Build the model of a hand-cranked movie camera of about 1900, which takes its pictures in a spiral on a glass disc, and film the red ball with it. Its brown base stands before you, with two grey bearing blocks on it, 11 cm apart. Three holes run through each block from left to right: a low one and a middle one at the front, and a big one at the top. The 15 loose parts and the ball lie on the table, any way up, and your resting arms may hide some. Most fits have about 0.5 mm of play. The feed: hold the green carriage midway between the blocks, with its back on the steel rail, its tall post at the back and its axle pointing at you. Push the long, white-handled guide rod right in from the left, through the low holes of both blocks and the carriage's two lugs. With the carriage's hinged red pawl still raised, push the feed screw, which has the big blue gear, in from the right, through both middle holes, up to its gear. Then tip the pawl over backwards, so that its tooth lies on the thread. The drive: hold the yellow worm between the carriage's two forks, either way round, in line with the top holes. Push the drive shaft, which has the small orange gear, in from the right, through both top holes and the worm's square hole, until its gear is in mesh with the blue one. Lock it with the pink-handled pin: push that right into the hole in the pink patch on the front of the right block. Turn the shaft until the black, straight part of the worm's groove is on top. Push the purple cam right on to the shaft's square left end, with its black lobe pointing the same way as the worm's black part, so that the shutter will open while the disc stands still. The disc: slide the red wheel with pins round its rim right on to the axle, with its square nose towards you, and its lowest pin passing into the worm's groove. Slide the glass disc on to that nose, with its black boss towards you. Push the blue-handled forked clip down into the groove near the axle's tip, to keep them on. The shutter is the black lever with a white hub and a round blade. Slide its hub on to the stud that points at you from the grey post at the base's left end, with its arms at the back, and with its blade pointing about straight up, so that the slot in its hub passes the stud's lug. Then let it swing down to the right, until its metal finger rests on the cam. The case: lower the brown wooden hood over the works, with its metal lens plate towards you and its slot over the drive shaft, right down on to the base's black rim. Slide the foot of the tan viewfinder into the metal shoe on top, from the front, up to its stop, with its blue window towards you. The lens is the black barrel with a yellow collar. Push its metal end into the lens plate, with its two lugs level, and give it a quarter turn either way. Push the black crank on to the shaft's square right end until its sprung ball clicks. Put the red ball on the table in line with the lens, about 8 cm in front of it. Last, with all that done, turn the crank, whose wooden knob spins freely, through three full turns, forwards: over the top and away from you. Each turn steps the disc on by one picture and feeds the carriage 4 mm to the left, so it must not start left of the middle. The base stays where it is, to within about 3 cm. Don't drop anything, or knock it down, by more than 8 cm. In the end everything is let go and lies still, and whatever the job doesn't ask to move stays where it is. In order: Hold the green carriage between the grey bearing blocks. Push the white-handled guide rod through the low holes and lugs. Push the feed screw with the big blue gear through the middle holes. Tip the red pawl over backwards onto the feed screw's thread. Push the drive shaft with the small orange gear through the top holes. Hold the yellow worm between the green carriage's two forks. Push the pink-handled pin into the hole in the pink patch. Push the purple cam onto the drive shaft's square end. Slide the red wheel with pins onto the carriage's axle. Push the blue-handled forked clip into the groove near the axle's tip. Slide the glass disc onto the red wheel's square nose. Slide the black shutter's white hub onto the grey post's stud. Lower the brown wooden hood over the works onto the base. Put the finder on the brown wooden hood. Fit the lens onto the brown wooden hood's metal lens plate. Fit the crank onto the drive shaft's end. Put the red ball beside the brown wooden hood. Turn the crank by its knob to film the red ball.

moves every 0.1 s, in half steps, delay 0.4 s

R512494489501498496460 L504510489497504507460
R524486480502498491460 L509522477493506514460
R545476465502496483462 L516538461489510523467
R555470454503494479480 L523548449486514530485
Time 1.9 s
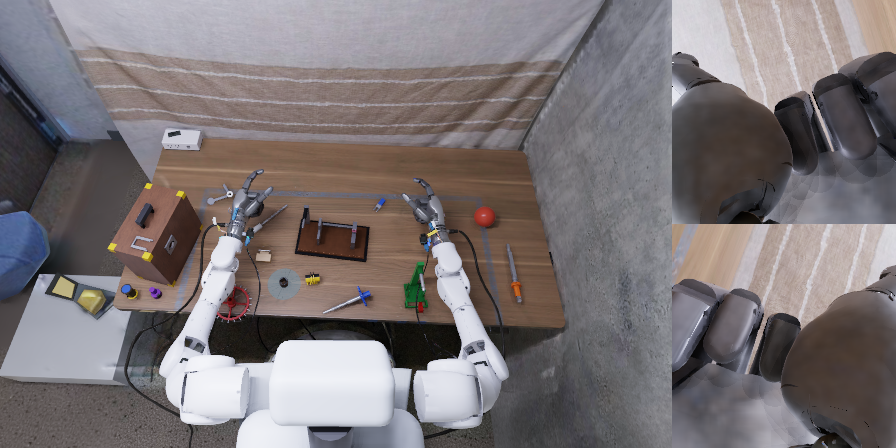C560 R566784443421475556457456421095e596763298 L451774444589483543465538586096e412763301

R570462439506492472492 L521560440482516537494
R574460428507490468500 L522568433481516541500
R571464418505486460500 L511574434480516548500
R564470413504482456500 L505578435480514548500
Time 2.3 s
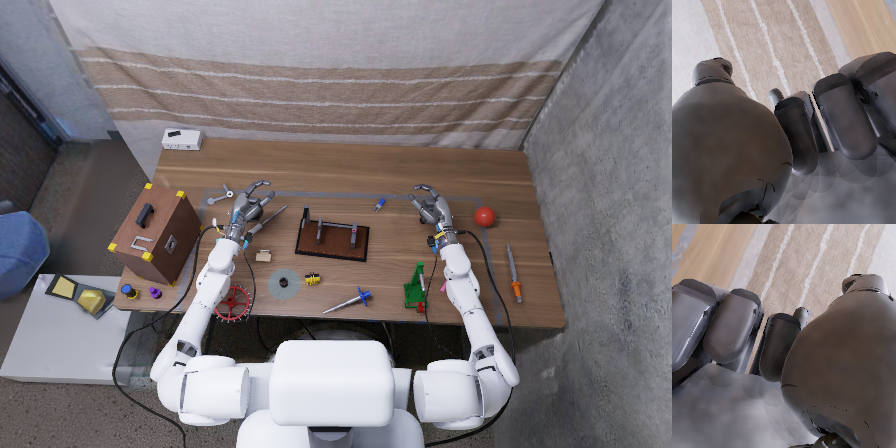C560 R571781439418481554456461419036e602759293 L453779439592496539465538585041e407761297

R548480415502478456500 L488574447483508549500
R534488418502478456500 L479572454485506551500
R519498424501478459500 L465562465487502552500
R512502429500478463500 L457554473489498552500
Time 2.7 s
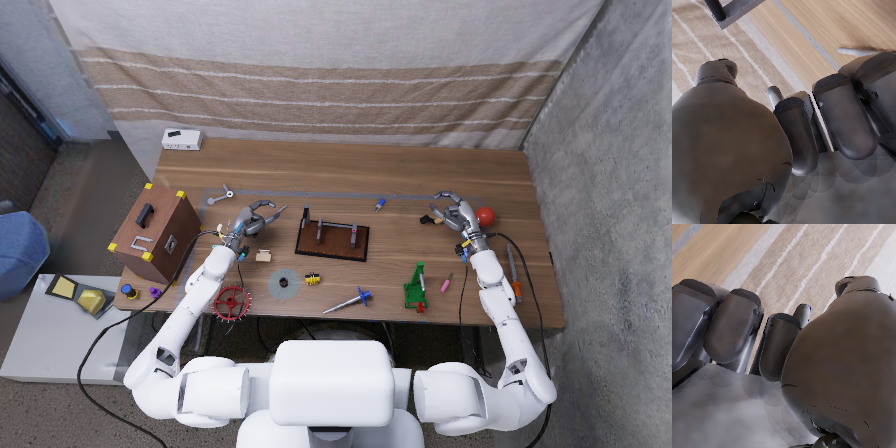C560 R585774424411499546455475414031e615748283 L455793427591530528462538584037e397754292

R503506432498476464500 L450536487493494549500
R499510434498476464500 L446526496495490548500
R487514433497474462500e506474472 L450512507498488544500
R475520430495470462500e503484469 L460502513500488537500
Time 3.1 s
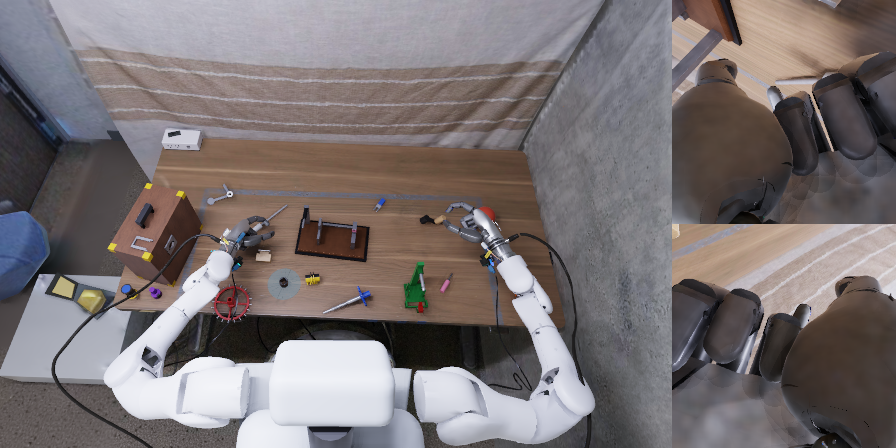C560 R591771409409525533464488408031e624733275 L448808419574564522450530581037e390747291

R467518436496472466500 L469494517503490530500
R460520442499472467500 L475494518504492526500
R459520448498476474500 L483494514502492518500
R463518455497480478500 L488496511501494514500
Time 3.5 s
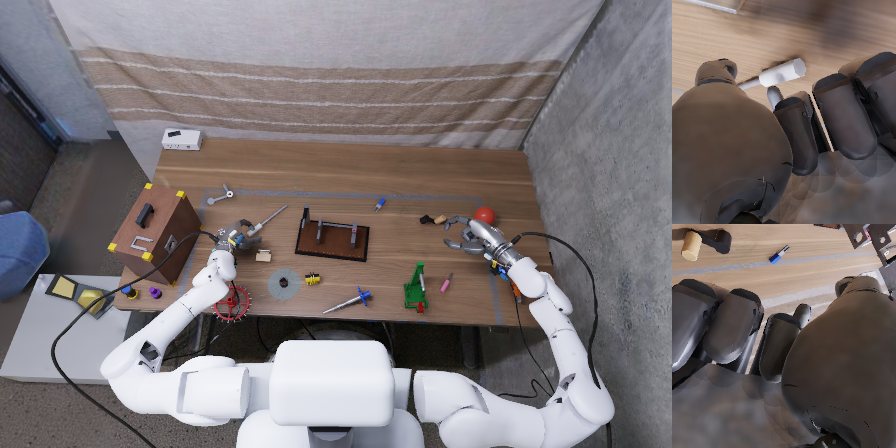C560 R589775395415550515480494402031e627725271 L436813419547585524436514576037e389744295

R472514467498484484500 L496496507502498508500
R478510476499488488500
R489506488499494494500e497510495
R495500495e497512495
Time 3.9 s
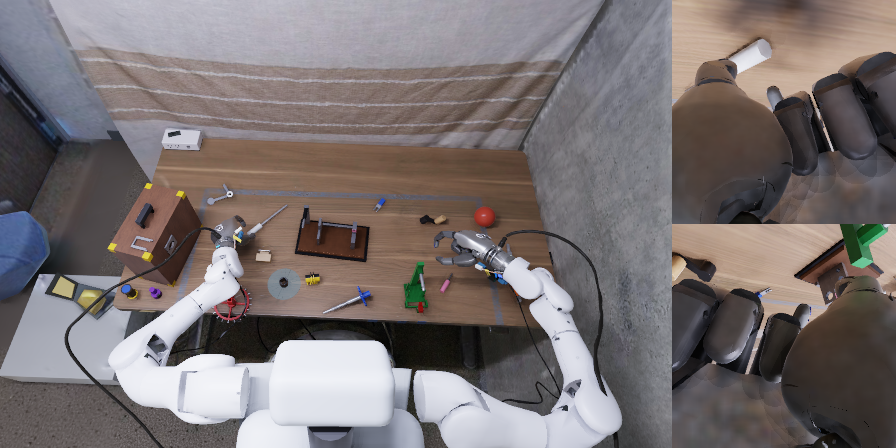C560 R581780383427568499497494400031e627722267 L430812422530591529430501571037e391745299

hold
hold
hold
hold
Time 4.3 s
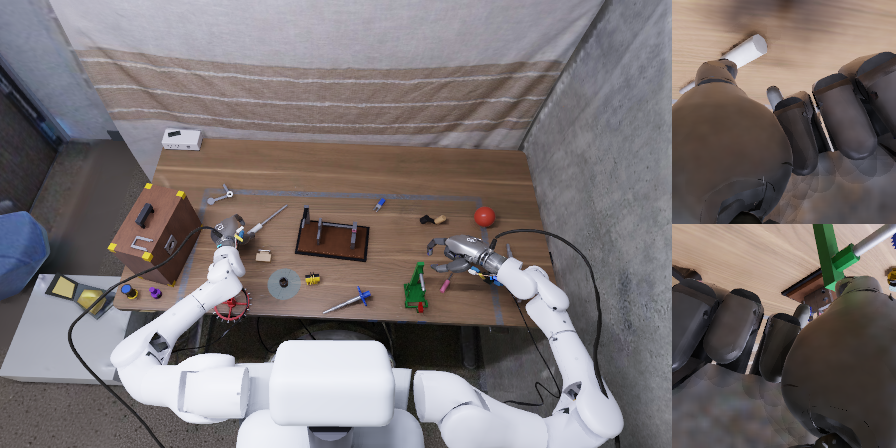C560 R578782379432573493503493400031e627722266 L429812423528592529430499571037e392746300

R489510498 L503514503
R481518496 L503528505
R474520494 L506540507498498499500
R474520494500498500500 L504544509
R476520495 L507536511
R479520497 L504530507
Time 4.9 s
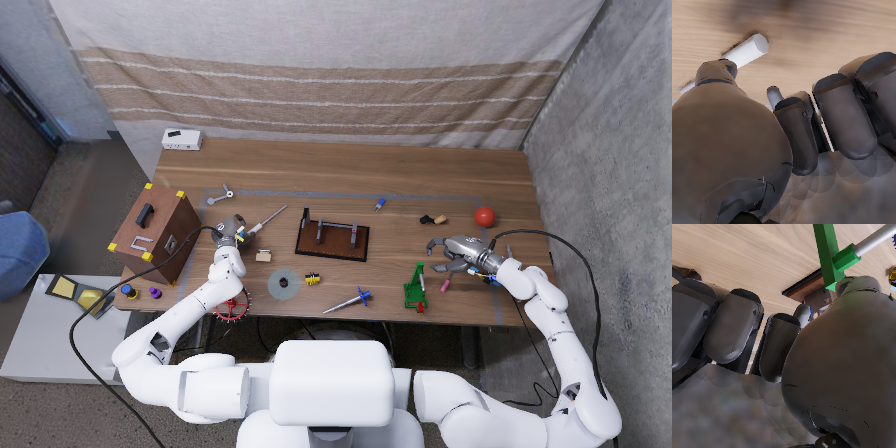C560 R577783379432573493503493400031e627723266 L430813423528591530430499571037e393746300

R481516498 L503516503
R481516498e496516501 L499506502
R489510498e496514499
R496506499
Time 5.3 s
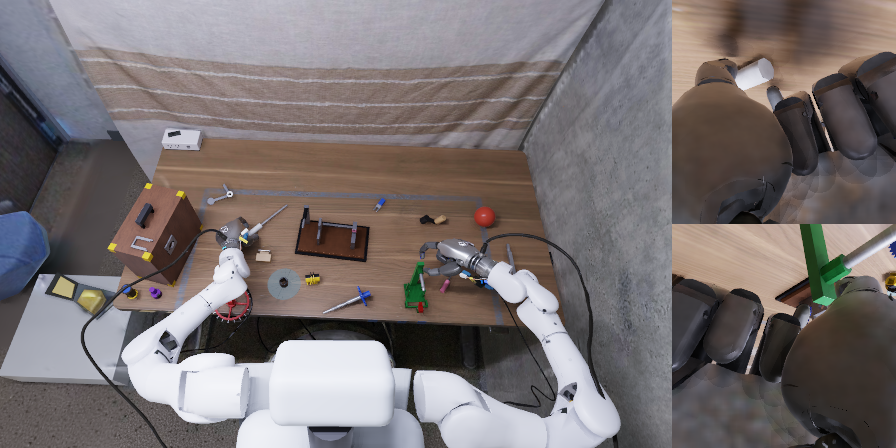C560 R573787378432573493504493400031e627723266 L431820425528591529429500570037e396750302

R501506498
R501506496
R501506496
R501506496
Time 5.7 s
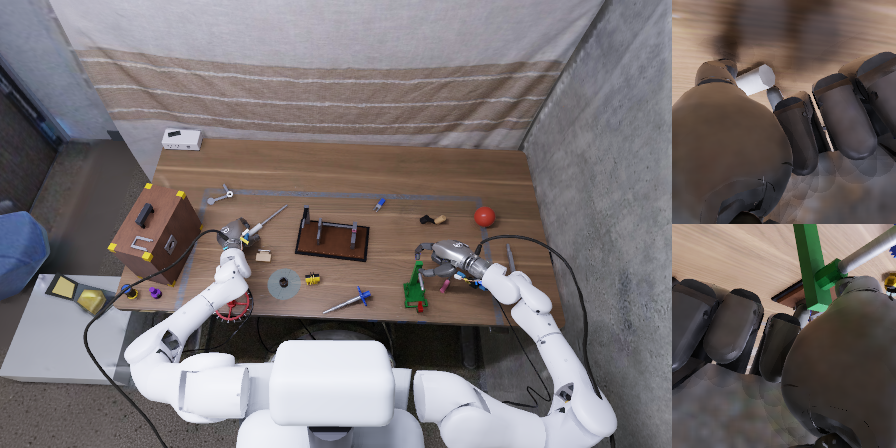C560 R570789379432573493504494400031e626725266 L431822425528591529429500570037e397750302

R501506498
R501506498
R501506498
R501506498
R501506498
R501506498
R501506498
R501506498498500499469 L500500500500500500463
R501506498498500499469 L500500500500500500463
R501504498498500500494 L500502500500500500490
R500502498500500500494 L502502500500500500490
R500502498500500500494 L502500500500500500490
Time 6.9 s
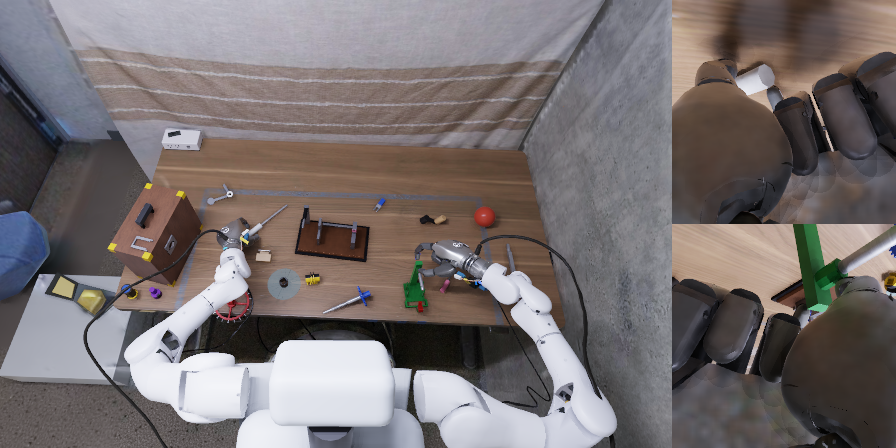C560 R570789379432573493504494400020e626725266 L431822426528591529429500570026e397750302

hold
hold
hold
hold
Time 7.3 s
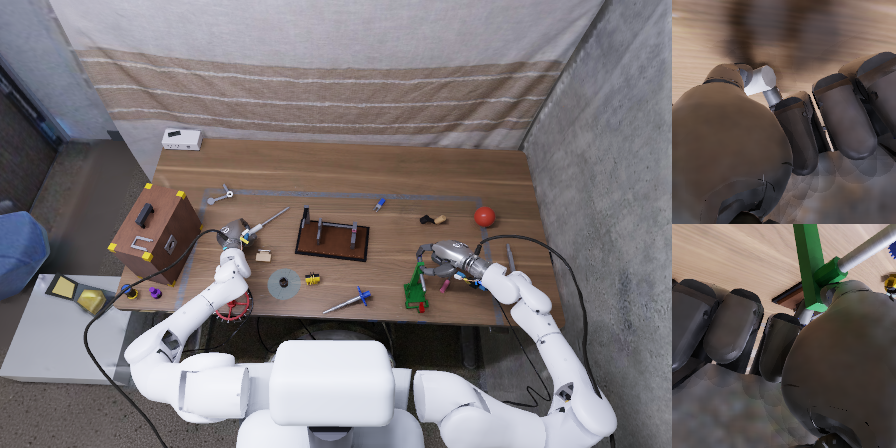C560 R570789378432573493504493400009e626725266 L431822426528591529429500570014e397750302

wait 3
R501490498 L500488500
R501478498 L500476500
R500466502 L500466500
R498454509 L499460502
R486452520 L497458503502502500490
R475458526 L497456503502504500490
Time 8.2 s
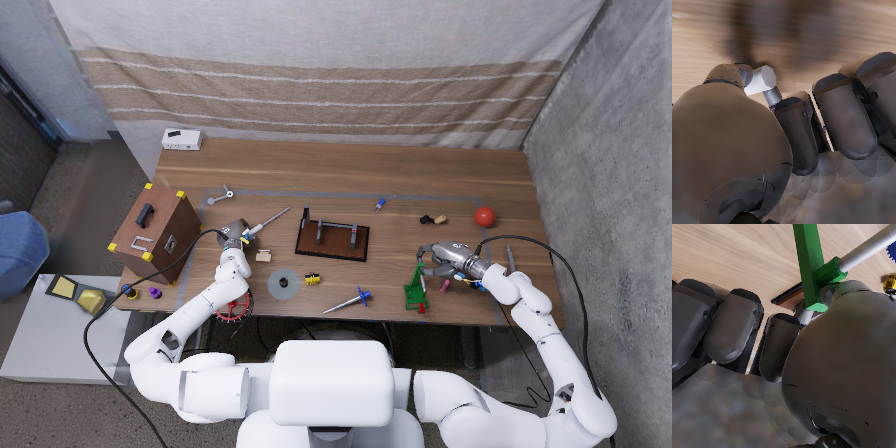C560 R570789377432573492504492400009e626725265 L432821425528592529429500570014e397750302

R460458538 L488466503500512500490
R450456549504500499494 L485476499500518498490
R457462543e501498533 L482484500500514500490
R454464541e500502535 L483488498498516500490
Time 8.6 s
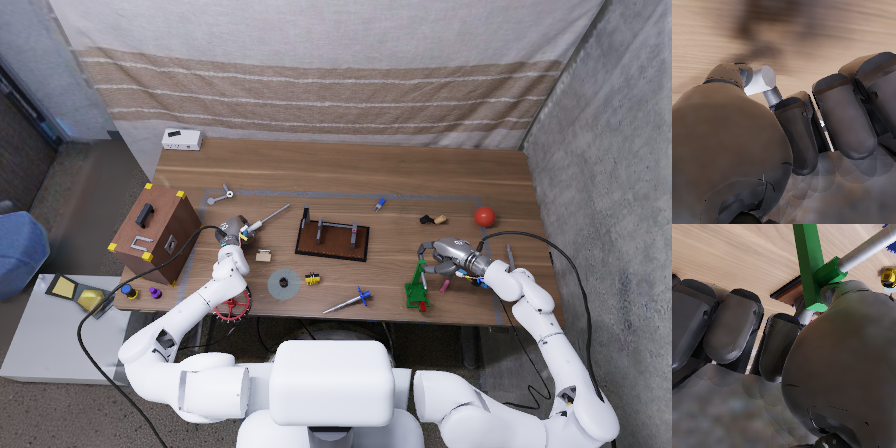C560 R569784378432573492503492400009e627724265 L432814425529591528430500571014e394747302

R449460547504502501494 L488492494498522499490
R449456547 L481490496498520499490
R455462537 L483494496498524499490
R465472533e499502533 L488494494498530499490
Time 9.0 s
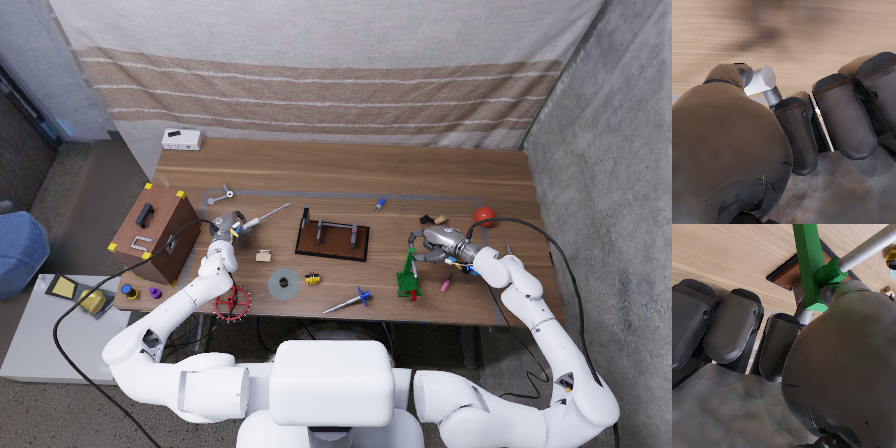C560 R561779386432573492502492400009e627721272 L430809425532591525438501578014e388740301

R468474532e497514530 L490498494498532500490
R465468533 L495500495498532500490
R465466533506500501494 L505508495498532499490
R468468532e494522526 L512512497496534499490
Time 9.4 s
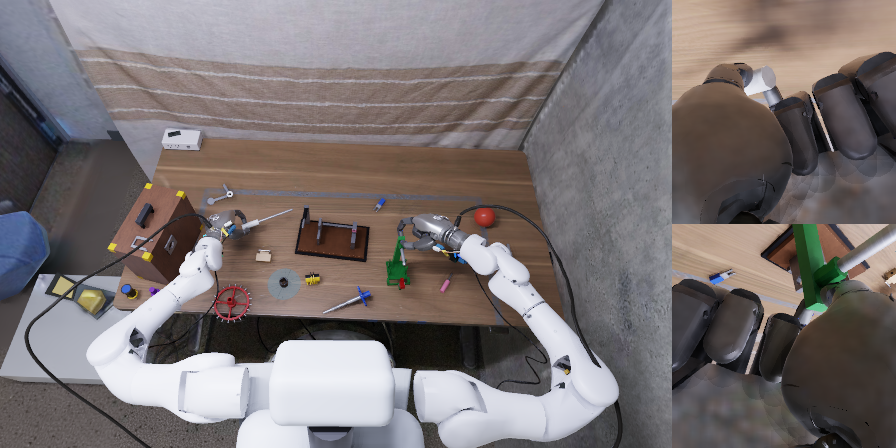C560 R553774393432573494501492400009e628718280 L430808424538591517453503588014e384734299

R467472528e489546523 L524518497495534497490
R464468531503502503494 L531520499497534497490
R466464530 L533524499497530497490
R468468530e484538528 L533526501498528499490
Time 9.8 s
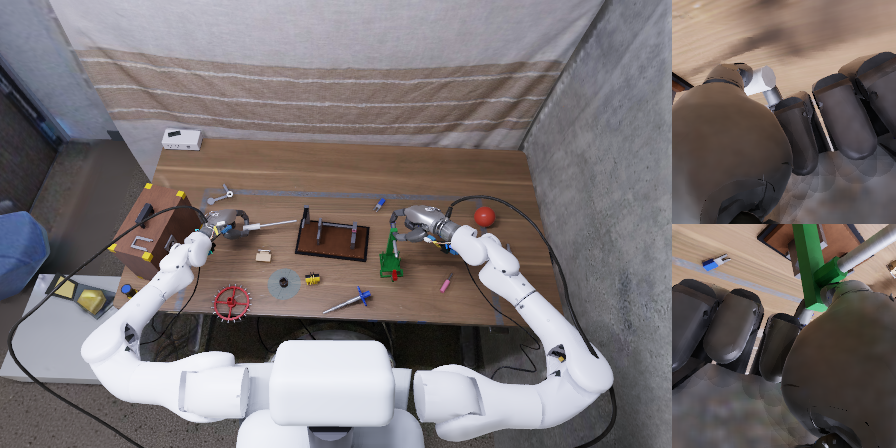C560 R548771398433574494501493400009e628720286 L431808422541591505476505597014e383731301

R459466536504500501494e476546538 L529522501500522498490
R449462545505502503494 L525518502500516498490
R441456548507502503494 L515514501498510499490
R440458551505502503494 L511508502498508499490
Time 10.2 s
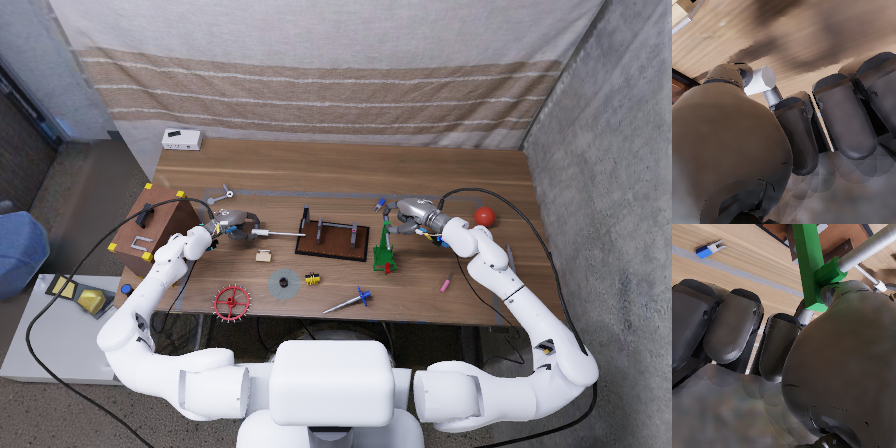C560 R542768403433574495500493400009e625727291 L438813420543590493500508600014e388735308

R446464543 L505506503
R446468543505502503494
R446472550506504501494
R438472549
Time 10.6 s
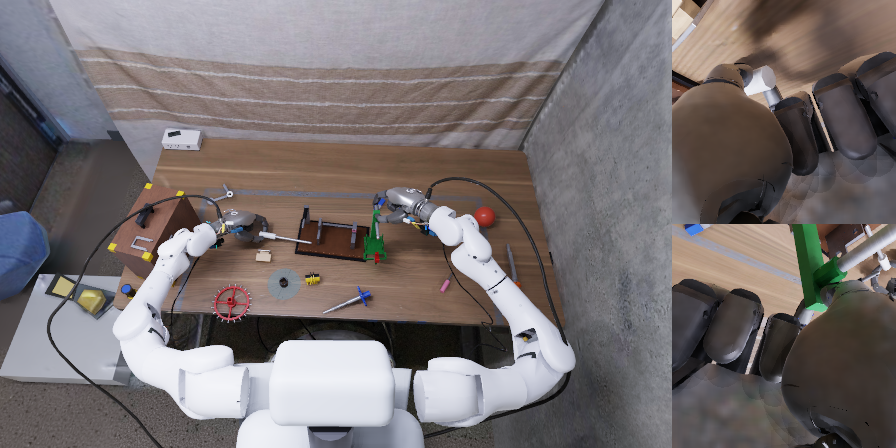C560 R534764411433574497498494400009e620735300 L444816420543589487511509599014e393738314

R458476532
R459486534504504501494
R453498544506508501494
R441498538505504503494
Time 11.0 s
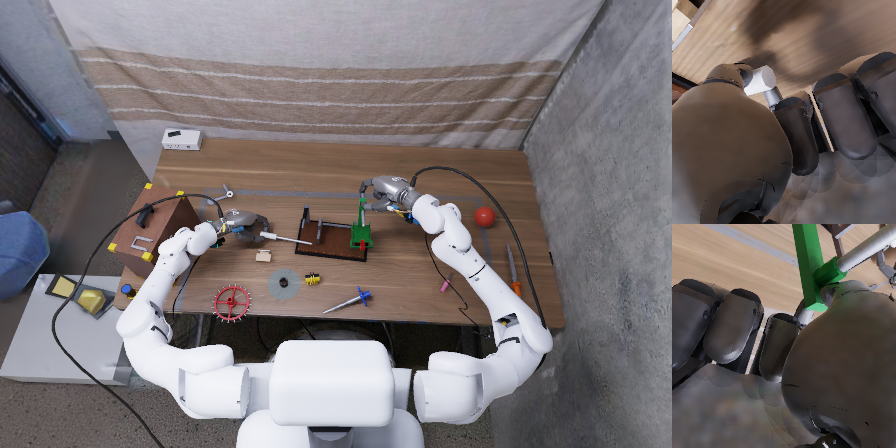C560 R524761419433574500496496400009e613740310 L444817421543589486512509599014e394739316

R451520528504506501494
R464538523506508501494
R475530508
R486534501502502500494
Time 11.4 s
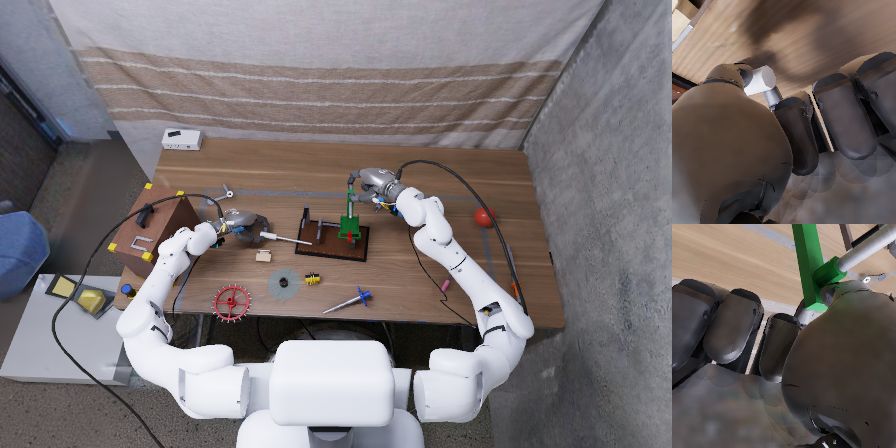C560 R515761426433574503493497400009e605743318 L444817421543589486512509599014e394739316

R495530505504504499494
R497526503
R499522502
R501516506
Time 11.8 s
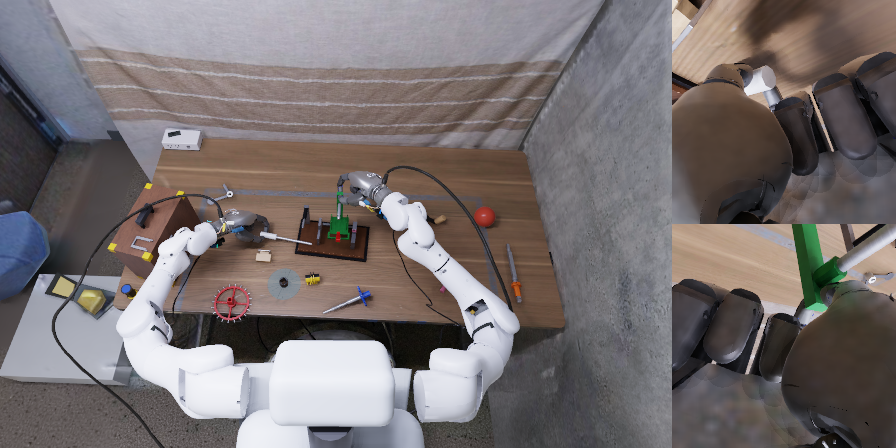C560 R508768429433574507489500401009e600747320 L444817420543589486512509599014e394739316

R501516506
R501514504
R501502506
R501498506
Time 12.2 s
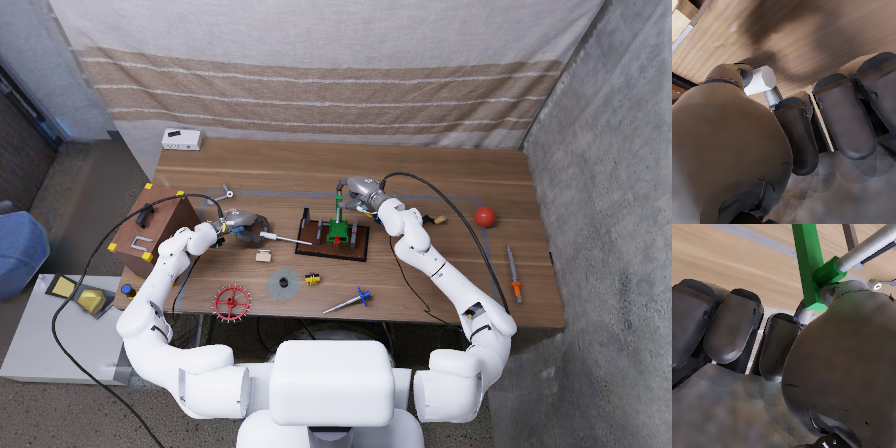C560 R507775429433574508488500401008e599749319 L444817420543589486512509599014e394739316

R499498506
R501502506
R501506506
R501504506
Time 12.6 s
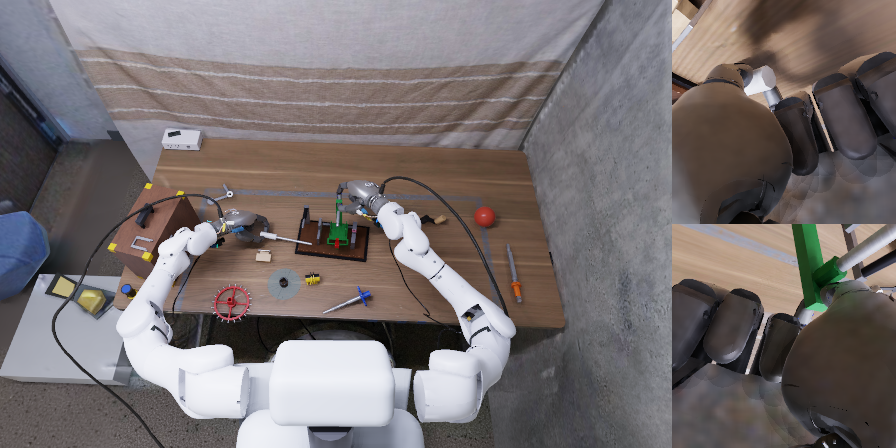C560 R508779429433574508488499401008e599750318 L444817420543589486512509599014e394739316

R499496506
R499490506
R502486508
R502486508
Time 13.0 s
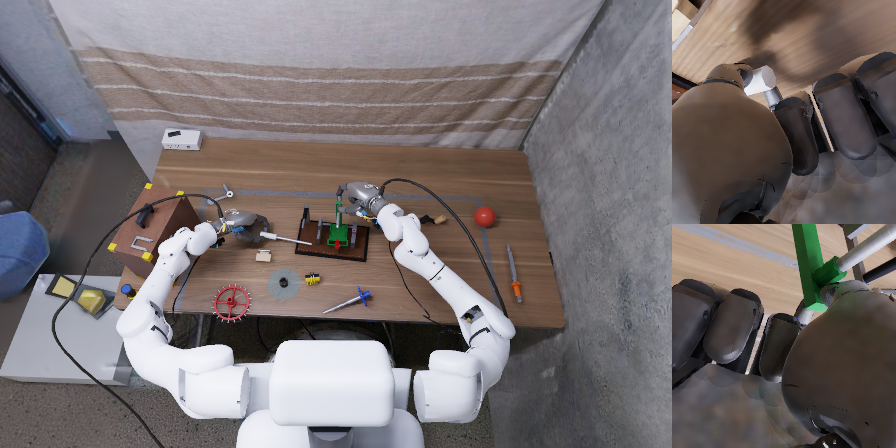C560 R508782429433574508488500401008e598751317 L444817420543589486512509599014e394739316

R502486508
R502486508
R502486508
R501488506
R501492504
R500496502
R500496502
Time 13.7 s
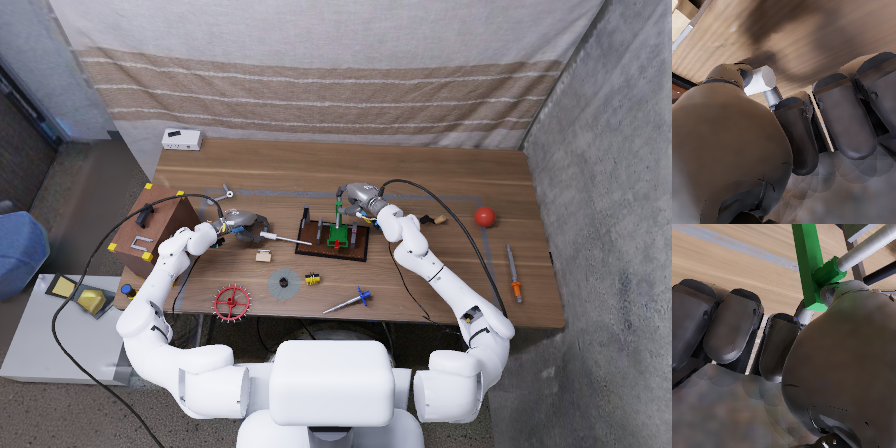C560 R507782429433574508488500401008e598751317 L444817421543589486512509599013e394739316

R500496502
hold
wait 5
R500504500500504502495 L502500500502498501490
R500506500499508502495 L504498499
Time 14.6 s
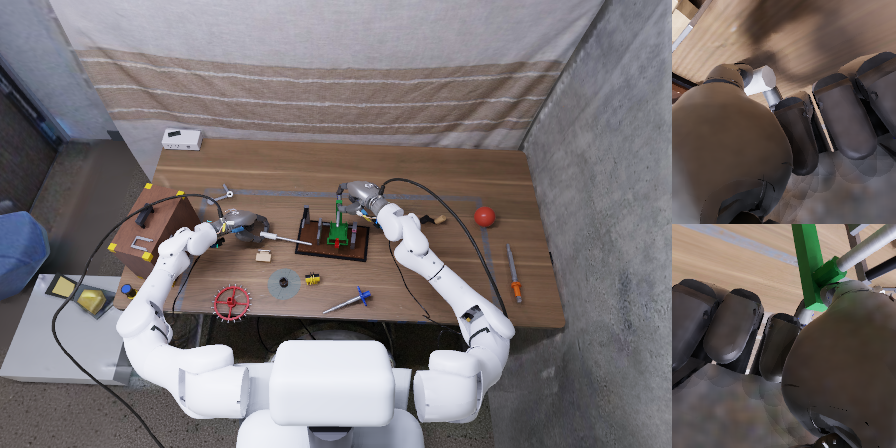C560 R508781430433574509488501401008e598751317 L444817420543589486512509599013e394739315

R498512499497508503495 L507500494502494500490
R495512497497508505495 L507502496502490500490
R497510497 L509504494502492501490
R497506497 L511502493502492501490
L509502494502492500490
L507502494502494500490
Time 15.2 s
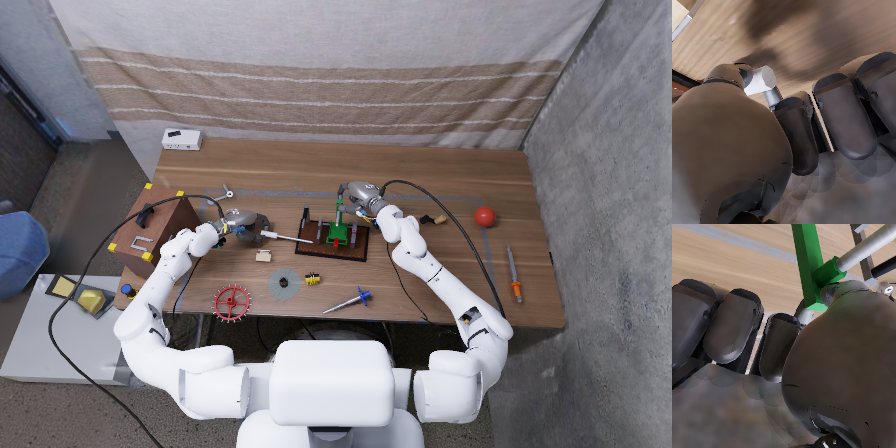C560 R508782430432573512483500401008e597752317 L445816421543590490509507599013e393739313

L503504495
L501502496
L499502496
hold
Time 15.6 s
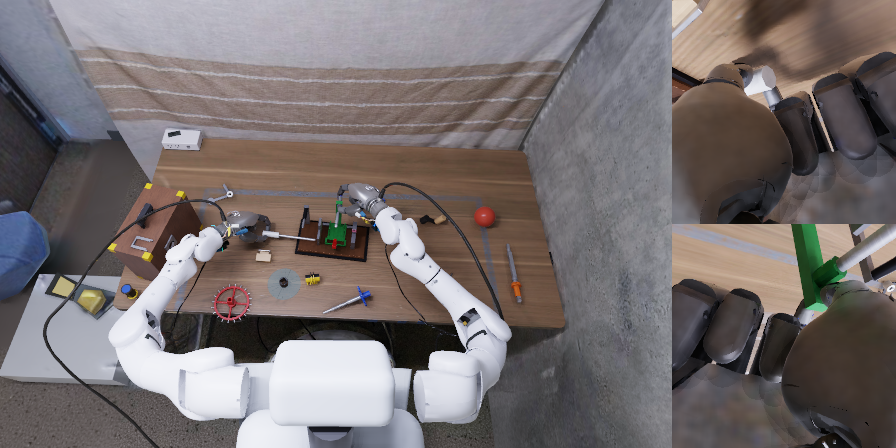C560 R508783430432572512481499402008e597753316 L446816421543590494503505600013e391739310

L498502499
L498502499
hold
hold
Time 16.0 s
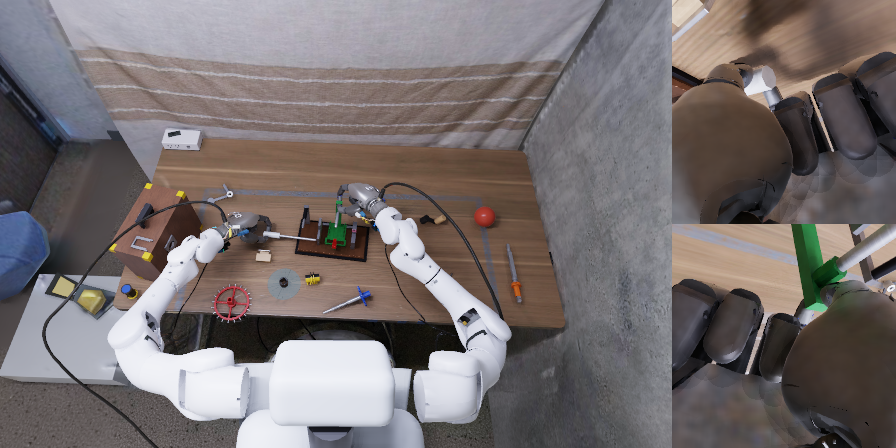C560 R508783430432572512481499402008e597753316 L447816421543590495502505600013e391739309

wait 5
L506502499
L512502497498498499490
L514502497
L516500496
L518500496
L518500496
L518500498
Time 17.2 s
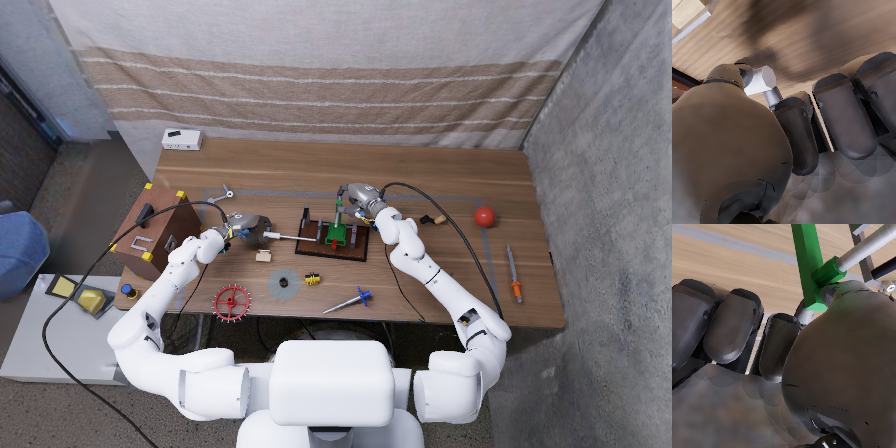C560 R508783430432572512481499402008e597753316 L447817420543590495501505600013e391739309

L518500498
L516502496
L516502496
L518502496
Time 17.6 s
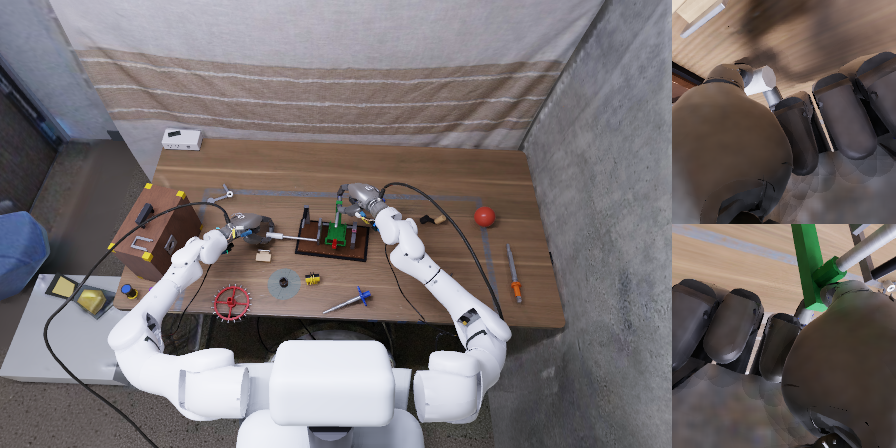C560 R508783430432572512481499402008e597753316 L450817420543590494501506600013e391740308

L518500496
L518500496
L518502498
L518502498
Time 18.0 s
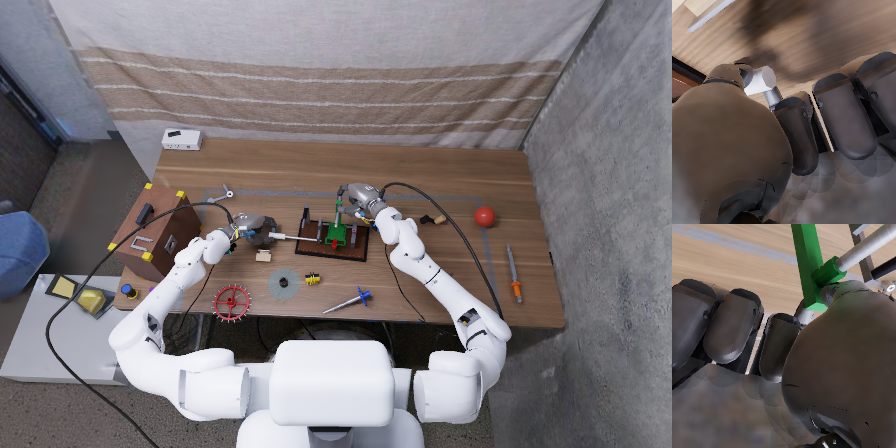C560 R508783430432572512481499402008e597753316 L452817420543590494501506600013e391740308

L518502496
L518500496
L518500496
L519502495
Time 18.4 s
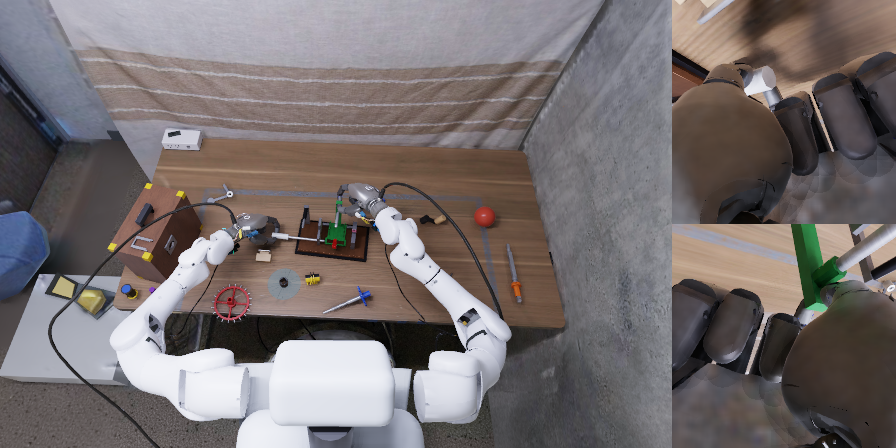C560 R508783430432572512481499402008e597753316 L455817419543590495501506600013e392741308

L519502495
L518502496
L518502496
L519500495
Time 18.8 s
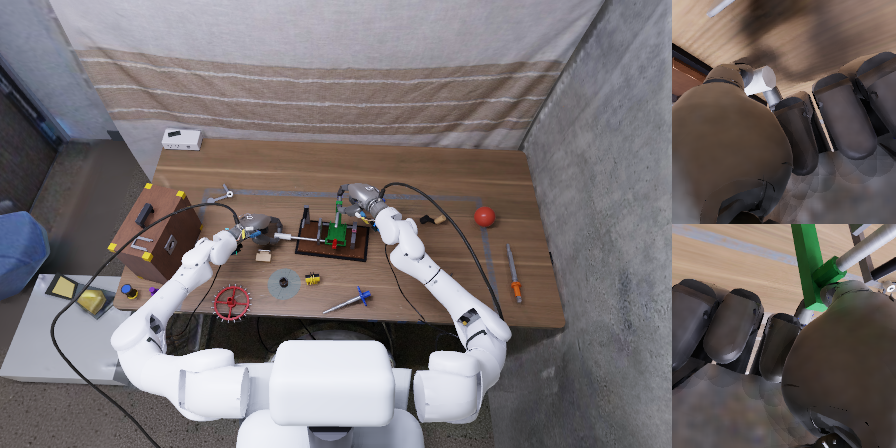C560 R508783430432572512481499402008e597753316 L457817419543590495501506600013e392741308

L519500495
L519502495
L519502495
L518502496
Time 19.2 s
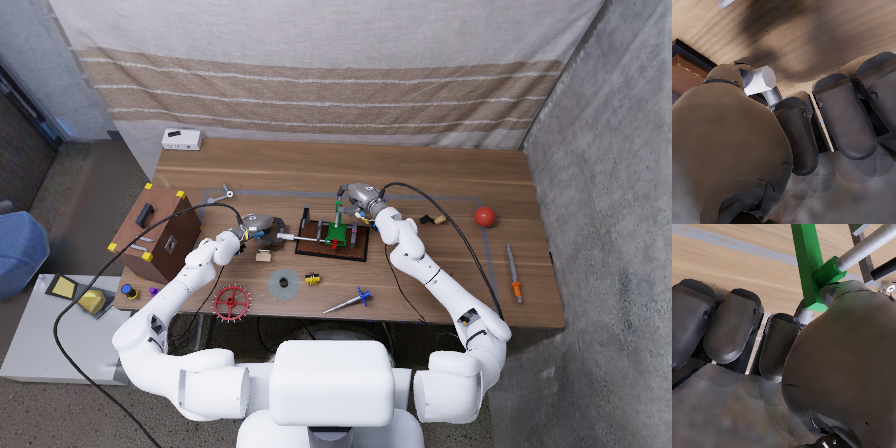C560 R508783430432572512481499402008e597753316 L459817419543590495501506600013e392742308

L519500494
L521500493
L519502495
L519502495
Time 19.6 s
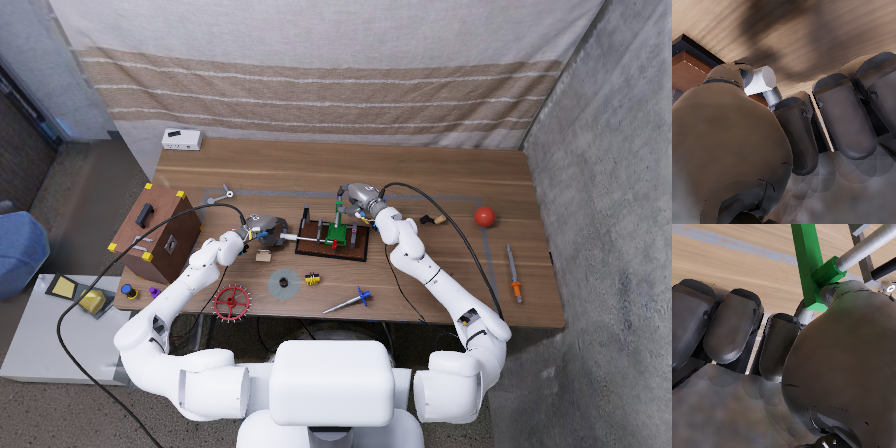C560 R508783430432572512481499402008e597753316 L462817419543590495501506600013e393742308

L519502495
L519500495
L519500494
L521500493
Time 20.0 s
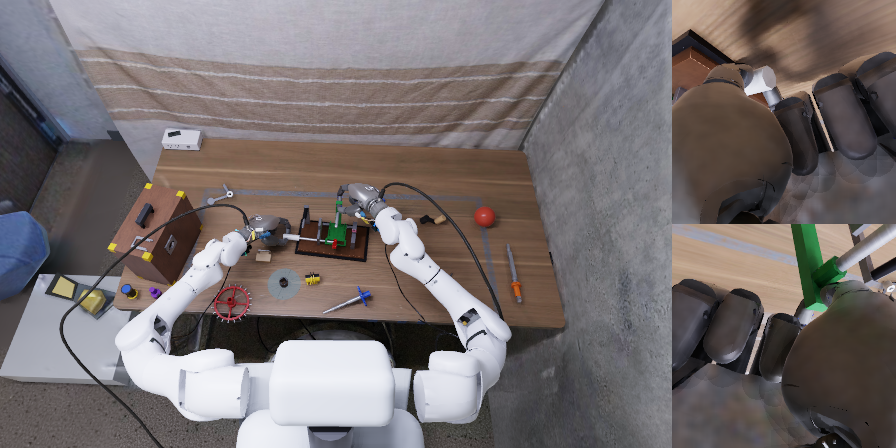C560 R508783430432572512481499402008e597753316 L464817418543590495501506600013e393743308

L519502495
L521502495
L521502495
L519500494
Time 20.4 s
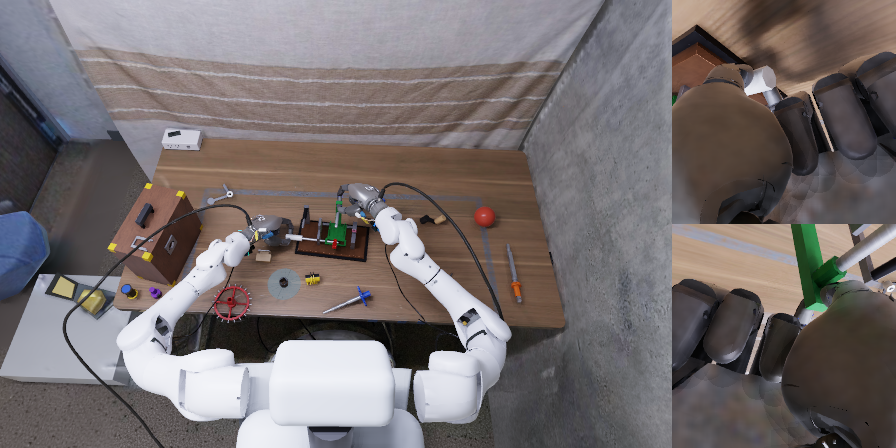C560 R508783430432572512481499402008e597753316 L467817418543590495500506600013e394744309

L519500494
L519502495
L519502495
L519500494
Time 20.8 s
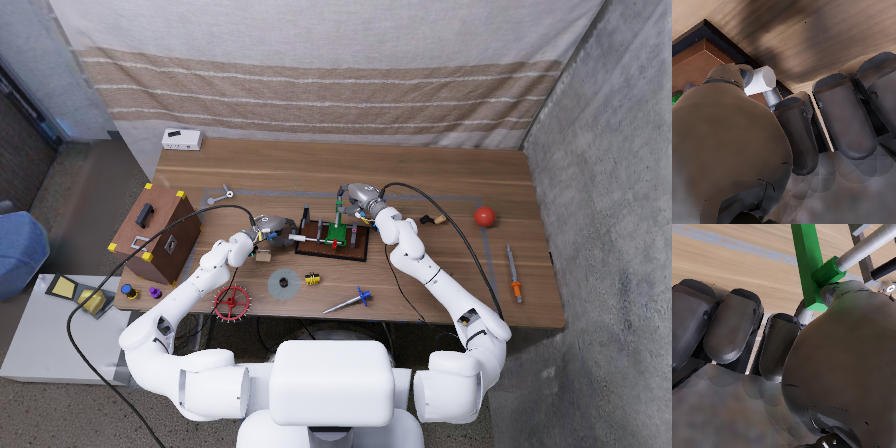C560 R508783430432572512481499402008e597753316 L469817418543590495501505600013e395744309

L521500493
L521500495
L521502495
L521500495
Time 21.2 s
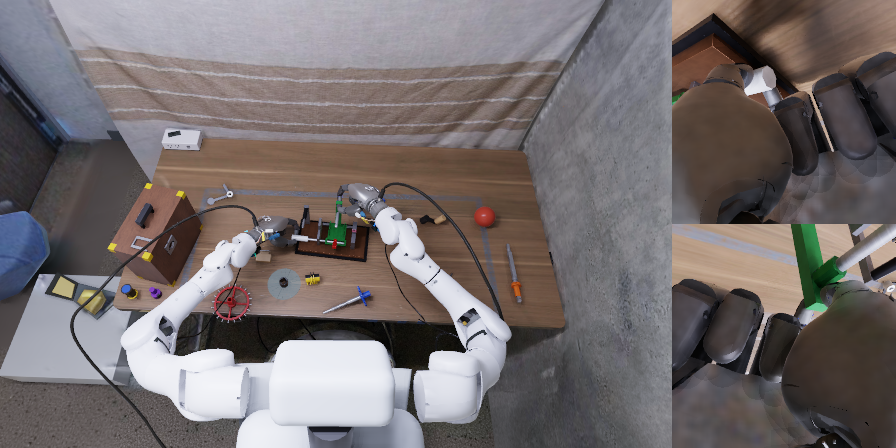C560 R508783430432572512481499402008e597753316 L472817417543590495500505600013e396745309

L519500494
L521500493
L521500495
L521500495
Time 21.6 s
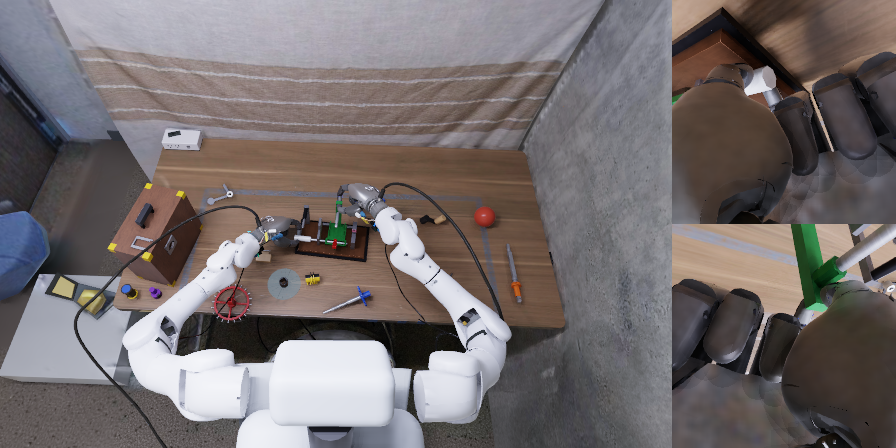C560 R508783430432572512481499402008e597753316 L474817417543590495500506600013e396746309

L519500494
L521500493
L519500495
L515500494
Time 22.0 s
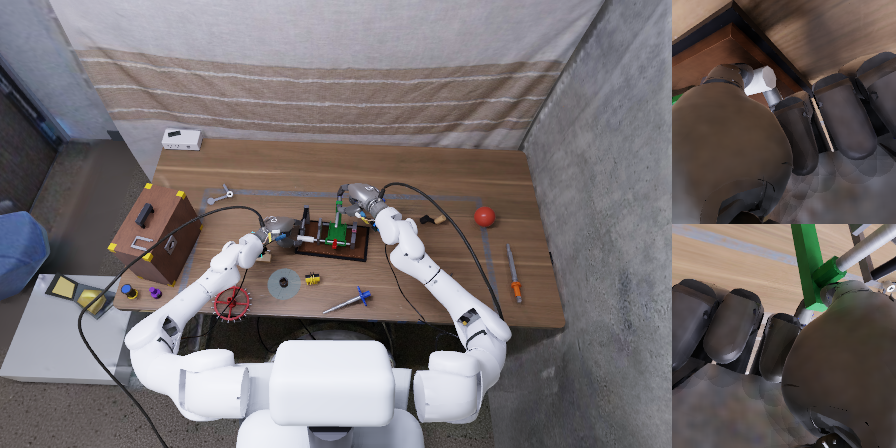C560 R508783430432572512481499402008e597753316 L477817417543590495500506600013e397747309

L511500495
L509500496
L507500496
L507500496
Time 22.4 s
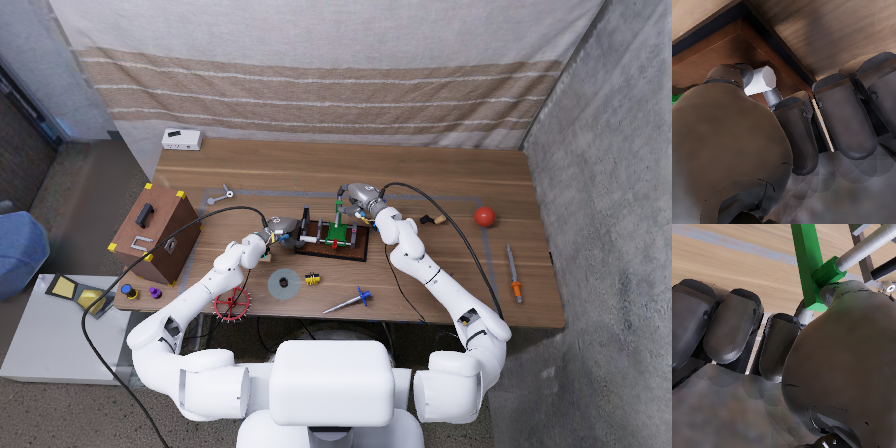C560 R508783430432572512481499402008e597753316 L479817416543590495500506600013e398747310

L507500496
L507500496
L507500496
L507502496
L505502497
L503500497
L503500497
L503500497
L503502497
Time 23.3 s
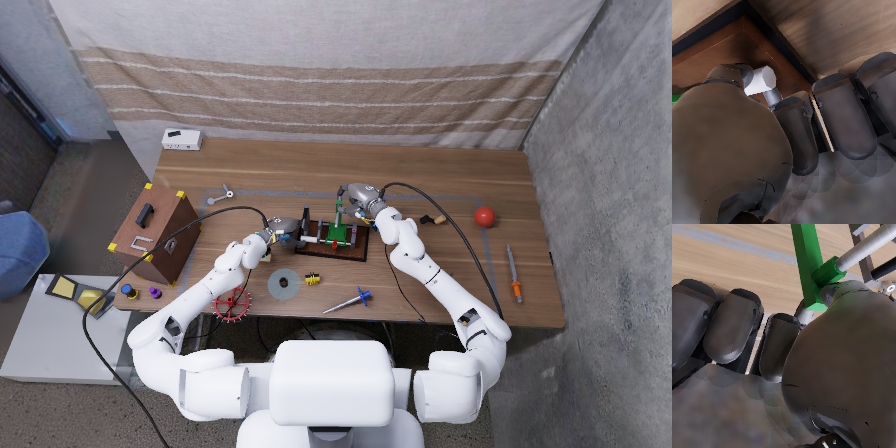C560 R508783430432572512481499402008e597753316 L480817416543590495501505600013e398747310

L503500497
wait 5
R500500500500500500524 L500502498498500500522
R500498502500502500524 L500502498498500500522
R500498502500502500516 L500502500500500500515
L495498505
R499504496 L492498508
R501504498 L492500508
R500504498 L492500508
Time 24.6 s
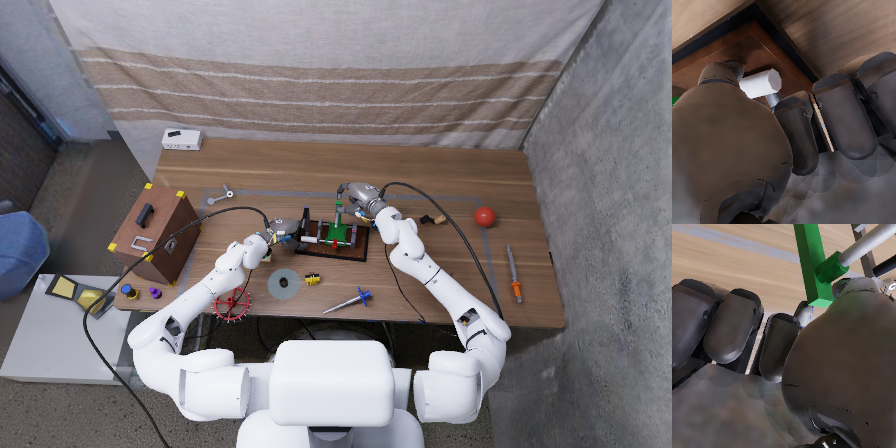C560 R508782430432572513481500402026e597753316 L481817415543590493502507600028e398747310

R501506498 L492500508
R501506498 L492500508
R500506498 L490500509
R500506498 L490500509
R501506498 L490500509
R501506498 L490500509
R501506498 L490500509
R501506498 L493500506
R501506498 L495498503
R500504498 L497500503
R500504498
R500504498
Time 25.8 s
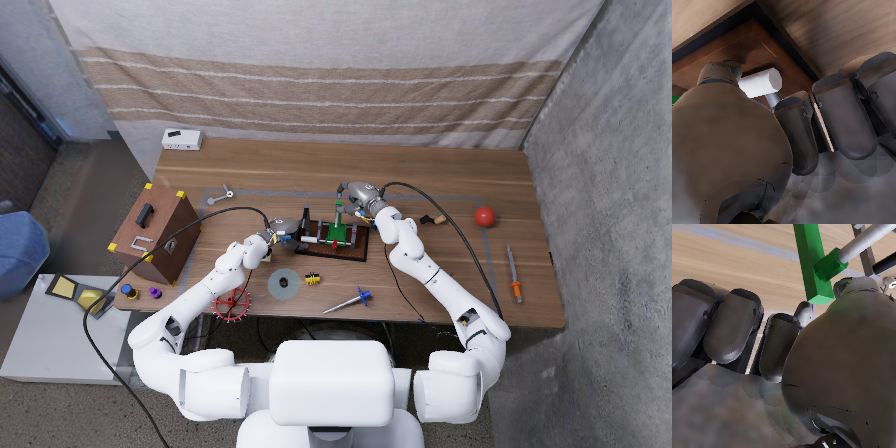C560 R508782431432572513480500402027e596753316 L481817415544590494502506600029e398747310

R500504498
R500504498
R500504498
hold
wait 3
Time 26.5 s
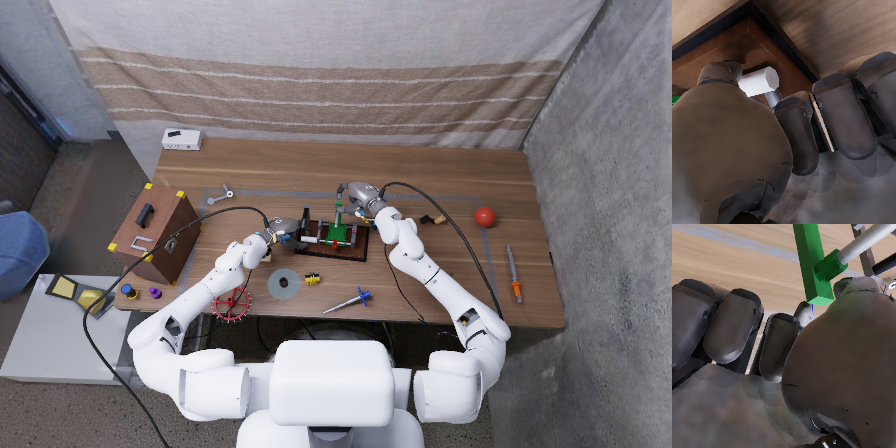C560 R508782430432572513480500402027e596753316 L480817416543590494501506600029e398747310

R510492498
R518484496
R524474497
R524470497502498500500
R526468490
R527464485502496500500
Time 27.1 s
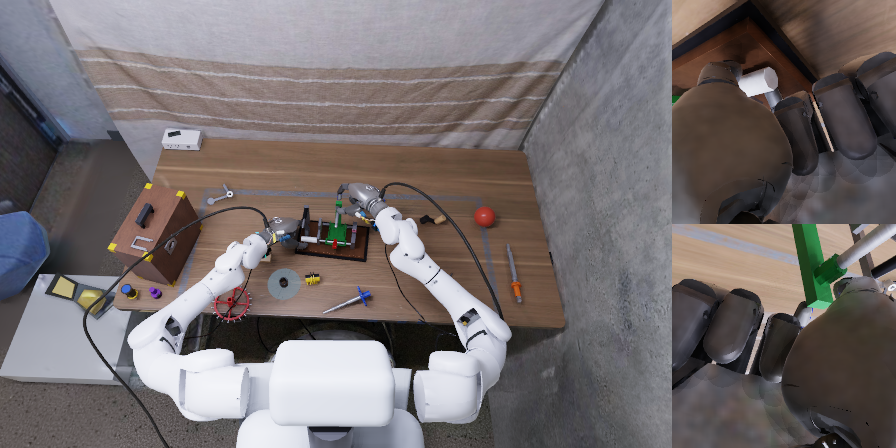C560 R508782430432572513481499402027e597753316 L480817416543590494501506600029e398747310

R522460462502494500500
R517458443501492498500
R516450418501490496500
R517444406503488495500
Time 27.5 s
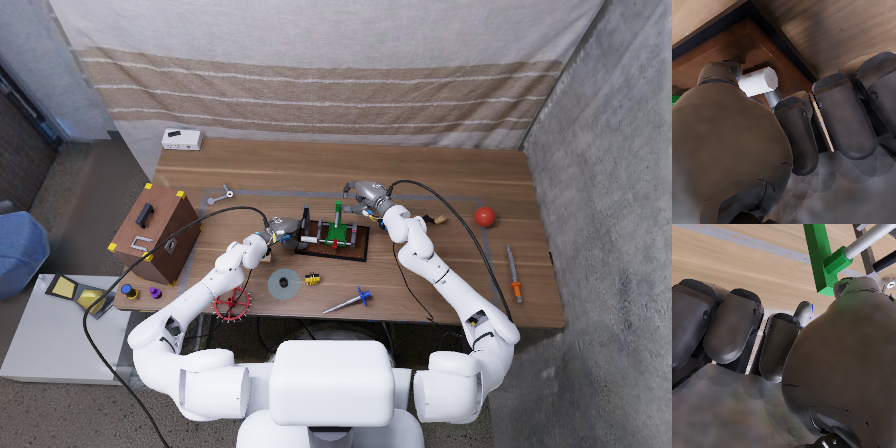C560 R513777428432572512482499402027e602750314 L480817416543590494501506600029e398747310

R521446397505486495500
R524454392503484493500
R523470406503484493500
R522482425504486493500
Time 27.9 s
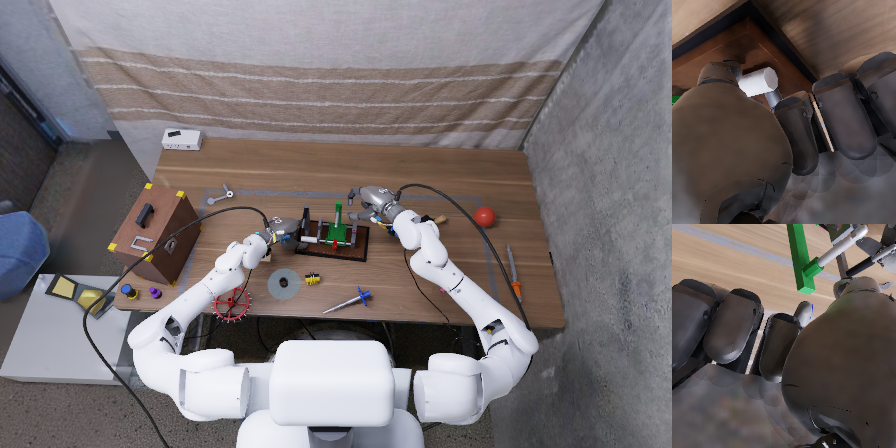C560 R517768413433574507489499401027e611744305 L480817416543590494501506600029e398747310

R520494436503488493500
R517498441503490493500
R517506451503490495500
R514514456501490496500
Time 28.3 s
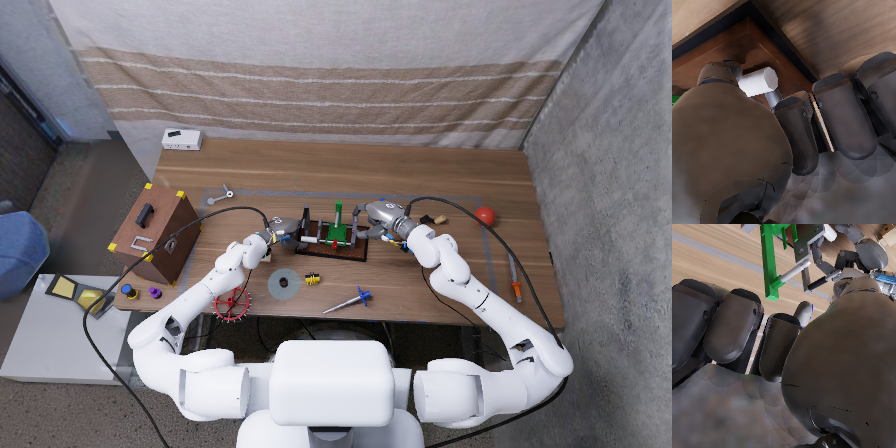C560 R521762396435576501498500400027e621736294 L480817416543590494501506600029e398747310

R516518461501492496500e497514453
R516518461501492496500e495520454
R518534455499488496500
R525550449501486494500
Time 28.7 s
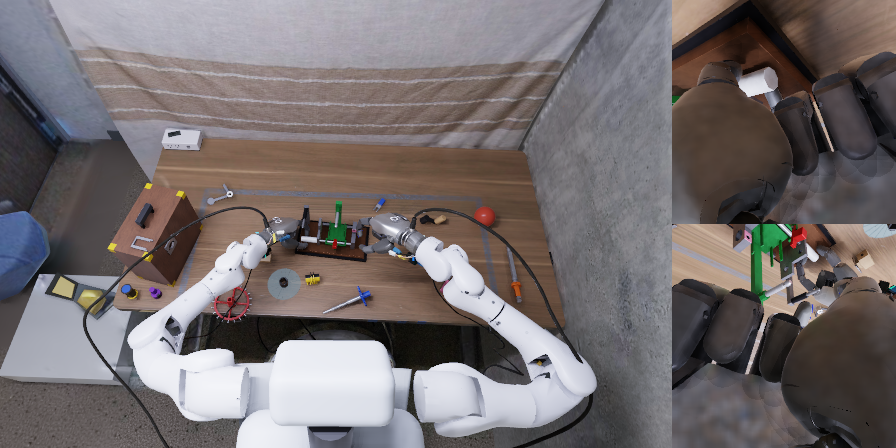C560 R524763384438578497506501400027e625729284 L480817416543590494501506600029e398747310

R529578450499484494500
R530596452499482494500
R529610467499484494500
R525616476499486494500
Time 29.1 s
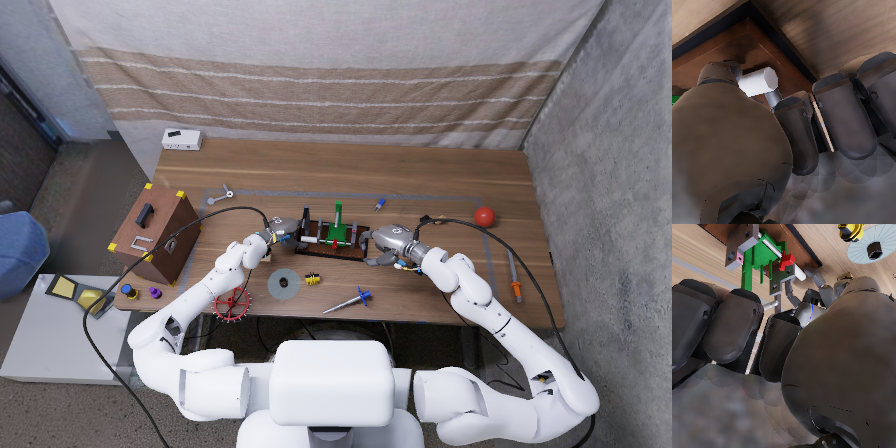C560 R527768376441581492515501401027e625731276 L480817416543590494501506600029e398747310

R519604483497488495500
R516588490497490497500
R512564497500492498500
R508552498500494498500
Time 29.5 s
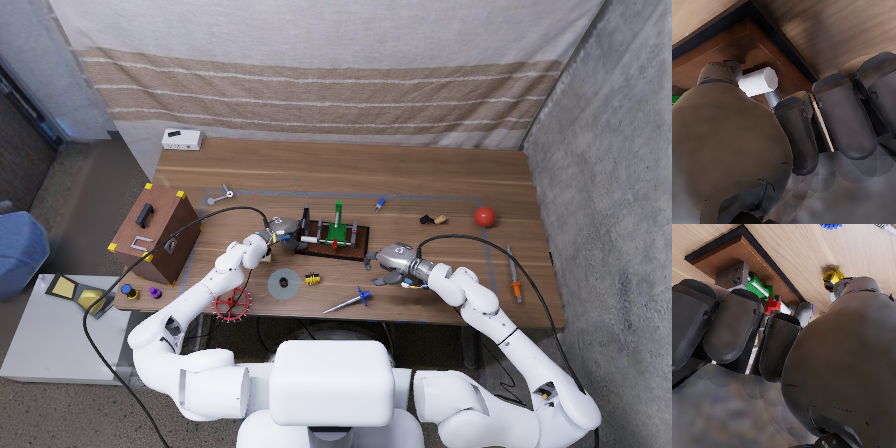C560 R532787368446583486527501404027e624733270 L480817416543590494501506600029e398747310

R504536499
R502526501
R500510502
hold
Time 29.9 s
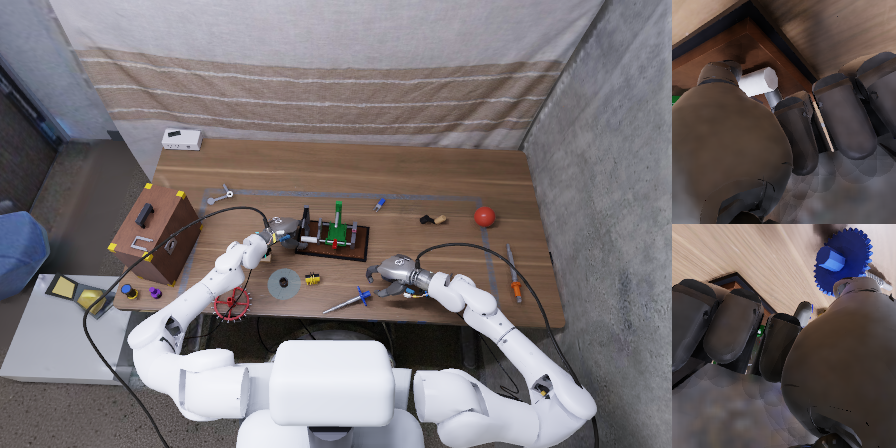C560 R535803366450585482533499406027e624734273 L480817416543590494501506600029e398747310

R499496502
R499496502
R499496502
R499496502
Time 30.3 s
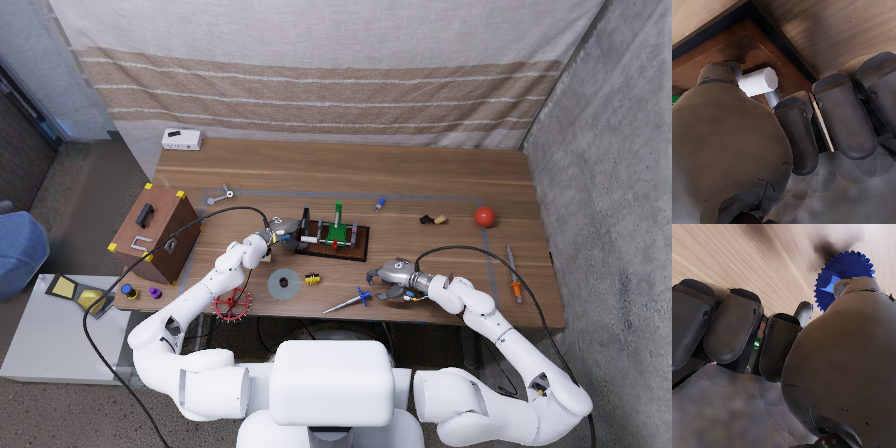C560 R536808366450585481534499406027e623736274 L480817416543590494501506600029e398747310

R499496502
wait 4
R493512496502498500506
R486524493502498500506
R483532488
R483530490
R486526493
R486524493
R491516496
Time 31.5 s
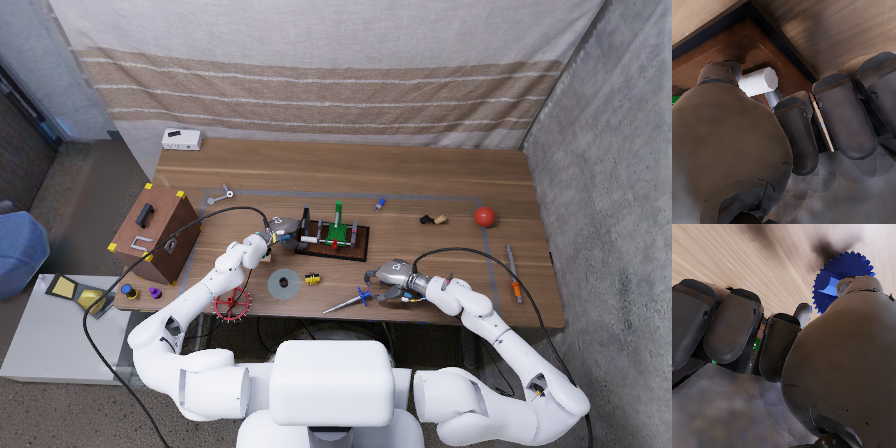C560 R534810365451585482535501406032e623737274 L480817416543590494501506600029e398747310

R497508497
hold
hold
hold
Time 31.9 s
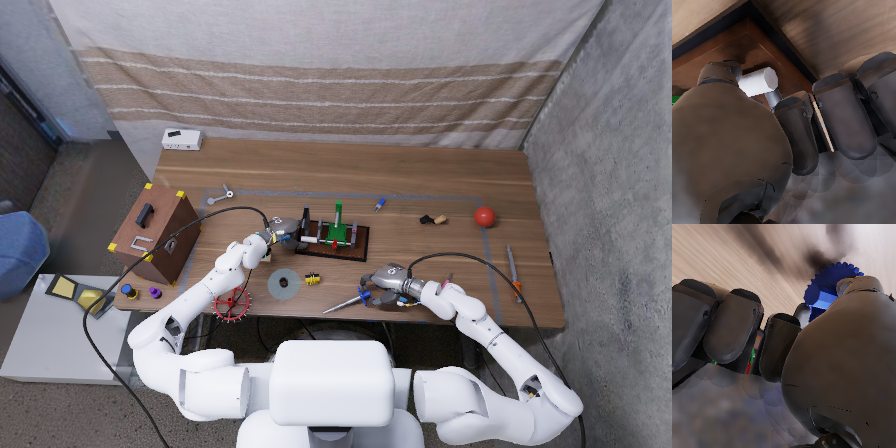C560 R532815364450585482535500406032e621741273 L480817416543590494501506600029e398747310

R502502500500500498466
R500502500500500498466
R500502500500500500489
R500502498500498500489
R500502498500500500489
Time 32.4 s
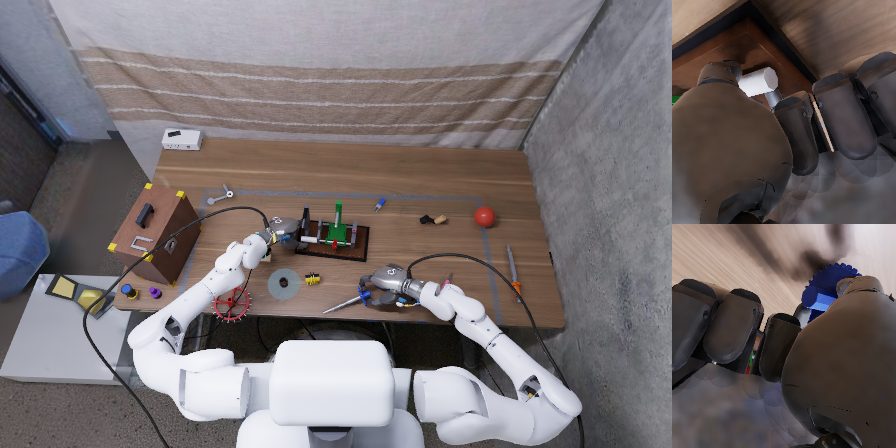C560 R531815364450585482535500406023e621741273 L480817416543590494501506600029e398747310

hold
hold
hold
hold
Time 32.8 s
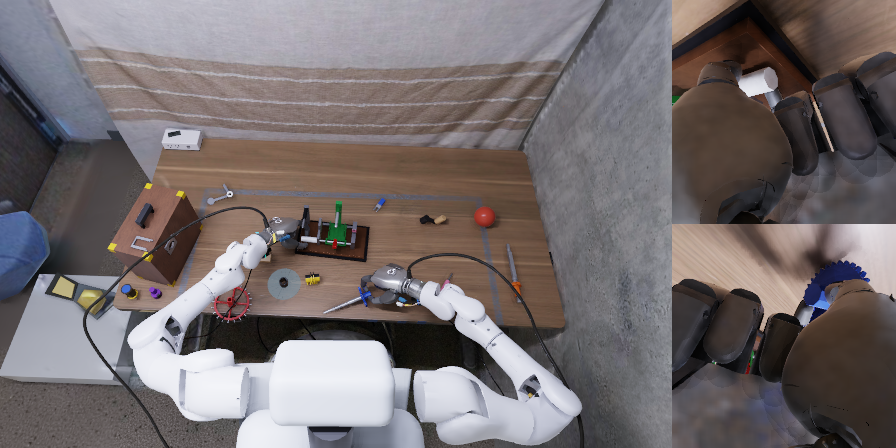C560 R531815364450585482535500406014e621741273 L480817416543590494501506600029e398747310

R501490498 L494490501
R500476498 L490480502
R500464500 L486472503
R500462502 L488470503
R514472509500504502490 L486474491
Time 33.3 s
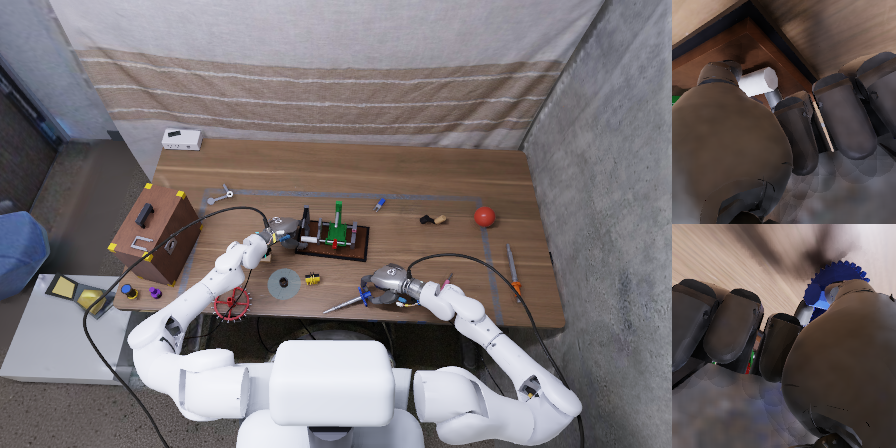C560 R531815364450585482534500406014e621741273 L480817416543590494501506600029e398747310

R528482514499508504490 L483478479
R552492529496518509490 L481488463
R571496539497526513490 L481494455
R584502561497530513490 L491494453505502497500
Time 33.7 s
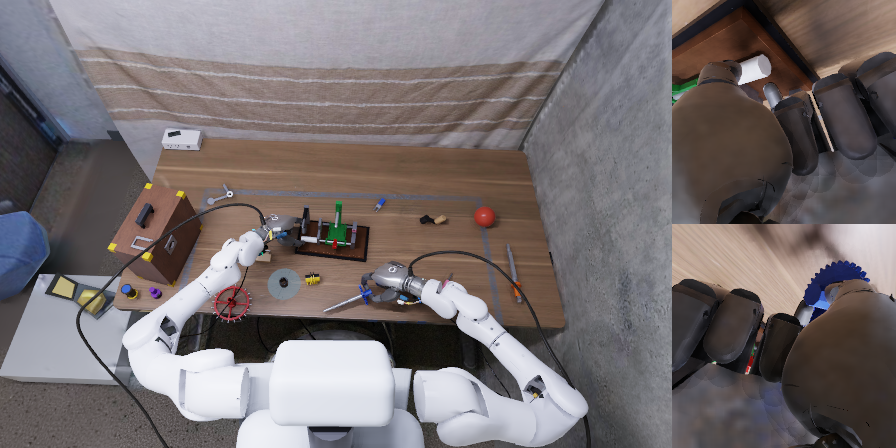C560 R532809364450585482534500406014e622738272 L477812416543590494501506600029e395745309

R585504575497532513490 L497492453511502495500
R581506592499530513490 L512488446519506494500
R572506598501528512490 L523484439527508492500
R559510597502524510490 L544484434532510486500
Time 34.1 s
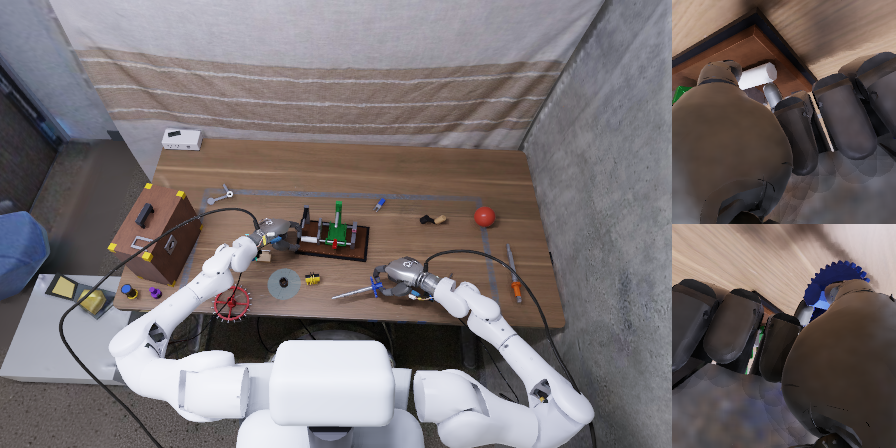C560 R542808370442580487521500402014e623736270 L474810410544590495501505600029e390742303

R548508592502522508490 L560486431533512484500
R537506580502518508490 L584490435533512482500
R530504569501514506490 L599496442530512481500
R522504550501510504490 L603500456525510482500
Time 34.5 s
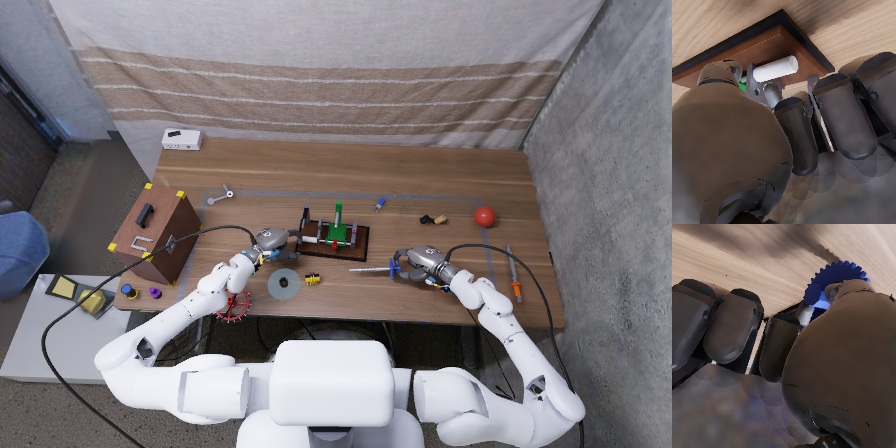C560 R557810387434575499501500400014e621741273 L476806401548587509504487599029e387740295

R515500540501506504490 L591506469521508485500
R507500523 L578504482518506488500
R502498510 L567506489512506489500
R499496502 L548502495508504492500
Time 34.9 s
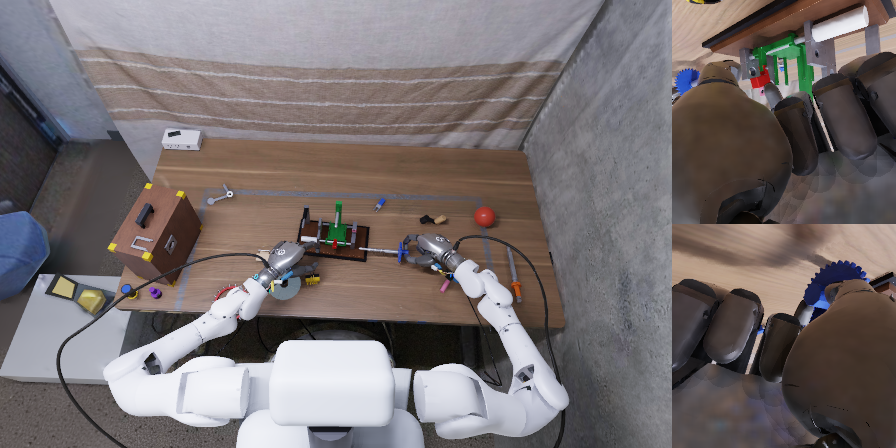C560 R565812402431572508489500401014e617746280 L495803390560575527509460591029e392749290

R498496500 L538502497507504494500
L520502499
L508500500
hold
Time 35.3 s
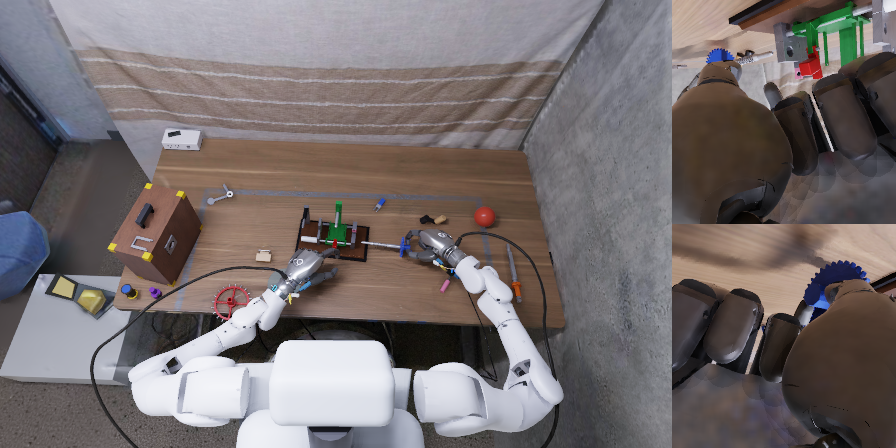C560 R566812405431572509487500401014e616747282 L507803387567568532508451587029e399757290

hold
hold
hold
hold
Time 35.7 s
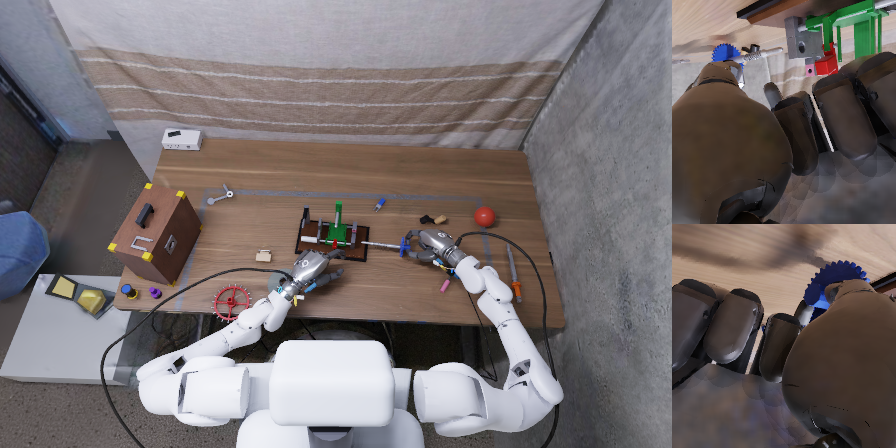C560 R566812404431571509487500401014e616748282 L511804387568566532509449585029e402759291

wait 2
R494498501
R488498503
R488498503
R486500503
R484502502
R484502502
R486502501
R486502501
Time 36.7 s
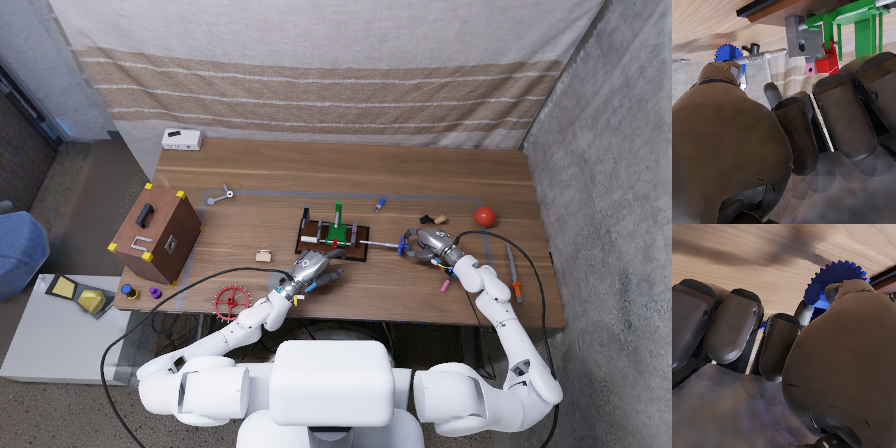C560 R564811405430571509488500401014e616748283 L511803387568565532509449585029e402759291

R486502501
R484502502
R484502502
R484500502
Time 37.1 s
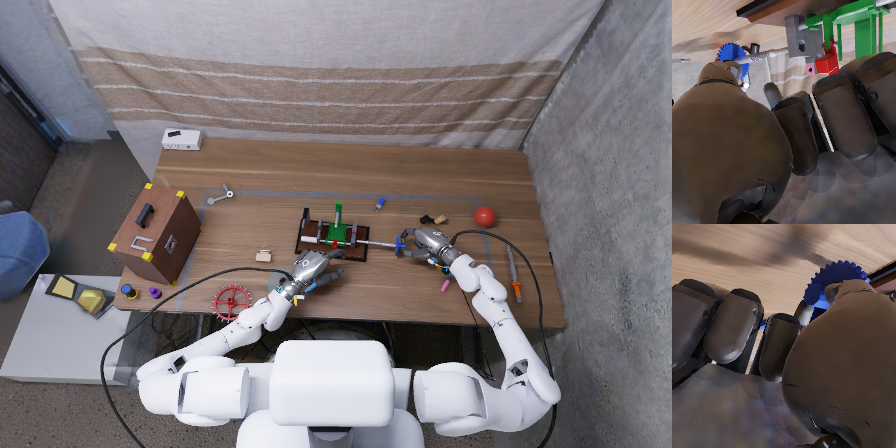C560 R562811405430571509488500401014e615749283 L511803387568565532509449585029e402759291

R484500502
R484500502
R486502501
R486502501
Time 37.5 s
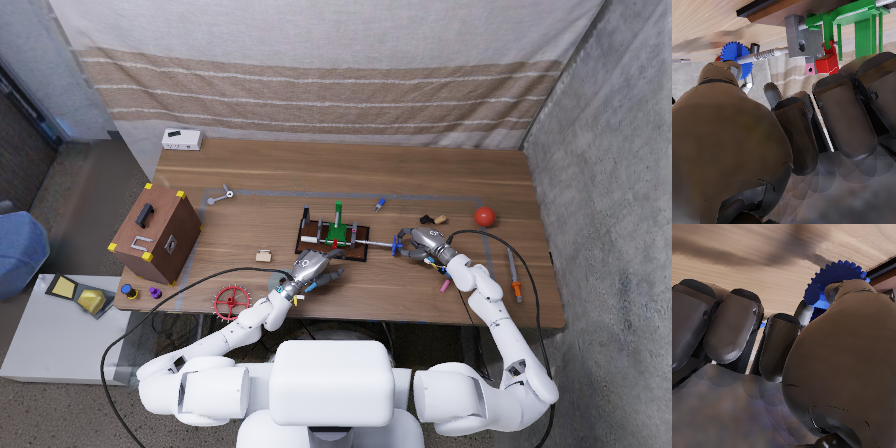C560 R559811406430571509488500401014e614749283 L511803387568565532509449585029e402759291

R484502502
R484502502
R484502502
R484502502
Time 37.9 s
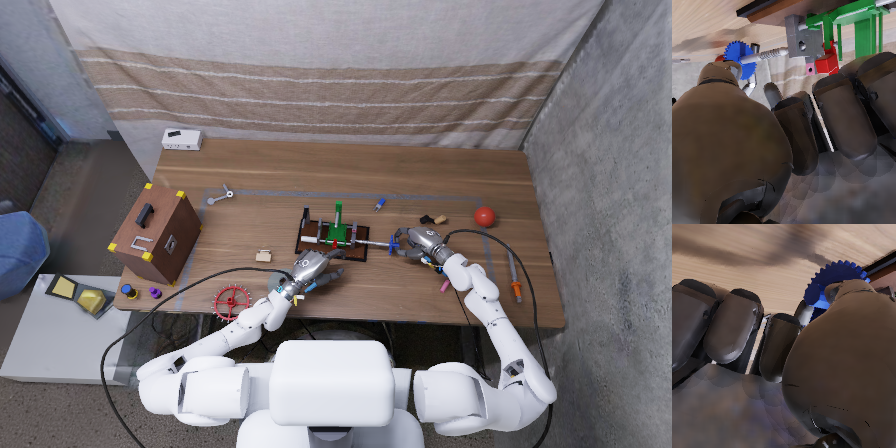C560 R557811406430571509488500401014e614750283 L511803387568565532509449585029e402759291

R486500501
R486500501
R484502502
R484502502
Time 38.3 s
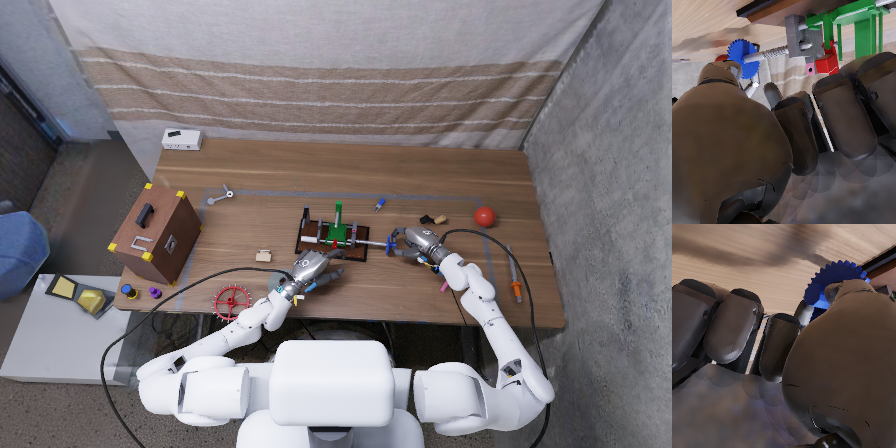C560 R554811406430571509487500401014e613751283 L511803387568565532509449585029e402759291

R484500502
R484500502
R486500503
R486500503
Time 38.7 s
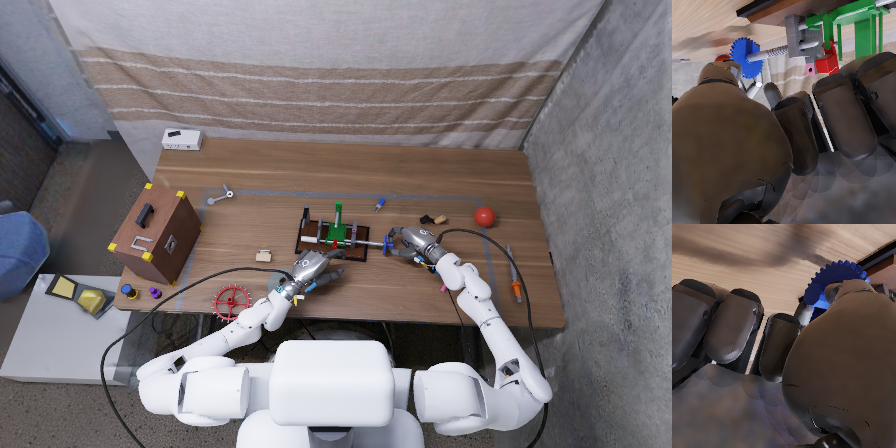C560 R551811407430571509488500401014e612752284 L511803387568565532509449585029e402759291

R484500504
R484500502
R484500502
R484502502
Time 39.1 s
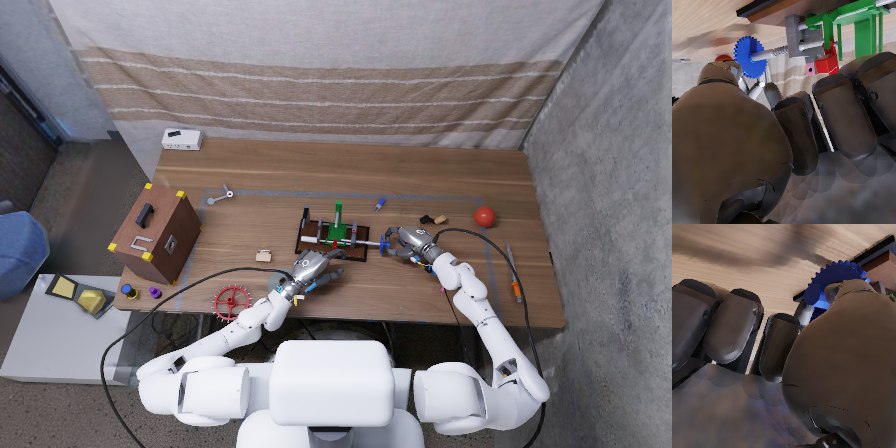C560 R549811407430571509488500401014e611753284 L511803387568565532509449585029e402759291

R484500502
R486500501
R484500502
R484502502
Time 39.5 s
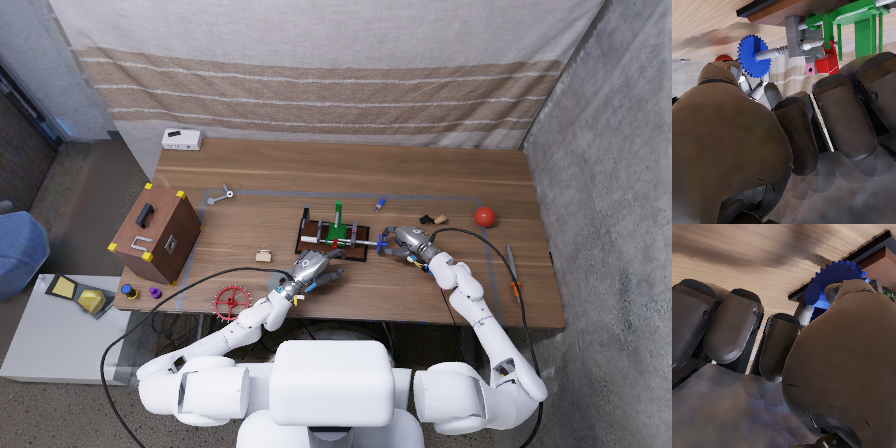C560 R546811407430571509488500401014e610754284 L511803387568565532509449585029e402759291

R484500502
R484500504
R484500504
R484500502
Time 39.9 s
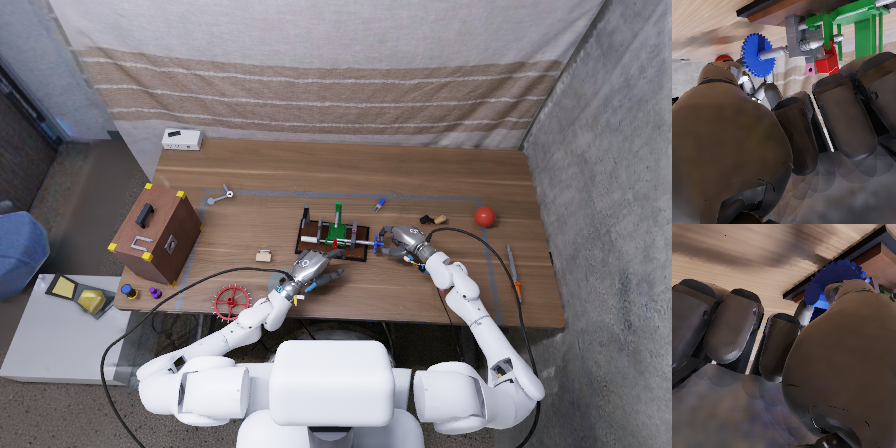C560 R544811408430571509488500401014e610755285 L511803387568565532509449585029e402759291

R484500502
R486500501
R484502502
R484502502
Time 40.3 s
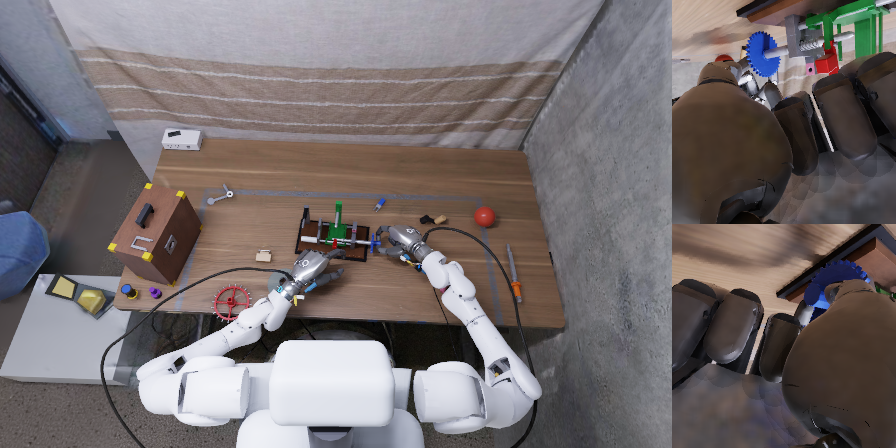C560 R541811408430571509488500401014e608756285 L511803387568565532509449585029e402759291

R484500502
R486500501
R484500502
R484500502
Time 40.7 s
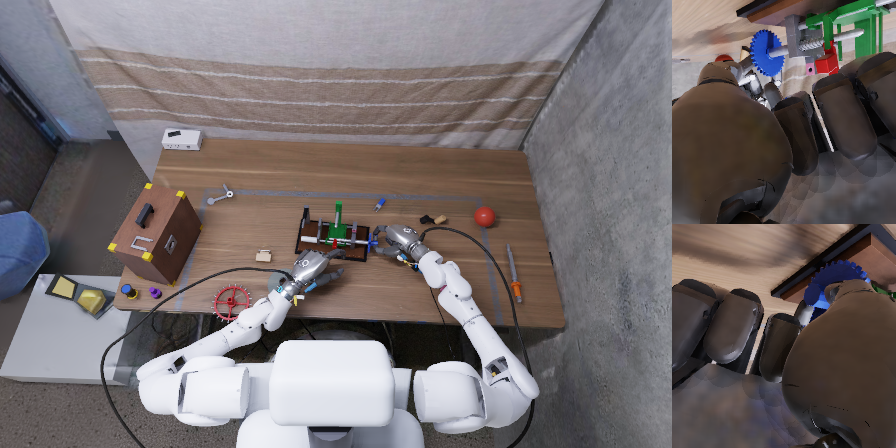C560 R538811408430571509488500401014e607757286 L511803387568565532509449585029e402759291

R484500502
R484500502
R484500502
R490500502
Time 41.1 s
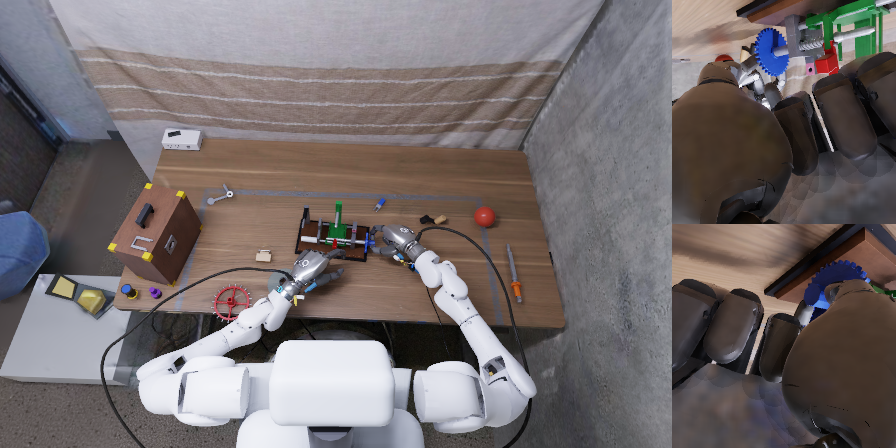C560 R536811408430571509487500401014e606758286 L511803387568565532509449585029e402759291

R496500501
hold
hold
R492502502500500502490
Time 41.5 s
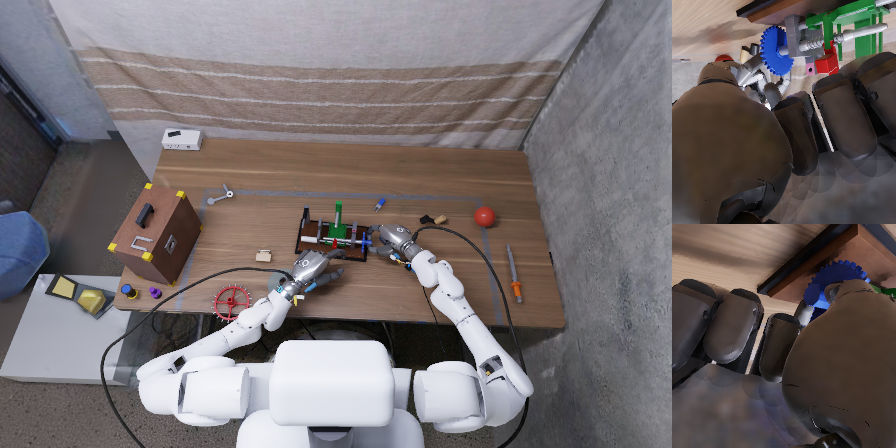C560 R533811409430571509488500401014e605758287 L511803387568565532509449585029e402759291

R486502503501498504490
R489502505
R491500504
R488500503
R490500502
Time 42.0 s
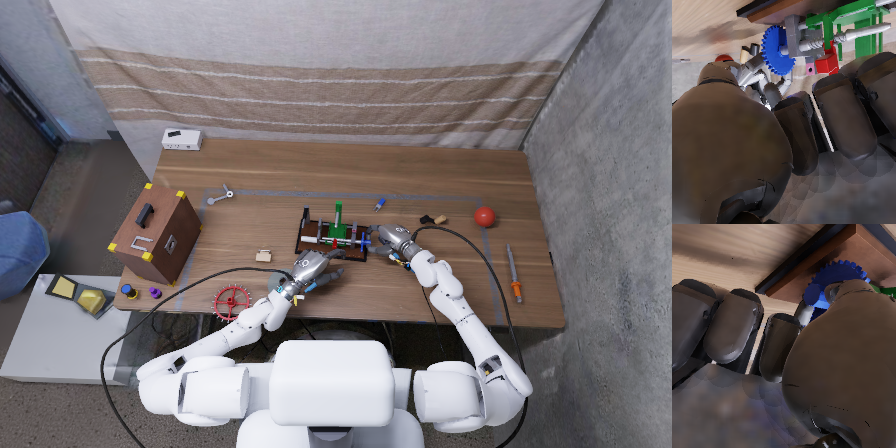C560 R532811409430571509488500401014e605759287 L511803387568565532509449585029e402759291

R488500503
R484500504
R500500500
R500500500
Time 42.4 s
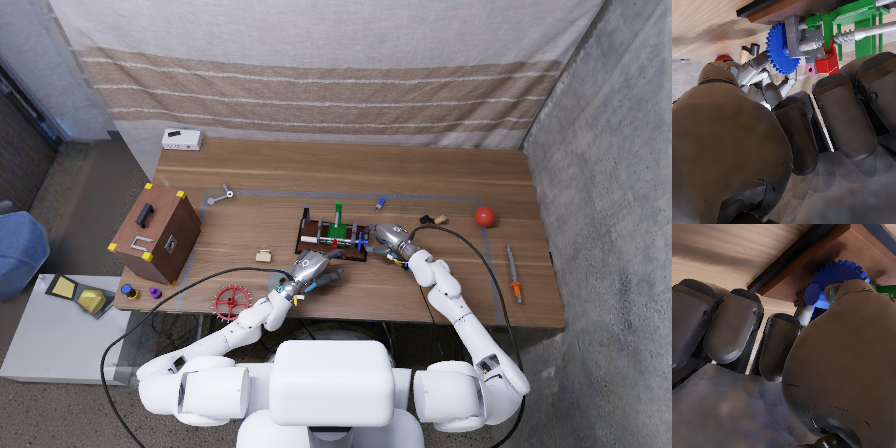C560 R531811409429570508489500401014e604759288 L511803387568565532509449585029e402759291

hold
hold
hold
R494500499
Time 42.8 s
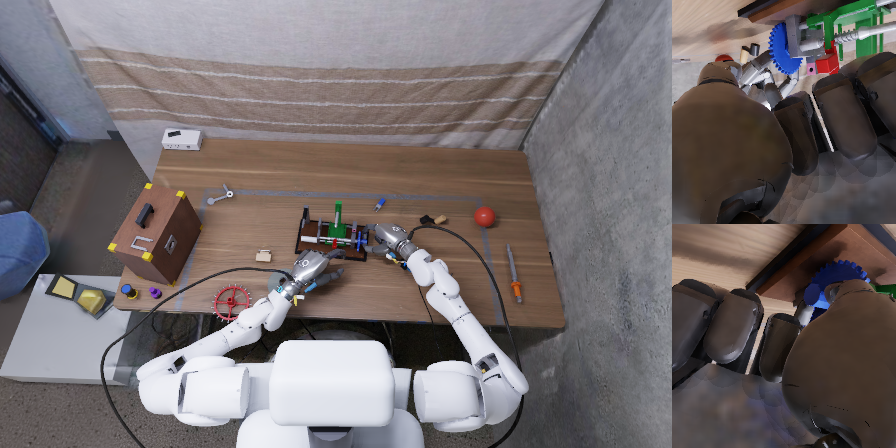C560 R530811410429570508488500401014e603760288 L511803387568565532509449585029e402759291

R488500501500502498490
R484500502
R500500500
R500500500
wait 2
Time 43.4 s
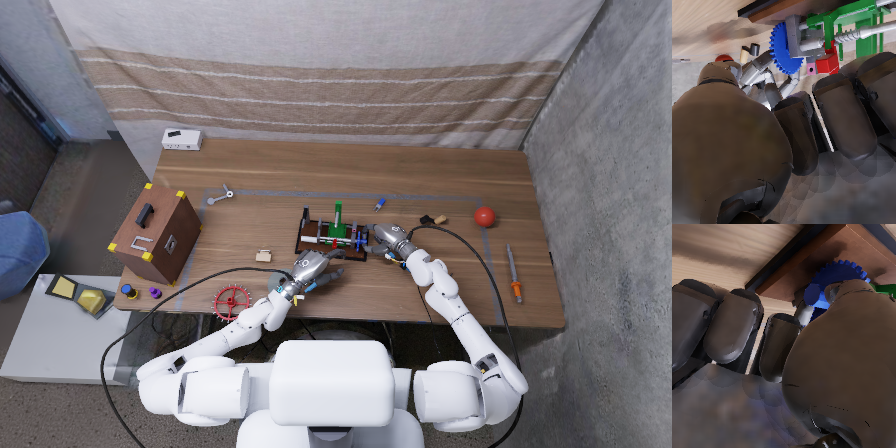C560 R529811410430571509488500401014e603760288 L511803387568565532509449585029e402759291

hold
hold
hold
R498500499
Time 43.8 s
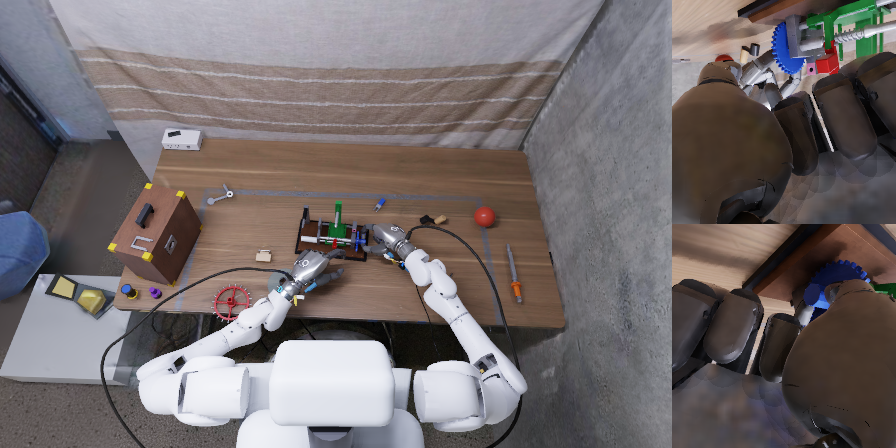C560 R528811410430571509488500401014e603760288 L511803387568565532509449585029e402759291

R494500499
R490500500
R492500500
R500500500
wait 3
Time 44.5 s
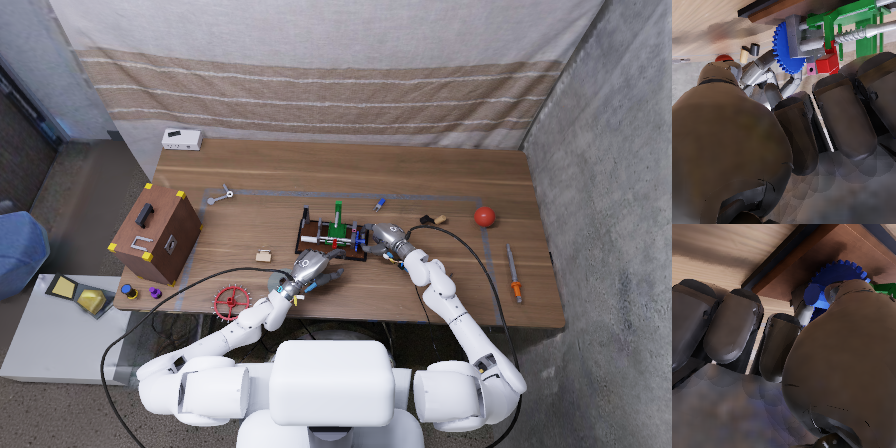C560 R528811410430571509487500401014e603760288 L511803387568565532509449585029e402759291

hold
R500500500500500500523
R500500500500500500523
R500500500500500500515
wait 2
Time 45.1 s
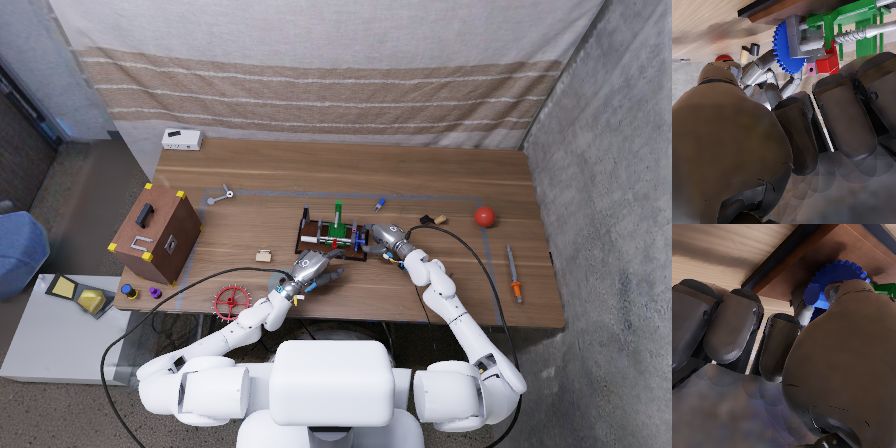C560 R528811410430571509488500401015e603760289 L511803387568565532509449585029e402759291

hold
hold
hold
hold
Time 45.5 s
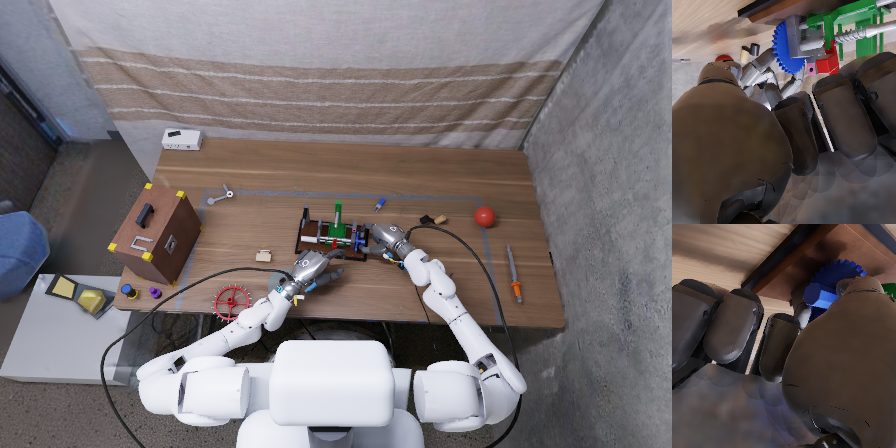C560 R528811410430571509488500401031e603760288 L511803387568565532509449585029e402759291

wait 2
R508492498 L492502510500500500469
R516484498 L486504520500500500469
R524478498 L480506527502498501495
R526478496 L478504530
R532476495 L480504529
R535476492500502500500 L480502529
R548488487500510502500 L484500530
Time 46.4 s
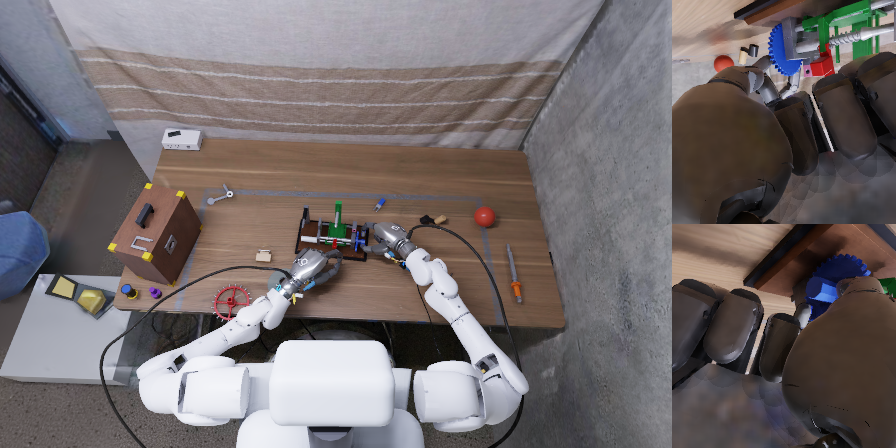C560 R530809410430571509488500401031e604759288 L509804389568565532509449585000e402759292

R555500479499518504500 L491500531
R571510469497526507500 L497498533
R582510463500528508500 L502496534
R595514457500532508500 L504496534
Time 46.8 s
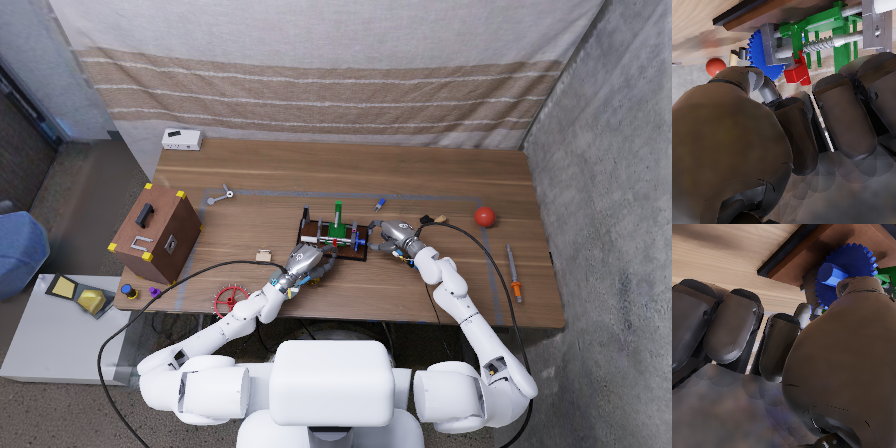C560 R535804409429570510486500401031e607757285 L505805394568566533509448585000e402758295

R600514454498536509500 L503498532
R608514450498538509500 L500502518
R611512450497540507500 L499506506
R616514451495542505500 L501506494
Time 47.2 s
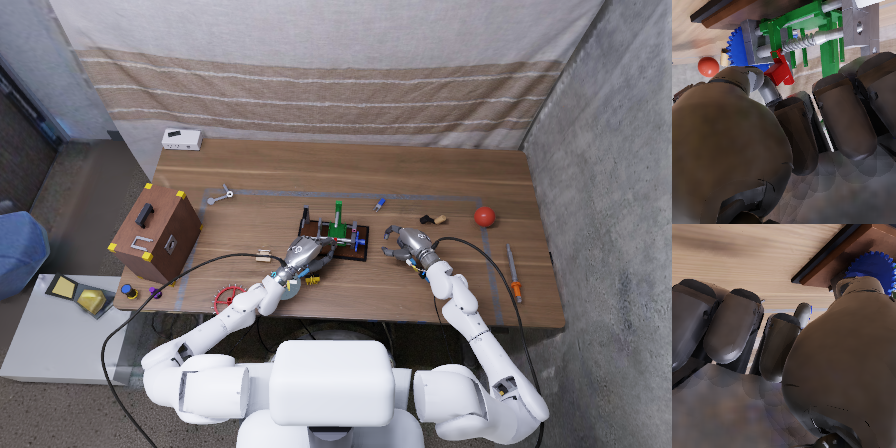C560 R549805404428566523469499405031e610755272 L505804400568565534509447585000e404758298

R613512449495542505500 L505502485
R613510449497540503500 L511502469
R613510449497540503500 L514504456
R614508451494540501500 L517502449
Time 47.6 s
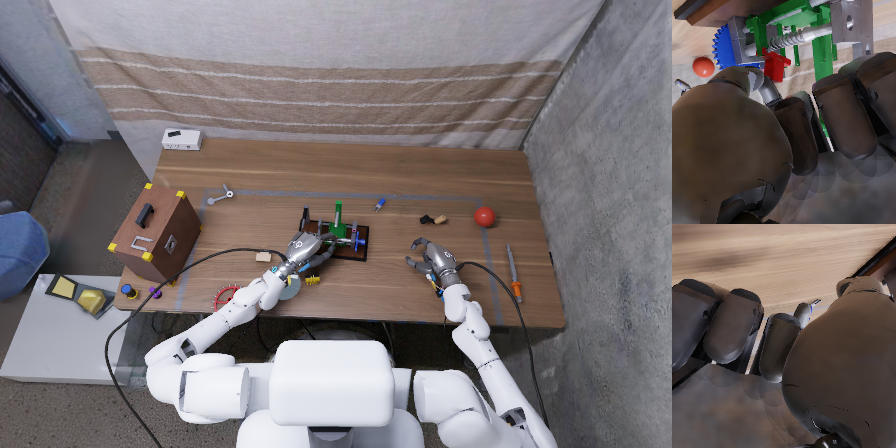C560 R570807395433562541445496417031e608753255 L505803403568565534508447585000e405759300

R614508451494540499500 L516500445
R612506453493540497500 L515500451
R612508453491540496500 L513502458
R610506454490538494500 L508502472
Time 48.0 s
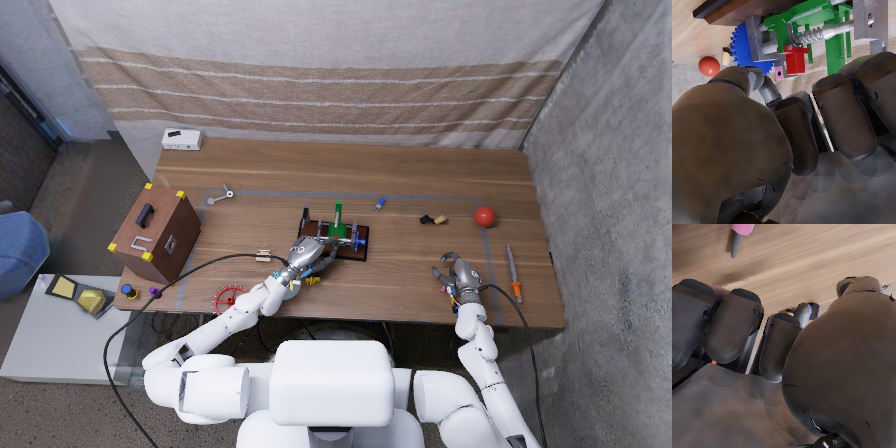C560 R592809386446562557424492436031e604752242 L507803397568565534509447585000e404759297

R611504456492538494500 L506502480
R611504456492536492500 L502502491
R611504456489536490500 L501502496
R604502462489534490500
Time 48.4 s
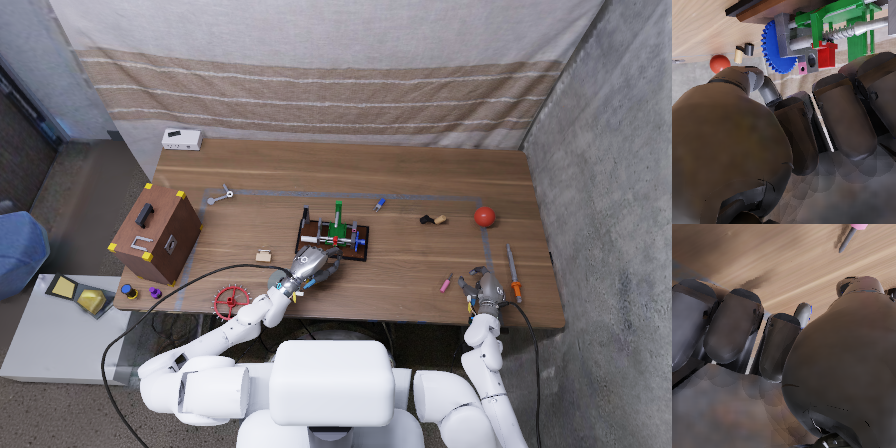C560 R615811377464567566409491460031e599752236 L510803389568565534509447585000e402759292

R597504465490530492500
R582504471492524492500e509506521
R572502473492522492500
R551500482495516495500
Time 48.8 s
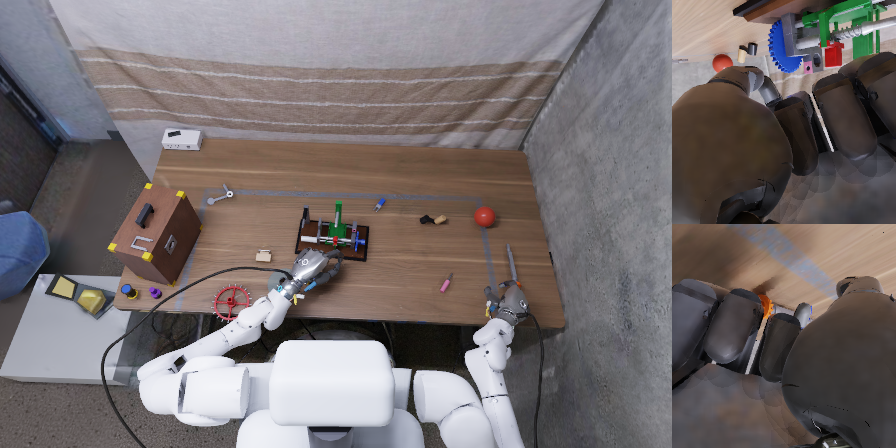C560 R636812368486573567401495484031e597754236 L510803388568565534509448585000e402759291

R540500489497512497500
R523500495497506497500
R512498497
hold
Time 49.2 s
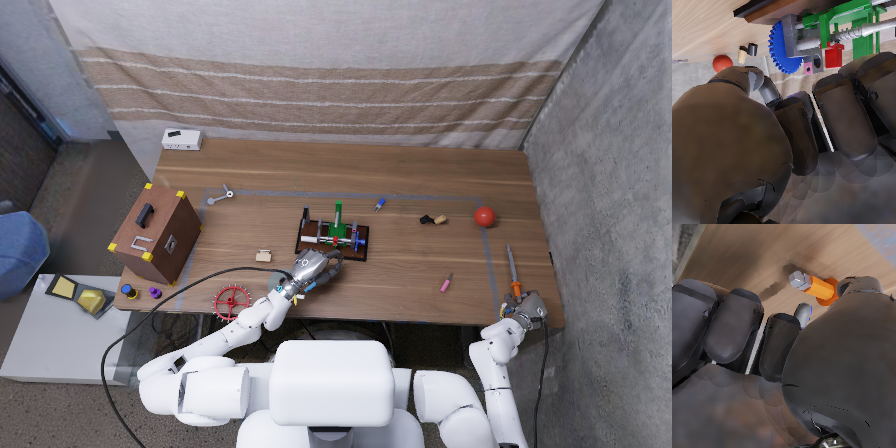C560 R651813362500577564400499501031e598755240 L510803388568565533509448585000e402759291

hold
hold
R500512510
R499524521
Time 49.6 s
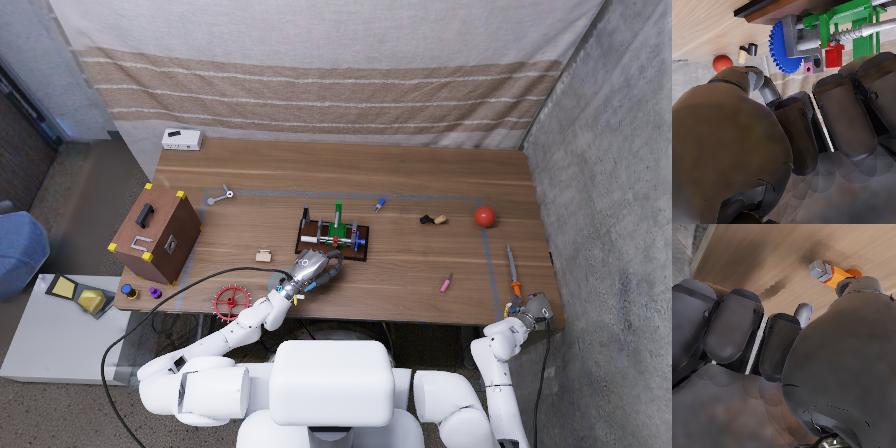C560 R655813361504578563400501505031e598756242 L510803388568565533508448585000e402759291

R496530528
R499530529
R500526527
R501524522
R501514514
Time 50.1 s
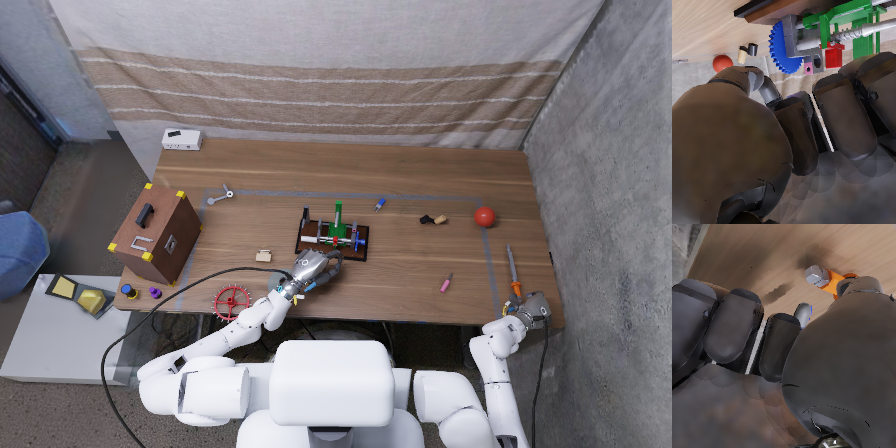C560 R655816363504578562400501505031e598757244 L510803387568565533508448585000e402759291

R499506506
hold
hold
hold
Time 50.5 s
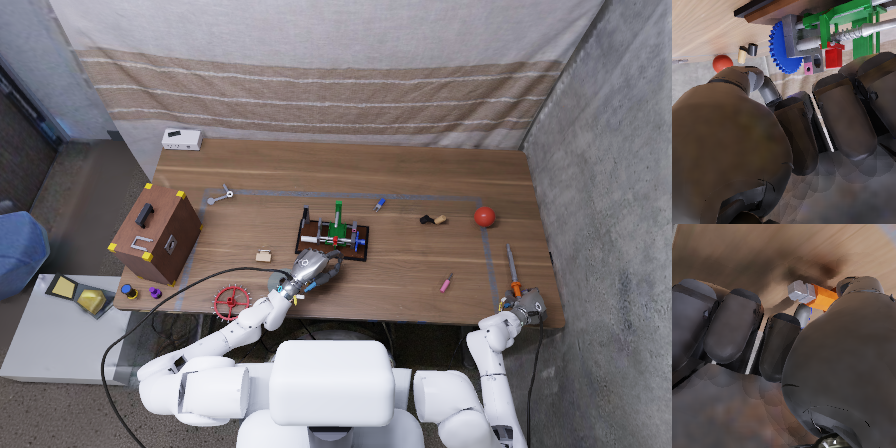C560 R655821367504578562400501505031e598760249 L510803387568565533508448585000e402759291

hold
R500500500502500500467
R500500500502500501467
R500502498500500502490
R503500497500502500490
R501500498500500500490
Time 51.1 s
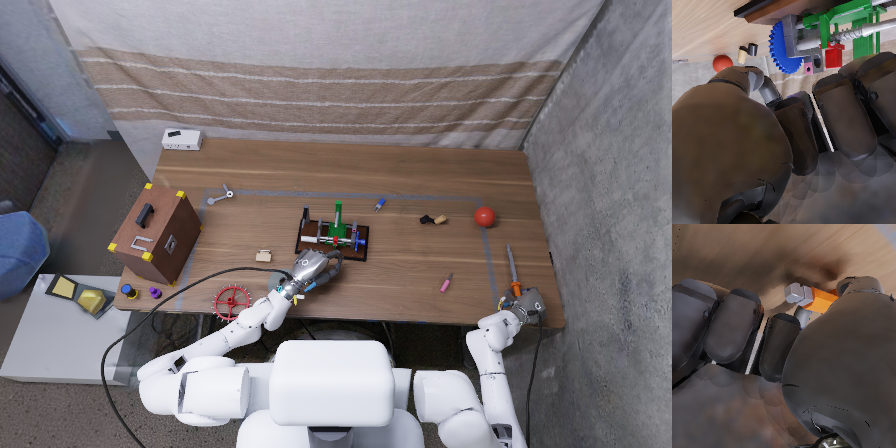C560 R655821368504578563400501505022e598760250 L510803387568565533508448585000e402759291

hold
hold
hold
hold
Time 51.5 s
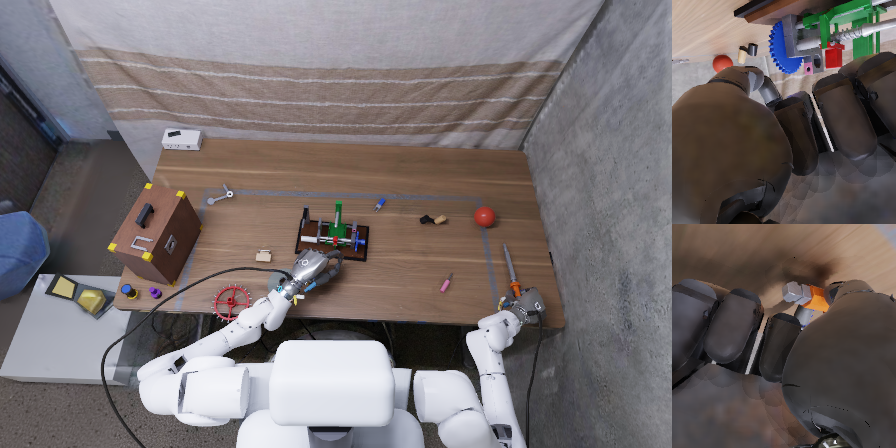C560 R655821368504578563400501505013e597760249 L510803387568565533508448585000e402759291

R500488500
R500476500
R500466502
R500464502
R500458502
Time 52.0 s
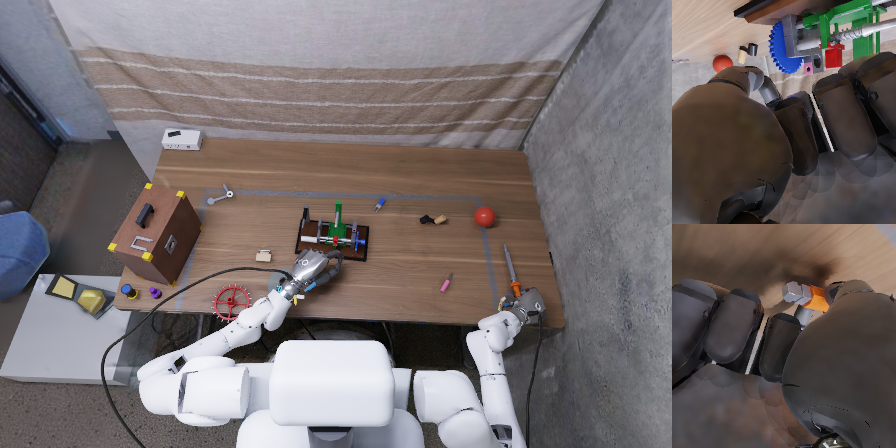C560 R655821368504578563400501505013e597760249 L510803387568565533508448585000e402759291

R500450502
R489458515502496500490
R475470524502490501490
R450486542505480503490
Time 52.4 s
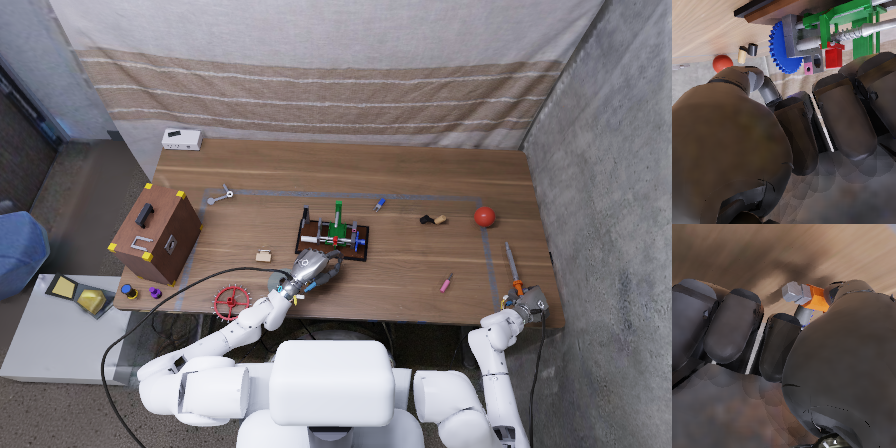C560 R655815368504578563400500505013e599759248 L510803387568565533508448585000e402759291

R437490558507474503490
R425496567507470503490
R419496568507468504490
R412496574507464504490
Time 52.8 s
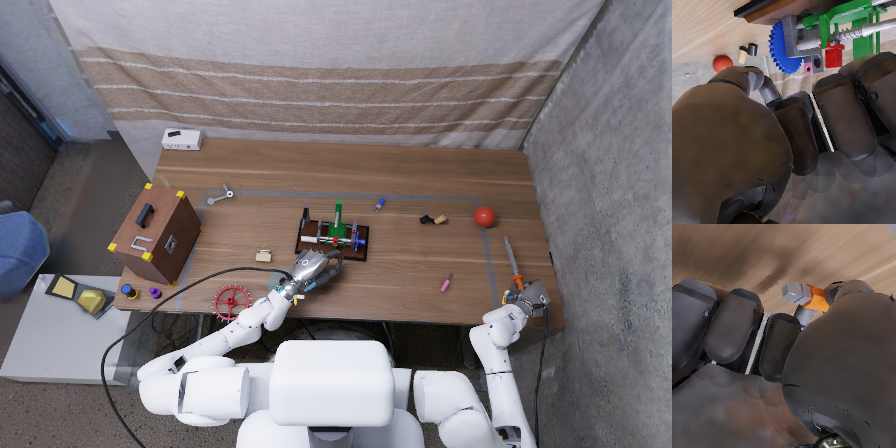C560 R652809371500577564400500500013e602757248 L510803387568565533508448585000e402759291

R410494574507464504490
R406494573507462503490
R399494571507460503490
R396494565507456503490
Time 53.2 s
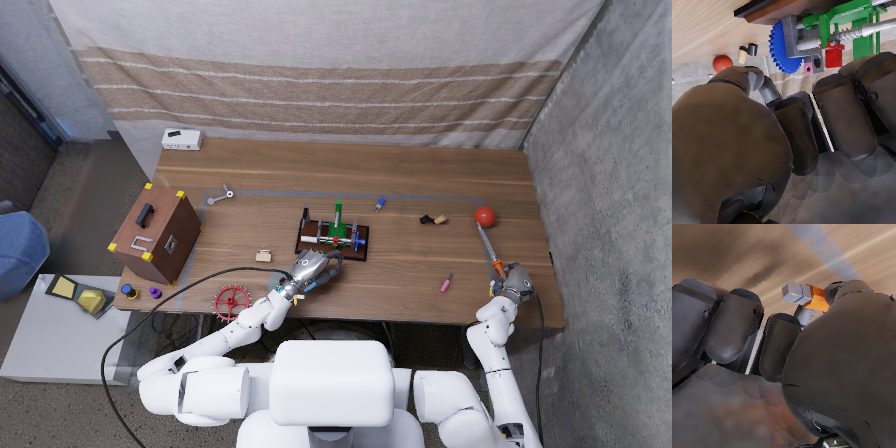C560 R637808384484574566402498479013e604755250 L510803387568565533508448585000e402759291

R395494559506456501490
R393494553504454499490
R389494552504452499490
R393494545504448499490
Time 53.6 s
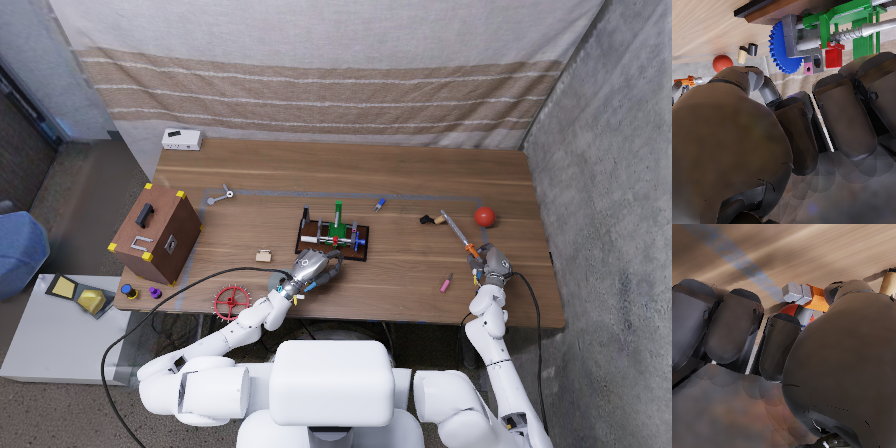C560 R617806398464570562412497453013e608754256 L510803387568565533508448585000e402759291

R396496537501446498490
R418502525501448494490
R433502522501450494490
R458506514498456492490
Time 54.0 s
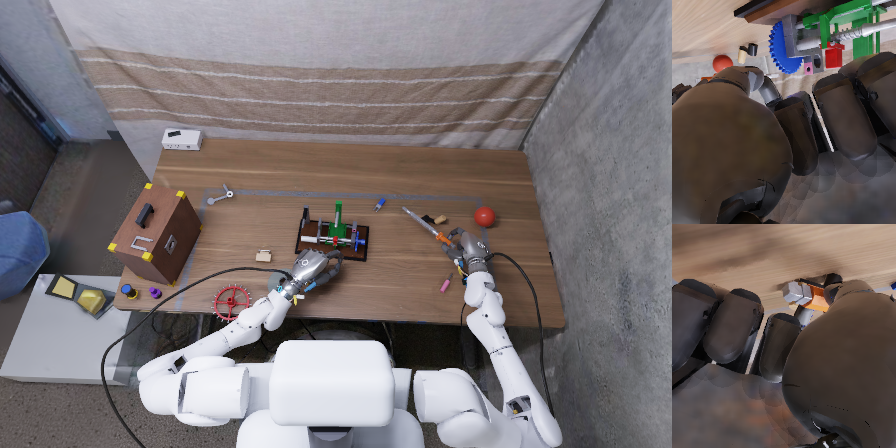C560 R595805408445568549433499426013e613751265 L510803387568565533508448585000e402759291

R472504513496462493490
R484504510497470495490
R490502509499476496490
R496502507499484496490
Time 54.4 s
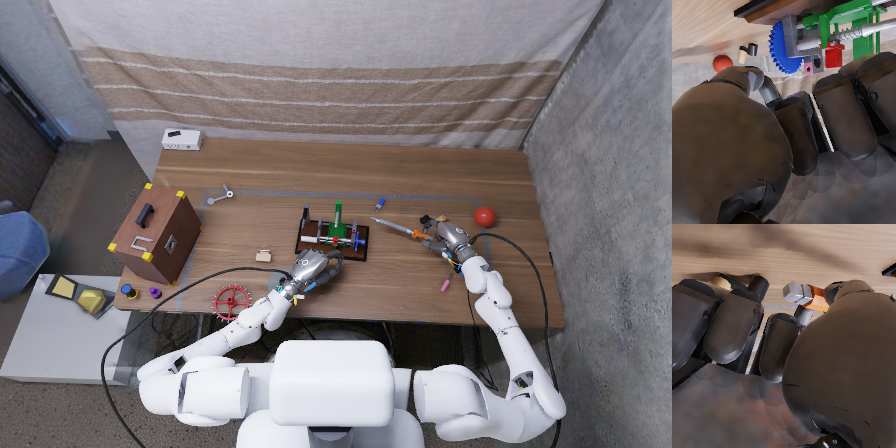C560 R578805412433570526464500407013e616748277 L510803387568565533508448585000e402759291

R497500505499488496490
R497498505500494498490
R499498504
hold
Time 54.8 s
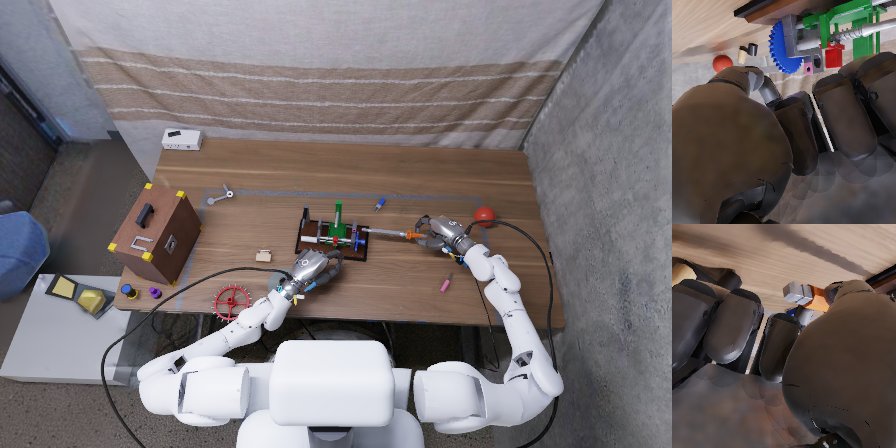C560 R574806413432572511484499401013e616746287 L510803387568565533508448585000e402759291

hold
hold
R497498503498502500490
R491498504496506501490
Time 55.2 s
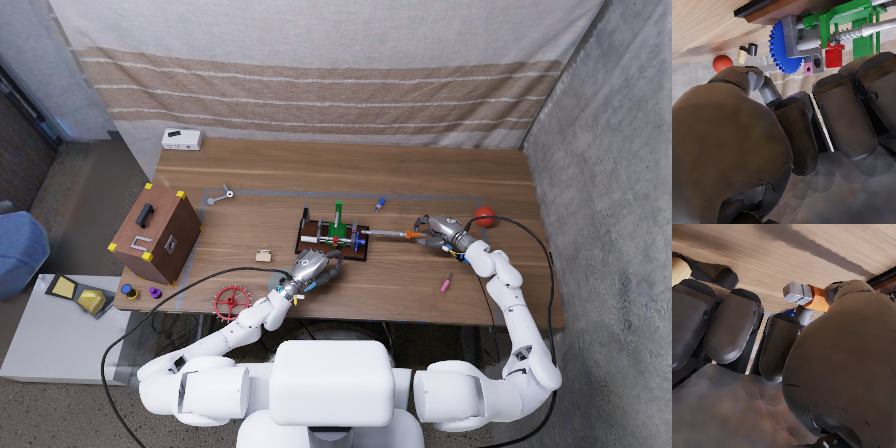C560 R574806413432573508488499401013e616745290 L510803387568565533508448585000e402759291

R484496504496508501490
R484496502498506500490
R490496500
R494498499
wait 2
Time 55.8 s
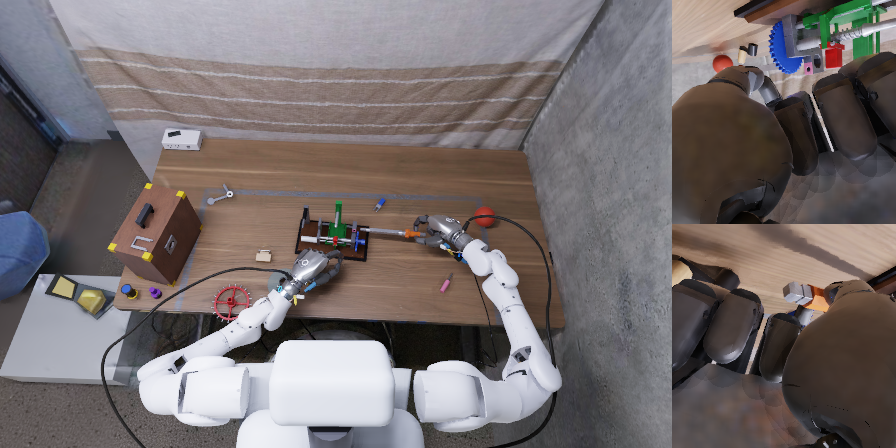C560 R573806414433574509483497401013e616746289 L510803387568565533508448585000e402759291

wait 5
R494498501499500502490
R488498503
R488498503
R486500501
R484500502
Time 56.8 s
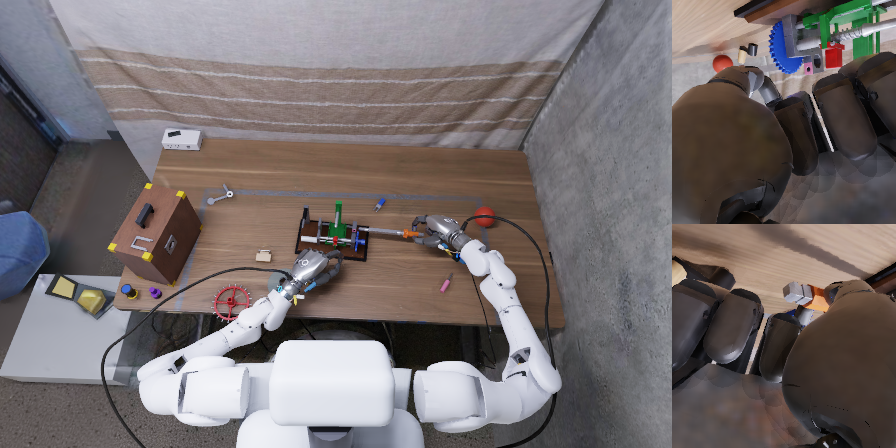C560 R571806414433573509483496402013e616746289 L510803387568565533508448585000e402759291

R484500502
R484500502
R484500502
R486500501
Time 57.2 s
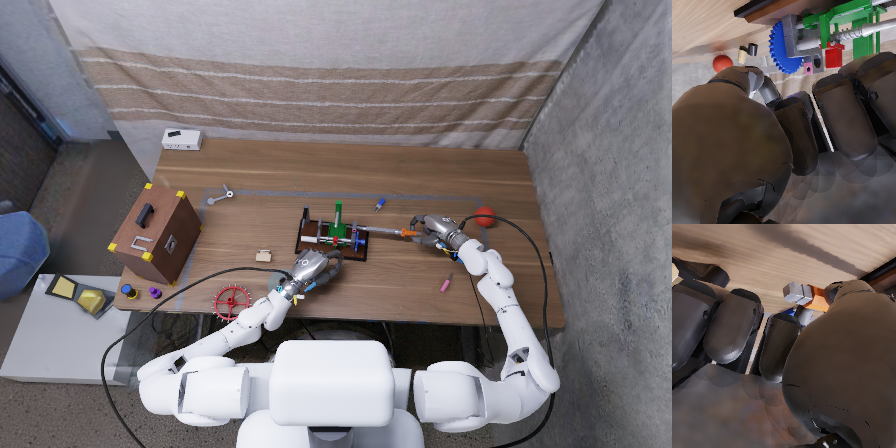C560 R569806415432573509483496402013e615747289 L510803387568565533508448585000e402759291

R486500501
R484500502
R484500500
R484500500
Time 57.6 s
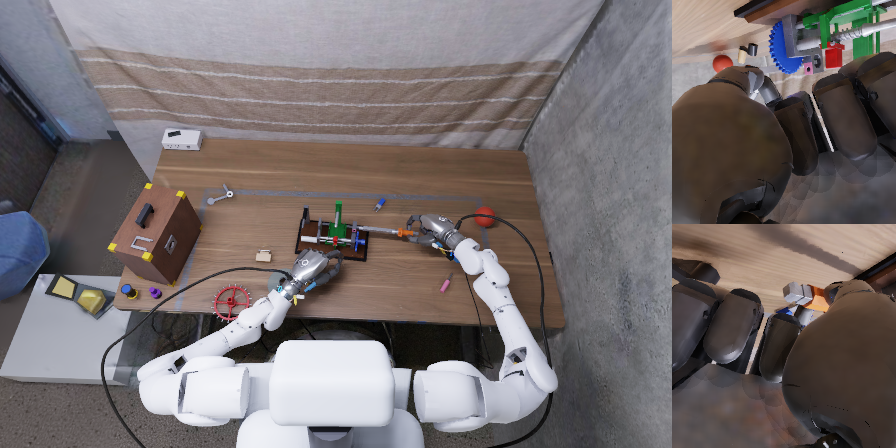C560 R567806415432573509483496402013e615748289 L510803387568565533508448585000e402759291

R484500502
R486500501
R484500502
R484500502
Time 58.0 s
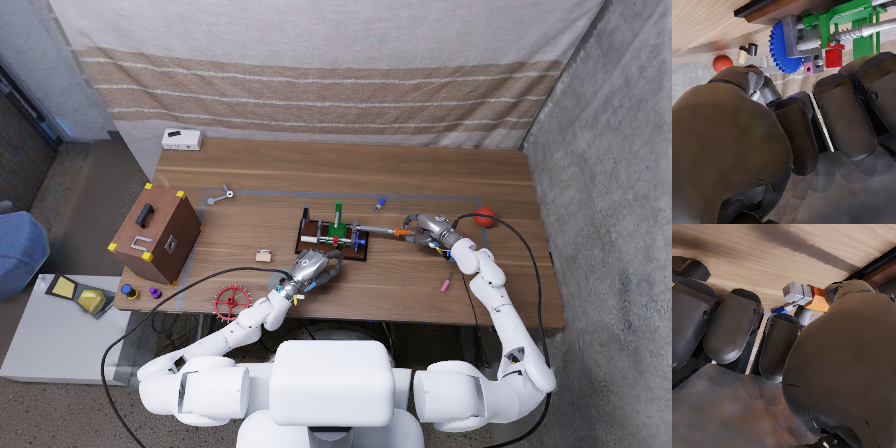C560 R564806415432573509483496402013e614748290 L510803387568565533508448585000e402759291

R484500500
R492500500
R496500499
hold
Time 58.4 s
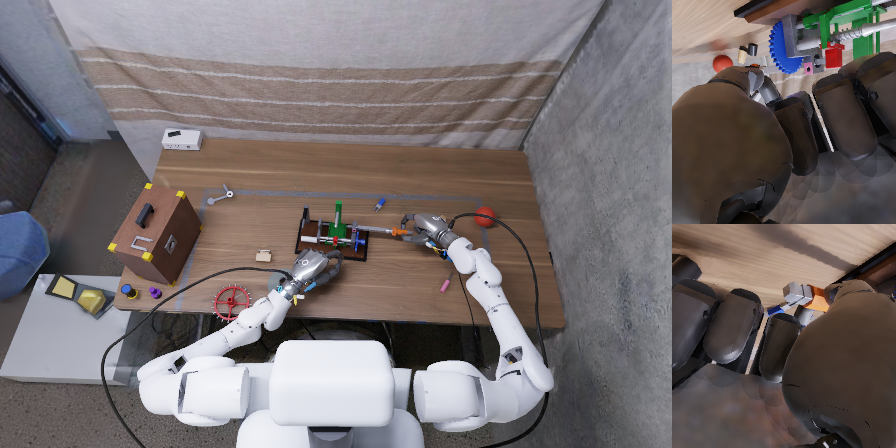C560 R562806416432573509483496402013e613749290 L510803387568565533508448585000e402759291

hold
L504496483503504505528
L509490467507510511528
L516484445510516516515
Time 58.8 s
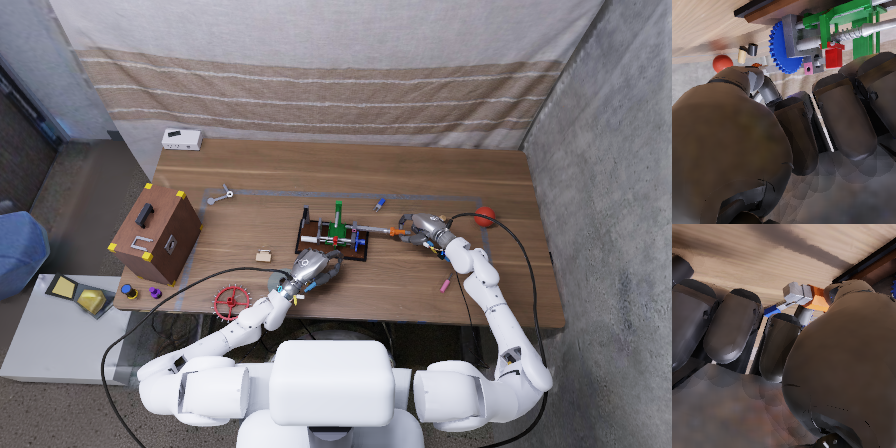C560 R560806416432573509483496402013e613750290 L510803387568565533508448585000e402759291

L519480432513520520500
L523474413514526525500
L526470400517530531500
L521472403520530534500
L514480409521530536500
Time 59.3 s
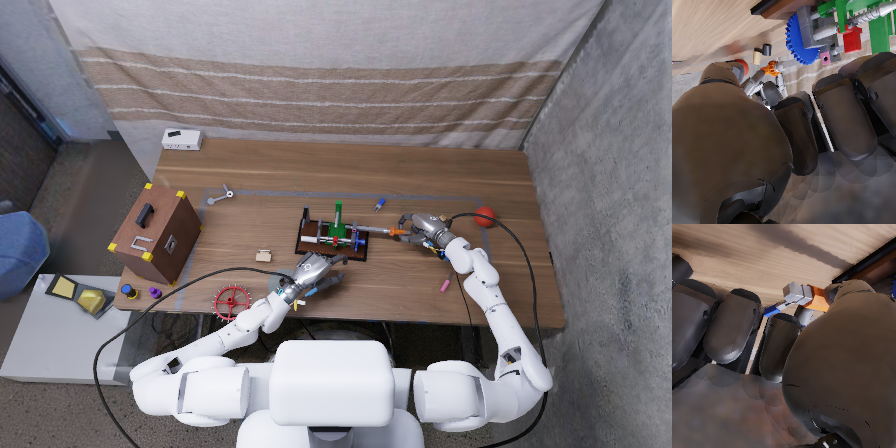C560 R560806416432573509483496402013e613750290 L512801380564570532520444580025e398756290

L499494426523528536500
L492500440523526538500
L482508457524524540500
L479508464525524537500
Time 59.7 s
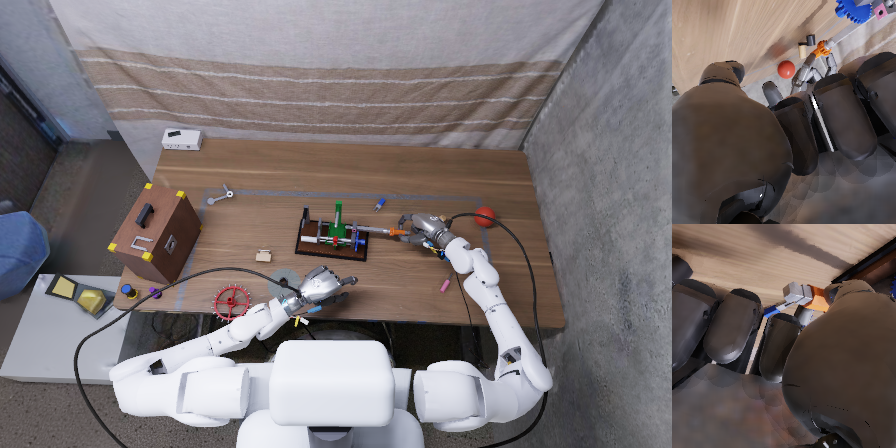C560 R560806416432573509483496402013e613750290 L516797361552579531549442565025e390748288

L467514483527520539500
L460518497529518538500
L454518515531516538500
L451518528532514540500
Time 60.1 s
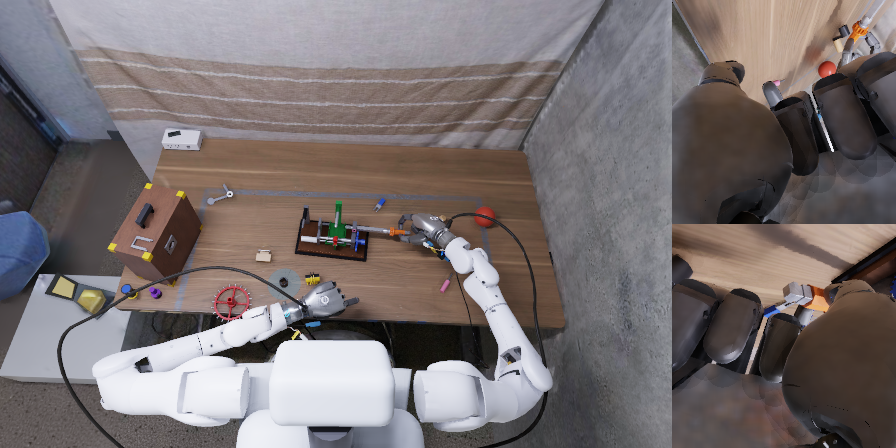C560 R560806416432573509483496402013e613750290 L514799350535586537575451545025e385740289

L445518548534512539500
L445516562535510537500
L445516574532506534500
L448516578529504528500
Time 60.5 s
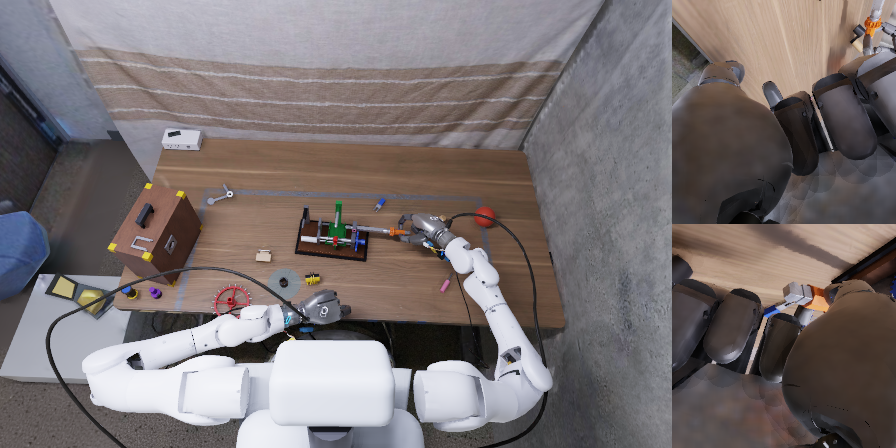C560 R560806416432573509483496402013e613750290 L505804350516584552591467525025e382734290

L457512572526504523500e507514503
L461512562521504520500e508516500
L472508546516502515500
L477506534511500512500
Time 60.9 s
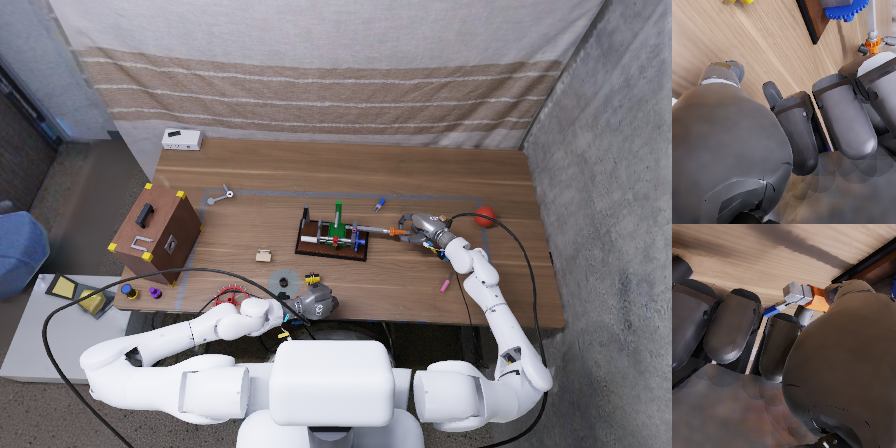C560 R560806416432573509483496402013e613750290 L494808361501571570598486513025e382733293

L490504517506500507500
L494502510
L497500505
L499500502
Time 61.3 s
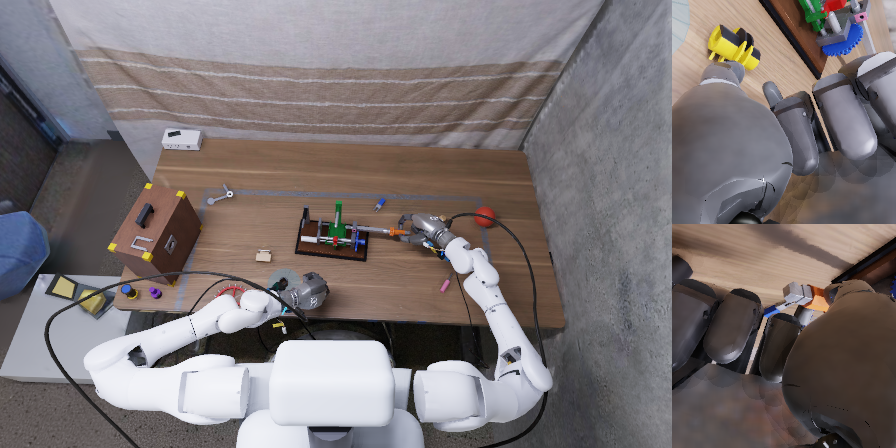C560 R560806416432573509483496402013e613750290 L488809372494560579600497509025e383735293

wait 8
L500506510
L500512518498498499500
L500514525
L500514525500498500500
L500516525
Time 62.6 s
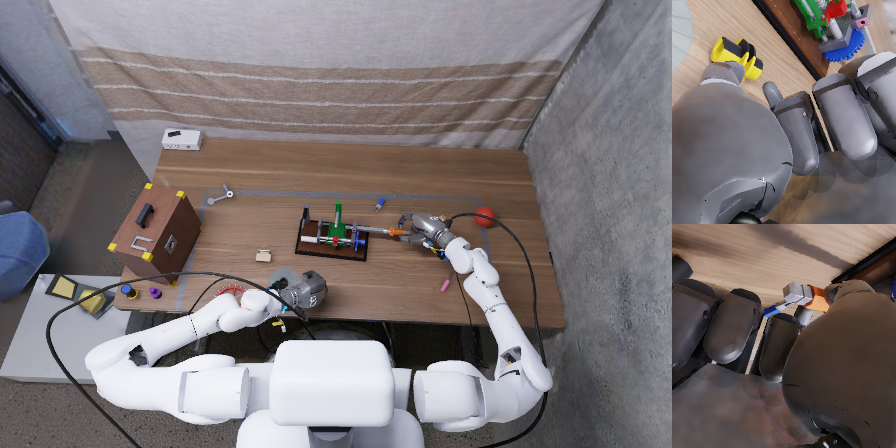C560 R560806416432573509483496402013e613750290 L487810374493559581600499509025e384735294

L499518523
L497518521
L497516521500498500500
L496512511
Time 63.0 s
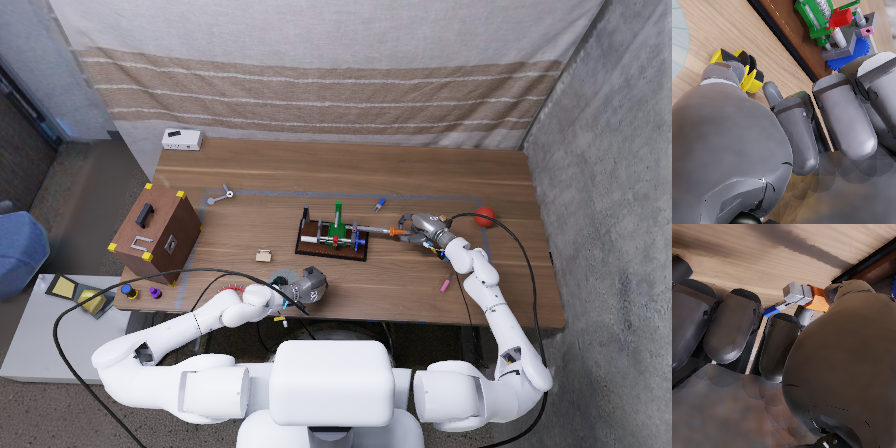C560 R560806416432573509483496402013e613750290 L487812378492559580599499511025e385738295

L496510501
L497510495
L499510494
L498510492
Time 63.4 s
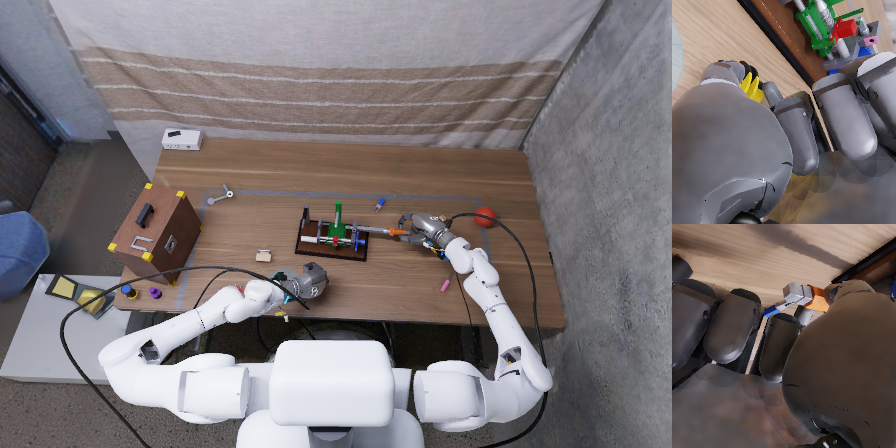C560 R560806416432573509483496402013e613750290 L487814383492558581599498511025e387741297

L498510492
L498510492
L498510492
L498510492496500501474
L498510492496500501474
L497504497
L498504499
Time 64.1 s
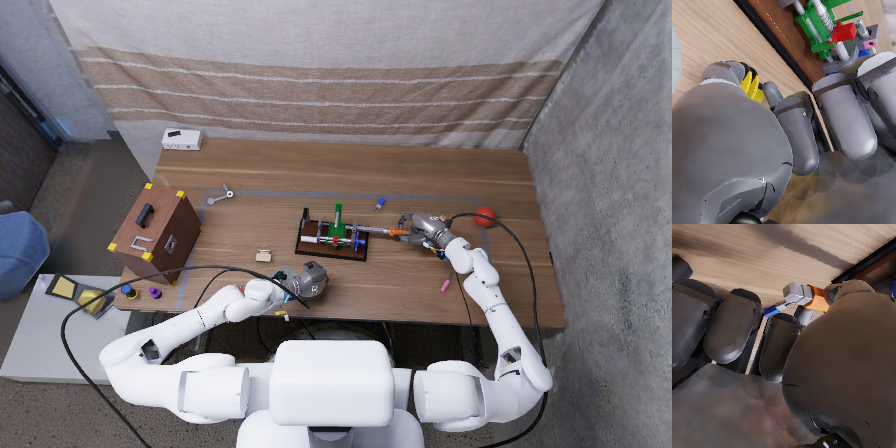C560 R560806416432573509483496402013e613750290 L487814384491558581599498512025e387741297

L498504499
L498504499
L498504499
L498504499
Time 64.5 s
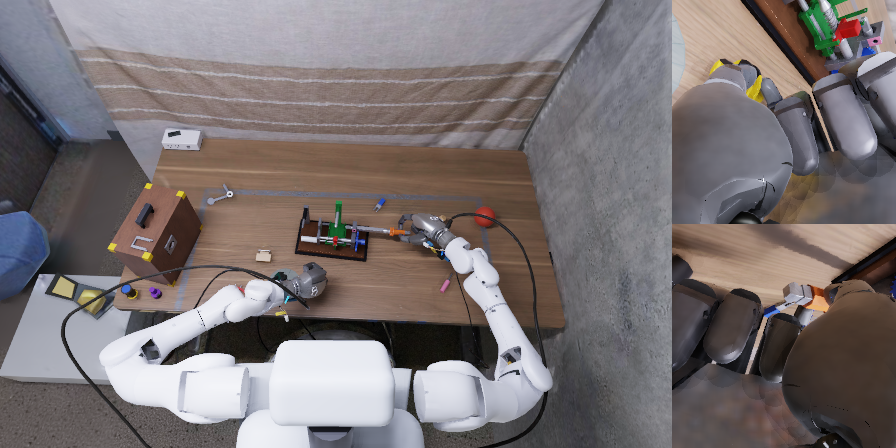C560 R560806416432573509483496402013e613750290 L487815383492559580599499512007e387741297

L498504499
L498504499
L498504499
L498504499
hold
L498492499
L498480499
L500468500
L503458505
L509452512508500498496
L512454518512500499496
L523444528520500497496
L527434537526498498496
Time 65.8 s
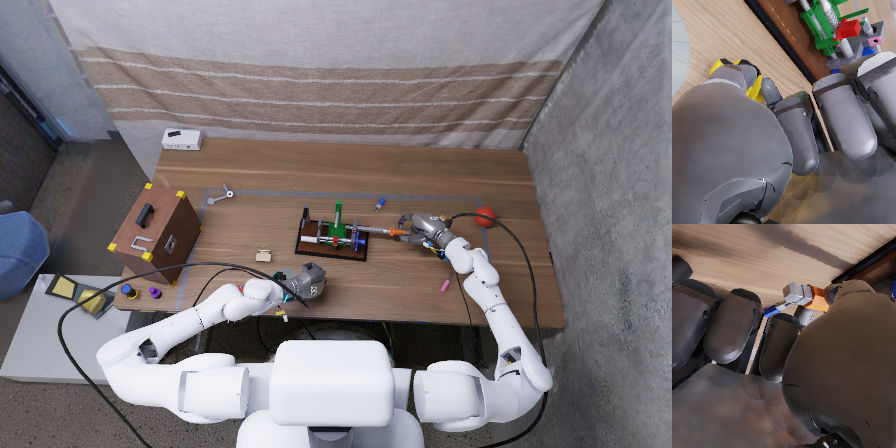C560 R560806416432573509483496402013e613750290 L486813382491561579599500512007e387739297

L542426550536500498496
L550422558542502496496
L552440558542508496496
L548458559543512498496
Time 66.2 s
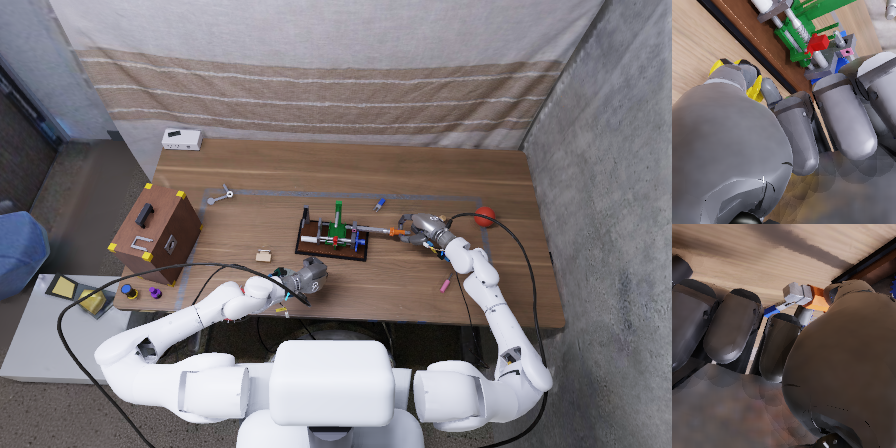C560 R560806416432573509483496402013e613750290 L488805386490553584599499513007e387739298

L543482554539514499496
L540494550537516500496
L530506542529516501496
L525510535523516503496
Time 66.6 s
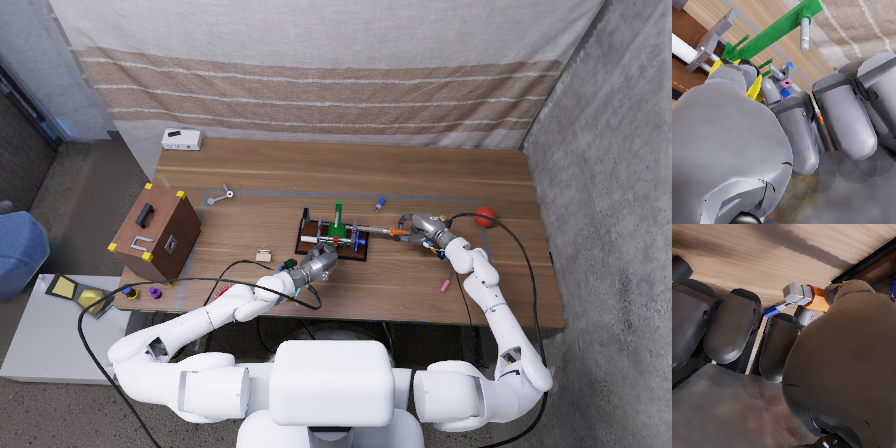C560 R560806416432573509483496402013e613750290 L496792398493525597600496508007e391745300

L519508528519514502496
L516506525515510501496
L510502518510508500496
L509498514510506500496
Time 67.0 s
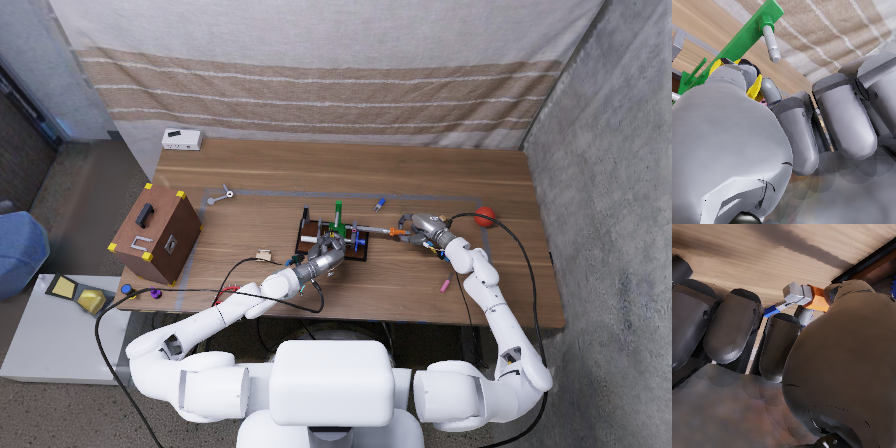C560 R560806416432573509483496402013e613750290 L503791407504501600600497496007e397751303

L506494509506504499496
L507494503e498494511
L504490501e496492509
L504490499
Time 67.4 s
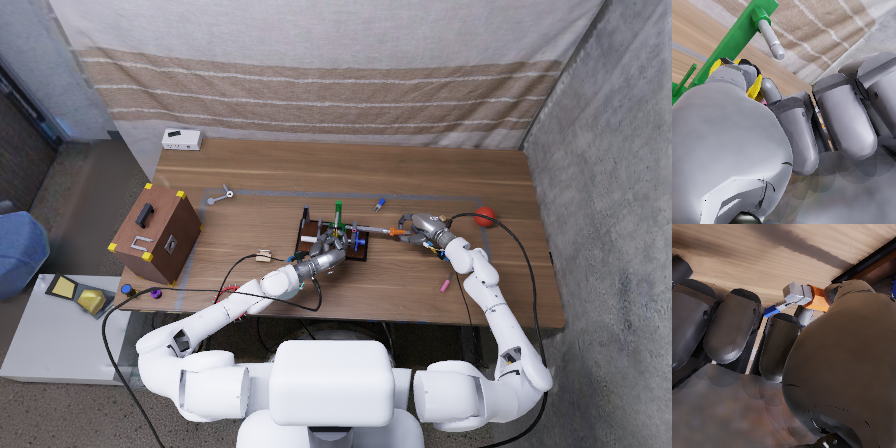C560 R560806416432573509483496402013e613750290 L506793411511492599599499489007e401753306

L502490500
L502490500
L502490501
L504488501
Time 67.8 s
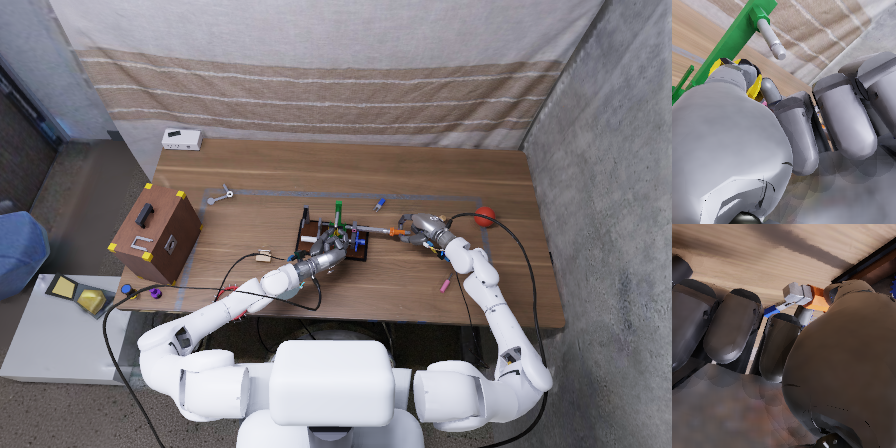C560 R560806416432573509483496402013e613750290 L506794412512492599599499488007e401752307

L504488501
L504490499
L504490499
L504490499
L504490499
L504490499
L504490499
L502494500
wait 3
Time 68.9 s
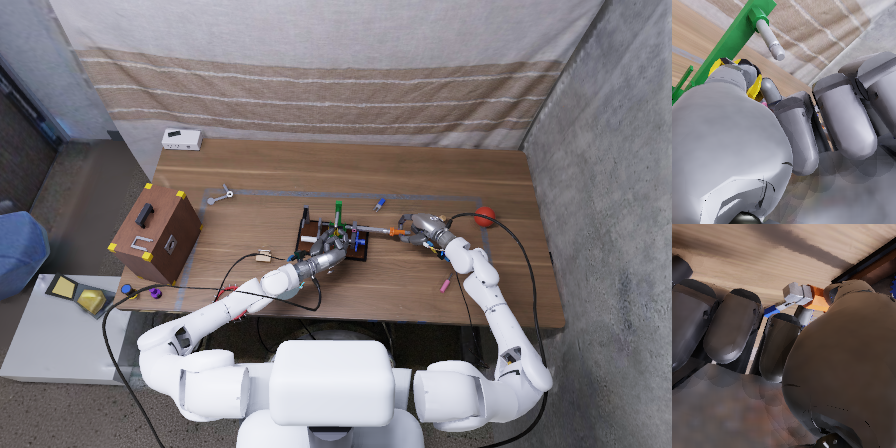C560 R560806416432573509483496402013e613750290 L506793412512491599599499488007e401752307

hold
R500500500494500501490 L499500506500504498496
R500500500488500503490 L498502511497508495496
R500500502484500502490 L496506519494508493496
R500500502482502502490 L497508523496510493496
R500500502482502502490 L499510523497508495496
R498500500482500502490 L498514525497506497496
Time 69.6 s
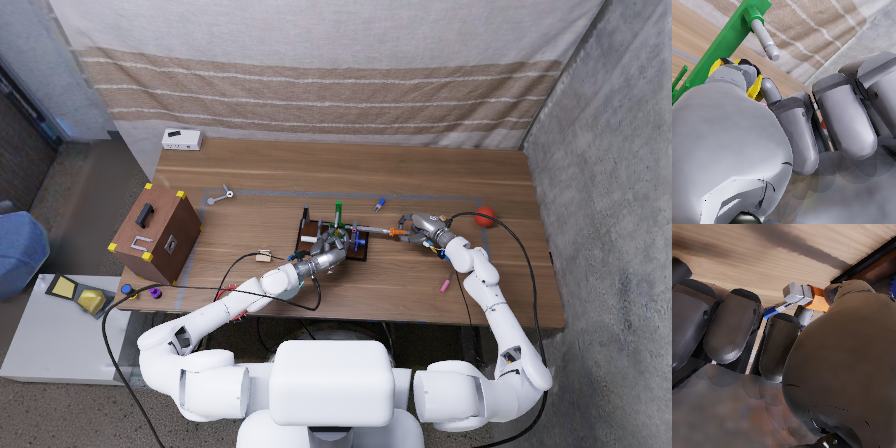C560 R560806416432573507483493402013e613749291 L507793412515492599599497485007e401752308

R498500500482500502490 L502514524497506497496
R498500500482500502490 L500514525
R498502500484500502490 L499516521
R499502502486500501490 L502514518
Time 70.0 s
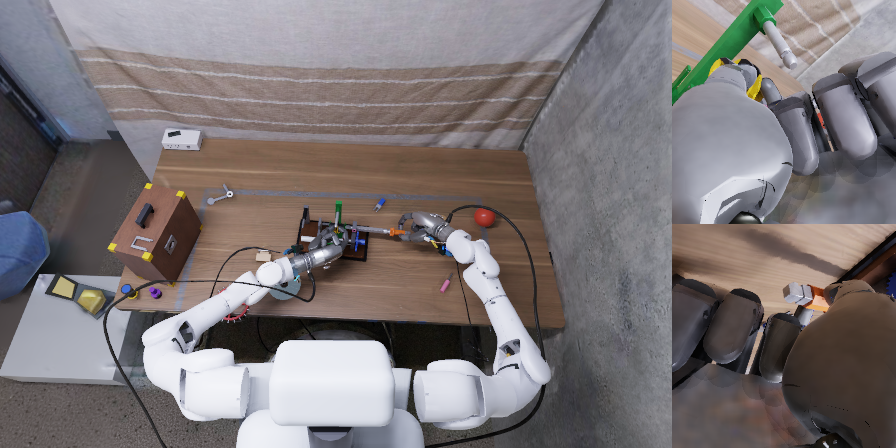C560 R560806416431572498482480404013e613749295 L507795415520494598597492479007e404753310

R498502500492500502490 L502510510e508498515
L501504504
hold
hold
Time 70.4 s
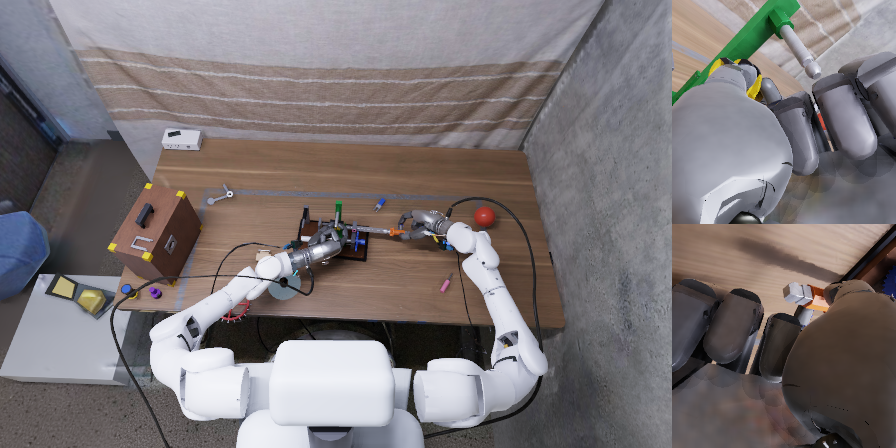C560 R560806416430570490483469406013e612748299 L507797420522494597597491477007e407754313

hold
hold
hold
hold
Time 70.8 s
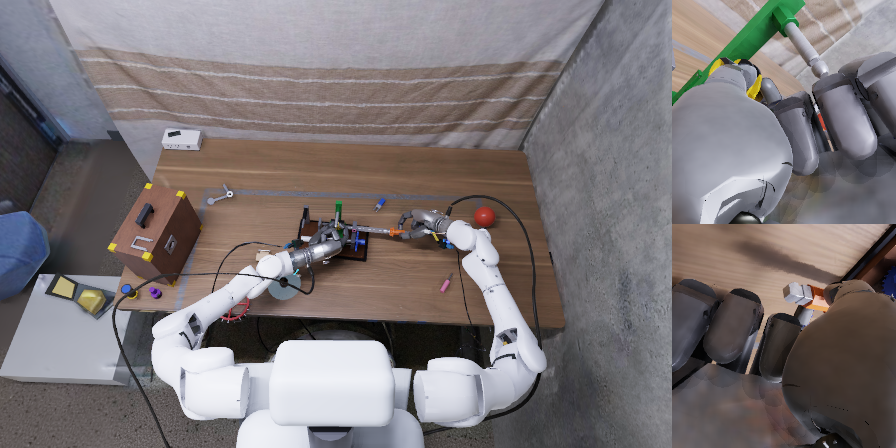C560 R560806416430570488483467407013e612748300 L507798420522494597597491477007e408753315

L500504500497502497496
L500508498495502497496
L501510498
L503510497
L503512497
L503512497
L503516497
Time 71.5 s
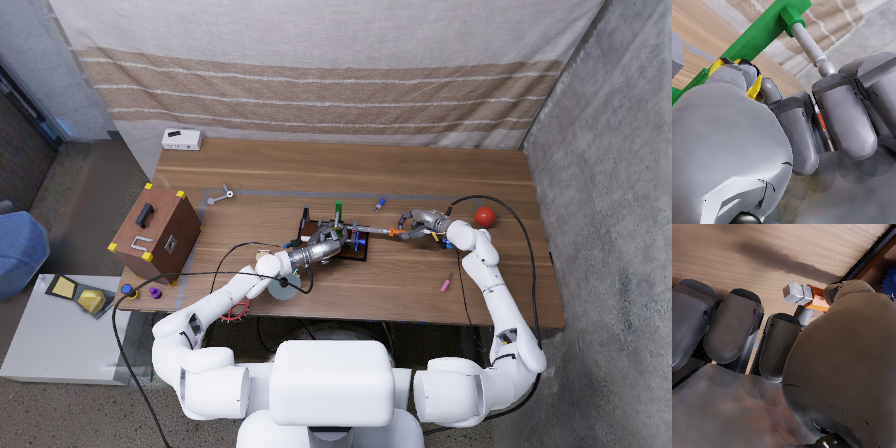C560 R560806416429570488483467407013e611748300 L506799421523496597597489477007e408753315

L500500500
L500500500
L502496500
hold
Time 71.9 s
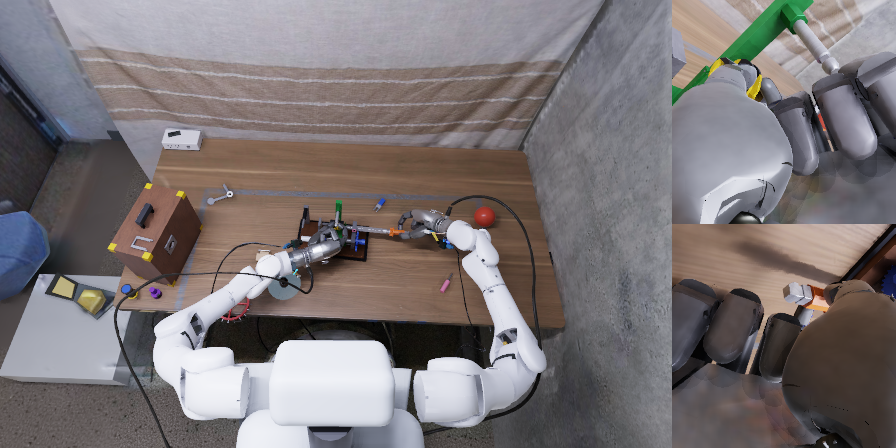C560 R560806416429570488483467407013e611748300 L507800421523495597597489477007e409754315

hold
L503502497502500500496
L507504496
L505510497
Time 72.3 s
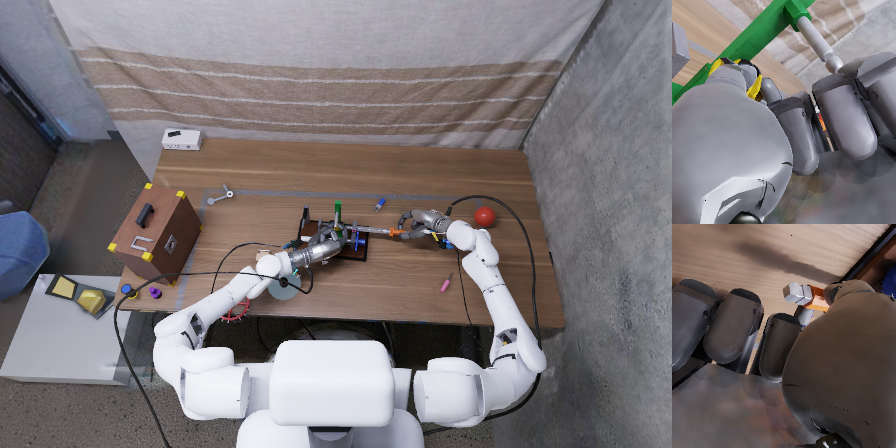C560 R560806416429570488483467407013e611748300 L507800421523496597597489477007e409754315

L503514495
L501512496
L501508496
L501504498
L501504498
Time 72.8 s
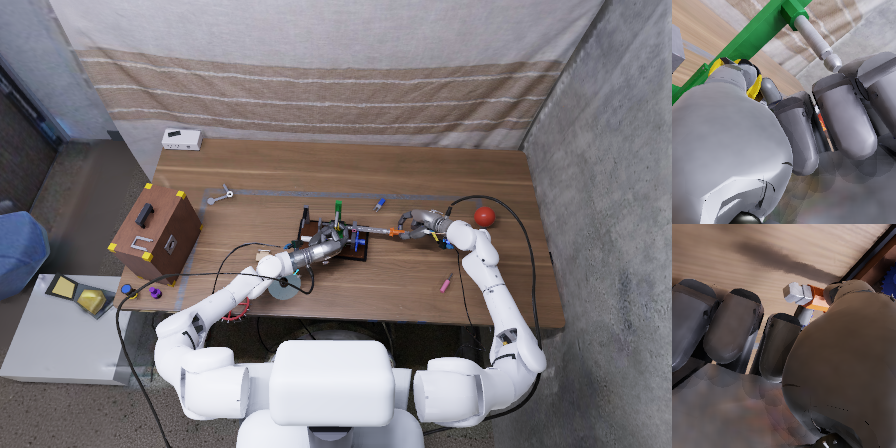C560 R560806416429570488483467407013e611748300 L507800421523495597597489477007e410754315

L503502495
L503502495
L503502495
L503504497
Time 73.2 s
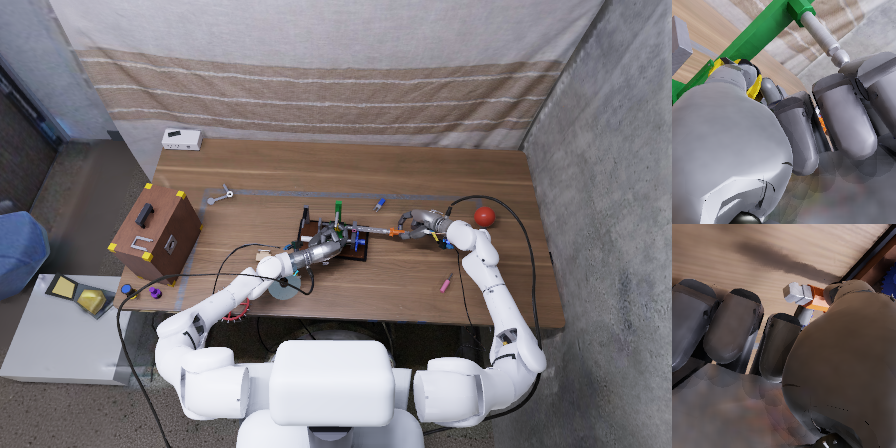C560 R560806416429570488483467407013e611748300 L507801421523495597597489477007e410755315

L503504497
L501502496
L501502496
L501502496
L501504498
L501504498
L501504498
L503502495
L503502495
L503502497
L503502497
L501502498
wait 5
R494500501
R488500503
R488500503
R488498503
R486498503
R488498503
R486498501
R484498502
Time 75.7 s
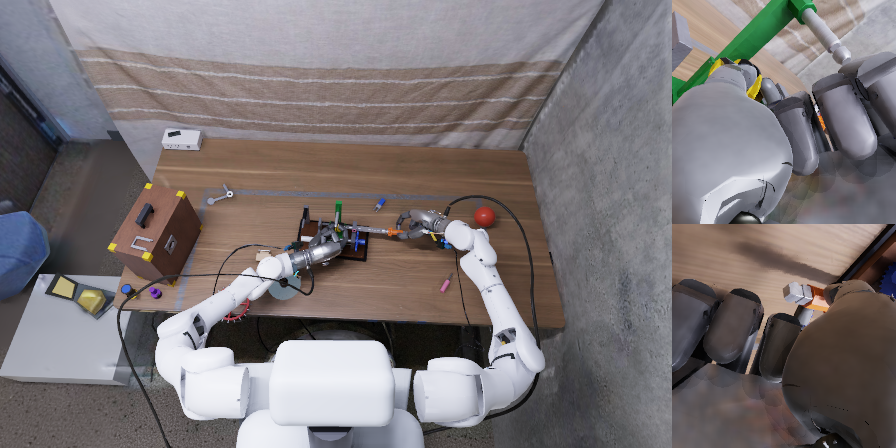C560 R558806416429570488483467407013e611748301 L507802421523495597597489477007e410755315

R486498501
R486498503
R486498503
R488498503
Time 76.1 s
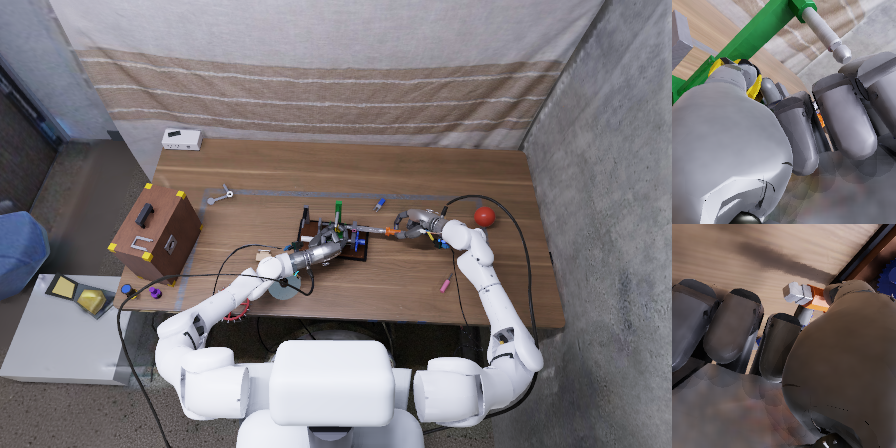C560 R556806416429570488483467407013e610749301 L507802420523495597597489477007e410755315

R488498503
R484498504
R484498504
R482496502 L503498497
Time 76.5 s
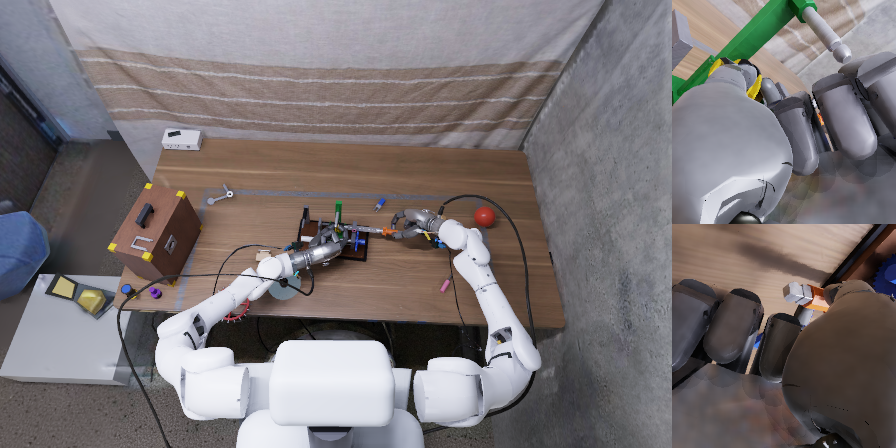C560 R554806416429570488483466407013e609749302 L507802420523495597597489477007e410755315

R482496502 L503498497
R488498503
R486498503
R486498503
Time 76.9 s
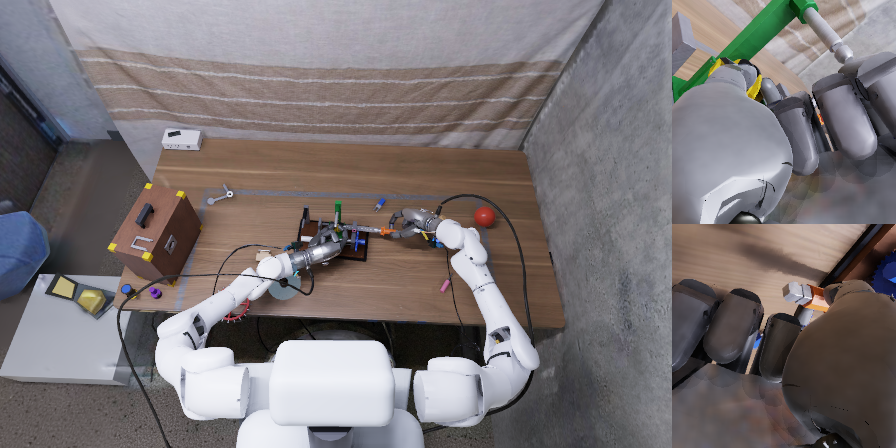C560 R552806417429570488483466407013e609750302 L507802421523495597597489477007e410755315

R488498503
R484498502
R482498502
R486496503
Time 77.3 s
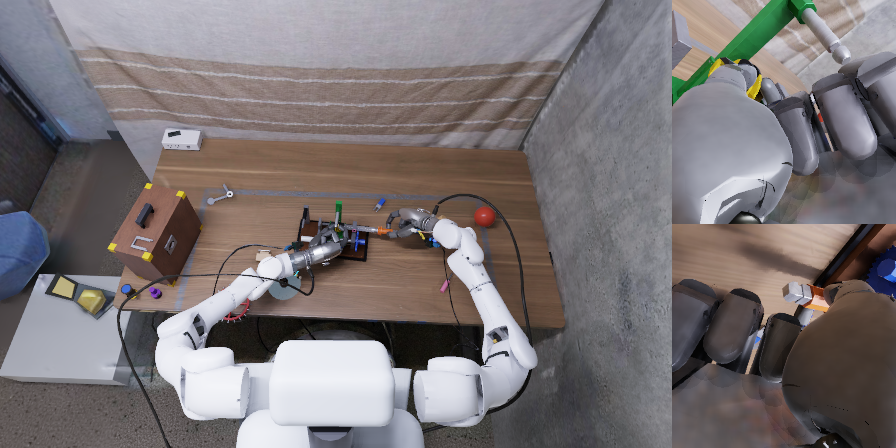C560 R550806417429570488483467407013e608751303 L507802421523495597597489477007e410755315

R488496503
R486498503
R488498503
R486498503
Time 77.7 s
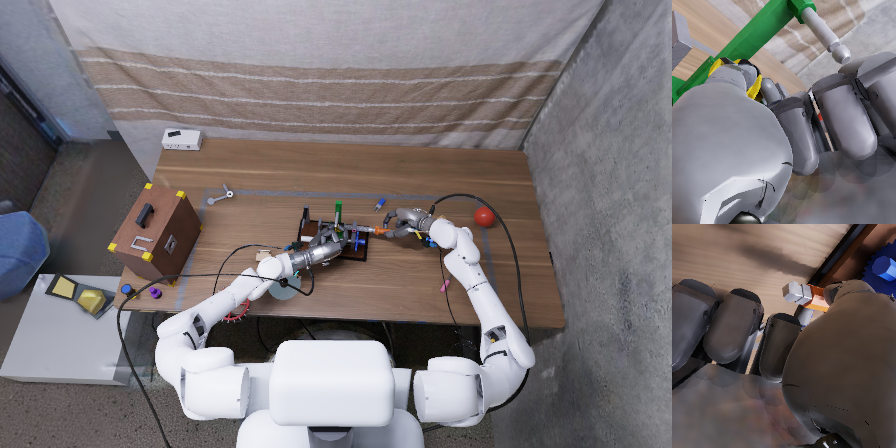C560 R547806417429570488483466407013e607751303 L507802420523495597597489477007e410755315

R486496503
R488496503
R488496503
R484498504
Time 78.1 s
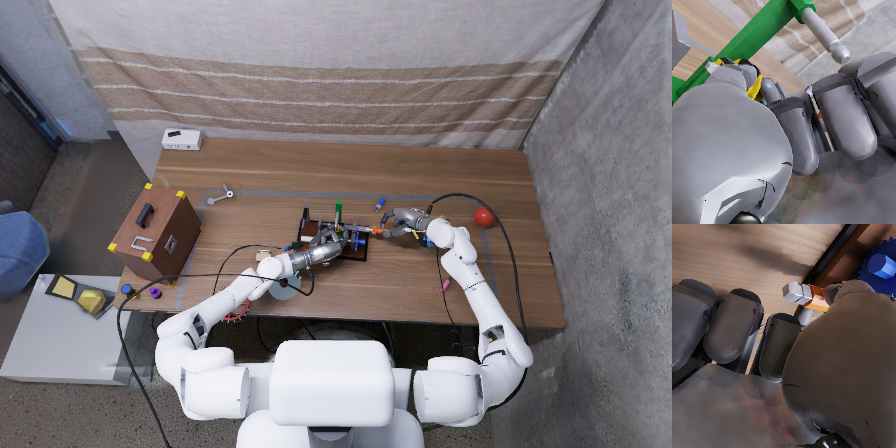C560 R545806417429570488483466407013e606752304 L507802420523495597597489477007e410755315

R487498505
R487496505
R486496503
R488496503
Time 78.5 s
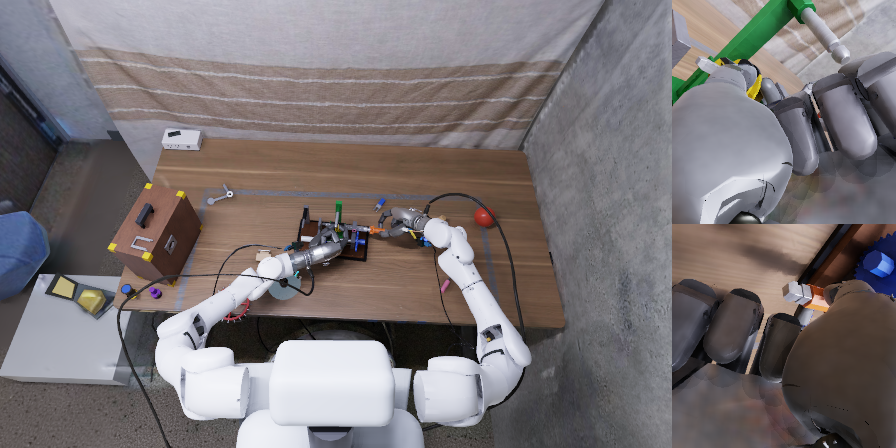C560 R543806418429570488483466407013e606752304 L507802420523495597597489477007e410755315

R488498503
R484498504
R486496503
R486496503
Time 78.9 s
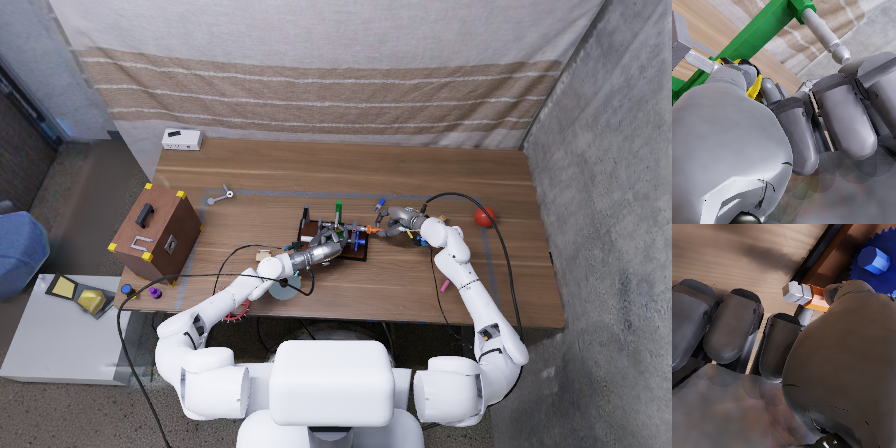C560 R541806418429570488483466407013e604753305 L507802420523495597597489477007e410755315

R484496504
R486496503
R490496502
R495496503
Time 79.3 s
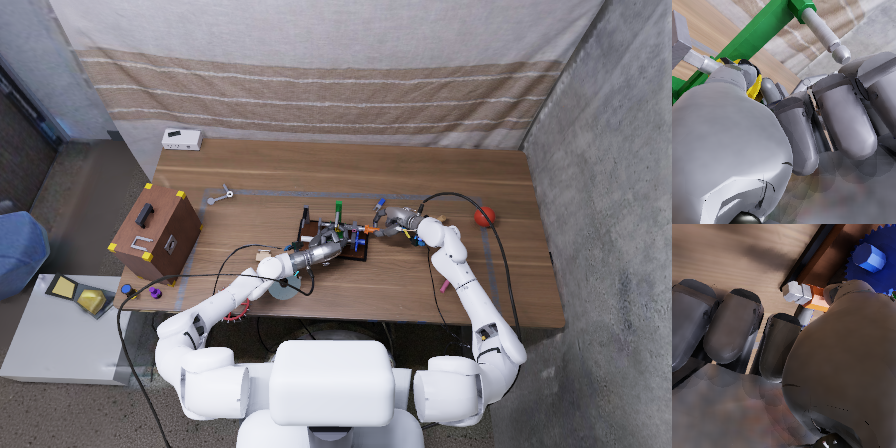C560 R539807418429570488483466407013e604754305 L507802420523495597597489477007e410755315

R497496503
R499496502
R499496502
R499496502
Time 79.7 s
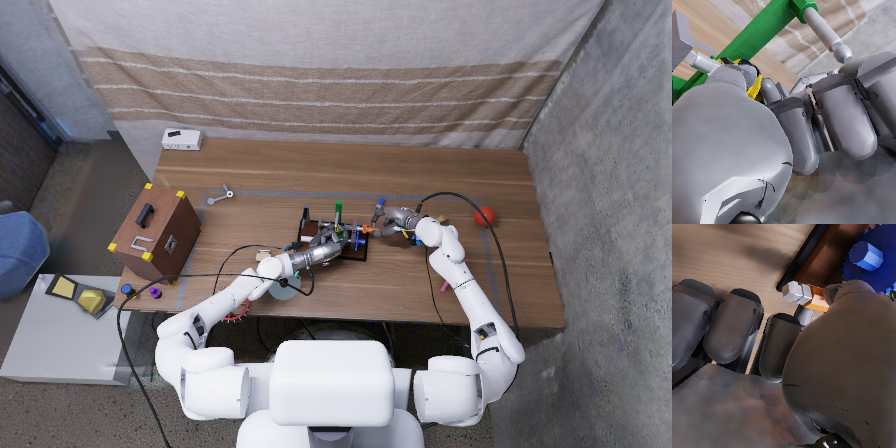C560 R537807418429570488483466407013e603754306 L507802420523496597597489477007e410755315

R499496502
R499496502
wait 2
L502500500502500500514
L501500498502500500513
L501502498500500498508
L494510501
L494510501
L493512504
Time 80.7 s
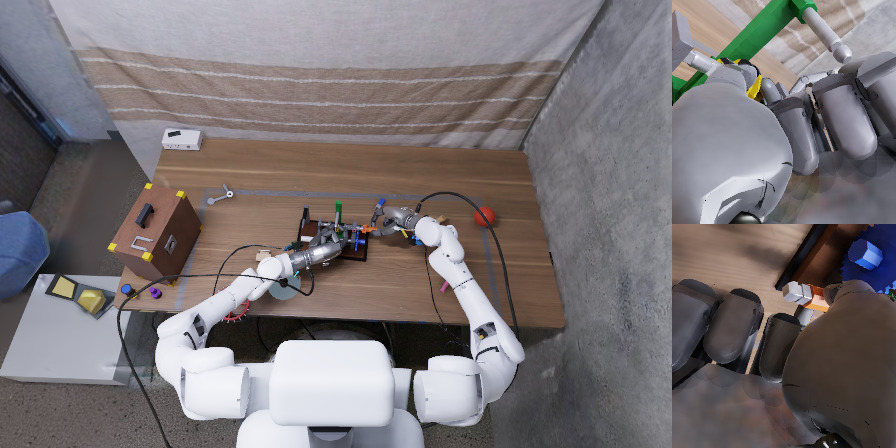C560 R537806419429570488483467407013e603754306 L508801420523494597597489476011e410755315

L493512504
L493512504
L492510502
L492510502
L493510504
L493512504
L491512504
L491512504
L491512504
L493512504
L493510504
L494508501
L494508501
L494508501
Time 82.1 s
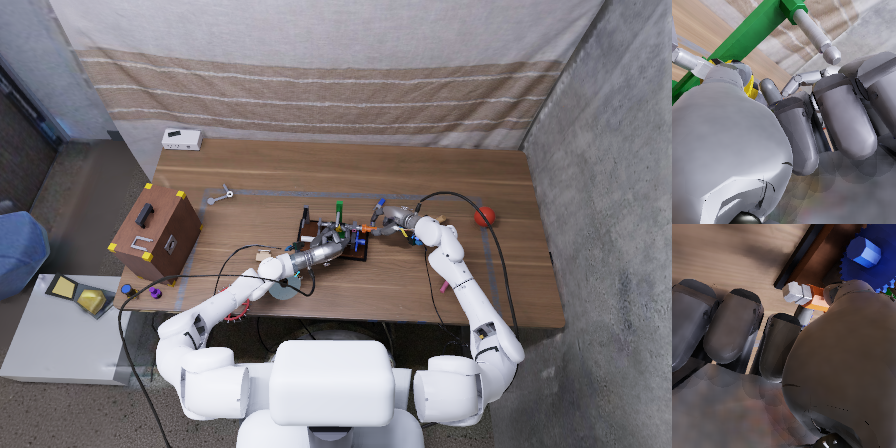C560 R537806419429570488483467407013e603754306 L508801420524494597596488476014e411755315

L495508503
L495506503
L495506503
L495506503
L495506503
L495506503
L494504501
L496504501
L496504501
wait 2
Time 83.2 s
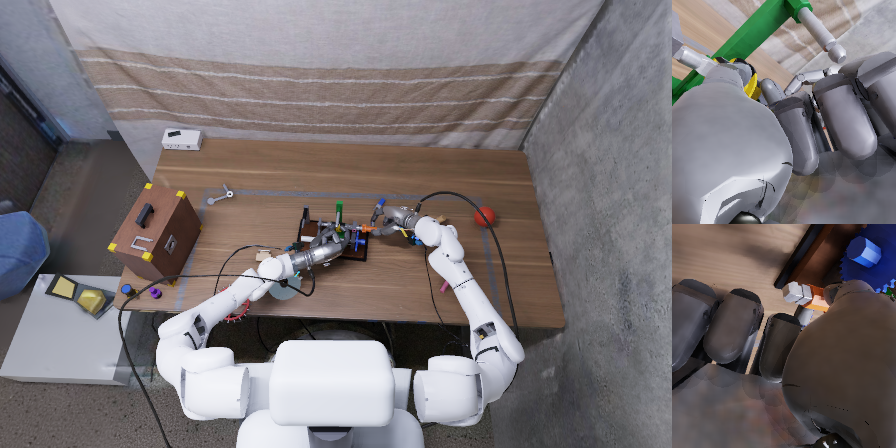C560 R537806419429570488483467407013e603754306 L508801420523495597596488476015e411755315

R500500498506500501490
R500500498514500499490
R498500499522500497490
R498500499524500498490
R497500497524500498490
R498500499524500498490
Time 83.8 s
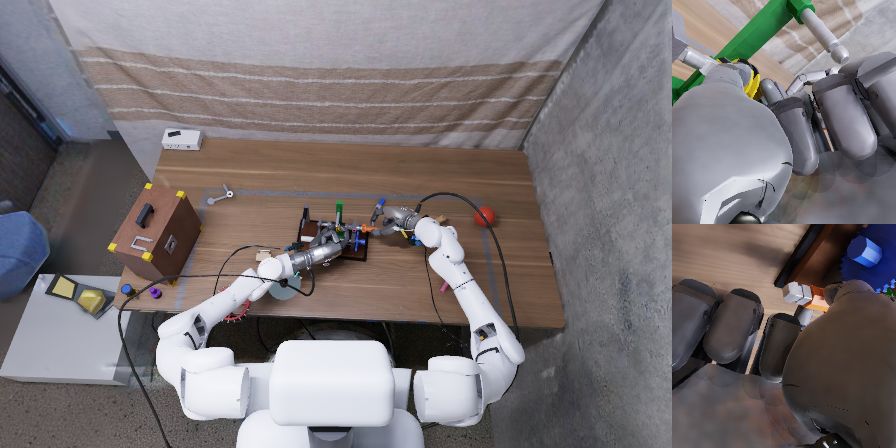C560 R537806419429570490483470406013e603754305 L508802420523495597597488477015e411755315

R498500499520500497490
R498498499516500498490
R498498499508500500490
hold
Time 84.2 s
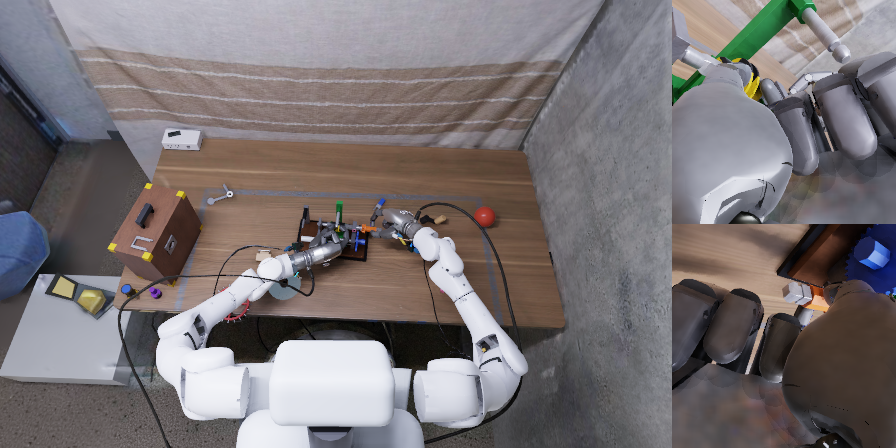C560 R536806419431572502483486403013e604756299 L507802420523495597597488477015e411755315

hold
hold
hold
R494498501
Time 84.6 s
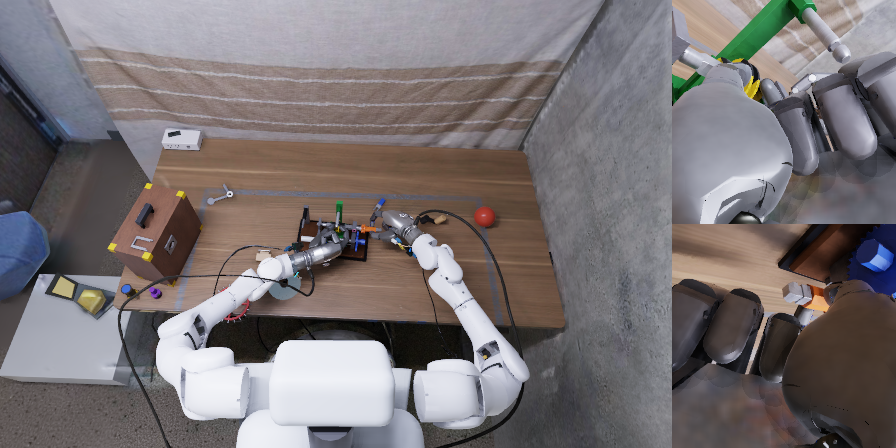C560 R536806419431572508482495402013e604757295 L507802420523495597597488477015e411755315

R490498500
R486498501
R484498502502500500490
R484498502
R484496502
R484496504
R482496502
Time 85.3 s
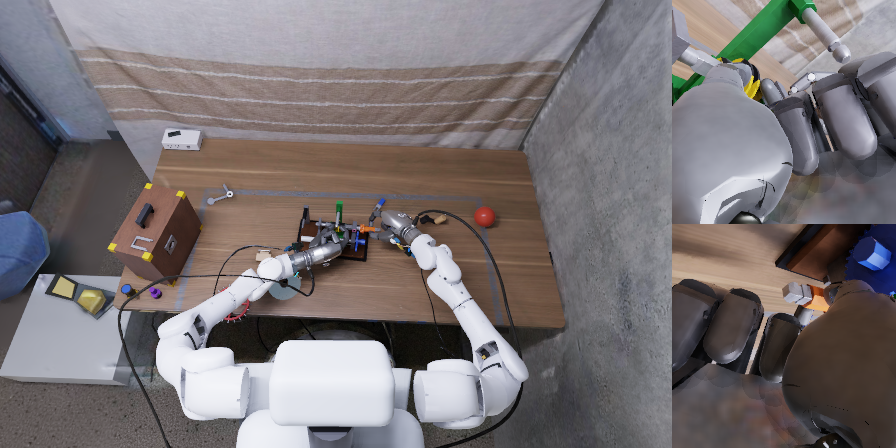C560 R535806419432572509482495402013e604758295 L507802420523495597597488477015e411755315

R488496503
R492496502
R494496501
R494496501
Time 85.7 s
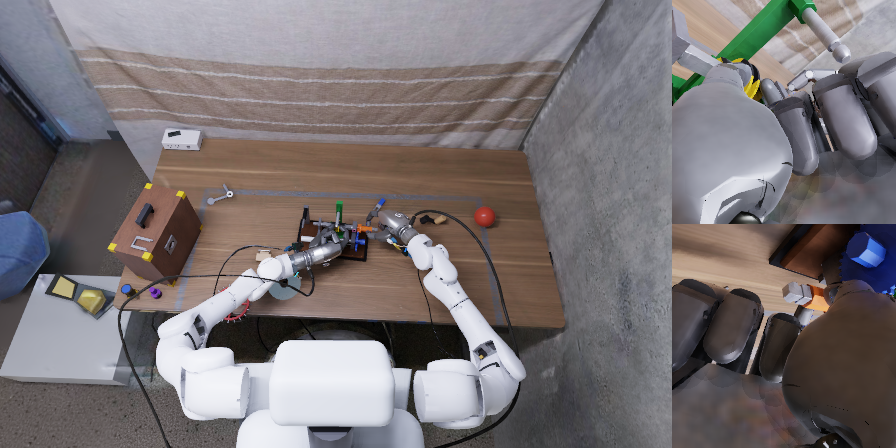C560 R532806419432573509482495402013e603758296 L507802420523495597597488477015e411755315

R494496501
R494496501
R494496501
R500500500
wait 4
R500500500500500500520
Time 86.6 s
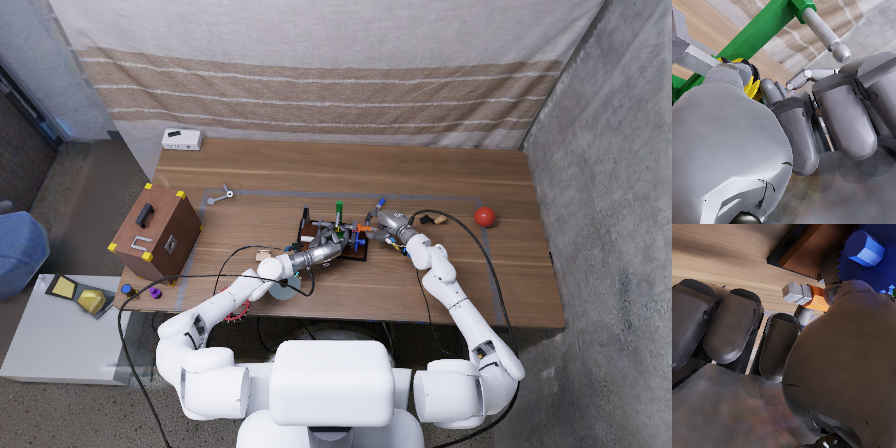C560 R532806419432573509482496402013e603758296 L507802420523495597597488477015e411755315

R500500500500500500520
R500500500500500500514
hold
hold
hold
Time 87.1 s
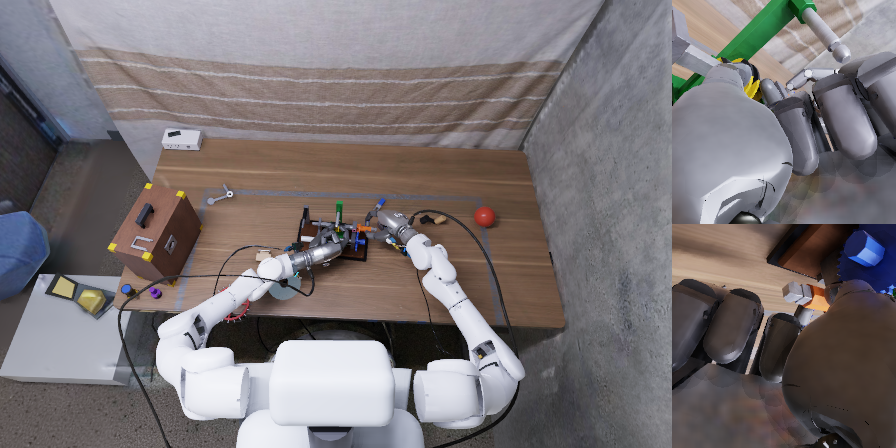C560 R532806419432572509482496402020e603758296 L507802420523495597597488477015e411755315

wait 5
R508492498 L500498490
R516484496 L497494480
R524476497 L495494470
R526474496 L497494468500500502500
R531474493501500496500 L495492462
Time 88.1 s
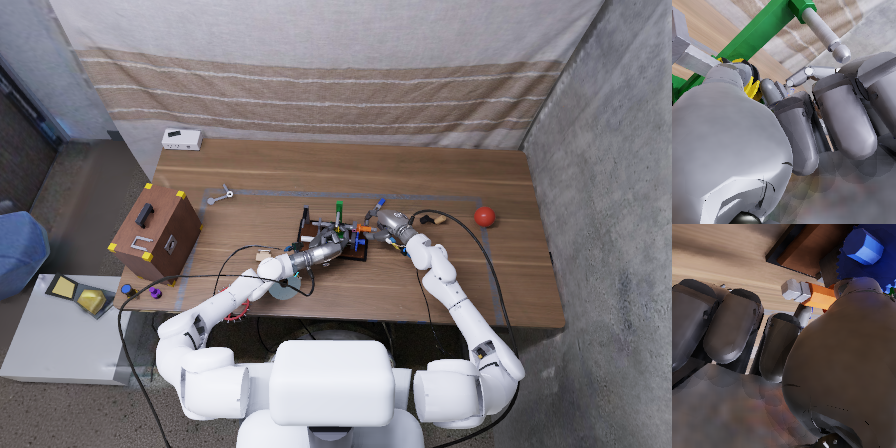C560 R532806419432572509482496402027e603758296 L507802420523495597597488477015e410755314

R535474490503498495500 L496490458
R549486474511494485500 L491492461498496499500
R562500459519490477500 L486494466493492497500
R571510444523486468500 L475498471488480493500
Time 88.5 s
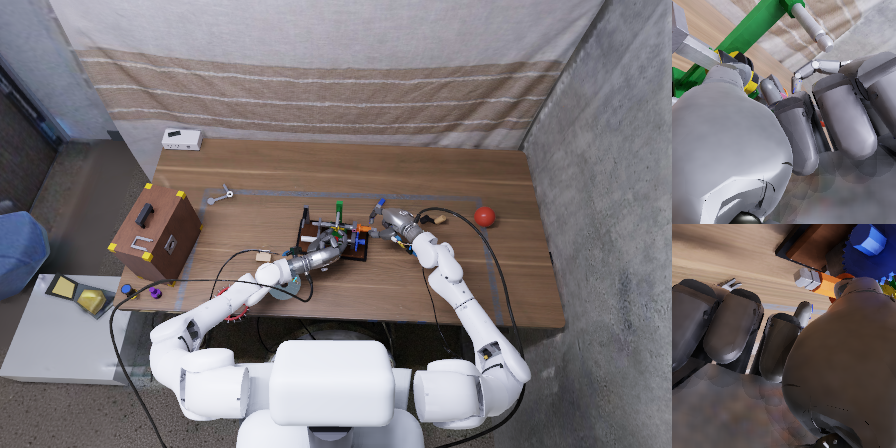C560 R537801418432573509482496402027e607755293 L506801414522495597597489478015e405754311

R576514437526484463500 L462500476483468490500
R568512439524484464500 L452504472478460487500
R560512439522484464500 L450502471476458483500
R549510446521484464500 L450502471476456483500
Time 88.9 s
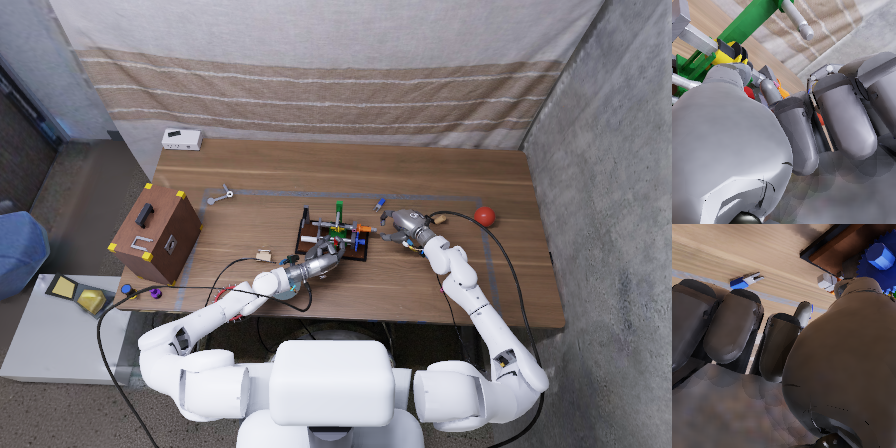C560 R547799413441579514487508401027e613750288 L503800409516498599598487484015e401752306

R542510449519484465500 L448502471476456483500
R534510453517484465500 L448500471477456483500
R530510454515486466500 L447500473477456483500
R529510456515484466500 L449500475476454483500
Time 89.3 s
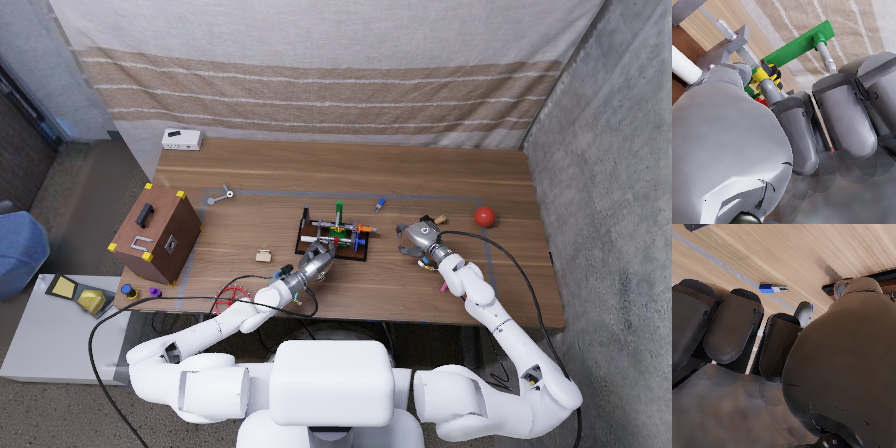C560 R560801403461589524502527404027e622738277 L491801405487513598596477516015e396752297

R527510457515482466500e503484458 L449496477477454483500
R528514454516482461500e499492453 L449494477477456481500
R530516452515482460500 L448498477477456481500
R529520448515480458500 L443494476481454480500
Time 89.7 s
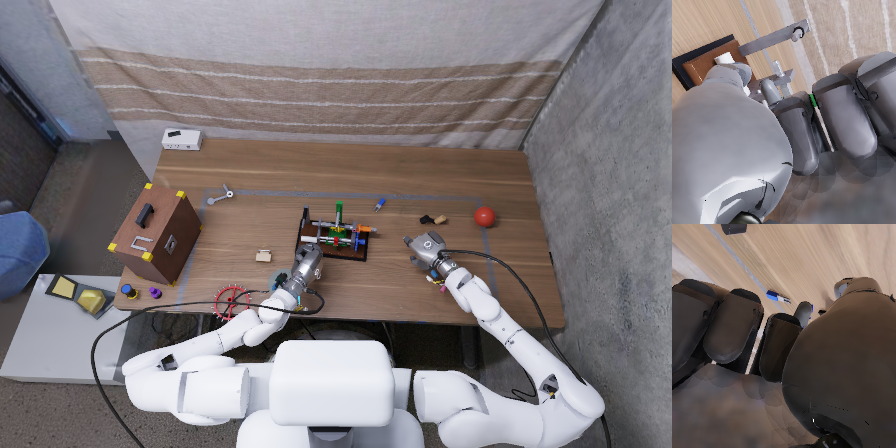C560 R568802395481593533521537409027e626729271 L479803400458533585581473551015e396753291

R531520448514478456500 L440494473482454477500
R532526443512480456500 L433496466487454472500
R534526443511480458500 L425494462491456469500
R537530440509480459500 L420498455492456467500
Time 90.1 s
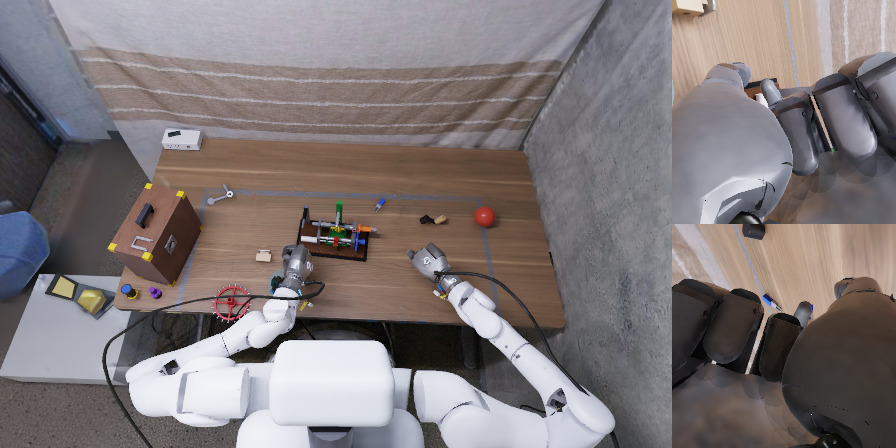C560 R574805387504590544544538419027e626725264 L467804395439552559556476579015e397756288

R541530439510480457500 L415494454497454468500
R540530441509484459500 L407494452501456467500
R540532443506486464500 L398496450503458467500
R534528453505488470500 L388496452506460472500
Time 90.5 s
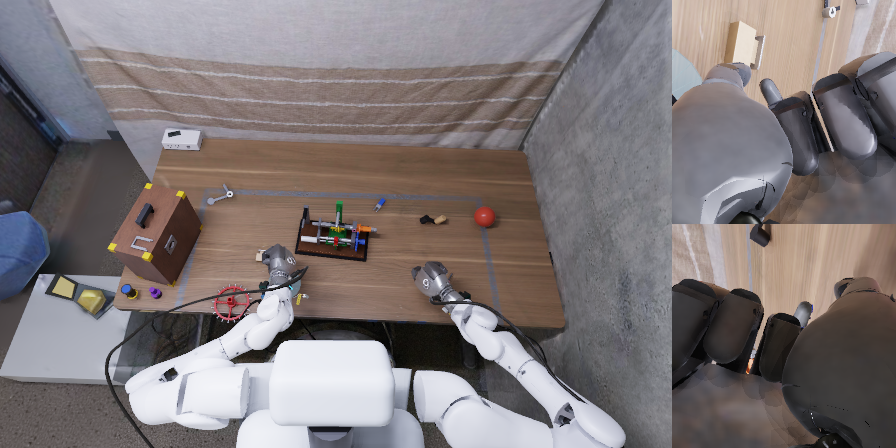C560 R582809377524580555567527431027e626721257 L452804388436570532522476595015e397756283

R529524458504490474500 L387494454508462473500e468454432
R521520468504492481500 L389494456509466477500e471448435
R516516474501494485500 L388492458512468479500
R509510484501498494500 L398492468510474483500
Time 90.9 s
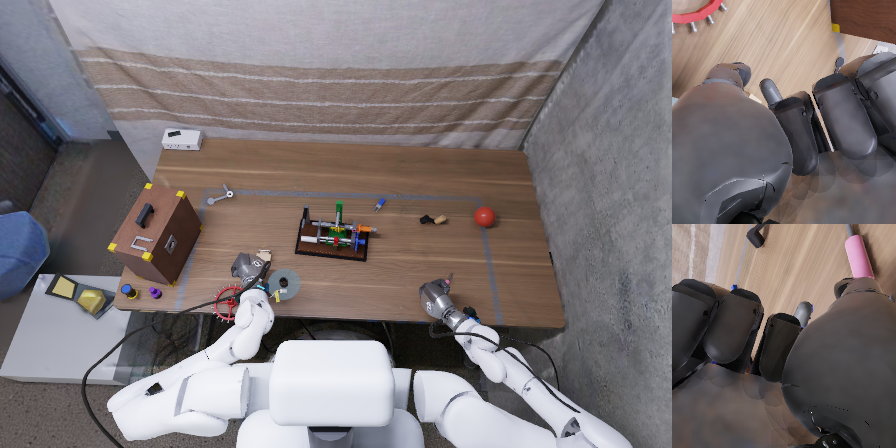C560 R589813367538566565581510442027e626718251 L433804378447584514486476596015e392751273

R504504493e496504491 L405492473509478488500
R501504498 L418490482508482490500
L427490484506484490500e506484439
L428488490508486490500e516494435
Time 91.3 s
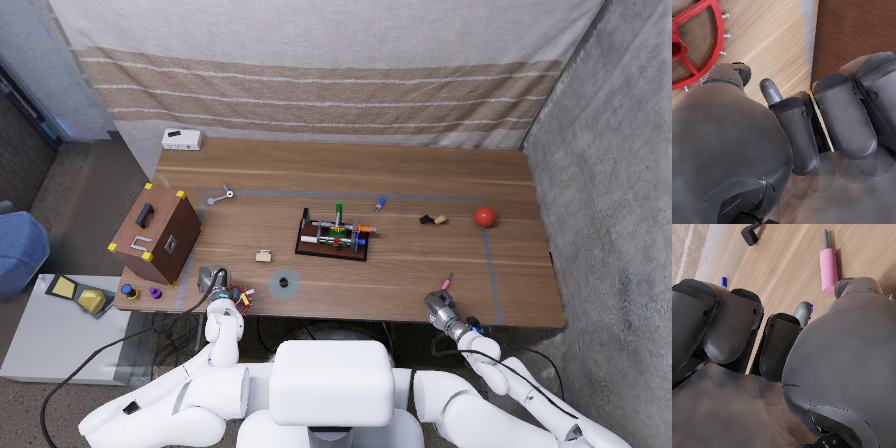C560 R593816362542559569585501447027e626717248 L412804369461592508460475588015e386741262

L424494489506484488500
L422492493506484488500
L423492497505486487500
L422494502504488483500
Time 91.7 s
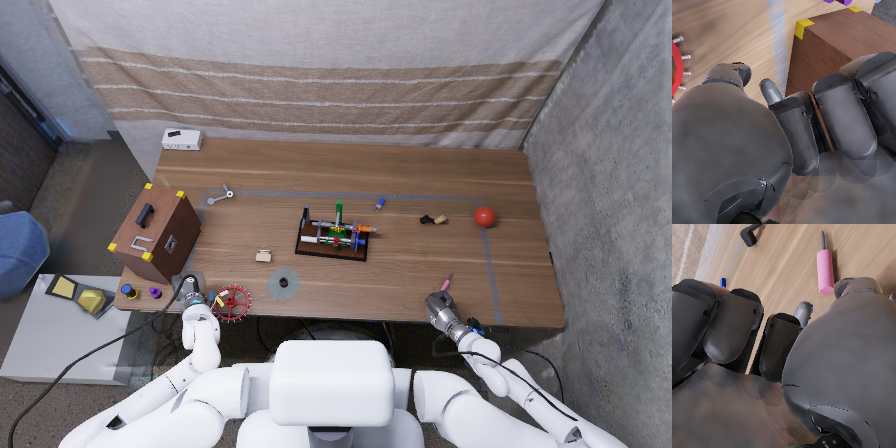C560 R593817362543558569585501447027e625717247 L397804365468595507447476581015e384734253

L419494504506488480500
L418492511505488476500
L418494511504488472500
L418490519503490470500
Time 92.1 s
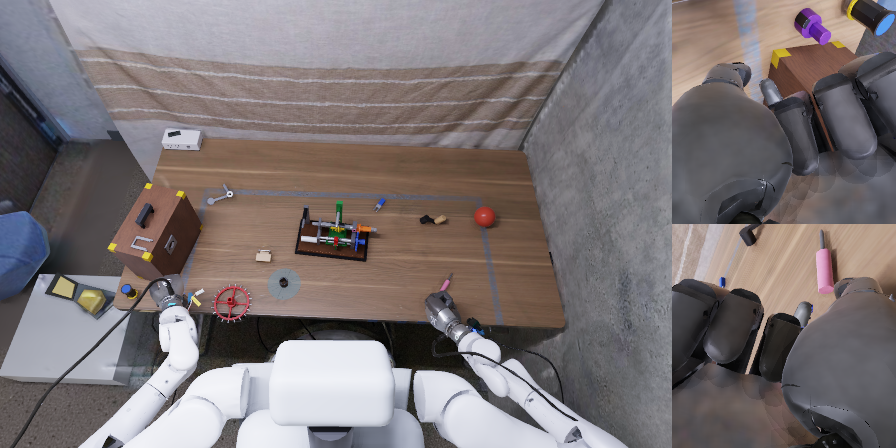C560 R593817362543559569585501447027e625717247 L384805363479598506437482575015e388733243

L419492521503490470500
L427492523503492470500
L435496521503494470500
L447496518503496477500
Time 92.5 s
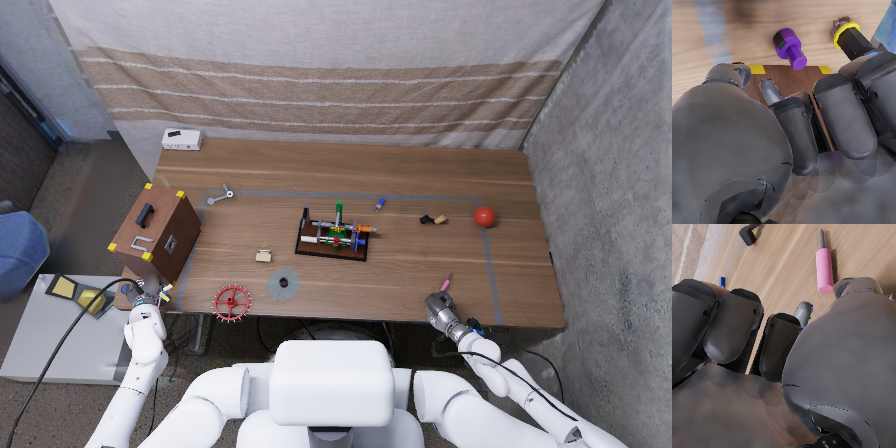C560 R593817362543559569585501447027e625717247 L371806364499600506429495571015e390734239

L457494516502496483500
L473496515501498487500
L480496513502498489500
L490496509
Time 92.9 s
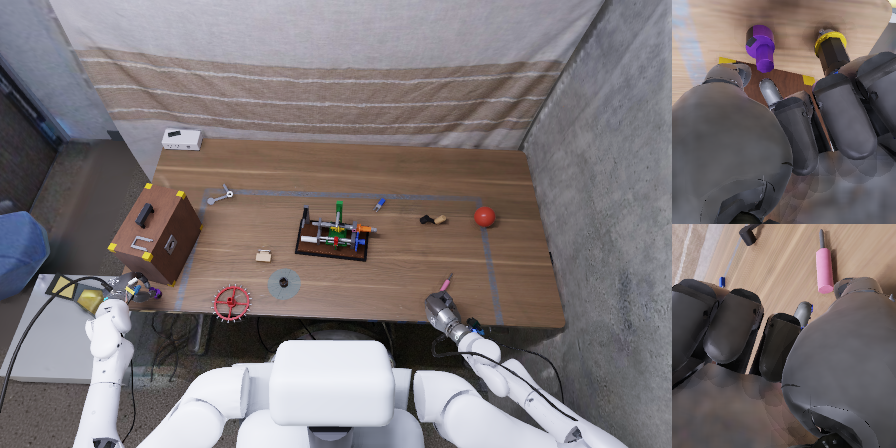C560 R593817362542559569585501447027e625717247 L359807367521597507427511567015e389736244

L495496505
L499496504
L501496504
L501496504
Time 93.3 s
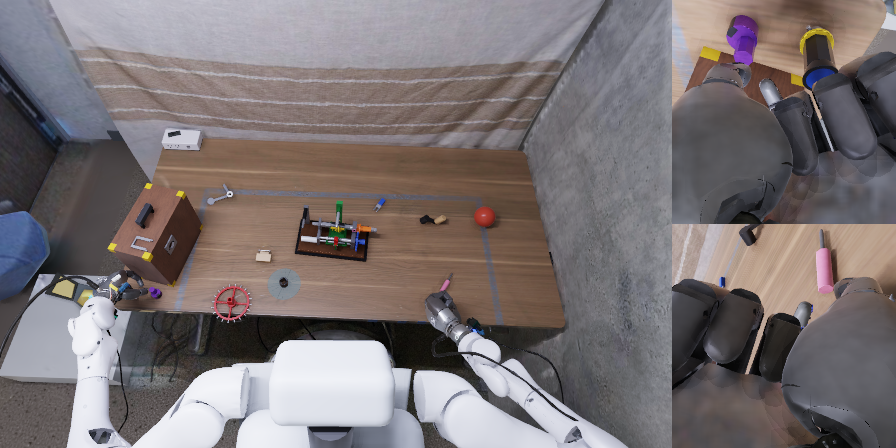C560 R593817362543559569585501447027e625717247 L354807369530595508427518566015e388737248

L501496504
L501498504
L501498504
L500498502
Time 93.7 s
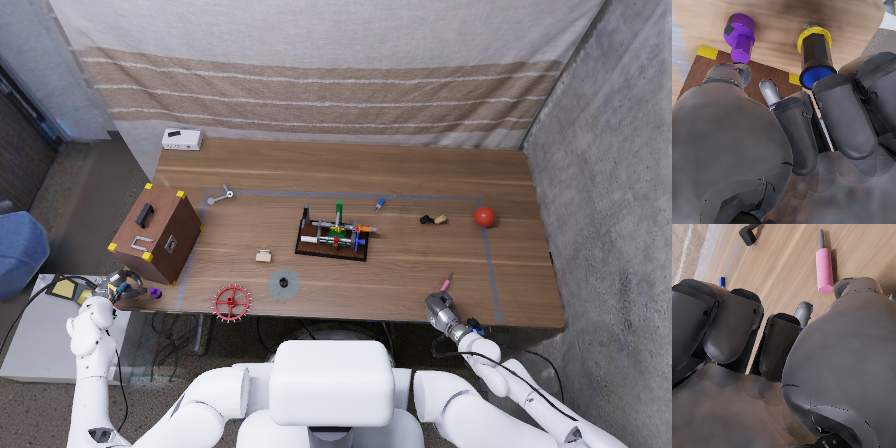C560 R593817362543559569585501447027e625717247 L354807369530595508427518566015e388737248

L500498502
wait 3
R500504508498502499500 L509512502500504502515
R502510518498504499500 L516526500500506502515
R500512529500504500500 L518534498500506502508
R501516531500506500500 L516534498
R506516527 L514532499
R507516523 L513530501
R511514520 L506520501
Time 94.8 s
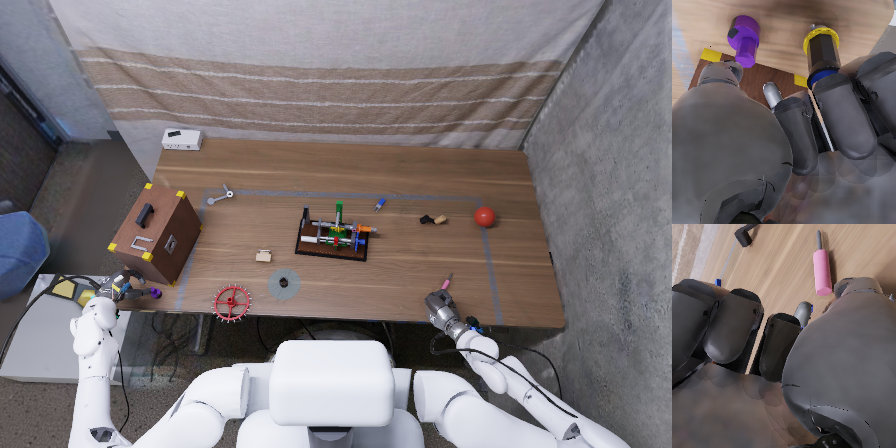C560 R594818364544559567584500445027e626718250 L356809370529595508429516568028e388738249

R508512517 L502508500
R503506512
R501504504
hold
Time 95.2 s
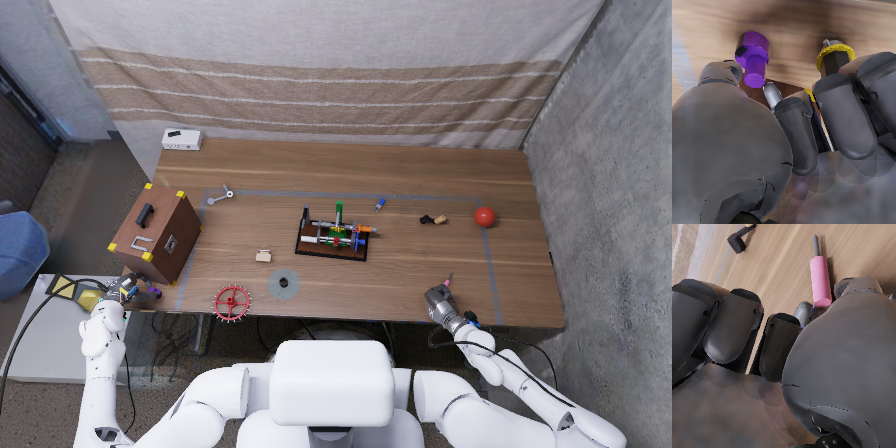C560 R595822369546559566582500443027e626721255 L358815370529595508429516569029e389739249

hold
hold
R501502498498500500471 L500500500500502500470
R501502498498500500471 L500500500500502500470
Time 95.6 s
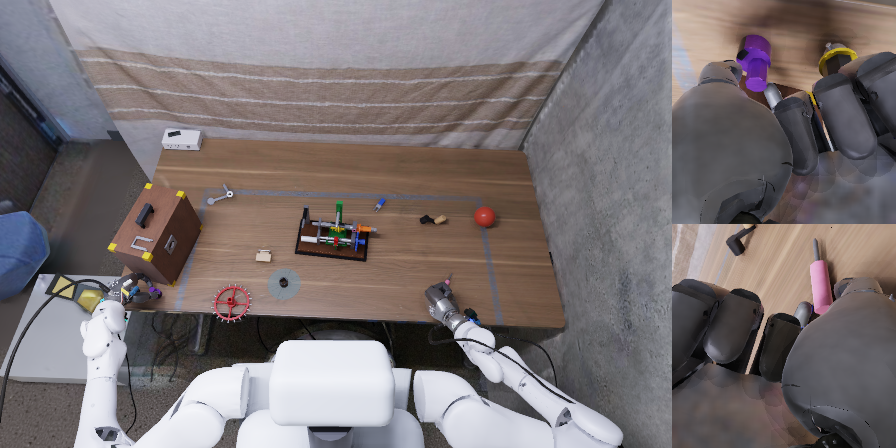C560 R596822370546559567582500443027e626722256 L358816370529595508429516569029e389740249

R500500500500500498492 L500500500500500500489
R500500500500500498492 L500500500500500500489
R500500500500500500492 L500500500500500500489
hold
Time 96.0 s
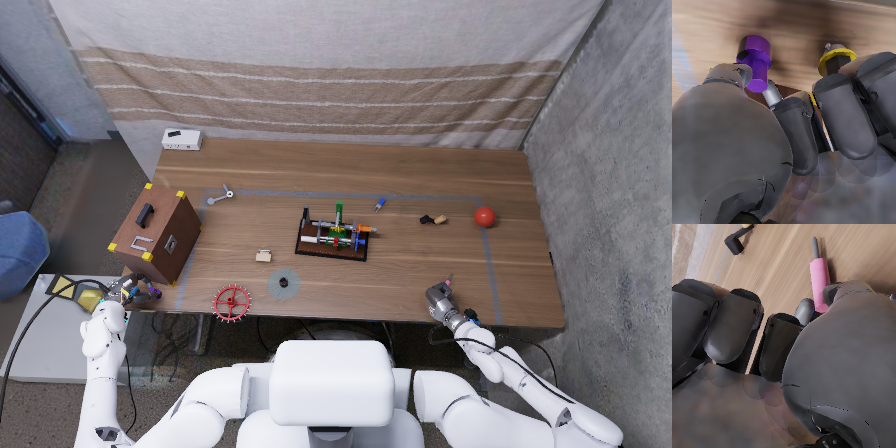C560 R596823370545560566582500443011e626722256 L358816369529595508430516569014e389740249

hold
hold
hold
R498490500 L500488500
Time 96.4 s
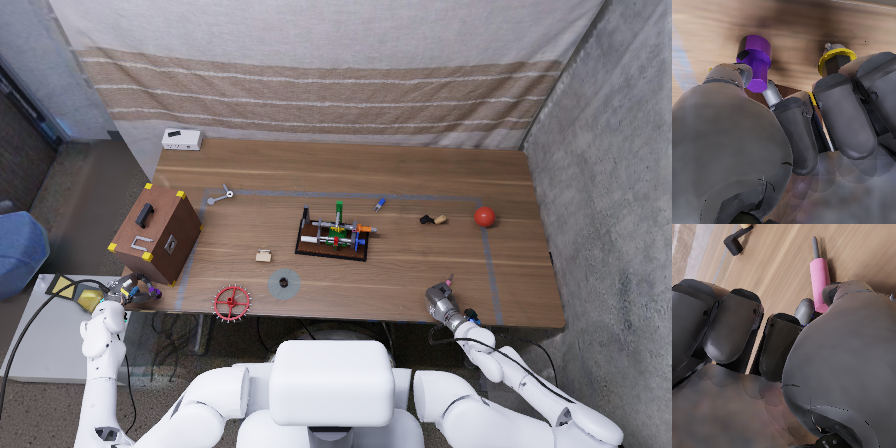C560 R596823370546559566582500443011e626722256 L358816369529595508430516569014e389740249

R498482500 L500476500
R499470502 L500466502
R500466502 L500464500
R500460502 L503458497501500498490
R498456500 L505452495503502495490
R471464509505500503492 L515450484506504488490
R447478518510500506492 L523450476506504482490
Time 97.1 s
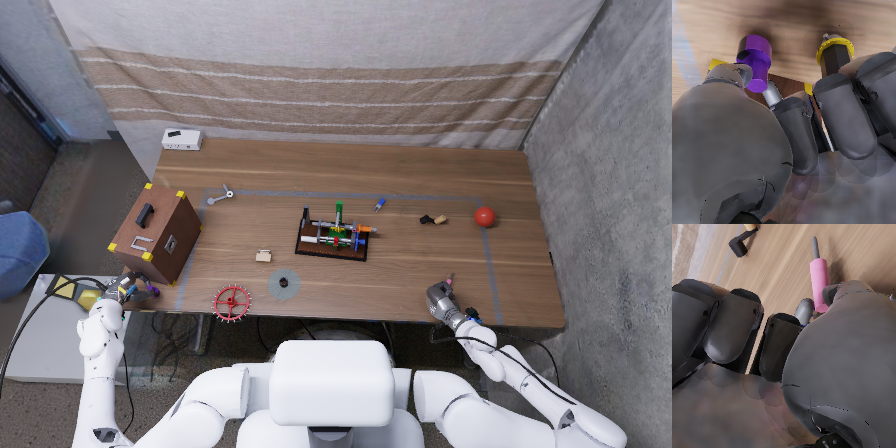C560 R596819370546560566582499443011e626720255 L358811370530595508430516569014e389739248

R421486522512500507492 L528450469507504476490
R409488523512498509492 L528446469509506475490
R403486523510494508492e494540526 L537434463511506469490
R408486521508494506492e492546518 L545424457510506463490
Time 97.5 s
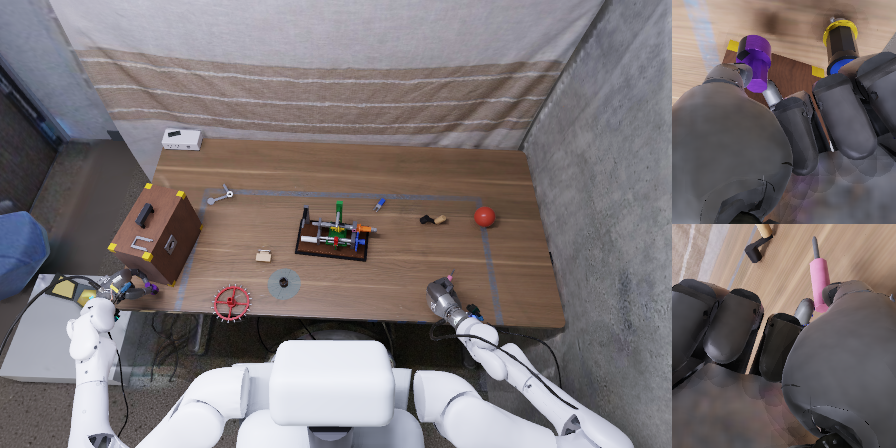C560 R593813371546559567582502443011e626718253 L361802368536593510432519571014e389737245

R418484519508496506492 L555424465500502457490
R424482520507494504492 L566424476492500455490
R424486516504494501492 L565442497483498463490
R420482517504492501492 L560462509477496470490
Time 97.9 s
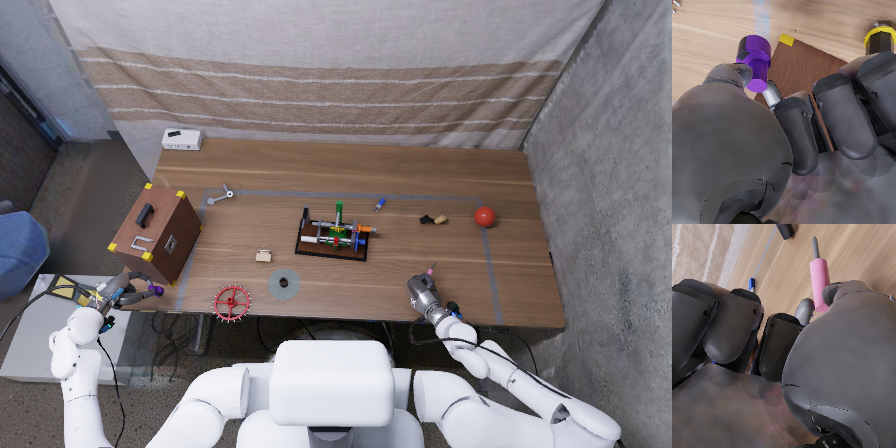C560 R577810375542556572583509445011e626724259 L369791361556581513440529575014e392737239

R409476517503488497492 L560476521472496476490
R408474517503486493492 L558484528470496478490
R403472516502484489492 L564492538468496477490
R405472516501482487492 L572500545468496477490
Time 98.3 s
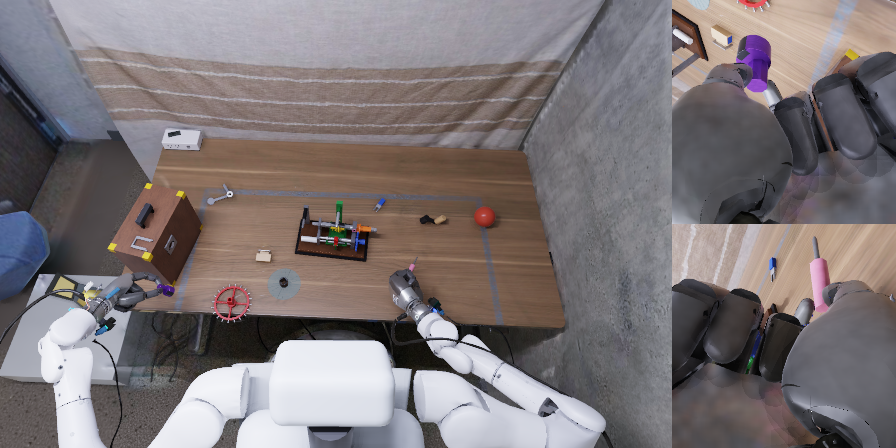C560 R562808378538553576585513448011e624732263 L382778358578562509451551571014e391735238

R413474516499482486492 L578510554468496477490
R422476516498484484492 L581516559468494477490e468478600
R434480515496484482492 L573522559471494480490e476480598
R442484515494486481492 L564526553474496485490
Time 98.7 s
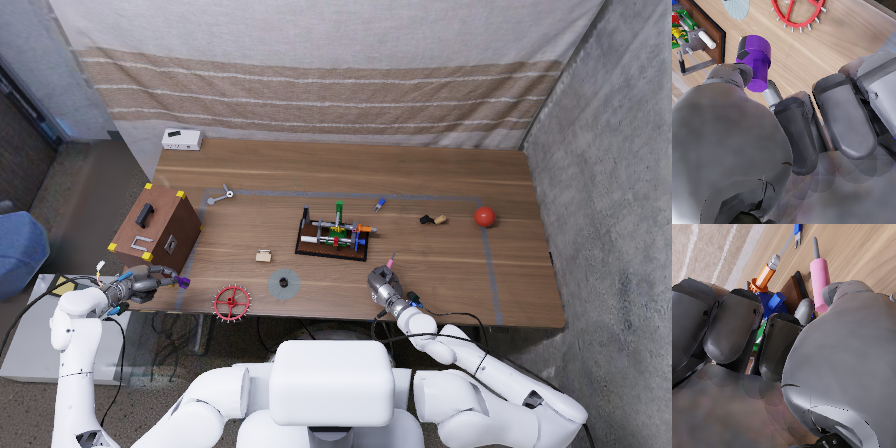C560 R545805381534551579590506457011e621740268 L393775364588548501459573555014e385731248

R449486520494486481492 L556526549478496487490
R449486520494486481492 L554524547483498488490
R454490521492486481492 L547524544485498489490
R454490523490486484492 L542522541488498491490
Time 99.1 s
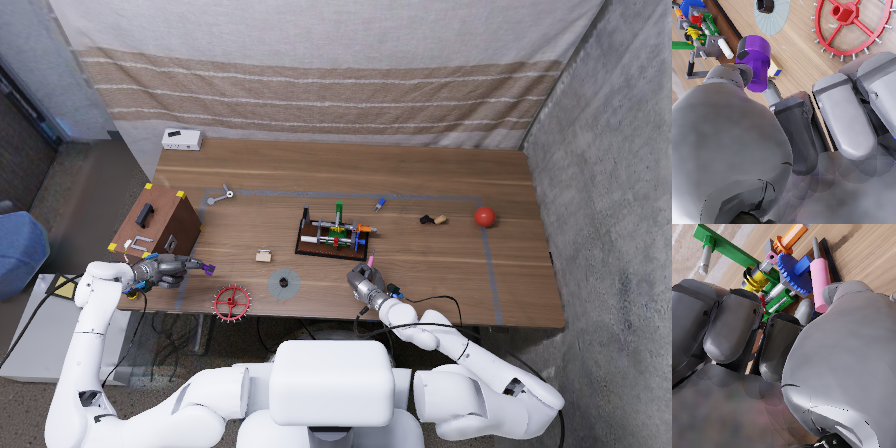C560 R532803382531550581594493468011e615750277 L409778375594533497470588536014e379728266

R465494527490488484492 L542520540488496491490
R471498527491490486492 L544520539489496490490
R479500523493492487492e473494570 L549520542489496490490
R484498520494494491492e484486563 L552522546489496488490
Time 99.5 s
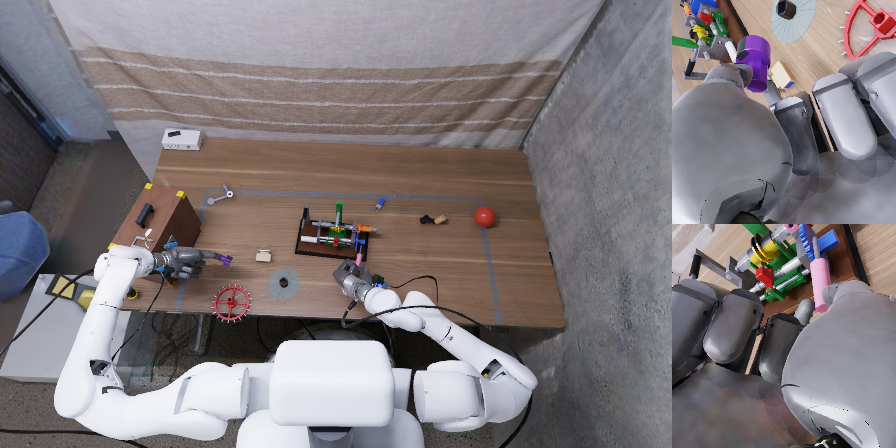C560 R523803385530552580595477478011e607757290 L419783384597524495478594525014e379728281

R497496530499498494492 L560522554491496486490
R504496536 L563526561491494486490
R503498532e510474533 L576532571490492484490e540528577
R505498530e514470536 L582534578490492482490e550526583
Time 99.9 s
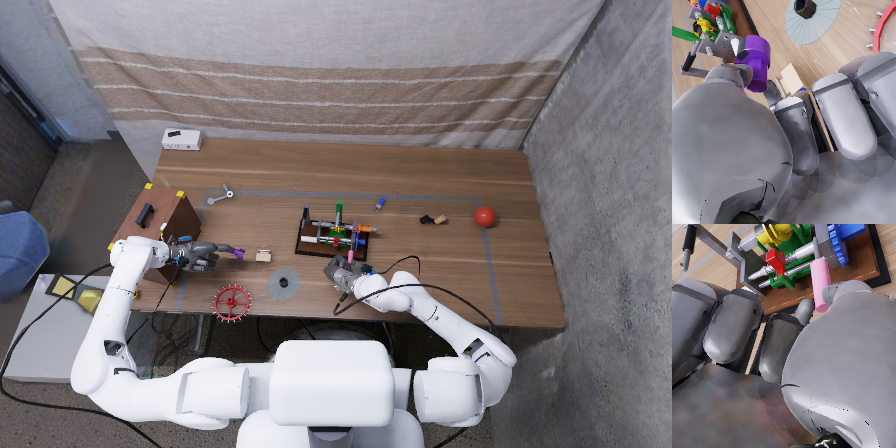C560 R517804388530555578594468487011e599759302 L427787392598517497483597517014e382732292

R509496522 L580540580490492482490
R505498511 L584538581492490481490
L579532574494490483490
Re509484512 L570528570494490485490
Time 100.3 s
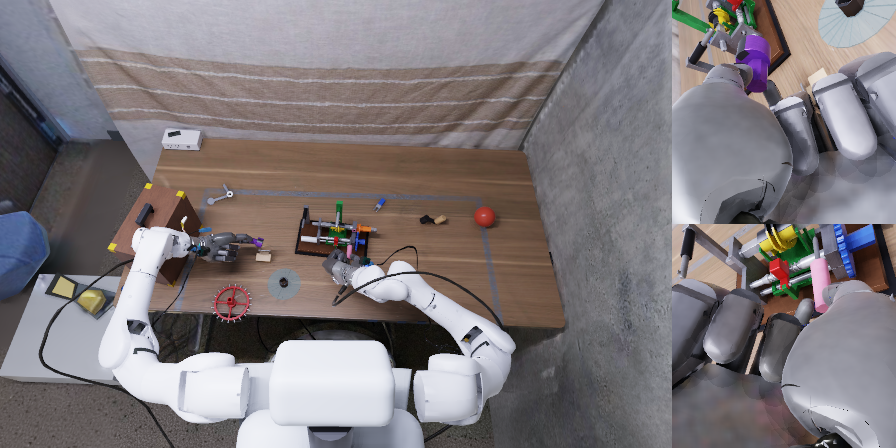C560 R517804393530556578594467488011e599756309 L440793404600506501493599509014e390739305

Re512480516 L554524557495492487490e548494557
R505498505 L546518547495494489490e540488550
R505498503 L530520532497496495490
L532512523497498495490
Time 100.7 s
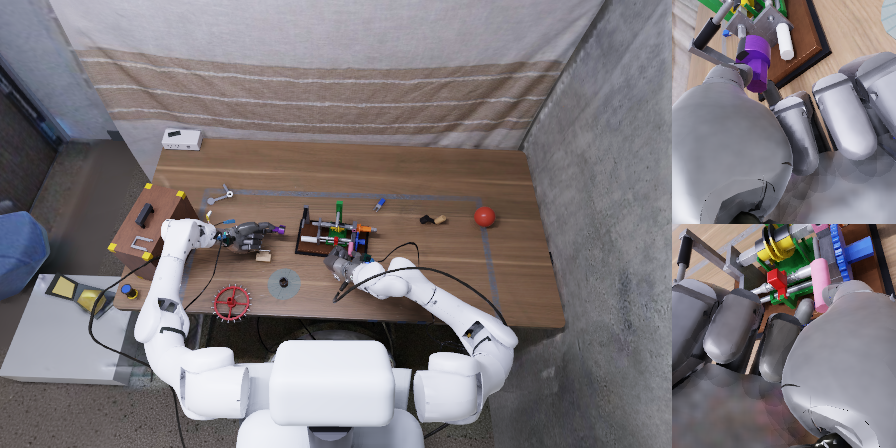C560 R517804395530555578593466488011e600753311 L456801419600495508505600504014e403744320

L535504510
Re507486513 L539498501
Re509482514 L540496495
R503498503 L539498493
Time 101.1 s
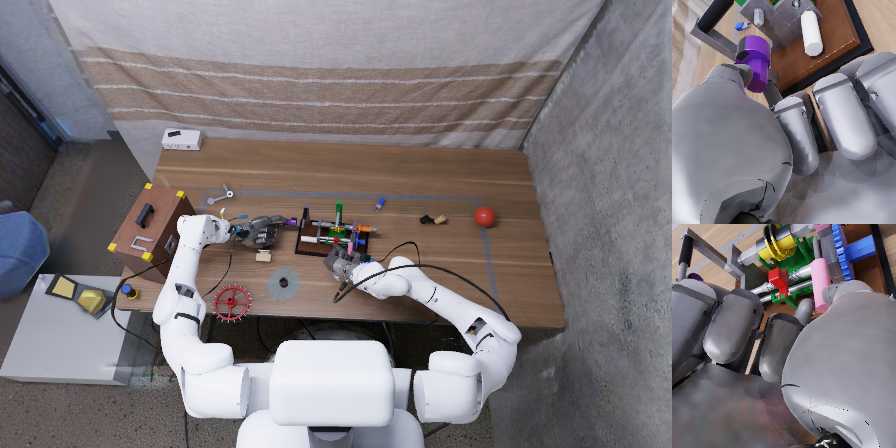C560 R517804395530555578593466488011e602751313 L464805428599489512511599501014e411744328

L523498495
L510498498
hold
hold
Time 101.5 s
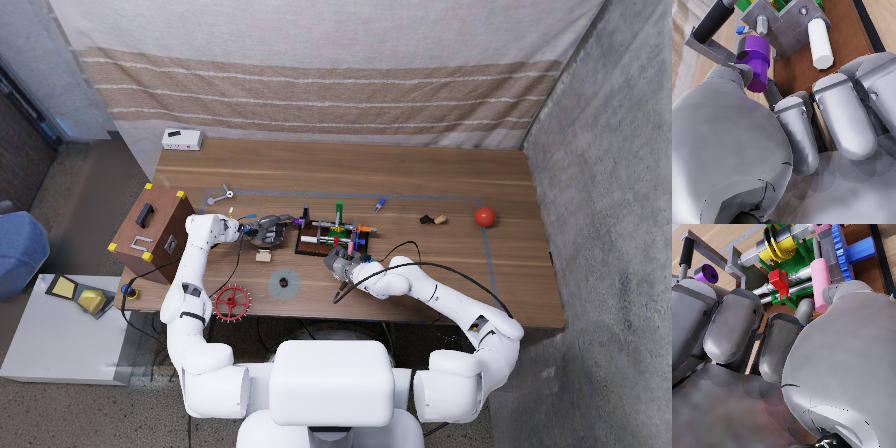C560 R518803396530555578593466488011e603749314 L471805428598488513512599501014e414745329

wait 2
R503502505499500496492
R506502509500502492492
R504500509
R499500506501500496492e498490517
R504502507501500494492e497486521
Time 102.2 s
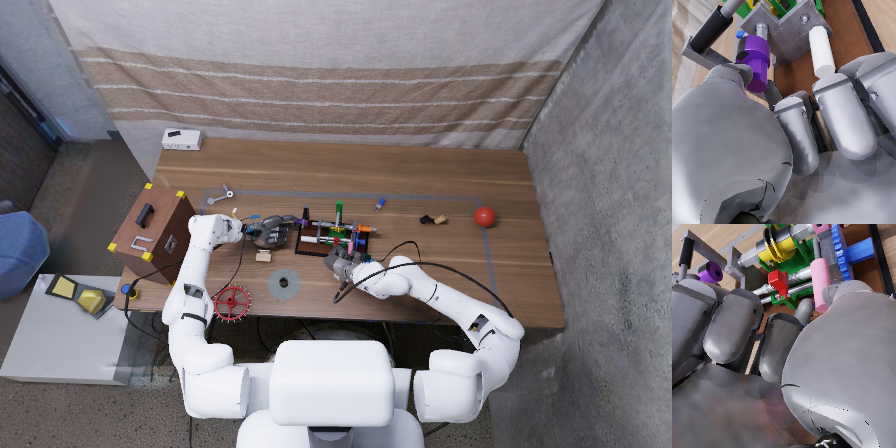C560 R518803396531555578593466487011e603749315 L473805428598488513512599501014e415746329

R504500507
R501500504
hold
hold
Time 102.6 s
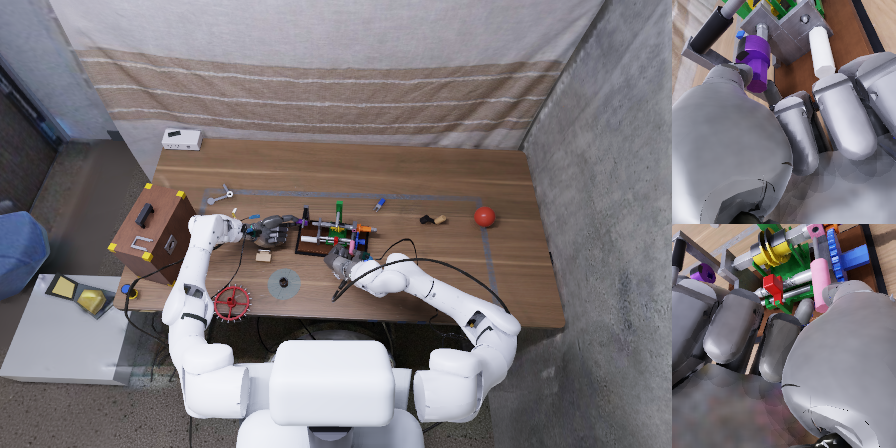C560 R519804397534553578591462486011e601748317 L473805428598488512512599501014e415746329

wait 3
R499500504500502498492
R498500509499504496492
R499496515499504494492
R502496516499502494492e490484529
R502496518501502494492e497476530
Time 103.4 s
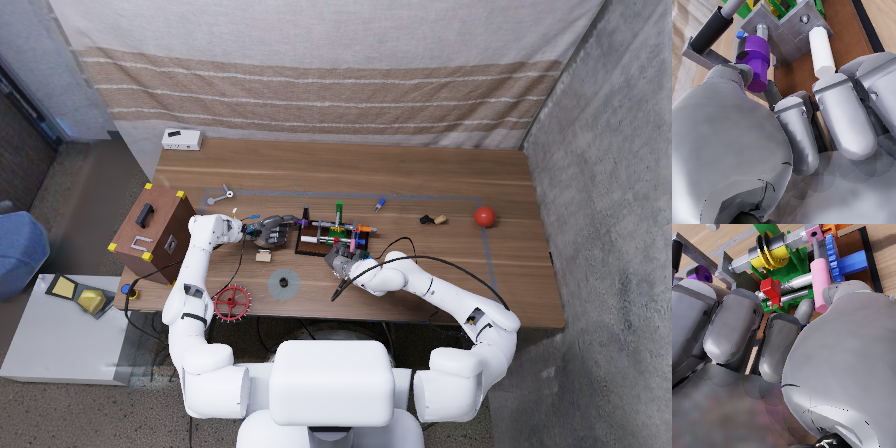C560 R519804398535552578591460486011e601747319 L473805428598488512512599501014e415746329

R506496519503500493492
R507494523502502491492
R500500500500500500492
R500500500500500500492
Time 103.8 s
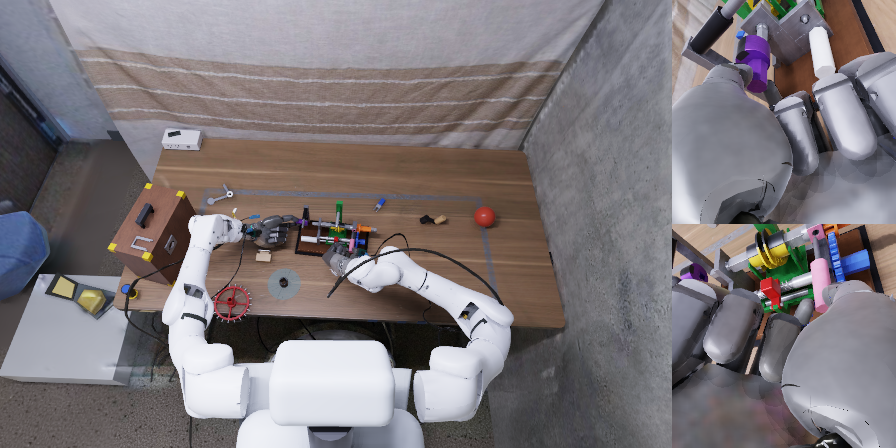C560 R518804399538553576589457486011e598747322 L473805428598488512512599501014e415746329

hold
hold
hold
hold
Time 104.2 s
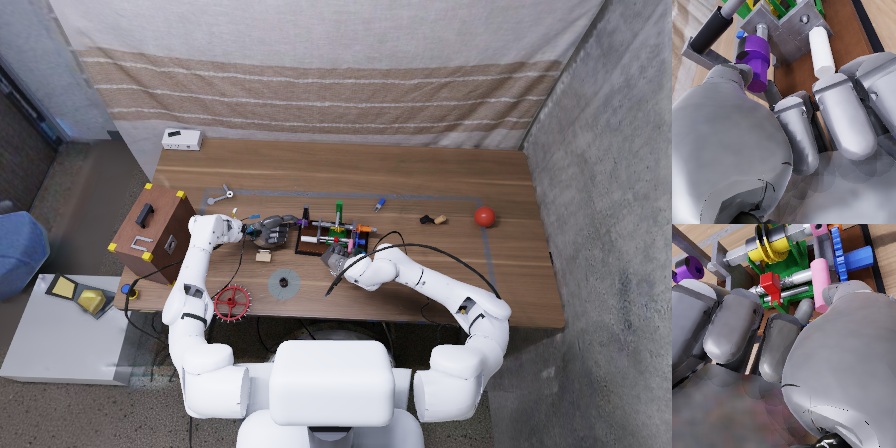C560 R518805399538553576588454488011e597746325 L473805428598488512512599501014e415746329

R504494501503502503492
R506490499506502509492
R508490500508502508492
R508492500506502507492e524484490
R506494507502500500492e510482508
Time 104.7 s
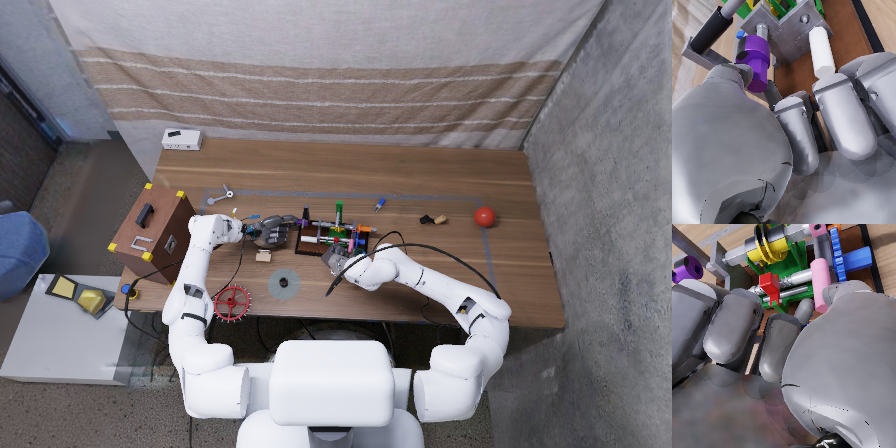C560 R518805399538553576588454487011e597745325 L473805428598488512512599501014e415746329

R504500507499500494492
R503500512500500492492
R501500514501500494492
R504498516501500494492
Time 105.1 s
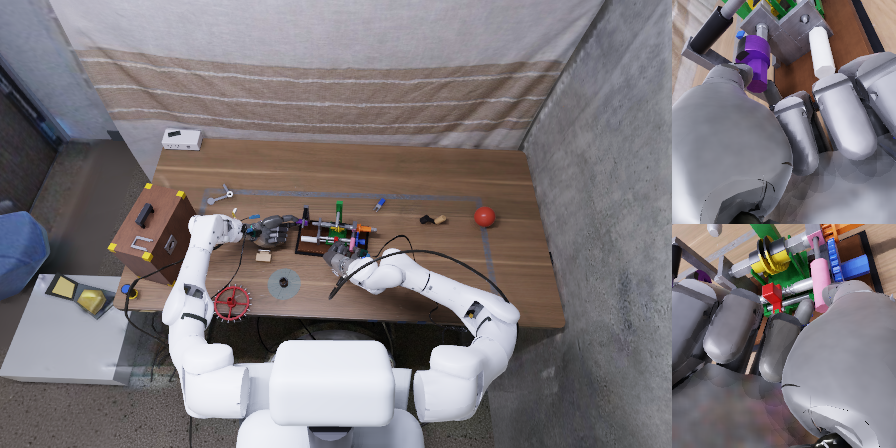C560 R519803399537552577590459485011e601744322 L473805428598488512512599501014e415746329

R504498516500500492492e490480527
R504498516500500492492e490476529
R504498518500500492492
R504500516500500492492
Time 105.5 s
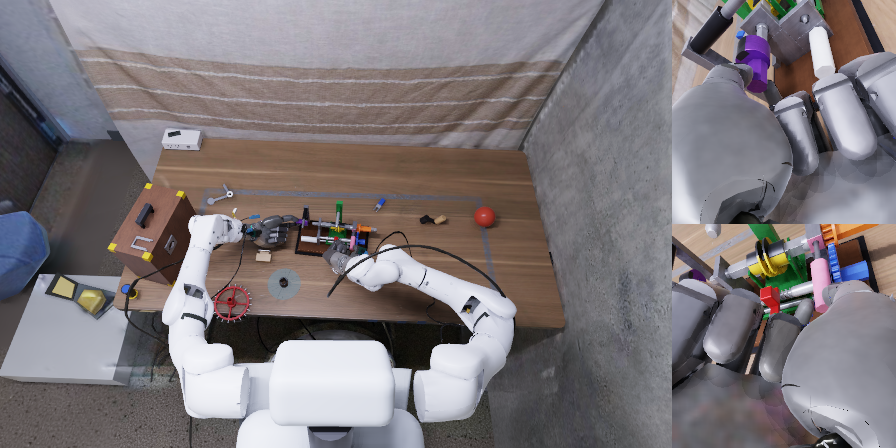C560 R519804401539551577588455485011e599743326 L473805428598488512512599501014e415746329

R504500516500500492492
R503498514499500494492e491478523
R503498514499500496492e495474524
R504498516
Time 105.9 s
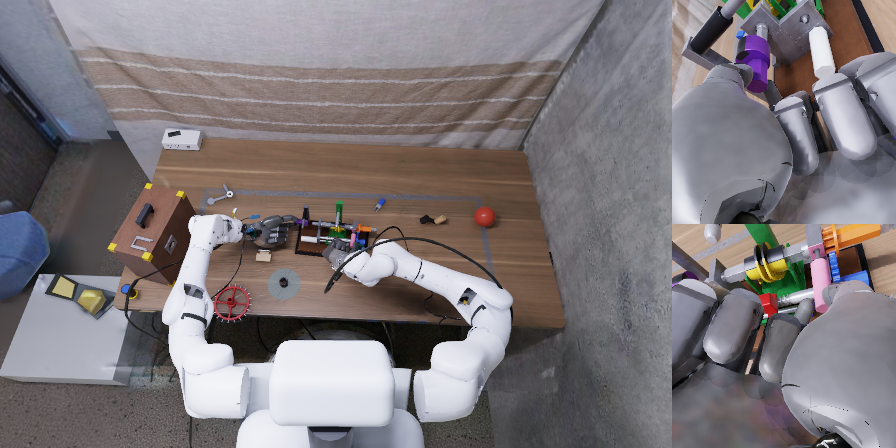C560 R520804404541549577586450486011e597740330 L473805428598488512512599501014e415746329

R503500514501500498492
R504500516
R504500516500502498492e495480515
R500500500500500500492
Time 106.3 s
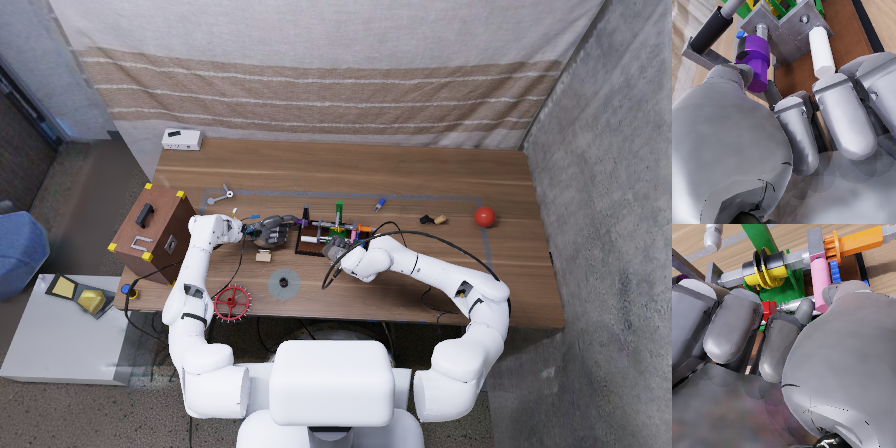C560 R520804406543548576584447486011e595737333 L473805428598488512512599501014e415746329

R500500500500500500492
R500500498
hold
hold
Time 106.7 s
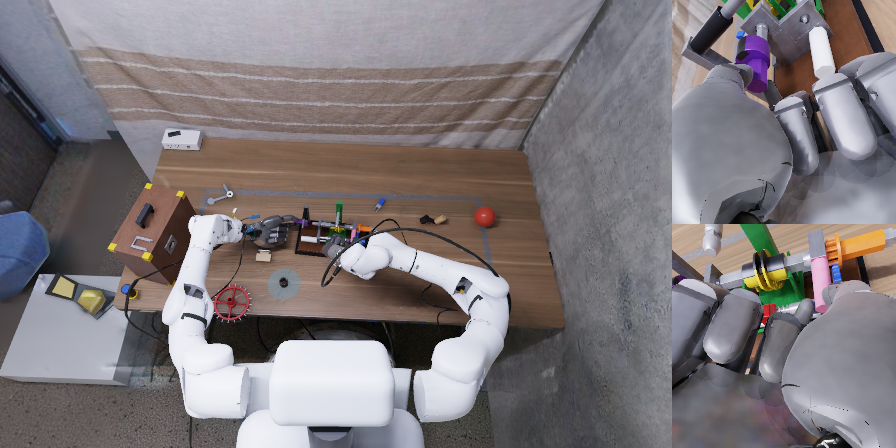C560 R520804407543548576583446487011e594735335 L473805428598488512512599501014e415746329

hold
hold
R501500504
R501500506
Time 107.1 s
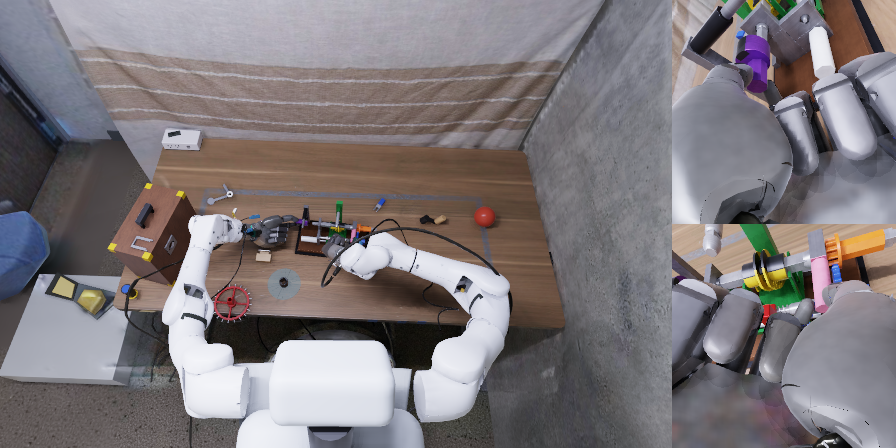C560 R520804407543548576583446487011e594734335 L473805428598488512512599501014e415746329

R502500508
R501500506
R500500502
R502500500
R501500498
hold
R500500502
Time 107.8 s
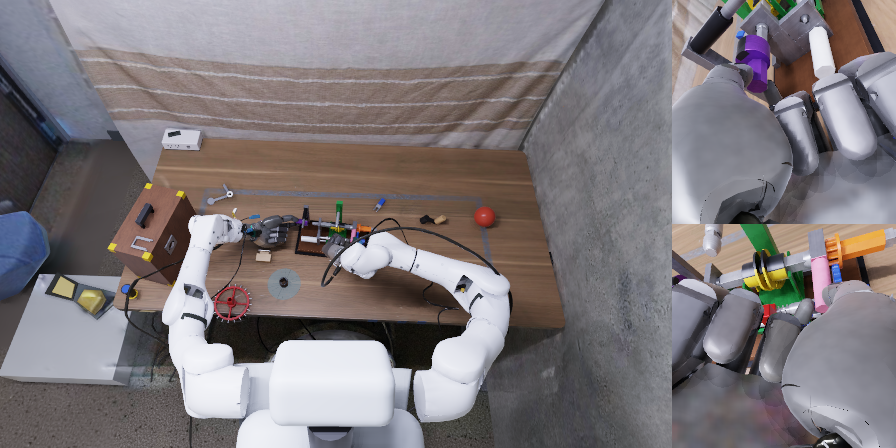C560 R520804407543549576583446487011e594734336 L473805428598488512512599501014e415746329

R501500506
R502500508
R500500500
hold
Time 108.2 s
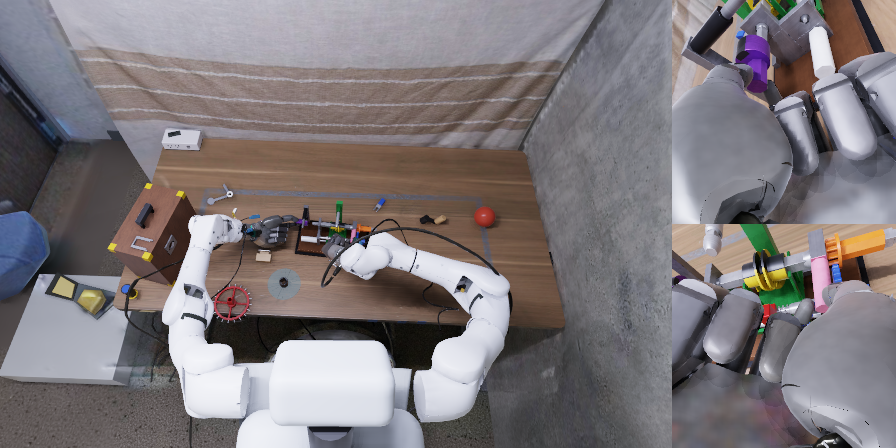C560 R520804407543548576583446487011e594734335 L473805428598488512512599501014e415746329

hold
hold
hold
hold
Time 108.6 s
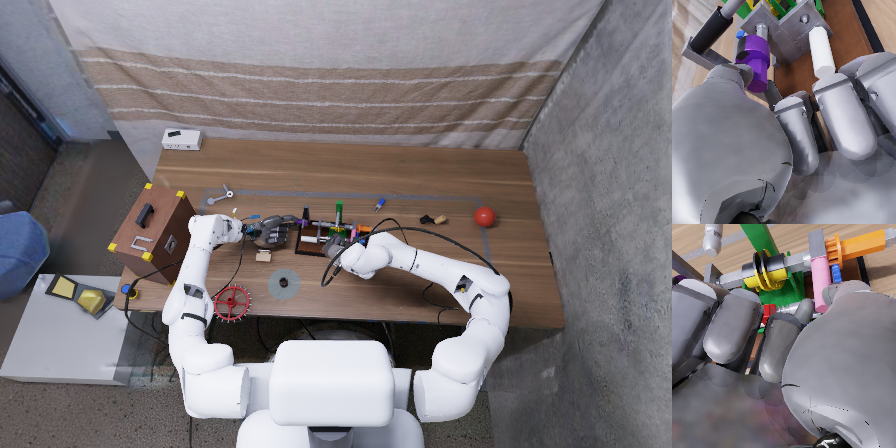C560 R520804407543549576583446487011e594734336 L473805428598488512512599501014e415746329

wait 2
L505500497500498502490
L511500495499498504490
L511498495
L510496498
L510498498499500502490
L509498496
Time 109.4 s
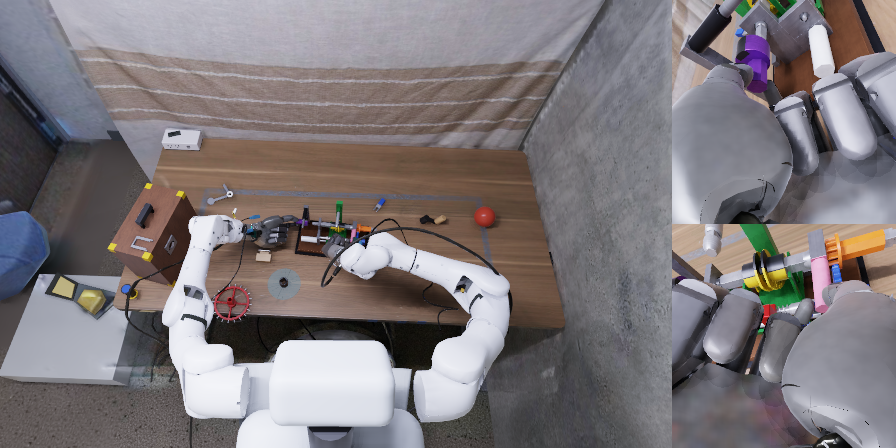C560 R520804407543548576583446487011e594734336 L474806428598489513511599501014e415747328

L506496499
hold
hold
hold
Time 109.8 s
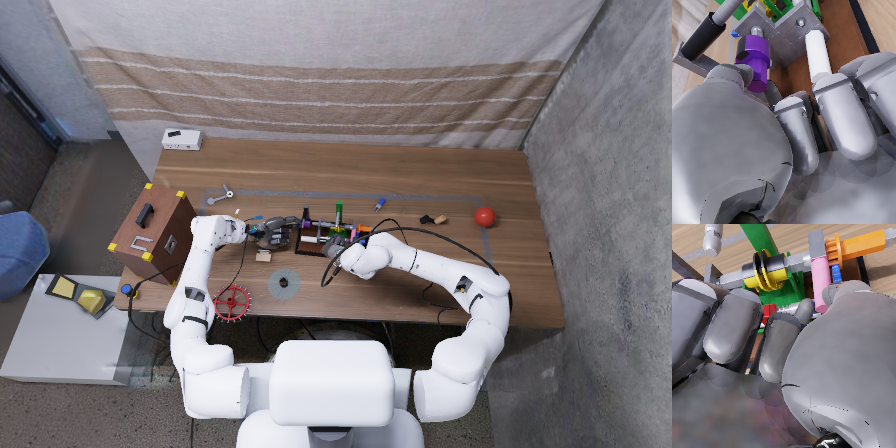C560 R520804407543548576583446487011e594734336 L476806427599491514510600500014e415748328

L504498501500500502490
L509498502501498504490
L513496501
L514496499
L512498497
L514498497e494494501
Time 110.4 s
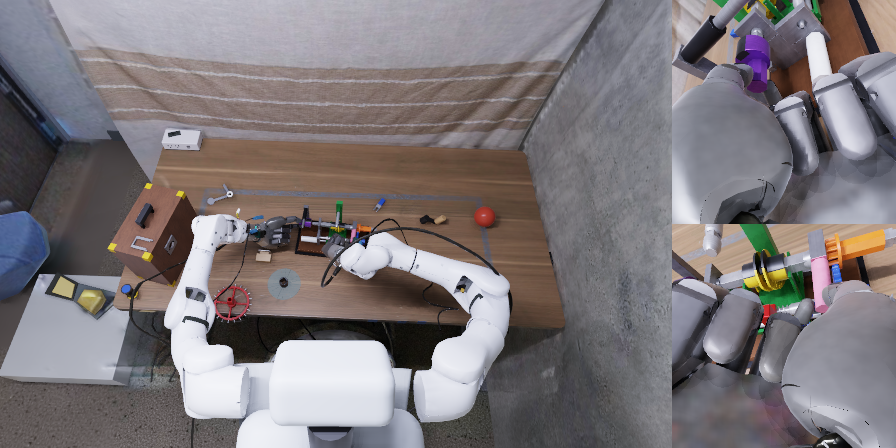C560 R520804407543548576583446487011e594734336 L476806427599492514508600500013e416748327

L512500497e492492502
L510500500
L512498499
L512498499
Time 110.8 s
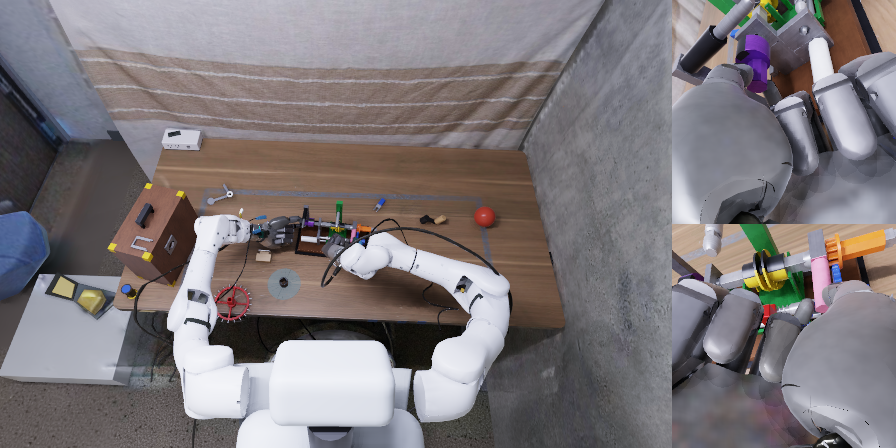C560 R520804407543548576583446487011e594734336 L479805427599492515508600500013e416750327

L514498499
L512498497
L508498498
L506498499e493494504
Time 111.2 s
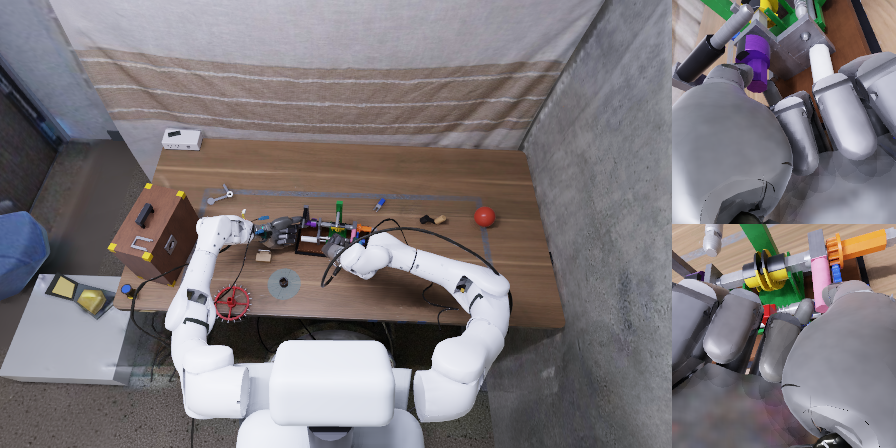C560 R520804407543548576583446487010e594734336 L481805427599492515508600500013e416749326

L506498499e493492504
L506500499
L506498499
L506498499
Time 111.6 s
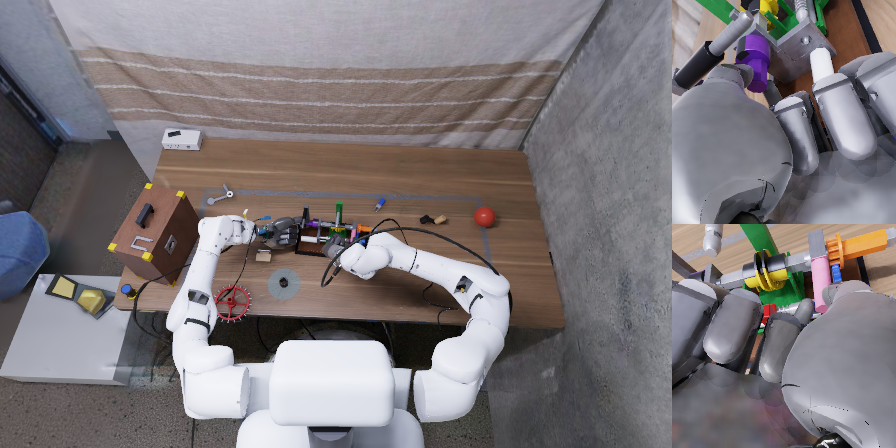C560 R520804407543548576583446487010e594734336 L482805427599492515508600500013e416750326

L506498499
L506498499
R500500500500500500514 L502498500500500500514
R500500500500500500513 L500500500502500500511
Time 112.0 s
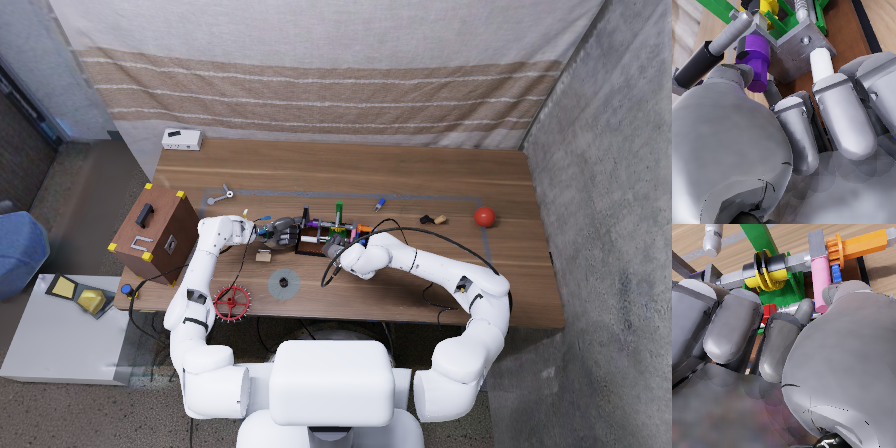C560 R520804407543548576583446487010e594734336 L482805427599493515508600500013e415749326

R500500500500500500509 L500498500502500500508
hold
hold
hold
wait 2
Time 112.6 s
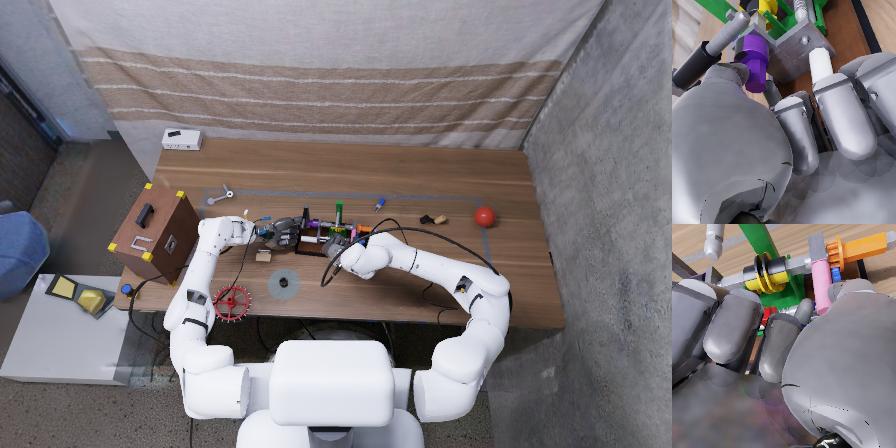C560 R520803408543548576583447486018e594734335 L482806426599493515508600501019e415749326

hold
R498496490 L488498501
R497490480 L477498499
R495484477 L467498501
R496482474e507486504 L465502500
R501478485499502504500e512476506 L457504500
R506472501497504507500 L448506498
R520460526495512513500 L451504493506500507500
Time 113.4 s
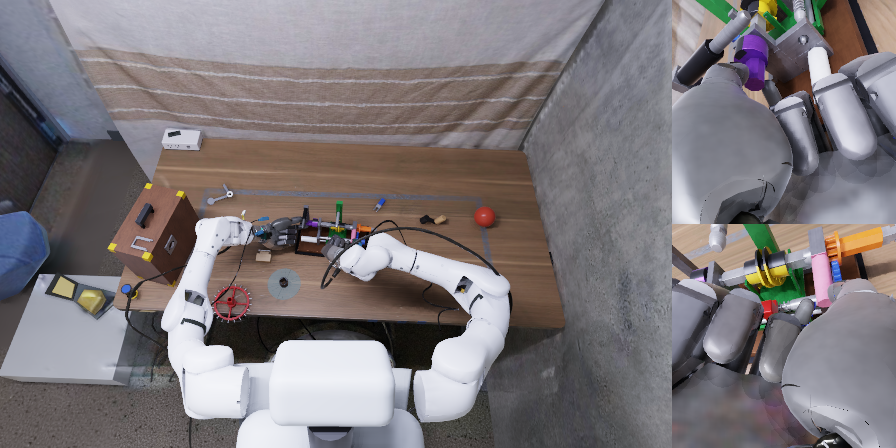C560 R520803405543549576583446487018e595734335 L480805426599492514508600501019e414749326

R526450543492518520500 L458500487511500510500e459494466
R541450571493520522500 L459496475520500514500e448502444
R550460585491518525500 L451502466525500519500
R561480597492520527500 L445498457529502520500
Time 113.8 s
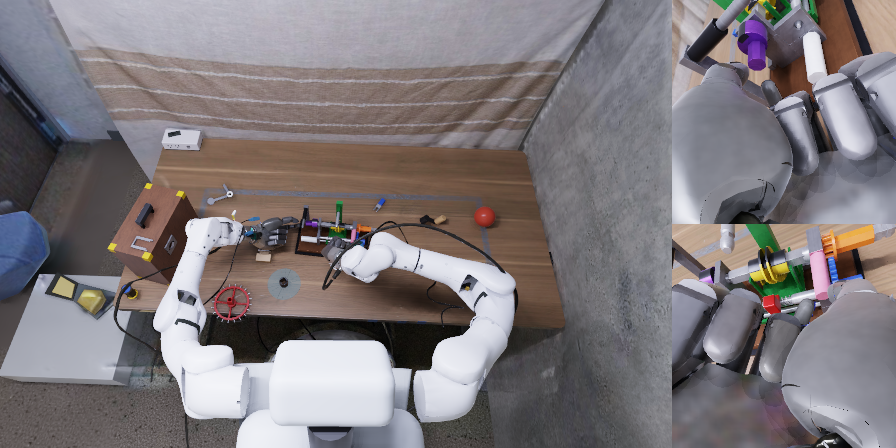C560 R520799402543553573585449487018e597731336 L472804425599492514508600502019e409747324

R567494604494524526500 L439492457532502521500
R566518600497526523500 L434492454534504523500
R561536597501528522500 L435494451534506523500
R555558586503530522500 L439496448534508523500
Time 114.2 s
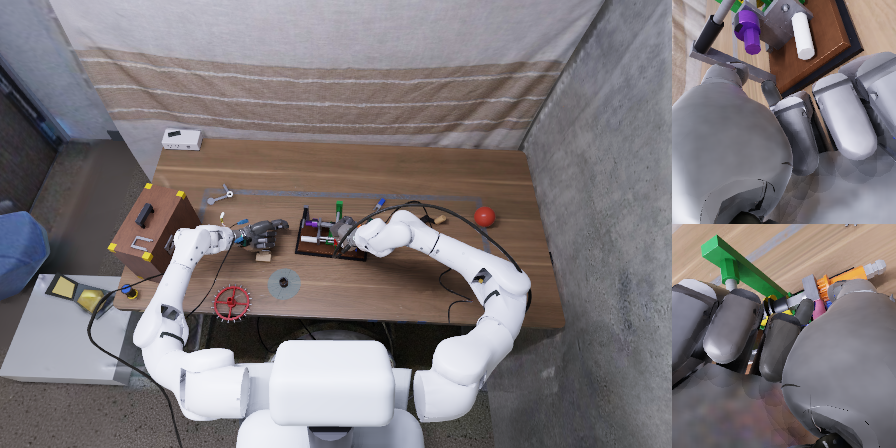C560 R526792414540565564591463480018e602725335 L463802422599499514499599517019e400746313

R547570577505530521500 L441498448533508525500
R538572565506528519500 L442504446533512527500
R532570556508528515500 L444506445533516527500
R521562545507524513500 L445510441532520530500
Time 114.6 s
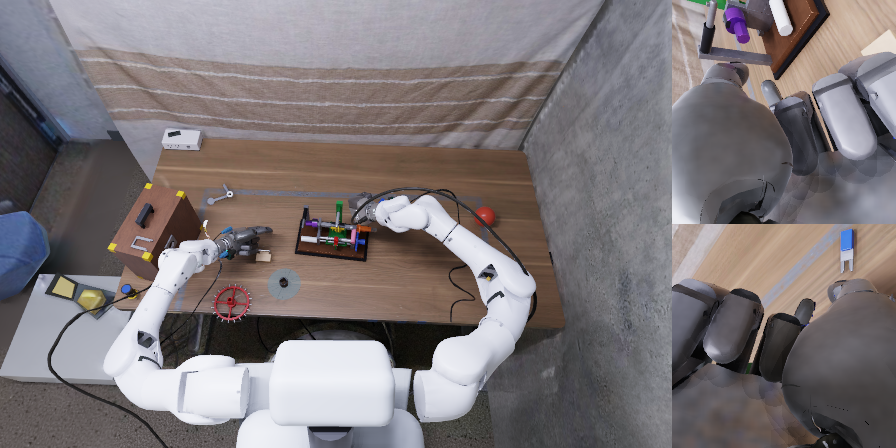C560 R538795434539572557591479464018e603725334 L450798414599511512485590542019e389743297

R512556534507520511500 L445512441530520534500
R510544524506514507500 L447514440529522536500
R506534517503510505500 L449518440527522539500e491476453
R502518510503506503500 L450522444524522540500e495486452
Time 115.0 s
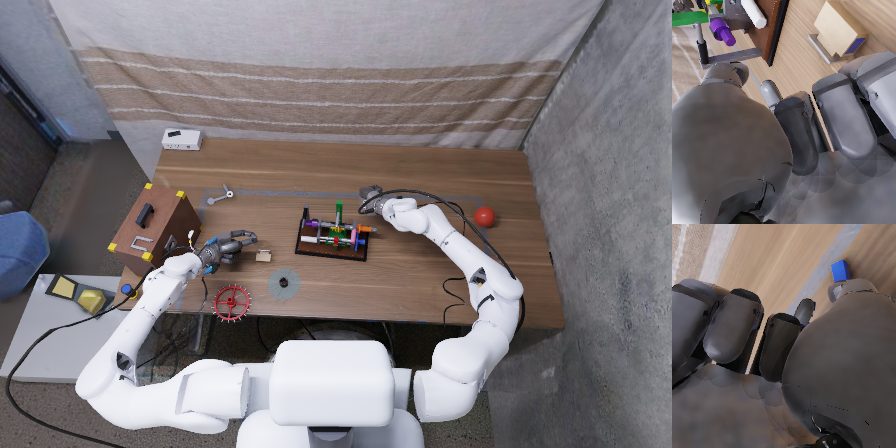C560 R545808448541574553584493446018e599731334 L439797405596527507475572565019e382735284

R501506504 L453518447519520537500
L460516452519520539500
L464518451519520539500e500490455
L473518445517524539500e504500448
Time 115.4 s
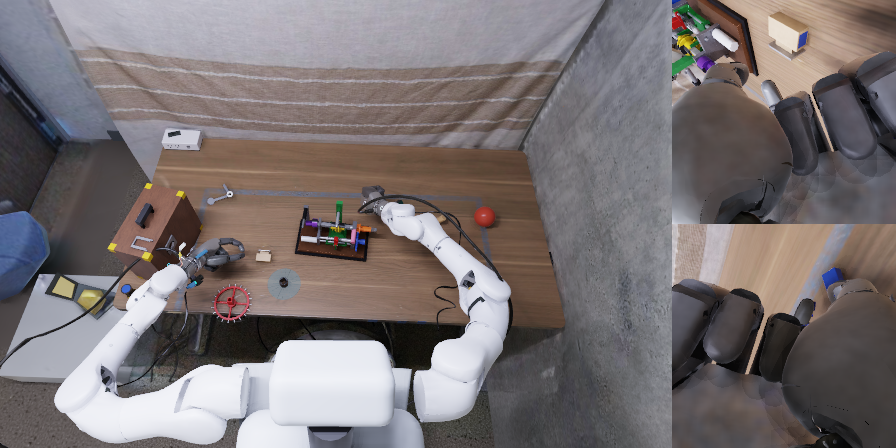C560 R547815452542574552579499438018e595736334 L430799393586551499472549583019e379727275

L475514444519524539500
L483508442519528539500
L487512437517530537500
L492512440516528535500
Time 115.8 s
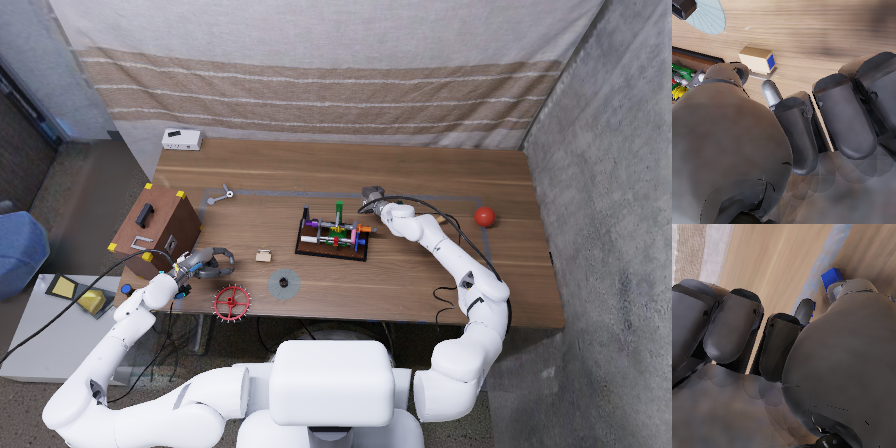C560 R547816452542574552578499438018e594737334 L423803383567574496475528593019e378724268

L493510444515526531500e508494453
L497508453512522526500e507498459
L497506462511518520500
L498504472508514515500
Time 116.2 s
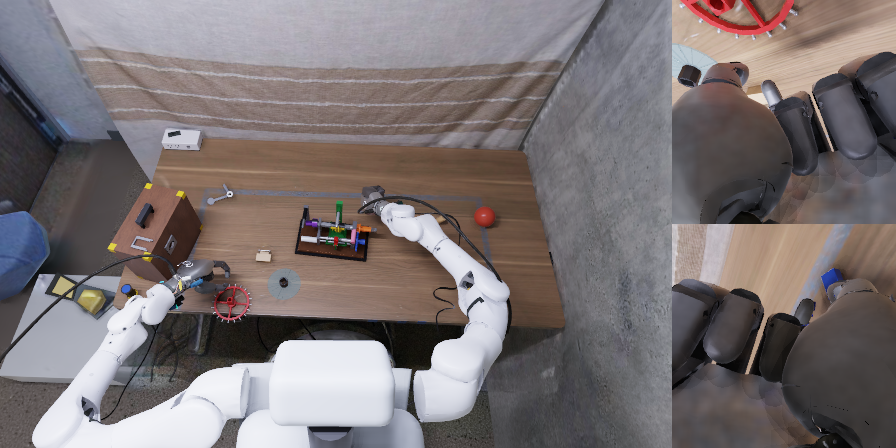C560 R547816453542574552578499438018e594737334 L420805372543590495490510599019e378721259

L497504476505510513500
L497502488504504507500
L499500494
L496502499
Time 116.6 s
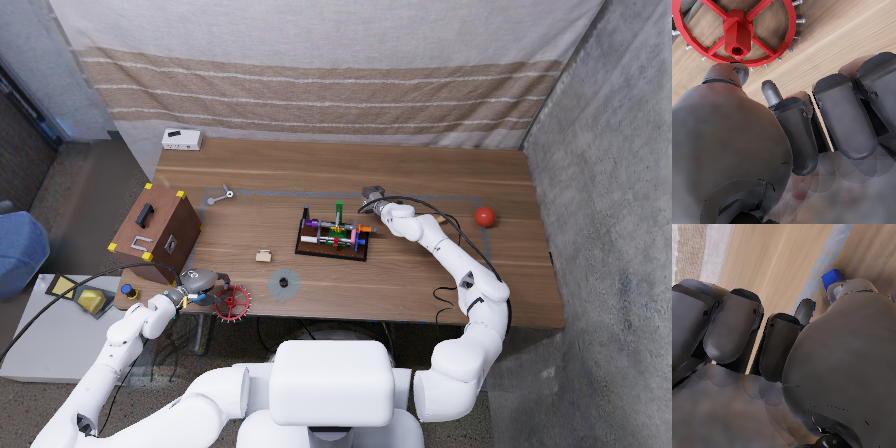C560 R547816453542574552578499438018e594737334 L419807363525597498505501600019e380720252

L496504499
L496504499
L496504499
L496504499
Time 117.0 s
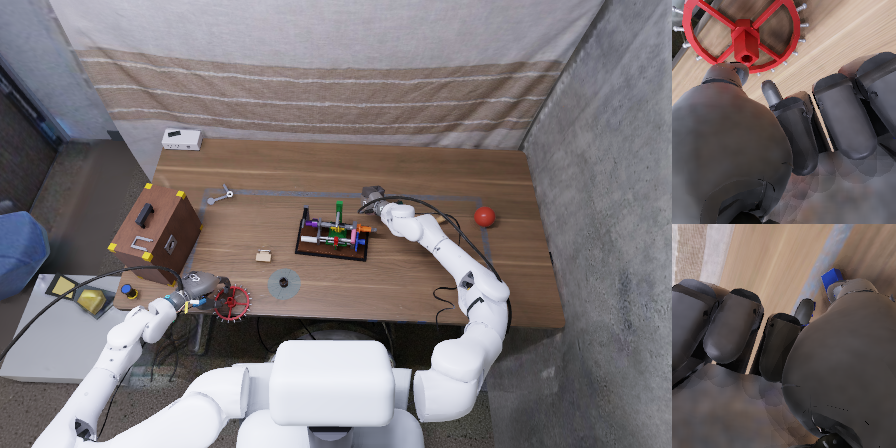C560 R547816453542574552578499438018e594737334 L419807361521598499508499600019e380719250

L496504499
L498504499
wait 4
R503508503500500500511 L502510500500500500514
R506514507498498500511 L504520499500500500514
R509524510498498500506 L506528499498500500507
R514526515 L506528499
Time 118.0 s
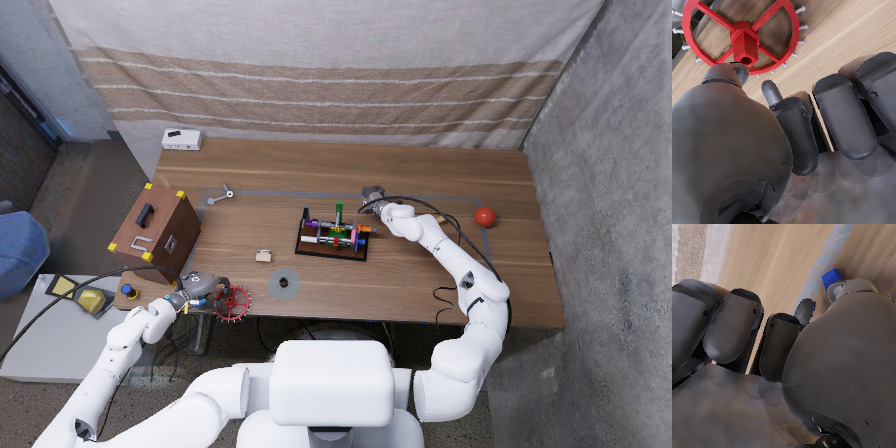C560 R547816453542574552578499438018e594737334 L419807361521598499508499600019e380719250

R512524516 L506528501
R513522513 L504528501
R511516512 L504526501
R510514508 L504522499
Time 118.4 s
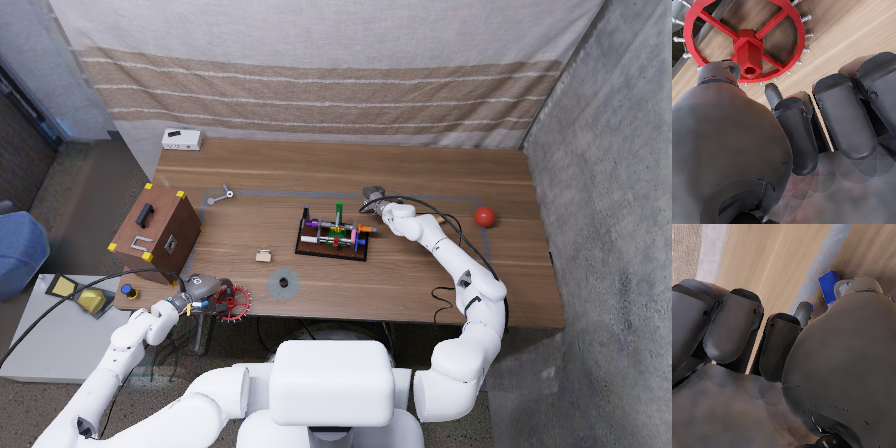C560 R547819454541574553579499439027e592737335 L420811361521598499508500600031e380720251

R505508505 L502512500
L500504502
hold
hold
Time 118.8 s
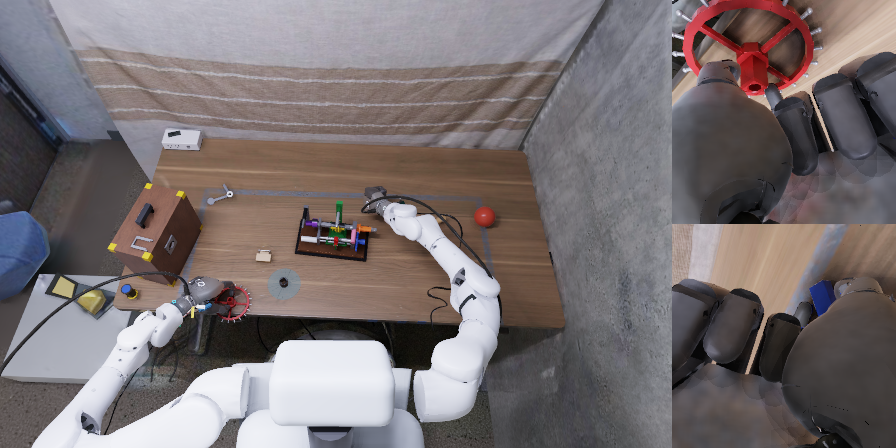C560 R549823457541574553579499439028e589737337 L421817360521598499508500600031e380721253

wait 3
R500500500500500500471 L500500500500500500467
R500500500500500500471 L500500500500500500467
R500500500500500500490 L500500500500500500490
R500500500500500500490 L500500500500500500490
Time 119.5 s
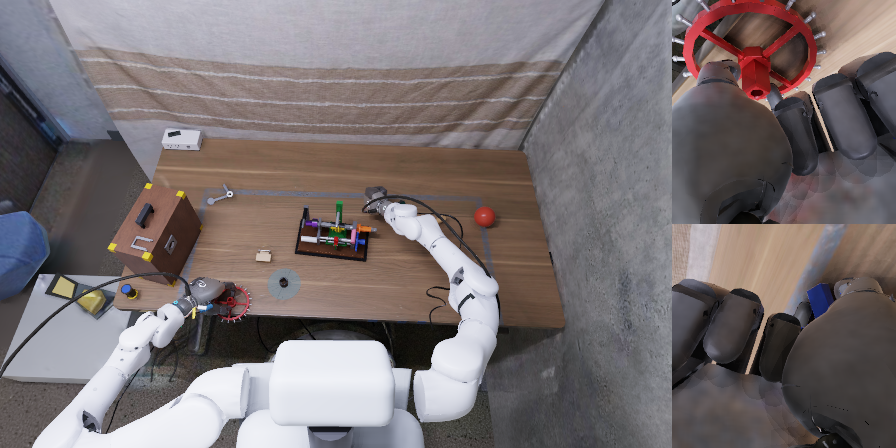C560 R550823457542574552579499439028e588737337 L421818360521598498508500600031e380722254

R500500500500500500490 L500500500500500500490
hold
hold
hold
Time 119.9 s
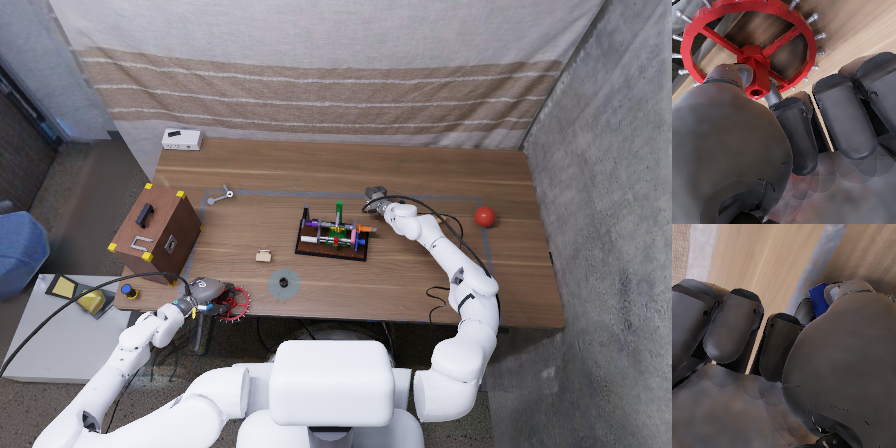C560 R550823457542574552579499439013e589737337 L421818360521598498508500600013e380722254

hold
R502482500 L500488500
R504464501 L500478500
R507452503 L502468500
R509448504 L504464499
R519464492500502500490 L515470501506504501490
R530478481500506502490 L525478502511508504490
R546492461500510502490 L549490501519516510490
R553502447500514502490 L567494505526522515490
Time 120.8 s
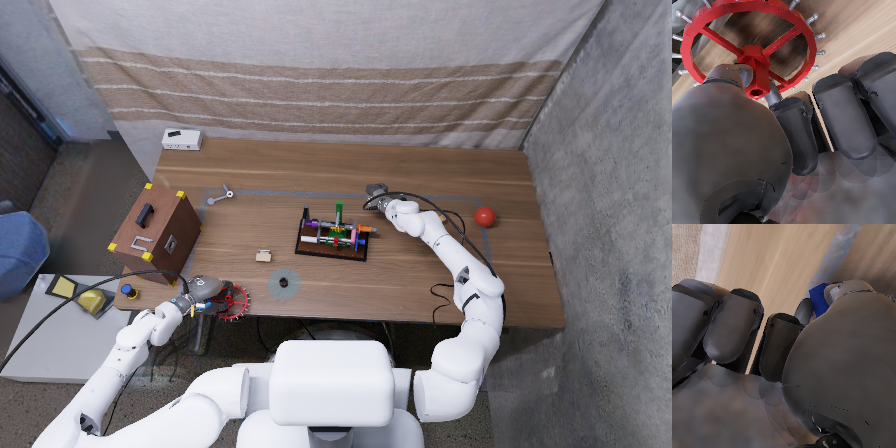C560 R550817457541575552579499439013e592736336 L421814361520598498507500600013e380721252

R547506429500516502490 L589494504532526515490
R538506415499516502490 L598492508535530517490
R527508403499516502490 L603486511537532516490
R524508398500518500490 L602484513537532518490
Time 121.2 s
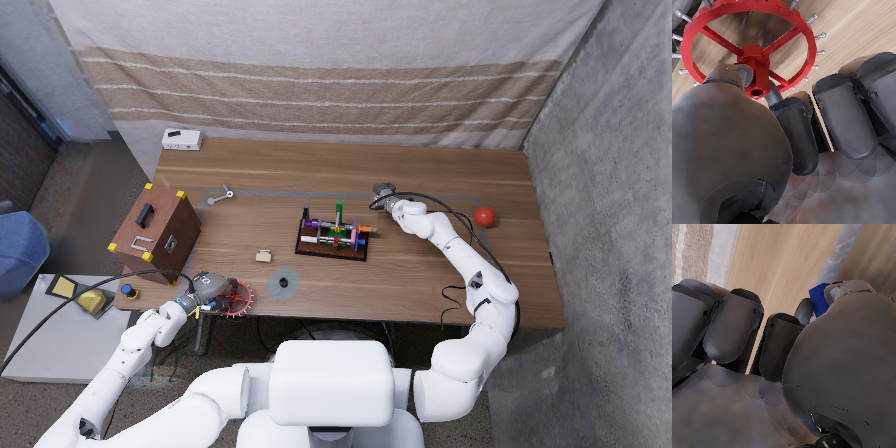C560 R557813452543575550576500435013e600735331 L426810362514599508516490598013e380721251

R512510393500518500490 L598482514535530519490
R505512388498516500490 L598478514536530521490e504534528
R495512399498514499490 L590476518536528521490e508540525
R489510410499512496490 L585476519533526519490
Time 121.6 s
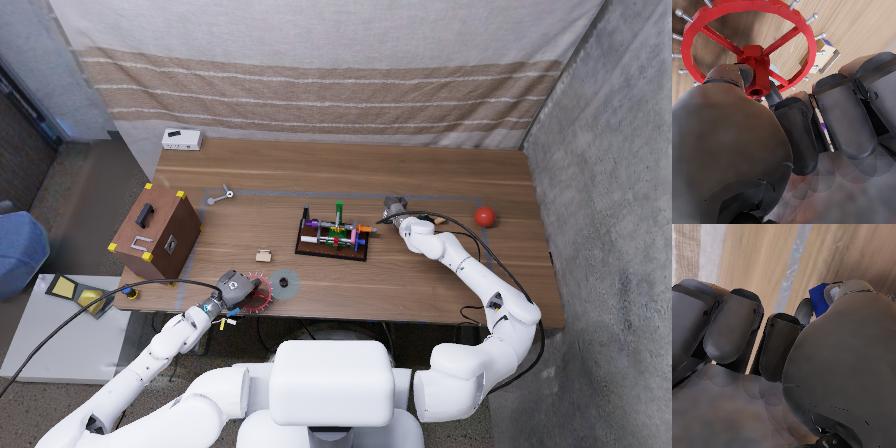C560 R565814436549575544566501425013e610736319 L443808365504595532538469587013e380723254

R484512430499508496490 L577476523533528519490
R485516444500506498490 L575476522534528521490
R489528470 L572474526534526523490e515544529
R491542486 L572472528535526525490
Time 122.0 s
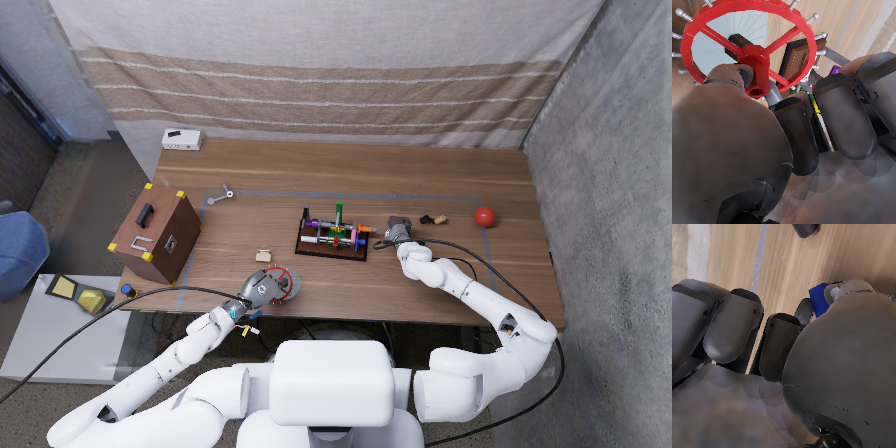C560 R567815417555574538557500418013e616737309 L460804369498583555561458567013e381729259

R496532493 L572470535535528525490
R501514494 L573468539535528527490
L572466543533528527490
L572464547533528527490
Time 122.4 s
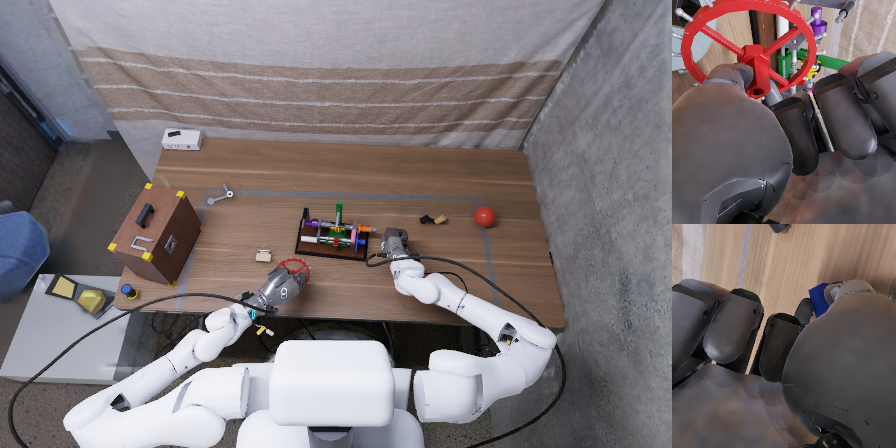C560 R564818409557573537554500416013e616739305 L474800374497566575580457542013e383736266

L571460551535526527490
L569462552533526527490
L560468546529524526490
L554470545526520523490
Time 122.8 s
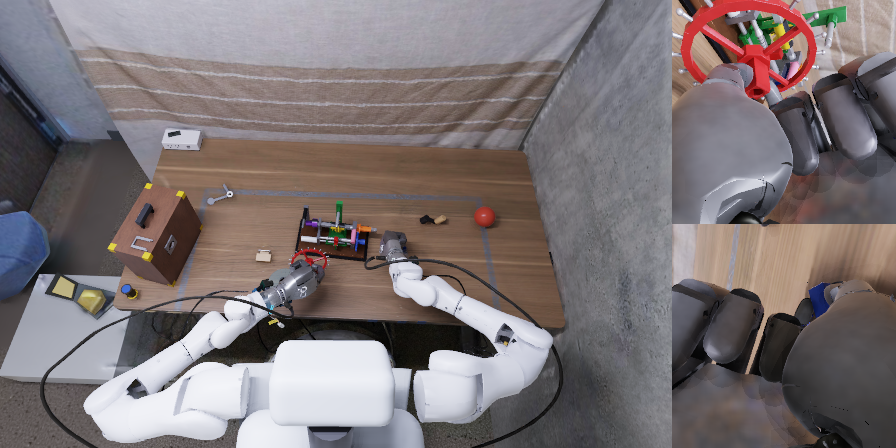C560 R564821408557573536554500416013e615741305 L487795381502546589594469515013e386743276

L542478540520514516490
L533484537513510511490
L519492537505506505490
L511496537
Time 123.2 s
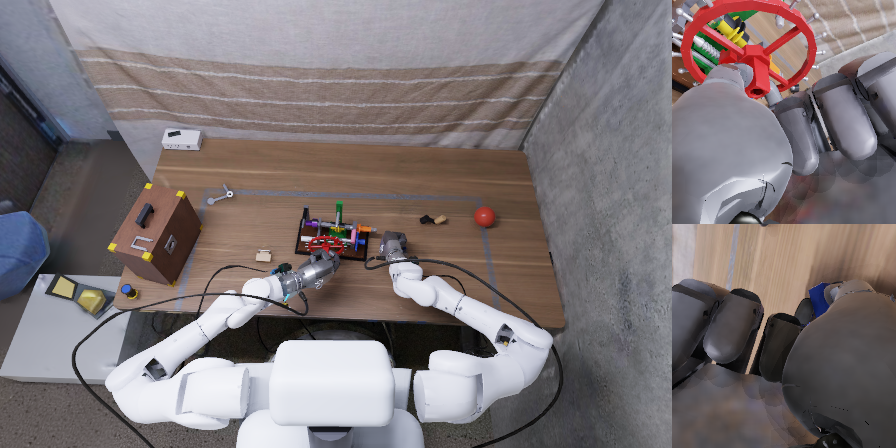C560 R564821408557573536554500416013e615741305 L499789391511526596599487492013e391749288

L502498524
L502498510
hold
hold
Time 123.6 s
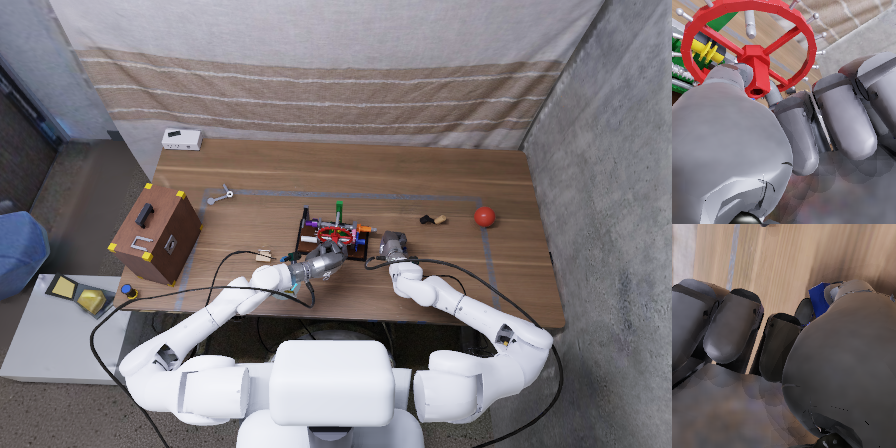C560 R564821408557573536554500416013e615741305 L504786398516519597599495485013e395751296

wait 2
L501500506
L503500512500500498490
L504500516499500496490
L502500510
L501498504
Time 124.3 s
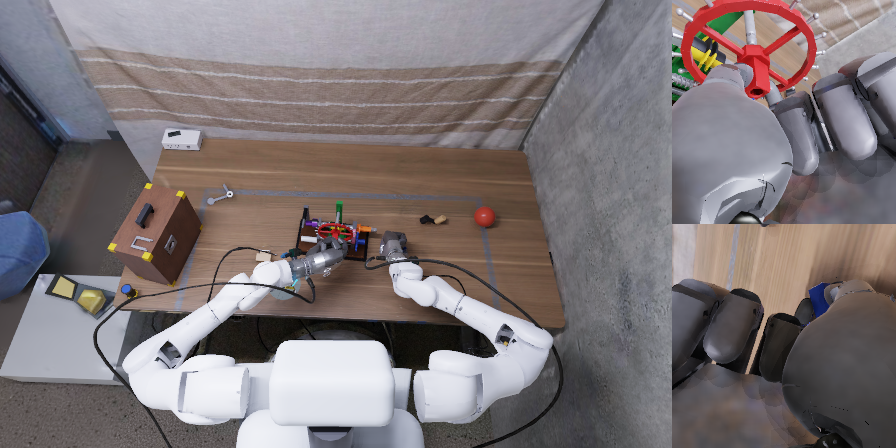C560 R564821408557573536554500416013e615741305 L505786400516519597599494485013e397752298

hold
hold
hold
L503498503
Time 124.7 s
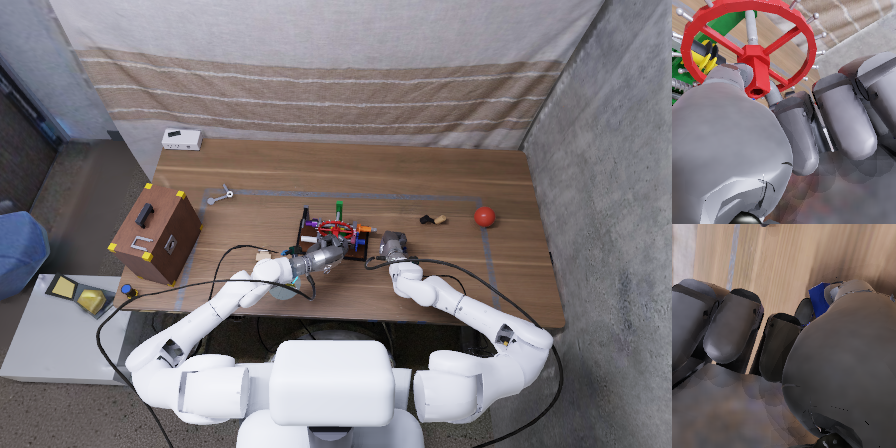C560 R564821408557573536554500416013e615741305 L505786402516520597599493485013e398753299

L504496507502500501490
L502498510
L502500510
L500502510
L500502510
L500500510
L500500510
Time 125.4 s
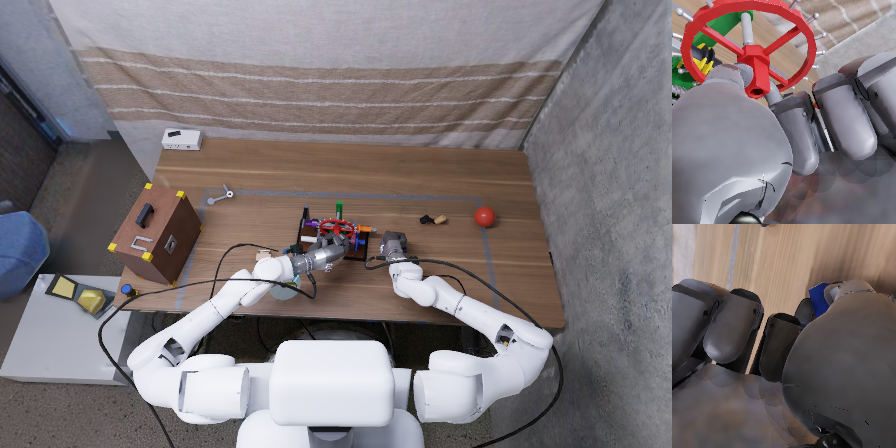C560 R564821408557573536554500416013e615741305 L506786404516519597599493485013e398753300

L501500512
L501500512
L500500510
L502500510
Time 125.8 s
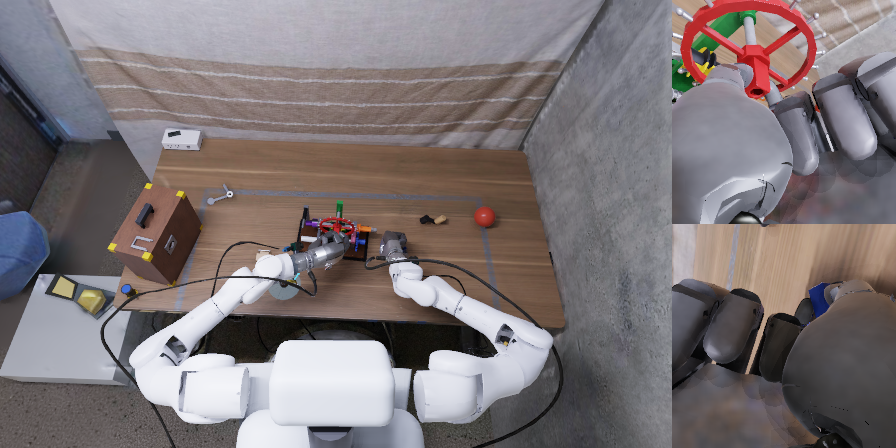C560 R564821408557573536554500416013e615741305 L506786405516519597599494485013e399753301

L502500510
L500500510
L500500510
L501500512
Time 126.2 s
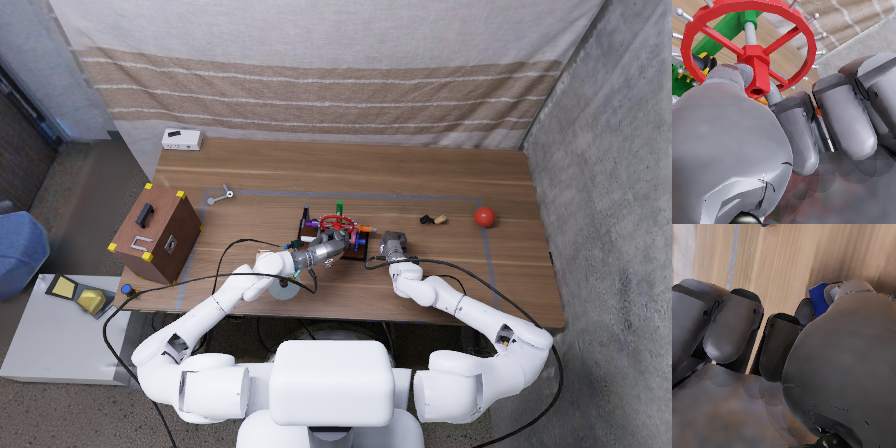C560 R564821408557573536554500416013e615741305 L506786407516519597599494485013e400754302

L503500512
L500500510
L500500510
L500500510
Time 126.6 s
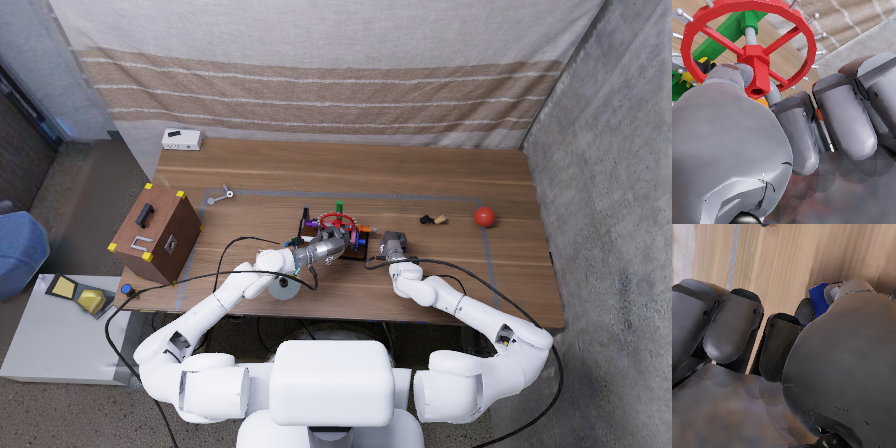C560 R564821408557573536554500416013e615741305 L506786409516519597599494485013e401754303

L502500510
L502500510
L501500512
L500500500
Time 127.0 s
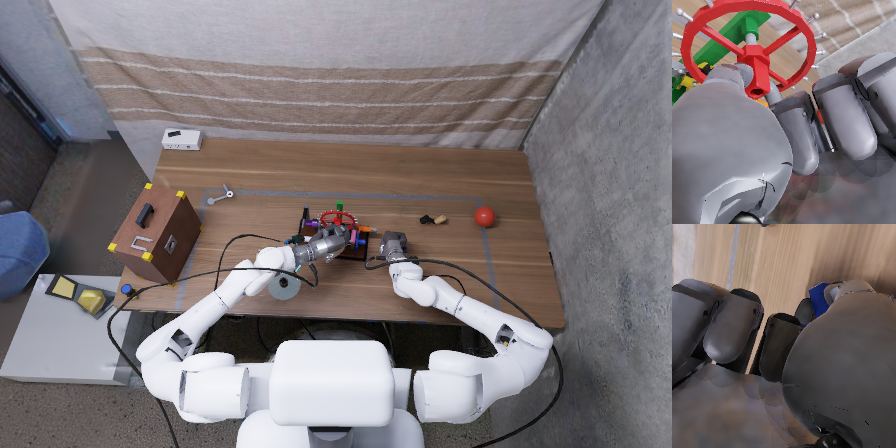C560 R564821408557573536554500416013e615741305 L507786411516519597599494485013e402754305

L500500500
hold
hold
hold
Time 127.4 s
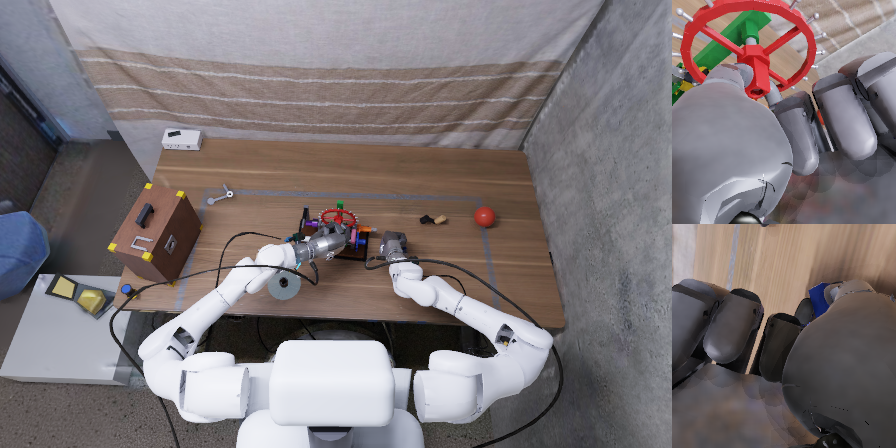C560 R564821408557573536554500416013e615741305 L507786413516519597599493485013e403754306

L499502502
L497502505498500500490
L498502509
L498502511
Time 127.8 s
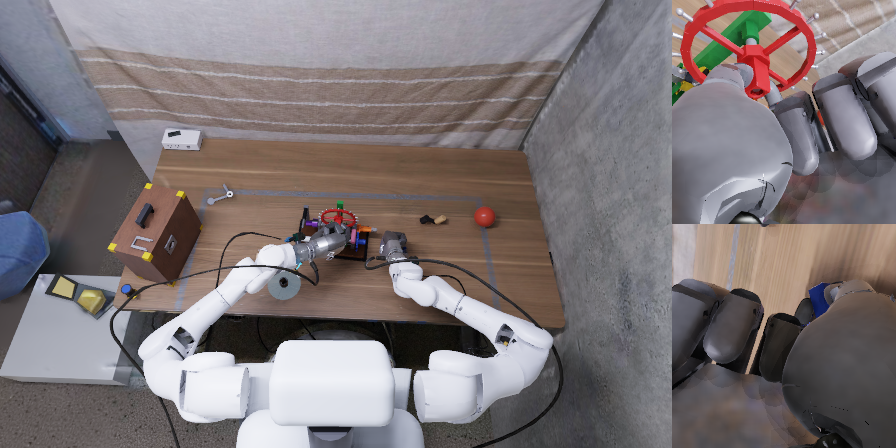C560 R564821408557573536554500416013e615741305 L507786413516519597599494485013e403754306

L500502510
L500500508
L500500508
L500502510
L500502510
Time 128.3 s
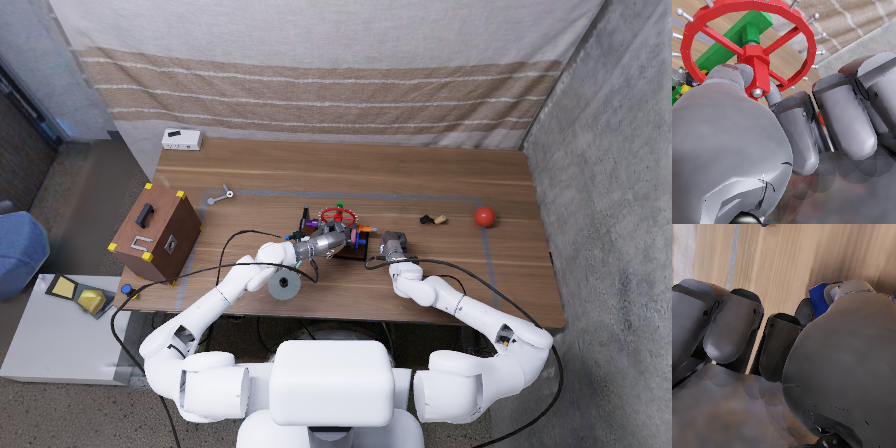C560 R564821408557573536554500416013e615741305 L507786414516519597599494485013e403754307

L500502508
L500502508
L500502510
L499502506
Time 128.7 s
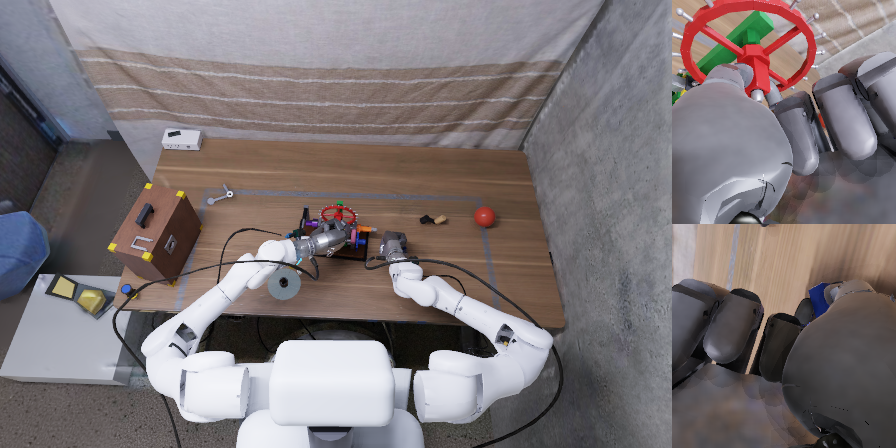C560 R564821408557573536554500416013e615741305 L507786416516519597599494485013e404754308

hold
hold
hold
R500504500
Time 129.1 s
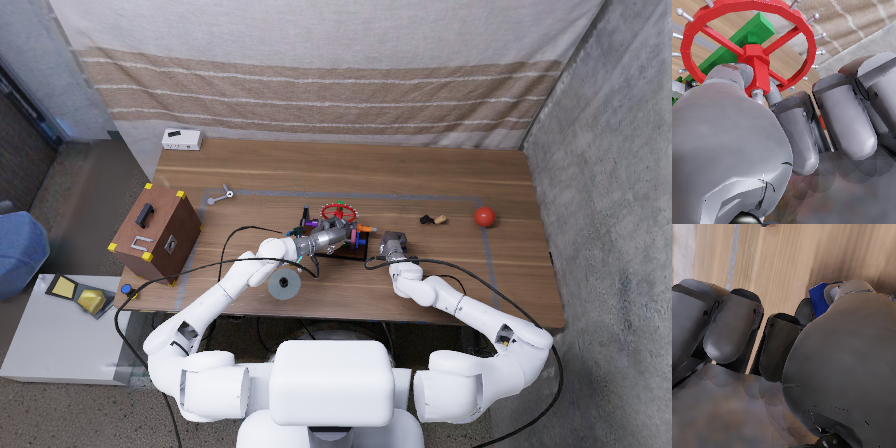C560 R564821408557573536554500416013e615741305 L507786418516519597599494485013e405754309

R500508500498500500490
R500510500
R498510500
R499510502
R498512500
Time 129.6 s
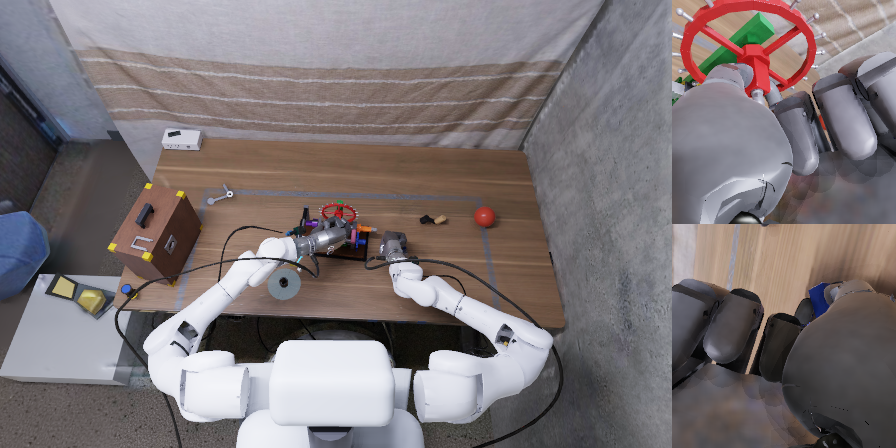C560 R564821408557574536554500416013e615741305 L507786418516519597599494485013e405754309

R500508500
R500506498
R499506496
R499506496
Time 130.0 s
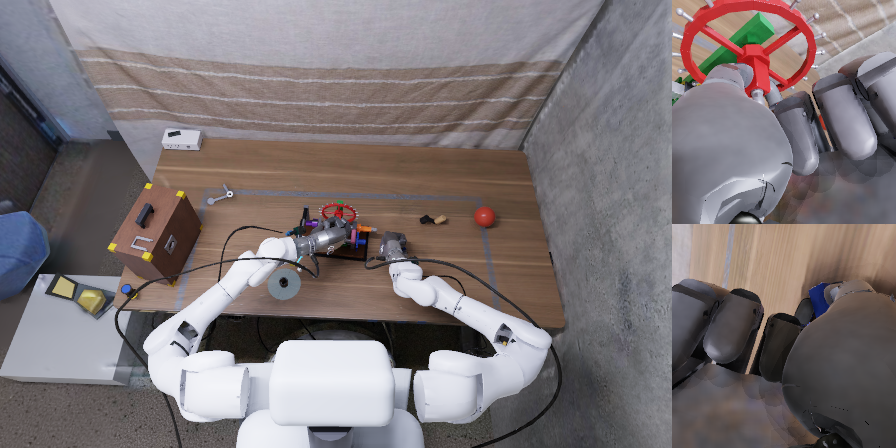C560 R564823408557574536554499416013e615742305 L507786418516519597599493485013e405754309

R499506496
R499506496
R499506496
R499506496
R500500500
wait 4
R500500500500500500519 L498502500500500502519
R500500500502500500519 L498502500500500502519
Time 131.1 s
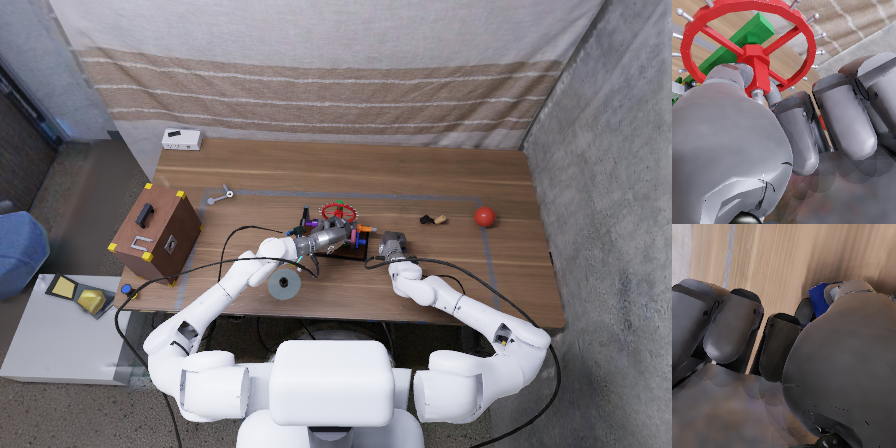C560 R564823409557574536554499416013e614742305 L507786418516519597599494485013e405754309

R500500500502500500512 L498502500500500500513
L500496500
L502492500
L501494498
L501494498
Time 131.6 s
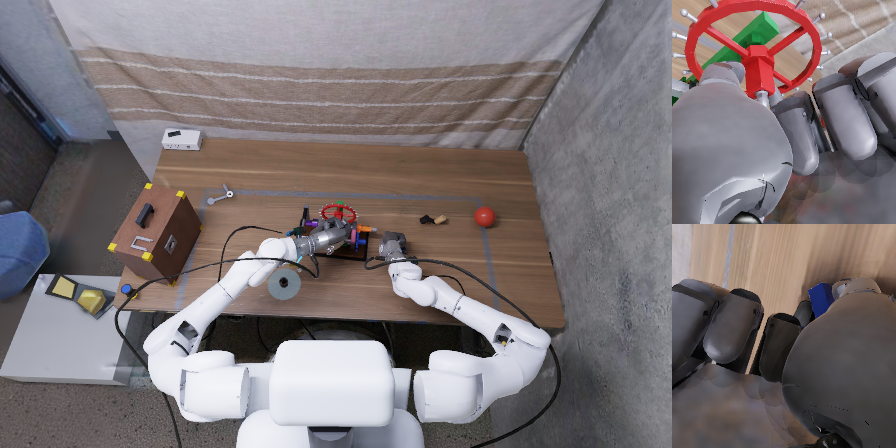C560 R564823409557574536554500416025e614742305 L507787418515520597599495485026e405754309

L503494497
L504492499
L504492499
L504492499
L504492499
L504492499
L504494499
L502494500
L502496500
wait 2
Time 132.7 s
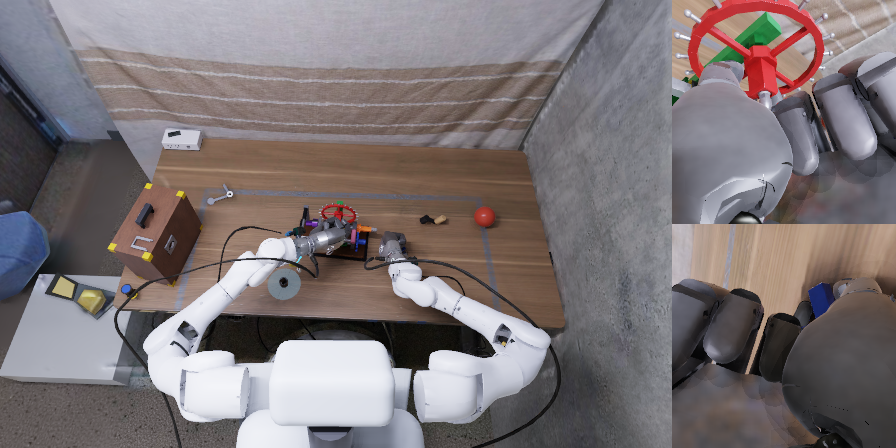C560 R564823409557573536554500416026e614742305 L507787418515520597599494485026e405754309

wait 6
R500498500495502505500 L497496488
R500498500493504512500 L497494476
R502496501490504519500 L493496471
R502494501487506524500 L493498469
R505492503484504528500 L492496465
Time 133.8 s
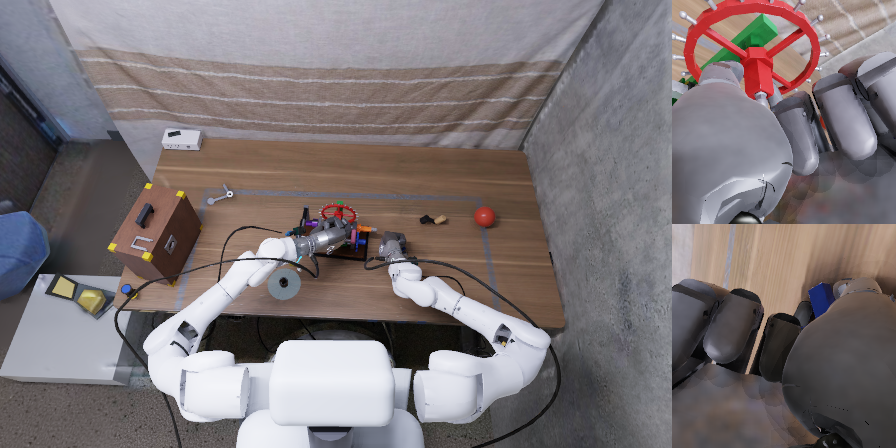C560 R564823409557574536553500415026e615742305 L507786417516519597599494485027e405754309

R508490506481502533500 L491494459
R512490509479500536500 L483498461491496496500
R515490513480500537500 L473506465482492492500
R518490514478502538500 L457512467473484488500
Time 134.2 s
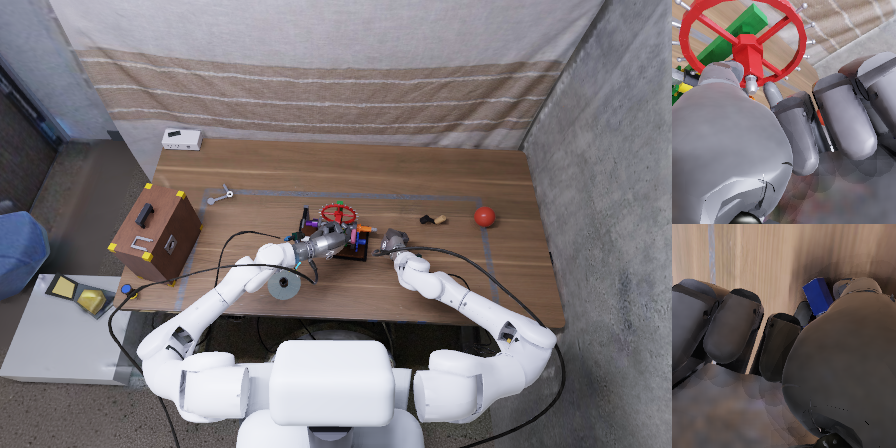C560 R563824407545585526551499414026e617738306 L507784412516519597599494485027e402753305

R520492514478504538500 L448516463465480483500
R518494514481502535500 L441518460461478482500
R515496513482502531500 L436520462459476483500
R510498508485502524500 L434522464459476483500
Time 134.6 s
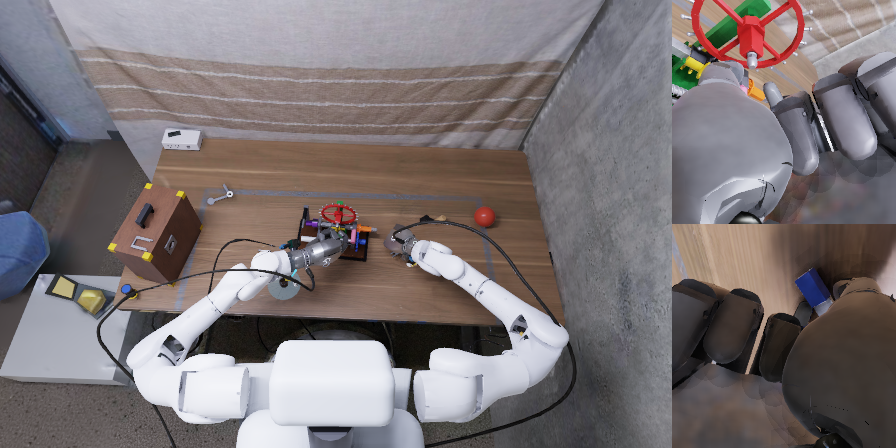C560 R561824407519598510551499414026e619732307 L503784404514528595599487490027e397752300

R510498508488502521500 L437524465457476483500e471472466
R507500504491502516500 L437528467455476484500e473472473
R508500506493502512500 L436528472456478486500
R503498503494500510500 L436534474454478488500
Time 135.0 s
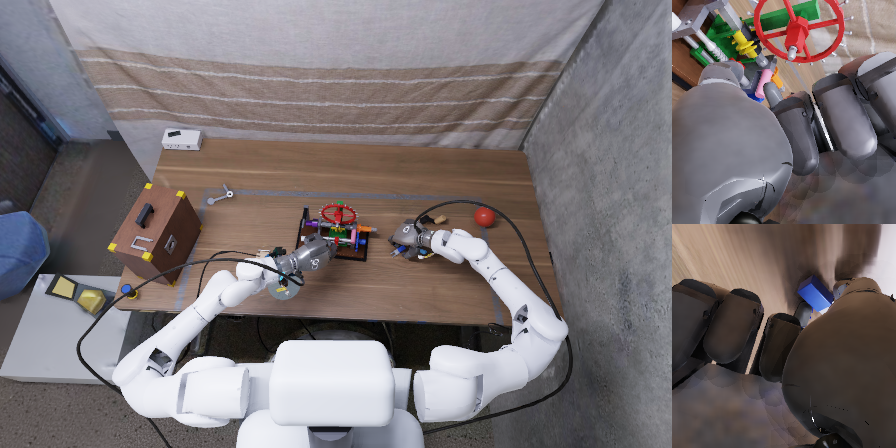C560 R563823407494600496551499414026e618730311 L493787395506553584595472511027e393750291

R503498503496500507500 L437534478454476488500
R503498503 L440536481454476488500
R503498503 L443540483453478490500
L443542486453480490500
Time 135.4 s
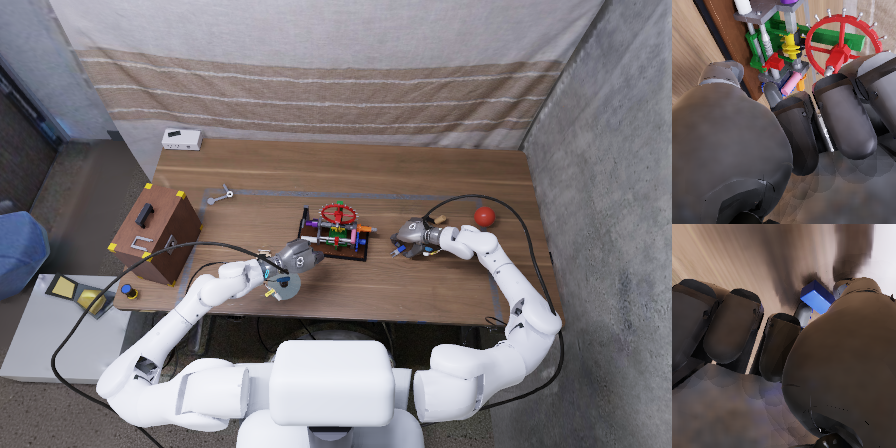C560 R563823408483598489550499413026e616731314 L483792388504578563588467535027e388745286

L444540488453480490500
L447538492457480491500
L453538492459482493500
L461534493464486494500
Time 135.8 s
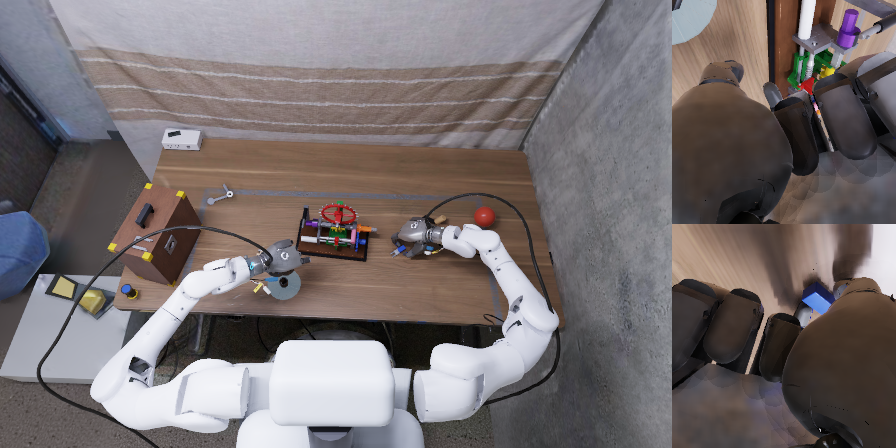C560 R564823408481597488550499413026e615731316 L474798382506594533577475558027e387743285

L466530496470488497500
L473524498479492497500
L479518497483494498500
L487512499490496500500
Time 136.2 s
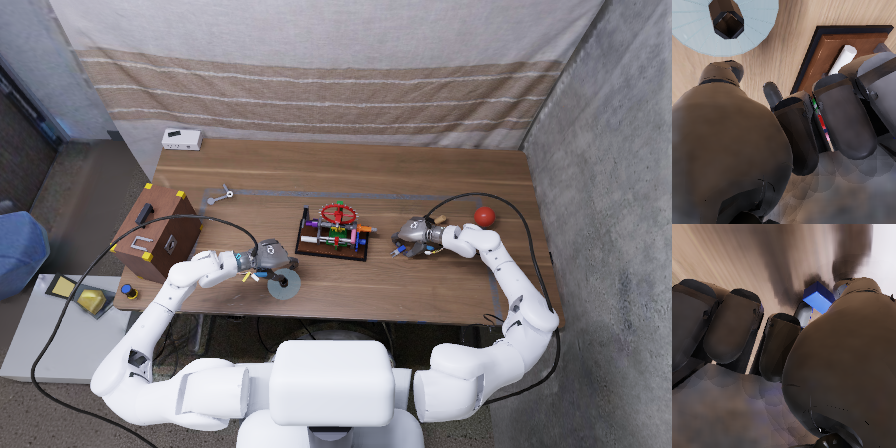C560 R564823408480597488550499413026e615731316 L466805380511599504567489573027e387742288

L494506499
hold
hold
hold
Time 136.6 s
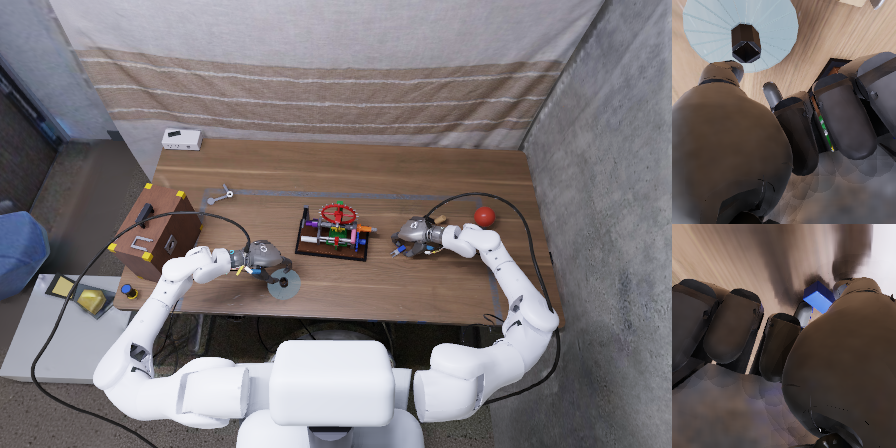C560 R564823408480597488550499413026e615731316 L461808379514599490563499578027e387742291

hold
R498502500500498502500 L499510502500504500514
R496502501500494502500 L500518502500510500514
R498504500500494500500 L502524500500512500507
R499502502500494500500 L502524501500512500500
R498502500 L502526500500510500500
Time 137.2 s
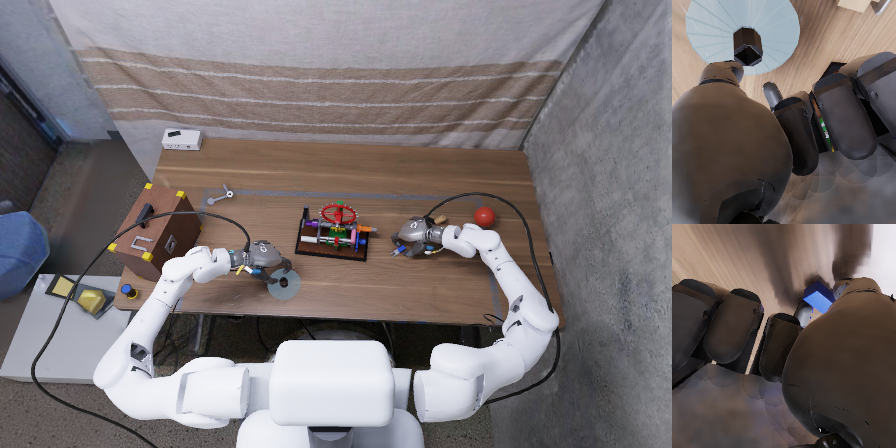C560 R564823408480597488550500414026e615731316 L461809379514599490563500578030e387742292

L504526499500506500500
L504528499
L505528497500504498500
L503516497
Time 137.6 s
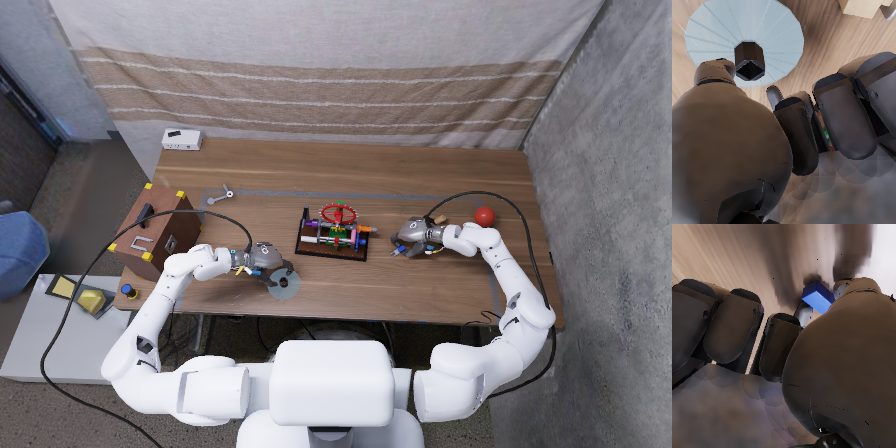C560 R563823408480597487554500416026e614731318 L461814379512599489569500573039e390744296

L502504500
hold
hold
hold
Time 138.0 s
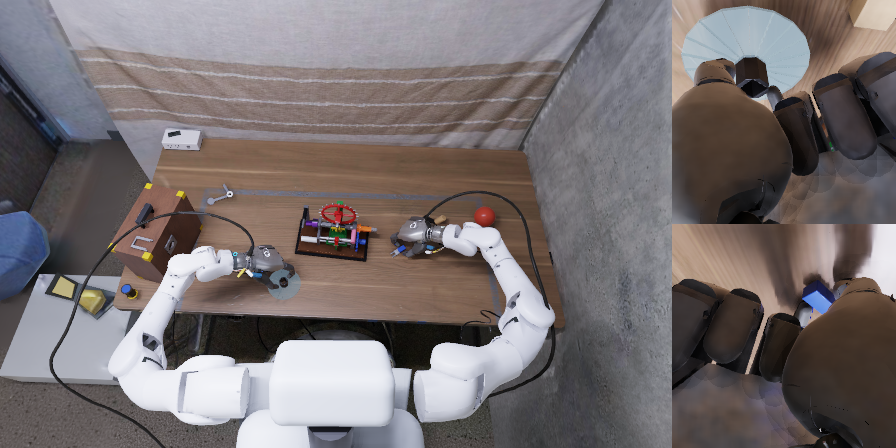C560 R563823408480597487554500416026e614731318 L461819378512599488570500571039e392746298

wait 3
R500500500500500500472 L500500498500500500460
R500500500500500500472 L500500498500500500460
R500500500500500500490 L500500500500500500480
R500500500500500500490 L500500500500500500480
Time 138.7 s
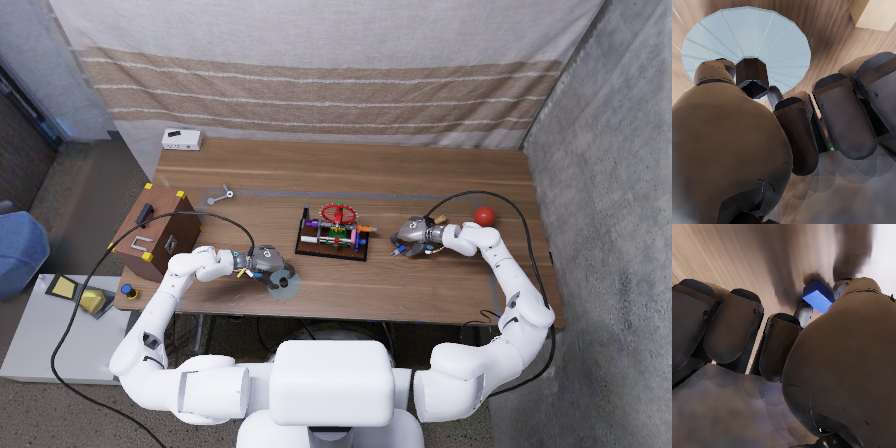C560 R563823408480597487554500416026e614731318 L461819378513599488571499571039e392746298

R500500500500500500490 L500500498500500500480
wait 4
R500488500 L500488500
R500476500 L500476500
R502464501 L499466502
R505460505 L499464502
R492458502504494501490 L505472505507502504490
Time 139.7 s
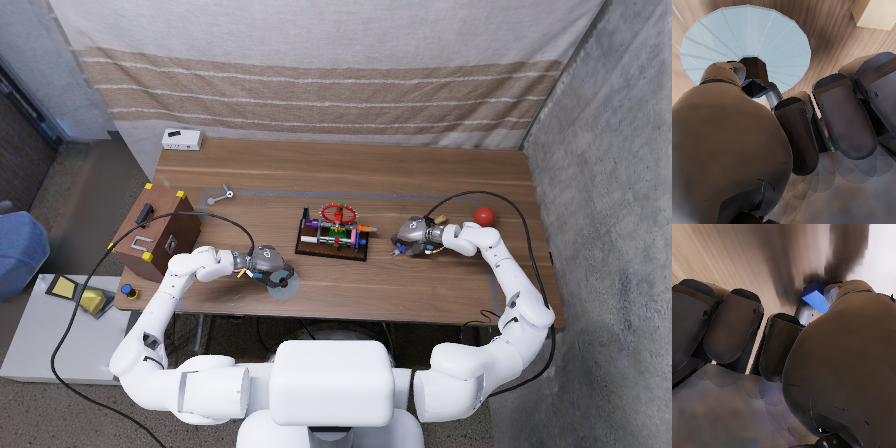C560 R563823408480597487554500416013e614731318 L462819378513598488571499571024e392746298

R480460494507490503490 L512478507513506505490
R458448487513480505490 L527478508524512507490
R446438482518474508490 L534474513535514508490
R431422477521468510490 L547466516543518510490
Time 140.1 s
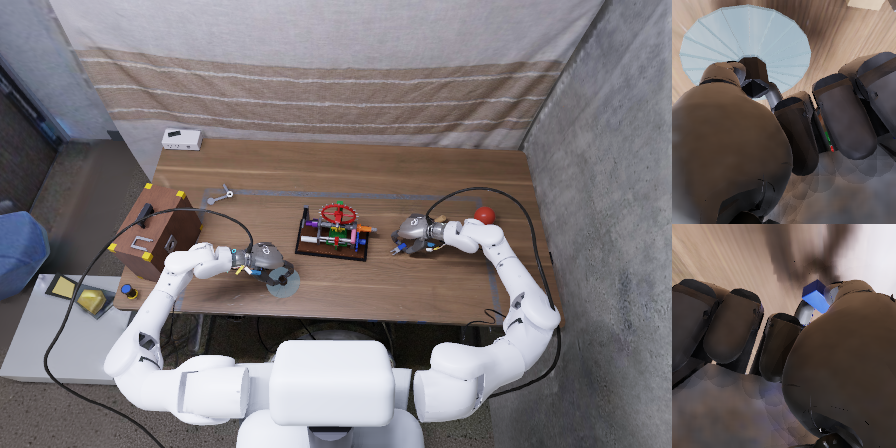C560 R563817408480597487555500416013e616729317 L462813378512599489571499570024e390744297

R429414475523466509490 L553464516546520512490
R423406477525464511490 L559460515548522511490
R423404479525464511490 L561460515548522511490
R430410479522468507490 L560462513548522511490
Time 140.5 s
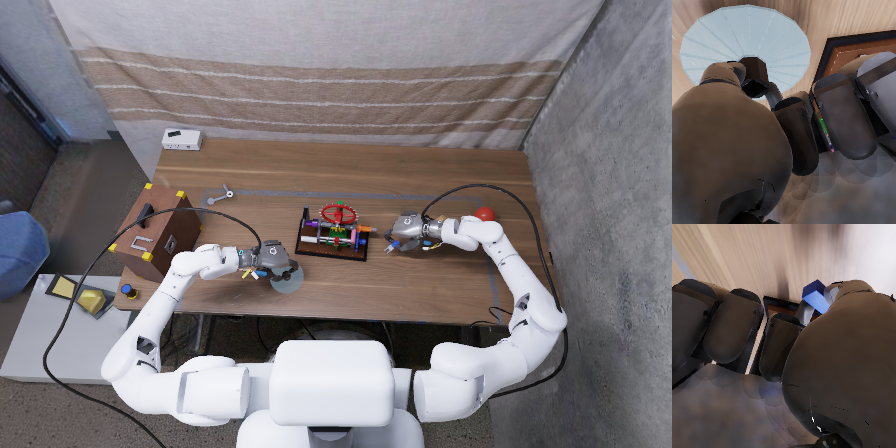C560 R554807405478597493566510426013e618727315 L466809381505600508577492563024e389744295

R435416484522472505490 L560462513548522511490
R443428486518476506490 L560466509548524511490
R452436487516480507490 L560466511548524511490
R465452492511486504490 L560468509546522512490
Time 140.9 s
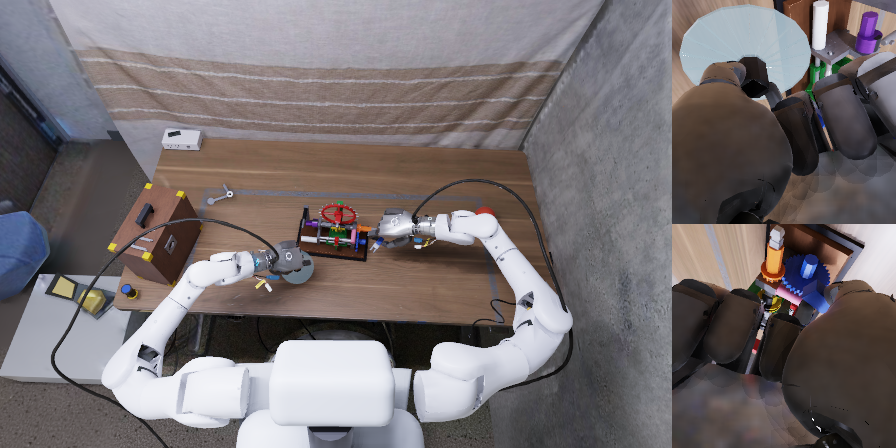C560 R539791400472596502581524447013e619724315 L475803386497591541587482546024e390746292

R474462494509488502490 L560470509543522510490
R487480499504494501490 L561470508543522510490
R496490501 L558468511546522512490
L558468509543522510490
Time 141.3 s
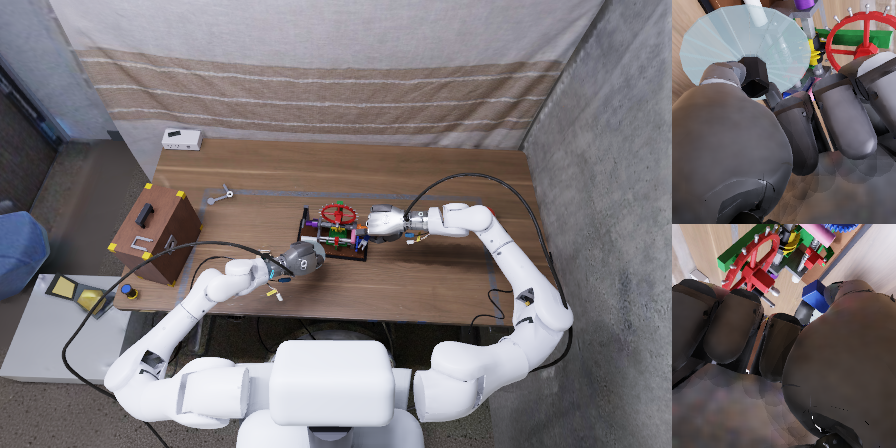C560 R529778397468594509587533463013e619722317 L485797390497570571595479525024e391748290

L556470510542520511490
L548474511537518510490
L543480509532516507490
L529488520522510505490
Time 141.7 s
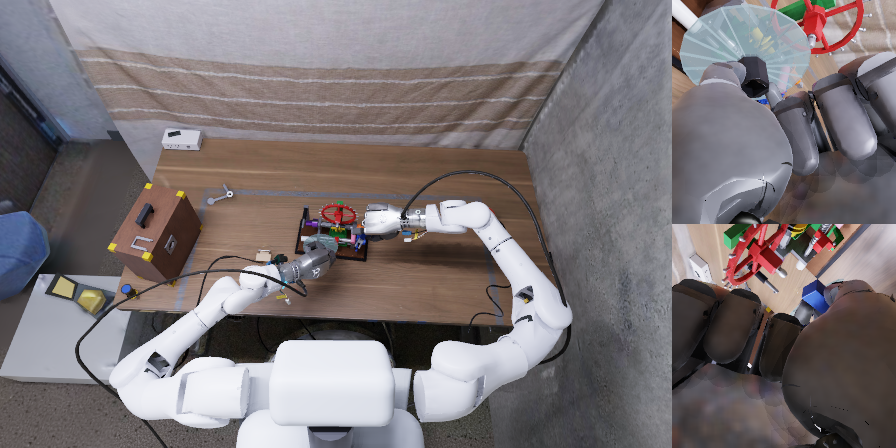C560 R526775396467594510588534467013e618722318 L495791393503543590599485504024e393750291

L521492528513506503490
L511492539508502500490
L507494539
L504498526
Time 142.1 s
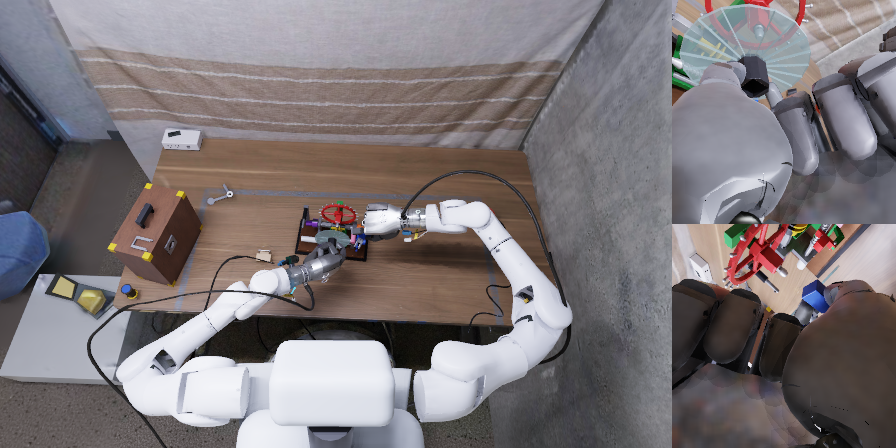C560 R526774396467594510588534467013e618722318 L503786396512520597599493489024e395752293

L501496512
L502496501e496494509
L500496502
L501496504
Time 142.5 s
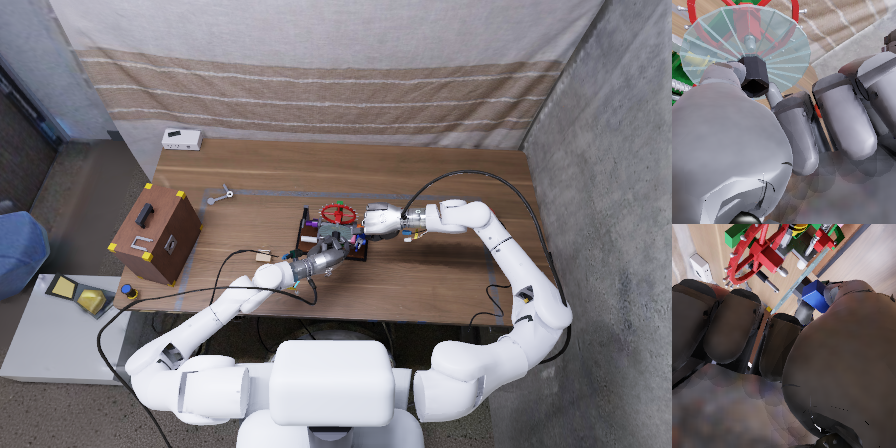C560 R526774396467594510588534467013e618722318 L505786402514515598599494487024e397753297

L501494504
L500496502
L500496502
L501496504
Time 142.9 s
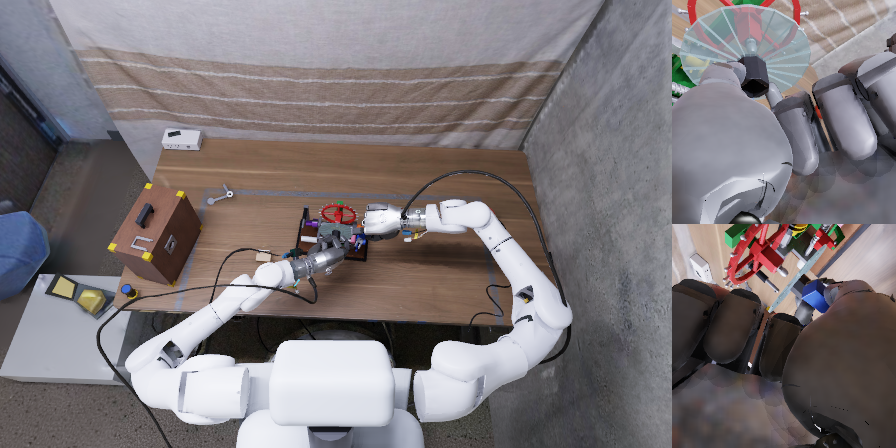C560 R526774396467594510588534467013e618722318 L505786402514516598599494487024e397753298

L501496504
L500496502
L500496502
L499496504
L501496504
L500496502
L500496502
L499496504
L501496504
L500496502
L500496502
L499496504
L500496502
L500496502
L500496502
L500496502
L501494514
L503494524500502500490
L503494530
L501496531
L500498518
L500500508
hold
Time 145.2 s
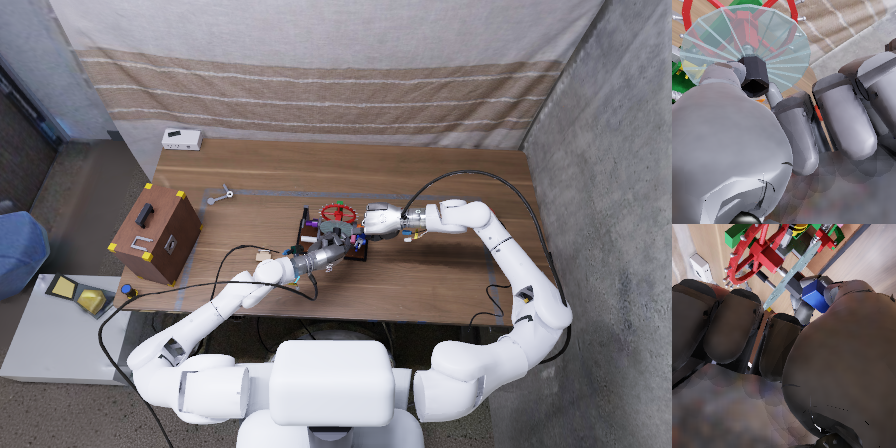C560 R526774396467594510588534467013e618722318 L506785405515515598599494486024e398753300

hold
L500502498498502500490
L501504498
hold
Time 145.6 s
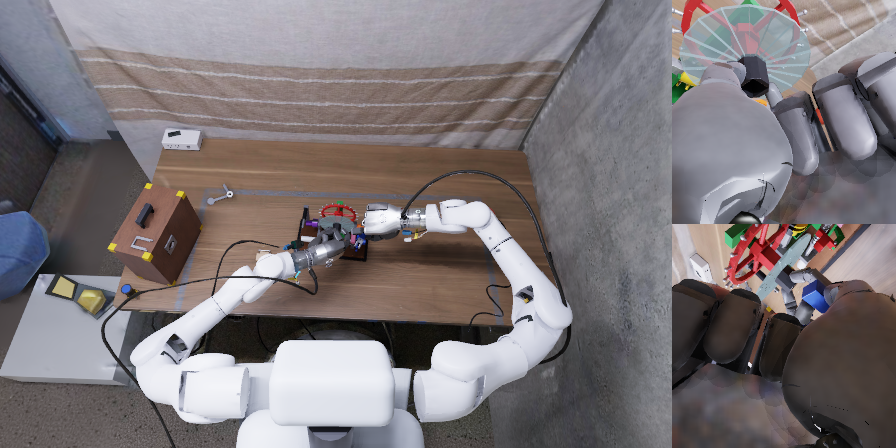C560 R526774396467594510588534467013e618722318 L506784408515515598599494486024e399753302

hold
hold
hold
L497502505
L497502507
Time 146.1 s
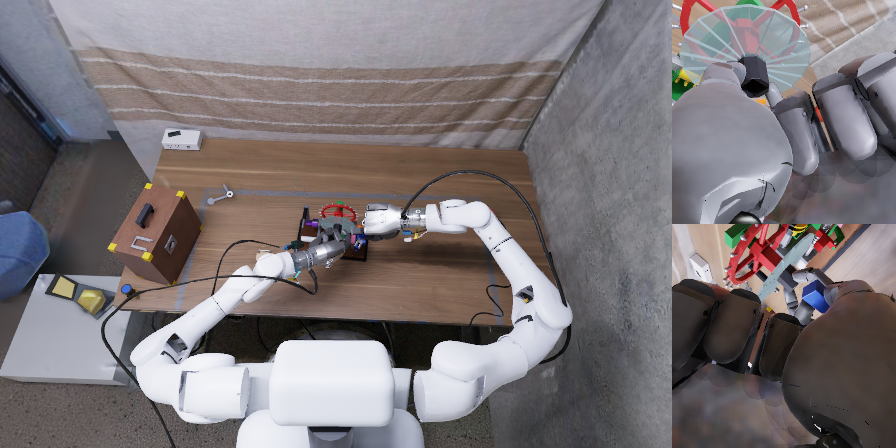C560 R526774396467594510588534467013e618722318 L506785407516516597599494485024e399753302

L500502508
L502498510
L502498510
L502496510
L502498510
L503498512
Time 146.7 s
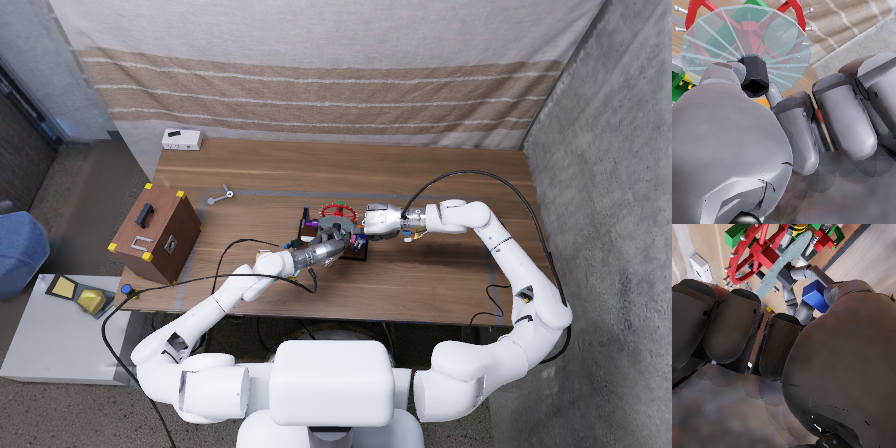C560 R526774396467594510588534467013e618722318 L506786408516516597599494485024e400753303

L500500500
L500500500500500500490
L500500498
L500498500
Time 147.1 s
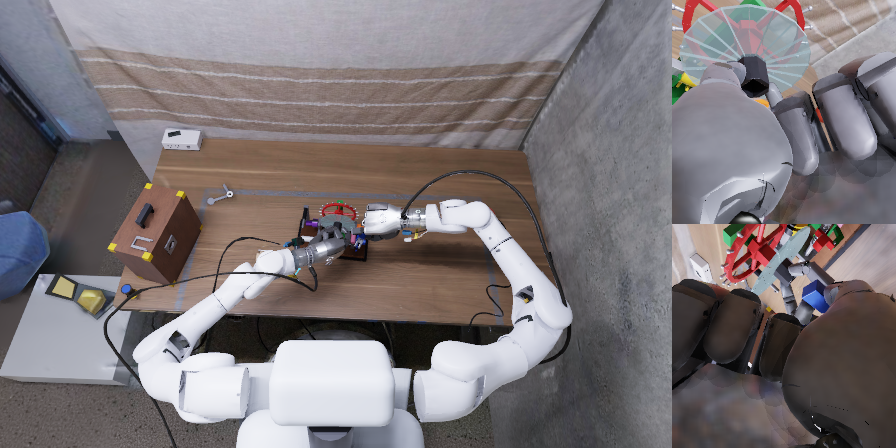C560 R526774396467594510588534467013e618722318 L507785409516517597599494484024e400753304

L498500500
L497498503
L495496505502498500490
L496496509
L498496511
L497496513
L500500500500500500490
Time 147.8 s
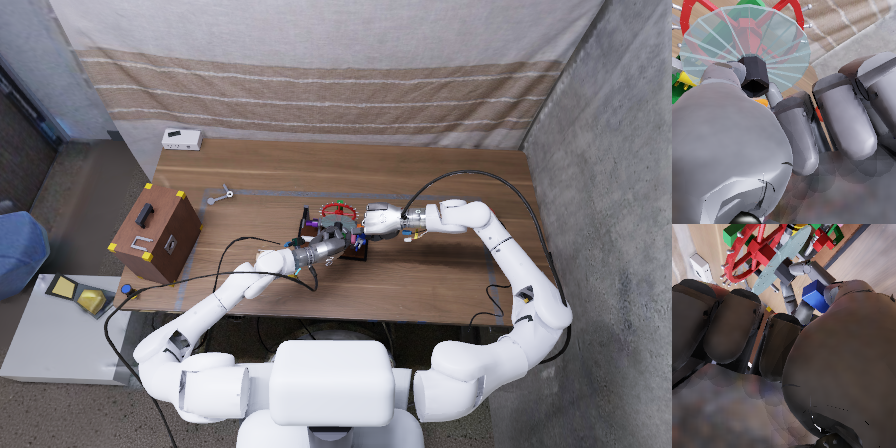C560 R526774396467594510588534467013e618722318 L507786409517516597599494484024e401753304

hold
hold
hold
L496498499
L493496496
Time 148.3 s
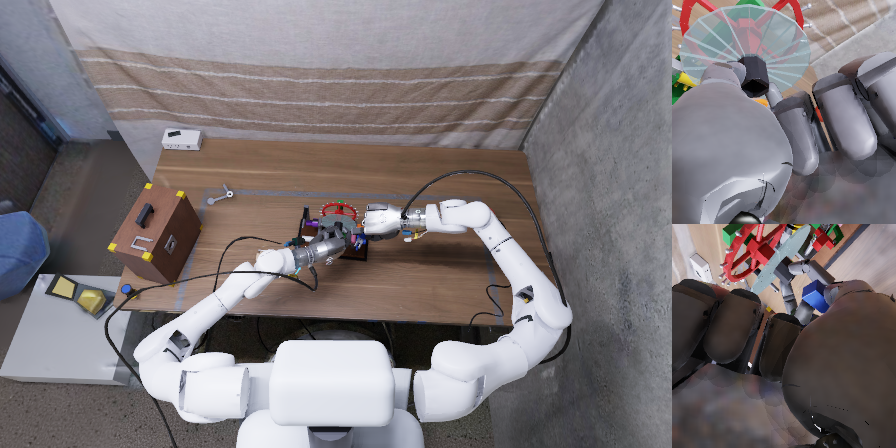C560 R526774396467594510588534467013e618722318 L507785410517516597598494484024e401753304

L493494497502498500490
L496496499
L499498502
L499498506
L500498510
L501496512
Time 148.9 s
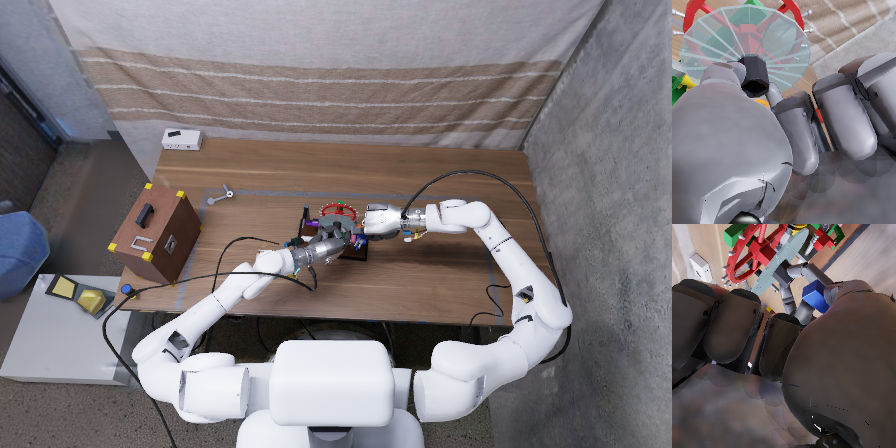C560 R526774396467594510588534467013e618722318 L506785409516516597599494485024e400753303

L501498512
L500498510
L499498506
hold
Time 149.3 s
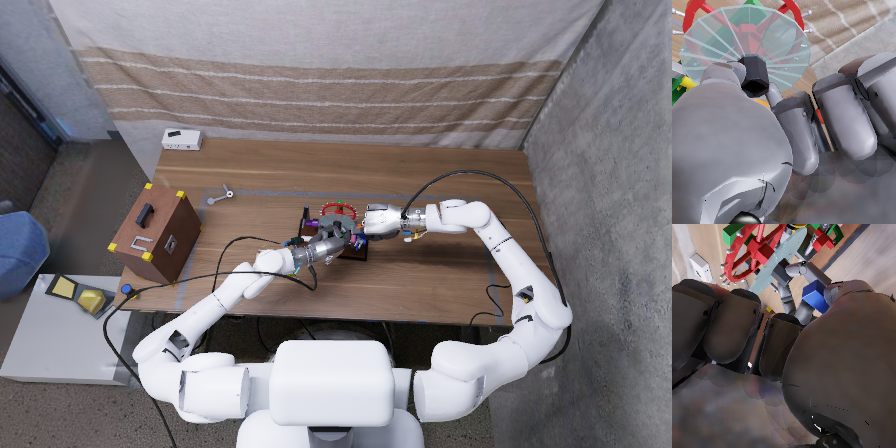C560 R526774396467594510588534467013e618722318 L506785410516516597599494485024e400753304

hold
hold
L500500502500498498515
L500500502500498498515
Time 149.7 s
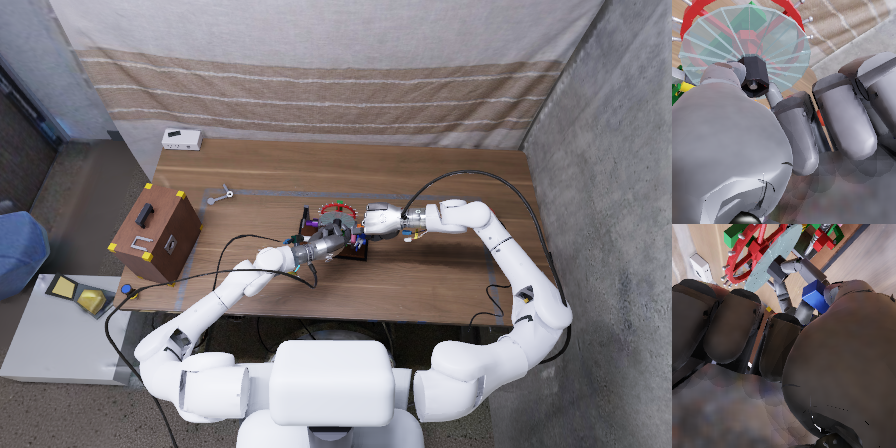C560 R526774396467594510588534467013e618722318 L506785412516516597599494485024e401753305

L500500500500500500514
hold
hold
hold
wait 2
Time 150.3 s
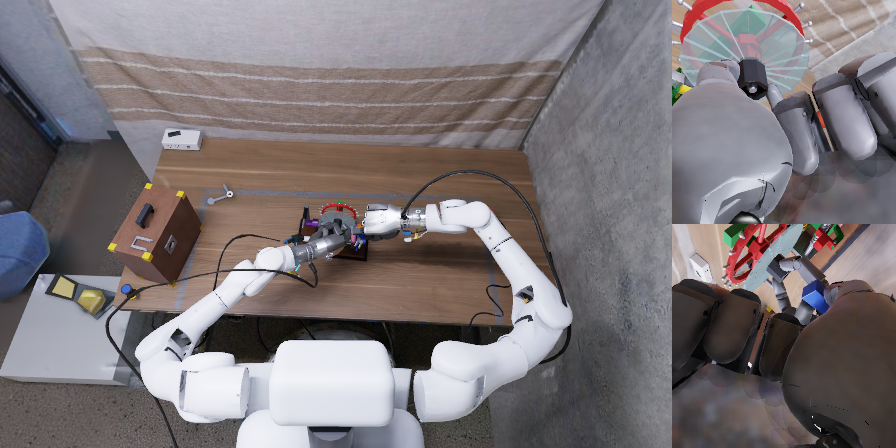C560 R526774396467594510588534467013e618722318 L506784412516515598599493485033e401753305

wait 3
L501500504
L502500508
L503500512
L505500511
L503500512
L503500512500498498500
L503500514
L503500514
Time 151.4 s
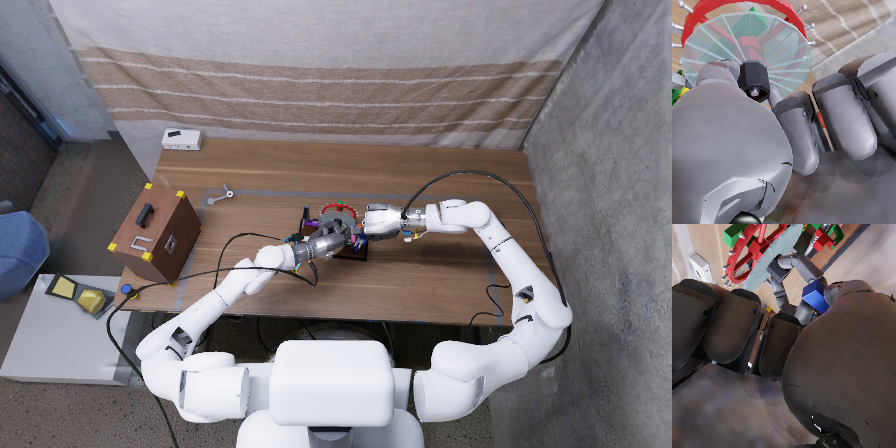C560 R526774396467594510588534467013e618722318 L506785413516516598599494485033e402754306

L503498514
L505498513
L505498511
L503500512
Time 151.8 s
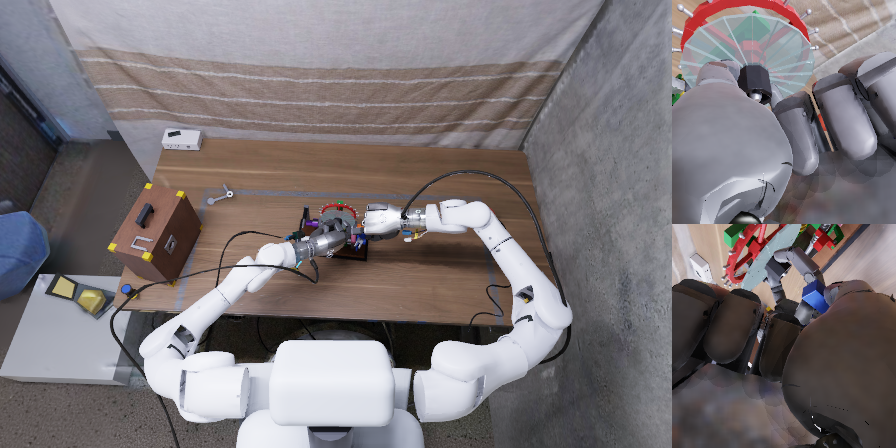C560 R526774396467594510588534467013e618722318 L507785416515516598599493486033e403754307

L502498508
L501498504
hold
hold
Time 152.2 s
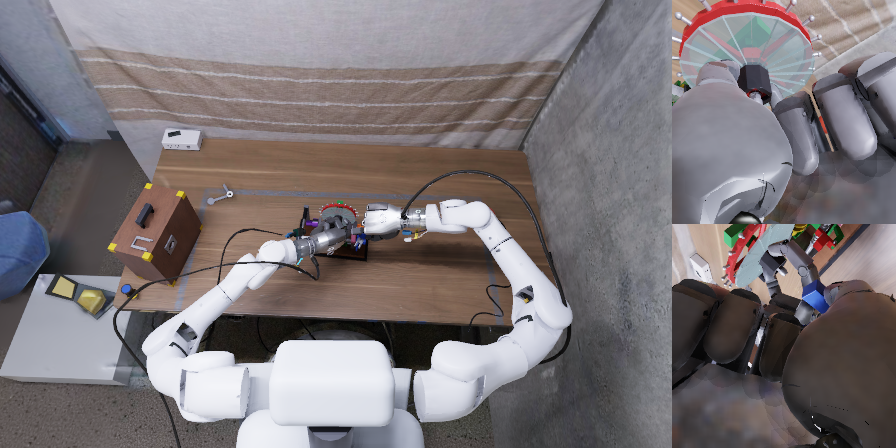C560 R526774396467594510588534467013e618722318 L507785418515516598599493486033e404754308

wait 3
L502498489
L499498478
L496502466
L494504464
L496502464
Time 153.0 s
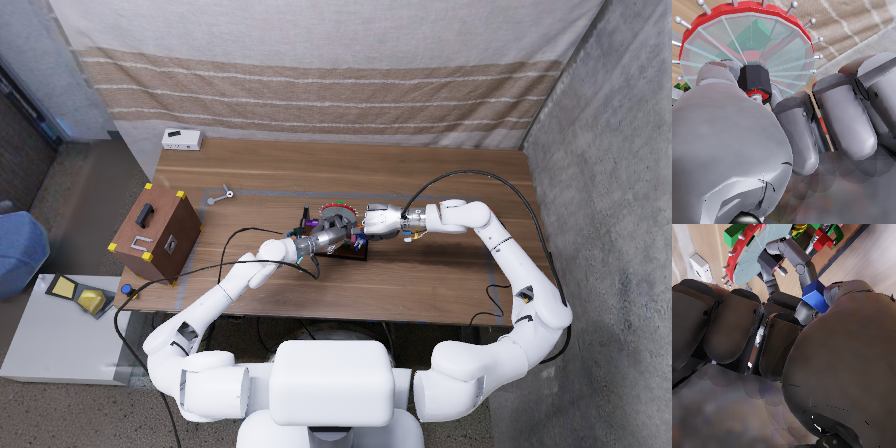C560 R526774396467594510588534467013e618722318 L507785418515516598599493486033e404754308

L496502466
R499500502507498496490 L495502460
R497502507514498491490 L494502456
R494498510522498487490 L494494475491502490500
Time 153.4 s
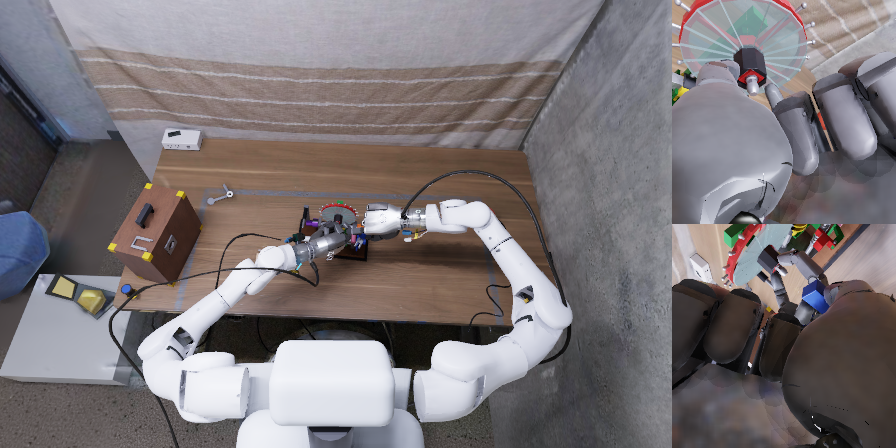C560 R526774396467594510588534467013e618722318 L507785413515515598599493486033e402754305

R493500512529496483490 L493488496487502478500
R489500513536494477490 L482476519483502469500
R484498512539494474490 L479474523477504462500
R480496511544496476490 L475464533476504456500
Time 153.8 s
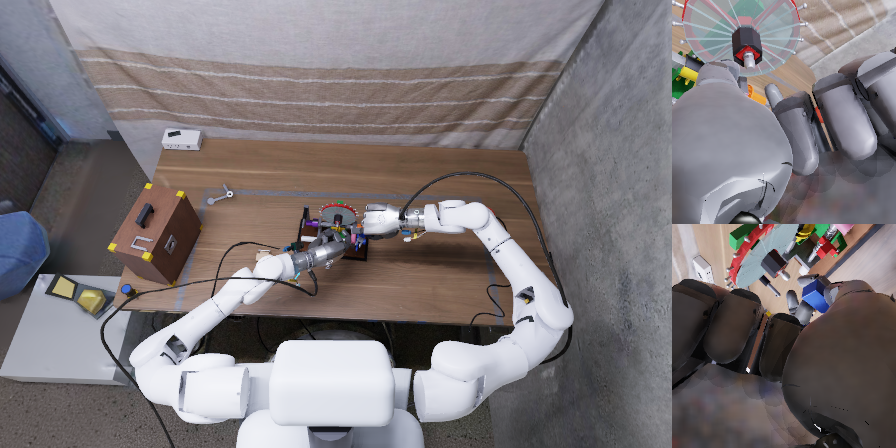C560 R527775398472595517590532470013e619721317 L506785406516517597599491485033e399753301

R478496509544496476490 L471460535473502455500
R470496503544494477490 L470456540473502455500
R464494502546494479490 L473448541473504455500
R458492497545496479490 L475450541476504458500e511496530
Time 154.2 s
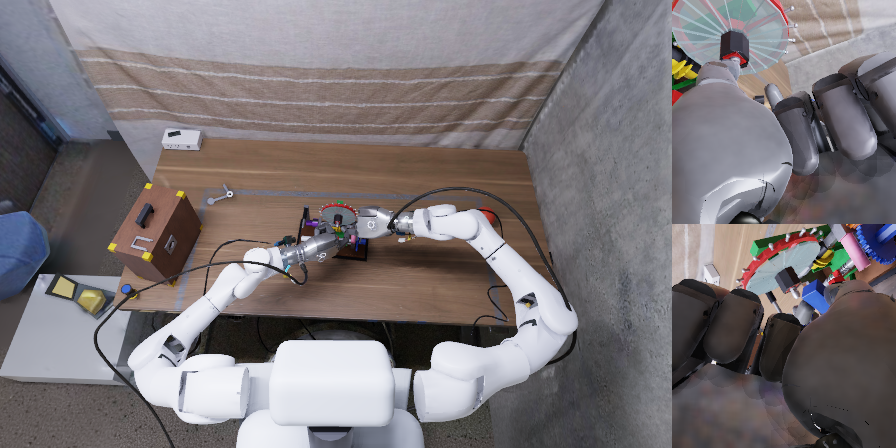C560 R526775402488590541595522479013e620721314 L505779407525526593592465485033e399753301

R453494492543496482490 L475450541477502462500
R446492490542496486490 L479460534481502470500
R445496486540496487490e479556490 L486464528483504473500
R447498484535496490490 L487470524487502478500
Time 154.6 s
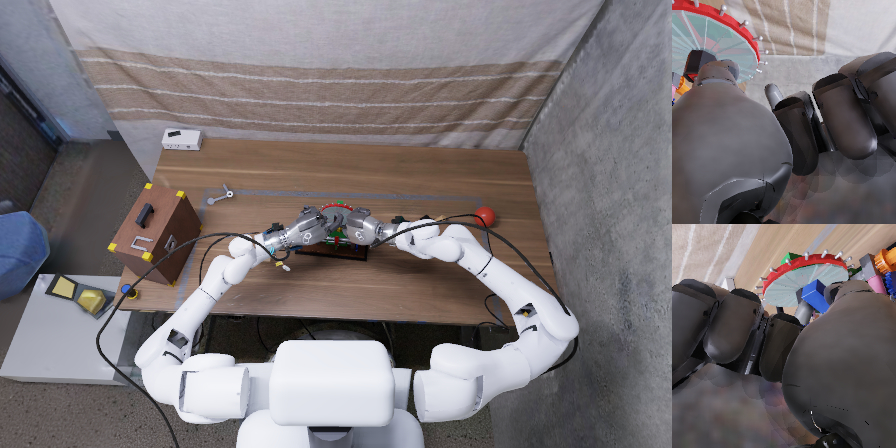C560 R523774407502572569599510486013e621724311 L501769413539533586575434492033e402754304

R451498485529496493490 L488476519490502484500
R460498487523498495490 L494488508496502493500
R466500487519498495490 L497496503
R473504490514498497490
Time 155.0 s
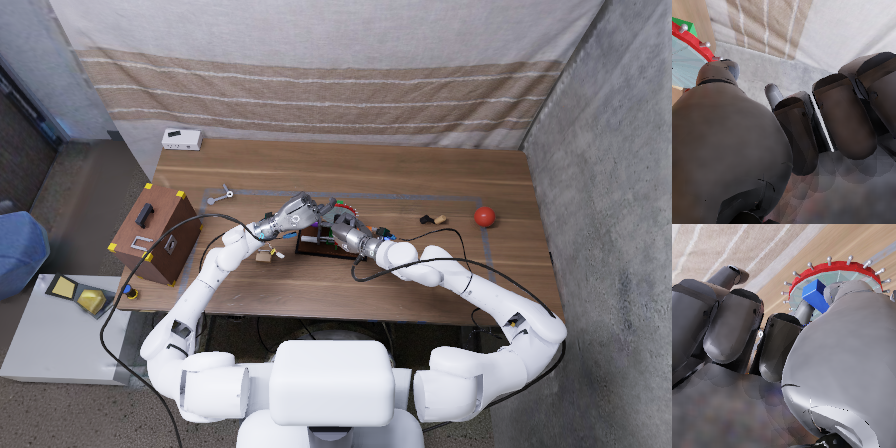C560 R515771408509545589599501489013e618732310 L498761419549535580558419500033e404754308

R480508494510498498490
R487512507
R496520517
R501520522
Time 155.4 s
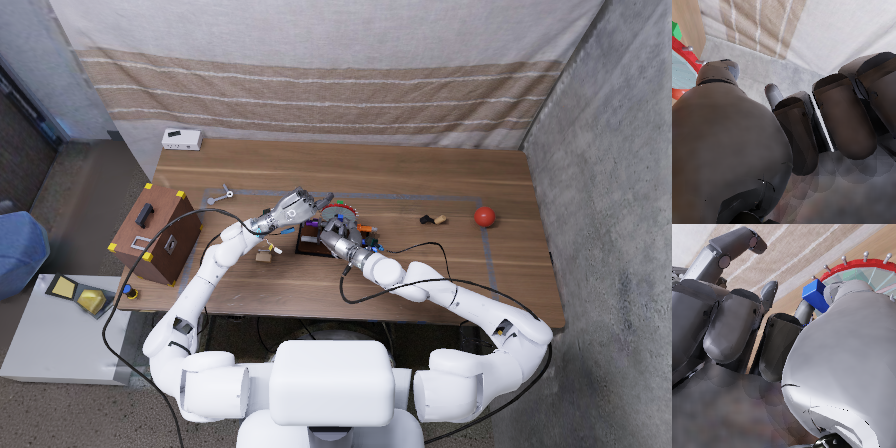C560 R509769407510528595599498490013e614739310 L496759421551534579554416502033e405754310

R501516522
R499510513
R497504503
R496500499
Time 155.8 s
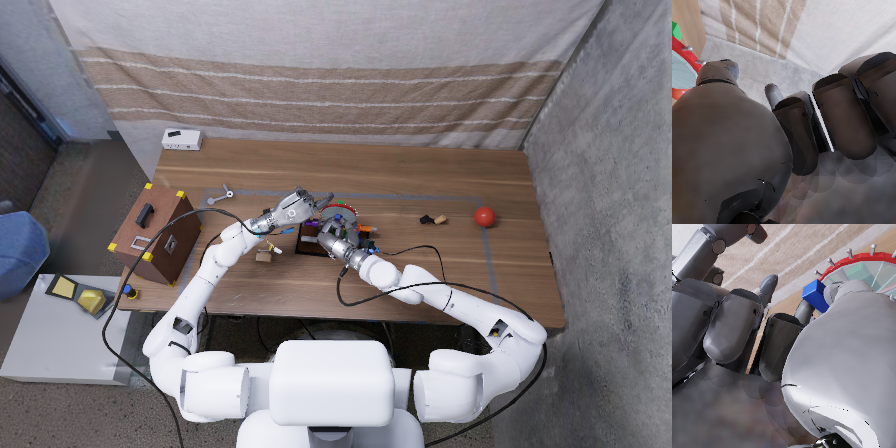C560 R507771409510525596599498490013e612742310 L496758421551534579554416502033e405754310

R496500499
hold
R498500499
hold
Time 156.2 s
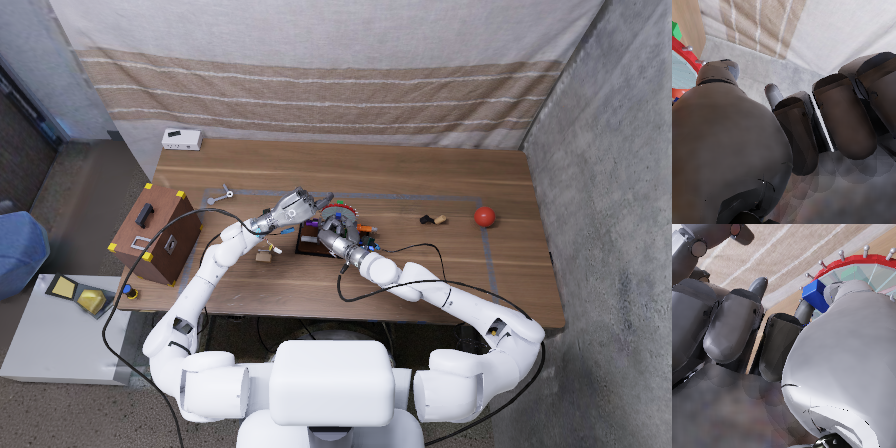C560 R508773412510525596599498490013e612742310 L496758421551535579554416502033e405754310

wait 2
R498500500496502501490
R498502500492506502490
R499498504492508502490
R497496505495508503490
R499496506495510503490
R499498504492510502490
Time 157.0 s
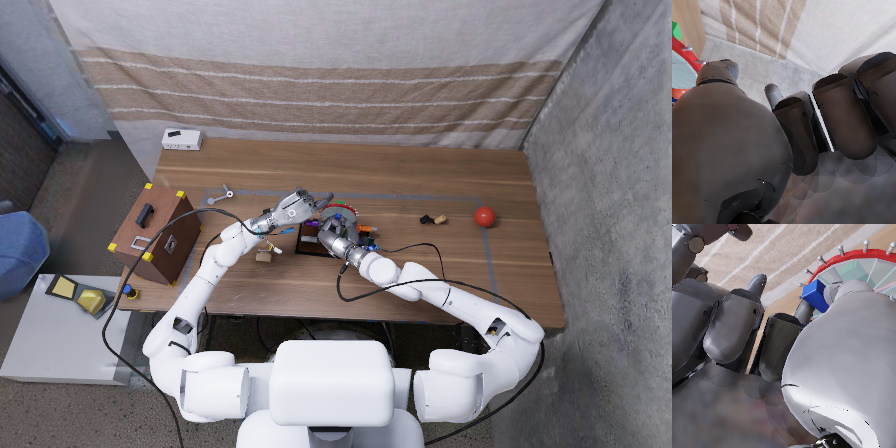C560 R508774411511527596599498489013e611742311 L496758421551535579554416502033e405754310

R499498506494508501490
R499496506495506503490
R501498504
R501496504
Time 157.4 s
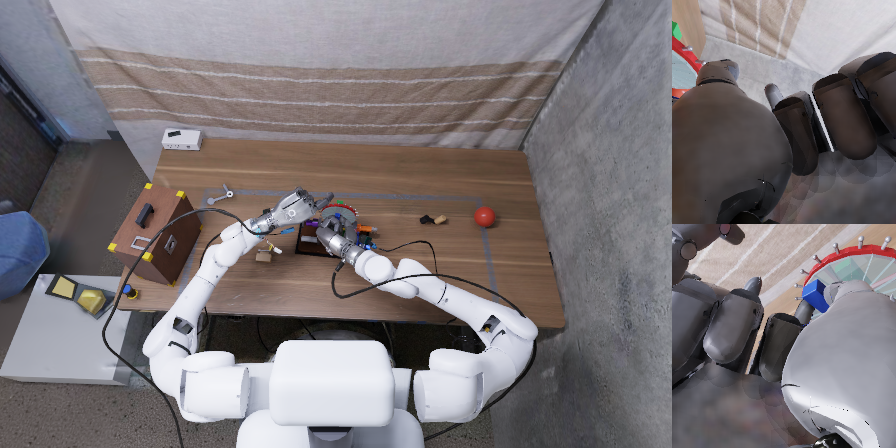C560 R507774412516533593599499483013e609744313 L496758421551535579554416502033e405754310

R503498503
hold
hold
R502498501500502498490
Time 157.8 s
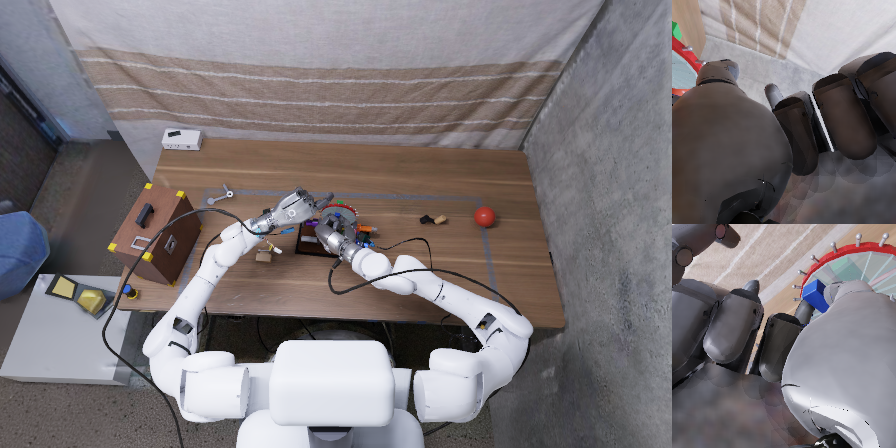C560 R507774412519536591598500480013e607745315 L496758421551535579554416502033e405754310

R502498501500504498490
R500496502
hold
hold
hold
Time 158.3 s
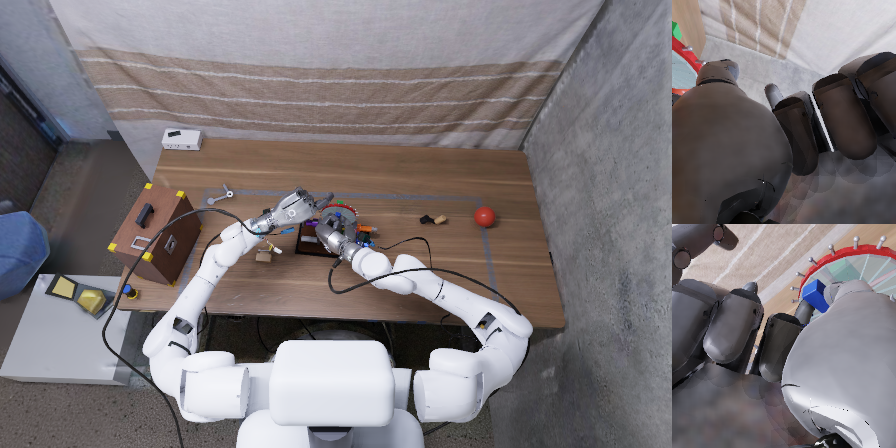C560 R508774413520536591598499479013e606745315 L496758421551535579554416502033e405754310

R498502500
R498506499
R500510498
R500514498
R500514498
R500514498
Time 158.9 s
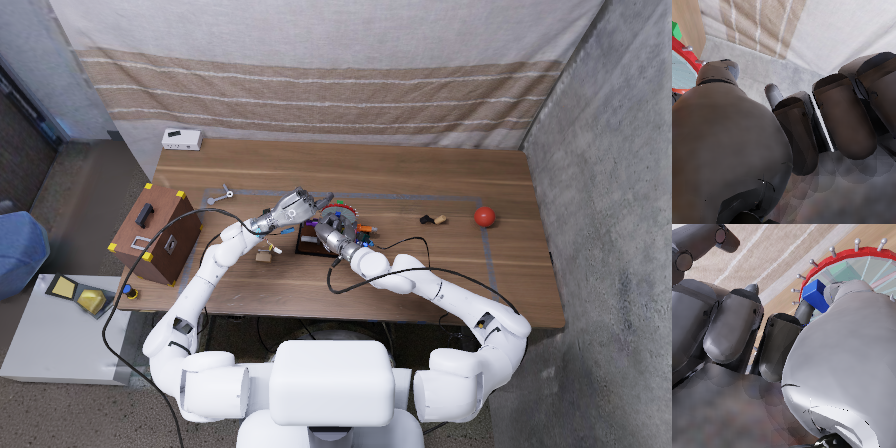C560 R507774413521536591598499478013e606745315 L496758421551535579554416502033e405754310

R500514498
R500516498
R499516496
R499514496
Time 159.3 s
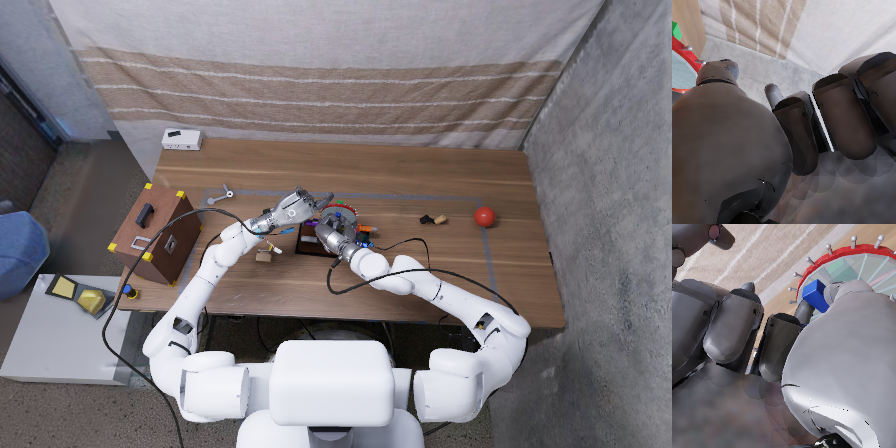C560 R507775413521536591598499478013e606746315 L496758421551535579554416502033e405754310

R500514498
R500516498
R500520498
R500500500500500500490
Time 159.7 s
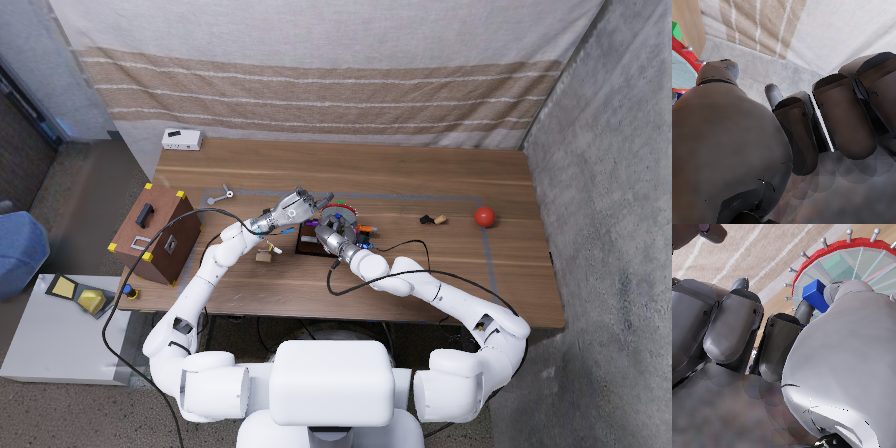C560 R507777413521536591598499478013e606746314 L496758421551535579554416502033e405754310

hold
hold
hold
hold
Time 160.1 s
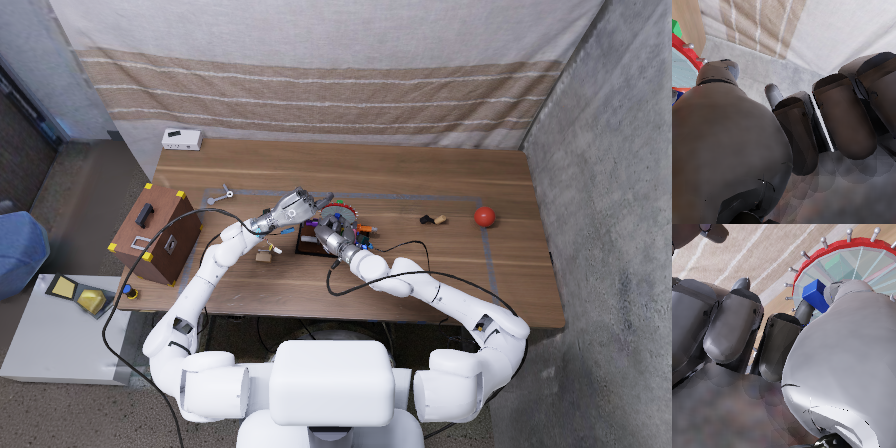C560 R507777413521535591598500478013e606747314 L496758421551535579554416502033e405754310

R501500498
R503500493496500499490
R503502495
R502502500
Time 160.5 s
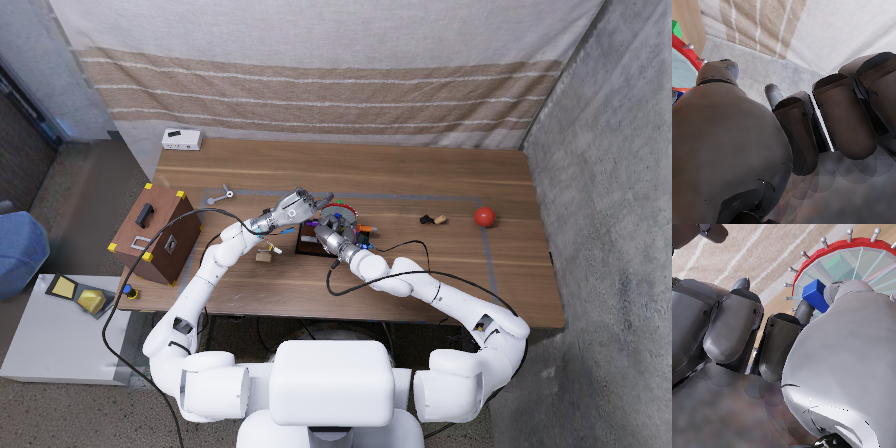C560 R507777413521535591598500478013e606746314 L496758421551535579554416502033e405754310

R502506501
R500510500
R500512500
R500516498
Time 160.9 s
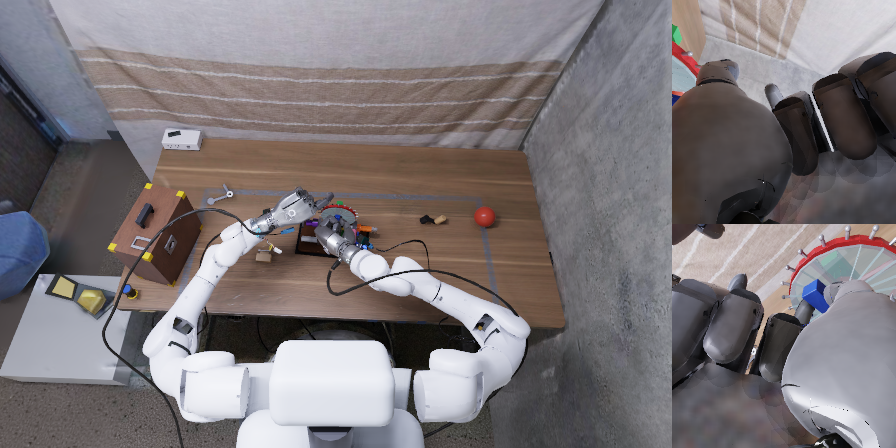C560 R507777412521537591598499478013e606746314 L496758421551535579554416502033e405754310

R501518498
R501518498
R501514498
R501510498
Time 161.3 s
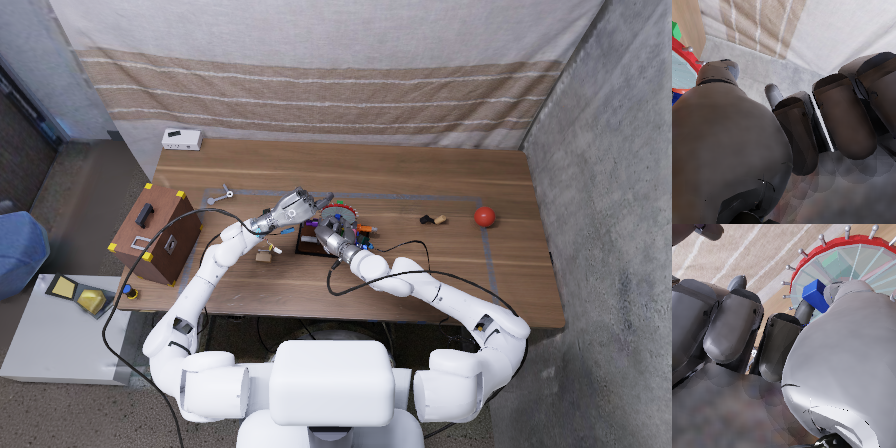C560 R507778413521536591598499478013e606746314 L496758421551535579554416502033e405754310

R500508498
R500506498
R500506498
R501506498
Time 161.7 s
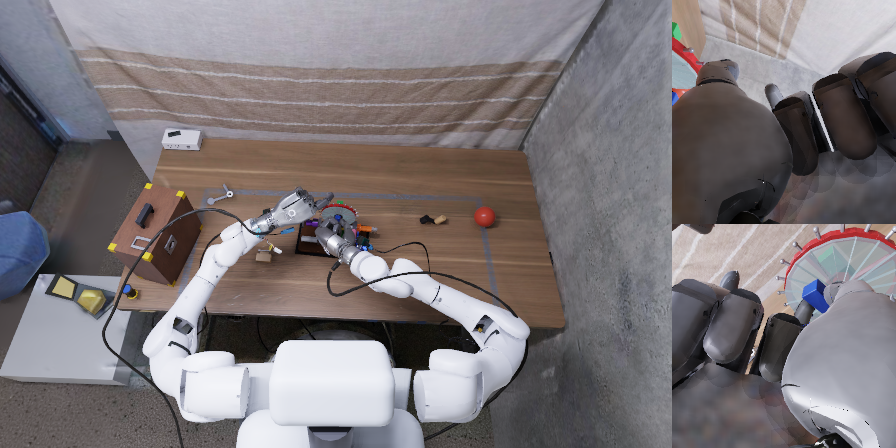C560 R507779413521536591598499478013e606747314 L496758421551535579554416502033e405754310

R501506498
R500504498
R500504498
R501504498
R501506498
R500504498
R500504498
R501504498
R501506498
R500504498
R500504498
R501504498
R501506498
R500504498
R500504498
R501504498
R501506498
R500504498
R500504498
R500504500500500500518
R500502500500500500518
R500502500500500500513
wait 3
R497496488 L487508505495494497500
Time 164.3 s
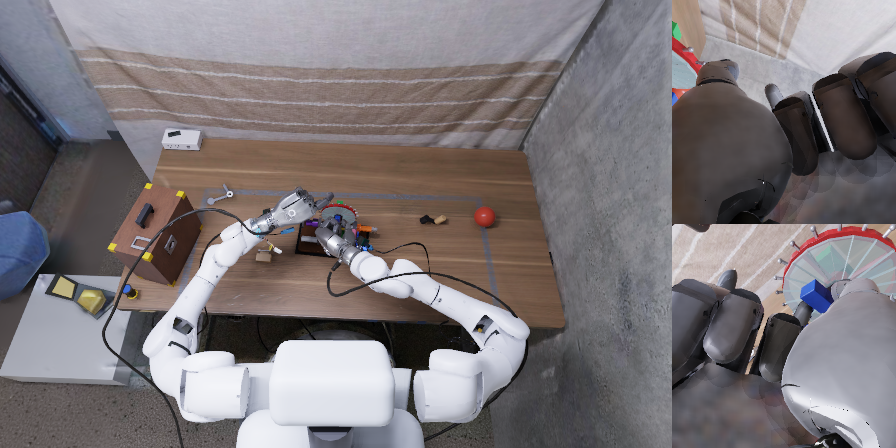C560 R507780413521536591598499478024e606747313 L496758421551535579554416502033e405754310

R495492479 L472514511492488494500
R493488469 L448528516485482489500
R492486467 L435534519482476486500
R496482472499502502500 L416546526477470483500
R499478480495504505500 L405552526475466479500
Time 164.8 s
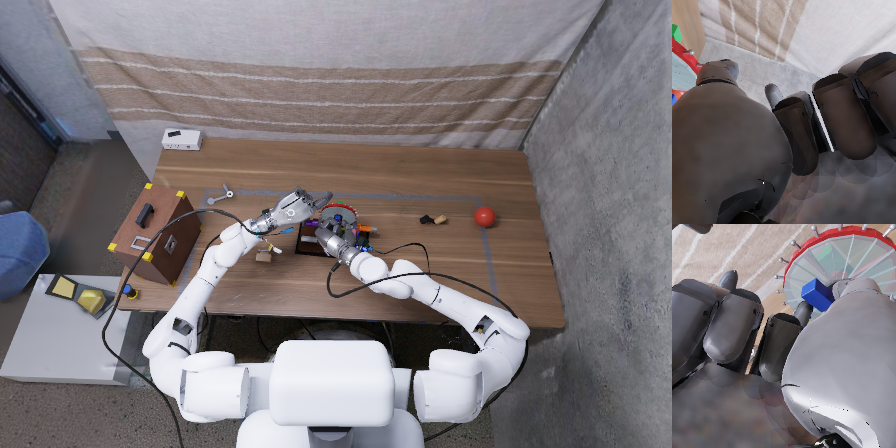C560 R507780412521536591598499478025e606747313 L495759421550535579552415505033e405754309

R512464499493508514500 L400556529472464478500
R522454515490510521500 L400556529472464478500
R535440529488516527500 L400556531472464478500
R541430536484520530500 L399556534472462478500
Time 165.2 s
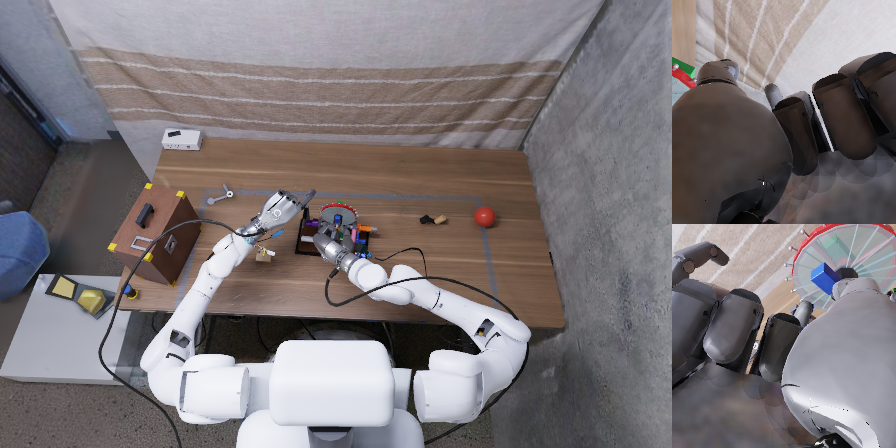C560 R506777406521538590597500477025e606747312 L481765426540541582540412525033e404757302

R546422541483522533500 L401558535472462478500
R551418542483522535500 L403558535472464478500e514512489
R554422539484524537500 L404558539472464478500e514510499
R557430534482524539500 L405556541473462480500
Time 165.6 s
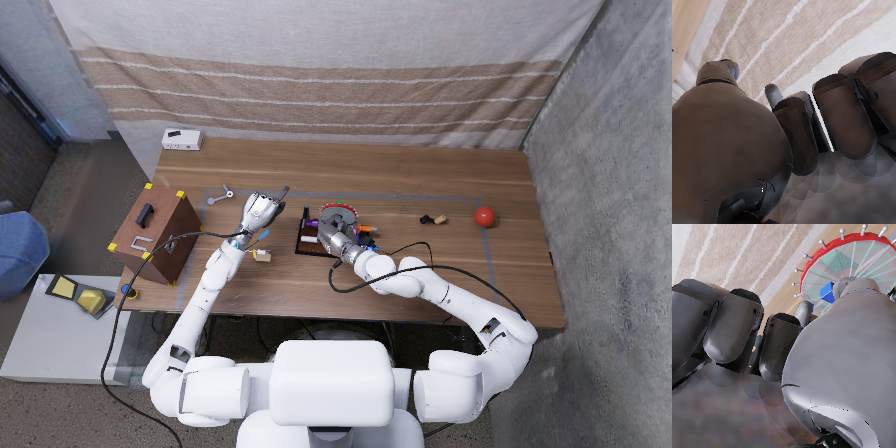C560 R509770407520552583594513469025e609744312 L461775433527552581516414549033e406761294

R557444524479524542500 L409556544472462478500
R559456517478526540500 L410552546474462475500
R558468509478526540500 L411552549474462477500
R556476503477524540500 L411552551474464477500
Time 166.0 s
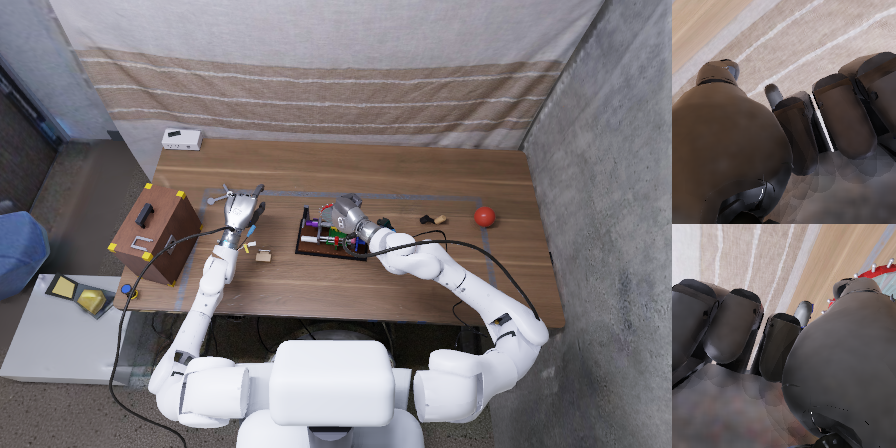C560 R517757412515569571583530453025e613739312 L442787440516564575488426566033e409763292

R557484497477524540500 L421546549477466479500
R556486495477526540500 L426542546477468481500
R553498488476524538500 L444534540482474484500
R550504484479522536500 L450526534487478487500
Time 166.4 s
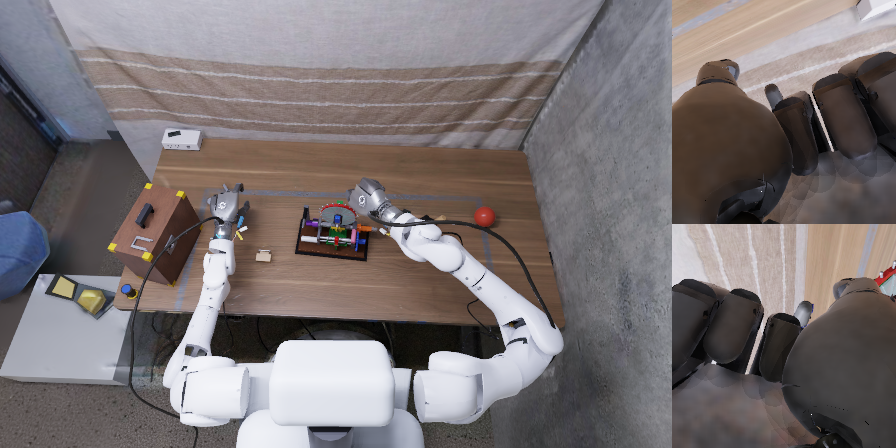C560 R527749413500584554560543432025e618734306 L422801450508578563456447572033e416765299

R547510481481520533500e507510443 L465520525489484490500
R544514477481518531500e501520444 L473518518490488492500
R546518475479520534500 L488508511495494495500
R547518475479522536500 L495502505
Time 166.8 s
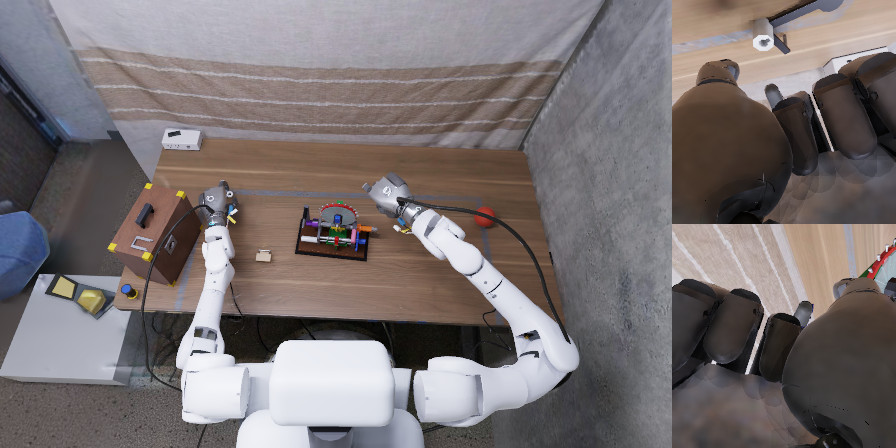C560 R535748411484590541538544419025e622732298 L411808457507584554439461569033e421764308

R548530466478522538500
R548542458476522538500
R551558447475522541500
R552566439475522541500
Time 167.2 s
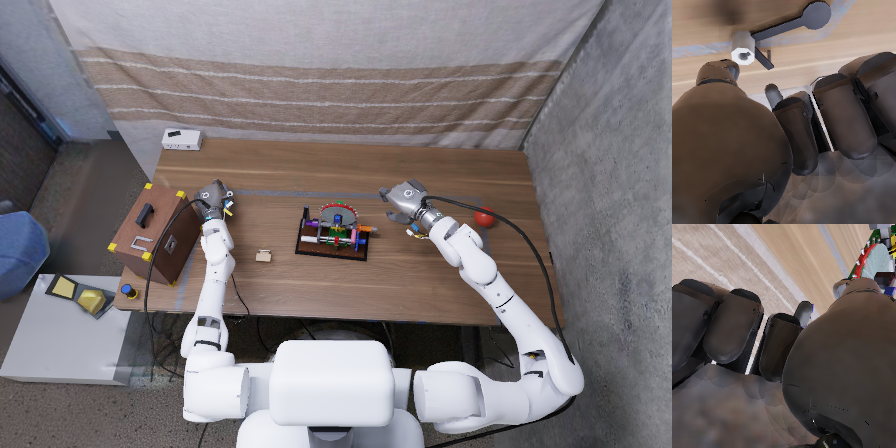C560 R543750406467589531517538409025e622736286 L406810460507586550433467566033e423762314

R551572437476522538500
R548568440478522536500
R540558450481518531500
R533550457484514526500
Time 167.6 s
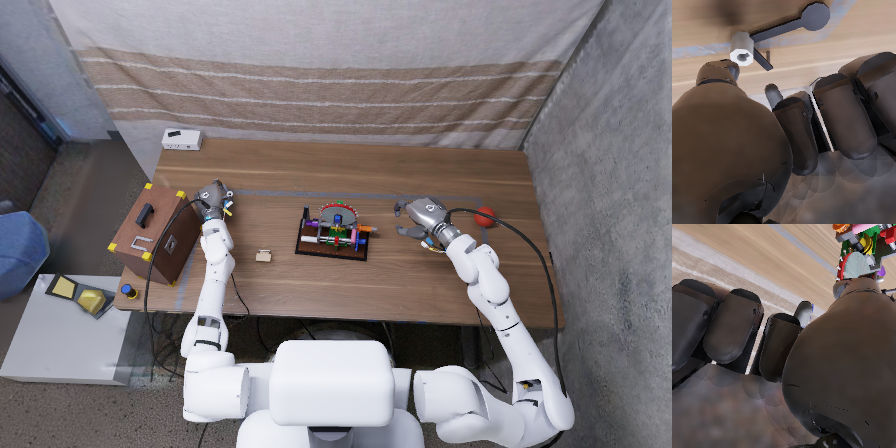C560 R551759397447581523494523403025e617745271 L406810460507586550433467566033e423762314

R526536469488512519500
R521528477491510512500
R511512487496504507500
R505504495
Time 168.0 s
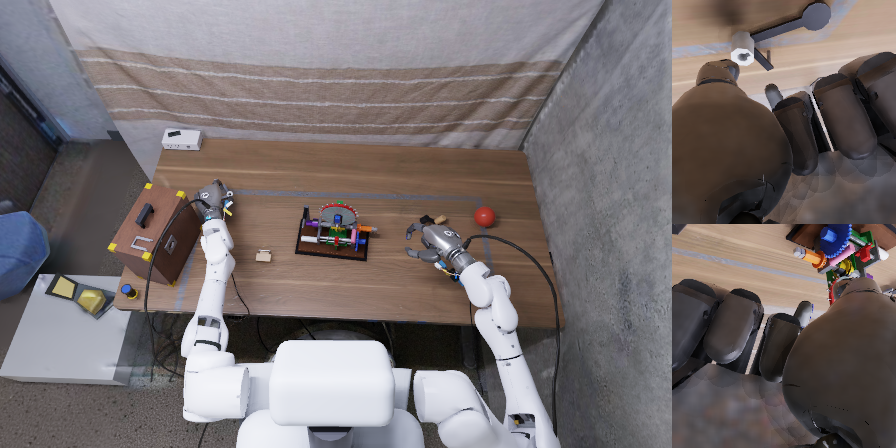C560 R559771386431569519478506403025e610751254 L406810460507586550433467566033e423762314

hold
hold
hold
L503508503
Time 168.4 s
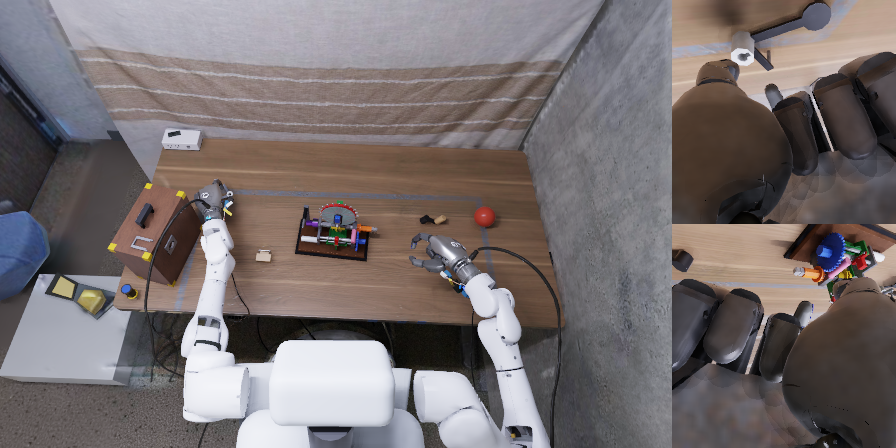C560 R562776382426565519474498404025e606752248 L406810460507586550433467566033e423762314

L504518507
L507528511502502500500
L507534513
L505534511
L505528511
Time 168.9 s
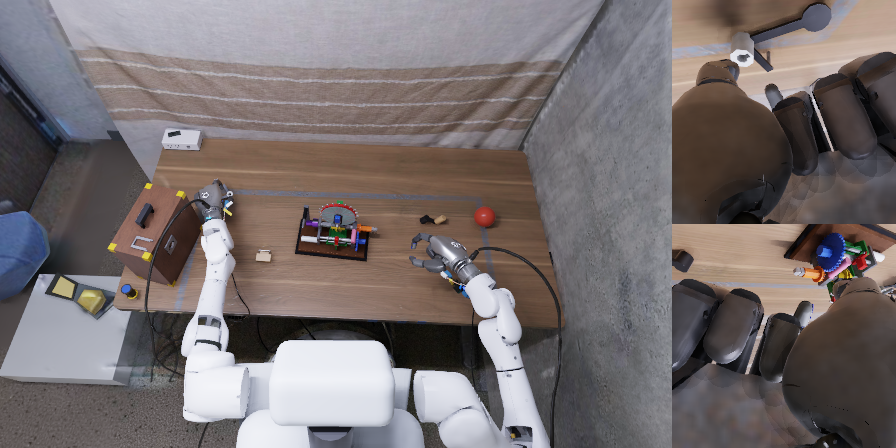C560 R562776382426565519474498404025e606752248 L406811460507586550432467566033e424761315

L503518512
L502514510
L501506506
L502502501
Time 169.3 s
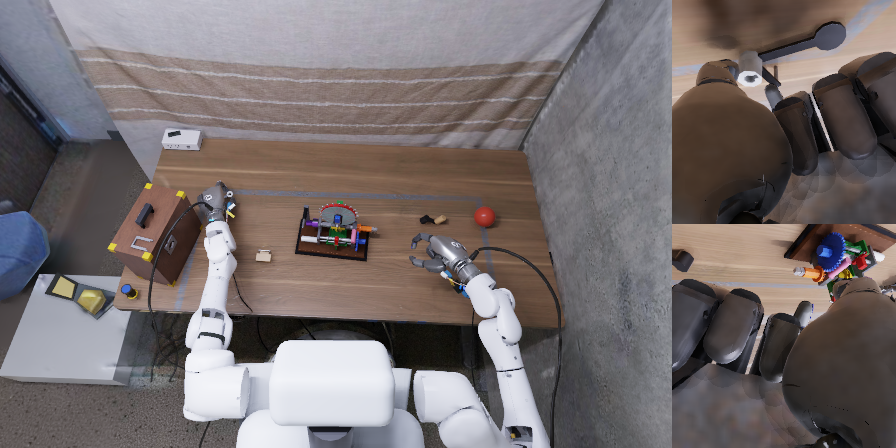C560 R562776382426565519473498404025e606752248 L407817462507586551433467566033e426759320

hold
hold
L502500500500500500466
L502500500500500500466
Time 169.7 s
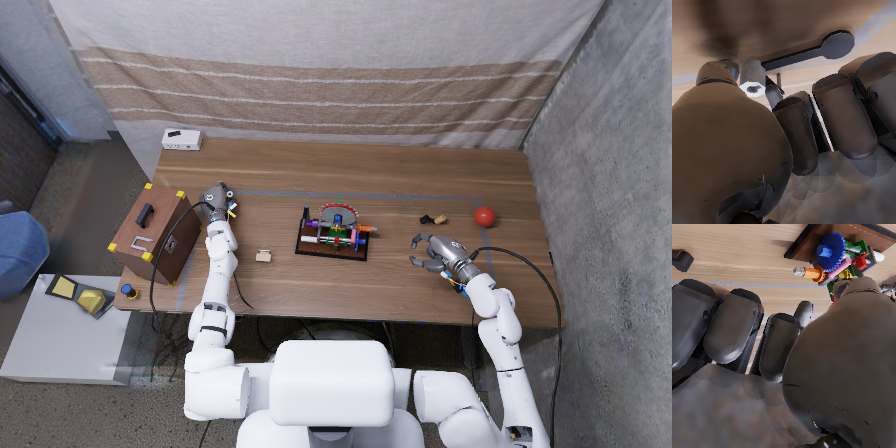C560 R562776382426565519473498404025e606752248 L407819464507586551433467566033e427757324

L502502500500502500486
L502502500500500500486
L500502498500500502486
hold
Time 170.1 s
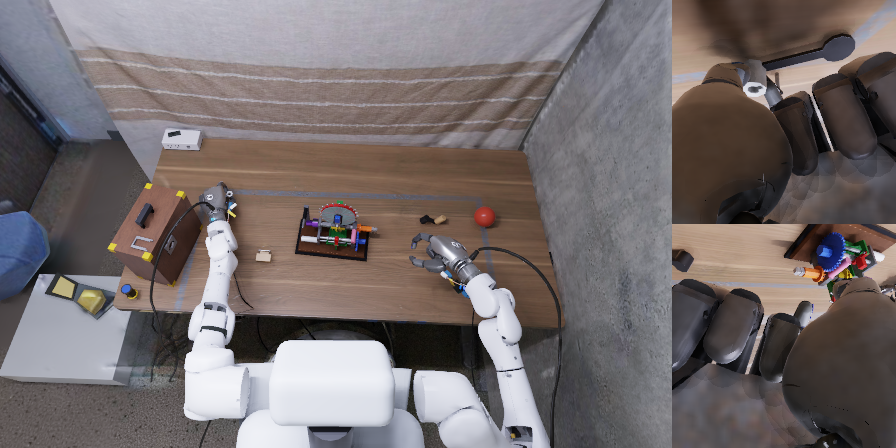C560 R562776382426565519473498404025e606752248 L407819464507586551433467566017e427757324

hold
hold
hold
hold
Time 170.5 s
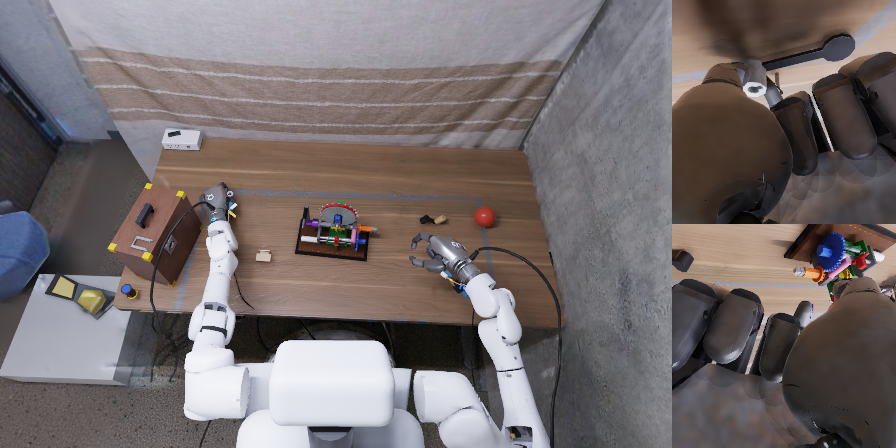C560 R562776382426565519473498404025e606752248 L408819464508586551433466566017e427757323

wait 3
L498492500
L500482500
L500466502
L500456502
L502452500502502501490
L507452496503504503490
L520454487509514514490
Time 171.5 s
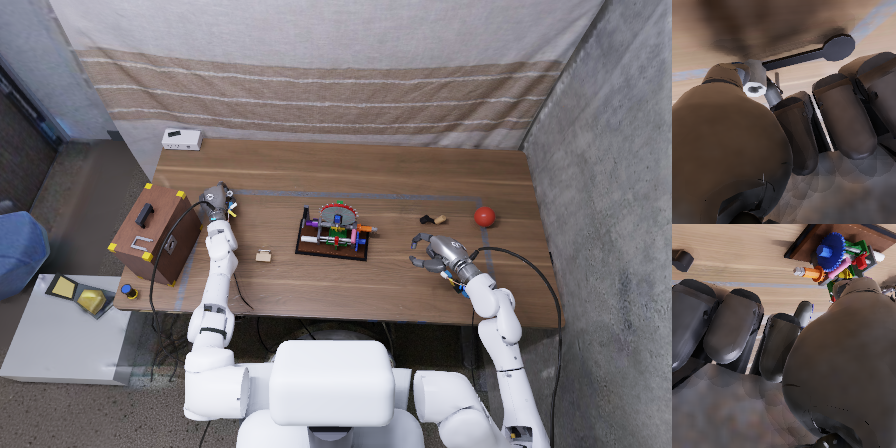C560 R562776382426565519473498404025e606752248 L408818464507586551433466566017e426758322

L532454478514522525490
L546456467516528533490
L555450463519532537490
L558450460521534538490
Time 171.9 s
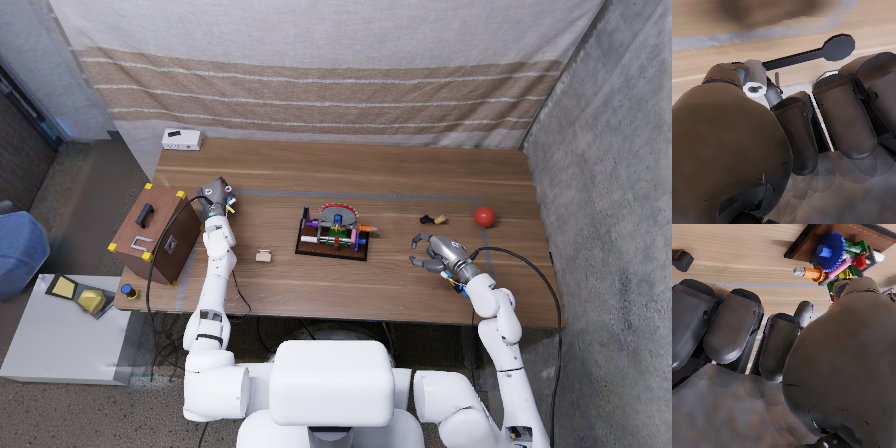C560 R562776382426565519473498404025e606752248 L408809463506585552436463568017e423760317

L560454457519534539490
L567462454519536537490
L572464455519536537490
L575474452519534539490
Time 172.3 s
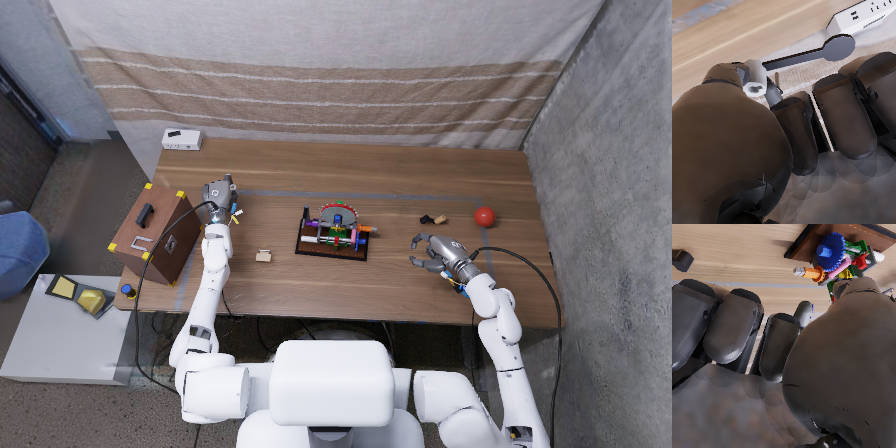C560 R562776382426565519473498404025e606752248 L416798457496578562461441571017e416762307

L577476449519534539490
L580484445519534537490
L577488443519534537490
L576496439517534539490e463474484
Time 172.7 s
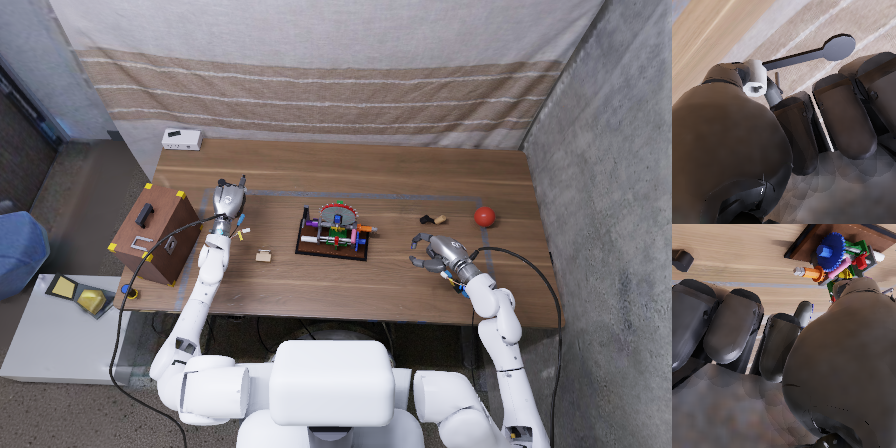C560 R562776382426565519473498404025e606752248 L428790449492566574497425566017e408761299

L573500436519532539490e464472486
L574504429519534539490
L575512423517534537490
L570516420519532537490
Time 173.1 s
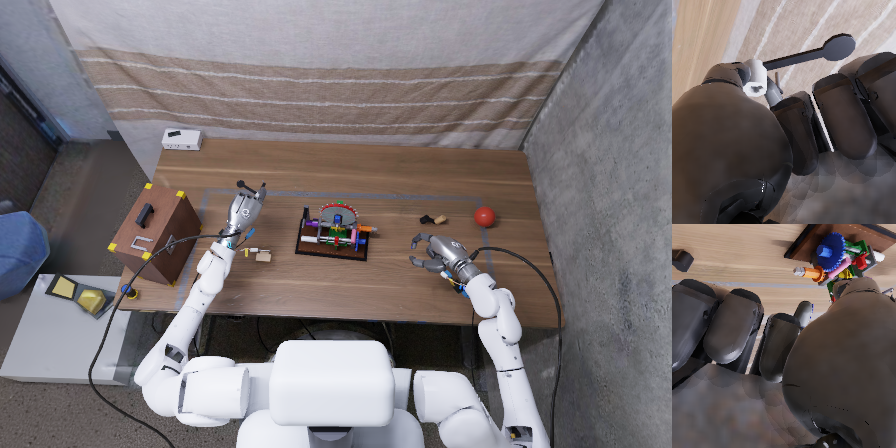C560 R562776382426565519473498404026e606752248 L443786438494553585533421552017e401757294

L569520418519532537490
L565526417516532535490
L560524420516530533490
L550520431515526529490
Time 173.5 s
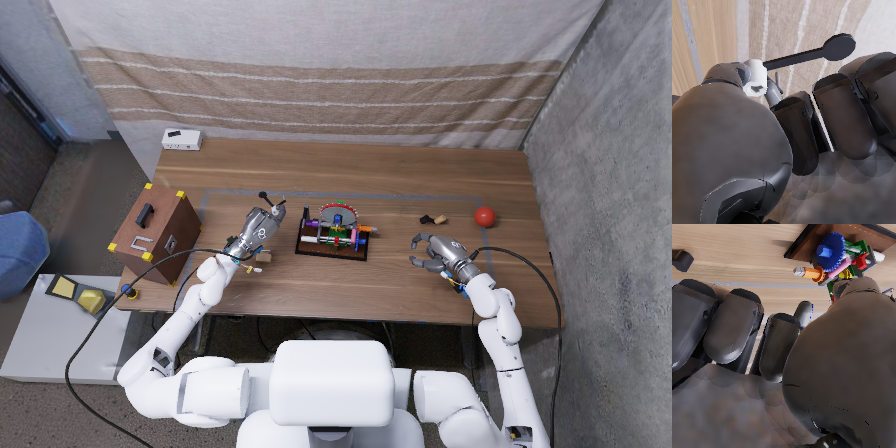C560 R562776382426565519473498404026e606752248 L458787424502540592565430529017e395752291

L544518441512522524490
L532512460508516517490
L525508476507510511490
L515502505503506505490
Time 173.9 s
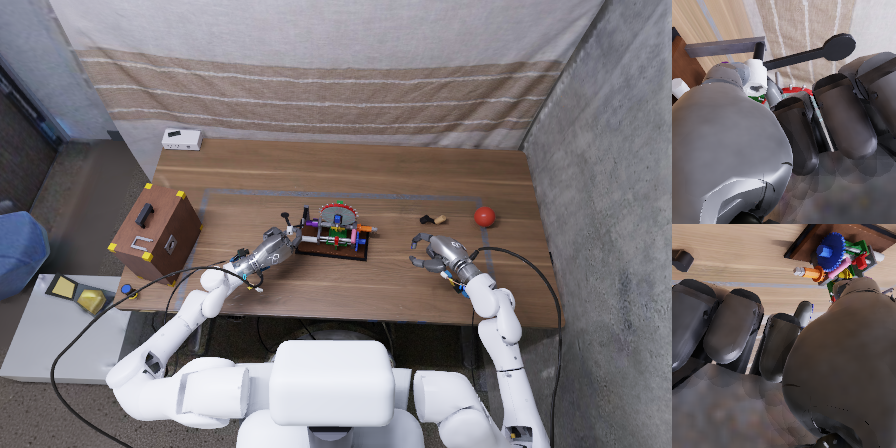C560 R562776382426565519473498404026e606752248 L470792408513529595585447505017e391748289

L509498529
L504494542
L503496540
L502498524
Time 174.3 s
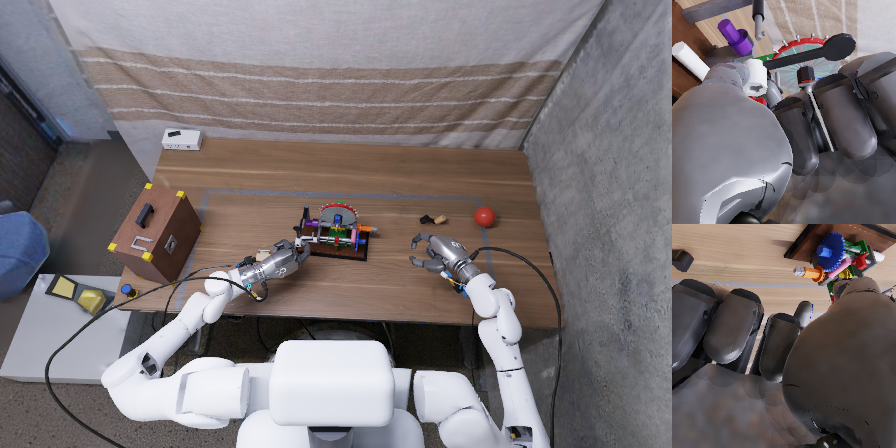C560 R562776382426565519473498404026e606752248 L476795401520526595590457493017e390747288

L501498512
L501498504
hold
hold
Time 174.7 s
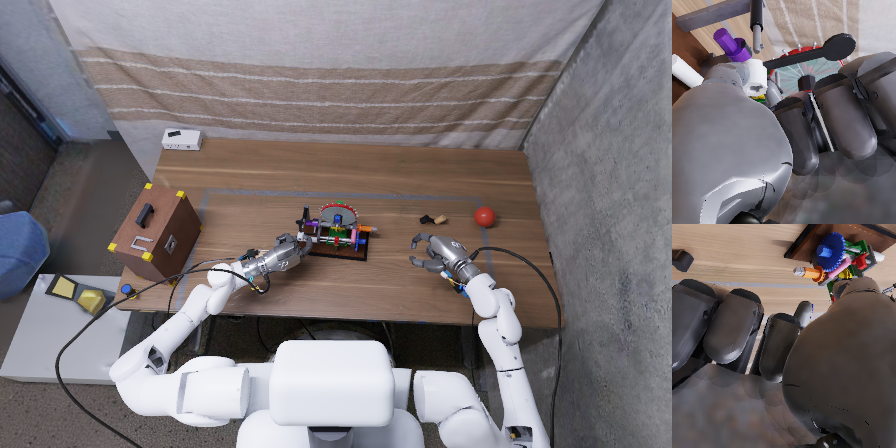C560 R562776382426565519473498404026e606752248 L477795407520526594590458492017e392749292

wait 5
L502500508
L503498512502498500490
L503498514
L503500512
L500500508
L499502504
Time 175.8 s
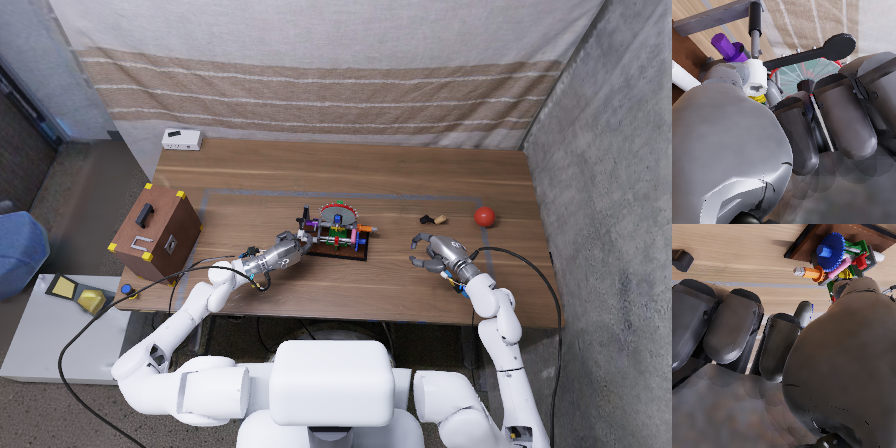C560 R562776382426565519473498404026e606752248 L477794409520525595590458492017e393749293

hold
hold
hold
hold
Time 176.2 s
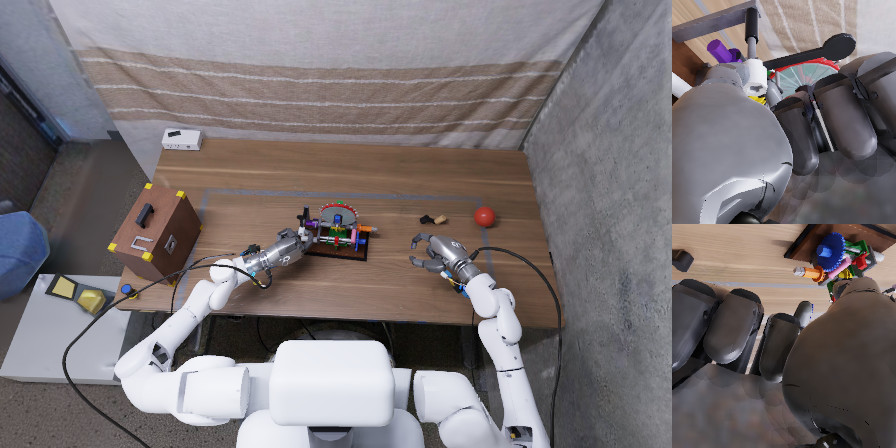C560 R562776382426565519473498404026e606752248 L478794410519525595590457493017e394750294

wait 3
L499500502500502498490
L499502506
L498500511
L500498510
L500498510
L501500512
L501500512
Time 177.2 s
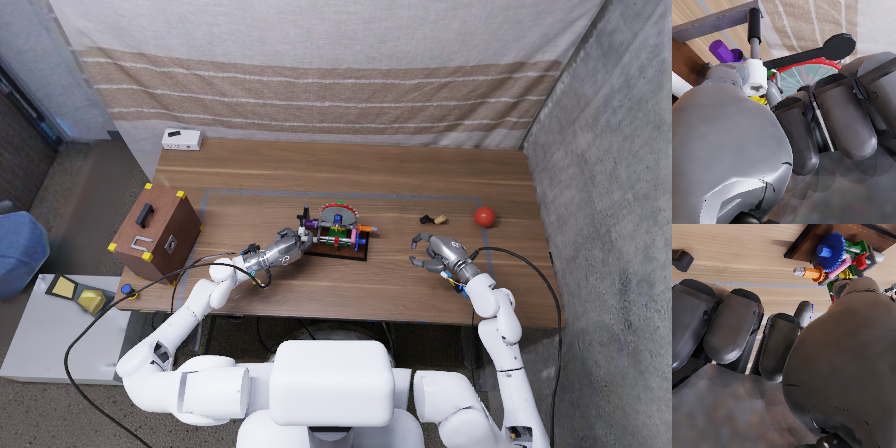C560 R562776382426565519473498404026e606752248 L478794411521525595590457492017e394750295

L499500513
L498500511
L500500510
L500500510
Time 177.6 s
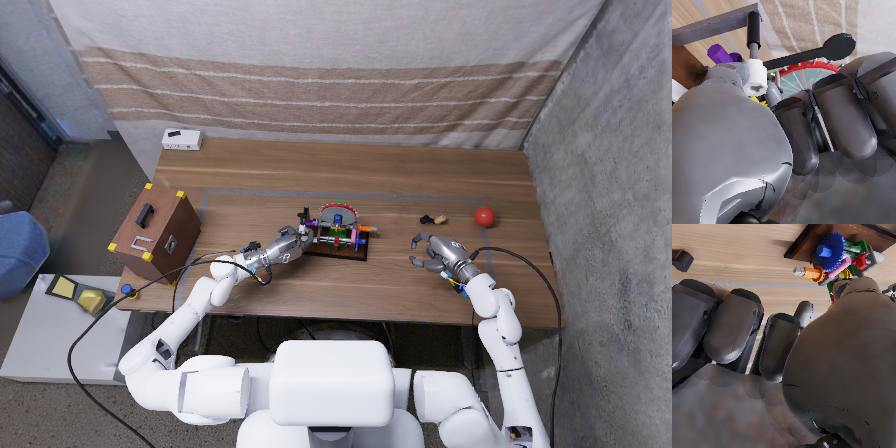C560 R562776382426565519473498404026e606752248 L478794413521525595590457492017e395751297

L499500513
L499500513
L500500510
L500500510
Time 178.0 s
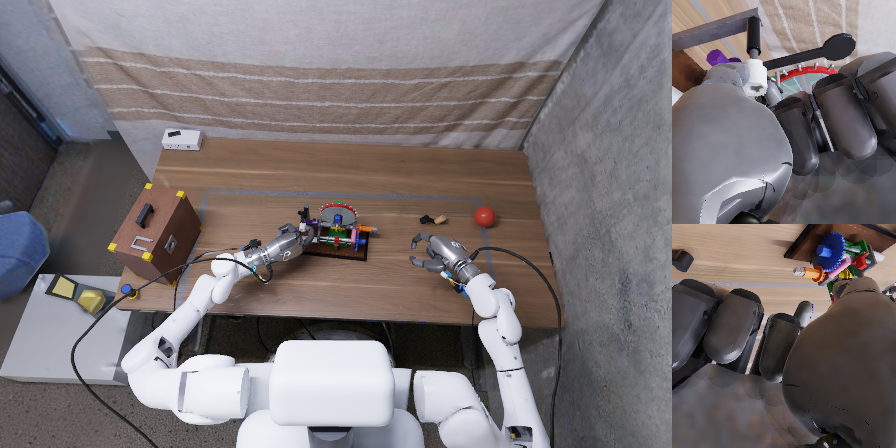C560 R562776382426565519473498404026e606752248 L478794415521525595590457492017e396751298

L500500510
L498498511
L500500510
L501500512
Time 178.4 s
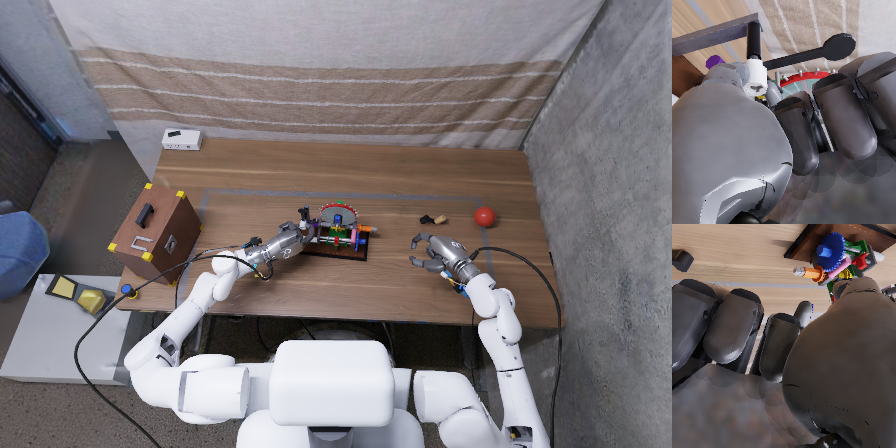C560 R562776382426565519473498404026e606752248 L479794417521525595590457492017e397752300

L501500512e499494515
L499500506e496492511
L500500500
hold
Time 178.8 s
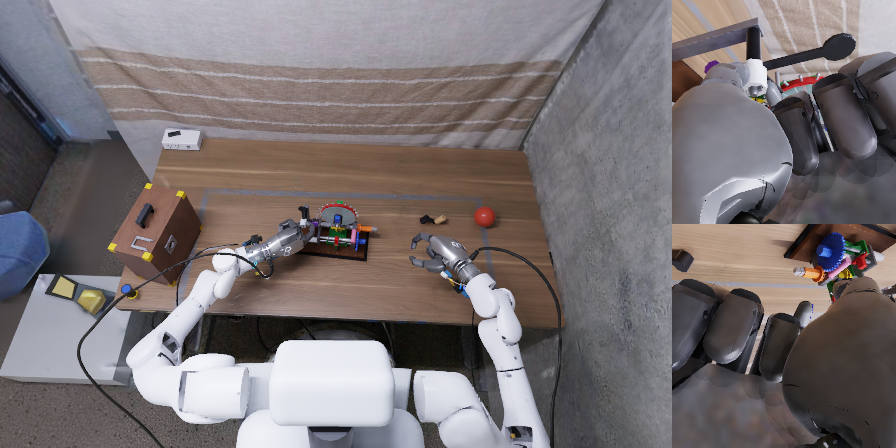C560 R562776382426565519473498404026e606752248 L479794419521525595590457492017e398752301

L498500499
L498498499
hold
hold
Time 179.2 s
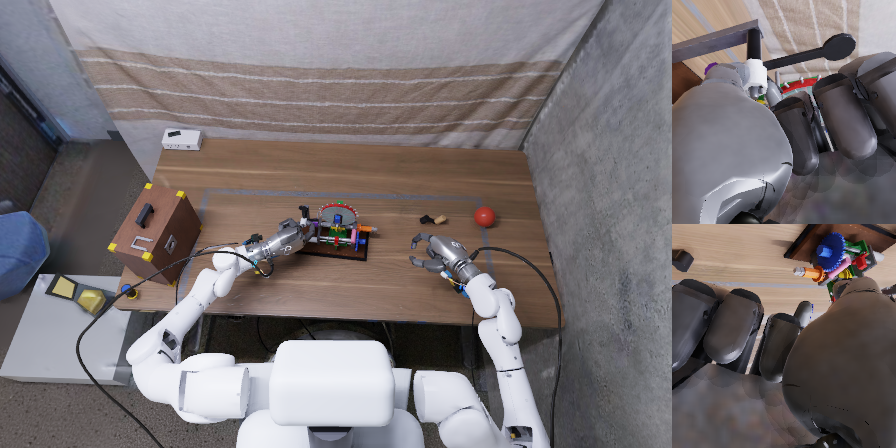C560 R562776382426565519473498404026e606752248 L479794419521525595590457491017e398751302

hold
L500500498500500510490
L500500498503500520490
L500498500505502530490
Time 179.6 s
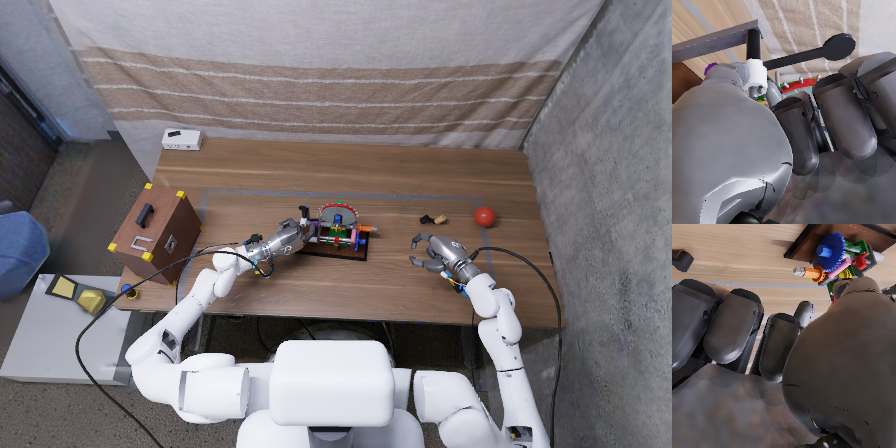C560 R562776382426565519473498404026e606752248 L479794419521525595590457492017e397751302

L500498500504502536490
L500498500503500538490
L500498500505500538490
L498500499505500538490
L498500499505500540490
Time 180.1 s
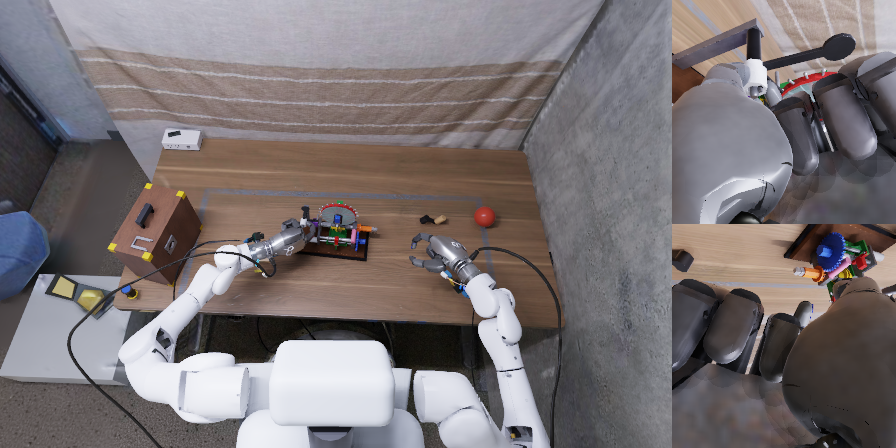C560 R562776382426565519473498404026e606752248 L479794419517526595595472490017e394747303

L498500500505500538490
L498500500504500536490
L498500500502500526490
L498500500500500518490
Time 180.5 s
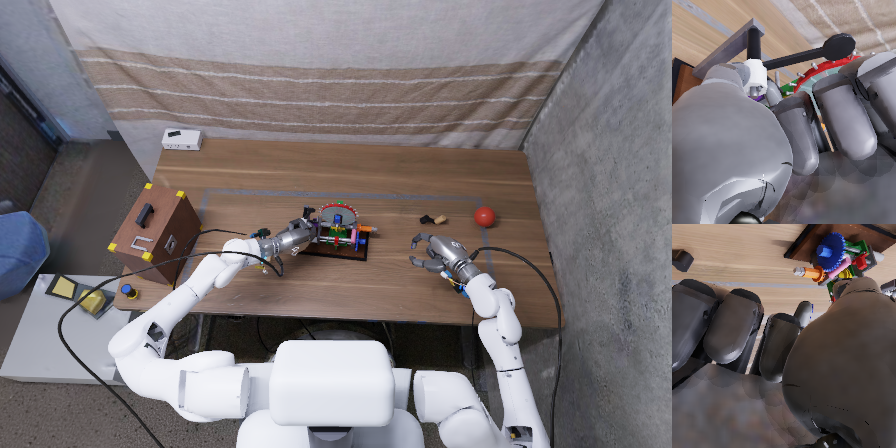C560 R562776382426565519473498404026e606752248 L479794419510526596600499490017e391741305

L496502501500500510490
L496502501
L496502501
L496502501
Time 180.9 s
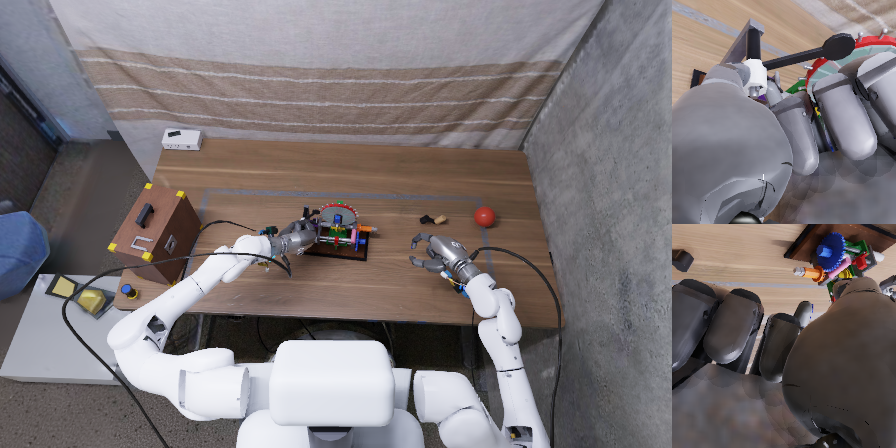C560 R562776382426565519473498404026e606752248 L479794419505525597598520490017e391739309

L496502501
L496502501
L496502501
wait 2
L498500499500500500522
L499500496500500500522
L498500499500500500516
L505498497
L508496498
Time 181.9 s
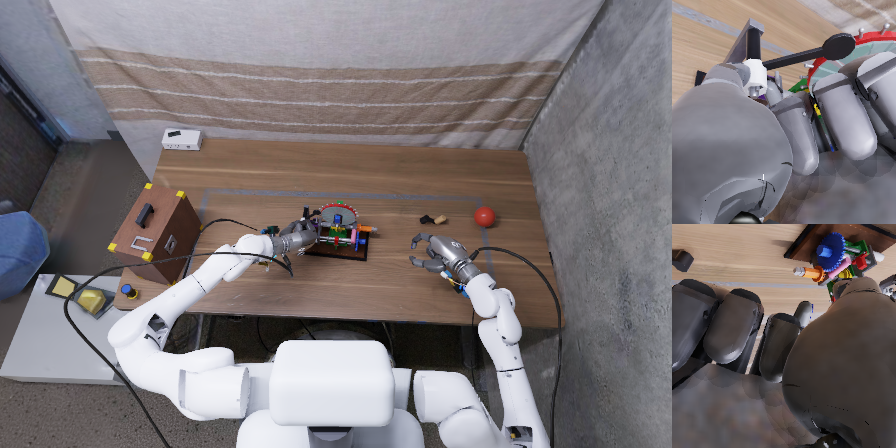C560 R562776382426565519473498404026e606752248 L479794419504525597597522490017e391738310

L506496499
L506496499
L506496499
L506496499
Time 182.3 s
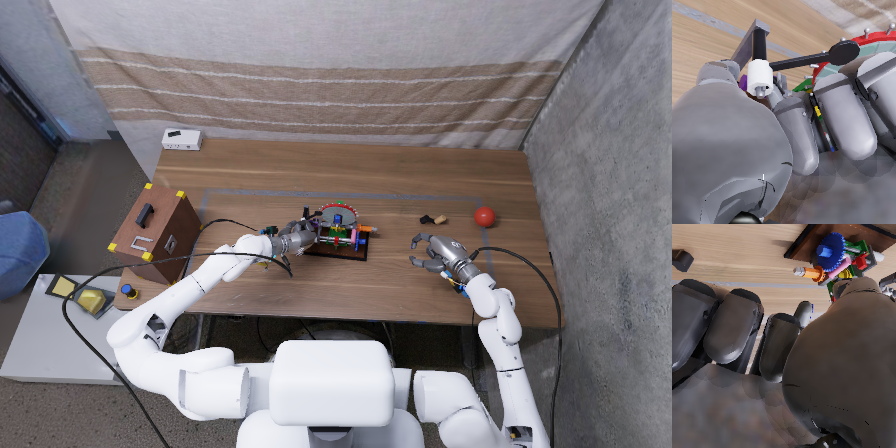C560 R562776382426565519473498404026e606752248 L478794419503525597597523491033e390738309

L506496499
L506498499
L506498499
L504500499
L504500499
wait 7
L499500488
L498500476
L497500468
L497500468
L495500460
L495498454
L486492468499494488500
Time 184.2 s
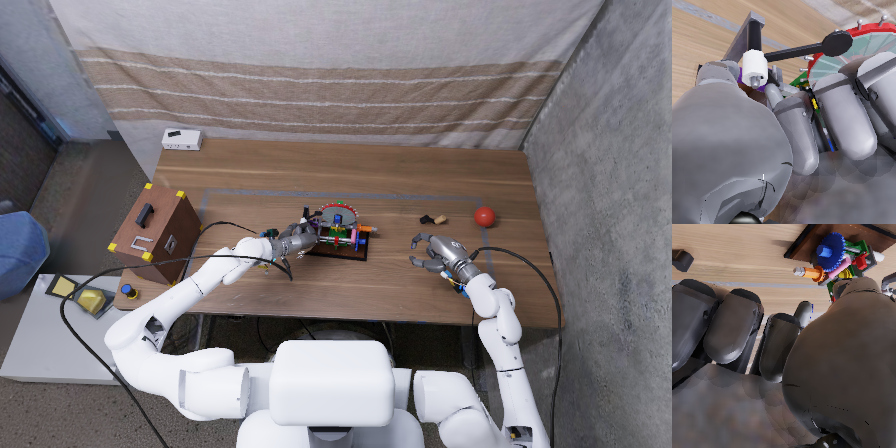C560 R562776382426565519473498404026e606752248 L479794416504526597597523490033e389738308

L479486488498488476500
L462482503497480468500
L451482503495476462500
L445480502496472458500
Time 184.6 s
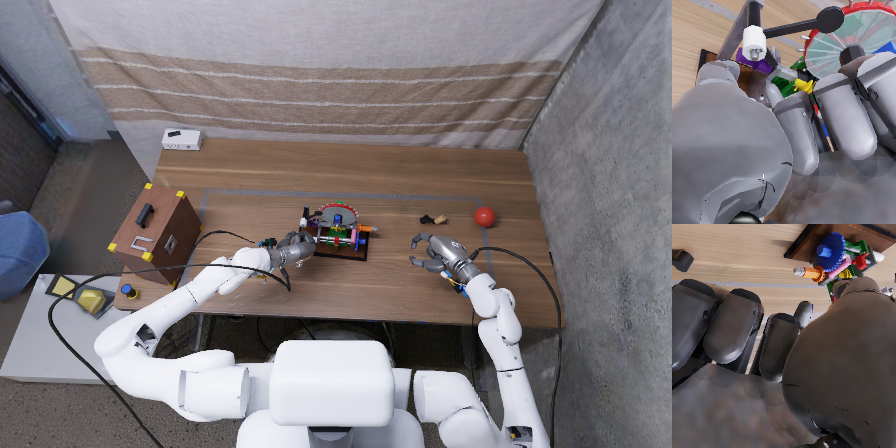C560 R562776382426565519473498404026e606752248 L478794408504526597597521491033e386735303

L443482501496470456500
L445482501496470456500
L447482500496470456500e499516453
L446482498496472456500e505522450
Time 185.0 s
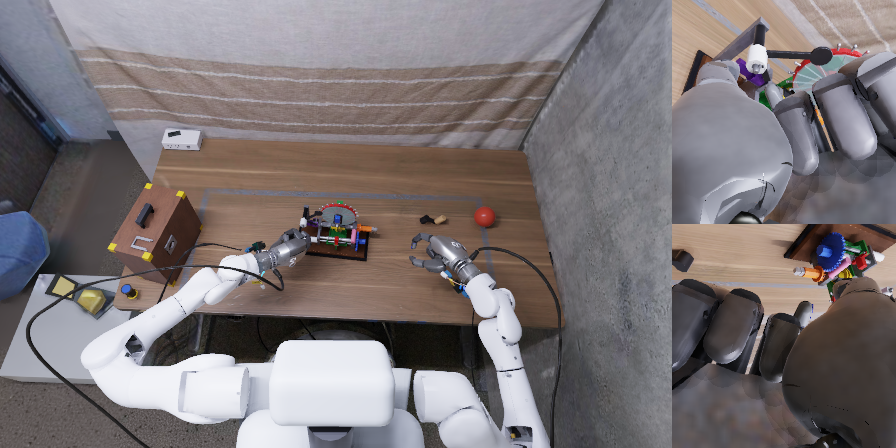C560 R562776382426565519473498404026e606752248 L472789407498528596600494504033e383732295

L444480499497472453500
L442478499497470453500
L444480497495470454500
L444478497495470454500
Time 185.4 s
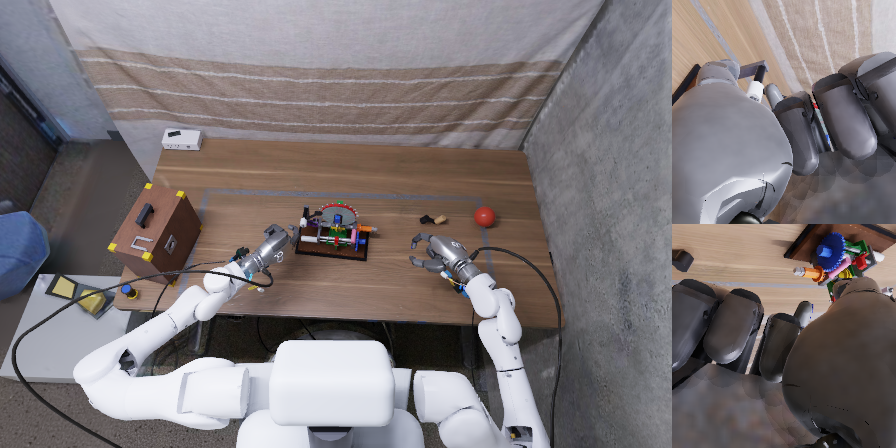C560 R562776382426565519473498404026e606752248 L463784408488533594590463524033e381733287

L446476496498472455500
L446474496498472455500
L444474497497470453500e519530459
L443472495497470453500e521530458
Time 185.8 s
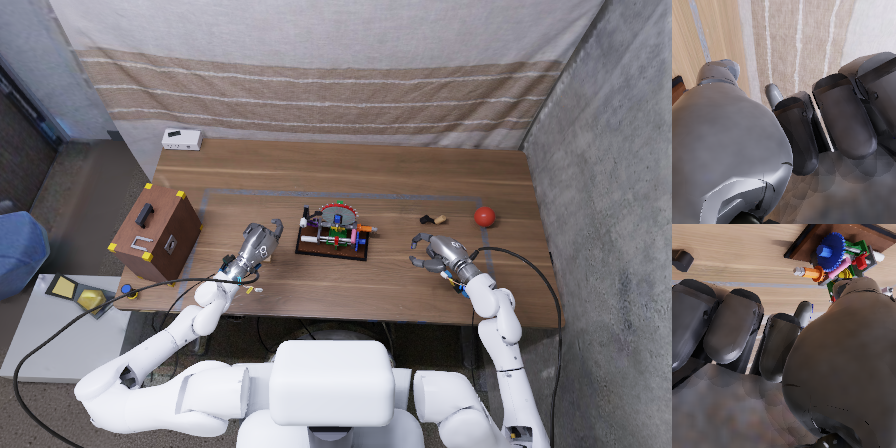C560 R562776382426565519473498404026e606752248 L451779408482541589565437543033e383737279

L441472495497472453500
L436468496497472453500
L431466495499472453500
L427466494499472453500
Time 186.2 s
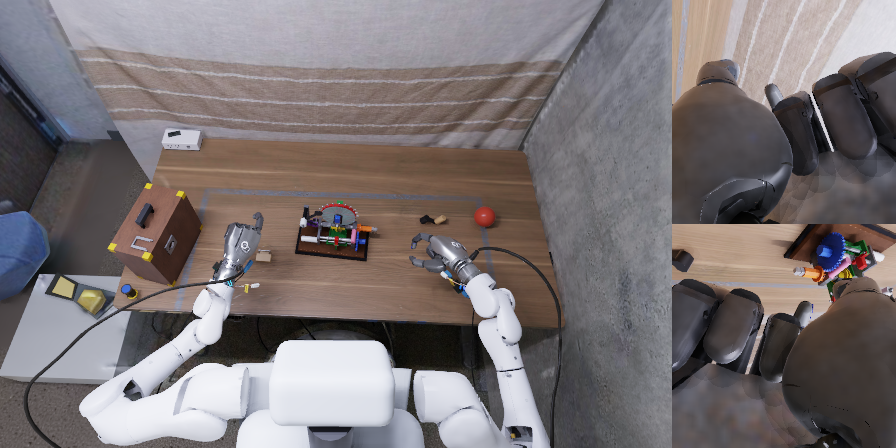C560 R562776382426565519473498404026e606752248 L439774407478550584530422555033e385741272

L421466494497472453500
L416464493497472453500
L414462493497472453500
L410464494497472453500
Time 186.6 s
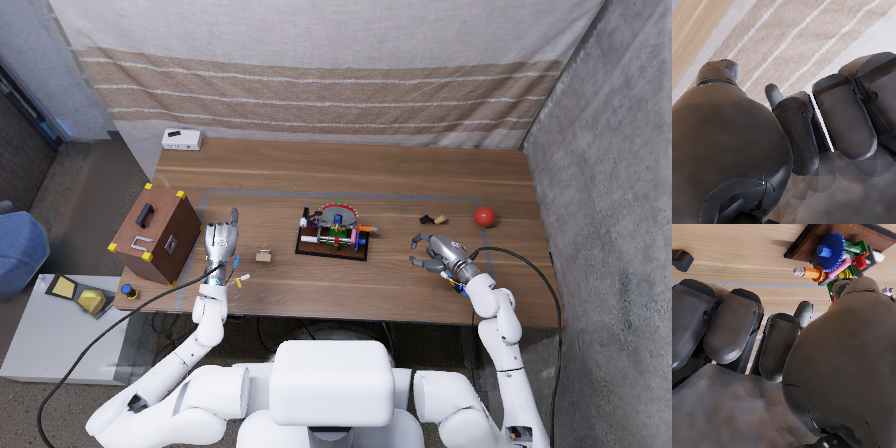C560 R562776382426565519473498404026e606752248 L426769406481560578491420559033e389746265

L408460495499472453500
L404460492497472453500
L400458492497472453500
L394454494497474453500
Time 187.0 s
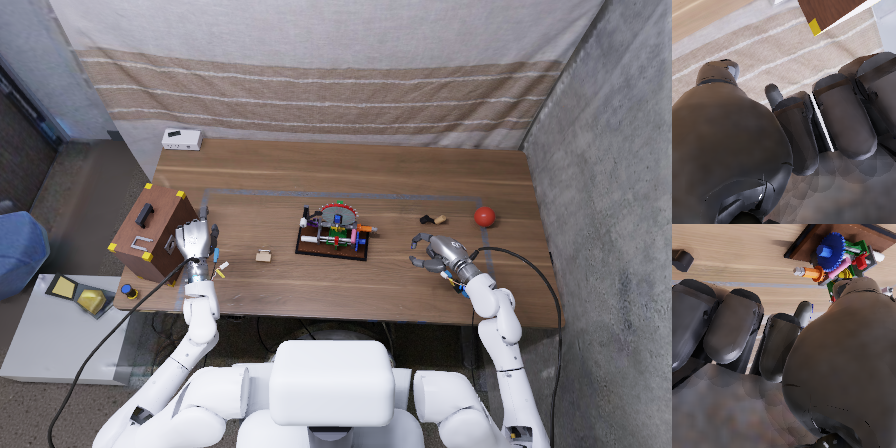C560 R562776382426565519473498404026e606752248 L409765405488568572453432556033e393749259

L390454495497474453500
L391454492498474457500
L398454495497476460500
L413464496496480466500
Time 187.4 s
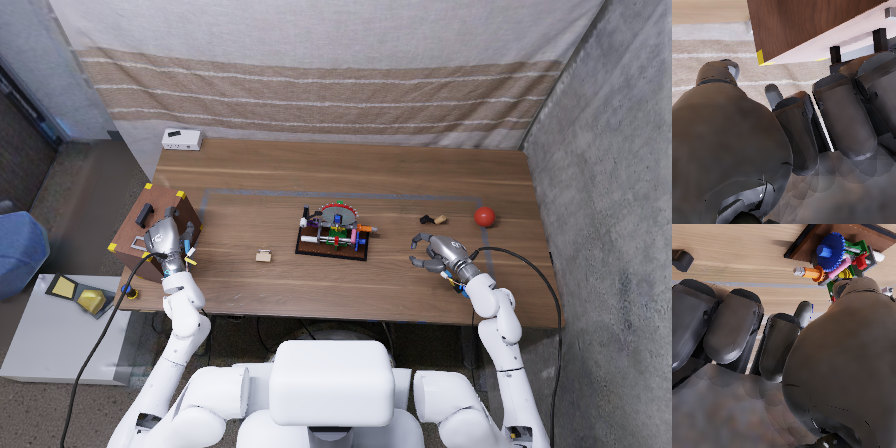C560 R562776382426565519473498404026e606752248 L391761403500574567423457547033e397754257

L423464497500482473500
L444474499499486480500
L457480500498490484500
L478486501500496492500
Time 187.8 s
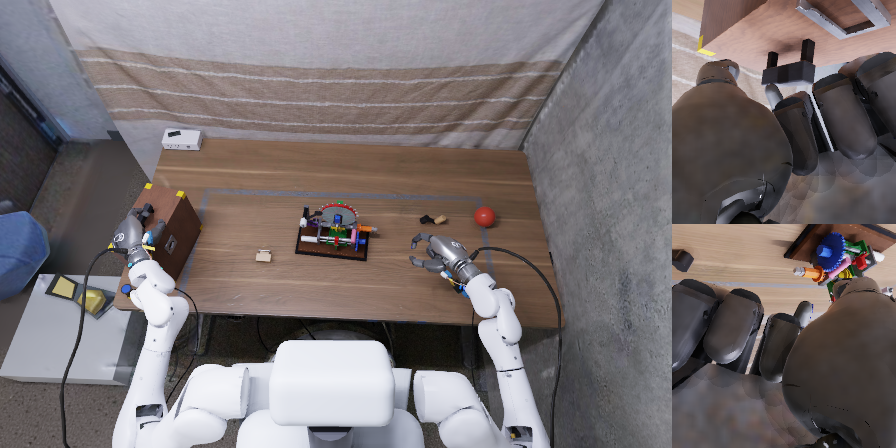C560 R562776382426565519473498404026e606752248 L372756401513575564407486534033e398755263

L490490500
L499496502
hold
hold
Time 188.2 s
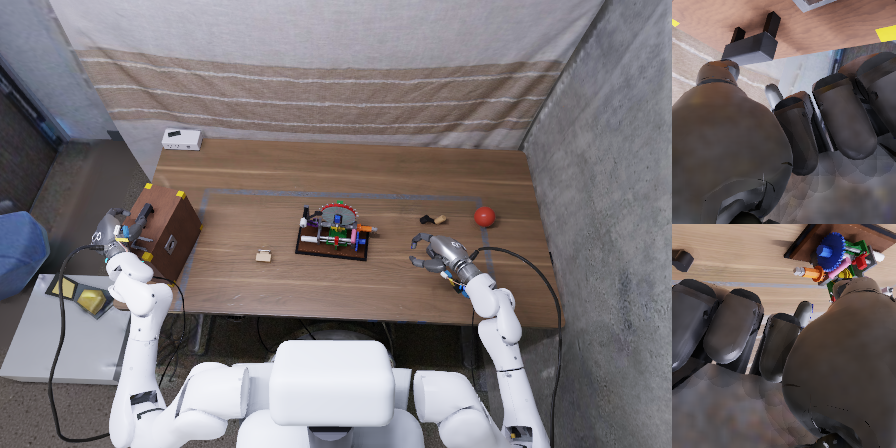C560 R562776382426565519473498404026e606752248 L362752400518574565404500527033e395754269

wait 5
L506512509500500500505
L512526516500500500505
L516536523
L514538525
L510532524
L509528521
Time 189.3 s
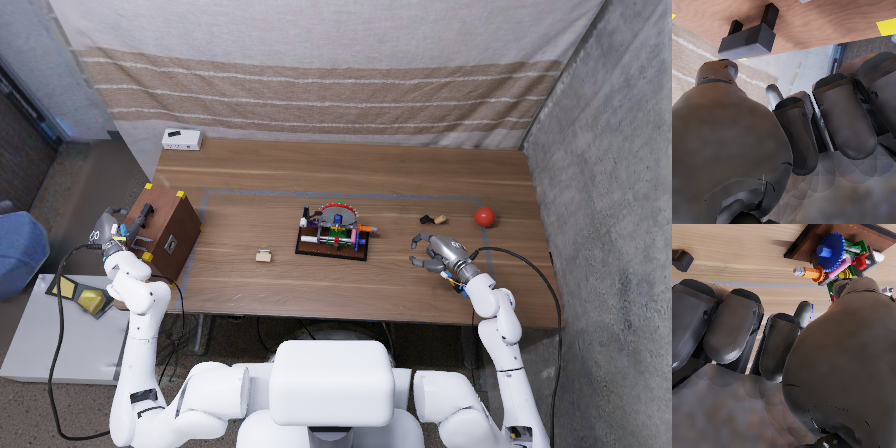C560 R562776382426565519473498404026e606752248 L362753401518574565403500526036e396755270

L505516513
L501506506
hold
hold
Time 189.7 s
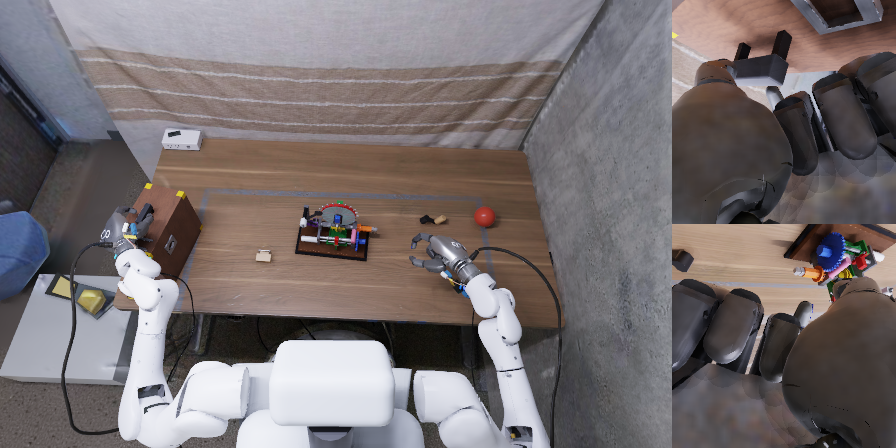C560 R562776382426565519473498404026e606752248 L364759406518574565404500526037e398757272

hold
L500498498500500500461
L500498498500500500461
L500500500500500500488
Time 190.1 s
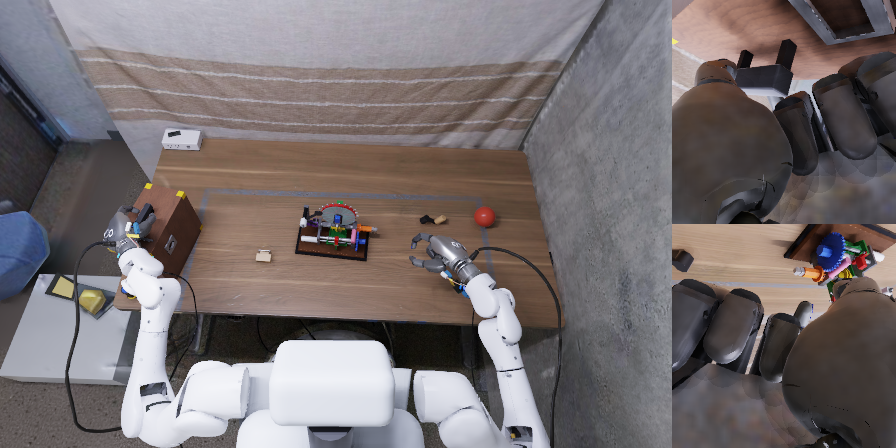C560 R562776382426565519473498404026e606752248 L364761407518574565404501526037e399758273

L500500500500500500488
L500498500500500500488
hold
hold
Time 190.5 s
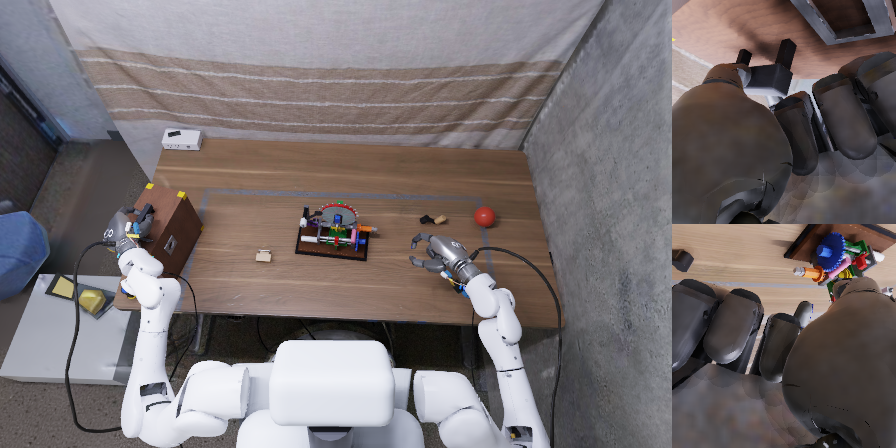C560 R562776382426565519473498404026e606752248 L364761407518574565404501527015e399758273

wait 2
L502488501500502500490
L506478501500504500490
L509470502
L509462504503504503490
L507458504503506503490
L509458504502506501490
L518456506502510501490
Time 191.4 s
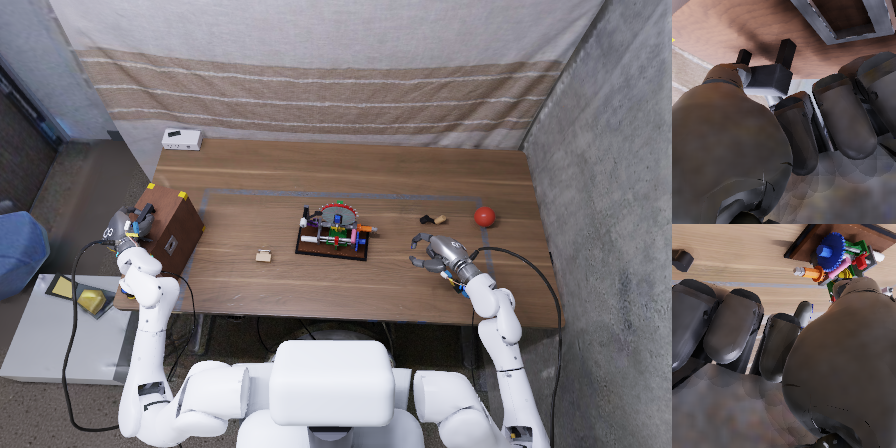C560 R562776382426565519473498404026e606752248 L365760407520575563404502528015e397756274

L527454510504514501490
L543440517505522503490
L555432518503528503490
L571416523505536503490
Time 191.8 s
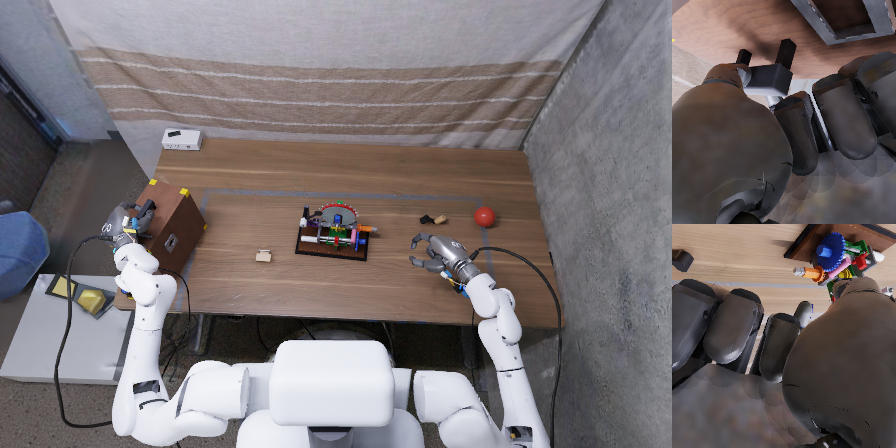C560 R562776382426565519473498404026e606752248 L368755408523575562405502532015e395754274

L578408525505538503490
L581406520505538503490
L582408516505534503490
L585410511505532503490
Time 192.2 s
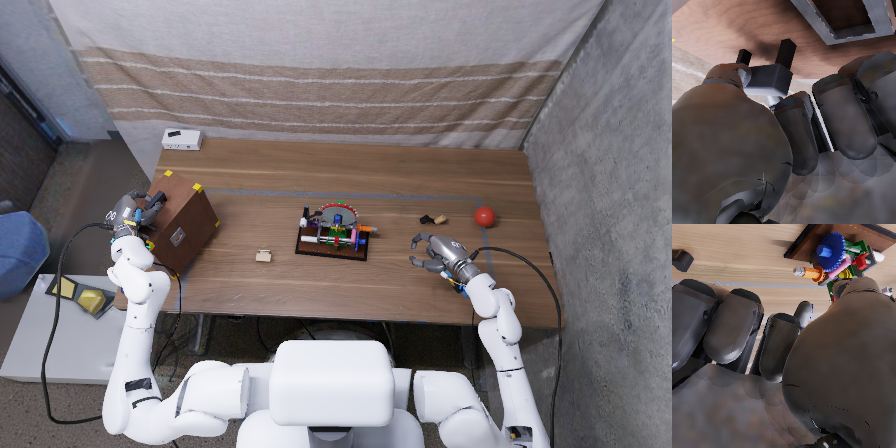C560 R562776382426565519473498404026e606752248 L378746411534575557412503548015e391750276

L588412508505530503490
L592414507505530503490
L596414507505530503490
L595414505505530503490
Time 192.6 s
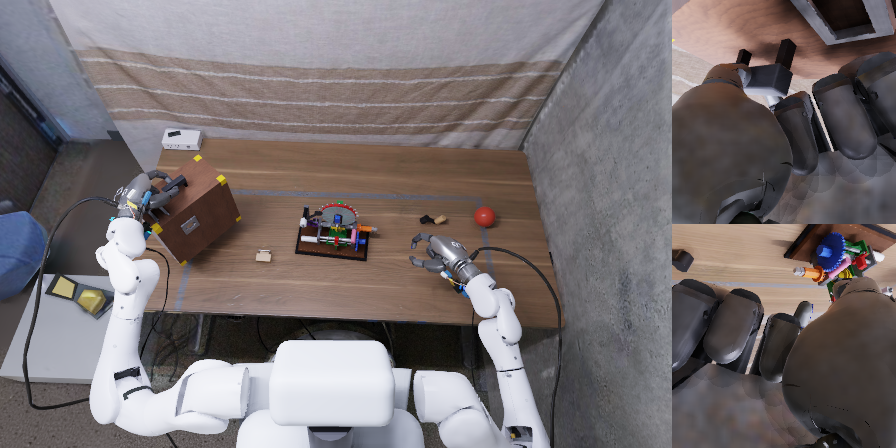C560 R562776382426565519473498404026e606752248 L396731414548574547428503569015e387743281

L594416505504530501490
L594422509504530501490
L594428509504528501490
L605452509502526501490e498454554
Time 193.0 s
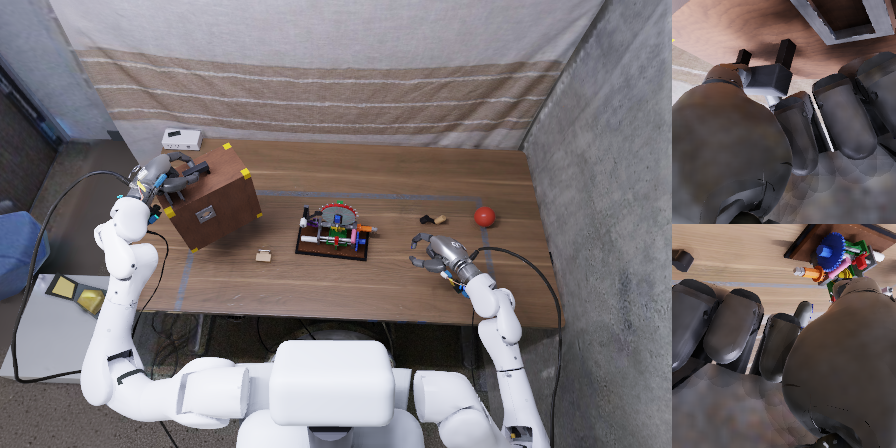C560 R562776382426565519473498404026e606752248 L416716415557574536445502583015e384736290

L615472510502526501490e504462552
L620488511502526501490
L622494511502526501490
L625496508502526501490
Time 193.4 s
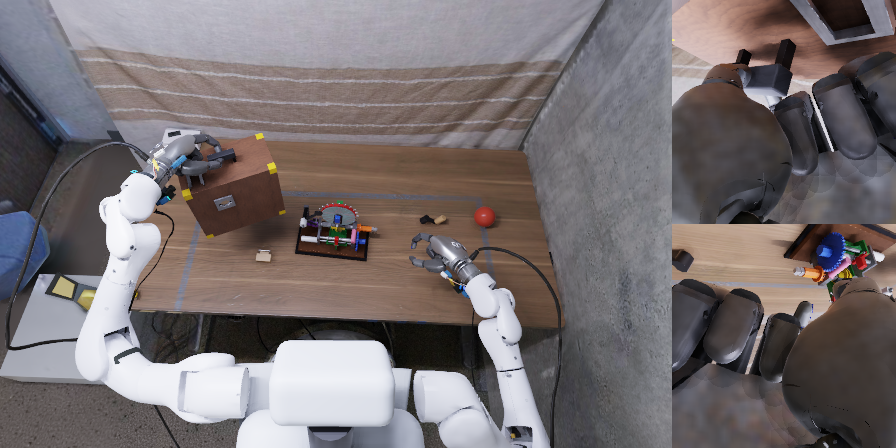C560 R562776382426565519473498404026e606752248 L435703416563573524463501593015e382728301

L627496508502526501490
L625494508502524500490
L624494510502524500490
L617494508502524500490
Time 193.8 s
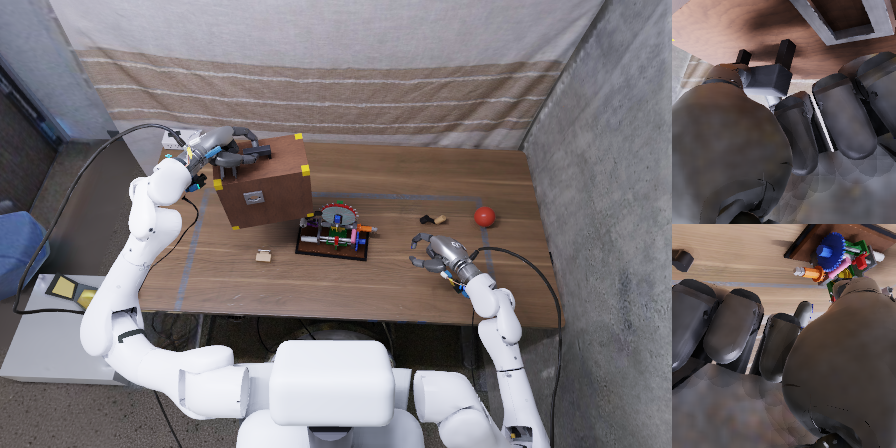C560 R562776382426565519473498404026e606752248 L458701418566574512480501598015e385723313

L609496508502522500490
L590496506502518500490
L577496505502516500490
L557494505502512500490
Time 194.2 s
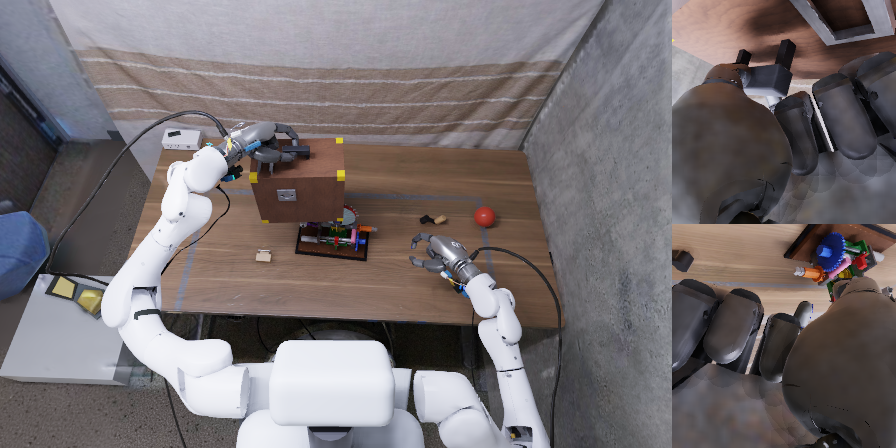C560 R562776382426565519473498404026e606752248 L485702419567574500499501600015e394722327

L544494504502508500490
L523494503
L510492500
L502492501
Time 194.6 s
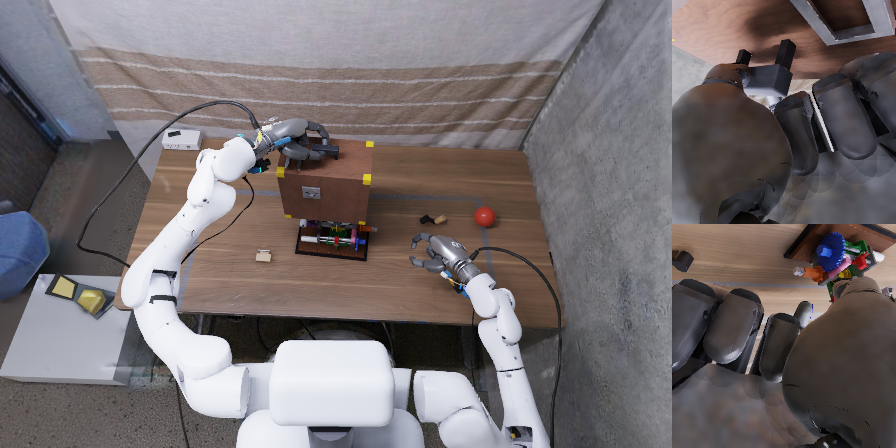C560 R562776382426565519473498404026e606752248 L501702420567574492510501599015e401721335

L500490502
L500492502
L500492502
L500492502
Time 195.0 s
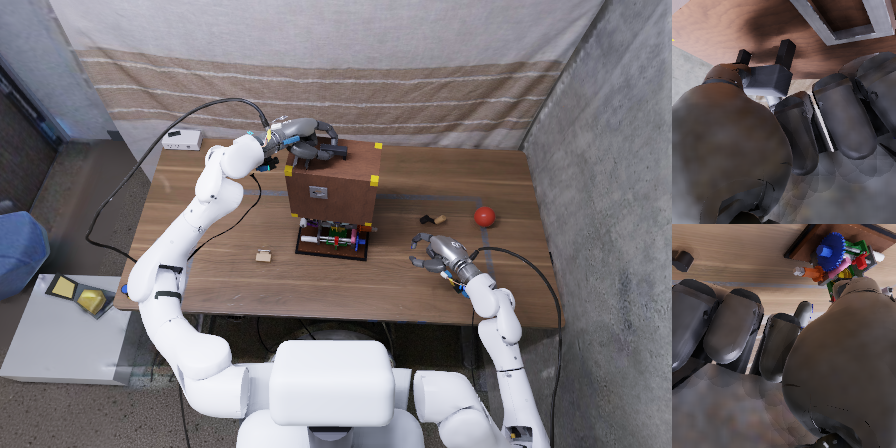C560 R562776382426565519473498404026e606752248 L503702420567574491512501599015e403721337

L500492502
L500492502
L500492502
L500494502
L502496500
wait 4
L498514500
L496532499500498500490
L496552499
L497560497498498500490
L497562497
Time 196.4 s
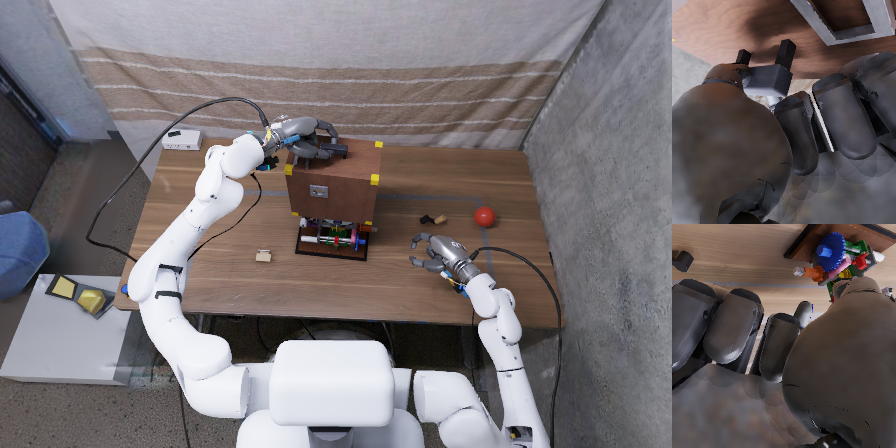C560 R562776382426565519473498404026e606752248 L504702420567574492512500599015e403722337

L499562496
L499560496
L500560498
L500552498
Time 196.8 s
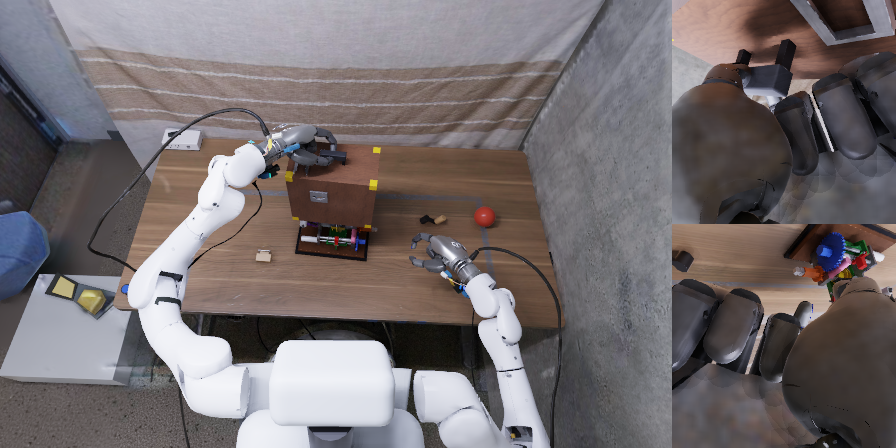C560 R562776382426565519473498404026e606752248 L503710421567574494510499599015e402726334

L499546496
L500542498
L500540498
L500540498
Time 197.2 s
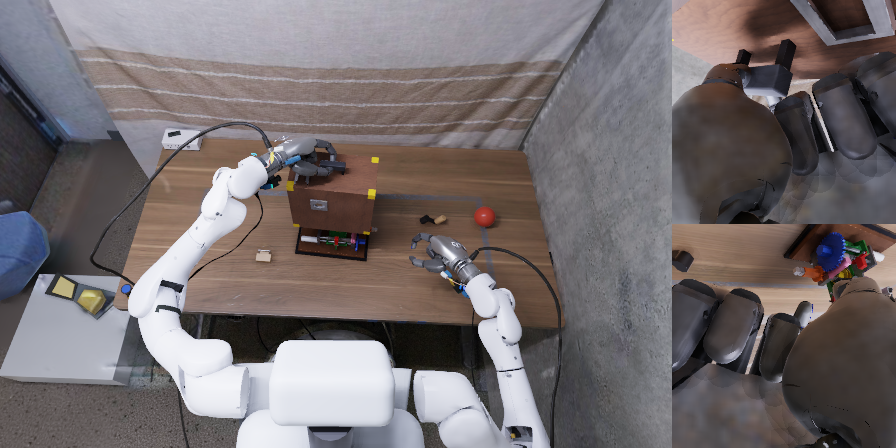C560 R562776382426565519473498404026e606752248 L503721420567574494510499599015e401732329

L500542498
L500540498
L500538498
L500526498
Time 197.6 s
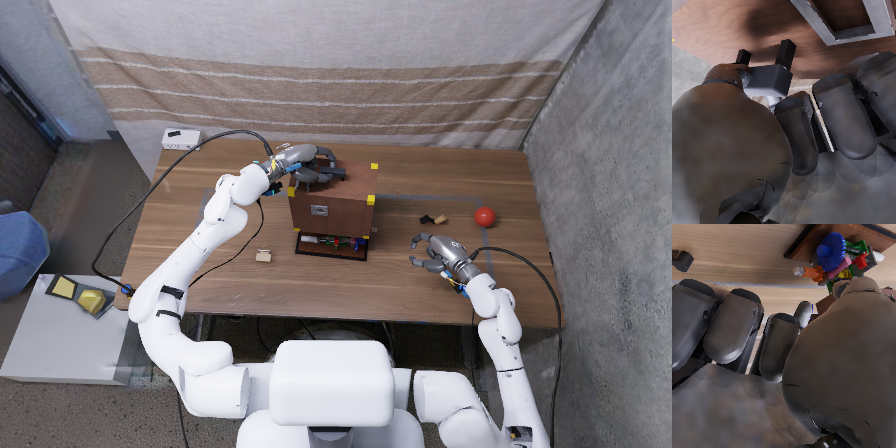C560 R562776382426565519473498404026e606752248 L503727420567574494510499599015e401734327

L500516498
L500508498
L500506498
L500504498
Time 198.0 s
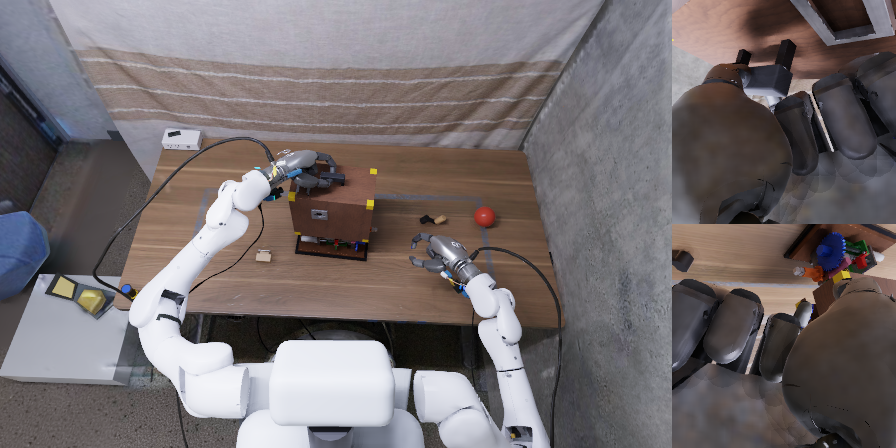C560 R562776382426565519473498404026e606752248 L503732420567574494510499599015e400737325

hold
hold
L499508496
L500512492
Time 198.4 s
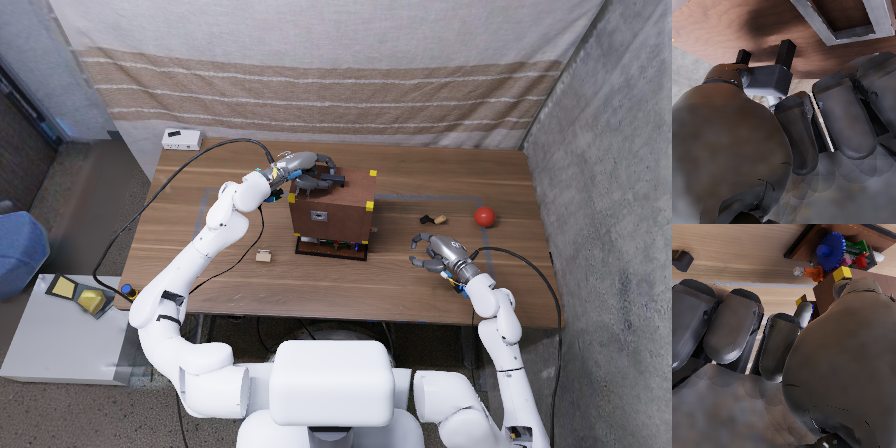C560 R562776382426565519473498404026e606752248 L503734420567574493510500599015e400737325

L500510492
L500508492502498500490
L499508494
L500510492
L499510496
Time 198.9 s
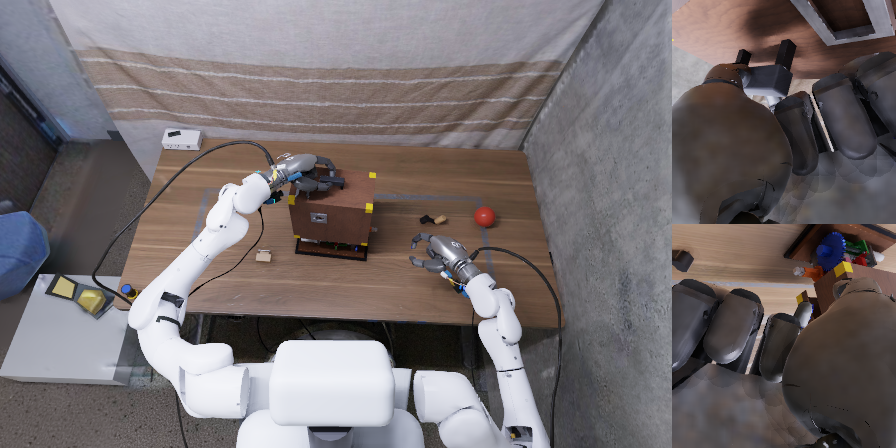C560 R562776382426565519473498404026e606752248 L503736419567574493510500599015e400738324

L500510498
L500510500
L500512500
L500514500
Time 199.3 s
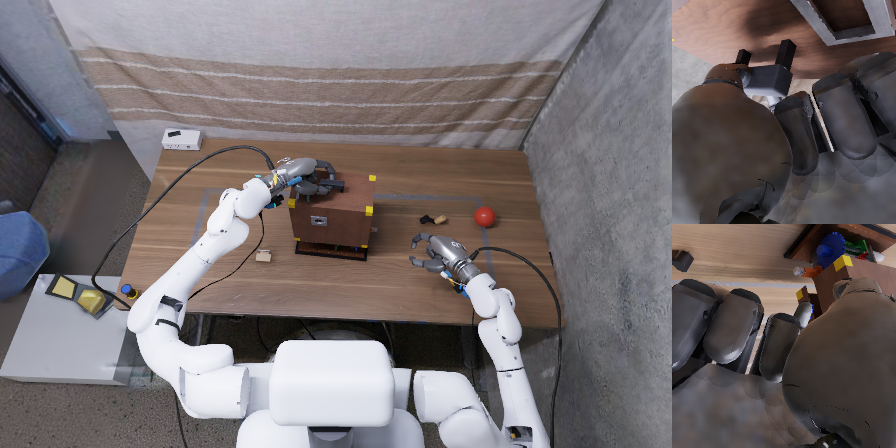C560 R562776382426565519473498404026e606752248 L502738418567574494509500600015e399739322

L500516498
L500516500
L500516500
L500514500
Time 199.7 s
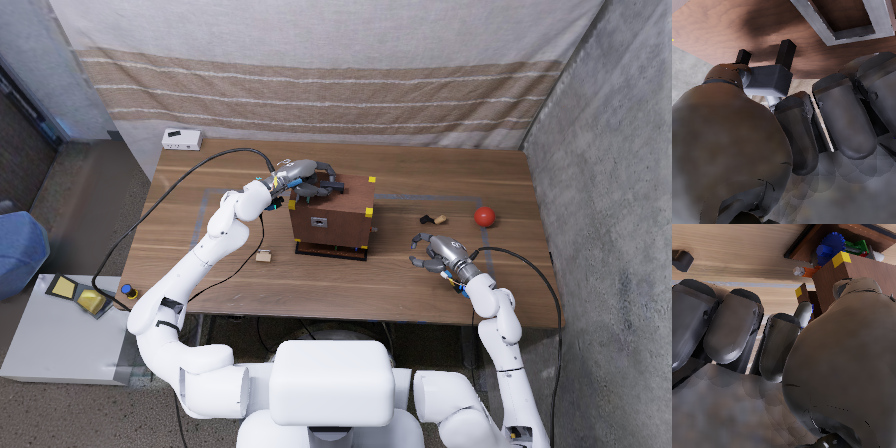C560 R562776382426565519473498404026e606752248 L502739418567574494509499600015e399740321

L500514500
L500516500
L500514500
L500514498
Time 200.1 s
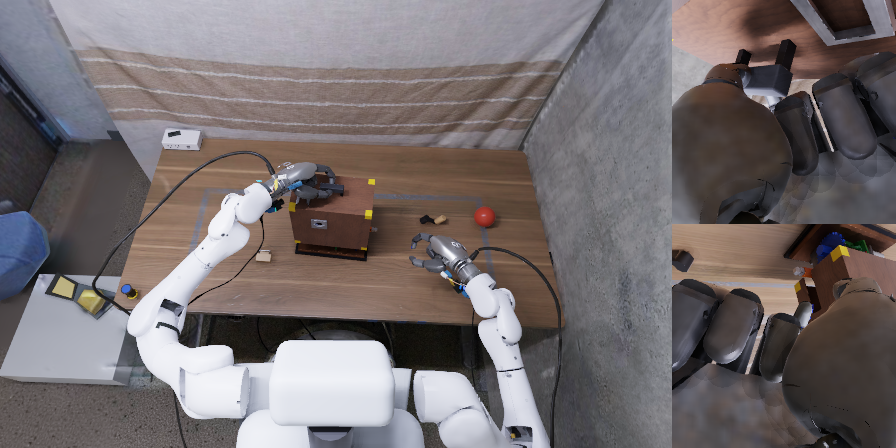C560 R562776382426565519473498404026e606752248 L502742418567574494509499600015e399740320

L500516500
L500516500
L500516500
L502514500
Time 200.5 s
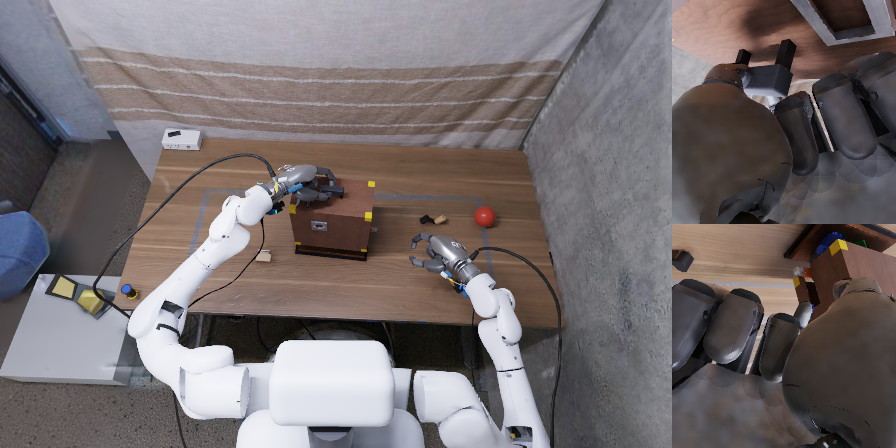C560 R562776382426565519473498404026e606752248 L502745418567574494509499600015e399741319

L500514500
L501514498
L501514498
L502514500
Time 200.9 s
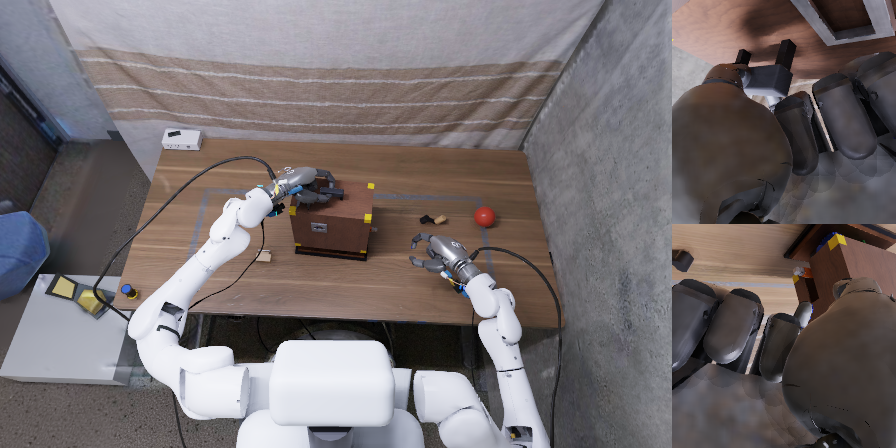C560 R562776382426565519473498404026e606752248 L502747418567574494509499600015e399742318

L500514500
L500516500
L501514498
L501514498
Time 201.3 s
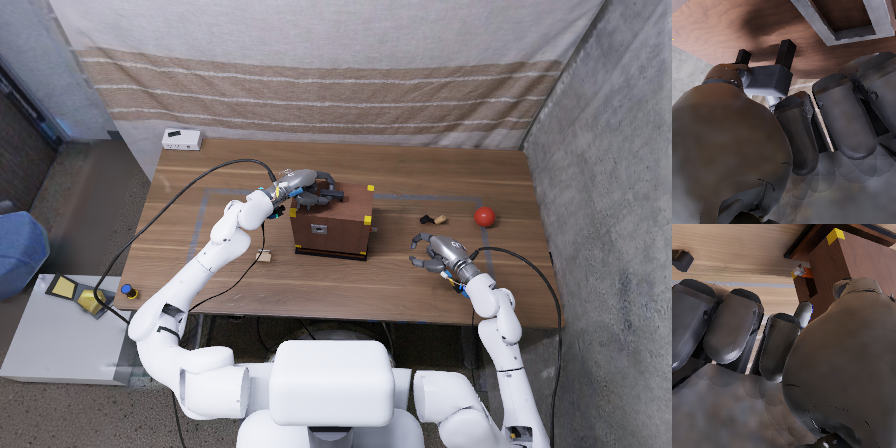C560 R562776382426565519473498404026e606752248 L502750418567574494509499600015e399743318

L502514500
L502514500
L502514500
L503514497
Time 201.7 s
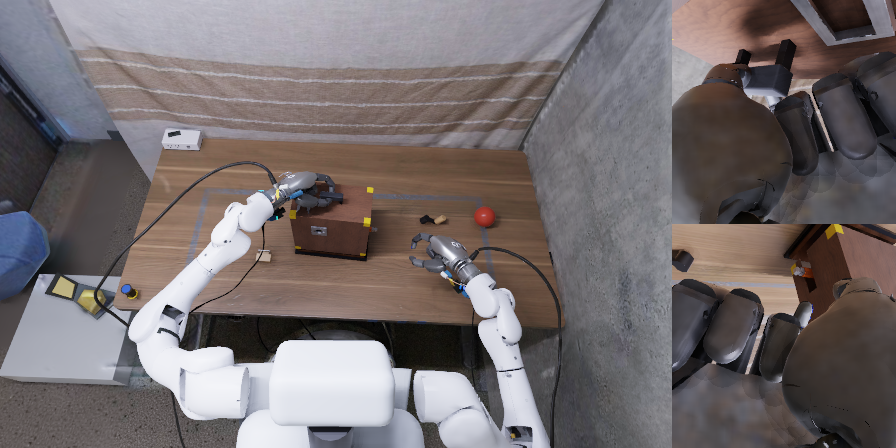C560 R562776382426565519473498404026e606752248 L502753418567574494509499600015e399744317

L502514500
L502514500
L502514500
L501514498
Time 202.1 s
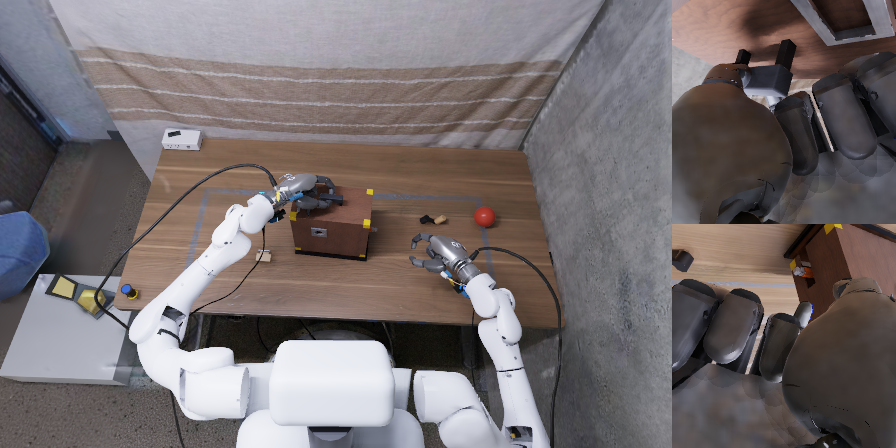C560 R562776382426565519474498404026e606752248 L502755418567574495509499600015e399744316

L503514497
L502516500
L502516500
L501512498
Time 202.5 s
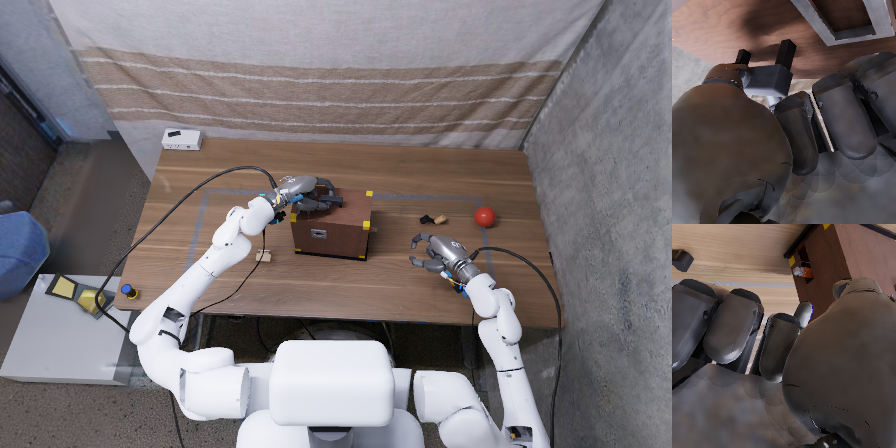C560 R562776382426565519474498404026e606752248 L502758418567574495509499600015e400745316

L501510498
L500510498
L499510496
L499510496
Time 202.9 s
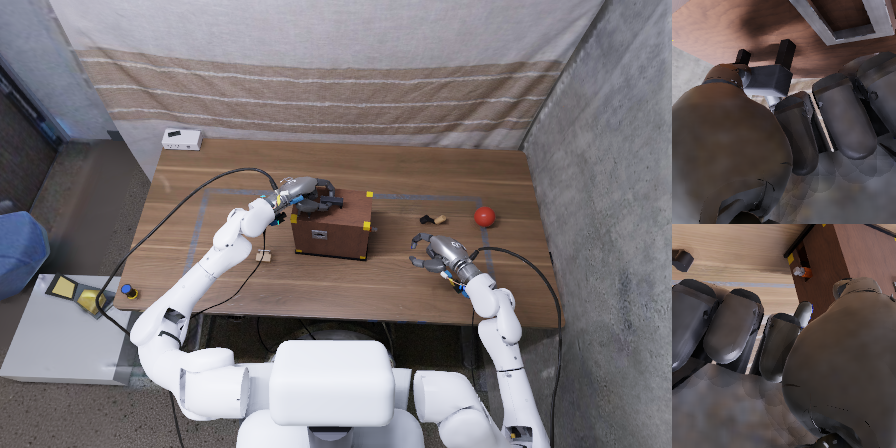C560 R562776382426565519474498404026e606752248 L502759418567574495509498600015e400746315

L501510496
L501512498
L501512498
L499510496
L499510496
L501510496
L501510496
L499510496
L499510496
L501510496
L501510496
L501510496
L499510496
L499510496
L500510498
L500510498
L500510498
L500510498
L500510498
L500500500500500500490
hold
hold
hold
L500502500500500500526
L500502500500500500526
L500502500500500500518
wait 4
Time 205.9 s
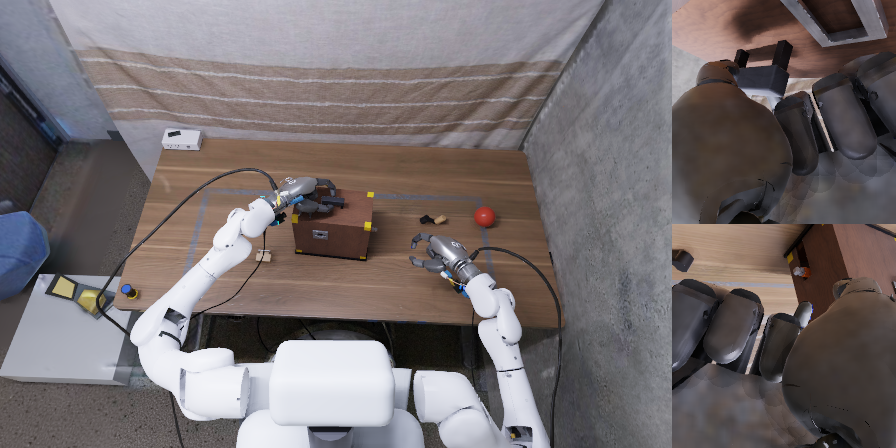C560 R562776382426565519474498404026e606752248 L502759418567574495509498600034e400746315

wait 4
L490486500500500500533
L480474501500500500533
L470464503500500500517
L468462505
L477464497510504506500
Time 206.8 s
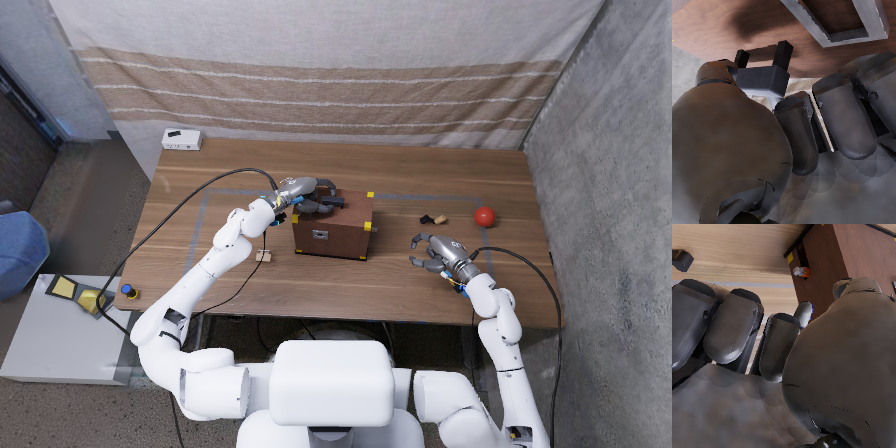C560 R562776382426565519474498404026e606752248 L502759418567574495509498600043e400745315

L488466491519510510500
L497464478526518516500
L496462474532522521500
L493456471536526524500
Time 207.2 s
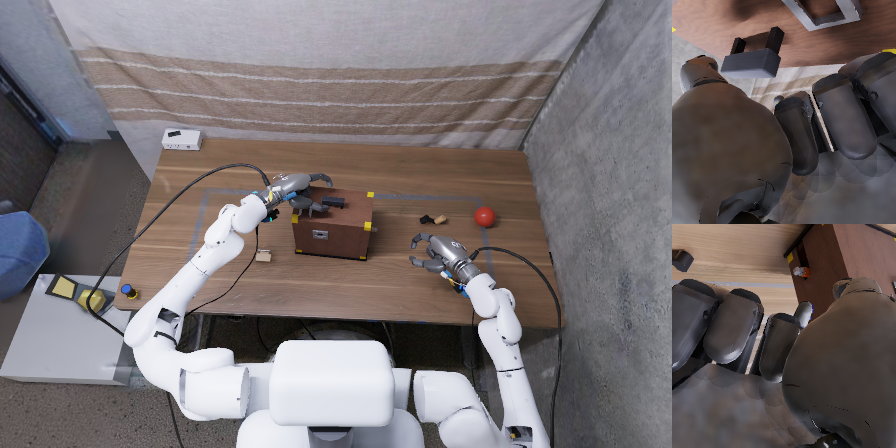C560 R562776382426565519474498404026e606752248 L497754418567574495509498600067e397743314

L490458467541528525500
L476472469541528527500
L464488469541526527500
L443512474541526527500
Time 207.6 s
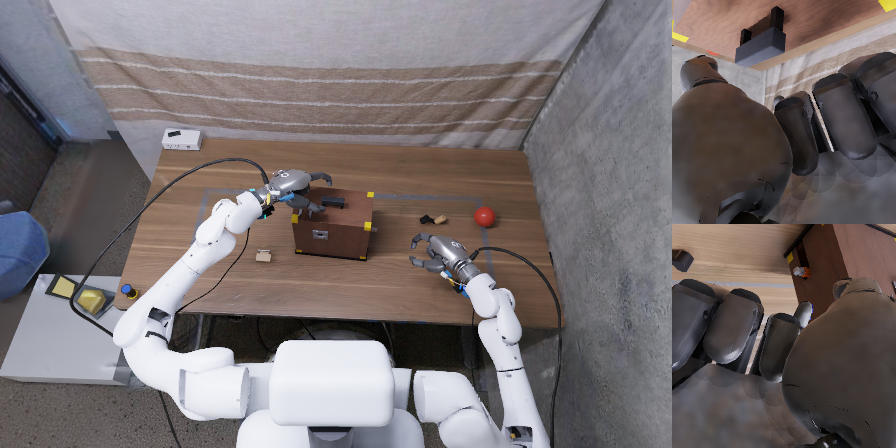C560 R562776382426565519474498404026e606752248 L496748414557582502523482595067e393738313

L430530473539526528500
L415552477535522527500
L411560478533522525500
L412570481529520526500
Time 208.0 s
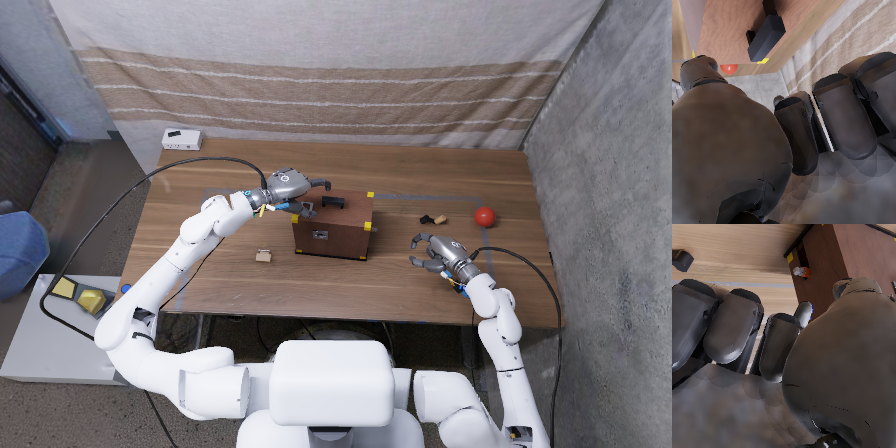C560 R562776382426565519474498404026e606752248 L491744407543589518547461579067e387730310

L418570484528518524500
L425568487526518523500e498512474
L429570488522518524500e504524481
L437566492519518520500
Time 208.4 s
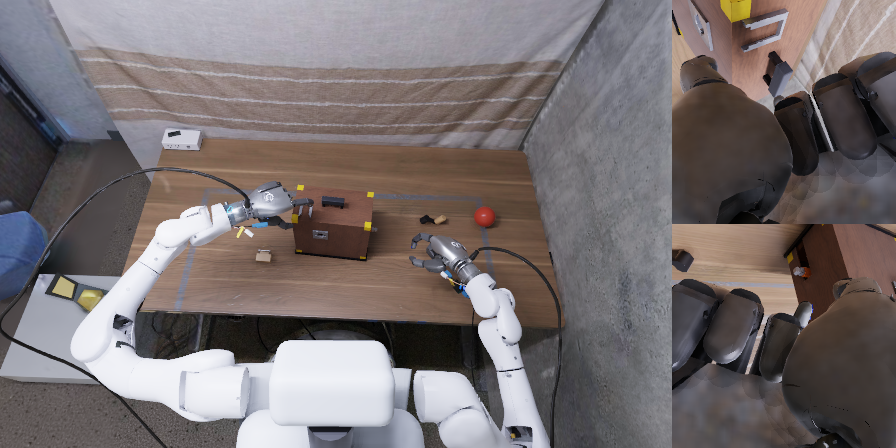C560 R562776382426565519474498404026e606752248 L475754402530588536568454557067e381723303

L439566494521518522500
L445574492520518524500
L448580489520520524500e503518487
L456586486520522526500e505524485
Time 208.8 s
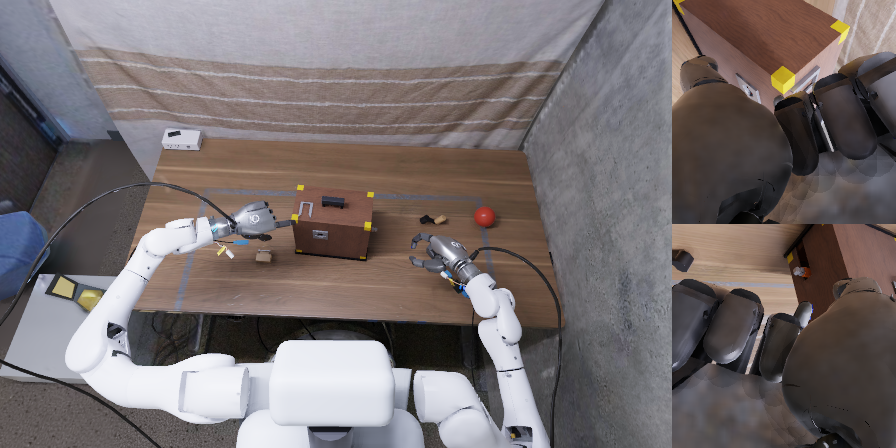C560 R562776382426565519474498404026e606752248 L460769400520585548583459538067e380724298

L463586484520520526500
L475584481522522526500
L484588475520524526500
L494578473516522523500
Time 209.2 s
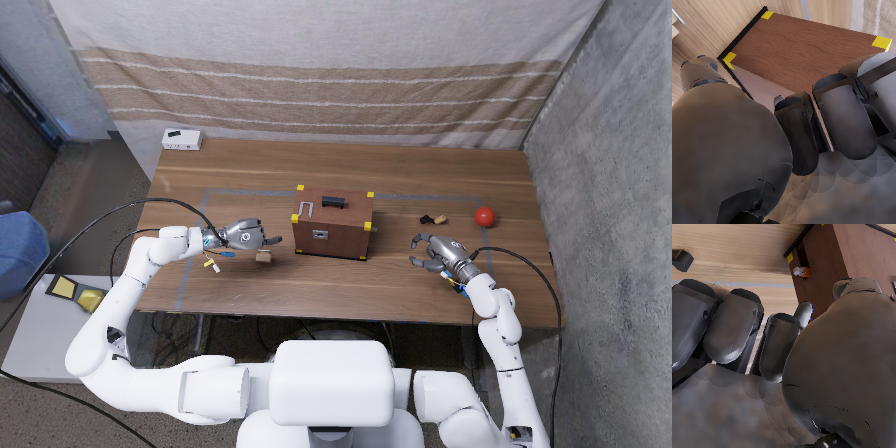C560 R562776382426565519474498404026e606752248 L448785398512580559594471519067e380725296

L500566475513518520500
L504546483511512514500
L505534487508510508500
L504518493505506505500
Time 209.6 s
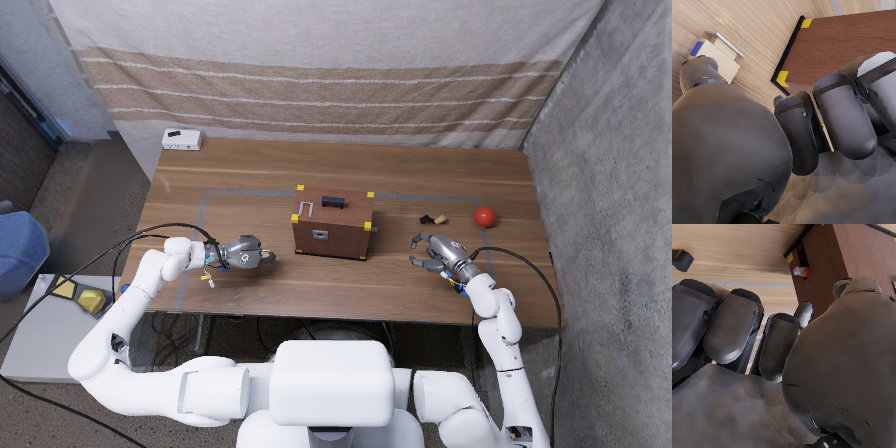C560 R562776382426565519474498404026e606752248 L442803395507571570599489501067e380728293

L503504497
hold
L502496501e503508497
L502496501e503508497
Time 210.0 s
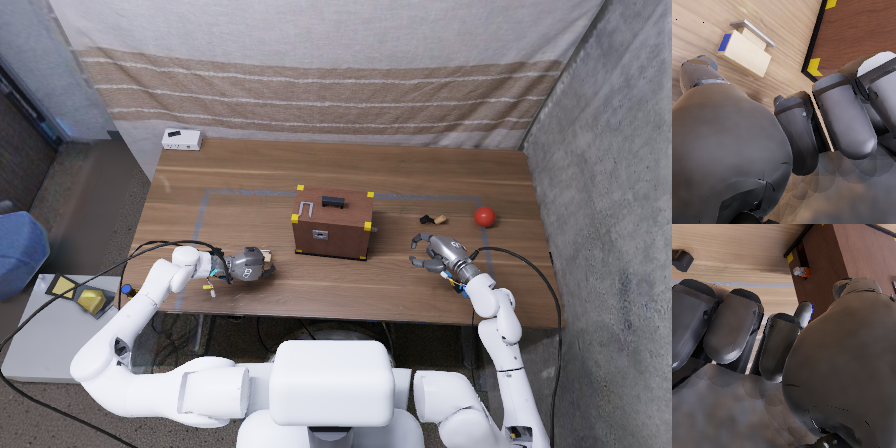C560 R562776382426565519474498404026e606752248 L442812392506567574600499492067e381730291

L502496501
L501496504
L502496501
L500496502
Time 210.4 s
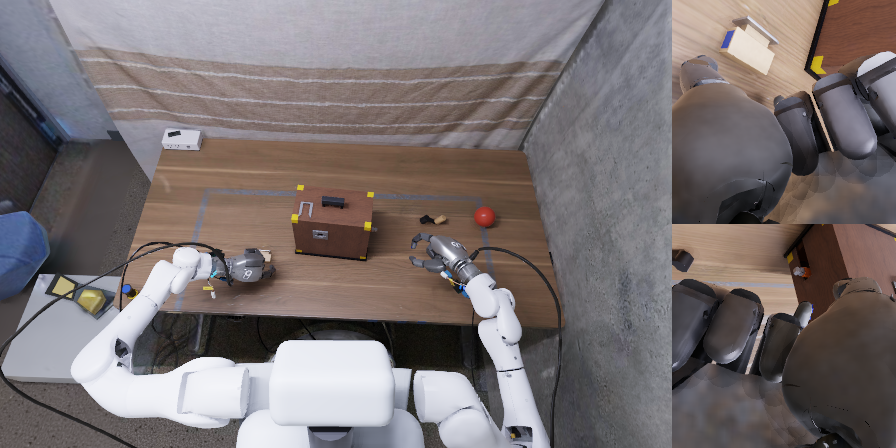C560 R562776382426565519474498404026e606752248 L442813392506567574600500492067e381730291

L500496502
L500496502
L500496502
L501496504
L500496502
hold
L501496504
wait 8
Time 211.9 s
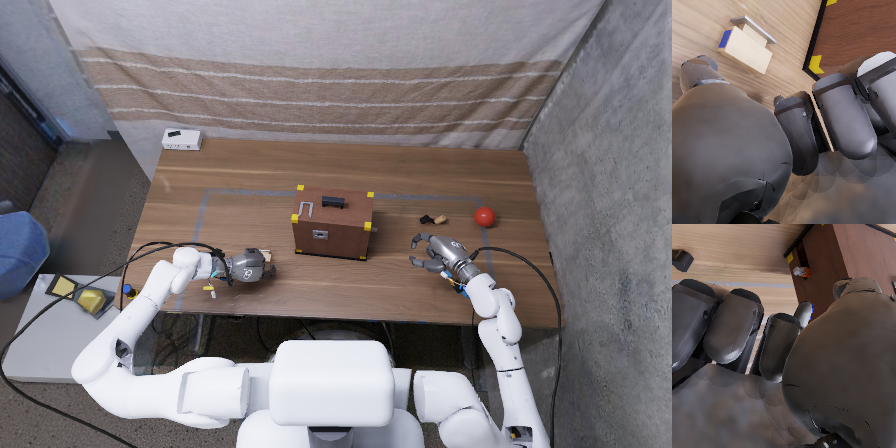C560 R562776382426565519474498404026e606752248 L442812392507567574600500491067e381731291

L502508510
L504516518
L505522523
L506522525
L503520524
L503518522
L501518520
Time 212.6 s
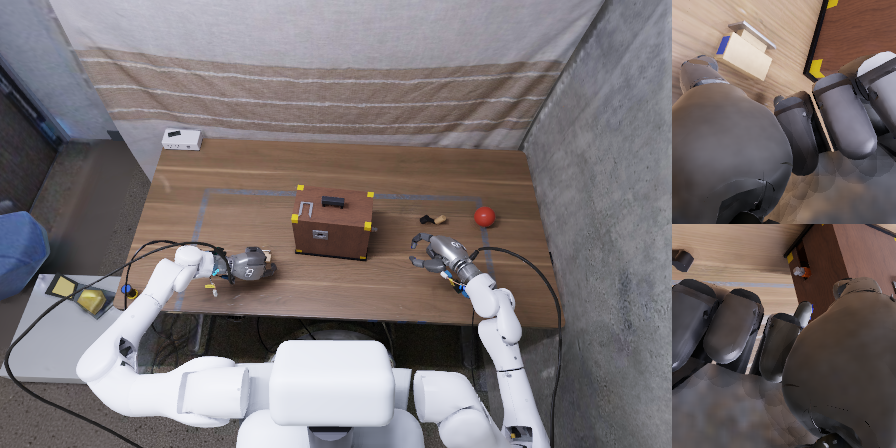C560 R562776382426565519474498404026e606752248 L443814395507566575600500491067e383734293

L503518520e506500527
L501510512e501492520
L497506505
L496502501
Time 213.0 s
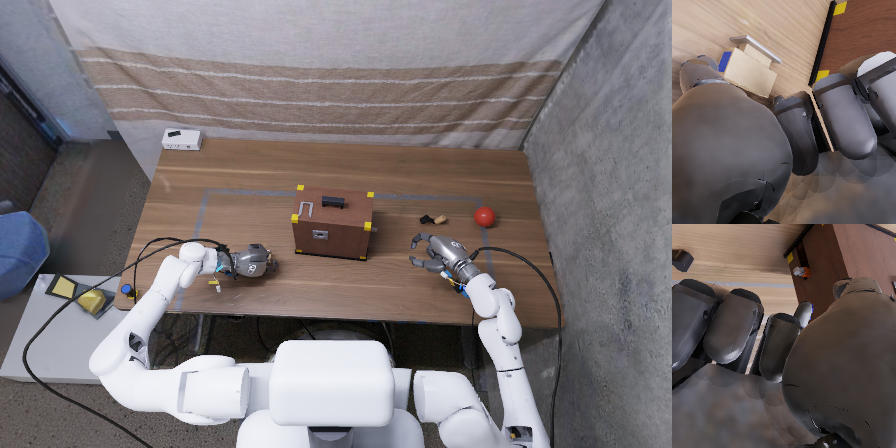C560 R562776382426565519474498404026e606752248 L444818399507566574600500491067e386738296

hold
hold
hold
L498500500500502500460
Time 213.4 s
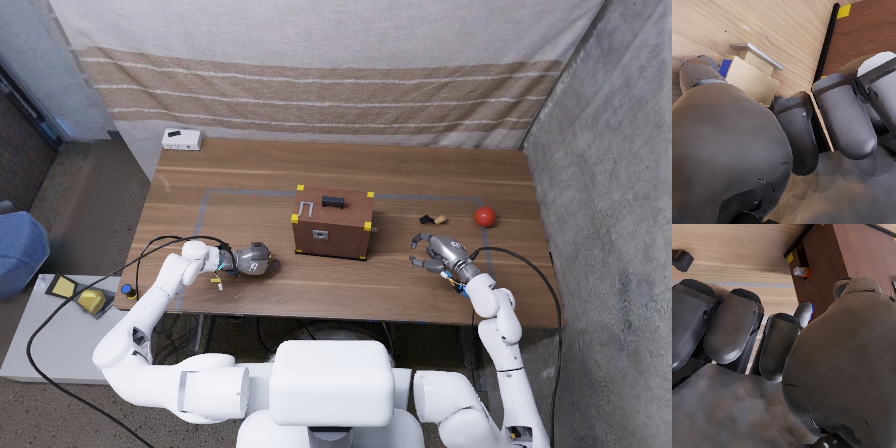C560 R562776382426565519474498404026e606752248 L444820401507567574600500491067e386738299

L498500500500502500460
L498500500500500500460
L500498500500500500460
L500498500500500500460
hold
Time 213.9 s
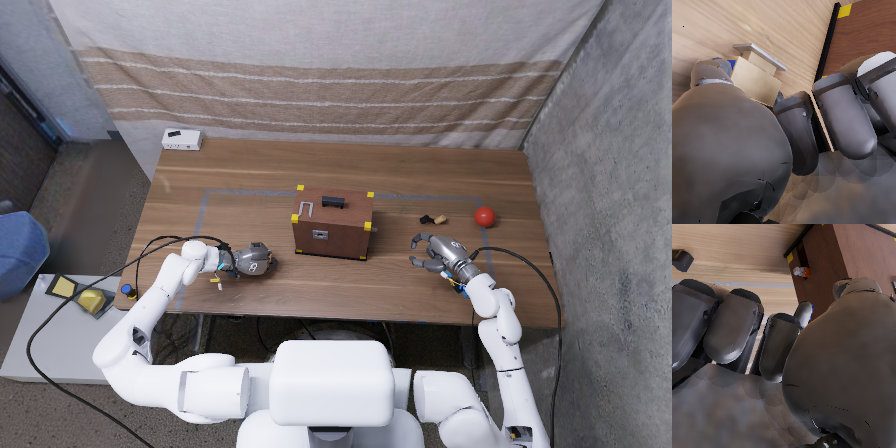C560 R562776382426565519474498404026e606752248 L444820401507567574600500491046e386738299

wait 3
L500488500
L500476500
L500468502
L500466500
L505470495497496497490
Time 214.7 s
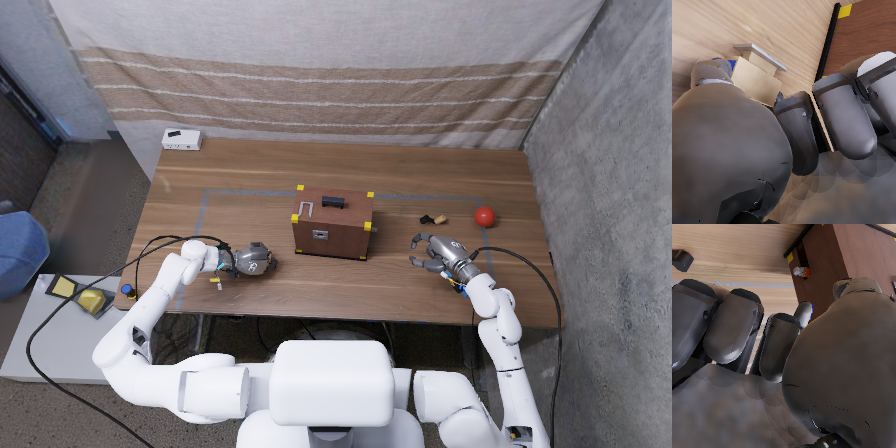C560 R562776382426565519474498404026e606752248 L444819401507567574600500491046e386737300

L508476492494492491490
L516478482486486485490e490482494
L521478475481482482490e489482490
L525476467477478479490
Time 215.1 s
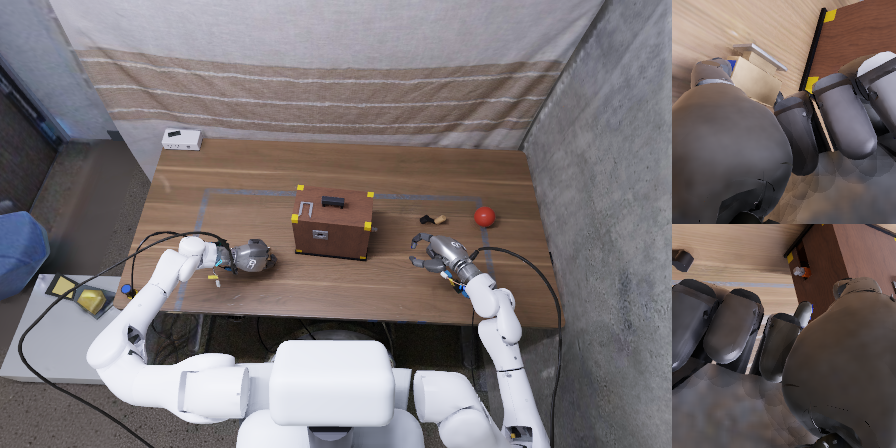C560 R562776382426565519474498404026e606752248 L444813401507567574600499491046e384734299

L531472464473474473490
L529468467473472473490
L529470467474472475490
L527472467474472475490
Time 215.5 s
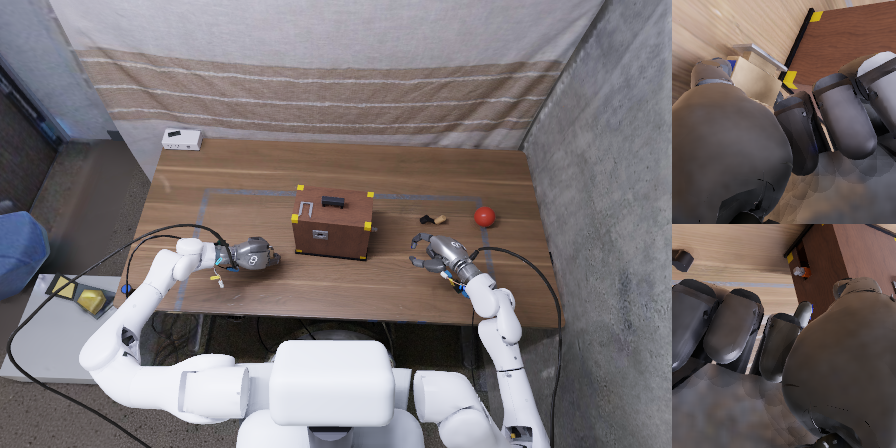C560 R562776382426565519474498404026e606752248 L448808397508574567599486504046e382731297

L527472467473472473490e501516461
L526470471473470473490e504524456
L531466474473468471490
L528464481473468471490
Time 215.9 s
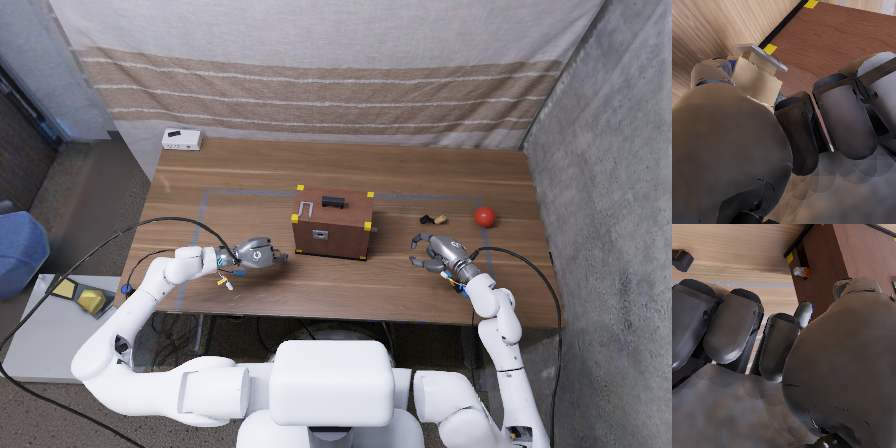C560 R562776382426565519474498404026e606752248 L455800391512584553591469528046e381730292

L529464483473468471490
L525458492471470472490
L526454496468472470490
L521446510468474470490e509522488
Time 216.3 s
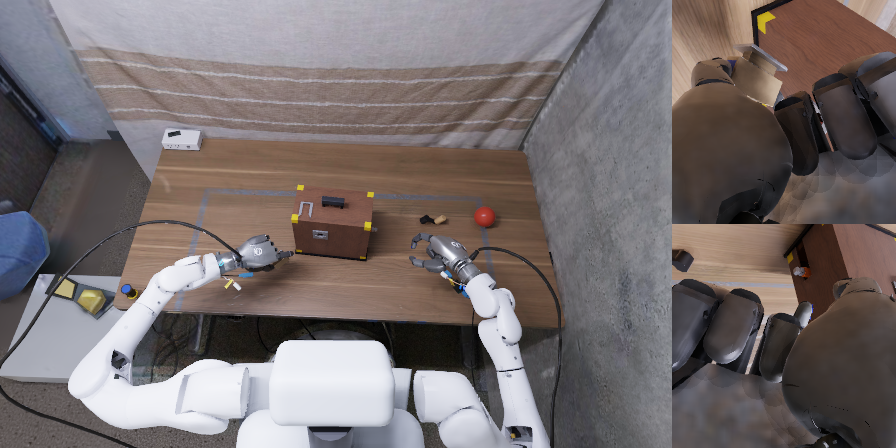C560 R562776382426565519474498404026e606752248 L462793386519590539574461554046e381732284

L520444516468476468490e509522496
L517438527468478468490
L514436534466480469490
L515436538466482469490
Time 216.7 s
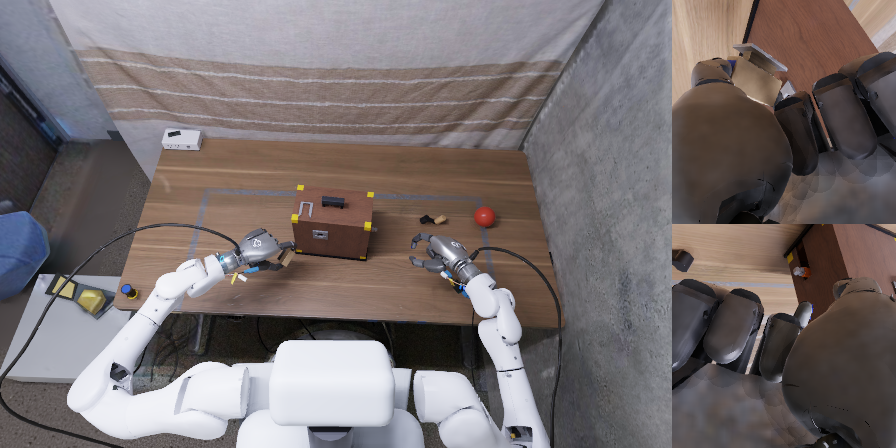C560 R562776382426565519474498404026e606752248 L467784384533592523552462577046e382734279

L515436540466484467490
L513440540468486468490
L509444541471486472490
L508454535474486475490
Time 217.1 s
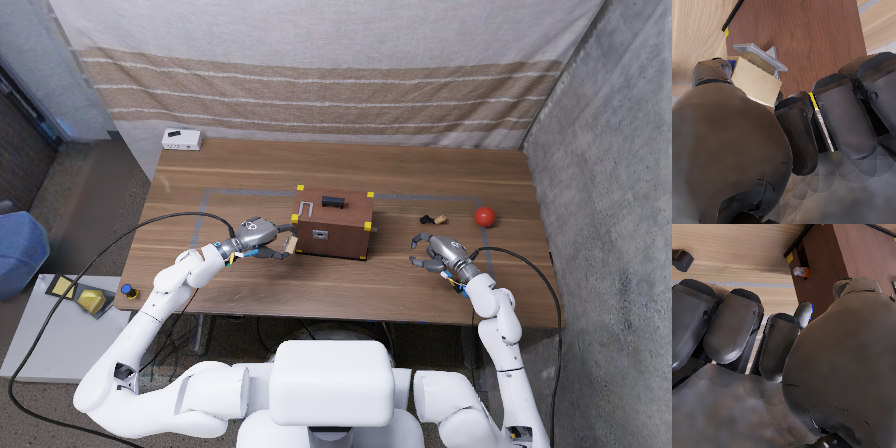C560 R562776382426565519474498404026e606752248 L471771389552585506531474592046e383737280

L509460531479488478490
L515480519487494487490
L517496512492496492490
L522512505495498495490
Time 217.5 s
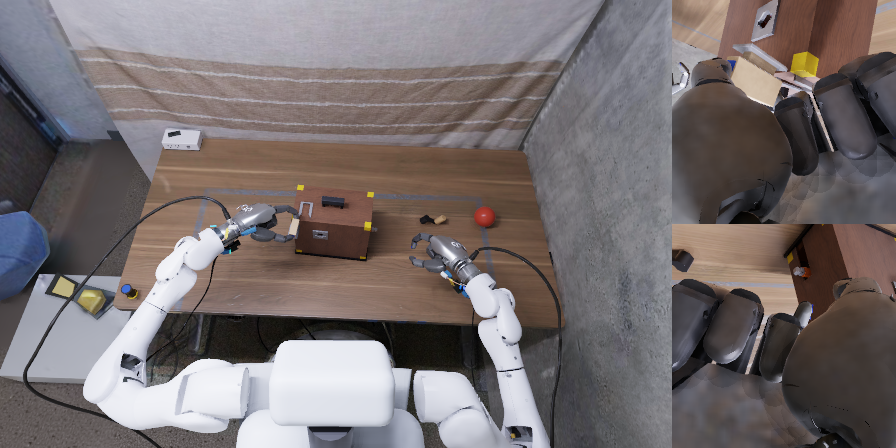C560 R562776382426565519474498404026e606752248 L473760396569572494517492598046e385740286

L523522501
L516514500
L506506501
hold
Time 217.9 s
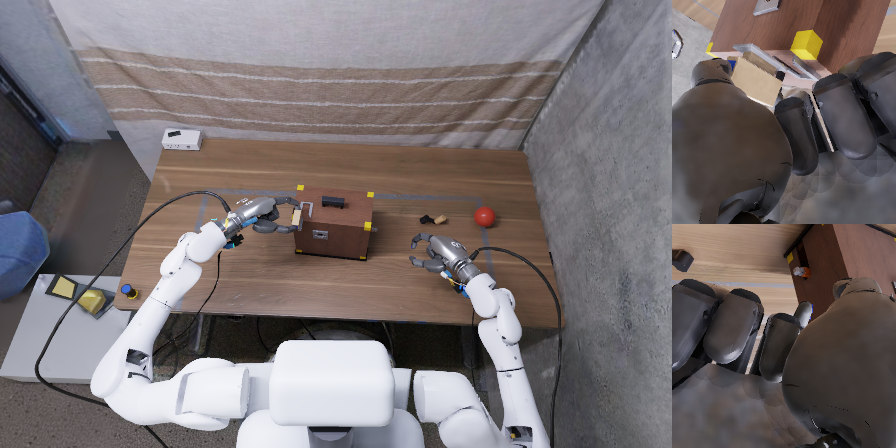C560 R562776382426565519474498404026e606752248 L476756400576565491512500599046e387742289

hold
hold
L501502506
L504508509500496502490
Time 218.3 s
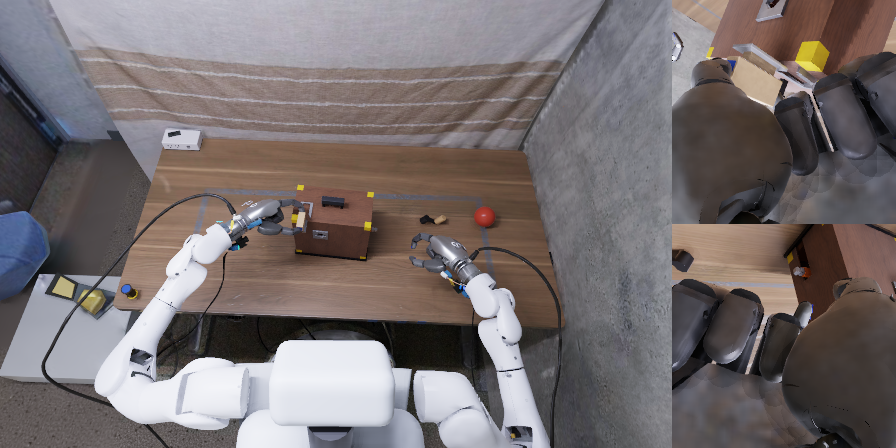C560 R562776382426565519474498404026e606752248 L478759400576564491512500599046e388744289

L507510511
L508508506500496500490
L505504503
hold
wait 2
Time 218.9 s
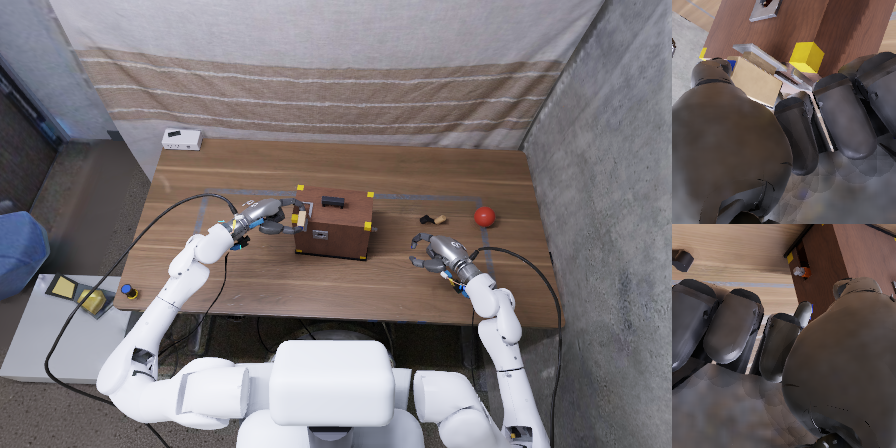C560 R562776382426565519474498404026e606752248 L479760401576565492510500599046e388744290

hold
hold
hold
hold
hold
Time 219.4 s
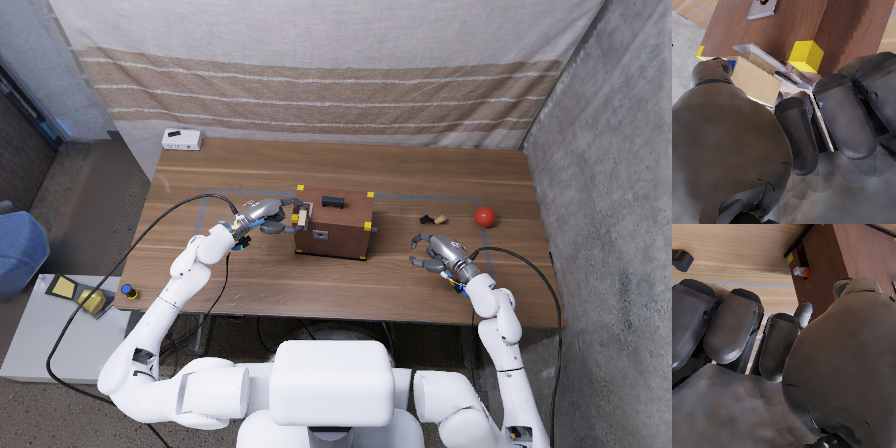C560 R562776382426565519474498404026e606752248 L479760402576565493509500600046e389745290

L501502504
L500504508502502500490
L501502512
L499500515
L499500515
L499500515
L499502515
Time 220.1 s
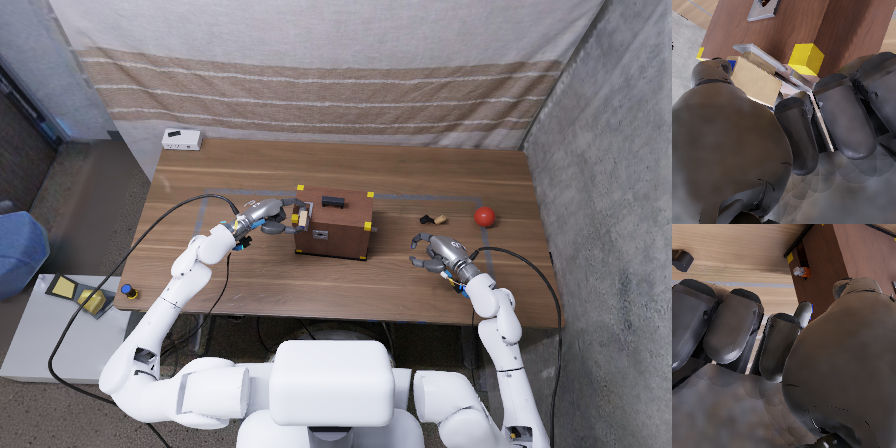C560 R562776382426565519474498404026e606752248 L480761402576565493510499600046e389745290

L500500500
L500500500
hold
hold
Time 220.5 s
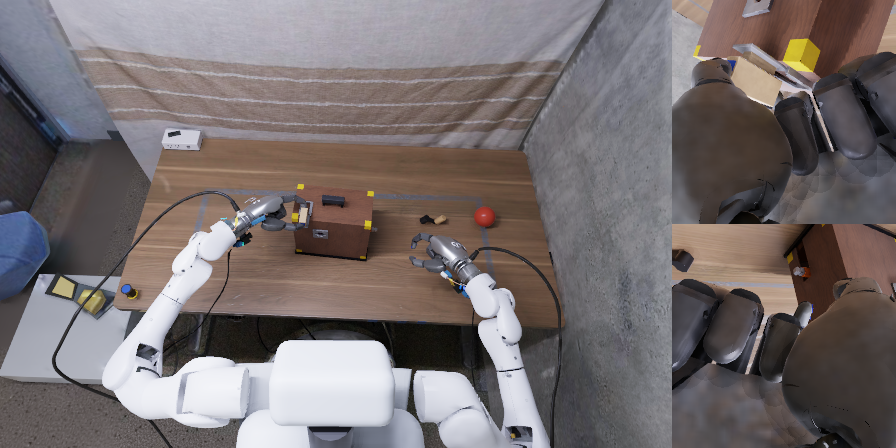C560 R562776382426565519474498404026e606752248 L480761405576565493510499599046e390746292

hold
hold
L499500502
L497500505
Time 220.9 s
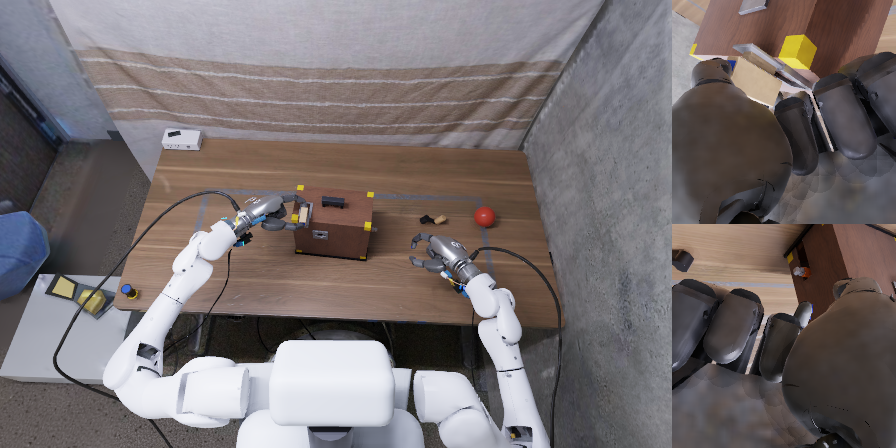C560 R562776382426565519474498404026e606752248 L480761405576565493510499600046e390746293

L498500509
L498500511
L499500513
L499500513
L499500513
L499500513
L500500508
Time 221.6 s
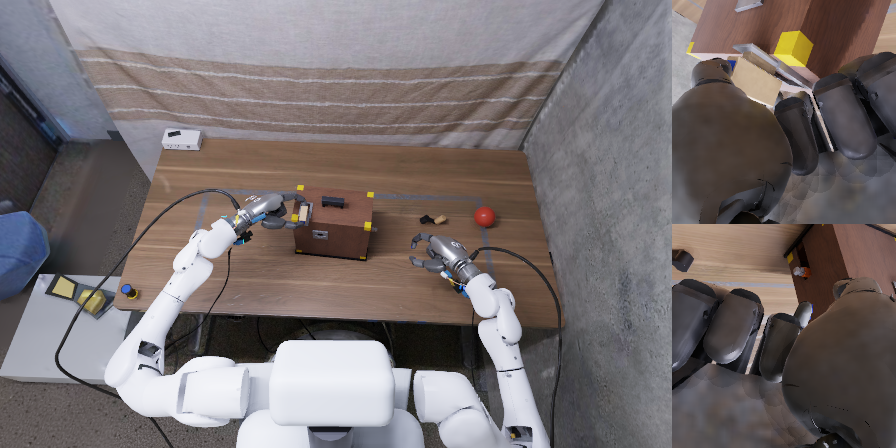C560 R562776382426565519474498404026e606752248 L480761406576564493510499599046e391746294

L499500504
hold
hold
L498500500500500500518
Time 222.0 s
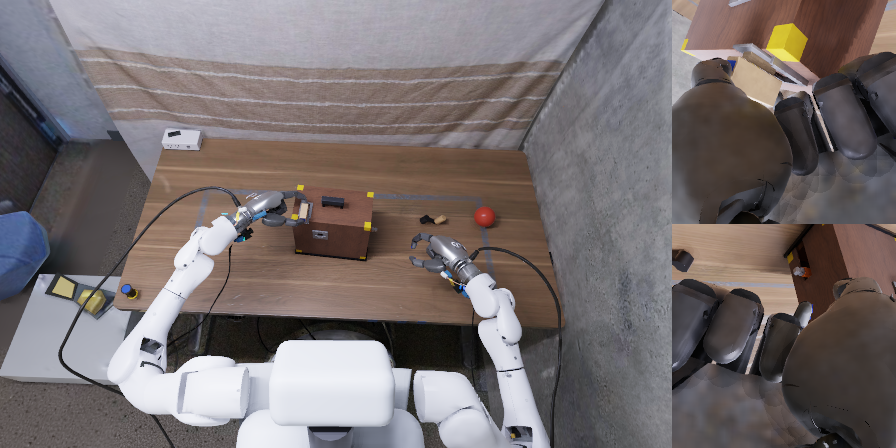C560 R562776382426565519474498404026e606752248 L480761408576564493510499599046e391747296

L498500500500500500518
L498500500500500500516
hold
hold
hold
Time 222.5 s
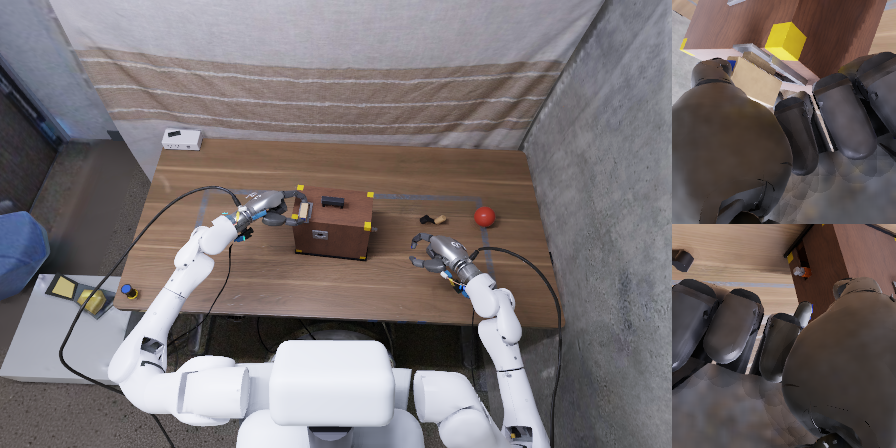C560 R562776382426565519474498404026e606752248 L480761409576564493510499599051e392747296

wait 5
L501500506
L502500510
L503500512
L503500512
L503500512
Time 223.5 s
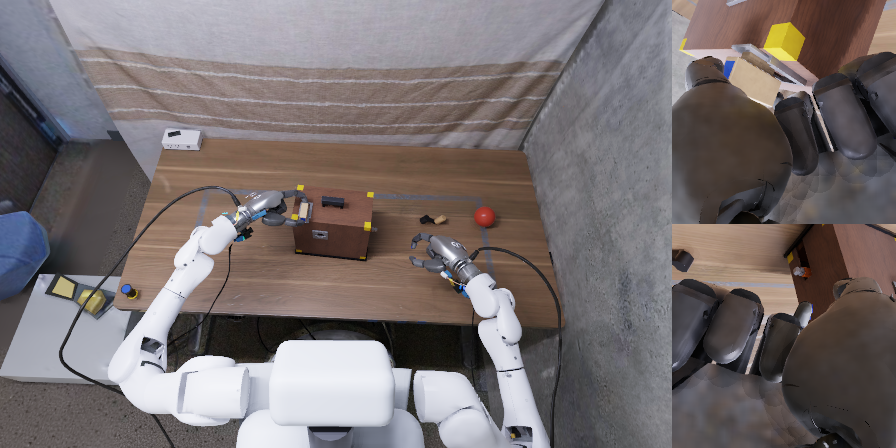C560 R562776382426565519474498404026e606752248 L480761409576565493510499599057e392747296

L503500512
L503502512
L503502514500500498500
L503500514
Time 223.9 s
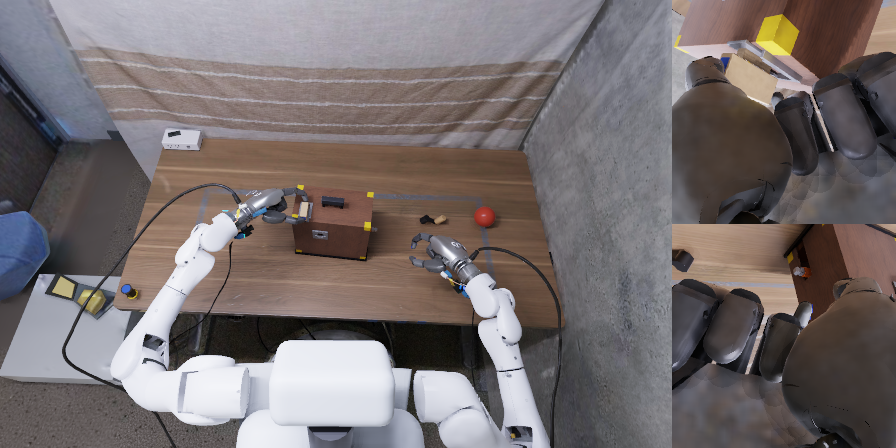C560 R562776382426565519474498404026e606752248 L480761411576564493510499599057e393747298

L503500512
L503500512
L503502512
L502500508
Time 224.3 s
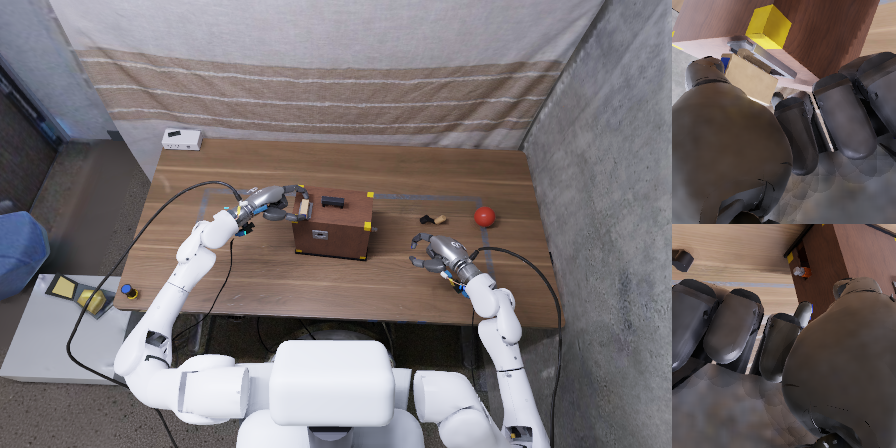C560 R562776382426565519474498404026e606752248 L480761413577564493510499599057e394748300

hold
hold
hold
L490500500
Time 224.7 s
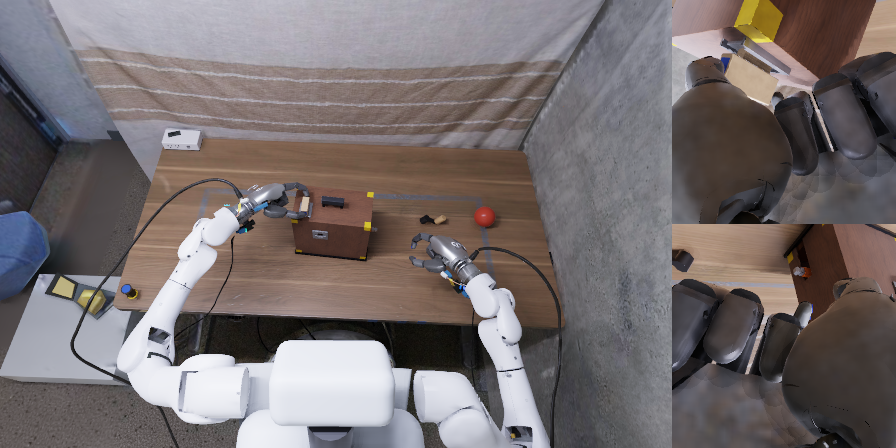C560 R562776382426565519474498404026e606752248 L481761415577564493510499599057e395748302

L479500499
L469498497
L467500497
L467500499
L467500501
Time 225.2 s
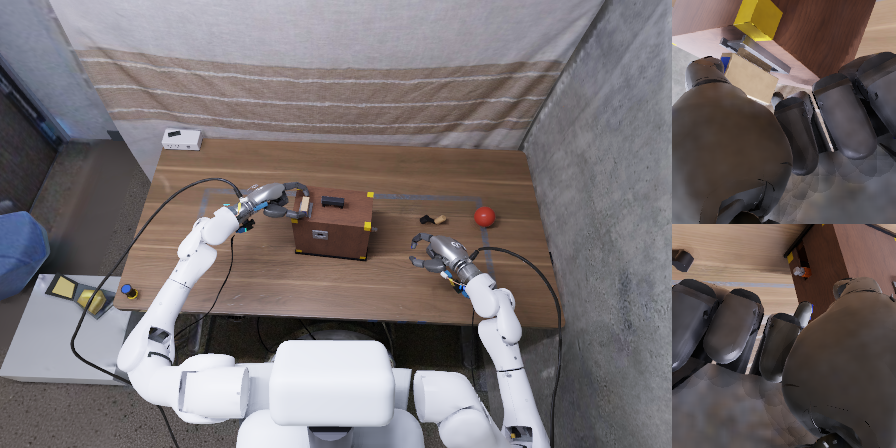C560 R562776382426565519474498404026e606752248 L480760416577564493510499599057e394748302

L468500503
L466500504498498500500
L457508500499492502500
L450514495499488502500
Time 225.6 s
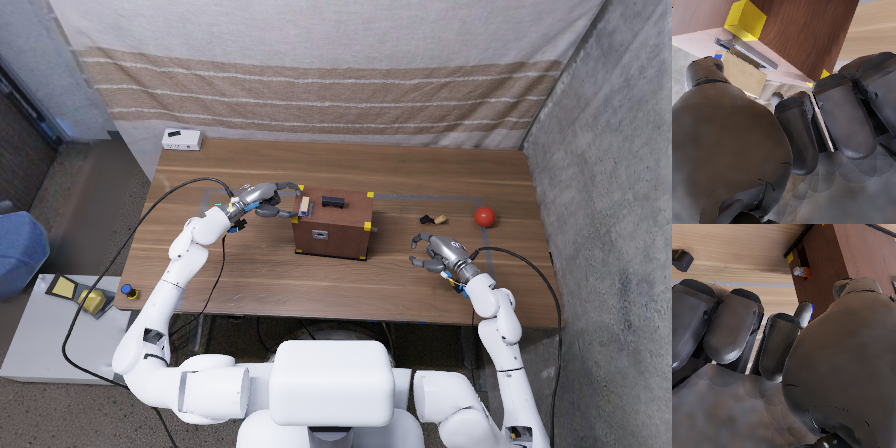C560 R562776382426565519474498404026e606752248 L474760415577564493510499599057e393746301

L434522491497482503500
L419526488497478505500
L402532486497476505500
L394536484495474505500
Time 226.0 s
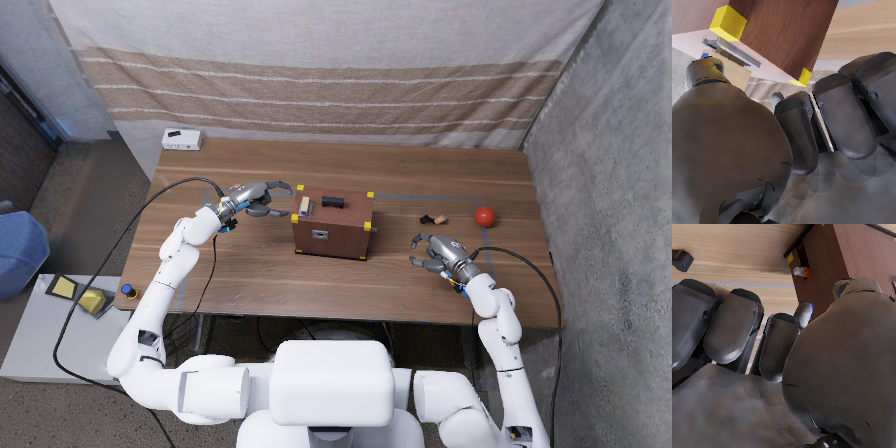C560 R562776382426565519474498404026e606752248 L467760416577564495507499600057e390744298

L391538482495472505500
L393536480495472505500
L393536473495470505500
L391538472495470505500
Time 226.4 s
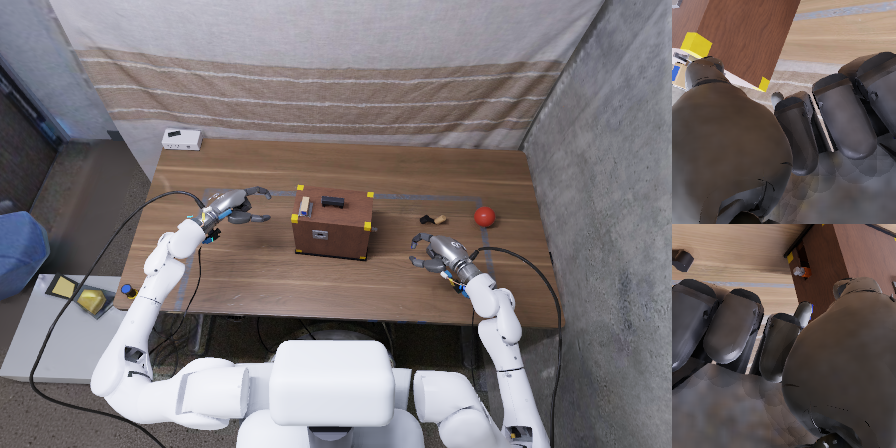C560 R562776382426565519474498404026e606752248 L450765414575566505492501600057e386742288

L394538467495470505500
L393538465493468504500e501490434
L396538458493466504500
L397538456493466506500
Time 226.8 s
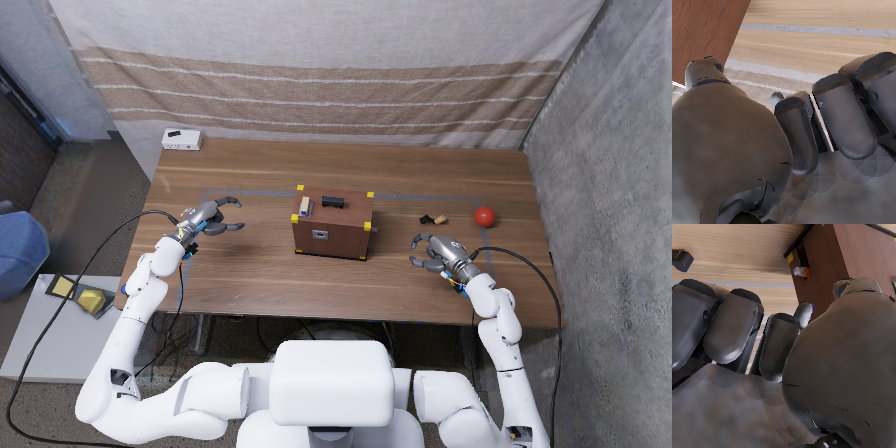C560 R562776382426565519474498404026e606752248 L428772411570569518472503596057e384739275

L400538451493466506500
L400536449493466504500
L403536444491464504500
L403534444489464507500
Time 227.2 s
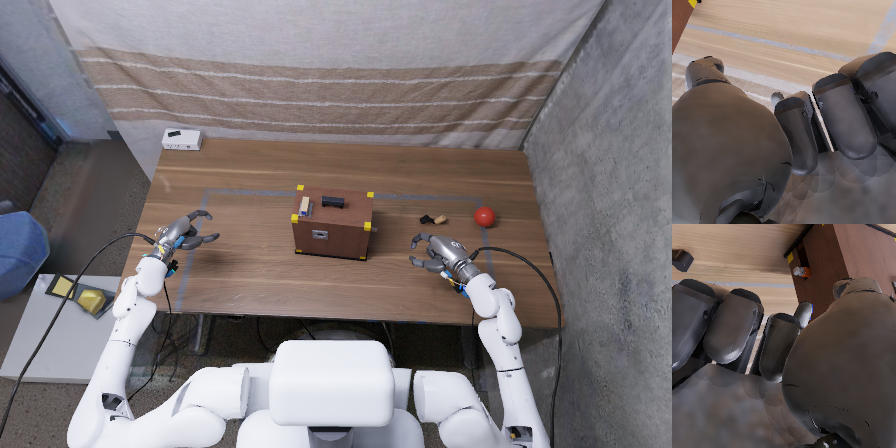C560 R562776382426565519474498404027e606752248 L407780404562572531450506587057e385738262

L406532442490464509500
L406530442490464509500
L410530439487464507500
L410528439487464507500
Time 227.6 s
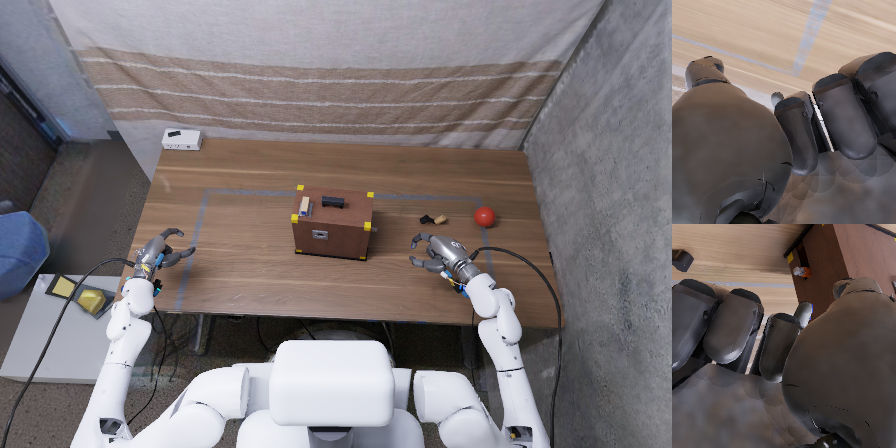C560 R562776382426565519474498404027e606752248 L387787394551576541430508571057e388738251

L409524437487462507500
L411524436487462507500
L419520443487466507500
L426518447489470507500
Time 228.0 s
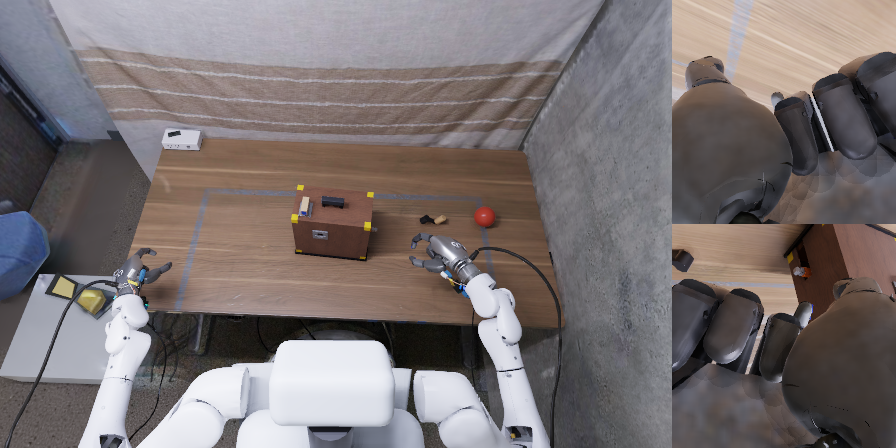C560 R562776382426565519474498404027e606752248 L367794383535582545414509550057e390738244

L437510459493474506500
L447510465493478504500
L459508475495484503500
L466504479497488503500
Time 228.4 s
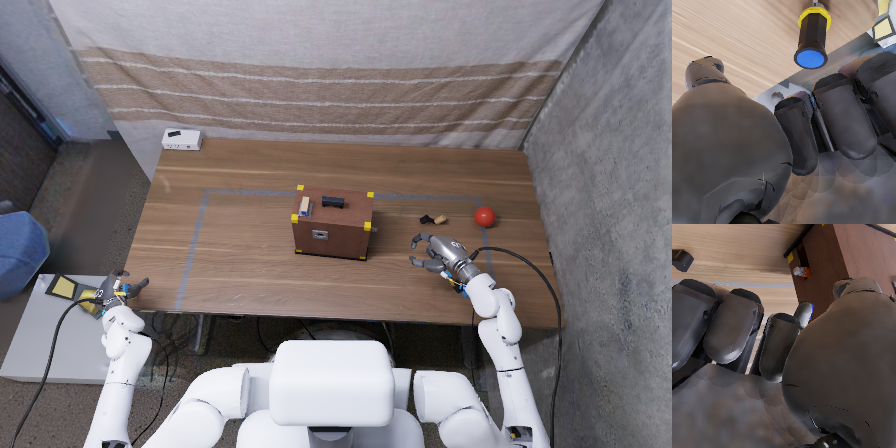C560 R562776382426565519474498404027e606752248 L350799370519588544404508525057e392739242

L483502490498494500500
L493500496
hold
hold
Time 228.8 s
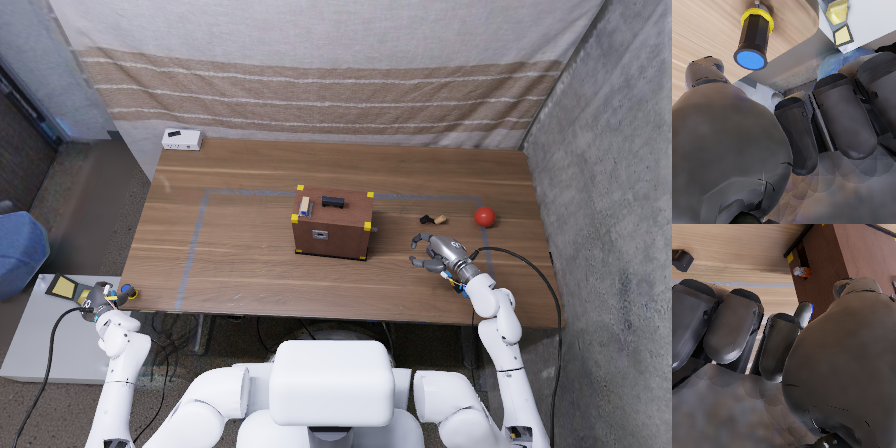C560 R562776382426565519474498404027e606752248 L340801364511590542401507512057e392740243

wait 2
L503510503500496502485
L506522507499494502485
L513534511499494502494
L511538512499494502500
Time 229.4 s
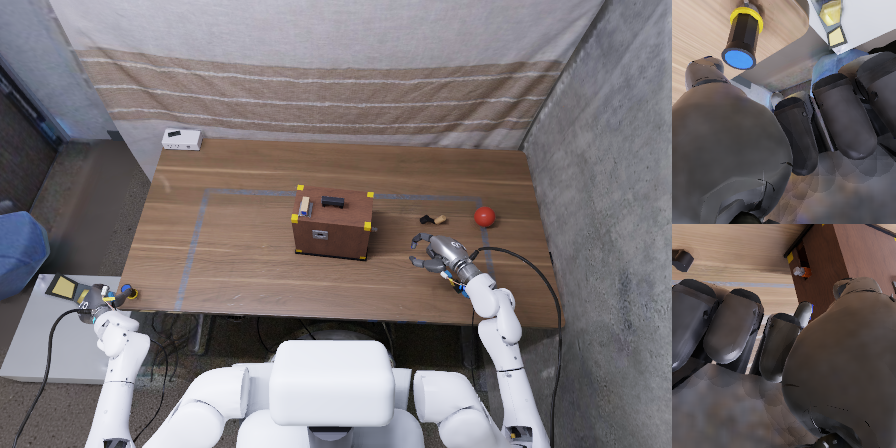C560 R562776382426565519474498404027e606752248 L338801362510590542401507510057e393741243

L511540514
L509542514500496500500
L505536513
L507532513
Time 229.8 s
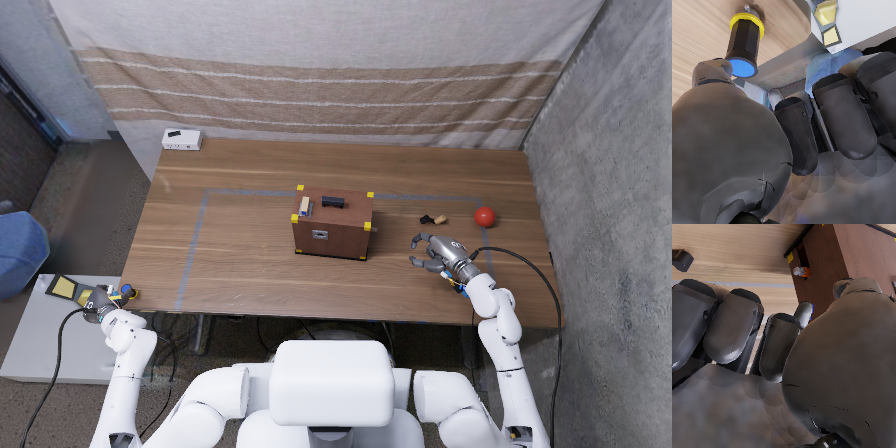C560 R562776382426565519474498404027e606752248 L339805364507591542400505506044e393744246

L504518507
L503508503
hold
hold
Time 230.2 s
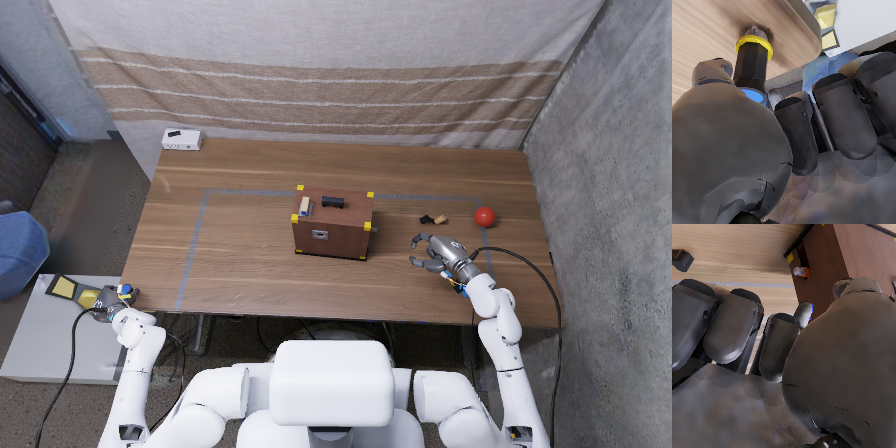C560 R562776382426565519474498404027e606752248 L340812366505591542400504503044e395748250

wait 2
L500500500500500500460
L500500500500500500460
L500500500500500500482
L500500500500500500482
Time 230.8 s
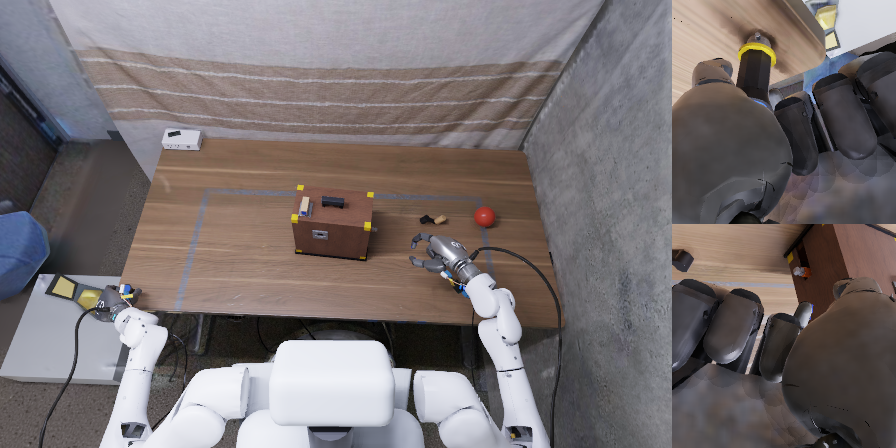C560 R562776382426565519474498404027e606752248 L341814367505591542400504503044e395749251

L500500500500500500482
hold
hold
hold
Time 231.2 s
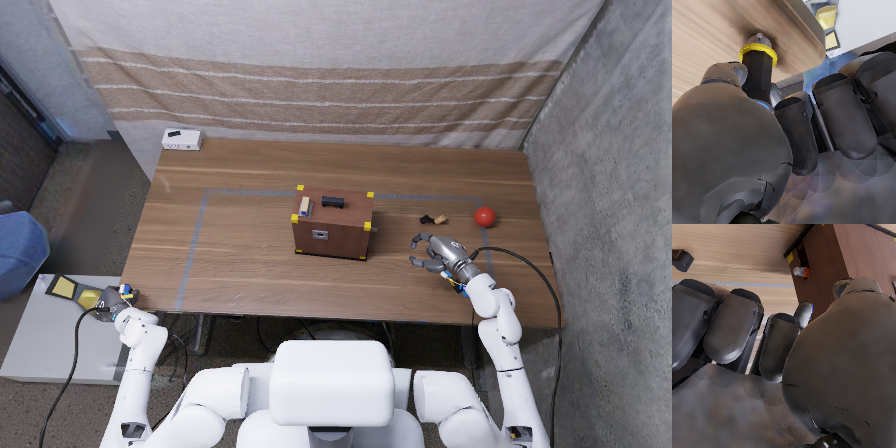C560 R562776382426565519474498404027e606752248 L341814367505591542400504503022e395749251

hold
L500488500
L500476500
L500466500
L500462500
L504460501500502502490
L507456503501504504490
L533462509505512511490
L557468514509518521490
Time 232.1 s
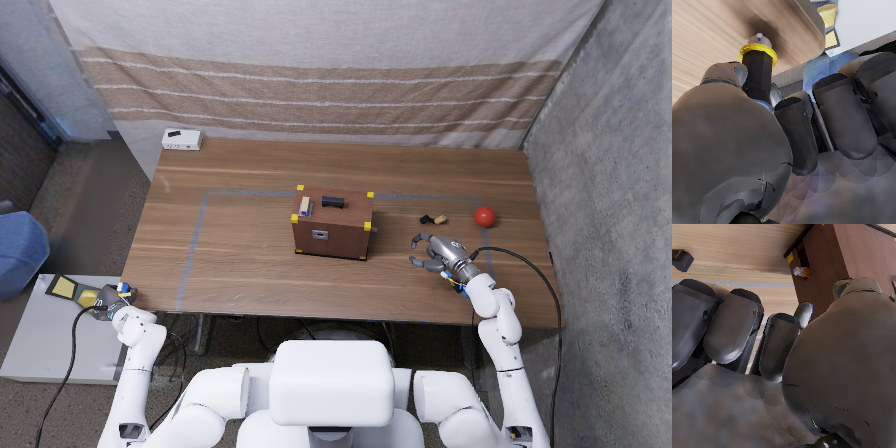C560 R562776382426565519474498404027e606752248 L341810367505591542400505503022e395748250

L590476516512528526490
L609478518513532528490
L619474518514536532490
L621472519514536534490
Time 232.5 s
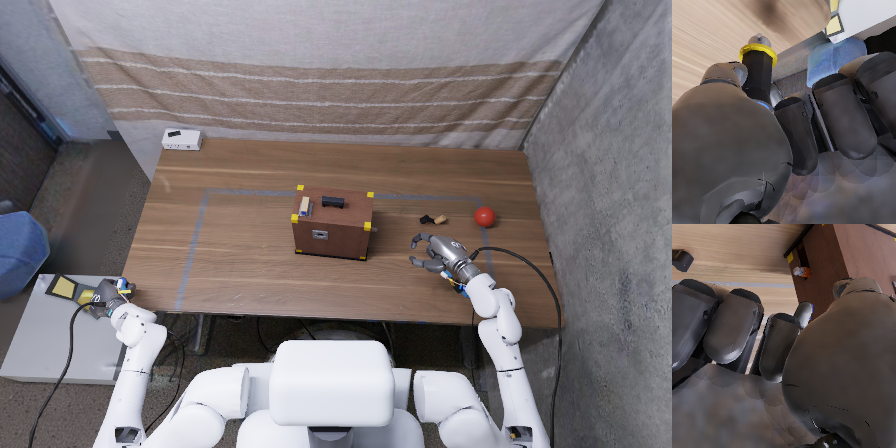C560 R562776382426565519474498404027e606752248 L344801369501590544400497508022e394745247

L623474519514536532490
L622474521514538532490
L618470524514538532490
L617470524514538532490
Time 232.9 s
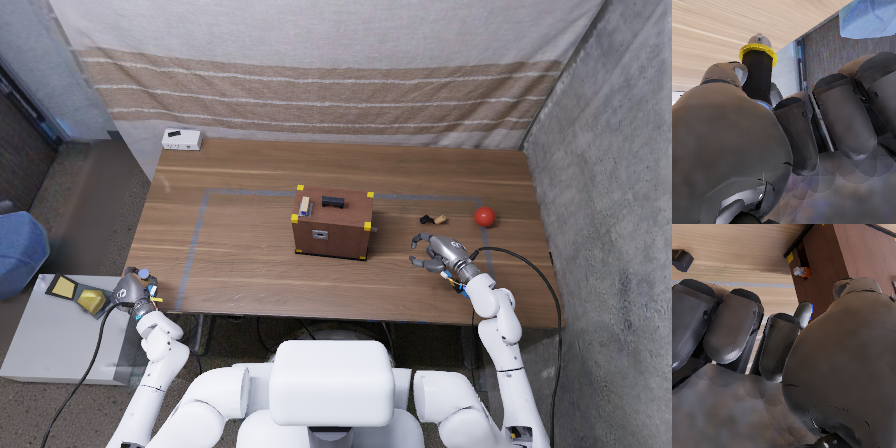C560 R562776382426565519474498404027e606752248 L363794373491583555408472527022e396744241

L615468525515538531490
L611466526516538533490
L609468526516538533490
L609466526516540533490
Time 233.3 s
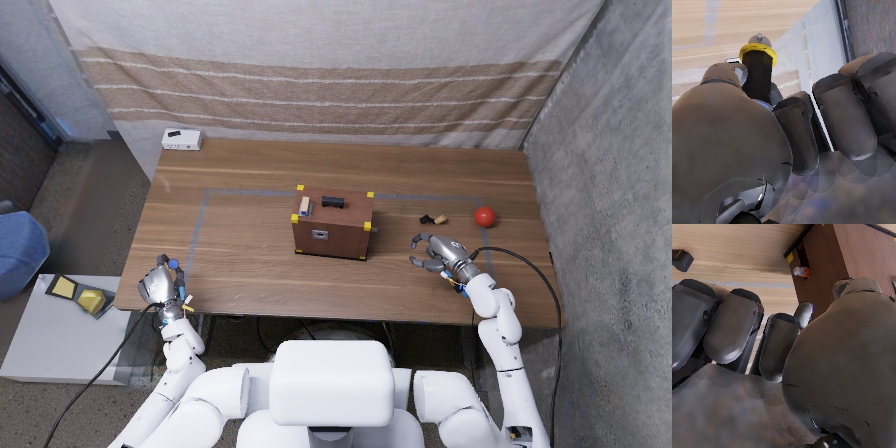C560 R562776382426565519474498404027e606752248 L385786379487574567427447544022e394741240

L608474522516540533490
L607480518518538533490e489504540
L607492510518538533490e496512536
L604500505516536533490
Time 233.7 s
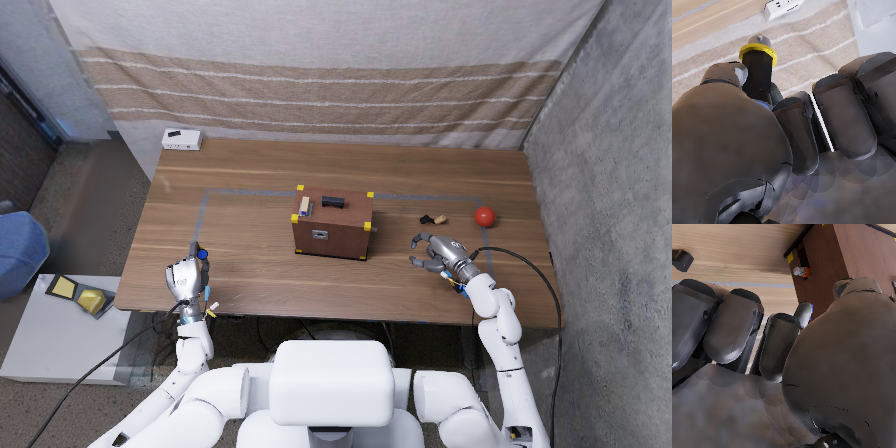C560 R562776382426565519474498404027e606752248 L408777384490561578456427552022e389738247

L605504502516536535490
L607506500518538535490
L606514496518538533490
L603518495518536535490e507522539
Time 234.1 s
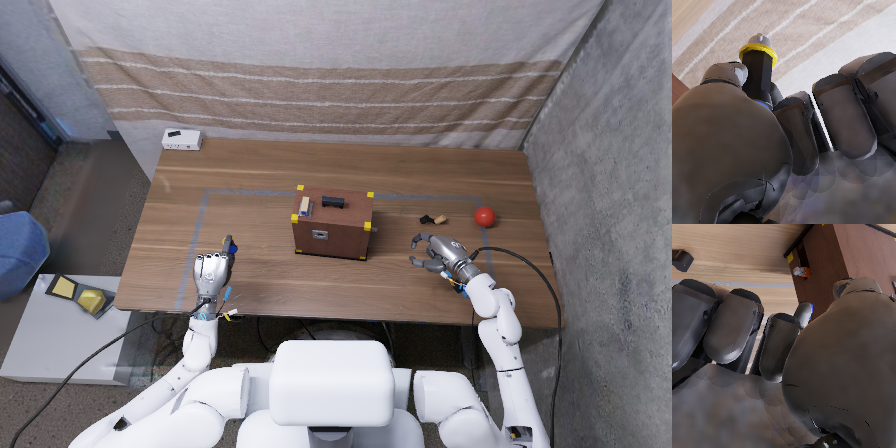C560 R562776382426565519474498404027e606752248 L430773387499549587491413549022e386738255

L604524490518536535490e511524537
L602528489516536533490
L601532485516534533490
L597532484517532531490
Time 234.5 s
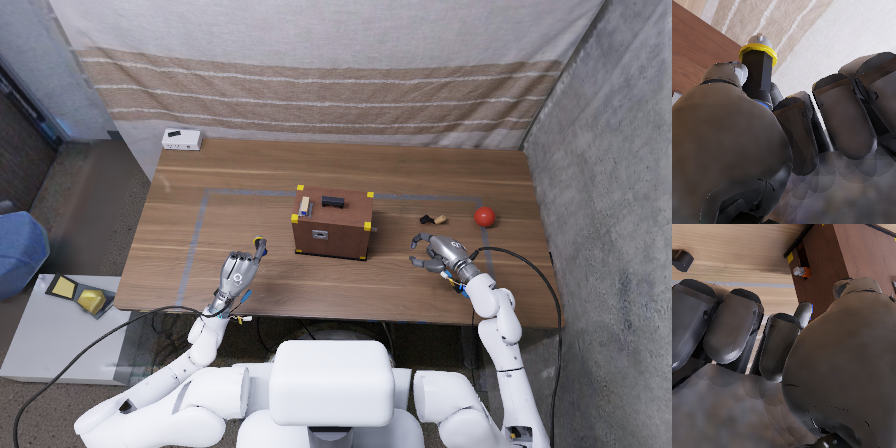C560 R562776382426565519474498404027e606752248 L452774386513538592525410534022e385740264

L585530484514528525490
L573526489512524524490
L556518495508518519490
L543512500507514513490
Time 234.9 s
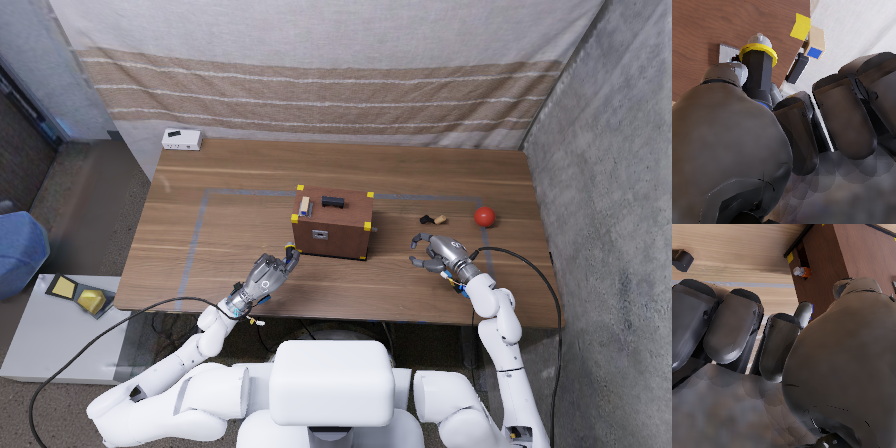C560 R562776382426565519474498404027e606752248 L474780382528531591554417512022e387745272

L523504517503506505490
L510500533
L502498536
L504498534
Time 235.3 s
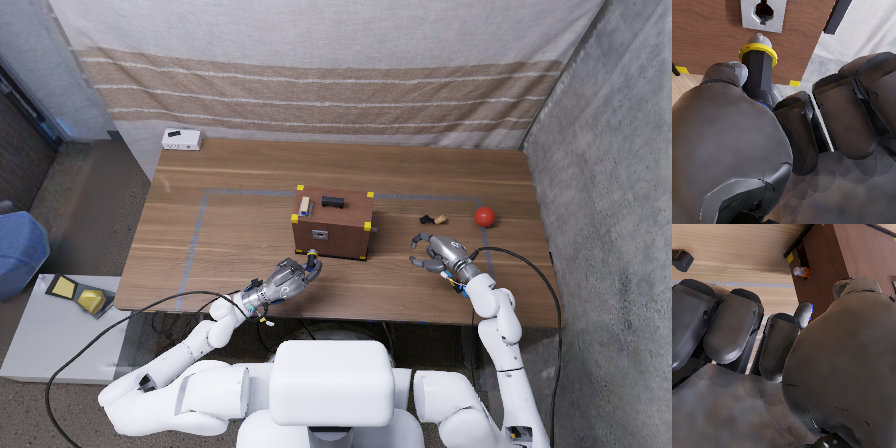C560 R562776382426565519474498404027e606752248 L488786379538530588567426496022e390748278

L503498520
L500496508e499496513
Le496494509
hold
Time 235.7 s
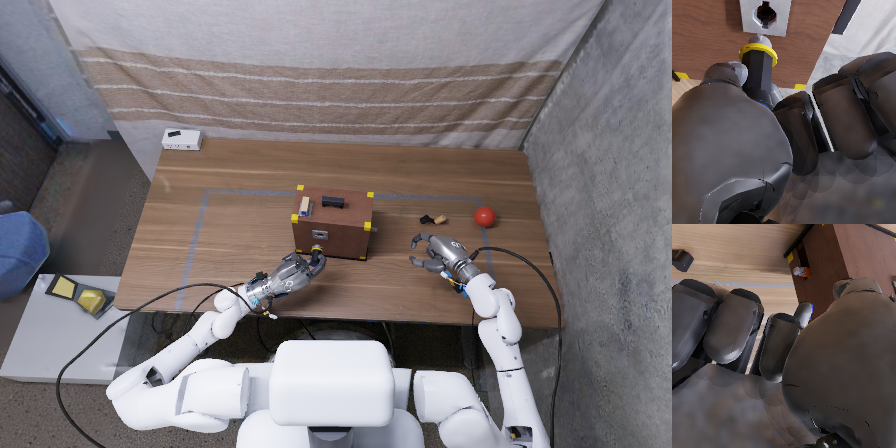C560 R562776382426565519474498404027e606752248 L490786384538530587568427495022e392750282

hold
hold
L499496502
hold
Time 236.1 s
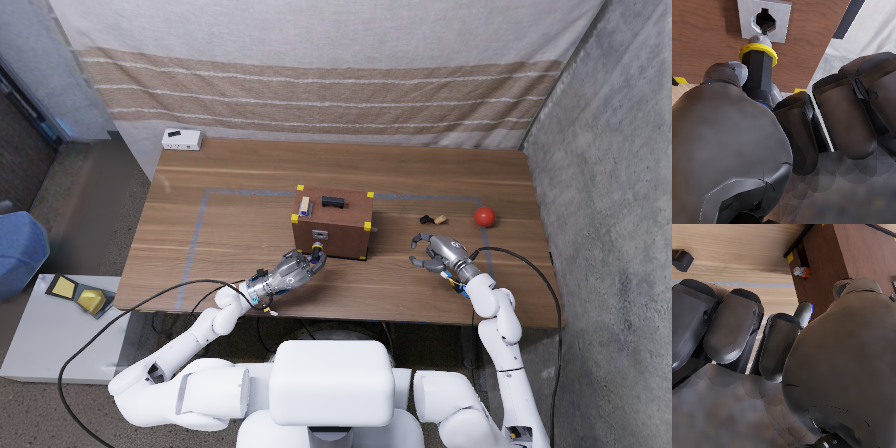C560 R562776382426565519474498404027e606752248 L490786386539530587568427495022e392751284

hold
hold
Le489484523
Le479466544
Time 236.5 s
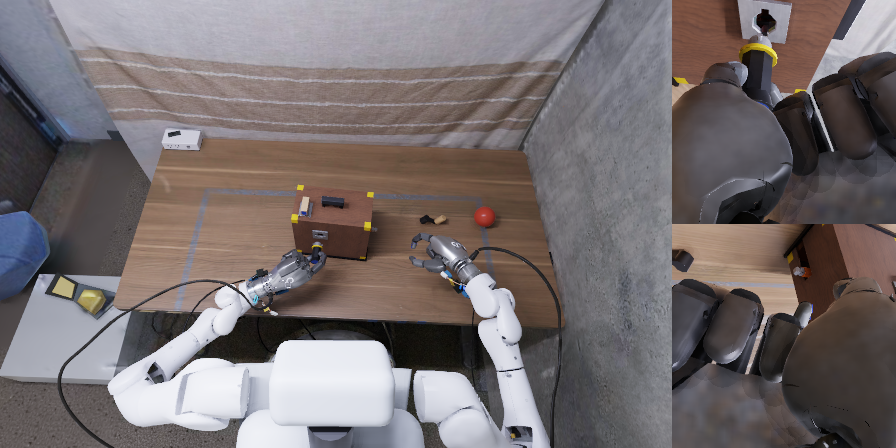C560 R562776382426565519474498404027e606752248 L490786386538530587568427495022e391750285

L503502497e478456556
L506506492e481456560
L506506492e487456560
L506506492e492458563
L507506494e496458564
L505506495e503458565
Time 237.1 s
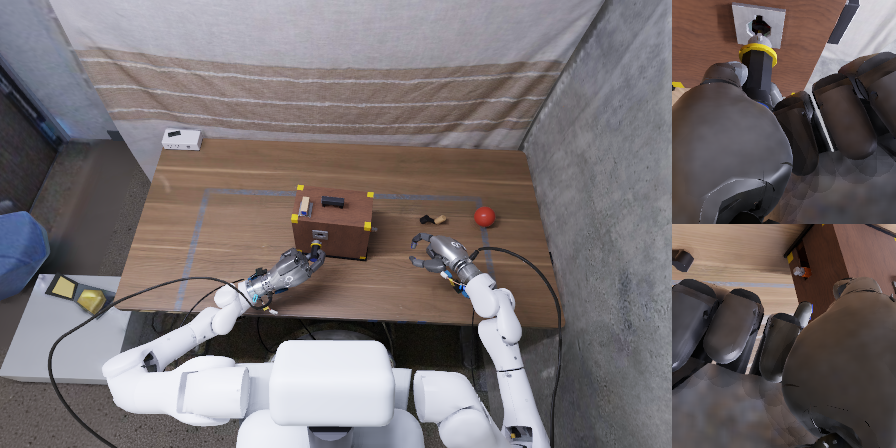C560 R562776382426565519474498404027e606752248 L489785387538529588568427495022e388744292

L503506493
L503508493
L501504496
L502500500
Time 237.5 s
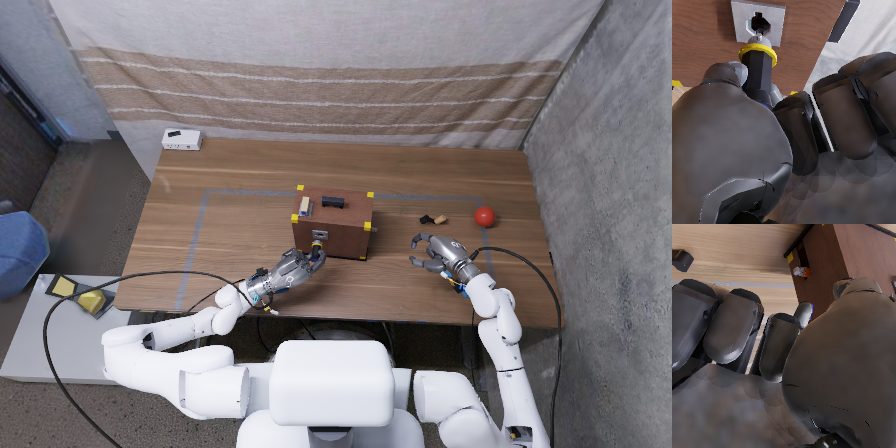C560 R562776382426565519474498404027e606752248 L490785387538529588567426495022e387736303

hold
hold
hold
L504500509
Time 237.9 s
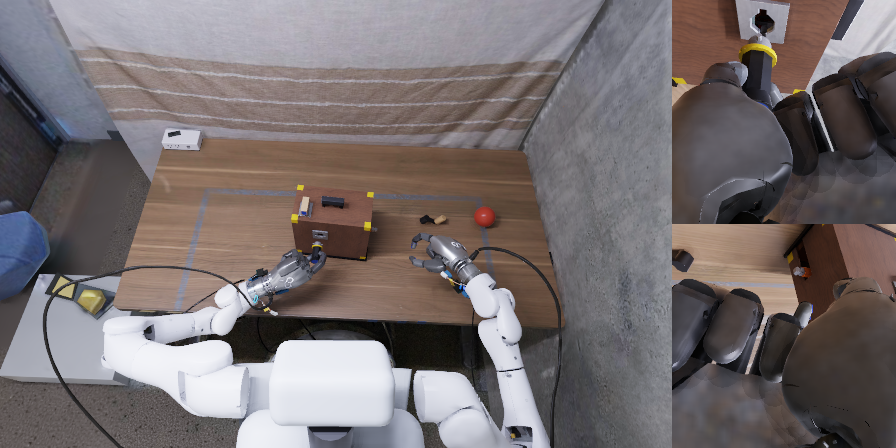C560 R562776382426565519474498404027e606752248 L490786386538530587568427495022e387733307

L507502521
L506502527
L507500529501502498490
L504498518
L500500508
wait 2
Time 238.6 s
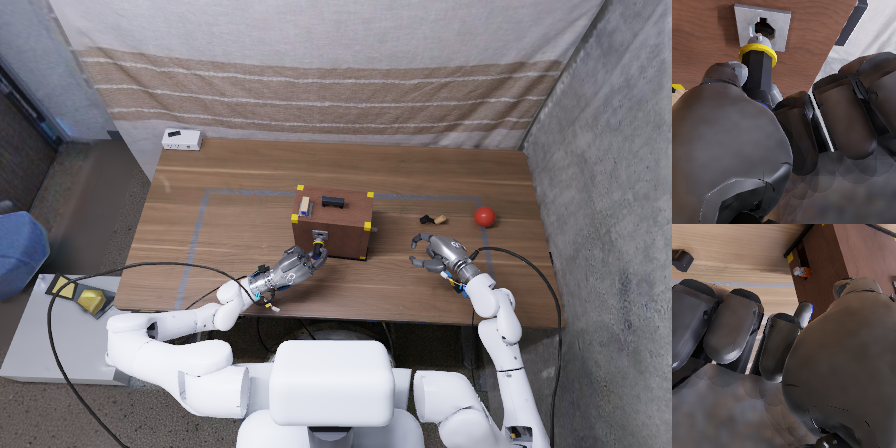C560 R562776382426565519474498404027e606752248 L491786390539530587568427495022e388734309

hold
hold
L500500502
L501498506500500502490
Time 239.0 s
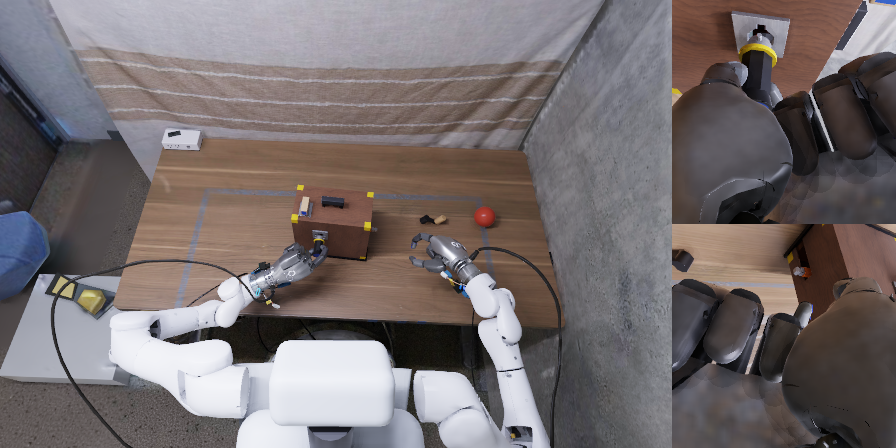C560 R562776382426565519474498404027e606752248 L491786392539529587567426494022e389735311

L500498508
L500498510
L500500510
L502500510
L500500508
L500500508
L500500510
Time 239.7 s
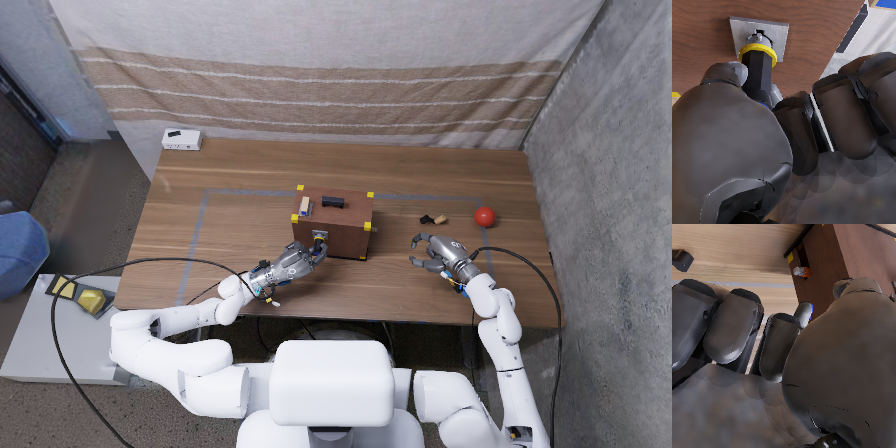C560 R562776382426565519474498404027e606752248 L491786393539529587568427494022e389734311

L500500510
L500500510
L500500508
L501500506
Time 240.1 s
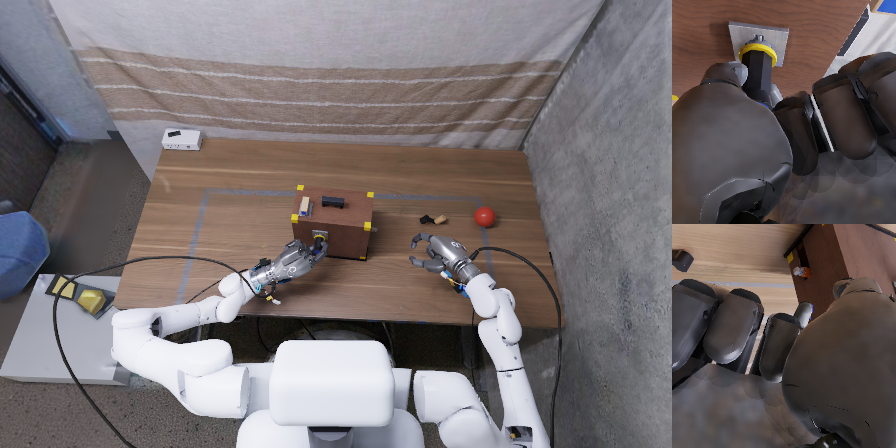C560 R562776382426565519474498404027e606752248 L492786395539529587568427494022e390735312

hold
hold
hold
hold
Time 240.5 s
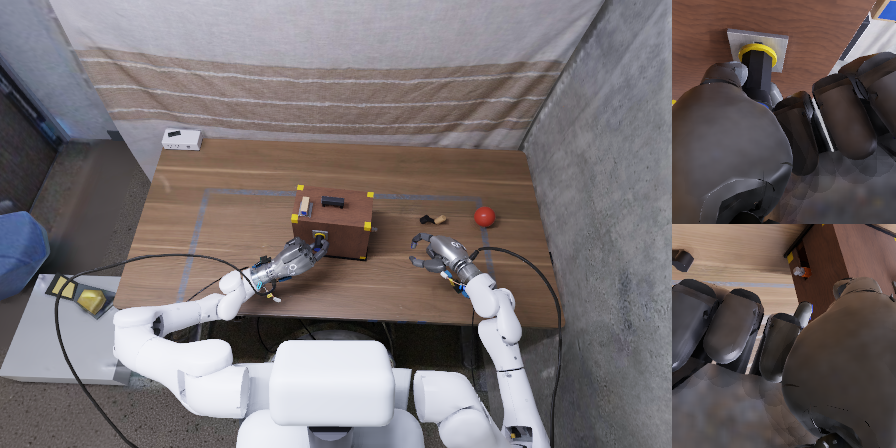C560 R562776382426565519474498404027e606752248 L492786396539529587568427494022e390734313

L498500500502500516490
L498500500504500534490
L496498501503498538490
L496498501503498538490
L496498501503498538490
L496498501503498540490
L496500501503498540490
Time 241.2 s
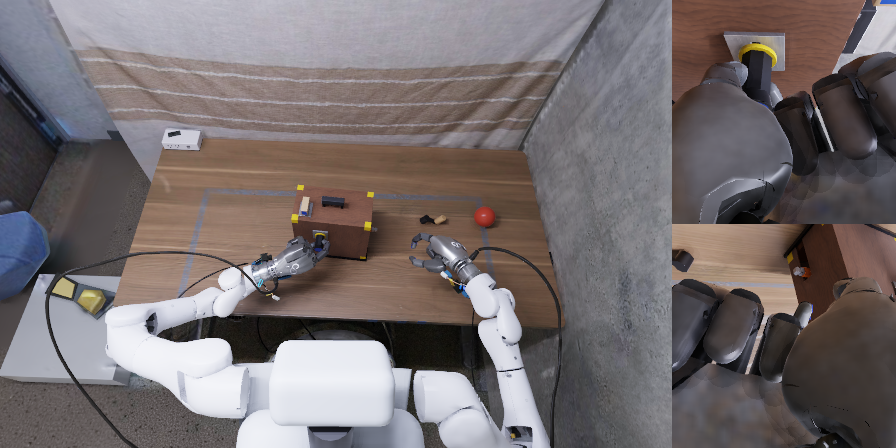C560 R562776382426565519474498404027e606752248 L492786396535532588578438492022e387730312

L496500501505498540490
L496500501505498540490
L496500501503500540490
L500500500500500500490
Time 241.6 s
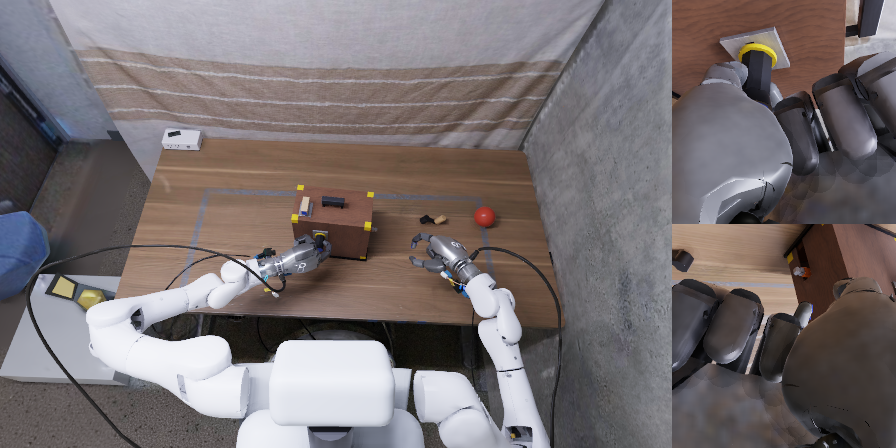C560 R562776382426565519474498404027e606752248 L492786396524538589592463491022e383721312

L500500500500500500490
L496506499499500506490
L500502498499500506490
hold
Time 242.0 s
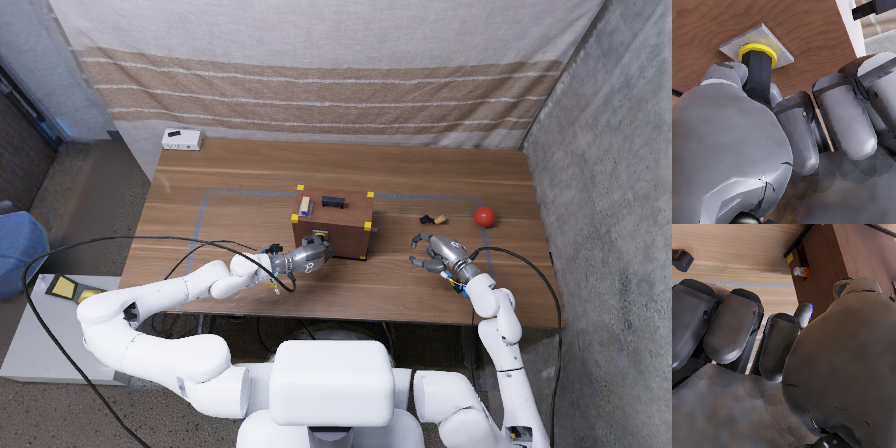C560 R562776382426565519474498404027e606752248 L492785396515540590598485490022e382715313

hold
L498502499501500512490
L496500499503500524490
L496498499504500528490
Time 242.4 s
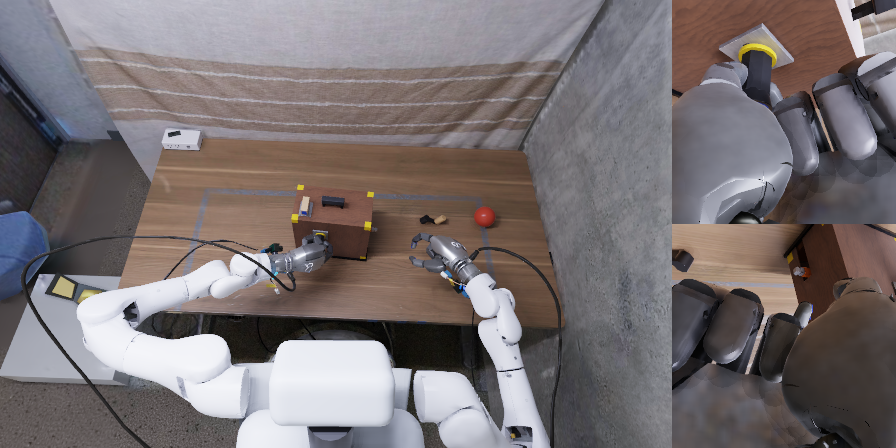C560 R562776382426565519474498404027e606752248 L492785396515540590598486490022e382715313

L498498499504500528490
L498498500503500530490
L498498500503500530490
L498498500504500528490
L496498501504500528490
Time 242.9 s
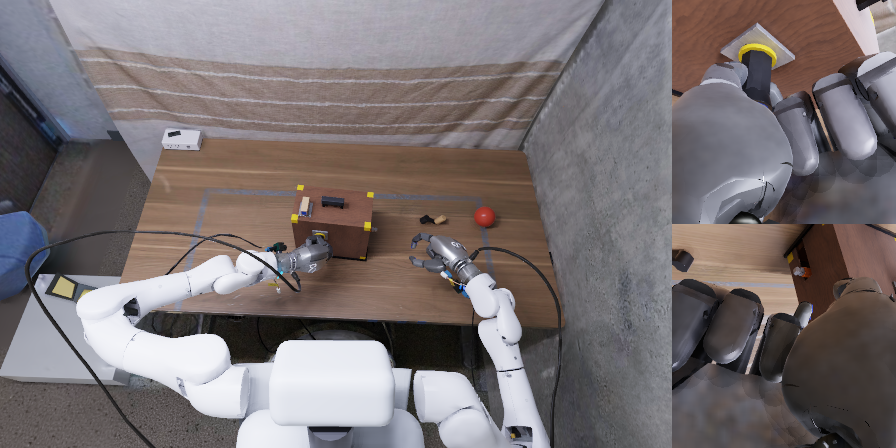C560 R562776382426565519474498404027e606752248 L492785396509540591599501490022e383713316

L496498501505500530490
L497498503505500530490
L497498503505500530490
L497498505505500530490
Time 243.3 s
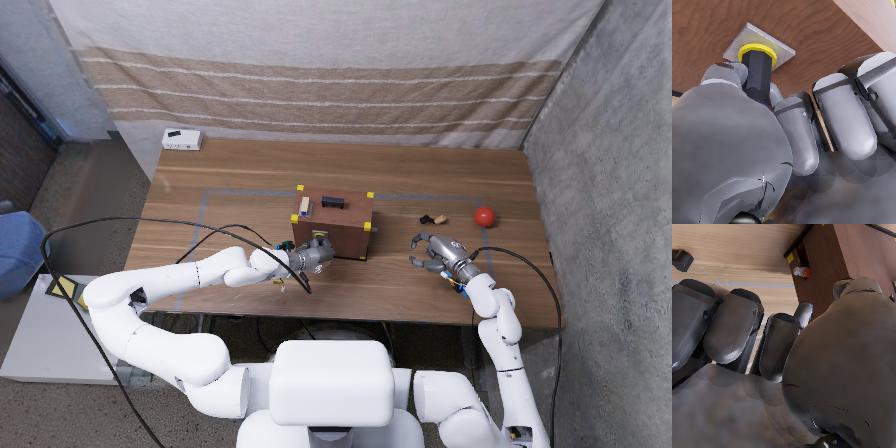C560 R562776382426565519474498404027e606752248 L492785396500539592597523490022e387710324

L495498505504500528490
L495498505504500528490
L495498505505500530490
L496498507505500530490
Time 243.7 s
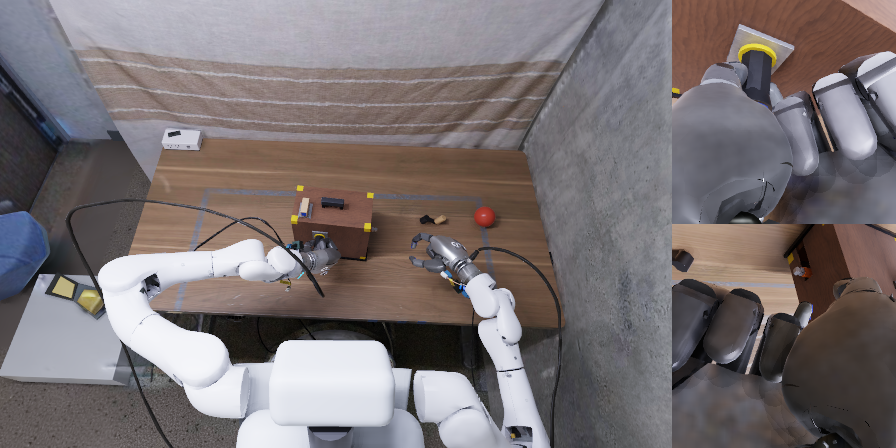C560 R562776382426565519474498404027e606752248 L492785396493536593591540491022e393708332

L496498509505500530490
L496498509507500529490
L496500507504500518490
L496500507501500506490
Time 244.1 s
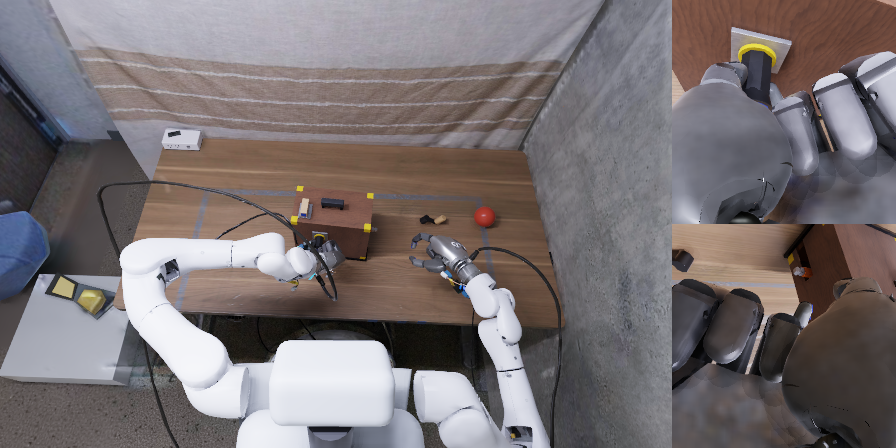C560 R562776382426565519474498404027e606752248 L492785395487532594581557492022e403707341

L495500505
L495500503
L494500501
L494500501
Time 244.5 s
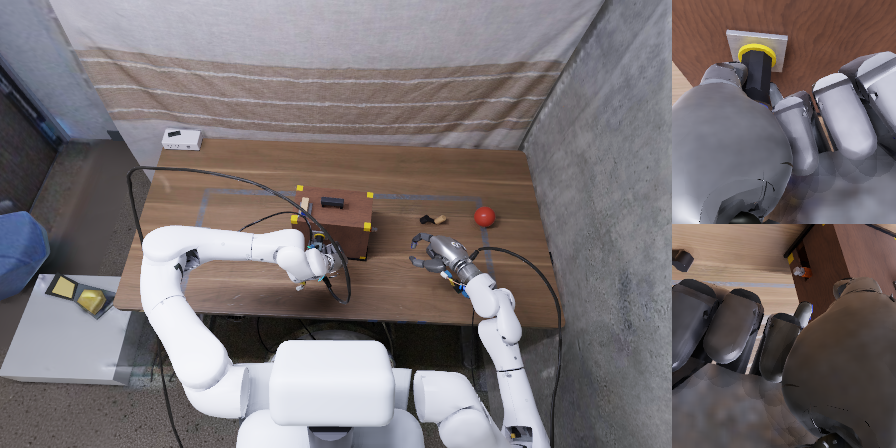C560 R562776382426565519474498404027e606752248 L492785396483528594572569493022e412705348

L495500503
L495500503
L496502501500498502525
L498502500500498502525
L498502500500500500518
L501504496
L501504496
L501504496
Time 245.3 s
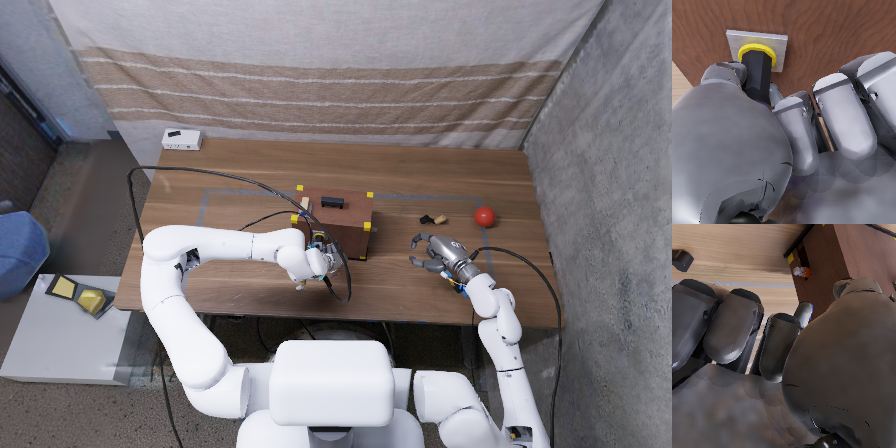C560 R562776382426565519474498404027e606752248 L492785396482528594572569493030e412705348

L501504496
L501504496
L503502495
L503502495
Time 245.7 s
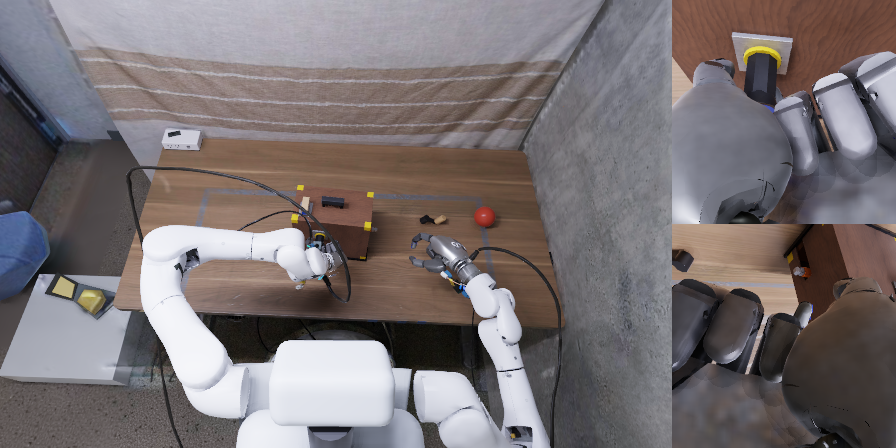C560 R562776382426565519474498404027e607752249 L492785396482528594572569493040e412705348

L501502496
L501502498
L501502498
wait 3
R502510516501498494515 L503498487
R503522530501496487515 L507494476
R504536552500494482508 L510492471
R503544567501492477500 L512490471
R508552580501490469500 L510490471
R511558584499488461500 L510490471
R517554580499490459500 L508490472
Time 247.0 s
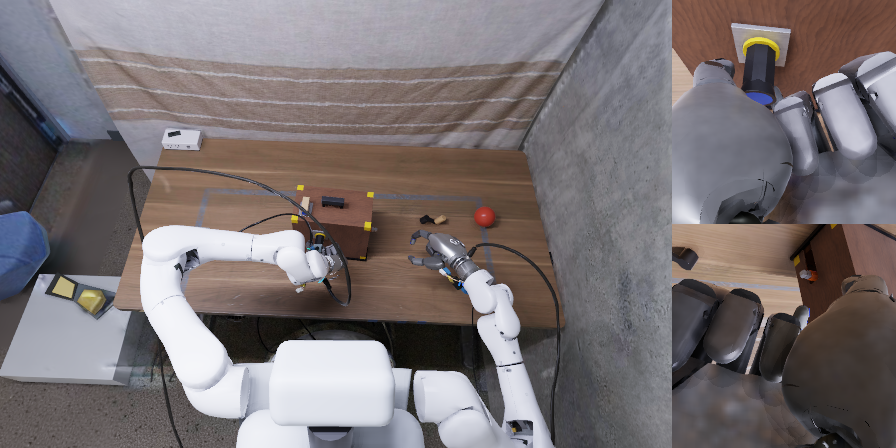C560 R563779386430569518475500403039e608752253 L492785393482528594572569493040e412705348

R518550576497492462500 L510490471
R522544567495494462500 L494500483503504503500
R527540564493496463500 L478512493502506510500
R530532559494496464500 L449532502503508520500
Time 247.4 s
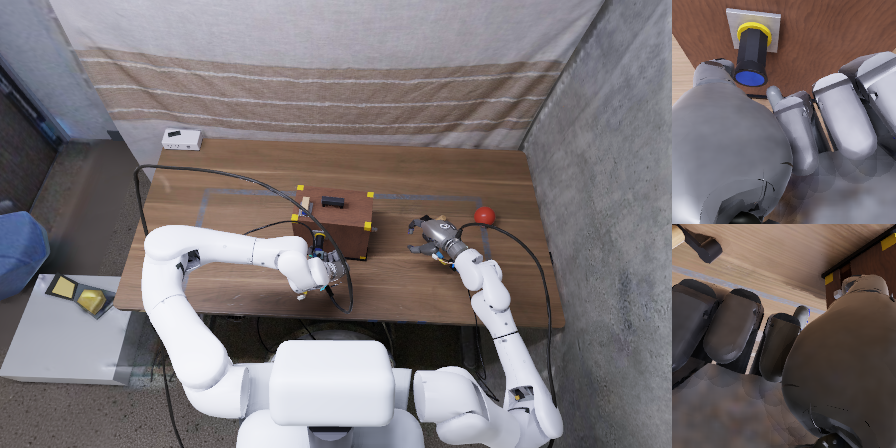C560 R566789401447584514482506402039e614750271 L493783388482528594572569493040e413705348

R530530557492498465500 L434544507502512526500
R532528556492498465500 L414558508501514533500
R530526559492498465500 L402566510502514536500
R528524557492498467500 L392568511502514536500e487484495
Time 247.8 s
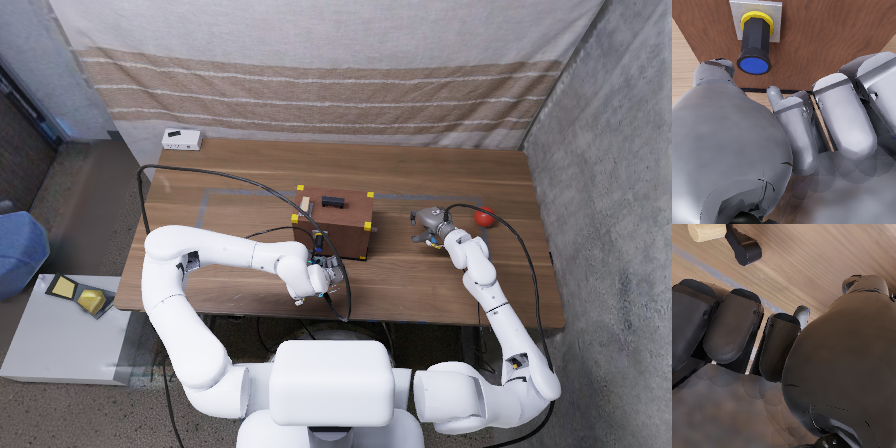C560 R572799414472595510487507401039e615747288 L491784385483526595568573493040e412705348

R523522554491498469500 L389570507500514537500e491474498
R519520547492496473500 L386556514500512535500
R516516542493496477500 L387548518499510533500
R514512532496498482500 L386536520499508529500
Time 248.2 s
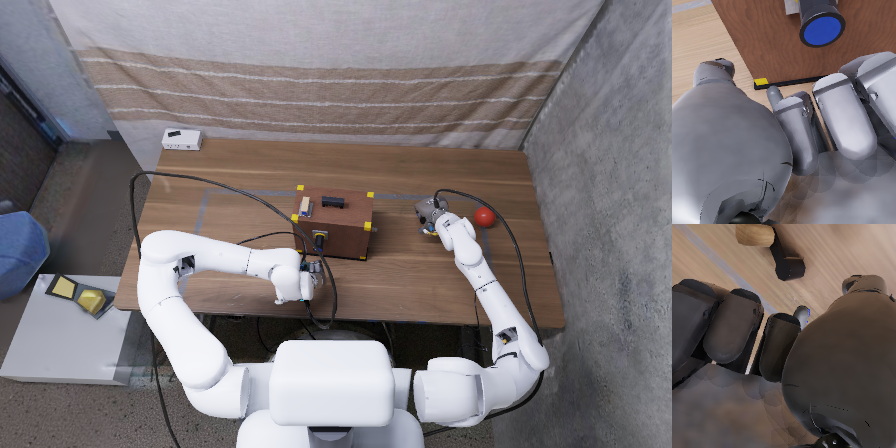C560 R580805425497600504490504401039e612746302 L475794388489519598550586489040e409706346

R510508524497498486500 L384528523498508527500e491448496
R505506511496498493500 L385512527496504519500e488432493
R501502504 L384498533495504515500
L390486532495498505500
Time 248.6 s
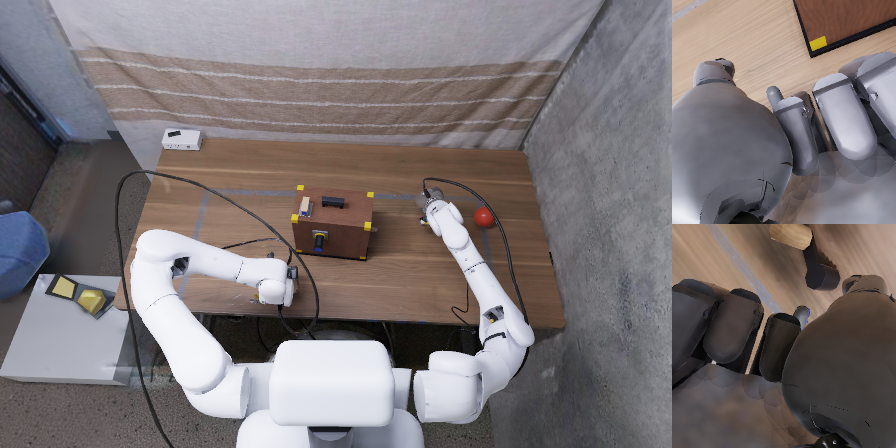C560 R584809434517598500492501400039e606745315 L452805393495516599527595486040e406700344

L397480526494494499500
L416468519494492491500
L429462514494490485500
L457452502497486476500
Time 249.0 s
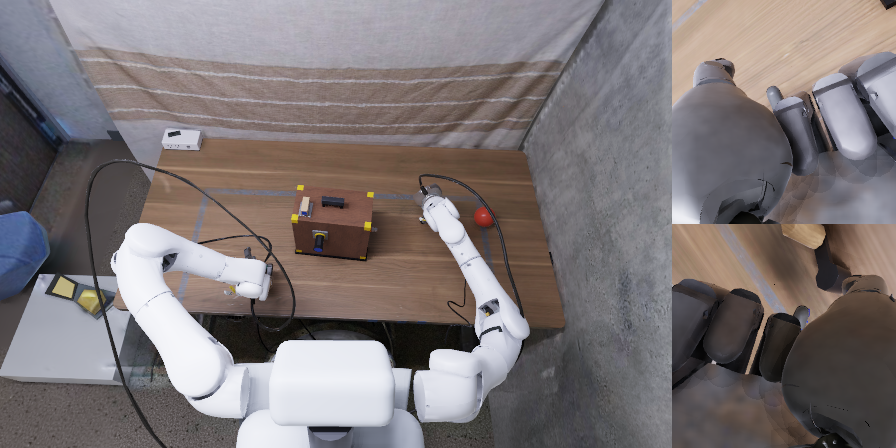C560 R585809436520598498493500400039e604744318 L435807398497518598518597483040e403691342

L478444493498484472500e432480403
L518436479500482463500e430504391
L543434465500478457500
L569434461503480460500
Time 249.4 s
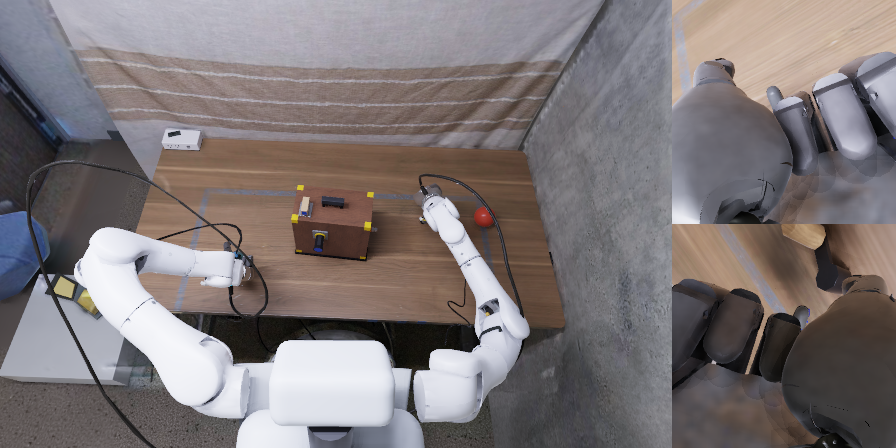C560 R585809436521598498493500400039e604744318 L420802400494524597527594479040e393680331

L575438462506482464500
L568448466506486472500e477536436
L557456470505488476500
L542466478504492483500
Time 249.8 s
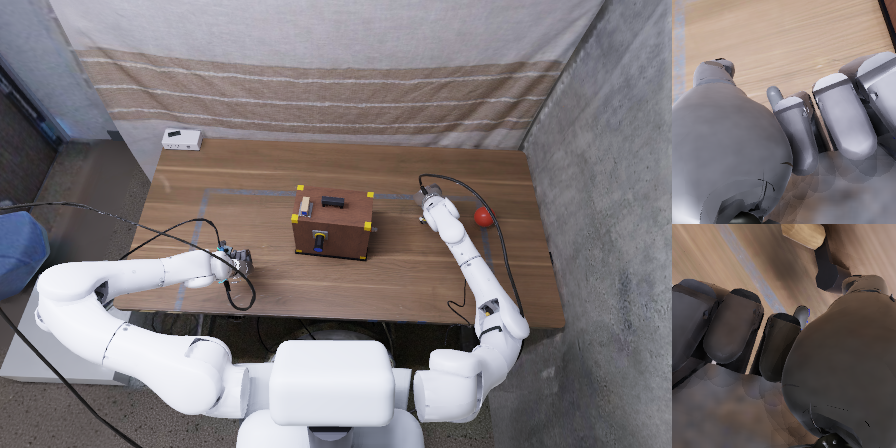C560 R585809436521598498493500400039e604744318 L426789394486528595555582484040e381680310

L534472486503494487500
L517486492501496494500e498498492
L506492501
L499496504
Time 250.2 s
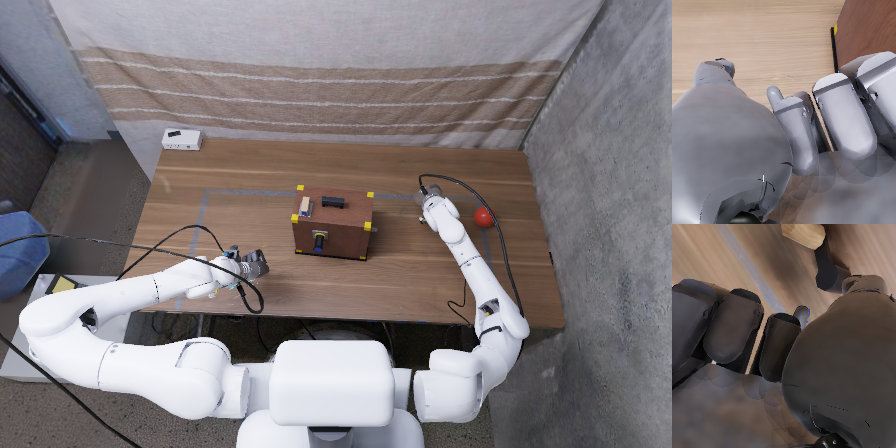C560 R585809436521598498493500400039e604744318 L436782388483528595569572491040e378685301

hold
hold
hold
hold
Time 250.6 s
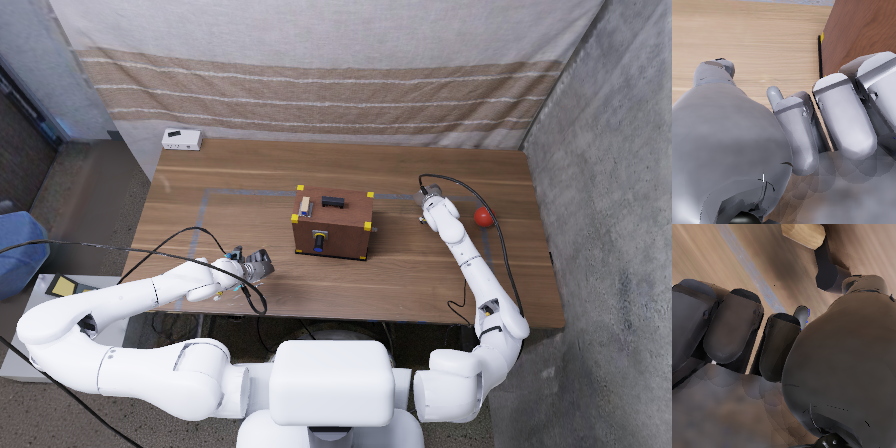C560 R585809436521598498493500400039e604744318 L440779386482528594572569493040e377687298

R502516501
R504534501500502500500
R506544501
R506546499500502500500
R508540498
R507536496
R505522497
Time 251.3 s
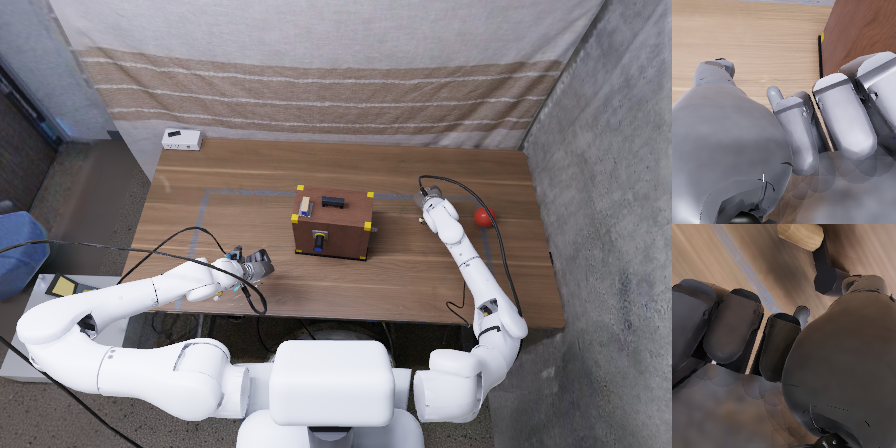C560 R585813436520598498493500400039e604745318 L440779386482528594572569493040e377687298

R501510498
R500500502
hold
hold
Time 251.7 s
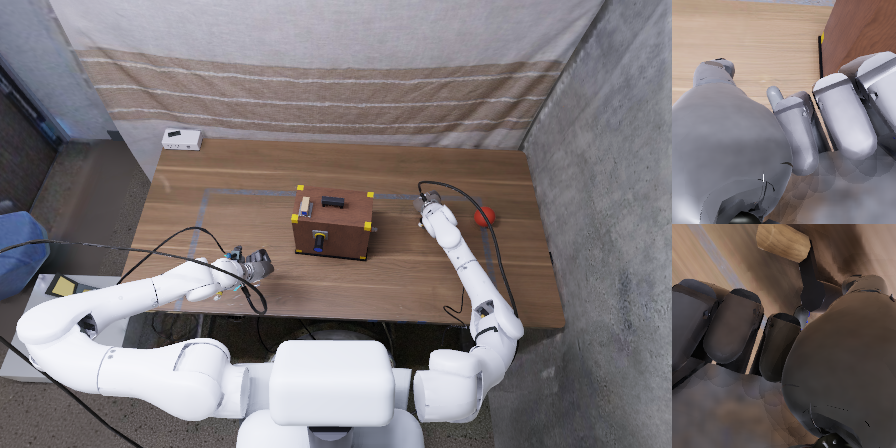C560 R587820436520598498492500400040e602747318 L439779387482528594572569493040e377687298

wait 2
R500500500500500500460
R500500500500500500460
R500500500500500500481
R500500500500500500481
R500500500500500500481
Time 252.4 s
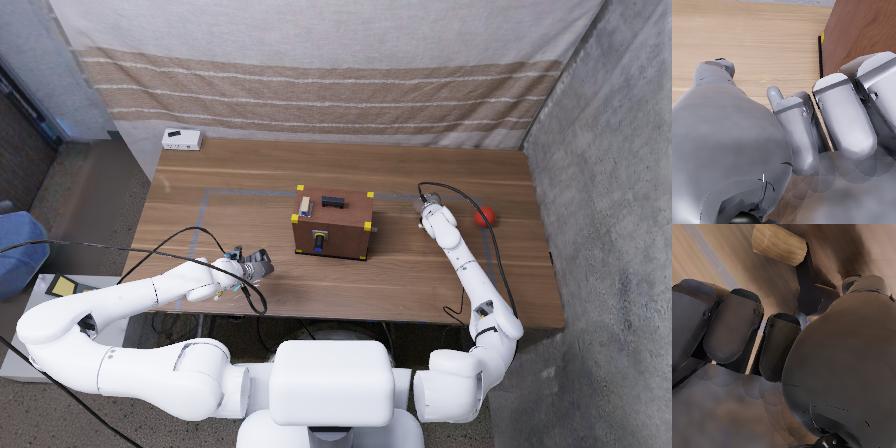C560 R587821436520598498492500400031e602747318 L439779387482528594572569493040e377687298

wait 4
R500488500
R500476500
R500466502
R503462503
R500458502502500501490
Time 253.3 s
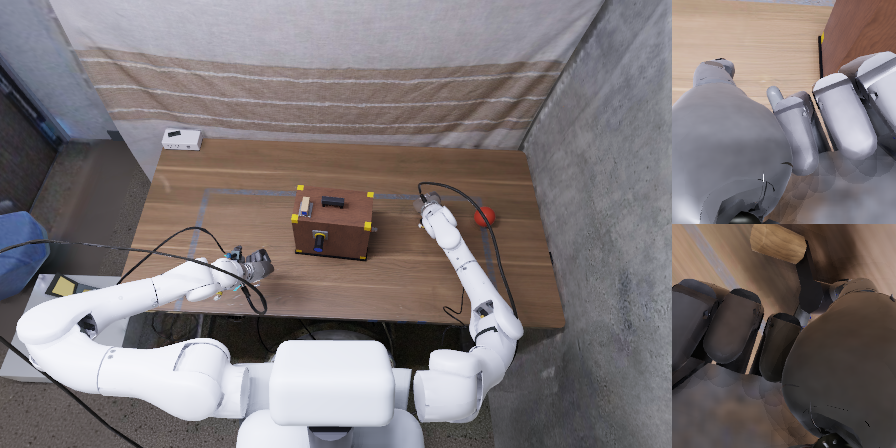C560 R587821436520598498492500400022e602747318 L439779387482528594572569493040e377687298

R500454500503500503490
R488460493504500518490
R477470483506500527490
R472474476509500537490
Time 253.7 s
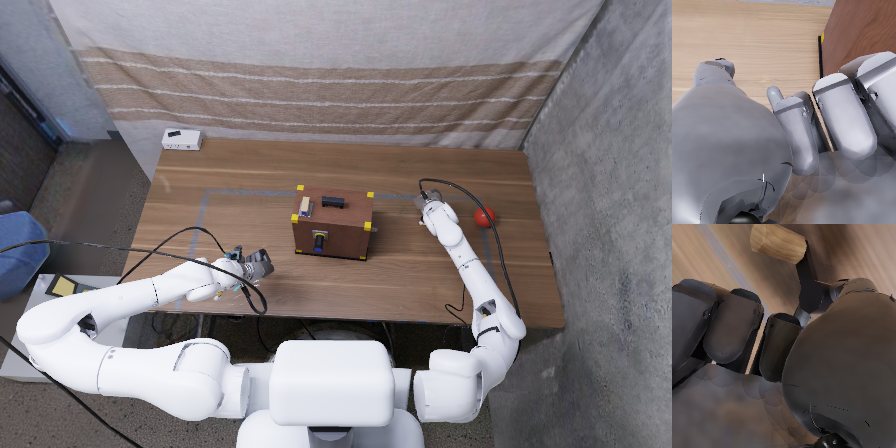C560 R586815436520598498492499400022e603746317 L439779387482528594572569493040e377687298

R464474469510502545490
R464474467509502547490
R461478464507502550490
R458484462505504550490
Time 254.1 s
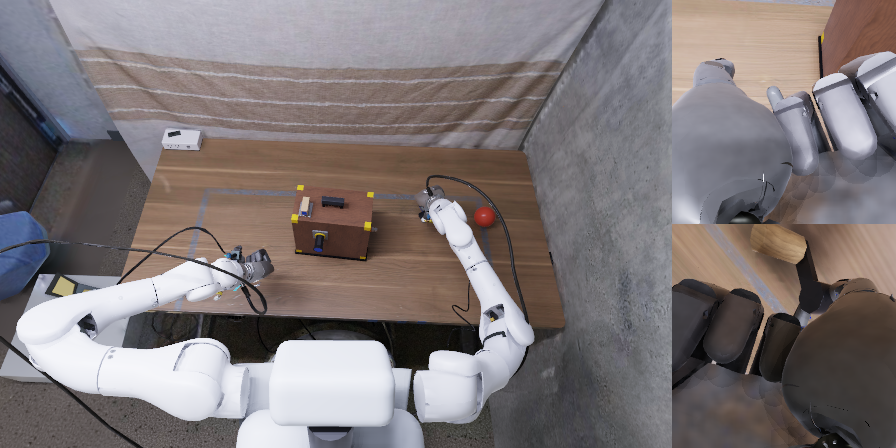C560 R582808434505600501492502400022e607745313 L439779387482528594572569493040e377687298

R458492460503506551490
R456500461501506549490
R456504461501504549490
R463508463500504543490
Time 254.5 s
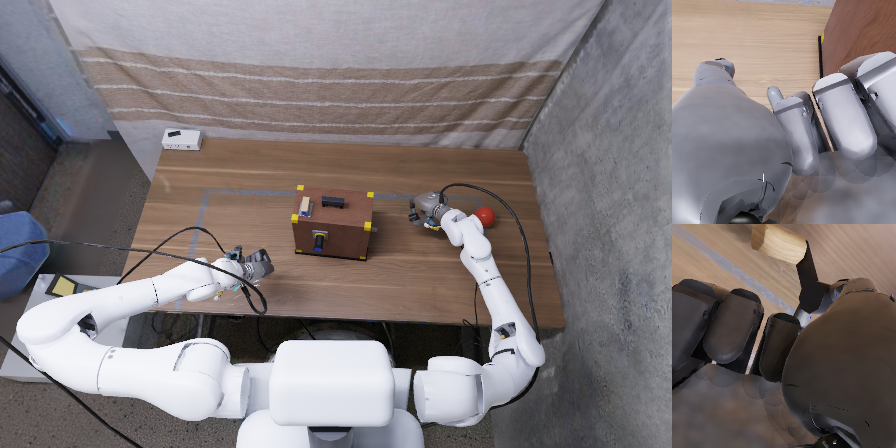C560 R572802428469595507490504401022e611747302 L439779387482528594572569493040e377687298

R470510468496506538490
R470512478498504527490
R472512484498502519490
R468514493498502511490
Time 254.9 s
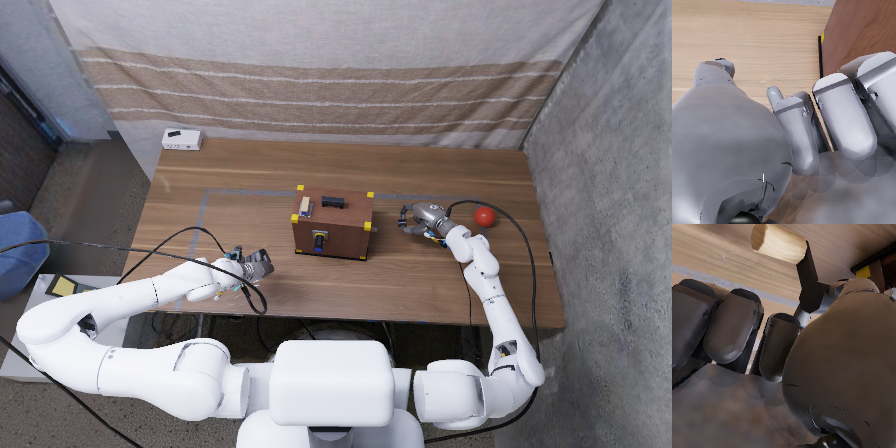C560 R561801421438578510486502401022e610752293 L439779387482528594572569493040e377687298

R463518500
R462516503
R462510503
R478504503
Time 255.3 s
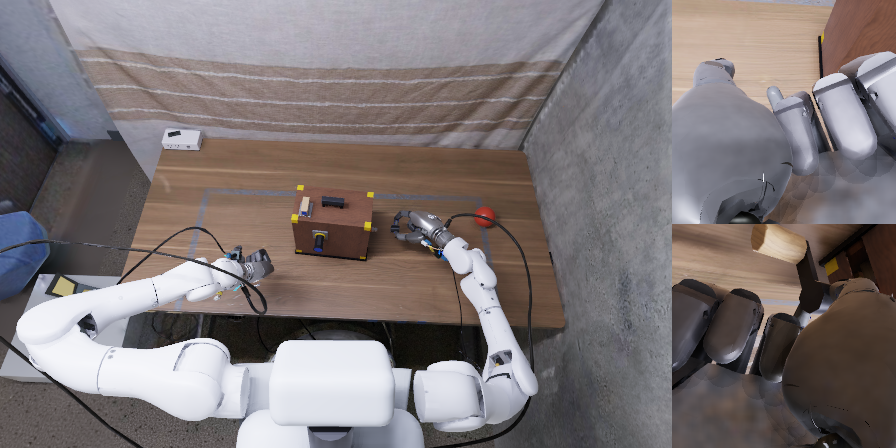C560 R555803417426566511484497401022e607756290 L439779387482528594572569493040e377687298

R490500500
hold
Re507494503
Re507494503
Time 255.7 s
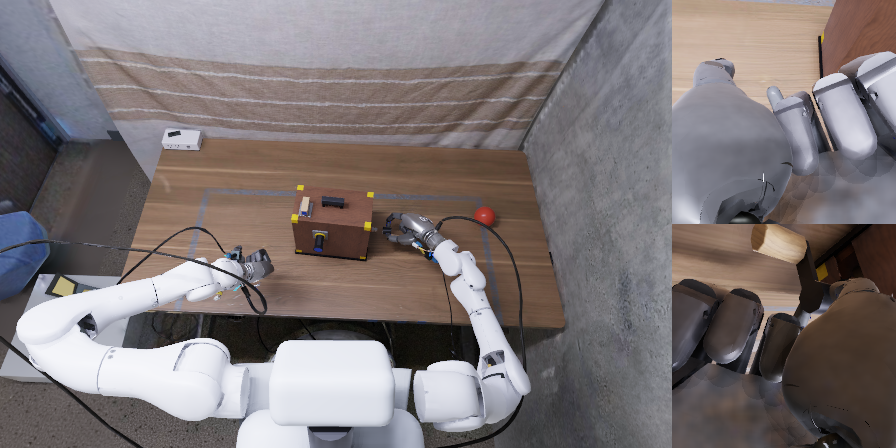C560 R549806417425565511483497401022e605758290 L439779387482528594572569493040e377687298

hold
hold
R500496502
hold
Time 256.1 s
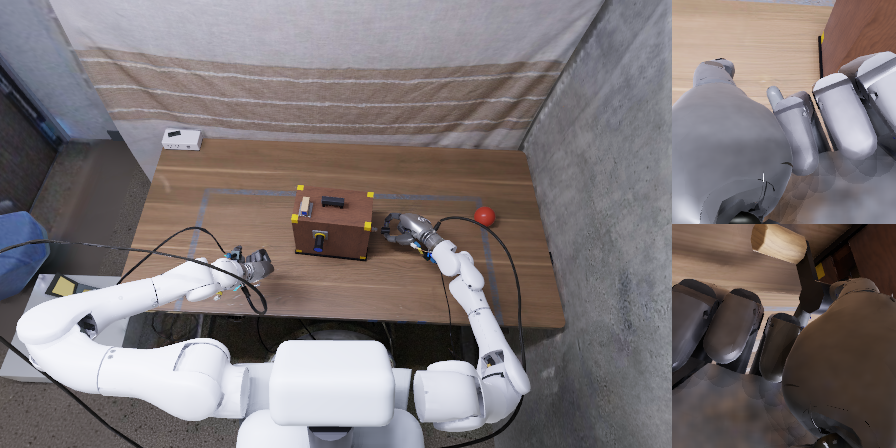C560 R548806417425565511483497402022e604758290 L439779387482528594572569493040e377687298

hold
hold
hold
R494500499502500500490
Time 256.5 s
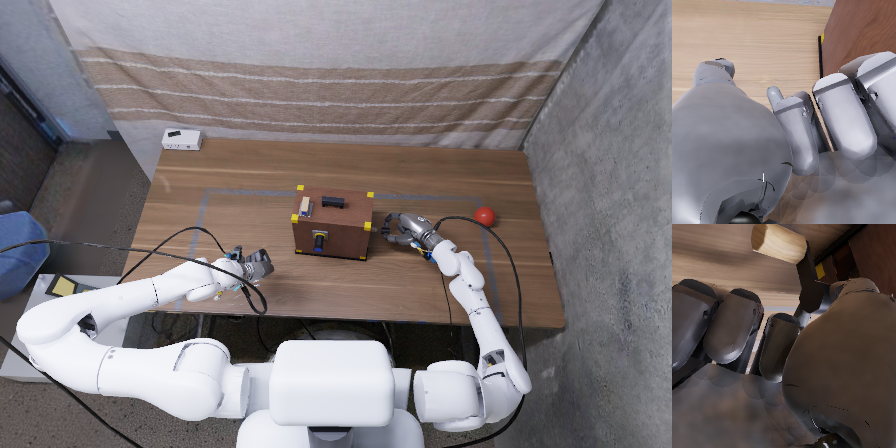C560 R548806418425565511483497401022e605758290 L439779387482528594572569493040e377687298

R488500501
R484500502503498497490
R486502501
R492498502
R496498501
hold
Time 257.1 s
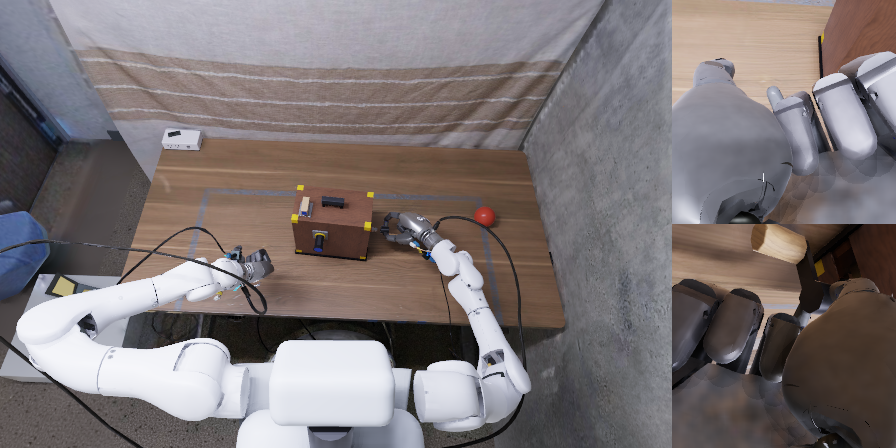C560 R547806418425566512483498401022e605758290 L439779387482528594572569493040e377687298

hold
R494500499
R492502500498500499490
R490502500
R488500501
R488500501
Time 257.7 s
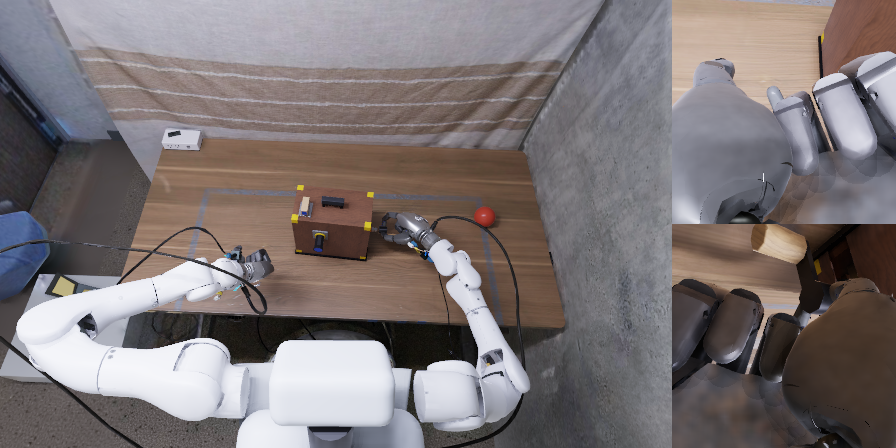C560 R546806418426566512484499401022e604758291 L439779387482528594572569493040e377687298

R487500499
R489500498
R488500501
R488500501
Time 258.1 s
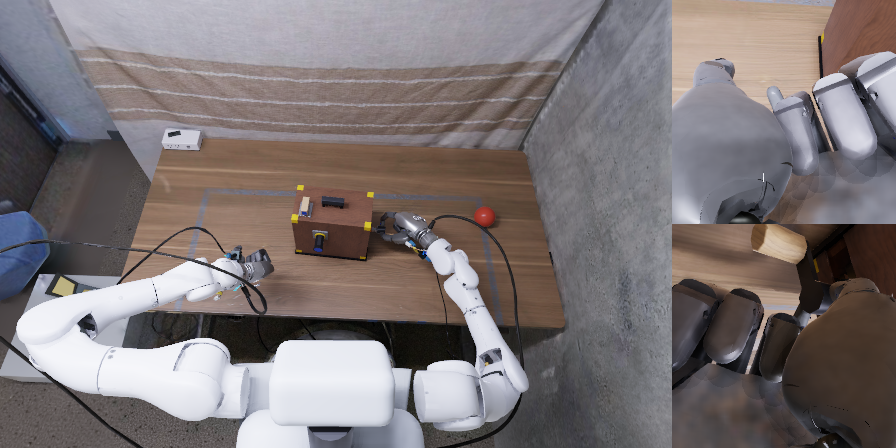C560 R544806418426567511484498401022e604759291 L439779387482528594572569493040e377687298

R488500501
R490498500
R488498501
R486500501
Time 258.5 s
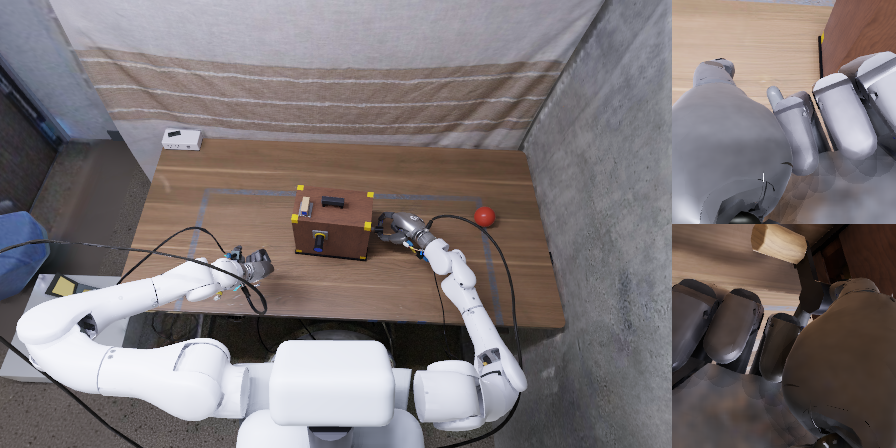C560 R543806418426567511484498401022e603759291 L439779387482528594572569493040e377687298

R486500501
R500500500
hold
hold
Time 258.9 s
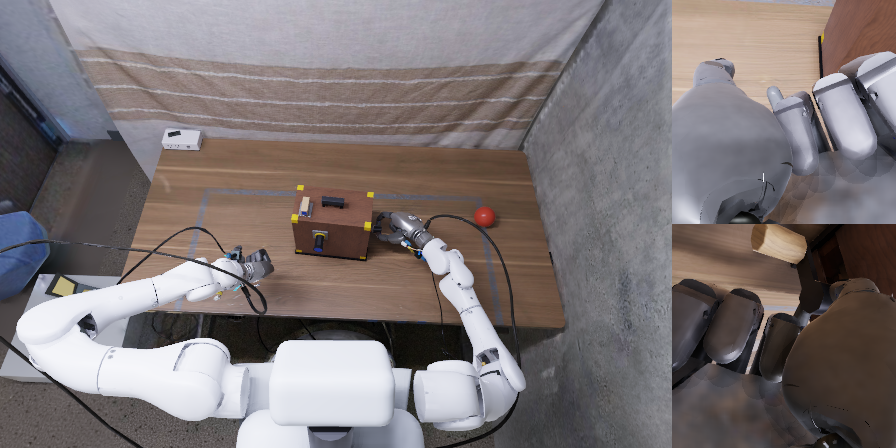C560 R542806419427567511484498401022e603760292 L439779387482528594572569493040e377687298

hold
hold
R496500501
R492500500500500498490
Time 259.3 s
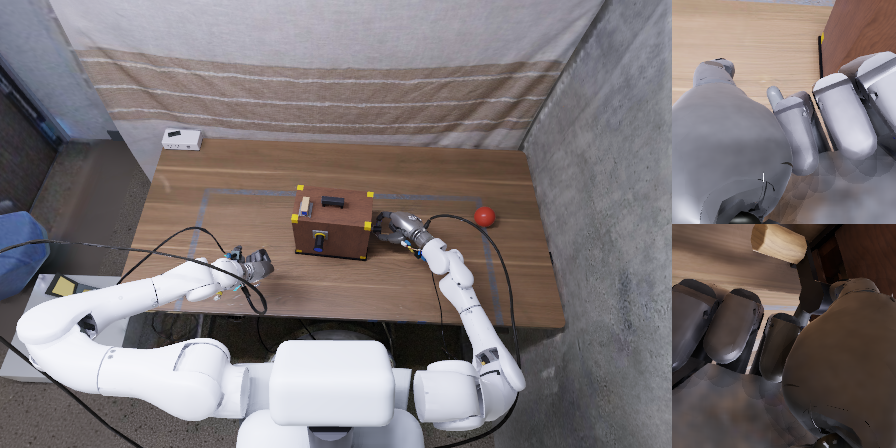C560 R541806419426567511484498401022e602760292 L439779387482528594572569493040e377687298

R490500500
R490500500
R490500500
R488500501
R492500500
R494500499
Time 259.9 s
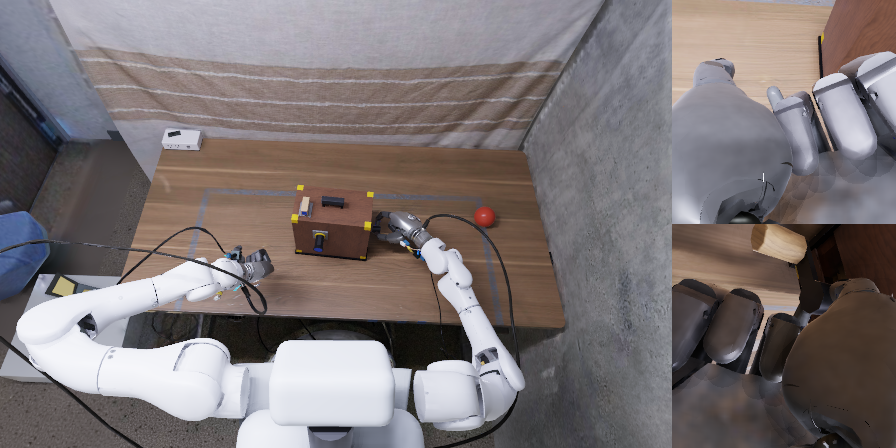C560 R541806419427567511484498401022e602760292 L439779387482528594572569493040e377687298

R500500500
hold
hold
hold
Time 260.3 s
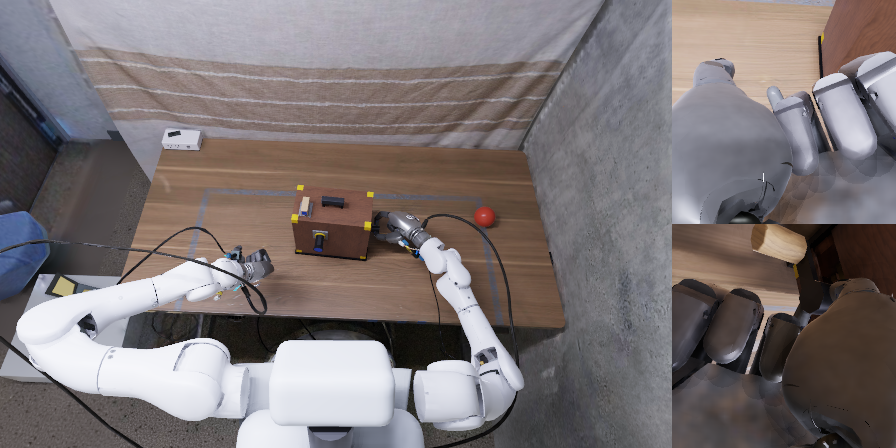C560 R540806419427568511484498401022e602760292 L439779387482528594572569493040e377687298

hold
R500500500500500500522
R500500500500500500522
R500500500500500500517
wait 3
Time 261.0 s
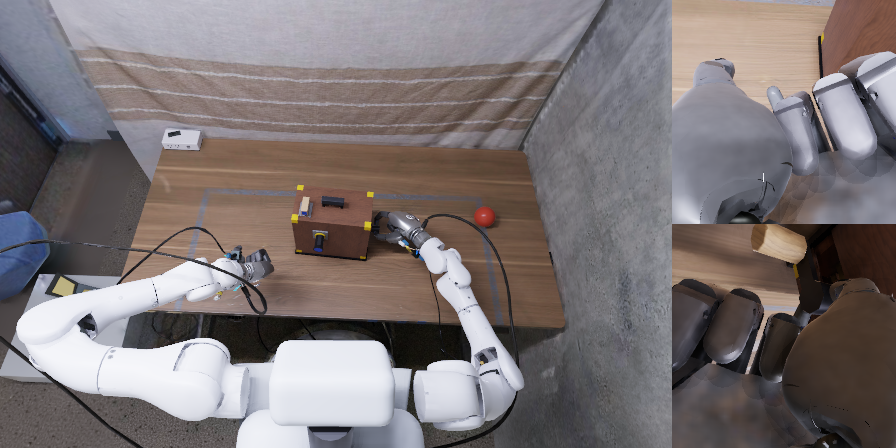C560 R540806419427567511484498401029e602760292 L439779387482528594572569493040e377687298

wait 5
R508492498500500500540
R518484496500500500540
R526480496500500498534
R526480496500500498517
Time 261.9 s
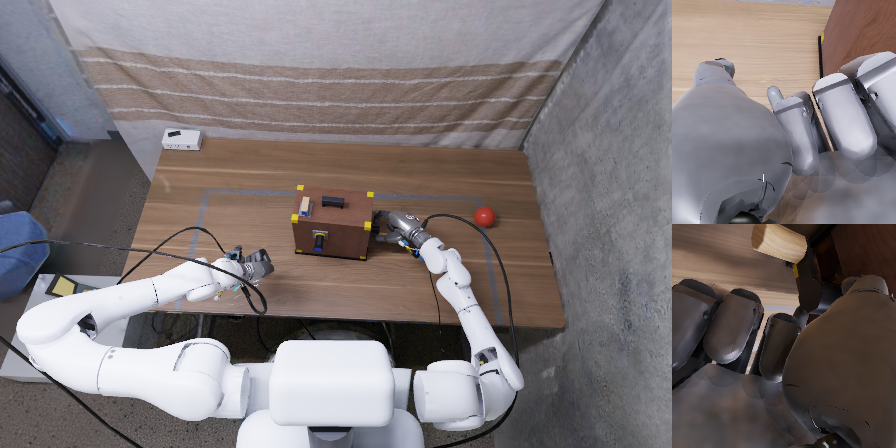C560 R540806419427567511484498401039e602760292 L439779387482528594572569493040e377687298

R531472493500500500508
R537468491
R559476497500504498500
R572484500497508497500
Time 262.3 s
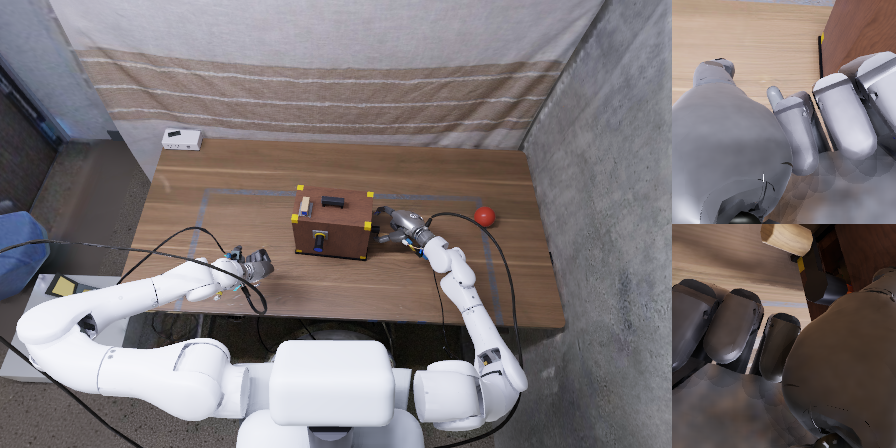C560 R543803419427567511484498401087e604759291 L439779387482528594572569493040e377687298

R597490502495512495500
R613490502495514495500
R627490506495516495500
R628492505494516493500
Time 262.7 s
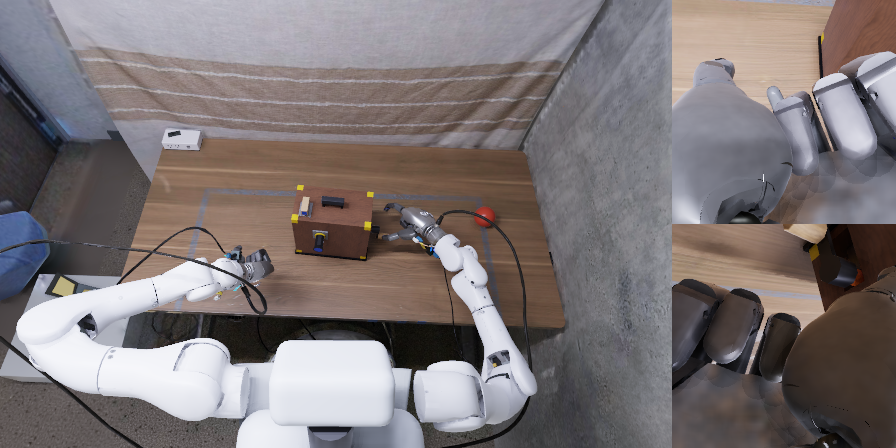C560 R551798418427567512482498402091e608756289 L439779387482528594572569493040e377687298

R628494505494518493500
R627496506494520493500
R627502508494522493500
R627506509496522493500
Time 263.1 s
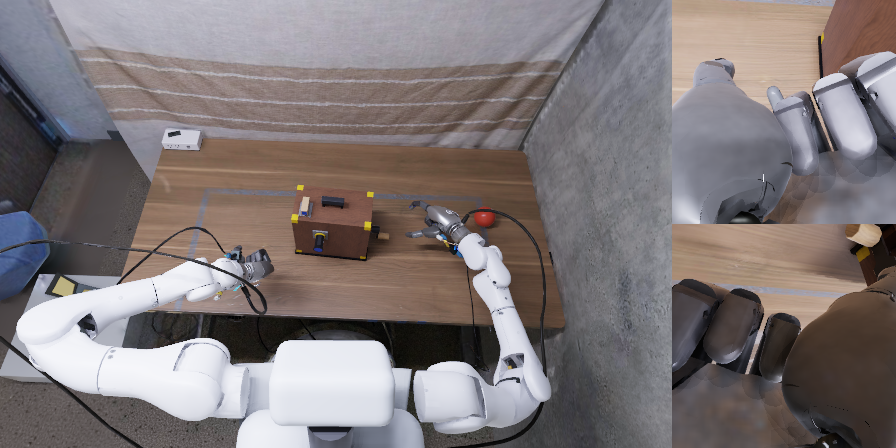C560 R572796419430570516473495404091e613751286 L439779387482528594572569493040e377687298

R626512512496524493500
R626514514496524493500e512478509
R623518519498526490500e510480516
R623522519497528488500
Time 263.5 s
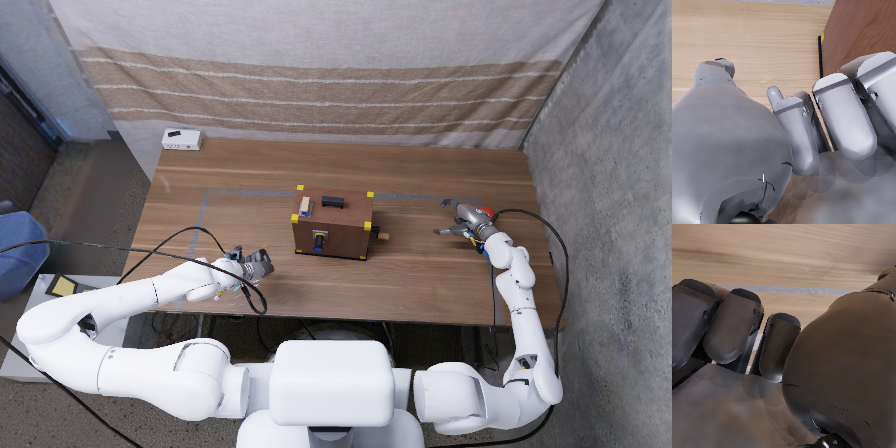C560 R597795420436573523460493409091e616746285 L439779387482528594572569493040e377687298

R608528516498526490500
R602526515498526492500
R584524516499522494500
R569524513499518494500
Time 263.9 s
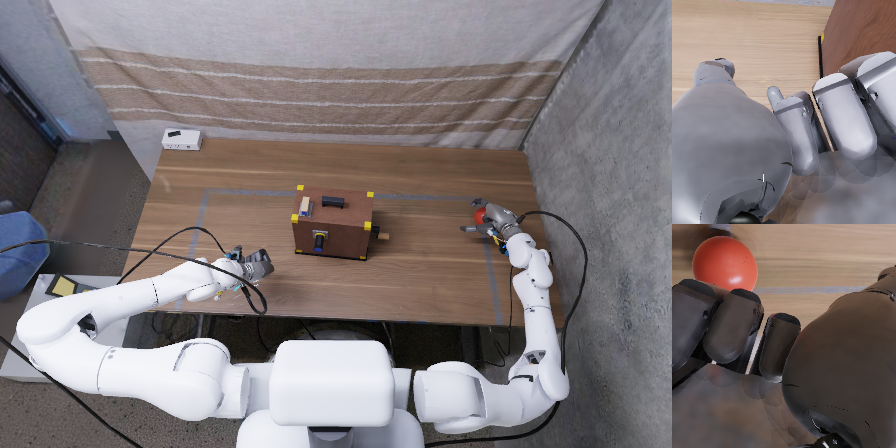C560 R621798424445577532444495417091e618743288 L439779387482528594572569493040e377687298

R550518511499514496500
R539514507500510498500
R519508504
R508504500
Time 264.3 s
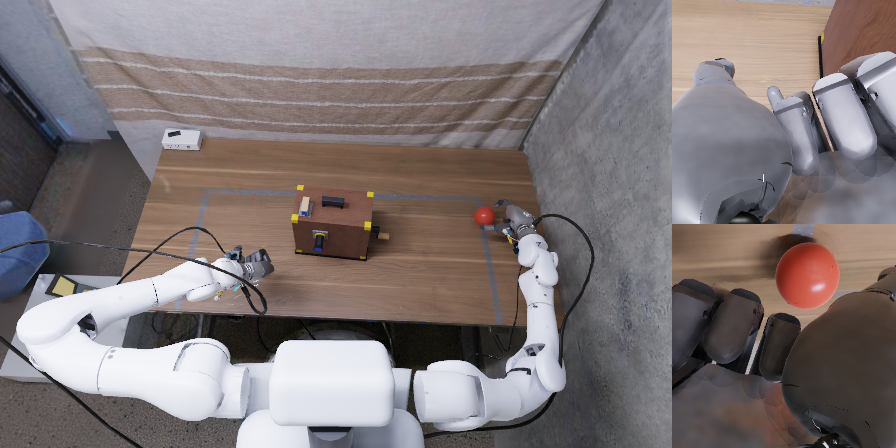C560 R640803427456580540431498428091e617743292 L439779387482528594572569493041e377687298

hold
hold
R492512508
R485524516
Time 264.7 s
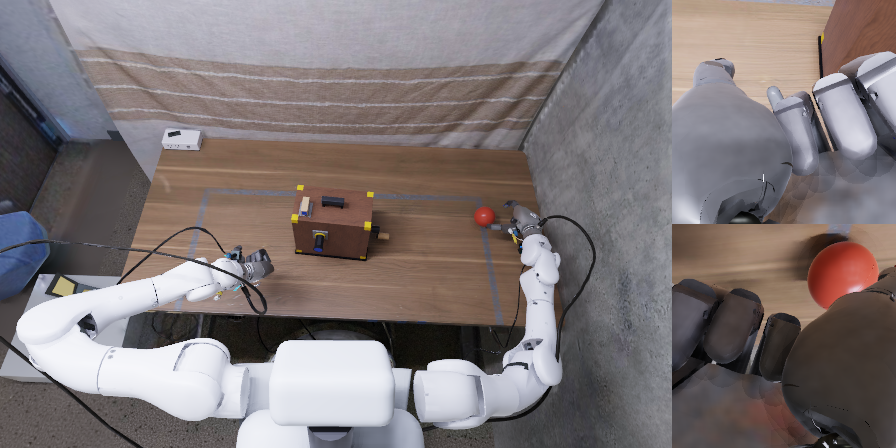C560 R647805428459581542427499432091e616743295 L439779387482528594572569493041e377687298

R478536521
R478538521
R480536521
R482534519500500500500
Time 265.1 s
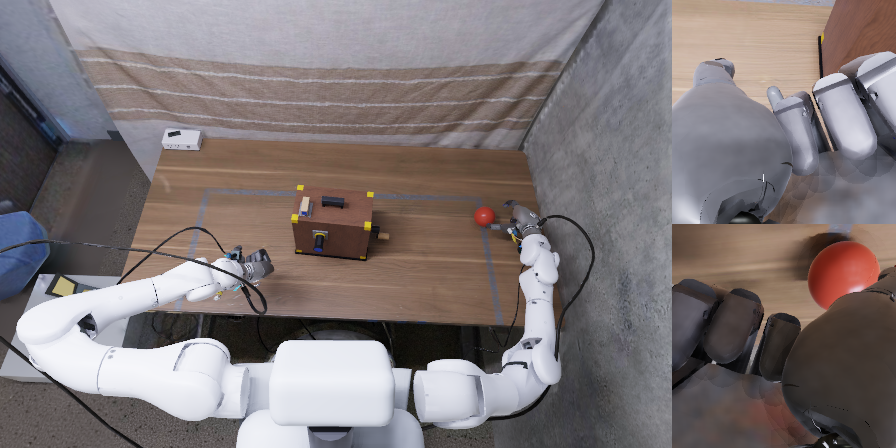C560 R646806429460581542427499432091e616743296 L439779387482528594572569493041e377687298

R483530516
R485526514
R492514508
R497504505
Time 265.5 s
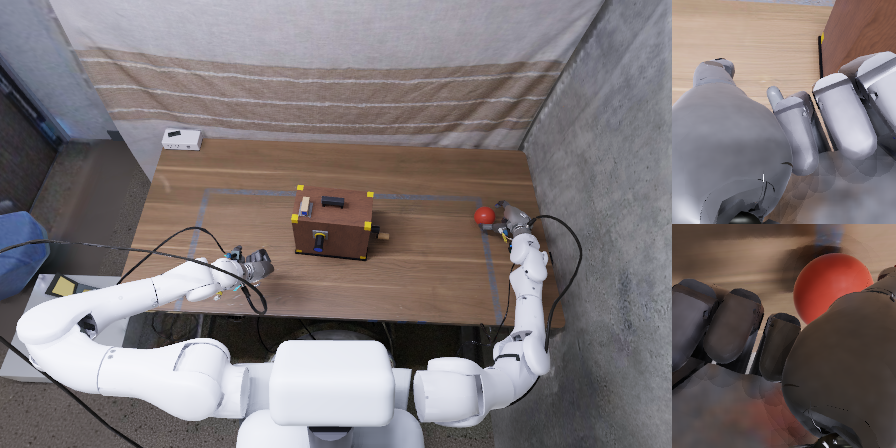C560 R642814433460581542427499432091e612746302 L439779387482528594572569493041e377687298

hold
hold
hold
hold
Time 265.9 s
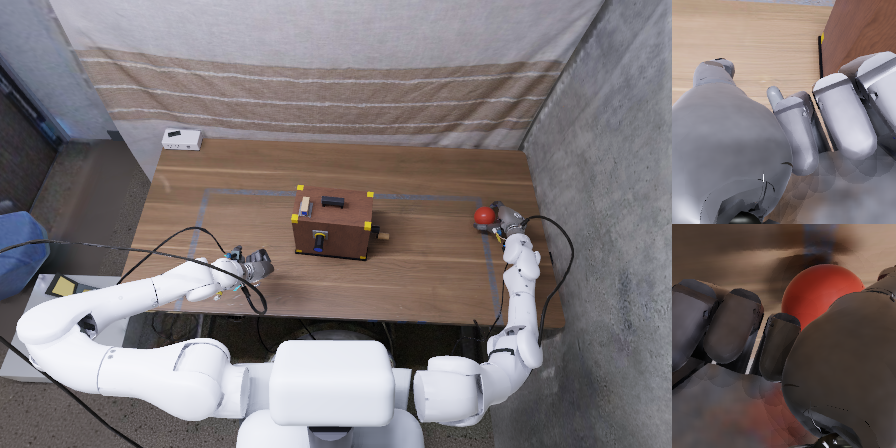C560 R640817435460581542427499432091e610747304 L439779387482528594572569493041e377687298

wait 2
R500502500500500500460
R500502500500500500460
R500500498500500500460
R500500498500500500460
R501500498500500500460
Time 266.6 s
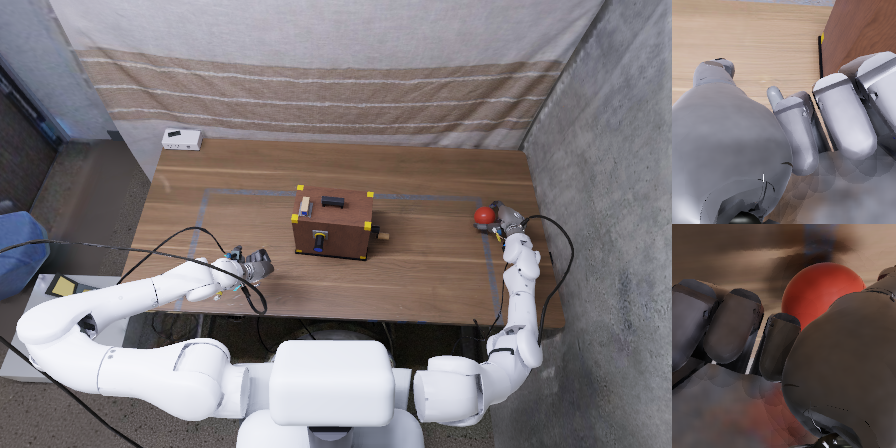C560 R640817435460581542427499432080e610747305 L439779387482528594572569493041e377687298

R502500500500502500460
hold
hold
hold
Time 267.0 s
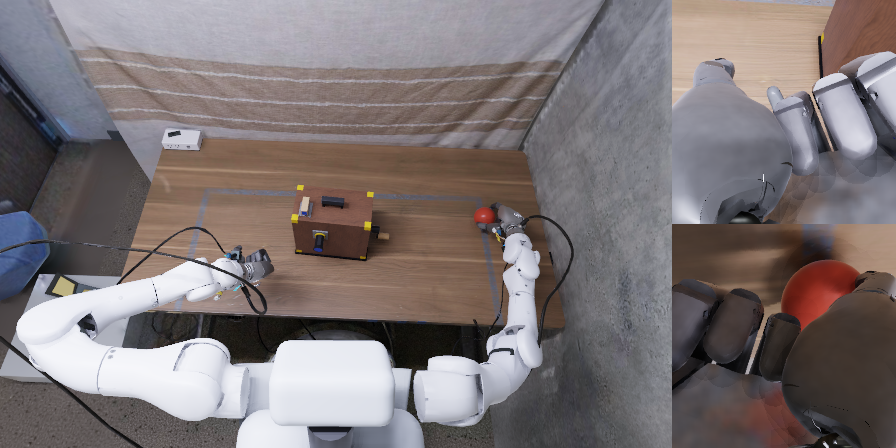C560 R640817435459581542427499432059e610747305 L439779387482528594572569493041e377687298

hold
R500490498
R500478500
R502470500
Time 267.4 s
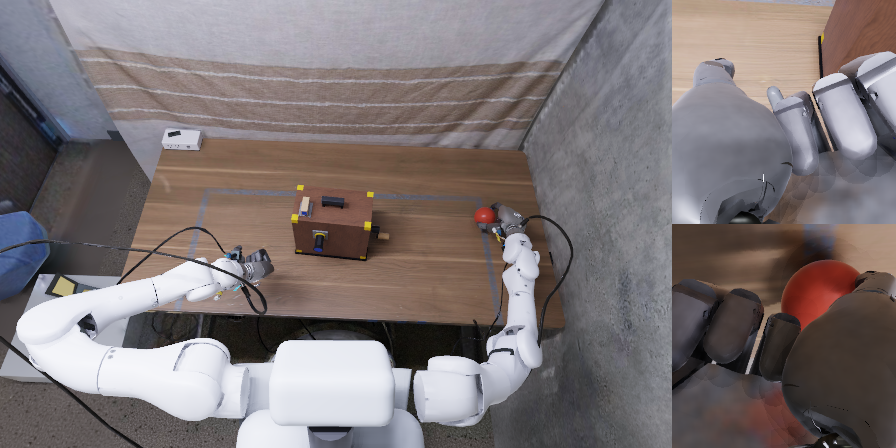C560 R640817435460581542427499432059e610747304 L439779387482528594572569493041e377687298

R504466499
R488478491500496498490
R471490482500492498490
R450500469498488500490
R437506457498484500490
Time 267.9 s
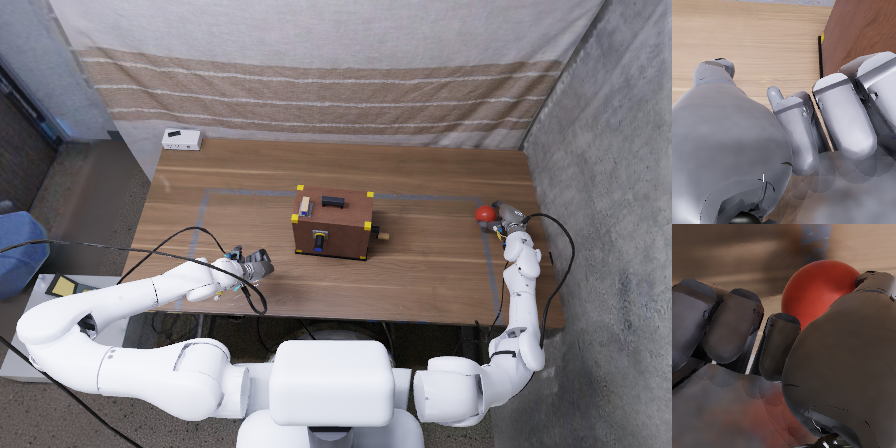C560 R640813435460581542426499432059e611747302 L439779387482528594572569493041e377687298

R418506447498480500490
R405508438498478500490
R397506436498476500490
R397506436498476500490
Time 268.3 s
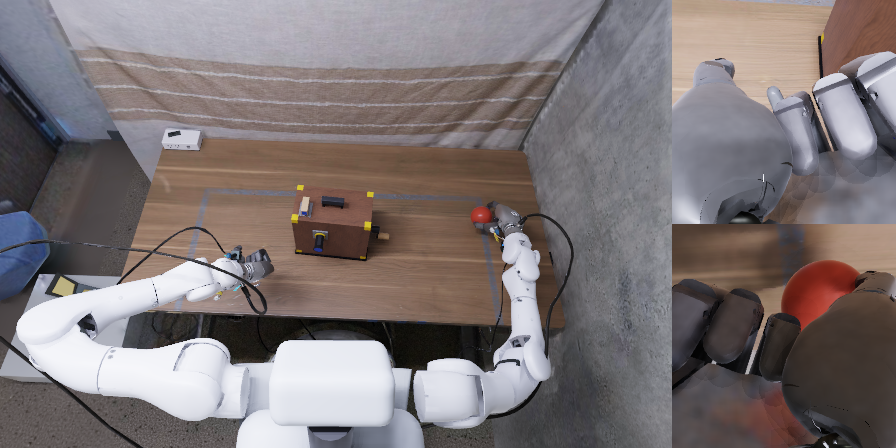C560 R633811431458581540431499428059e613747296 L439779387482528594572569493041e377687298

R397504438498476500490
R395504438497476503490
R395502438497476503490
R394502440498474500490
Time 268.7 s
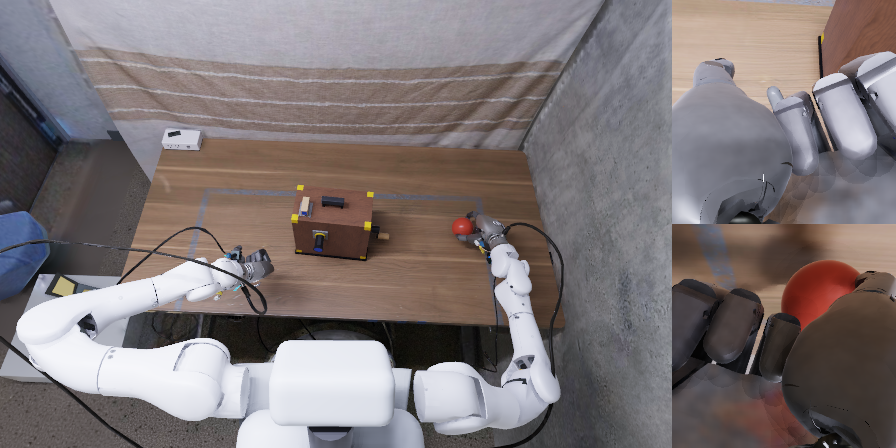C560 R614812420452581533442498418059e615748284 L439779387482528594572569493041e377687298

R394502440498474500490e512484473
R392500441498474500490e511484477
R392502443498476500490
R390502441499476502490
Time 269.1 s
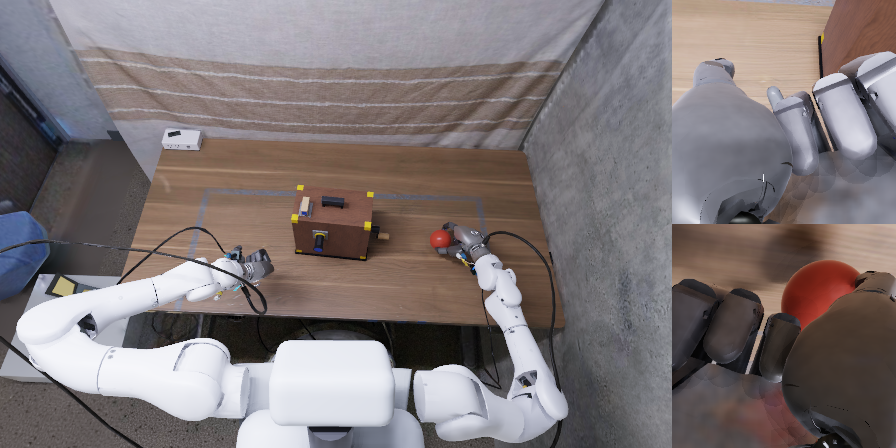C560 R594813409446581523456497410059e617747275 L439779387482528594572569493041e377687298

R390504443499476502490
R388504444498476500490
R387502446498476500490
R387502446500476502490
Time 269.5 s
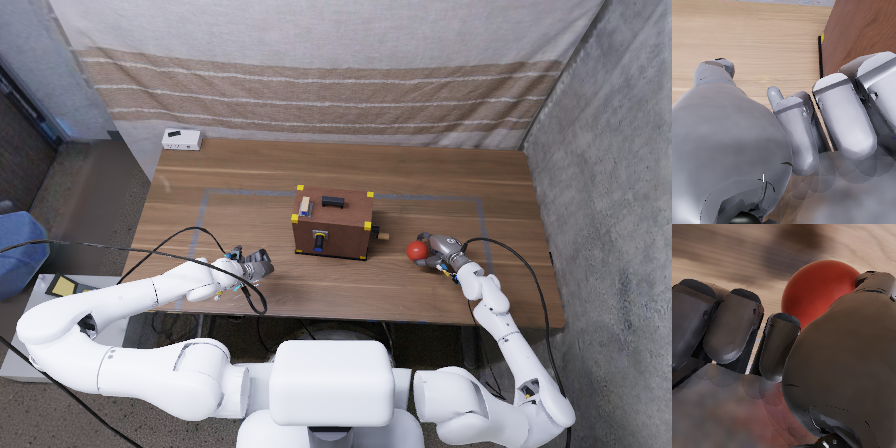C560 R573812398443581514472496404059e618745271 L439779387482528594572569493041e377687298

R386502450500478502490
R384502453500480502490
R381498456502480501490
R381498456502478501490
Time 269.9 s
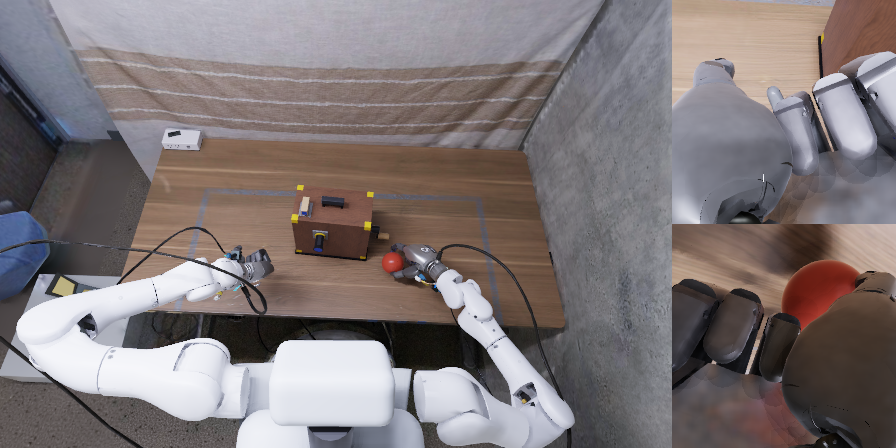C560 R552812388441581504487496401059e617746270 L439779387482528594572569493041e377687298

R379496458500478502490
R380496460500478502490
R381492464502480501490
R385492465500480502490
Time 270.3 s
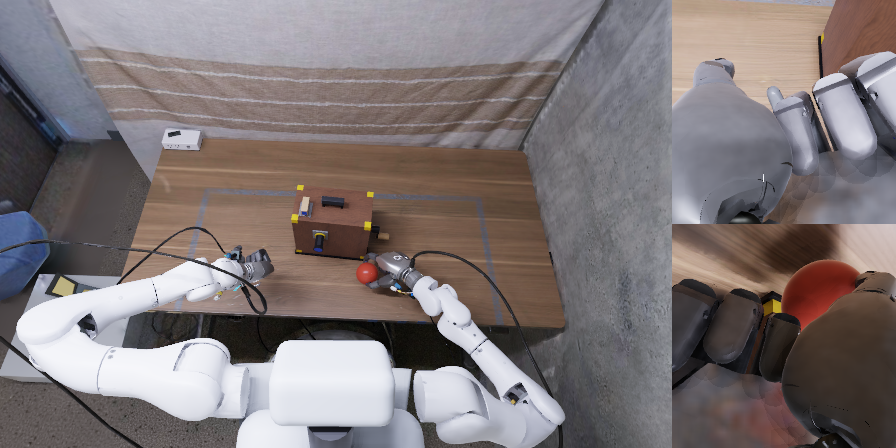C560 R530813379441581497501497400059e614751271 L439779387482528594572569493041e377687298

R396492469500482502490
R410492474500484502490
R431498479500488502490
R449504485500490500490
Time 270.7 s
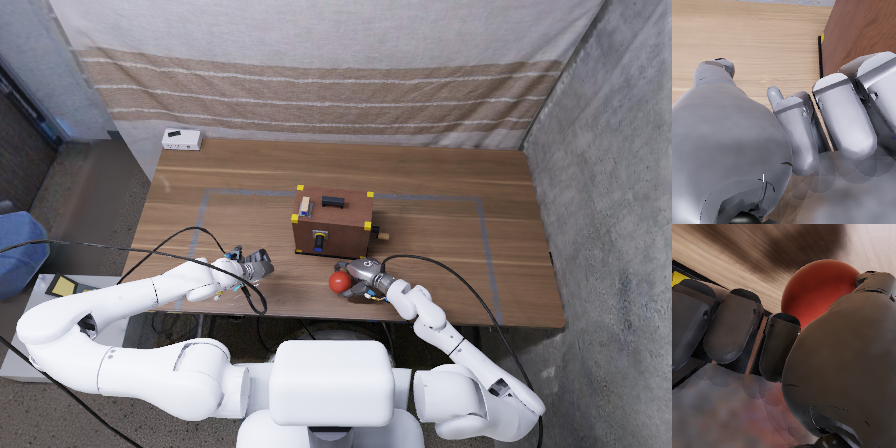C560 R508813372442581490515499401059e608758275 L439779387482528594572569493041e377687298

R475522491e491506514
R491530496
R500524500
R502510500
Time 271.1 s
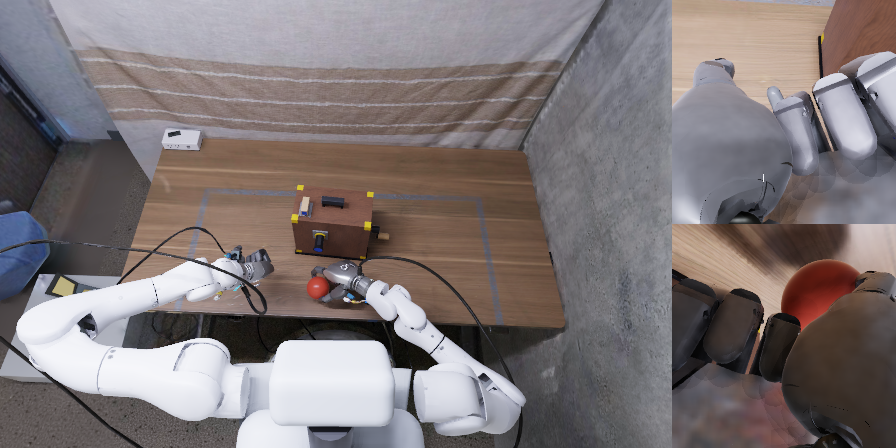C560 R492811367443581485525500403059e601763279 L439779387482528594572569493041e377687298

hold
hold
hold
R502502500
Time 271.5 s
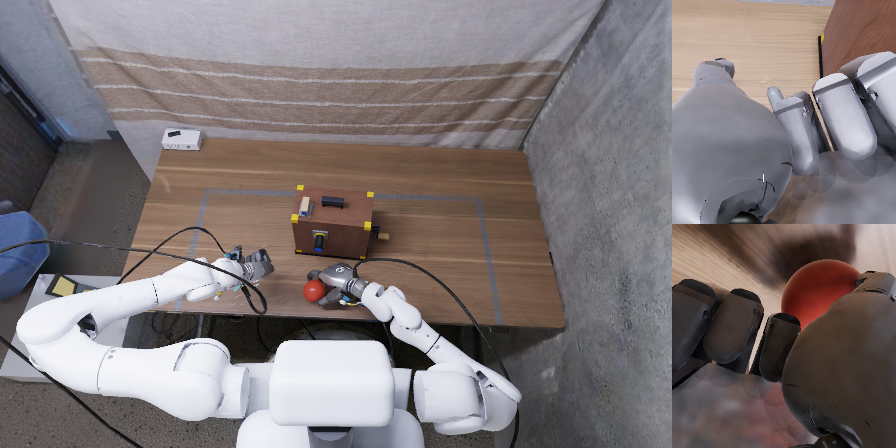C560 R490815367443581484526499403059e600764281 L439779387482528594572569493041e377687298

R503506497
R505508497
R505512497
R504512499
R502512500
R501508498
R501506498
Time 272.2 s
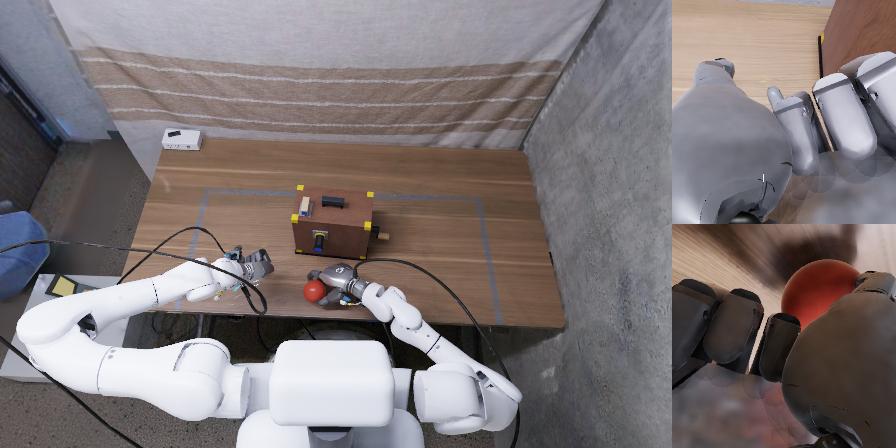C560 R490816366443581484526500404059e600764281 L439779387482528594572569493041e377687298

R501506498
R501506498
R501506498
R501506498
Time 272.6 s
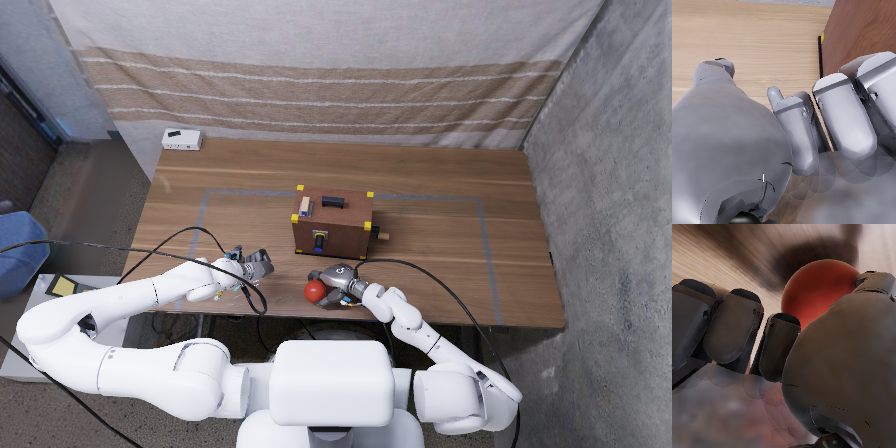C560 R491817367443581484526500404059e600764281 L439779387482528594572569493041e377687298

R501506498
R500500500
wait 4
R500500500500500500539
R500500500500500500539
R500500500500500500530
R500498500502500501505
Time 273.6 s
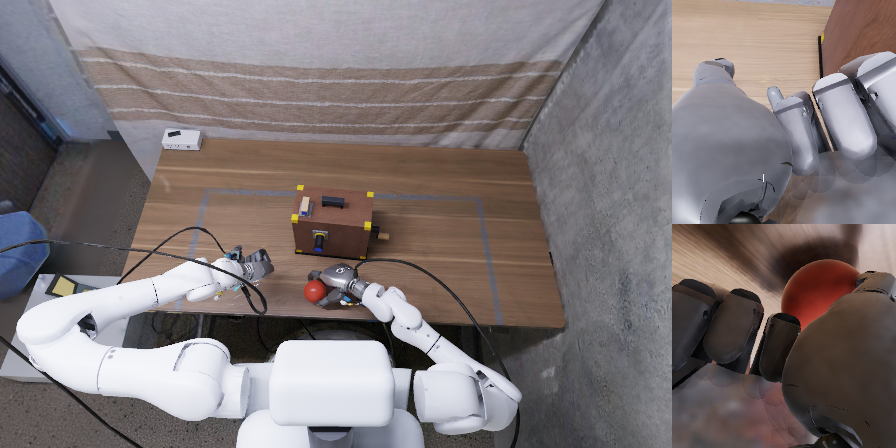C560 R491817367443581484526499404059e600764281 L439779387482528594572569493041e377687298

R498496500
R500498500
R500496502
R500496502
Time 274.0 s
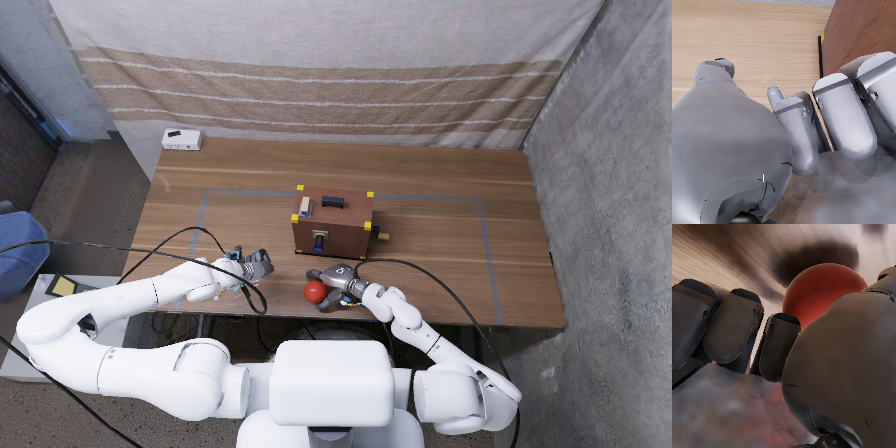C560 R491817367443581484526499404091e600764281 L439779387482528594572569493041e377687298

R499496502
R499496502
R499496502
R500496502
R500496502
R499496502
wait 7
R507488503
R513480505
R520474506
R522474505
R524468505
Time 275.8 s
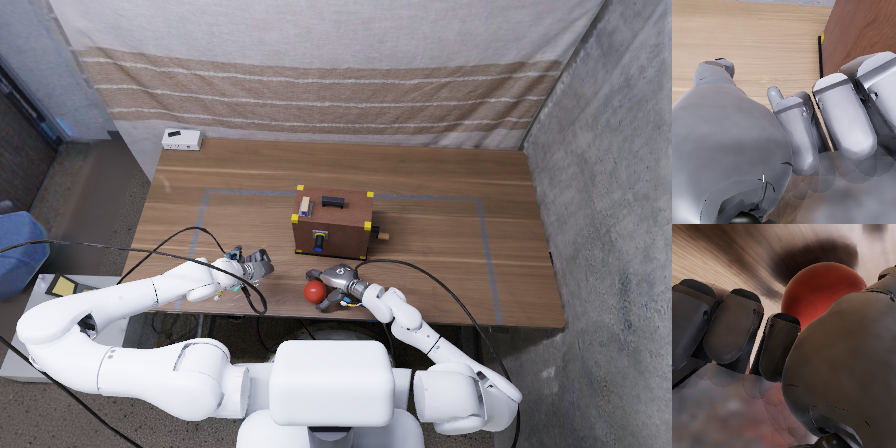C560 R491817367443581484526500404091e600764280 L439779387482528594572569493041e377687298

R528464506
R530462507
R530462507
R532458507513504501500
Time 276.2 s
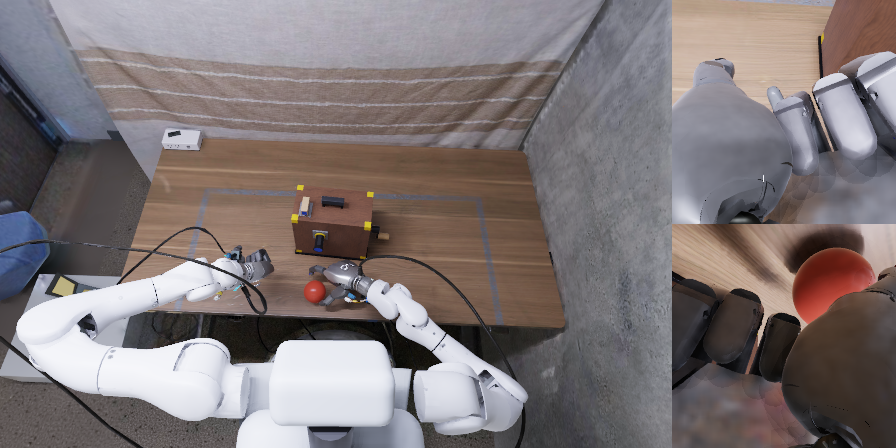C560 R494812368443580484526500404091e603761281 L439779387482528594572569493041e377687298

R534454504524506505500
R546442502529506510500
R555430508534508513500
R566420520534506513500
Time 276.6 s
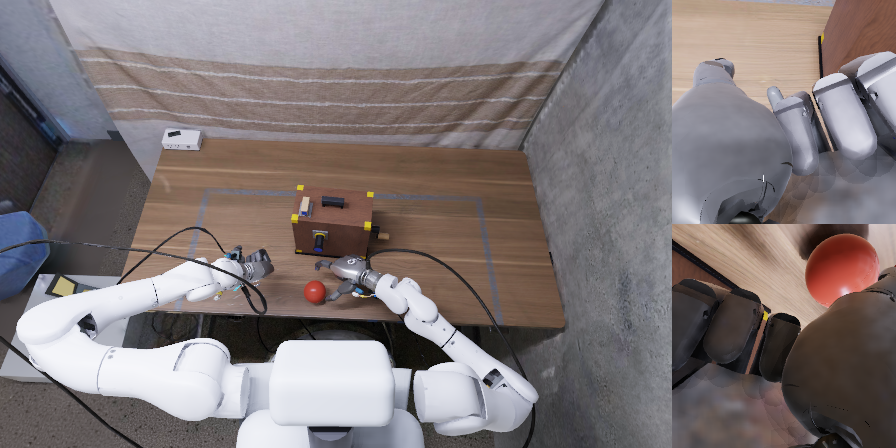C560 R499803369442581486526502403091e608757280 L439779387482528594572569493041e377687298

R569420521529504512500
R574420536527502512500
R573422543524500513500
R583436557517500512500
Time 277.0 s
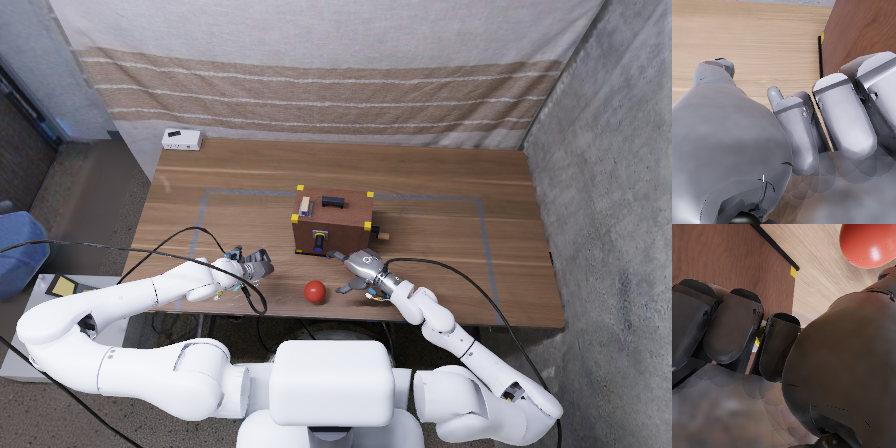C560 R508789372435576507520526405091e615749272 L439779387482528594572569493041e377687298

R588446568513502511500
R596472578509506510500
R595486583507510513500
R593520581498512511500
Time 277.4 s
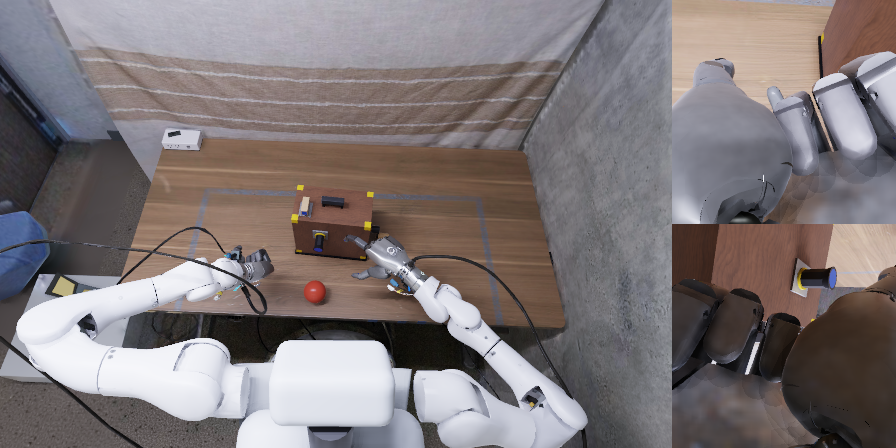C560 R521773379427566520516544412091e621740268 L439779387482528594572569493041e377687298

R584546577492514510500
R572570572483514508500
R562582566477514507500
R548596557468512505500
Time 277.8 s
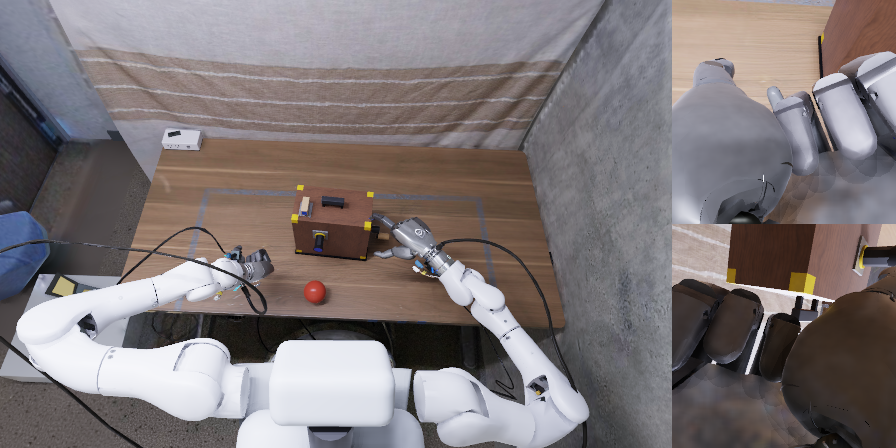C560 R540768395422557526507550414091e621739274 L439779387482528594572569493041e377687298

R536606549462510505500
R521604538462508503500
R514596534461506501500
R509580529467504501500
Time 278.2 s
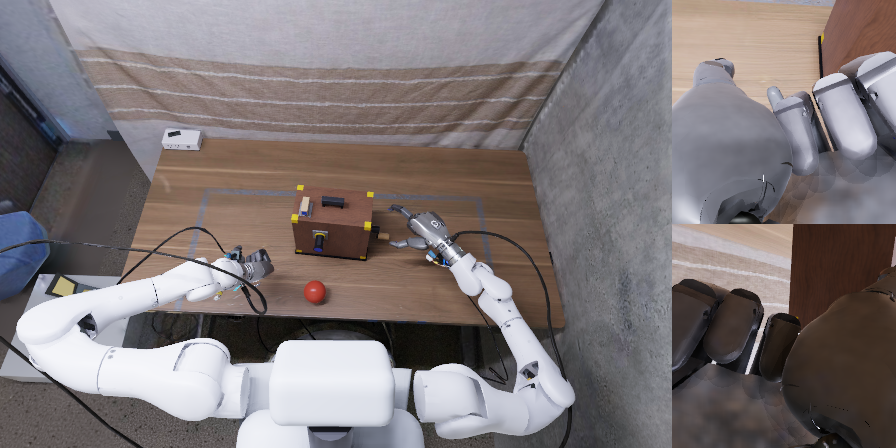C560 R552780406422556526497539408091e619743281 L439779387482528594572569493041e377687298

R508566527473504500500
R506550519480504501500
R503538514484502502500
R502522508492502500500
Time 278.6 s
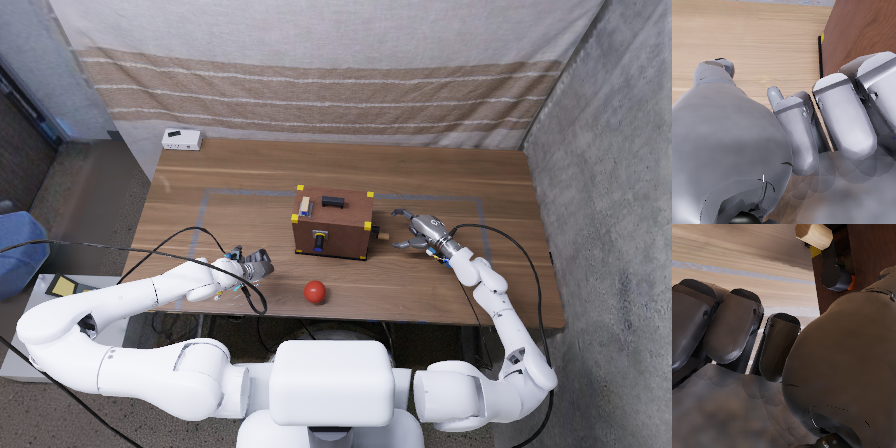C560 R556800413422560514492513401091e614748290 L439779387482528594572569493041e377687298

R500508502
hold
hold
hold
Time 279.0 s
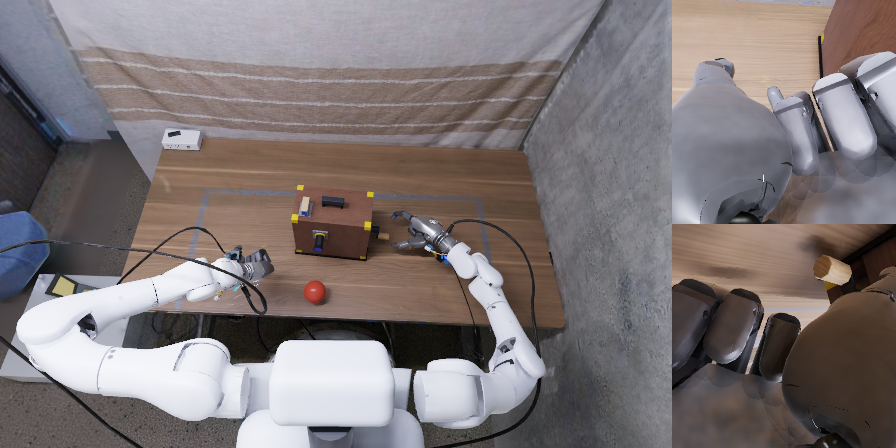C560 R557809417422562508490500400091e611750296 L439779387482528594572569493041e377687298

hold
hold
hold
hold
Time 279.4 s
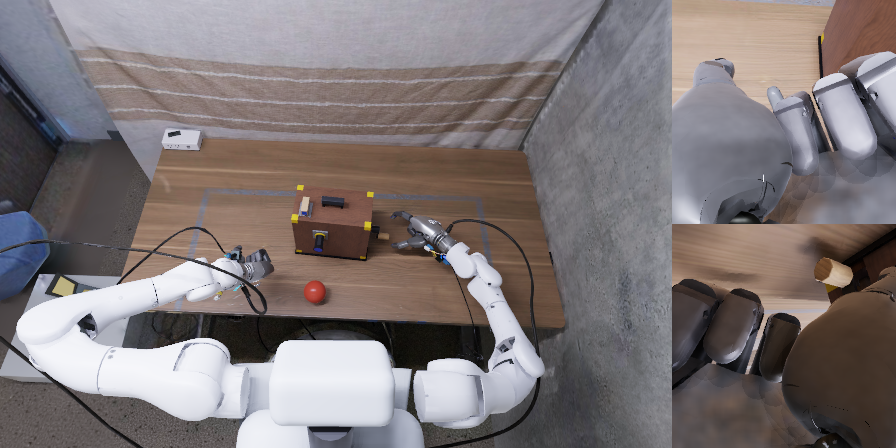C560 R557810417422562508490500401091e611751297 L439779387482528594572569493041e377687298

R488510503498500500460
R476520503499500502460
R464530502499498502472
R460534503498500500489
R462528505500500500495
R468520503
R482510502
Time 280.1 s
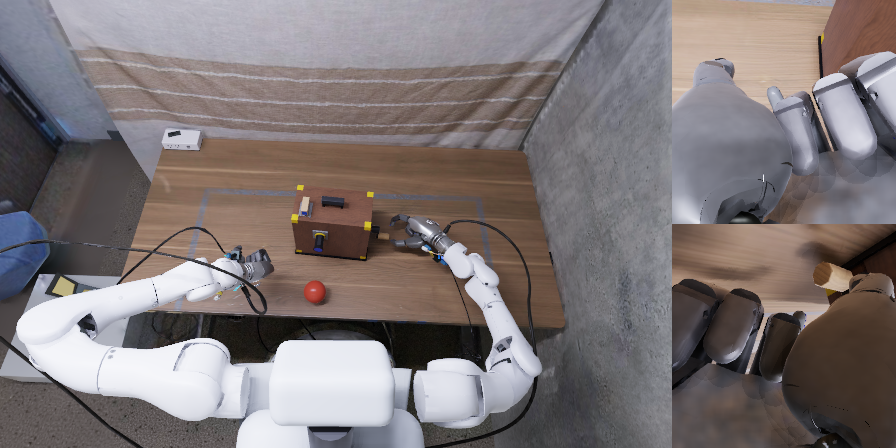C560 R555812417422562507490499401047e609752298 L439779387482528594572569493041e377687298

R494504501
hold
hold
hold
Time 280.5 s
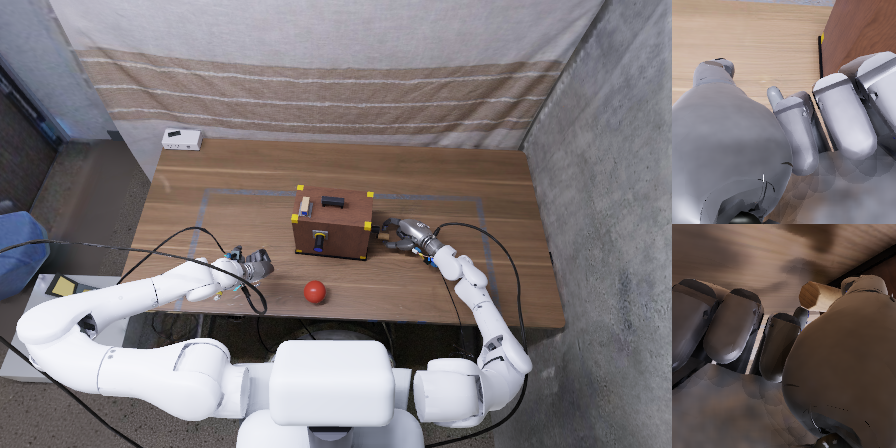C560 R549817418422562507490499401039e606754299 L439779387482528594572569493041e377687298

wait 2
R498500499500500500461
R498500499500500500461
R498500499500500500486
R500500498500500500486
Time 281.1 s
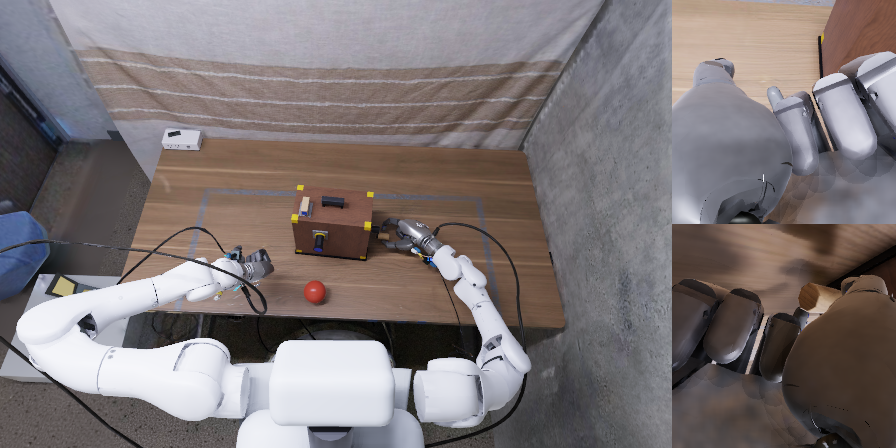C560 R548817418421562507490499401039e605755299 L439779387482528594572569493041e377687298

R500500498500500500486
hold
hold
hold
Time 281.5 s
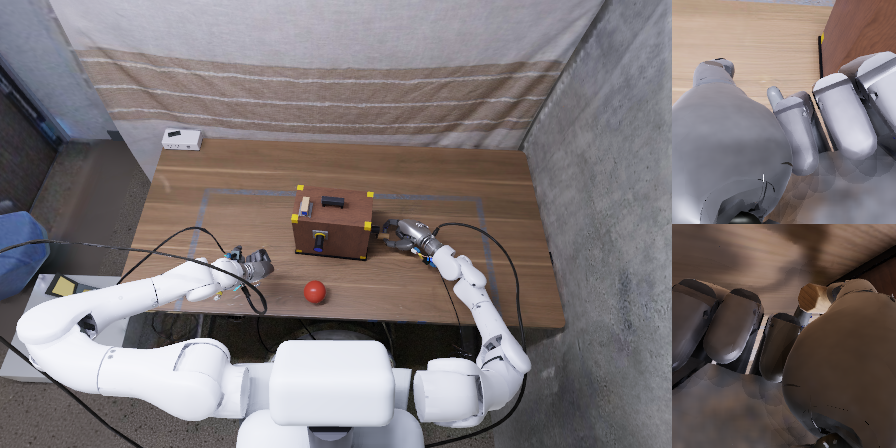C560 R548817418422562508490499401017e605755299 L439779387482528594572569493041e377687298

hold
R499500494
R498500490
R497498486
R496498484
R496498484
R496496484
R496494484
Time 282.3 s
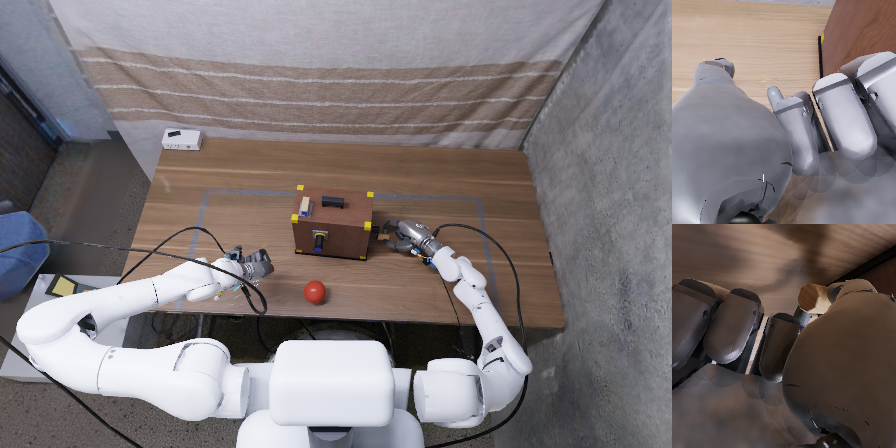C560 R548817417422562508489499401017e606755298 L439779387482528594572569493041e377687298

R496494484
R497494486
R497492486
R497490486
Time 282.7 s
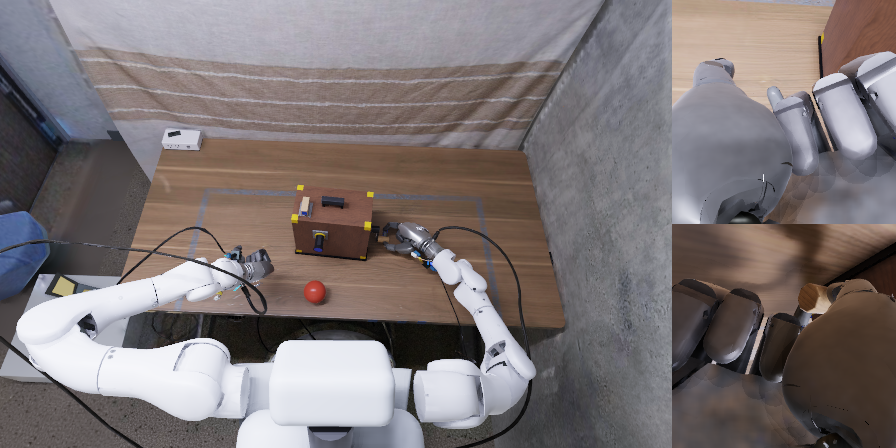C560 R548817414422562508489499401017e607754295 L439779387482528594572569493041e377687298

R495488487
R495490489
R495488489
R495486489
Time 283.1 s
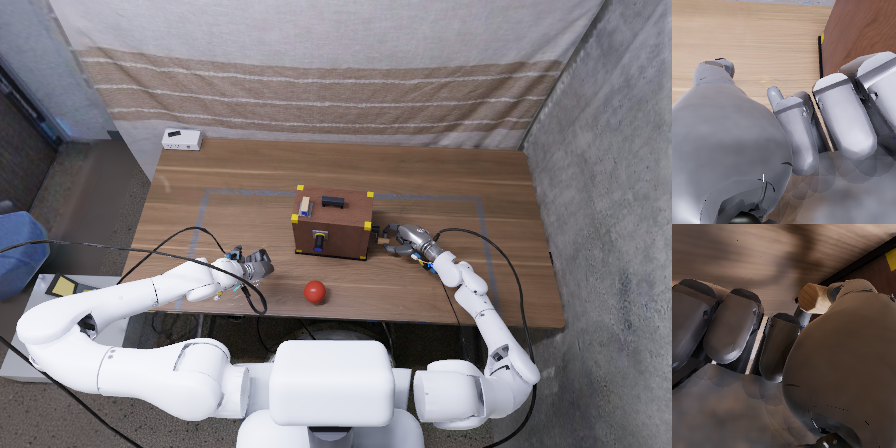C560 R548815412422562508489499401017e609754293 L439779387482528594572569493041e377687298

R495484489
R496486491
R496486493
R496484493
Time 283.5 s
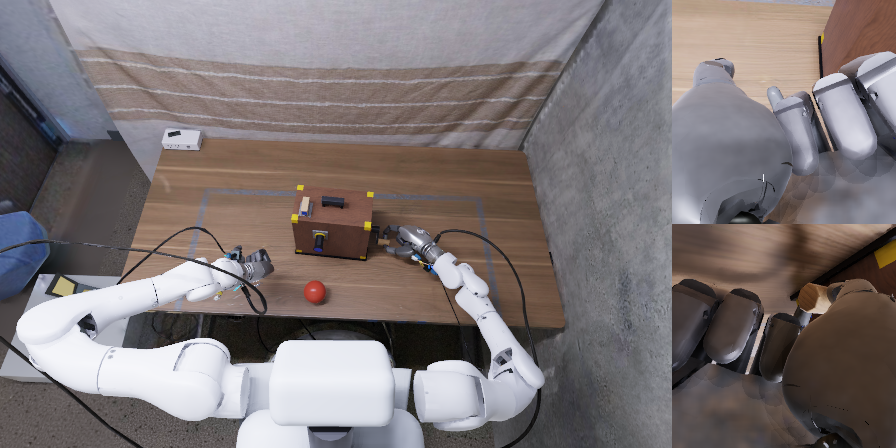C560 R548813410422562508489499401017e610753290 L439779387482528594572569493041e377687298

R496482493
R495482495
R495484497
R495482497
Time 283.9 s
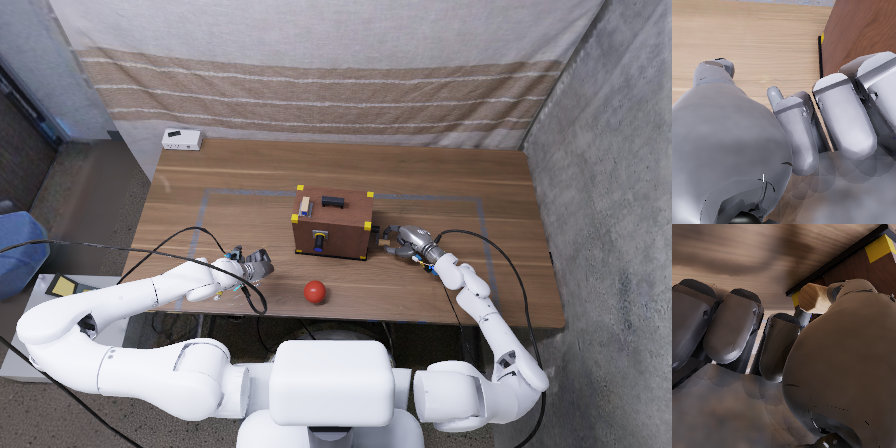C560 R548811408422562508489499401017e612752288 L439779387482528594572569493041e377687298

R496480499
R496480499
R496482501
R497482503
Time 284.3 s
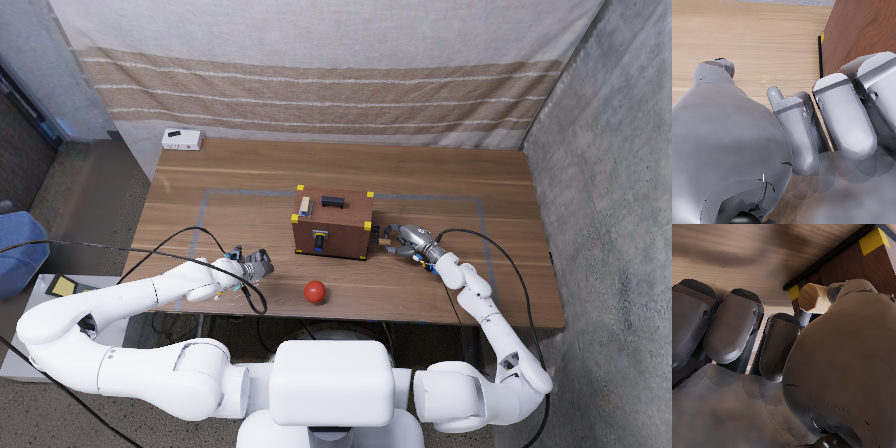C560 R548808408422562508489499401017e613750287 L439779387482528594572569493041e377687298

R495480503
R495480505
R496478507
R496478509
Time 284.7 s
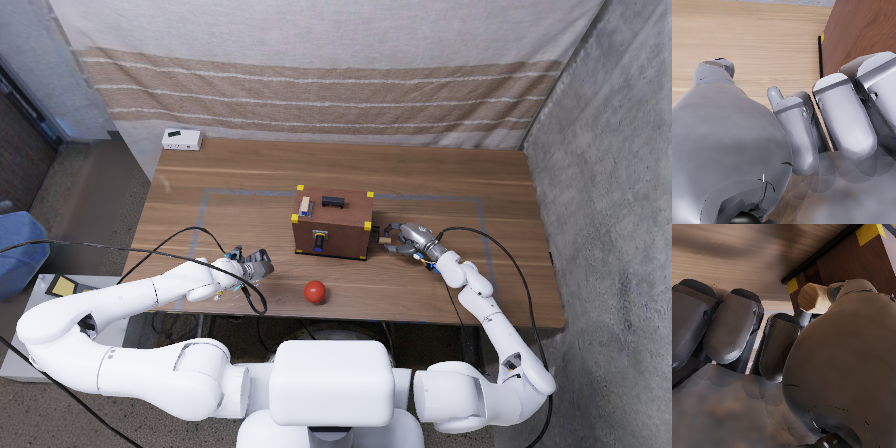C560 R548806408422562508489499401017e614749287 L439779387482528594572569493041e377687298

R496476511
R497474513
R495472515
R496472519
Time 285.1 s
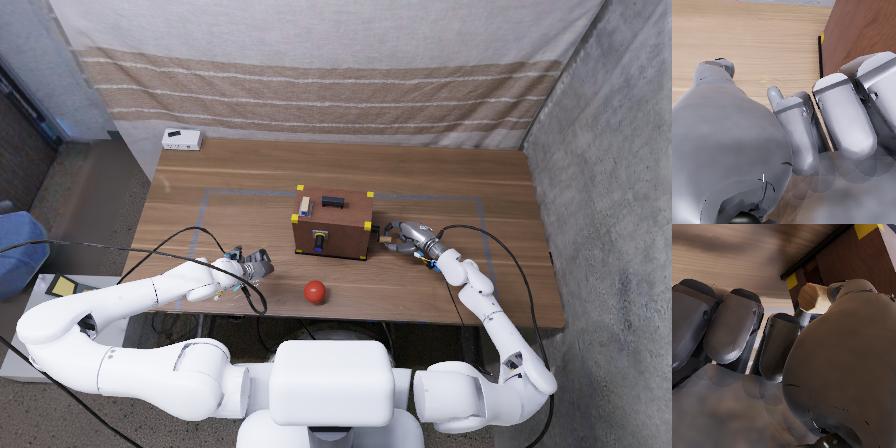C560 R548804408422562507489498401017e614749287 L439779387482528594572569493041e377687298

R500500500500500500490
R500500500
hold
hold
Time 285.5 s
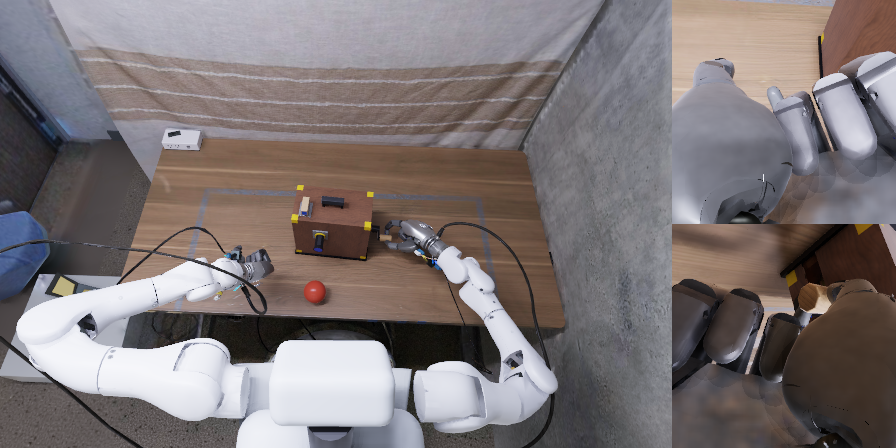C560 R548803409422563506490497401017e615748288 L439779387482528594572569493041e377687298

hold
R499494502502500501490
R499490504505500503490
R499488506
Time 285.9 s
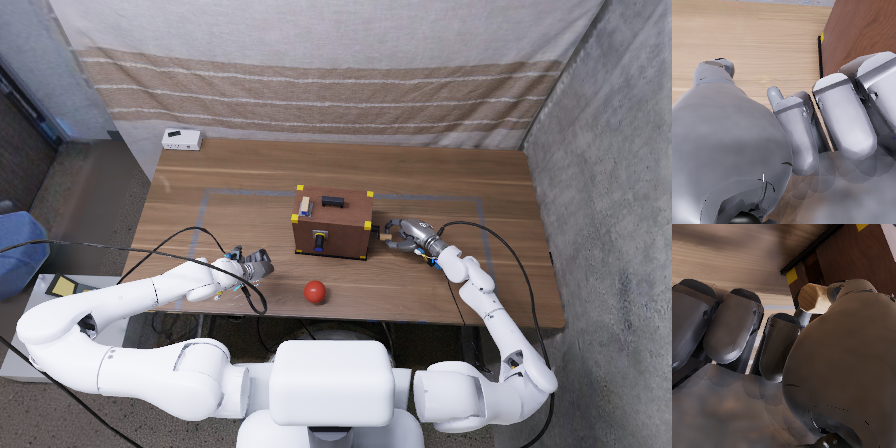C560 R548802409422563506490497401017e615748288 L439779387482528594572569493041e377687298

R500488508
R500486508
R500486510
R501486512
R501486512
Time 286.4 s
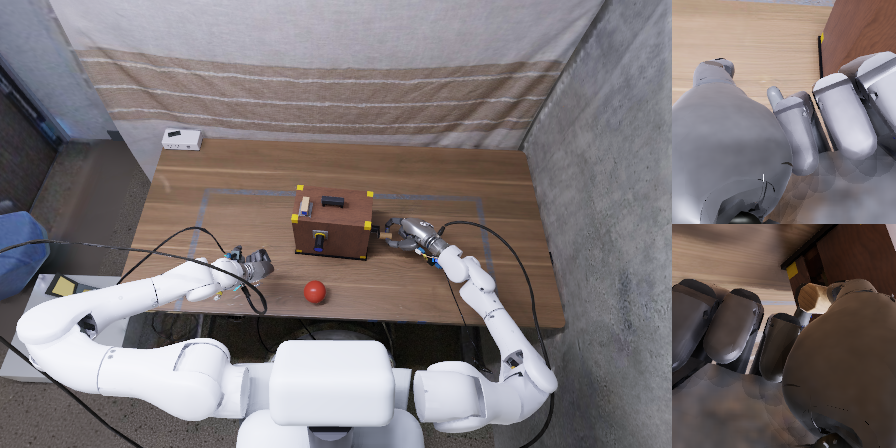C560 R548801410422562507490499401017e615748288 L439779387482528594572569493041e377687298

R501488512
R499490513
R499490515
R501490514
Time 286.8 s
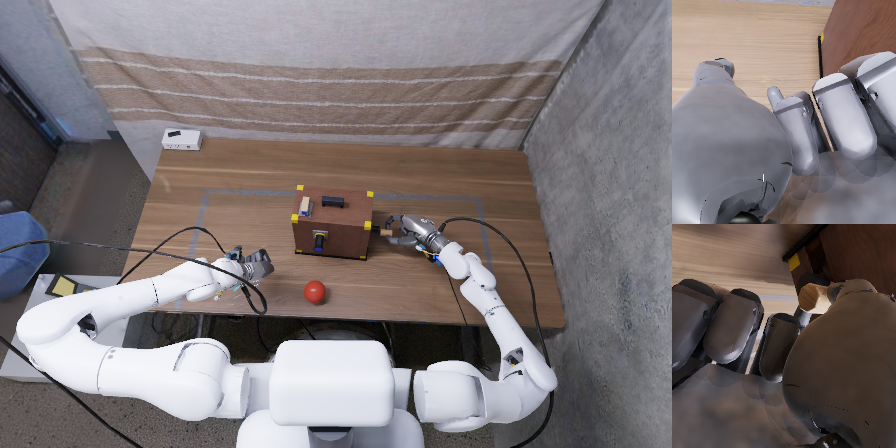C560 R548798412422562507490499401017e615748289 L439779387482528594572569493041e377687298

R501492512
R499492515
R500492516
R500494516
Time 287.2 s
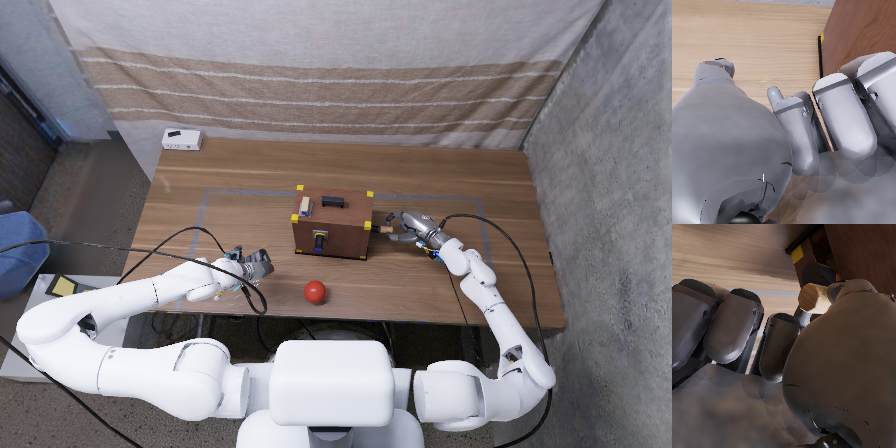C560 R548797414422562507490499401017e614748291 L439779387482528594572569493041e377687298

R501494514
R502496516
R502496516
R500498518
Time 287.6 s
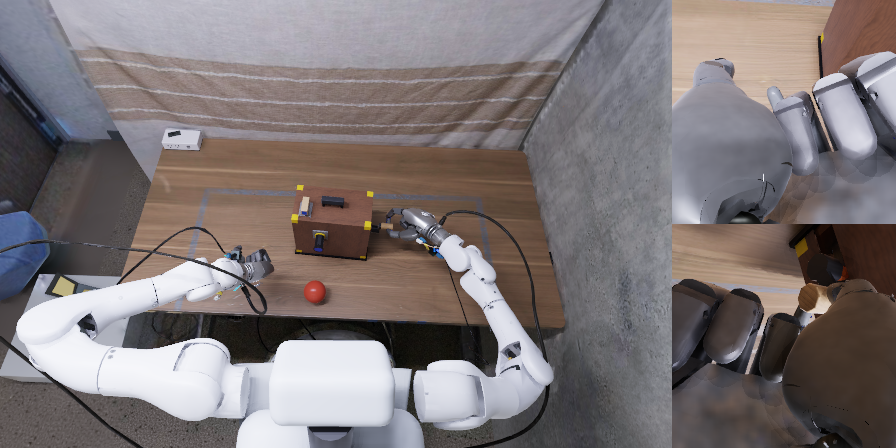C560 R549796416422562507490499401017e614748293 L439779387482528594572569493041e377687298

R502498516
R502498516
R502500516
R502502516
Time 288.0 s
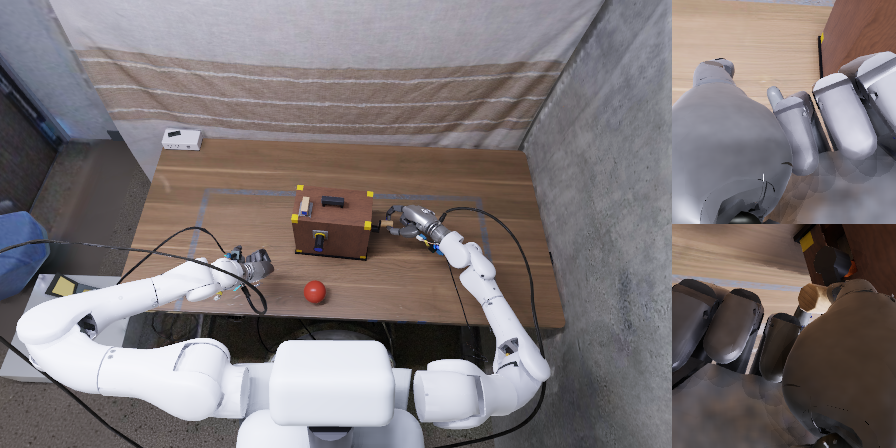C560 R549796419422562507490499401017e613749295 L439779387482528594572569493041e377687298

R501502514
R501502514
R502504516
R502506516
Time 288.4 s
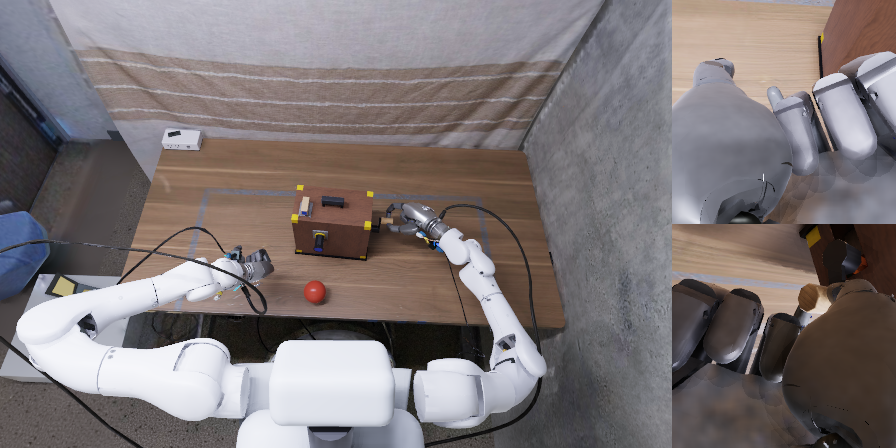C560 R549797422422562507490499401017e611749298 L439779387482528594572569493041e377687298

R501504514
R501506514
R501508514
R503508514
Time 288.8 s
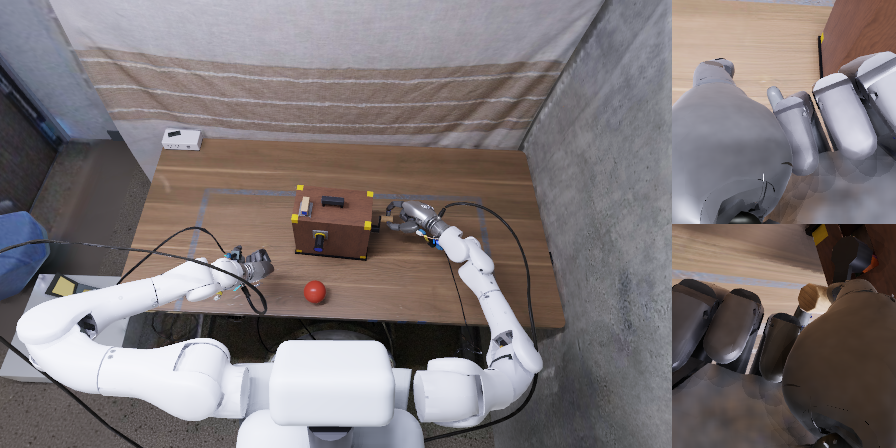C560 R549798424422562507490499401017e610750300 L439779387482528594572569493041e377687298

R503506512
R502508510
R502510510
R502512510
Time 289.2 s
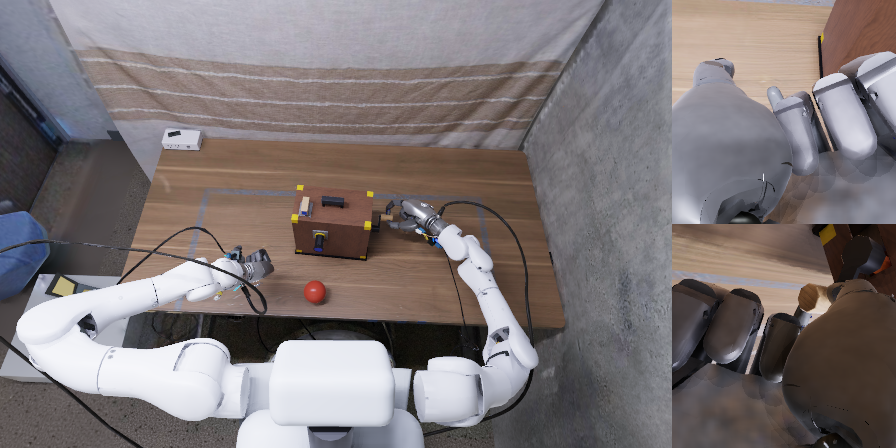C560 R550799426422562507490499400017e608750302 L439779387482528594572569493041e377687298

R502512510
R502512508
R502514508
R501514506
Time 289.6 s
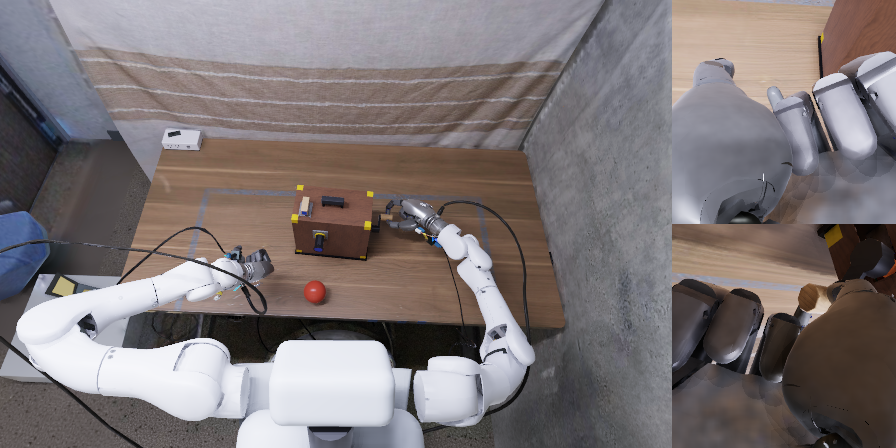C560 R550801427422562507490499400017e607751304 L439779387482528594572569493041e377687298

R501512506
R501514504
R502516501
R502516501
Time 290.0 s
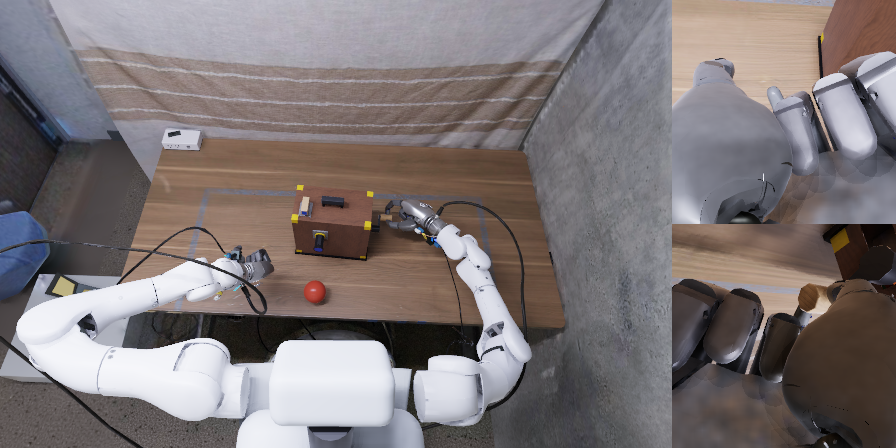C560 R550804429422562507490499400017e606751306 L439779387482528594572569493041e377687298

R502514501
R502514500
R501516498
R501518498
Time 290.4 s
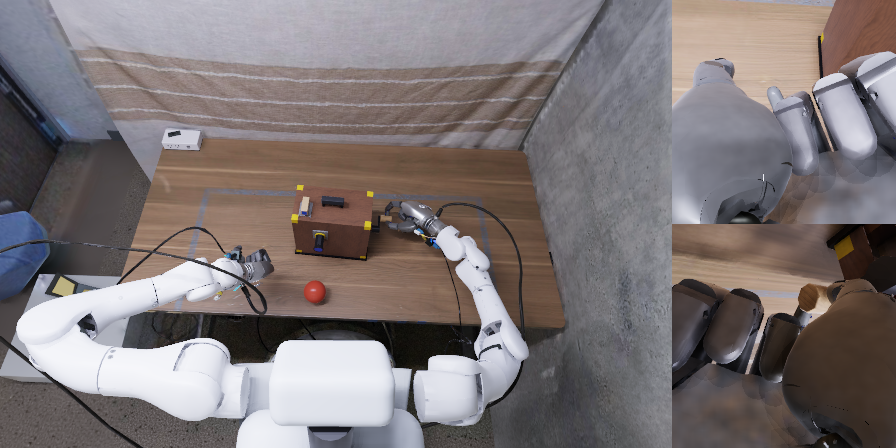C560 R550806429421561507490499400017e604752307 L439779387482528594572569493041e377687298

R501516498
R501514496
R501514494
R500516492
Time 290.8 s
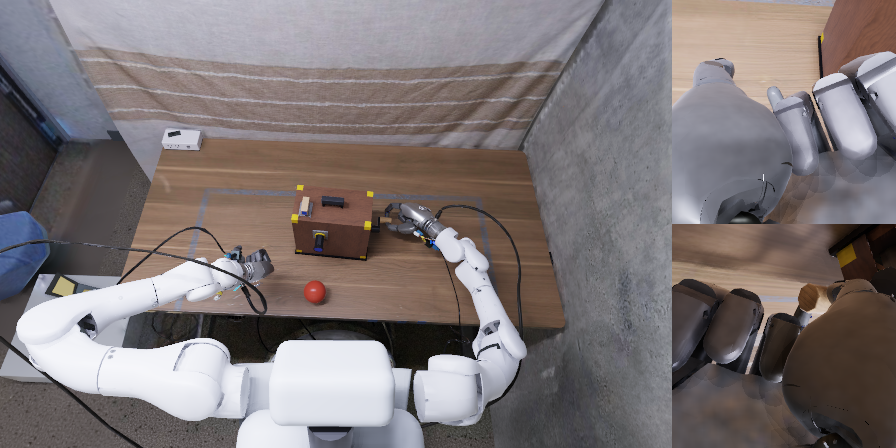C560 R550809429421561507490499400017e604752308 L439779387482528594572569493041e377687298

R500518492
R500516490
R499516488
R499516486
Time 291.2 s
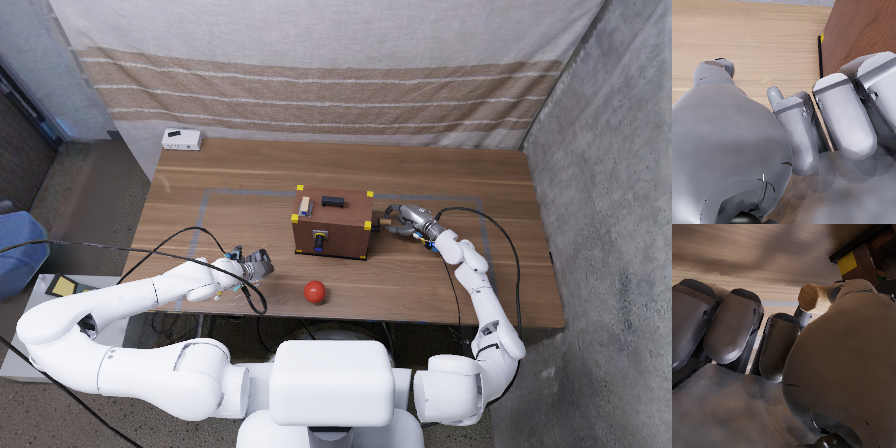C560 R550811428421561508490500401017e603753308 L439779387482528594572569493041e377687298

R499514488
R499510488
R499508488
R499510486
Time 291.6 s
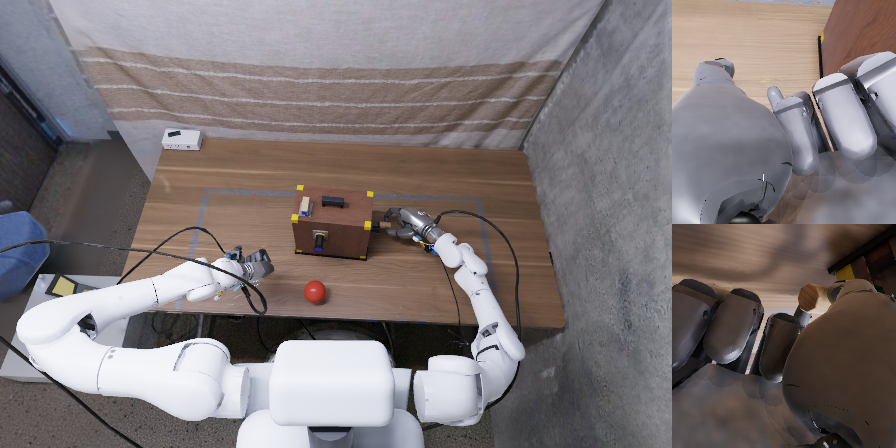C560 R550813426421561508490499401017e603753307 L439779387482528594572569493041e377687298

R499506488
R499504488
R499504486
R499504486
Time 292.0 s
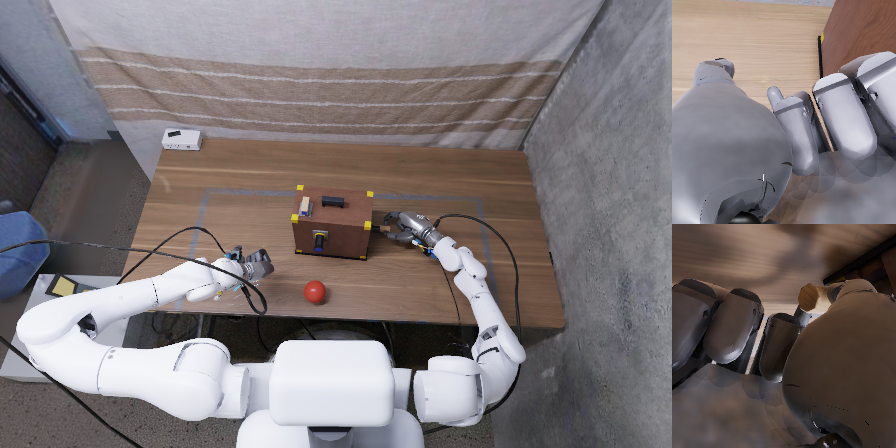C560 R549815424421561507490499401017e603754305 L439779387482528594572569493041e377687298

R499502488
R499500488
R499500486
R498498484
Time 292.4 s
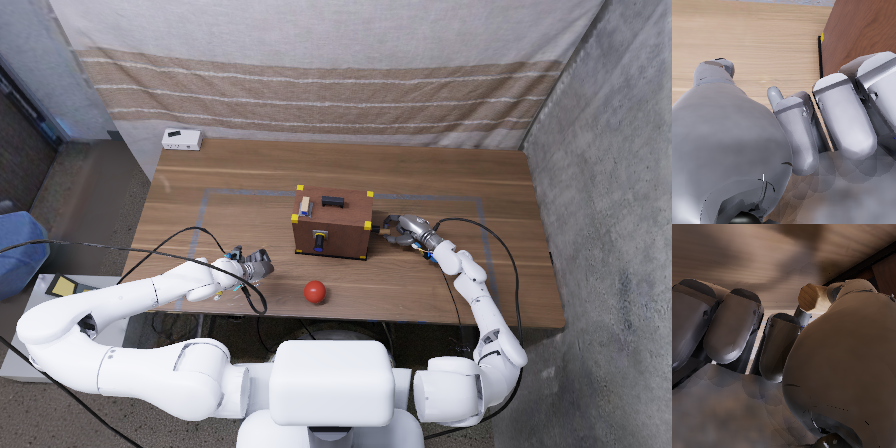C560 R549817421422562507490499401017e604754303 L439779387482528594572569493041e377687298

R499498488
R499496488
R499496488
R499496486
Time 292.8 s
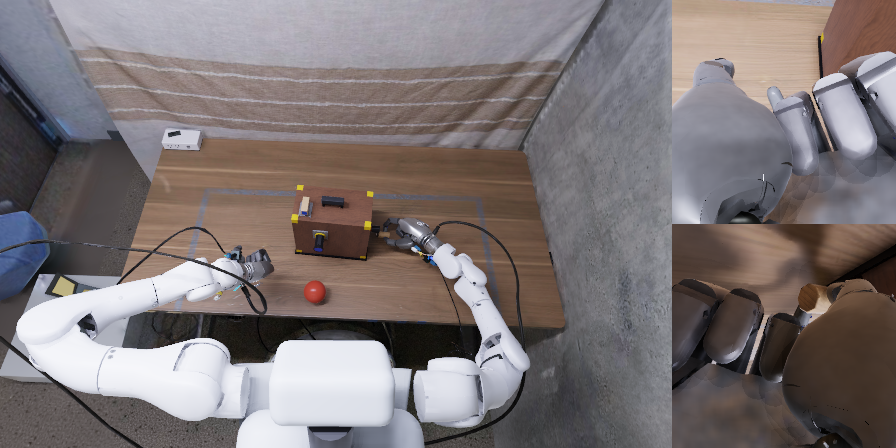C560 R549817419422562507490499401017e605755300 L439779387482528594572569493041e377687298

R500496492
R500496498
R500498500
hold
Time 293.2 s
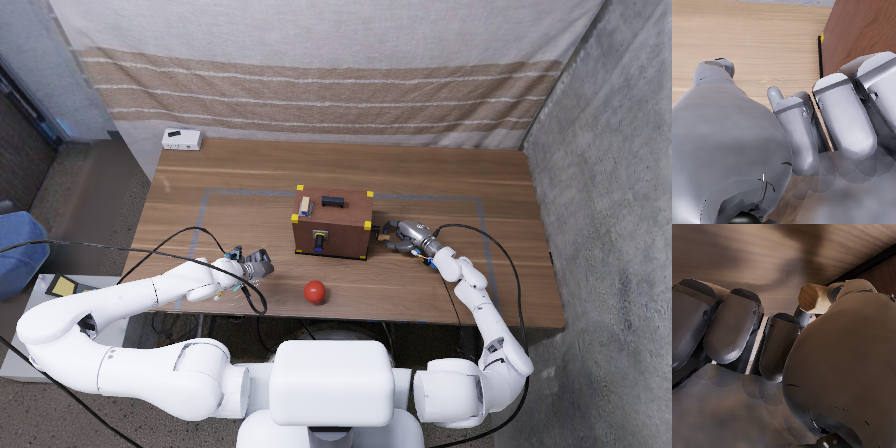C560 R548817416422562507490499401017e606755298 L439779387482528594572569493041e377687298

R501496494
R499492488
R498486482
R498482476
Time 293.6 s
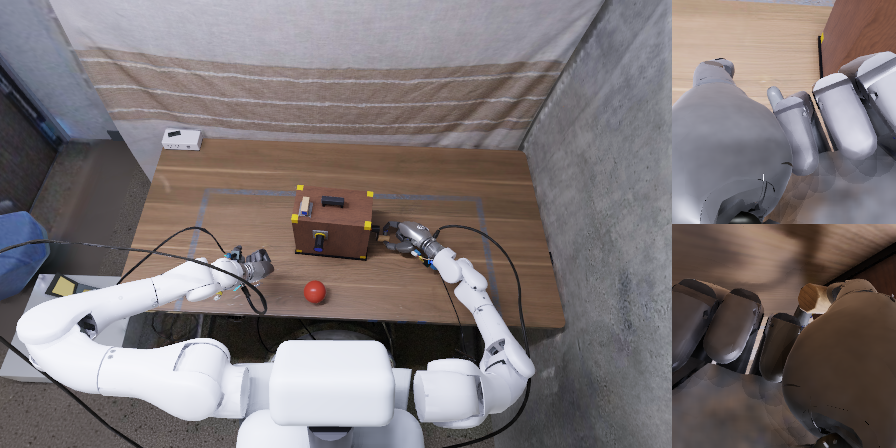C560 R548817415422562507490499401017e607754296 L439779387482528594572569493041e377687298

R498470474
R498462474
R498454482
R498450490
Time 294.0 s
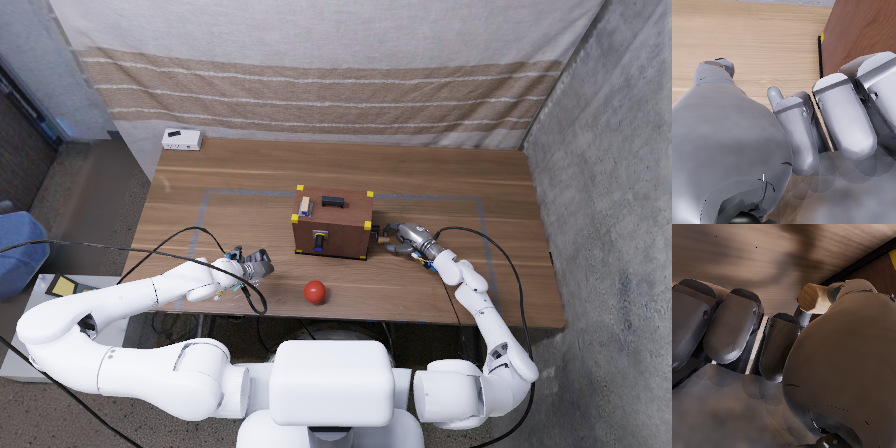C560 R548815413422562507490499401017e609754294 L439779387482528594572569493041e377687298

R500450502
R500448510
R501454522
R503458532
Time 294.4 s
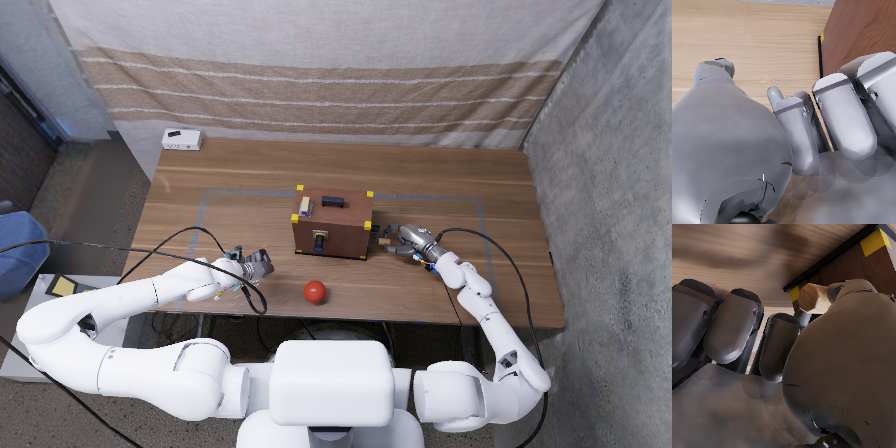C560 R548808408422562507490499401017e613751288 L439779387482528594572569493041e377687298

R503466540
R505474546
R505488550
R506496552
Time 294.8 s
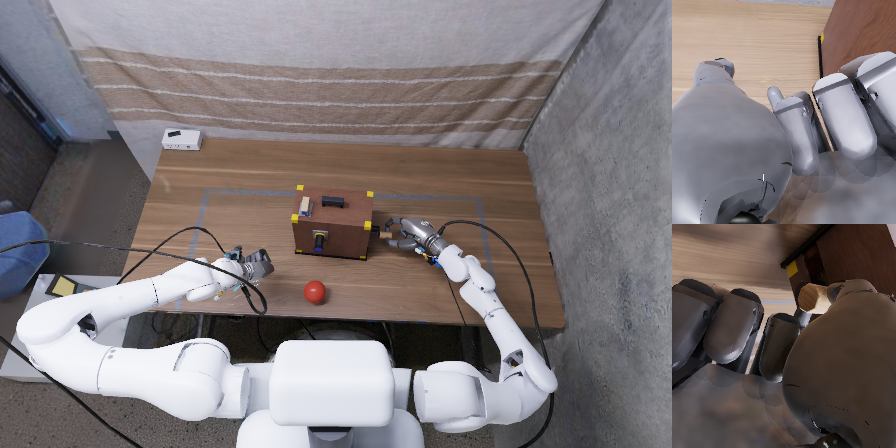C560 R548800411422562507490499401017e614748289 L439779387482528594572569493041e377687298

R505508550
R505518546
R505528540
R504536534
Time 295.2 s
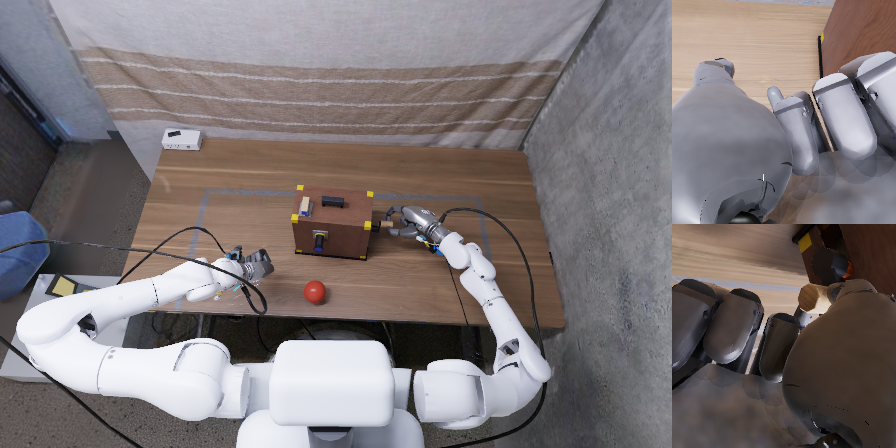C560 R549796419422562507490499400017e612749295 L439779387482528594572569493041e377687298

R503542524
R503546514
R502548501
R500550492
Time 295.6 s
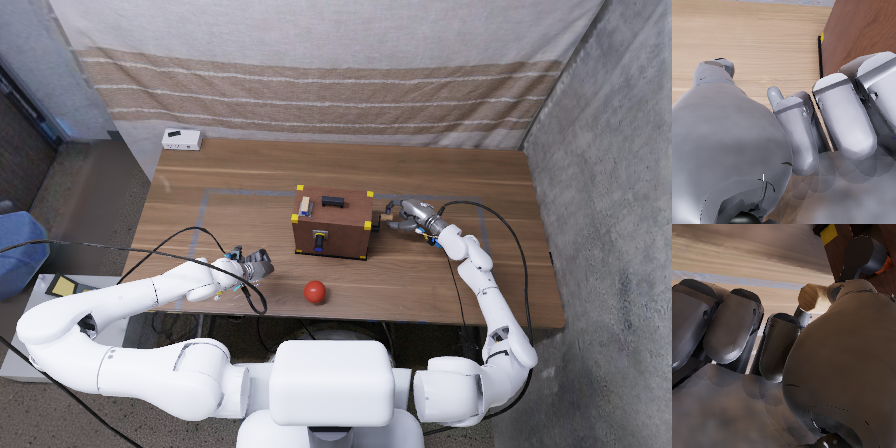C560 R550800427422562507490499400017e608751303 L439779387482528594572569493041e377687298

R499546480
R500542471
R497534460
R495530452
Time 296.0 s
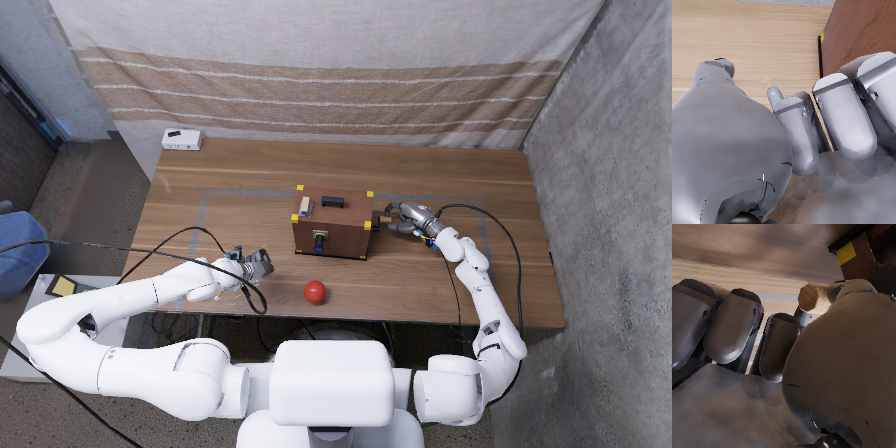C560 R550809429421561508490500400017e604752307 L439779387482528594572569493041e377687298

R495514450
R495502450
R495488452
R495478454
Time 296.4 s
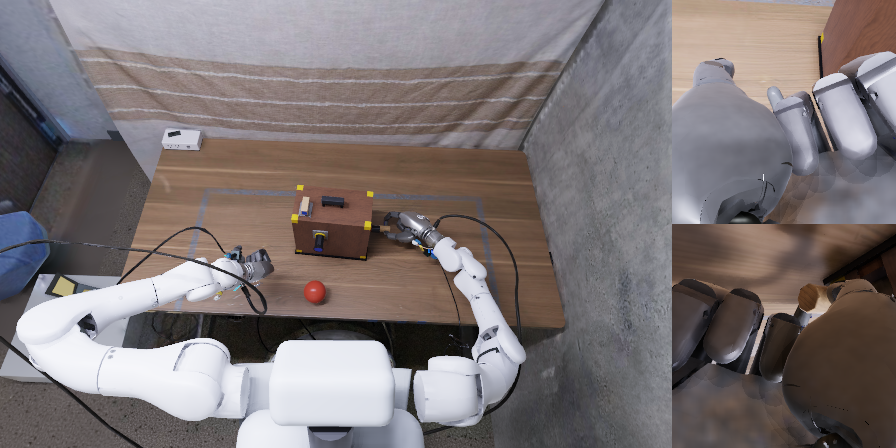C560 R549817422422562507490499401017e604754303 L439779387482528594572569493041e377687298

R495468462
R497462468
R497454480
R499450488
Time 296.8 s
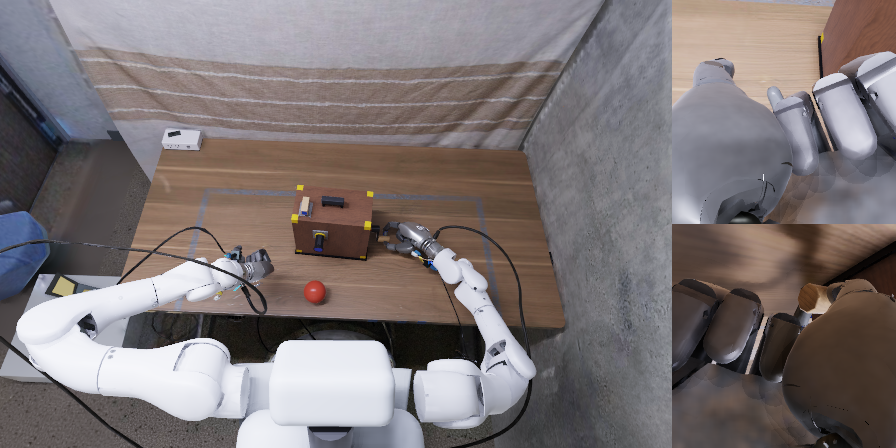C560 R548816414422562507490499401017e608754295 L439779387482528594572569493041e377687298

R500450500
R500450508
R501454520e511482514
R503456530e507486523
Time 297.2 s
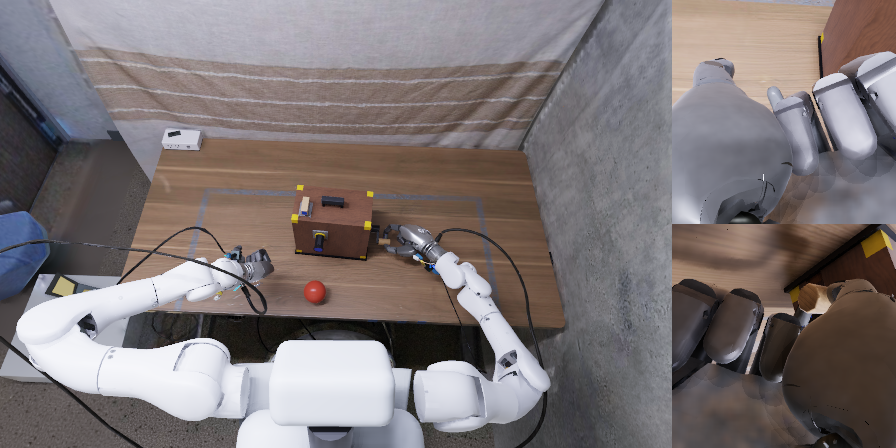C560 R548809408421561507490499401017e613751289 L439779387482528594572569493041e377687298

R503466538
R504474544
R505486550
R505494550
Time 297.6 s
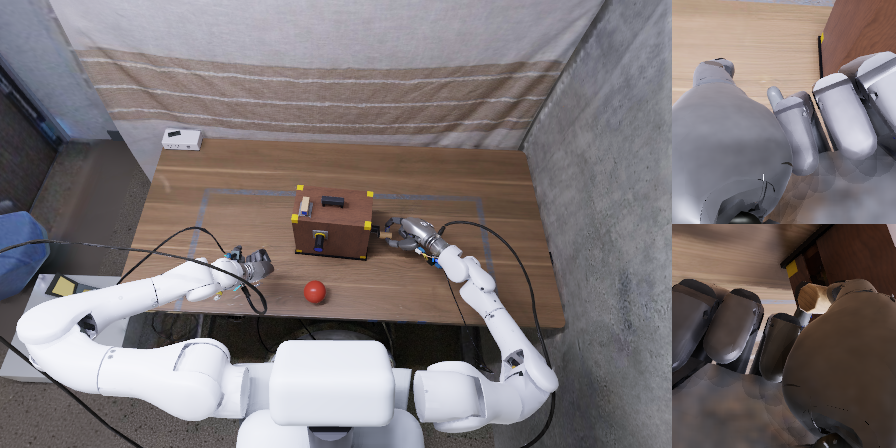C560 R548800411421561508490499401017e615748289 L439779387482528594572569493041e377687298

R505506550
R505516548
R506526542
R504534536
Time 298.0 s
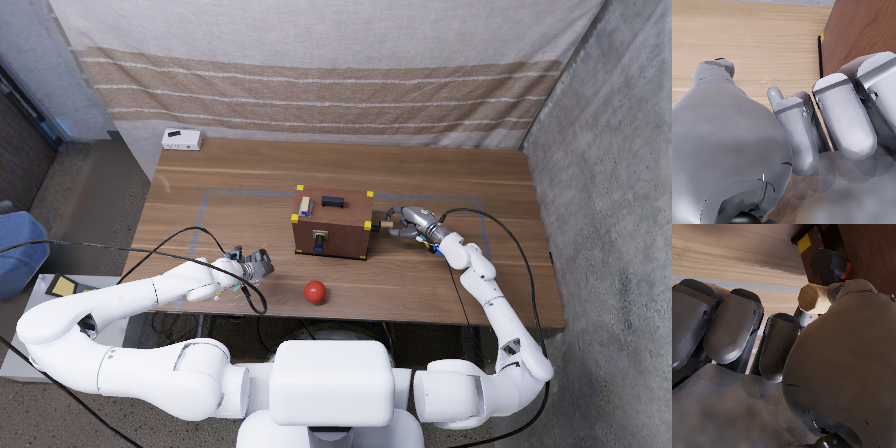C560 R549796419422562507490499401017e613748295 L439779387482528594572569493041e377687298

R504540526
R504546516
R503548503
R501548496
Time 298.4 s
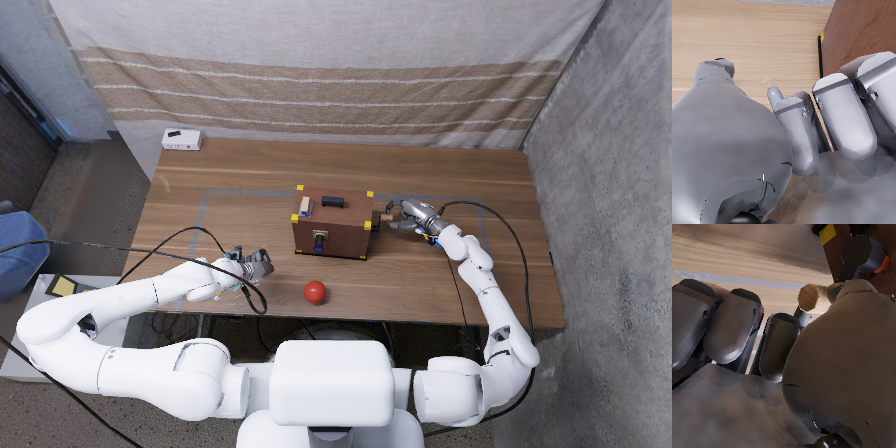C560 R549800427422562507490499400017e608750303 L439779387482528594572569493041e377687298

R500546482
R500544471
R498536464
R497528460
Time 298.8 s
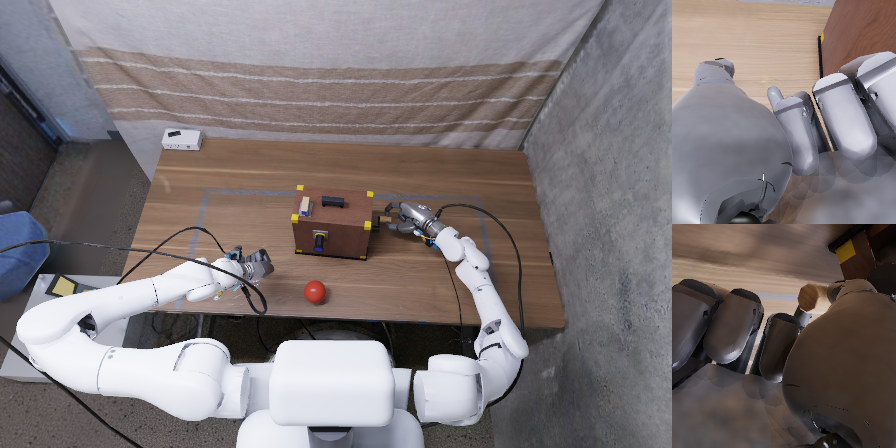C560 R550808429421561507490500400017e604752307 L439779387482528594572569493041e377687298

R497516468
R498506476
R497502480
R498500482
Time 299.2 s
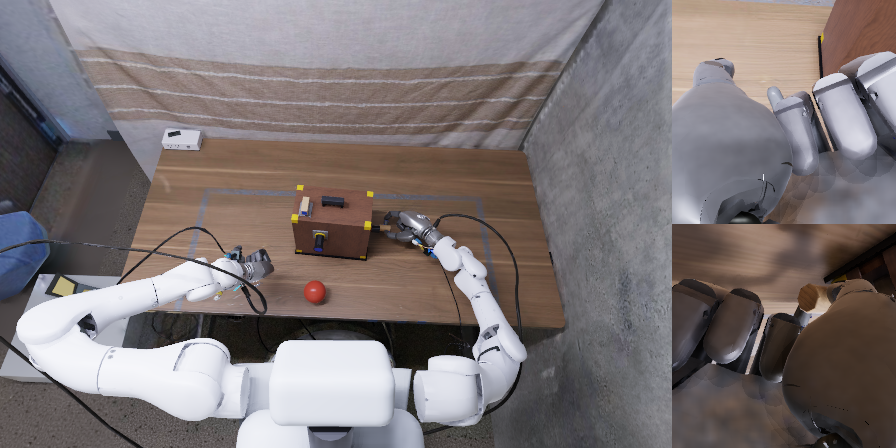C560 R549816424421561508490499401017e604753305 L439779387482528594572569493041e377687298

R498498484
R500498490
R500498490
R500496490
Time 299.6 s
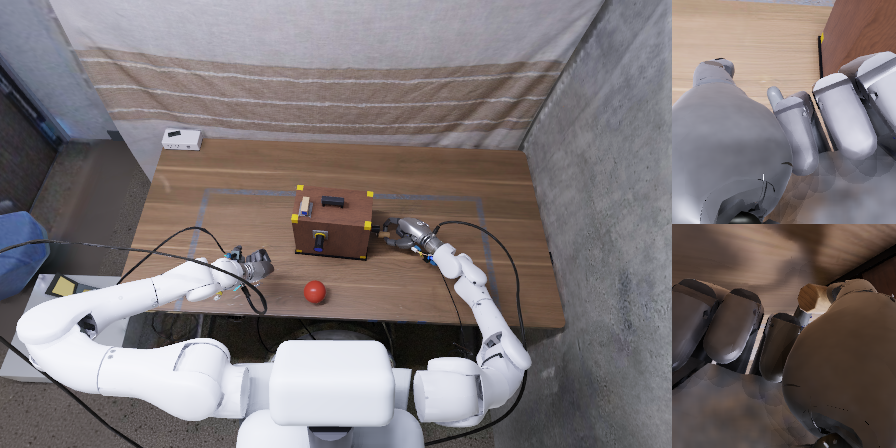C560 R549817419422562507490499401017e606754301 L439779387482528594572569493041e377687298

R499496488
R501496494
hold
hold
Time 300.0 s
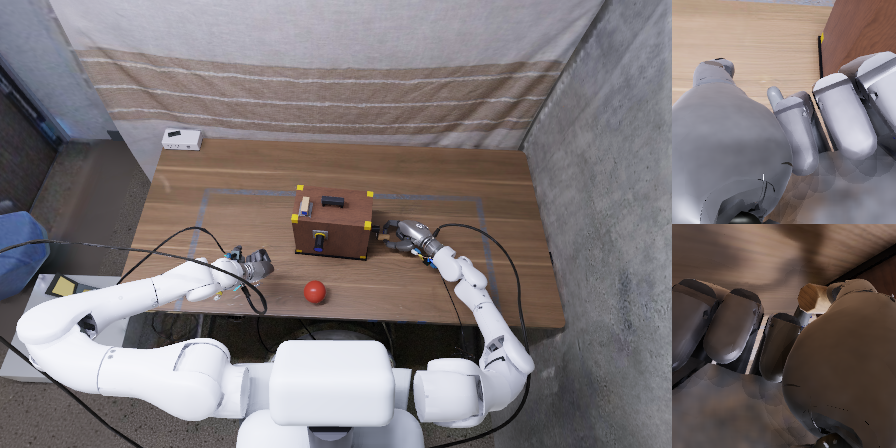C560 R548817416422562507490499401017e607754298 L439779387482528594572569493041e377687298

hold
R500498502500500500525
R500498502500500500525
R500500502500500500518
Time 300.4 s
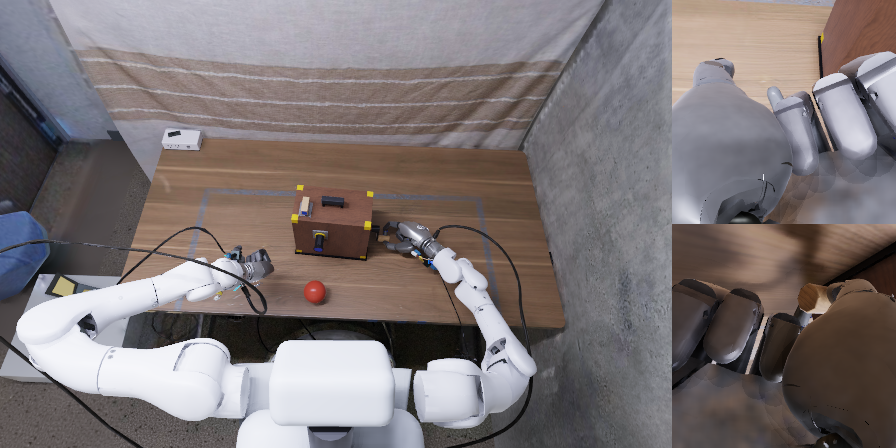C560 R548817415422562507490499400017e608754297 L439779387482528594572569493041e377687298

hold
hold
hold
hold
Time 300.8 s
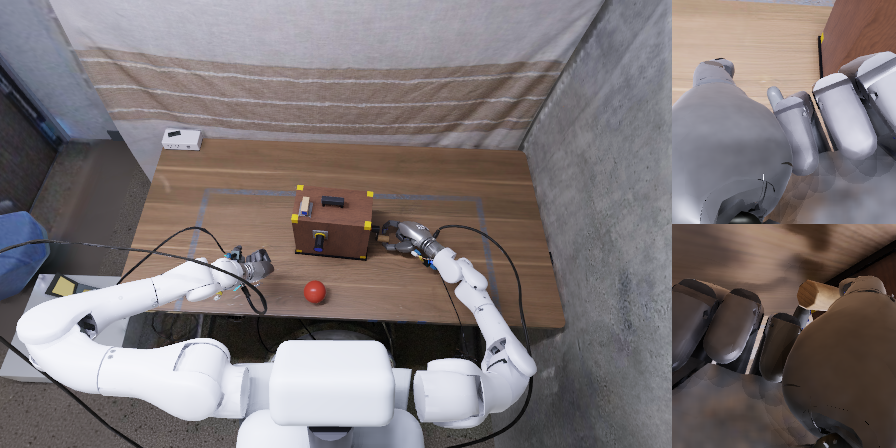C560 R548816415421561507490499400035e608754297 L439779387482528594572569493041e377687298

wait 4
R508494498
R516486496
R522480497
R524480497
R526478496
R528474496
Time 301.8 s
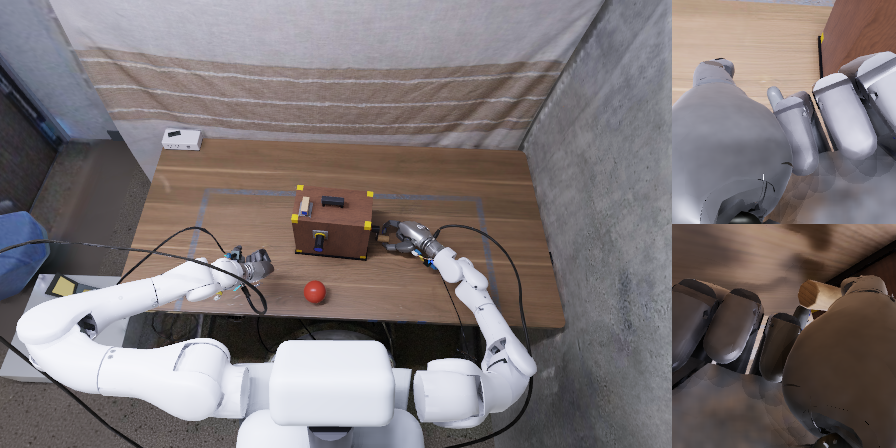C560 R549816415421561507490499400037e608753297 L439779387482528594572569493041e377687298

R532468497
R532466497
R528470496
R523474495
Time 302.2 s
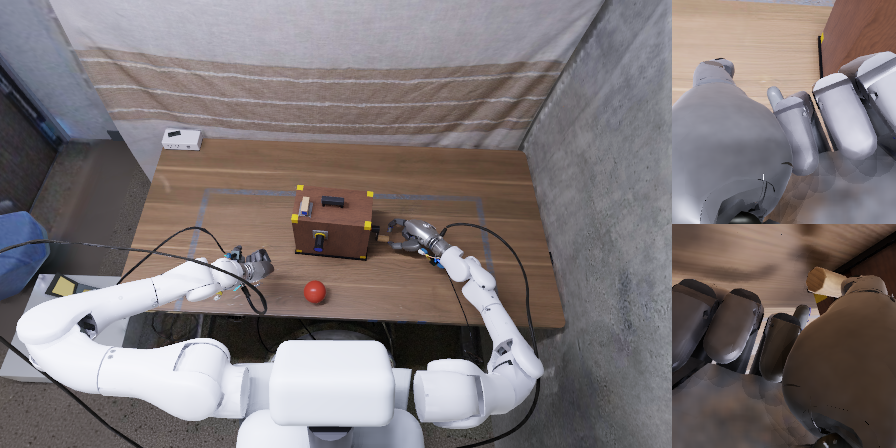C560 R553812415421561507490499401037e611751296 L439779387482528594572569493041e377687298

R514486497
R506496499
hold
hold
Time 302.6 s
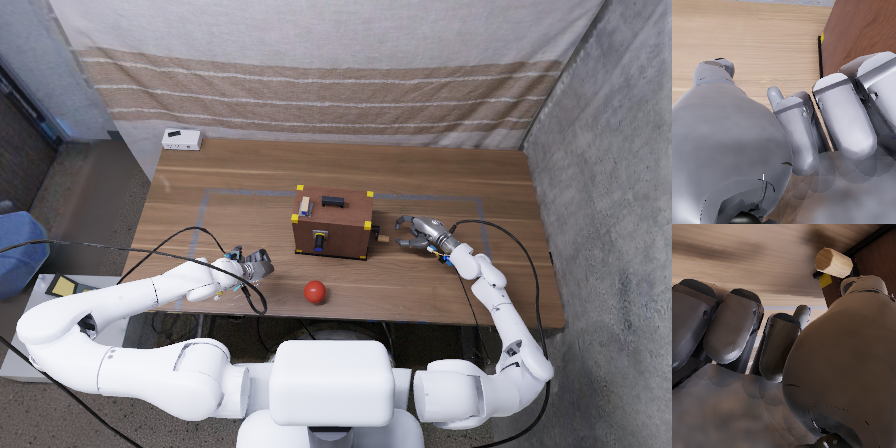C560 R559805414421561507490499401037e614747294 L439779387482528594572569493041e377687298

hold
hold
hold
hold
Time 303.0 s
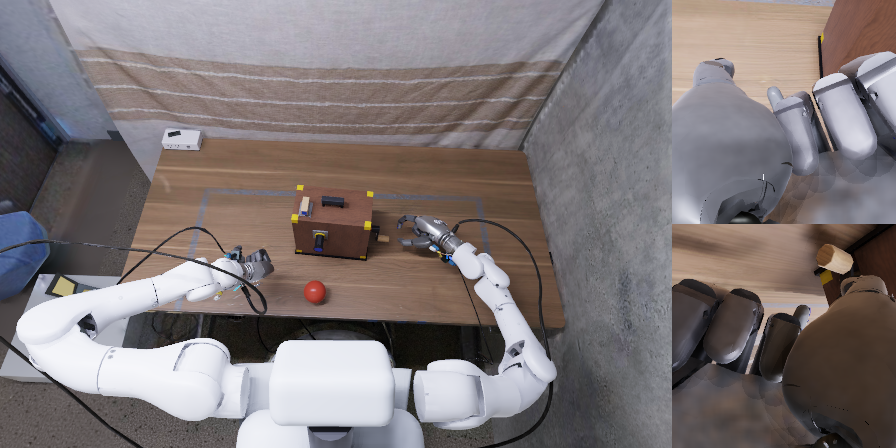C560 R560805414422562507490499401037e615747293 L439779387482528594572569493041e377687298

hold
hold
hold
hold
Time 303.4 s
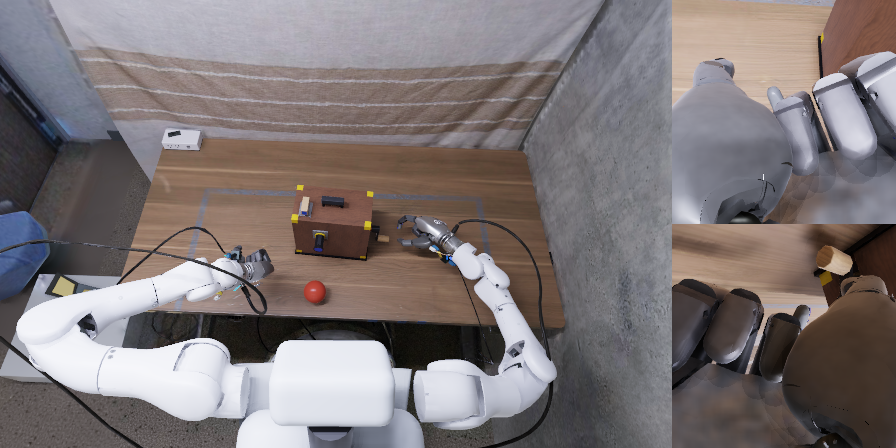C560 R560805414422562507490499401037e615747293 L439779387482528594572569493041e377687298

hold
hold
hold
hold
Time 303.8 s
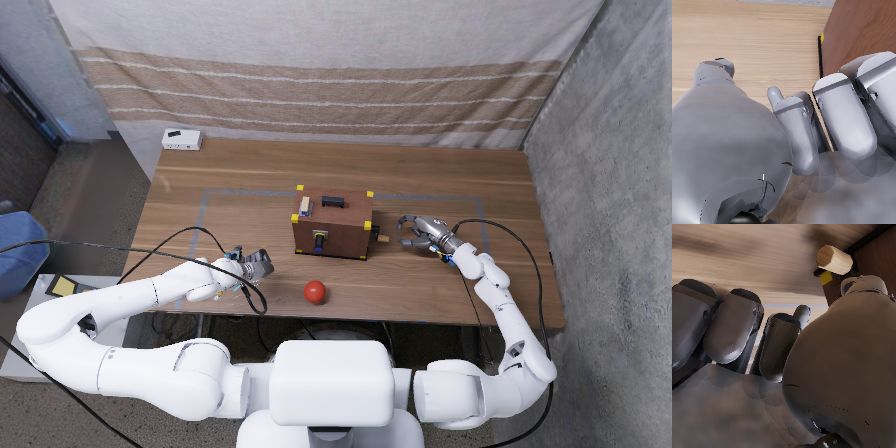C560 R560805414422562507490499400037e615746293 L439779387482528594572569493041e377687298

done
